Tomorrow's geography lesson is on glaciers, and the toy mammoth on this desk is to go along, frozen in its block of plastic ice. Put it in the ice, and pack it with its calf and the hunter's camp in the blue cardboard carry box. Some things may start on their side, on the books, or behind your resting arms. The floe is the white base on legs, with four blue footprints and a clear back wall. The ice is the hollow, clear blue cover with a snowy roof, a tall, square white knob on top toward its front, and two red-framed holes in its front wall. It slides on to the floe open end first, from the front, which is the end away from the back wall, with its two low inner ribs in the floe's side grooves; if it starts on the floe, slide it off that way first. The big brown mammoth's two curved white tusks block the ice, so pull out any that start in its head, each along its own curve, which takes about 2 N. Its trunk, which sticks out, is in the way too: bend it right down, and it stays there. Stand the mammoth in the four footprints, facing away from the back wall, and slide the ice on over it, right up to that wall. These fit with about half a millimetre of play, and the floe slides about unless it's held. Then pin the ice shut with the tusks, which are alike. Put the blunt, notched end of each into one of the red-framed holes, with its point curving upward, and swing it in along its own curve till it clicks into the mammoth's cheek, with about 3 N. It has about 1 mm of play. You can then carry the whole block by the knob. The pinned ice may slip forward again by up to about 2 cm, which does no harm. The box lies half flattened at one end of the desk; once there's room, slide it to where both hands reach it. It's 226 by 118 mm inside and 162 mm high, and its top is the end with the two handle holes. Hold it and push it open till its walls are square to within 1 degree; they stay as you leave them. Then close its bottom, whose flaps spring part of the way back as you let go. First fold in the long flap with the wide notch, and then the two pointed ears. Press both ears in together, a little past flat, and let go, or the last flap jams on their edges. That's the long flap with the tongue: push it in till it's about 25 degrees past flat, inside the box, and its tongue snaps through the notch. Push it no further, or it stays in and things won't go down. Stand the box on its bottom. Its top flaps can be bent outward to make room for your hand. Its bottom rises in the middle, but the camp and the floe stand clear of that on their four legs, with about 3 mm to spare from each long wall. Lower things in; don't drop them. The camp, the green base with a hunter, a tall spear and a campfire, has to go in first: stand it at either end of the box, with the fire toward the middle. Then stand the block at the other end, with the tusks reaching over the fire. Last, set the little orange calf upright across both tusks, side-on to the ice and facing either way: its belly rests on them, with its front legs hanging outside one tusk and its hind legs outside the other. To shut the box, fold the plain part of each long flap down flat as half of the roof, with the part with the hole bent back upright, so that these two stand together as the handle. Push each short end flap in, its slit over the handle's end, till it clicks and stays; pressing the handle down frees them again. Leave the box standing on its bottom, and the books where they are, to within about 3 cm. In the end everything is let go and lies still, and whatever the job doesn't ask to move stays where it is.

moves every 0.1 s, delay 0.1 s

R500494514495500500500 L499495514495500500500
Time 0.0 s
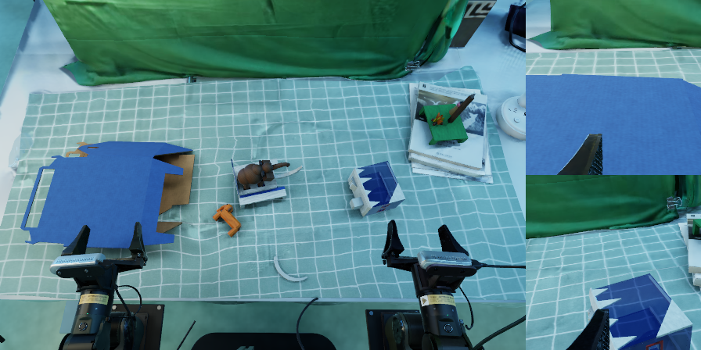C566 R578670297503521598599510494100 L422675298494520598600502505100

R500488527490500500500 L498489527490500500500
R500479537489500500500 L497481537489500499500
R500478530494500500500 L497480530494500499500
R501479531493500500500 L497481531493500499500
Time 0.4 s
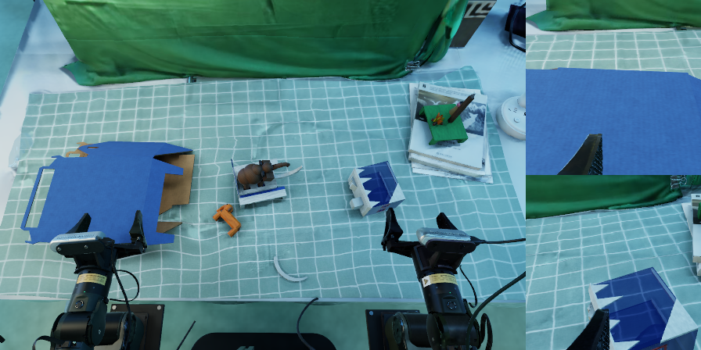C566 R578668304503533594599509494100 L422673306494532594600503505100

R502481535491500500500 L497482534490500499500
R502479540488500500500 L497480540488500499500
R502485529491500500500 L498487529490500499500
R487491514493494499493 L514493515492507499494
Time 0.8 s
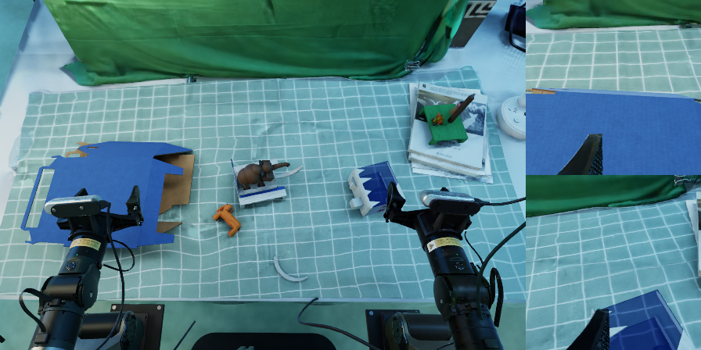C566 R578661315503543590599510492100 L421667316494542590600503505100

R473495504494488498493 L530496506494513498494
R471496501495487498500 L533496503495514498500
R469495498495485497492 L537495500495515498493
R466493496495484496492 L540493498494516499493
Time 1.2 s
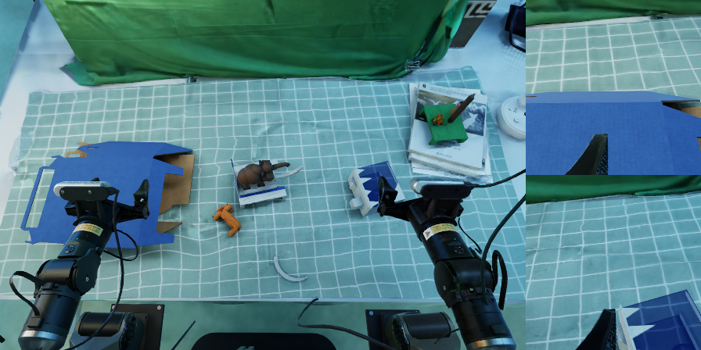C566 R570660316493549587600509503092 L429665319505548588600502493093

R468494496495485497500 L536494497495515499500
R468494493495485497492 L535494495495515500493
R467494491495485497492 L538493492495516500493
R470494491496486497500 L536493492495515500500
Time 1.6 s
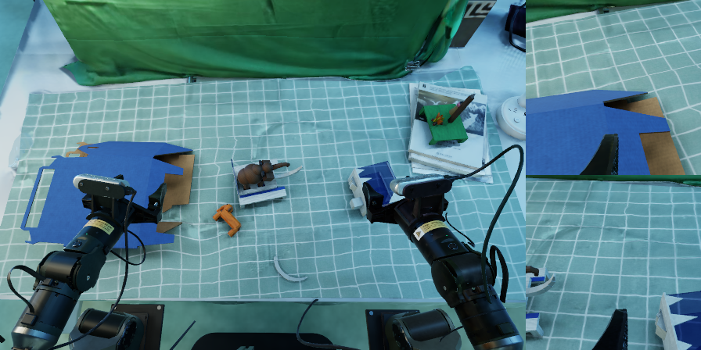C566 R560658314479554582598507520081 L441663317521552583597500476084

R471493489496486496492 L535492489494515501492
R470493487496485496493 L536492486494515501493
R474493487497486496500 L533493486495514501500
R475493485497486496492 L532492484495514502492
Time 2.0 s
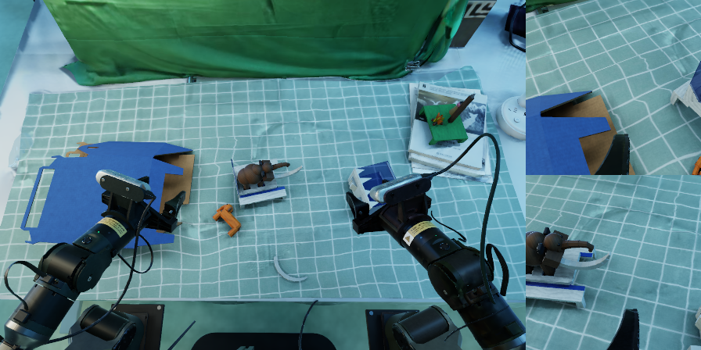C566 R549656309467558574593506537072 L453660313535556575591500458075

R473493482497484496492 L533491481495515503492
R475493483497485496500 L530491482495514502500
R476493481497485495492 L528490479496514503491
R477493480497485495492 L528489477496514503491
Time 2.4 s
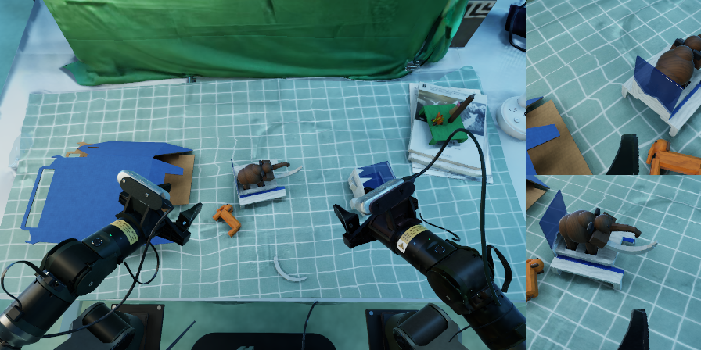C566 R541653303457562566586504551063 L464657307546560566582500443066

R479493481497486496500 L526489477496513503495
R487496489499491497500 L516494486497508503500
R490496490499492497493 L513495487498507502491
R491496490500492497493 L512495487498506502491
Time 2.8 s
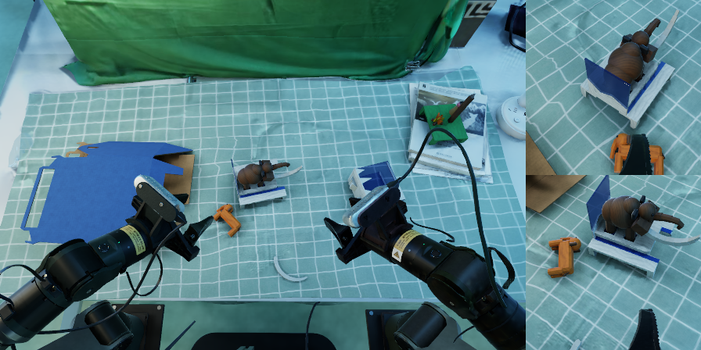C566 R536652297451565558578504562055 L471653300553563557573500432057

R490495490499492497500 L512493487498506502495
R491496491500493498500 L510494490498505502500
R493496493500495498500 L508495492499504502500
R494497495500496498500 L507497493499504501500
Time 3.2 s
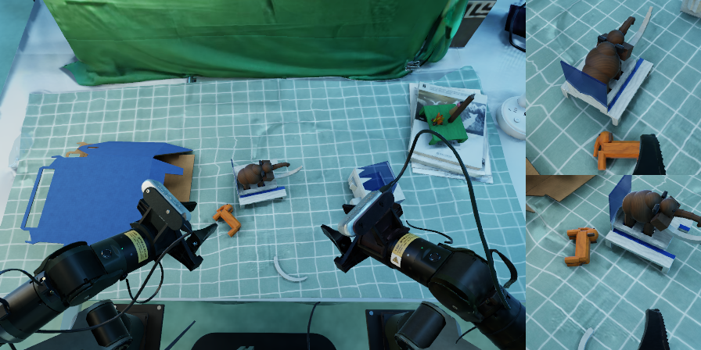C566 R533651293448567553573503568051 L474651296555565552568501427051

R495496496500496498500 L506497494499503501500
R495496497500497498500 L507496494499503501500
R495497496500497498500 L507496493499504501500
R496497497 L506497495499503501500
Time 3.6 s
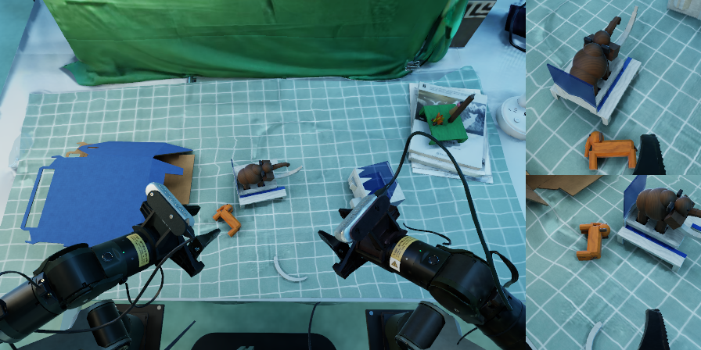C566 R531650291446568550570502572051 L476650294557565550565501424051

R498498500 L504499497
R499498502 L503499499
R499498503 L503499500
R499498503 L502500500
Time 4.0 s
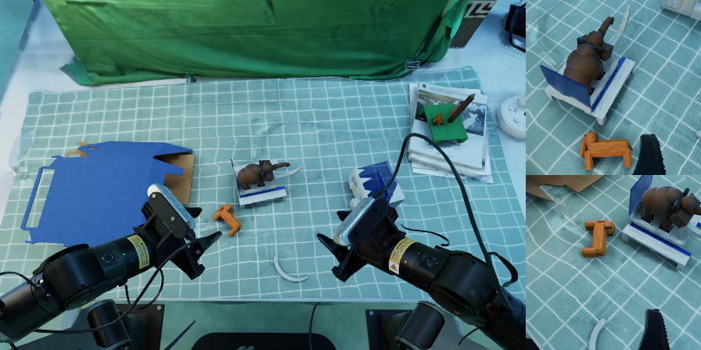C566 R531650290446568549569502573051 L476650293558566549564501423051

R499498503 L502500500
R500499502
hold
hold
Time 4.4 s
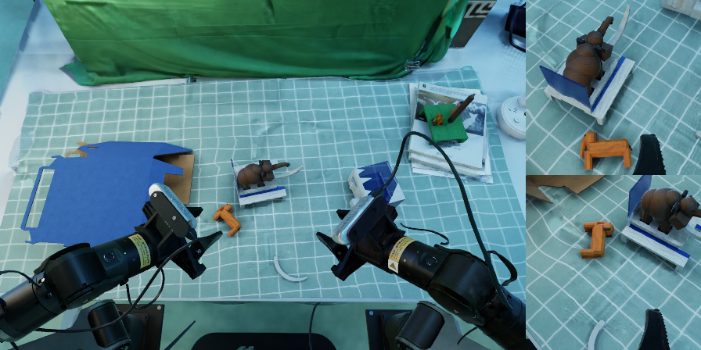C566 R531650291446568550569501573051 L477650293557566548564501423051

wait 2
R495507512500493498500
R490515524500487497500
R487514523501485498500
R483513526502482499507
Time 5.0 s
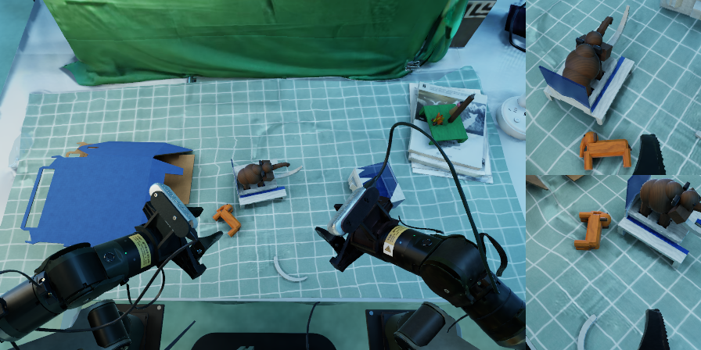C566 R530653295446572545564500577051 L477650293557566548564501423051

R484515529502482498507
R487512526503485498500
R486513526502484499505
R485515528501483498505
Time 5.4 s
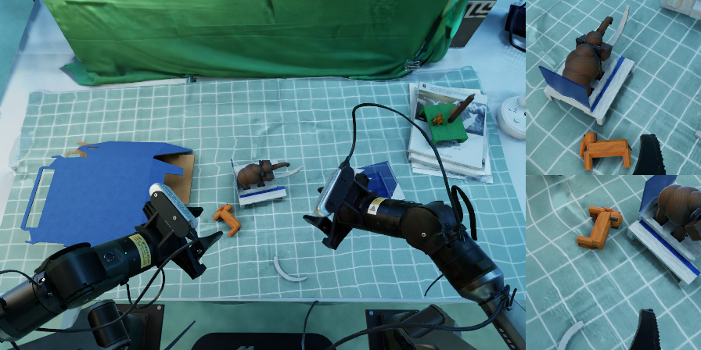C566 R525660304442574534548497588058 L477650293557566548564501423051

R487512524502485498500
R487513524501484498505
R486515527501483498500
R488513523501485498500
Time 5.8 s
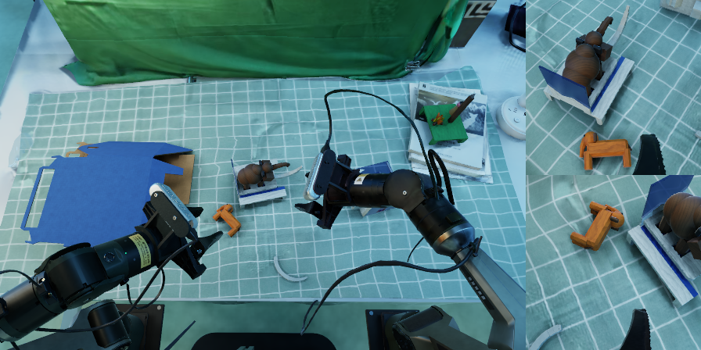C566 R521665314440576524532496595064 L477650293557566548564501423051

R487514524501484498500
R486515526501483498500
R488513522500485498500
R489513522500485498508
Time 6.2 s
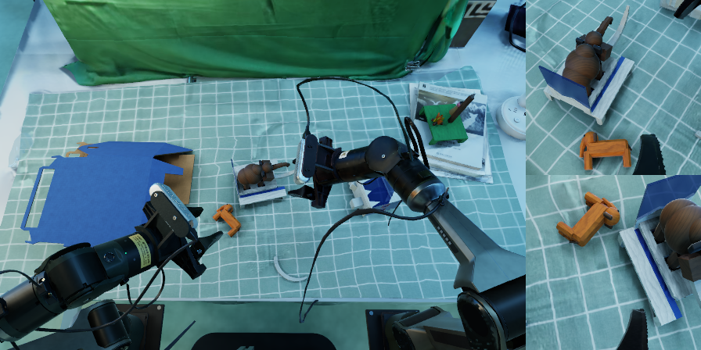C566 R517671324440578514514494599065 L477650293557566548564501423051

R489512522500485498508
R490512521500486498500
R494509512500490499500
R495507509500492499505
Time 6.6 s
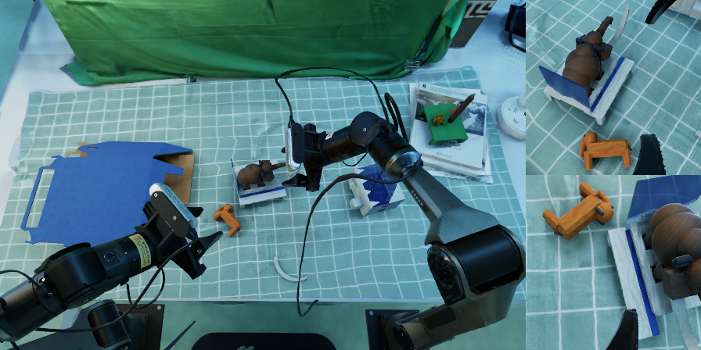C566 R513676332440580505499494600073 L477650293557566548564501423050

R496505509500492499505
R496505510500492499500
R496504507500493499500
R497504505500494499500
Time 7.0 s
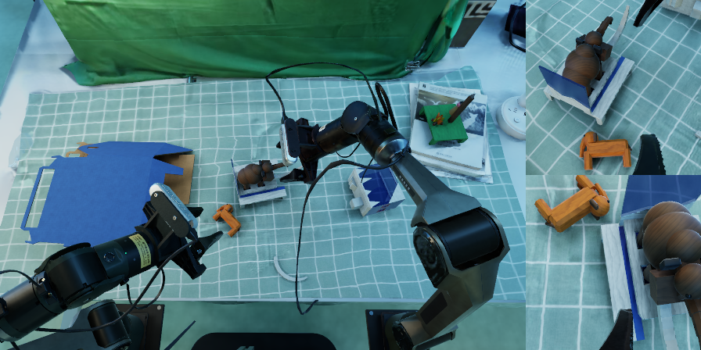C566 R512679336441581500491494599077 L477650293557566548564501423050

R497503505500495499500
R497502504500494499500
R497502504500494500500
R497502502500495500500
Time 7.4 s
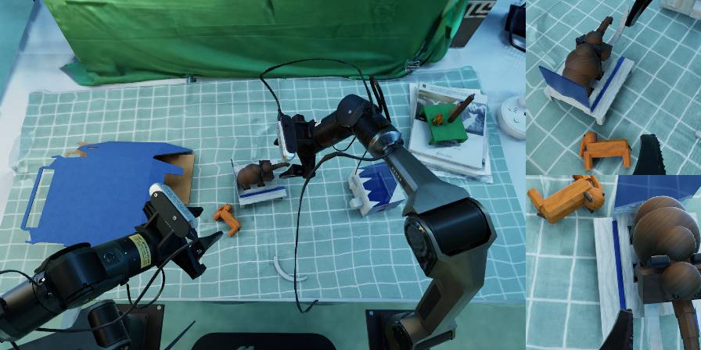C566 R511680339443582497486494599077 L477650293557566548564501423050

R498501500500497500500
R499499498
R499498497
R499497497
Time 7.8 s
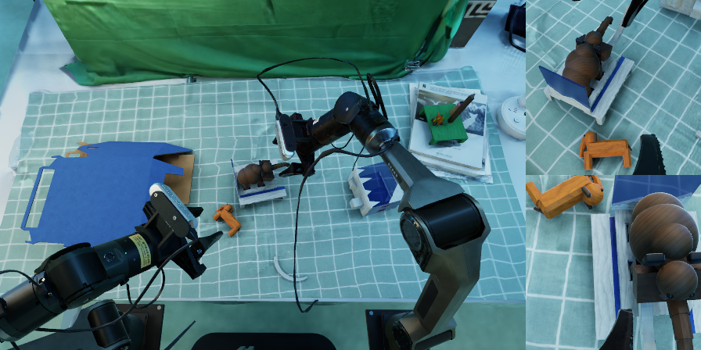C566 R511681340444583496484493598077 L477650293557566548564501423050

R499497497
R499497497
R499498498
R499498498
R499498499
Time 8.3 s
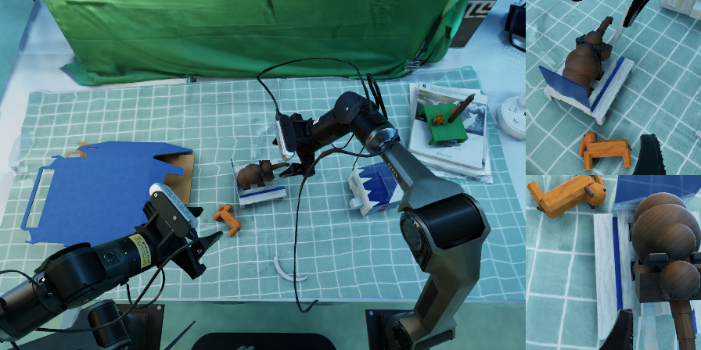C566 R511681339444583496483494598077 L477650293557566548564501423050

R500498499
R500498499
hold
R499498499
hold
R493509498497498500500
R487518496495496500500
R484523495494495499500
R486521496495496499500
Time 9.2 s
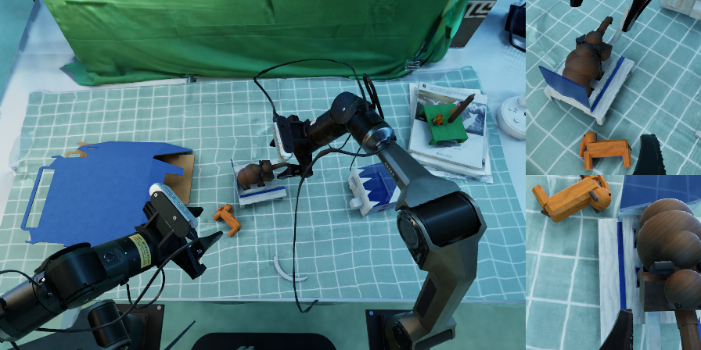C566 R509683339443582492481496598077 L477650293557566548564501423050

R489518498496498499500
R490516499497499500500
R491515499
R491513500499499500500
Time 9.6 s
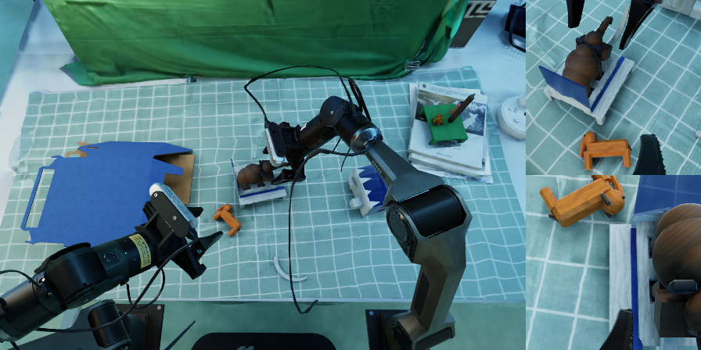C566 R505688337444582487478501597077 L477650293557566548564501423050

R494511502
R494512502
R494512503
R493513503
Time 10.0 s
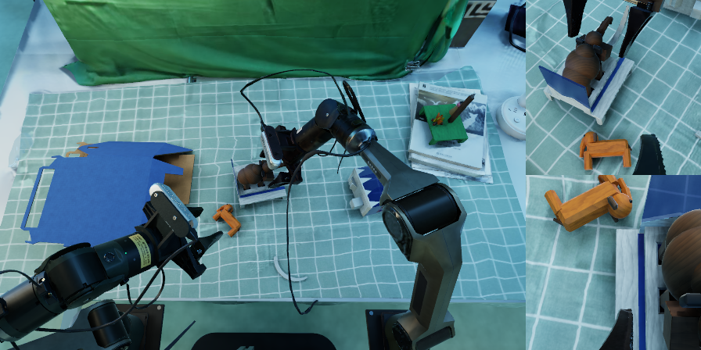C566 R504690336444582485476502597077 L477650293557566548564501423050

R494513502
R496511502
R498509502
R499508502
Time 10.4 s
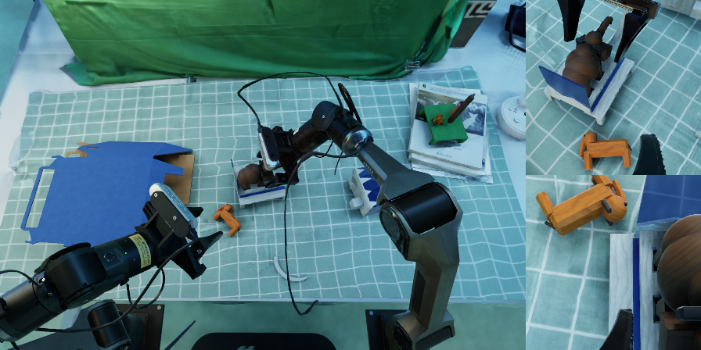C566 R502691337444582486476501597077 L477650293557566548564501423050

R499508501
R499508501
R499507501
R500504501500500499460
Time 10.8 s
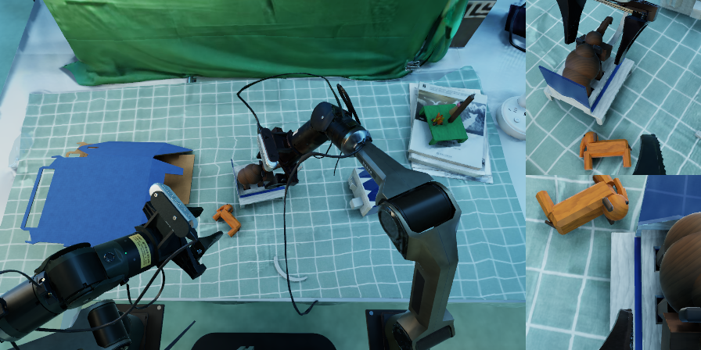C566 R502693336444582485477501597077 L477650293557566548564501423050

R500502500500500500460
R500500500500500500475
R501500499499500500489
R500500499499500500489
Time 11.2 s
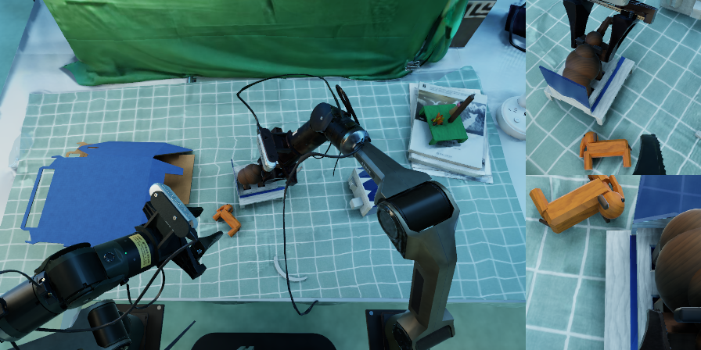C566 R502693337444582486477501597050 L477650293557566548564501423050

R500500500499500500489
hold
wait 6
R501501499500505500490
R502502498500510500490
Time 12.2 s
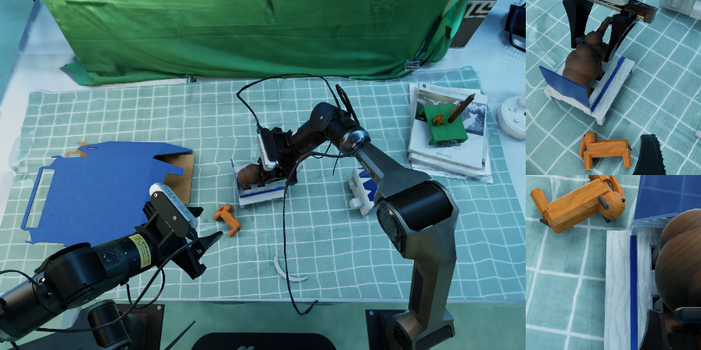C566 R502693337444582486477501597050 L477650293557566548564501423050

R503503498500514500490
R503503498500516499490
R504503498500517499490
R504503499500517499490
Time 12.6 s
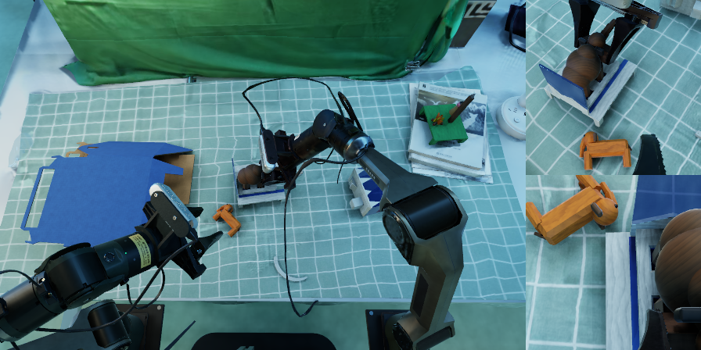C566 R502693336442581492489501599050 L477650293557566548564501423050

R505503500500517499490
R505503500500517499490
R506503500500518499490
R506503500500518499490
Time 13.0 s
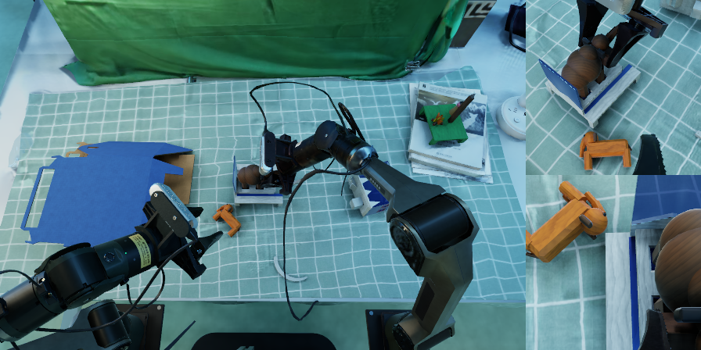C566 R502693334442581501505502600050 L477650293557566548564501423050

R506503501500518499490
R507503501500518499490
R507504501500518499490
R507504501500519499490
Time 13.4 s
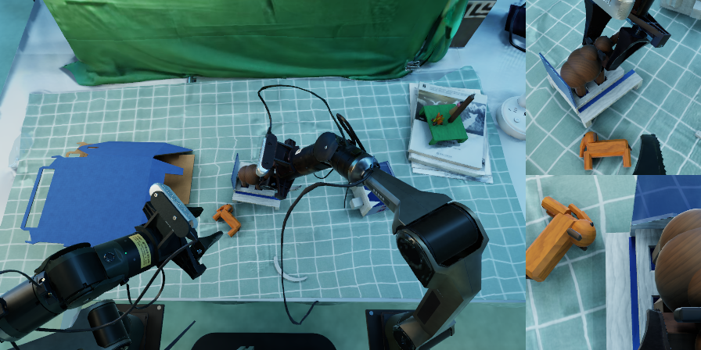C566 R502693333443581511521502598050 L477650293557566548564501423050

R508504501500519499490
R508504501500518499490
R509504501500518499490
R509503501500517498490
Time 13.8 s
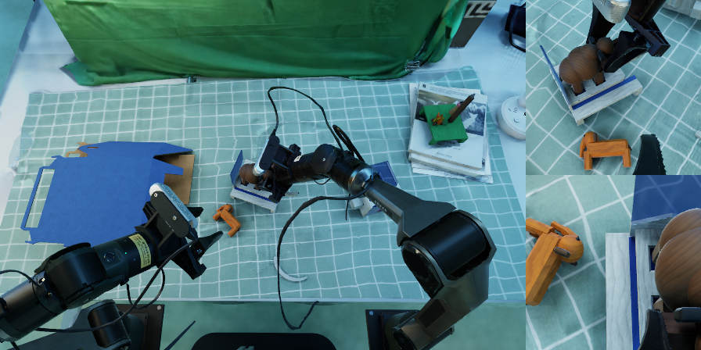C566 R502693333445581520538503592050 L477650293557566548564501423050

R509503501500513498490
R508503501501508498490
R508504501501504498490
R507504501
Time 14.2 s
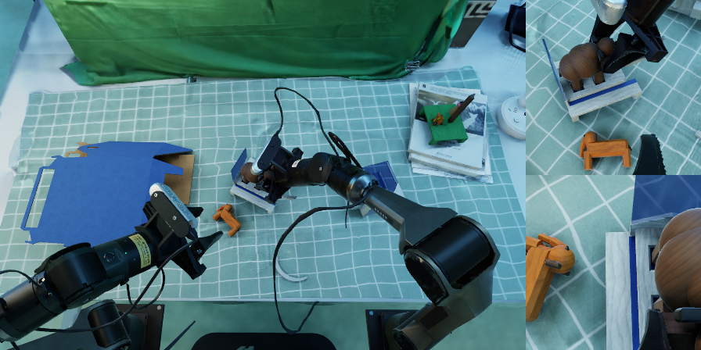C566 R502693332448582526548503588050 L477650293557566548564501423050

R507503501
R507503501
R507503501
R505503501
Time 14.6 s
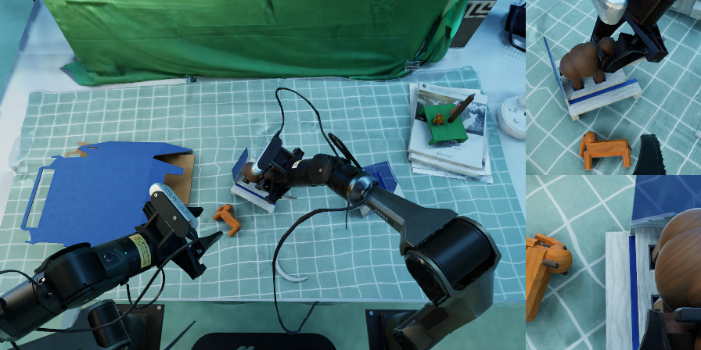C566 R503693333449582527550502587050 L477650293557566548564501423050

R504503501
R503503501
R503503501
R503502501
R503502501
R503502501
R502502500
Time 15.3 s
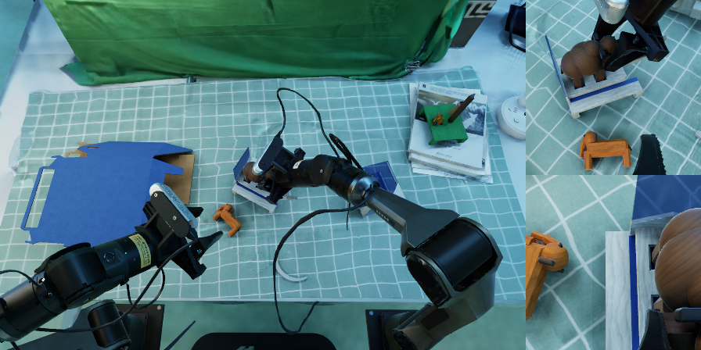C566 R504693333450582528550502587050 L477650293557566548564501423050

R501502500
R501502500
R501502500
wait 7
R501502500500500500521 L502499507495494498504
R501502500500500500521 L504498513490488495500
R504486497500500501513 L505497517487484493507
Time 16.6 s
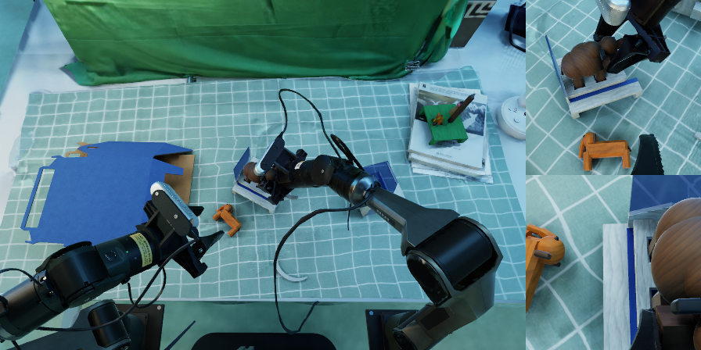C566 R506696332452583526551502586062 L477650294557567548565499424053

R503463494503498502500 L505498517486483492506
R502460493502499503500 L503499512489487494500
R507458489500499500500 L503499513489487494505
R510457485497498496500 L503498515488485494505
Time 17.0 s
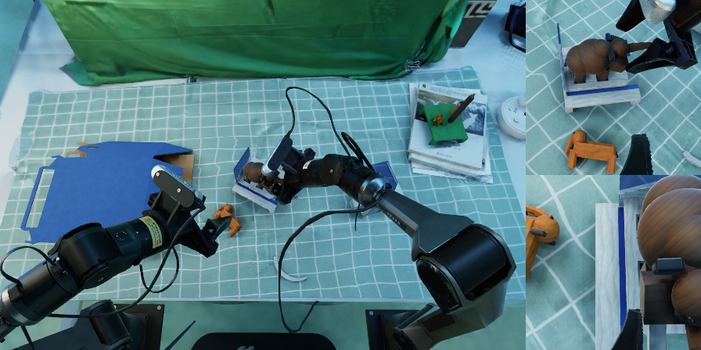C566 R510691331453584526551501586069 L479649298554569548576485437060

R507462489498498497500 L502498512490488495500
R505468491498499496481 L503499512489486494505
R503474492498499496481 L504499515488485493505
R501475493498499496465 L504498518486482492507
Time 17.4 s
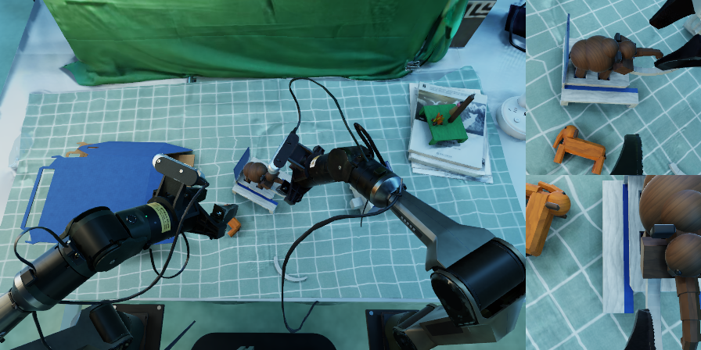C566 R515685328460589521550502587056 L481648303551572547583474450066

R500476492498498497474 L504497519485481492505
R499477492499498497462 L504498518484481492506
R498477492499498498473 L504497518485481491500
R496479495500499500488 L504499518485481492500
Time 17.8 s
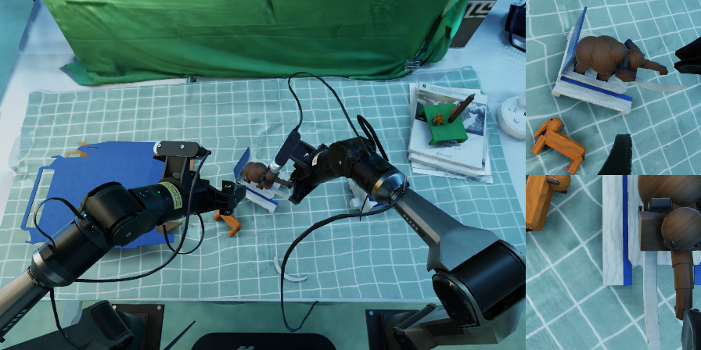C566 R519682326467593517550502587006 L484648309548575546588460473074

R493481496 L504500518484481492500
R491482497502499503500 L504500518484481492500
R490483498503499503500 L504501518484481492500
R490482498503499503500 L504502518484481492500
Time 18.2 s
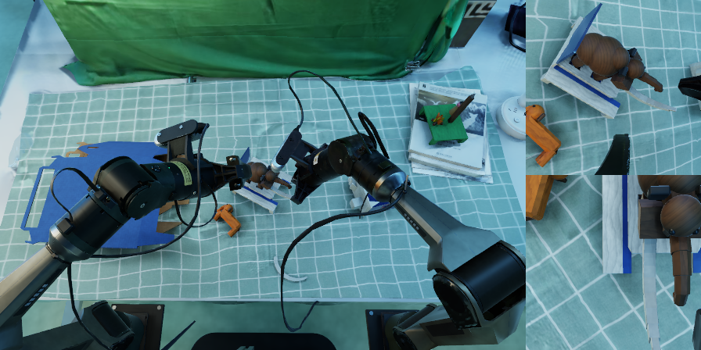C566 R520682325469594515550502587000 L486648315545578543587450499075

R490482498503499503500 L504503518484481493500
R492486498502499503500 L504505517484481493500
R495492499 L504507517484482493500
R497497499 L504510517483482494500
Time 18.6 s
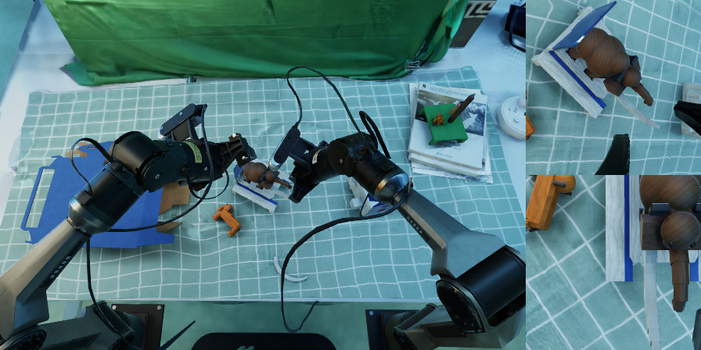C566 R518678325467593518549501587000 L488649321543582538580446525075

R498499499 L504512517483482494500
L503516516482482495500
L503519516482482495500
L503527515481483497500
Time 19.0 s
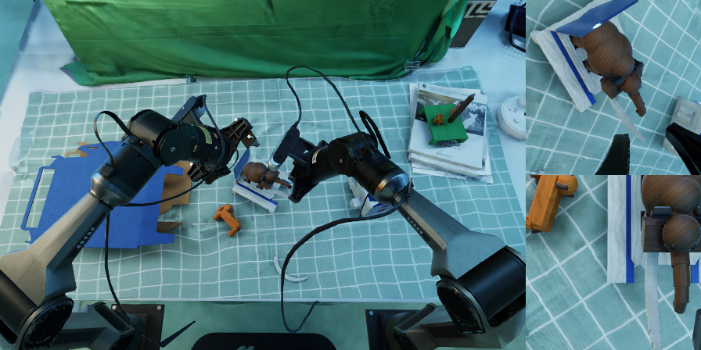C566 R518677325467593518549501587000 L490653327541586531570448550075

L503533515480484497500
L503538513481486499500
L502539510483489500500
L501535508485491500500
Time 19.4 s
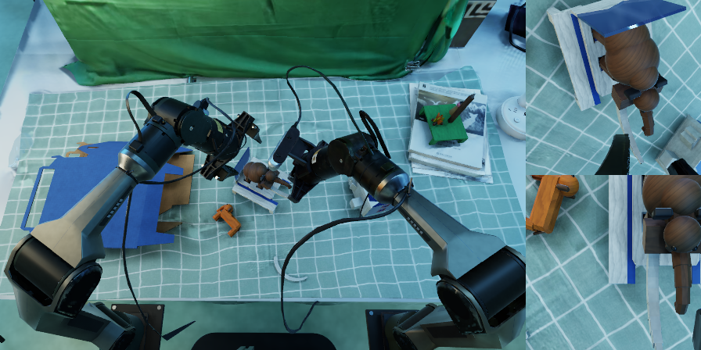C566 R517677325466593517549502587000 L492665332538590519559460570075

L499522505490494500500
L499517504492495500500
L499515503493495500500
L499515503493495500500
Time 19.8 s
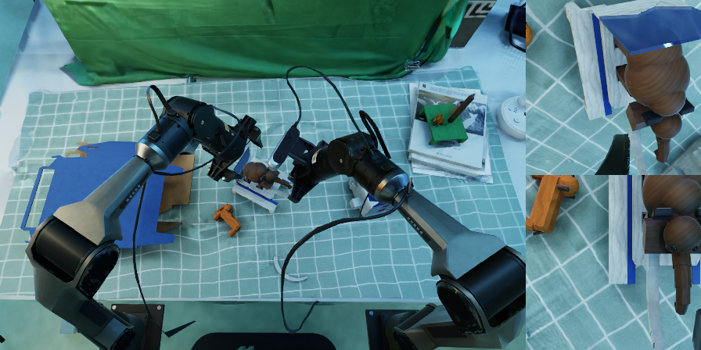C566 R517677325466593517549502587000 L493674334537592511554469578075

L499514503493495500500
L499511503494496500500
L498509502495497500500
L498508502496497499500
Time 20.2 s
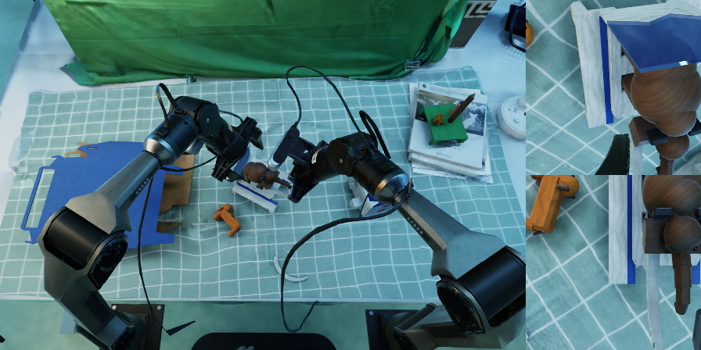C566 R517677325466593517549502587000 L494678335536593507551474582075

L498507501496497500500
L498507501496497500500
L498506501496497500500
L498503501497498500500
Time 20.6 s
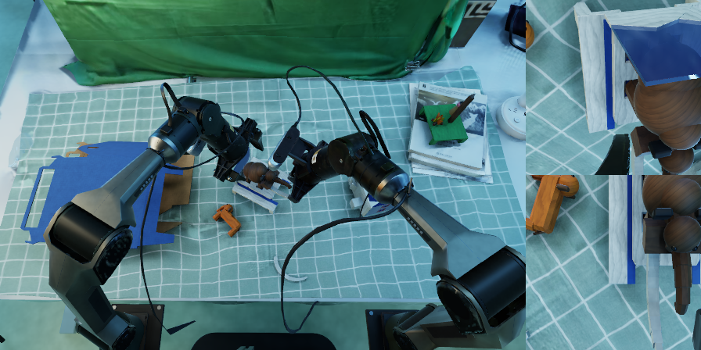C566 R517677325466593517549502587000 L494681336536593505550476584075

L497501500
L497499499
L497499499
L497499499
L497499499
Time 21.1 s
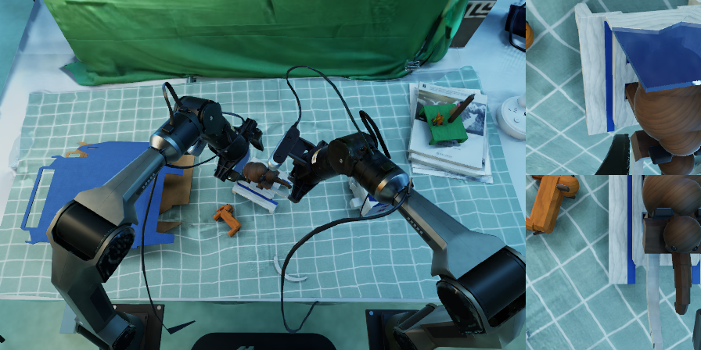C566 R517677325466593517549502587000 L494682336536593504549477584075

L498499499
hold
hold
hold
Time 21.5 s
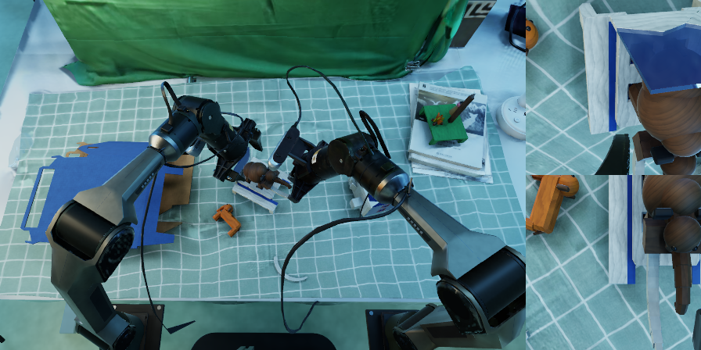C566 R517677325466593517549502587000 L494682336536593503548478585075

hold
L502510500
L504519501499500500500
L505525500498500501500
L505524501
L505522501
L506518501499501500500
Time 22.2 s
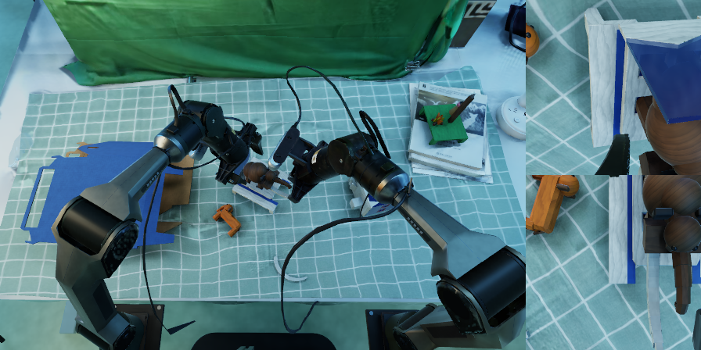C566 R517677325466593517549502587000 L494688336535594502547481586075

L506516500
L506514499
L506513499
L506513499
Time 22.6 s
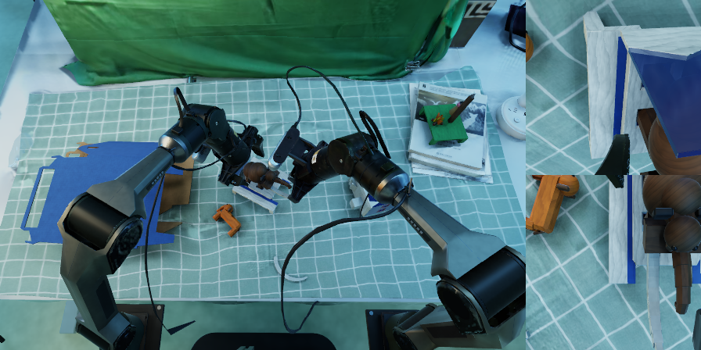C566 R517677325466593517549502587000 L495691337535594501546482587075

L506514499
L506512498
L505509498
L504507498
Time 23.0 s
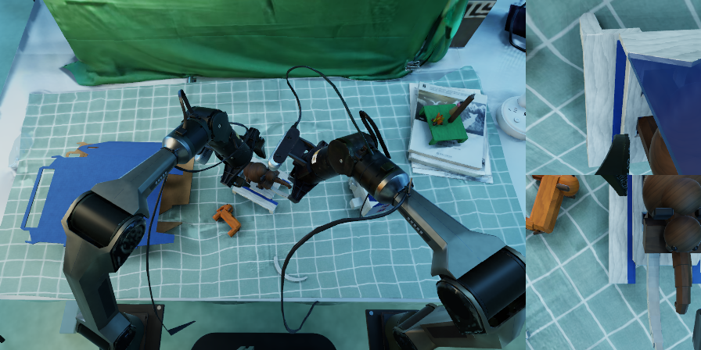C566 R517677325466593517549502587000 L496694337535594501546482587075

L503506498
L503506498
L502506498
L502505498
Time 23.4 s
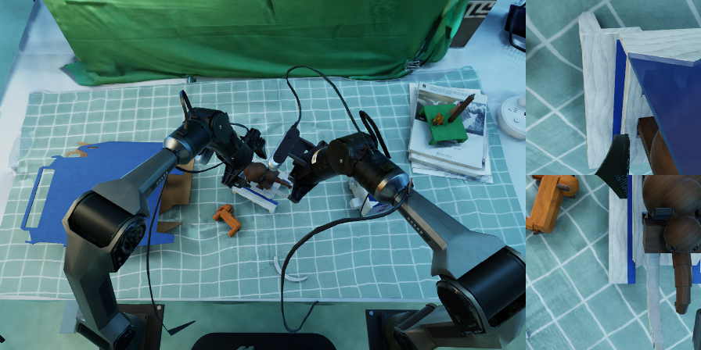C566 R517677325466593517549502587000 L496694337535594501547482586075

L501503499501501501468
L501501500501500501468
L500500500500500500482
L499501500500500501493
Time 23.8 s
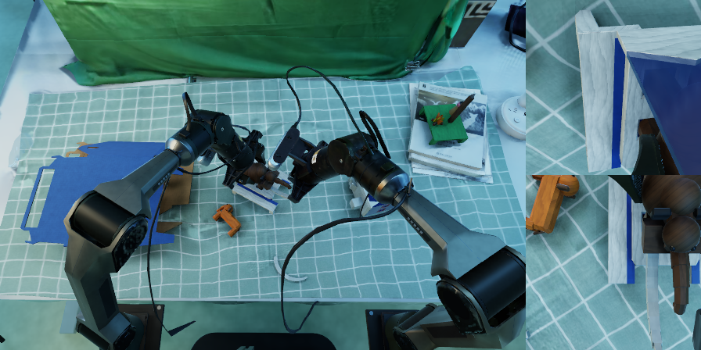C566 R517677325466593517549502587000 L497695336535593501548481586051

L499501500500500501493
L499500500500500501493
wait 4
R495510502 L500502500
R490521504 L500504500
R490526504501500499500 L500504500
R492528503 L499504499
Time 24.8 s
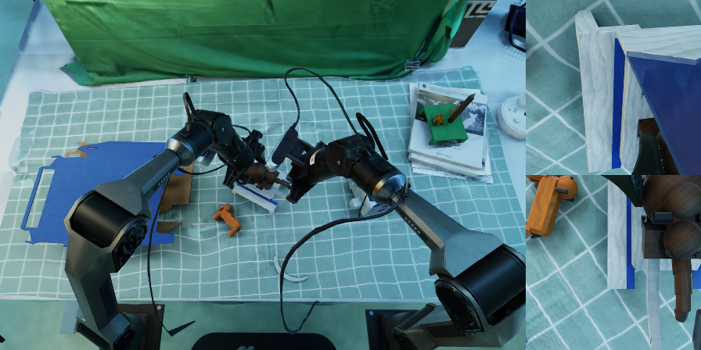C566 R516680326466592518549501587000 L497695336535594501548481586051

R496525501 L499504500
R499522501 L500504500
R500520500 L500504499
R500520500 L500504499
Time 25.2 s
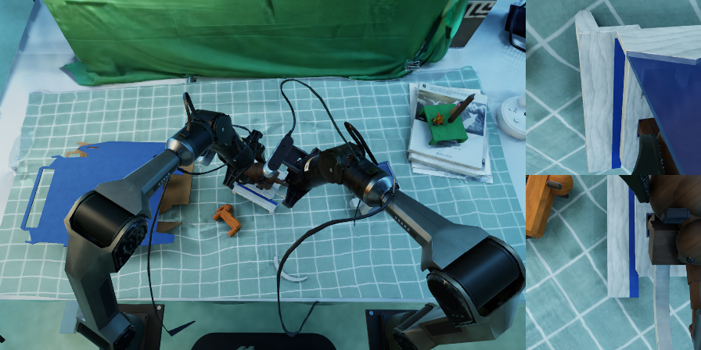C566 R515686326467592519550500587000 L497695336535594501548481586051

R499520501 L499504500
R499521501 L499503500
R497520502 L500503500
R496520503 L500503500
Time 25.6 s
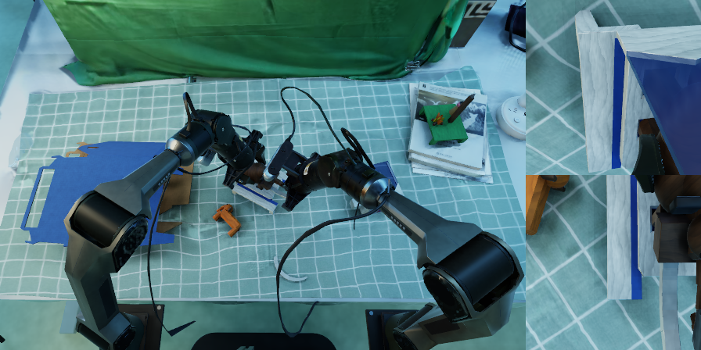C566 R515691326467592519550500587000 L497695336535594501548481586051

R493518505501499501500 L500503500
R490517506502499503500 L500503500
R489514506503499505500 L500503500
R488511507504499506500 L500503500
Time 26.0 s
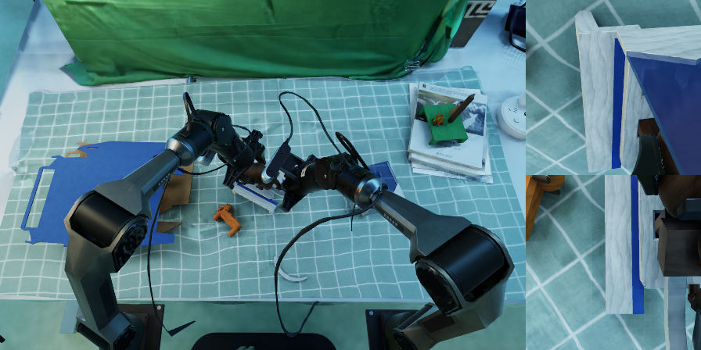C566 R514695327464591520550501587000 L497695336535594501548481586051

R491508505503499504500 L500503500
R495506503 L500503499
R502502499 L500503500
R508499496 L500503500
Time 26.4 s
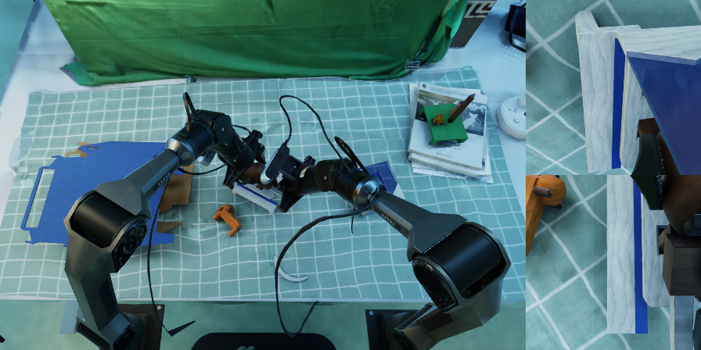C566 R512697327460589522550501587000 L497695336535594501548481586051

R513492493 L500503500
R516484492 L500503499
R517476490 L500503500
R517472489 L500503500
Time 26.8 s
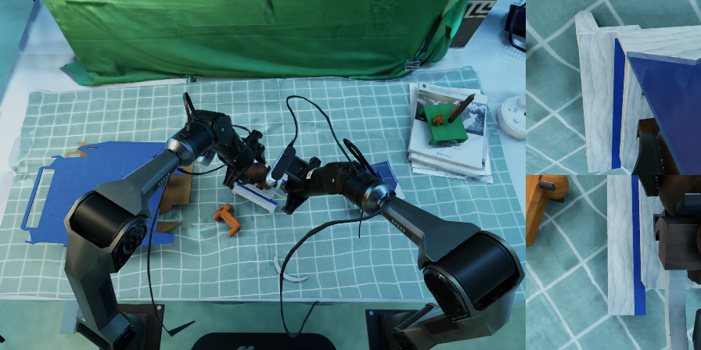C566 R515693326459588523550500587000 L497695336535594501548481586051

R513480491 L500502500
R510482492499499500514 L500502500
R508482493500499502511 L500503500
R506483495501500502506 L500503500
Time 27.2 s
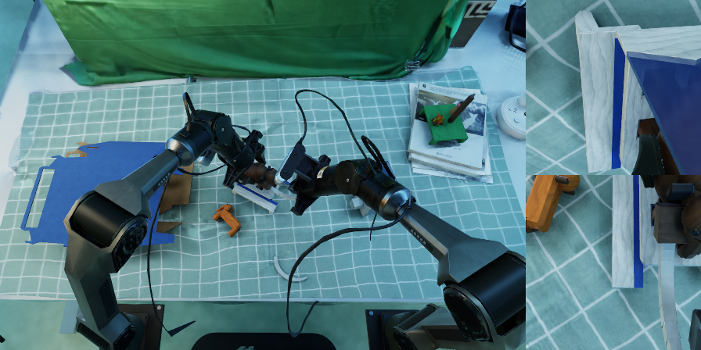C566 R519686323459588523549500587007 L497695336535594501548481586051

R504488495500500502525 L500503500
R503494495500499501525 L500503500
R504500493500499503513 L500503500
R504503491501499504500 L500503500
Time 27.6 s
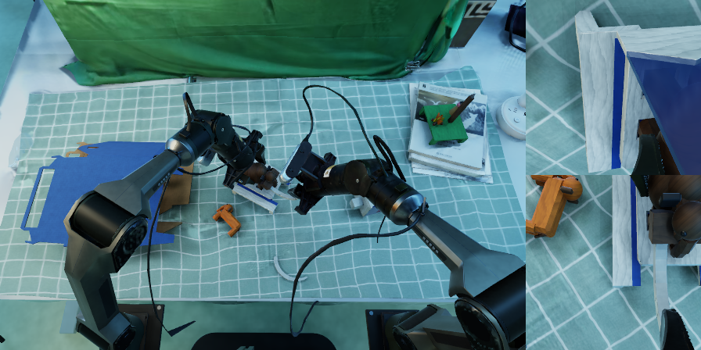C566 R520681322456587525549500587035 L497695336535594501548481586051

R503504491502499504500 L500503500
R503503494504500505500 L500503500
R503502496504500505500 L500503500
R503502496504500505500 L500503500
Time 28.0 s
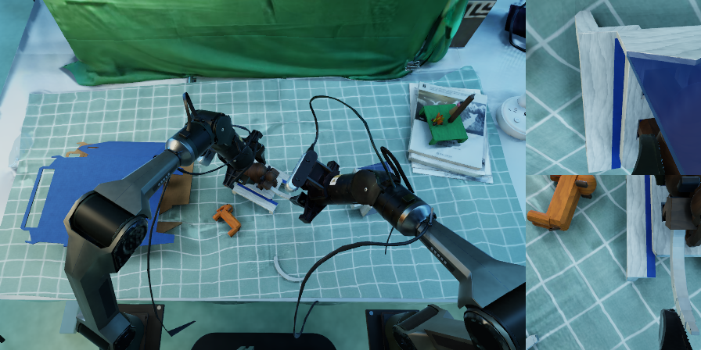C566 R521683318452584525549502587035 L497695336535594501548481586051

R503502497504500504500 L500503500
R502501499503500502500 L500503500
R501500502 L500503499
R501499503 L500503500
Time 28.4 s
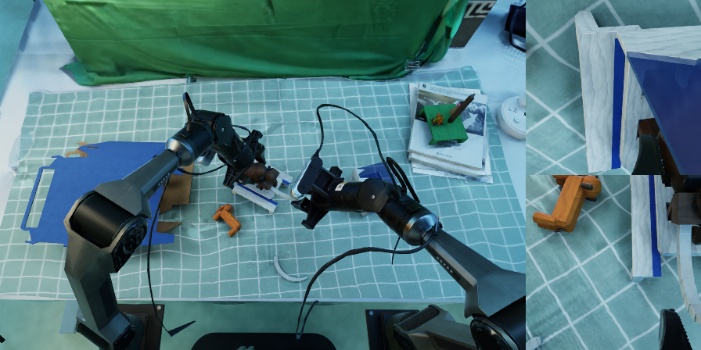C566 R521683316448581527549502587035 L497695336535594501548481586051

R501499502 L500503500
R501499502 L500503499
L500503500
L500503500
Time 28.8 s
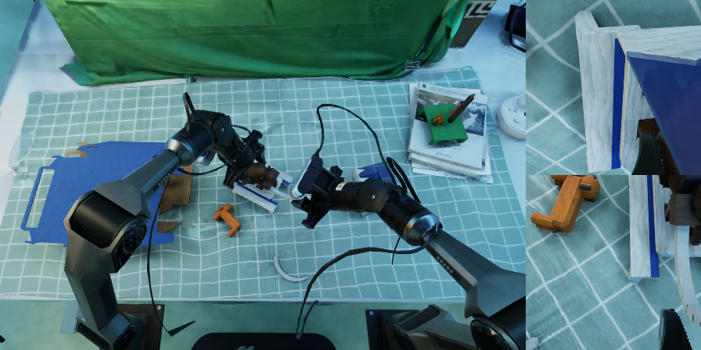C566 R521683317448581528549501587035 L497695336535594501548481586051

L500503500
L500503500
L500503500
L500503500
L500502500
L500502500
R496506503499500501500 L500502500
R492511506 L500503500
R489517507 L500502500
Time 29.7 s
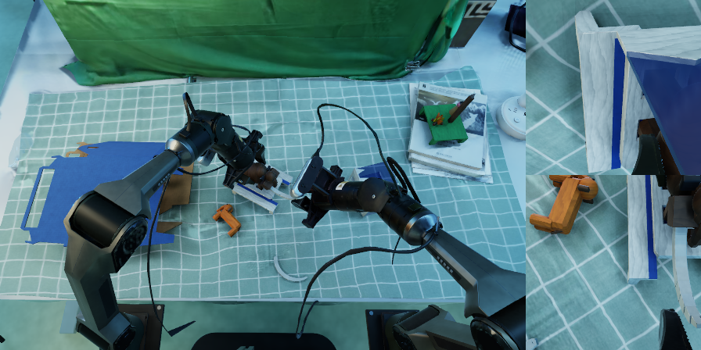C566 R521684317448580528549501587035 L497695336535594501548481586051

R489519507 L500502500
R489517505 L500502500
R492512502 L500502500
R492511501 L500502500
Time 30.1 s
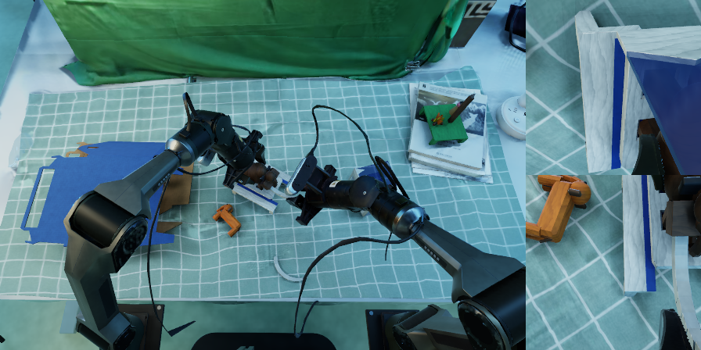C566 R519688320448580529550501587035 L497695336535594501548481586051

R493511501 L500502500
R492511501 L500502500
R492511502 L500502500
R492511502 L500502500
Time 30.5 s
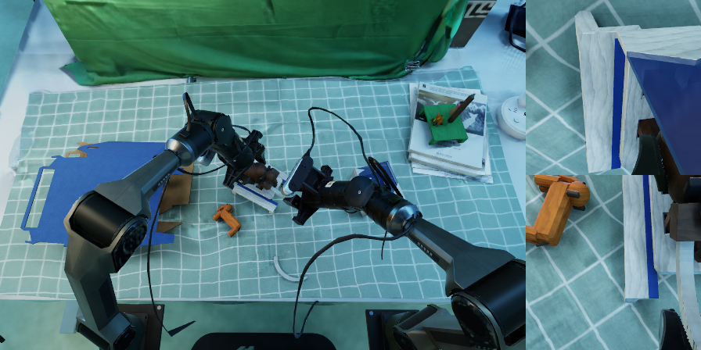C566 R517690321448580529550501587035 L497695336535594501548481586051

R493510502 L500502500
R494508500 L500502500
R496506499 L500502500
R496504499 L500502500
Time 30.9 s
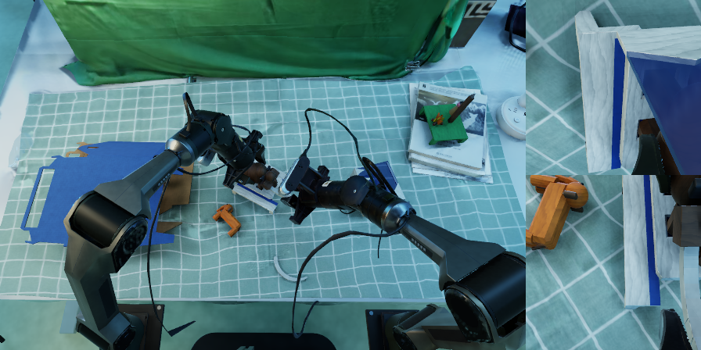C566 R516692321448580529550501587035 L497695336535594501548481586051

R497504498 L500502500
R497505498 L500502500
R497505498 L500502500
R498504499 L500502500
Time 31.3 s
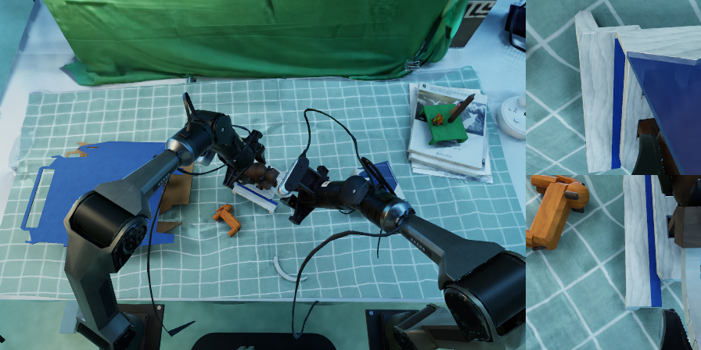C566 R515693321448580529550501587035 L497695336535594501548481586051

R499502500 L500502500
L500502500
L500502500
L500502500
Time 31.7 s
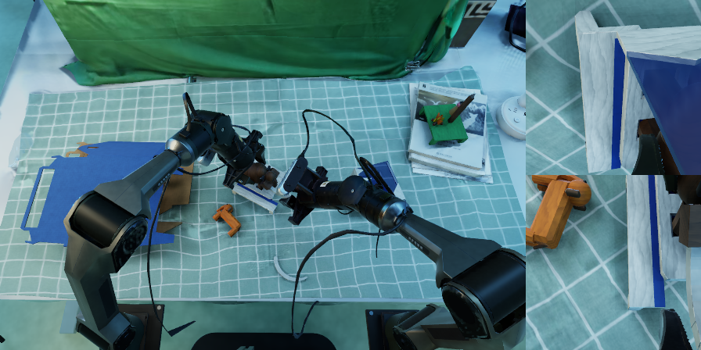C566 R515693321448581528549502587035 L497695336535594501548481586051

L500502500
L500502500
R500500499500500500464 L500502500
R500500499500500500464 L500502500
R500500500500500500480 L500502500
R500500500500500500493
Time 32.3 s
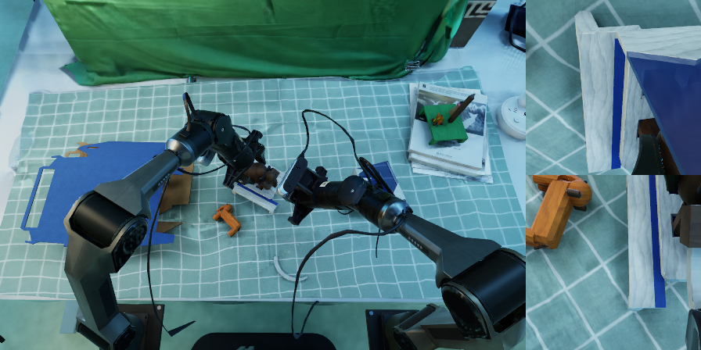C566 R515693321448581528549502587007 L497695336535594501548481586051

R500500500500500500493 L500502500
R500500500500500500493
R502498498496500494493
R505497497492500487493
R507496496489501482493
R511497495488501479493 L500502500
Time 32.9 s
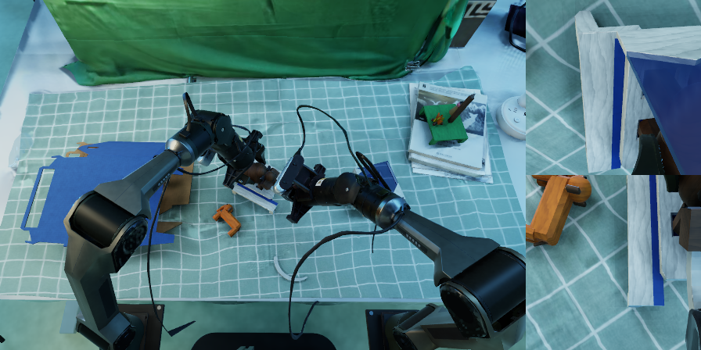C566 R515692321454585525549501587007 L497695336535594501548481586051

R512498493487502478493
R514499493487502478493 L500502500
R517500491488502480493
R519502489489501482493 L500502500
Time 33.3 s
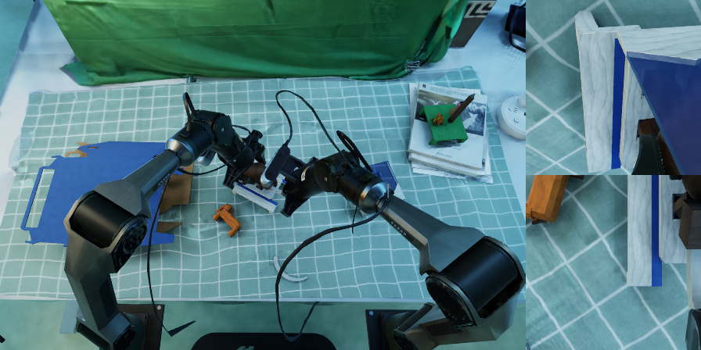C566 R515689321472595515549501587007 L497695336535594501548481586051

R521504487492500487493 L500502500
R520504489495501492493
R517502491498501497493
R517499492 L499502500
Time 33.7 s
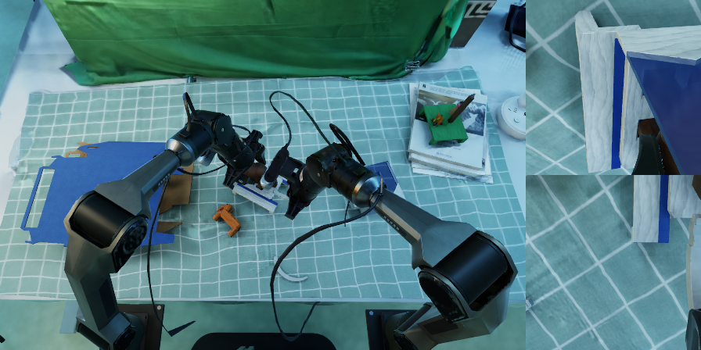C566 R520690318484599506549502587007 L497695336535594501548481586051

R516497493
R514496495 L500502500
R513496494
R513496494
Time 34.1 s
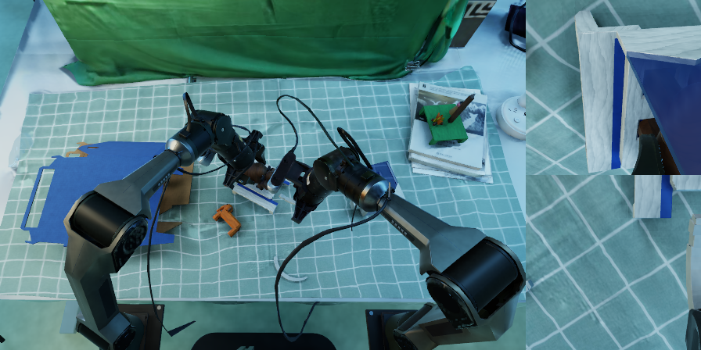C566 R524690316485599506549503587007 L497695336535594501548481586051

R513496495 L499502500
R510496496
R507497497
R505497498 L499502500
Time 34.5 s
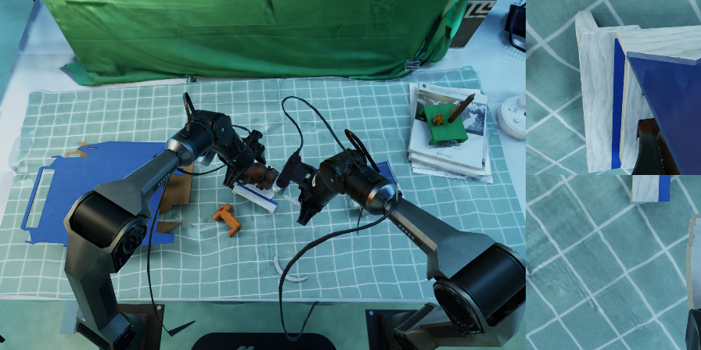C566 R526690315485599506549502587007 L497695336535594501548481586051

R505498498 L500502500
R505498498 L500502500
R505498498
R504499498 L499502500
R503499498
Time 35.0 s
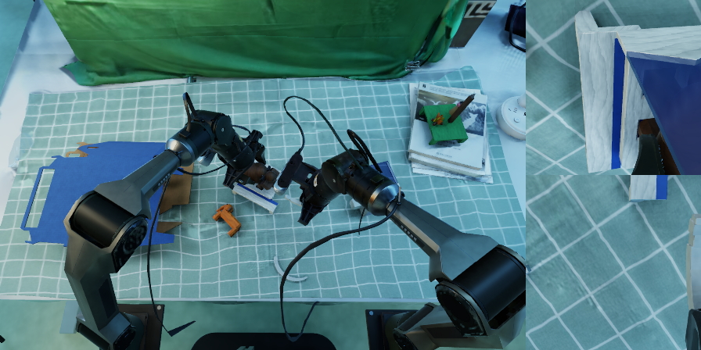C566 R527689315485599507550502587007 L497695336535594501548481586051

R501500499
L499502500
L499502500
L499502500
L499502500
L500502500
R508502513505504497493 L499502500
R515505526510508494493 L499502500
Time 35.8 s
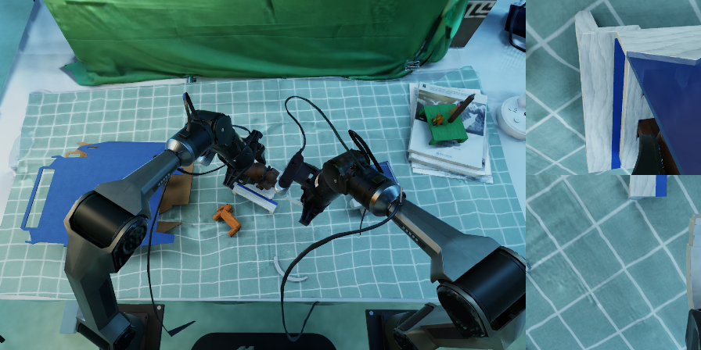C566 R527689315485599507550502587007 L497695336535594501548481586051

R516506529510509494493 L500502500
R517506535513510495493 L500502500
R518507539514510495493
R515506535512509496493 L499502500
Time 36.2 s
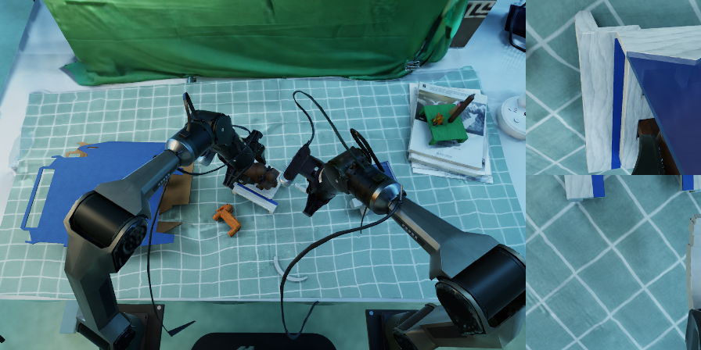C566 R532690323492598519557489582007 L497695336535594501548481586051

R516505537513509496493
R516504540515510497493 L499502500
R513502536514508498493 L499502500
R512501538515508499493 L499502500
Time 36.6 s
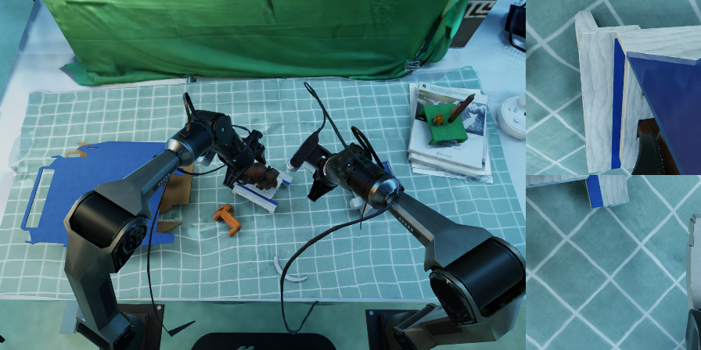C566 R538691334499594533564475573007 L497695336535594501548481586051

R512501541516508500493 L499502500
R509501535514506501493
R507500538516505503493 L499502500
R505499541517505504493 L499502500
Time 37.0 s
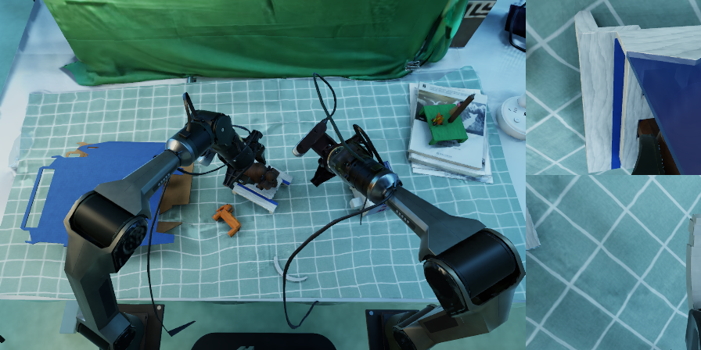C566 R542690345503588547569464562007 L497695336535594501548481586051

R503500534514504504493 L499502500
R498501535514502508493 L499502500
R494502539515500512493 L500502500
R486509536513496517493
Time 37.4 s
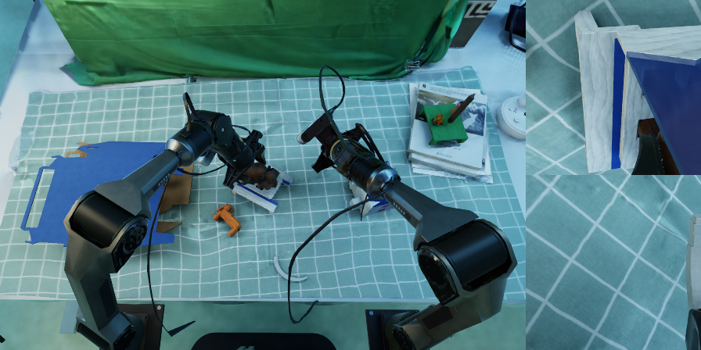C566 R544690356502579561574458552007 L497695336535594501548481586051

R479516529508493520493 L499502500
R474520521504490522493 L499502500
R473520516503488523493 L499502500
R475517511502488523493 L500502500
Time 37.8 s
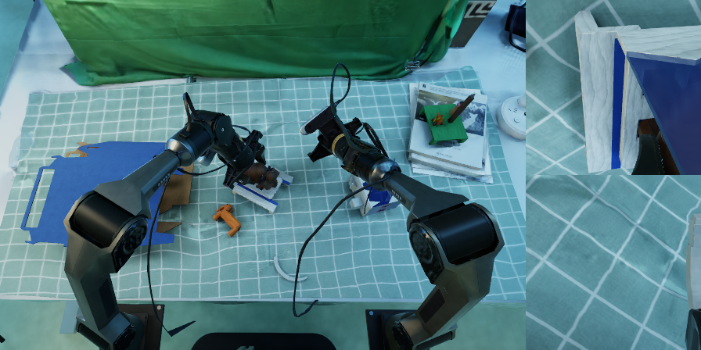C566 R539695366482571568579469553007 L497695336535594501548481586051

R477515507501489522493 L499502500
R478517498496489520493 L499502500
R479519491493489517493
R484515490493492512493 L499502500
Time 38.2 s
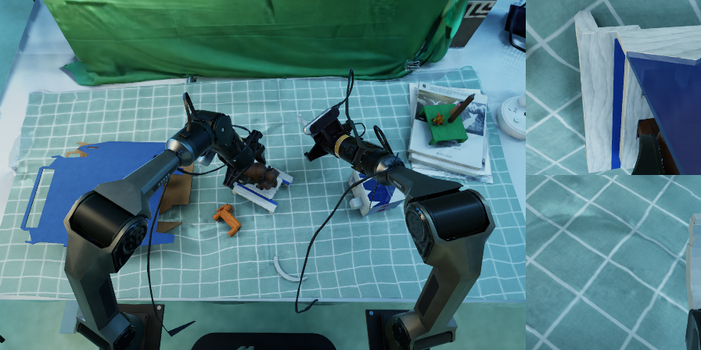C566 R534700368460565565578487561007 L497695336535594502548481586051

R488514491495494508493 L499502500
R491514493496496506493 L499502500
R493516494497496505493 L499502500
R494515494497497504493 L499502500
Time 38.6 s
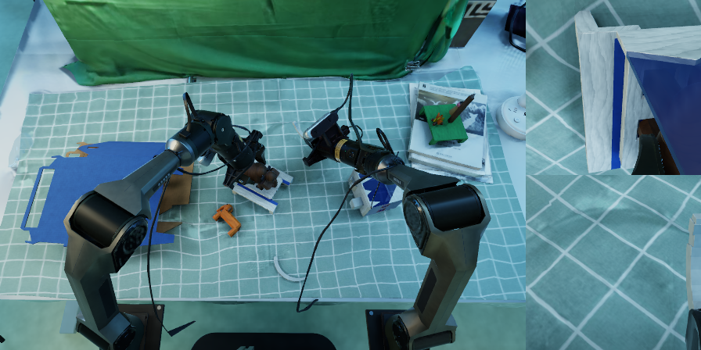C566 R531704366451565559575497566007 L497695336535594502548481586051

R495513495498497503493 L499502500
R495509497498498503493 L499502500
R496509498499498503493 L499502500
R496510498
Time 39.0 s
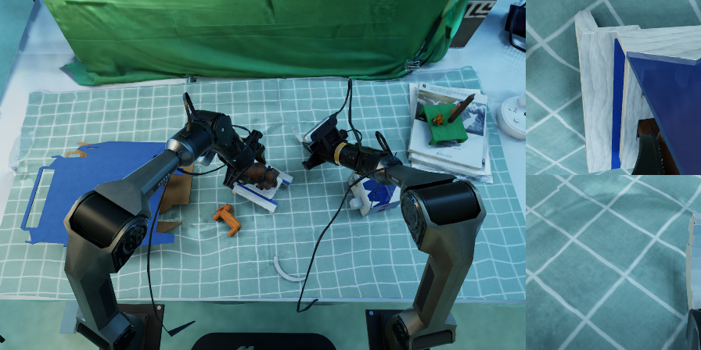C566 R530708365449565557574499567007 L497695336535594502548481586051

R496511499 L499502500
R496508499 L499502500
R497505498 L499502500
R496503498
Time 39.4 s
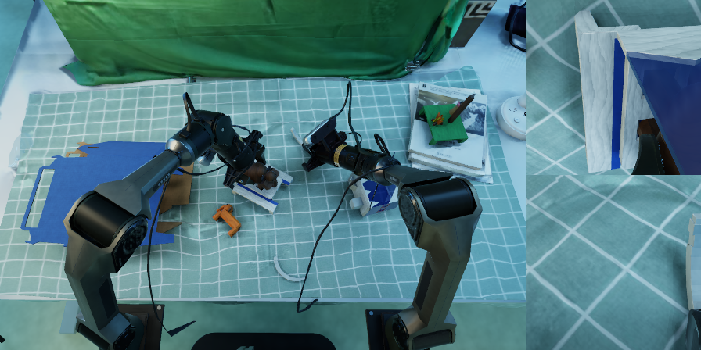C566 R530710365449565556574500567007 L497695336535594502548481586051

R496503498 L499502500
R496502499 L499502500
R496503498 L499502500
R497502499 L499502500
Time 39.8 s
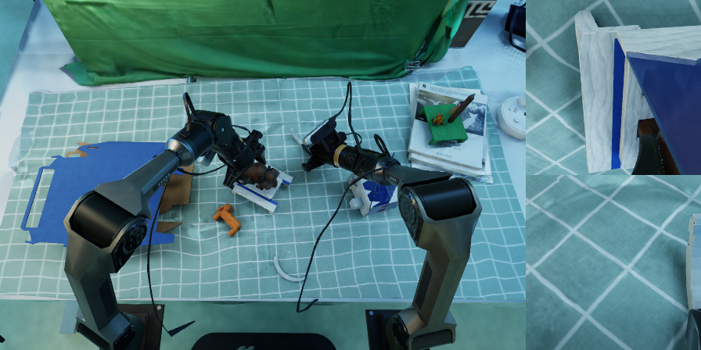C566 R530710365448565556574500568007 L497695336535594502548481586051

R498501499 L499502500
L499502500
L499502500
L499502500
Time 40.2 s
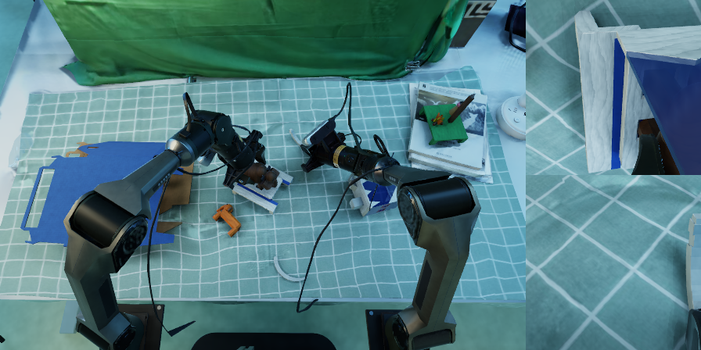C566 R529711364447564556573501568007 L497695336535594502548481586051

L500502500
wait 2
R500500500500500499519 L500502499499500500523
R500500500500500499519 L499502500499500500523
R500500500500500500513 L499499500500500500514
L501489502
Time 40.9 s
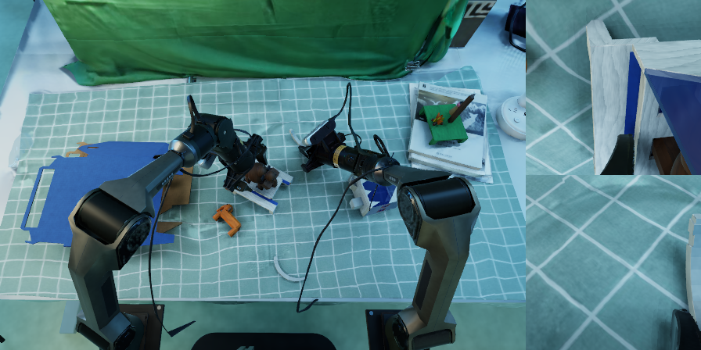C566 R529711364447564556573501568024 L497699335534594499548484586072

L500489502
L500489503
L500490502
R508486491 L494475502
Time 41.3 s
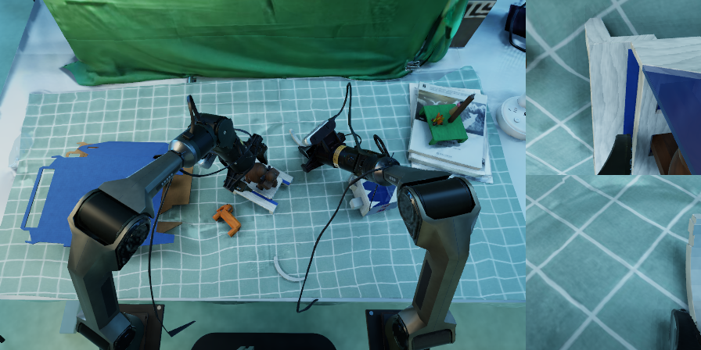C566 R529711364447564556573501568025 L497698335534594500548483586073

R516471483 L488460501502500498500
R519454479502498497500 L483452502501496497500
R518443479504497495500 L478452504499493496500
R515447488508497489500 L479463508497488494500
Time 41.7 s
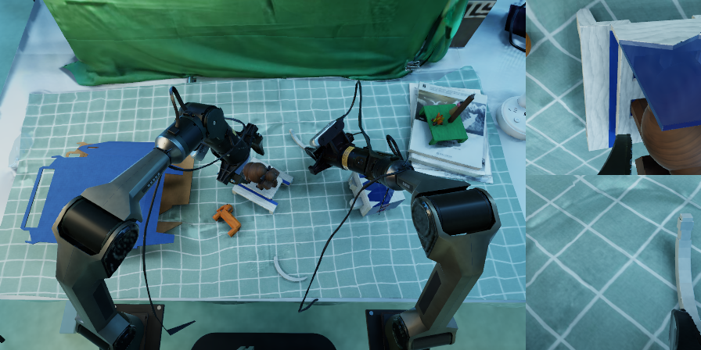C566 R533702359447564555572500569025 L494686337536593504547478586073

R516455497511498485500 L480474510495485491500
R518467508513501482500 L488486507495488493471
R518472514514503482500 L495493503496493495471
R517474518515504481500 L499497500497496497460
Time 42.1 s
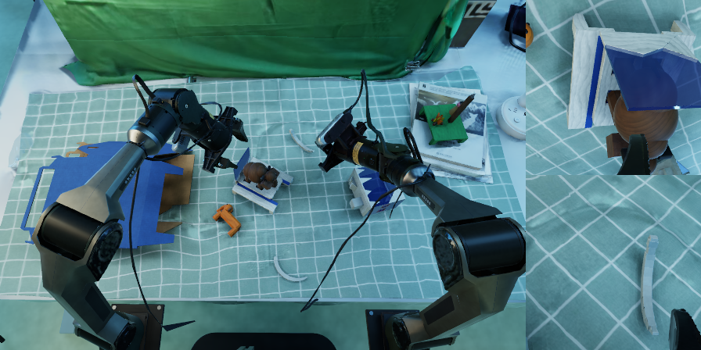C566 R538689358455566560568482571025 L487678341542591507533478592054

R518473520516504480500 L501497499498497497470
R519474519515504479500 L498496501497495496467
R520474518515505479500 L495496504497493495480
R521474516513506479500 L490501508494488493500
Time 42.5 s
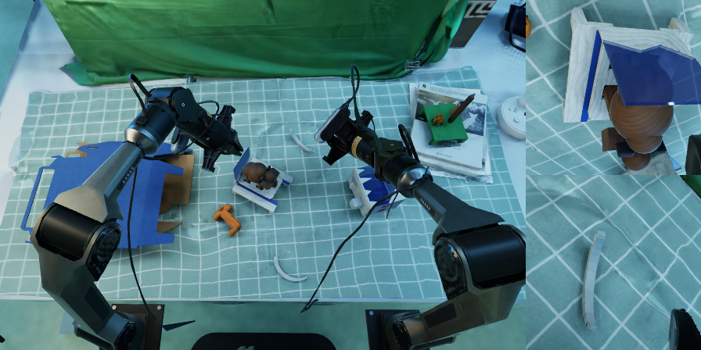C566 R543684363471564571564459565025 L487677341544590507529478593002

R522474514512506478500 L486506511491484491500
R521475512510506479506 L487520511489486492500
R519476510509505481506 L490533510488489494500
R517478507507505485500 L493540508488493496500
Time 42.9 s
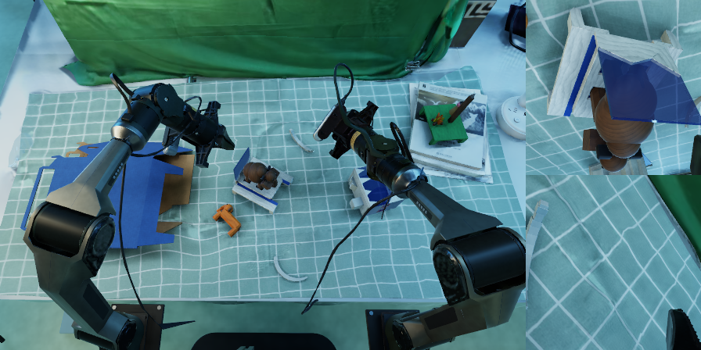C566 R549679366489561578554438557029 L482678345550587507514484598000

R515480504505505486505 L495546505488496497500
R515481502504505485505 L496548504489498498500
R515483500503505485500 L497547504490499499500
R516487495499505483505 L498533502493499499500
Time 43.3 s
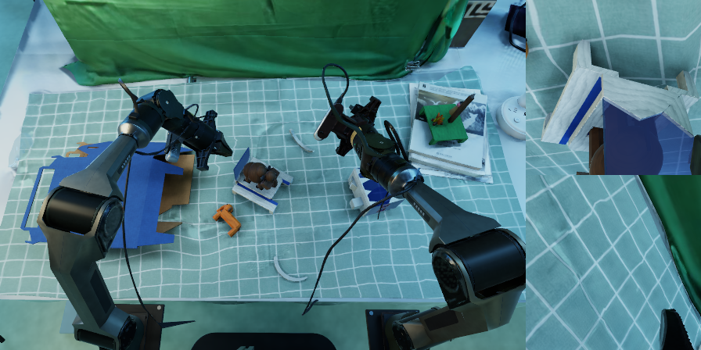C566 R554676367502560580544428553035 L480691347551586499510495599000

R517490491496504482505 L500519501496499499500
R516494485491503481507 L501508500
R515497481489502482505 L501506500
R511500477486501484500 L501506499
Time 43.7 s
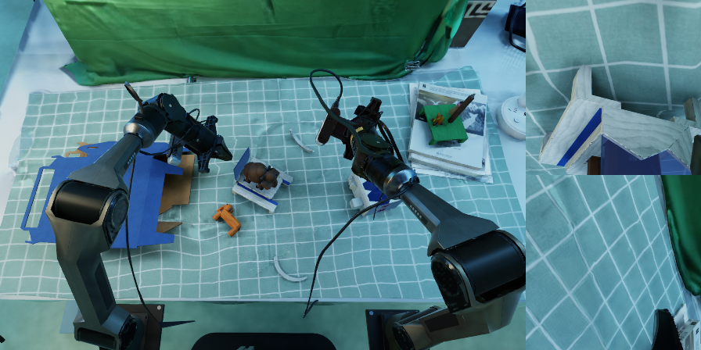C566 R558676363516564575530424558043 L480696347551586496509499600000

R507502474484499485500 L501506499
R504504471483498487500 L500506499
R502505470482498489500 L500504499
R499505469481496491500 L500502500
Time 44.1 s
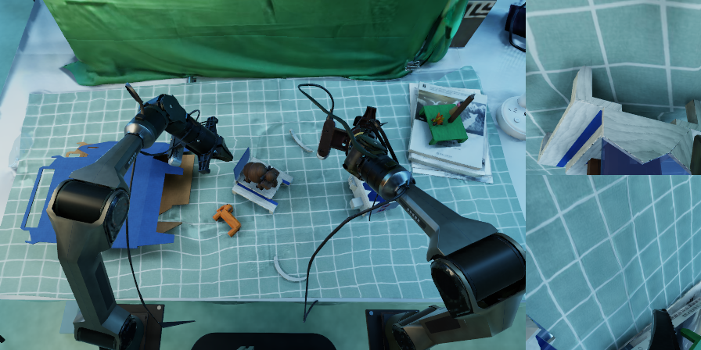C566 R560679355526574562516433573044 L480697347552585496509500600000

R496505468481495492500 L500501500
R494505467481493493500
R493505466481492494500
R491504466481492495500
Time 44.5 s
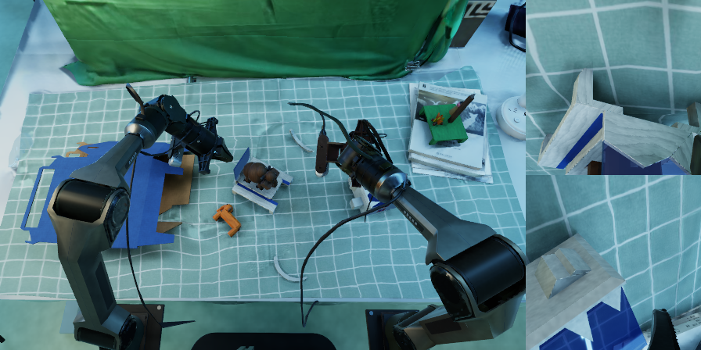C566 R559683344530584546505451587044 L480698347552585495509500600000

R490504466481491496500
R489503465481490497500
R488503466481489498500
R492499477487492499500
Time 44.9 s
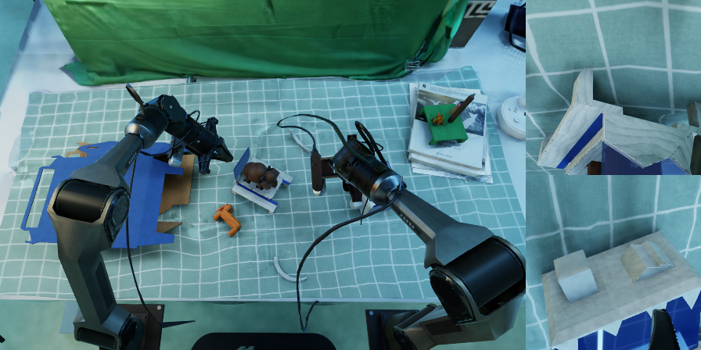C566 R556687333530591529494472596044 L480698347552585495509500600000

R493499479489493498500
R494499481491493498500
R494500480491493498500
R496499485493495498500
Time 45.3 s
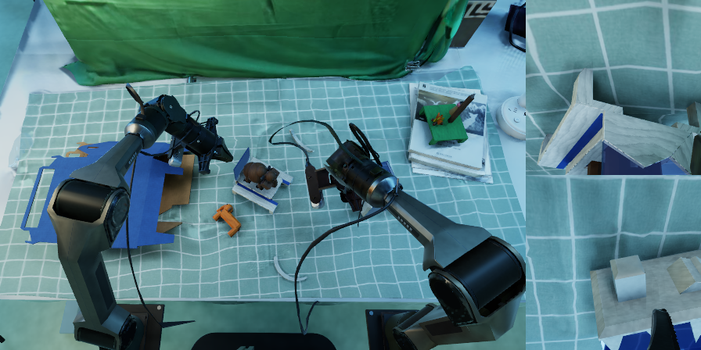C566 R553688326529594519485485598044 L480698347552585495509500600000

R500501487495495496500
R503503489496496495500
R504504490497496494500
R505504491497496493500
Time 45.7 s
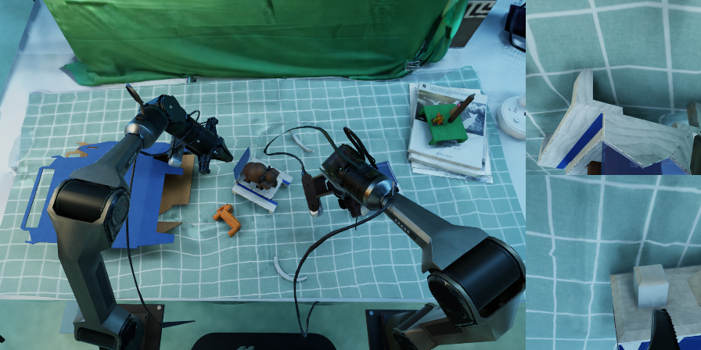C566 R552689322530594515479491597044 L480698347552585495509500600000

R505504492497496493500
R506505492497496493500
R506505492497497493500
R506504494498498495500
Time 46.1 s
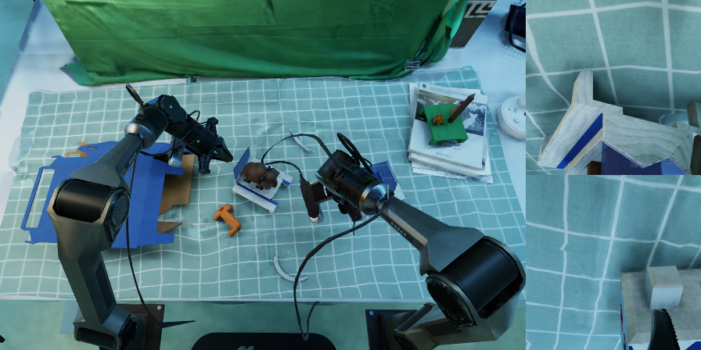C566 R552690320534593515474494596044 L480698347552585495509500600000

R505502496498499496500
R504500498499500497500
R504500499499500497500
R504500499499500497500
R504500499499500497500
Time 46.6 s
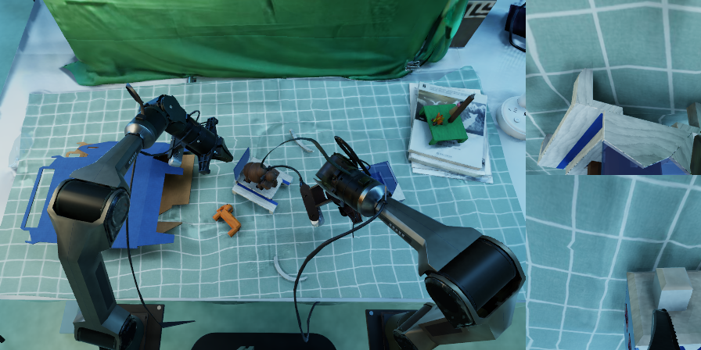C566 R553691319535592514473495596044 L480698347552585495509500600000

R503499499
hold
hold
hold
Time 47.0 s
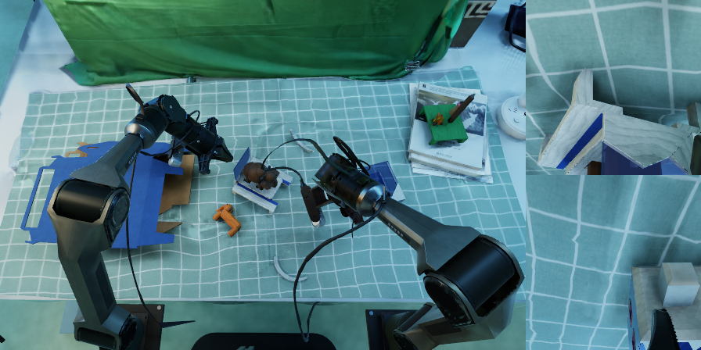C566 R553691319538592514473497596044 L480698347552585495509500600000

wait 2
R505513503499501499500
R511527505498502497500
R511529505499502498500
R511529505500502499500
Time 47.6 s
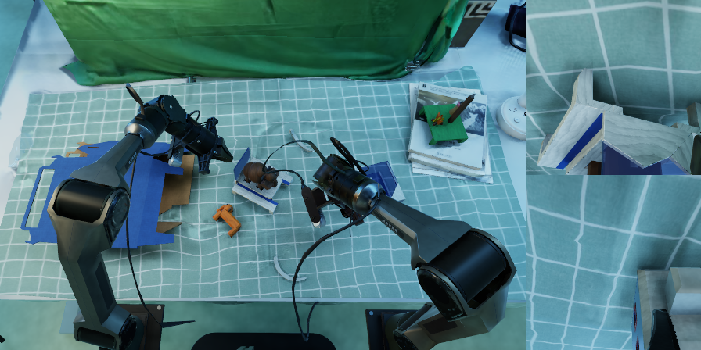C566 R555696319541591511473500596044 L480698347552585495509500600000

R511526505
R510524504
R509521504
R505513503
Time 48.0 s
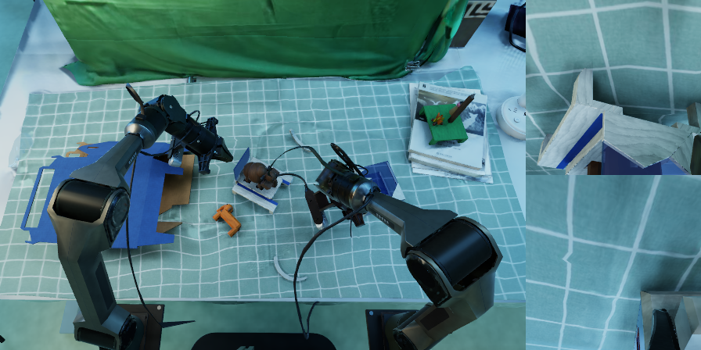C566 R558704321542590511474501597044 L480698347552585495509500600000

R503507501
R502503500
R502503500
R502503500
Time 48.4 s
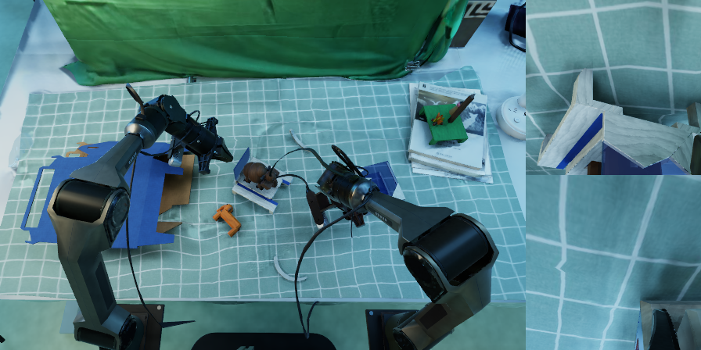C566 R559706321542590511474501596044 L480698347552585495509500600000

R501502500
R501502500500501500466
R501501500500500500466
R500500500499500500480
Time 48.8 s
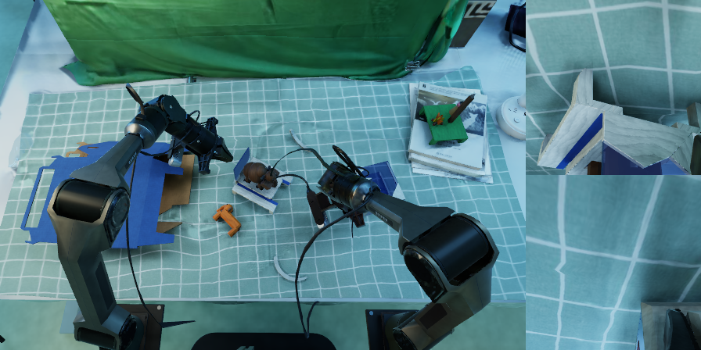C566 R559706321541590511474500597026 L480698347552585495509500600000

R500500500499500500489
R500500500500500500489
R500500500500500500489
R500488500
R500475500
R501464500
R501455500
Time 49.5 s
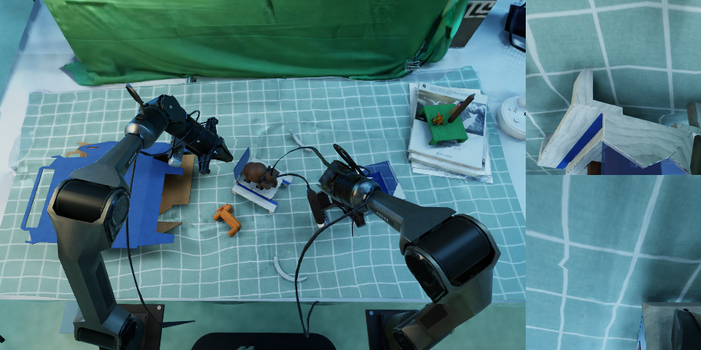C566 R559704321541591510475501597022 L480698347552585495509500600000

R501465500
R500478500
R500488500
R500490500
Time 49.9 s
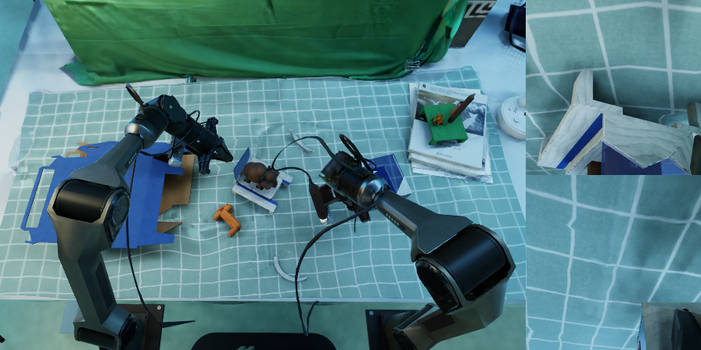C566 R560696321541591510475501597022 L480698347552585495509500600000

R500490500
R500490500
R499492501
R499495501
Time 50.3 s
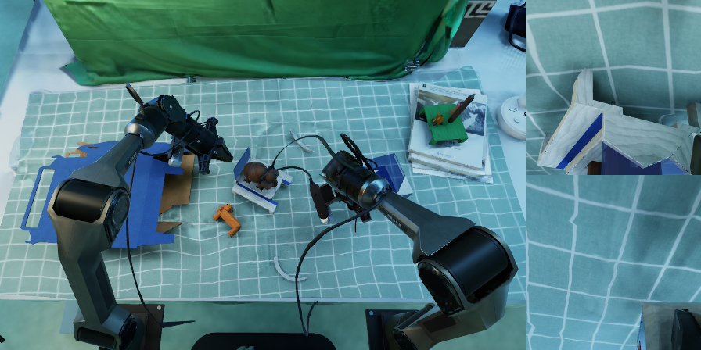C566 R560695321541590510475501597022 L480698347552585495509500600000

R499497500
hold
hold
hold
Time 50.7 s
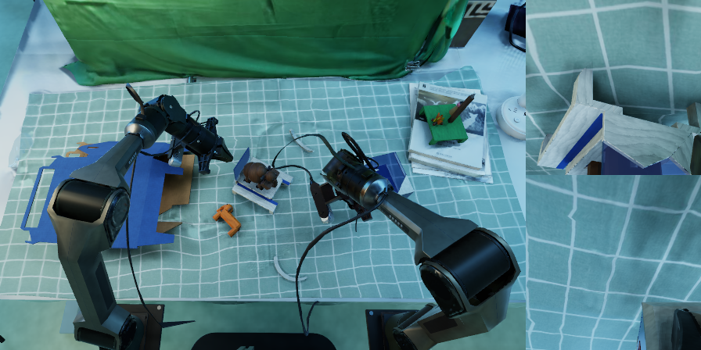C566 R560694321541590510475500597022 L480698347552585495509500600000

hold
R500479502506498504490
R500458503511495508490
R504455511516497509490
R508465518518501508490
R512477527520505507490
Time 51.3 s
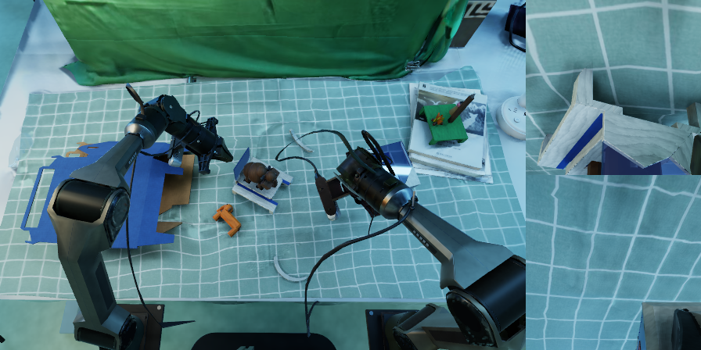C566 R560682323534591523473487595022 L480698347552585495509500600000

R512483533522507506490
R513487536522508506490
R514488536522509507490
R514488537522508508490
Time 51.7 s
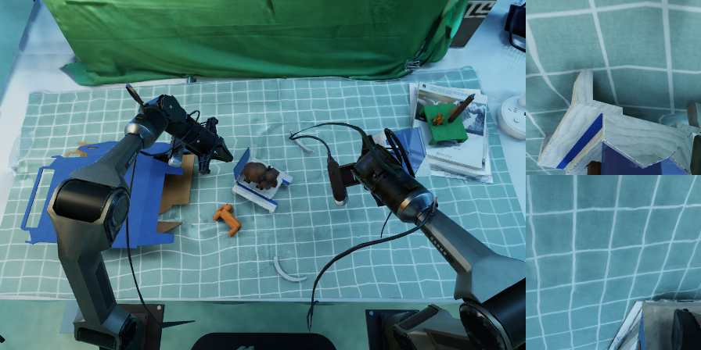C566 R565677331531587539482465592022 L480698347552585495509500600000

R513487537523507508490
R511488536523506510490
R510488536523506511490
R508488535522505512490
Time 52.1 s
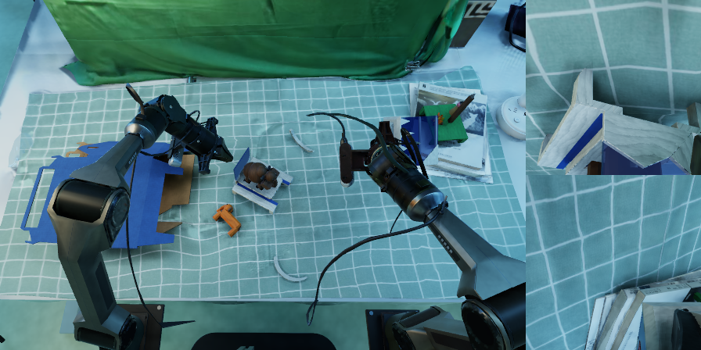C566 R570674341529579555495444583022 L480698347552585495509500600000

R507488534521504513490
R504491531520503515490
R502494529519501516490
R499498525516500518490
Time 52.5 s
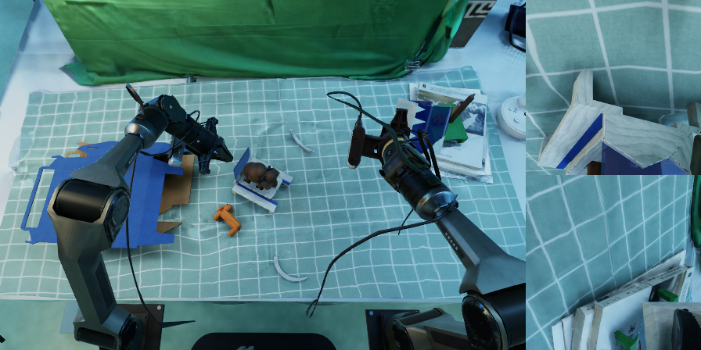C566 R574670351523568569510427568022 L480698347552585495509500600000

R496500522513498520490
R493503517511497522490
R490505514509496523490
R489505511508495524490
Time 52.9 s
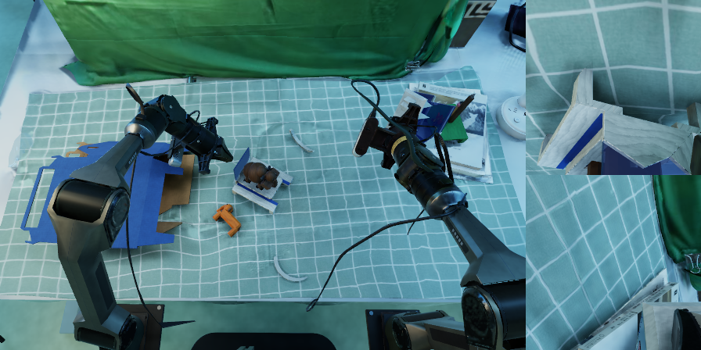C566 R575670357511561579528422556022 L480698347552585495509500600000

R489503509508494524490
R489501507508494525490
R489498505508495526490
R488498501505495527490
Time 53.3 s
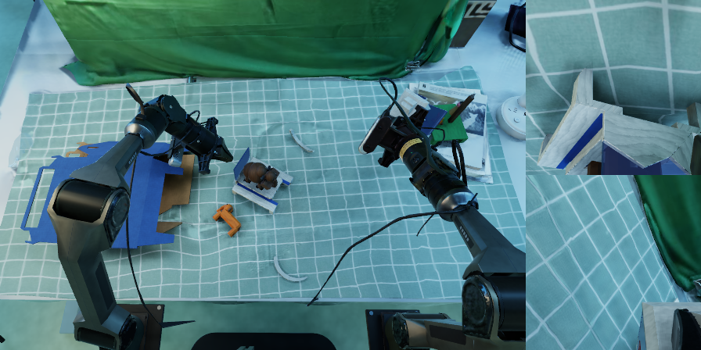C566 R574671359495555583544426552022 L480698347552585495509500600000

R486498498503495528490
R483501493500493527490
R481504489498492527490
R481505485496491527490
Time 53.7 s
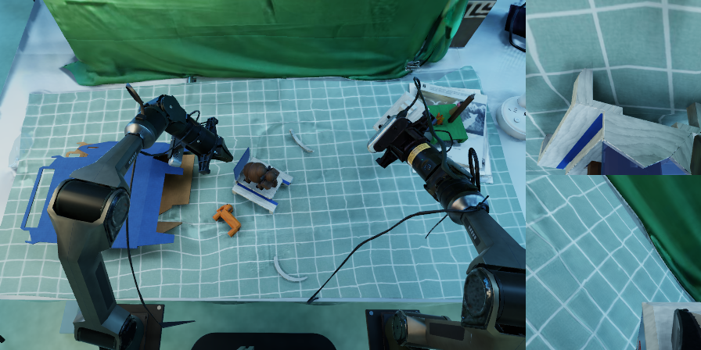C566 R572672358479550584561440551022 L480698347552585495509500600000

R481506482494491527490
R481507479492491526490
R480507478491491526490
R480507476489491526490
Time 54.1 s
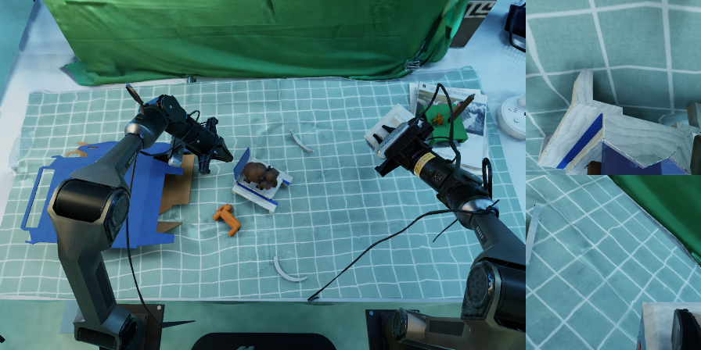C566 R568674352461548579570460559022 L480698347552585495509500600000

R481507474488492526490
R481508472487492525490
R481509471486492525490
R485514479490494519490
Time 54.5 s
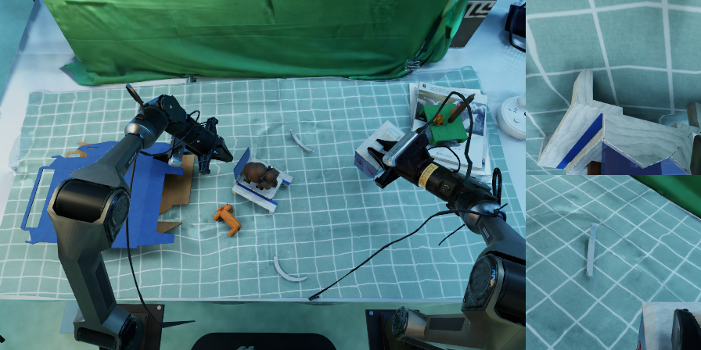C566 R564677344446547570573485567022 L480698347552585495509500600000

R489517487494496514490
R492517493498497509490
R494513497500499507490
R494508499501499507490
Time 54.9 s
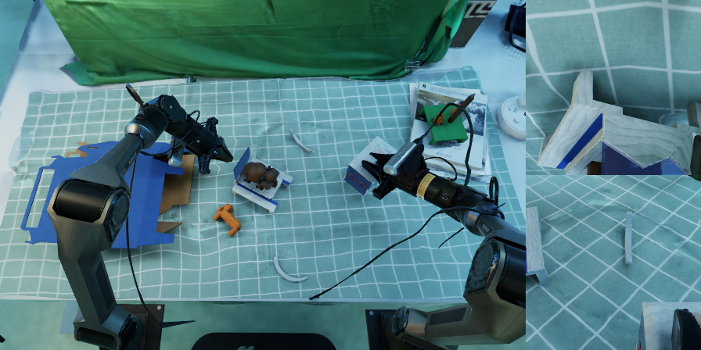C566 R562684340439547564571498570022 L480698347552585495509500600000

R494505499501499507490
R494501499501499507490
R494501498501499507490
R494502499501499507490
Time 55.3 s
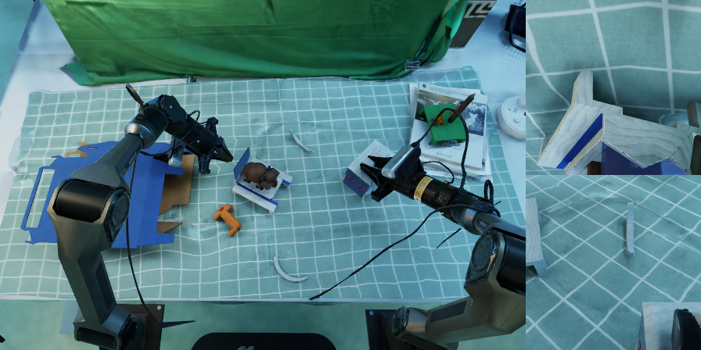C566 R562687340439547563571498570022 L480698347552585495509500600000

R494504499501499506490
R495506498500500506490
R495505497500500505490
R496505497499500505490
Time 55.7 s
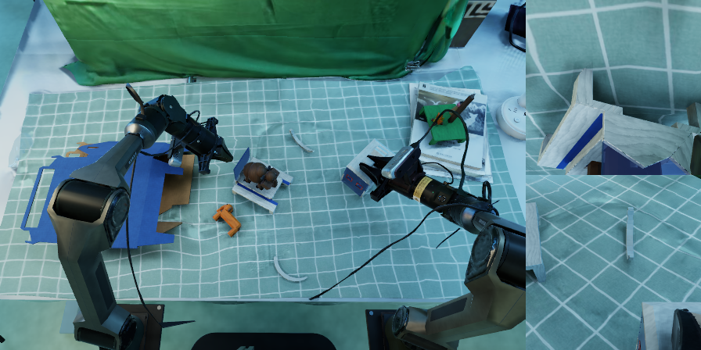C566 R562687340438544564571498570022 L480698347552585495509500600000

R496505497499499504490
R496505497498499504490
R496505497498499504490
R496504497498499504490
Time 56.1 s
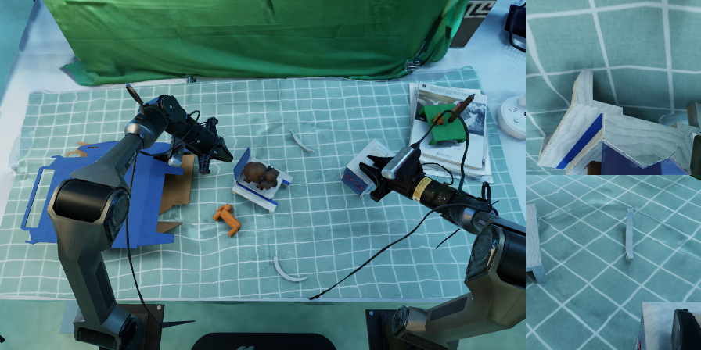C566 R562687340438544565571498570022 L480698347552585495509500600000

R496504497499499504490
R496504497
R497503497
R498503497
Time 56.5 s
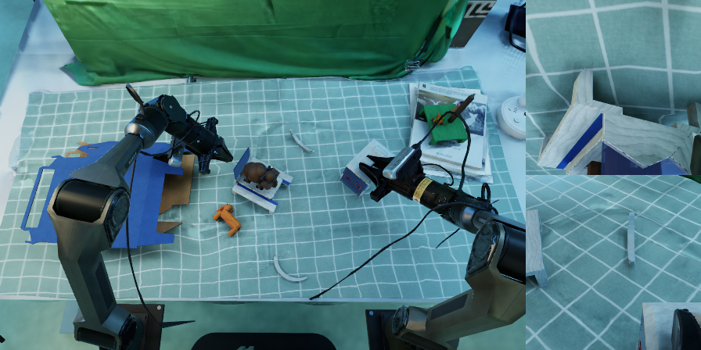C566 R562687340436542565571500570022 L480698347552585495509500600000

R498503497
R498503497
R499503498
R499503498
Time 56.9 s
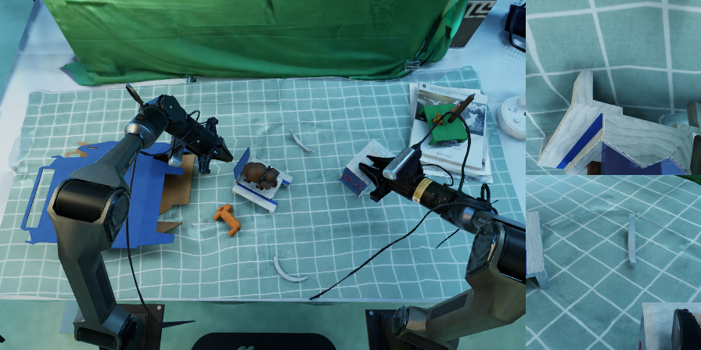C566 R561687340436541565571500570022 L480698347552585495509500600000

R499503498
R499503498
R499502499
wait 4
R500502500499500499523
R500501500499500499523
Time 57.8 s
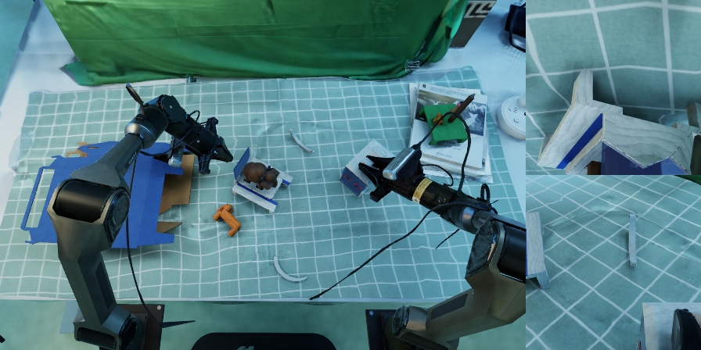C566 R561688340436541564571501570026 L480698347552585495509500600000

R501499501500501499514
R505493505502502499500
R505494505
R505494505
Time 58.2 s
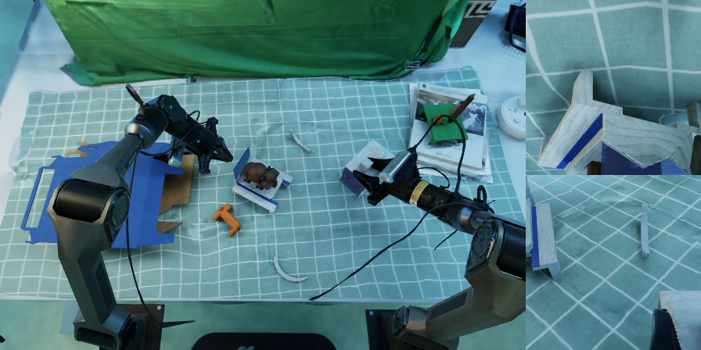C566 R560690338435543562570503572043 L480698347552585495509500600000

R504494504
R511480495
R518466485501502500500
R516464484498508501500
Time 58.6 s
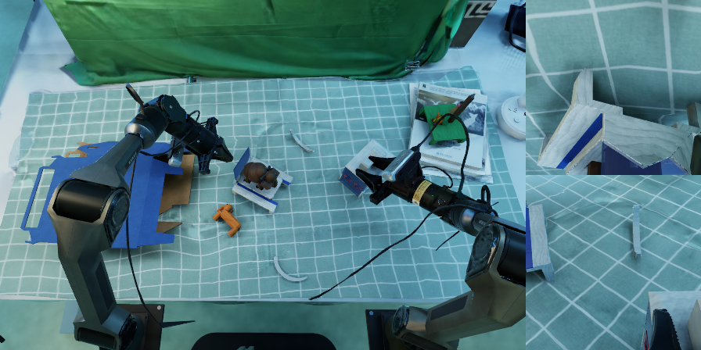C566 R563687338437544564572502569043 L480698347552585495509500600000

R507468486494513501500
R502480498492518501500
R503490506491520500500
R506495515492521500500
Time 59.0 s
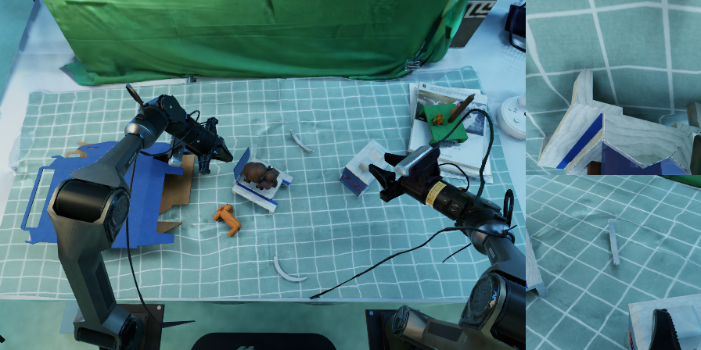C566 R566677336448548571582504557043 L480698347552585495509500600000

R510494522494523500500
R513489527497524500500
R515486529499524500500
R515484527499523501500
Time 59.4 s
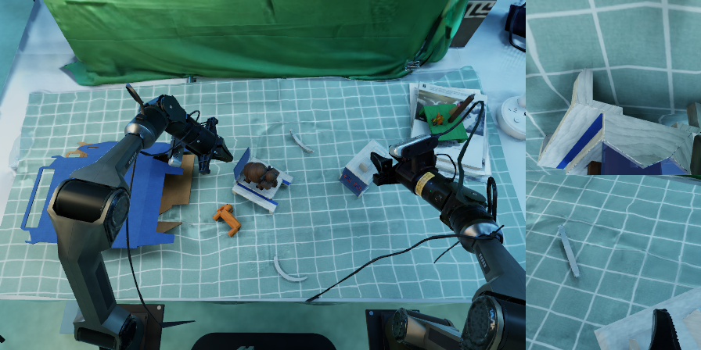C566 R569676342468555577594506534043 L480698347552585495509500600000

R513484525500523502500
R511485523500523503500
R511487522500523503500
R509490518499523504500
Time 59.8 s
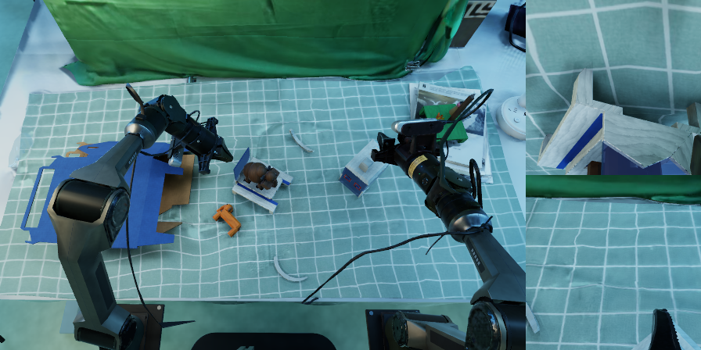C566 R573671350489555583599507509043 L480698347552585495509500600000

R508493515498523505500
R505494512497523505500
R504494510497523504500
R500499503495522504500
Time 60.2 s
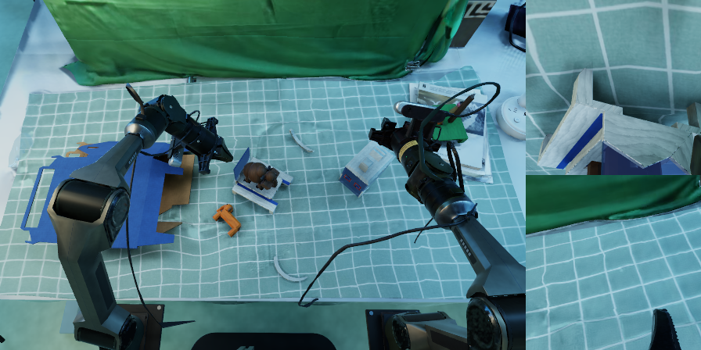C566 R575667355509556583598512482043 L480698347552585495509500600000

R496503497493522505500
R491508490490520505500
R487512485488519506500
R482515478485517506505
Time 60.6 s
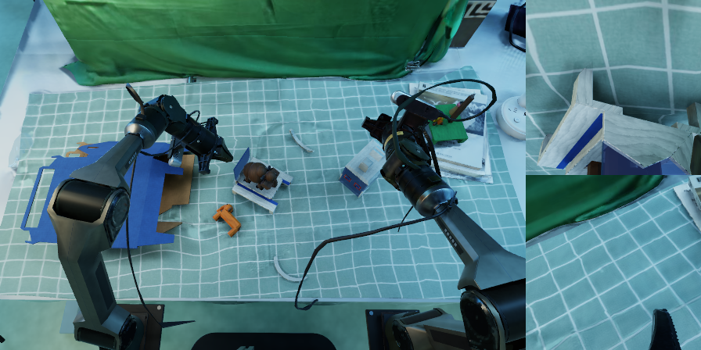C566 R573667354525563574589514457043 L480698347552585495509500600000

R479516474484516506505
R477516470483514505500
R478514471484511504500
R481512476487508503500
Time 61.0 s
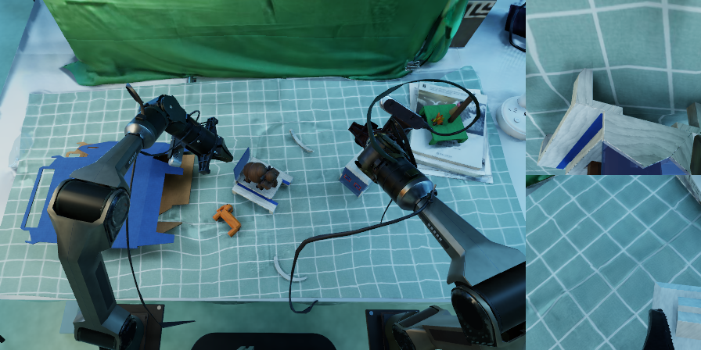C566 R566671345533576556579511439047 L480698347552585495509500600000

R484510480489506502500
R486508484491504502500
R488506487493503501500
R490505490494503501500
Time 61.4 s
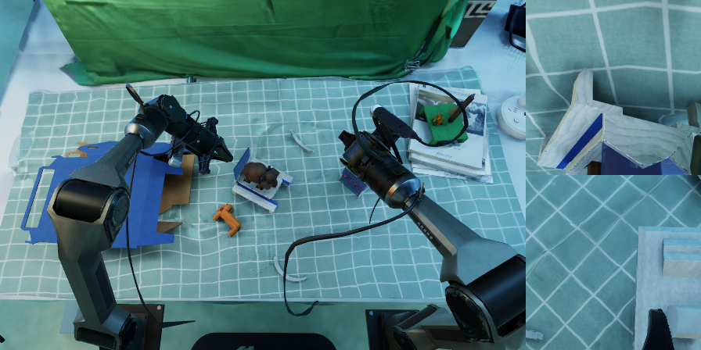C566 R561673338534583544574506433047 L480698347552585495509500600000

R492504492495502501500
R493504494496501500500
R494504494496501500500
R494504495496501500500
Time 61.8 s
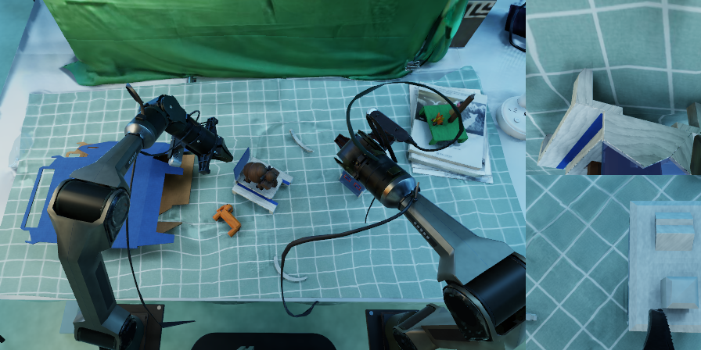C566 R558674335534586539571503430047 L480698347552585495509500600000

R494504495496501500500
R495503497
R497503499
R498502501
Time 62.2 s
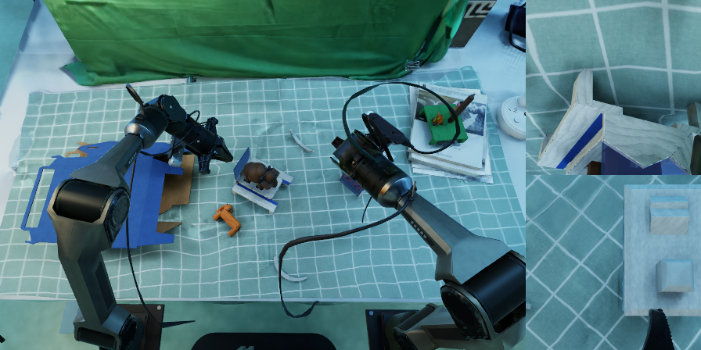C566 R557674333534587535570501429047 L480698347552585495509500600000

R498502502
R498502502
R499502502
R499502501
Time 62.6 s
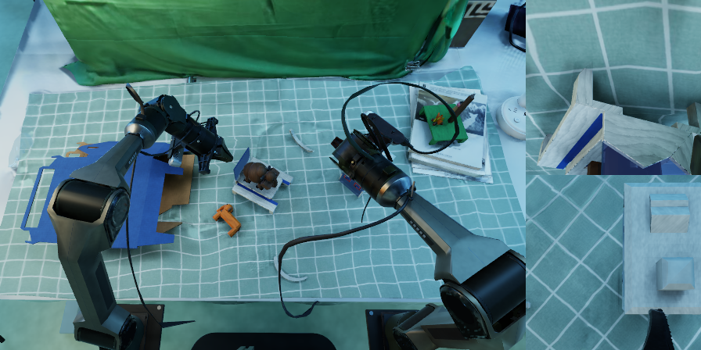C566 R557675333534587535570501429047 L480698347552585495509500600000

hold
hold
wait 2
R505512508
R511524515
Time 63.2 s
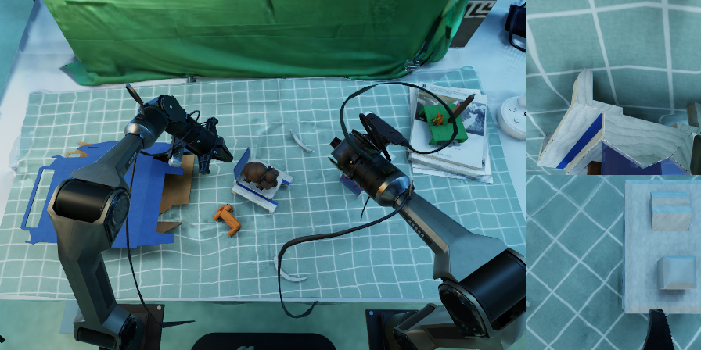C566 R557675333535587534570500429047 L480698347552585495509500600000

R512525515
R512524514
R512523512
R511521510
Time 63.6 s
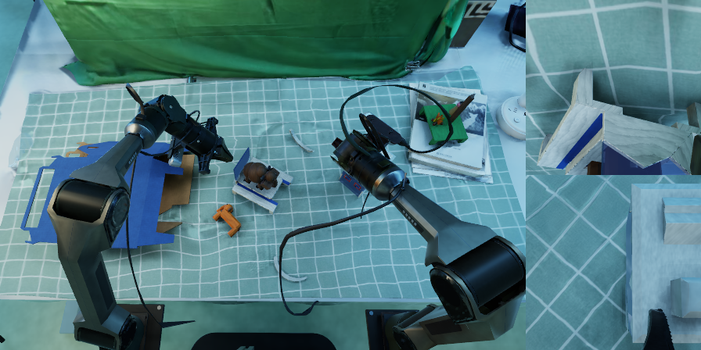C566 R559683337535587534570500429047 L480698347552585495509500600000

R510519508
R507511505
R504506503
R503503501
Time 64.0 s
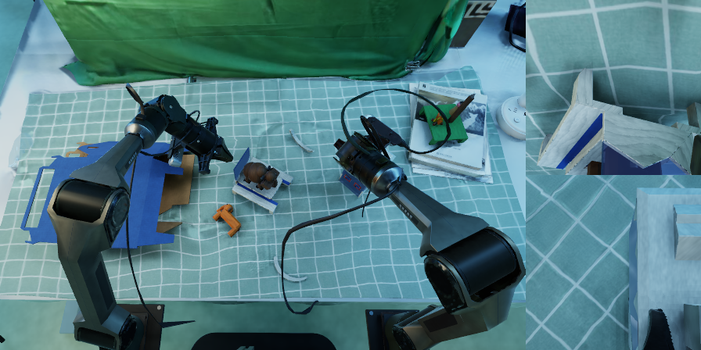C566 R561688339534587534571500429047 L480698347552585495509500600000

R503502500
R503502500
R503502500
R503501500501500500462
R502501500501500500462
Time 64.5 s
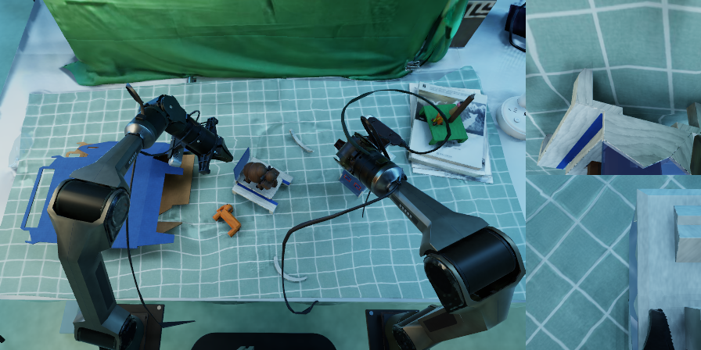C566 R562688339535587534571500429040 L480698347552585495509500600000

R501500500501500500477
R500499500500500500489
R500499500500500500489
R500499501500500500489
R500489500
R500479500
R500470501
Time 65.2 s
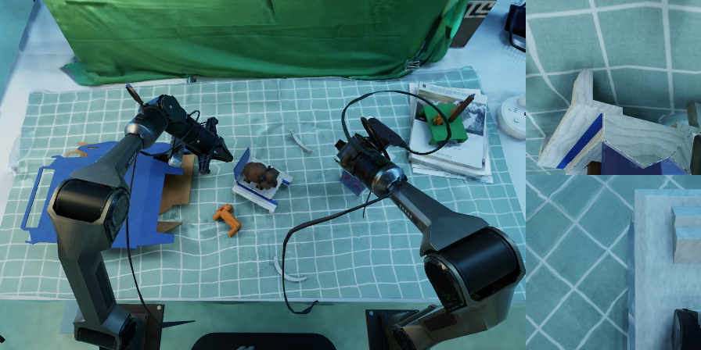C566 R562688339535587534571500429022 L480698347552585495509500600000

R500462501
R500469501
R500479500
R500488500
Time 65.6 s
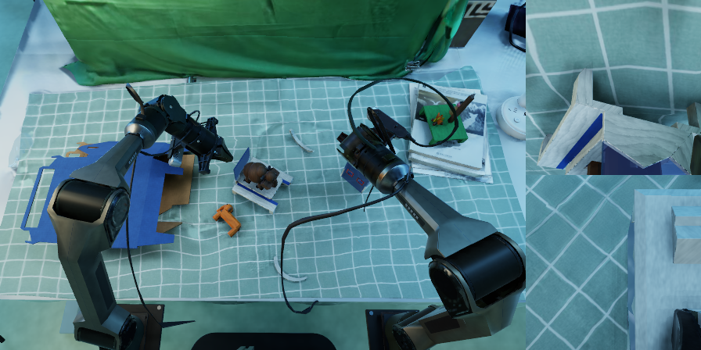C566 R562682340535587534570499429022 L480698347552585495509500600000

R499490500
R499491501
R500494501
R500497500
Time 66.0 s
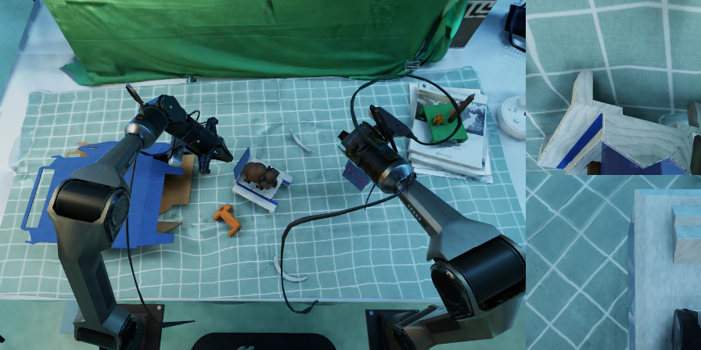C566 R562679340535587534570500429022 L480698347552585495509500600000

hold
hold
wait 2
R495500497501492500490
R490500494501484500490
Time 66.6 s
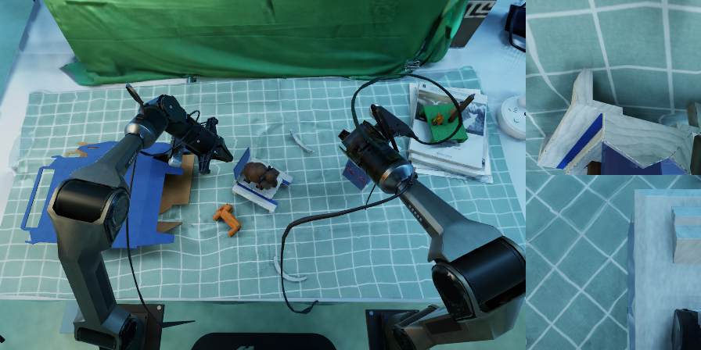C566 R562679339534587535571500429022 L480698347552585495509500600000

R486501492500478500490
R482502493501475500490
R481503493501474500490
R480503492501473500490
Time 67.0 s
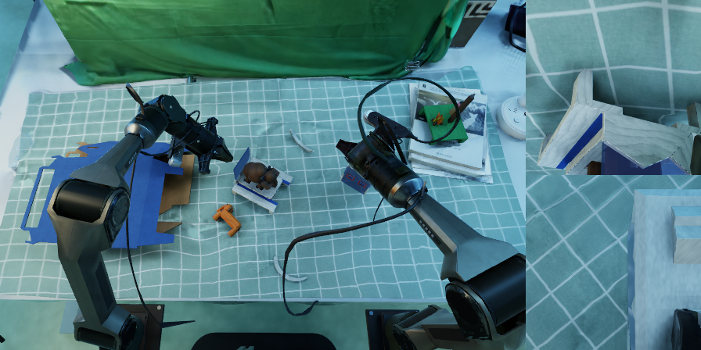C566 R560678336527587541584500446022 L480698347552585495509500600000

R480502492501473500490
R480502492501474501490
R480502492501474501490
R479502492501474501490
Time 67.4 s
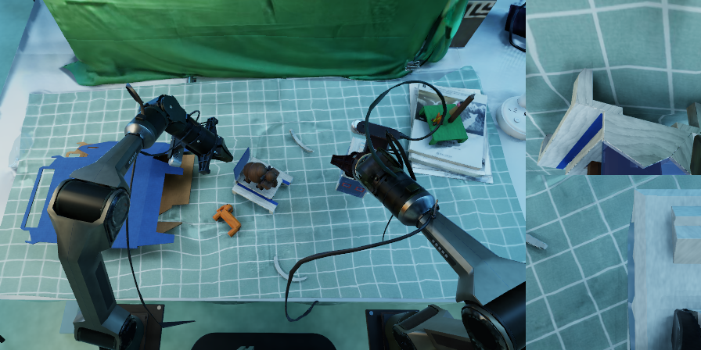C566 R556678333515587546596499471022 L480698347552585495509500600000

R479501492502474501490
R480501492502474501490
R480500493502474502490
R480500493502474502490
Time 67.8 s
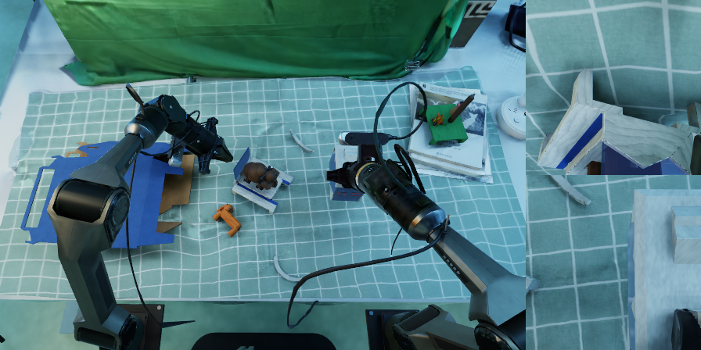C566 R551679329501588548600499499022 L480698347552585495509500600000

R480499493502474502490
R481499493503475502490
R481499493503475502490
R481499494503476502490
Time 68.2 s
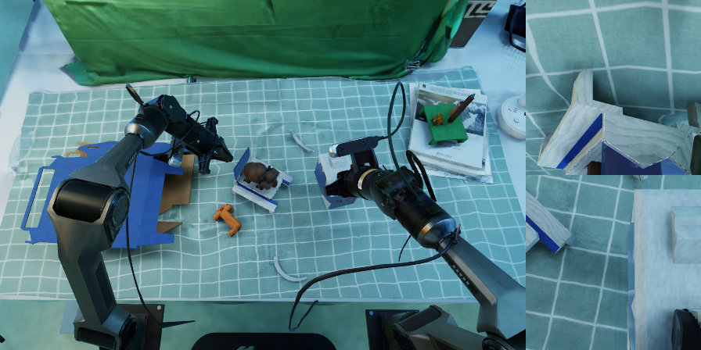C566 R546679325487588545596500528022 L480698347552585495509500600000

R481498494503476502490
R482498494503476502490
R482498494503476502490
R483499492502476502490
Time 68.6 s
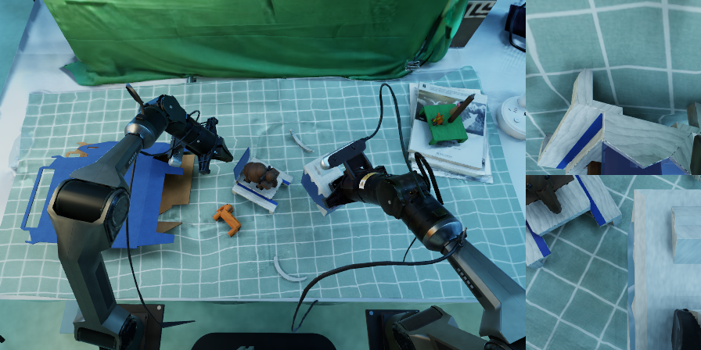C566 R541678322473588540584501554022 L480698347552585495509500600000

R484500491502477501490
R484500490501477501490
R483500491501477501490
R483500492501478502490
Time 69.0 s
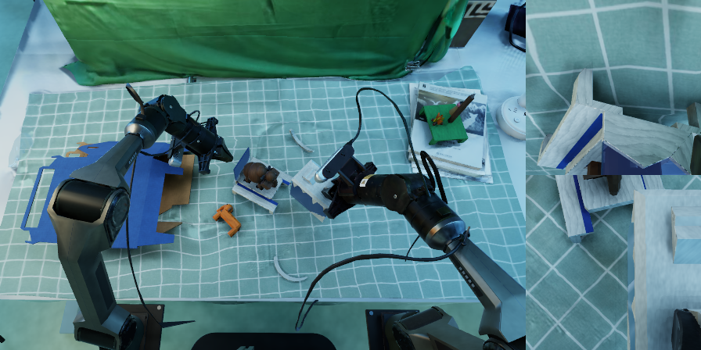C566 R537678318463587532565500576022 L480698347552585495509500600000

R487500496500485502490
R488503501500492502490
R489505505499497502490
R488506507499499502490
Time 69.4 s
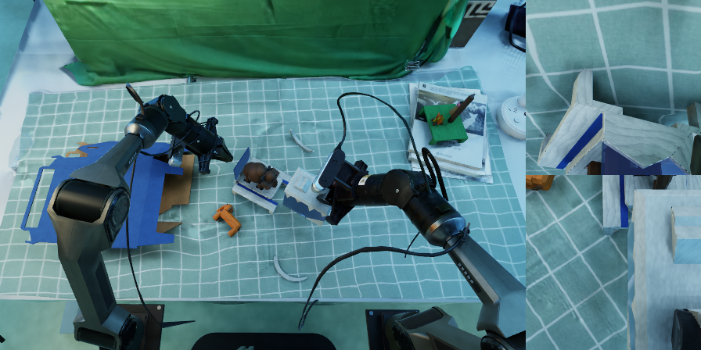C566 R534678316457587526551500586022 L480698347552585495509500600000

R487505507500499502490
R487504507
R487504508501499502490
R489503509
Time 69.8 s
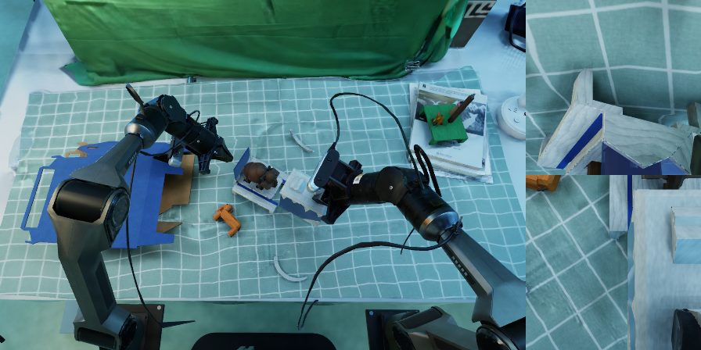C566 R532679317457587523549501587022 L480698347552585495509500600000

R492502508
R493501507
R494501506
R494501506
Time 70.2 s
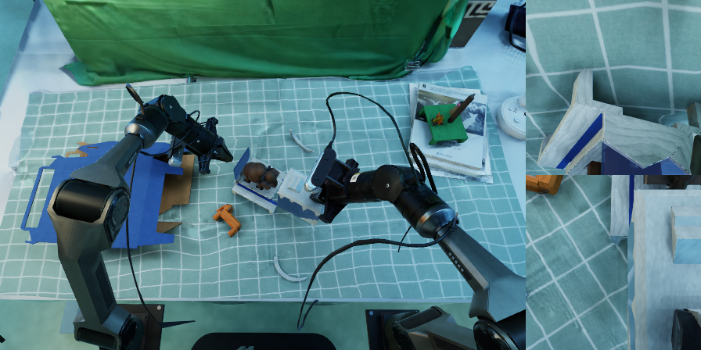C566 R530680317456587523548501588022 L480698347552585495509500600000

R495501506
R496501504
R498500503
hold
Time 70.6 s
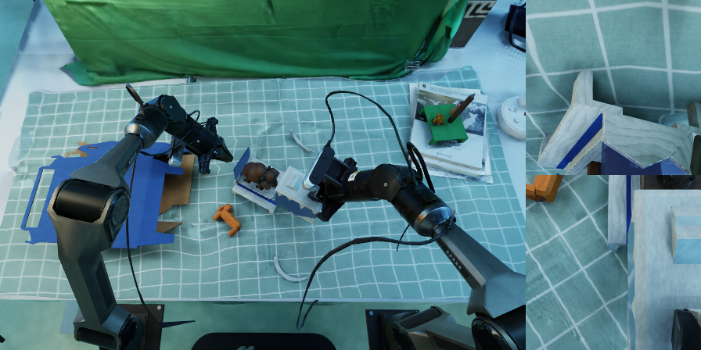C566 R529680318455586524549501587022 L480698347552585495509500600000

hold
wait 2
R498503500 L503503497
R495507501 L506505495
R496506501 L508507493
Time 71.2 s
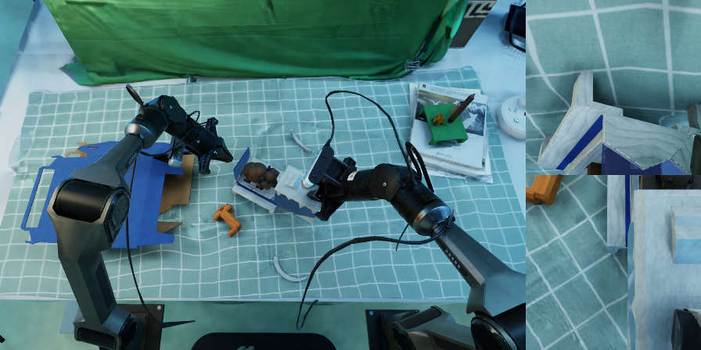C566 R529680319455586524549501587022 L480698347552585496508500600000

R498505499 L511507492
R497503500 L513506492
R495503500 L512505492
R495502501 L509502494
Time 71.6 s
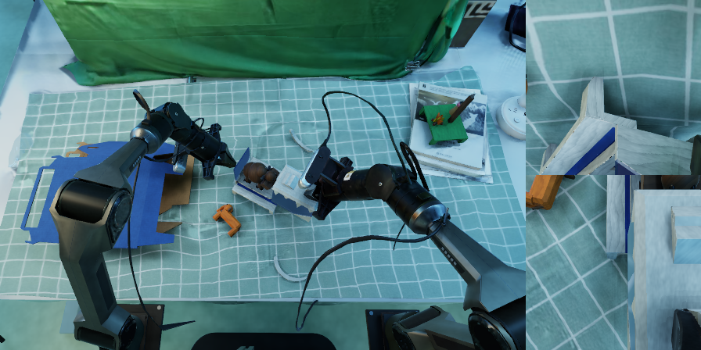C566 R527681320455586525548500587022 L482702344552586495507501600000

R495500502 L506499497
R495500503 L504497498
R495501503 L504496499
R494501503 L504496499
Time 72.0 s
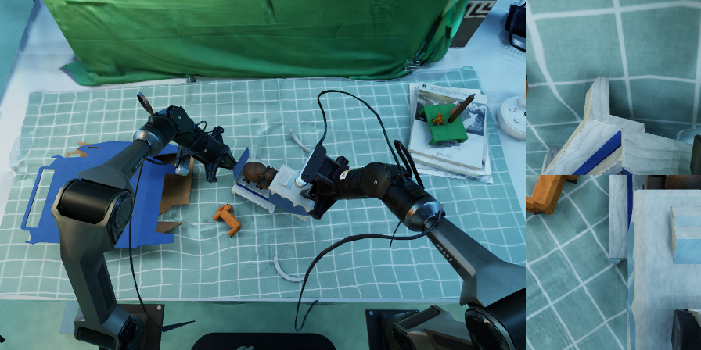C566 R526681320455586524548501588022 L483703344552586495507501600000

R493500504 L504496498
R494500503 L503496499
R497500502 L501497499
L500498500
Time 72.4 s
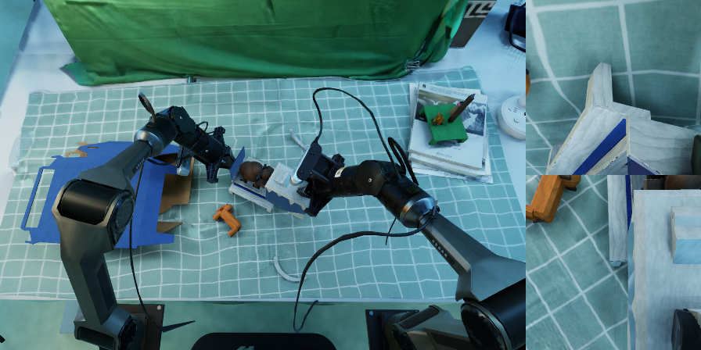C566 R524681321455586524548501588022 L484703343552585495508501600000

hold
hold
hold
R496500502500499499490
R492500505
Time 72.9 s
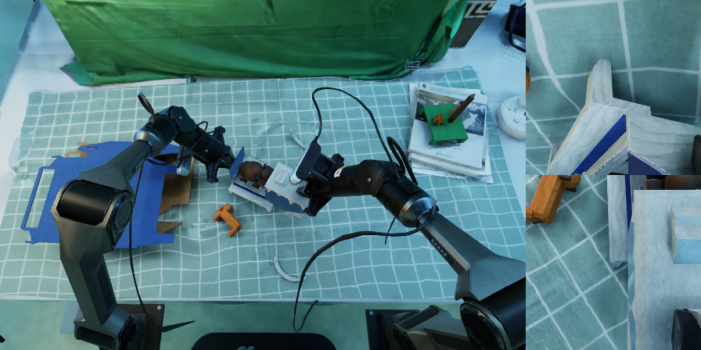C566 R523681322455586524548501588022 L484702343552585496508500600000

R494500504
R493500504500498500490
R494500503
R493500504
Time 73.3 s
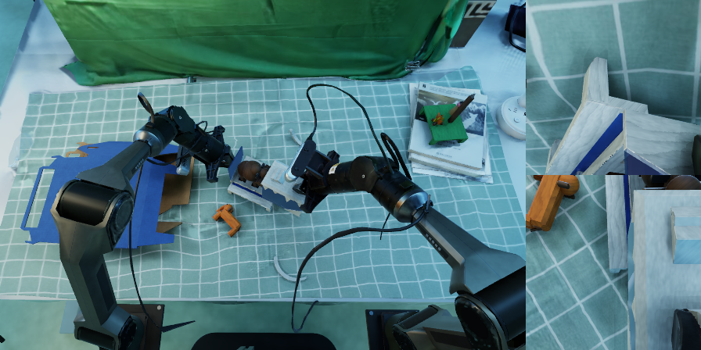C566 R521681323455586524547500588022 L484702344552585496508499600000

R492500504500498500490
R492500504
R492500504500497500490
R494500502
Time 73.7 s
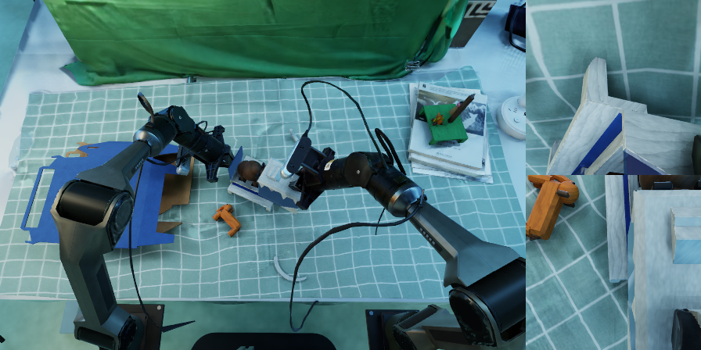C566 R519681325455586523546500589022 L484702344552585497508499600000

R496500500
R498500499
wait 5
R496500501
R493500503500498500490
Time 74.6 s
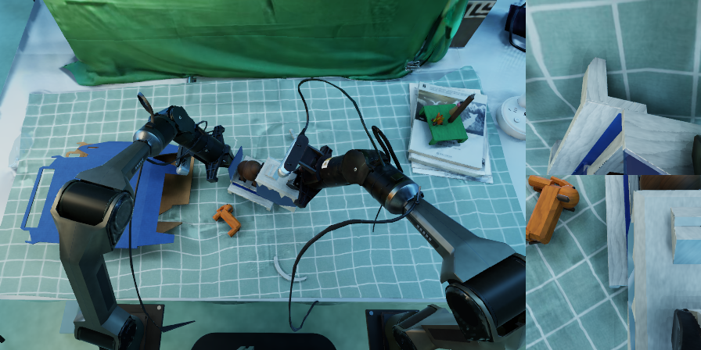C566 R518681326455586523545500589022 L484702344552585497508499600000

R491500505500497501490
R489500506
R489500506
R489500507499499501490
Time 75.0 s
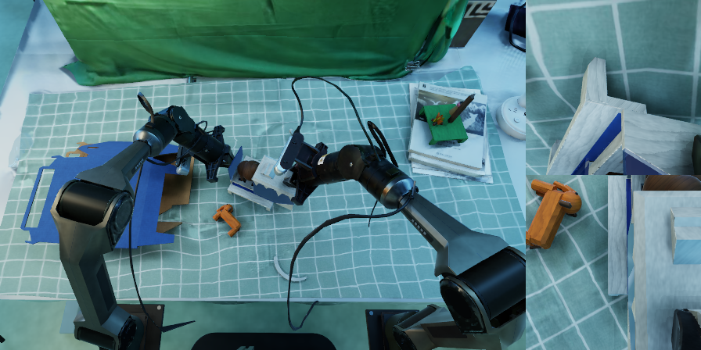C566 R516681327454586521542500591022 L484702344552585497508499600000

R492500504499500501519
R496500502499501501519
R501502499499501500512
R503504499
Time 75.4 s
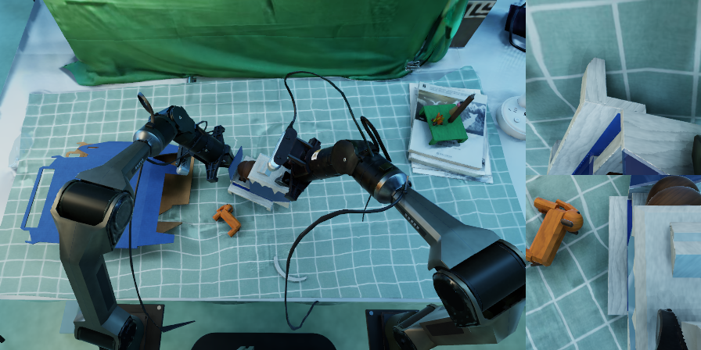C566 R512680329452585521541500591039 L484702344552585497508499600000

R504505499
R504505499
R504505499
R516495493
R528484487498501498500
R529488485498500498478
R523496487498500498478
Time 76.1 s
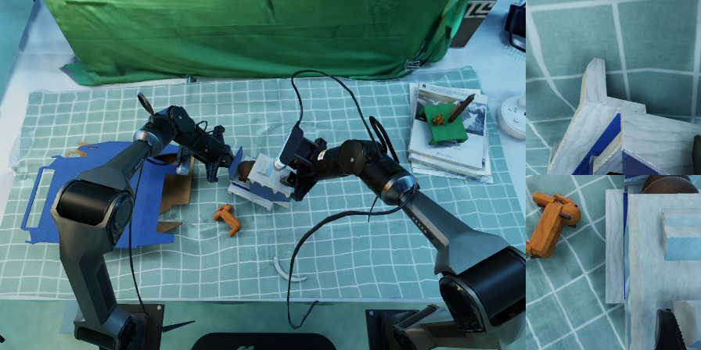C566 R516677328453585522542500591034 L484702344552585497508499600000

R520510488498499498471
R519517489498499498481
R516526490499499499495
R512533494
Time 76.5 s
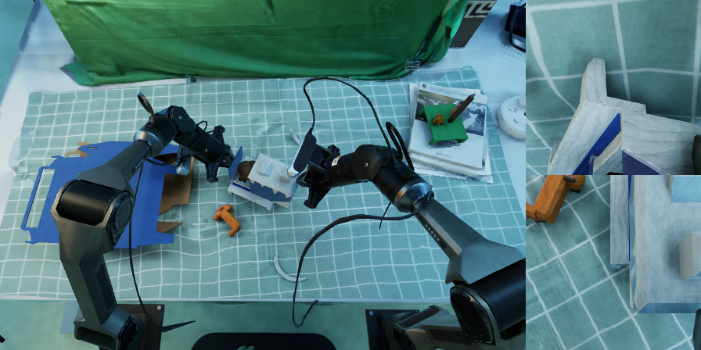C566 R523681324455587518541502591000 L484702344552585497508499600000

R510538497
R507528499
R502531501
R498535502
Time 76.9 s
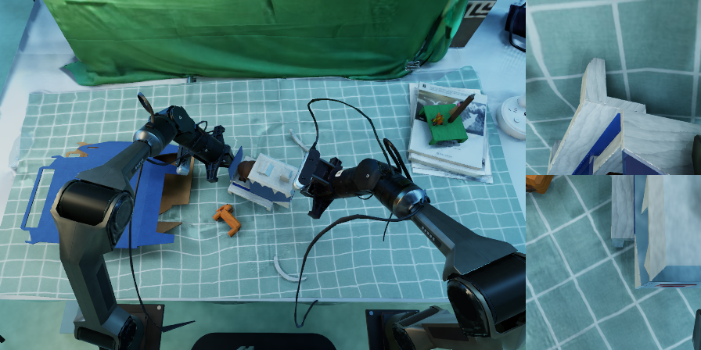C566 R525691322454587519541502591000 L484702344552585497508499600000

R497536502
R491524504
R485510505
R481503507
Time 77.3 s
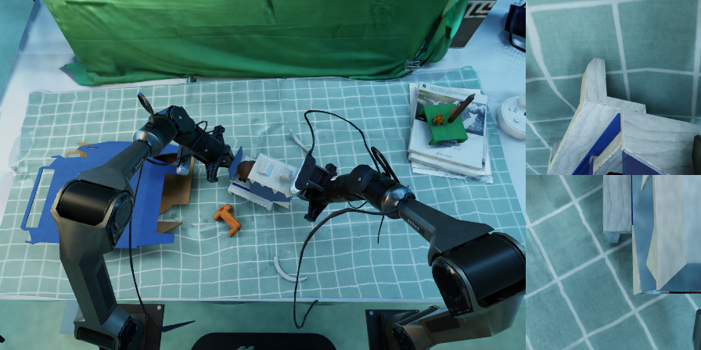C566 R524701324454587520542501591000 L484702344552585497508499600000

R480499509
R480499509
R480499509
R481499509
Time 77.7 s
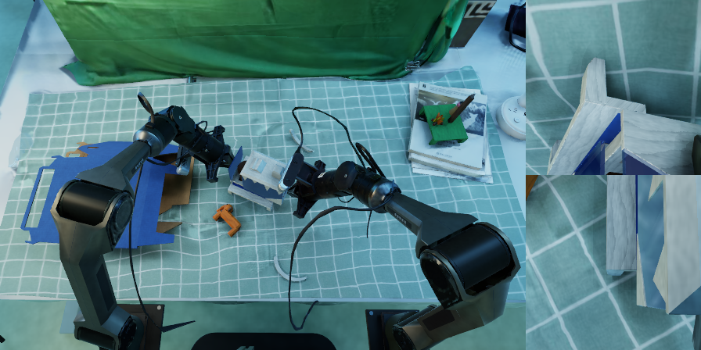C566 R518701326454587519541502591000 L484702344552585497508499600000

R481499509
R483499508
R486499507
R488499506
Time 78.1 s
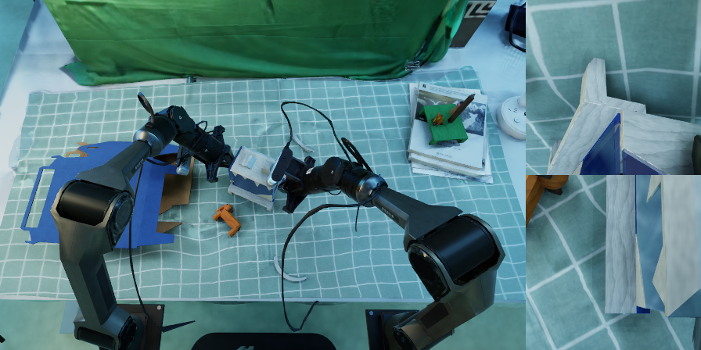C566 R512701329454587519541502591000 L484702344552585497508499600000

R488499505
R490499504
R491498503
R491497502
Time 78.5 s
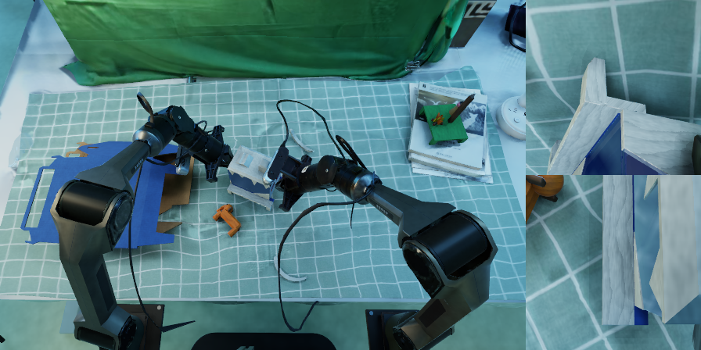C566 R511702330456588519542502591000 L484702344552585497507499600000

R491496502
R500490498
R508485494
R516481490
R523479487
R528482485
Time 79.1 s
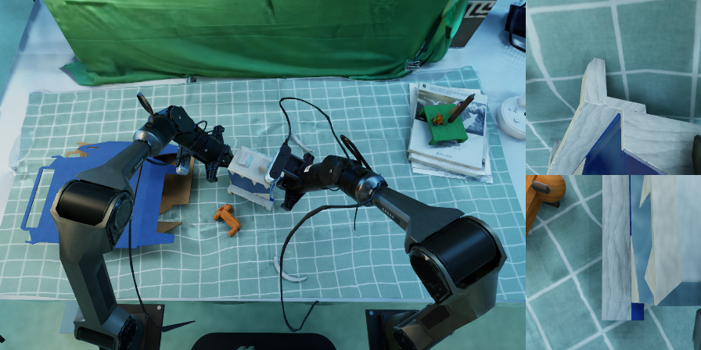C566 R513698329455587521542500591000 L484702344552585497508499600000

R529484483
R521490487
R513495490
R508499493
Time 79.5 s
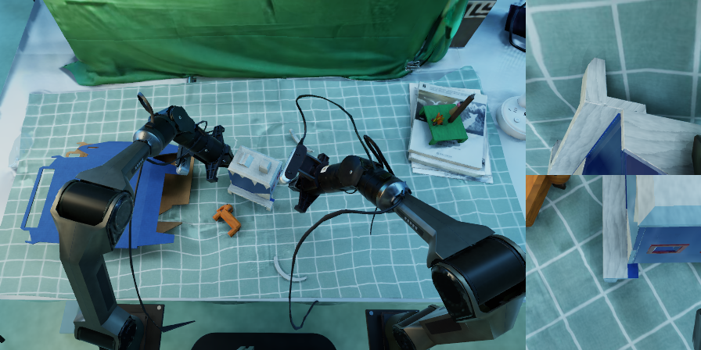C566 R519693327454586521543501590000 L484702344552585497508499600000

R506501494
R506501494
R506501495
R505500496
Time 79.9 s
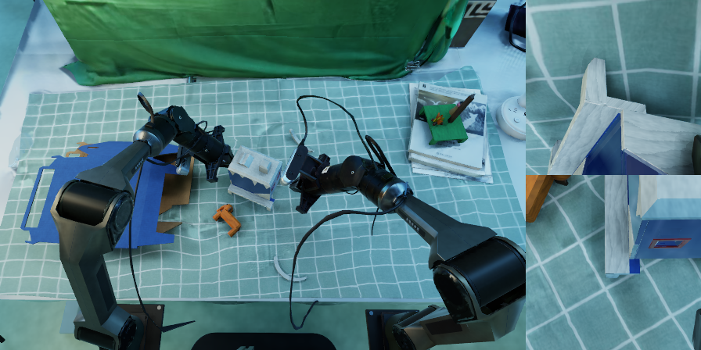C566 R520693326454586520542501591000 L484702344552585497508499600000

R503500497
R501500498
hold
hold
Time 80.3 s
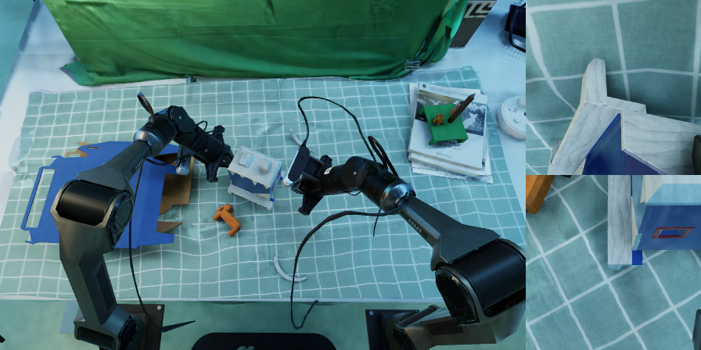C566 R521693325454587520542501591000 L484702344552585497508499600000

hold
R511506509502505496514
R523512517503509492506
R526514521504511491500
R529515526506513491500
R531517528507514491500
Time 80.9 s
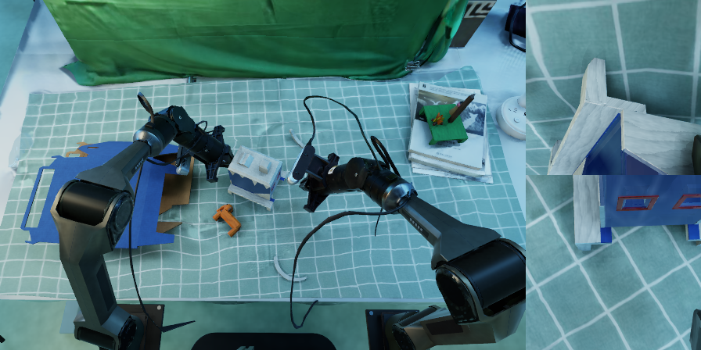C566 R527695329463589525547495588003 L484702344552585497508499600000

R528516527506513492500
R529514529508514493505
R529513532510514494505
R526511529510513496505
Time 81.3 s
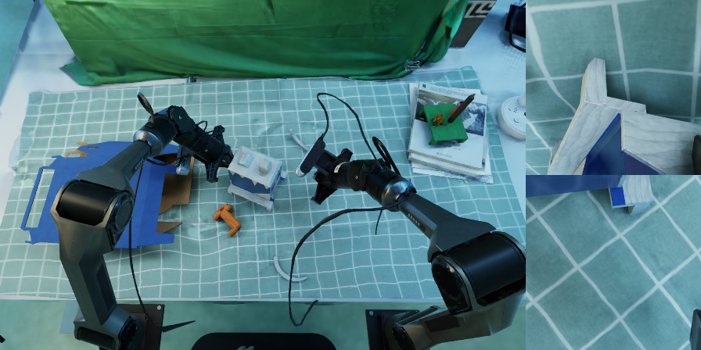C566 R536699337475590536557483580004 L484702344552585497508499600000

R524509533512512499505
R523508536515512501500
R517506532513509502500
R518505533515509503500
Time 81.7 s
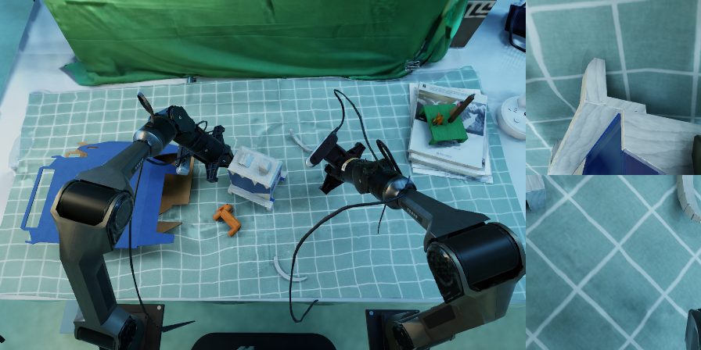C566 R545702346483585550566472569008 L484702344552585497508499600000

R521504535517509503500
R518503529515508503500
R519501529516508504508
R520499529517508505508
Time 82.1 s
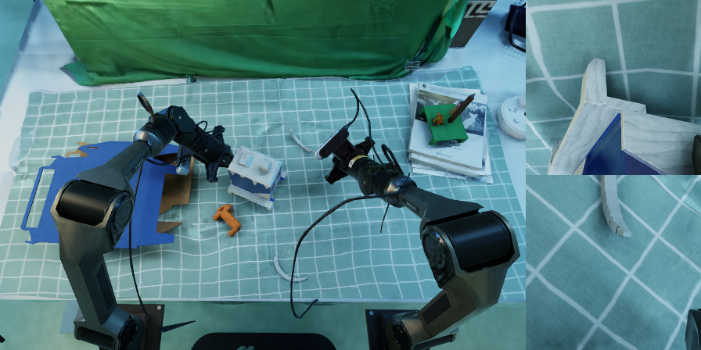C566 R551703356486575565572463558010 L484702344552585497508499600000

R511499526517505511506
R500498521515500515500
R487499512511496519500
R479500505508492521500
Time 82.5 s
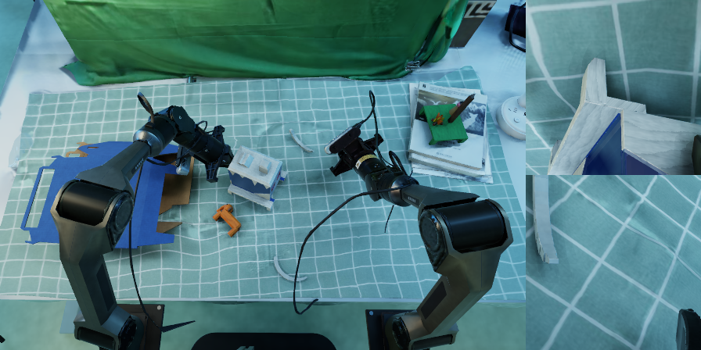C566 R555703363483562577578462549017 L484702344552585497508499600000

R475502498504490522505
R473503493501489522505
R473504488498489521500
R476504486497490518500
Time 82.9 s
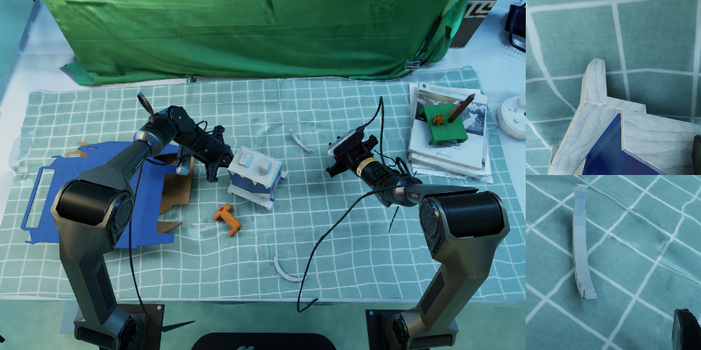C566 R548703362463553576580476555022 L484702344552585497508499600000

R479504487497492515500
R483504488497493512500
R487503490497495511500
R489503492497495509500
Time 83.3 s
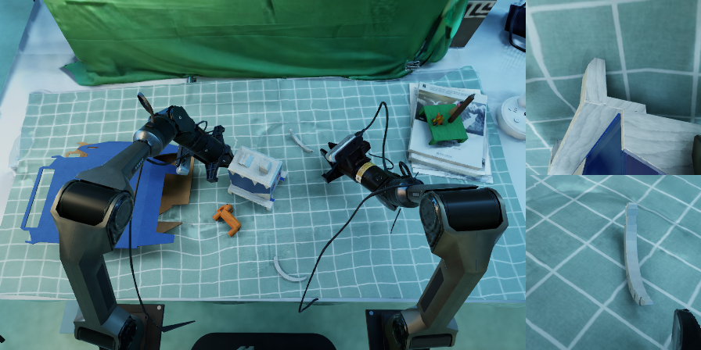C566 R542704358449549571577489563022 L484702344552585497508499600000

R490503492497496508500
R490503492497496508500
R490502492497496508500
R491502493497497507500
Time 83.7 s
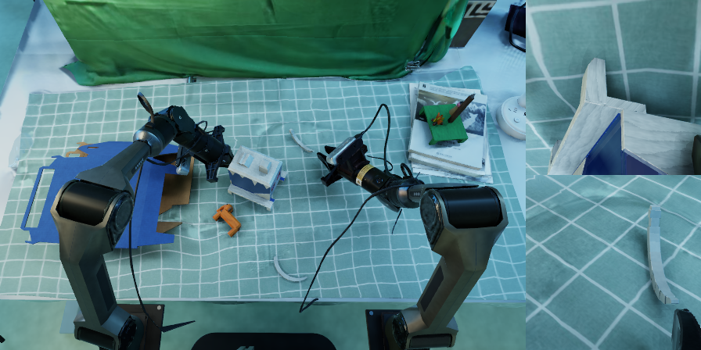C566 R540704356443548567575495566022 L484702344552585497508499600000

R493502495498498506500
R496502498499499505500
R497502499499499504500
R497502499499500503500
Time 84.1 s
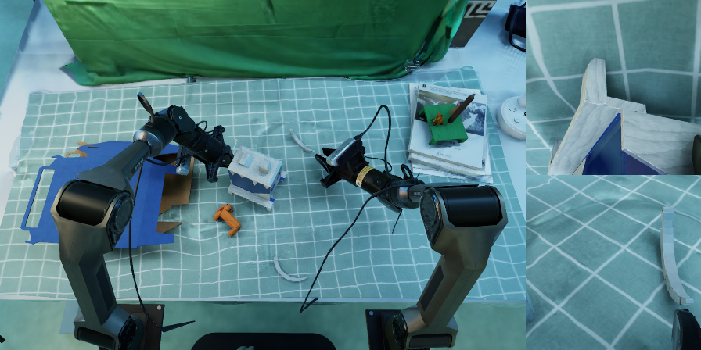C566 R539704355440547565573498568022 L484702344552585497508499600000

R497502499499500503500
R497501500
R498500500
hold
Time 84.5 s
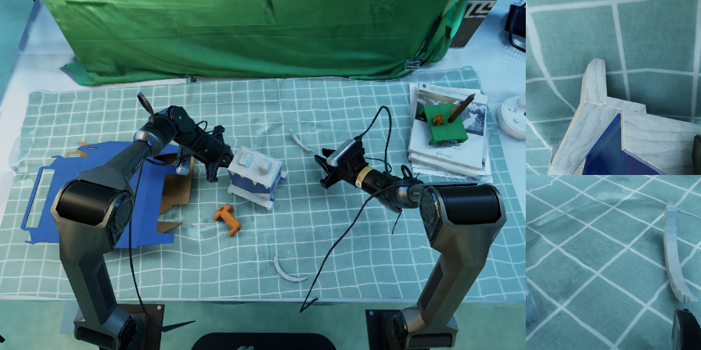C566 R538705355439546565573500568022 L484702344552585497508499600000

hold
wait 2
R491505509
R485509516
R482510520
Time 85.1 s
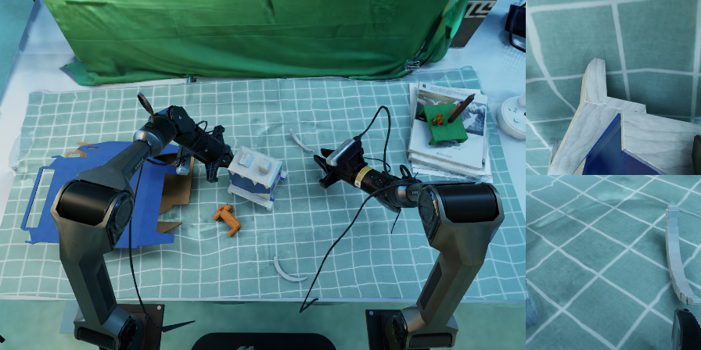C566 R537706356439546565573501568022 L484702344552585497508499600000

R485509519
R490507515
R493506512
R495505511
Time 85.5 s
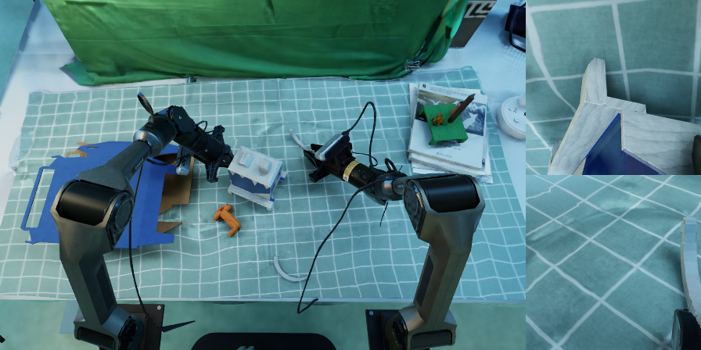C566 R532709360438545564573502569022 L484702344552585497508499600000

R495505510
R496505510
R496505509
R496504509
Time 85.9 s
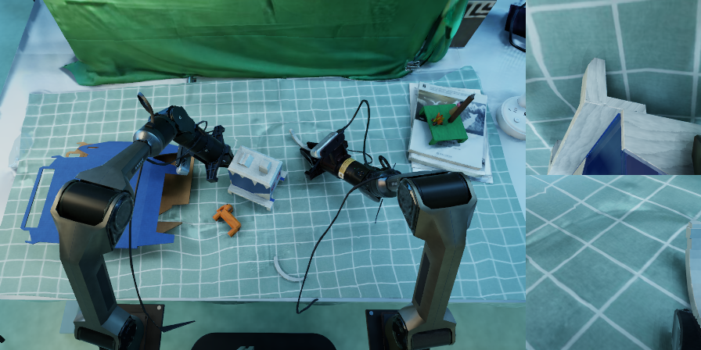C566 R529711363438545564573501569022 L484702344552585497508499600000

R496504509
R498502507
R500501505
R501501503
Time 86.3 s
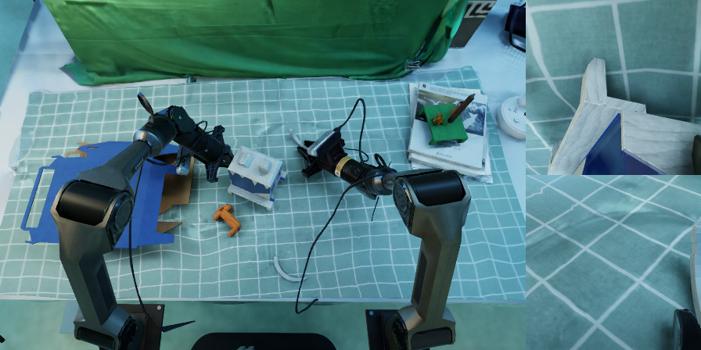C566 R528712364438545564573501569022 L484702344552585497508499600000

R501500503
R501500503
R501500502
hold
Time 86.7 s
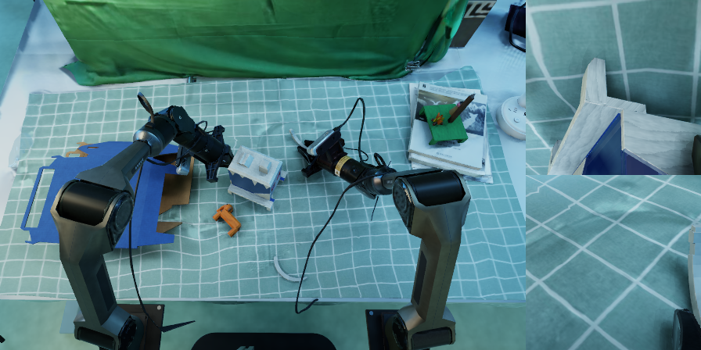C566 R528712365439546565573501568022 L484702344552585497508499600000

hold
hold
hold
R500499501501499500478
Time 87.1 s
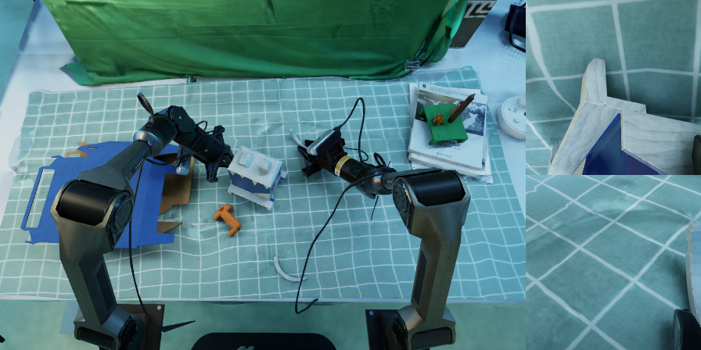C566 R528712365439546565573501568022 L484702344552585497508499600000

R500499500501499500478
R500500500500499500492
R499500500500499500493
R499500500500499500493
R499500499500500500493
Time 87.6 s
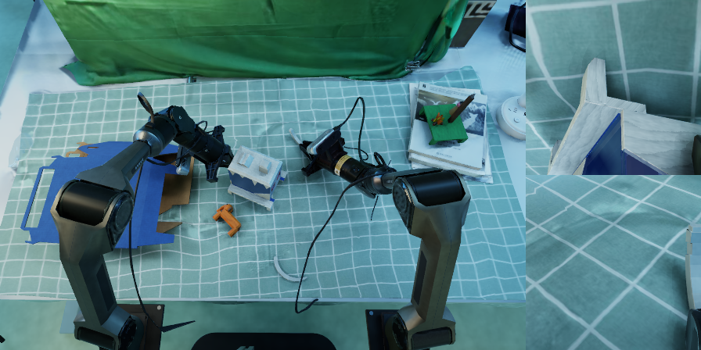C566 R528712365439546565573501568008 L484702344552585497508499600000

R500489499
R500478499
R501469499
R500464499
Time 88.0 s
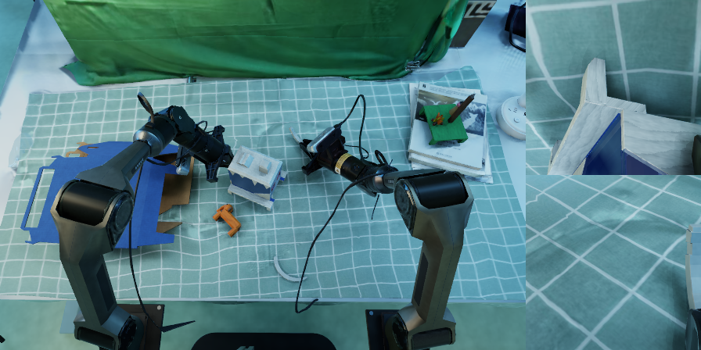C566 R528708366439546565573501568008 L484702344552585497508499600000

R501475498
R501487498
R501494499
R501496499
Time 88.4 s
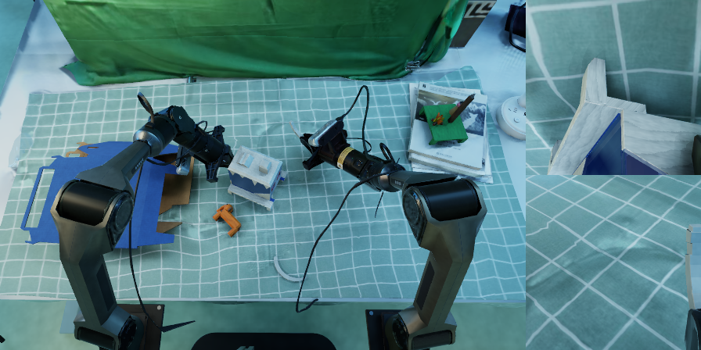C566 R528702365439546564573502568008 L484702344552585497508499600000

R501496500
R501495500
R500496499
hold
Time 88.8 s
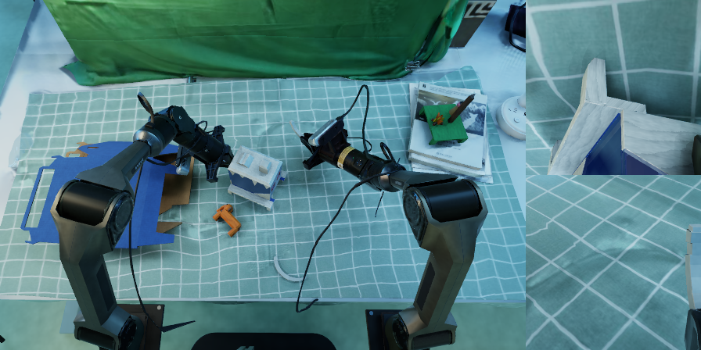C566 R528701365439546565573501568008 L484702344552585497508499600000

hold
hold
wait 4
R507499507502503495492
R513498514503507489492
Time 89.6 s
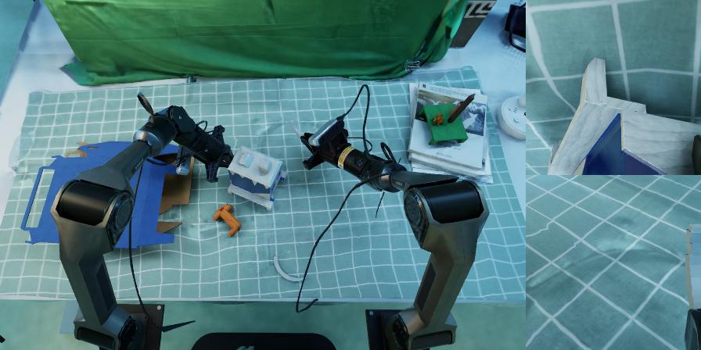C566 R528701365440546565573500568008 L484702344552585497508499600000

R518497518504509484492
R518494520504510481492
R518493516502509480492
R518493513500508480492
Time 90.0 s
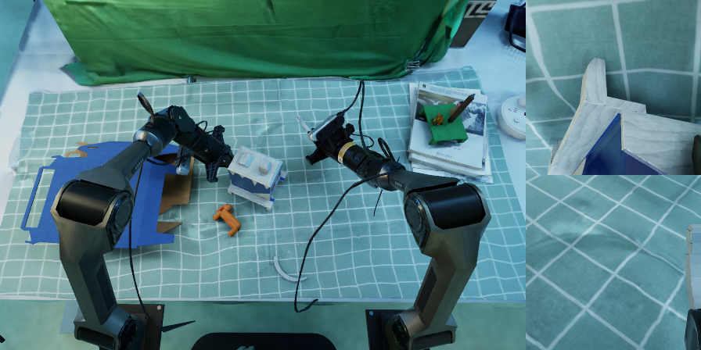C566 R534701370455554571578486561008 L484702344552585497508499600000

R515495505497506481493
R512496499494505481493
R511496492491504481493
R510494488489504480492
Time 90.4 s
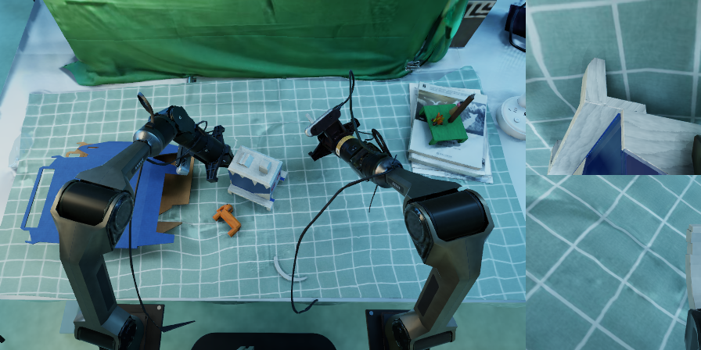C566 R539700370473566571578471556008 L484702344552585497508499600000

R511492484488503480493
R512490482488503481493
R507491475486500483492
R502492470484497486493
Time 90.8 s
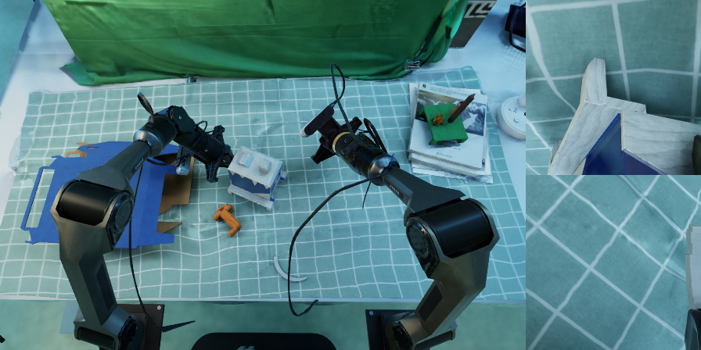C566 R543697364492579561572463558008 L484702344552585497508499600000

R494493464482494490493
R489493461481492493492
R484492460481490496492
R482491459481488498492
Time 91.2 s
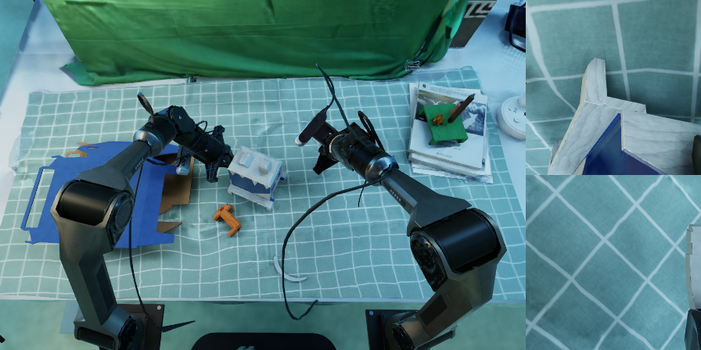C566 R542695352499590543565468569008 L484702344552585497508499600000

R486493472487491499492
R484491472488490500492
R482490470487490501493
R484491474489491502493
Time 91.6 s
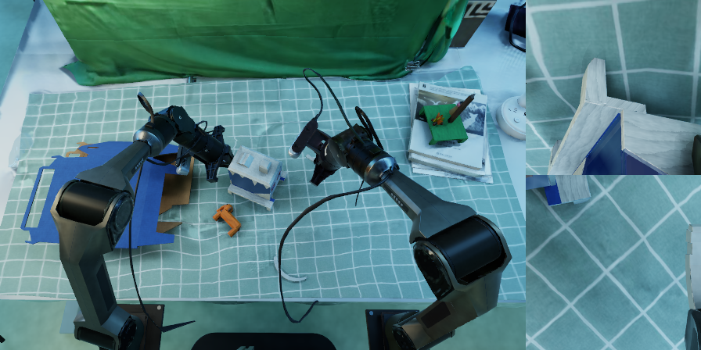C566 R538692341496596527557480580008 L484702344552585497508499600000

R484491475490491503493
R485491478491491503492
R485490480492491503492
R487491482493492502493
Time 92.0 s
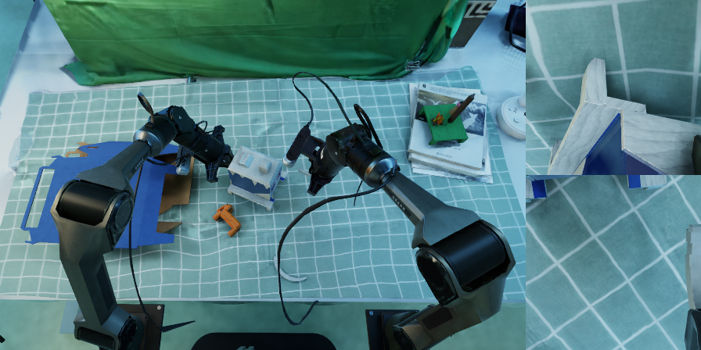C566 R533690333492599514550491586008 L484702344552585497508499600000

R490493488495495502492
R490494493497496502492
R489495497498496502492
R488495498498496501492
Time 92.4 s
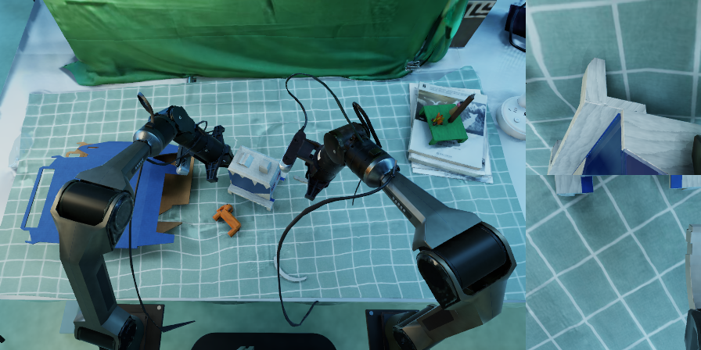C566 R531688329489599508546497589008 L484702344552585497508499600000

R488496498498497501492
R489499498497497501492
R489501498497497501492
R490502498497497500492
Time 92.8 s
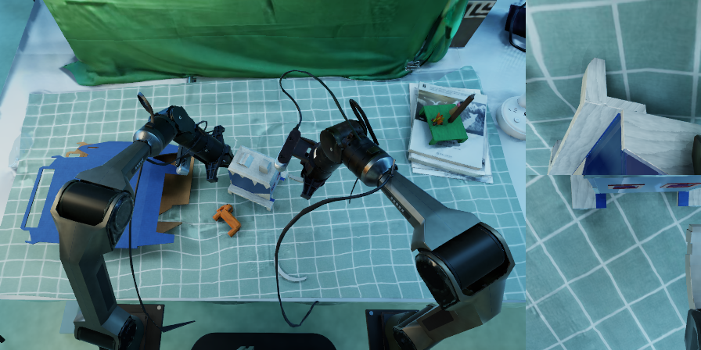C566 R527686328487599508544498590008 L484702344552585497508499600000

R493503499498498500492
R495503499
R497504500
R497504500
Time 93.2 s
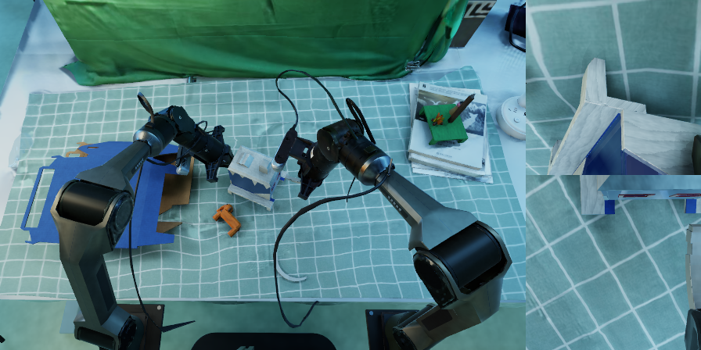C566 R526685328487599507542499591008 L484702344552585497508499600000

R497504500
R498504500
R498503500
hold
hold
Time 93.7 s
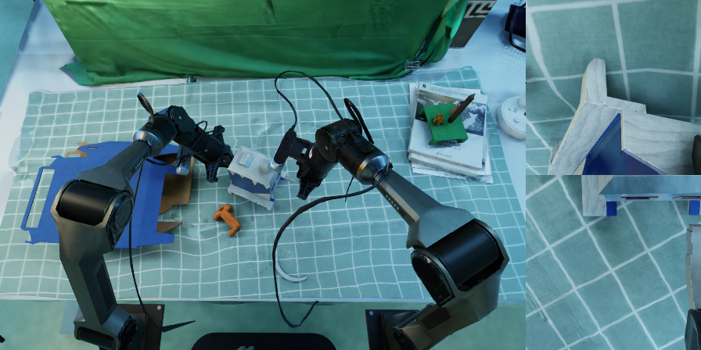C566 R526686328487599506542500591008 L484702344552585497508499600000

hold
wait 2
R497500501
R494500502
R491500503
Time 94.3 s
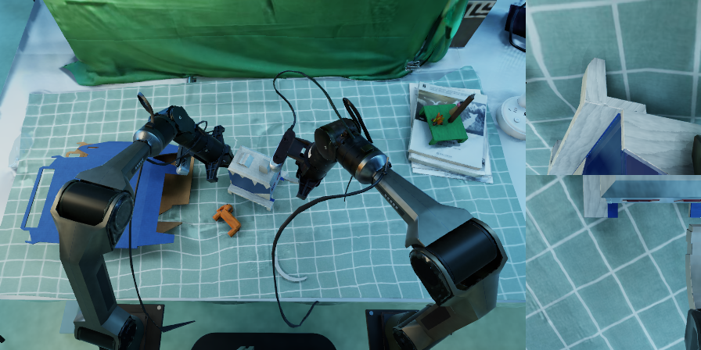C566 R525686328487599506541500591008 L484702344552585497508499600000

R491500503
R495500502
hold
R498500501
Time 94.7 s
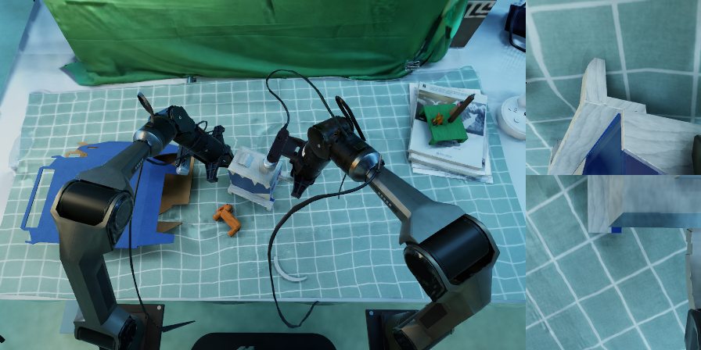C566 R522686329487599505540500592008 L484702344552585497508499600000

R496500502
R495500503
R494500504
R493503503503501505492
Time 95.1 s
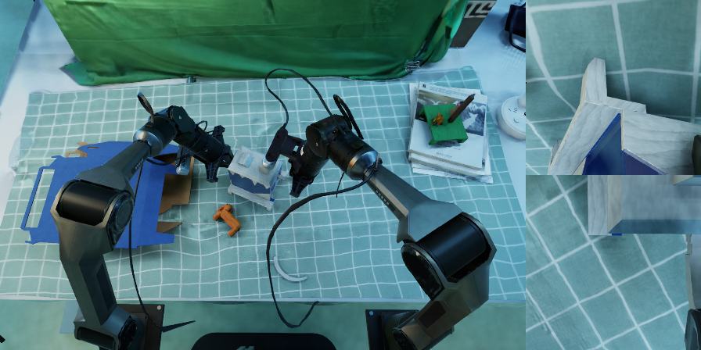C566 R521687329487599504541501591008 L484702344552585497508499600000

R492504503505500510492
R494503502504501509492
R494500502504500506492
R494499502503500504493
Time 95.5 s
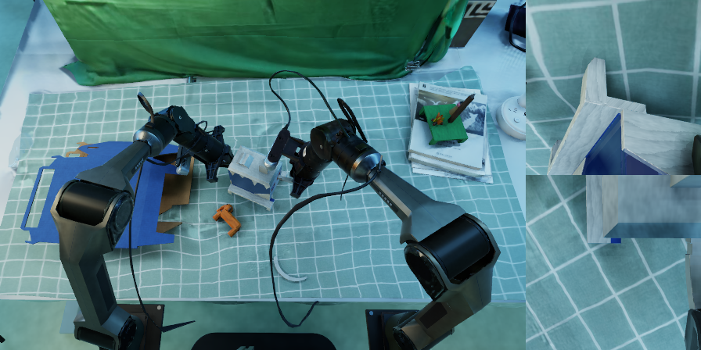C566 R521688329482598506541502591008 L484702344552585497508499600000

R494498502503500503492
R493498502502500503492
R493498502502500503492
R494498502502500503492
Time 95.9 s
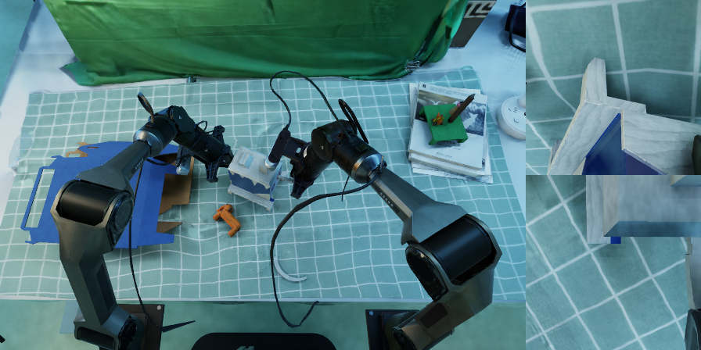C566 R521688329482598506541502591008 L484702344552585497508499600000

R494498502502500503492
R494498502
R494498502
R494498502
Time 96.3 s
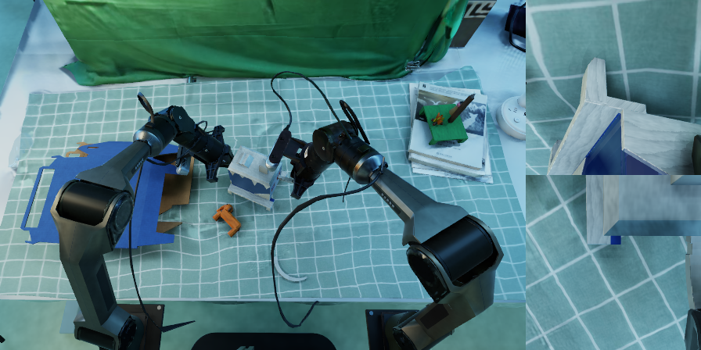C566 R521688329481598507541502591008 L484702344552585497508499600000

R495498502
R494498502
R497497501500500499492
R501496499499500496492
R503495498499500495492
R506496495497501494493
R511497496497501493492
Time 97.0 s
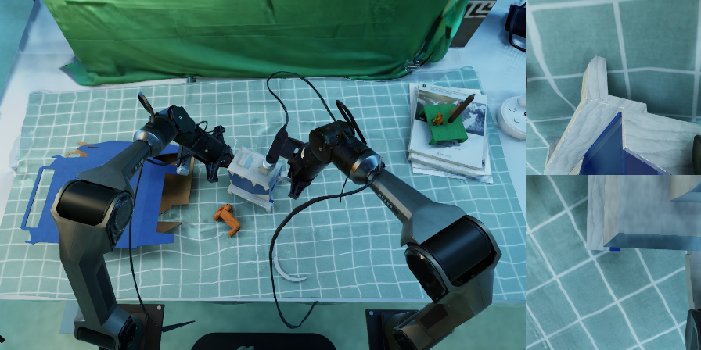C566 R520688329481598507540501591008 L484702344552585496508499600000

R515497497498501494492
R517497497498501495492
R518496496498501496493
R517497496498502496492
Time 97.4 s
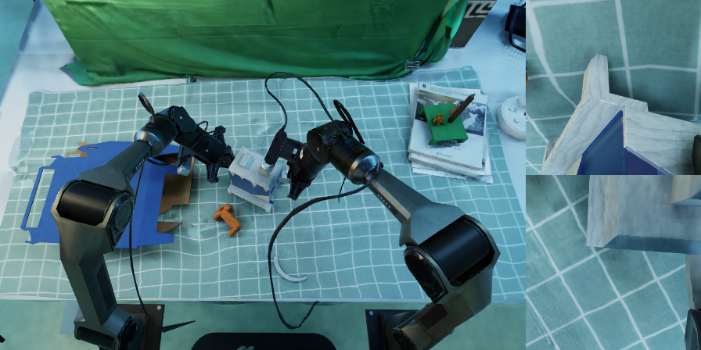C566 R520688328483598506540501591008 L485702343552585496508500600000

R517497497498501496493
R515496497498501496492
R515496497498501496492
R515496497498501496492
R514496498499501496492
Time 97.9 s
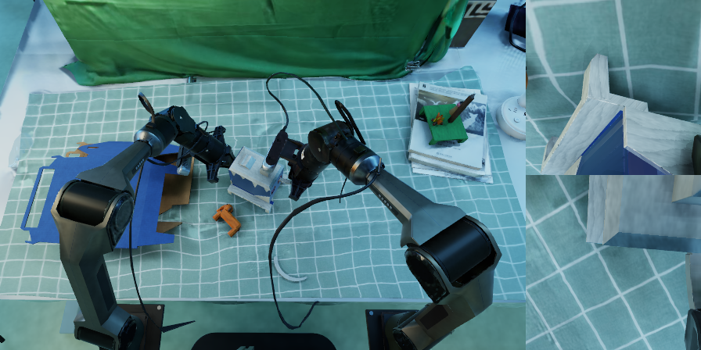C566 R521688328483598506541501591008 L485702343552585496508500600000

R512497499499501497492
R508497500
R504498501
R501499501
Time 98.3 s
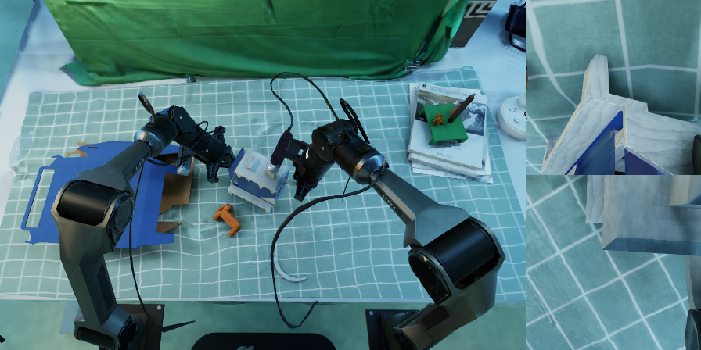C566 R524687327486599504541502591008 L485702343552585496508500600000

hold
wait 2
R503499499501502500492
R505498496501503500493
R506498495501505500492
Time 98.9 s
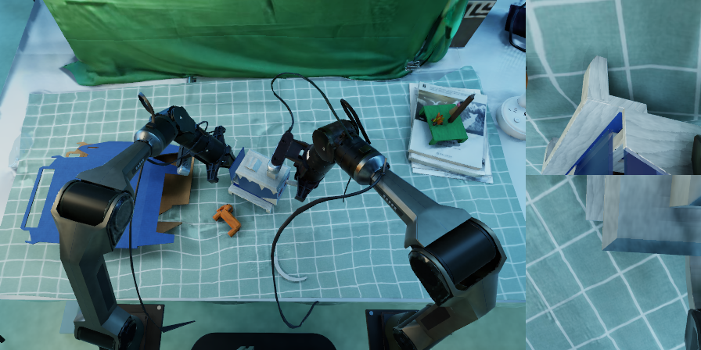C566 R525687326487599504541502591008 L485702343552585496508500600000

R506498495501505500492
R503498498501504501492
R500499501501502501493
R496499504
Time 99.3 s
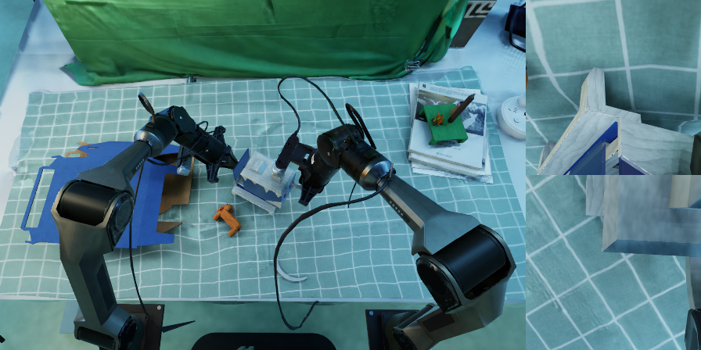C566 R527686324488599504545502589008 L485702343552585496508500600000

R493499505
R491499506
R489499507502501502493
R489502507503501506493
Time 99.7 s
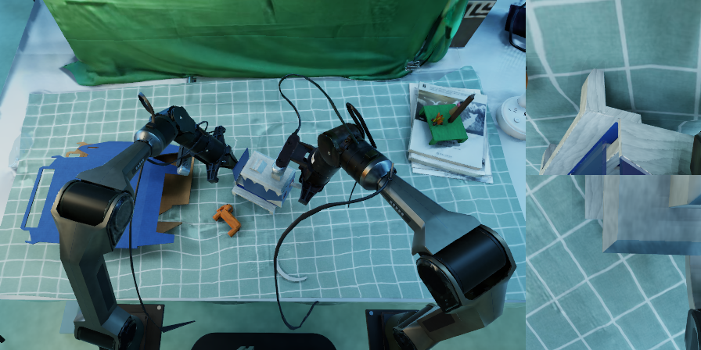C566 R527686325488599505546501589008 L485702343552585496508500600000

R490506506505500510493
R490506505505500509493
R491502504504500506493
R491499504503500504493
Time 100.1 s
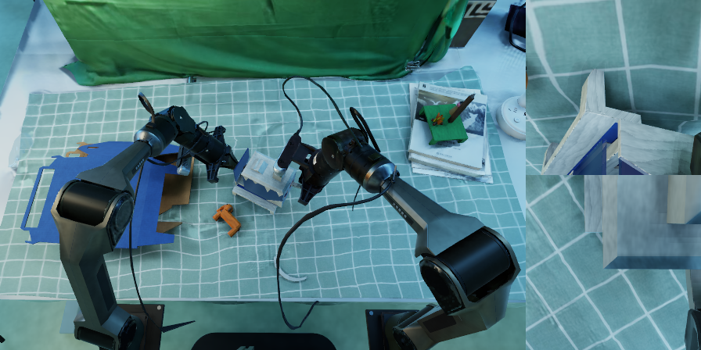C566 R526687326483598508547501588008 L485702343552585496508500600000

R493500503501499503493
R493500503
R493500503
R494500502
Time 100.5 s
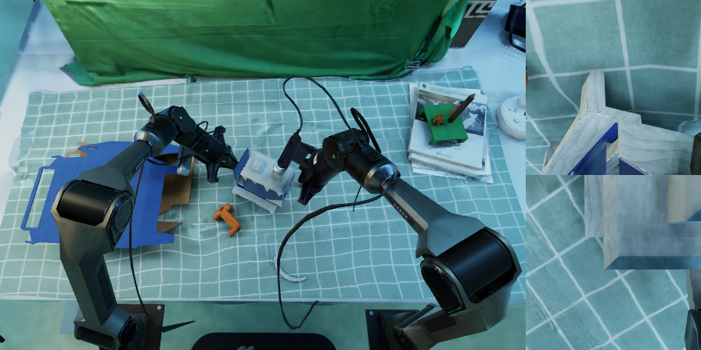C566 R525687326481598509546501589008 L485702343552585496508500600000

R495500502
R497500501
R498501501
hold
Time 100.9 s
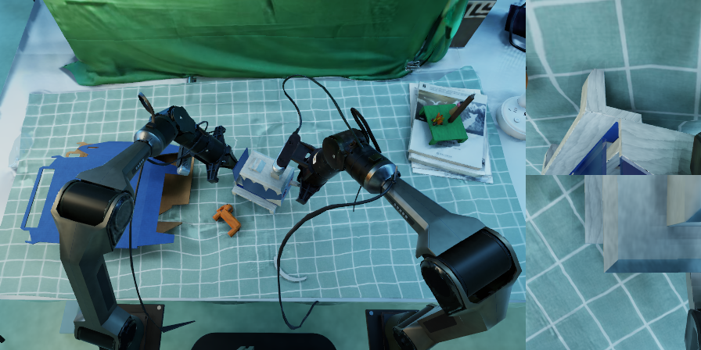C566 R524687326480597509546501589008 L485702343552585496508500600000

hold
R499503501504500507493
R499506501508500514493
R499507500510500519493
R499506500511500521493
R499506499511499521493
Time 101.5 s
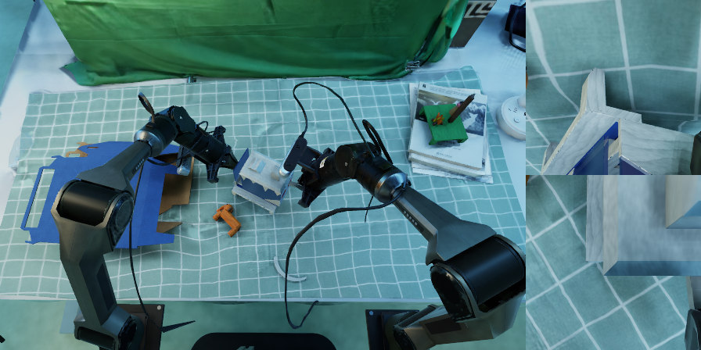C566 R523690327464592517546502589008 L485702343552585496508500600000

R498506499511499521493
R496504500509499515493
R494502500506499510493
R493499500502499505493
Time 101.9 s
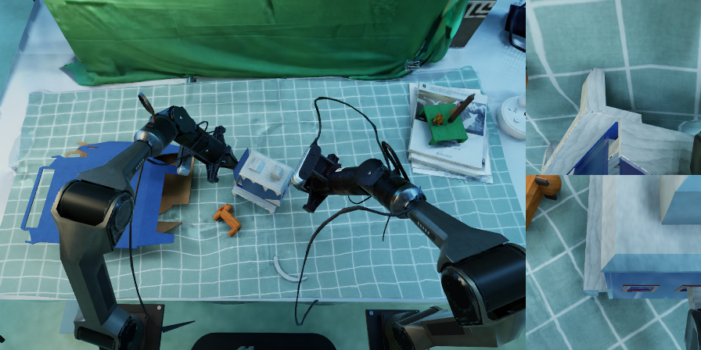C566 R522692328446579527545501589008 L485702343552585496508500600000

R492499499
R491499499
R490498500
R491499498
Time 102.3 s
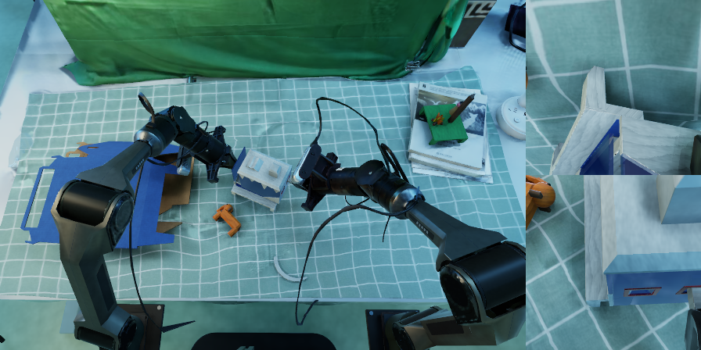C566 R521691330444577530546500589008 L485702343552585496508500600000

R490499497
R490499497
R491499496
R490499496
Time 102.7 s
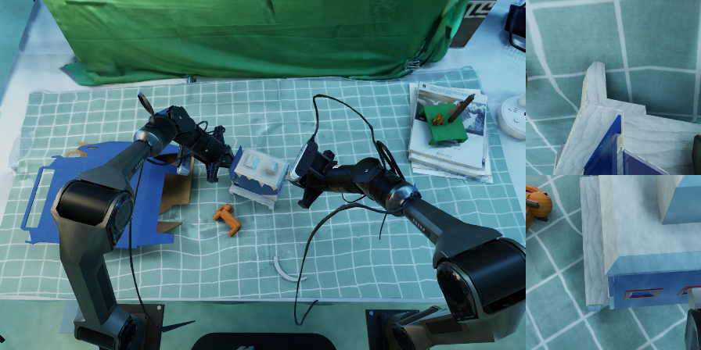C566 R519691331444577530547499588008 L484702344552585496508500600000

R488498497
R489499496
R491500495 L503499499
R493500494498498501492 L503499498
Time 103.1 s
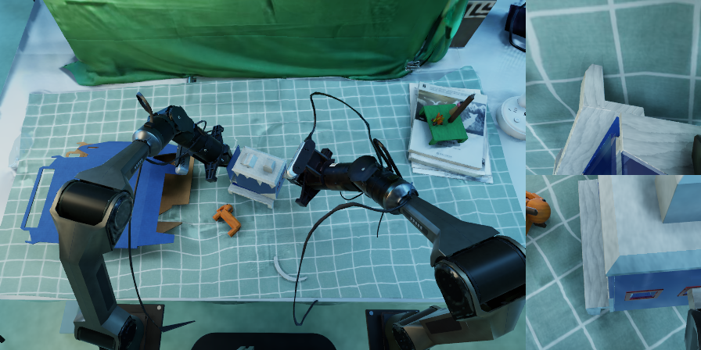C566 R518691332444577530547499588008 L483702344552586497507499600000

R493500494498498501492 L503499498
R493500493498498501492 L503499498
R493500493498498501492 L503499498
R493500494 L503499498
R494500495 L503499498
R494500495 L503499498
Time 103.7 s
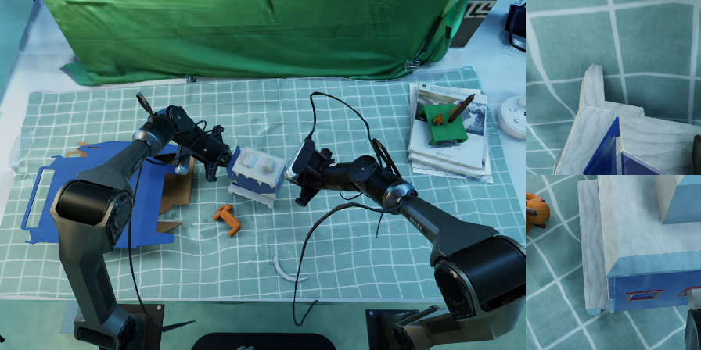C566 R518691332445577530547499588008 L483702344552586497507499600000

R494500495 L503499498
R495500495 L502500498
R495500495 L502500499
R495500495 L502499499
R495500496 L502499499
R495500496 L502500499
R495500495 L502500499
R495500495 L502500499
R495500495 L502500499
R495500495 L502500499
R495500496
R495500495
R499500496498495498492
R503501497496493495492
R505502498496491494492
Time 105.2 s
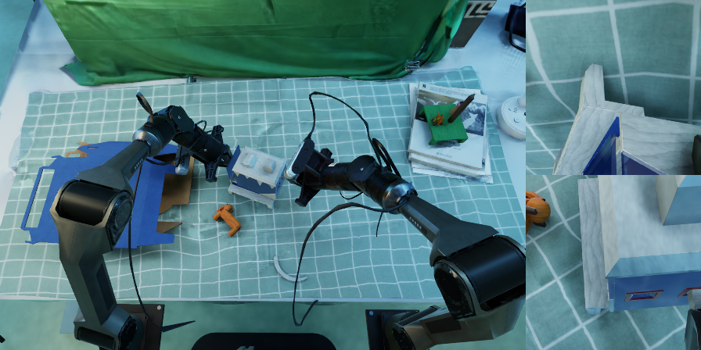C566 R518691332445578529546499589008 L483702344552586497507499600000

R508502499496491494492
R504502501499494501492
R499502503502498508492 L498500501
R497500504503500507492 L495500502
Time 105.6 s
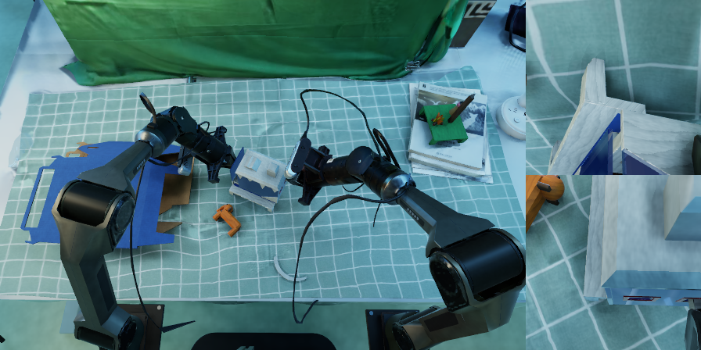C566 R518692331445581521538501593008 L485702343552585496509499600000

R497499505502501504492 L494500503
R498499505 L495500502
R497499505 L495500502
R495499506 L496501502
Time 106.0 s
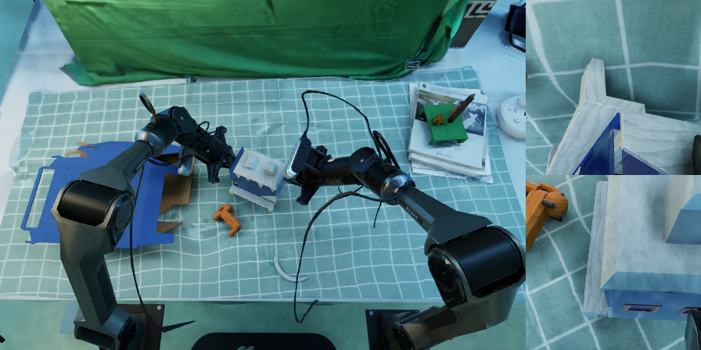C566 R516691332441578523537501593008 L485702343552585496509499600000

R495499505 L496500502
R497500503 L498500501
hold
hold
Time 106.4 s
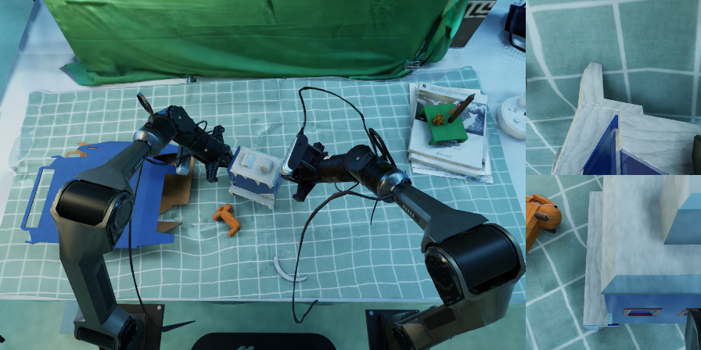C566 R515691334441577524538500592008 L484702344552585496508500600000

hold
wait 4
R502504499501500503492
R504506498502500506492
R504506498502500505520
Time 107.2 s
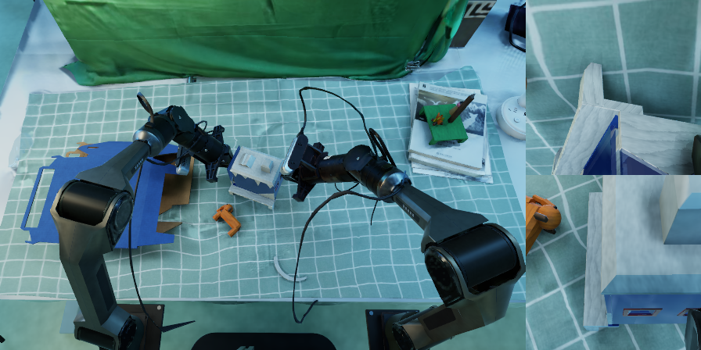C566 R515691334440576524538500592008 L484702344552585496508500600000

R503504498501500503520
R503502499500500501513
R506505498 L498500501
R506505498
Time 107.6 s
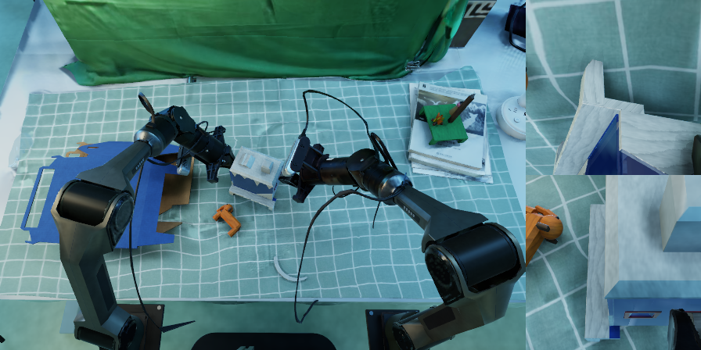C566 R514691334437573526538500593026 L484702343552585496508500600000

R506505498
R506505498
R515489493
R524473490
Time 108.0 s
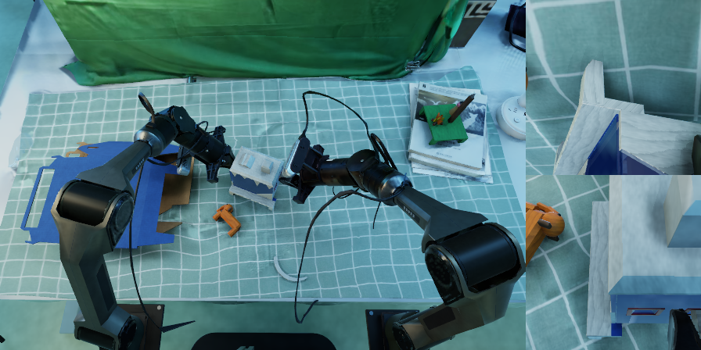C566 R514691333437573525537501593026 L484702343552585496508500600000

R529459488
R531454486
R521469490
R511483496
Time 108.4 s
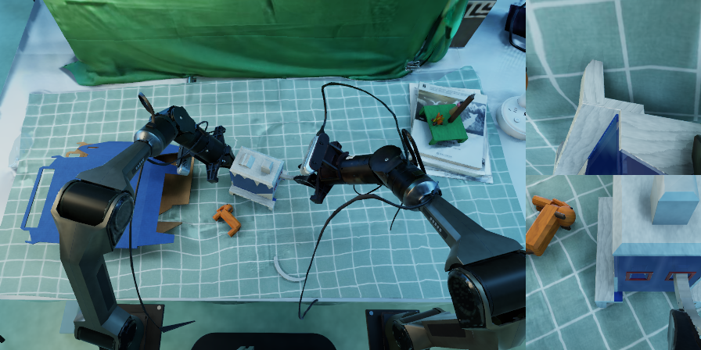C566 R523680329437573524537502593026 L484702343552585496508500600000

R505492500
R503494502
R503494503
R502494503
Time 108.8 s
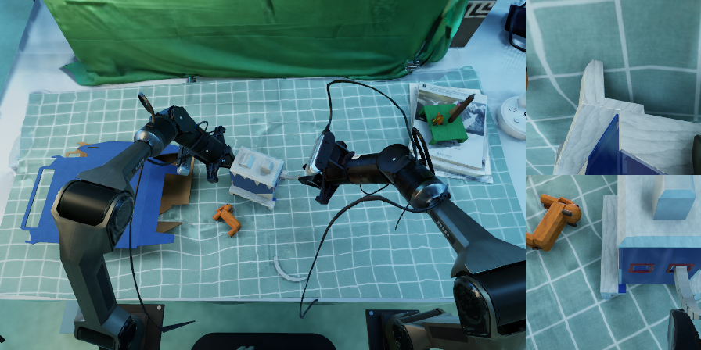C566 R524679328437574523537502593026 L484702343552585496508500600000

R502495502
R501496501
R501498501
hold
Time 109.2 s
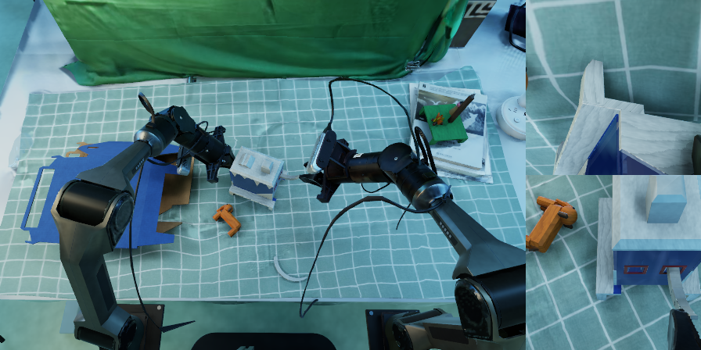C566 R525677329437574525537501593026 L484702343552585496508500600000

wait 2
L487487504
L474474507501501500500
L471466496505505502516
L473464485508509504516
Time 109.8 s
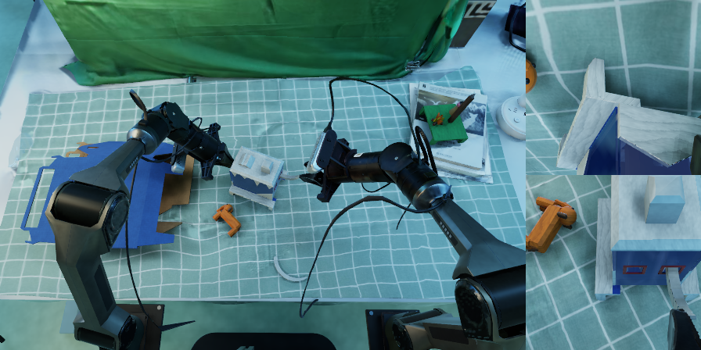C566 R525677329437574525537501593026 L480698344553585496508500600002

L481468471510513506523
L486473461509515507514
L493481457508516508506
L499487456507518508500
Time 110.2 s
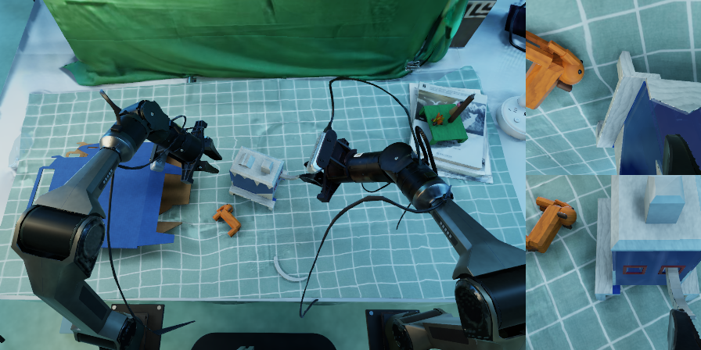C566 R525677329437574525537501593026 L474686336548588500519489597027

L502492461505516507500
L506496461504516507500
L510498460503516507500
L511500463502516507500
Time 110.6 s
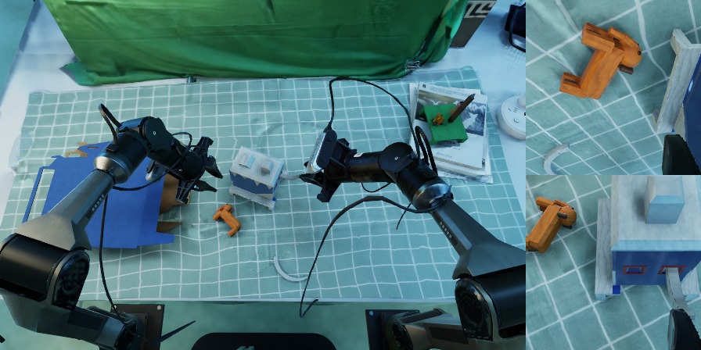C566 R525677329437574525537501593026 L475682322542591498537485592028

L513503464502516507500
L515505463502516507500
L515506466502515507500
L518509469502514507500
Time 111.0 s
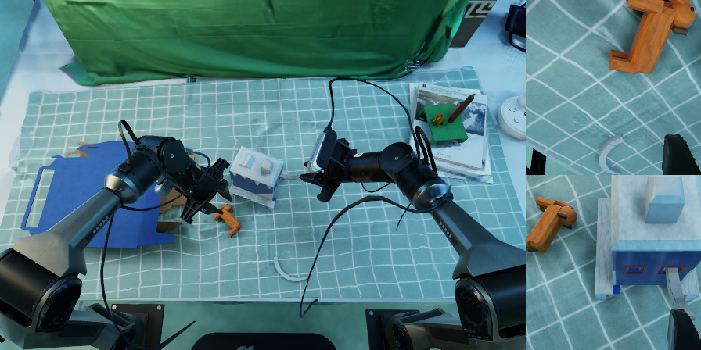C566 R525677329437574525537501593026 L480683309535593492554486583028

L521511471502515508500
L520511475502513507500
L523515478503513507500
L526520480503514508500
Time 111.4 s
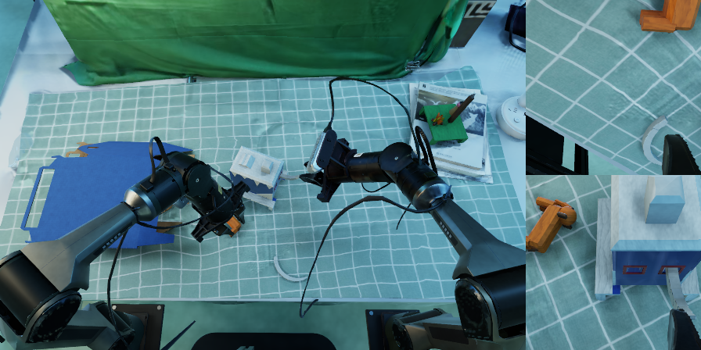C566 R525677329437574525537501593026 L487684298527596488569489572028

L525522483503513507500
L528522485503513507500
L530520487503513506500
L530519488503513506500
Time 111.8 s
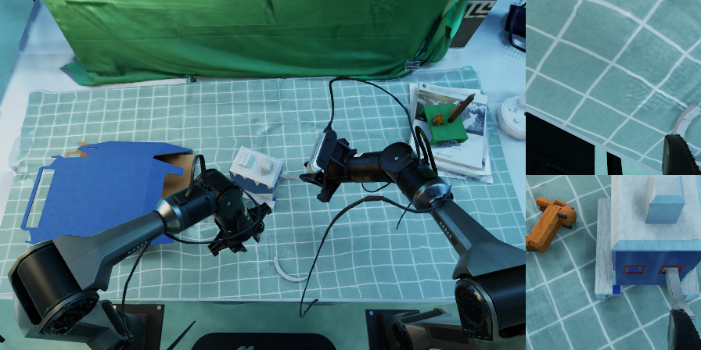C566 R525677329437574525537501593026 L495691290518597486580494560028

L522514493503509504500
L519512495503507503500
L518511496503506503500
L517511496503506503500
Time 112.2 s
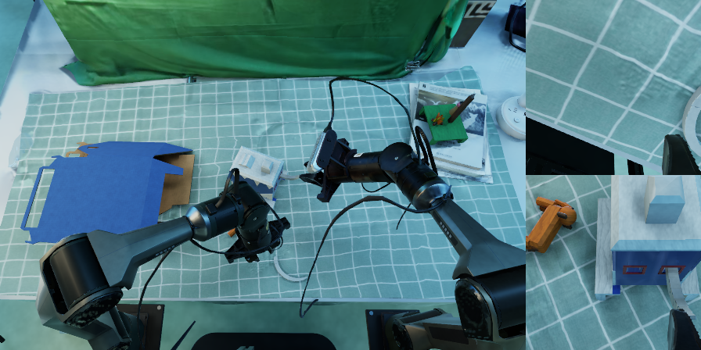C566 R525677329437574525537501593026 L501695286511598485586498550028

L515510497503506503500
L513509499502505502500
L512508499502504502500
L511507499502503502500
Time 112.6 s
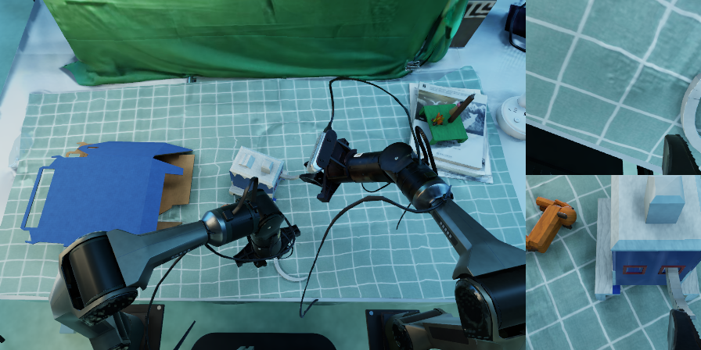C566 R525677329437574525537501593026 L505698284508599486589499545028

L510507499502504502500
L510507499502504502500
L509507500502503501500
L506505501
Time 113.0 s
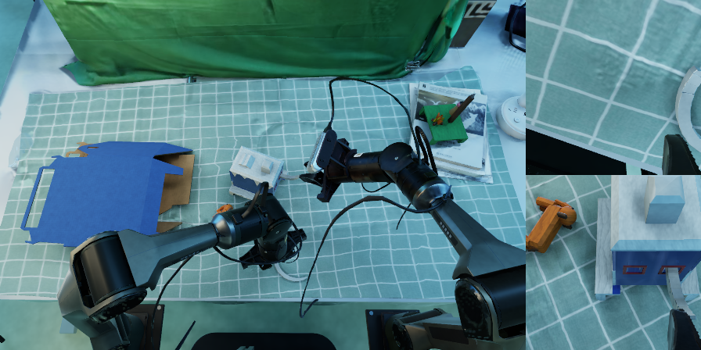C566 R525677329437574525537501593026 L507699283507599486591500542028

L504504502
L504503503
L504503503
L504503502
L503502502
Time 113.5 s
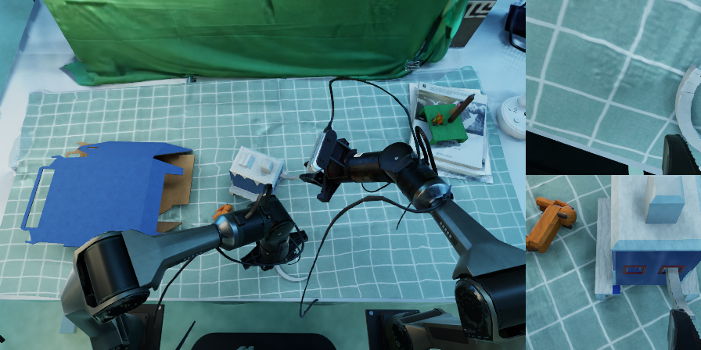C566 R525677329437574525537501593026 L508700283506599487591500541028

L502501501
hold
hold
hold
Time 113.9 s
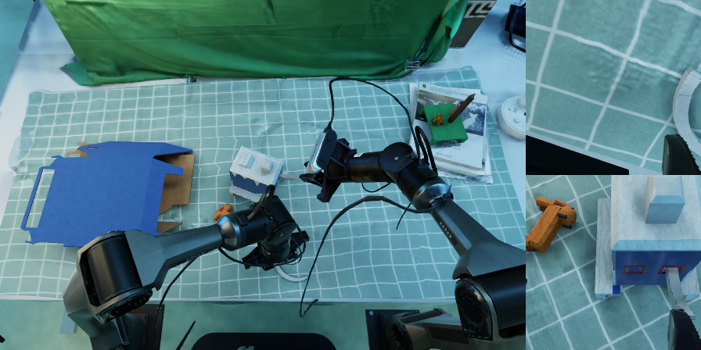C566 R525677329437574525537501593026 L508700283505599487591500541028

hold
L501511500
L501521499
L501525498500501501500
L499524497
L498516497
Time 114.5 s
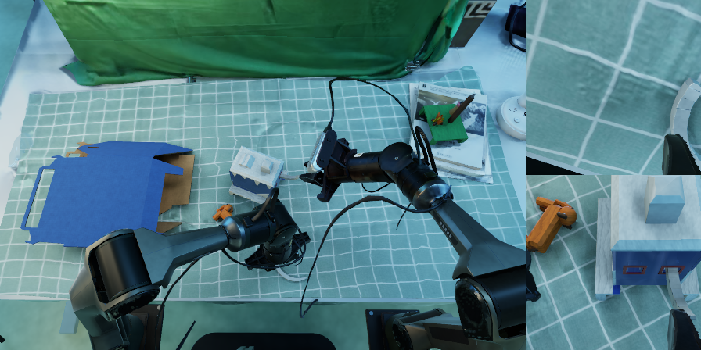C566 R525677329437574525537501593026 L509706283506599488591500541028

L497514498
L497513497
L497513497
L497512497
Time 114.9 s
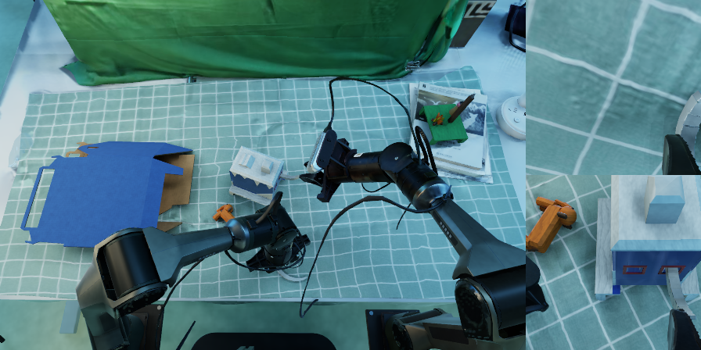C566 R525677329437574525537501593026 L510710283505599488591500541028

L497511497
L496511496
L496512496
L496509496
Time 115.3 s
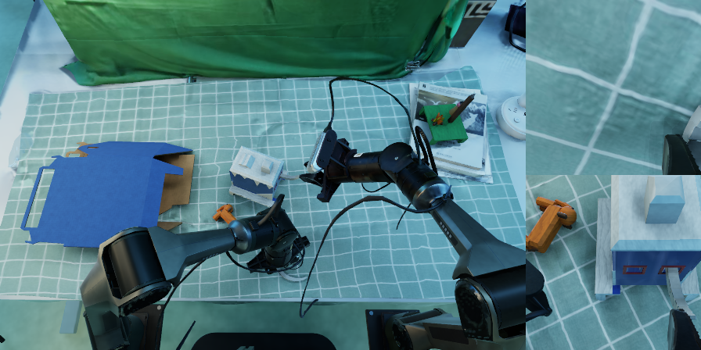C566 R525677329437574525537501593026 L510713283505599488591500541028

L496506497
L496504497
L496503497
L496503497
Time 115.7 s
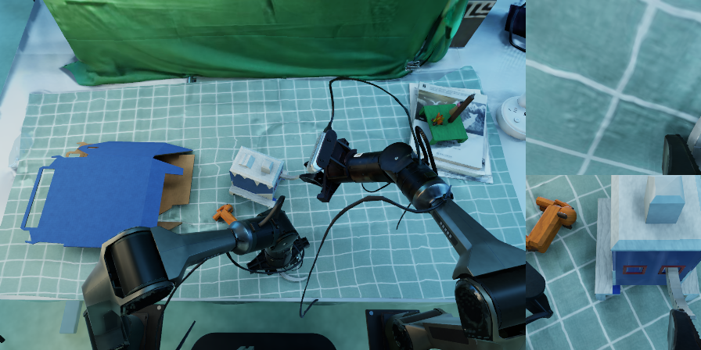C566 R525677329437574525537501593026 L510714283505599488591500541028

L496503497
L497502498
L498501499500501500472
L498501499500501500472
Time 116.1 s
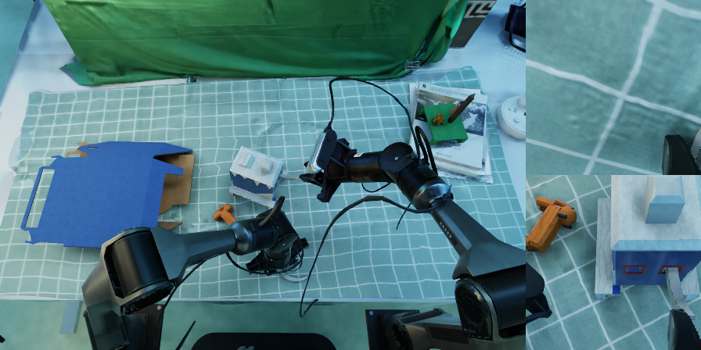C566 R525677329437574525537501593026 L510714283505599488591500540021

L498501498499501501487
L498501499499500501492
L498501499499500501492
L498501499500500501492
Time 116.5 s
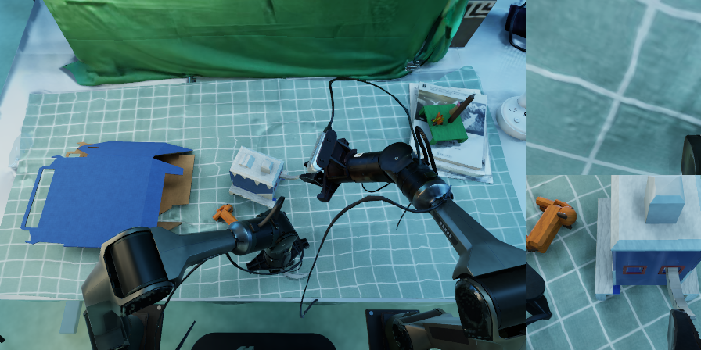C566 R525677329437574525537501593026 L510714283506599489592499539009

L498501499
L498501499
L499501499
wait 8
L499486500500500498492
L498471502500500497492
L499468503501500496492
L502463512504499487492
L505462519507498479492
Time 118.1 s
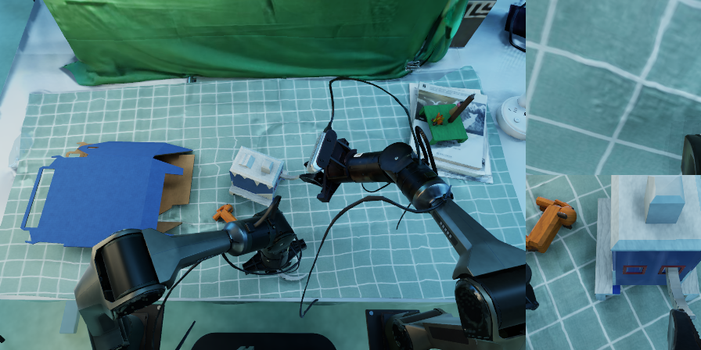C566 R525677329437574525537501593026 L507710281504599488592501538009

R499499491495505501500 L505465524509497474492
R498497482489509503500 L507468528510497472492
R498497475484513504500 L507470529511497471492
R497498471483513505500 L507470530511497471492
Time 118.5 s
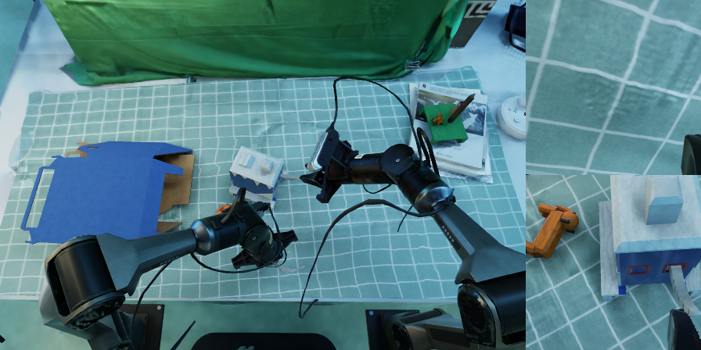C566 R525676327437574525544507590026 L506702285525596493590479539009

R497498470482513505500 L507469530511497471492
R497498470482513505500 L506468531512497471492
R497498470482514505500 L505468531512497472492
R497498469482514505500 L504467532513496472492
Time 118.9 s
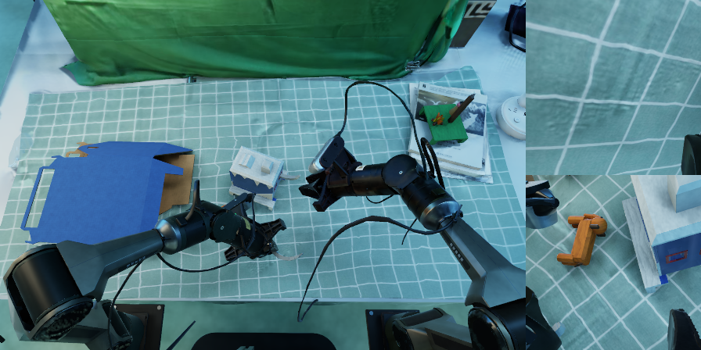C566 R524674318436574521556526578026 L506697291551586499580453538009

R497498469482514505500 L503466533513496472492
R497498470482513505500 L501466533514495473492
R497499470482513505500 L500472527512496481492
R497499470482513505500 L501479519509497489492
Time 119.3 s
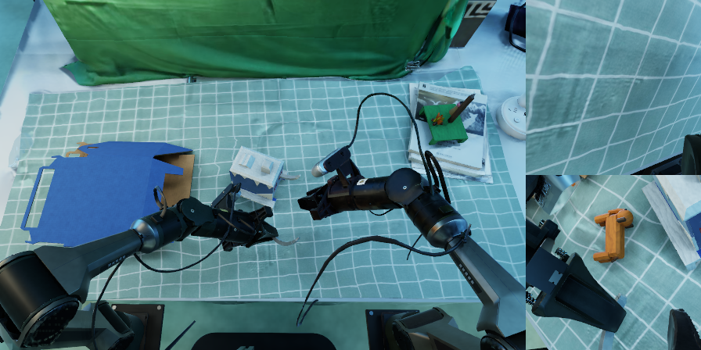C566 R523672309435574517566544561026 L507691298572569508562430536009

R498499472483512505500 L501484512505498494492
R498499475485511504500 L500486509504499496492
R498499479488509503500 L500487508504498497492
R499500485492506502500 L500487508504498497492
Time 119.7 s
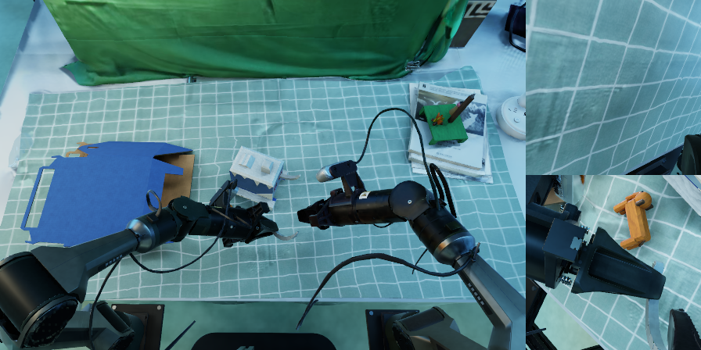C566 R522671302433573513570557542026 L507689300576565510559426534009

R499501487493504502500 L500490508503498498492
R499502488494504501500 L500493507
R499502487493504501500 L500496505
R499501487493504502500 L501496504
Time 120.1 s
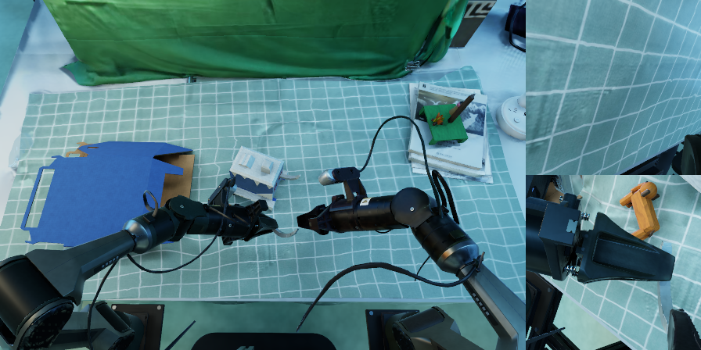C566 R522670298432572512572561533026 L507687301577563512557425533009

R499501487494504502500 L501497503
R499501488494503501500 L500498503
R499501491496502501500
R499502494
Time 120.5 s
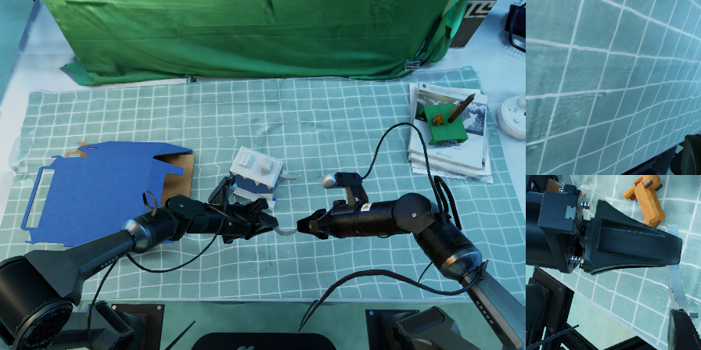C566 R522670296431572511572564526026 L507686302577563513556424532009

R500503495
R499502496
R499502496
R499502496
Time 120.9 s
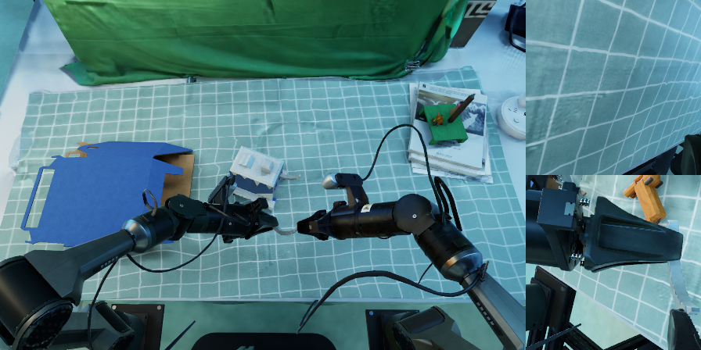C566 R522670295431572511572565525026 L507686302577563513557424532009

R500502497
hold
hold
hold
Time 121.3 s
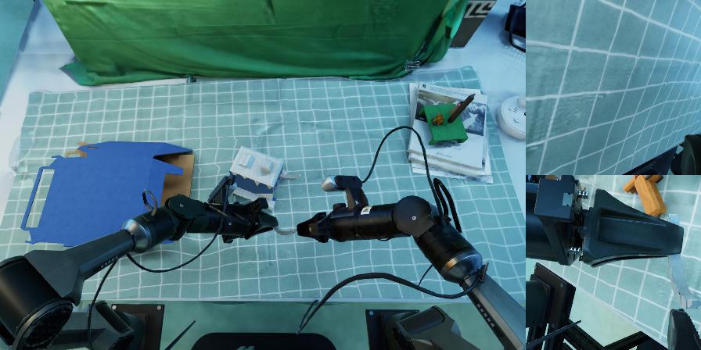C566 R522670294431572510572565525026 L507686302577563513557424532009

hold
R492505503497497497500
R485511505494494493500
R484515506495495494500
R487517505497497496500
R493512504
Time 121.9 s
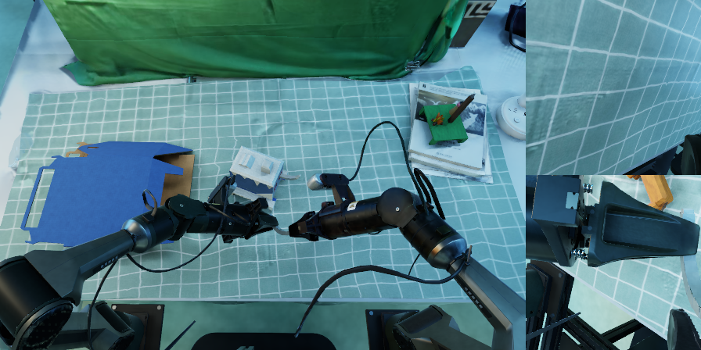C566 R517673294434575502573563525026 L507686302577563513557424532009

R493511506
R492511506
R492512505
R495510504
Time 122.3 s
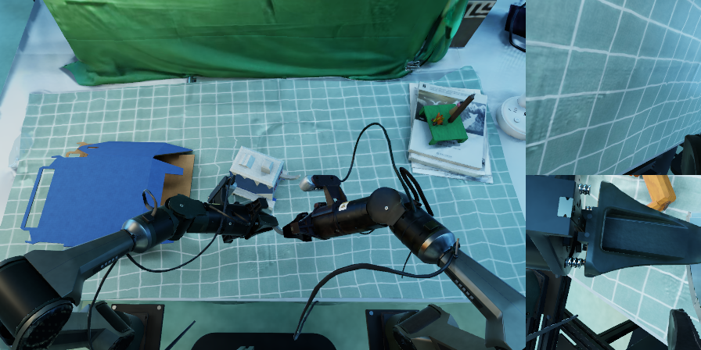C566 R515676294435576501573563526026 L507686302577563513557424532009

R496509504
R496510504
R495511503
R494511503
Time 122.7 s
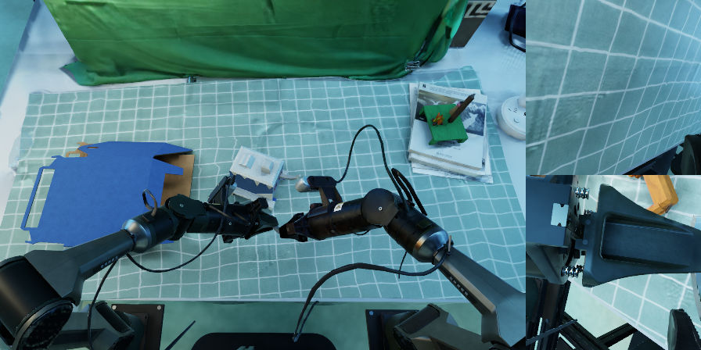C566 R513678295434576502573563526026 L507686302577563513557424532009

R495510503
R498508504
R500506504
R500505503
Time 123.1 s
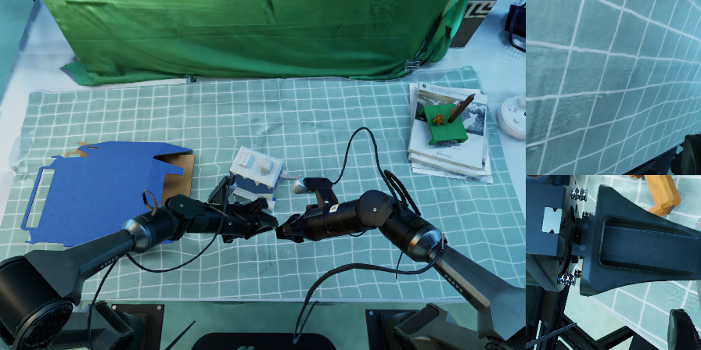C566 R512679295434575502573563526026 L507686302577563513557424532009

R500505503
R500505503
R500504502
R500502501500500499473
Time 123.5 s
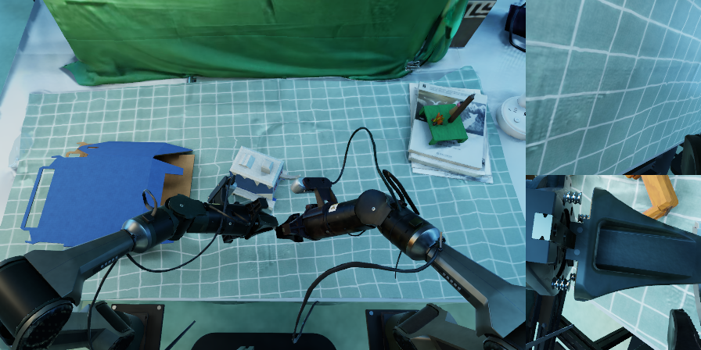C566 R512680295435576502574563526026 L507686302577563513557424532009

R500501500500500499473
R500500500500500500488
R500499500500500500493
R500499500500500500493
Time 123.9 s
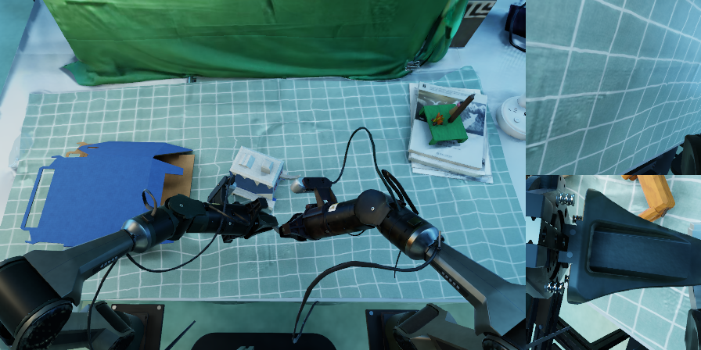C566 R512681295435576502574562526008 L507686302577563514557424532009

R500499500500500500493
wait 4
L500501500500500500516
L500500500500500500516
L488491498500500500511
L476482496
L467476493
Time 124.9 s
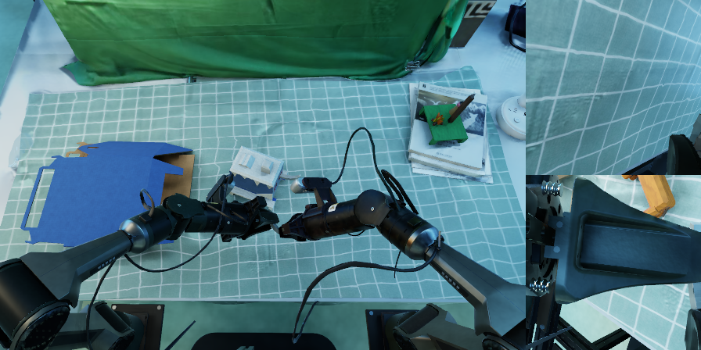C566 R512681295435576502574562525008 L505684303577562515556423532023

L464477488
L475488488497502502500
L487498489497502502500
L495504492498502502500
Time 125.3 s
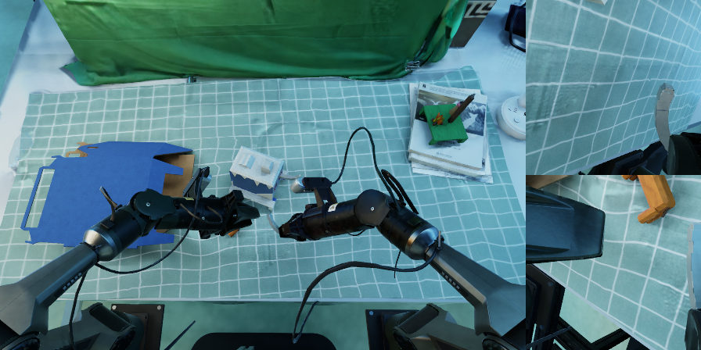C566 R512680295435576502574562526008 L496676302577562516555423532023

L498504494
L499505494
L499504494
L499504495
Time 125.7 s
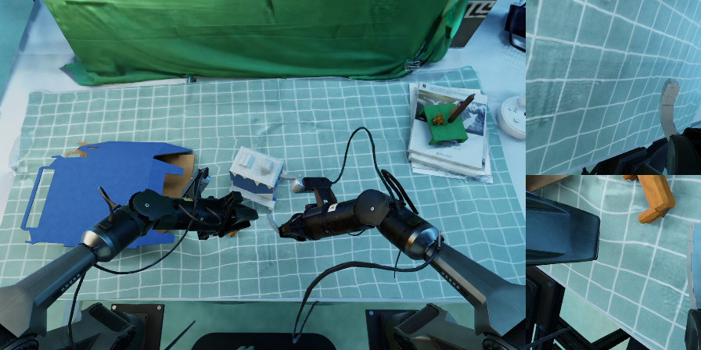C566 R512680295435576502574562526008 L495676301577562515556424532023

L499502497
L499501498
hold
hold
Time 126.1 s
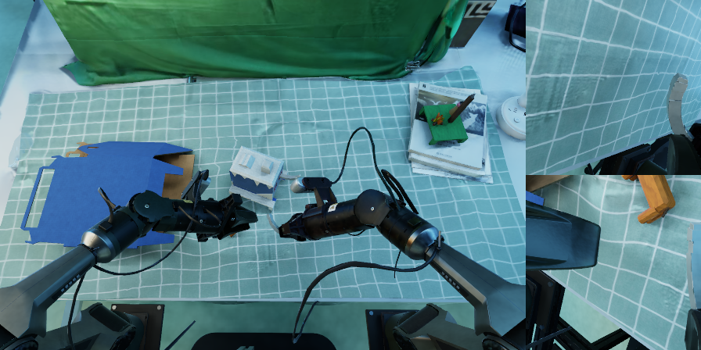C566 R512680295435576502574562526008 L495677300576563514557424532023

hold
hold
L488502505494495501485
L475505509489490502485
L468506513485486503485
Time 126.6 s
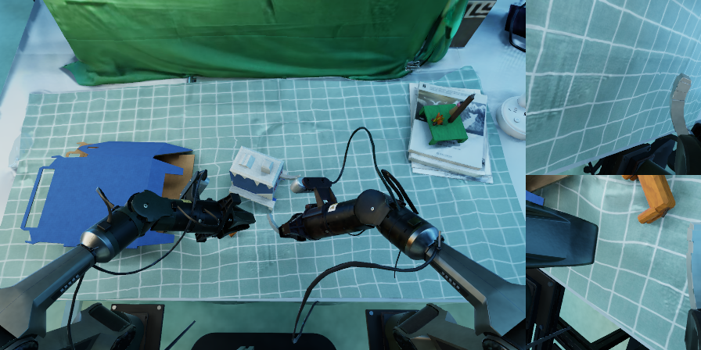C566 R512680295435576502574562526008 L493677301576564514556425536012

L467506515485485503492
L470505518484485503500
L474504523485485503500
R504502505503494496493 L479503529484484503500
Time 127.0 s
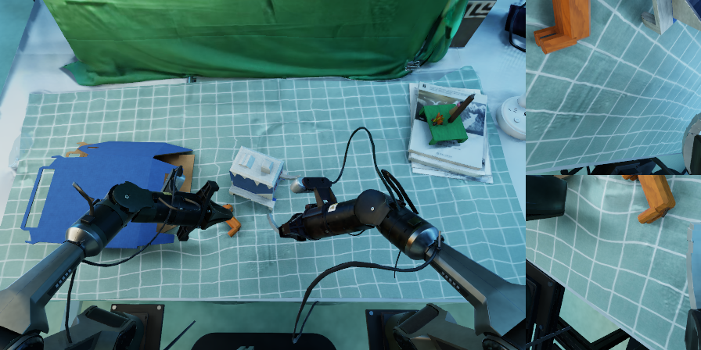C566 R512680295435576502574562526008 L482679305571569515550436557000

R507504511506489492493 L481505533484484503500
R510506514507485489493 L484506535483484503500
R513509514507483488493 L487506537483484503500
R513509514506483488493 L489507538483484503500
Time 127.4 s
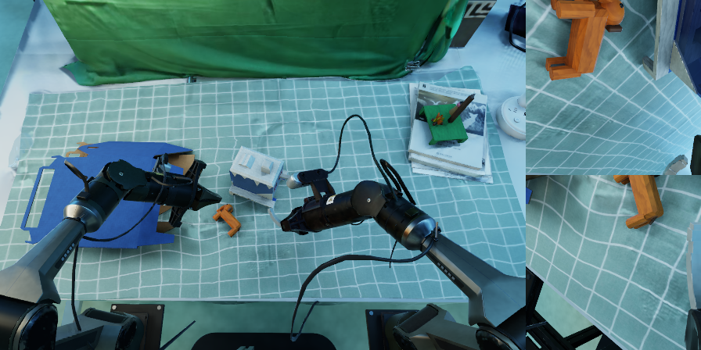C566 R513680300441581501574554540008 L476680315566574514540449576000

R513509514507483488493 L490508538484484503500
R514509514507483488493 L493511536484484503500
R514509514507483487493 L495514535484484503500
R514509515507483487493 L499518533483484503500
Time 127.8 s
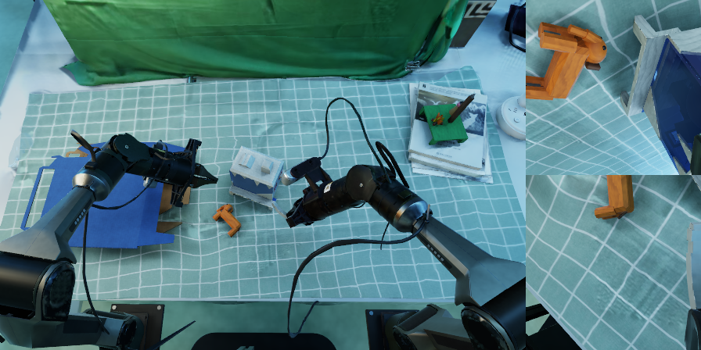C566 R517682305452588499571539559008 L474682327561578512527465590000

R514509515507483487493 L501520532483484503500
R513509514507483488493 L505524529483484503500
R513509514507483488493 L508527527483484504500
R513509514506484488493 L513528522485485503500
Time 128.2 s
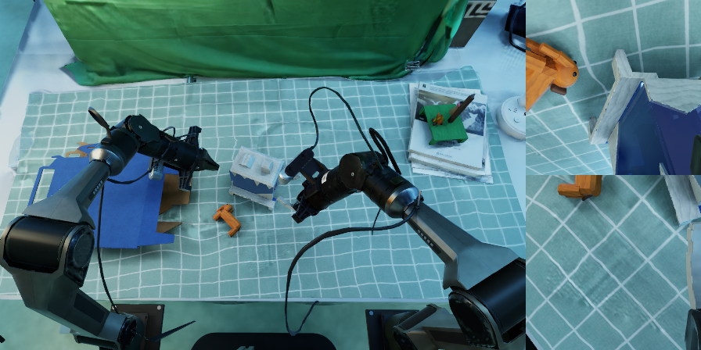C566 R521684311464593500562524575008 L473689337556582508510484598000

R512508512506486489493 L515526518487487503500
R509507509504489491493 L514522514490490502500
R508507509504488491493 L514517509495494501500
R508508510504487490493 L513514505498497501500
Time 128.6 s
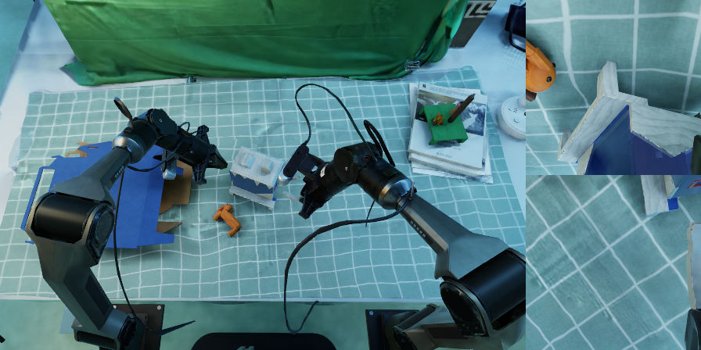C566 R525685316474596503551511585008 L477697342553585502498499600000

R507507508504489492493 L511510503
R502506506502493494493 L509509503
R497505504501496496493 L507508503
R494504503500497497493 L507509502
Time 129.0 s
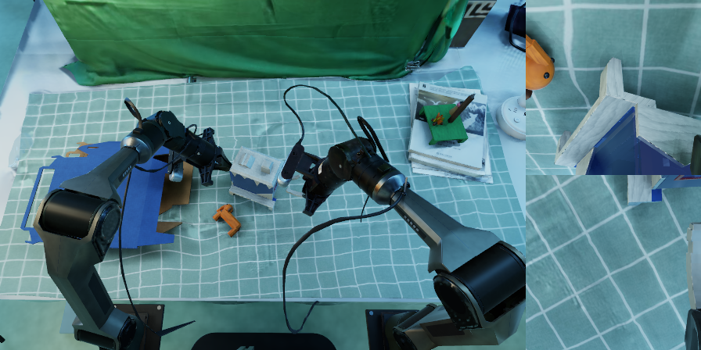C566 R527686319481598506542503591008 L480699341552585501497500600000

R493504503500498497493 L507510501
R493504503499498498493 L507510500
R494504503 L507510500
R497504501 L506508500
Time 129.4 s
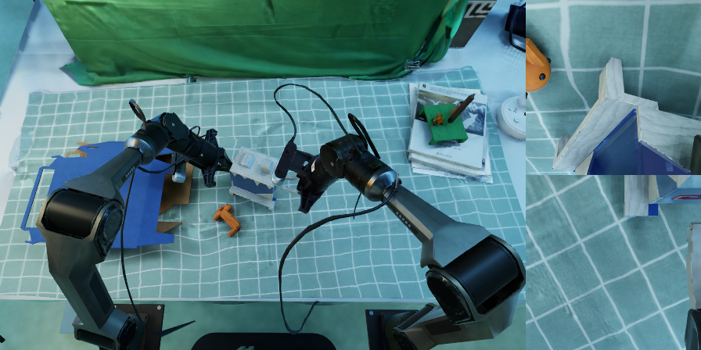C566 R524686321482598507538500592008 L482700341552585502497500600000

R499504499 L504507501
R500504497 L503506502
R500504497 L503505502
R500503498 L503505502
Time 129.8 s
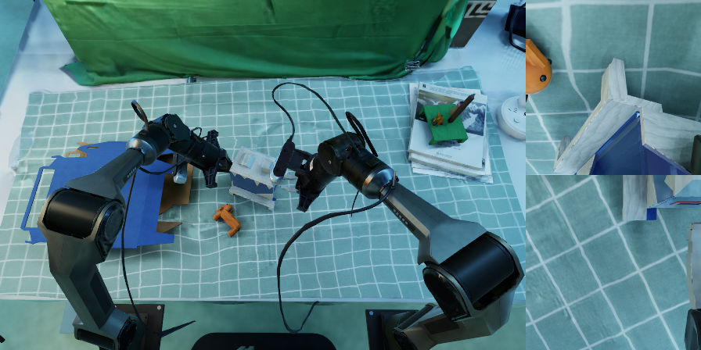C566 R524686322482598506538501592008 L482701341552586502497500600000

R500502498 L503505502
L503504501
L502502501
hold
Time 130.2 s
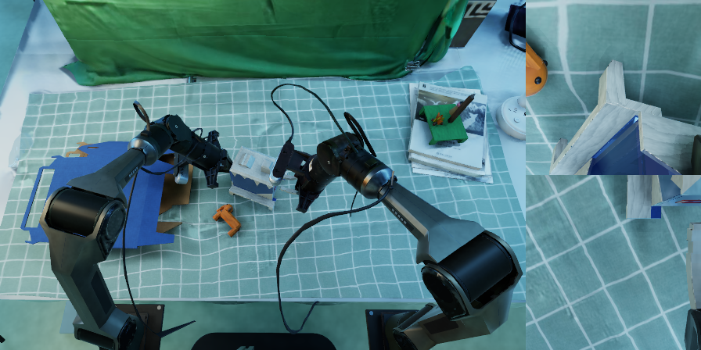C566 R524687321483598506538501592008 L483702341552585502496500600000

hold
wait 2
R498501501501500499492
R495501501
R493501502
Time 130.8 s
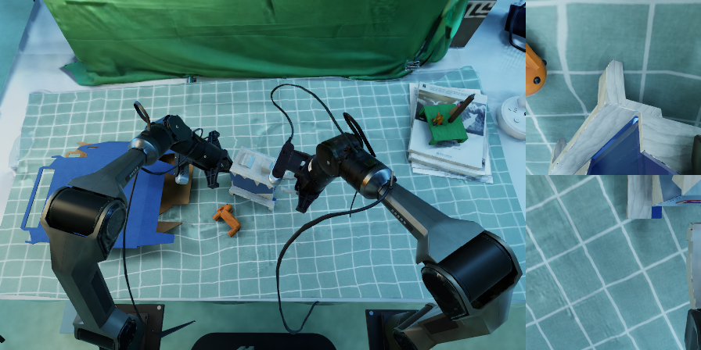C566 R523687321484598506538501592008 L483702341552585502496500600000

R492499503
R495499503
R497499502
R496499503
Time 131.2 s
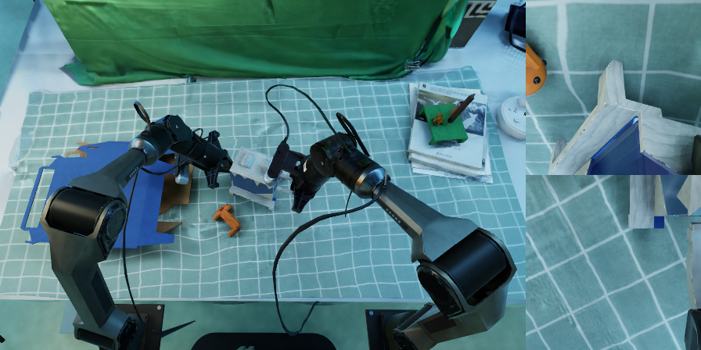C566 R521687321484599506538501592008 L483702341552585502496500600000

R494499504
R493499504
R493499504
R493501504502500505492
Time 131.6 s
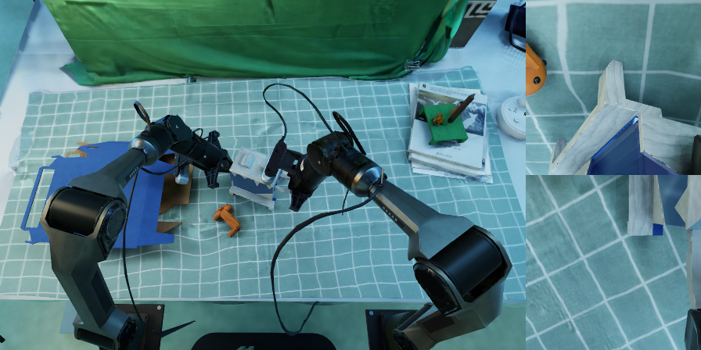C566 R520687322484599506538501592008 L483702341552585502496500600000

R493503503504499510492
R494503503504500509492
R495499502503499507492
R495498503503500504492
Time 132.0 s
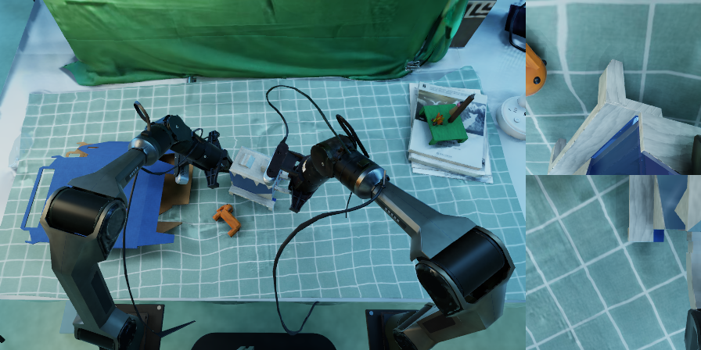C566 R520689322480598507539502592008 L483702341552585502496500600000

R495498503502499503492
R495498503502500503492
R495497503502500503492
R496498502502500503492
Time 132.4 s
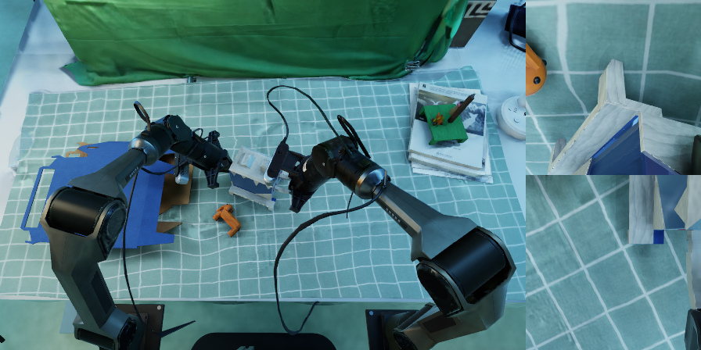C566 R519689322479597507538502592008 L483702341552585502496500600000

R497498502
R498497502
R501498500
R502498499
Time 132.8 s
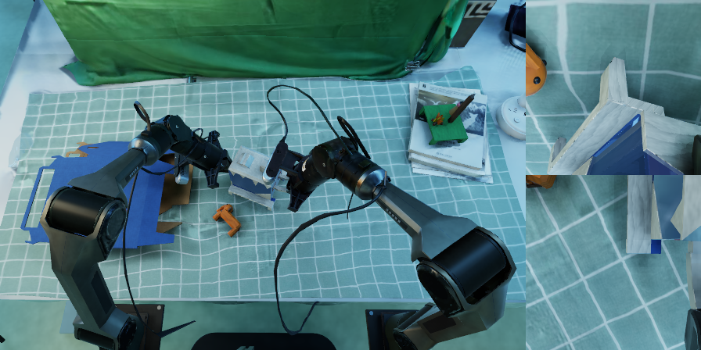C566 R518689323476597509539501592008 L483702341552585502496500600000

R502498499
R502499499
R502499499
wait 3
R498500501502500504492
R495501501504501508492
R492502503505501512492
R490502505506502515492
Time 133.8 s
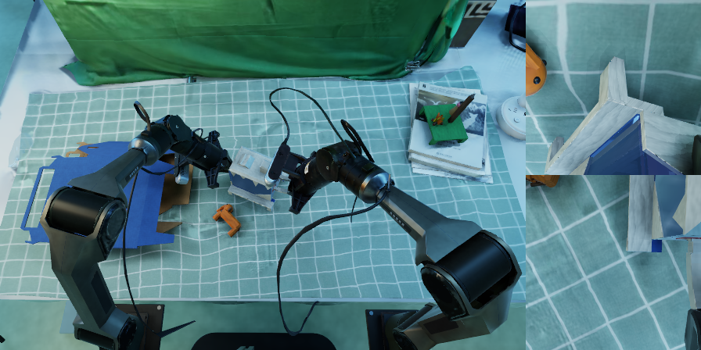C566 R518689322472596510538501592008 L483702341552585502496500600000

R489503506508502517492
R490503507509502518492
R492501507507501513492
R495499506504501507492
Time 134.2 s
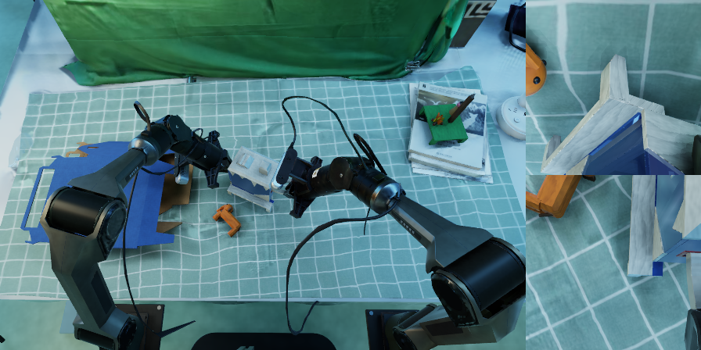C566 R516691322456589516538502592008 L483702341552585502496500600000

R497498506502502503492
R498498505
R498498504
R498498504
R499498504
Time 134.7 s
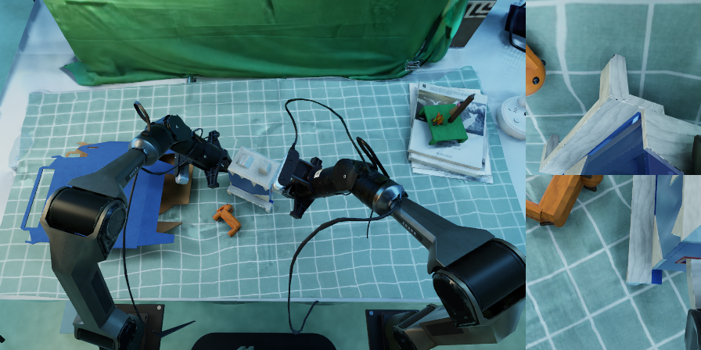C566 R515691323453587518538502593008 L483702341552585502496500600000

R499499504
R499499503
R499499502
R500499502
R500499502
hold
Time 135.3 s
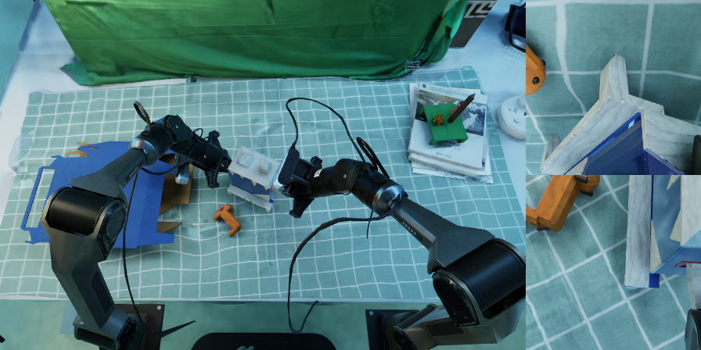C566 R515691323453586519539501592008 L483702341552585502496500600000

hold
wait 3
R496502500502502506492
R493503500505504511492
R494503500505504510492
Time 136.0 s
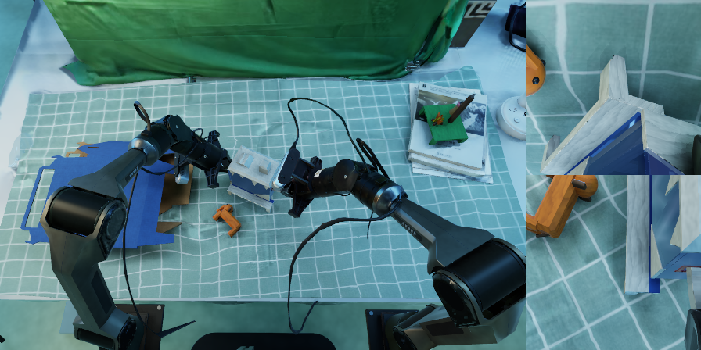C566 R514692323450584520541502591008 L483702341552585502496500600000

R495501502505502509492
R494500502504500508492
R494500502504498505492
R493499502502498503492
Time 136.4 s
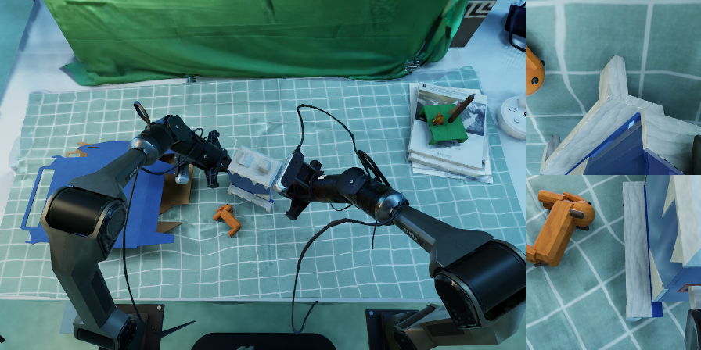C566 R512692324442577527544502590008 L483702342552585502496500600000

R494501500
R496502498
R497502499
R497502499
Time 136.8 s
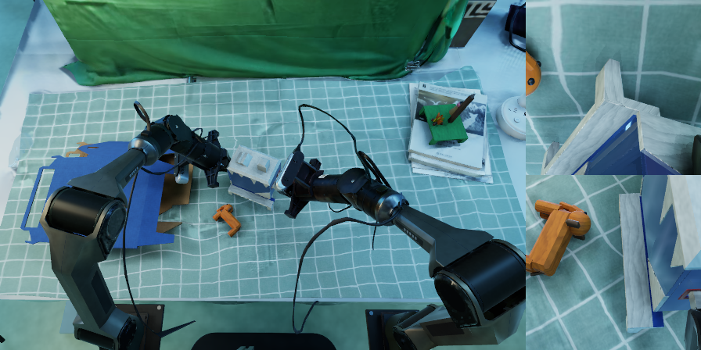C566 R511691325441576529545501589008 L483702342552586503495500600000

R497502499
R497502499
R497502499
R497500499
R498499499
R498499499
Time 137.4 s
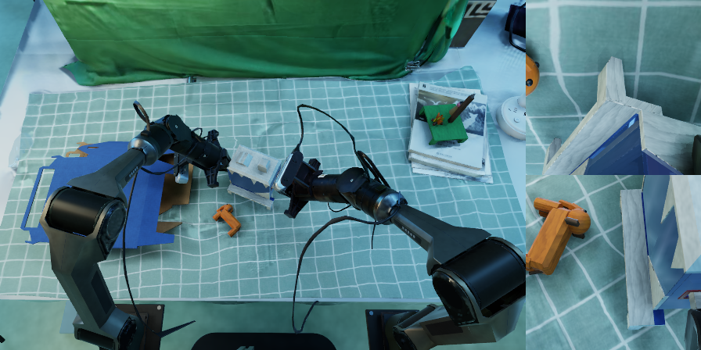C566 R511692325441576528544501590008 L483702342552586503495499600000

R498499499 L501500498
R499499499 L501500498
L501500498
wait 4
R501501498
R503502498
R503501498500500500519
R503501498500500500519
R503502497500500499513
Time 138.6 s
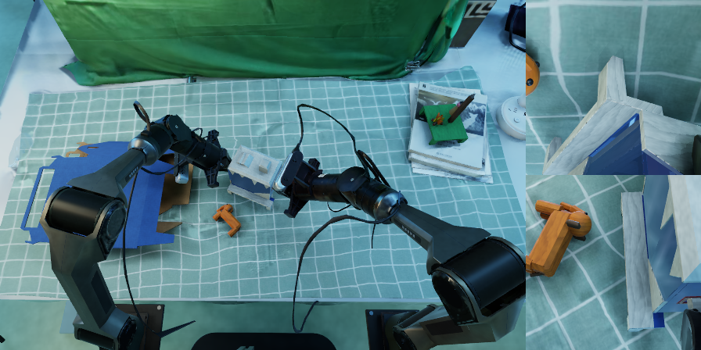C566 R511692326440575528544501590019 L483702342552586503496499600000

R504505495
R505506494
R505507494
R505507495
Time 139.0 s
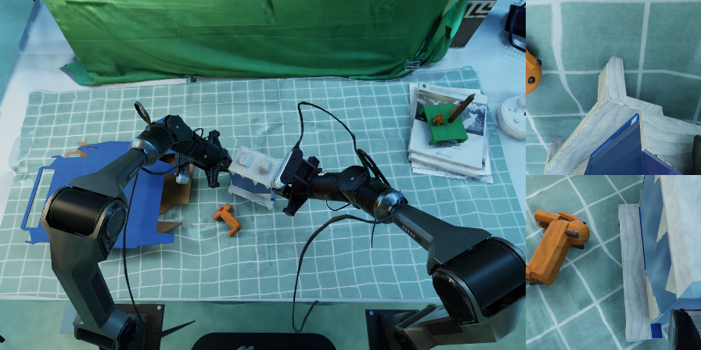C566 R510691326440574529544501590026 L483702342552586503496499600000

R514491491
R522474488
R528462485
R530459485
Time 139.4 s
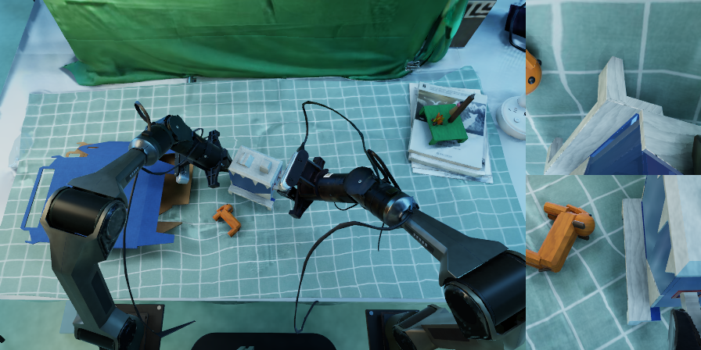C566 R514685324440575529543499590026 L483702342552586503496499600000

R520474489
R510488495
R503497500
R502499502
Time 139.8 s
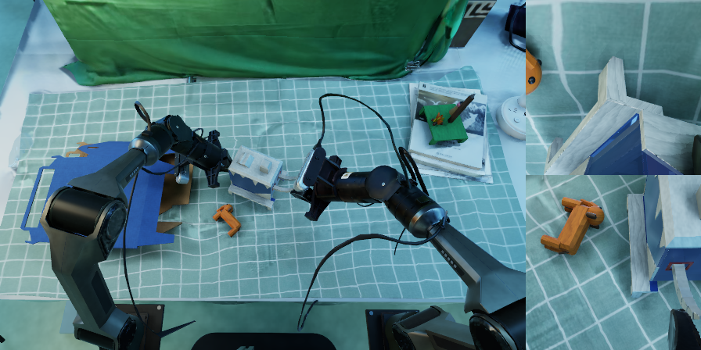C566 R520677319441576527542501591026 L483702342552586503496499600000

R502498503
R502498503
R501498503
hold
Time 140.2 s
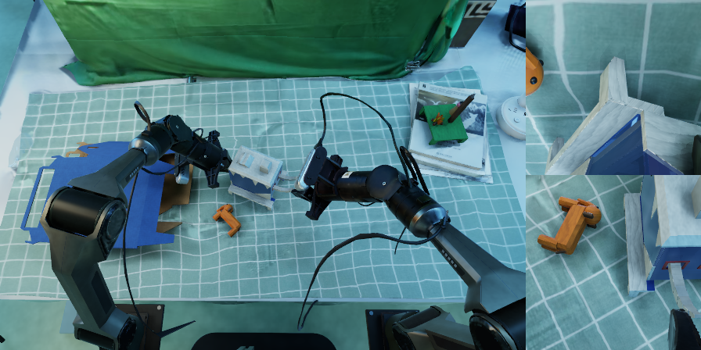C566 R520677320441576527543501590026 L483702342552586502496500600000

hold
hold
hold
hold
R493490507498500496512 L491495505501501500500
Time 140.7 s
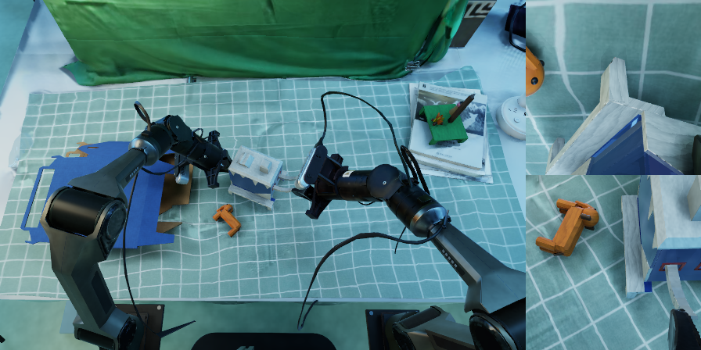C566 R520677320441576528543500590026 L483702342552586502496500600000

R487479514496499492512 L482491509501503500500
R484477516495499490506 L479488511502504500500
R483479515493498489513 L472486509506507503514
R482479515492498488512 L467487502508510506508
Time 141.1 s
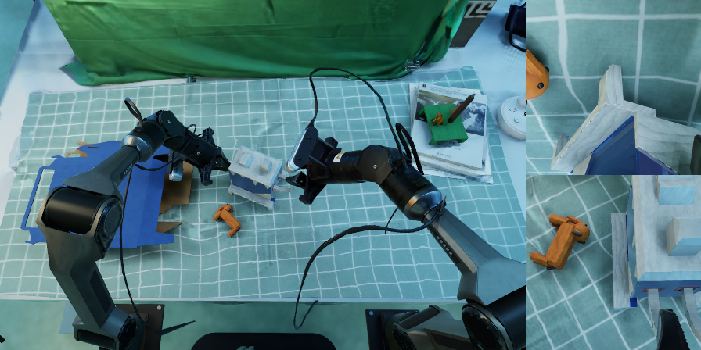C566 R516668326446580526542499591040 L479700342553585500498501600002

R484480514493499489506 L467487499509511507500
R490491507495499493500 L463487495510513509505
R496501501496500496500 L460488491510514510507
R497506499498499498500 L466491492509512509500
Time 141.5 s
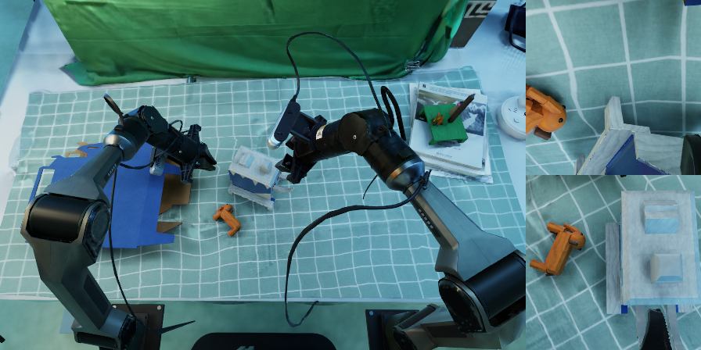C566 R512661330454586521542500591049 L468696341547588501510493599011

R497506499 L464490492509512509509
R497505499 L461489491510513510508
R497505499 L466490493509512509500
R497504499 L465489493510513509505
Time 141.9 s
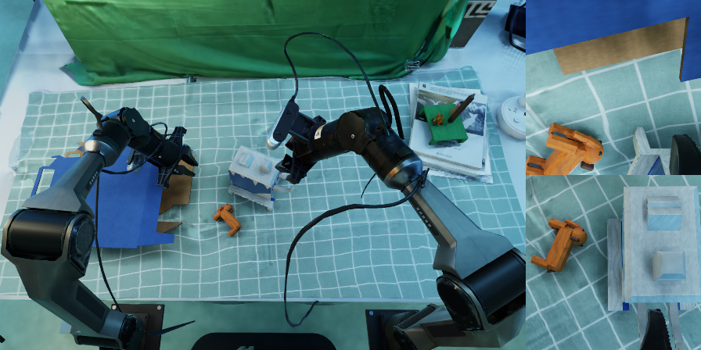C566 R512661330455587520541501591049 L457693337539592503524486596020

R498503500 L462489492510514510505
L466490493509512509500
L464490493509512510500
L461490492510513510500
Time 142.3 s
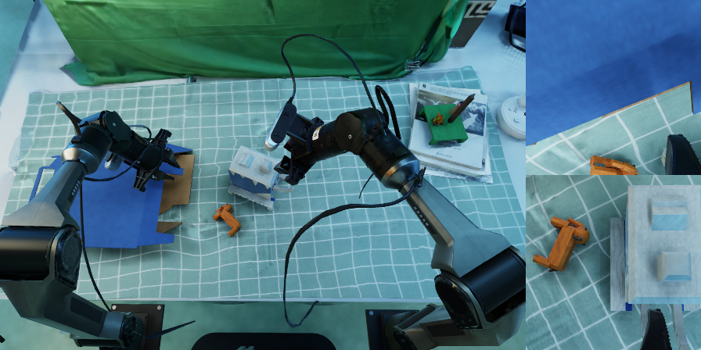C566 R512662330455587519540501591049 L446690334532594507538481590025

L466491493509512509500
L464491493509513509500
L460491492510514510500
L466492493509512509500
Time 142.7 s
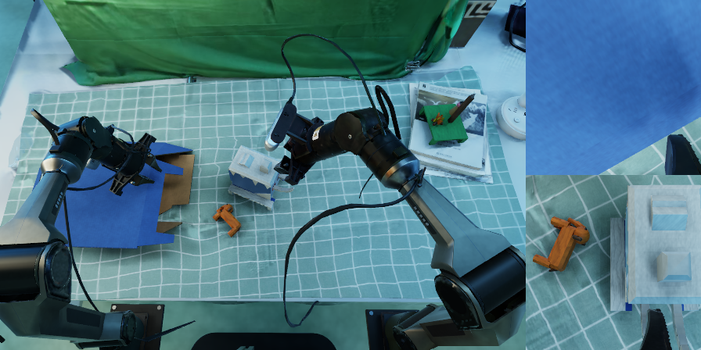C566 R512662330455587519541501591049 L435687331526596511552477582025

L464492492510513510500
L460492492511513511500
L465493495509512510500
L463493496510512510500
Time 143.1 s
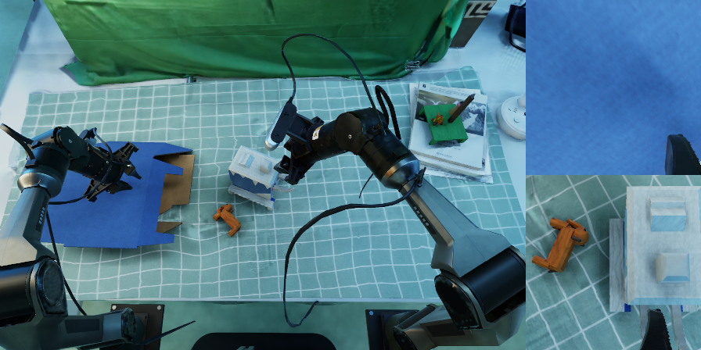C566 R512662330455587519541501591049 L424685326520597515564475573025

L459493496512513511500
L465493497511512510500
L464493497511513511500
L460493496512513511500
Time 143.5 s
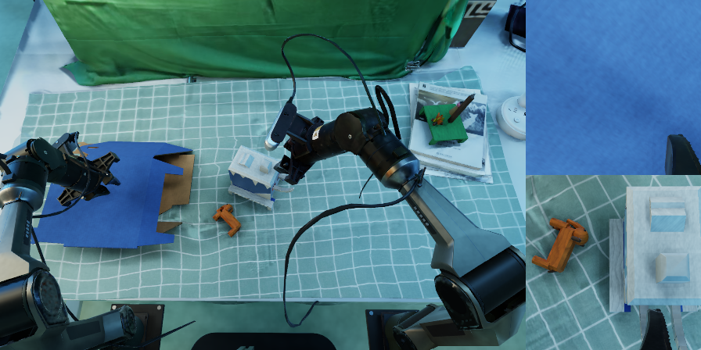C566 R512662330455587519541501591049 L413684323514597521575476561025

L466494497510511510500
L464494497511512510500
L460494496512513511500
L466495497511511510500
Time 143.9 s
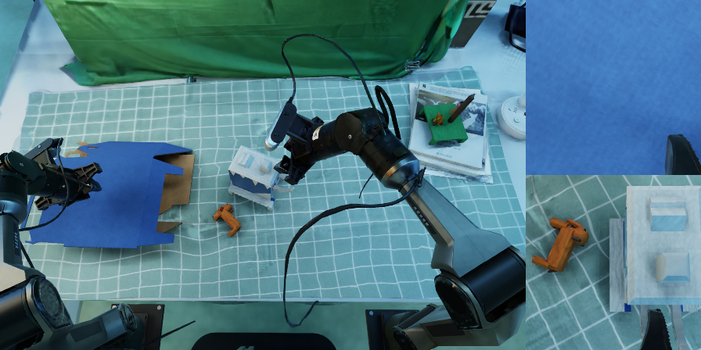C566 R512662330455587519541501591049 L402683320510595528585477548025

L464495496511512511500
L460495495511513511500
L465495496510511510500
L464495496510512511500
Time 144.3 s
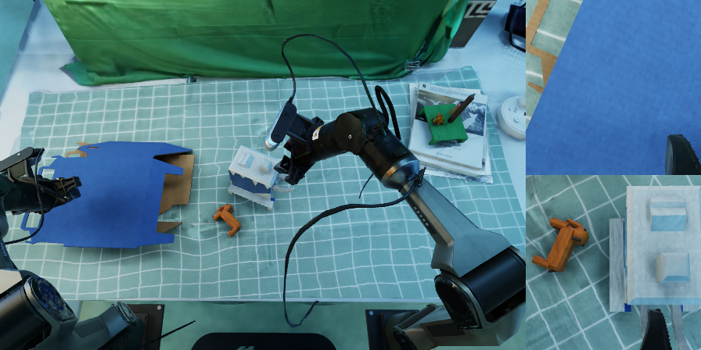C566 R512662330455587519541501591049 L391683317507593537592480533025

L460497494510513511500
L465498495509511510500
L465500495508511510500
L465500494508510509500
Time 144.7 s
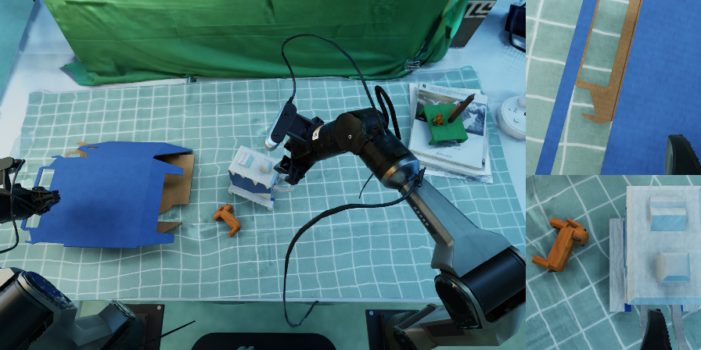C566 R512662330455587519541501591049 L381682314504589546597486519025

L465500494508510509500
L475499497505508507500
L479498498505507506500
L480497498504506505500
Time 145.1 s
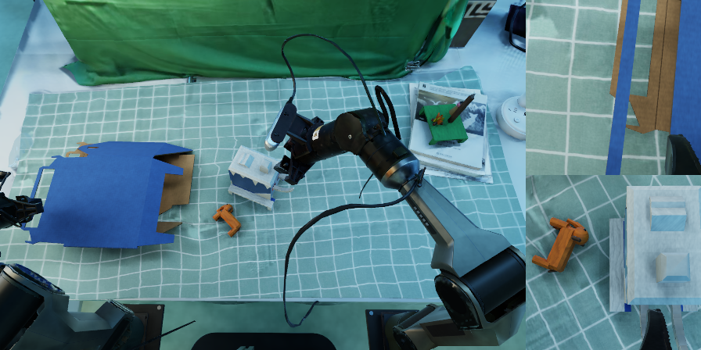C566 R512662330455587519541501591049 L372682312502586552599492509025

L480497498504505505500
L482497499504505505500
L484498499503504505500
L485498499503503504500
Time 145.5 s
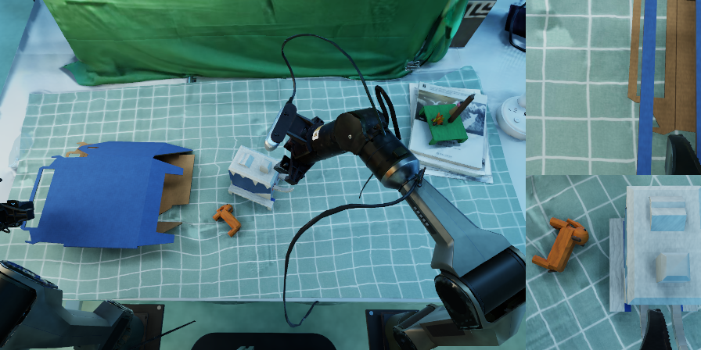C566 R512662330455587519541501591049 L368682311502584555600496503025

L485498499503503504500
L485498499503503503500
L487498500502503503500
L490498501501502503500
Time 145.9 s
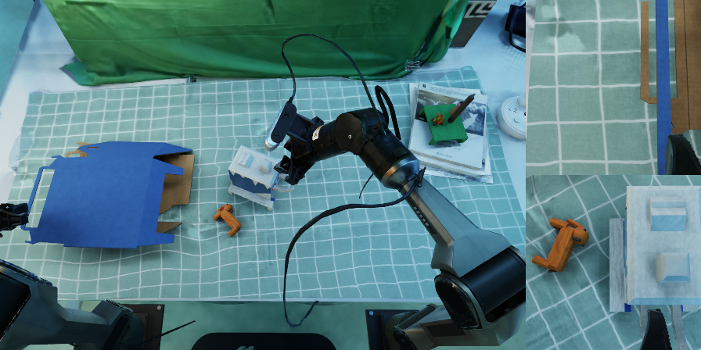C566 R512662330455587519541501591049 L365682310502582557600498499025

L492498501
L493498501
L493498501
L493498501
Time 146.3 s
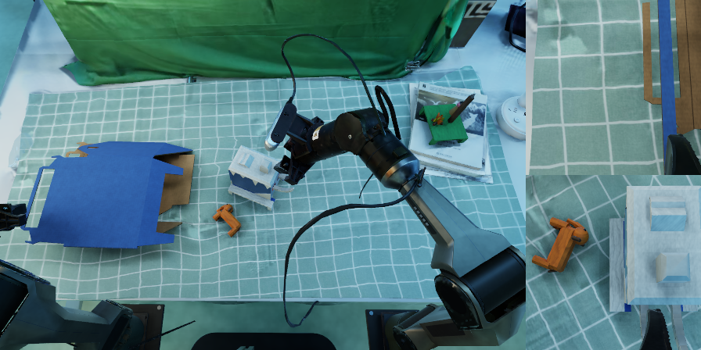C566 R512662330455587519541501591049 L364682310502582557600499497025

L495499501
L497499500
L498500500
hold
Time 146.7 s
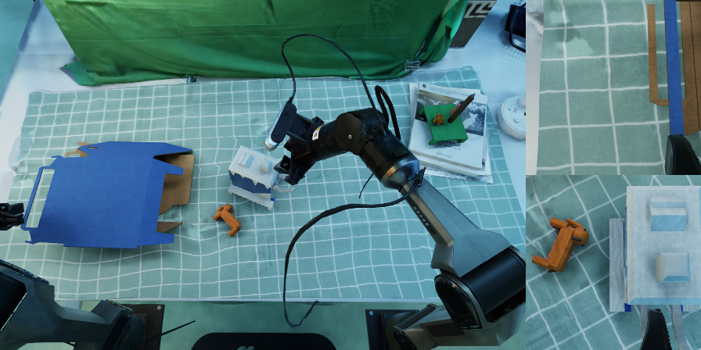C566 R512662330455587519541501591049 L363682310501582557600500497025

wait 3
R493512503
R486525506
R482532508
R481535509
R481533509
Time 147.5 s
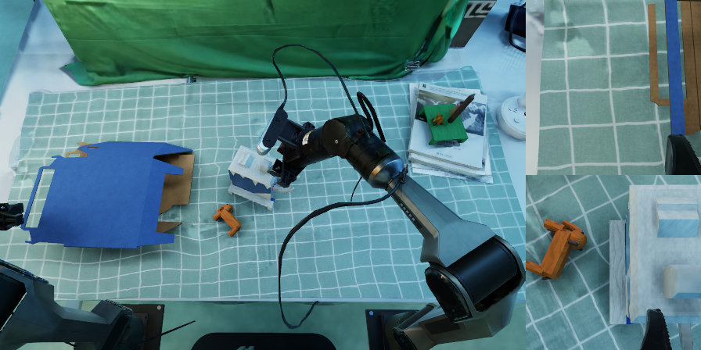C566 R508670332456588519541501591049 L363682310501582557600500497025

R485523507
R487517506
R489513505
R492508503
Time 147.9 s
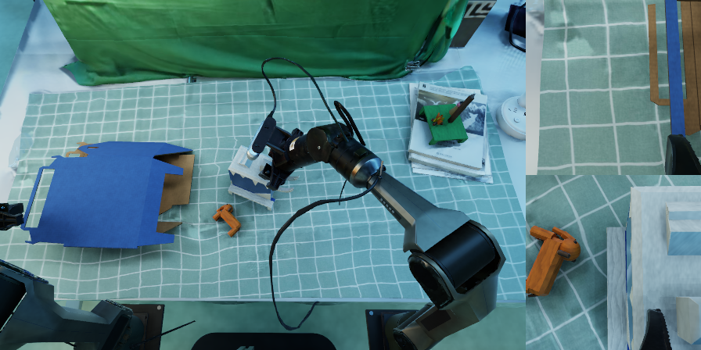C566 R503679334456588519541501591049 L363682310501582557600500497025

R495503501
R497500500
R498499500
hold
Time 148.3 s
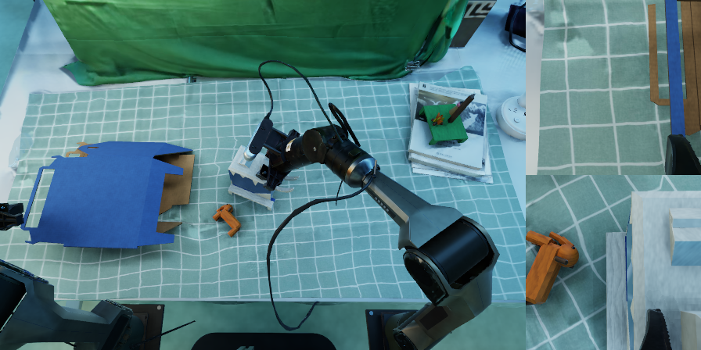C566 R502681334456587519541501591049 L363682310501582557600500497025

hold
R500500500500500500460
R500500500500500500460
R500500500500500500475
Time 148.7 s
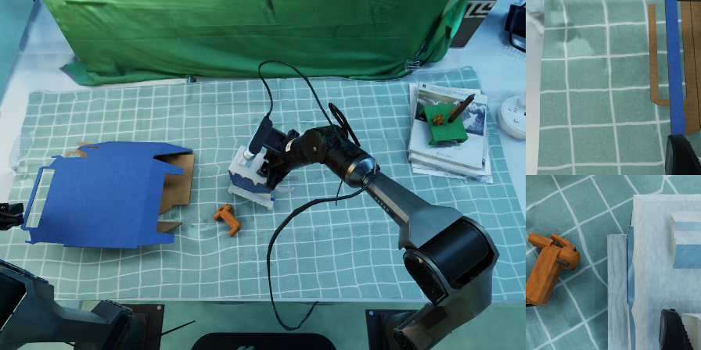C566 R502681334455587519541501591028 L363682310501582557600500497025

R500500500500500500489
R500500500500500500489
R500500500500500500489
R500482500
R500465499
R500467499
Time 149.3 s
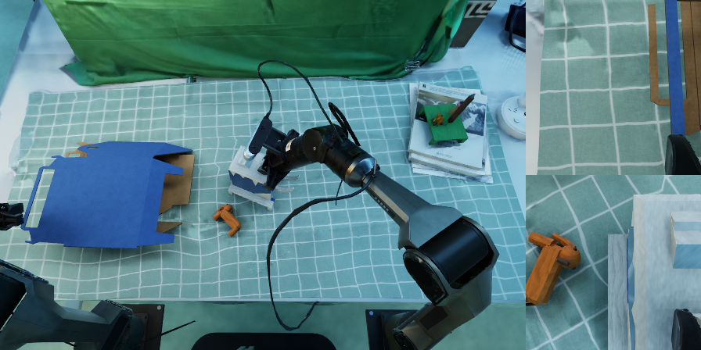C566 R502680334456588518540501592022 L363682310501582557600500497025

R500471501
R498475505504501503490
R496476507505501504490
R496475507505502505490
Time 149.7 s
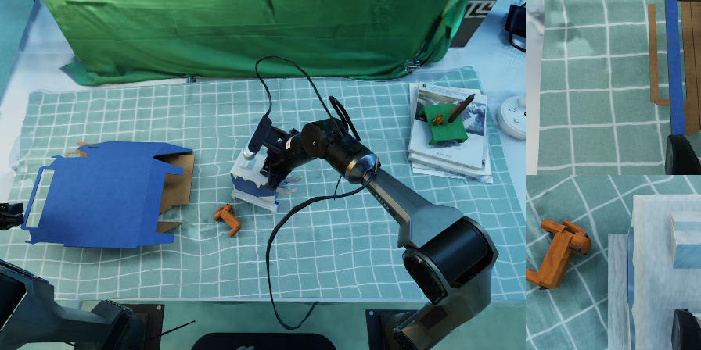C566 R503679332458590514539504592022 L363682310501582557600500497025

R496476507505502504490
R497479506505501504490
R498483504504501503490
R499490502
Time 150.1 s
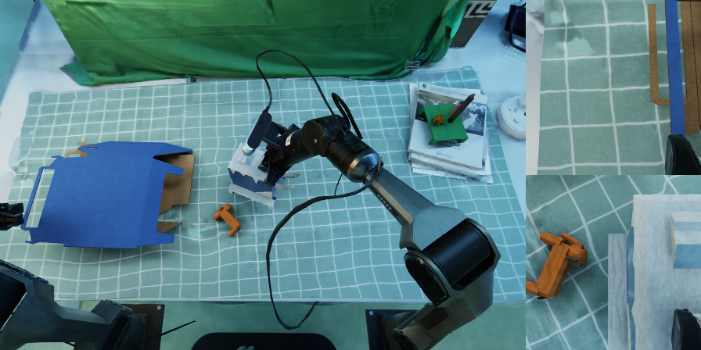C566 R502675334456588517540502592022 L363682310501582557600500497025

R499496501
hold
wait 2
R514500506500503500490
R529501511500505500490
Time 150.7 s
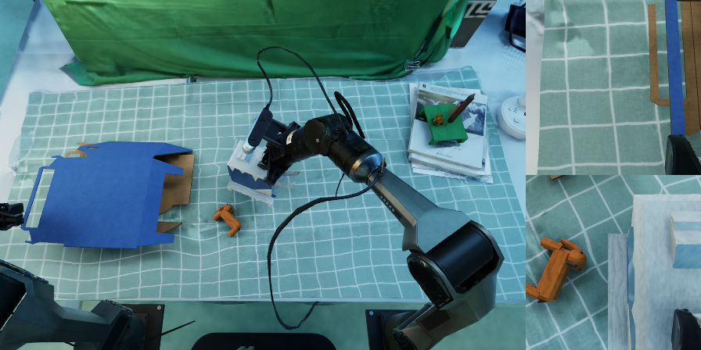C566 R502673334456588518540501592022 L363682310501582557600500497025

R539502515500507500490
R532503512500505499490
R531503511499504499490
R533503511499505500490
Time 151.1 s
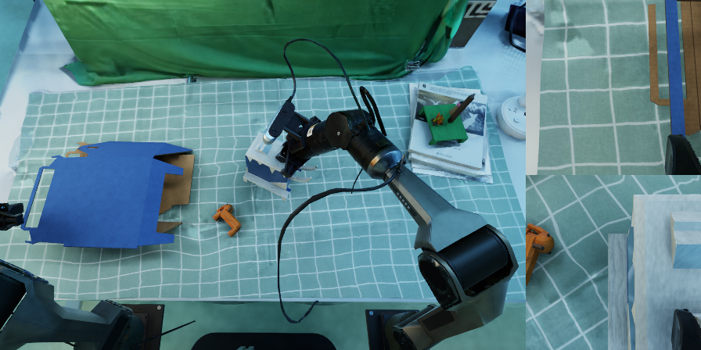C566 R513673339457588522548501588022 L363682310501582557600500497025

R538504510499505500490
R531504507498504500490
R531505507498504499490
R533505507498504499490
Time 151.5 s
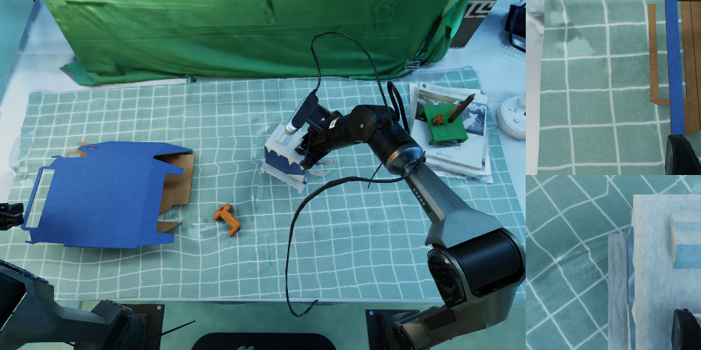C566 R524672343459587526554500584022 L363682310501582557600500497025

R538505508497505500490
R530505505497503500490
R530505505497503500490
R533505506497504500490
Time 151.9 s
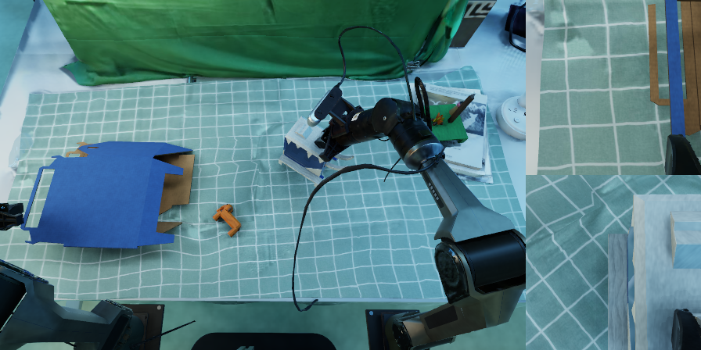C566 R535673348461588529559500580022 L363682310501582557600500497025

R536505508497505500490
R529505506498503500490
R529505508498503500490
R531506509497504500490
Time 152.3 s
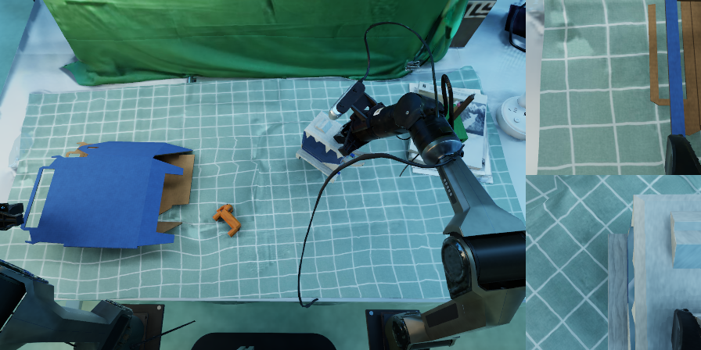C566 R546672351464588531564499576022 L363682310501582557600500497025

R534507510496505501490
R528508508496504500490
R522512506497502500490
R517515504497501501490
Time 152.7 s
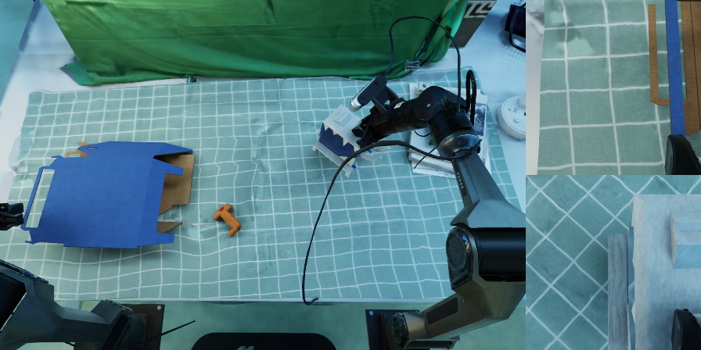C566 R557672355466588534570499572022 L363682310501582557600500497025

R514516503497500501490
R513516503497501501490
R510514503497501501490
R507513502
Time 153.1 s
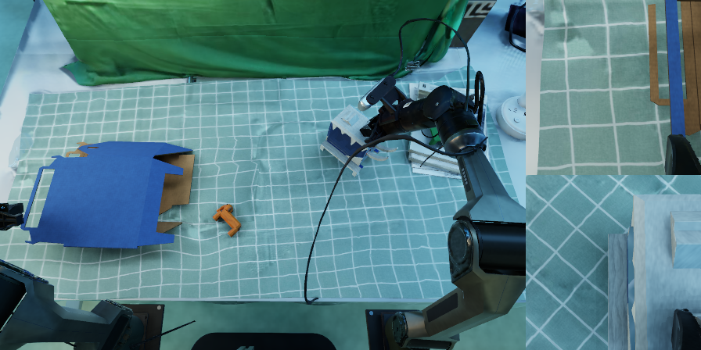C566 R562674356467588534571500570022 L363682310501582557600500497025

R504514501
R501514501
R500516500
R500518498
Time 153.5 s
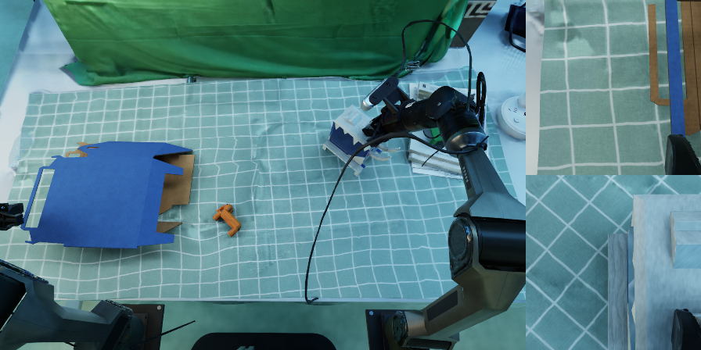C566 R564676357467588534571499570022 L363682310501582557600500497025

R499517497497499501490
R499514497497499501490
R500511498497500501490
R499510498
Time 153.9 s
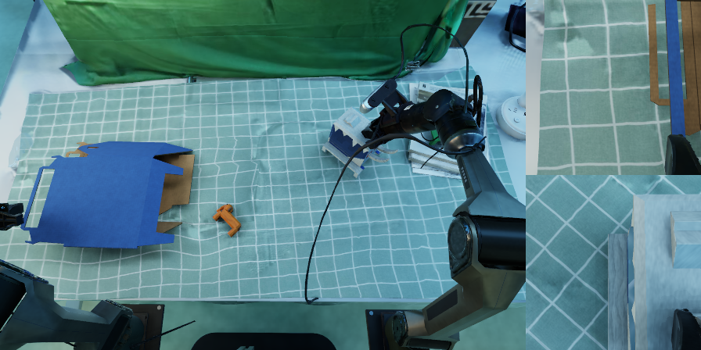C566 R564678357467588534571499570022 L363682310501582557600500497025

R499510498497500501490
R499509498
R500506498
R500502499
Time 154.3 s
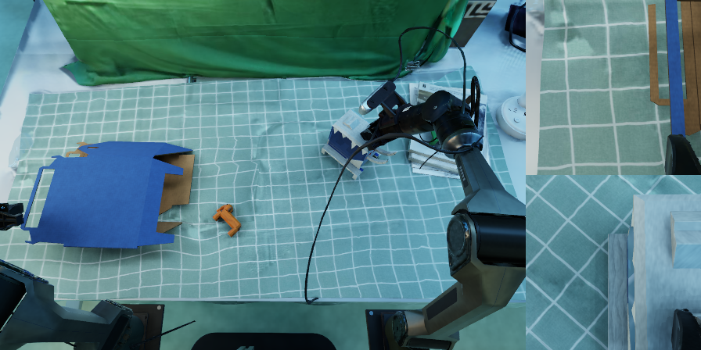C566 R563680357467589532571501570022 L363682310501582557600500497025

hold
hold
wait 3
R500501499500500500523
R500501499500500500523
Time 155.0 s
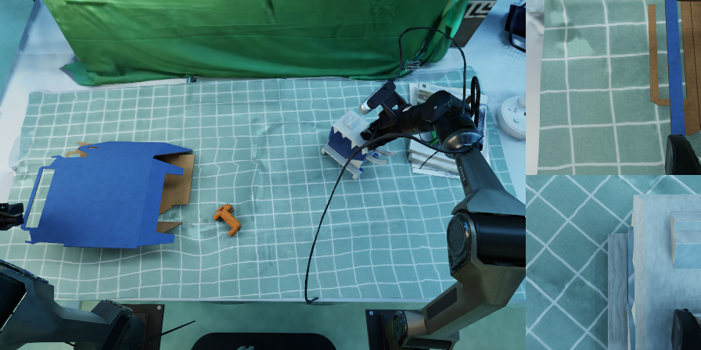C566 R563680357467589532572501570026 L363682310501582557600500497025

R500501499500499500514
R501503498
R501503498
R501503498
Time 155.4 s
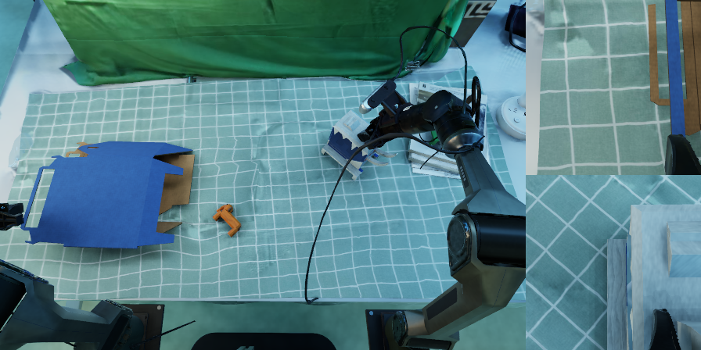C566 R563679357466588533571501570043 L363682310501582557600500497025

R500503498
R505485491498500500500
R510467485
R498464479494507501500
R484470476490513502500
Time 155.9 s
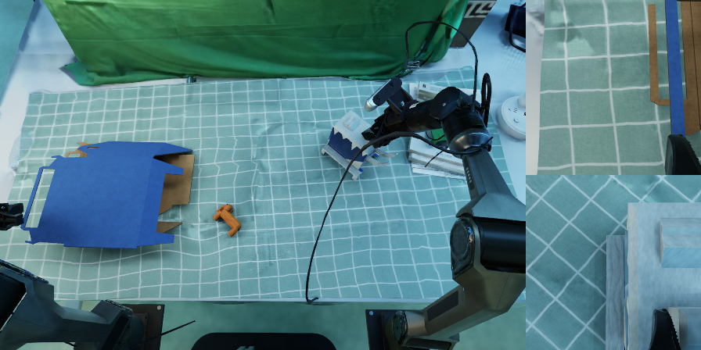C566 R565673355466588533572501570043 L363682310501582557600500497025

R472487477486518502500
R465498478485519502500
R463506479485520502500
R463509480485520502500
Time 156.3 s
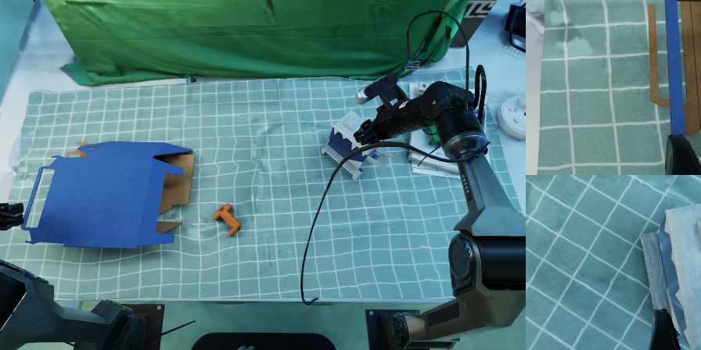C566 R556668349470591527583511555043 L363682310501582557600500497025

R464512480484520502500
R464514479484520502500
R464517480483521501500
R464520481483520501500
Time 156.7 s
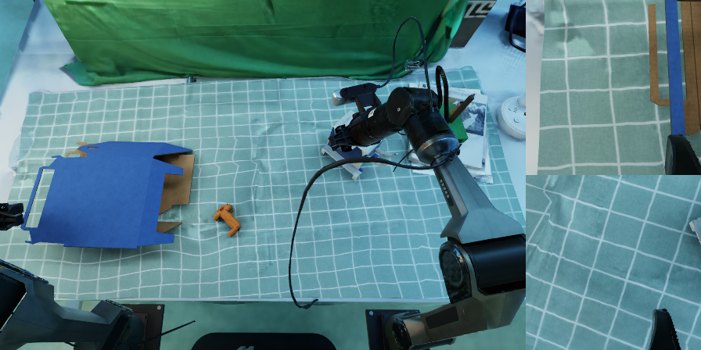C566 R543670342472594520592520533043 L363682310501582557600500497025

R464521482483520501500
R464521482483520501500
R464521482483520501500
R464521481483520501500
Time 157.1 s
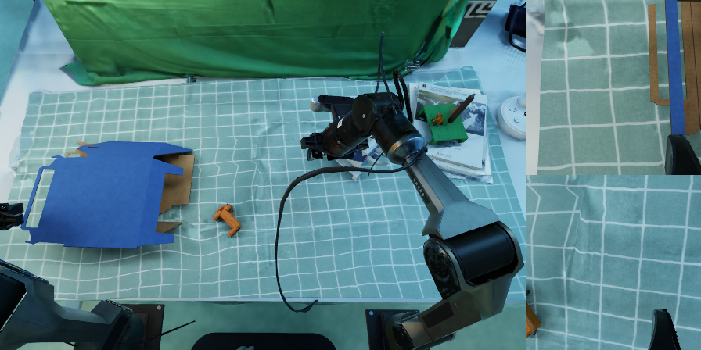C566 R531675337473596509596526508043 L363682310501582557600500497025

R464521481483520501512
R463521481483520501512
R462520480482520501515
R461520479482519501510
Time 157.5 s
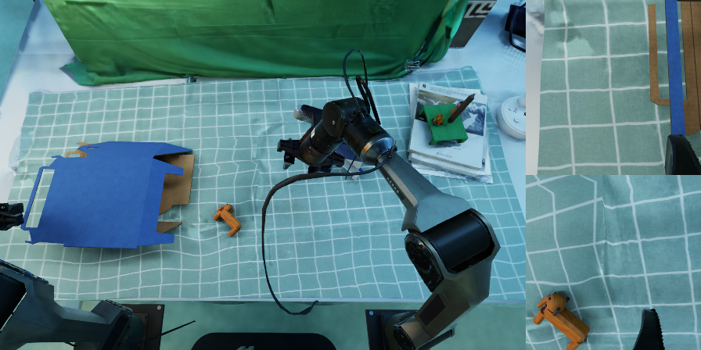C566 R519681332473596500595527483057 L363682310501582557600500497025

R461520479482519501513
R461520479482519501510
R461520479482519501513
R461520479482519501509
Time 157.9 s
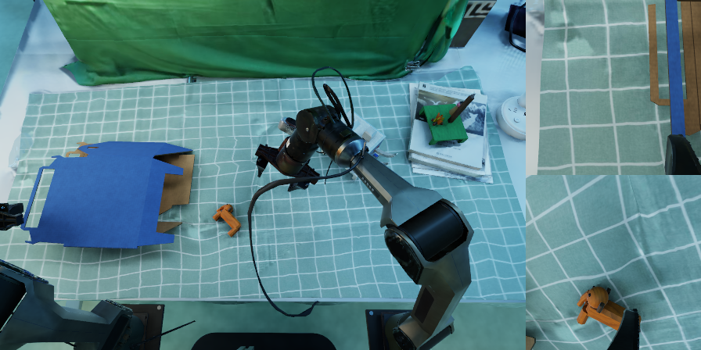C566 R506686327469595490588524459074 L363682310501582557600500497025

R464518480483518501513
R468516482485516501510
R474514485487514501505
R483510489491509500500
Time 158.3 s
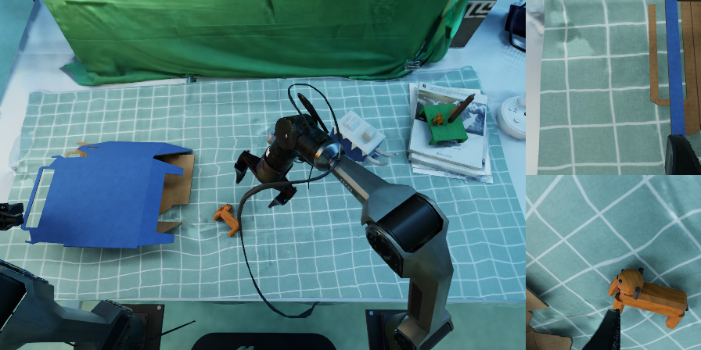C566 R495691321465592481578517439090 L363682310501582557600500497025

R485509491493507500509
R486509493494506500509
R486509493494507500500
R487509493495506500500
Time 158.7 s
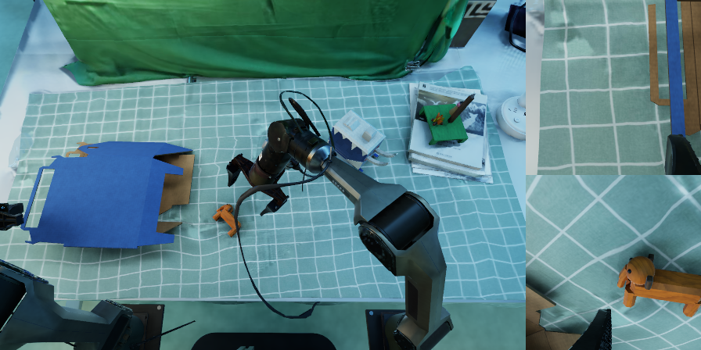C566 R490692319462590478573513432098 L363682310501582557600500497025

R488509494495505499500
R489508494495505499500
R490508494495505499500
R490508493495505500500
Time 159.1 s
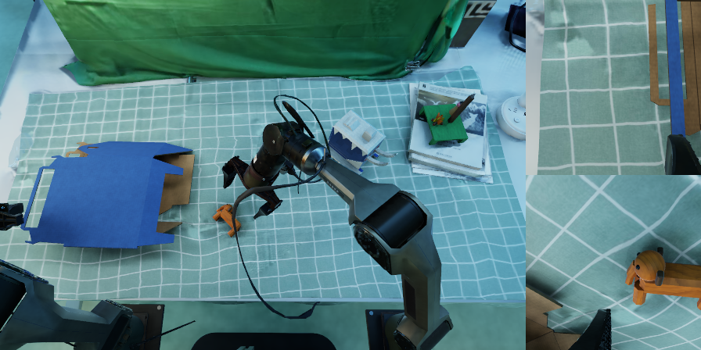C566 R487694318461589476569511428098 L363682310501582557600500497025

R492507495497503500500
R494506496498502499500
R497506496
R498506497
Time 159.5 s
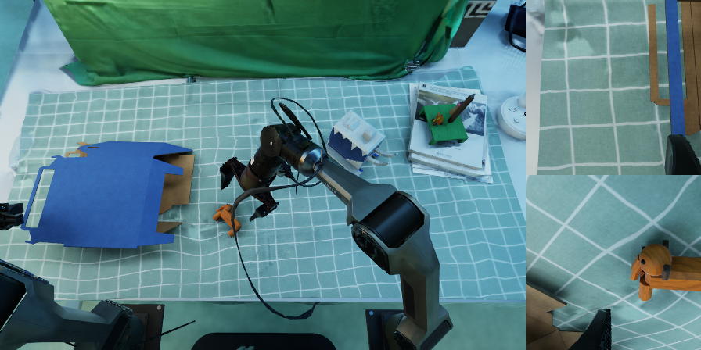C566 R485694317460588476567510426098 L363682310501582557600500497025

R498506497
R498506497
R499505498
R500503499
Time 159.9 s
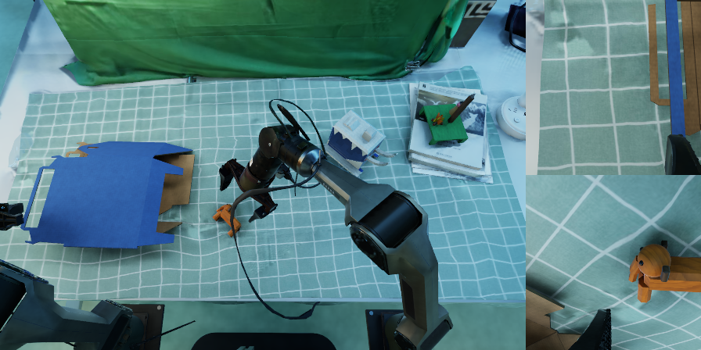C566 R485695316460588475566509426098 L363682310501582557600500497025

hold
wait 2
R495514496497498499500
R489527492494497497500
R488529491494497496500
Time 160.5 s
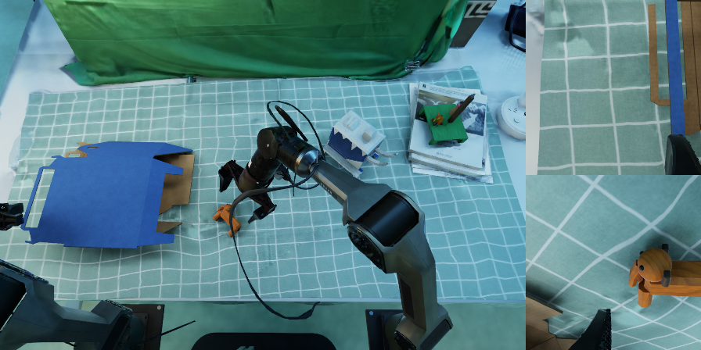C566 R484698316461588474567507426098 L363682310501582557600500497025

R488527489495497497500
R489524489496498498500
R491520491497499499500
R491517493
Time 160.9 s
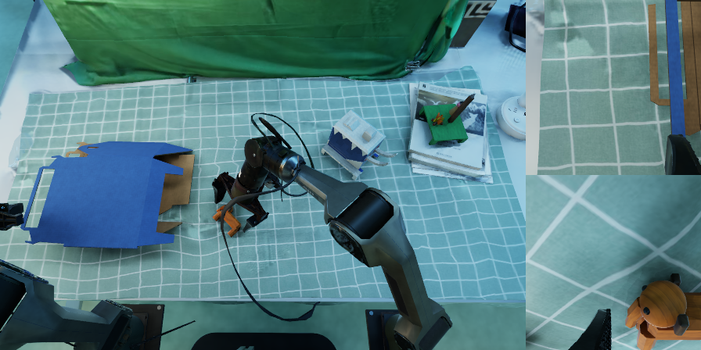C566 R481708313466588468569500428098 L363682310501582557600500497025

R494509496
R497503498
hold
R500500498
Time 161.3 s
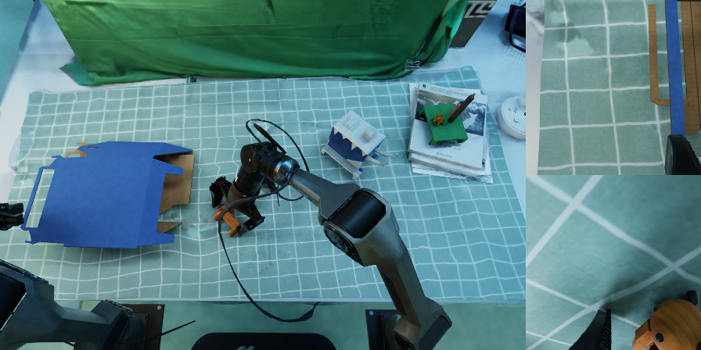C566 R479711312466588468569500428098 L363682310501582557600500497025

R500500498
hold
R501500498500500500468
R501500499500499500468
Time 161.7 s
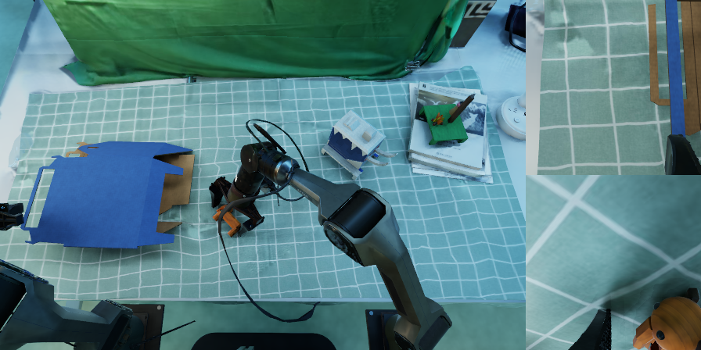C566 R479711312466588467569500427092 L363682310501582557600500497025

R500500499500499500482
R500499500500499501489
R500499500500500501489
R500499500500500500489
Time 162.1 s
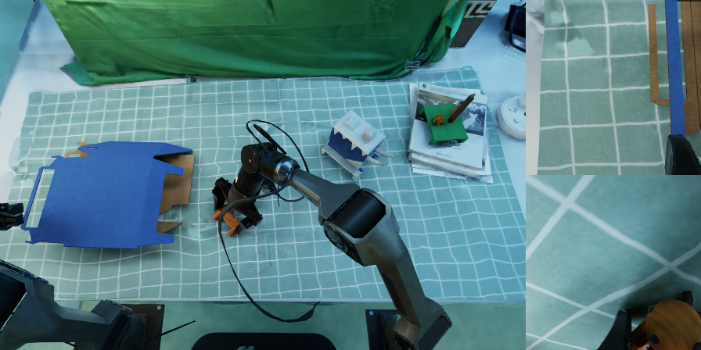C566 R479711311466588467569500427079 L363682310501582557600500497025

R500489500
R501479500501500501490
R501470500
R500464501502501501490
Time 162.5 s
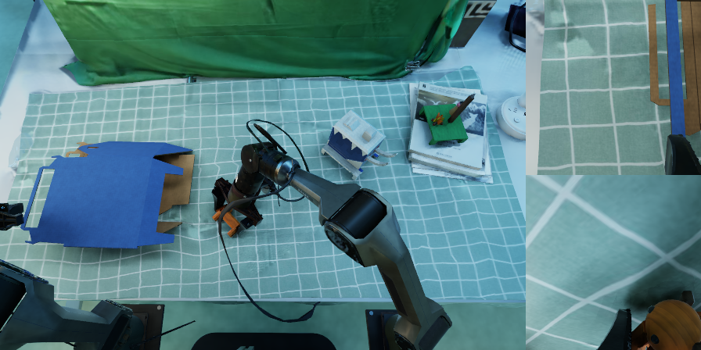C566 R479709311465588467569500428079 L363682310501582557600500497025

R501473502
R501483502
R501491501
R501493501
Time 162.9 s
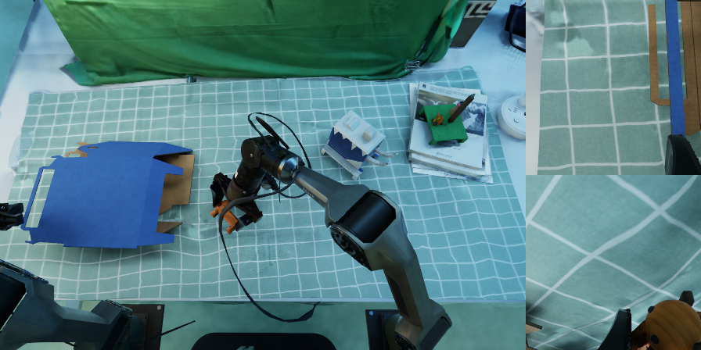C566 R479703311464588468568501427079 L363682310501582557600500497025

R501493502
R500494501
R500496501
R500498501
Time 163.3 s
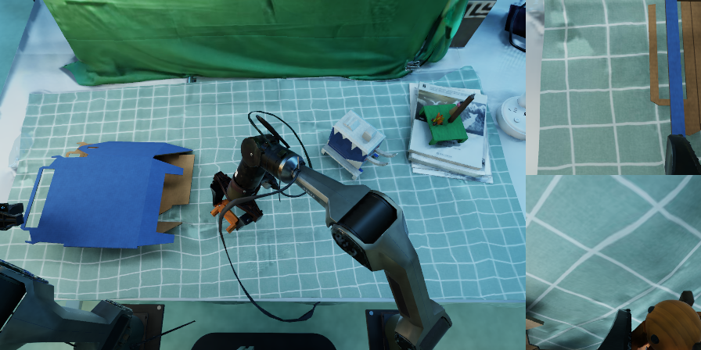C566 R479702311465588468568501427079 L363682310501582557600500497025

hold
hold
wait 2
R516491502506499497490
R533482505513499494490
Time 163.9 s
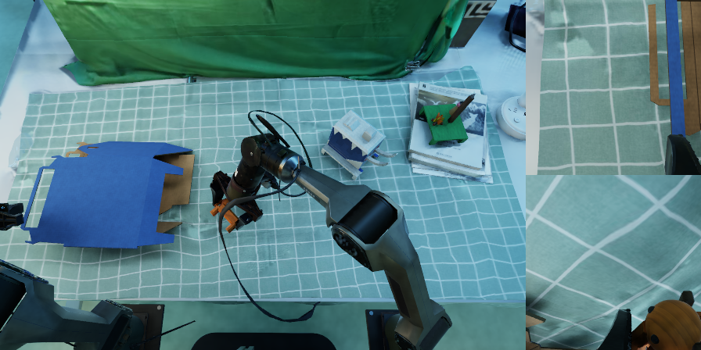C566 R479701311465588469569501427079 L363682310501582557600500497025

R527480506516498500490
R513483508516497508490
R497488510514496515490
R490491510513496518490
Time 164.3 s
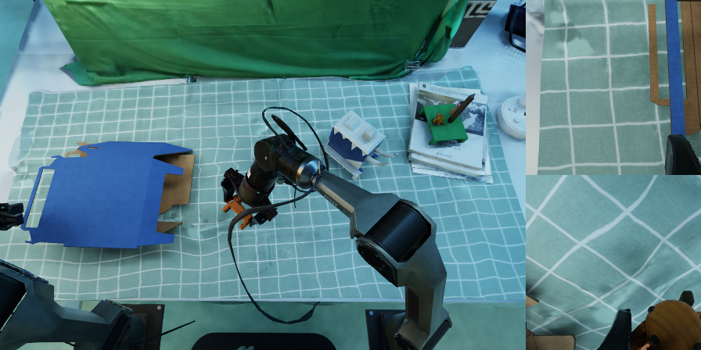C566 R487694312465592481571513431079 L363682310501582557600500497025

R486491511514497519490
R485491513515498519490
R488491517516499517490
R491490521517501516490
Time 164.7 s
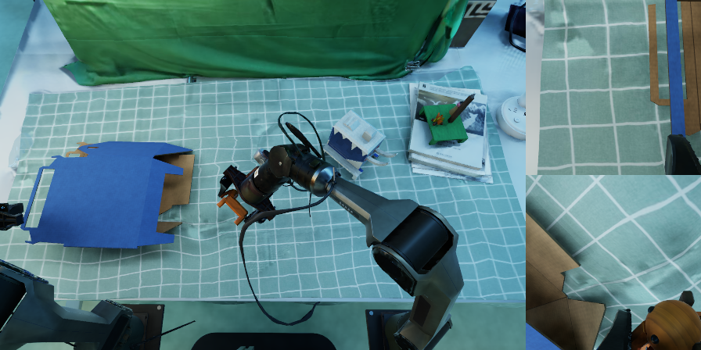C566 R483691314448585491569536437079 L363682310501582557600500497025

R496491524519503514490
R501491526521504512490
R508493529522505508490
R513494531523506505490
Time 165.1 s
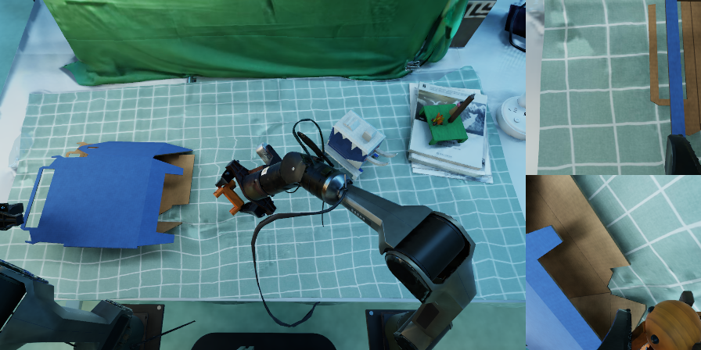C566 R482688320435576508561558445079 L363682310501582557600500497025

R521497531523508501490
R527499531522509498490
R535503529521511494490
R540506527519511491490
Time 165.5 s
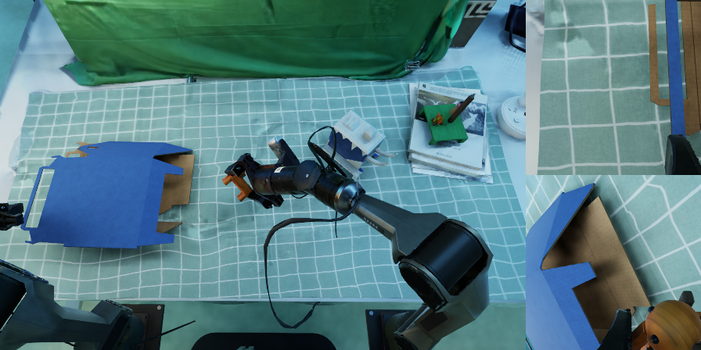C566 R487687328435570529556570456079 L363682310501582557600500497025

R530505519513508492490
R532506516512508491490
R537507515512509489490
R533507513511507490490
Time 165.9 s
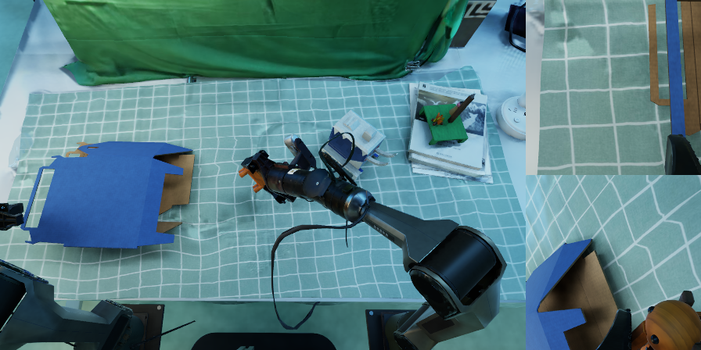C566 R497688333443569545558572461079 L363682310501582557600500497025

R537506514511508489490
R541505513512509487490
R539504512511509488490
R542503511511508486490
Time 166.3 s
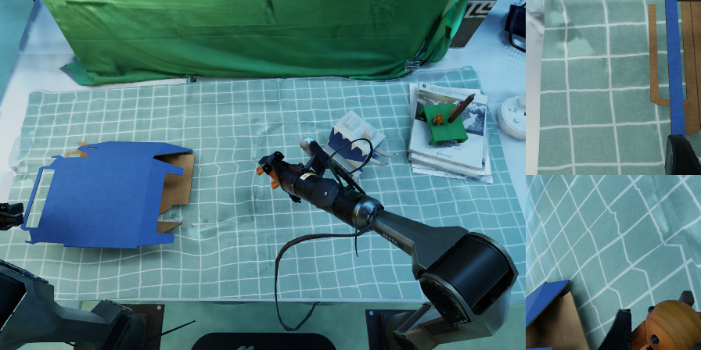C566 R508690336455569556563570465079 L363682310501582557600500497025

R546502510511509485490
R543503508510509485490
R545503506509509484490
R548504503508509483490
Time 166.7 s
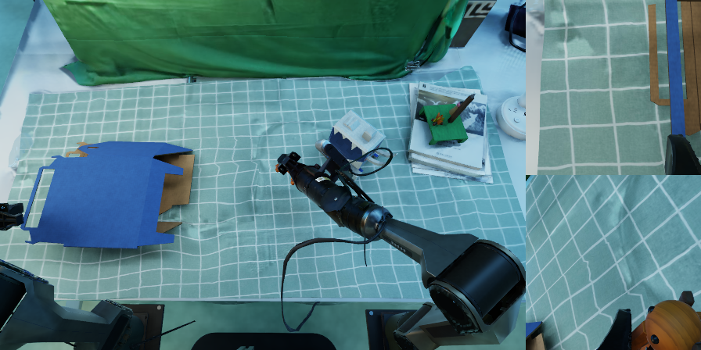C566 R519691338468568566569565467079 L363682310501582557600500497025

R544503502507508484490
R546504499506508483490
R548505497505508482490
R546505495503508483490
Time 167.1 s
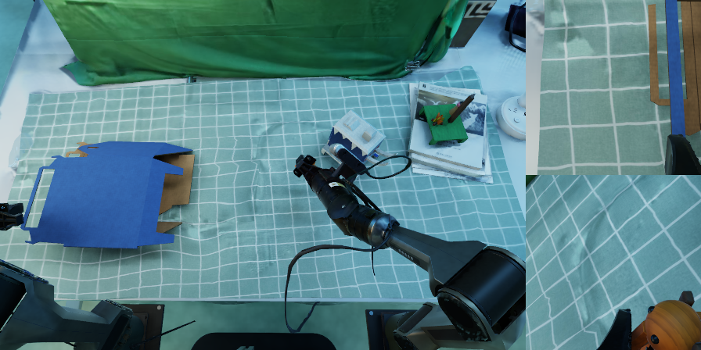C566 R531691338484567573575556466079 L363682310501582557600500497025

R548506493502508482490
R549506490501508482490
R547506490500508482490
R548506488499509482490
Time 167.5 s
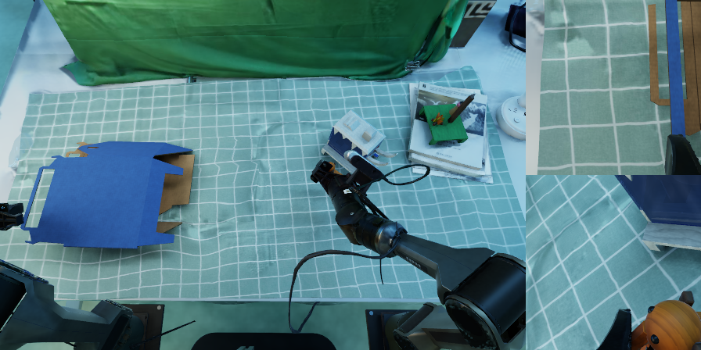C566 R544693336500567575581544461079 L363682310501582557600500497025

R549506486498509481490
R547506485498508482490
R548506484497508481490
R549507482497508481490
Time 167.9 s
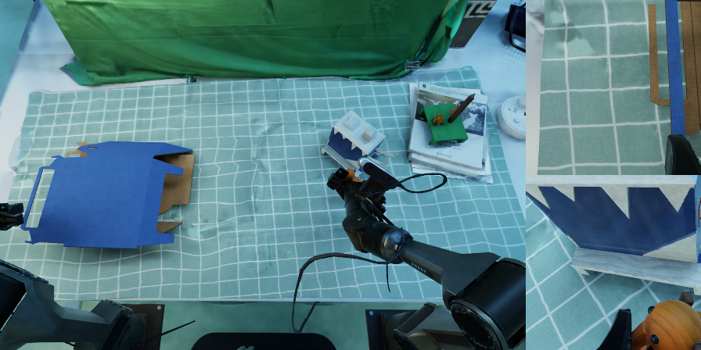C566 R557695332516567573584530454079 L363682310501582557600500497025

R547506483497508481490
R548507484498507482490
R549508486499507482490
R547510488499506483490
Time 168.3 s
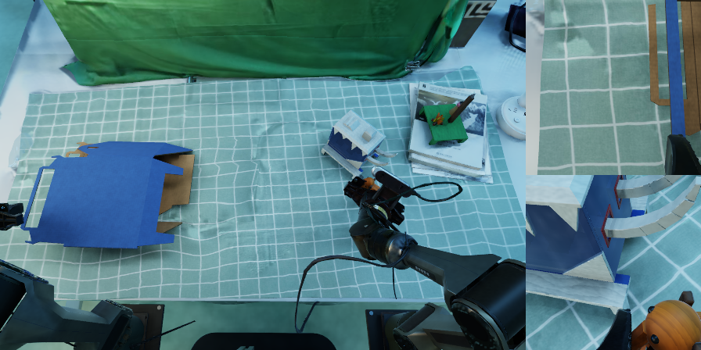C566 R570697327532564570584515448079 L363682310501582557600500497025

R535508491499505486490
R527512495500503489490
R522515497500502491490
R520515498501502492490
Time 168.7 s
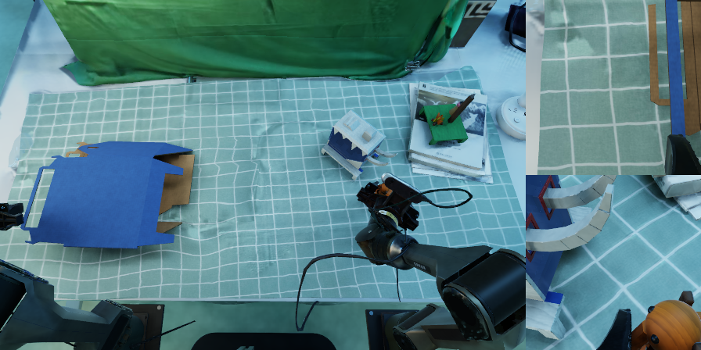C566 R580700325541561568583506444079 L363682310501582557600500497025

R517513499501502493490
R516510499501502493490
R515509498501501494490
R512505497501501494490
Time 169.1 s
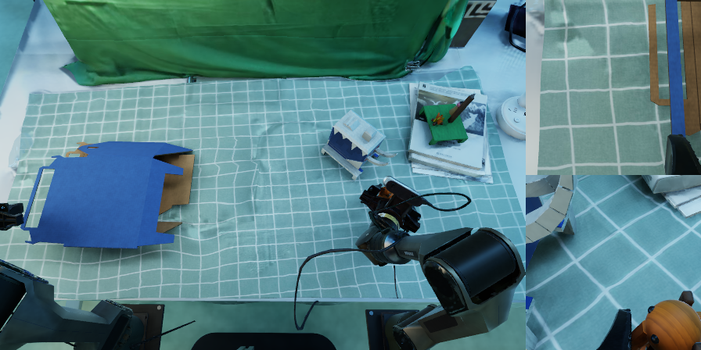C566 R583704325544559568582504443079 L363682310501582557600500497025

R509506497500501495490
R508507497500501495490
R507508497500500495490
R507507498500500496490
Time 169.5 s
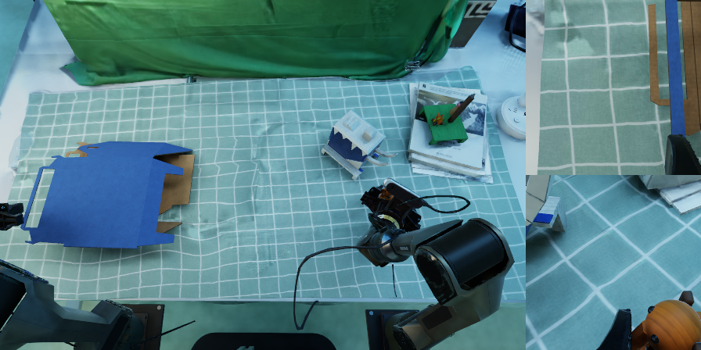C566 R584707325546558568581503442079 L363682310501582557600500497025

R506504497500500496490
R506504496499500496490
R506504495498500496490
R506504495498500496490
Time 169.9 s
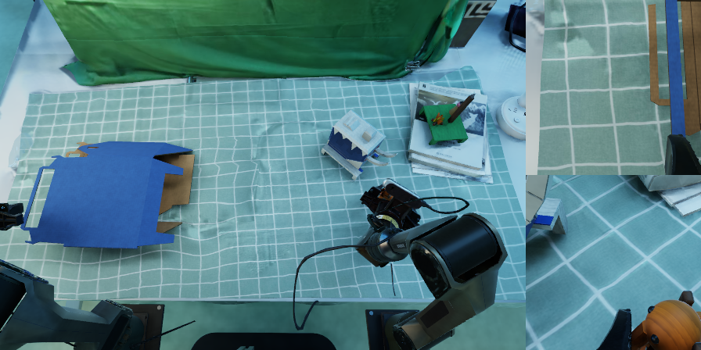C566 R584707326546556569582504442079 L363682310501582557600500497025

R506504495498500496490
R506504495498500496490
R505504495498500497490
R503503496
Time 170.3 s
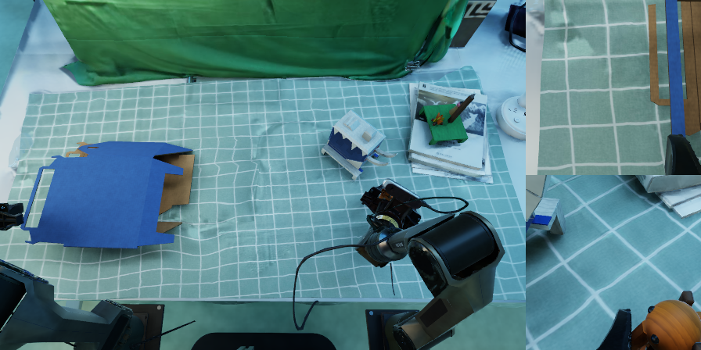C566 R585707326547556569582502443079 L363682310501582557600500497025

R502502497
R502502498
R501502498
R501502498
R501502498
R501502499
R501502499
R501502499
R500502499
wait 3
R500501499500500500521 L500510511500500498500
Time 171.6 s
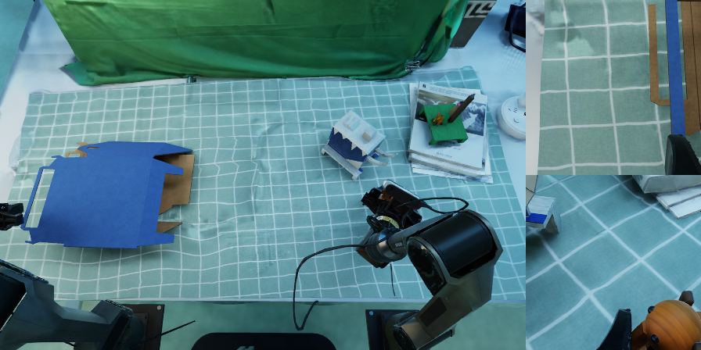C566 R585707326547555569582501443079 L363682310501582557600500497025

R500501499500500500521 L499520521
R499499500500500501513 L499518519
R494485499 L500517519500500498500
R490477495504500500500 L501517518
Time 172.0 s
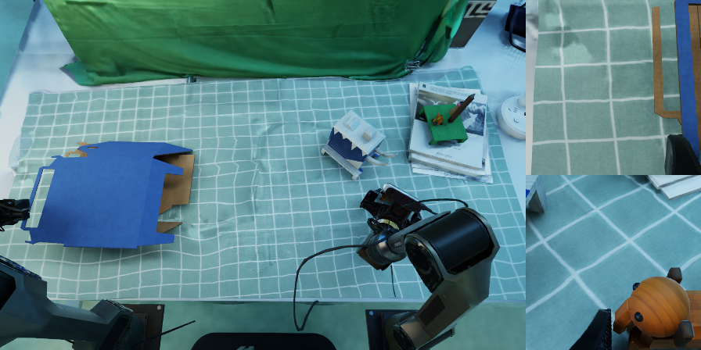C566 R586710323548558566582499442098 L362687315503582557600499498025

R489475492503500500500 L501518517
R492482494 L501511513
R493485495 L501508509
R492485495 L501506507
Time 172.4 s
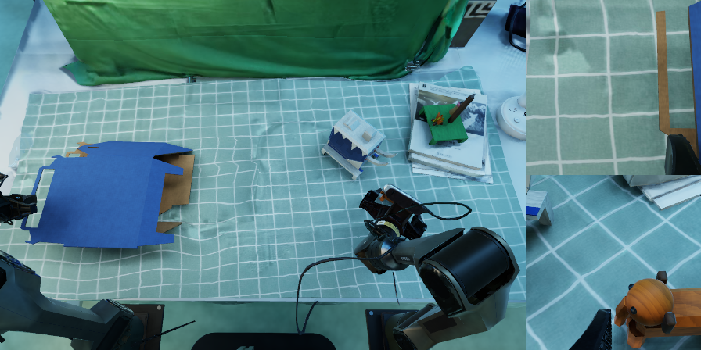C566 R584704320549557566580500441098 L362692319503582557600497498025

R492485495 L502507506
R494486496 L502506505
R495487497 L502506505
R495487498 L503506504
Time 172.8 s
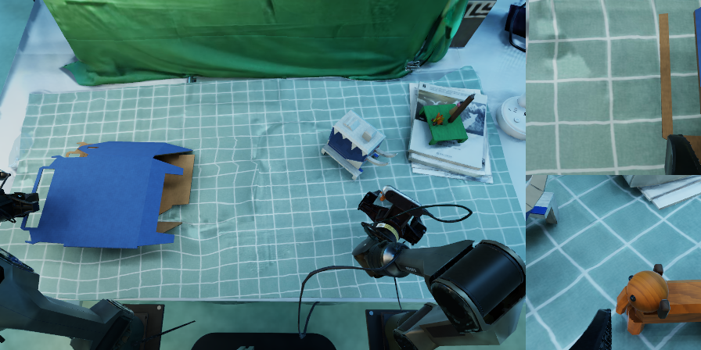C566 R582701318548558566581500441098 L362693320504582557600497498025

R495486498502498499500 L503506504
R495486498502498499500 L504506504
R497488499502499498500 L504505503
R498490501503499498500 L504504502
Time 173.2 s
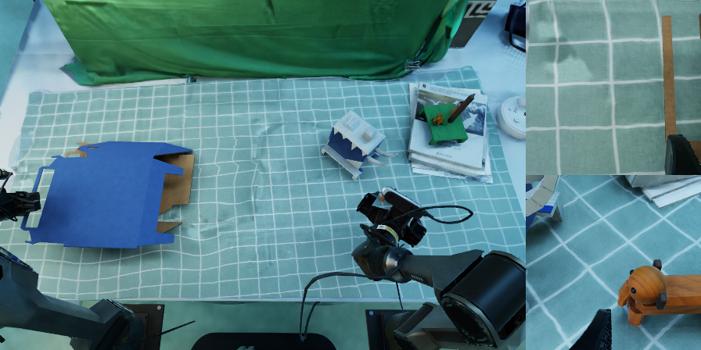C566 R581700317547558566581500441098 L362694321503582558600497498025

R500491503503499498500 L504503501
R500491503503499499500 L504503500
R500491503503499499500 L504503500
R499491503503499499500 L503503500
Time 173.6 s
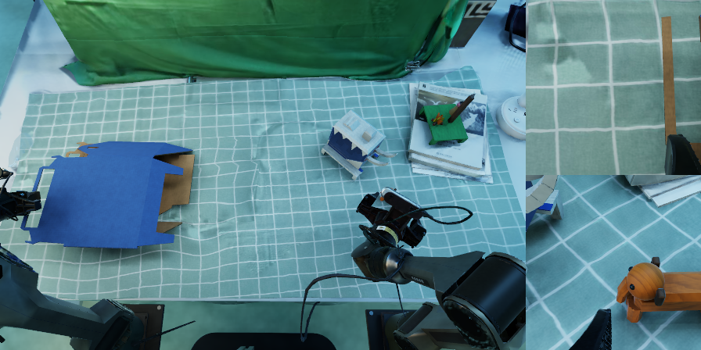C566 R580699316547558566581500441098 L362694322503582557600497498025

R500493503503499499500 L503502500
R500495502 L501501500
R499498502
R499499501
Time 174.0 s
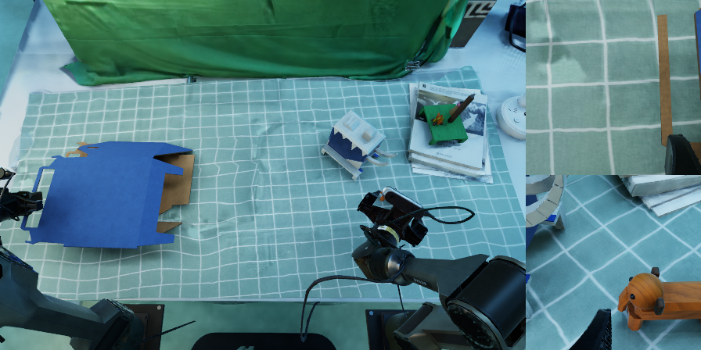C566 R581698317548556567581501442098 L363695322504582557600497497025

hold
hold
hold
R490503502496495503500 L500500500500500499475
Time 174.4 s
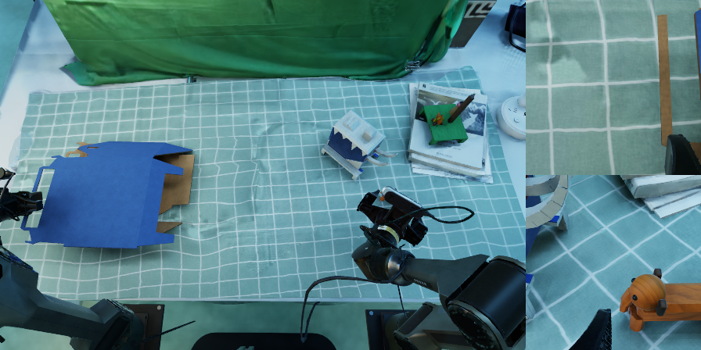C566 R581697317547556568582500443098 L363695322504582557600497497025

R481506503491489506500 L500500500500500499475
R472507504488483508500 L511500509500504500489
R466507506488480509500 L523499518501508500492
R464502506490479509500 L532499524501512500492
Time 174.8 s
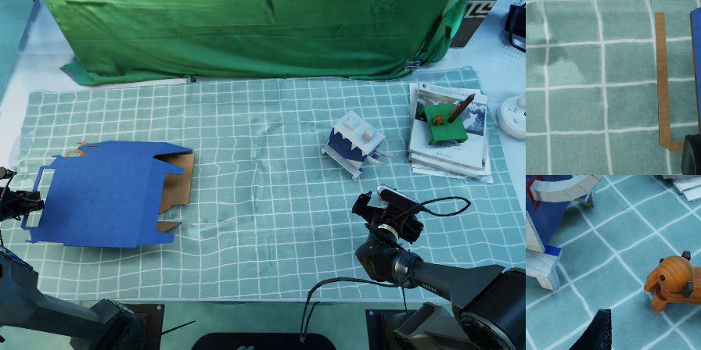C566 R575698318536564568588501453098 L364695323505582557600497496009

R464499506492478508500 L536499526500513500492
R463494505495477508495 L536499526500513500492
R463491505496477507495 L536498526500513500492
R462486505498476507495 L534497525500513500492
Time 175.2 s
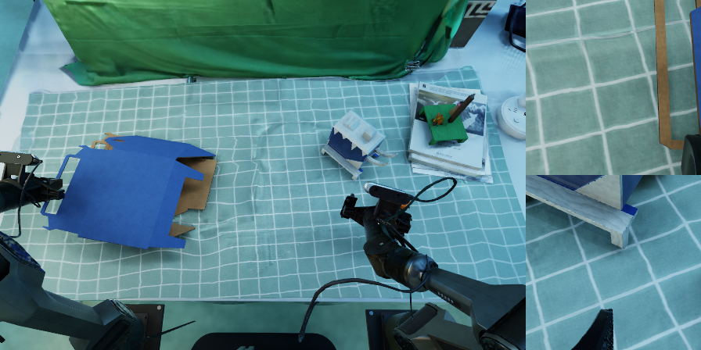C566 R565698318514572568596505474095 L376696332514582556598497480009

R462483504500475506500 L533497526500512500492
R464481502501475506500 L533497526500512500492
R465479501503475506500 L534497526500512500492
R465476500504475505500 L534496525501512500492
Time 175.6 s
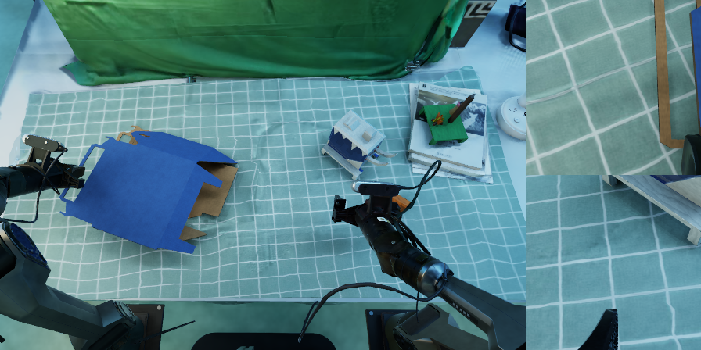C566 R555693319492572569599511500092 L388696341522582553594497466009

R465474499506476505500 L534496525501511500492
R466471498508475503500 L535496525500511500492
R467469497508476504500 L535496525500511500492
R470469495509477503495 L535496524500511500492
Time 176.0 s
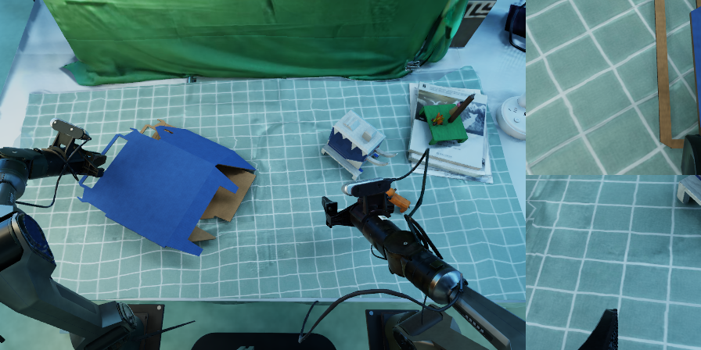C566 R546686318472567569596513526092 L400696349529582550588497453009

R473470494509479502495 L535496523500511500492
R475470493510480502500 L537496523500511500492
R477471493510481502500 L538496523500511499492
R479472493510482502500 L536496521499510499492
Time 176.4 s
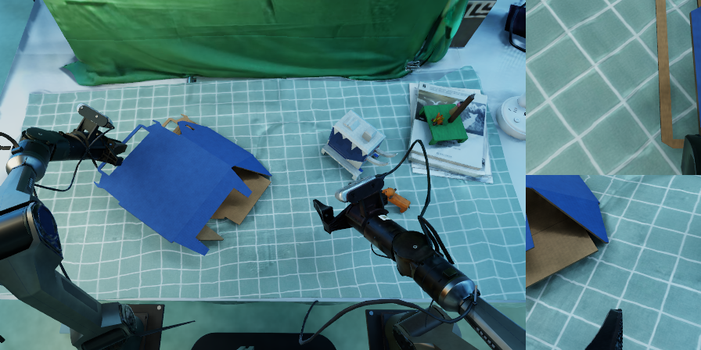C566 R539678316456560567587511548087 L412696357535582546581498442009

R481474493509485502500 L531496517499509499492
R484476494508487502500 L525496514499507499492
R488482497506491502500 L516496508500504499492
R490484497505492502500 L513496507500503499492
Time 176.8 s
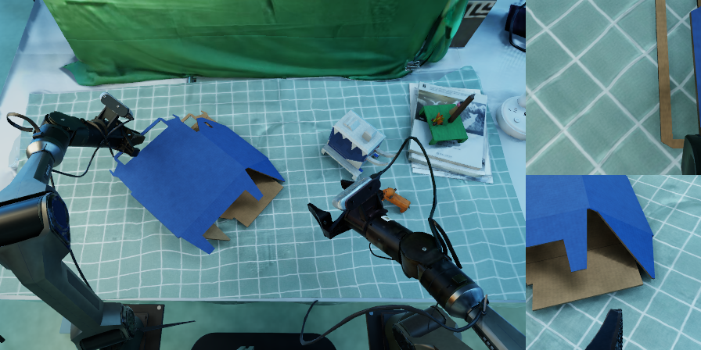C566 R534673314446555564579506561087 L421696363539582542575498434009

R491485497505493502500 L512495507500503500492
R491484497505493503500 L513495507500503500492
R491485498504494502500 L512495506499503500492
R491485498504495503500 L510496505499503499492
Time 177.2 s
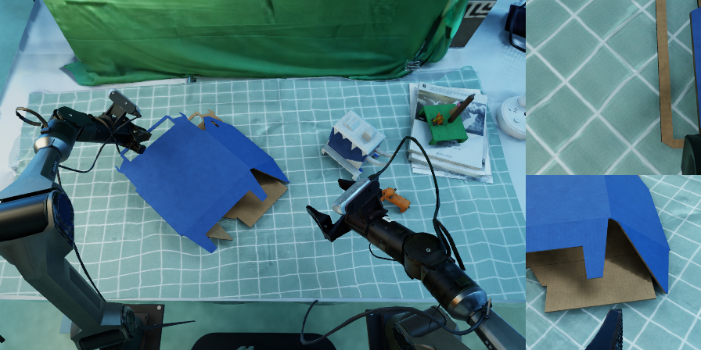C566 R533671312443553563575503566087 L425696365540582541573498432009

R492486498504495503500 L509496505
R492487497504494502500 L509496504500503499492
R491487497503494502500 L509495505
R493488498503496502500 L507495503
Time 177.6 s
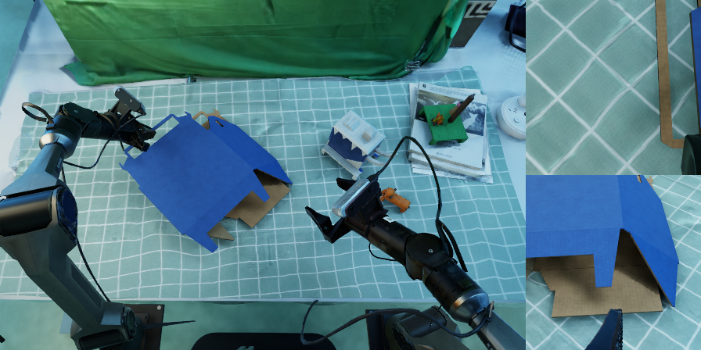C566 R532669312440551562573502568087 L428696367542582540571497430009

R494490500502497502500 L504495502
R495491500502497502500 L502495501
R495492500501498502500 L501495501
R495492500501498502500 L501495501
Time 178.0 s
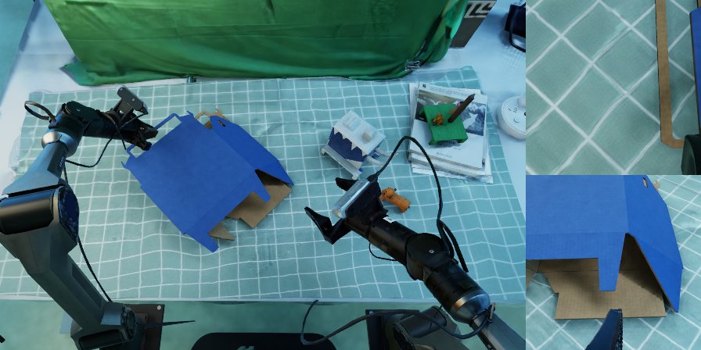C566 R532668311440550562572501569087 L429696367542582539570497429009

R495492500501498503500 L502495501
R496493500501498502500 L501496500
R497496500 L501497500
R499497500
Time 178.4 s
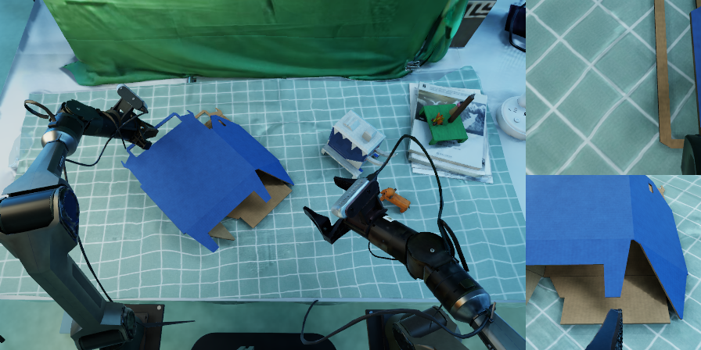C566 R530667311438549561571501571087 L429696368543582539570497429009

hold
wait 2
R506513496494501495500
R512526493489502490500
R520534492486505485500
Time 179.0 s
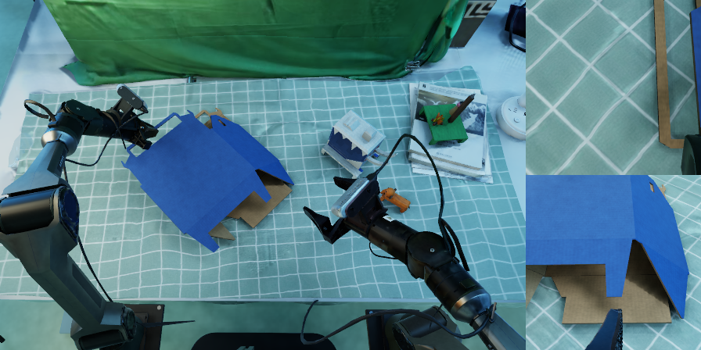C566 R531668311439551560571502571087 L429696367543582539570497429009

R526536494487508483500
R532531501490511482500
R536525506493514482500
R538516514499516483500
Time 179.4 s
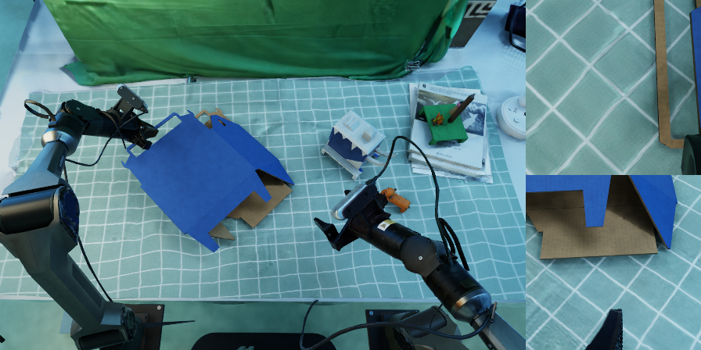C566 R539678308454569555576498565087 L429696367543582539570497429009

R538508520504517484500
R532496526510516488500
R525487531514515491500
R504478531517509500500
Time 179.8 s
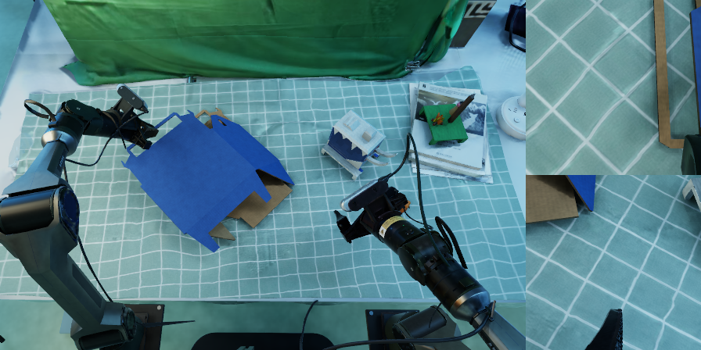C566 R552680313479574564585482549087 L429695367543582539570497429009

R485473530518503506500
R464478518513494511500
R453486507507488513500
R455494500502487511500
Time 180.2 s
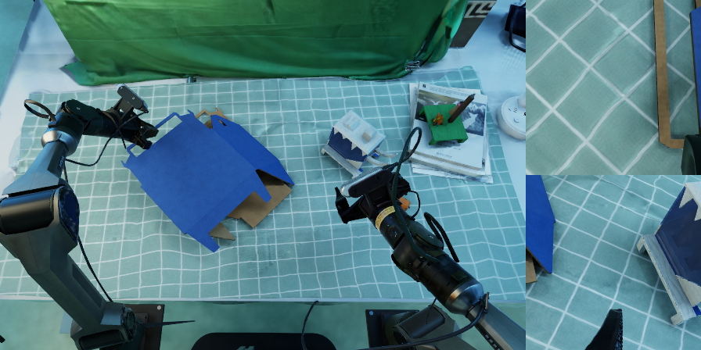C566 R550672322480560577589478540087 L429695367543582539570497429009

R454497495500486511500
R452499492499484510500
R455501491499485509500
R455503489498485509500
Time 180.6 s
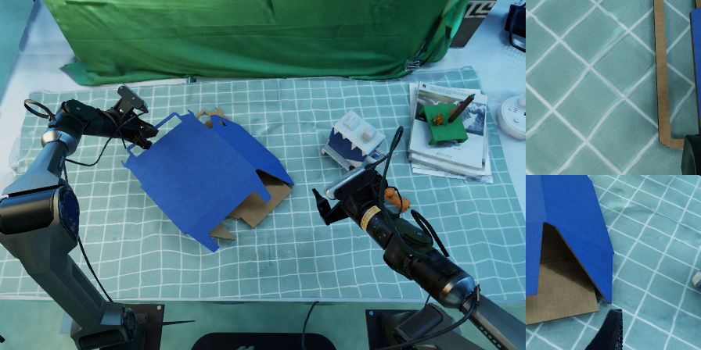C566 R537671321463557574585487552087 L429695367543582539570497429009

R453505487497484510500
R453507485497484509500
R452510485497485510500
R452512485498486510500
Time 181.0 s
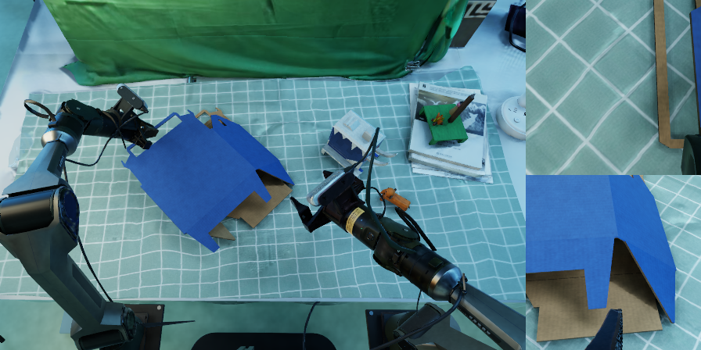C566 R524672317448555565577497564087 L429695367543582539570497429009

R457512486499487510500
R469523495502494506500
R478534502504499502500
R486534506506502500500
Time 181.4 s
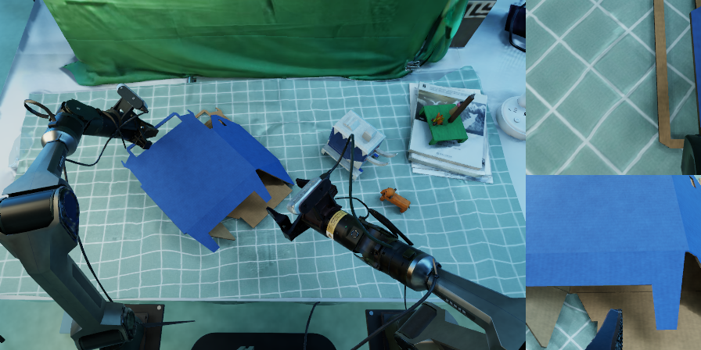C566 R511678314436551558569505572087 L429695367543582539570497429009

R488535507505503500500
R486536504504501500500
R484537502
R483537502
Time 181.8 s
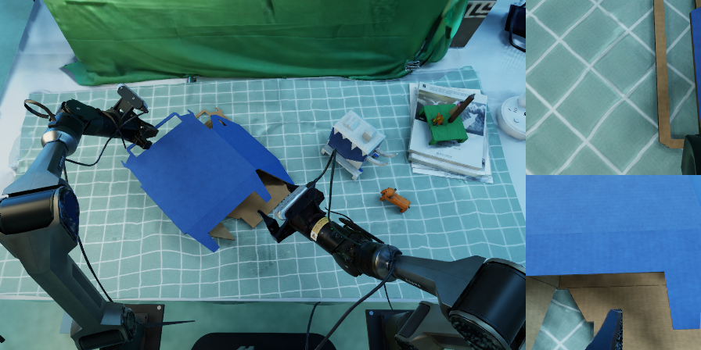C566 R507690317439550561572502570087 L429695367543582539570497429009

R482538504
R481534505502498502500
R477524512502499502500
R474517518502499503500
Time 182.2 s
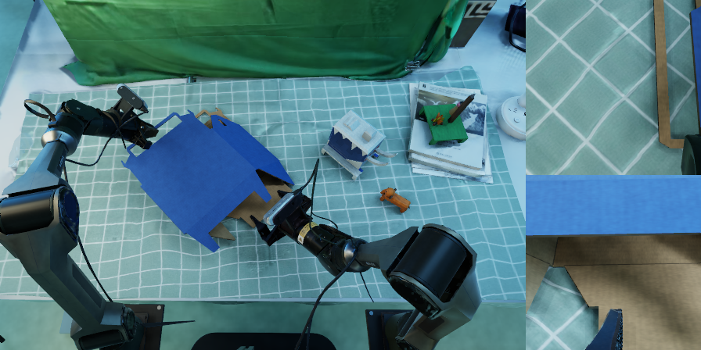C566 R502703318439551561571501570087 L429695367543582539570497429009

R478518515502499502500
R485522509
R494525501
R499527496
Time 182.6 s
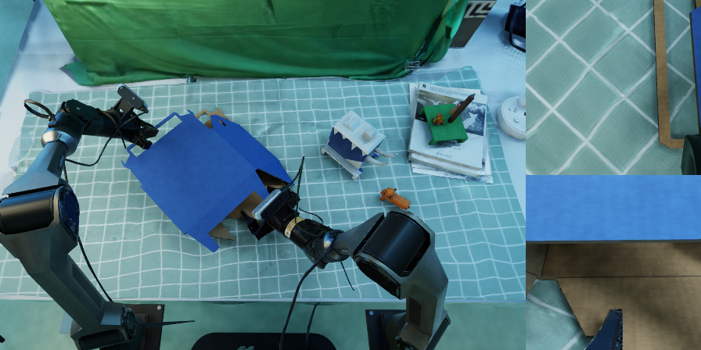C566 R496710323439550561571500570087 L429695367543582539570497429009

R500517495
R500512494
R501512493
R502513492498498498500
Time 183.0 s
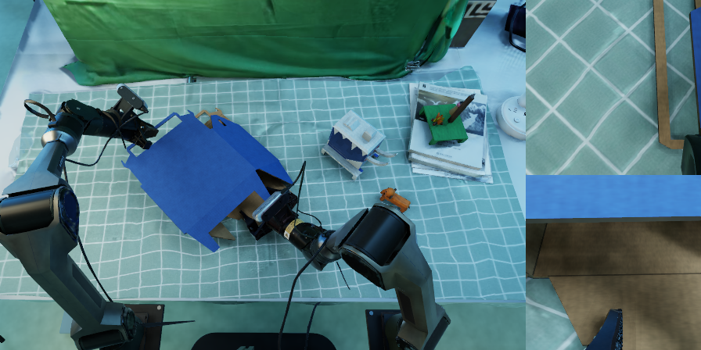C566 R496713324438546563572501570087 L429695367543582539570497429009

R502513492498498498500 L505493506
R502513492497498498500 L511486511
R502512492497499498500 L517481516
R502511492497499497500 L520482518
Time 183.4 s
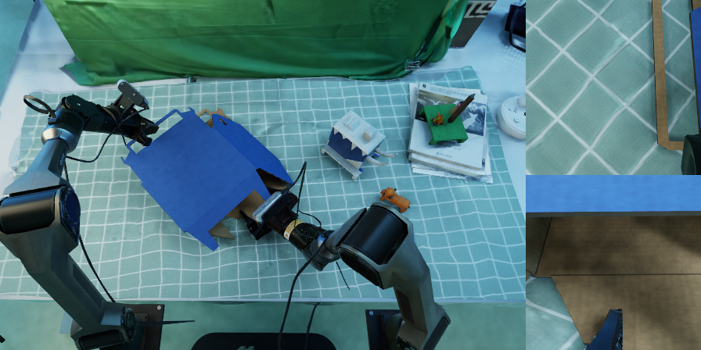C566 R496713324437545564571501570087 L430692369542582539569499428009

R502511493497499497500 L522487520
R502509494497499498500 L523491520498498498492
R502508494498499498500 L524494522498498498492
R501508495498499498500 L525496522498498498492
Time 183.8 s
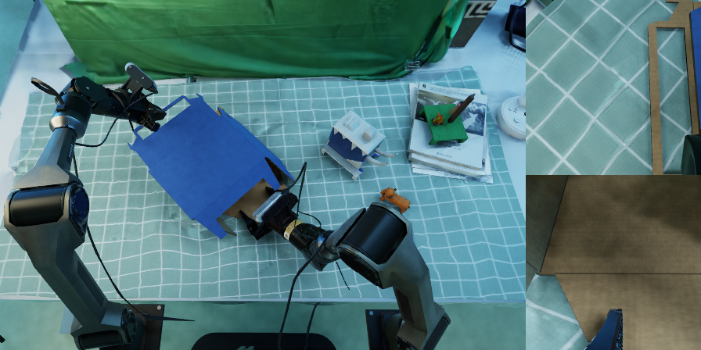C566 R495713324437544564571501570087 L436686376542582539569499427009

R501508495498499498500 L525499521498498498492
R502508495498499498500 L524502520498498498492
R501507495498499498500 L522504518498498498492
R501508495497499498500 L520506517498498498492
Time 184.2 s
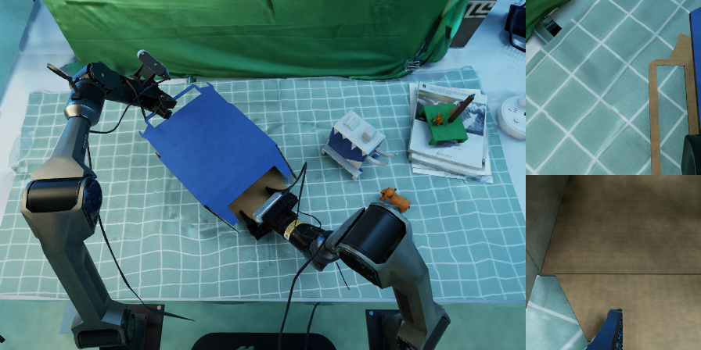C566 R495713324437544564571501570087 L443684382542582539569499427009

R501508495497499498500 L515507511498498498492
R502508495497499498500 L509507506498498499492
R502508495497499498500 L506506503
R502508495497499498500 L505506502498498498492
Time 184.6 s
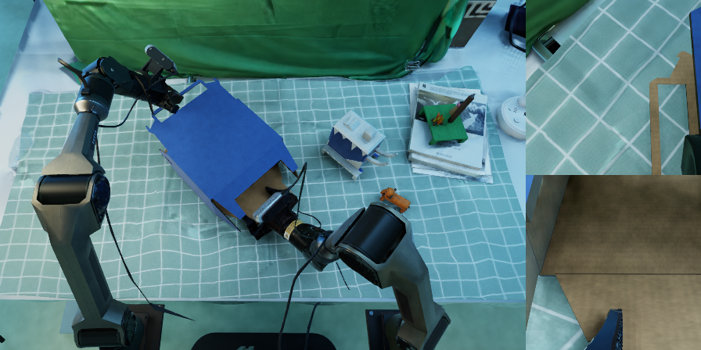C566 R495713324437544564571501570087 L446684385542582539569499427009

R502508495497499498500 L503507501498498498492
R502508495497499498500 L501507499498498498492
R500493497497499498500 L500506497498498499492
R498478498497499498500 L498506496498498499492
R510473492498501497500 L499505496
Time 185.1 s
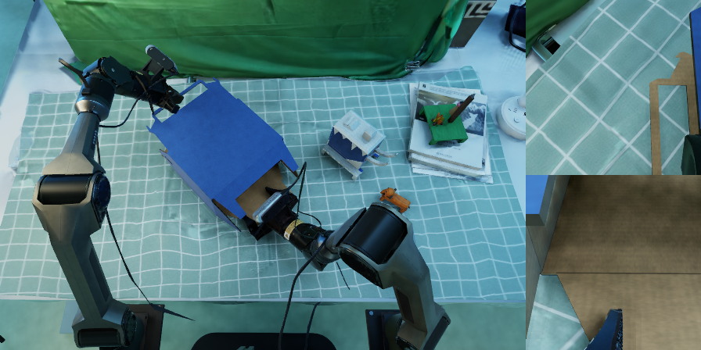C566 R495713324437546563571501571087 L446684385542582539569499428009

R521467489501503498500 L499504497
R523464494505504501500 L498502499
R526464510508508500500 L498502499
R529465524510512498500 L498502499
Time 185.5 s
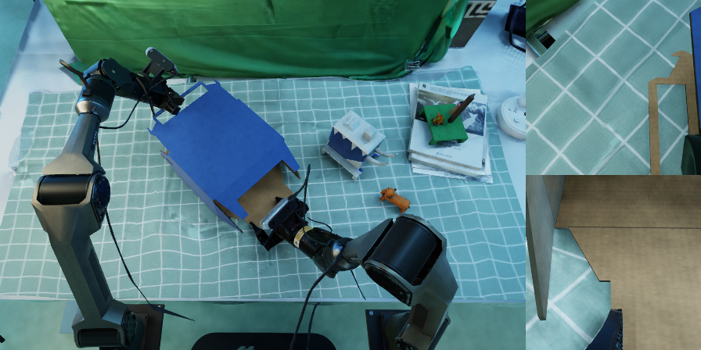C566 R503711316442556559571499571087 L446685384543582538570497428009

R529467528510513497500 L498502500
R534469531509515495490 L498501500
R537471531508515494490
R534472528508514495495
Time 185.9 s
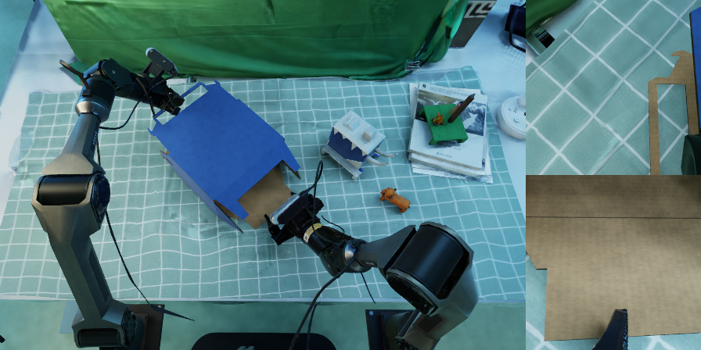C566 R513708320455560566577489563080 L447685384543582538570497428009

R536473524506514494490
R540473521504514493491
R538474520503513494500
R540475513500512494487
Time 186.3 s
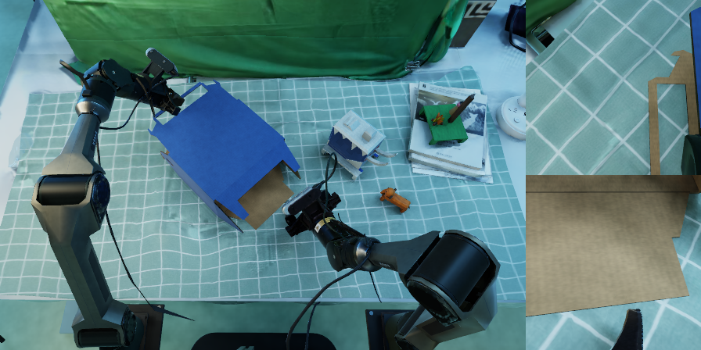C566 R525707324471566569582480554069 L447685384543582538570497429009

R541475507497511494487
R536475505497509496493
R524467499497503503482
R513457494497498510483
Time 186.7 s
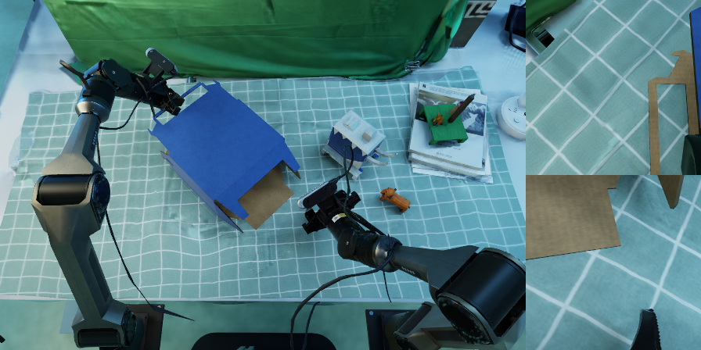C566 R537704322482575564584478549052 L447685384543582538570497429009

R502448492500494515477
R495445491503492518484
R495452496505494515492
R495452495507494514487
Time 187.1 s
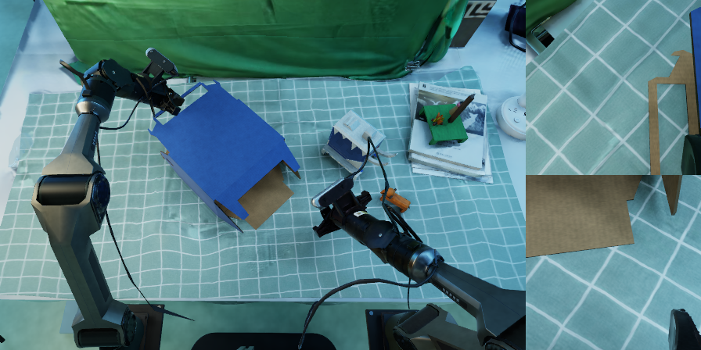C566 R537694317466575556581494558025 L447685384543582538570497429009

R494449494509493513488
R496456498509496510494
R496457501511496509494
R496456505513497510495
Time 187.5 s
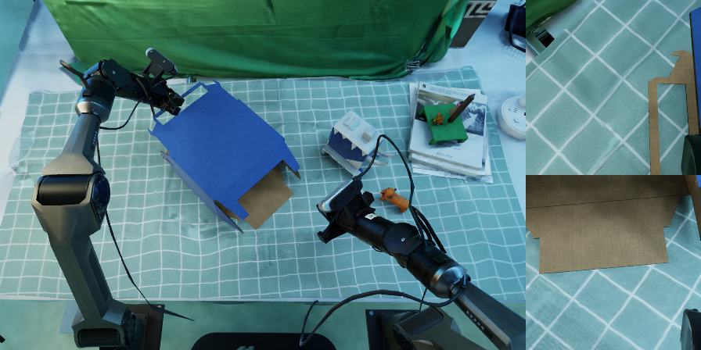C566 R534685312451570552576504565011 L447685384543582538570497429009

R496455507515497510500
R498462507512499508500
R500465508512501507494
R501466509511502506494
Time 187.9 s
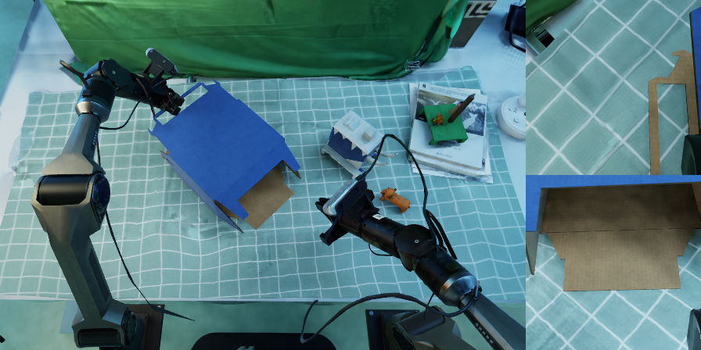C566 R532678311443562553571505570003 L447685384543582538570497429009

R501466509512502506500
R502468509511502506500
R502469509511502505500
R503470509510503505500
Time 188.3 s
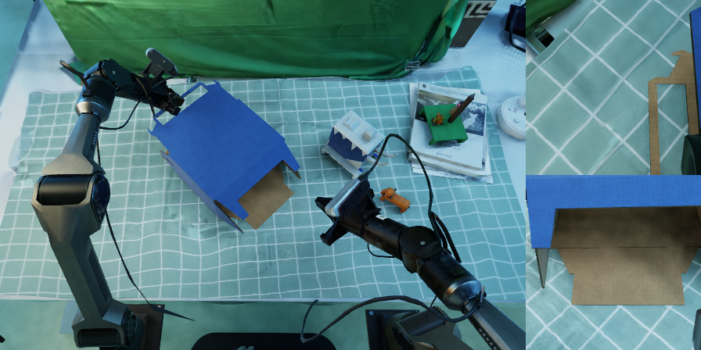C566 R530674310439557555569505572000 L447685384543582538570497429009

R503470508510503505500
R503470508510503505500
R504473509510503504500
R505476509509504503500
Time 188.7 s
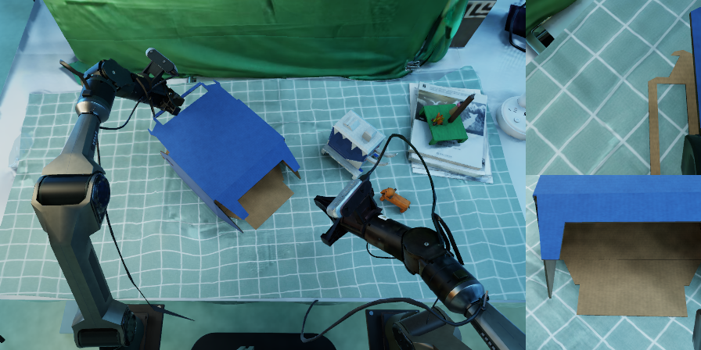C566 R529671310436554555568505573000 L447685384543582538570497429009

R506478509508504503500
R506479509507504503500
R506480509507504502500
R506480508507504502500
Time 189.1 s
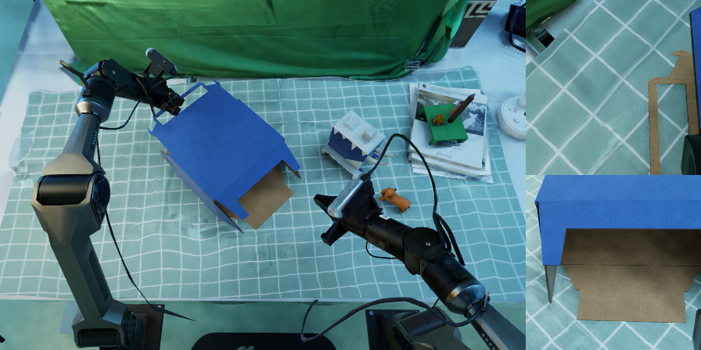C566 R529670311436552556568504574000 L447685384543582538570497429009

R505483508506504502500
R505488507504504501500
R503493506502503500500
R502496503
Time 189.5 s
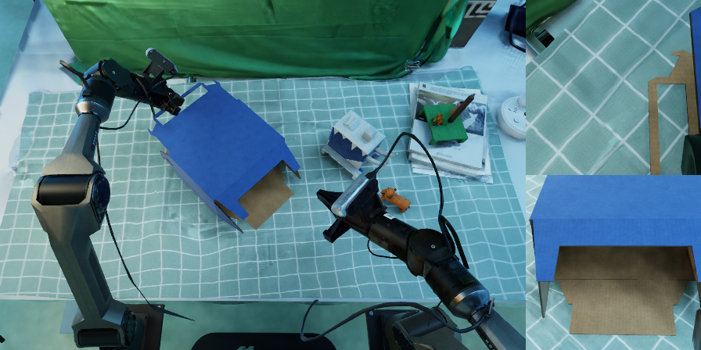C566 R530666312436548560570502572000 L447685384543582538570497429009

hold
hold
hold
hold
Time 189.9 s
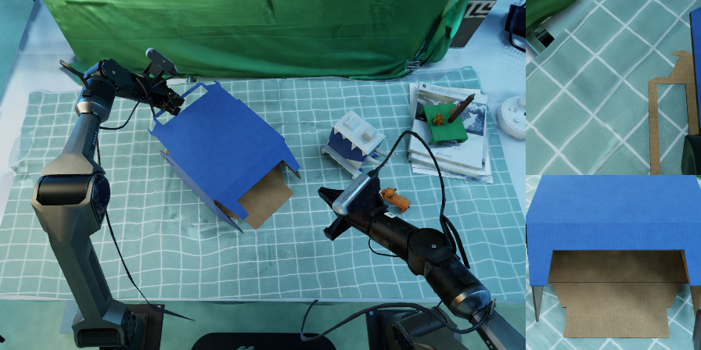C566 R531666313437548561570501571000 L447685384543582538570497429009

L505489495503500503492
L509478491507500507492
L512470488510500509492
L515466487511500510492
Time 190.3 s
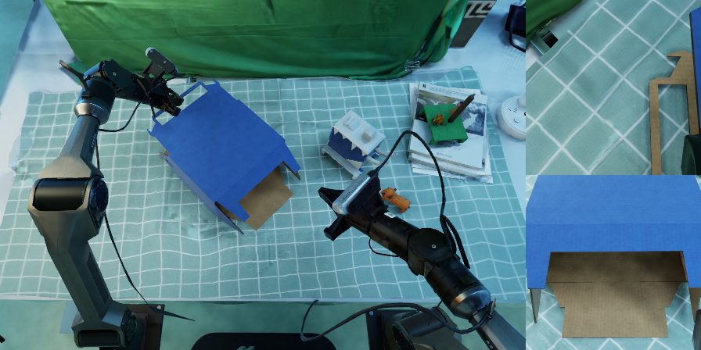C566 R531666313438548561571501571000 L447682382539582542570503429009

L516467486511500511492
L516469485511500511492
L517470485511500511492
L517471484511500511492
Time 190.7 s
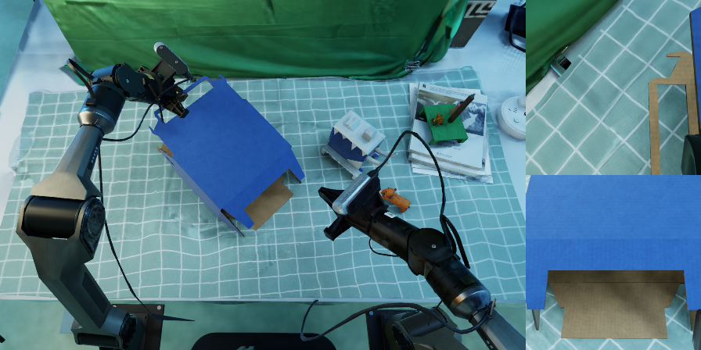C566 R531666313438548561571501571000 L452670378529580552568520430009

L511481490507499507492
L505490496504499503492
L495508506498499497492
L488521514493500493492
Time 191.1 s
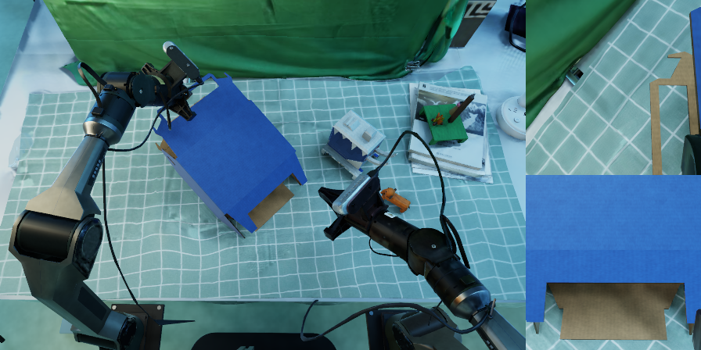C566 R531666313438548561571501571000 L456664375524579557566530431009

L484530518490500490492
L483535520488500488492
L486534517488501488492
L489532515489501489492
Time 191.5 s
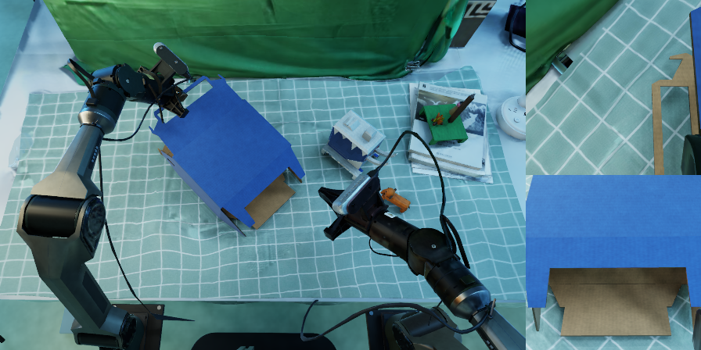C566 R531666313438548561571501571000 L450674380531581549569516430009

L491531513490501490492
L491530512490501490492
L495520507493501493516
L499510503496501496516
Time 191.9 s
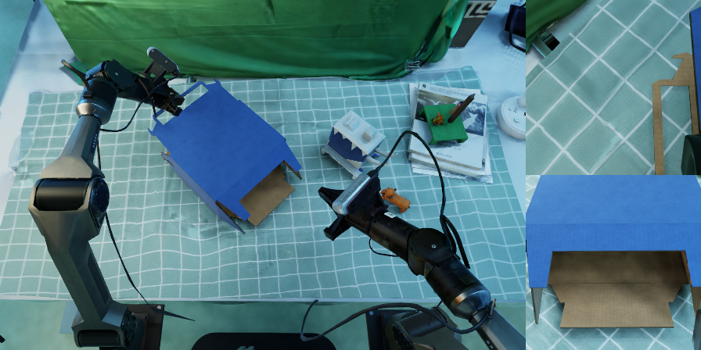C566 R531666313438548561571501571000 L447684384540582540571500429010

L500504501499501498511
L501502501
L501502501
L500503501
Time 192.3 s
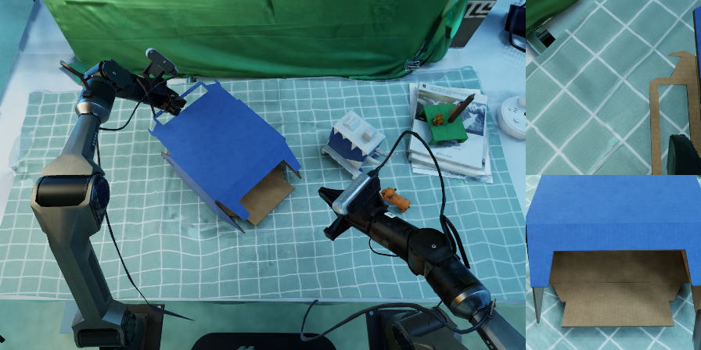C566 R531666313438548561571501571000 L447685384542582539570497429023

L500503500
L501487494
L502470488
L512472478502500499512
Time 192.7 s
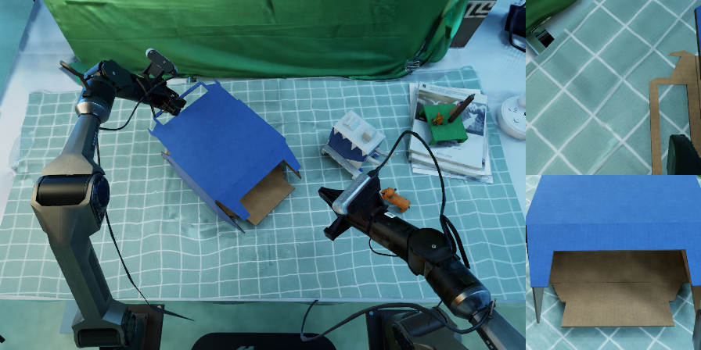C566 R531666313438548561571501571000 L447685384543582538570497429023

L521478471503500499512
L523490472504499499506
L529496472504499498513
L530497471505499498513
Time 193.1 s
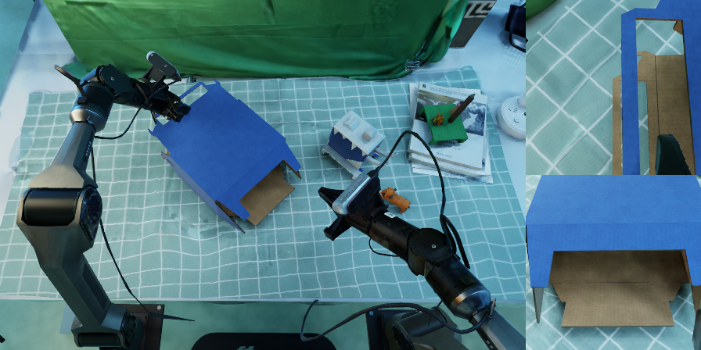C566 R531666313438548561571501571000 L452679374544581539570496429038

L528496474505500498506
L529495473505500498514
L529495472505500498513
L527496473505499498506
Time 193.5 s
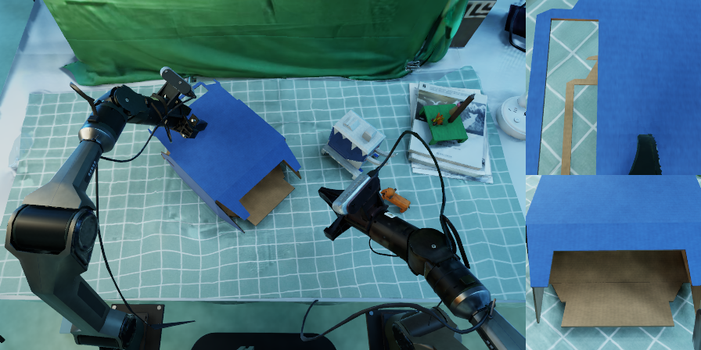C566 R531666313438548561571501571000 L461679365546579541570497428056

L528496472505499498511
L528496472505499498511
L527497473504499498506
L519505481503498498500
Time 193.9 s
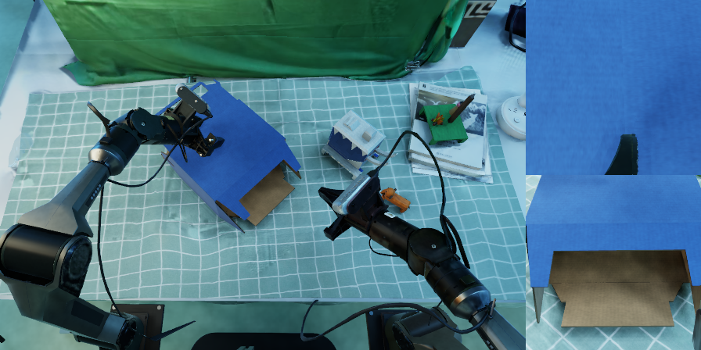C566 R531666313438548561571501571000 L471678355548576544568499427069

L511512488502498499500
L506514494502498499500
L502512496
L500511496
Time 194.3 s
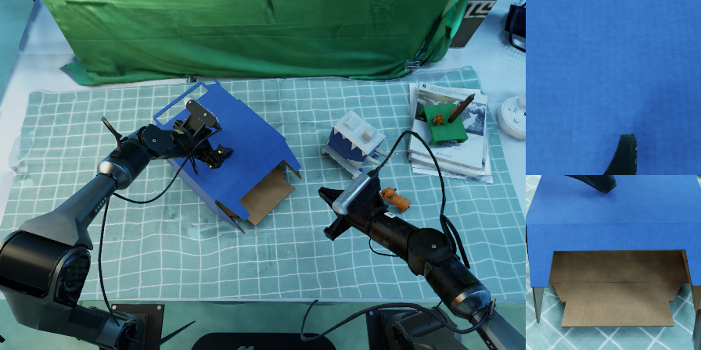C566 R531666313438548561571501571000 L474682351548575545570499428070

L499510496
L499507497
L498508496
L497511495
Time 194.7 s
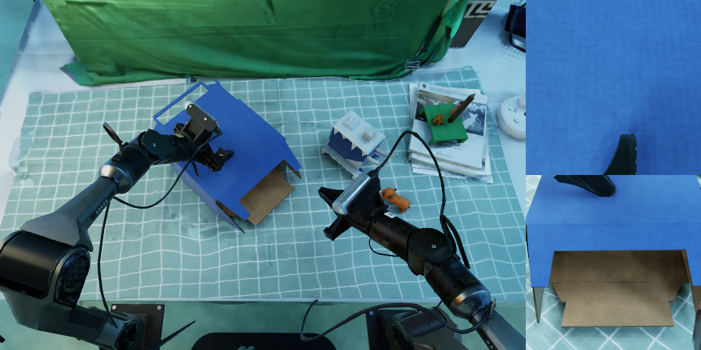C566 R531666313438548561571501571000 L475683351549573547570500428070

L496513494
L496515494
L497515493
L497515493498500502500
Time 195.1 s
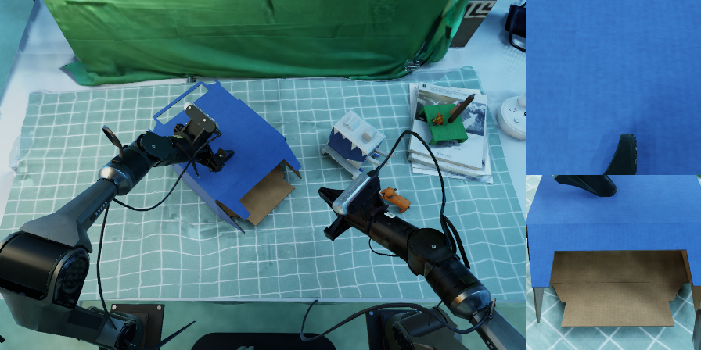C566 R531666313438548561571501571000 L475683351550572549570500429070

L497515493497501503500
L497514493497501503500
L497514493497501503500
L497514493497500503500
L497514493497500503500
L497513494497500502500
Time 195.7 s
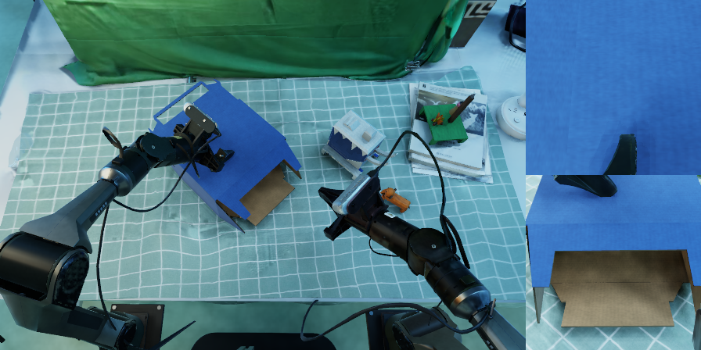C566 R531666313438548561571501571000 L475683351550571549571500429070

L497511495498501502500
L497511495498501502500
L498511495498501502500
L498511495498502502500
L498511495498502502500
L499511495498502502500
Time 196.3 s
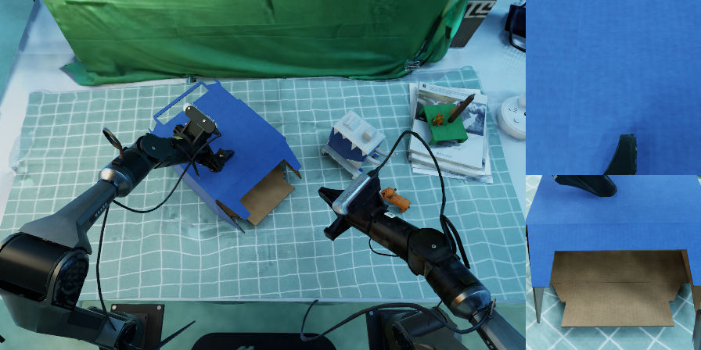C566 R531666313438548561571501571000 L475683351549571550571500430070

L498511495498502502500
L498511495498502502500
L498511495498502502500
L499511495498502502500
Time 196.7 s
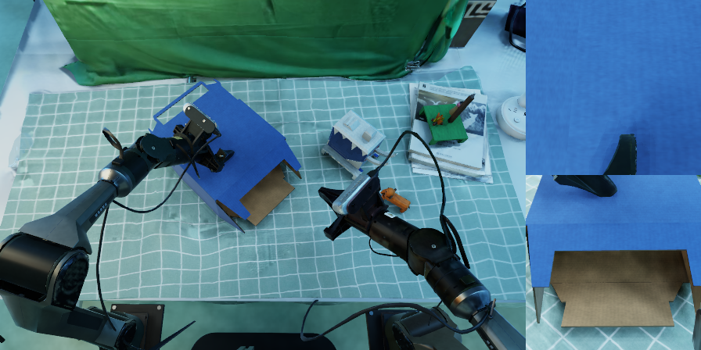C566 R531666313438548561571501571000 L475683351549571550571500430070

L496511493498501503500
L494511490498501503500
L494511490497501502500
L495511492497502502500
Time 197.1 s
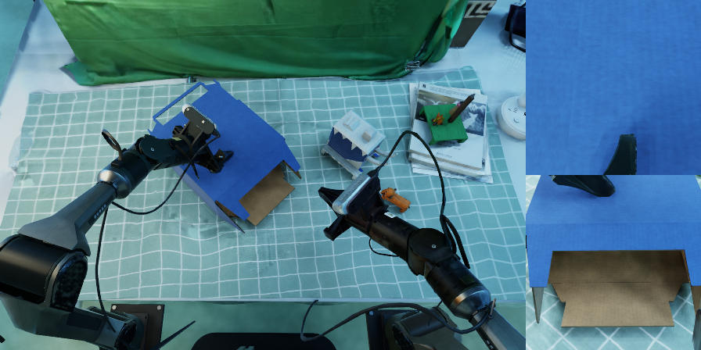C566 R531666313438548561571501571000 L474683350549571550571500430070

L497511494498502502500
L497511494498502502500
L496511495498502502500
L497511494498502503500
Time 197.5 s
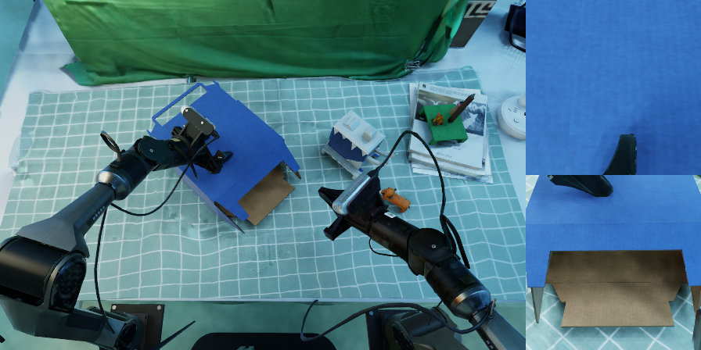C566 R531666313438548561571501571000 L474683350549571551572500430070

L497511495498502503500
L497511495498502502500
L497511494497502502500
L497511494497502503500
L497511494498502503500
L497512494498502503500
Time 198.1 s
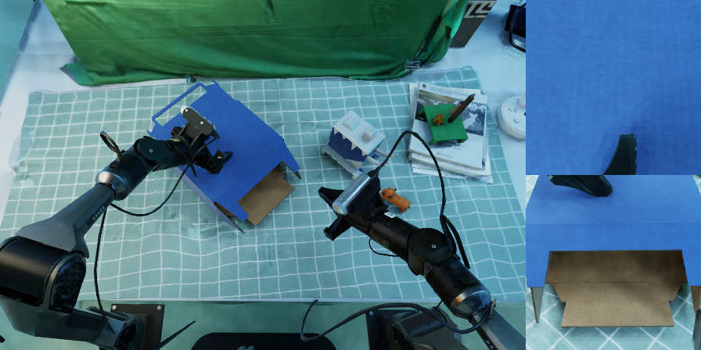C566 R531666313438548561571501571000 L474683350549571551572500430070

L497512494498502503500
L498511494498503502500
L500511496497503502500
L502511498498503503500
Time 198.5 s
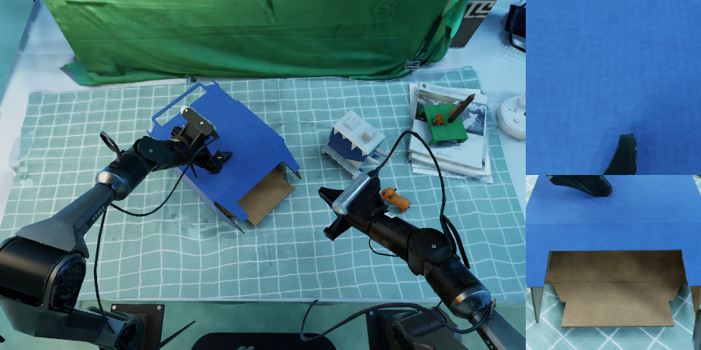C566 R531666313438548561571501571000 L474683350549571551572500430070

L502511500497502503500
L502511500498502503500
L501512499498502502500
L501512499498502502500
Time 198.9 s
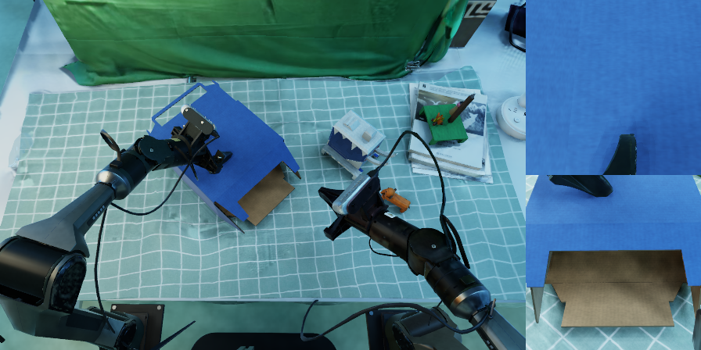C566 R531666313438548561571501571000 L474683350549572550572500430070

L501512499498502502500
L501512499498502502500
L501512499498502502500
L501512499498502502500
L501512499498502502500
L501512499498502502500
L501512499498502502500
L501512499498502502500
L501512499498502502500
L501512499498502502500
L501512499498502502500
L502512500498502502500
L502512500498502502500
L502512500498502502500
L502512499498502502500
L501512499498502502500
L501512499498502502500
L501512499498502502500
L501512499498502502500
L501512499498502502500
L501512499498502502500
L501512499498502502500
L501512499498502502500
L501512499498502502500
L501512499498502502500
R504512499495501496500 L500512498498502502500
R508525497490502491500 L499512496498502502500
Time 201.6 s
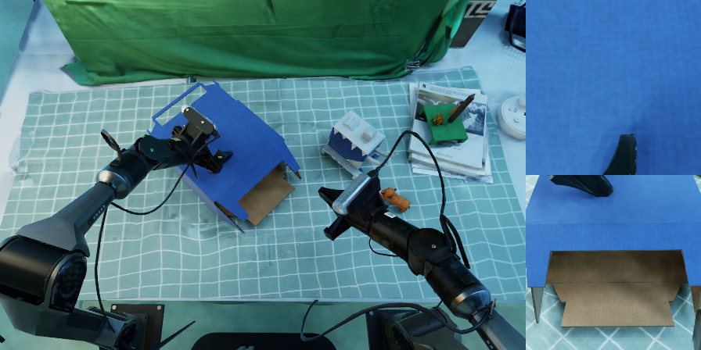C566 R531666313438549561571502571000 L474683350549572550571500430070

R514533498487504487500 L499512497498502502500
R518536501486506484500 L499512497497502502500
R523534506488509484500 L499512496497502502500
R525531510490512484500 L500512496497502502500
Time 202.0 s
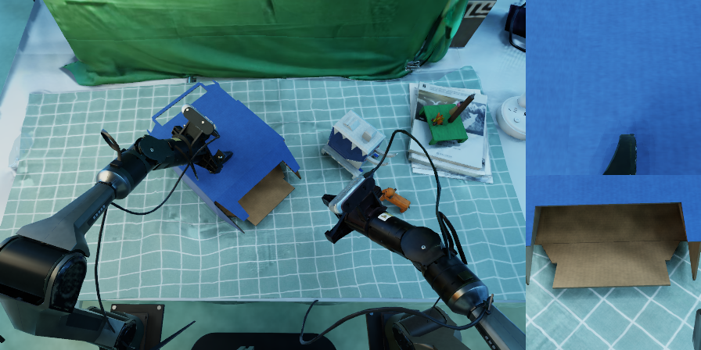C566 R535674311447563556573500568000 L474683350549571550571501430070

R520523521496514486500 L500512496497501502500
R514515530501515488500 L500512496497501502500
R495506532505509496500 L500511497498501502500
R477499529506503503500 L499512497498502502500
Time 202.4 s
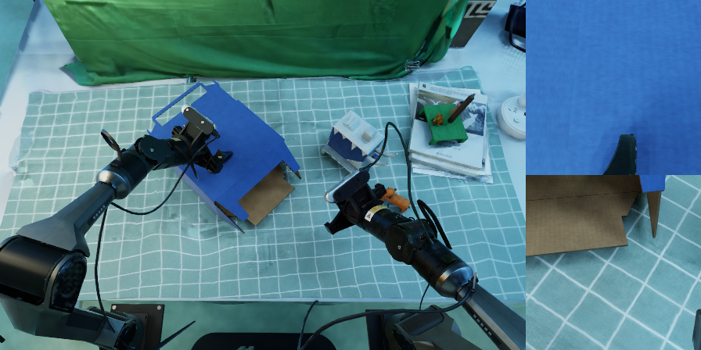C566 R541681317466574559581491558000 L474683350549572550571500430070

R468497524506498506500 L499512497498502502500
R463497520506497507500 L499511497498502502500
R461498518507496507500 L500511496497502502500
R458498517507496508500 L500512496497502502500
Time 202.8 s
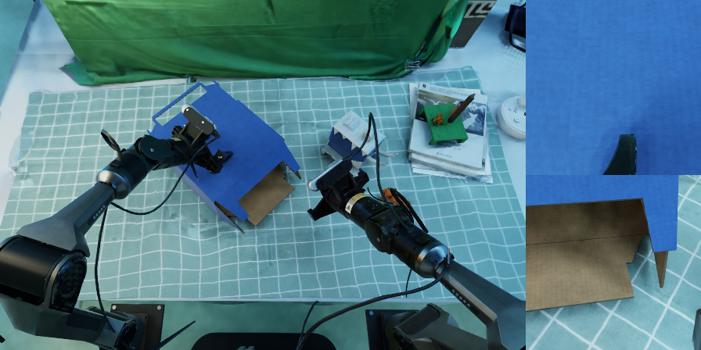C566 R530680325462568563580491559000 L474683350549571550571501430070

R469498513505497506500 L500511496497501502500
R469499511504497506500 L499511497498501502500
R464500509504497507500 L499511497498501502500
R459501509505496508500 L499511497498502502500
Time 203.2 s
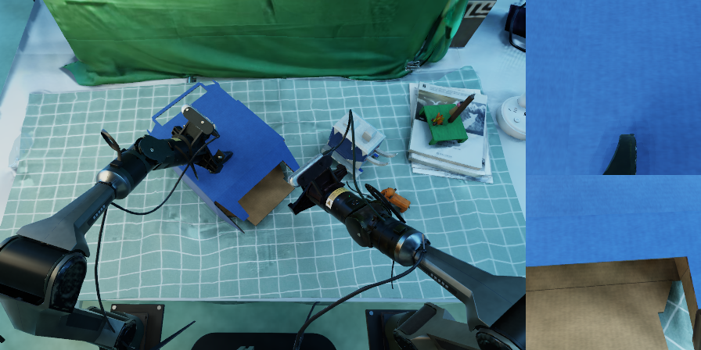C566 R519680328454561564578493563000 L474683350549572550572500430070

R457502504504494509500 L499512497498502502500
R457503499502492510500 L499511497498502502500
R459504495501491509500 L500511496498502502500
R470514497501493507500 L500512496497502502500
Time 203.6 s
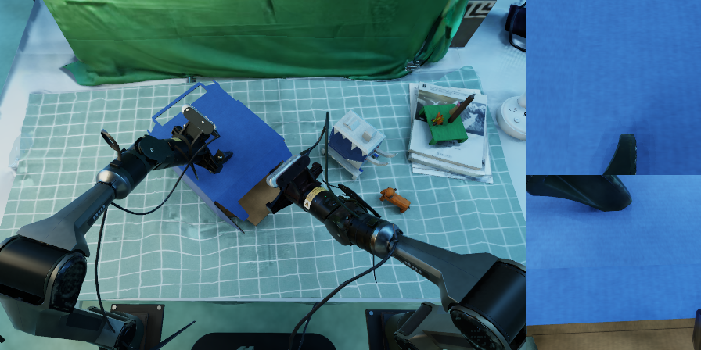C566 R505680329444554563574498568000 L474683350549571550571500430070

R481523501502496505500 L499512496497502502500
R486528507504499505500 L499511497498502502500
R487530510505500506500 L500511497498501502500
R486524513507500506500 L500511497498502502500
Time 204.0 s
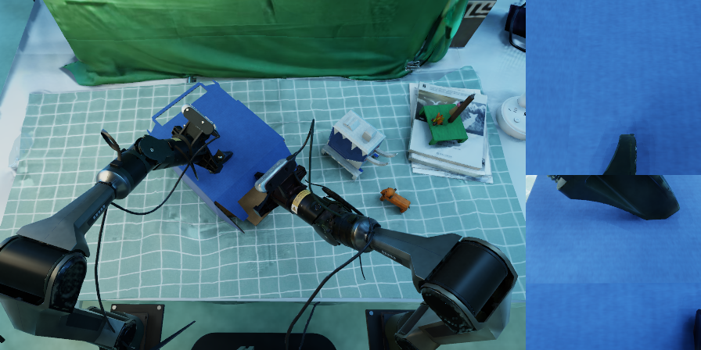C566 R497686330437547562570501571000 L474683350549571550571500430070

R485519515507500506500 L500511496497502502500
R490513511505500504500 L499512496497502502500
R494510506 L500511496498501502500
R507504493 L499511497498501502500
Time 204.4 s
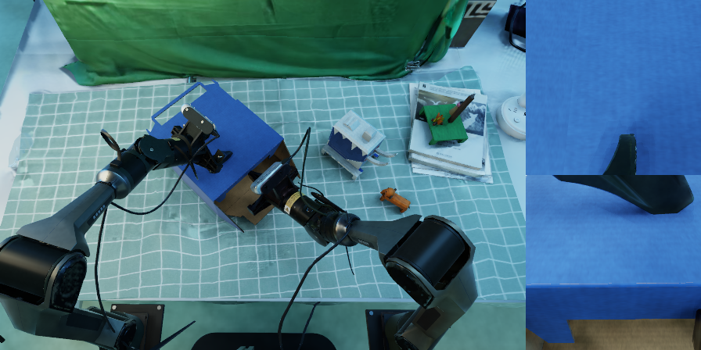C566 R493691334434540564570502571000 L474683350549571550572501430070

R518502481 L499512497498502502500
R524502474501500500500 L500512496497502502500
R515506468499500498500 L500512496497502502500
R503510464498500497500 L500511496497502502500
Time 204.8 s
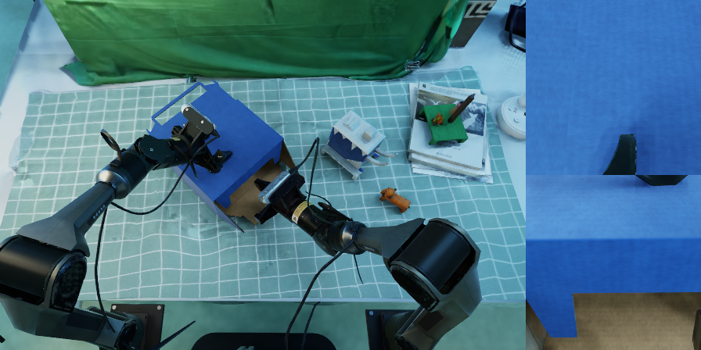C566 R498693328434540564570502571000 L474683350549571550571501430070

R496513462498500497500 L499511496498501502500
R494515463498501497500 L499511497498501502500
R493515464497501496500 L499511497498501502500
R492516464497502496500 L500512496497502502500
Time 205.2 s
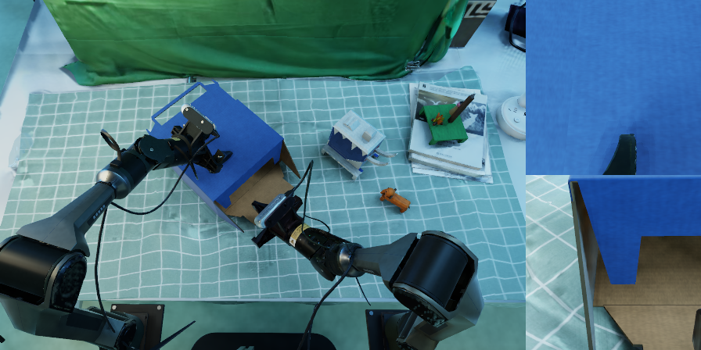C566 R495696315434544561569502572000 L474683350549571550571501430070

R497513476498502496500 L500512496497502502500
R498516476498502495500 L500511496497502502500
R497520472497501495500 L499511496498501502500
R494523465496500494500 L499511497498501502500
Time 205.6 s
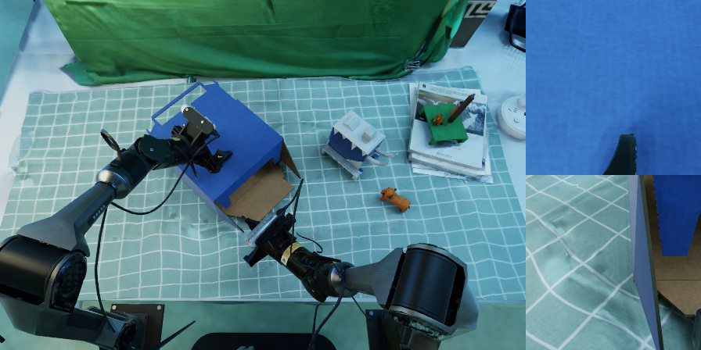C566 R492699305436547560570503572000 L474683350549571550572501430070

R498518477498501495500 L499512497498502502500
R491515496499501496500 L500512496497502502500
R481514511500501497500 L500511496497502502500
R487512523 L500511496497502502500
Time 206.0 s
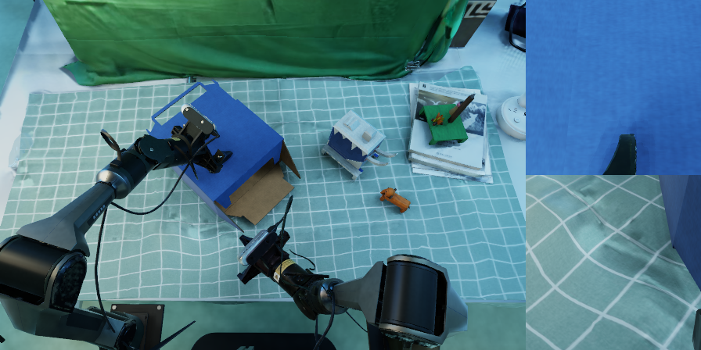C566 R488703298437551559570503572000 L474683350549571550571501430070

R499512530500501497500 L499511496498501502500
R511510534500500497500 L499511497498501502500
R515508536 L499511497498502502500
R511507538 L500512496497502502500
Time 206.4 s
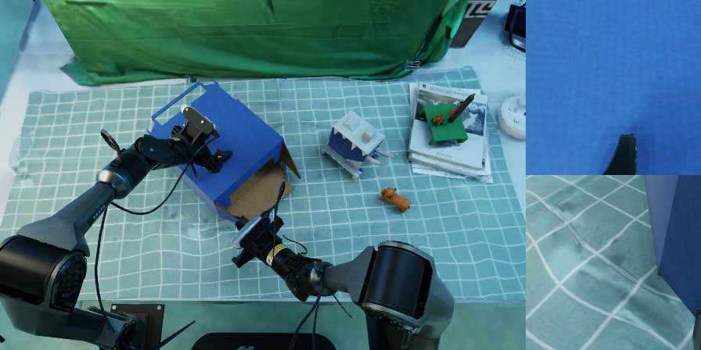C566 R486705308438551560570501571000 L474683350549571550572500430070

R505506540 L500512496497502502500
R497506536 L500511496498502502500
R493506532 L499511497498502502500
R495506520 L499511496498502502500
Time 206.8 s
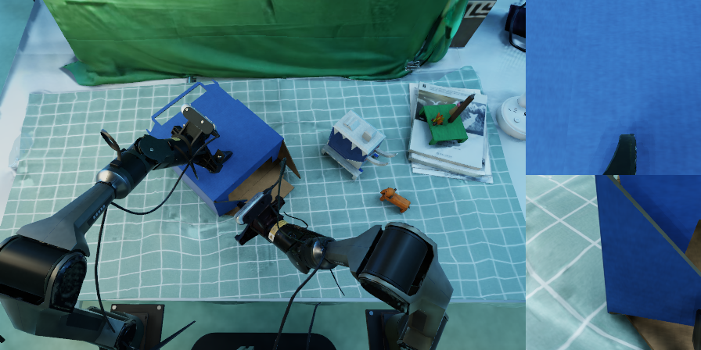C566 R486705320438551559569501572000 L474683350549571550572500430070

R500506510 L500512496498502502500
R513502494 L500512496498502502500
R524497483 L500512496497502502500
R529494477 L499512496497502502500
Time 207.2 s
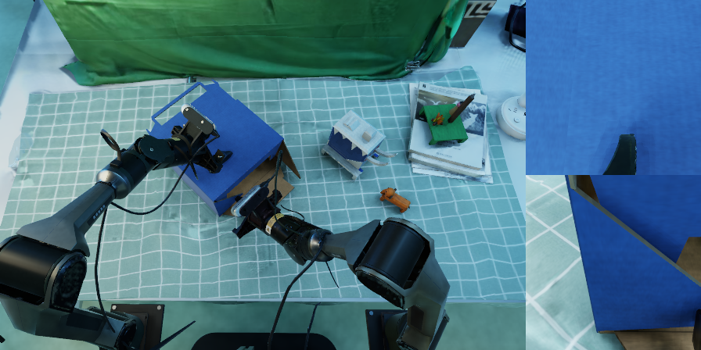C566 R487705322438553559569501572000 L474683350549571550571501430070

R534489489501502500500 L500512496497502502500
R538488502503502501500 L500511496498501502500
R531491507503502501500 L500511497498501502500
R529496516 L499512496497501502500
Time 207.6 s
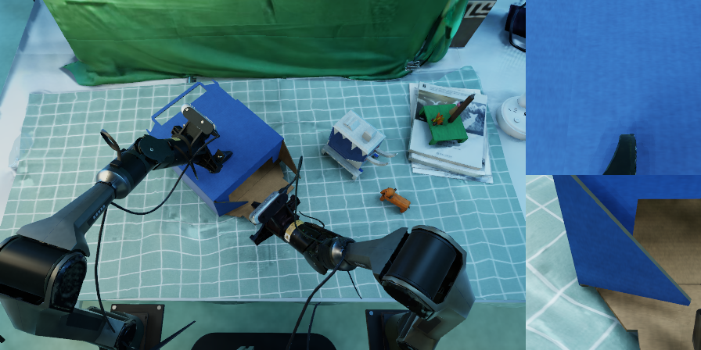C566 R497702318440553560570500571000 L474683350549571550571501430070

R528499524502500500500 L499511496497502502500
R531500529502500500500 L500512496497502502500
R522501519 L500511496498502502500
R524502516 L499511497498501502500
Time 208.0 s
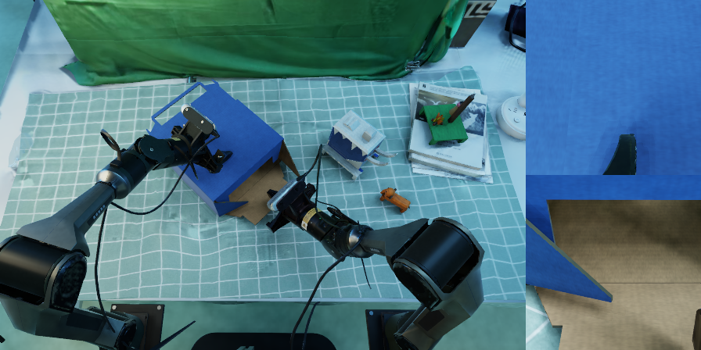C566 R506701326440551562571499570000 L474683350549571550572501430070

R528504517 L499511497498502502500
R536507521 L499512496497502502500
R526508513 L500512496497502502500
R527509509 L500511496498502502500
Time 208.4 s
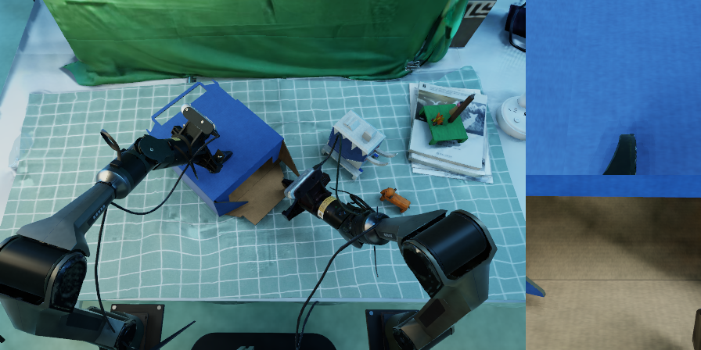C566 R516701333440550562571498570000 L474683350549571550572501430070

R531509508498499500500 L500511496498502502500
R539511510497499500500 L499511496498502502500
R528510505497499500500 L500511496498502502500
R512512510497499500500 L500512496497502502500
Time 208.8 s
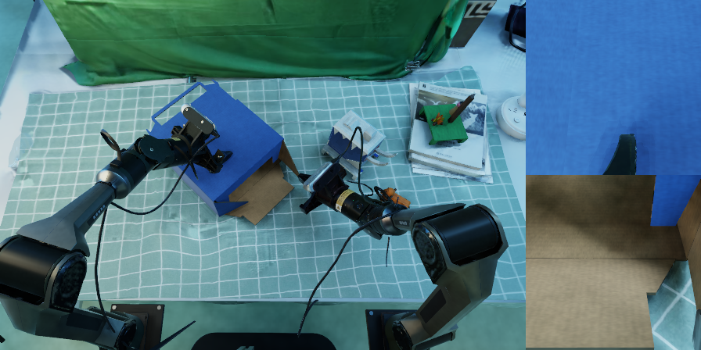C566 R526703337440551562571498570000 L474683350549571550571501430070

R500512519497499501500 L500512496497502502500
R486511515 L499511496497502502500
R477511506 L499511497498501502500
R470510493 L499511497498501502500
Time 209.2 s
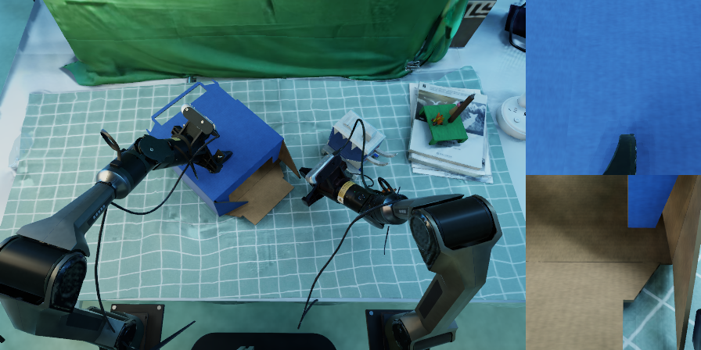C566 R525704342438551560570500572000 L474683350549571550571501430070

R467508487 L500511496498502502500
R464507490 L500512496497502502500
R463506496 L499512496497502502500
R467506505 L499511496497502502500
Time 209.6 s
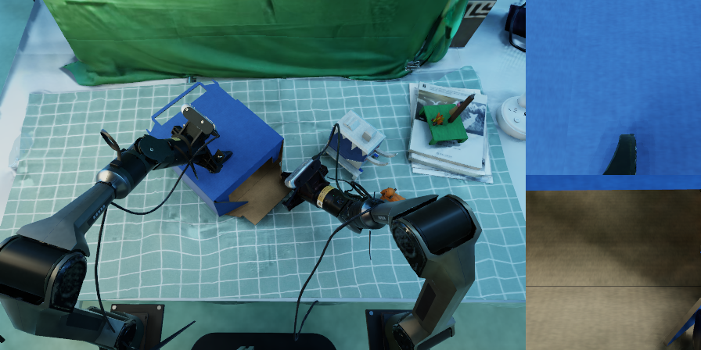C566 R512705339438551559570501572000 L474683350549571550571501430070

R471506510 L500511496498502502500
R483506508 L500511496498501502500
R492506503 L500511497498502502500
R509502490 L499512496497502502500
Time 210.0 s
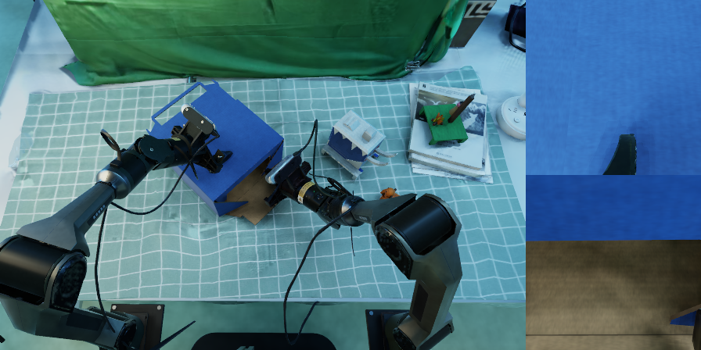C566 R504705342439552560570501571000 L474683350549571550571501430070

R521497479 L499512496497502502500
R524495477 L500511496498502502500
R522491473 L500511496498502502500
R519490470 L500511496498502502500
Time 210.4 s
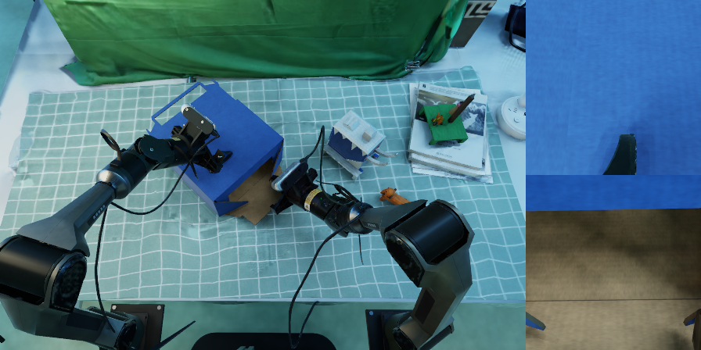C566 R508704336440554559571502571000 L474683350549571550571501430070

R516492471 L500512496497502502500
R508495477500500500524 L500512496497502502500
R501497481500500500524 L499511496498502502500
R498499483500500500540 L499511497498501502500
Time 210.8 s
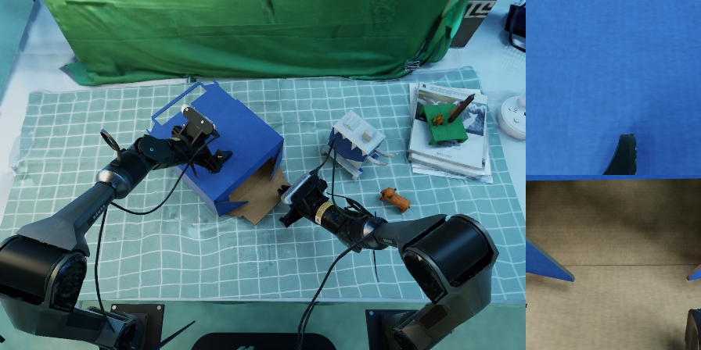C566 R512702327439554559570502571015 L474683350549571550571501430070

R499501483500501499527 L499511497498501502500
R499501485500501499539 L500512496497502502500
R500500487500501499527 L500512496497502502500
R500501489500500500513 L499512496497502502500
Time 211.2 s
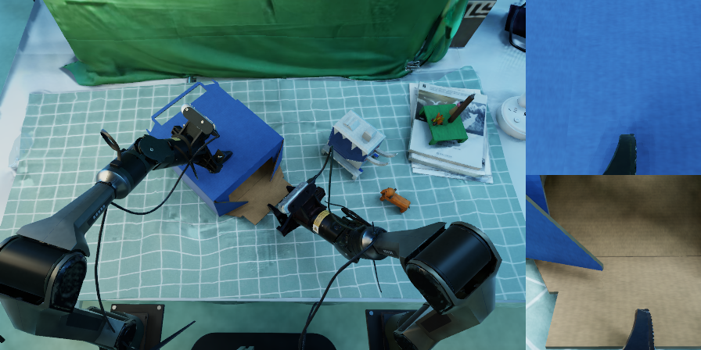C566 R511701322439554558570502571067 L474683350549571550571501430070

R501502490500500499527 L499511496498501502500
R501502490500500499526 L499511497498501502500
R500500490501500500513 L499511496498502502500
R501501491 L500512496497502502500
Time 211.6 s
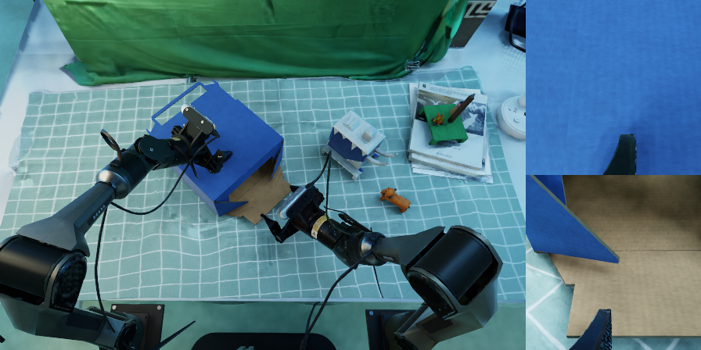C566 R510702319439554558570502571098 L474683350549571550571501430070

R502501494 L500512496497502502500
R503500497 L500512496497502502500
R503500499 L499511496498501502500
R503500499 L499511496498501502500
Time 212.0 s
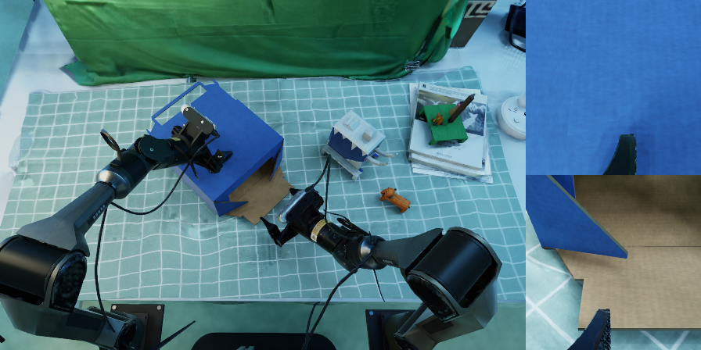C566 R510702318439554558570502571099 L474683350549571550571501430070

R503500499 L499511496497502502500
R503500499 L500512496497502502500
R502500499 L500512496497502502500
L499511497498501502500
L499511497498501502500
L499511497498501502500
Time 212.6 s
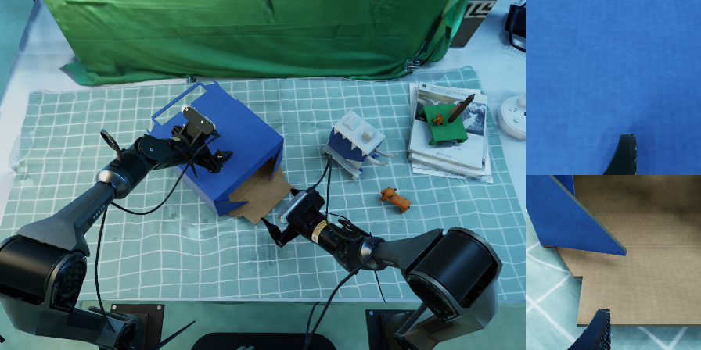C566 R510702317439554559570501571099 L474683350549571550571501430070

L500512496497502502500
L499512496497502502500
L500511496497502502500
R490503510 L500511496498502502500
R481506519 L500511497498501502500
R473509526 L499511497498501502500
R472514528 L499512496497502502500
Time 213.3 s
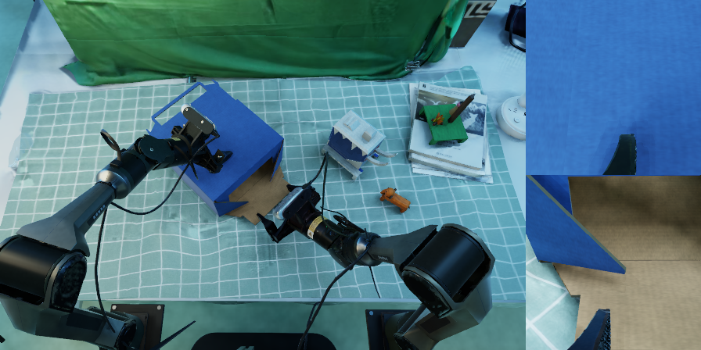C566 R507701321439552559570501571099 L474683350549571550572501430070

R472516527498500498500 L500512496497502502500
R472516527498500498500 L500511496497502502500
R476513523498500498500 L500511496498502502500
R480510519498500498500 L499511497498501502500
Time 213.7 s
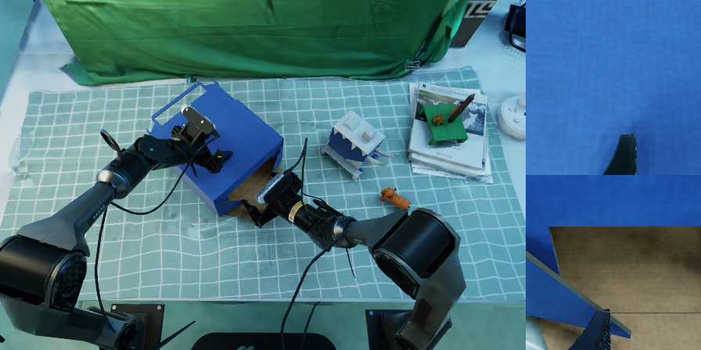C566 R497704331439551560570501571099 L474683350549571550572500430070

R483510515497499497500 L499511497498501502500
R483510513497499497500 L499512496497502502500
R489510508497500498500 L500512496497502502500
R493509503497499498500 L500512496497502502500
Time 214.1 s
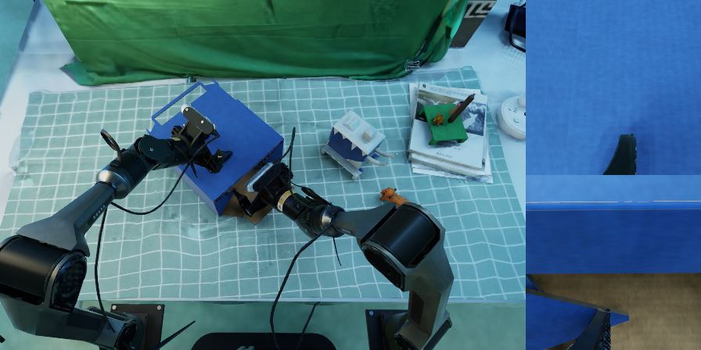C566 R492704337439552560571501571099 L474683350549571550572500430070

R496508500 L500511497498502502500
R497507499 L499511497498501502500
R507508489 L499511497498502502500
R517508480 L499511496497502502500
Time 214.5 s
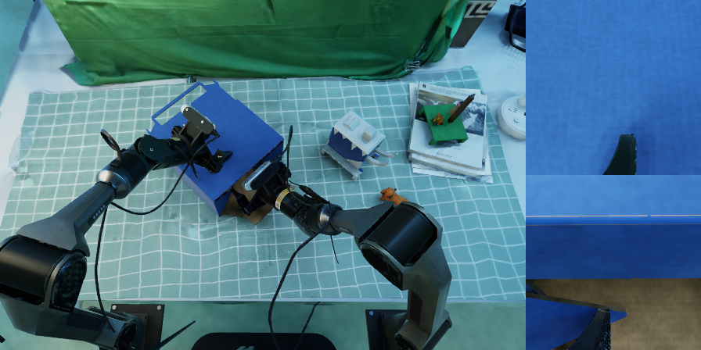C566 R492705337439553559570501571099 L474683350549571550572500430070

R526505471499500499491 L500511496497502502500
R529495470500500500492 L500511496498502502500
R521491479 L500511496498502502500
R521489480501500501484 L499511497498502502500
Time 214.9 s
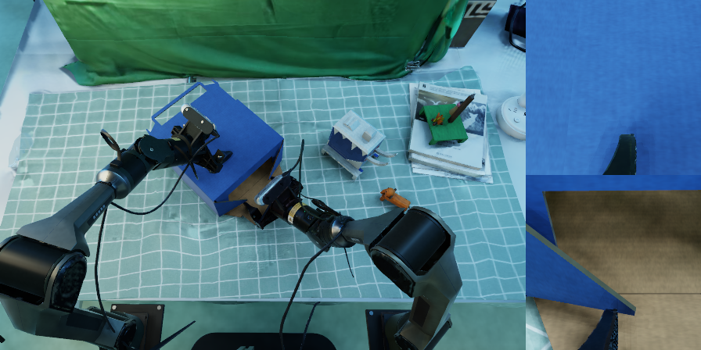C566 R500707328440556558570501571092 L474683350549571550572500430070

R523490479501500501484 L499511496498502502500
R523491479501500501492 L500511496498502502500
R516493487 L500511496498502502500
R513493490501500501484 L500511496497502502500
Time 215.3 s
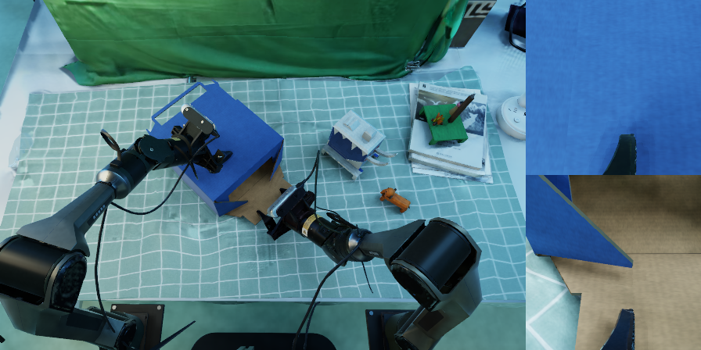C566 R506705320440556557570501571076 L474683350549571550571501430070

R512493490501500501484 L500512496497502502500
R512494490501500501492 L500511496497502502500
R511495491 L499511497498501502500
R509496493 L499511497498501502500
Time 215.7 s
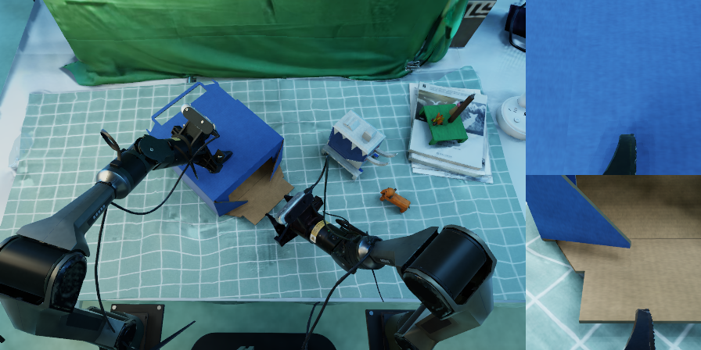C566 R510703317440555558570501572060 L474683350549571550572500430070

R508496494 L499511497498502502500
R508496495 L500512496497502502500
R508496495 L500512496497502502500
R507496494 L500511496498502502500
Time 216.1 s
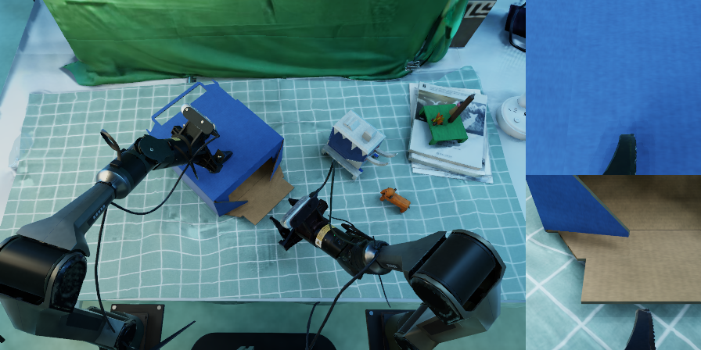C566 R512703315440555558570501572060 L474683350549571550572500430070

R505497496 L499511496498502502500
R503497498 L499511497498502502500
R502498500 L500512496498502502500
R501498500 L500512496498502502500
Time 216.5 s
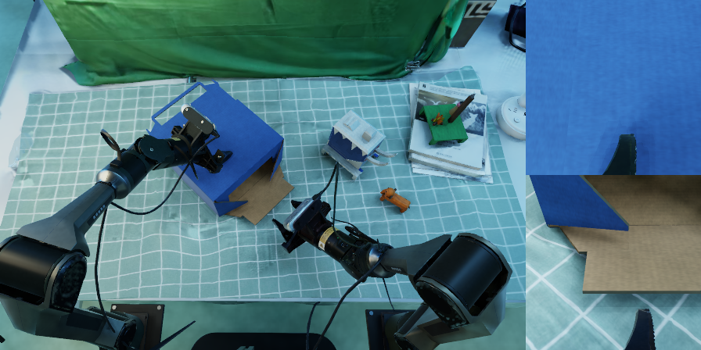C566 R514702313440555558570501572060 L474683350549571550571501430070

R501498500 L500512496497502502500
R502498500 L500512496497502502500
R501499500 L500511496497502502500
R501499500 L499511496497501502500
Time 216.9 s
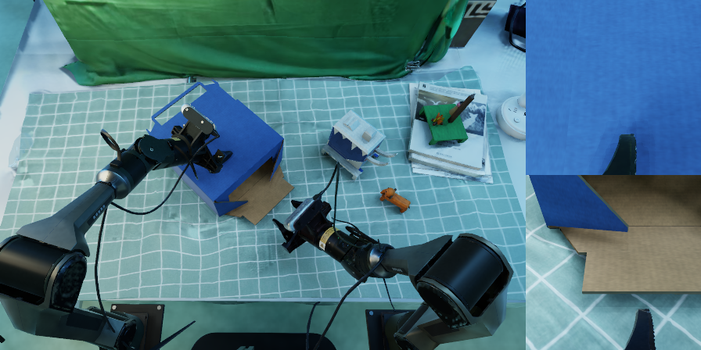C566 R514702313440555558570501572060 L474683350549571550571501430070

L499511497498501502500
L499511497498501502500
L499511496498502502500
L500511496498502502500
L500512496498502502500
R500513501495500495500 L500512496498502502500
R499525502491500491500 L500512496497502502500
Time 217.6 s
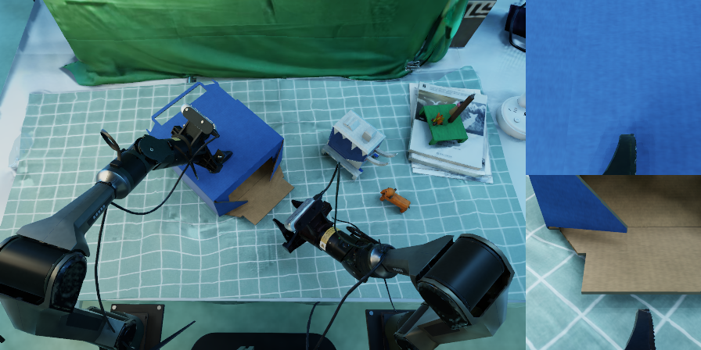C566 R514702313440555558570501572060 L474683350549571550572500430070

R496533505491500490500 L499511496497502502500
R493538507492500492500 L500511496497502502500
R495527505495500495500 L500511496498502502500
R497515503497501497500 L499511497498501502500
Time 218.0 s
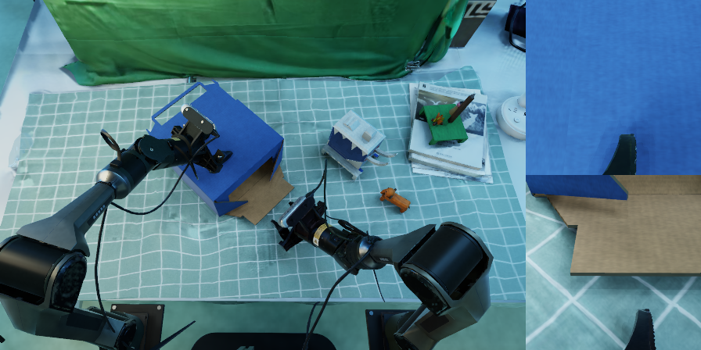C566 R513710315444564553570501572060 L474683350549571550572500430070

R493506507 L499511497498502502500
R488504512 L499511496497502502500
R485505514 L500511496497502502500
R485506513 L500511496498502502500
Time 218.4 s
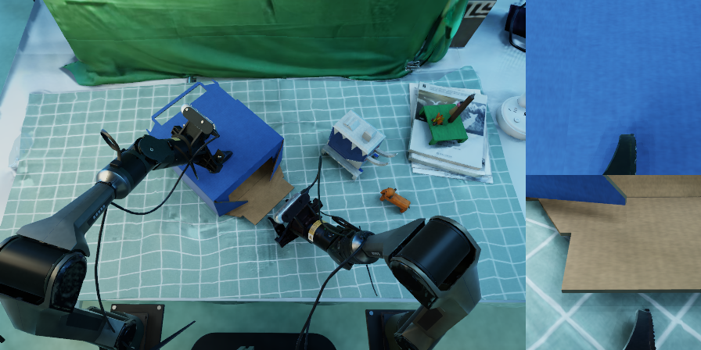C566 R511711318445564554570501571060 L474683350549571550572500430070

R490507508 L500511497498502502500
R495506503 L499511497498502502500
R495497503 L499511496498502502500
R494488505 L500511496498502502500
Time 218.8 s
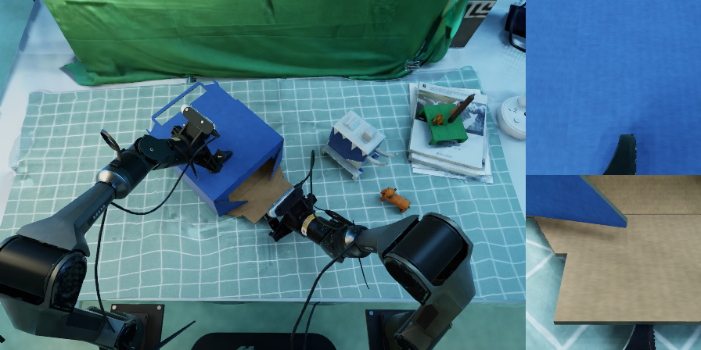C566 R508711320445565553570501571060 L474683350549571550572500430070

R491480507500500500500 L500511496498502502500
R488475509502500502500 L500512496497502502500
R486474511505500505500 L500511496497502502500
R486475511507500508500 L500511496498502502500
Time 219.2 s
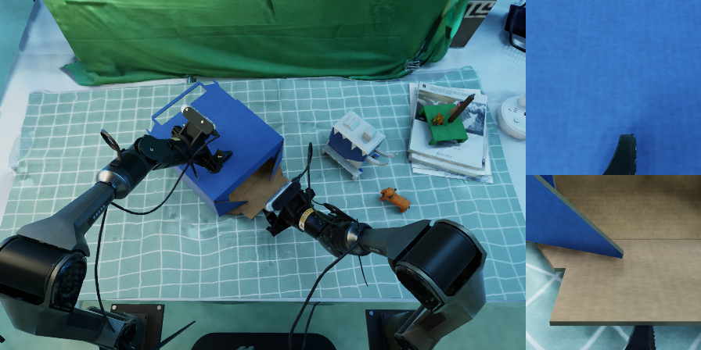C566 R506706323445564554570500571060 L474683350549571550572500430070

R482478514509500510500 L500511497498502502500
R477476519512500513500 L499511497498502502500
R474480522512499512500 L499511496498502502500
R474486523510500511500 L500512496498502502500
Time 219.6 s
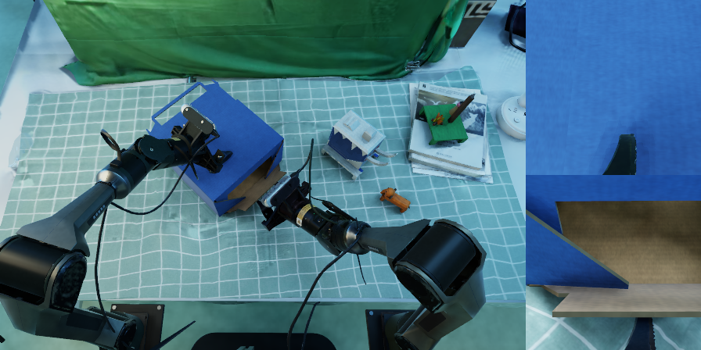C566 R502701326440555559570501571060 L474683350549571550572500430070

R475491522506500507500 L500511496498502502500
R475495522504500504500 L500512496497502502500
R478498519502500502500 L500512496497502502500
R480501517 L500511496497502502500
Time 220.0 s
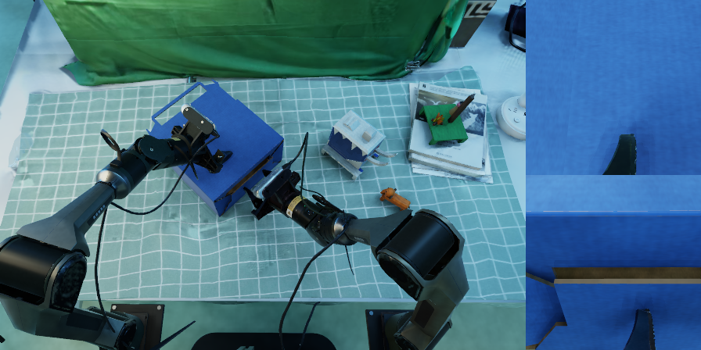C566 R495699333436546562570501571060 L474683350549571550571501430070

R482502515 L499511496497501502500
R481503516 L499511497498501502500
R485503511 L499511497498502502500
R490502507 L499511496498502502500
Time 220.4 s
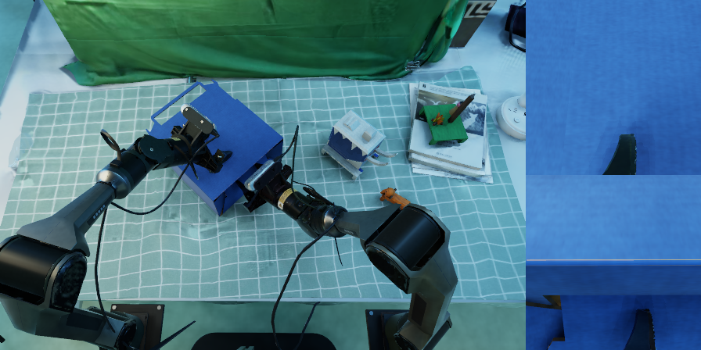C566 R491699338436546562570501572060 L474683351549571550572500430070

R493500504 L500511496498502502500
R494500503 L500511496498502502500
R505501493 L500511496498502502500
R517501483 L500512495497502502500
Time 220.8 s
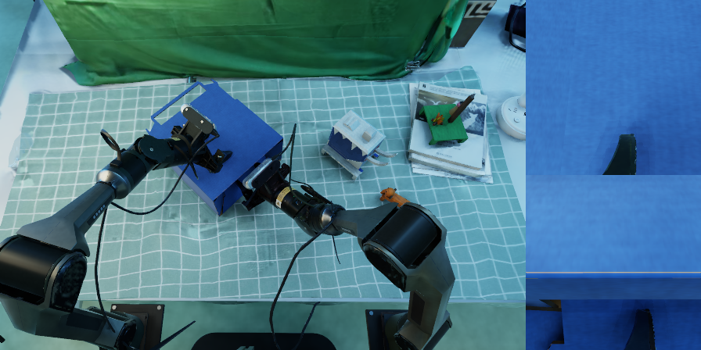C566 R490700338436546562570501572060 L474683351549571550572500430070

R525501476 L500512495497502502500
R533499487501505496500 L500512495497502502500
R538495502503510493500 L500511496498502502500
R538494510504512492500 L500511496498502502500
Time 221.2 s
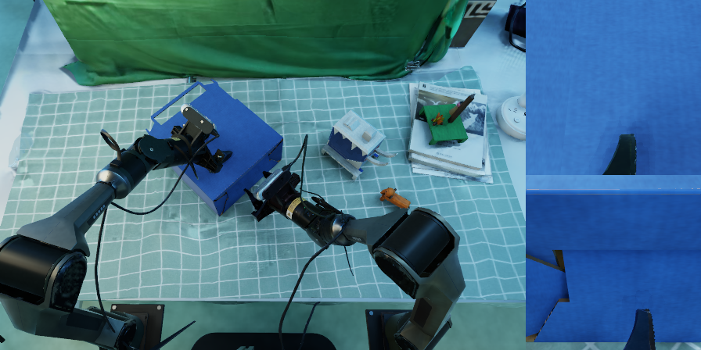C566 R497700332438546563571499570060 L474683351549571550572500430070

R542496513502513490500 L499511496498502502500
R545499512500513488500 L500511496497502502500
R540501510499512488500 L500512495497502502500
R541502507497512488491 L500511496498502502500
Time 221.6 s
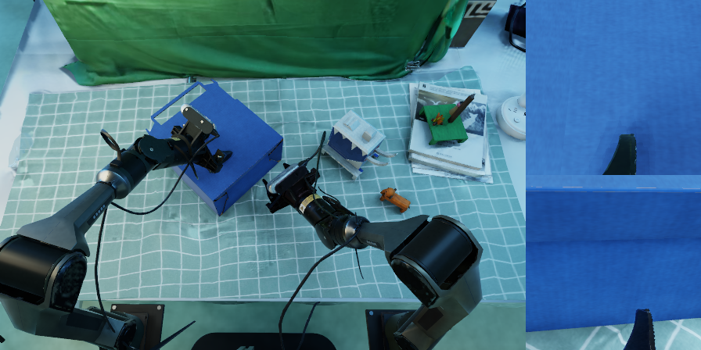C566 R510697337452549573580489560060 L474683351549571550572500430070

R544502504495512487491 L499511496498502502500
R542502502495510488500 L500511496498502502500
R543504496492509488492 L500511496498502502500
R544504490490508489492 L500511496498502502500
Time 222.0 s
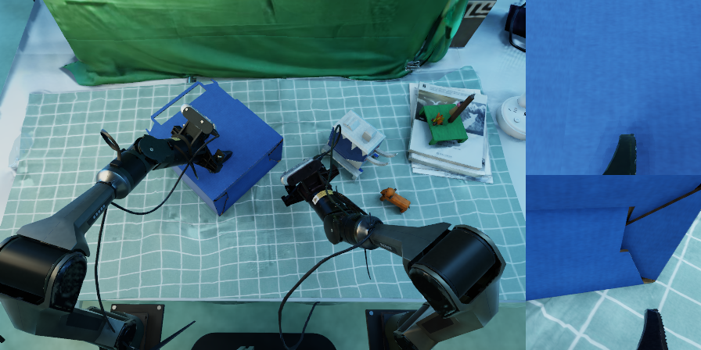C566 R523696340468556577585480549050 L474683351549571550572500430070

R541504488489508490500 L500511495497502502500
R535499479487503495487 L500512495497502502500
R528493470486499499487 L500512495497502502500
R520492471487496501494 L499511496498502502500
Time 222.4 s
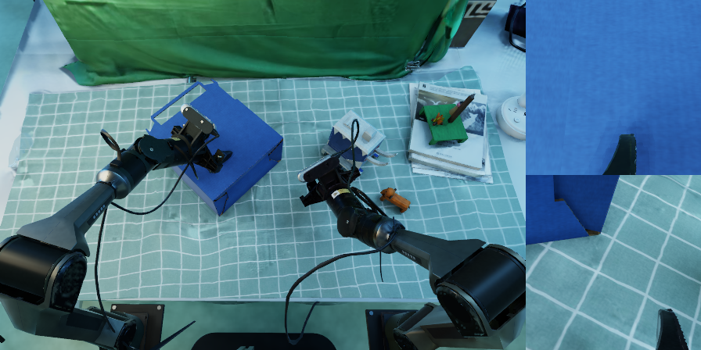C566 R536694336479565573586477545035 L474683351549571550572500430070

R509484463488491507486 L499511496498502502500
R503476456489488512486 L499511496498502502500
R493470453493484515485 L500511496498502502500
R488470455496483514491 L500512496498502502500
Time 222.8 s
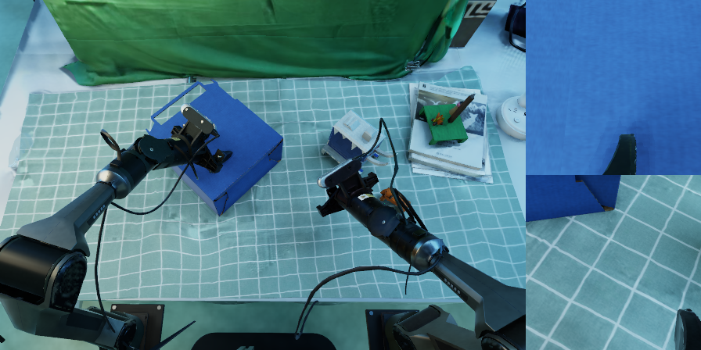C566 R540686326468570564584490553017 L474683351549571550572500430070

R482468465502483514493 L500511495497502502500
R479465474506485515500 L500511495497502502500
R479462482511487515492 L500512496497502502500
R480460486513489515495 L499511496498502502500
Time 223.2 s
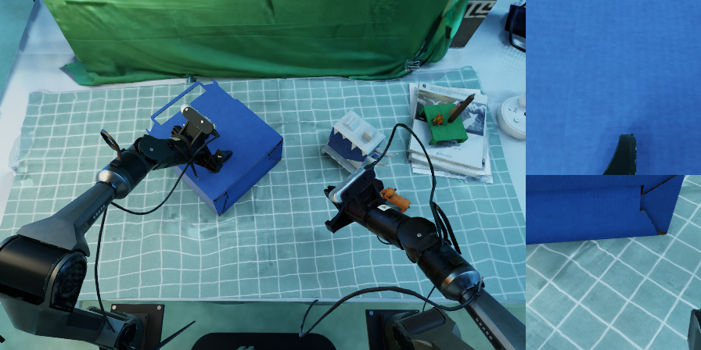C566 R536674316448560560575500566003 L474683351549571550572500430070

R486473490509492510500 L499511496498502502500
R491487493504495506500 L499511496498502502500
R495497495501497503500 L500511496498502502500
R496500495499497502500 L500511496498502502500
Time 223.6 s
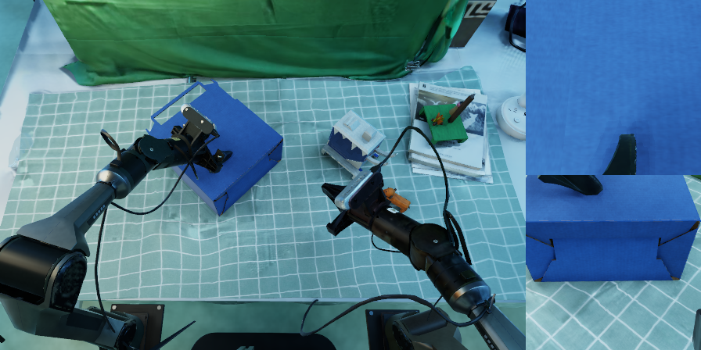C566 R533666315439549562571500570000 L474683351549571550572500430070

R496500495499497502500 L500511496498502502500
R496500495499497502500 L500512496497502502500
R497500496 L500511496497502502500
R498500498 L500511496497502502500
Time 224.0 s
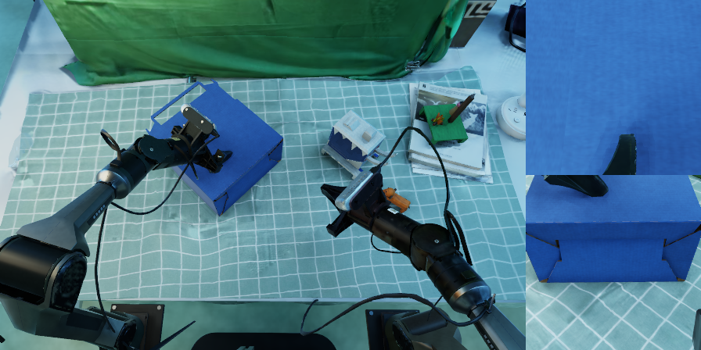C566 R532666314437548561570501571000 L474683351549571550572500430070

L499511496498502502500
L499511496498502502500
L499511496498502502500
L500511496498502502500
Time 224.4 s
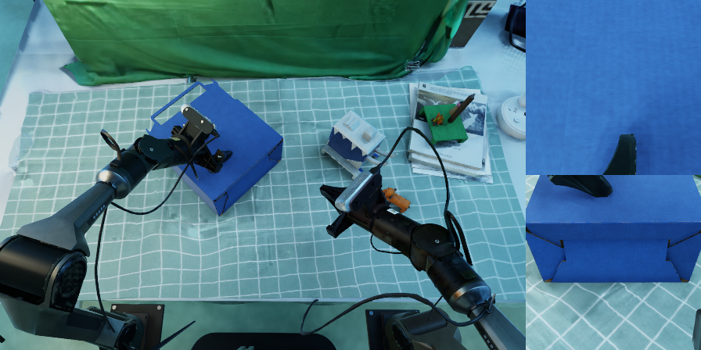C566 R532666314436548560569502572000 L474683351549571550572500430070

L500511496498502502500
R509491506497507498500 L501506497498502502500
R518482512494513496500 L503501499497502502500
R526474518492518495500 L504496500498502502500
R530471522492520493500 L505491502498502502500
R530470522492520494500 L501480504
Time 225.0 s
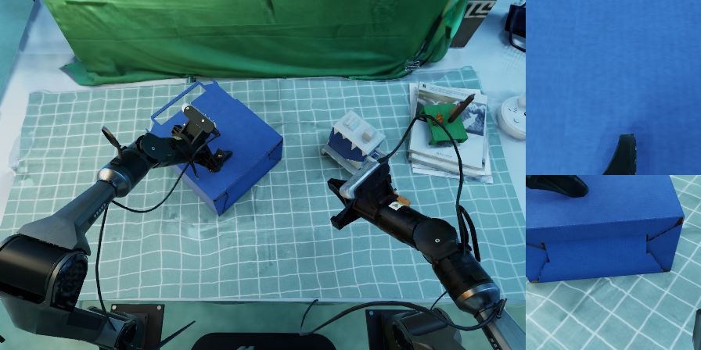C566 R536661317445555563577504564000 L474683351548573549571500430070

R529470520492520494500 L497469506501501500500
R526475518492518495500 L485469514503500498490
R523480517492516495500 L474470523505499496490
R520483516493514496500 L468471529508498495495
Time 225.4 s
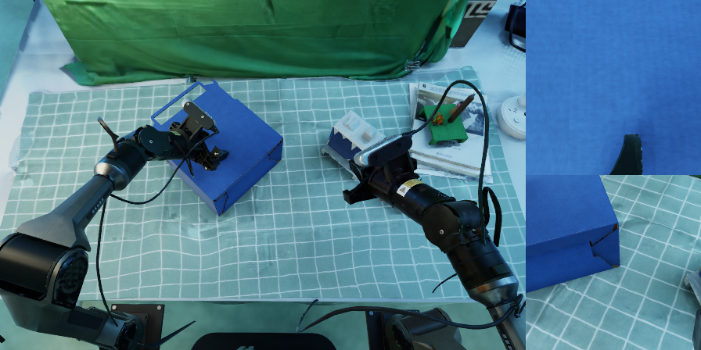C566 R545651322463564567589503546000 L471682351547577544569500428063

R519482515493513496500 L468474529508499495488
R518481515494513496500 L469476529508499495488
R519482516494513496500 L470476529508500495494
R513488512497509497500 L469476529509500495487
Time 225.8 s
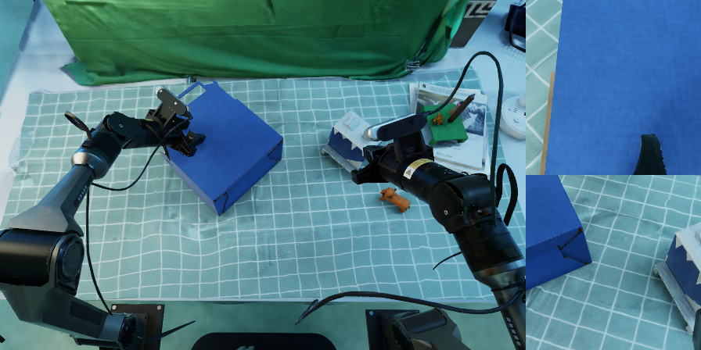C566 R550645326475571566594502534000 L458680359547574548571501429050

R507495508499505498500 L469476528509500495488
R503498506 L471475527509500495494
R501498506 L480476521508500496500
R500498506 L484476519507500497488
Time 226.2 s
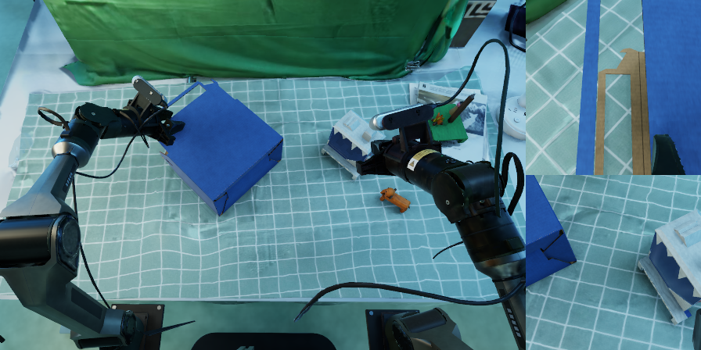C566 R553643327480573565596501529000 L447679366550570551571501430038

R500497506 L486477517507500497488
R500498505 L487477517507500497494
R500498504 L488477515506500497500
R500498503 L491477514506500497500
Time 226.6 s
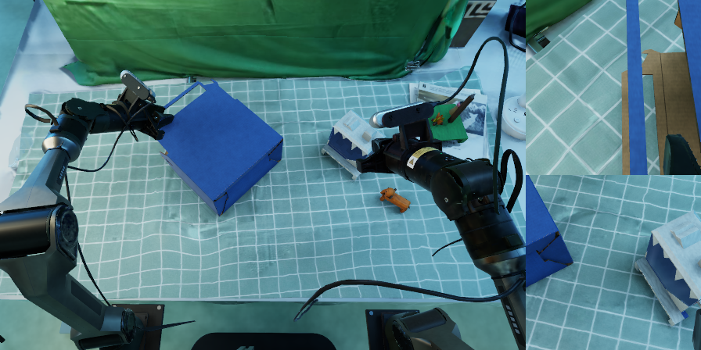C566 R553643328481574565596501527000 L441679370551569552571501429027

R499498502 L493477512506500498500
R499498502 L494477512506499498500
L495477512506499498500
L494477511506500498500
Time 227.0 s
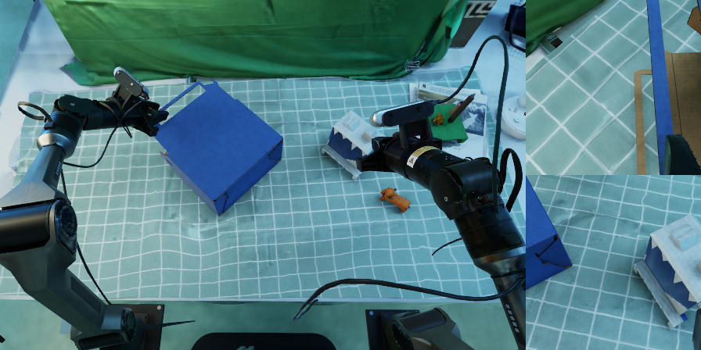C566 R553643328481573566596501527000 L438679372551568553571501430026

L495478511506500498500
L497478509506500498500
L500478508506500498500
L501478507506500498500
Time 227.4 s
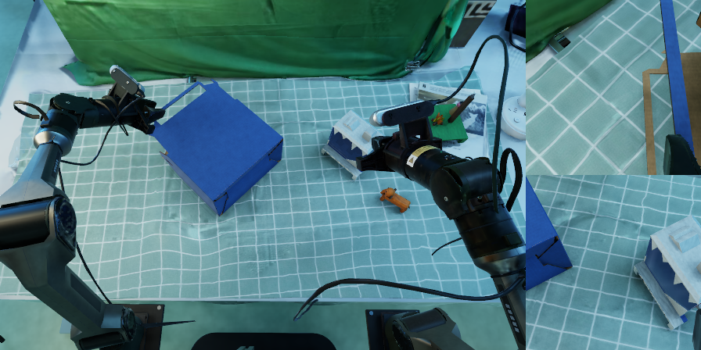C566 R553642328481573566596501527000 L436679373551567553571502430026

L502478507506499498500
L501478507505499498500
L501478507505499498500
L501481505505500499500
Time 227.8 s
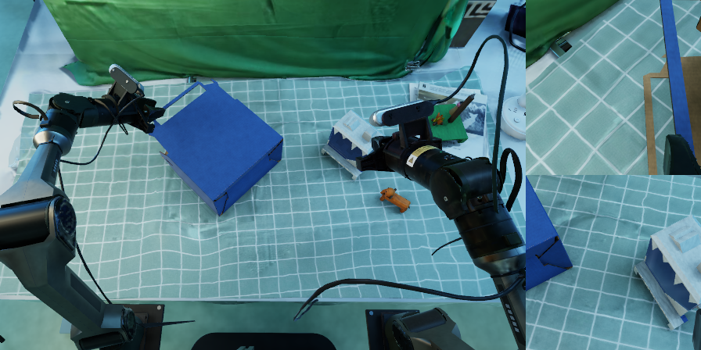C566 R553642328481573566596501527000 L436677374552566554571502430026

L501486503503500499500
L501490501
L500493500
L500496499
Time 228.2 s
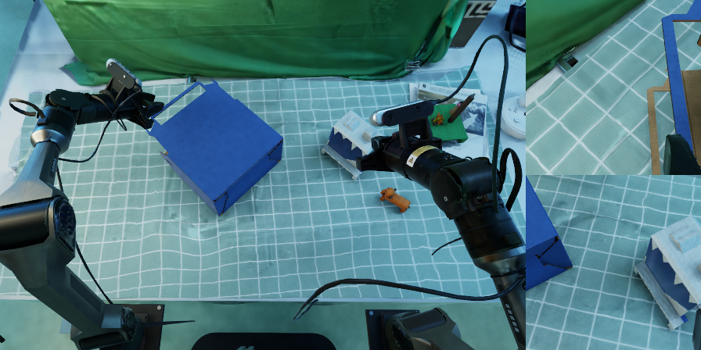C566 R553642328481573566596501527000 L437674375552564556571504430026

hold
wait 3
L507510508
L513516515499499499500
L516520519
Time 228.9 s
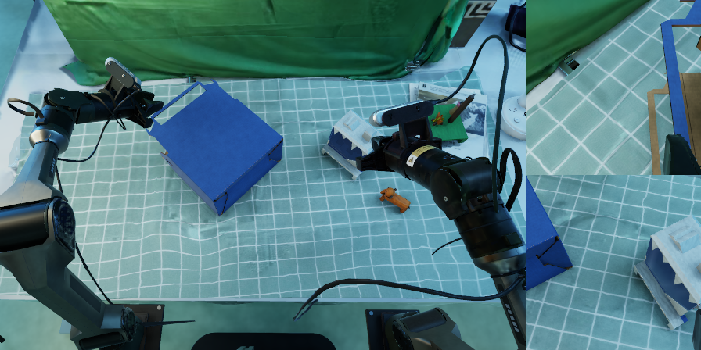C566 R553642328481573566596501527000 L437673375553564556571504429026

L516522518
L512518514
L509515513499499499500
L508513512
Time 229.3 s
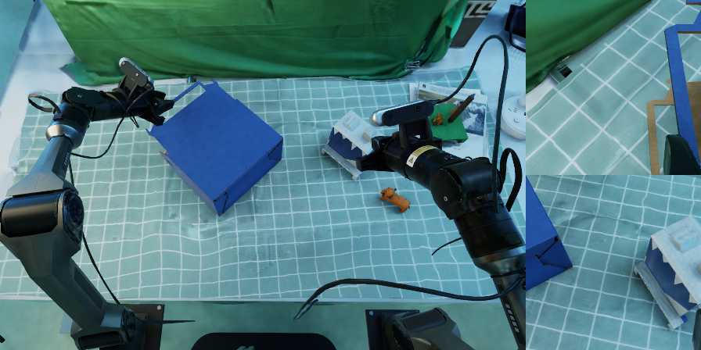C566 R553642328481573566596501527000 L442678380553564556571502429026

L507513511
L507513509
L507512508
L507512508
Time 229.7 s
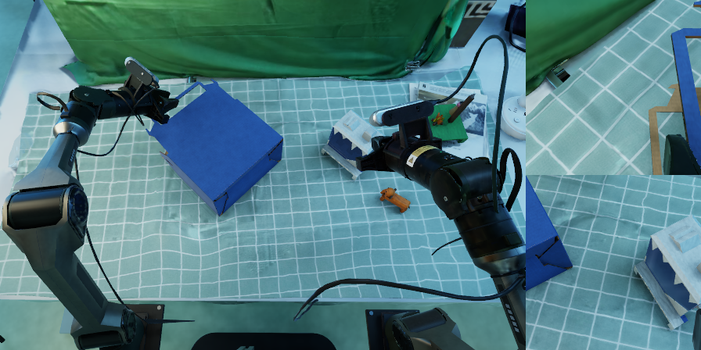C566 R553642328481573566596501527000 L444681382554563555571502429026

L507512509
L505511508
L504509506
L502507504
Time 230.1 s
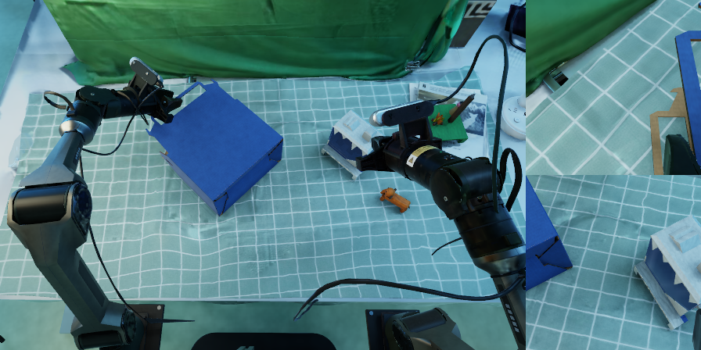C566 R553642328481573566596501527000 L445682384554563555571502429026

L502506503
L502506503
L502506503
L502506503
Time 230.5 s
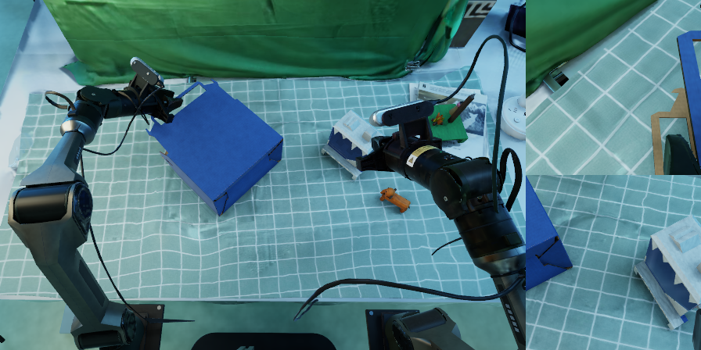C566 R553642328481573566596501527000 L445683384554564555571502430026

L501504502
hold
hold
hold
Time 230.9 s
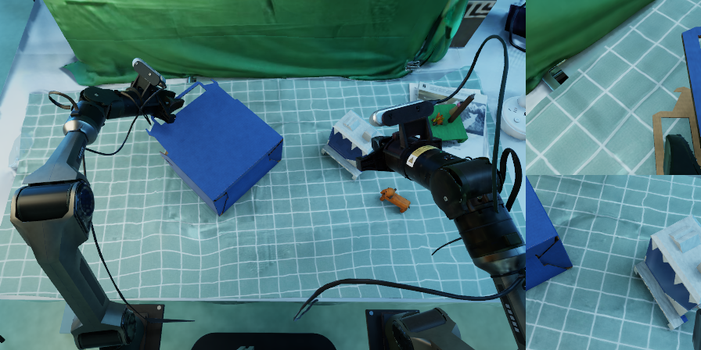C566 R553642328481573566596501527000 L446684384553564556571501430026

hold
L500500500500500500474
L500500500500500500474
L500500500500500500489
L500500500500500500492
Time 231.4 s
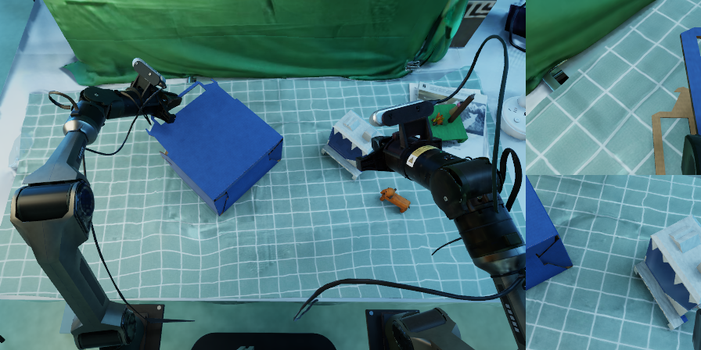C566 R553642328481573566596501527000 L446684384553564556571501430009

L500500500500500500492
L500500500500500500492
L506487494504500505492
L511475488509500509492
L510476488508500509492
L512471486509501510492
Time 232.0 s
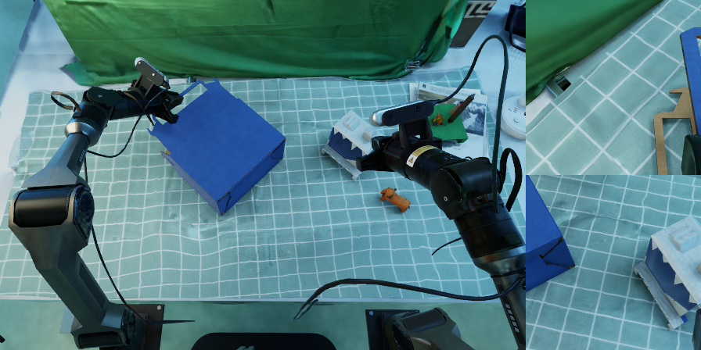C566 R553642328481573566596501527000 L448680383550564559571508431009

L513469483510500512492
L510475485509500509492
L512474483509500510492
L514473481510500511492
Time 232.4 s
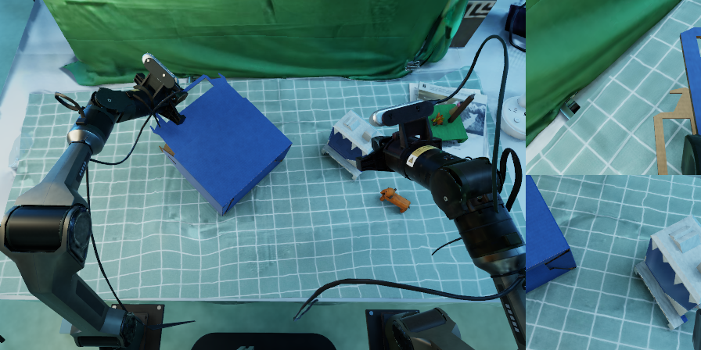C566 R553642328481573566596501527000 L452671380544562565569523432009

L511478484508499509492
L513476482509500510492
L515475480510499511492
L512480483508499509492
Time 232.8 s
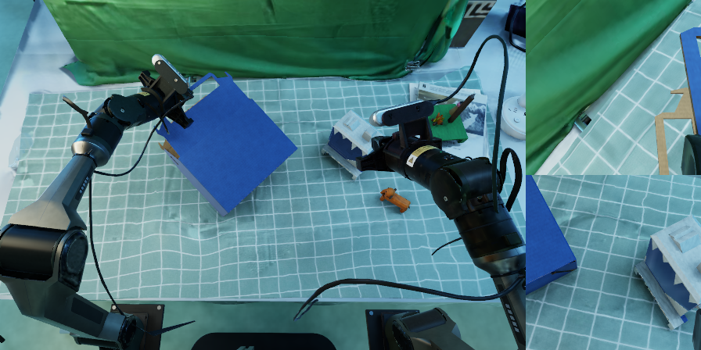C566 R553642328481573566596501527000 L457663375537560571566537435009

L514479481509499510492
L516478478510499511492
L513482482509500509492
L515482480510500510492
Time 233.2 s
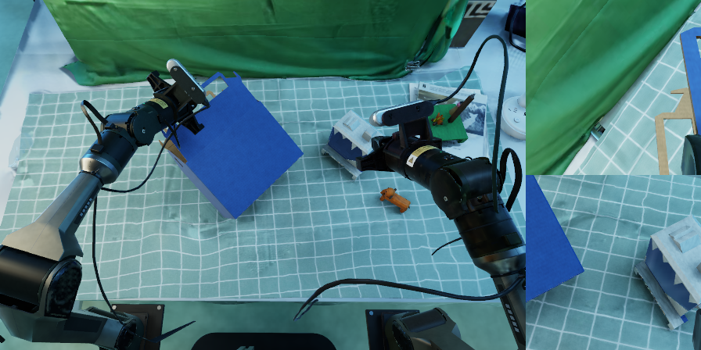C566 R553642328481573566596501527000 L464656369531556577562550439009

L518482477511500511492
L514485480508500509492
L516486479509500510492
L519486475510499512492
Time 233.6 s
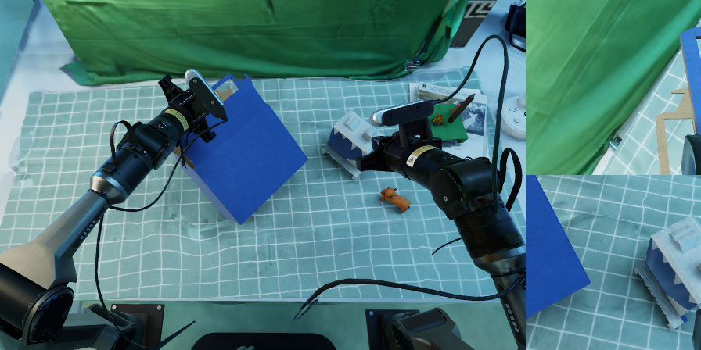C566 R553642328481573566596501527000 L470650363526550582556562445009

L514490479508498509492
L513491479508498509492
L516491476508498509492
L512493479506498507492
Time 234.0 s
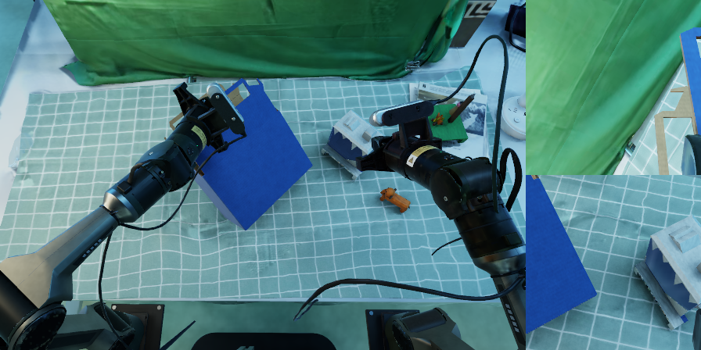C566 R553642328481573566596501527000 L478645356521545587549572451009

L514494478504498505492
L517496475502498504492
L513497479502499503492
L514497479502499502492
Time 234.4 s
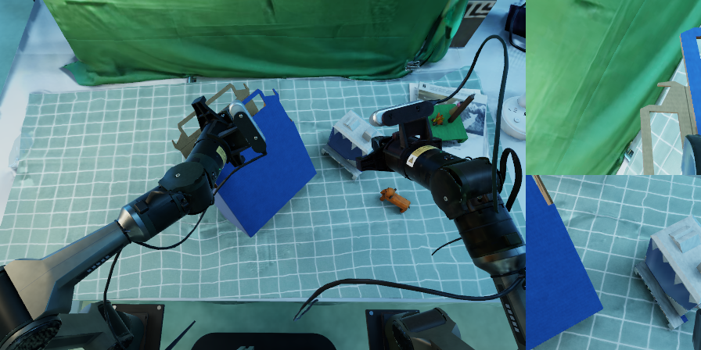C566 R553642328481573566596501527000 L486644348521542588546575453009

L517498477502498502492
L513499481501498502492
L516501481501498502492
L519503479502498502492
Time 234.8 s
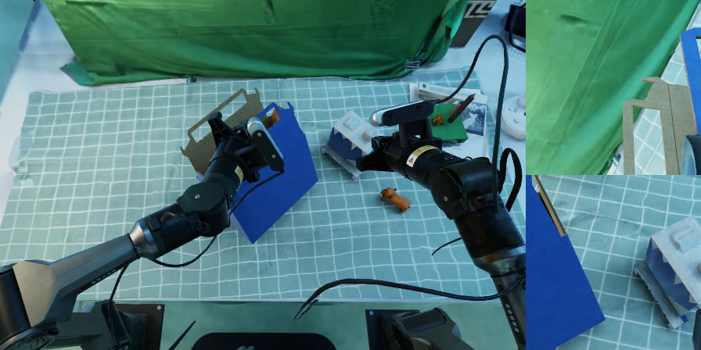C566 R553642328481573566596501527000 L493644340521542588546576453009

L521506476502498502492
L521508477502497502492
L517508481502497502492
L514508484502497502492
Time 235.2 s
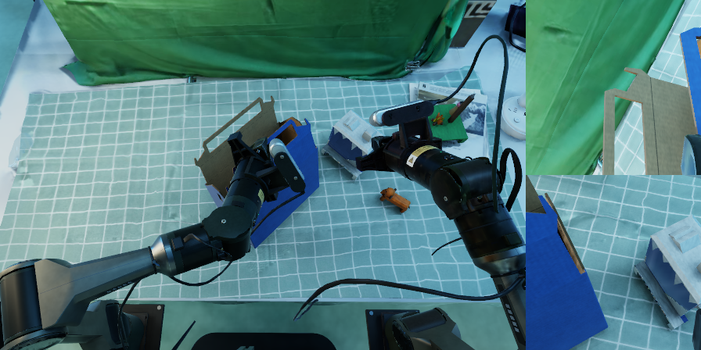C566 R553642328481573566596501527000 L502646331521542588545576453009

L511508487502498502492
L510507489502498502492
L509507490502498502492
L509507490502497502492
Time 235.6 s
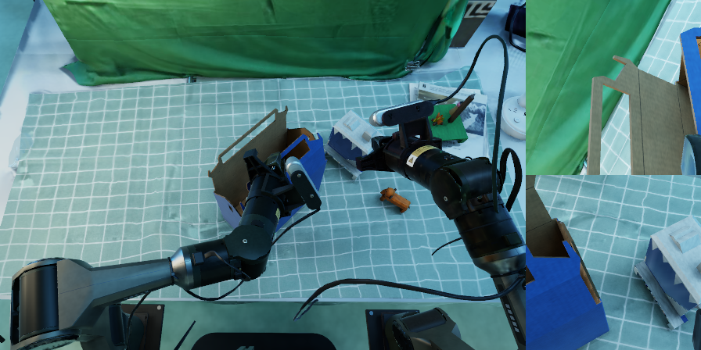C566 R553642328481573566596501527000 L508650326521543588545575452009

L504504494503497502492
L499501499503498502492
R492499497499493500500 L498501501502499502514
R484497494499485499500 L498501502502499502512
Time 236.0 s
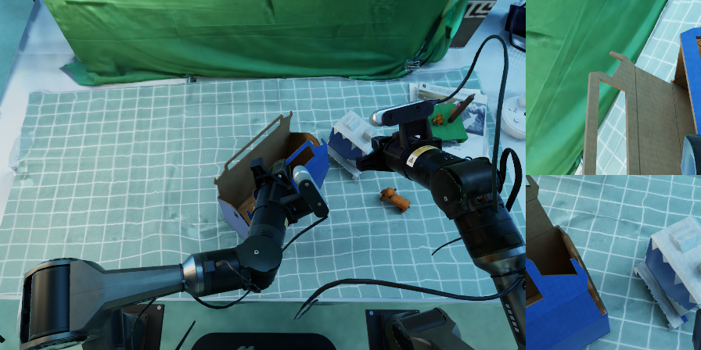C566 R553642328480573566596501528000 L510651323519542589546576454010

R478497492498479499500 L497501500496499498508
R476497490497477499500 L496501499490499493500
R476498489497477499500 L495500498486499489500
R477498488497477499500 L496497498485499487500
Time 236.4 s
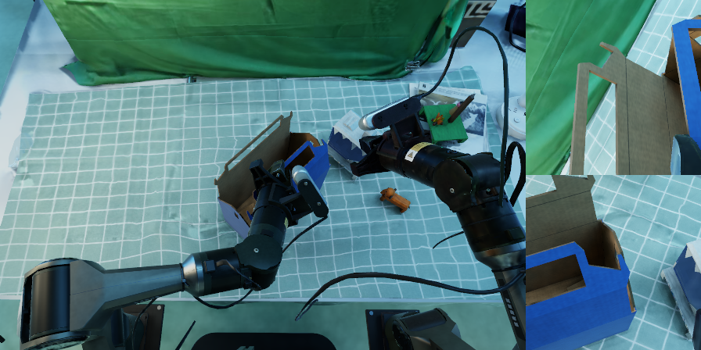C566 R546640327467573560588500548000 L509653322519547586549571450019

R484500491498484499500 L497496498489500491500
R486500492498486499500 L497496498490500492500
R487500493498487499500 L497495499491500492500
R487499492498487500500 L497494499492500492500
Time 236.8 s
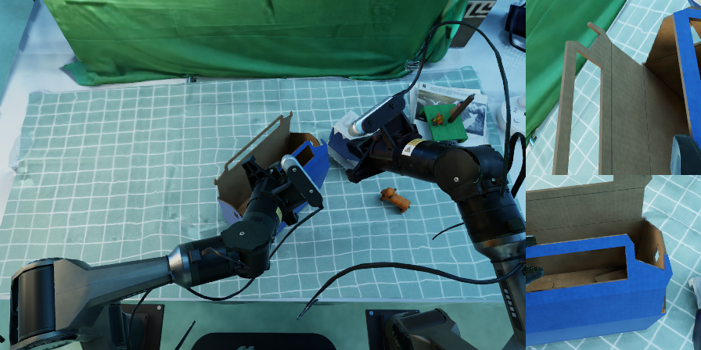C566 R541640325458574552577500563000 L508654321523557579557557441019

R490499493498489500500 L497494499494500493500
R494500495498493500500 L497494498491500491500
R497501496499496500500 L497494498487500488500
R499502497 L498494496485500486500
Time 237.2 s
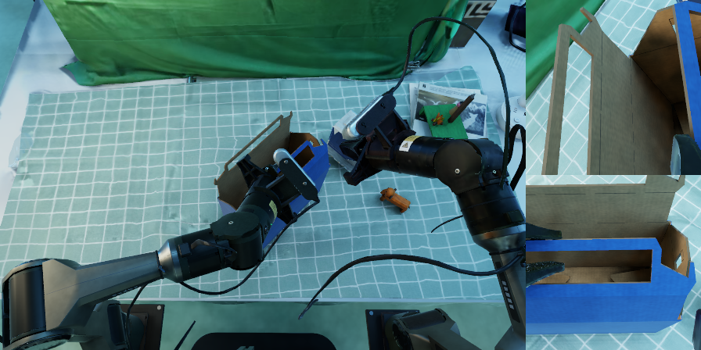C566 R538639324453575547570500571000 L508654320527563572562546437019

R500502497 L497494496484500486500
R500502497 L497494496484500486500
R500502497 L497493496485500485500
R500502497 L498492496485500485500
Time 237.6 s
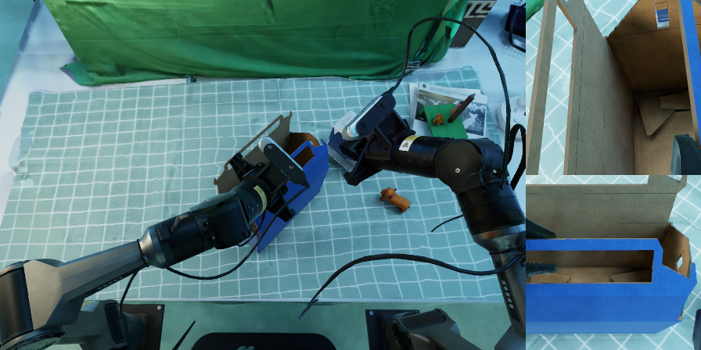C566 R537639324452575546570500572000 L507655318536572559569523431019

R500502497 L498492496485500484500
R500502498 L499492498491500489500
L500491500497501493500
L499491502501501497500
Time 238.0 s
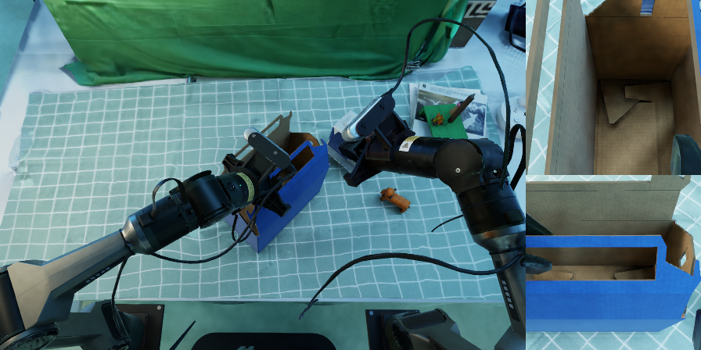C566 R537639323452575545569501572000 L506655317544576547572502430019

L499491503502501498500
L499491502502500498500
L498491503502500498500
L498493502
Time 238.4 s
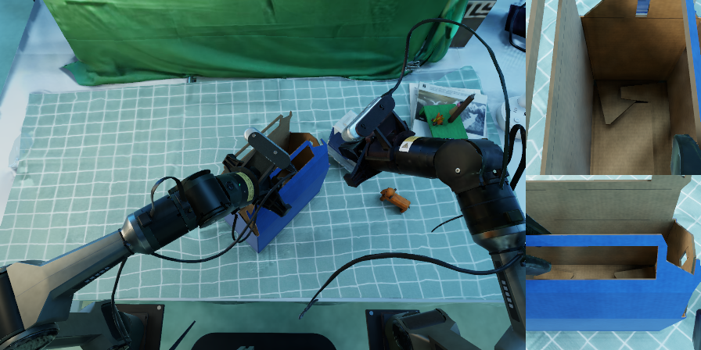C566 R537639323452575545569501572000 L506655317545576547571501430019

L499495502
L500497501
hold
hold
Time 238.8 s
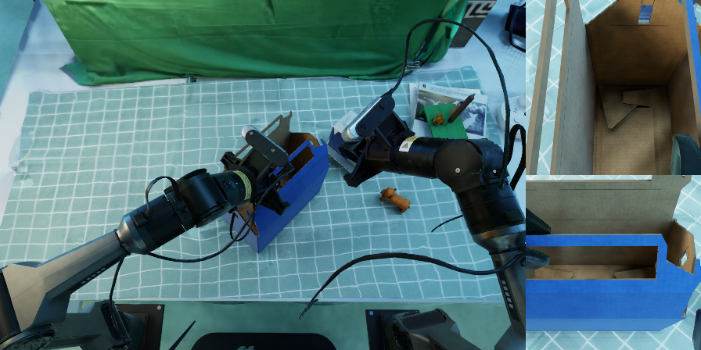C566 R537640323452575545569501572000 L506653317546575548571501430019

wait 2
R490504509498500498500
R479508519496500496500
R476509523495501495500
R474511527495502494500
R472511529495502494500
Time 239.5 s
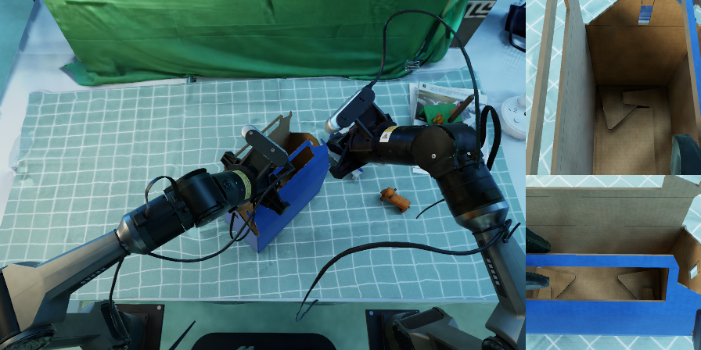C566 R531642327455579541569501573000 L506653317546575548571501430019

R474510526495501495500
R474512525495501495500
R472514526495501494500
R475513523496501494500
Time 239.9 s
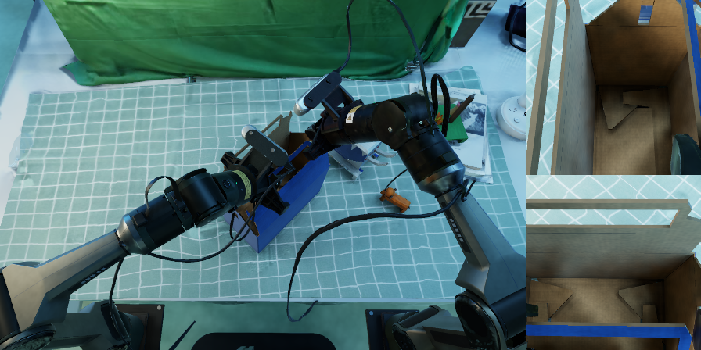C566 R522645336459584536569502573000 L506653317546575548571501430019

R479518521497501495500
R481523519498501497500
R484526517 L502499499496500495496
R485526517 L503499498492500491500
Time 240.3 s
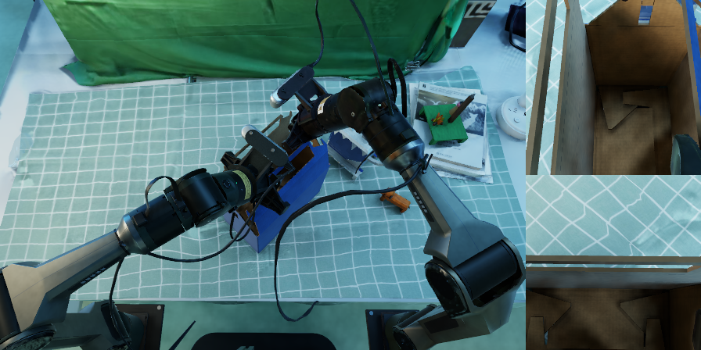C566 R515652342464587532569502573000 L506653317547575548571500430019

R489516513 L504498497488500488492
R494509508 L504499496487500487494
R497503505 L505499496486501487495
R498501504 L505500495486501487500
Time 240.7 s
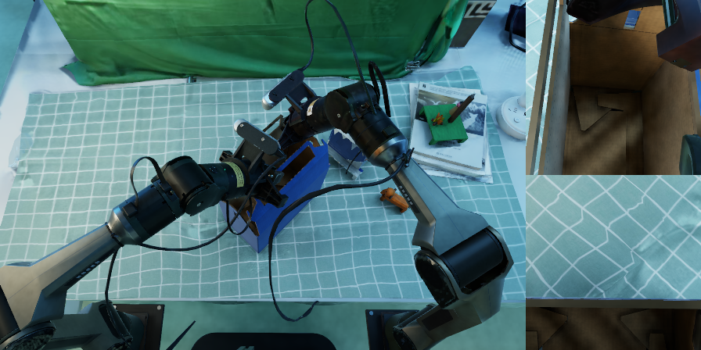C566 R513657344464587532569502573000 L507652317556573539571482432010

R498501504 L505501495486501487492
R498501504 L505502494486501487493
R498507503 L507502491494501495500
R498512502 L511501488501500503500
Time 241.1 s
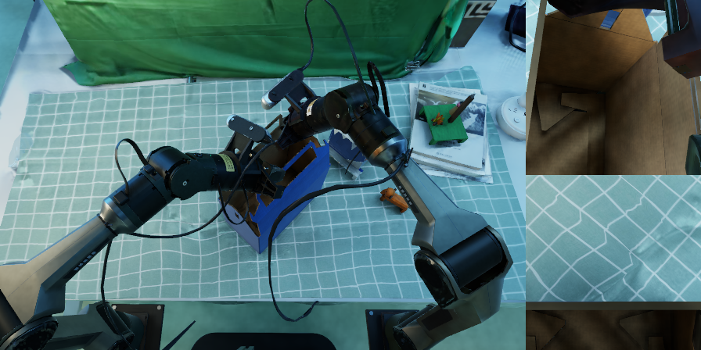C566 R512658345464587533569501572000 L509650316567568530567462436004

R499517501 L512502486506500508500
R500518501 L512502486508500511498
R500517500 L511504487509500512498
R499516500 L512506487509499513498
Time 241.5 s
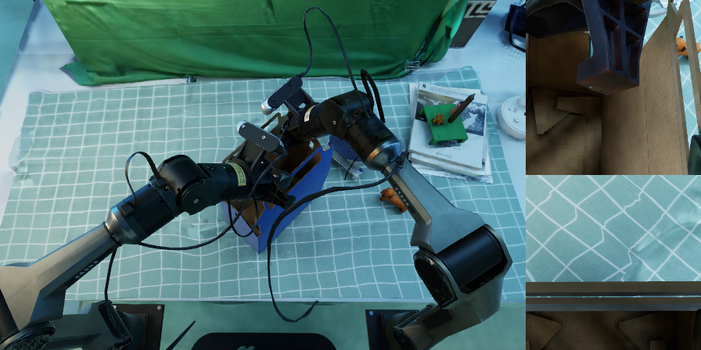C566 R513663345465587533570501571000 L513648313563569535568472433002

R499516500 L512508488509499513499
R499515500 L512508488509498514499
R498510500 L508508492506499510499
R498504500 L504509496502499507499
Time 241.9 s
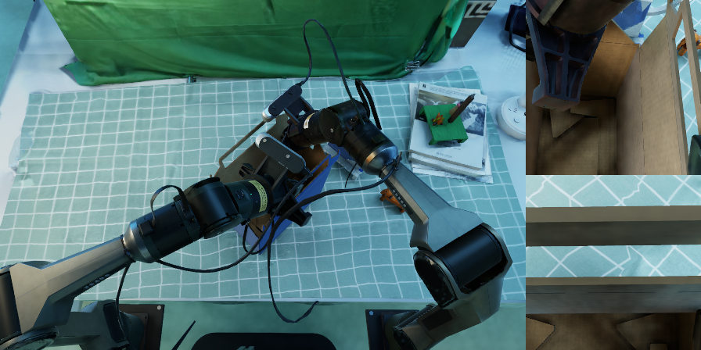C566 R513669345465588534570501571000 L516648309554572543571488430002

R498501500 L506510494504499509499
R498500500 L510513489508499513499
R498500500 L513515485511499515499
R498500500 L514517485512498516499
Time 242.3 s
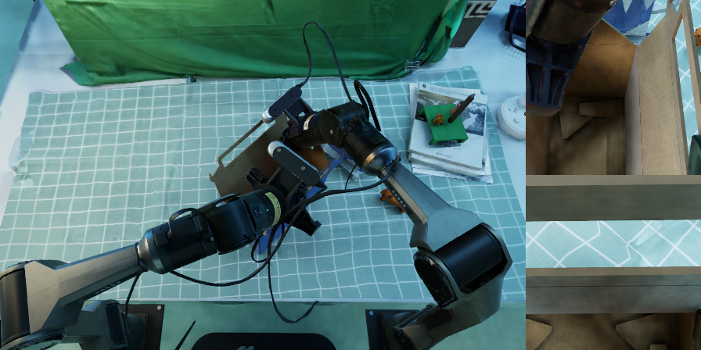C566 R513669345465587534570501571000 L519648307549573549571499430002

L514522486507498512499
L513526487503498507499
L510531490498499501499
L507535492494499498499
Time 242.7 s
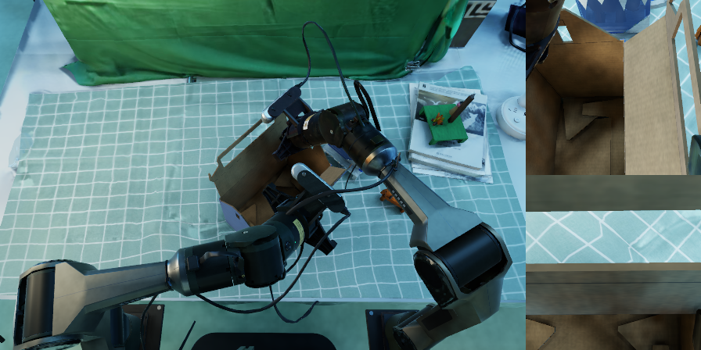C566 R513669345464587534570501572000 L524652302543572555571510431002

R498494502501500501500 L505538494493500497499
R496487503503500503500 L502537497493500497499
R493484507504500504500 L500527498495499498499
R490482510505500505500 L498517499496499500499
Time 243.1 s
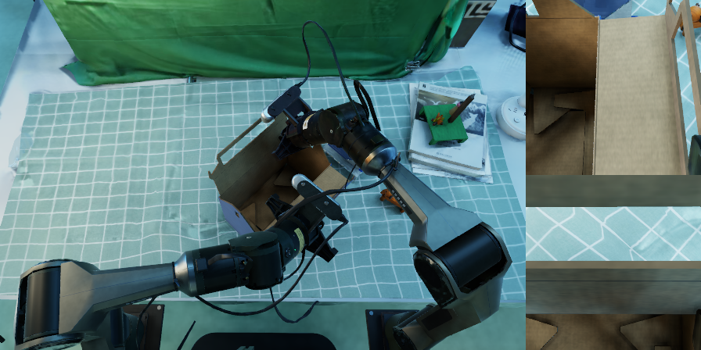C566 R512668345463587534570501572000 L526661300547573550571503430002

R488483512506500505500 L497511499
R487487513506500505500 L497509498
R494477506504500503500 L497509498499499502519
R501465498503499502500 L497509498499499502519
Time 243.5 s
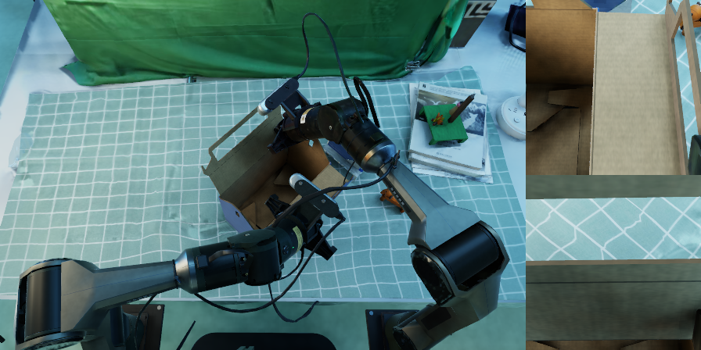C566 R509665349459583538570501572000 L526662301548573549572500430005

R507456492 L497508498499499502512
R512452487 L499504499
R514450486 L498492497
R516450486 L496481496
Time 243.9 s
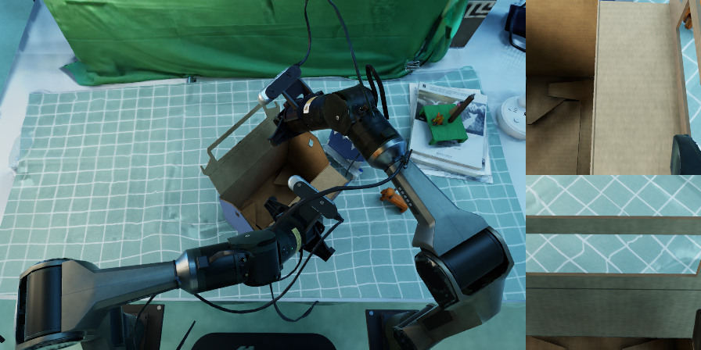C566 R509653347457582539568501573000 L525664300546574549572500431020

R513466489 L495471495
R510480493 L494463495
R508491496 L495472496
R507493498 L497483498
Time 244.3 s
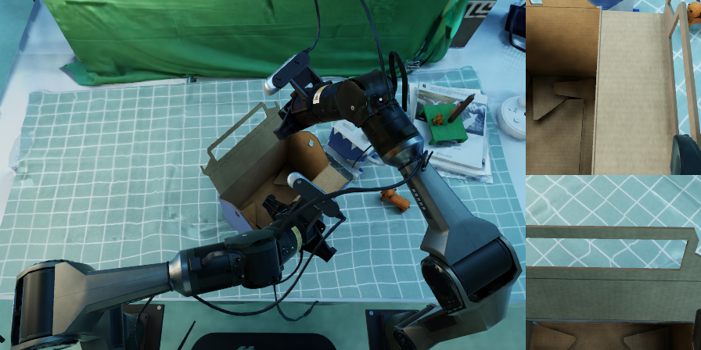C566 R511644345456581538567501574000 L524657299545575549573500432020

R506493498 L486484496503501498515
R506493498 L474479493506501495515
R505494499 L471478493506501495507
R504495499 L470477494507500493516
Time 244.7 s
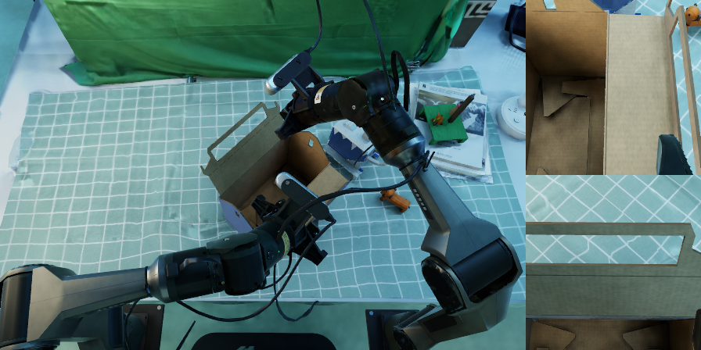C566 R512644345457582538568501573000 L519652297547572550572501431034

R502497499 L469476493508501493515
L472478494507501493507
L471476494508500493512
L469476493508500493512
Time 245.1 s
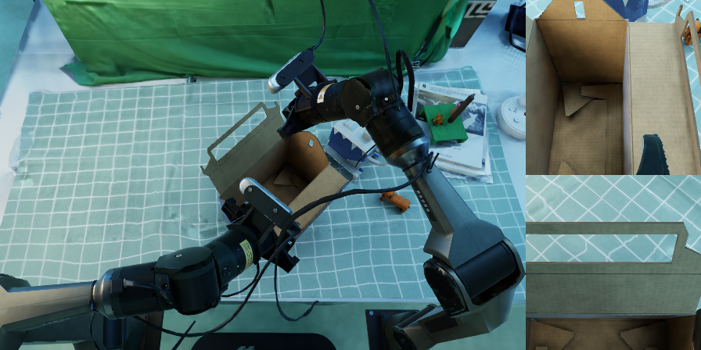C566 R512642344457582539569501573000 L508645294552565555572501431051

L471479494507500493506
L466484495507499494500
L465490495507499494500
L466492495507499495500
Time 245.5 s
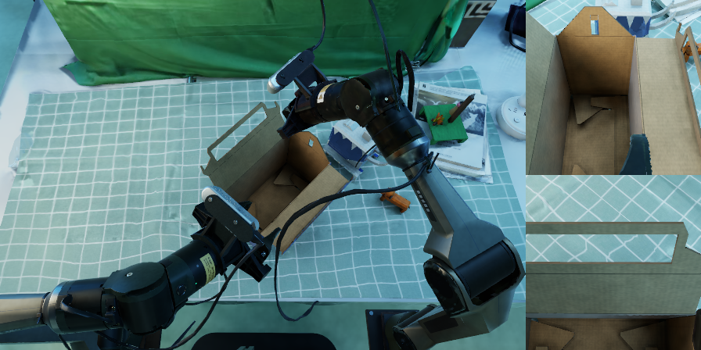C566 R512642344457582539569501573000 L499639291558556559571500430059

L478502498505499497500
L488510501504498498500
L494514502
L498511501
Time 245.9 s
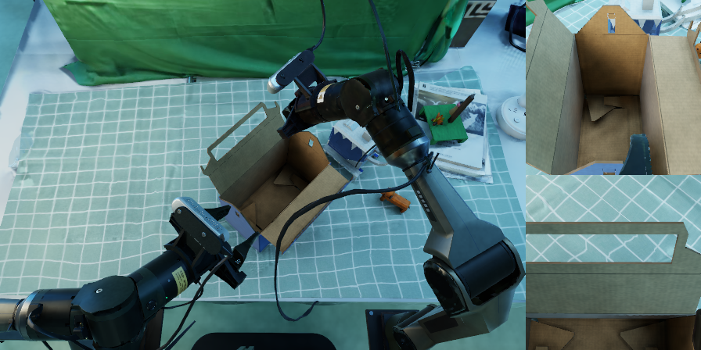C566 R512642344457582539569501573000 L491641290559552562572501431059

L500507500
L500505500
L500505500
L500505500
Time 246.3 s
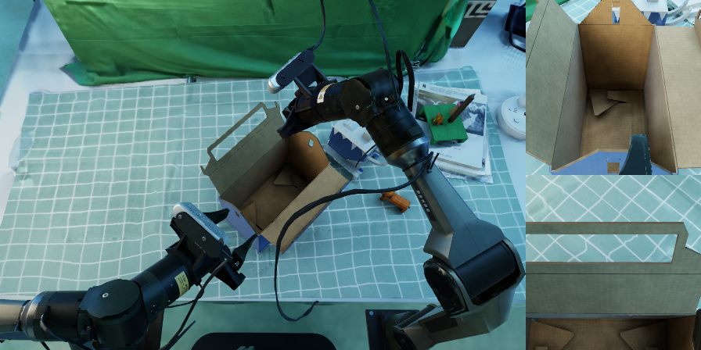C566 R512642344457582539569501573000 L491645290558552563573501431059

L500505501
L500502501
hold
L500497501
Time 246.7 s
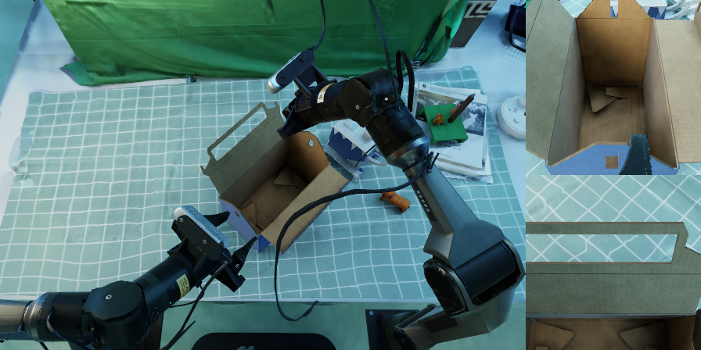C566 R512642344457582539569501573000 L491647290559551562572501431059

L500496501
L500496502
L500497501
L501498501
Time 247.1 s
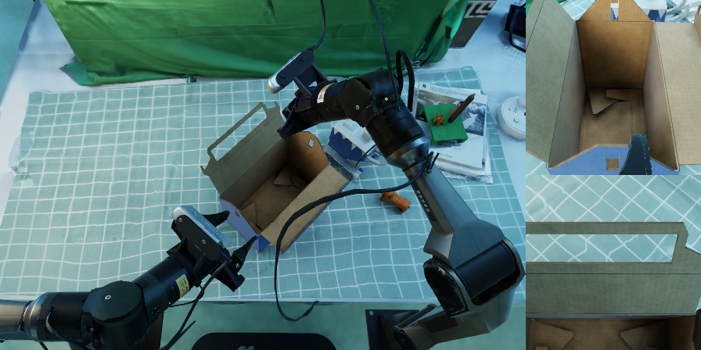C566 R512642344457582539569501573000 L491647290559551563572501431059

hold
hold
hold
hold
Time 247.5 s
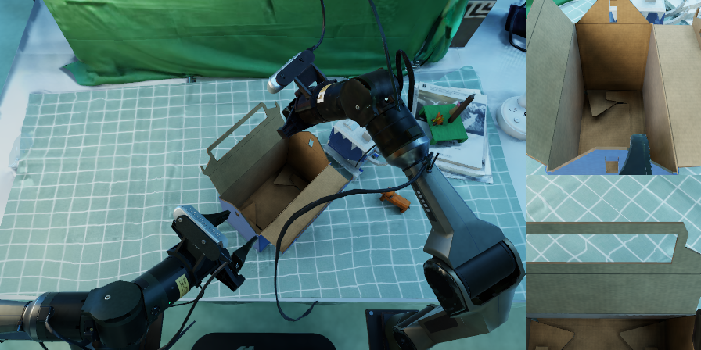C566 R512642344457582539569501573000 L491646290559550563572501431059

R515502503500503500514
R529504505500506500507
R540504508500508500500
R528502507501505501500
R528502507501505501500
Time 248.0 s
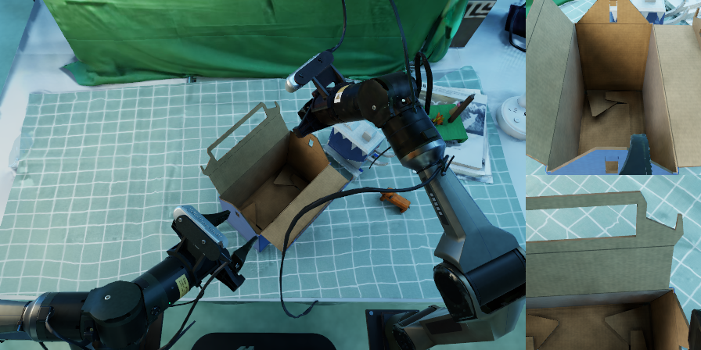C566 R522644345461583541574501568005 L491646290560550563572501431059

R532502507502506501500
R539503508502507501505
R527502507502505501500
R527502507501505501506
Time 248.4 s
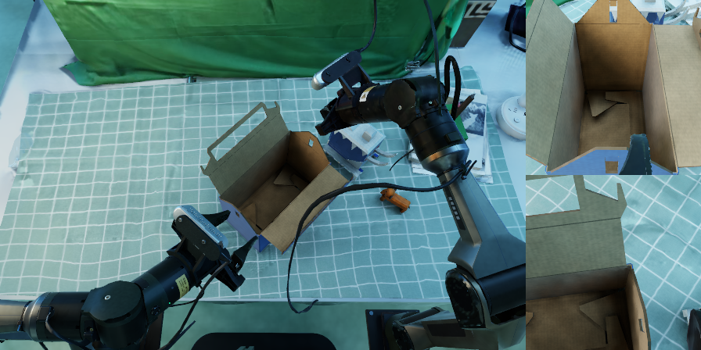C566 R533645347464582544579501562007 L491646290560550563572501431059

R532502508501506501500
R539503509501507501500
R528502507502504501500
R528502506502504501500
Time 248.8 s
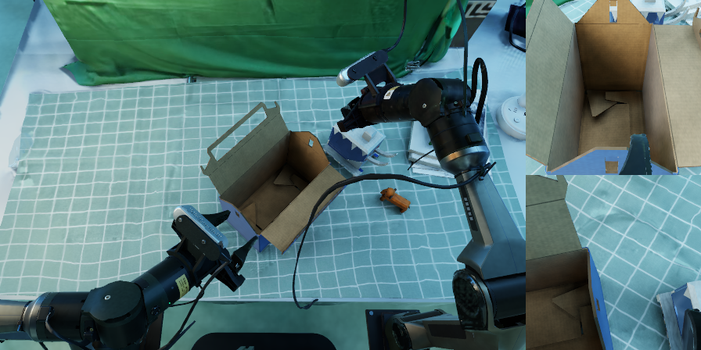C566 R544646349468582547583501556012 L491646290560550563572501431059

R532503507502505501500
R539503508502507501500
R528502507502505501500
R528502507502505501508
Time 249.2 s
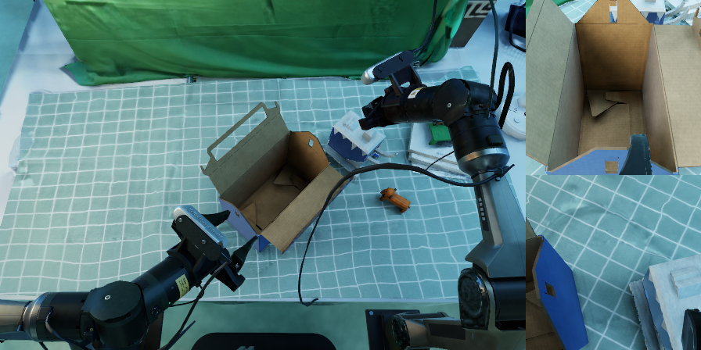C566 R555647350470582549586501550012 L491646290560550563572501431059

R533502508502506501508
R540503509502507501500
R528502507501505501500
R528504507501505501505
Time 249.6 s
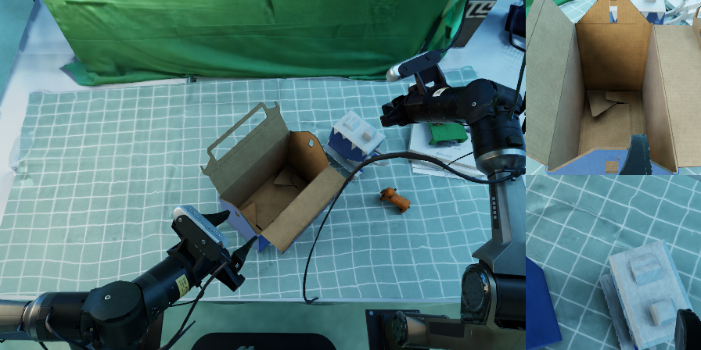C566 R567647352474581552590501544019 L491646290560550563572501431059

R533506508500506501505
R541507510500507501500
R529508509500505501500
R529507509500505501500
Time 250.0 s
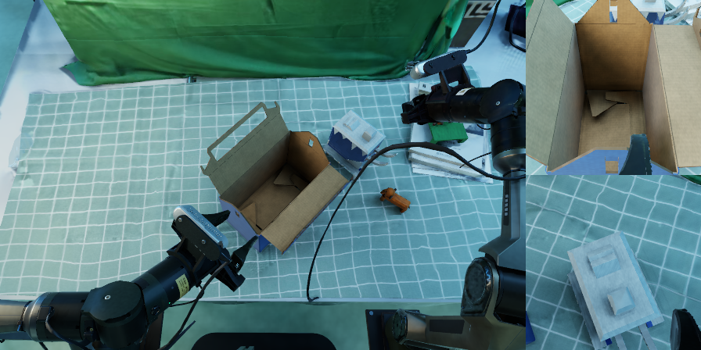C566 R578648353478581555593501537024 L491646290560550563572501431059

R533506509501506501500
R541506511501507500500
R530505509501505500500
R531504510501505500508
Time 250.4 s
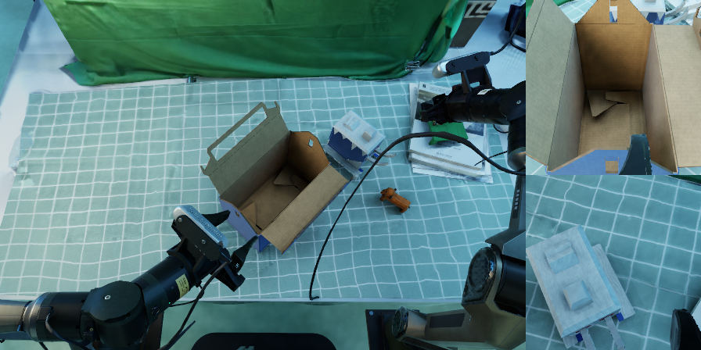C566 R588650355481581556595501531024 L491646290560550563572501431059

R535504511501506501508
R542505512501507501500
R530506508501505501500
R530506507500505501505
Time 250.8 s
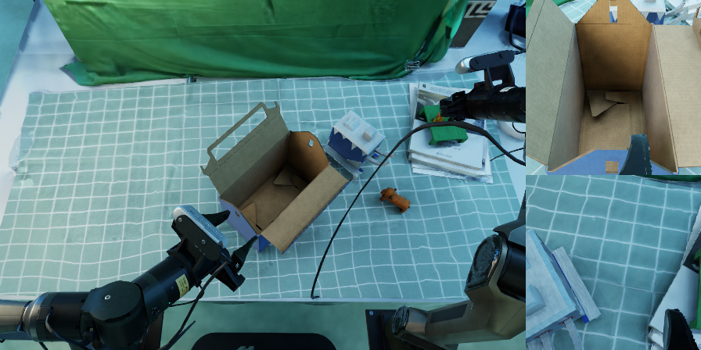C566 R600651357486580558597500523031 L491646290560550563572501431059

R534505509501505501505
R539506510501506501500
R529506507500504501500
R524506506500504501500
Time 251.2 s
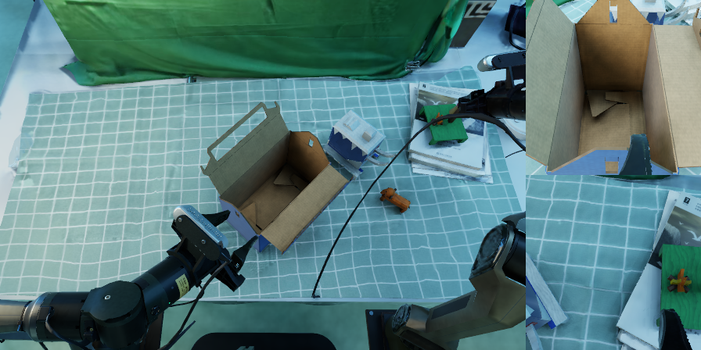C566 R611651359490580560599500517036 L491646290560550563572501431059

R521505506500503501500
R521505505500503501500
R518505505499503502500
R515505504
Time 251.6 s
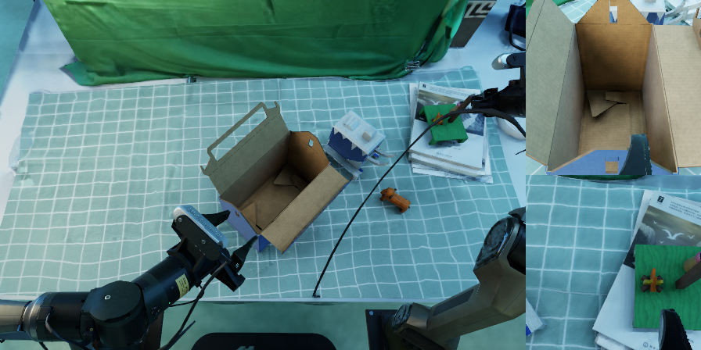C566 R618652360493579560599500512036 L491646290560550563572501431060

R512505504499502502500
R511505503
R510505503
R510505503500502502500
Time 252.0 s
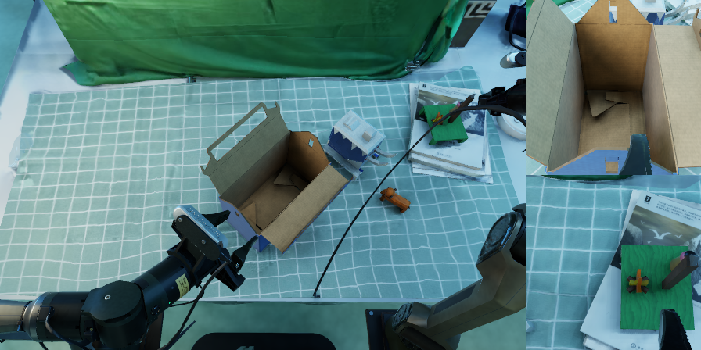C566 R622652361494580560599500510036 L491646290560550563572501431060

R509505503
R506505503
R504504503
R502504503
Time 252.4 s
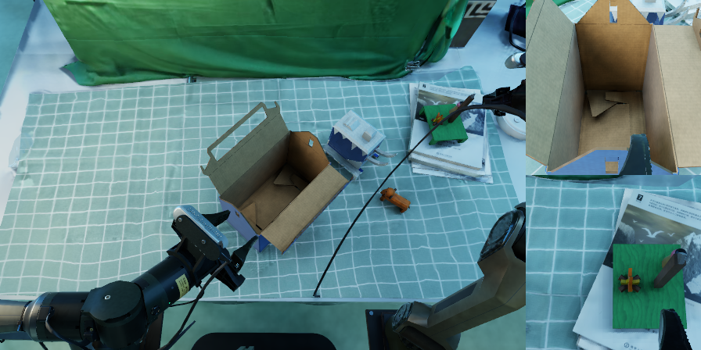C566 R624653361495580560600500509036 L491646290560550563572501431060

R502503503
R502503503
R501503502
R500502501
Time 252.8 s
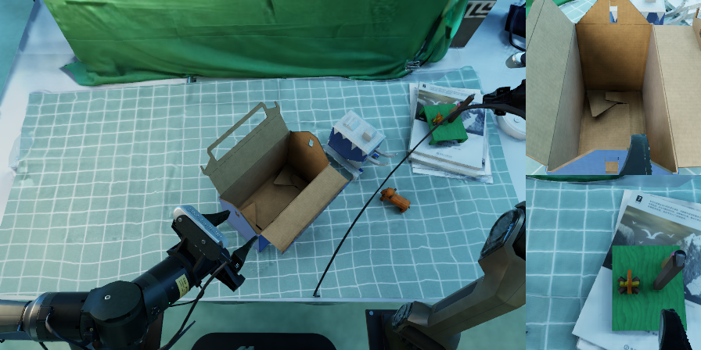C566 R624653361494579560600501508036 L491646290560550563572501431060

hold
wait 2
R501511510
R501523520
R501529526
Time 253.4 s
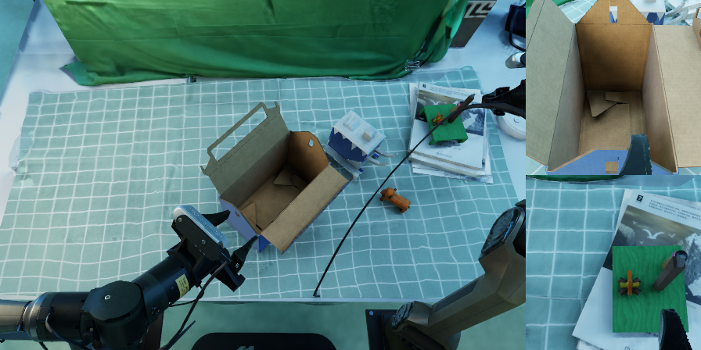C566 R625655363493580560600502508036 L491646290560550563572501431060

R500531530
R499528531
R499519524503500498500
R499513519503500498500
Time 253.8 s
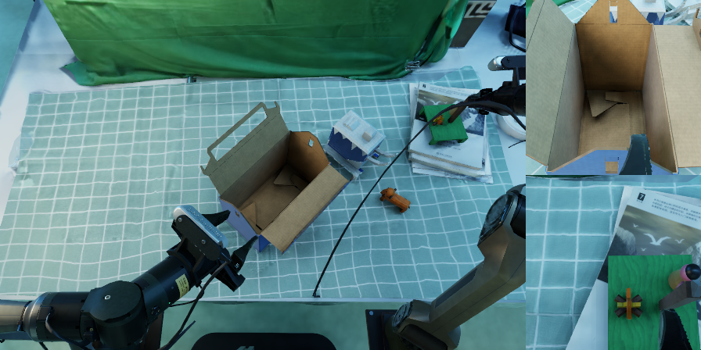C566 R625667371493581559600503508036 L491646290560550563572501431060

R499510516
R499507511
R499503507
R499499505
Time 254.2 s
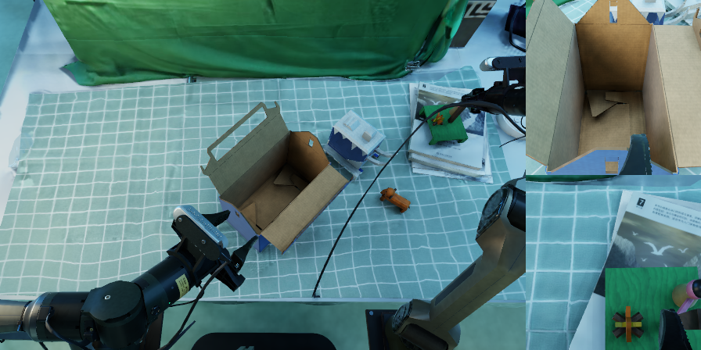C566 R625671374493580560600503508036 L491646290560550563572501431060

R499498504
R499498504
R499498504
R499498503501499499464
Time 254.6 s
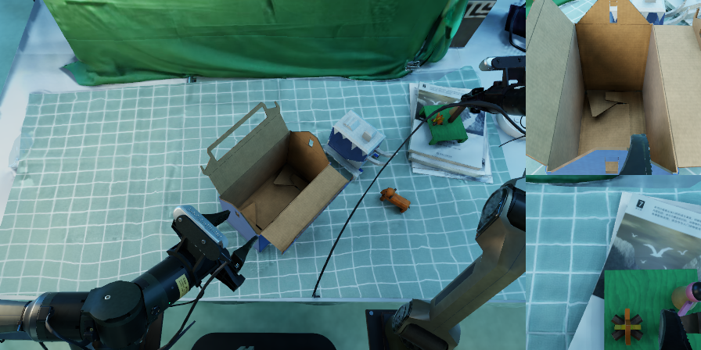C566 R625671375494580560600502508036 L491646290560550563572501431060

R499499502501500499464
R500499501500500500480
R500500500500500500491
R500500499500500500491
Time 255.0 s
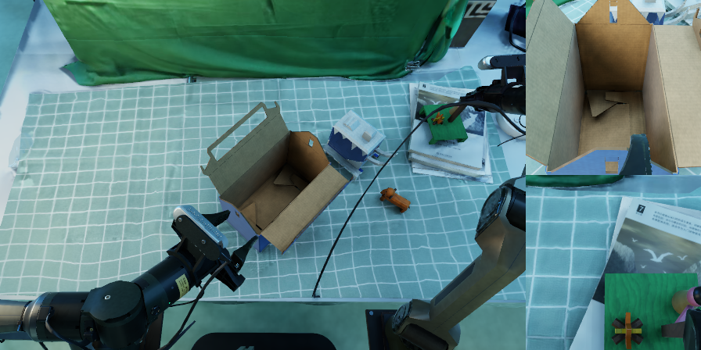C566 R625671376494579561600501508010 L491646290560550563572501431060

R500500499500500500491
R500490499
R499480499
R499472498
R499469497
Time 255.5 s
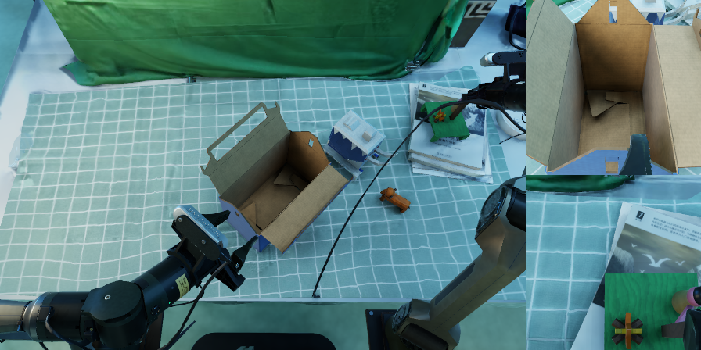C566 R625667376494579561600501509010 L491646290560550563572501431060

R499479497
R499490496
R500499497
R500501497
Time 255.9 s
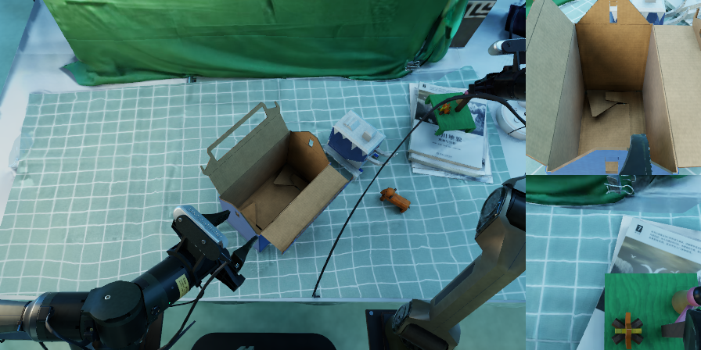C566 R624660376494578562600501510010 L491646290560550563572501431060

R500501497
R500500498
R500500498
hold
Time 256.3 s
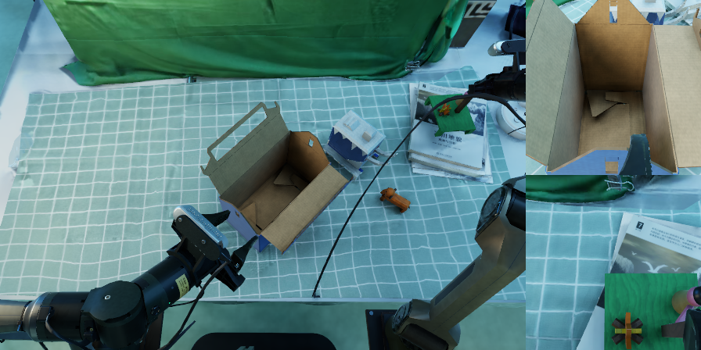C566 R624661376494579561600501509010 L491646290560550563572501431060

hold
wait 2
R487494495500498500491
R474488490501495500491
R464483485502493500491
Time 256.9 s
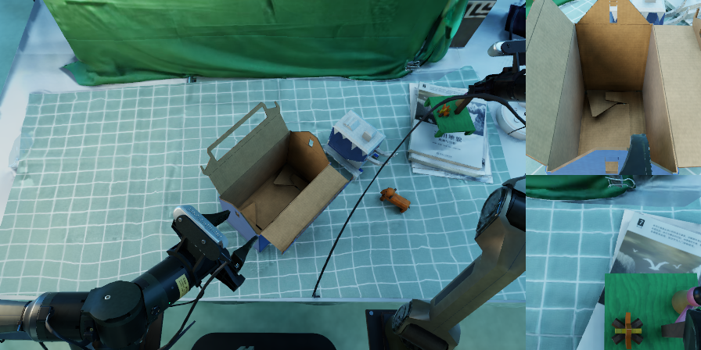C566 R623661375493580560600502509010 L491646290560550563572501431060

R471485490502495500491
R471484491503494500491
R468484489503494500491
R462482486503493500491
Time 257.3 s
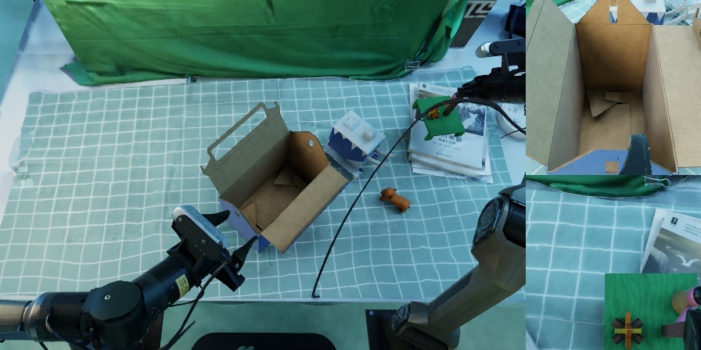C566 R613656371489579560599502515010 L491646290560550563572501431060

R472485491504495499491
R471484492504494500491
R468484490504494500491
R463481487504493500491
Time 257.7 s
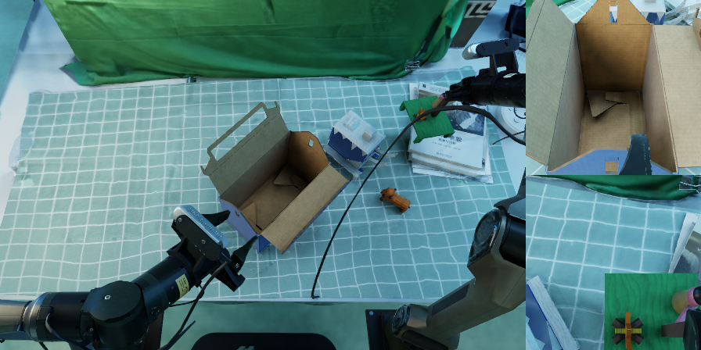C566 R603652367485578560598502521010 L491646290560550563572501431060

R472485491503494500491
R471484491503494500491
R467485488503494500491
R461484484503493500491
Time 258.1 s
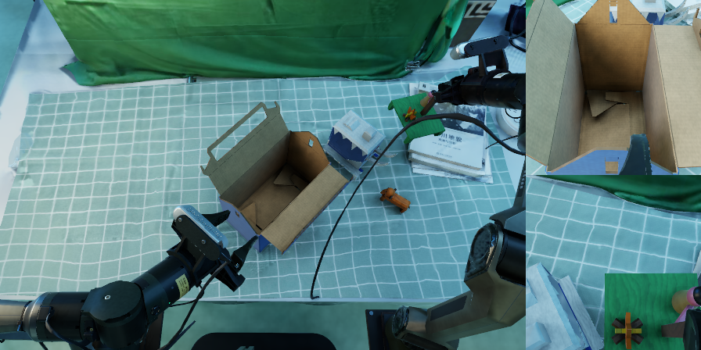C566 R594647364482577562596501527010 L491646290560550563572501431060

R471487488502495501491
R472487489502495501491
R469487487501495501491
R463485484502493501491
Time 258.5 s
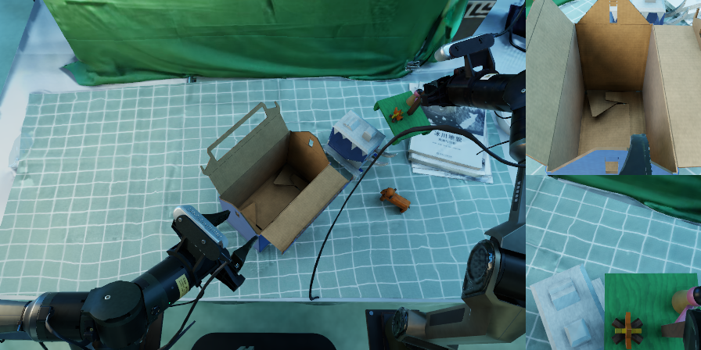C566 R584642360478575562594500534010 L491646290560550563572501431060

R472489487501495500491
R473489487501495500491
R469488486501495500491
R464485483501494500491
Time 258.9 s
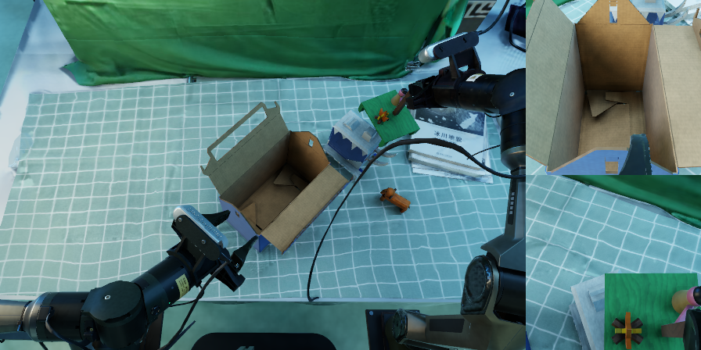C566 R574638356473574562592499540010 L491646290560550563572501431060

R473489487501495500491
R474489487501495500491
R470487486502495500491
R464483484502494500491
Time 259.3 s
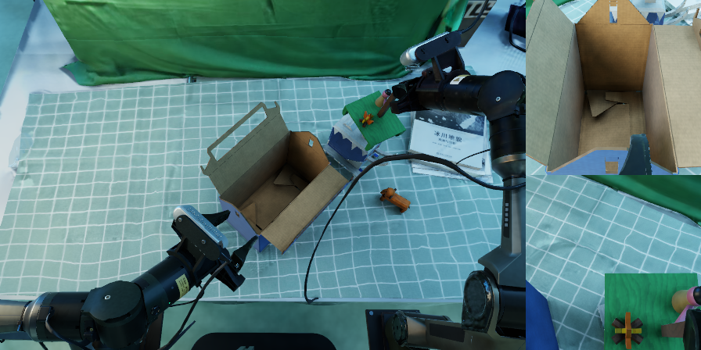C566 R564634352470573561589499546010 L491646290560550563572501431060

R474486488502495501491
R474486488502495501491
R470485487502495500491
R463483484503494500491
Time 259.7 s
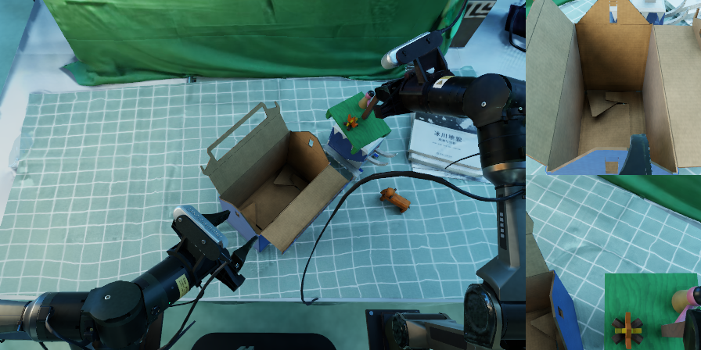C566 R554630349465573559586499552010 L491646290560550563572501431060

R474486488502495500491
R474487488502495500491
R470487486502494500491
R463486484502493500491
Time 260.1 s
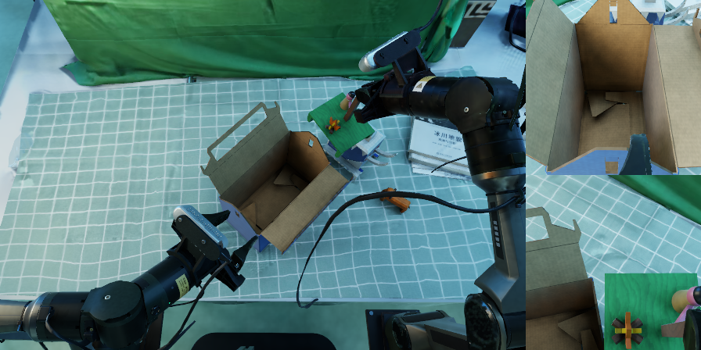C566 R543627345462572558582498557010 L491646290560550563572501431060

R474489488502495500491
R473491487501495500491
R469493486501494500491
R462493484501493500491
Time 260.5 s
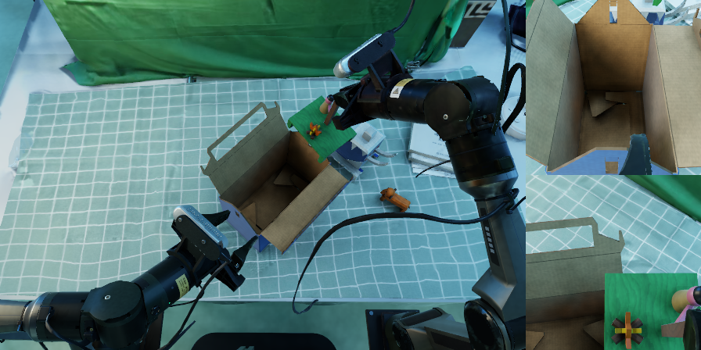C566 R533624340458572555578497563010 L491646290560550563572501431060

R474496489500495500491
R478506492498496498491
R480516494496496497491
R479520494495495496491
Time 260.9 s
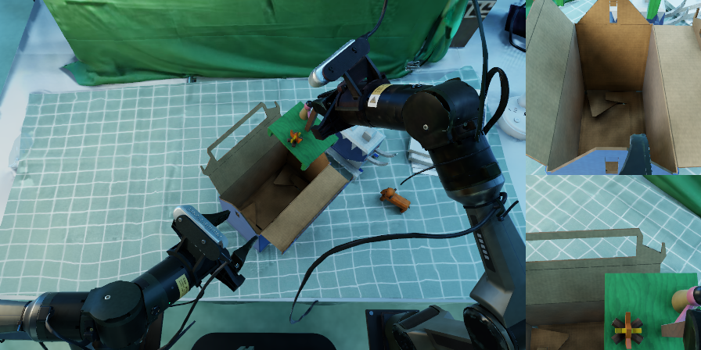C566 R523622335454572552573497568010 L491646290560550563572501431060

R483518495495496497491
R490519498495497497491
R496519500495499497491
R499519501495499497491
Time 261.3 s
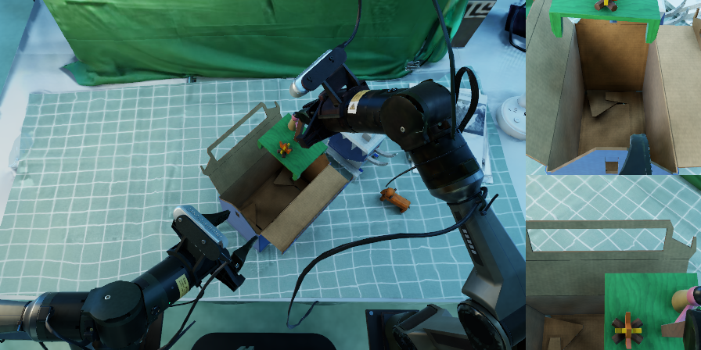C566 R518627334454576547570498571010 L491646290560550563572501431060

R499518501496499497491
R499516501496499497491
R499516501496499497491
R499515500497499497491
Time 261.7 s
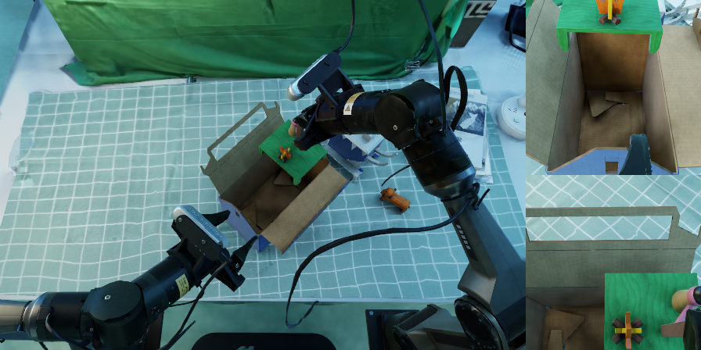C566 R518631334456578544570499571010 L491646290560550563572501431060

R499515500497499498491
R499512500498499498491
R499509501
R499507502
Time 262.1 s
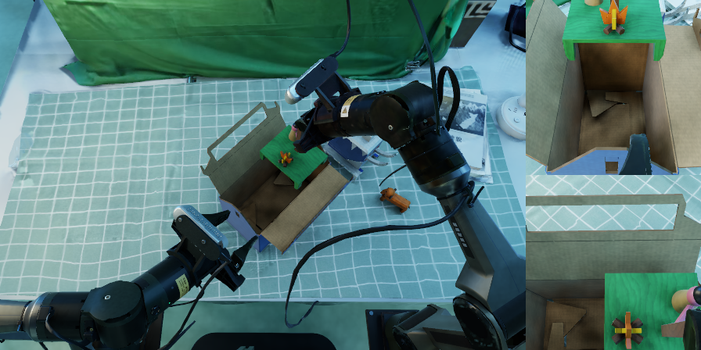C566 R518633333457580542570500572010 L491646290560550563572501431060

R499506501
R499506501
R499505502
R499502502
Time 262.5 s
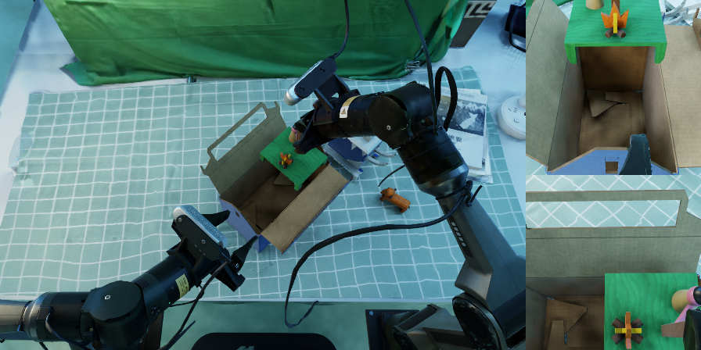C566 R518634333457581541570501572010 L491646290560550563572501431060

hold
hold
hold
hold
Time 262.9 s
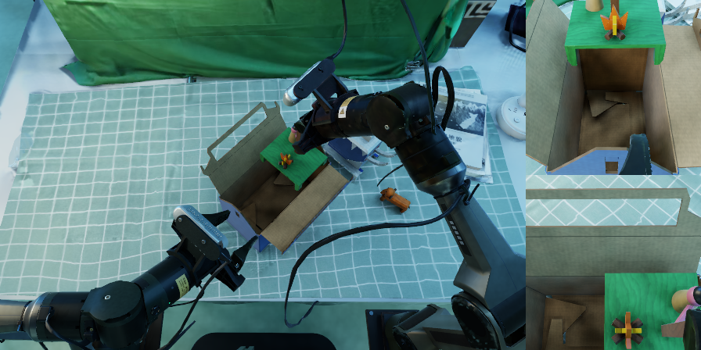C566 R518635333458581541569500572010 L491646290560550563572501431060

hold
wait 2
R501505502
R502510504500500501491
R502509503
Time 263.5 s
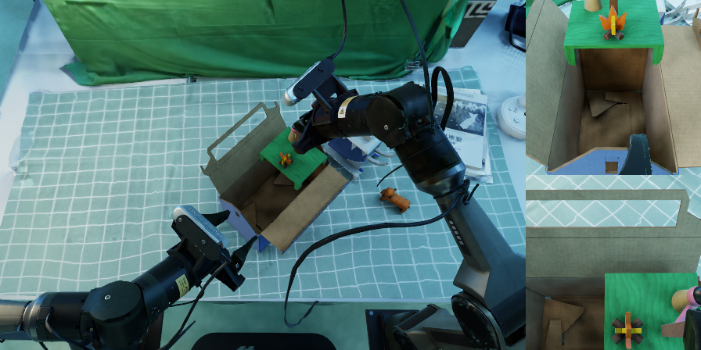C566 R518636334458581541569500572010 L491646290560550563572501431060

R502504501
R501505501
R501509501
R502512501
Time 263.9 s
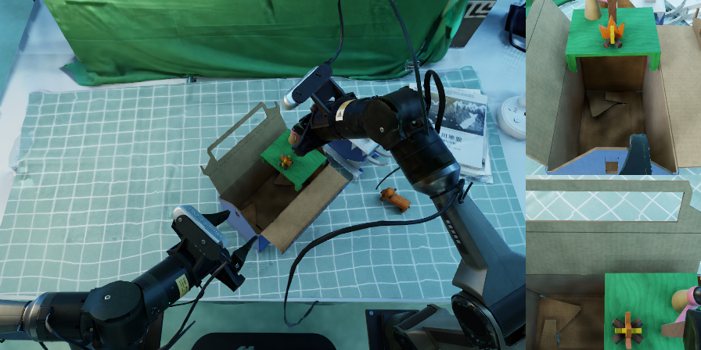C566 R518640335458581540569499573010 L491646290560550563572501431060

R502511500
R503515501
R504519502
R505525503501500503491
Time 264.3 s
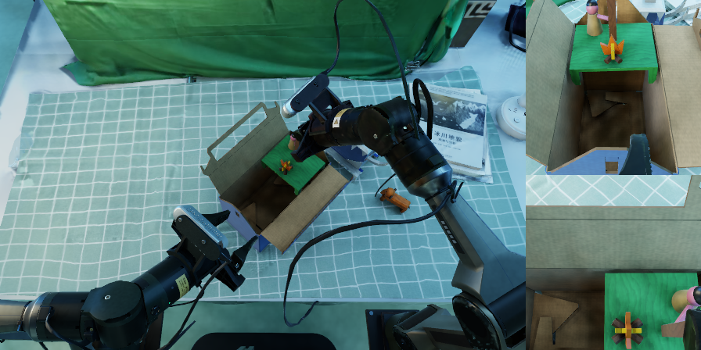C566 R519647335458582540569500573010 L491646290560550563572501431060

R505528504501500503491
R504529504502501503491
R503529503502501502491
R502530502
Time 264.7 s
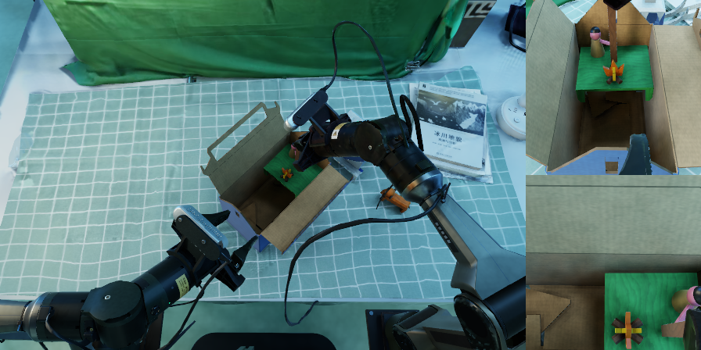C566 R520659336458582539568500573010 L491646290560550563572501431060

R502530502
R501519502
R501519502
R501520502
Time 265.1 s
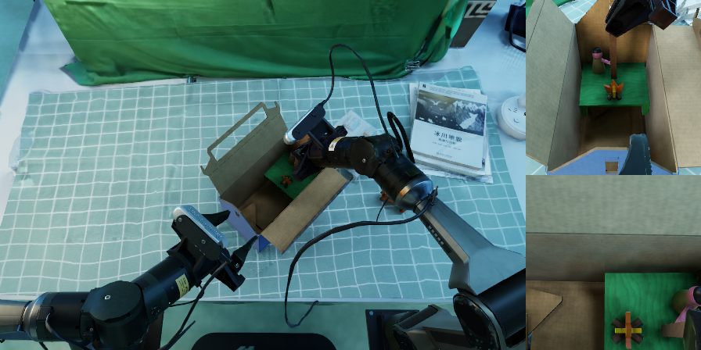C566 R520668336457581541568499574010 L491646290560550563572501431060

R501521502
R501516501
R501513501
R501511501
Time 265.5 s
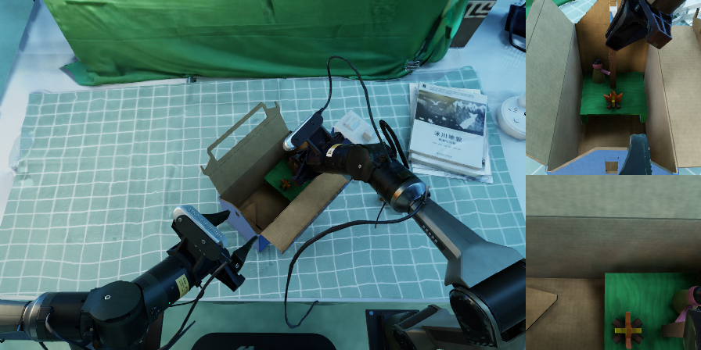C566 R520674336457580541568499574010 L491646290560550563572501431060

R501511501
R501510501
R501507501
R501507501
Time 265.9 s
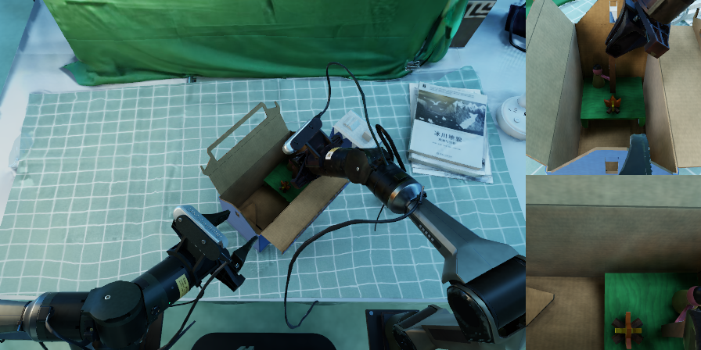C566 R520677336457580541568499574010 L491646290560550563572501431060

R501508500
R501509500
R501506500
R501503500
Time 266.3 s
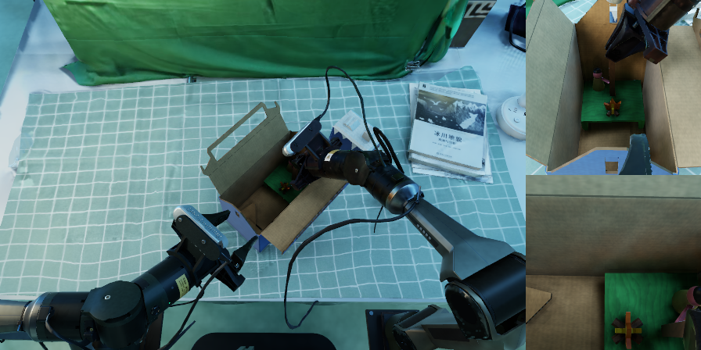C566 R520679336457580541568499574010 L491646290560550563572501431060

R501503500
R501503500
R501503500
R501503500
R501503500
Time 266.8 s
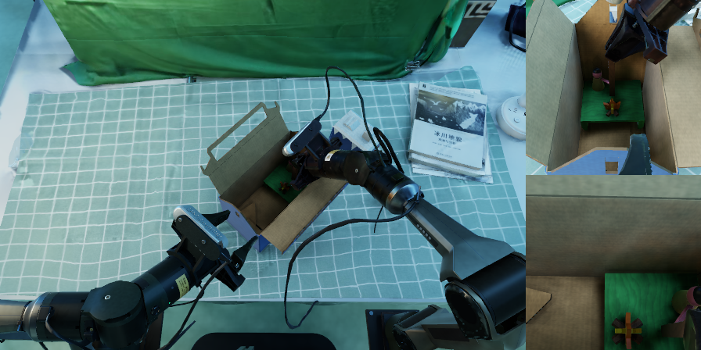C566 R520679337456580541568499574010 L491646290560550563572501431060

R501503499
R501503499
R501502499
R501502499
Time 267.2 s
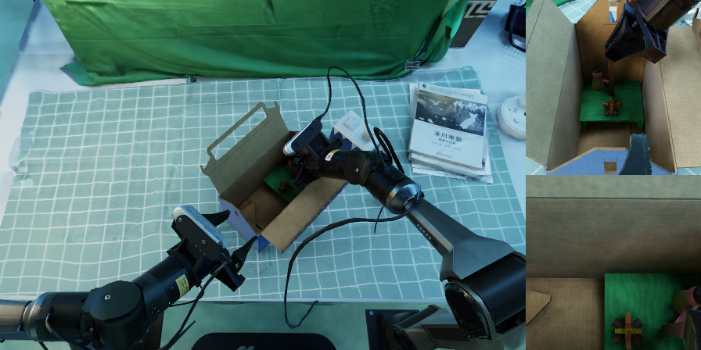C566 R520679337456580542569500573010 L491646290560550563572501431060

R501502499
R501502499
R501502499499500500517
R500502499499500500517
R500501499499500500512
R500497500
R499496500
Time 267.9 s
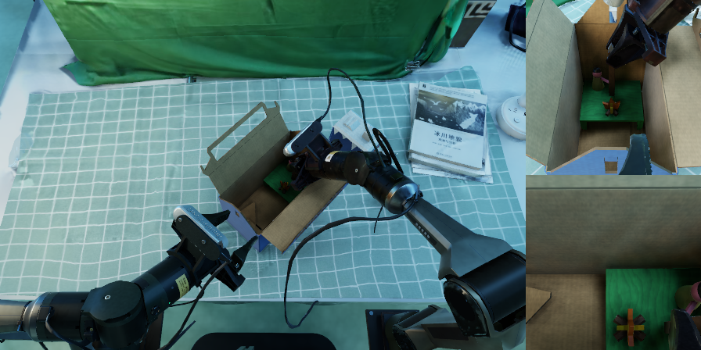C566 R521681336456580541569501572025 L491646290560550563572501431060

R499496500
R500497500
R503478496
R507458492
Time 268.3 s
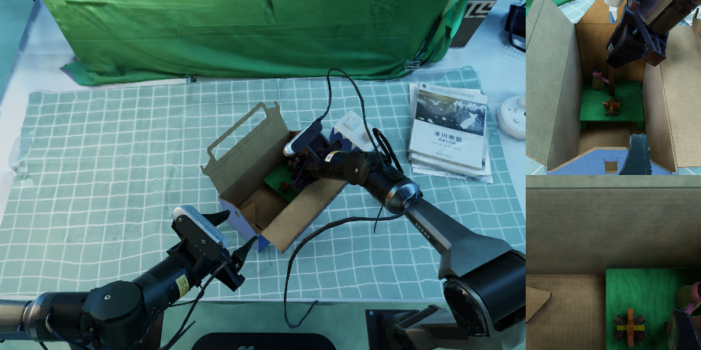C566 R521681336456581540569501572025 L491646290560550563572501431060

R510443490
R513438490502501500500
R517451495501509500500
R520465499501517500500
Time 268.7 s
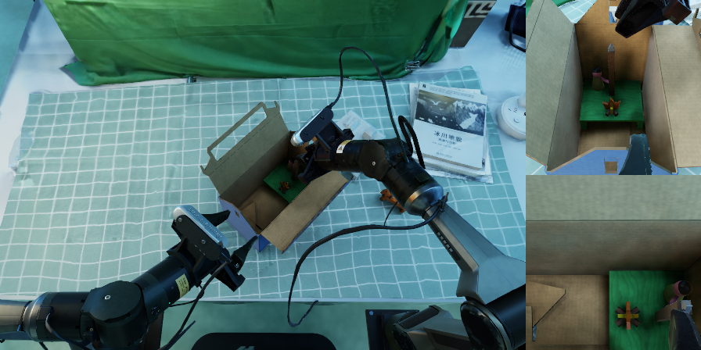C566 R523664334456580541569502572025 L491646290560550563572501431060

R521480504501522501505
R519489507501524501505
R517492509501524502511
R516493510502524502509
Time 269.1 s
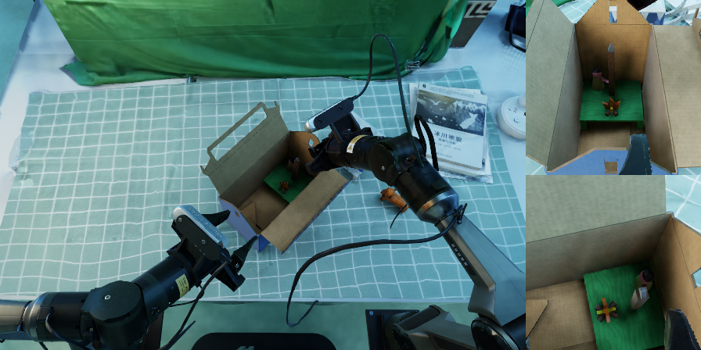C566 R530659335467581549585502553032 L491646290560550563572501431060

R516492511503524502512
R515492511504524502509
R515492511504524502508
R515492511504524502500
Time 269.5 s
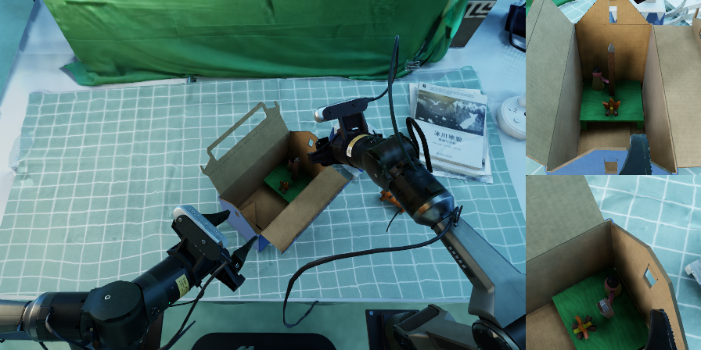C566 R536659337482581556596503527047 L491646290560550563572501431060

R516494511502524502500
R516497510501524502500
R516500510501524501500
R516500509501524501500
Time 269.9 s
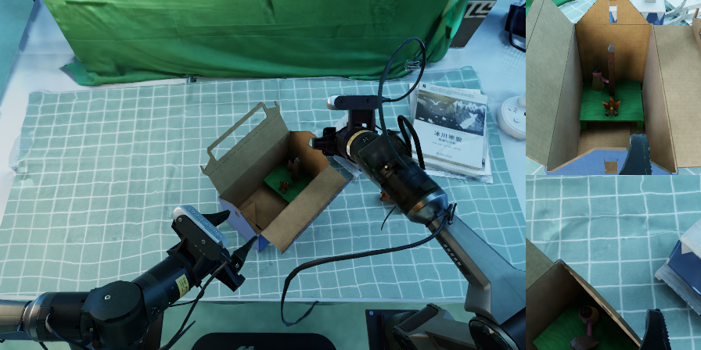C566 R541658341496579561600505500050 L491646290560550563572501431060

R517500510501524501500
R517500510501524501500
R517501509501524501500
R517503509501524500500
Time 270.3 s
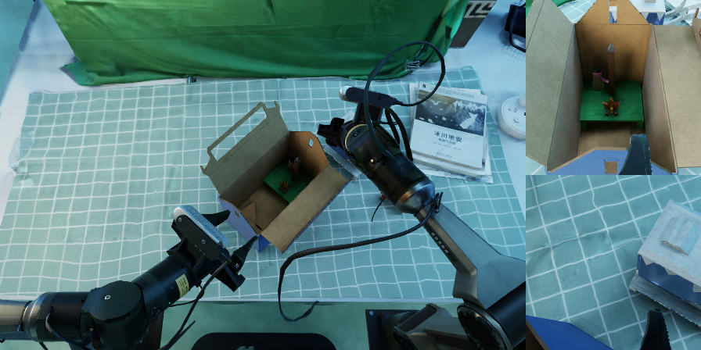C566 R547658344512579560596507472050 L491646290560550563572501431060

R516505508501523500500
R514505507501520500500
R511504506501516500500
R509504505501513500500
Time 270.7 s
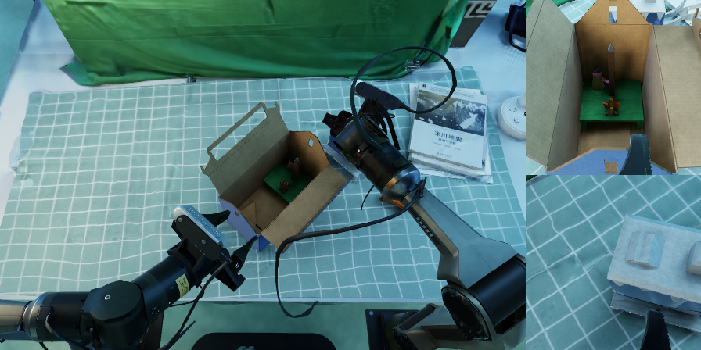C566 R551660346525580555586508449050 L491646290560550563572501431060

R508504505501511499500
R508504504501510499500
R509504504500510499500
R509503504500510499500
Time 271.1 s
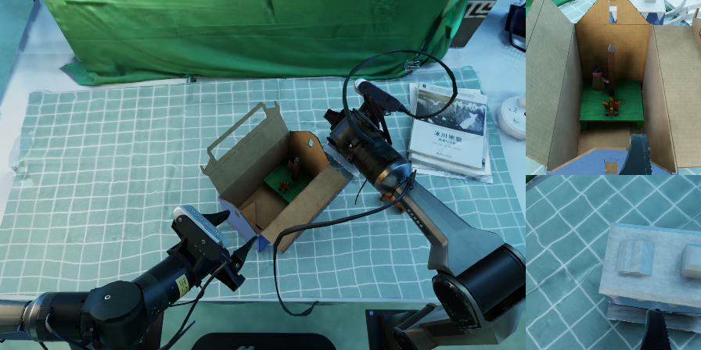C566 R553662347531580552579509440050 L491646290560550563572501431060

R508502504501508499500
R506501503501505499500
R504499503
R503498502
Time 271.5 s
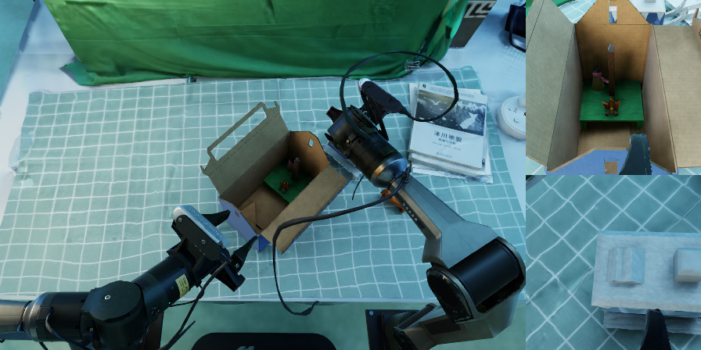C566 R554664348534580549575509434050 L491646290560550563572501431060

R503498502
R503498502
R503498502
R502499501
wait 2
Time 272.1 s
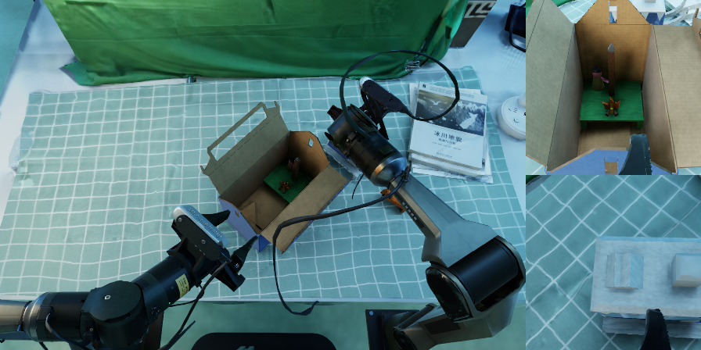C566 R555663348535579550574509433050 L491646290560550563572501431060

hold
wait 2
R507512506498501498500
R514524511497503497500
R517530514496504497500
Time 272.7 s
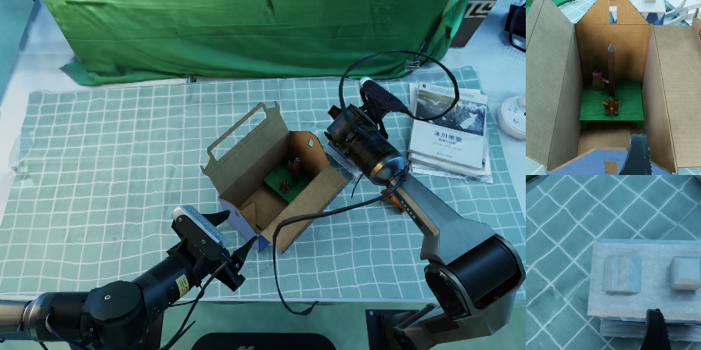C566 R556665349537579548573507432050 L491646290560550563572501431060

R518533516496503498500
R517533517497502498500
R512524512
R508518510
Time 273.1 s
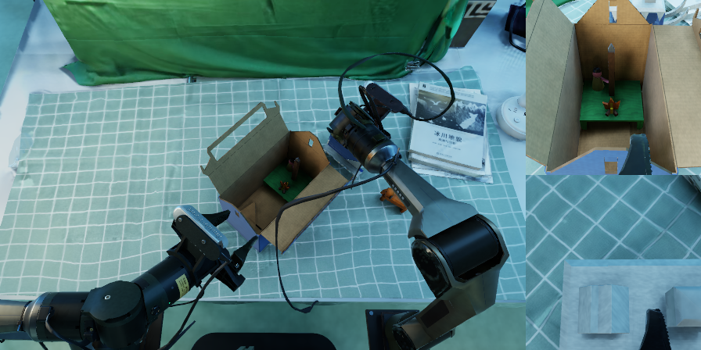C566 R563675354543580542570500428050 L491646290560550563572501431060

R506515509
R504511507
R501507503
R499503501
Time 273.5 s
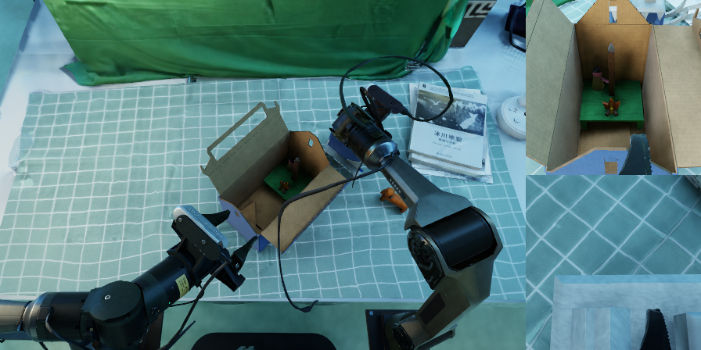C566 R565679356543580542570500428050 L491646290560550563572501431060

R499502501
R499502501
R499502501
R499502500500500501460
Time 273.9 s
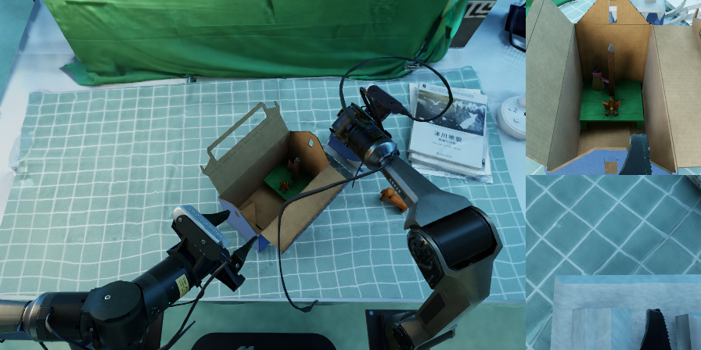C566 R565680356543580542570500428050 L491646290560550563572501431060

R500501500500500501460
R500500500500500501475
R500501500500500500489
R500500500500500500489
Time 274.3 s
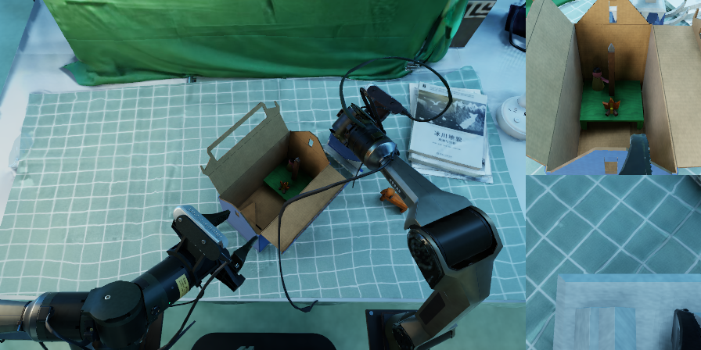C566 R565680356542580542570500429022 L491646290560550563572501431060

R500500500500500500489
R500490500
R500480499
R500471499
R500463500
R500466502
R500470504504500500490
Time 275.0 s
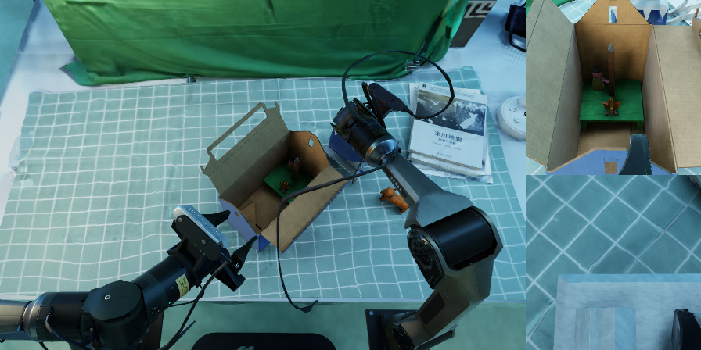C566 R564677355542582539570498429022 L491646290560550563572501431060

R500475504505500501490
R500477504505500501490
R500478504506500501490
R500477504506500500490
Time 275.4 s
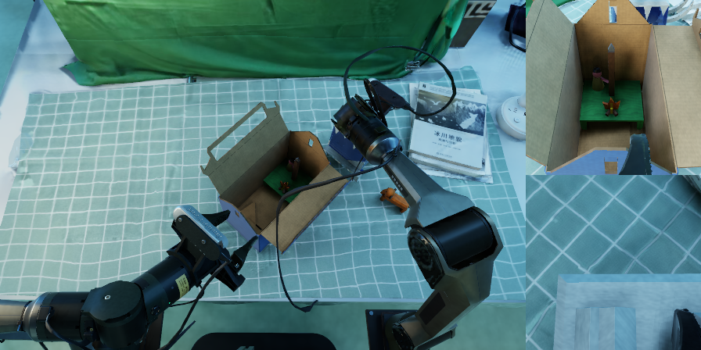C566 R564676355542582538570497428022 L491646290560550563572501431060

R500479504505500500490
R500485503504499500490
R500492502
R500498501
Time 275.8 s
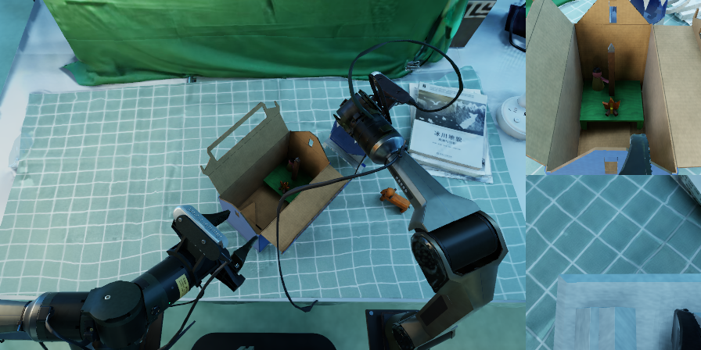C566 R564671356542581541569501428022 L491646290560550563572501431060

hold
hold
hold
R495479498503496501490
R491457496506491503490
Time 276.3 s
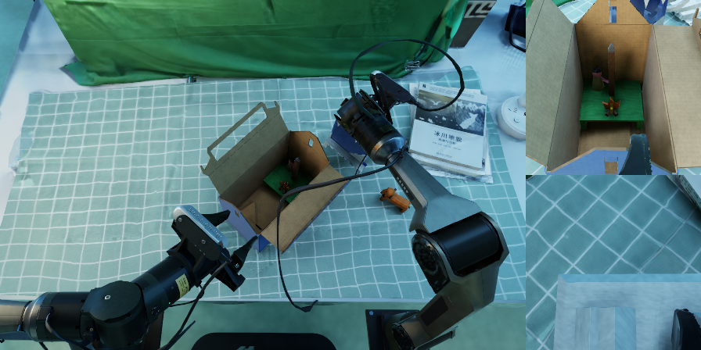C566 R565670356542581542570501429022 L491646290560550563572501431060

R488440493509488504490
R486433491511486506490
R485433488512486506490
R486436485512485505490
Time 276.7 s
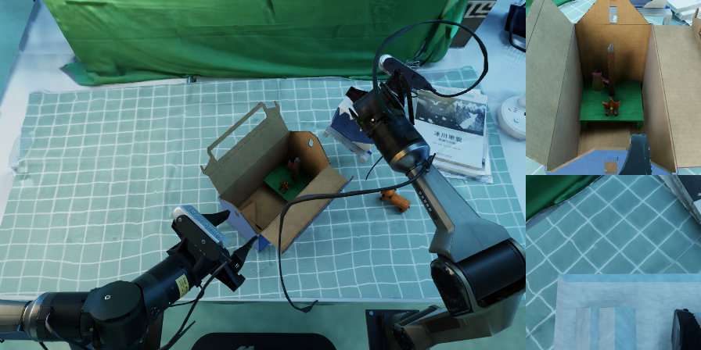C566 R562652354533577554578510438022 L491646290560550563572501431060

R484439482511484504490
R482441481511482503490
R474453483508480502490
R468463485506477501490
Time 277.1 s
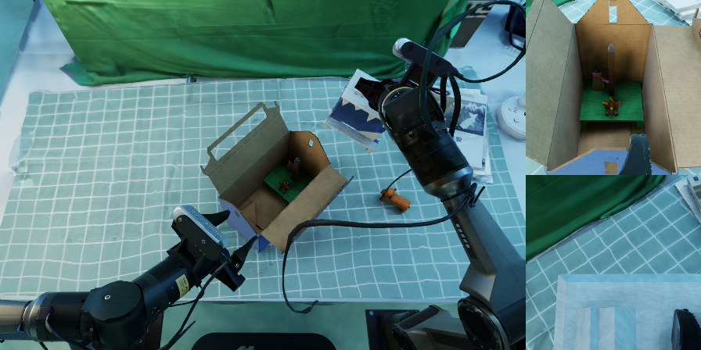C566 R559632347521571567587517454022 L491646290560550563572501431060

R461478489503476500490
R458486491501476500490
R455492493500476499490
R454493493500476499490
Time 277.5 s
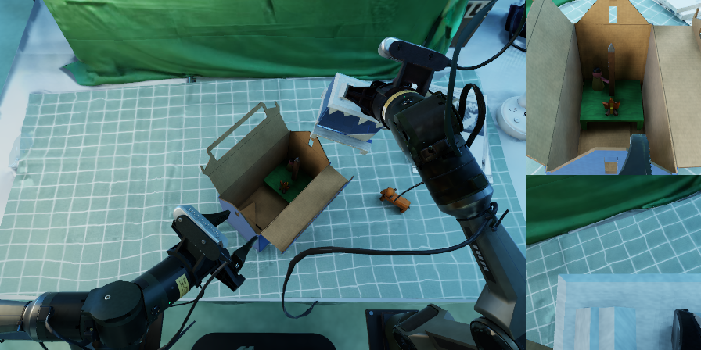C566 R550626342506571570596515477022 L491646290560550563572501431060

R454494492500475499490
R454495492500475500490
R454495491501475500490
R454494490501476500490
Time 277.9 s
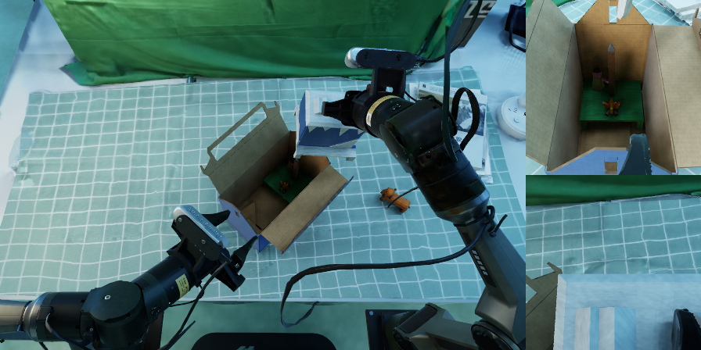C566 R538626338492573568600509502022 L491646290560550563572501431060

R453493489502476500490
R453493488502476501490
R453495487502475501490
R453496487502475501490
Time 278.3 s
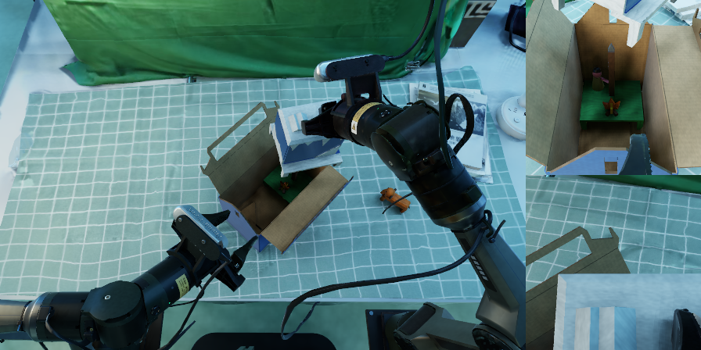C566 R527625332478574563596505527022 L491646290560550563572501431060

R453495486502475501490
R453494485503475501490
R454493485503476502490
R455494484503476502490
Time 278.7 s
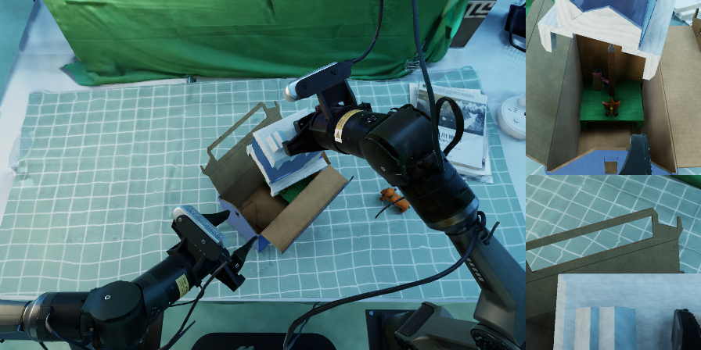C566 R517624326465575556586501552022 L491646290560550563572501431060

R459504487501479501490
R465512490499483500490
R471515494498487500490
R478517498497492501490
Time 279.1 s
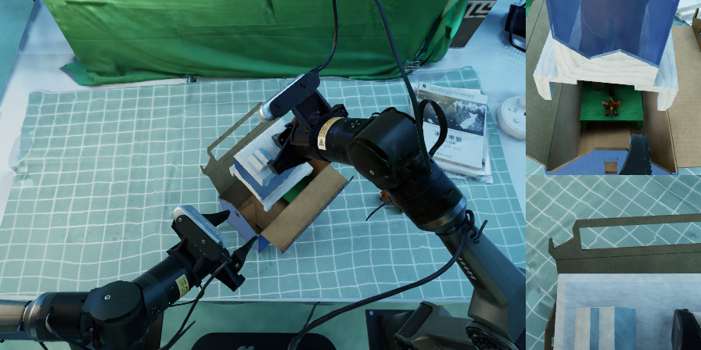C566 R508626322457577548573498569022 L491646290560550563572501431060

R483516500497496501490
R485513501497498503490
R485510502498498503490
R485508502498498504490
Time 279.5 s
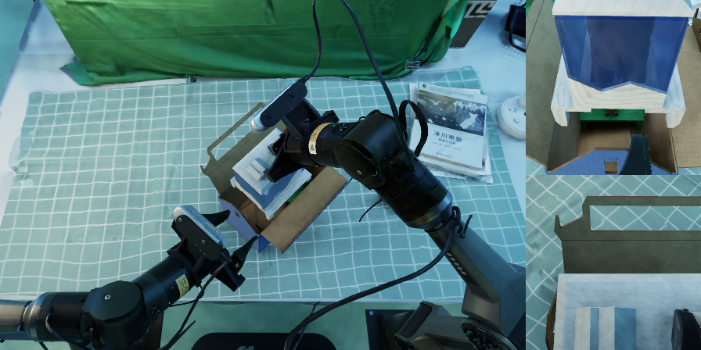C566 R507631321459580543570497572022 L491646290560550563572501431060

R485508503499499504490
R485508503498499504490
R485508503498499504490
R485505502499499505490
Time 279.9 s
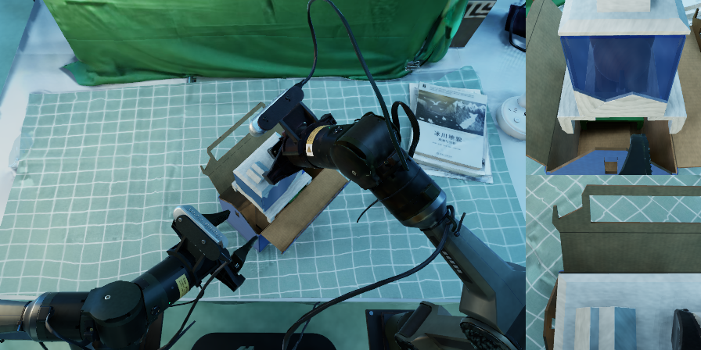C566 R507634321461582542569497572022 L491646290560550563572501431060

R486503502499499505490
R486500503500499505490
R486499503500499505490
R486499503500499506490
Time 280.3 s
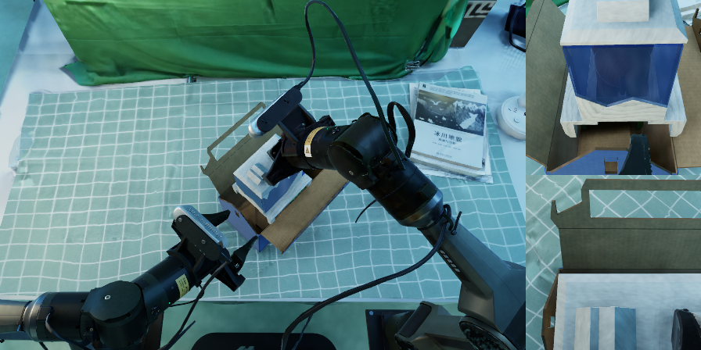C566 R507636321461582541569497572022 L491646290560550563572501431060

R486499502500499506490
R488499502500499505490
R492499501500499503490
R496500500
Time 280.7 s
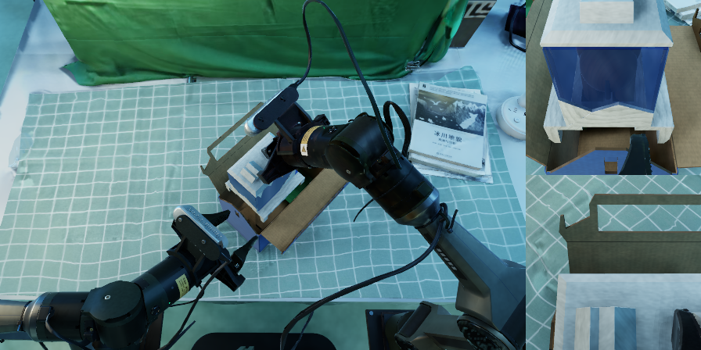C566 R504635321458581541569499572022 L491646290560550563572501431060

hold
hold
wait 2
R502502496
R503504492
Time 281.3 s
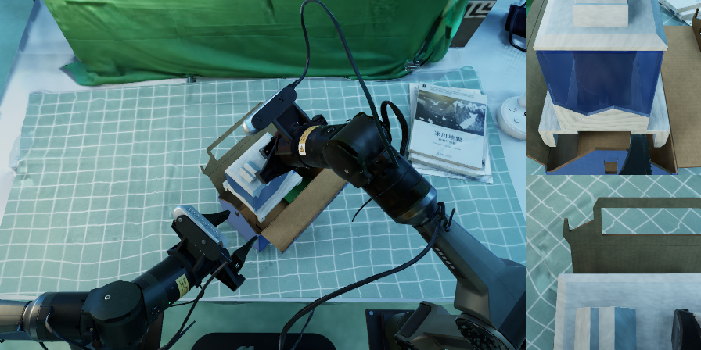C566 R503636321457580541569500573022 L491646290560550563572501431060

R503503493
R503498495
R503500498
R503505499
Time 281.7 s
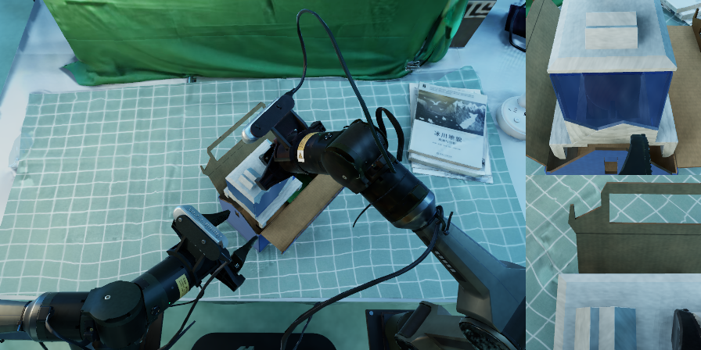C566 R503638319457581540568500574022 L491646290560550563572501431060

R502510499
R502513499
R501518499
R500523498
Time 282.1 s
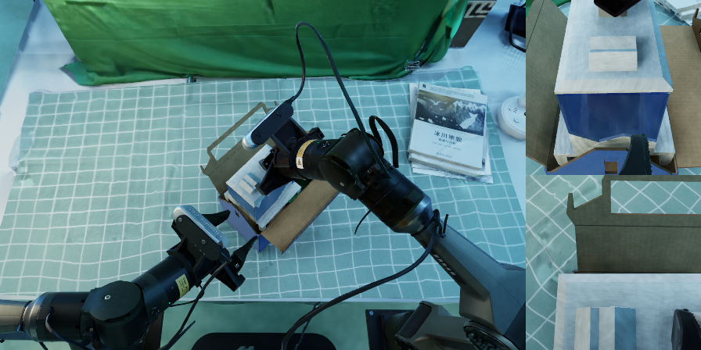C566 R503643319457581539568500574022 L491646290560550563572501431060

R499529498
R499532498
R500533499
R501532500
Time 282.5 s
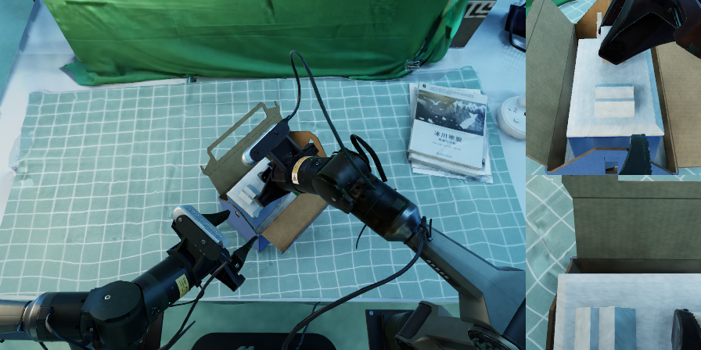C566 R503655318457581539568501573022 L491646290560550563572501431060

R501532501
R501531502
R501520502
R500519503
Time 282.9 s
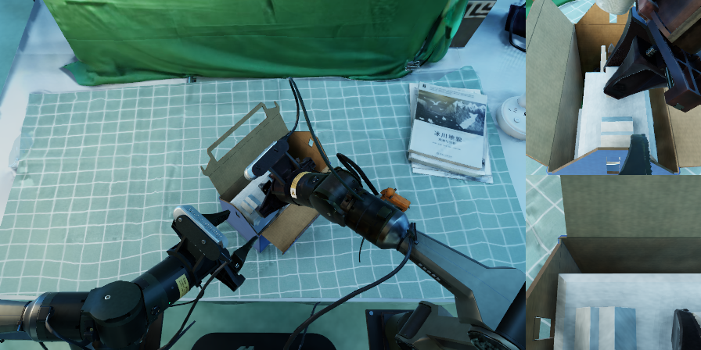C566 R503667317457581540568501573022 L491646290560550563572501431060

R500519503
R500520502
R501519502
R501516502
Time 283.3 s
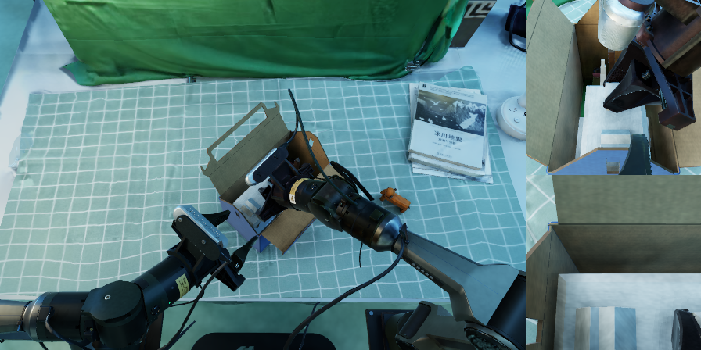C566 R503673317456580541568500573022 L491646290560550563572501431060

R501512502
R501510502
R501507501
R501508501
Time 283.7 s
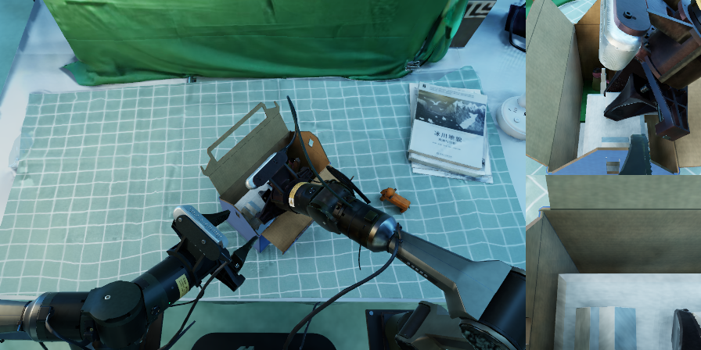C566 R503677317456580541568500573022 L491646290560550563572501431060

R501509501
R501510501
R501508501
R502506501
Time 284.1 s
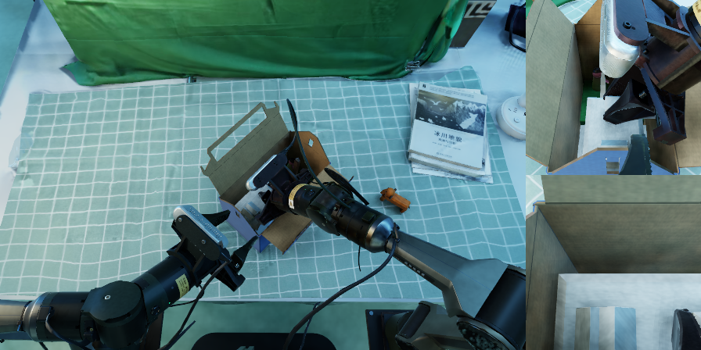C566 R503678318456580541569501573022 L491646290560550563572501431060

R502506501
R502506500
R502506500
R502506501
R502505501
R502505500
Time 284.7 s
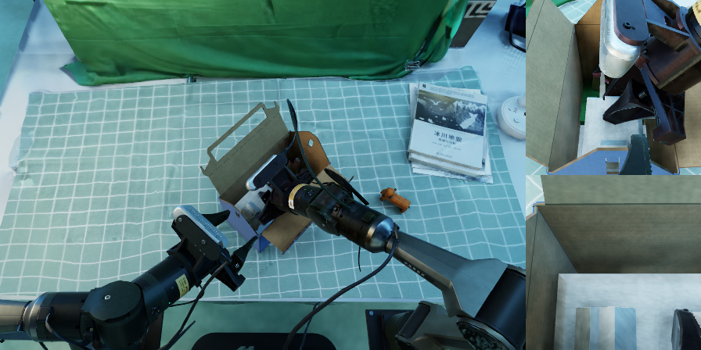C566 R502678318455579541569501573022 L491646290560550563572501431060

R502505500
R502505500
R502504500
R502504499
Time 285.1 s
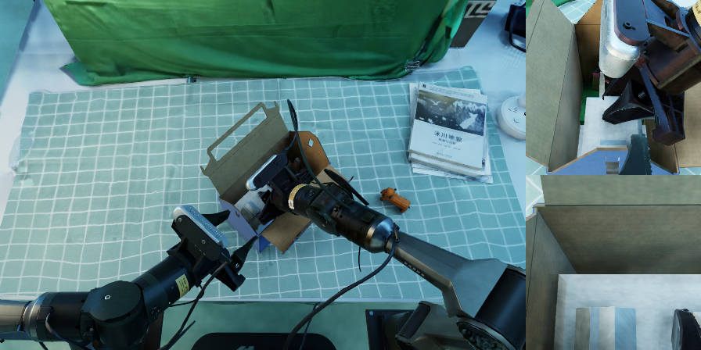C566 R502678318455579542569500573022 L491646290560550563572501431060

R501504499
R501504499
R501504499
R501504499
R501503499
R501503499
R502503499
R501503499
R501503499
R501503499
R501503499
R501502499
R501502499
R501502499
R501502499
R501502499
R501502499
R501502499499500499519
R501502499499500499519
R501500499500500499512
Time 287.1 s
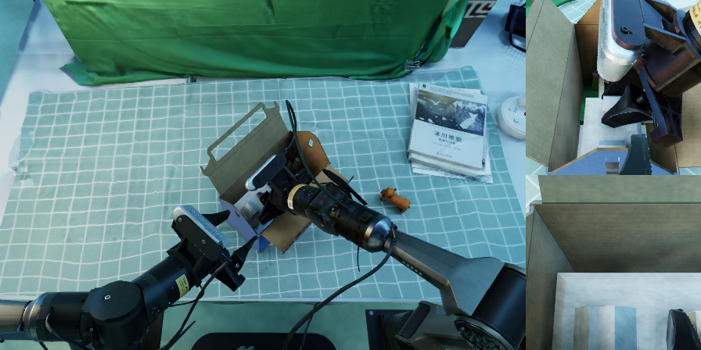C566 R502680318456580541569500573033 L491646290560550563572501431060

R501495499
R501495499
R501496499
R501496499
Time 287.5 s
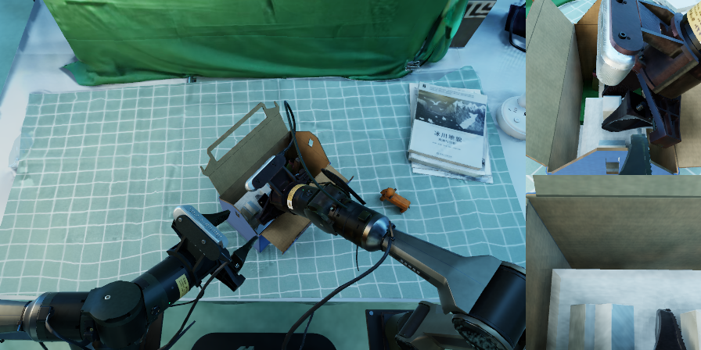C566 R503680318457580541568499573039 L491646290560550563572501431060

R504478495
R507459492
R509444491
R508438492
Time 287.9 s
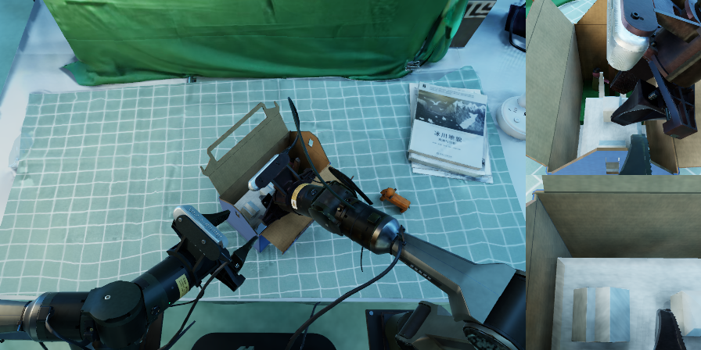C566 R505674316458581541569499573039 L491646290560550563572501431060

R520448501501501499500
R532458511501501496500
R538473518501501494505
R539483520501500493505
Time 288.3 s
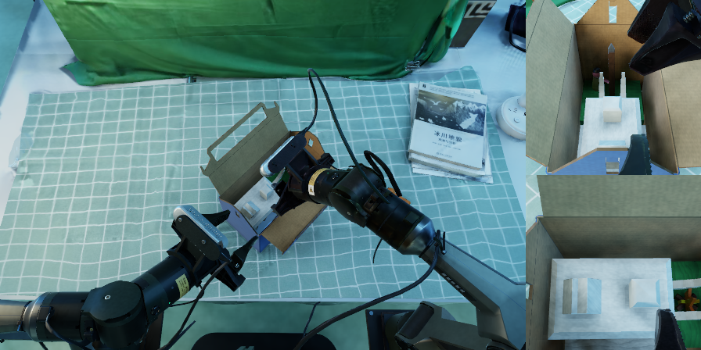C566 R513659317462582542570496572041 L491646290560550563572501431060

R537489520502500494500
R524491514502500497500
R524490512502499497500
R529489513501499496500
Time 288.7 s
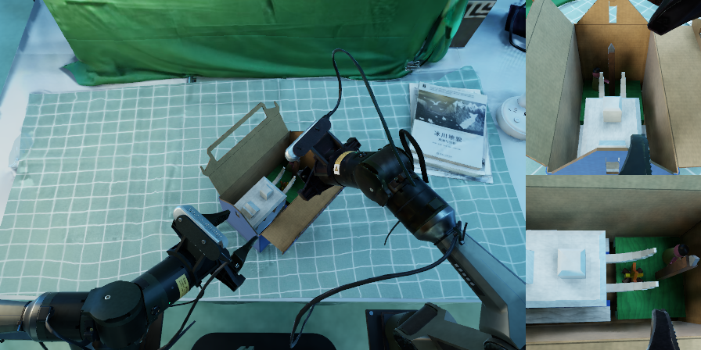C566 R525657323469586542570490571044 L491646290560550563572501431060

R537488515501499495500
R525489511502499497500
R525493509501498497500
R530495509500498497500
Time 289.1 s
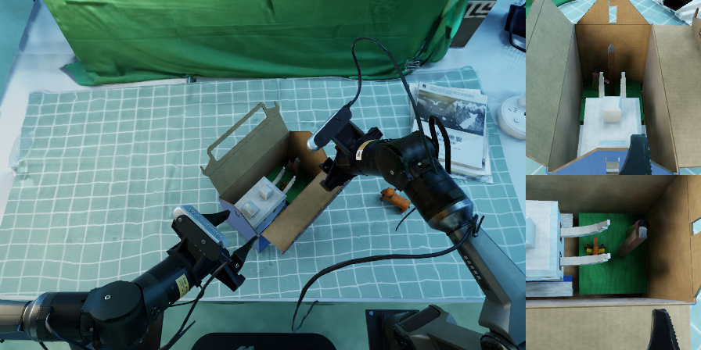C566 R536656327475588541569486571044 L491646290560550563572501431060

R538496510500497496500
R525496508500498497500
R524500506500497498500
R528505506498497498500
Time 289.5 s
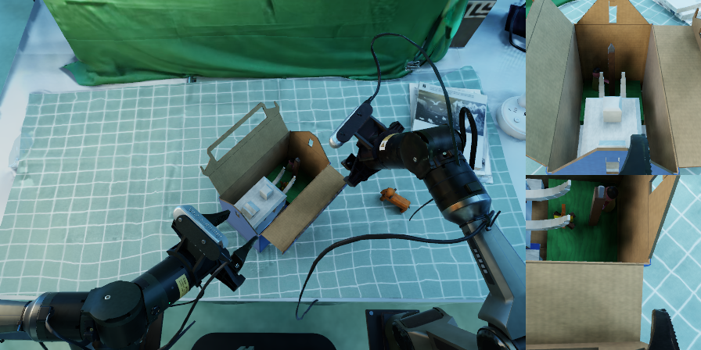C566 R547656329479590538567484573044 L491646290560550563572501431060

R536510506497496497500
R525510504497496498500
R523515502496496499500
R527519502495496499500
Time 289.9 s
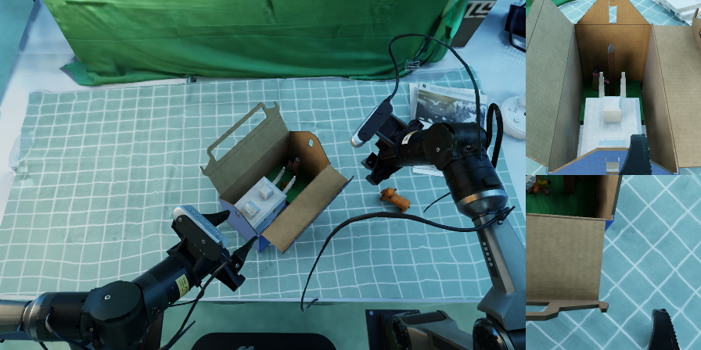C566 R558658330481592536564484575044 L491646290560550563572501431060

R533523501495496499500
R522518501496497500500
R521519499496497501500
R523523498496497502500
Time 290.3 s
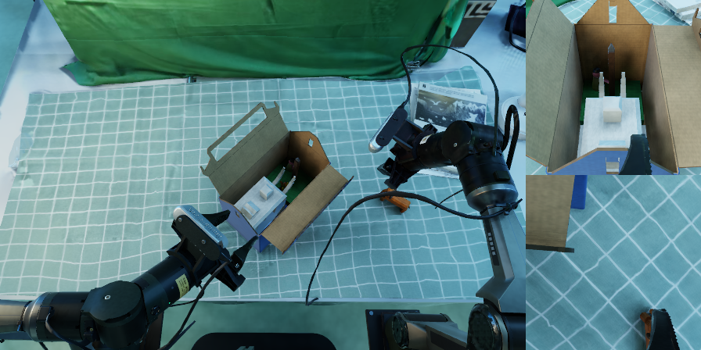C566 R567664329482594530562487578044 L491646290560550563572501431060

R529528496495496502500
R520521498496497502500
R519521497497498503500
R522524494497498504500
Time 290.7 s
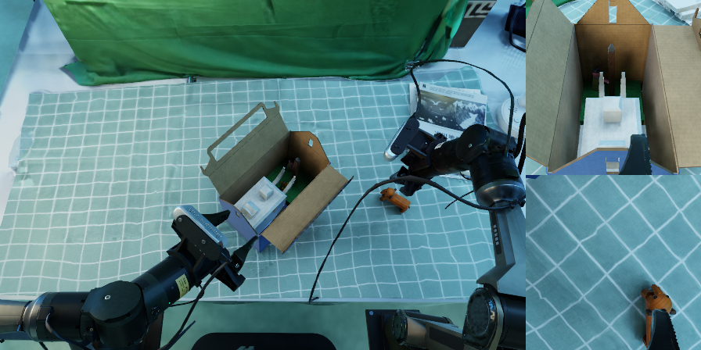C566 R576671327481595524559492580044 L491646290560550563572501431060

R525527492497497505500
R519521496498498504500
R515517497500498503500
R513515497501499503500
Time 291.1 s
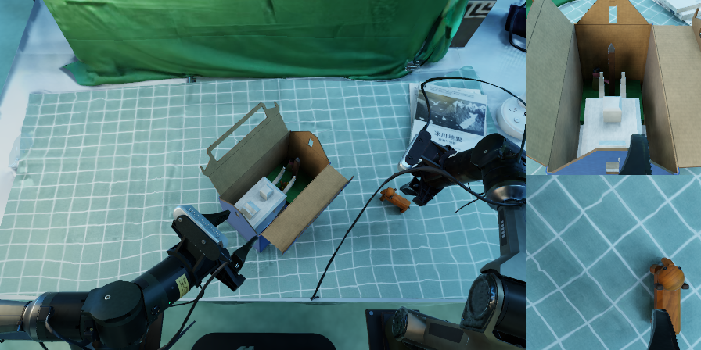C566 R583679323476595519557498582044 L491646290560550563572501431060

R513515497501500503500
R512513498501500503500
R510511500501500503500
R508509501
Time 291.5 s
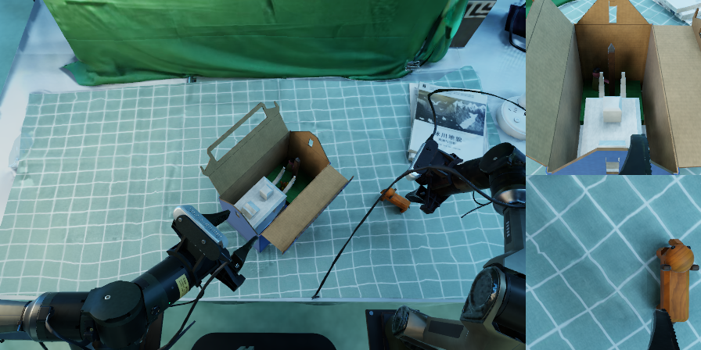C566 R587683321474595518556500583044 L491646290560550563572501431060

R507508501
R507507501501501502500
R507507501
R507508501501501502500
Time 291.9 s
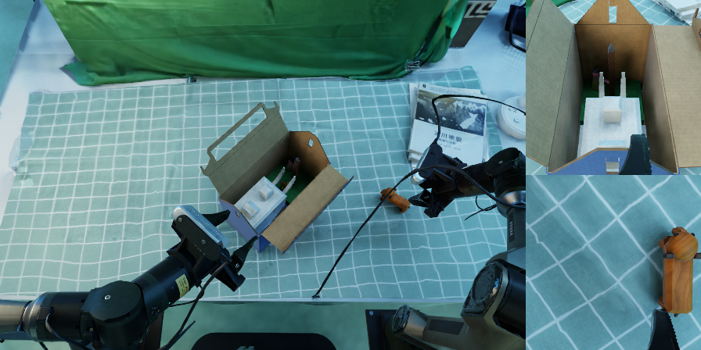C566 R589685320472595517556501583044 L491646290560550563572501431060

R504506502
R502504504
R501503505
R501502505
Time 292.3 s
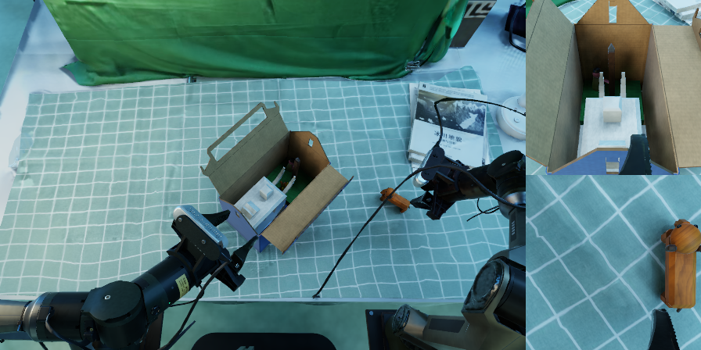C566 R590686319471594517556502583044 L491646290560550563572501431060

R501502505
R501502505
R501502504
R501501502
hold
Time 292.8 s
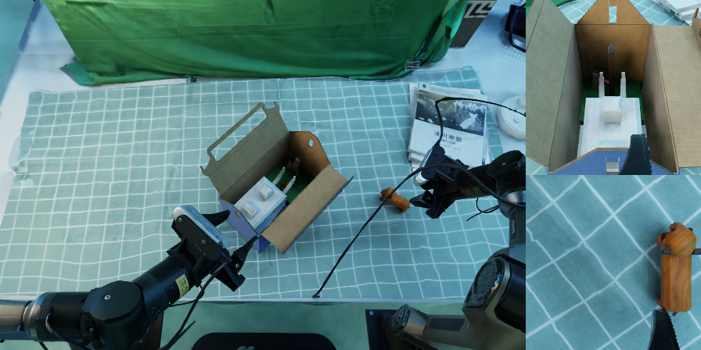C566 R590686320471594518557502582044 L491646290560550563572501431060

hold
hold
R496515503
R492528506
R491535508
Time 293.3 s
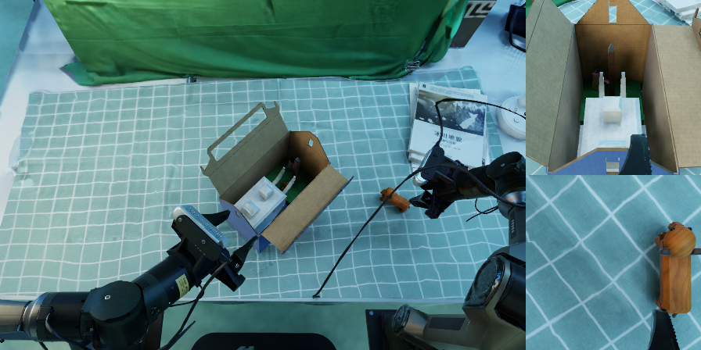C566 R590689320471594518557502582044 L491646290560550563572501431060

R489537509
R488537510
R491526508
R493519506
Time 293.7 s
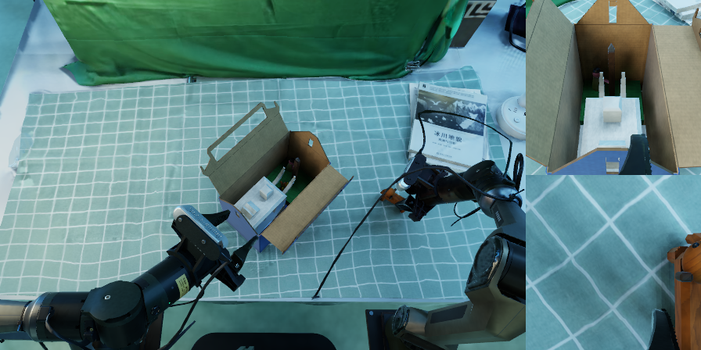C566 R587702323471594518558502582044 L491646290560550563572501431060

R493515506
R494511503
R496505502
R497501501
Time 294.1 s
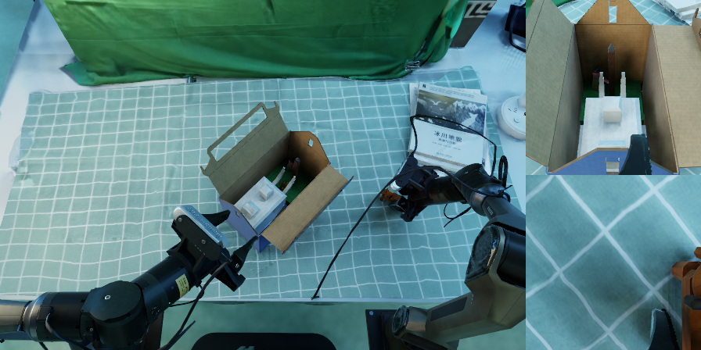C566 R586707324471594519558501582044 L491646290560550563572501431060

R497500500
R497500500
R498500500
R498500500500499501466
R499500500500499501466
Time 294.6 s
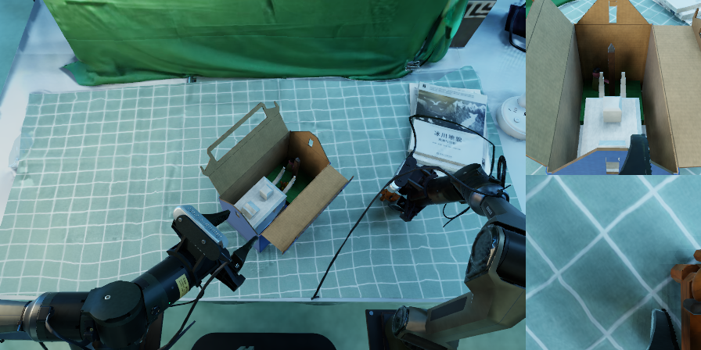C566 R585707324471594519557501582037 L491646290560550563572501431060

R499499500500499500480
R500499500500500500489
R500499500500500500489
R500500500500500500489
R500490499
R500479500
R500471500
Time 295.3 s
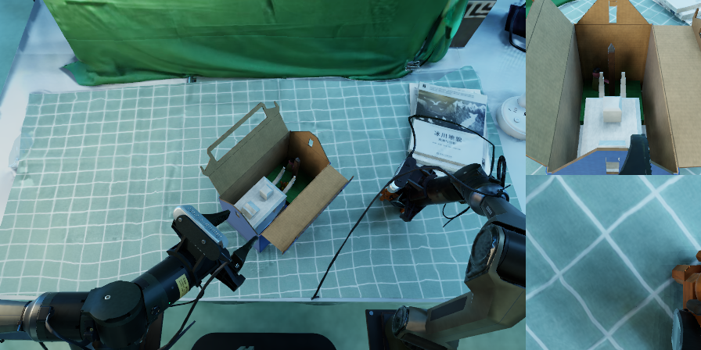C566 R585706324471594519557502582022 L491646290560550563572501431060

R501465501
R501475501
R501485500
R502492500
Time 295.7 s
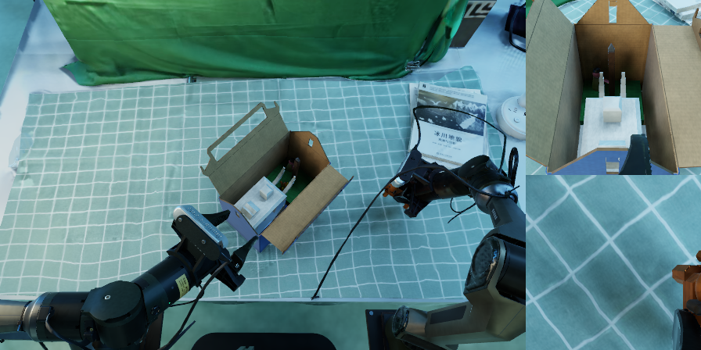C566 R585699324470594518556502583022 L491646290560550563572501431060

R502493501
R502493502
R502493502
R501495501
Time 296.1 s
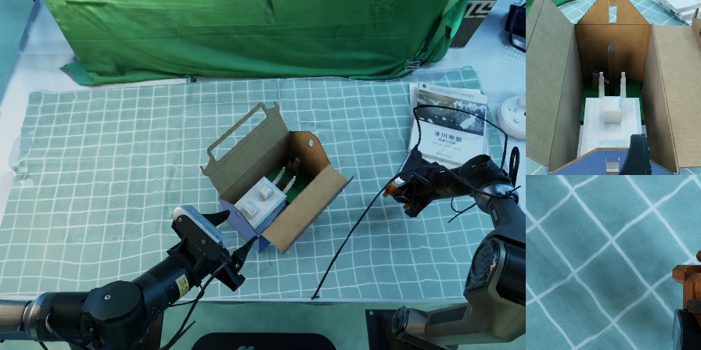C566 R585698324470594518556502583022 L491646290560550563572501431060

R501497501
hold
hold
hold
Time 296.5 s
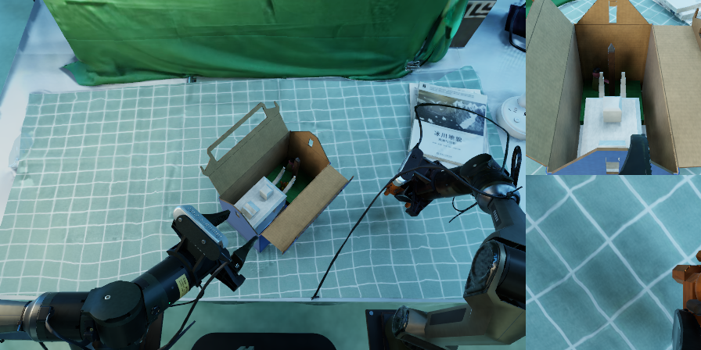C566 R585697324471594519556501583022 L491646290560550563572501431060

hold
R488485512502501499490
R475470525503501499490
R463458531505502499490
R458455529505503500490
R456454523505504501490
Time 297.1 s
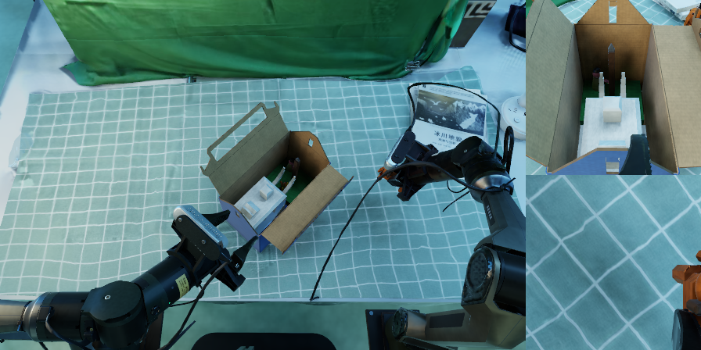C566 R577687332473593523557496582022 L491646290560550563572501431060

R455454519505504501490
R454453515505505502490
R453453511506505503490
R453452506506505505490
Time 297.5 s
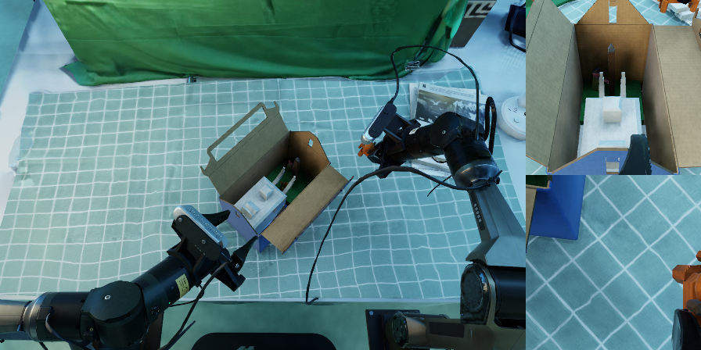C566 R562671339473591530561492579022 L491646290560550563572501431060

R452451503506505506490
R452452499506505507490
R451453495505505508490
R454463492503504507490
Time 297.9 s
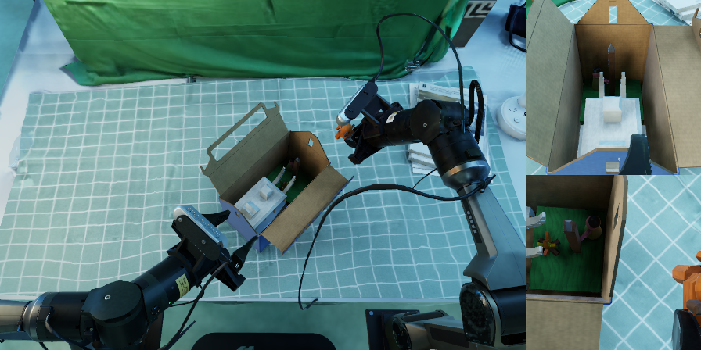C566 R545655340469587537565491576022 L491646290560550563572501431060

R458472490501504507490
R460479490500503507490
R474487494500502505490
R474501494497502503490
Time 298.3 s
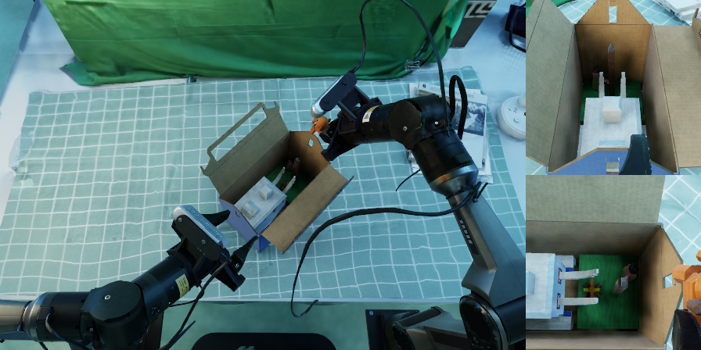C566 R531646336464585539568496573022 L491646290560550563572501431060

R471513493494501501490
R466520493492501501490
R470531494490501500490
R475538495490500498490
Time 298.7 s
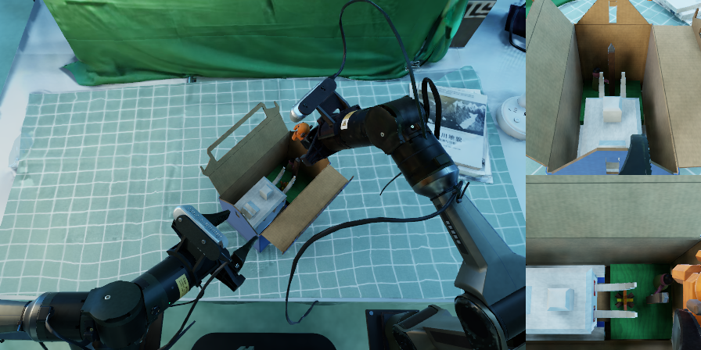C566 R522649332462586534569502573022 L491646290560550563572501431060

R480540496491499497490
R485533499493499497490
R488529499495500498490
R489526499496500498490
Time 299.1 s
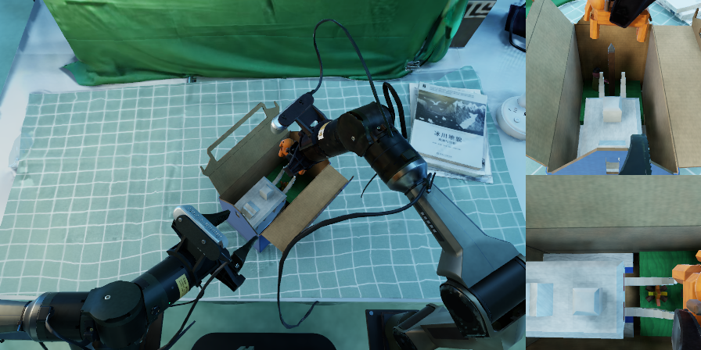C566 R517659330465591524568507573022 L491646290560550563572501431060

R490525499496500498490
R491523499497500498490
R492520500498500498490
R493517501498500499490
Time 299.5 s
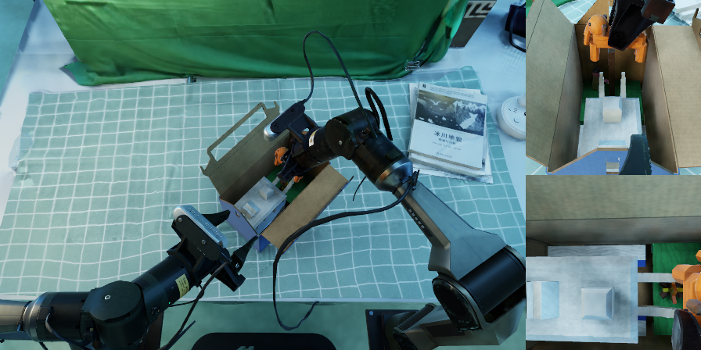C566 R515665328467592519569509572022 L491646290560550563572501431060

R494515501
R494515501499499499490
R493515500499499499490
R493515500498500499490
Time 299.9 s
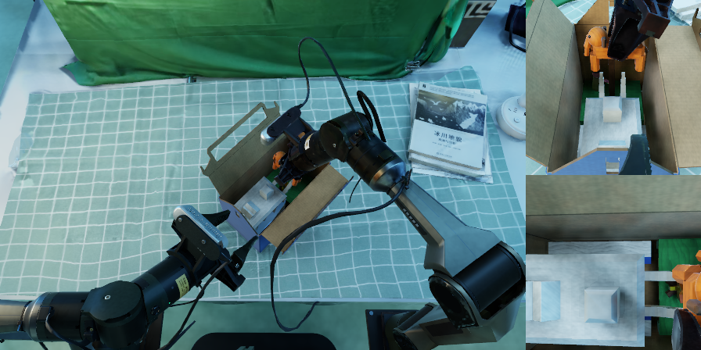C566 R514668327468593517568510572022 L491646290560550563572501431060

R494512501
R496510502
R497508503
R497507503
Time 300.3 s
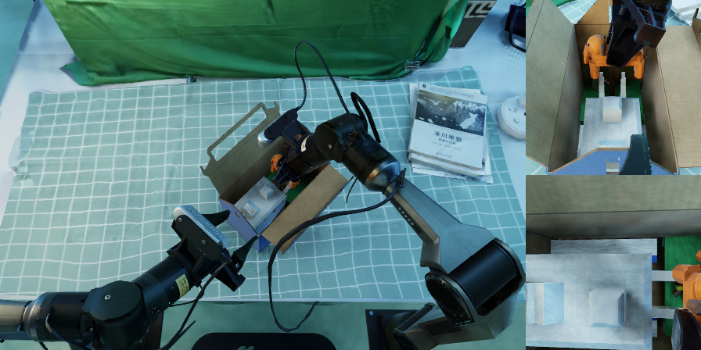C566 R513669327469594516569511572022 L491646290560550563572501431060

R497507503
R497507503
R497505502
R498503501
hold
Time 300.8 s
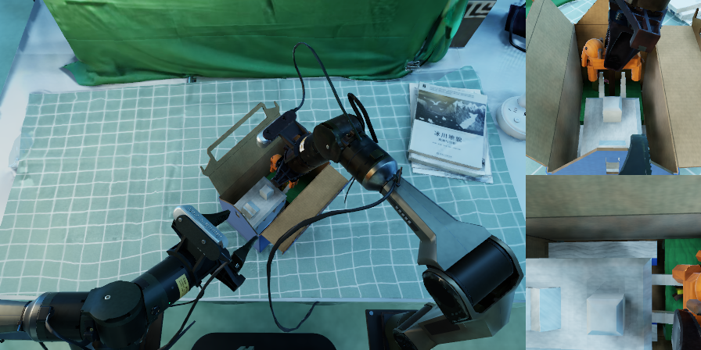C566 R512671327469594516569511572022 L491646290560550563572501431060

hold
hold
R499511499
R498521499
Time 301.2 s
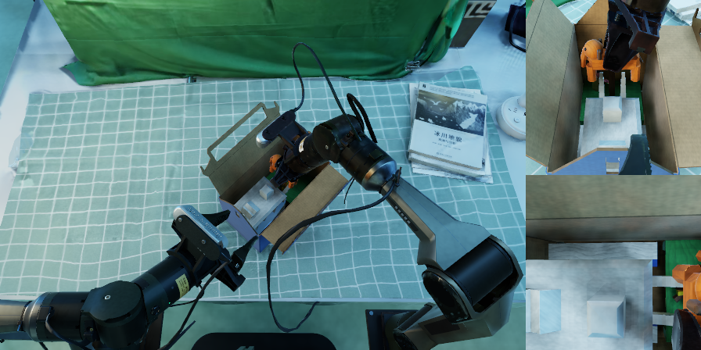C566 R512671327469594516569510572022 L491646290560550563572501431060

R497527499
R497526500501500501490
R497518500
R497509500
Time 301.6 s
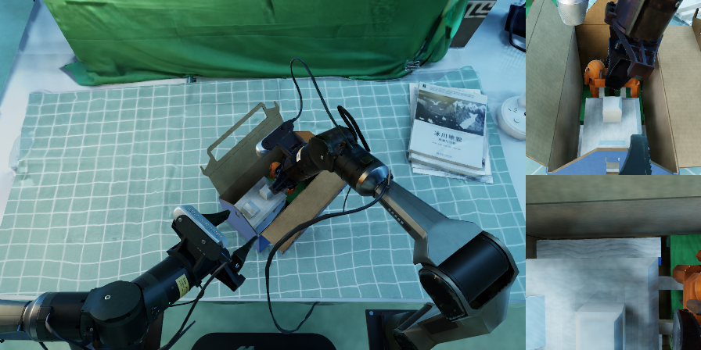C566 R512680327470594516570510571022 L491646290560550563572501431060

R497502500
R498503500
R498507499
R498510499
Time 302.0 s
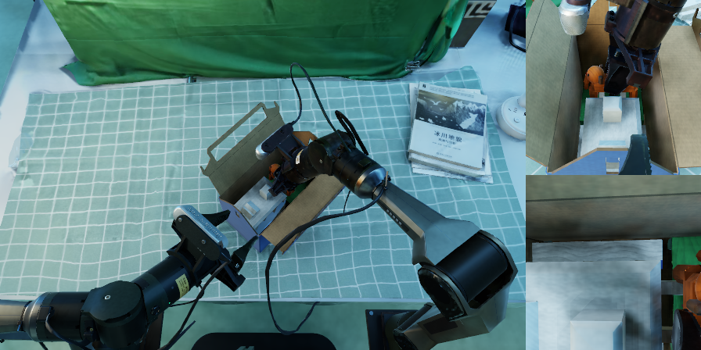C566 R512682327469594517570510571022 L491646290560550563572501431060

R498511499
R498507500
R498506500
R498506500
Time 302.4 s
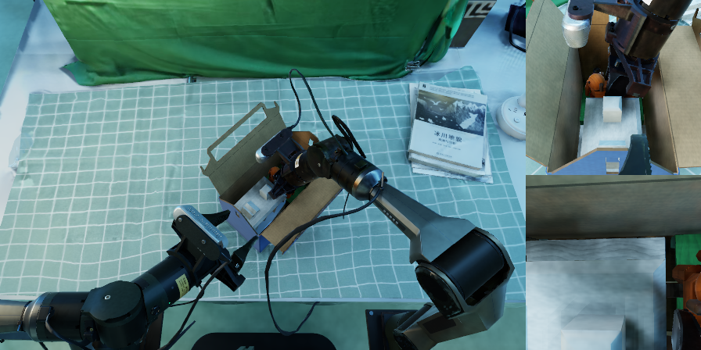C566 R512685327469594517570510571022 L491646290560550563572501431060

R498505499
R498506499
R498506499
R499504500
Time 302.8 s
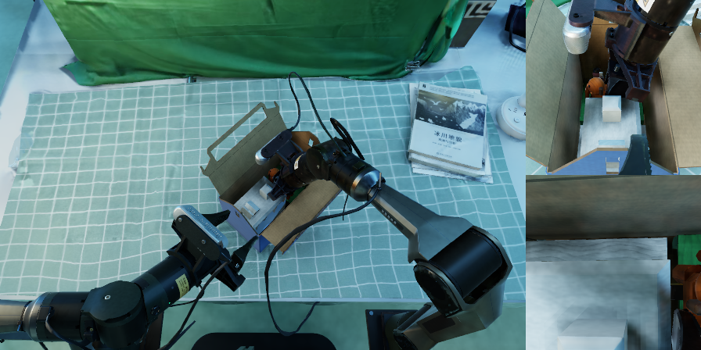C566 R511687327469593517569510571022 L491646290560550563572501431060

R499504499
R500504498
R500504498
R500504498
R500504497
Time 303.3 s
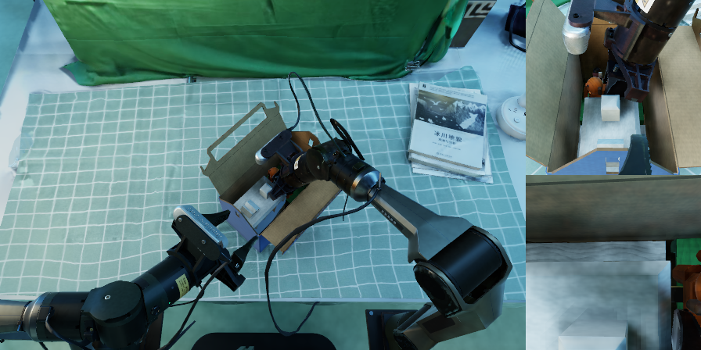C566 R511687327469593518569509572022 L491646290560550563572501431060

R500503497
R500503498
R500503498
R500503498
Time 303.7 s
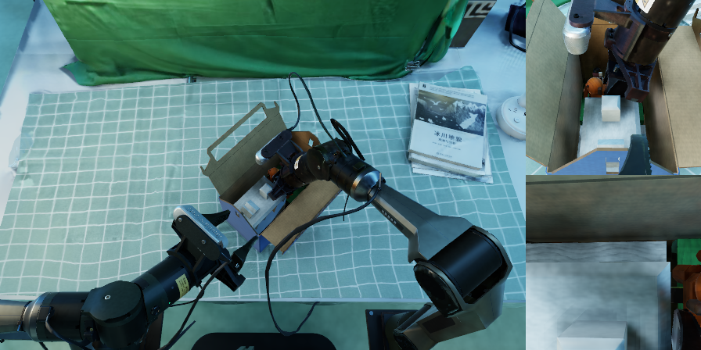C566 R511687327468593518569510572022 L491646290560550563572501431060

R500502498
R500502498
R500502498
hold
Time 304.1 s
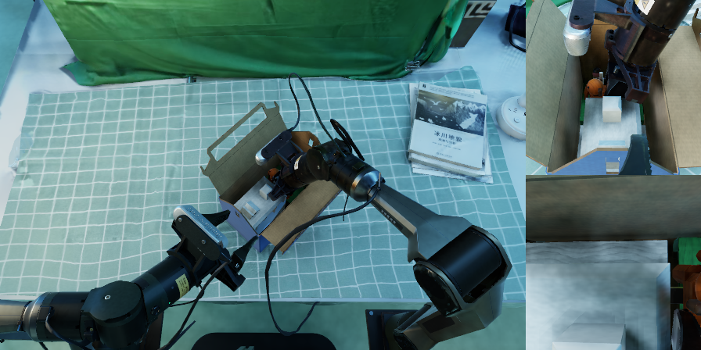C566 R511688327468593517569510572022 L491646290560550563572501431060

hold
hold
R500500499500500500514
R500500499500500500506
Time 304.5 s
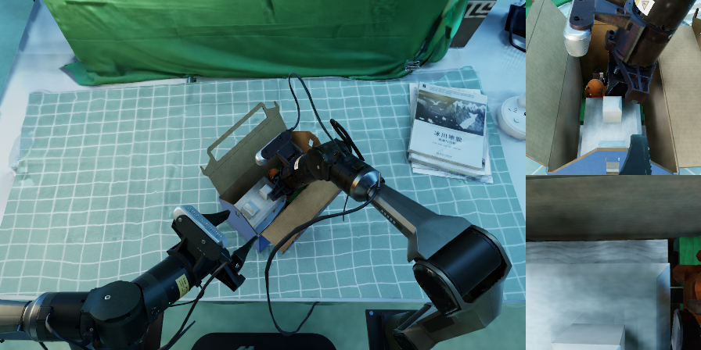C566 R511688327468593517569510572023 L491646290560550563572501431060

hold
hold
hold
hold
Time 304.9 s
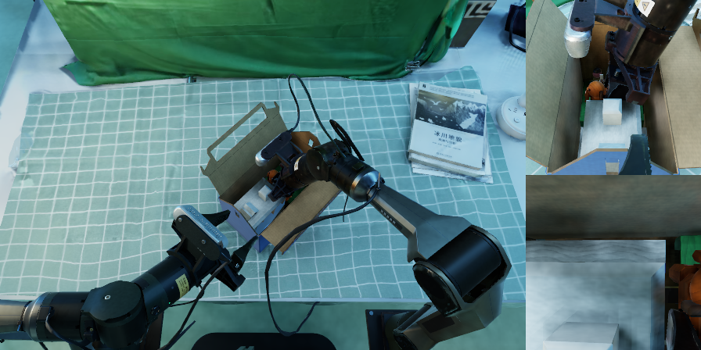C566 R511688327468593517569510572027 L491646290560550563572501431060

hold
R500494500
R500488500
R500484500
R500479501
R500466501
R501455502
R502443503503500501500
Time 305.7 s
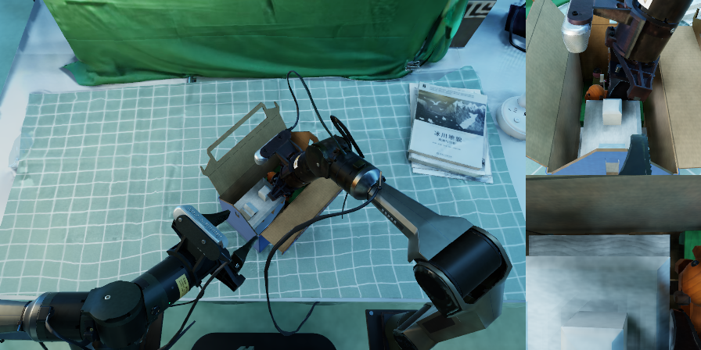C566 R511685325469594514569512572027 L491646290560550563572501431060

R504437504503500501500
R505453504503500501500
R506471504503501501500
R506484505504501501500
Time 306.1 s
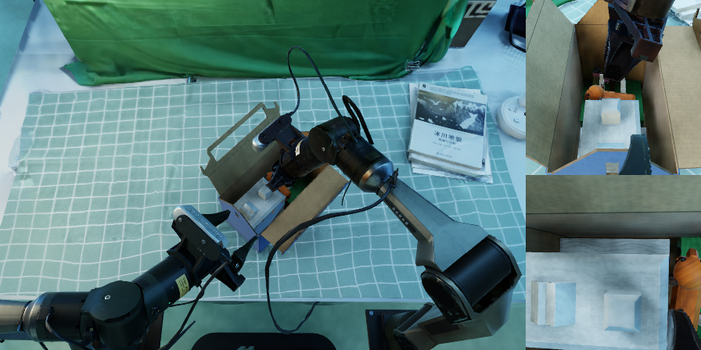C566 R510671325468594513567513573027 L491646290560550563572501431060

R505486506504501501500
R504486506504501501500
R504487506504501501500
R504489506503501501500
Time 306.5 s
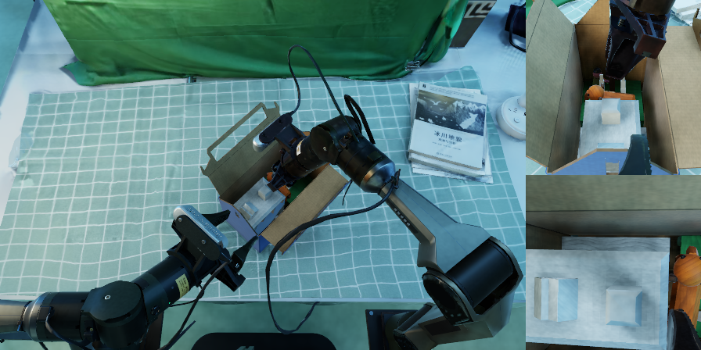C566 R511670325468594513567512573027 L491646290560550563572501431060

R503492505
R502496502
R501498501
hold
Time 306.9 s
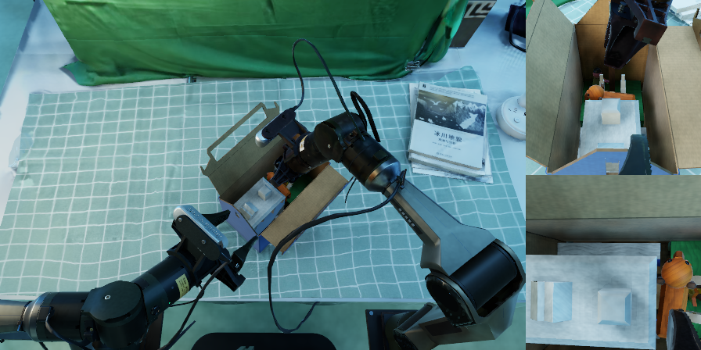C566 R511667326468593516568511572027 L491646290560550563572501431060

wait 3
R513494501504506501495
R527488502508511502495
R526489502508510502500
R528488505510511503495
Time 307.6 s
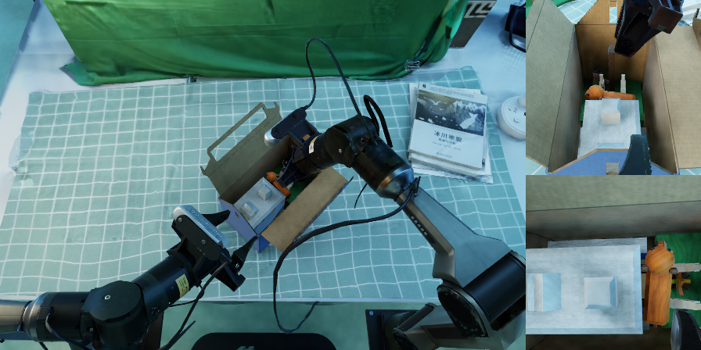C566 R517665326468592522572509569023 L491646290560550563572501431060

R531487505511513504495
R526490504509511504500
R525489505509511503495 L497496514497500500476
R526489504509511503495 L495492528493501500476
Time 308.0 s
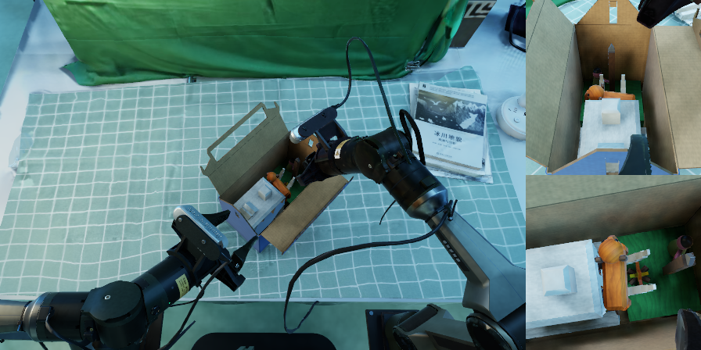C566 R526660326469588535580505560017 L491646291559550563573501431054

R527489504509511503500 L496489532492503500488
R528488504509511504500 L498487532492504500491
R529487505510512504500 L498487534491504499492
R528488505509511504500 L499489533492504500500
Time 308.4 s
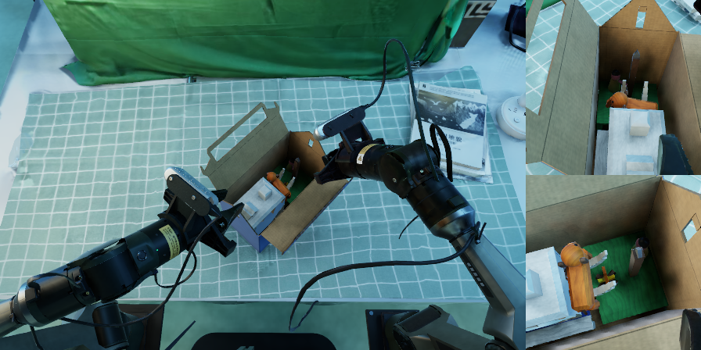C566 R535656327471583547587502550014 L487642303558556559574495433031

R528487505510512503494 L499493534491505499500
R529487504510512503494 L498496536490504500500
R528487504510511503500 L497499534490504500500
R529487504510511503494 L497501534490504500500
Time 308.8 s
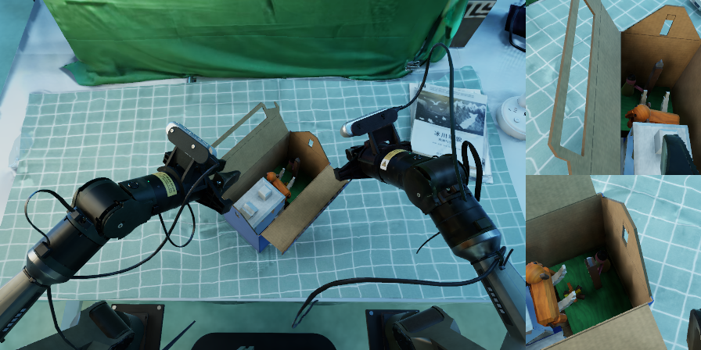C566 R545651328475577559593501538006 L486641316558563551572488432029

R530486504510511504494 L496504535490503500500
R528487504510511504500 L496506533490503500500
R517492503507507502500 L497508534490503500500
R506497503504503501500 L497509535490503500500
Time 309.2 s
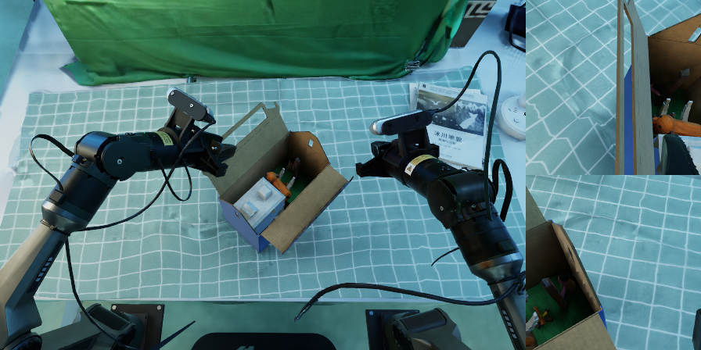C566 R555646328481570569597500526000 L483643329559569543572481433029

R501500503 L497509533490503500500
R501502502 L504514526492503499500
R500502502 L511518519495502499500
R500502502 L517519513497502499500
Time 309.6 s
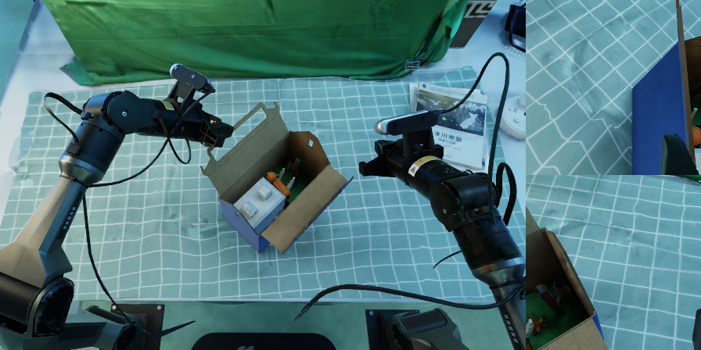C566 R556646329482569570597501525000 L482648340558573535571475435029

R500500502 L520518511
L516509507
L510502504
L506498501
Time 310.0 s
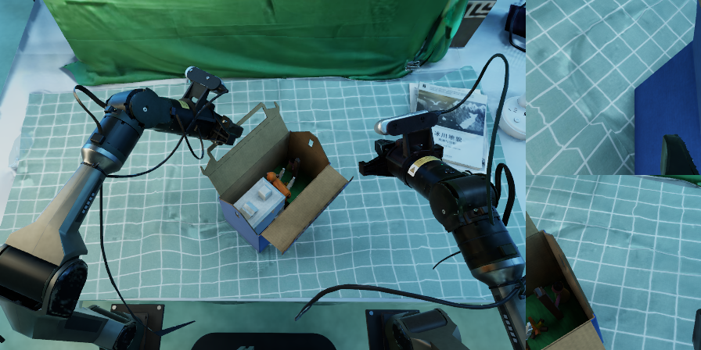C566 R556646329482568571597501524000 L486654344558575533571473435029

L505497500
L505497500
L505497500
L509496496501501498471
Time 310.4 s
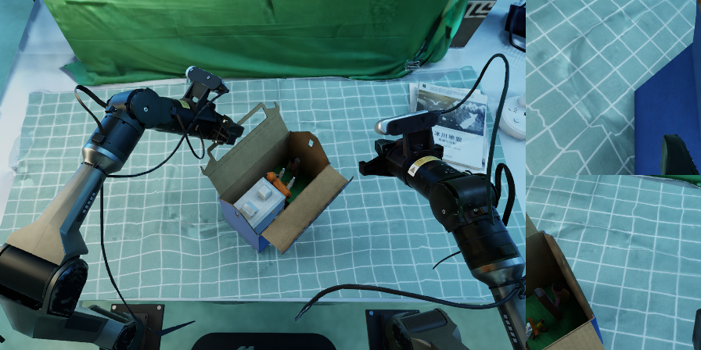C566 R556646329482568571597501524000 L486654344559574533571473434029

L511494492501500499471
L508495493500500500486
L504497495
L506497493505499505500
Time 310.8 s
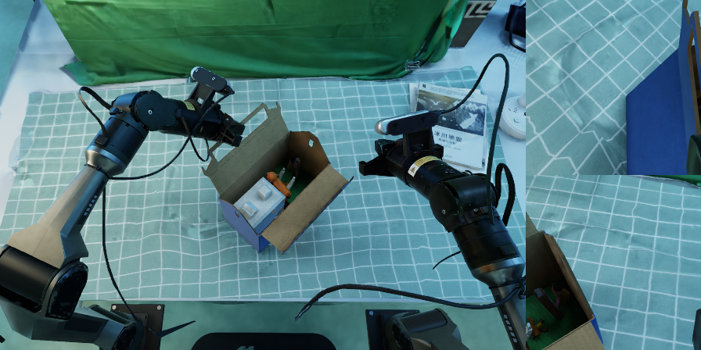C566 R556646329482568571597501524000 L489653343559573533570474433004

L510495489509499510500
L514494485513499513497
L513495486514498515500
L515497483510498511500
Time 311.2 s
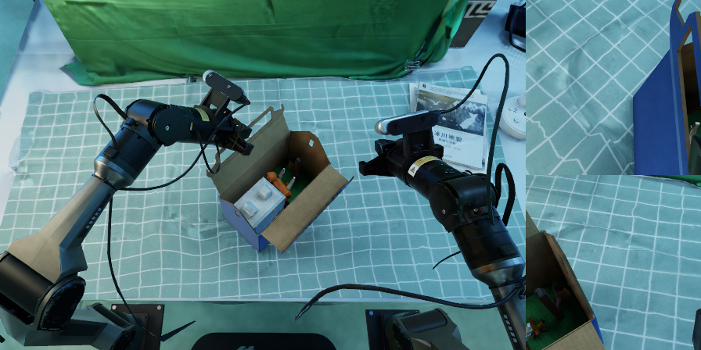C566 R556646329482568571597501524000 L493651339552576540571489431002

L518499480506498506500
L520505479501498501499
L520511478497498497499
L517517482495498495499
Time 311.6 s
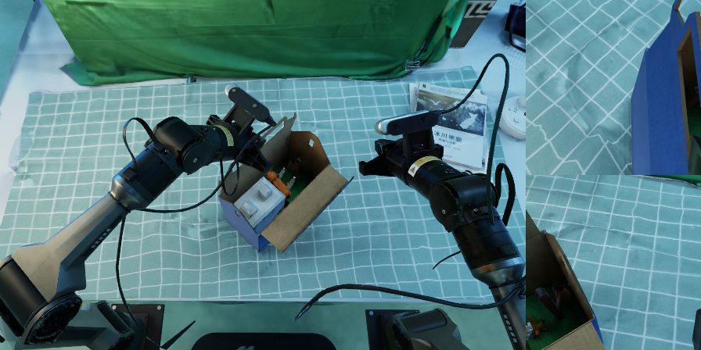C566 R556646329482568571597501524000 L500650333546576545571498430002

L512519487494498494499
L509518491494498494499
L504513495496498496499
L502512497497498497499
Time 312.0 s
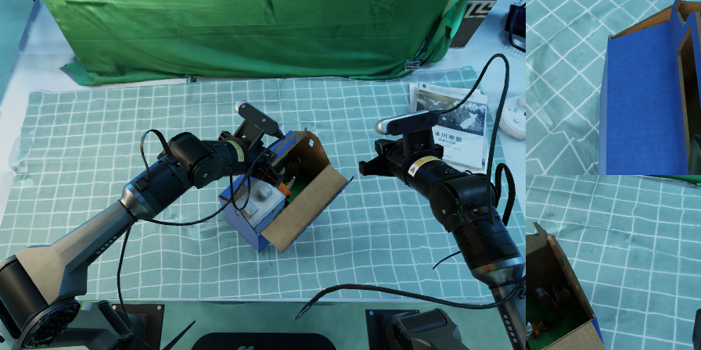C566 R556646329482568571597501524000 L505655328551576541571490430002

L501511498498498497499
L500512499498498498499
L500511499498498498499
L500510499
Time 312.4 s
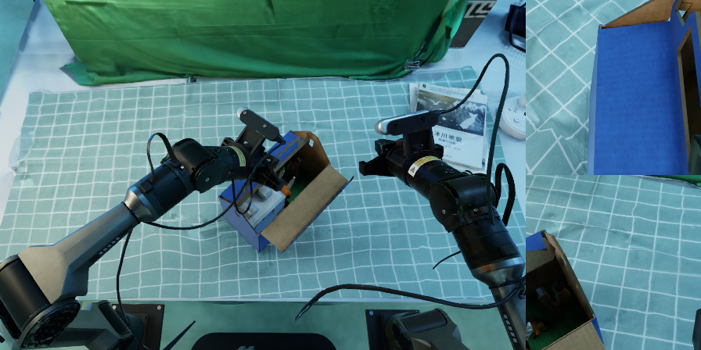C566 R556646329482568571597501524000 L506659327552575540571487431002

L500510500498499498499
L500510500
L499507500
L499505500
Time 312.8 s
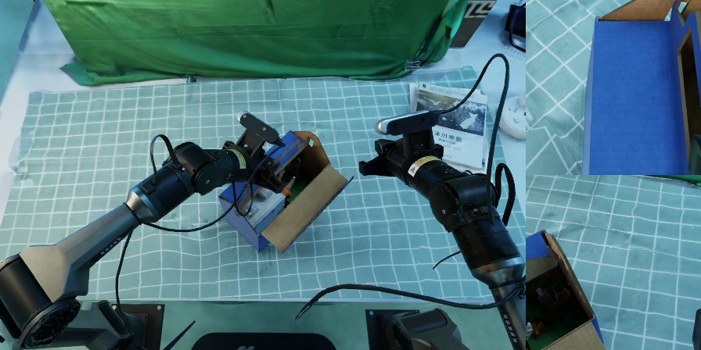C566 R556646329482568571597501524000 L507661326553575539571485431002

L499504500
L499503500
L499503501
L499503501
L499502500
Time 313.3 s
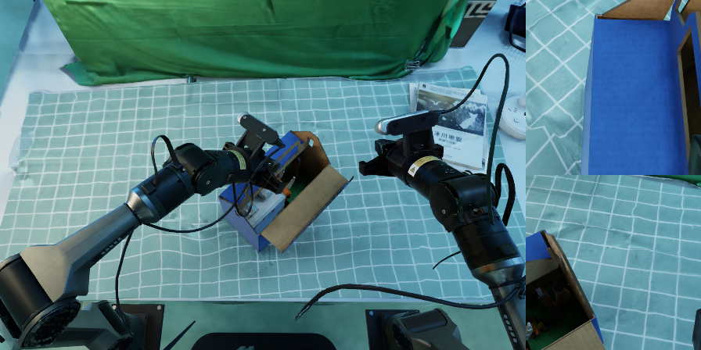C566 R556646329482568571597501524000 L507662326553575539571485431002

L499502501
hold
hold
hold
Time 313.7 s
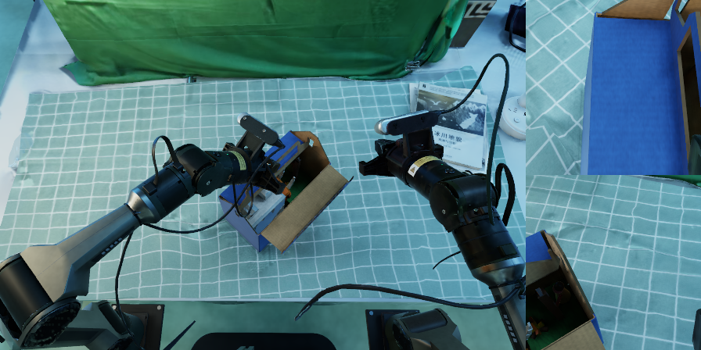C566 R556646329482568571597501524000 L507662326554575539571485431002

L499500500500499500517
L499500500500499500517
L499500500500499500511
hold
hold
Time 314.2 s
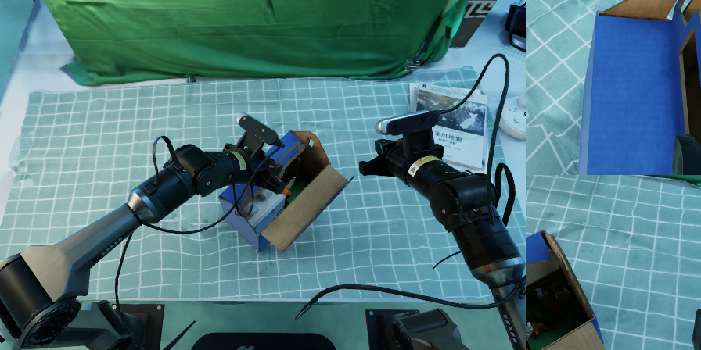C566 R556646329482568571597501524000 L507662326554575539572484432018

hold
hold
hold
hold
L497490499
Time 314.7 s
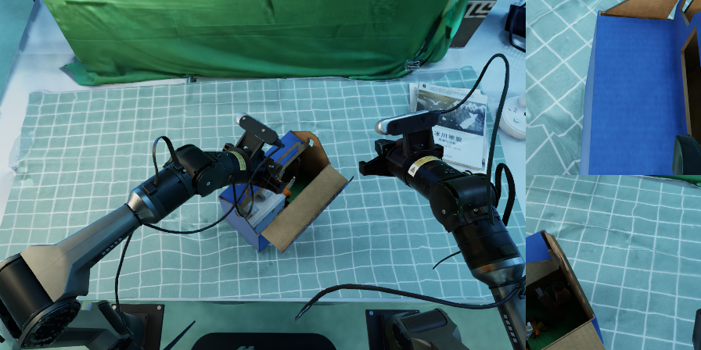C566 R556646329482568571597501524000 L507662326553575539572484432018

L494480498
L492471497
L492464497
L494473498
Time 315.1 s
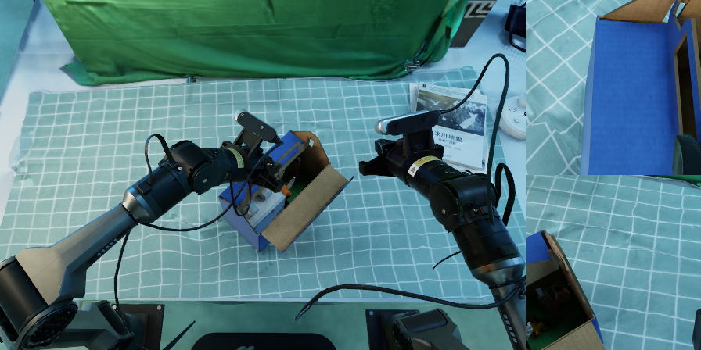C566 R556646329482568571597501524000 L505658326553575539572484432018

L496484498
L507494488501500501500
L517498477502500503500
L523499471503500503500
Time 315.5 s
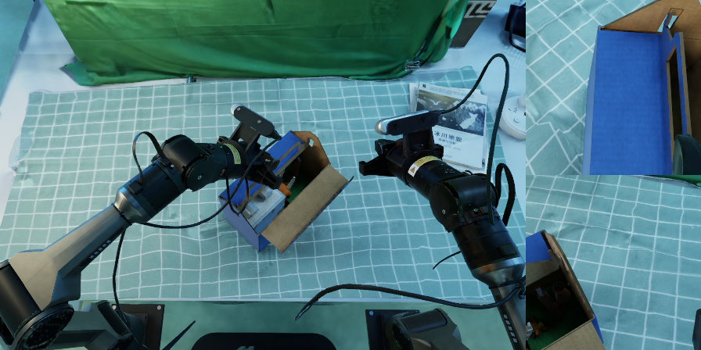C566 R556646329482568571597501524000 L505654324552576539572485432018

L526499468504500504507
L526501468504500504507
L526503469504500504500
L526506469504499505500
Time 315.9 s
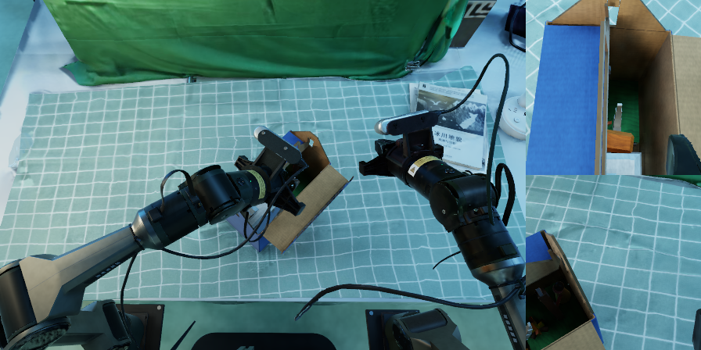C566 R556646329482568571597501524000 L514654314550576543572492431024

L527506469504499506500
L526504471504499505500
L524510483503499504500
L523517493502499503500
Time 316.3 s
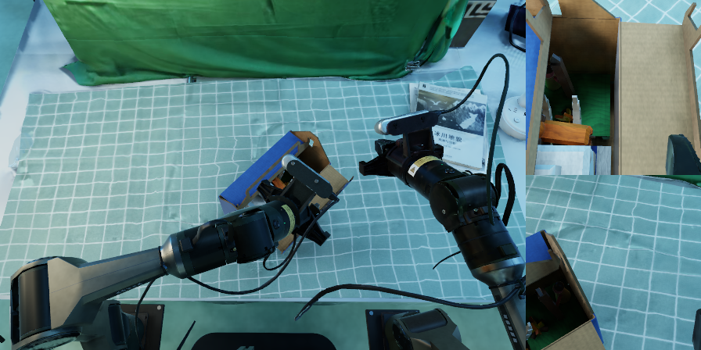C566 R556646329482568571597501524000 L523656304546576546572499431024

L520521504
L518520509
L513511507
L508503505
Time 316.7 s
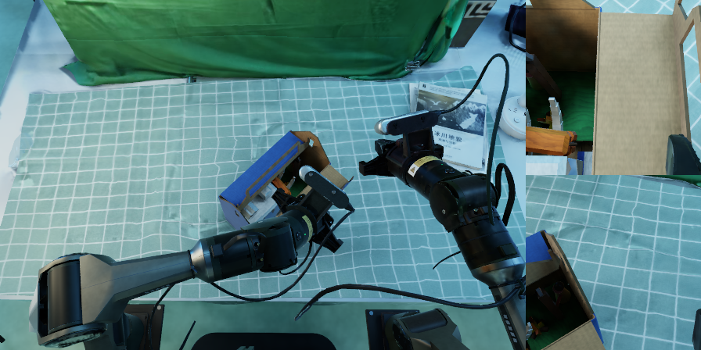C566 R556646329482568571597501524000 L528664303543577547572502431024

L505498504
L503497503
L503497502
L502498502
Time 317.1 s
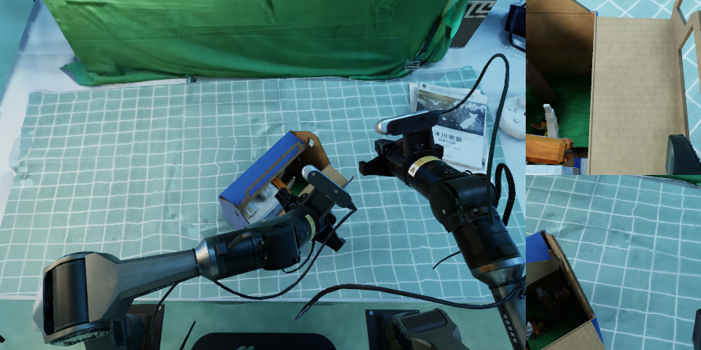C566 R556646329482568571597501524000 L530664304543577547572502431024

L502499502500500499476
L501500501500500500476
L500500500500500500490
hold
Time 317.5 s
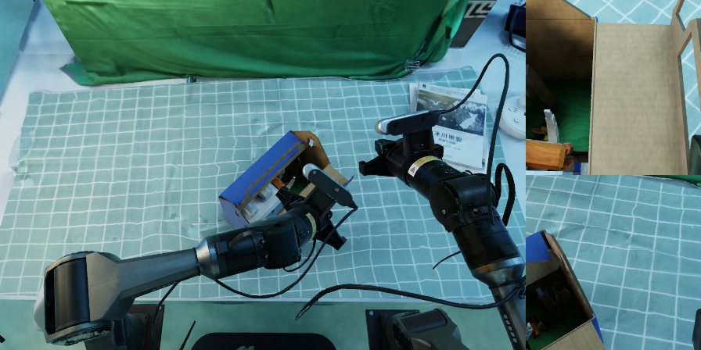C566 R556646329482568571597501524000 L530664305544576547572502431002

L497489502
L494477505499500499500
L490470509
L485469512
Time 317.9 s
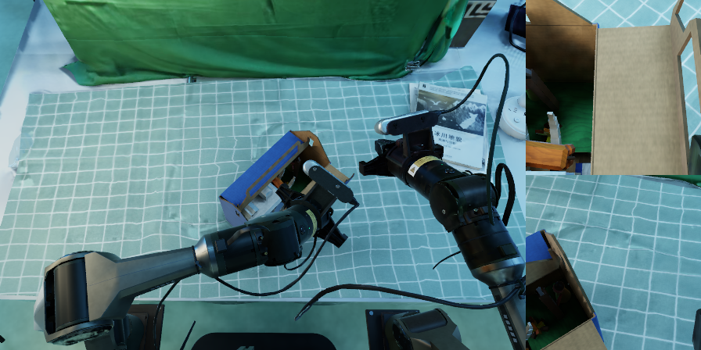C566 R556646329482568571597501524000 L530660305544577547572501431002

L478472516
L474476520
L470483523
L468489526502501503499
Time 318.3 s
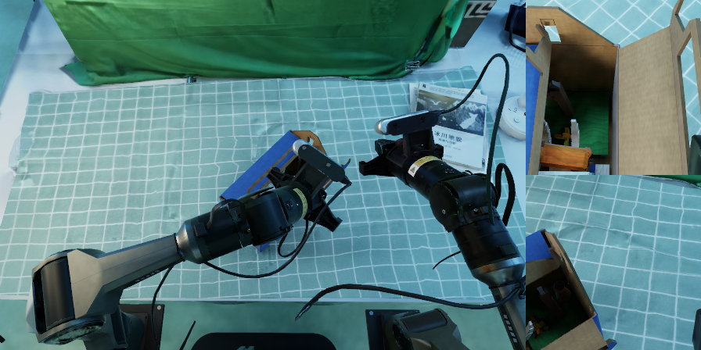C566 R556646329482568571597501524000 L526652310546576545573497431002

L468500526504500505499
L469509525504500506499
L475518520505501507499
L481522515506501508499
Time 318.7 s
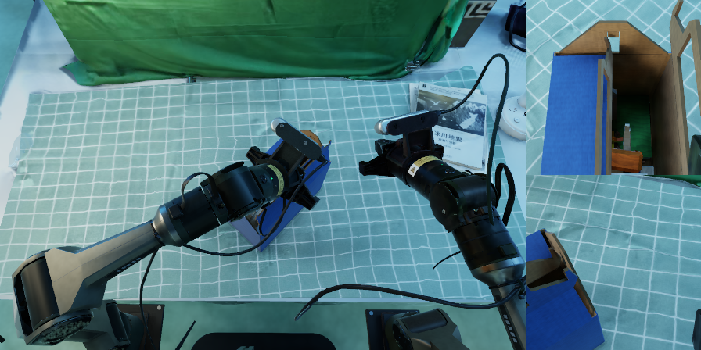C566 R556646329482568571597501524000 L516650319543576549573502431002

L485521510506501508499
L491516505504501505499
L493514503502501504499
L495514501501501503499
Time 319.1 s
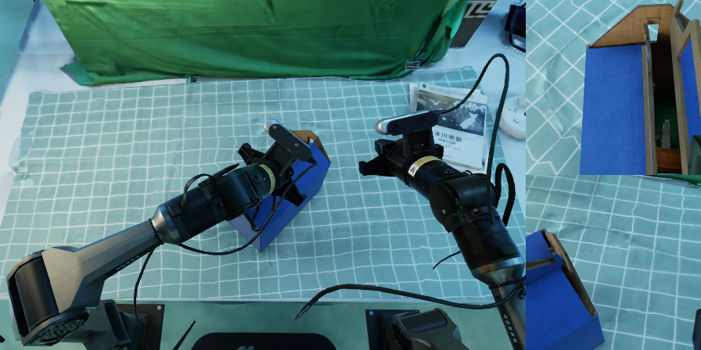C566 R556646329482568571597501524000 L512655323539575553572511432002

L496514500
L496513500501501503499
L496513500
L496513500501500503499
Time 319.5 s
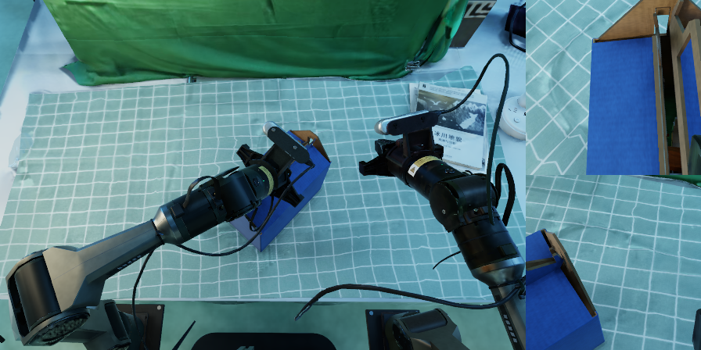C566 R556646329482568571597501524000 L511658324537575554572513432002

L496513500
L497511499
L497508499
L497506499
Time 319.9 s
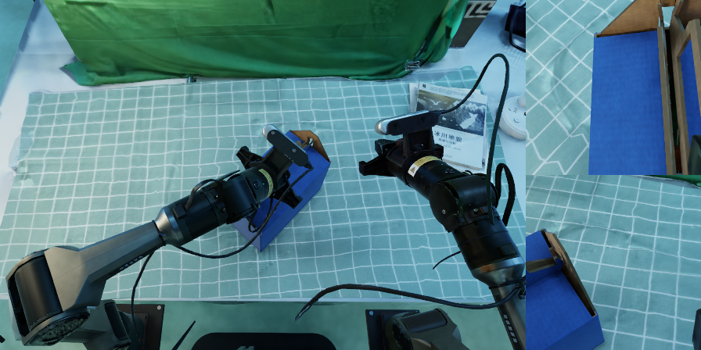C566 R556646329482568571597501524000 L510660324537575555572515432002

L497506499
L497506499
L497505499
L498503498
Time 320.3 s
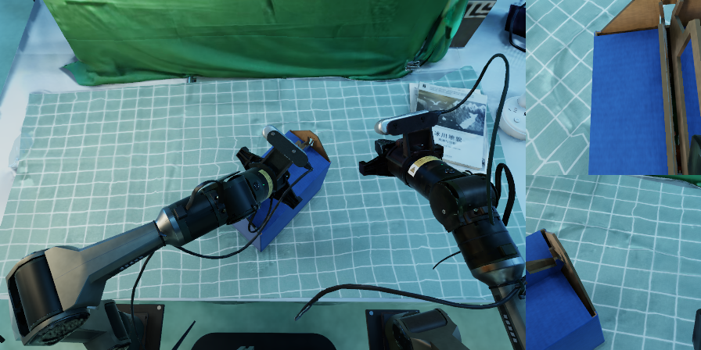C566 R556646329482568571597501524000 L510661324536575555572515432002

L498503499
L498502499
L498502499
L498502499
L498502499
L498502499
L498502499
L498502499
L499501499
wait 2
R496503505501493501500 L499500500500500500514
R492506511502486501500 L499500500500500500510
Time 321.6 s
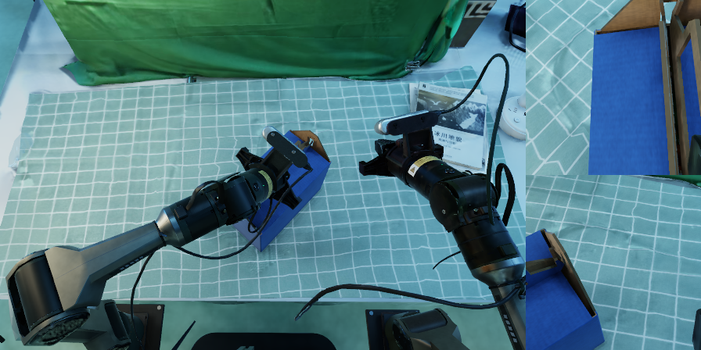C566 R556646329481568571597501525000 L510662324536575555572515432004

R488508515503480501500 L500499500501500500505
R486508517503477501500 L504494501502501498500
R487508517504477501500 L504484499502501497500
R486508516504477500500 L504474496502501498500
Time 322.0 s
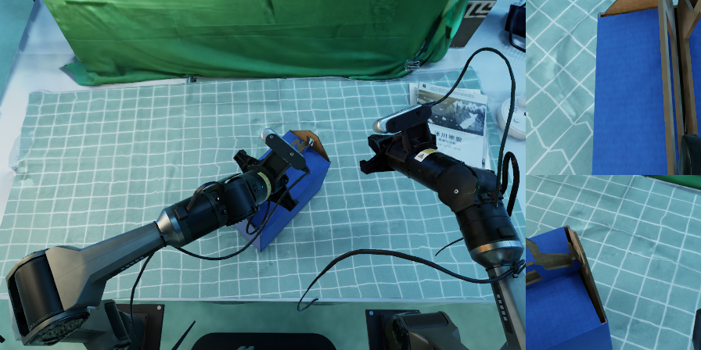C566 R553649334466566567590502543000 L508663324533577554572516432012

R485506516504476501500 L503466493
R485504515504476501500 L502462490
R486504515504476501500 L502472492
R485504514504476501500 L502483495
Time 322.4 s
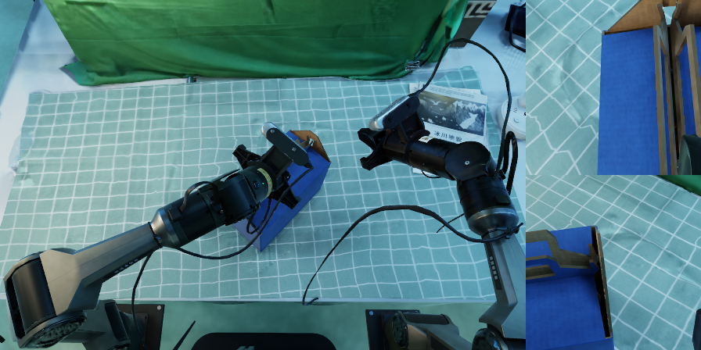C566 R550652339450563559577501564000 L509655323533576555572517433012

R485505514504476502500 L498492497498501494519
R485505513504476502500 L495495498497501490519
R486504513504475502500 L493496499496500487529
R486504512504475502500 L492497501496500485521
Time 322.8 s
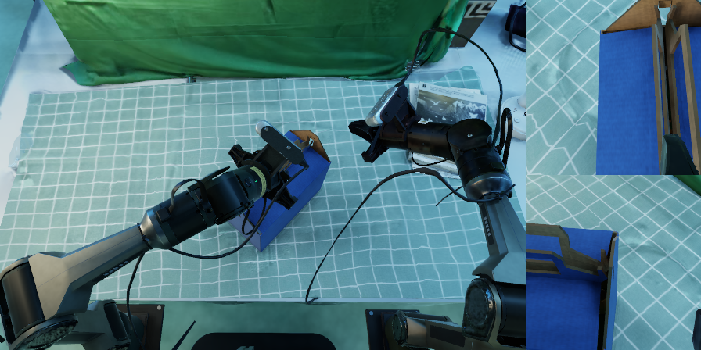C566 R547655345436561547558500581000 L507654321537576553572512432035

R490501507503483502500 L498505503498500489509
R493499502502491502500 L503510504500501493500
R496497499501496501500 L506508503501501496500
R497496499501497501500 L506508503501501497500
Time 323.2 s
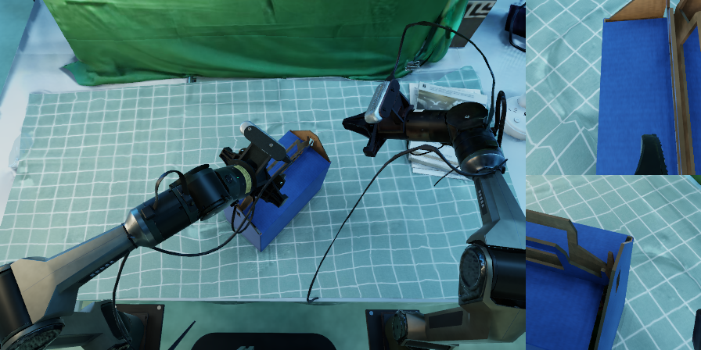C566 R544657348429559537545498589000 L505657322543575551574503432049

R497497499 L506508503
R497498498 L506510504
R498498499 L506510504
R499498500 L506508503
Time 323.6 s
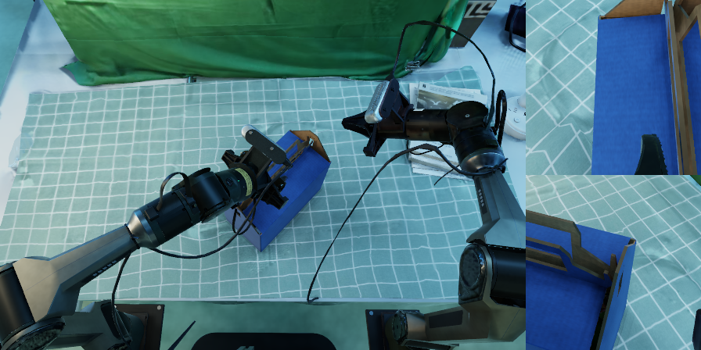C566 R544656348428559536543498590000 L506660322544574551573503432049

L505504502
L504502502
L504500502
L504500502
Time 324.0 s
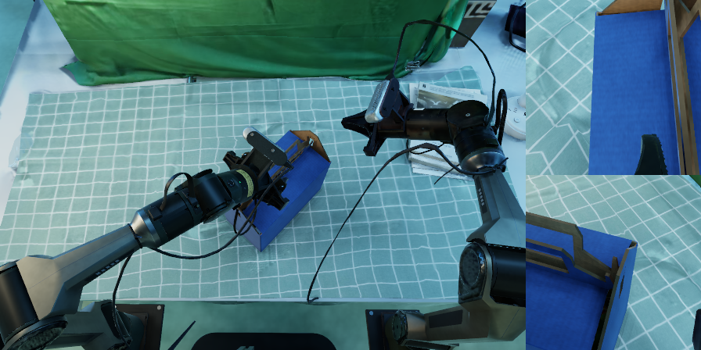C566 R544656348427558536543498590000 L506661322545574550573503431049

L504500502501500498460
L503500502500500498460
L502500502500499499466
L501501501500500500485
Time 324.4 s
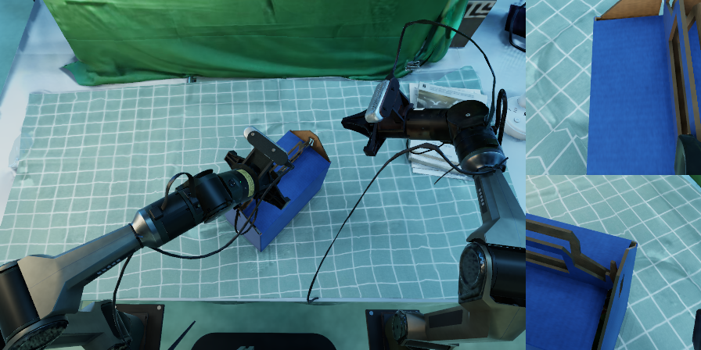C566 R544656348427558536543498590000 L507662323546573551573502431010

hold
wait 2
L500502500
L500505500
L500507500
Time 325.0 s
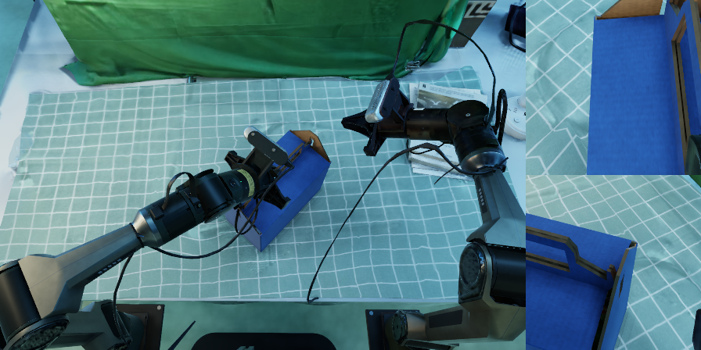C566 R544656348427558536543498590000 L507662323546573551573502431005

L500509500
L501507500
L501504500
L500503500
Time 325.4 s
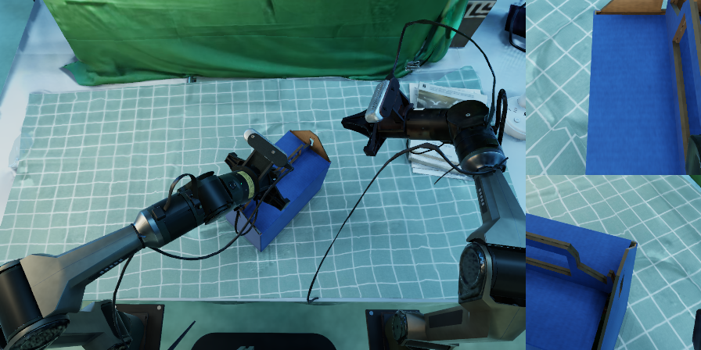C566 R544656348427558536543498590000 L507664323546573551573502431005

L500502500
L500502500
L500502500
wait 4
L500501500500500500516
L500500500500500500516
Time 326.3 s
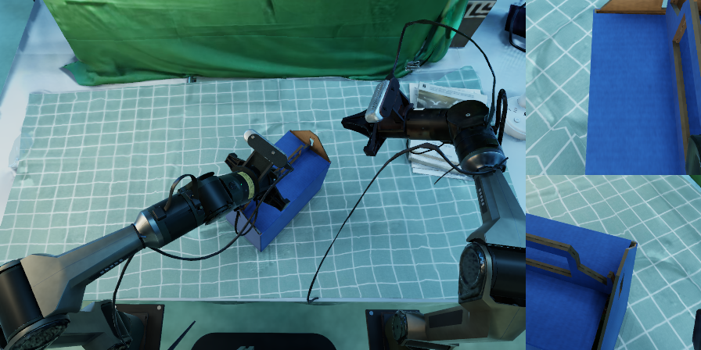C566 R544656348427558536543498590000 L507664323546573551573502431007

L500500500500500500511
hold
hold
hold
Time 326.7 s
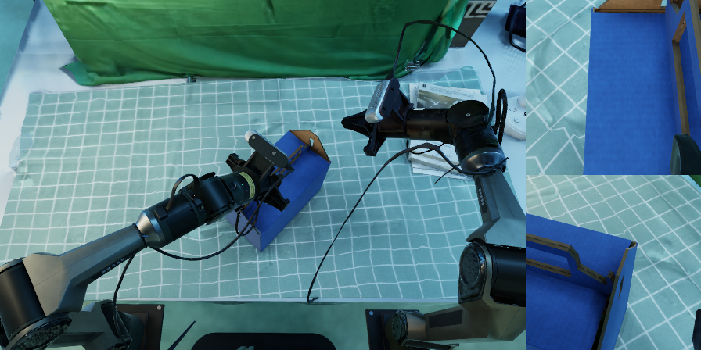C566 R544656348427558536543498590000 L507665323546573551573502431019

hold
L495486495
L491473490
L482471481
L476474473501500498500
L479483474
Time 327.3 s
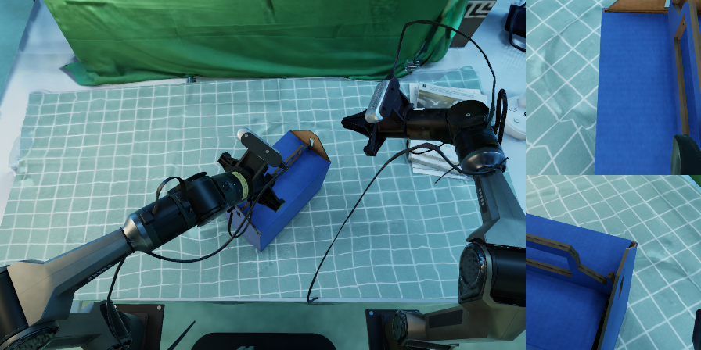C566 R544656348427558536543498590000 L503659320545573551573503432019

L477494472501500498492
L473499470501500499492
L470501467501500499500
L480499477
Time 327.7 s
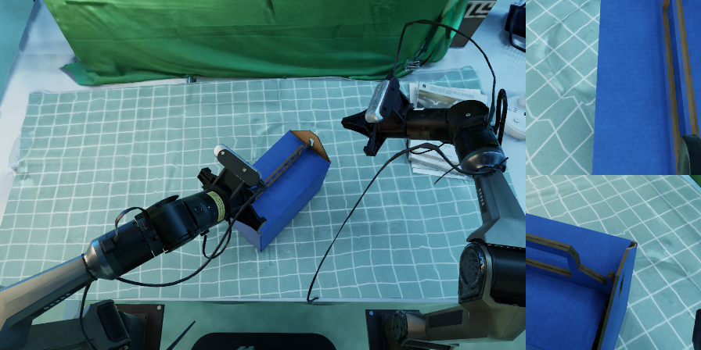C566 R544656348427558536543498590000 L495657311547571552573502432012

L479500477501500498500
L475500473
L472501470501501498500
L478500477
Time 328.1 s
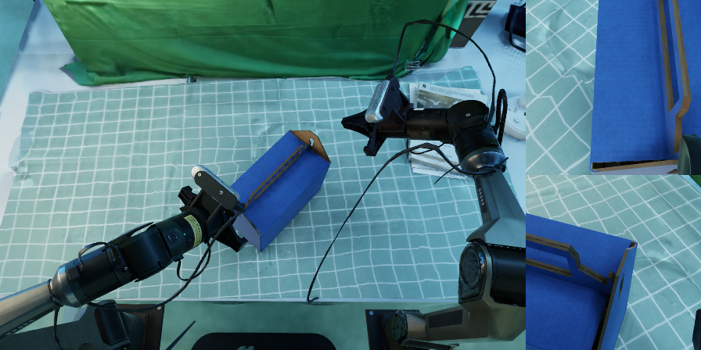C566 R544656348427558536543498590000 L487657303549570553573501432012

L482501481501500499488
L484501482501500500488
L484501484
L485500487
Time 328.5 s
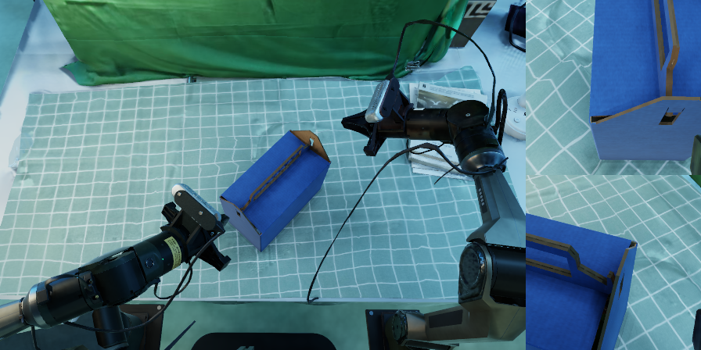C566 R544656348427558536543498590000 L482657296550568554573501431000

L487500489501499500500
L489501491
L490501492
L491500493
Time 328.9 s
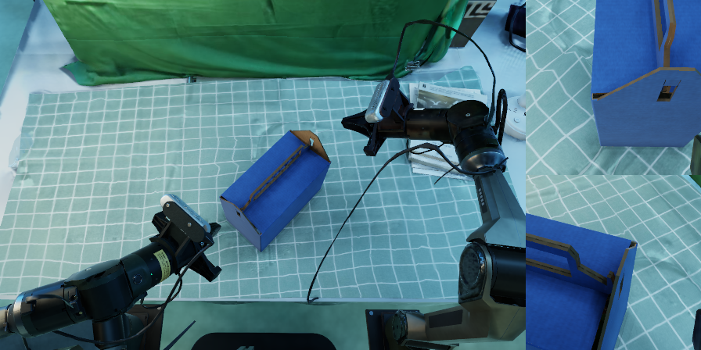C566 R544656348427558536543498590000 L479657292550567554573501432000

L491500493
L491501493
L492501495
L494500498
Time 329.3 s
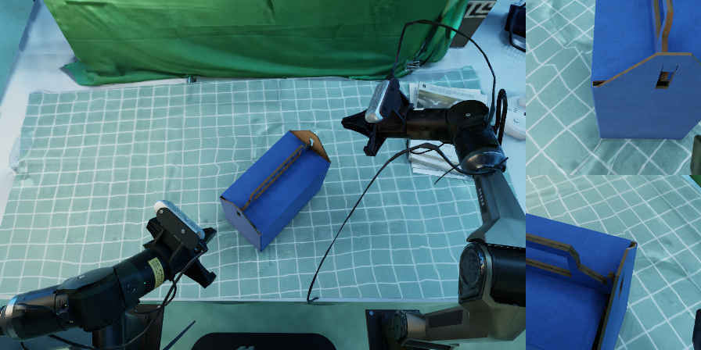C566 R544656348427558536543498590000 L477657290550567555573501432000

L496500499
L497500499
L497500500
L497500500
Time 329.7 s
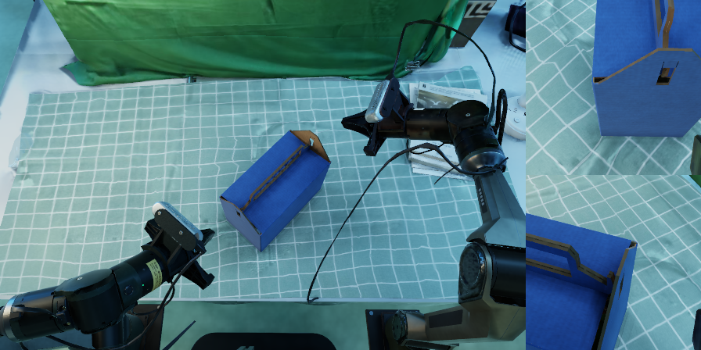C566 R544656348427558536543498590000 L476657290550567555573501432000

L498500500
hold
hold
hold
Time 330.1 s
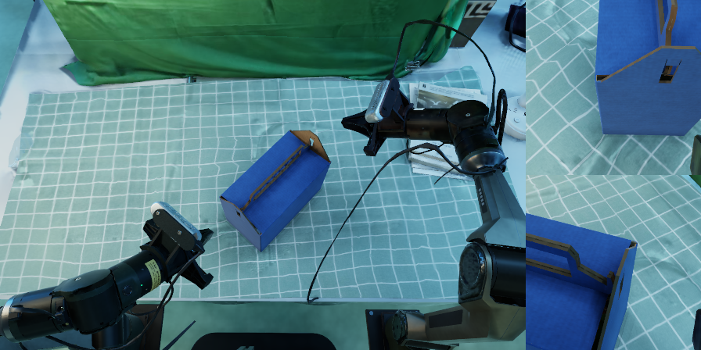C566 R544656348427558536543498590000 L476657290550567555574501432000

hold
R489507497499499501500 L509507509501501499500
R478514495498497501500 L518514518
R472520493498497501500 L524516524
R472521494498497501500 L527518522
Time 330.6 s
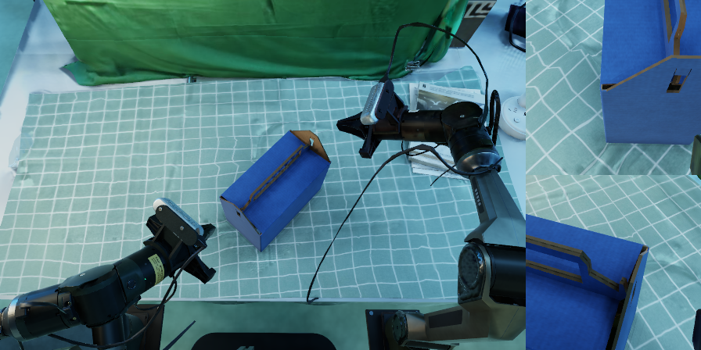C566 R540657346425558533540500591000 L477658293550566556574501433000

R479518496 L523515517
R484511495 L520510515
R488507494 L518507514
R491504494 L516504512
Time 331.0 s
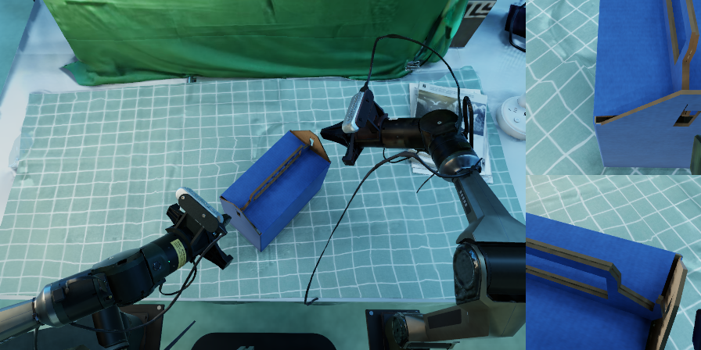C566 R533662345424558530539502592000 L483663299550566556573502432000

R493501493 L515498511498500499500
R493499493 L513495510
R493498492 L512494509498500499500
R495498494 L510495507
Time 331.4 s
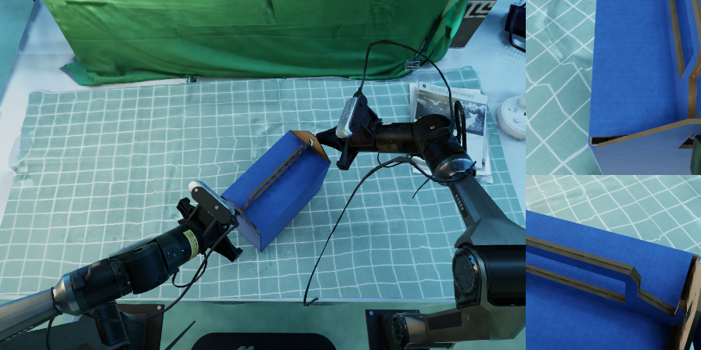C566 R531664343424558530539503592000 L487665302549568554573502432000

R495498494 L510495508498500500500
R495498493501500500500 L509496508497500501500
R494499493 L509497508497500501500
R495498495 L506499506
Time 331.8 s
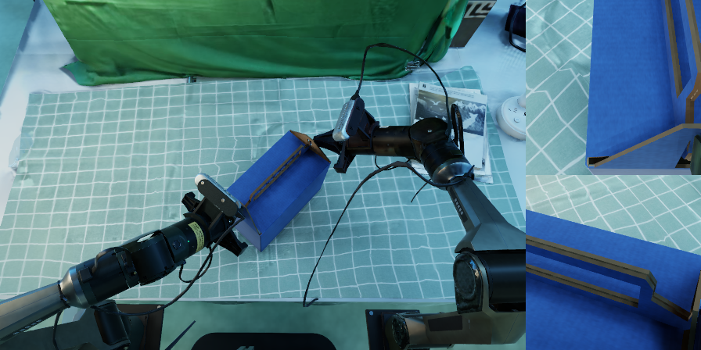C566 R529664341424558530538503592000 L489664304549570553573502431000

R497498496 L505499504
R498498497 L503499504
R498498497 L503499503
R499498497 L503499503
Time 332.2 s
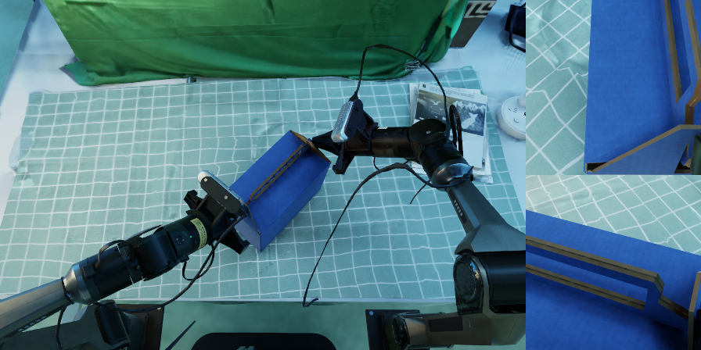C566 R529664341424558530538503592000 L489664304548571552572501431000

R499498497 L503499503
R499499498 L503499503
L502499502
hold
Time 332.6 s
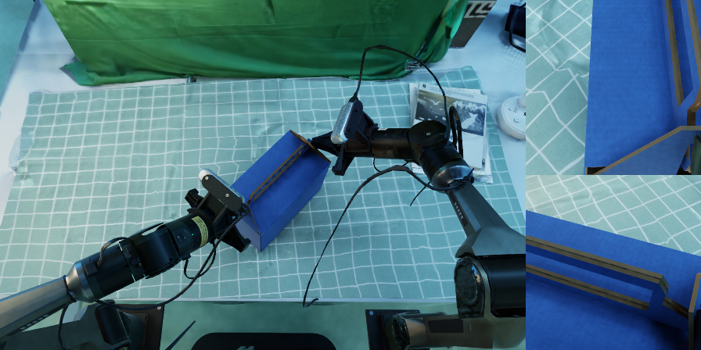C566 R528663340424558530539502592000 L490664305548571552573501431000

hold
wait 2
R498501498 L502500502499500501500
R496502496 L504500504
R494503495 L505500505498500502500
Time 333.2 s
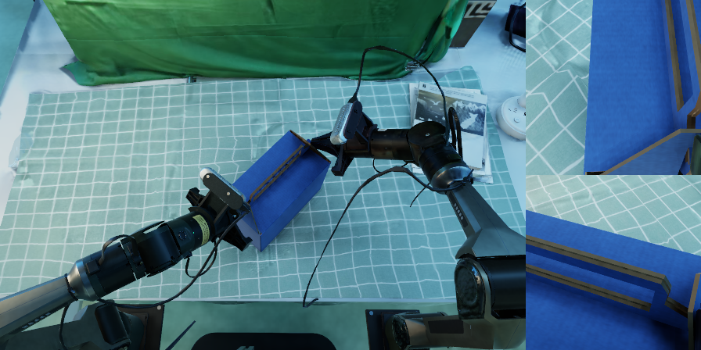C566 R528664340424558531539502592000 L491663306548571552573501431000

R494503494 L505501505498500502500
R496502496 L504502505498500503500
R498501498 L504502505498500503500
R499501499 L502502503
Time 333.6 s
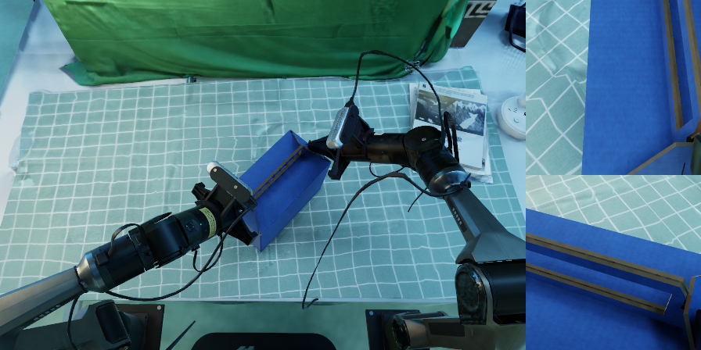C566 R527664338425558531539501592000 L493663308547572550573501431000

hold
R506498506 L498501500
R514494514 L498502500
R522490519 L491502491502500498500
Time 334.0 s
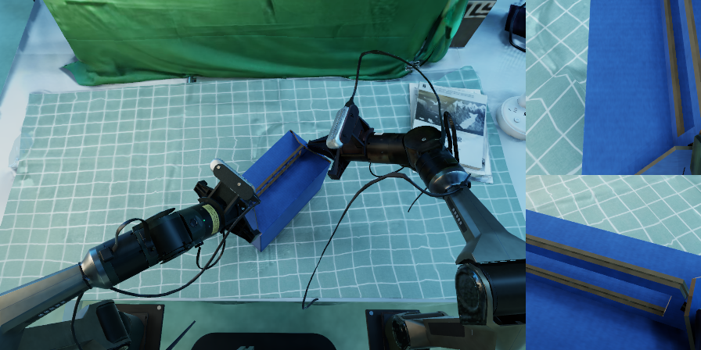C566 R527663339424557531539501592000 L493663308546573550572501431000

R528490522499501499500 L483501483504500496500
R531491517500502498528 L476499476505499495500
R532491512500503498528 L476495474506500493500
R530491509500503498540 L477490474505500495526
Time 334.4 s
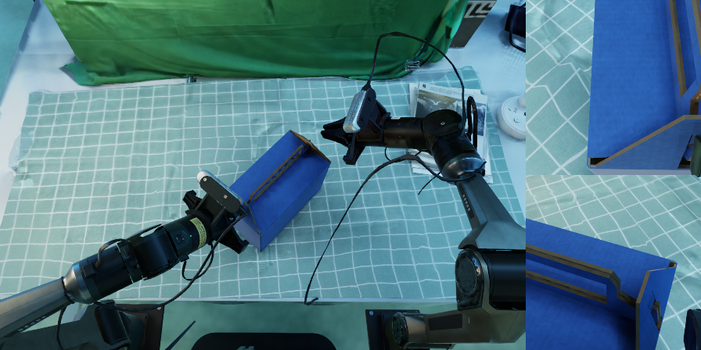C566 R535659345425557534540498592017 L488664303548571552573501432000

R527492507499503499531 L479488477503500497526
R523494506499503499517 L481489480501500499517
R516497504 L485495487
R509500503 L487497489500499500531
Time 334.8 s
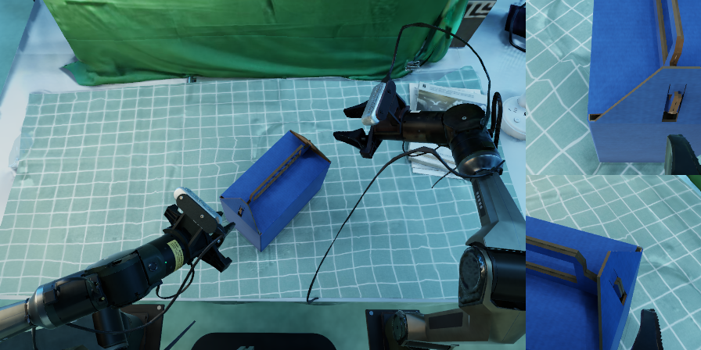C566 R542656347427557537542496590055 L482660296551567554573501431025

R506501502 L488497490500499500530
R505501502 L488497490500499500516
R505501502 L489498491
R504502502 L490497492
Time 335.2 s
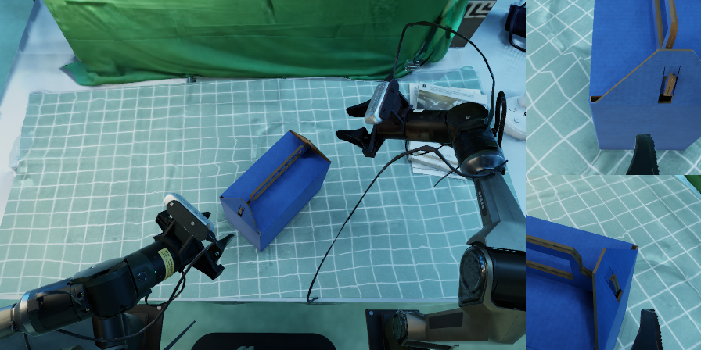C566 R543655348427557537543496590055 L480658293550567554573501431055

R503502501 L490498493
R502502501 L490497494
L491497494
L493498496
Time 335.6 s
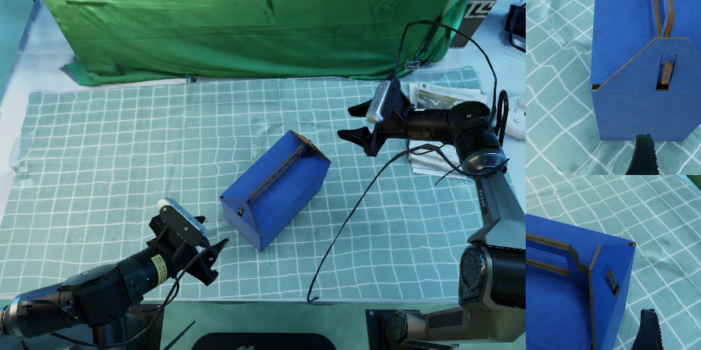C566 R544656348427558537543497590055 L477657291550568554573501431055

L495499498
L496499500
L497499500
L497499500
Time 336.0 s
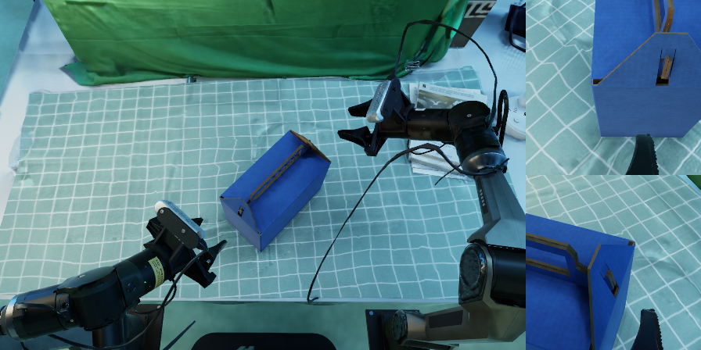C566 R544656348427558536543497590055 L477657290550568554573501432055

L497499500
L497500500
L498501499
L499502499
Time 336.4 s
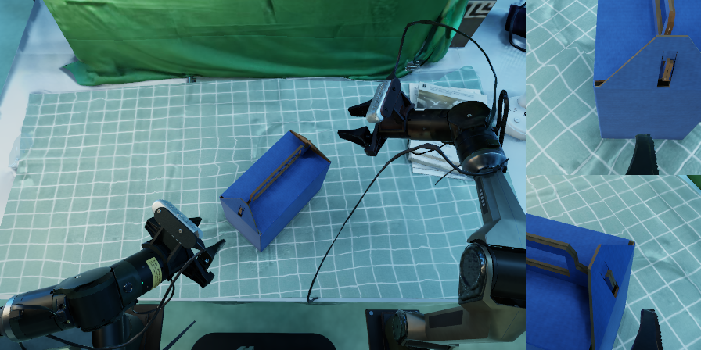C566 R544656348427558536543497590055 L476656290550567555573501432055

hold
hold
hold
hold
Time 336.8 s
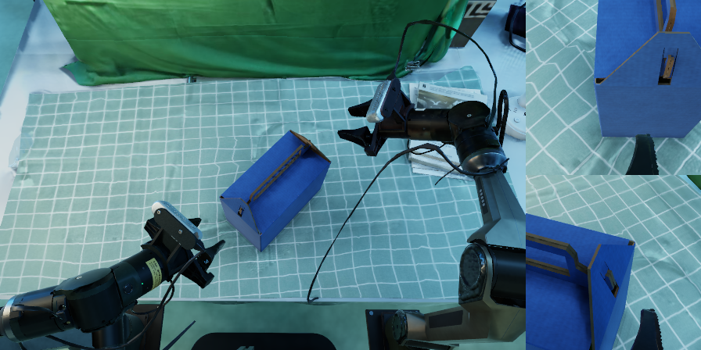C566 R544656348427558536543497590055 L476657290550567555573501432055

hold
hold
hold
hold
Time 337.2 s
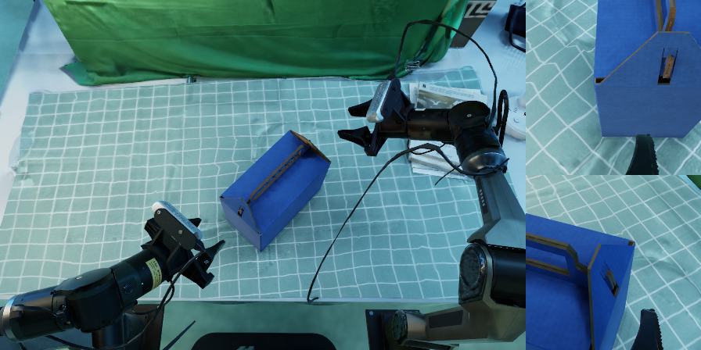C566 R544656348427558536543497590055 L476657290550567555573501432055

hold
hold
hold
hold
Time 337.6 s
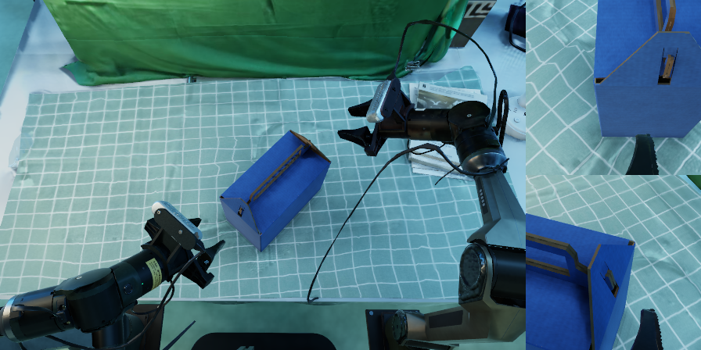C566 R544656348427558536543497590055 L476657290550567555573501432055

hold
hold
hold
hold
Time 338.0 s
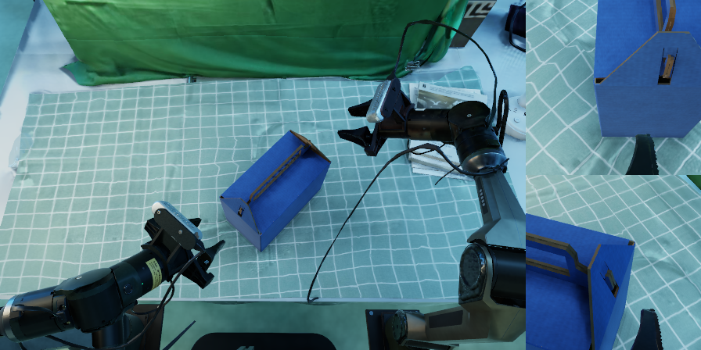C566 R544656348427558536543497590055 L476657290550567555573501432055

done
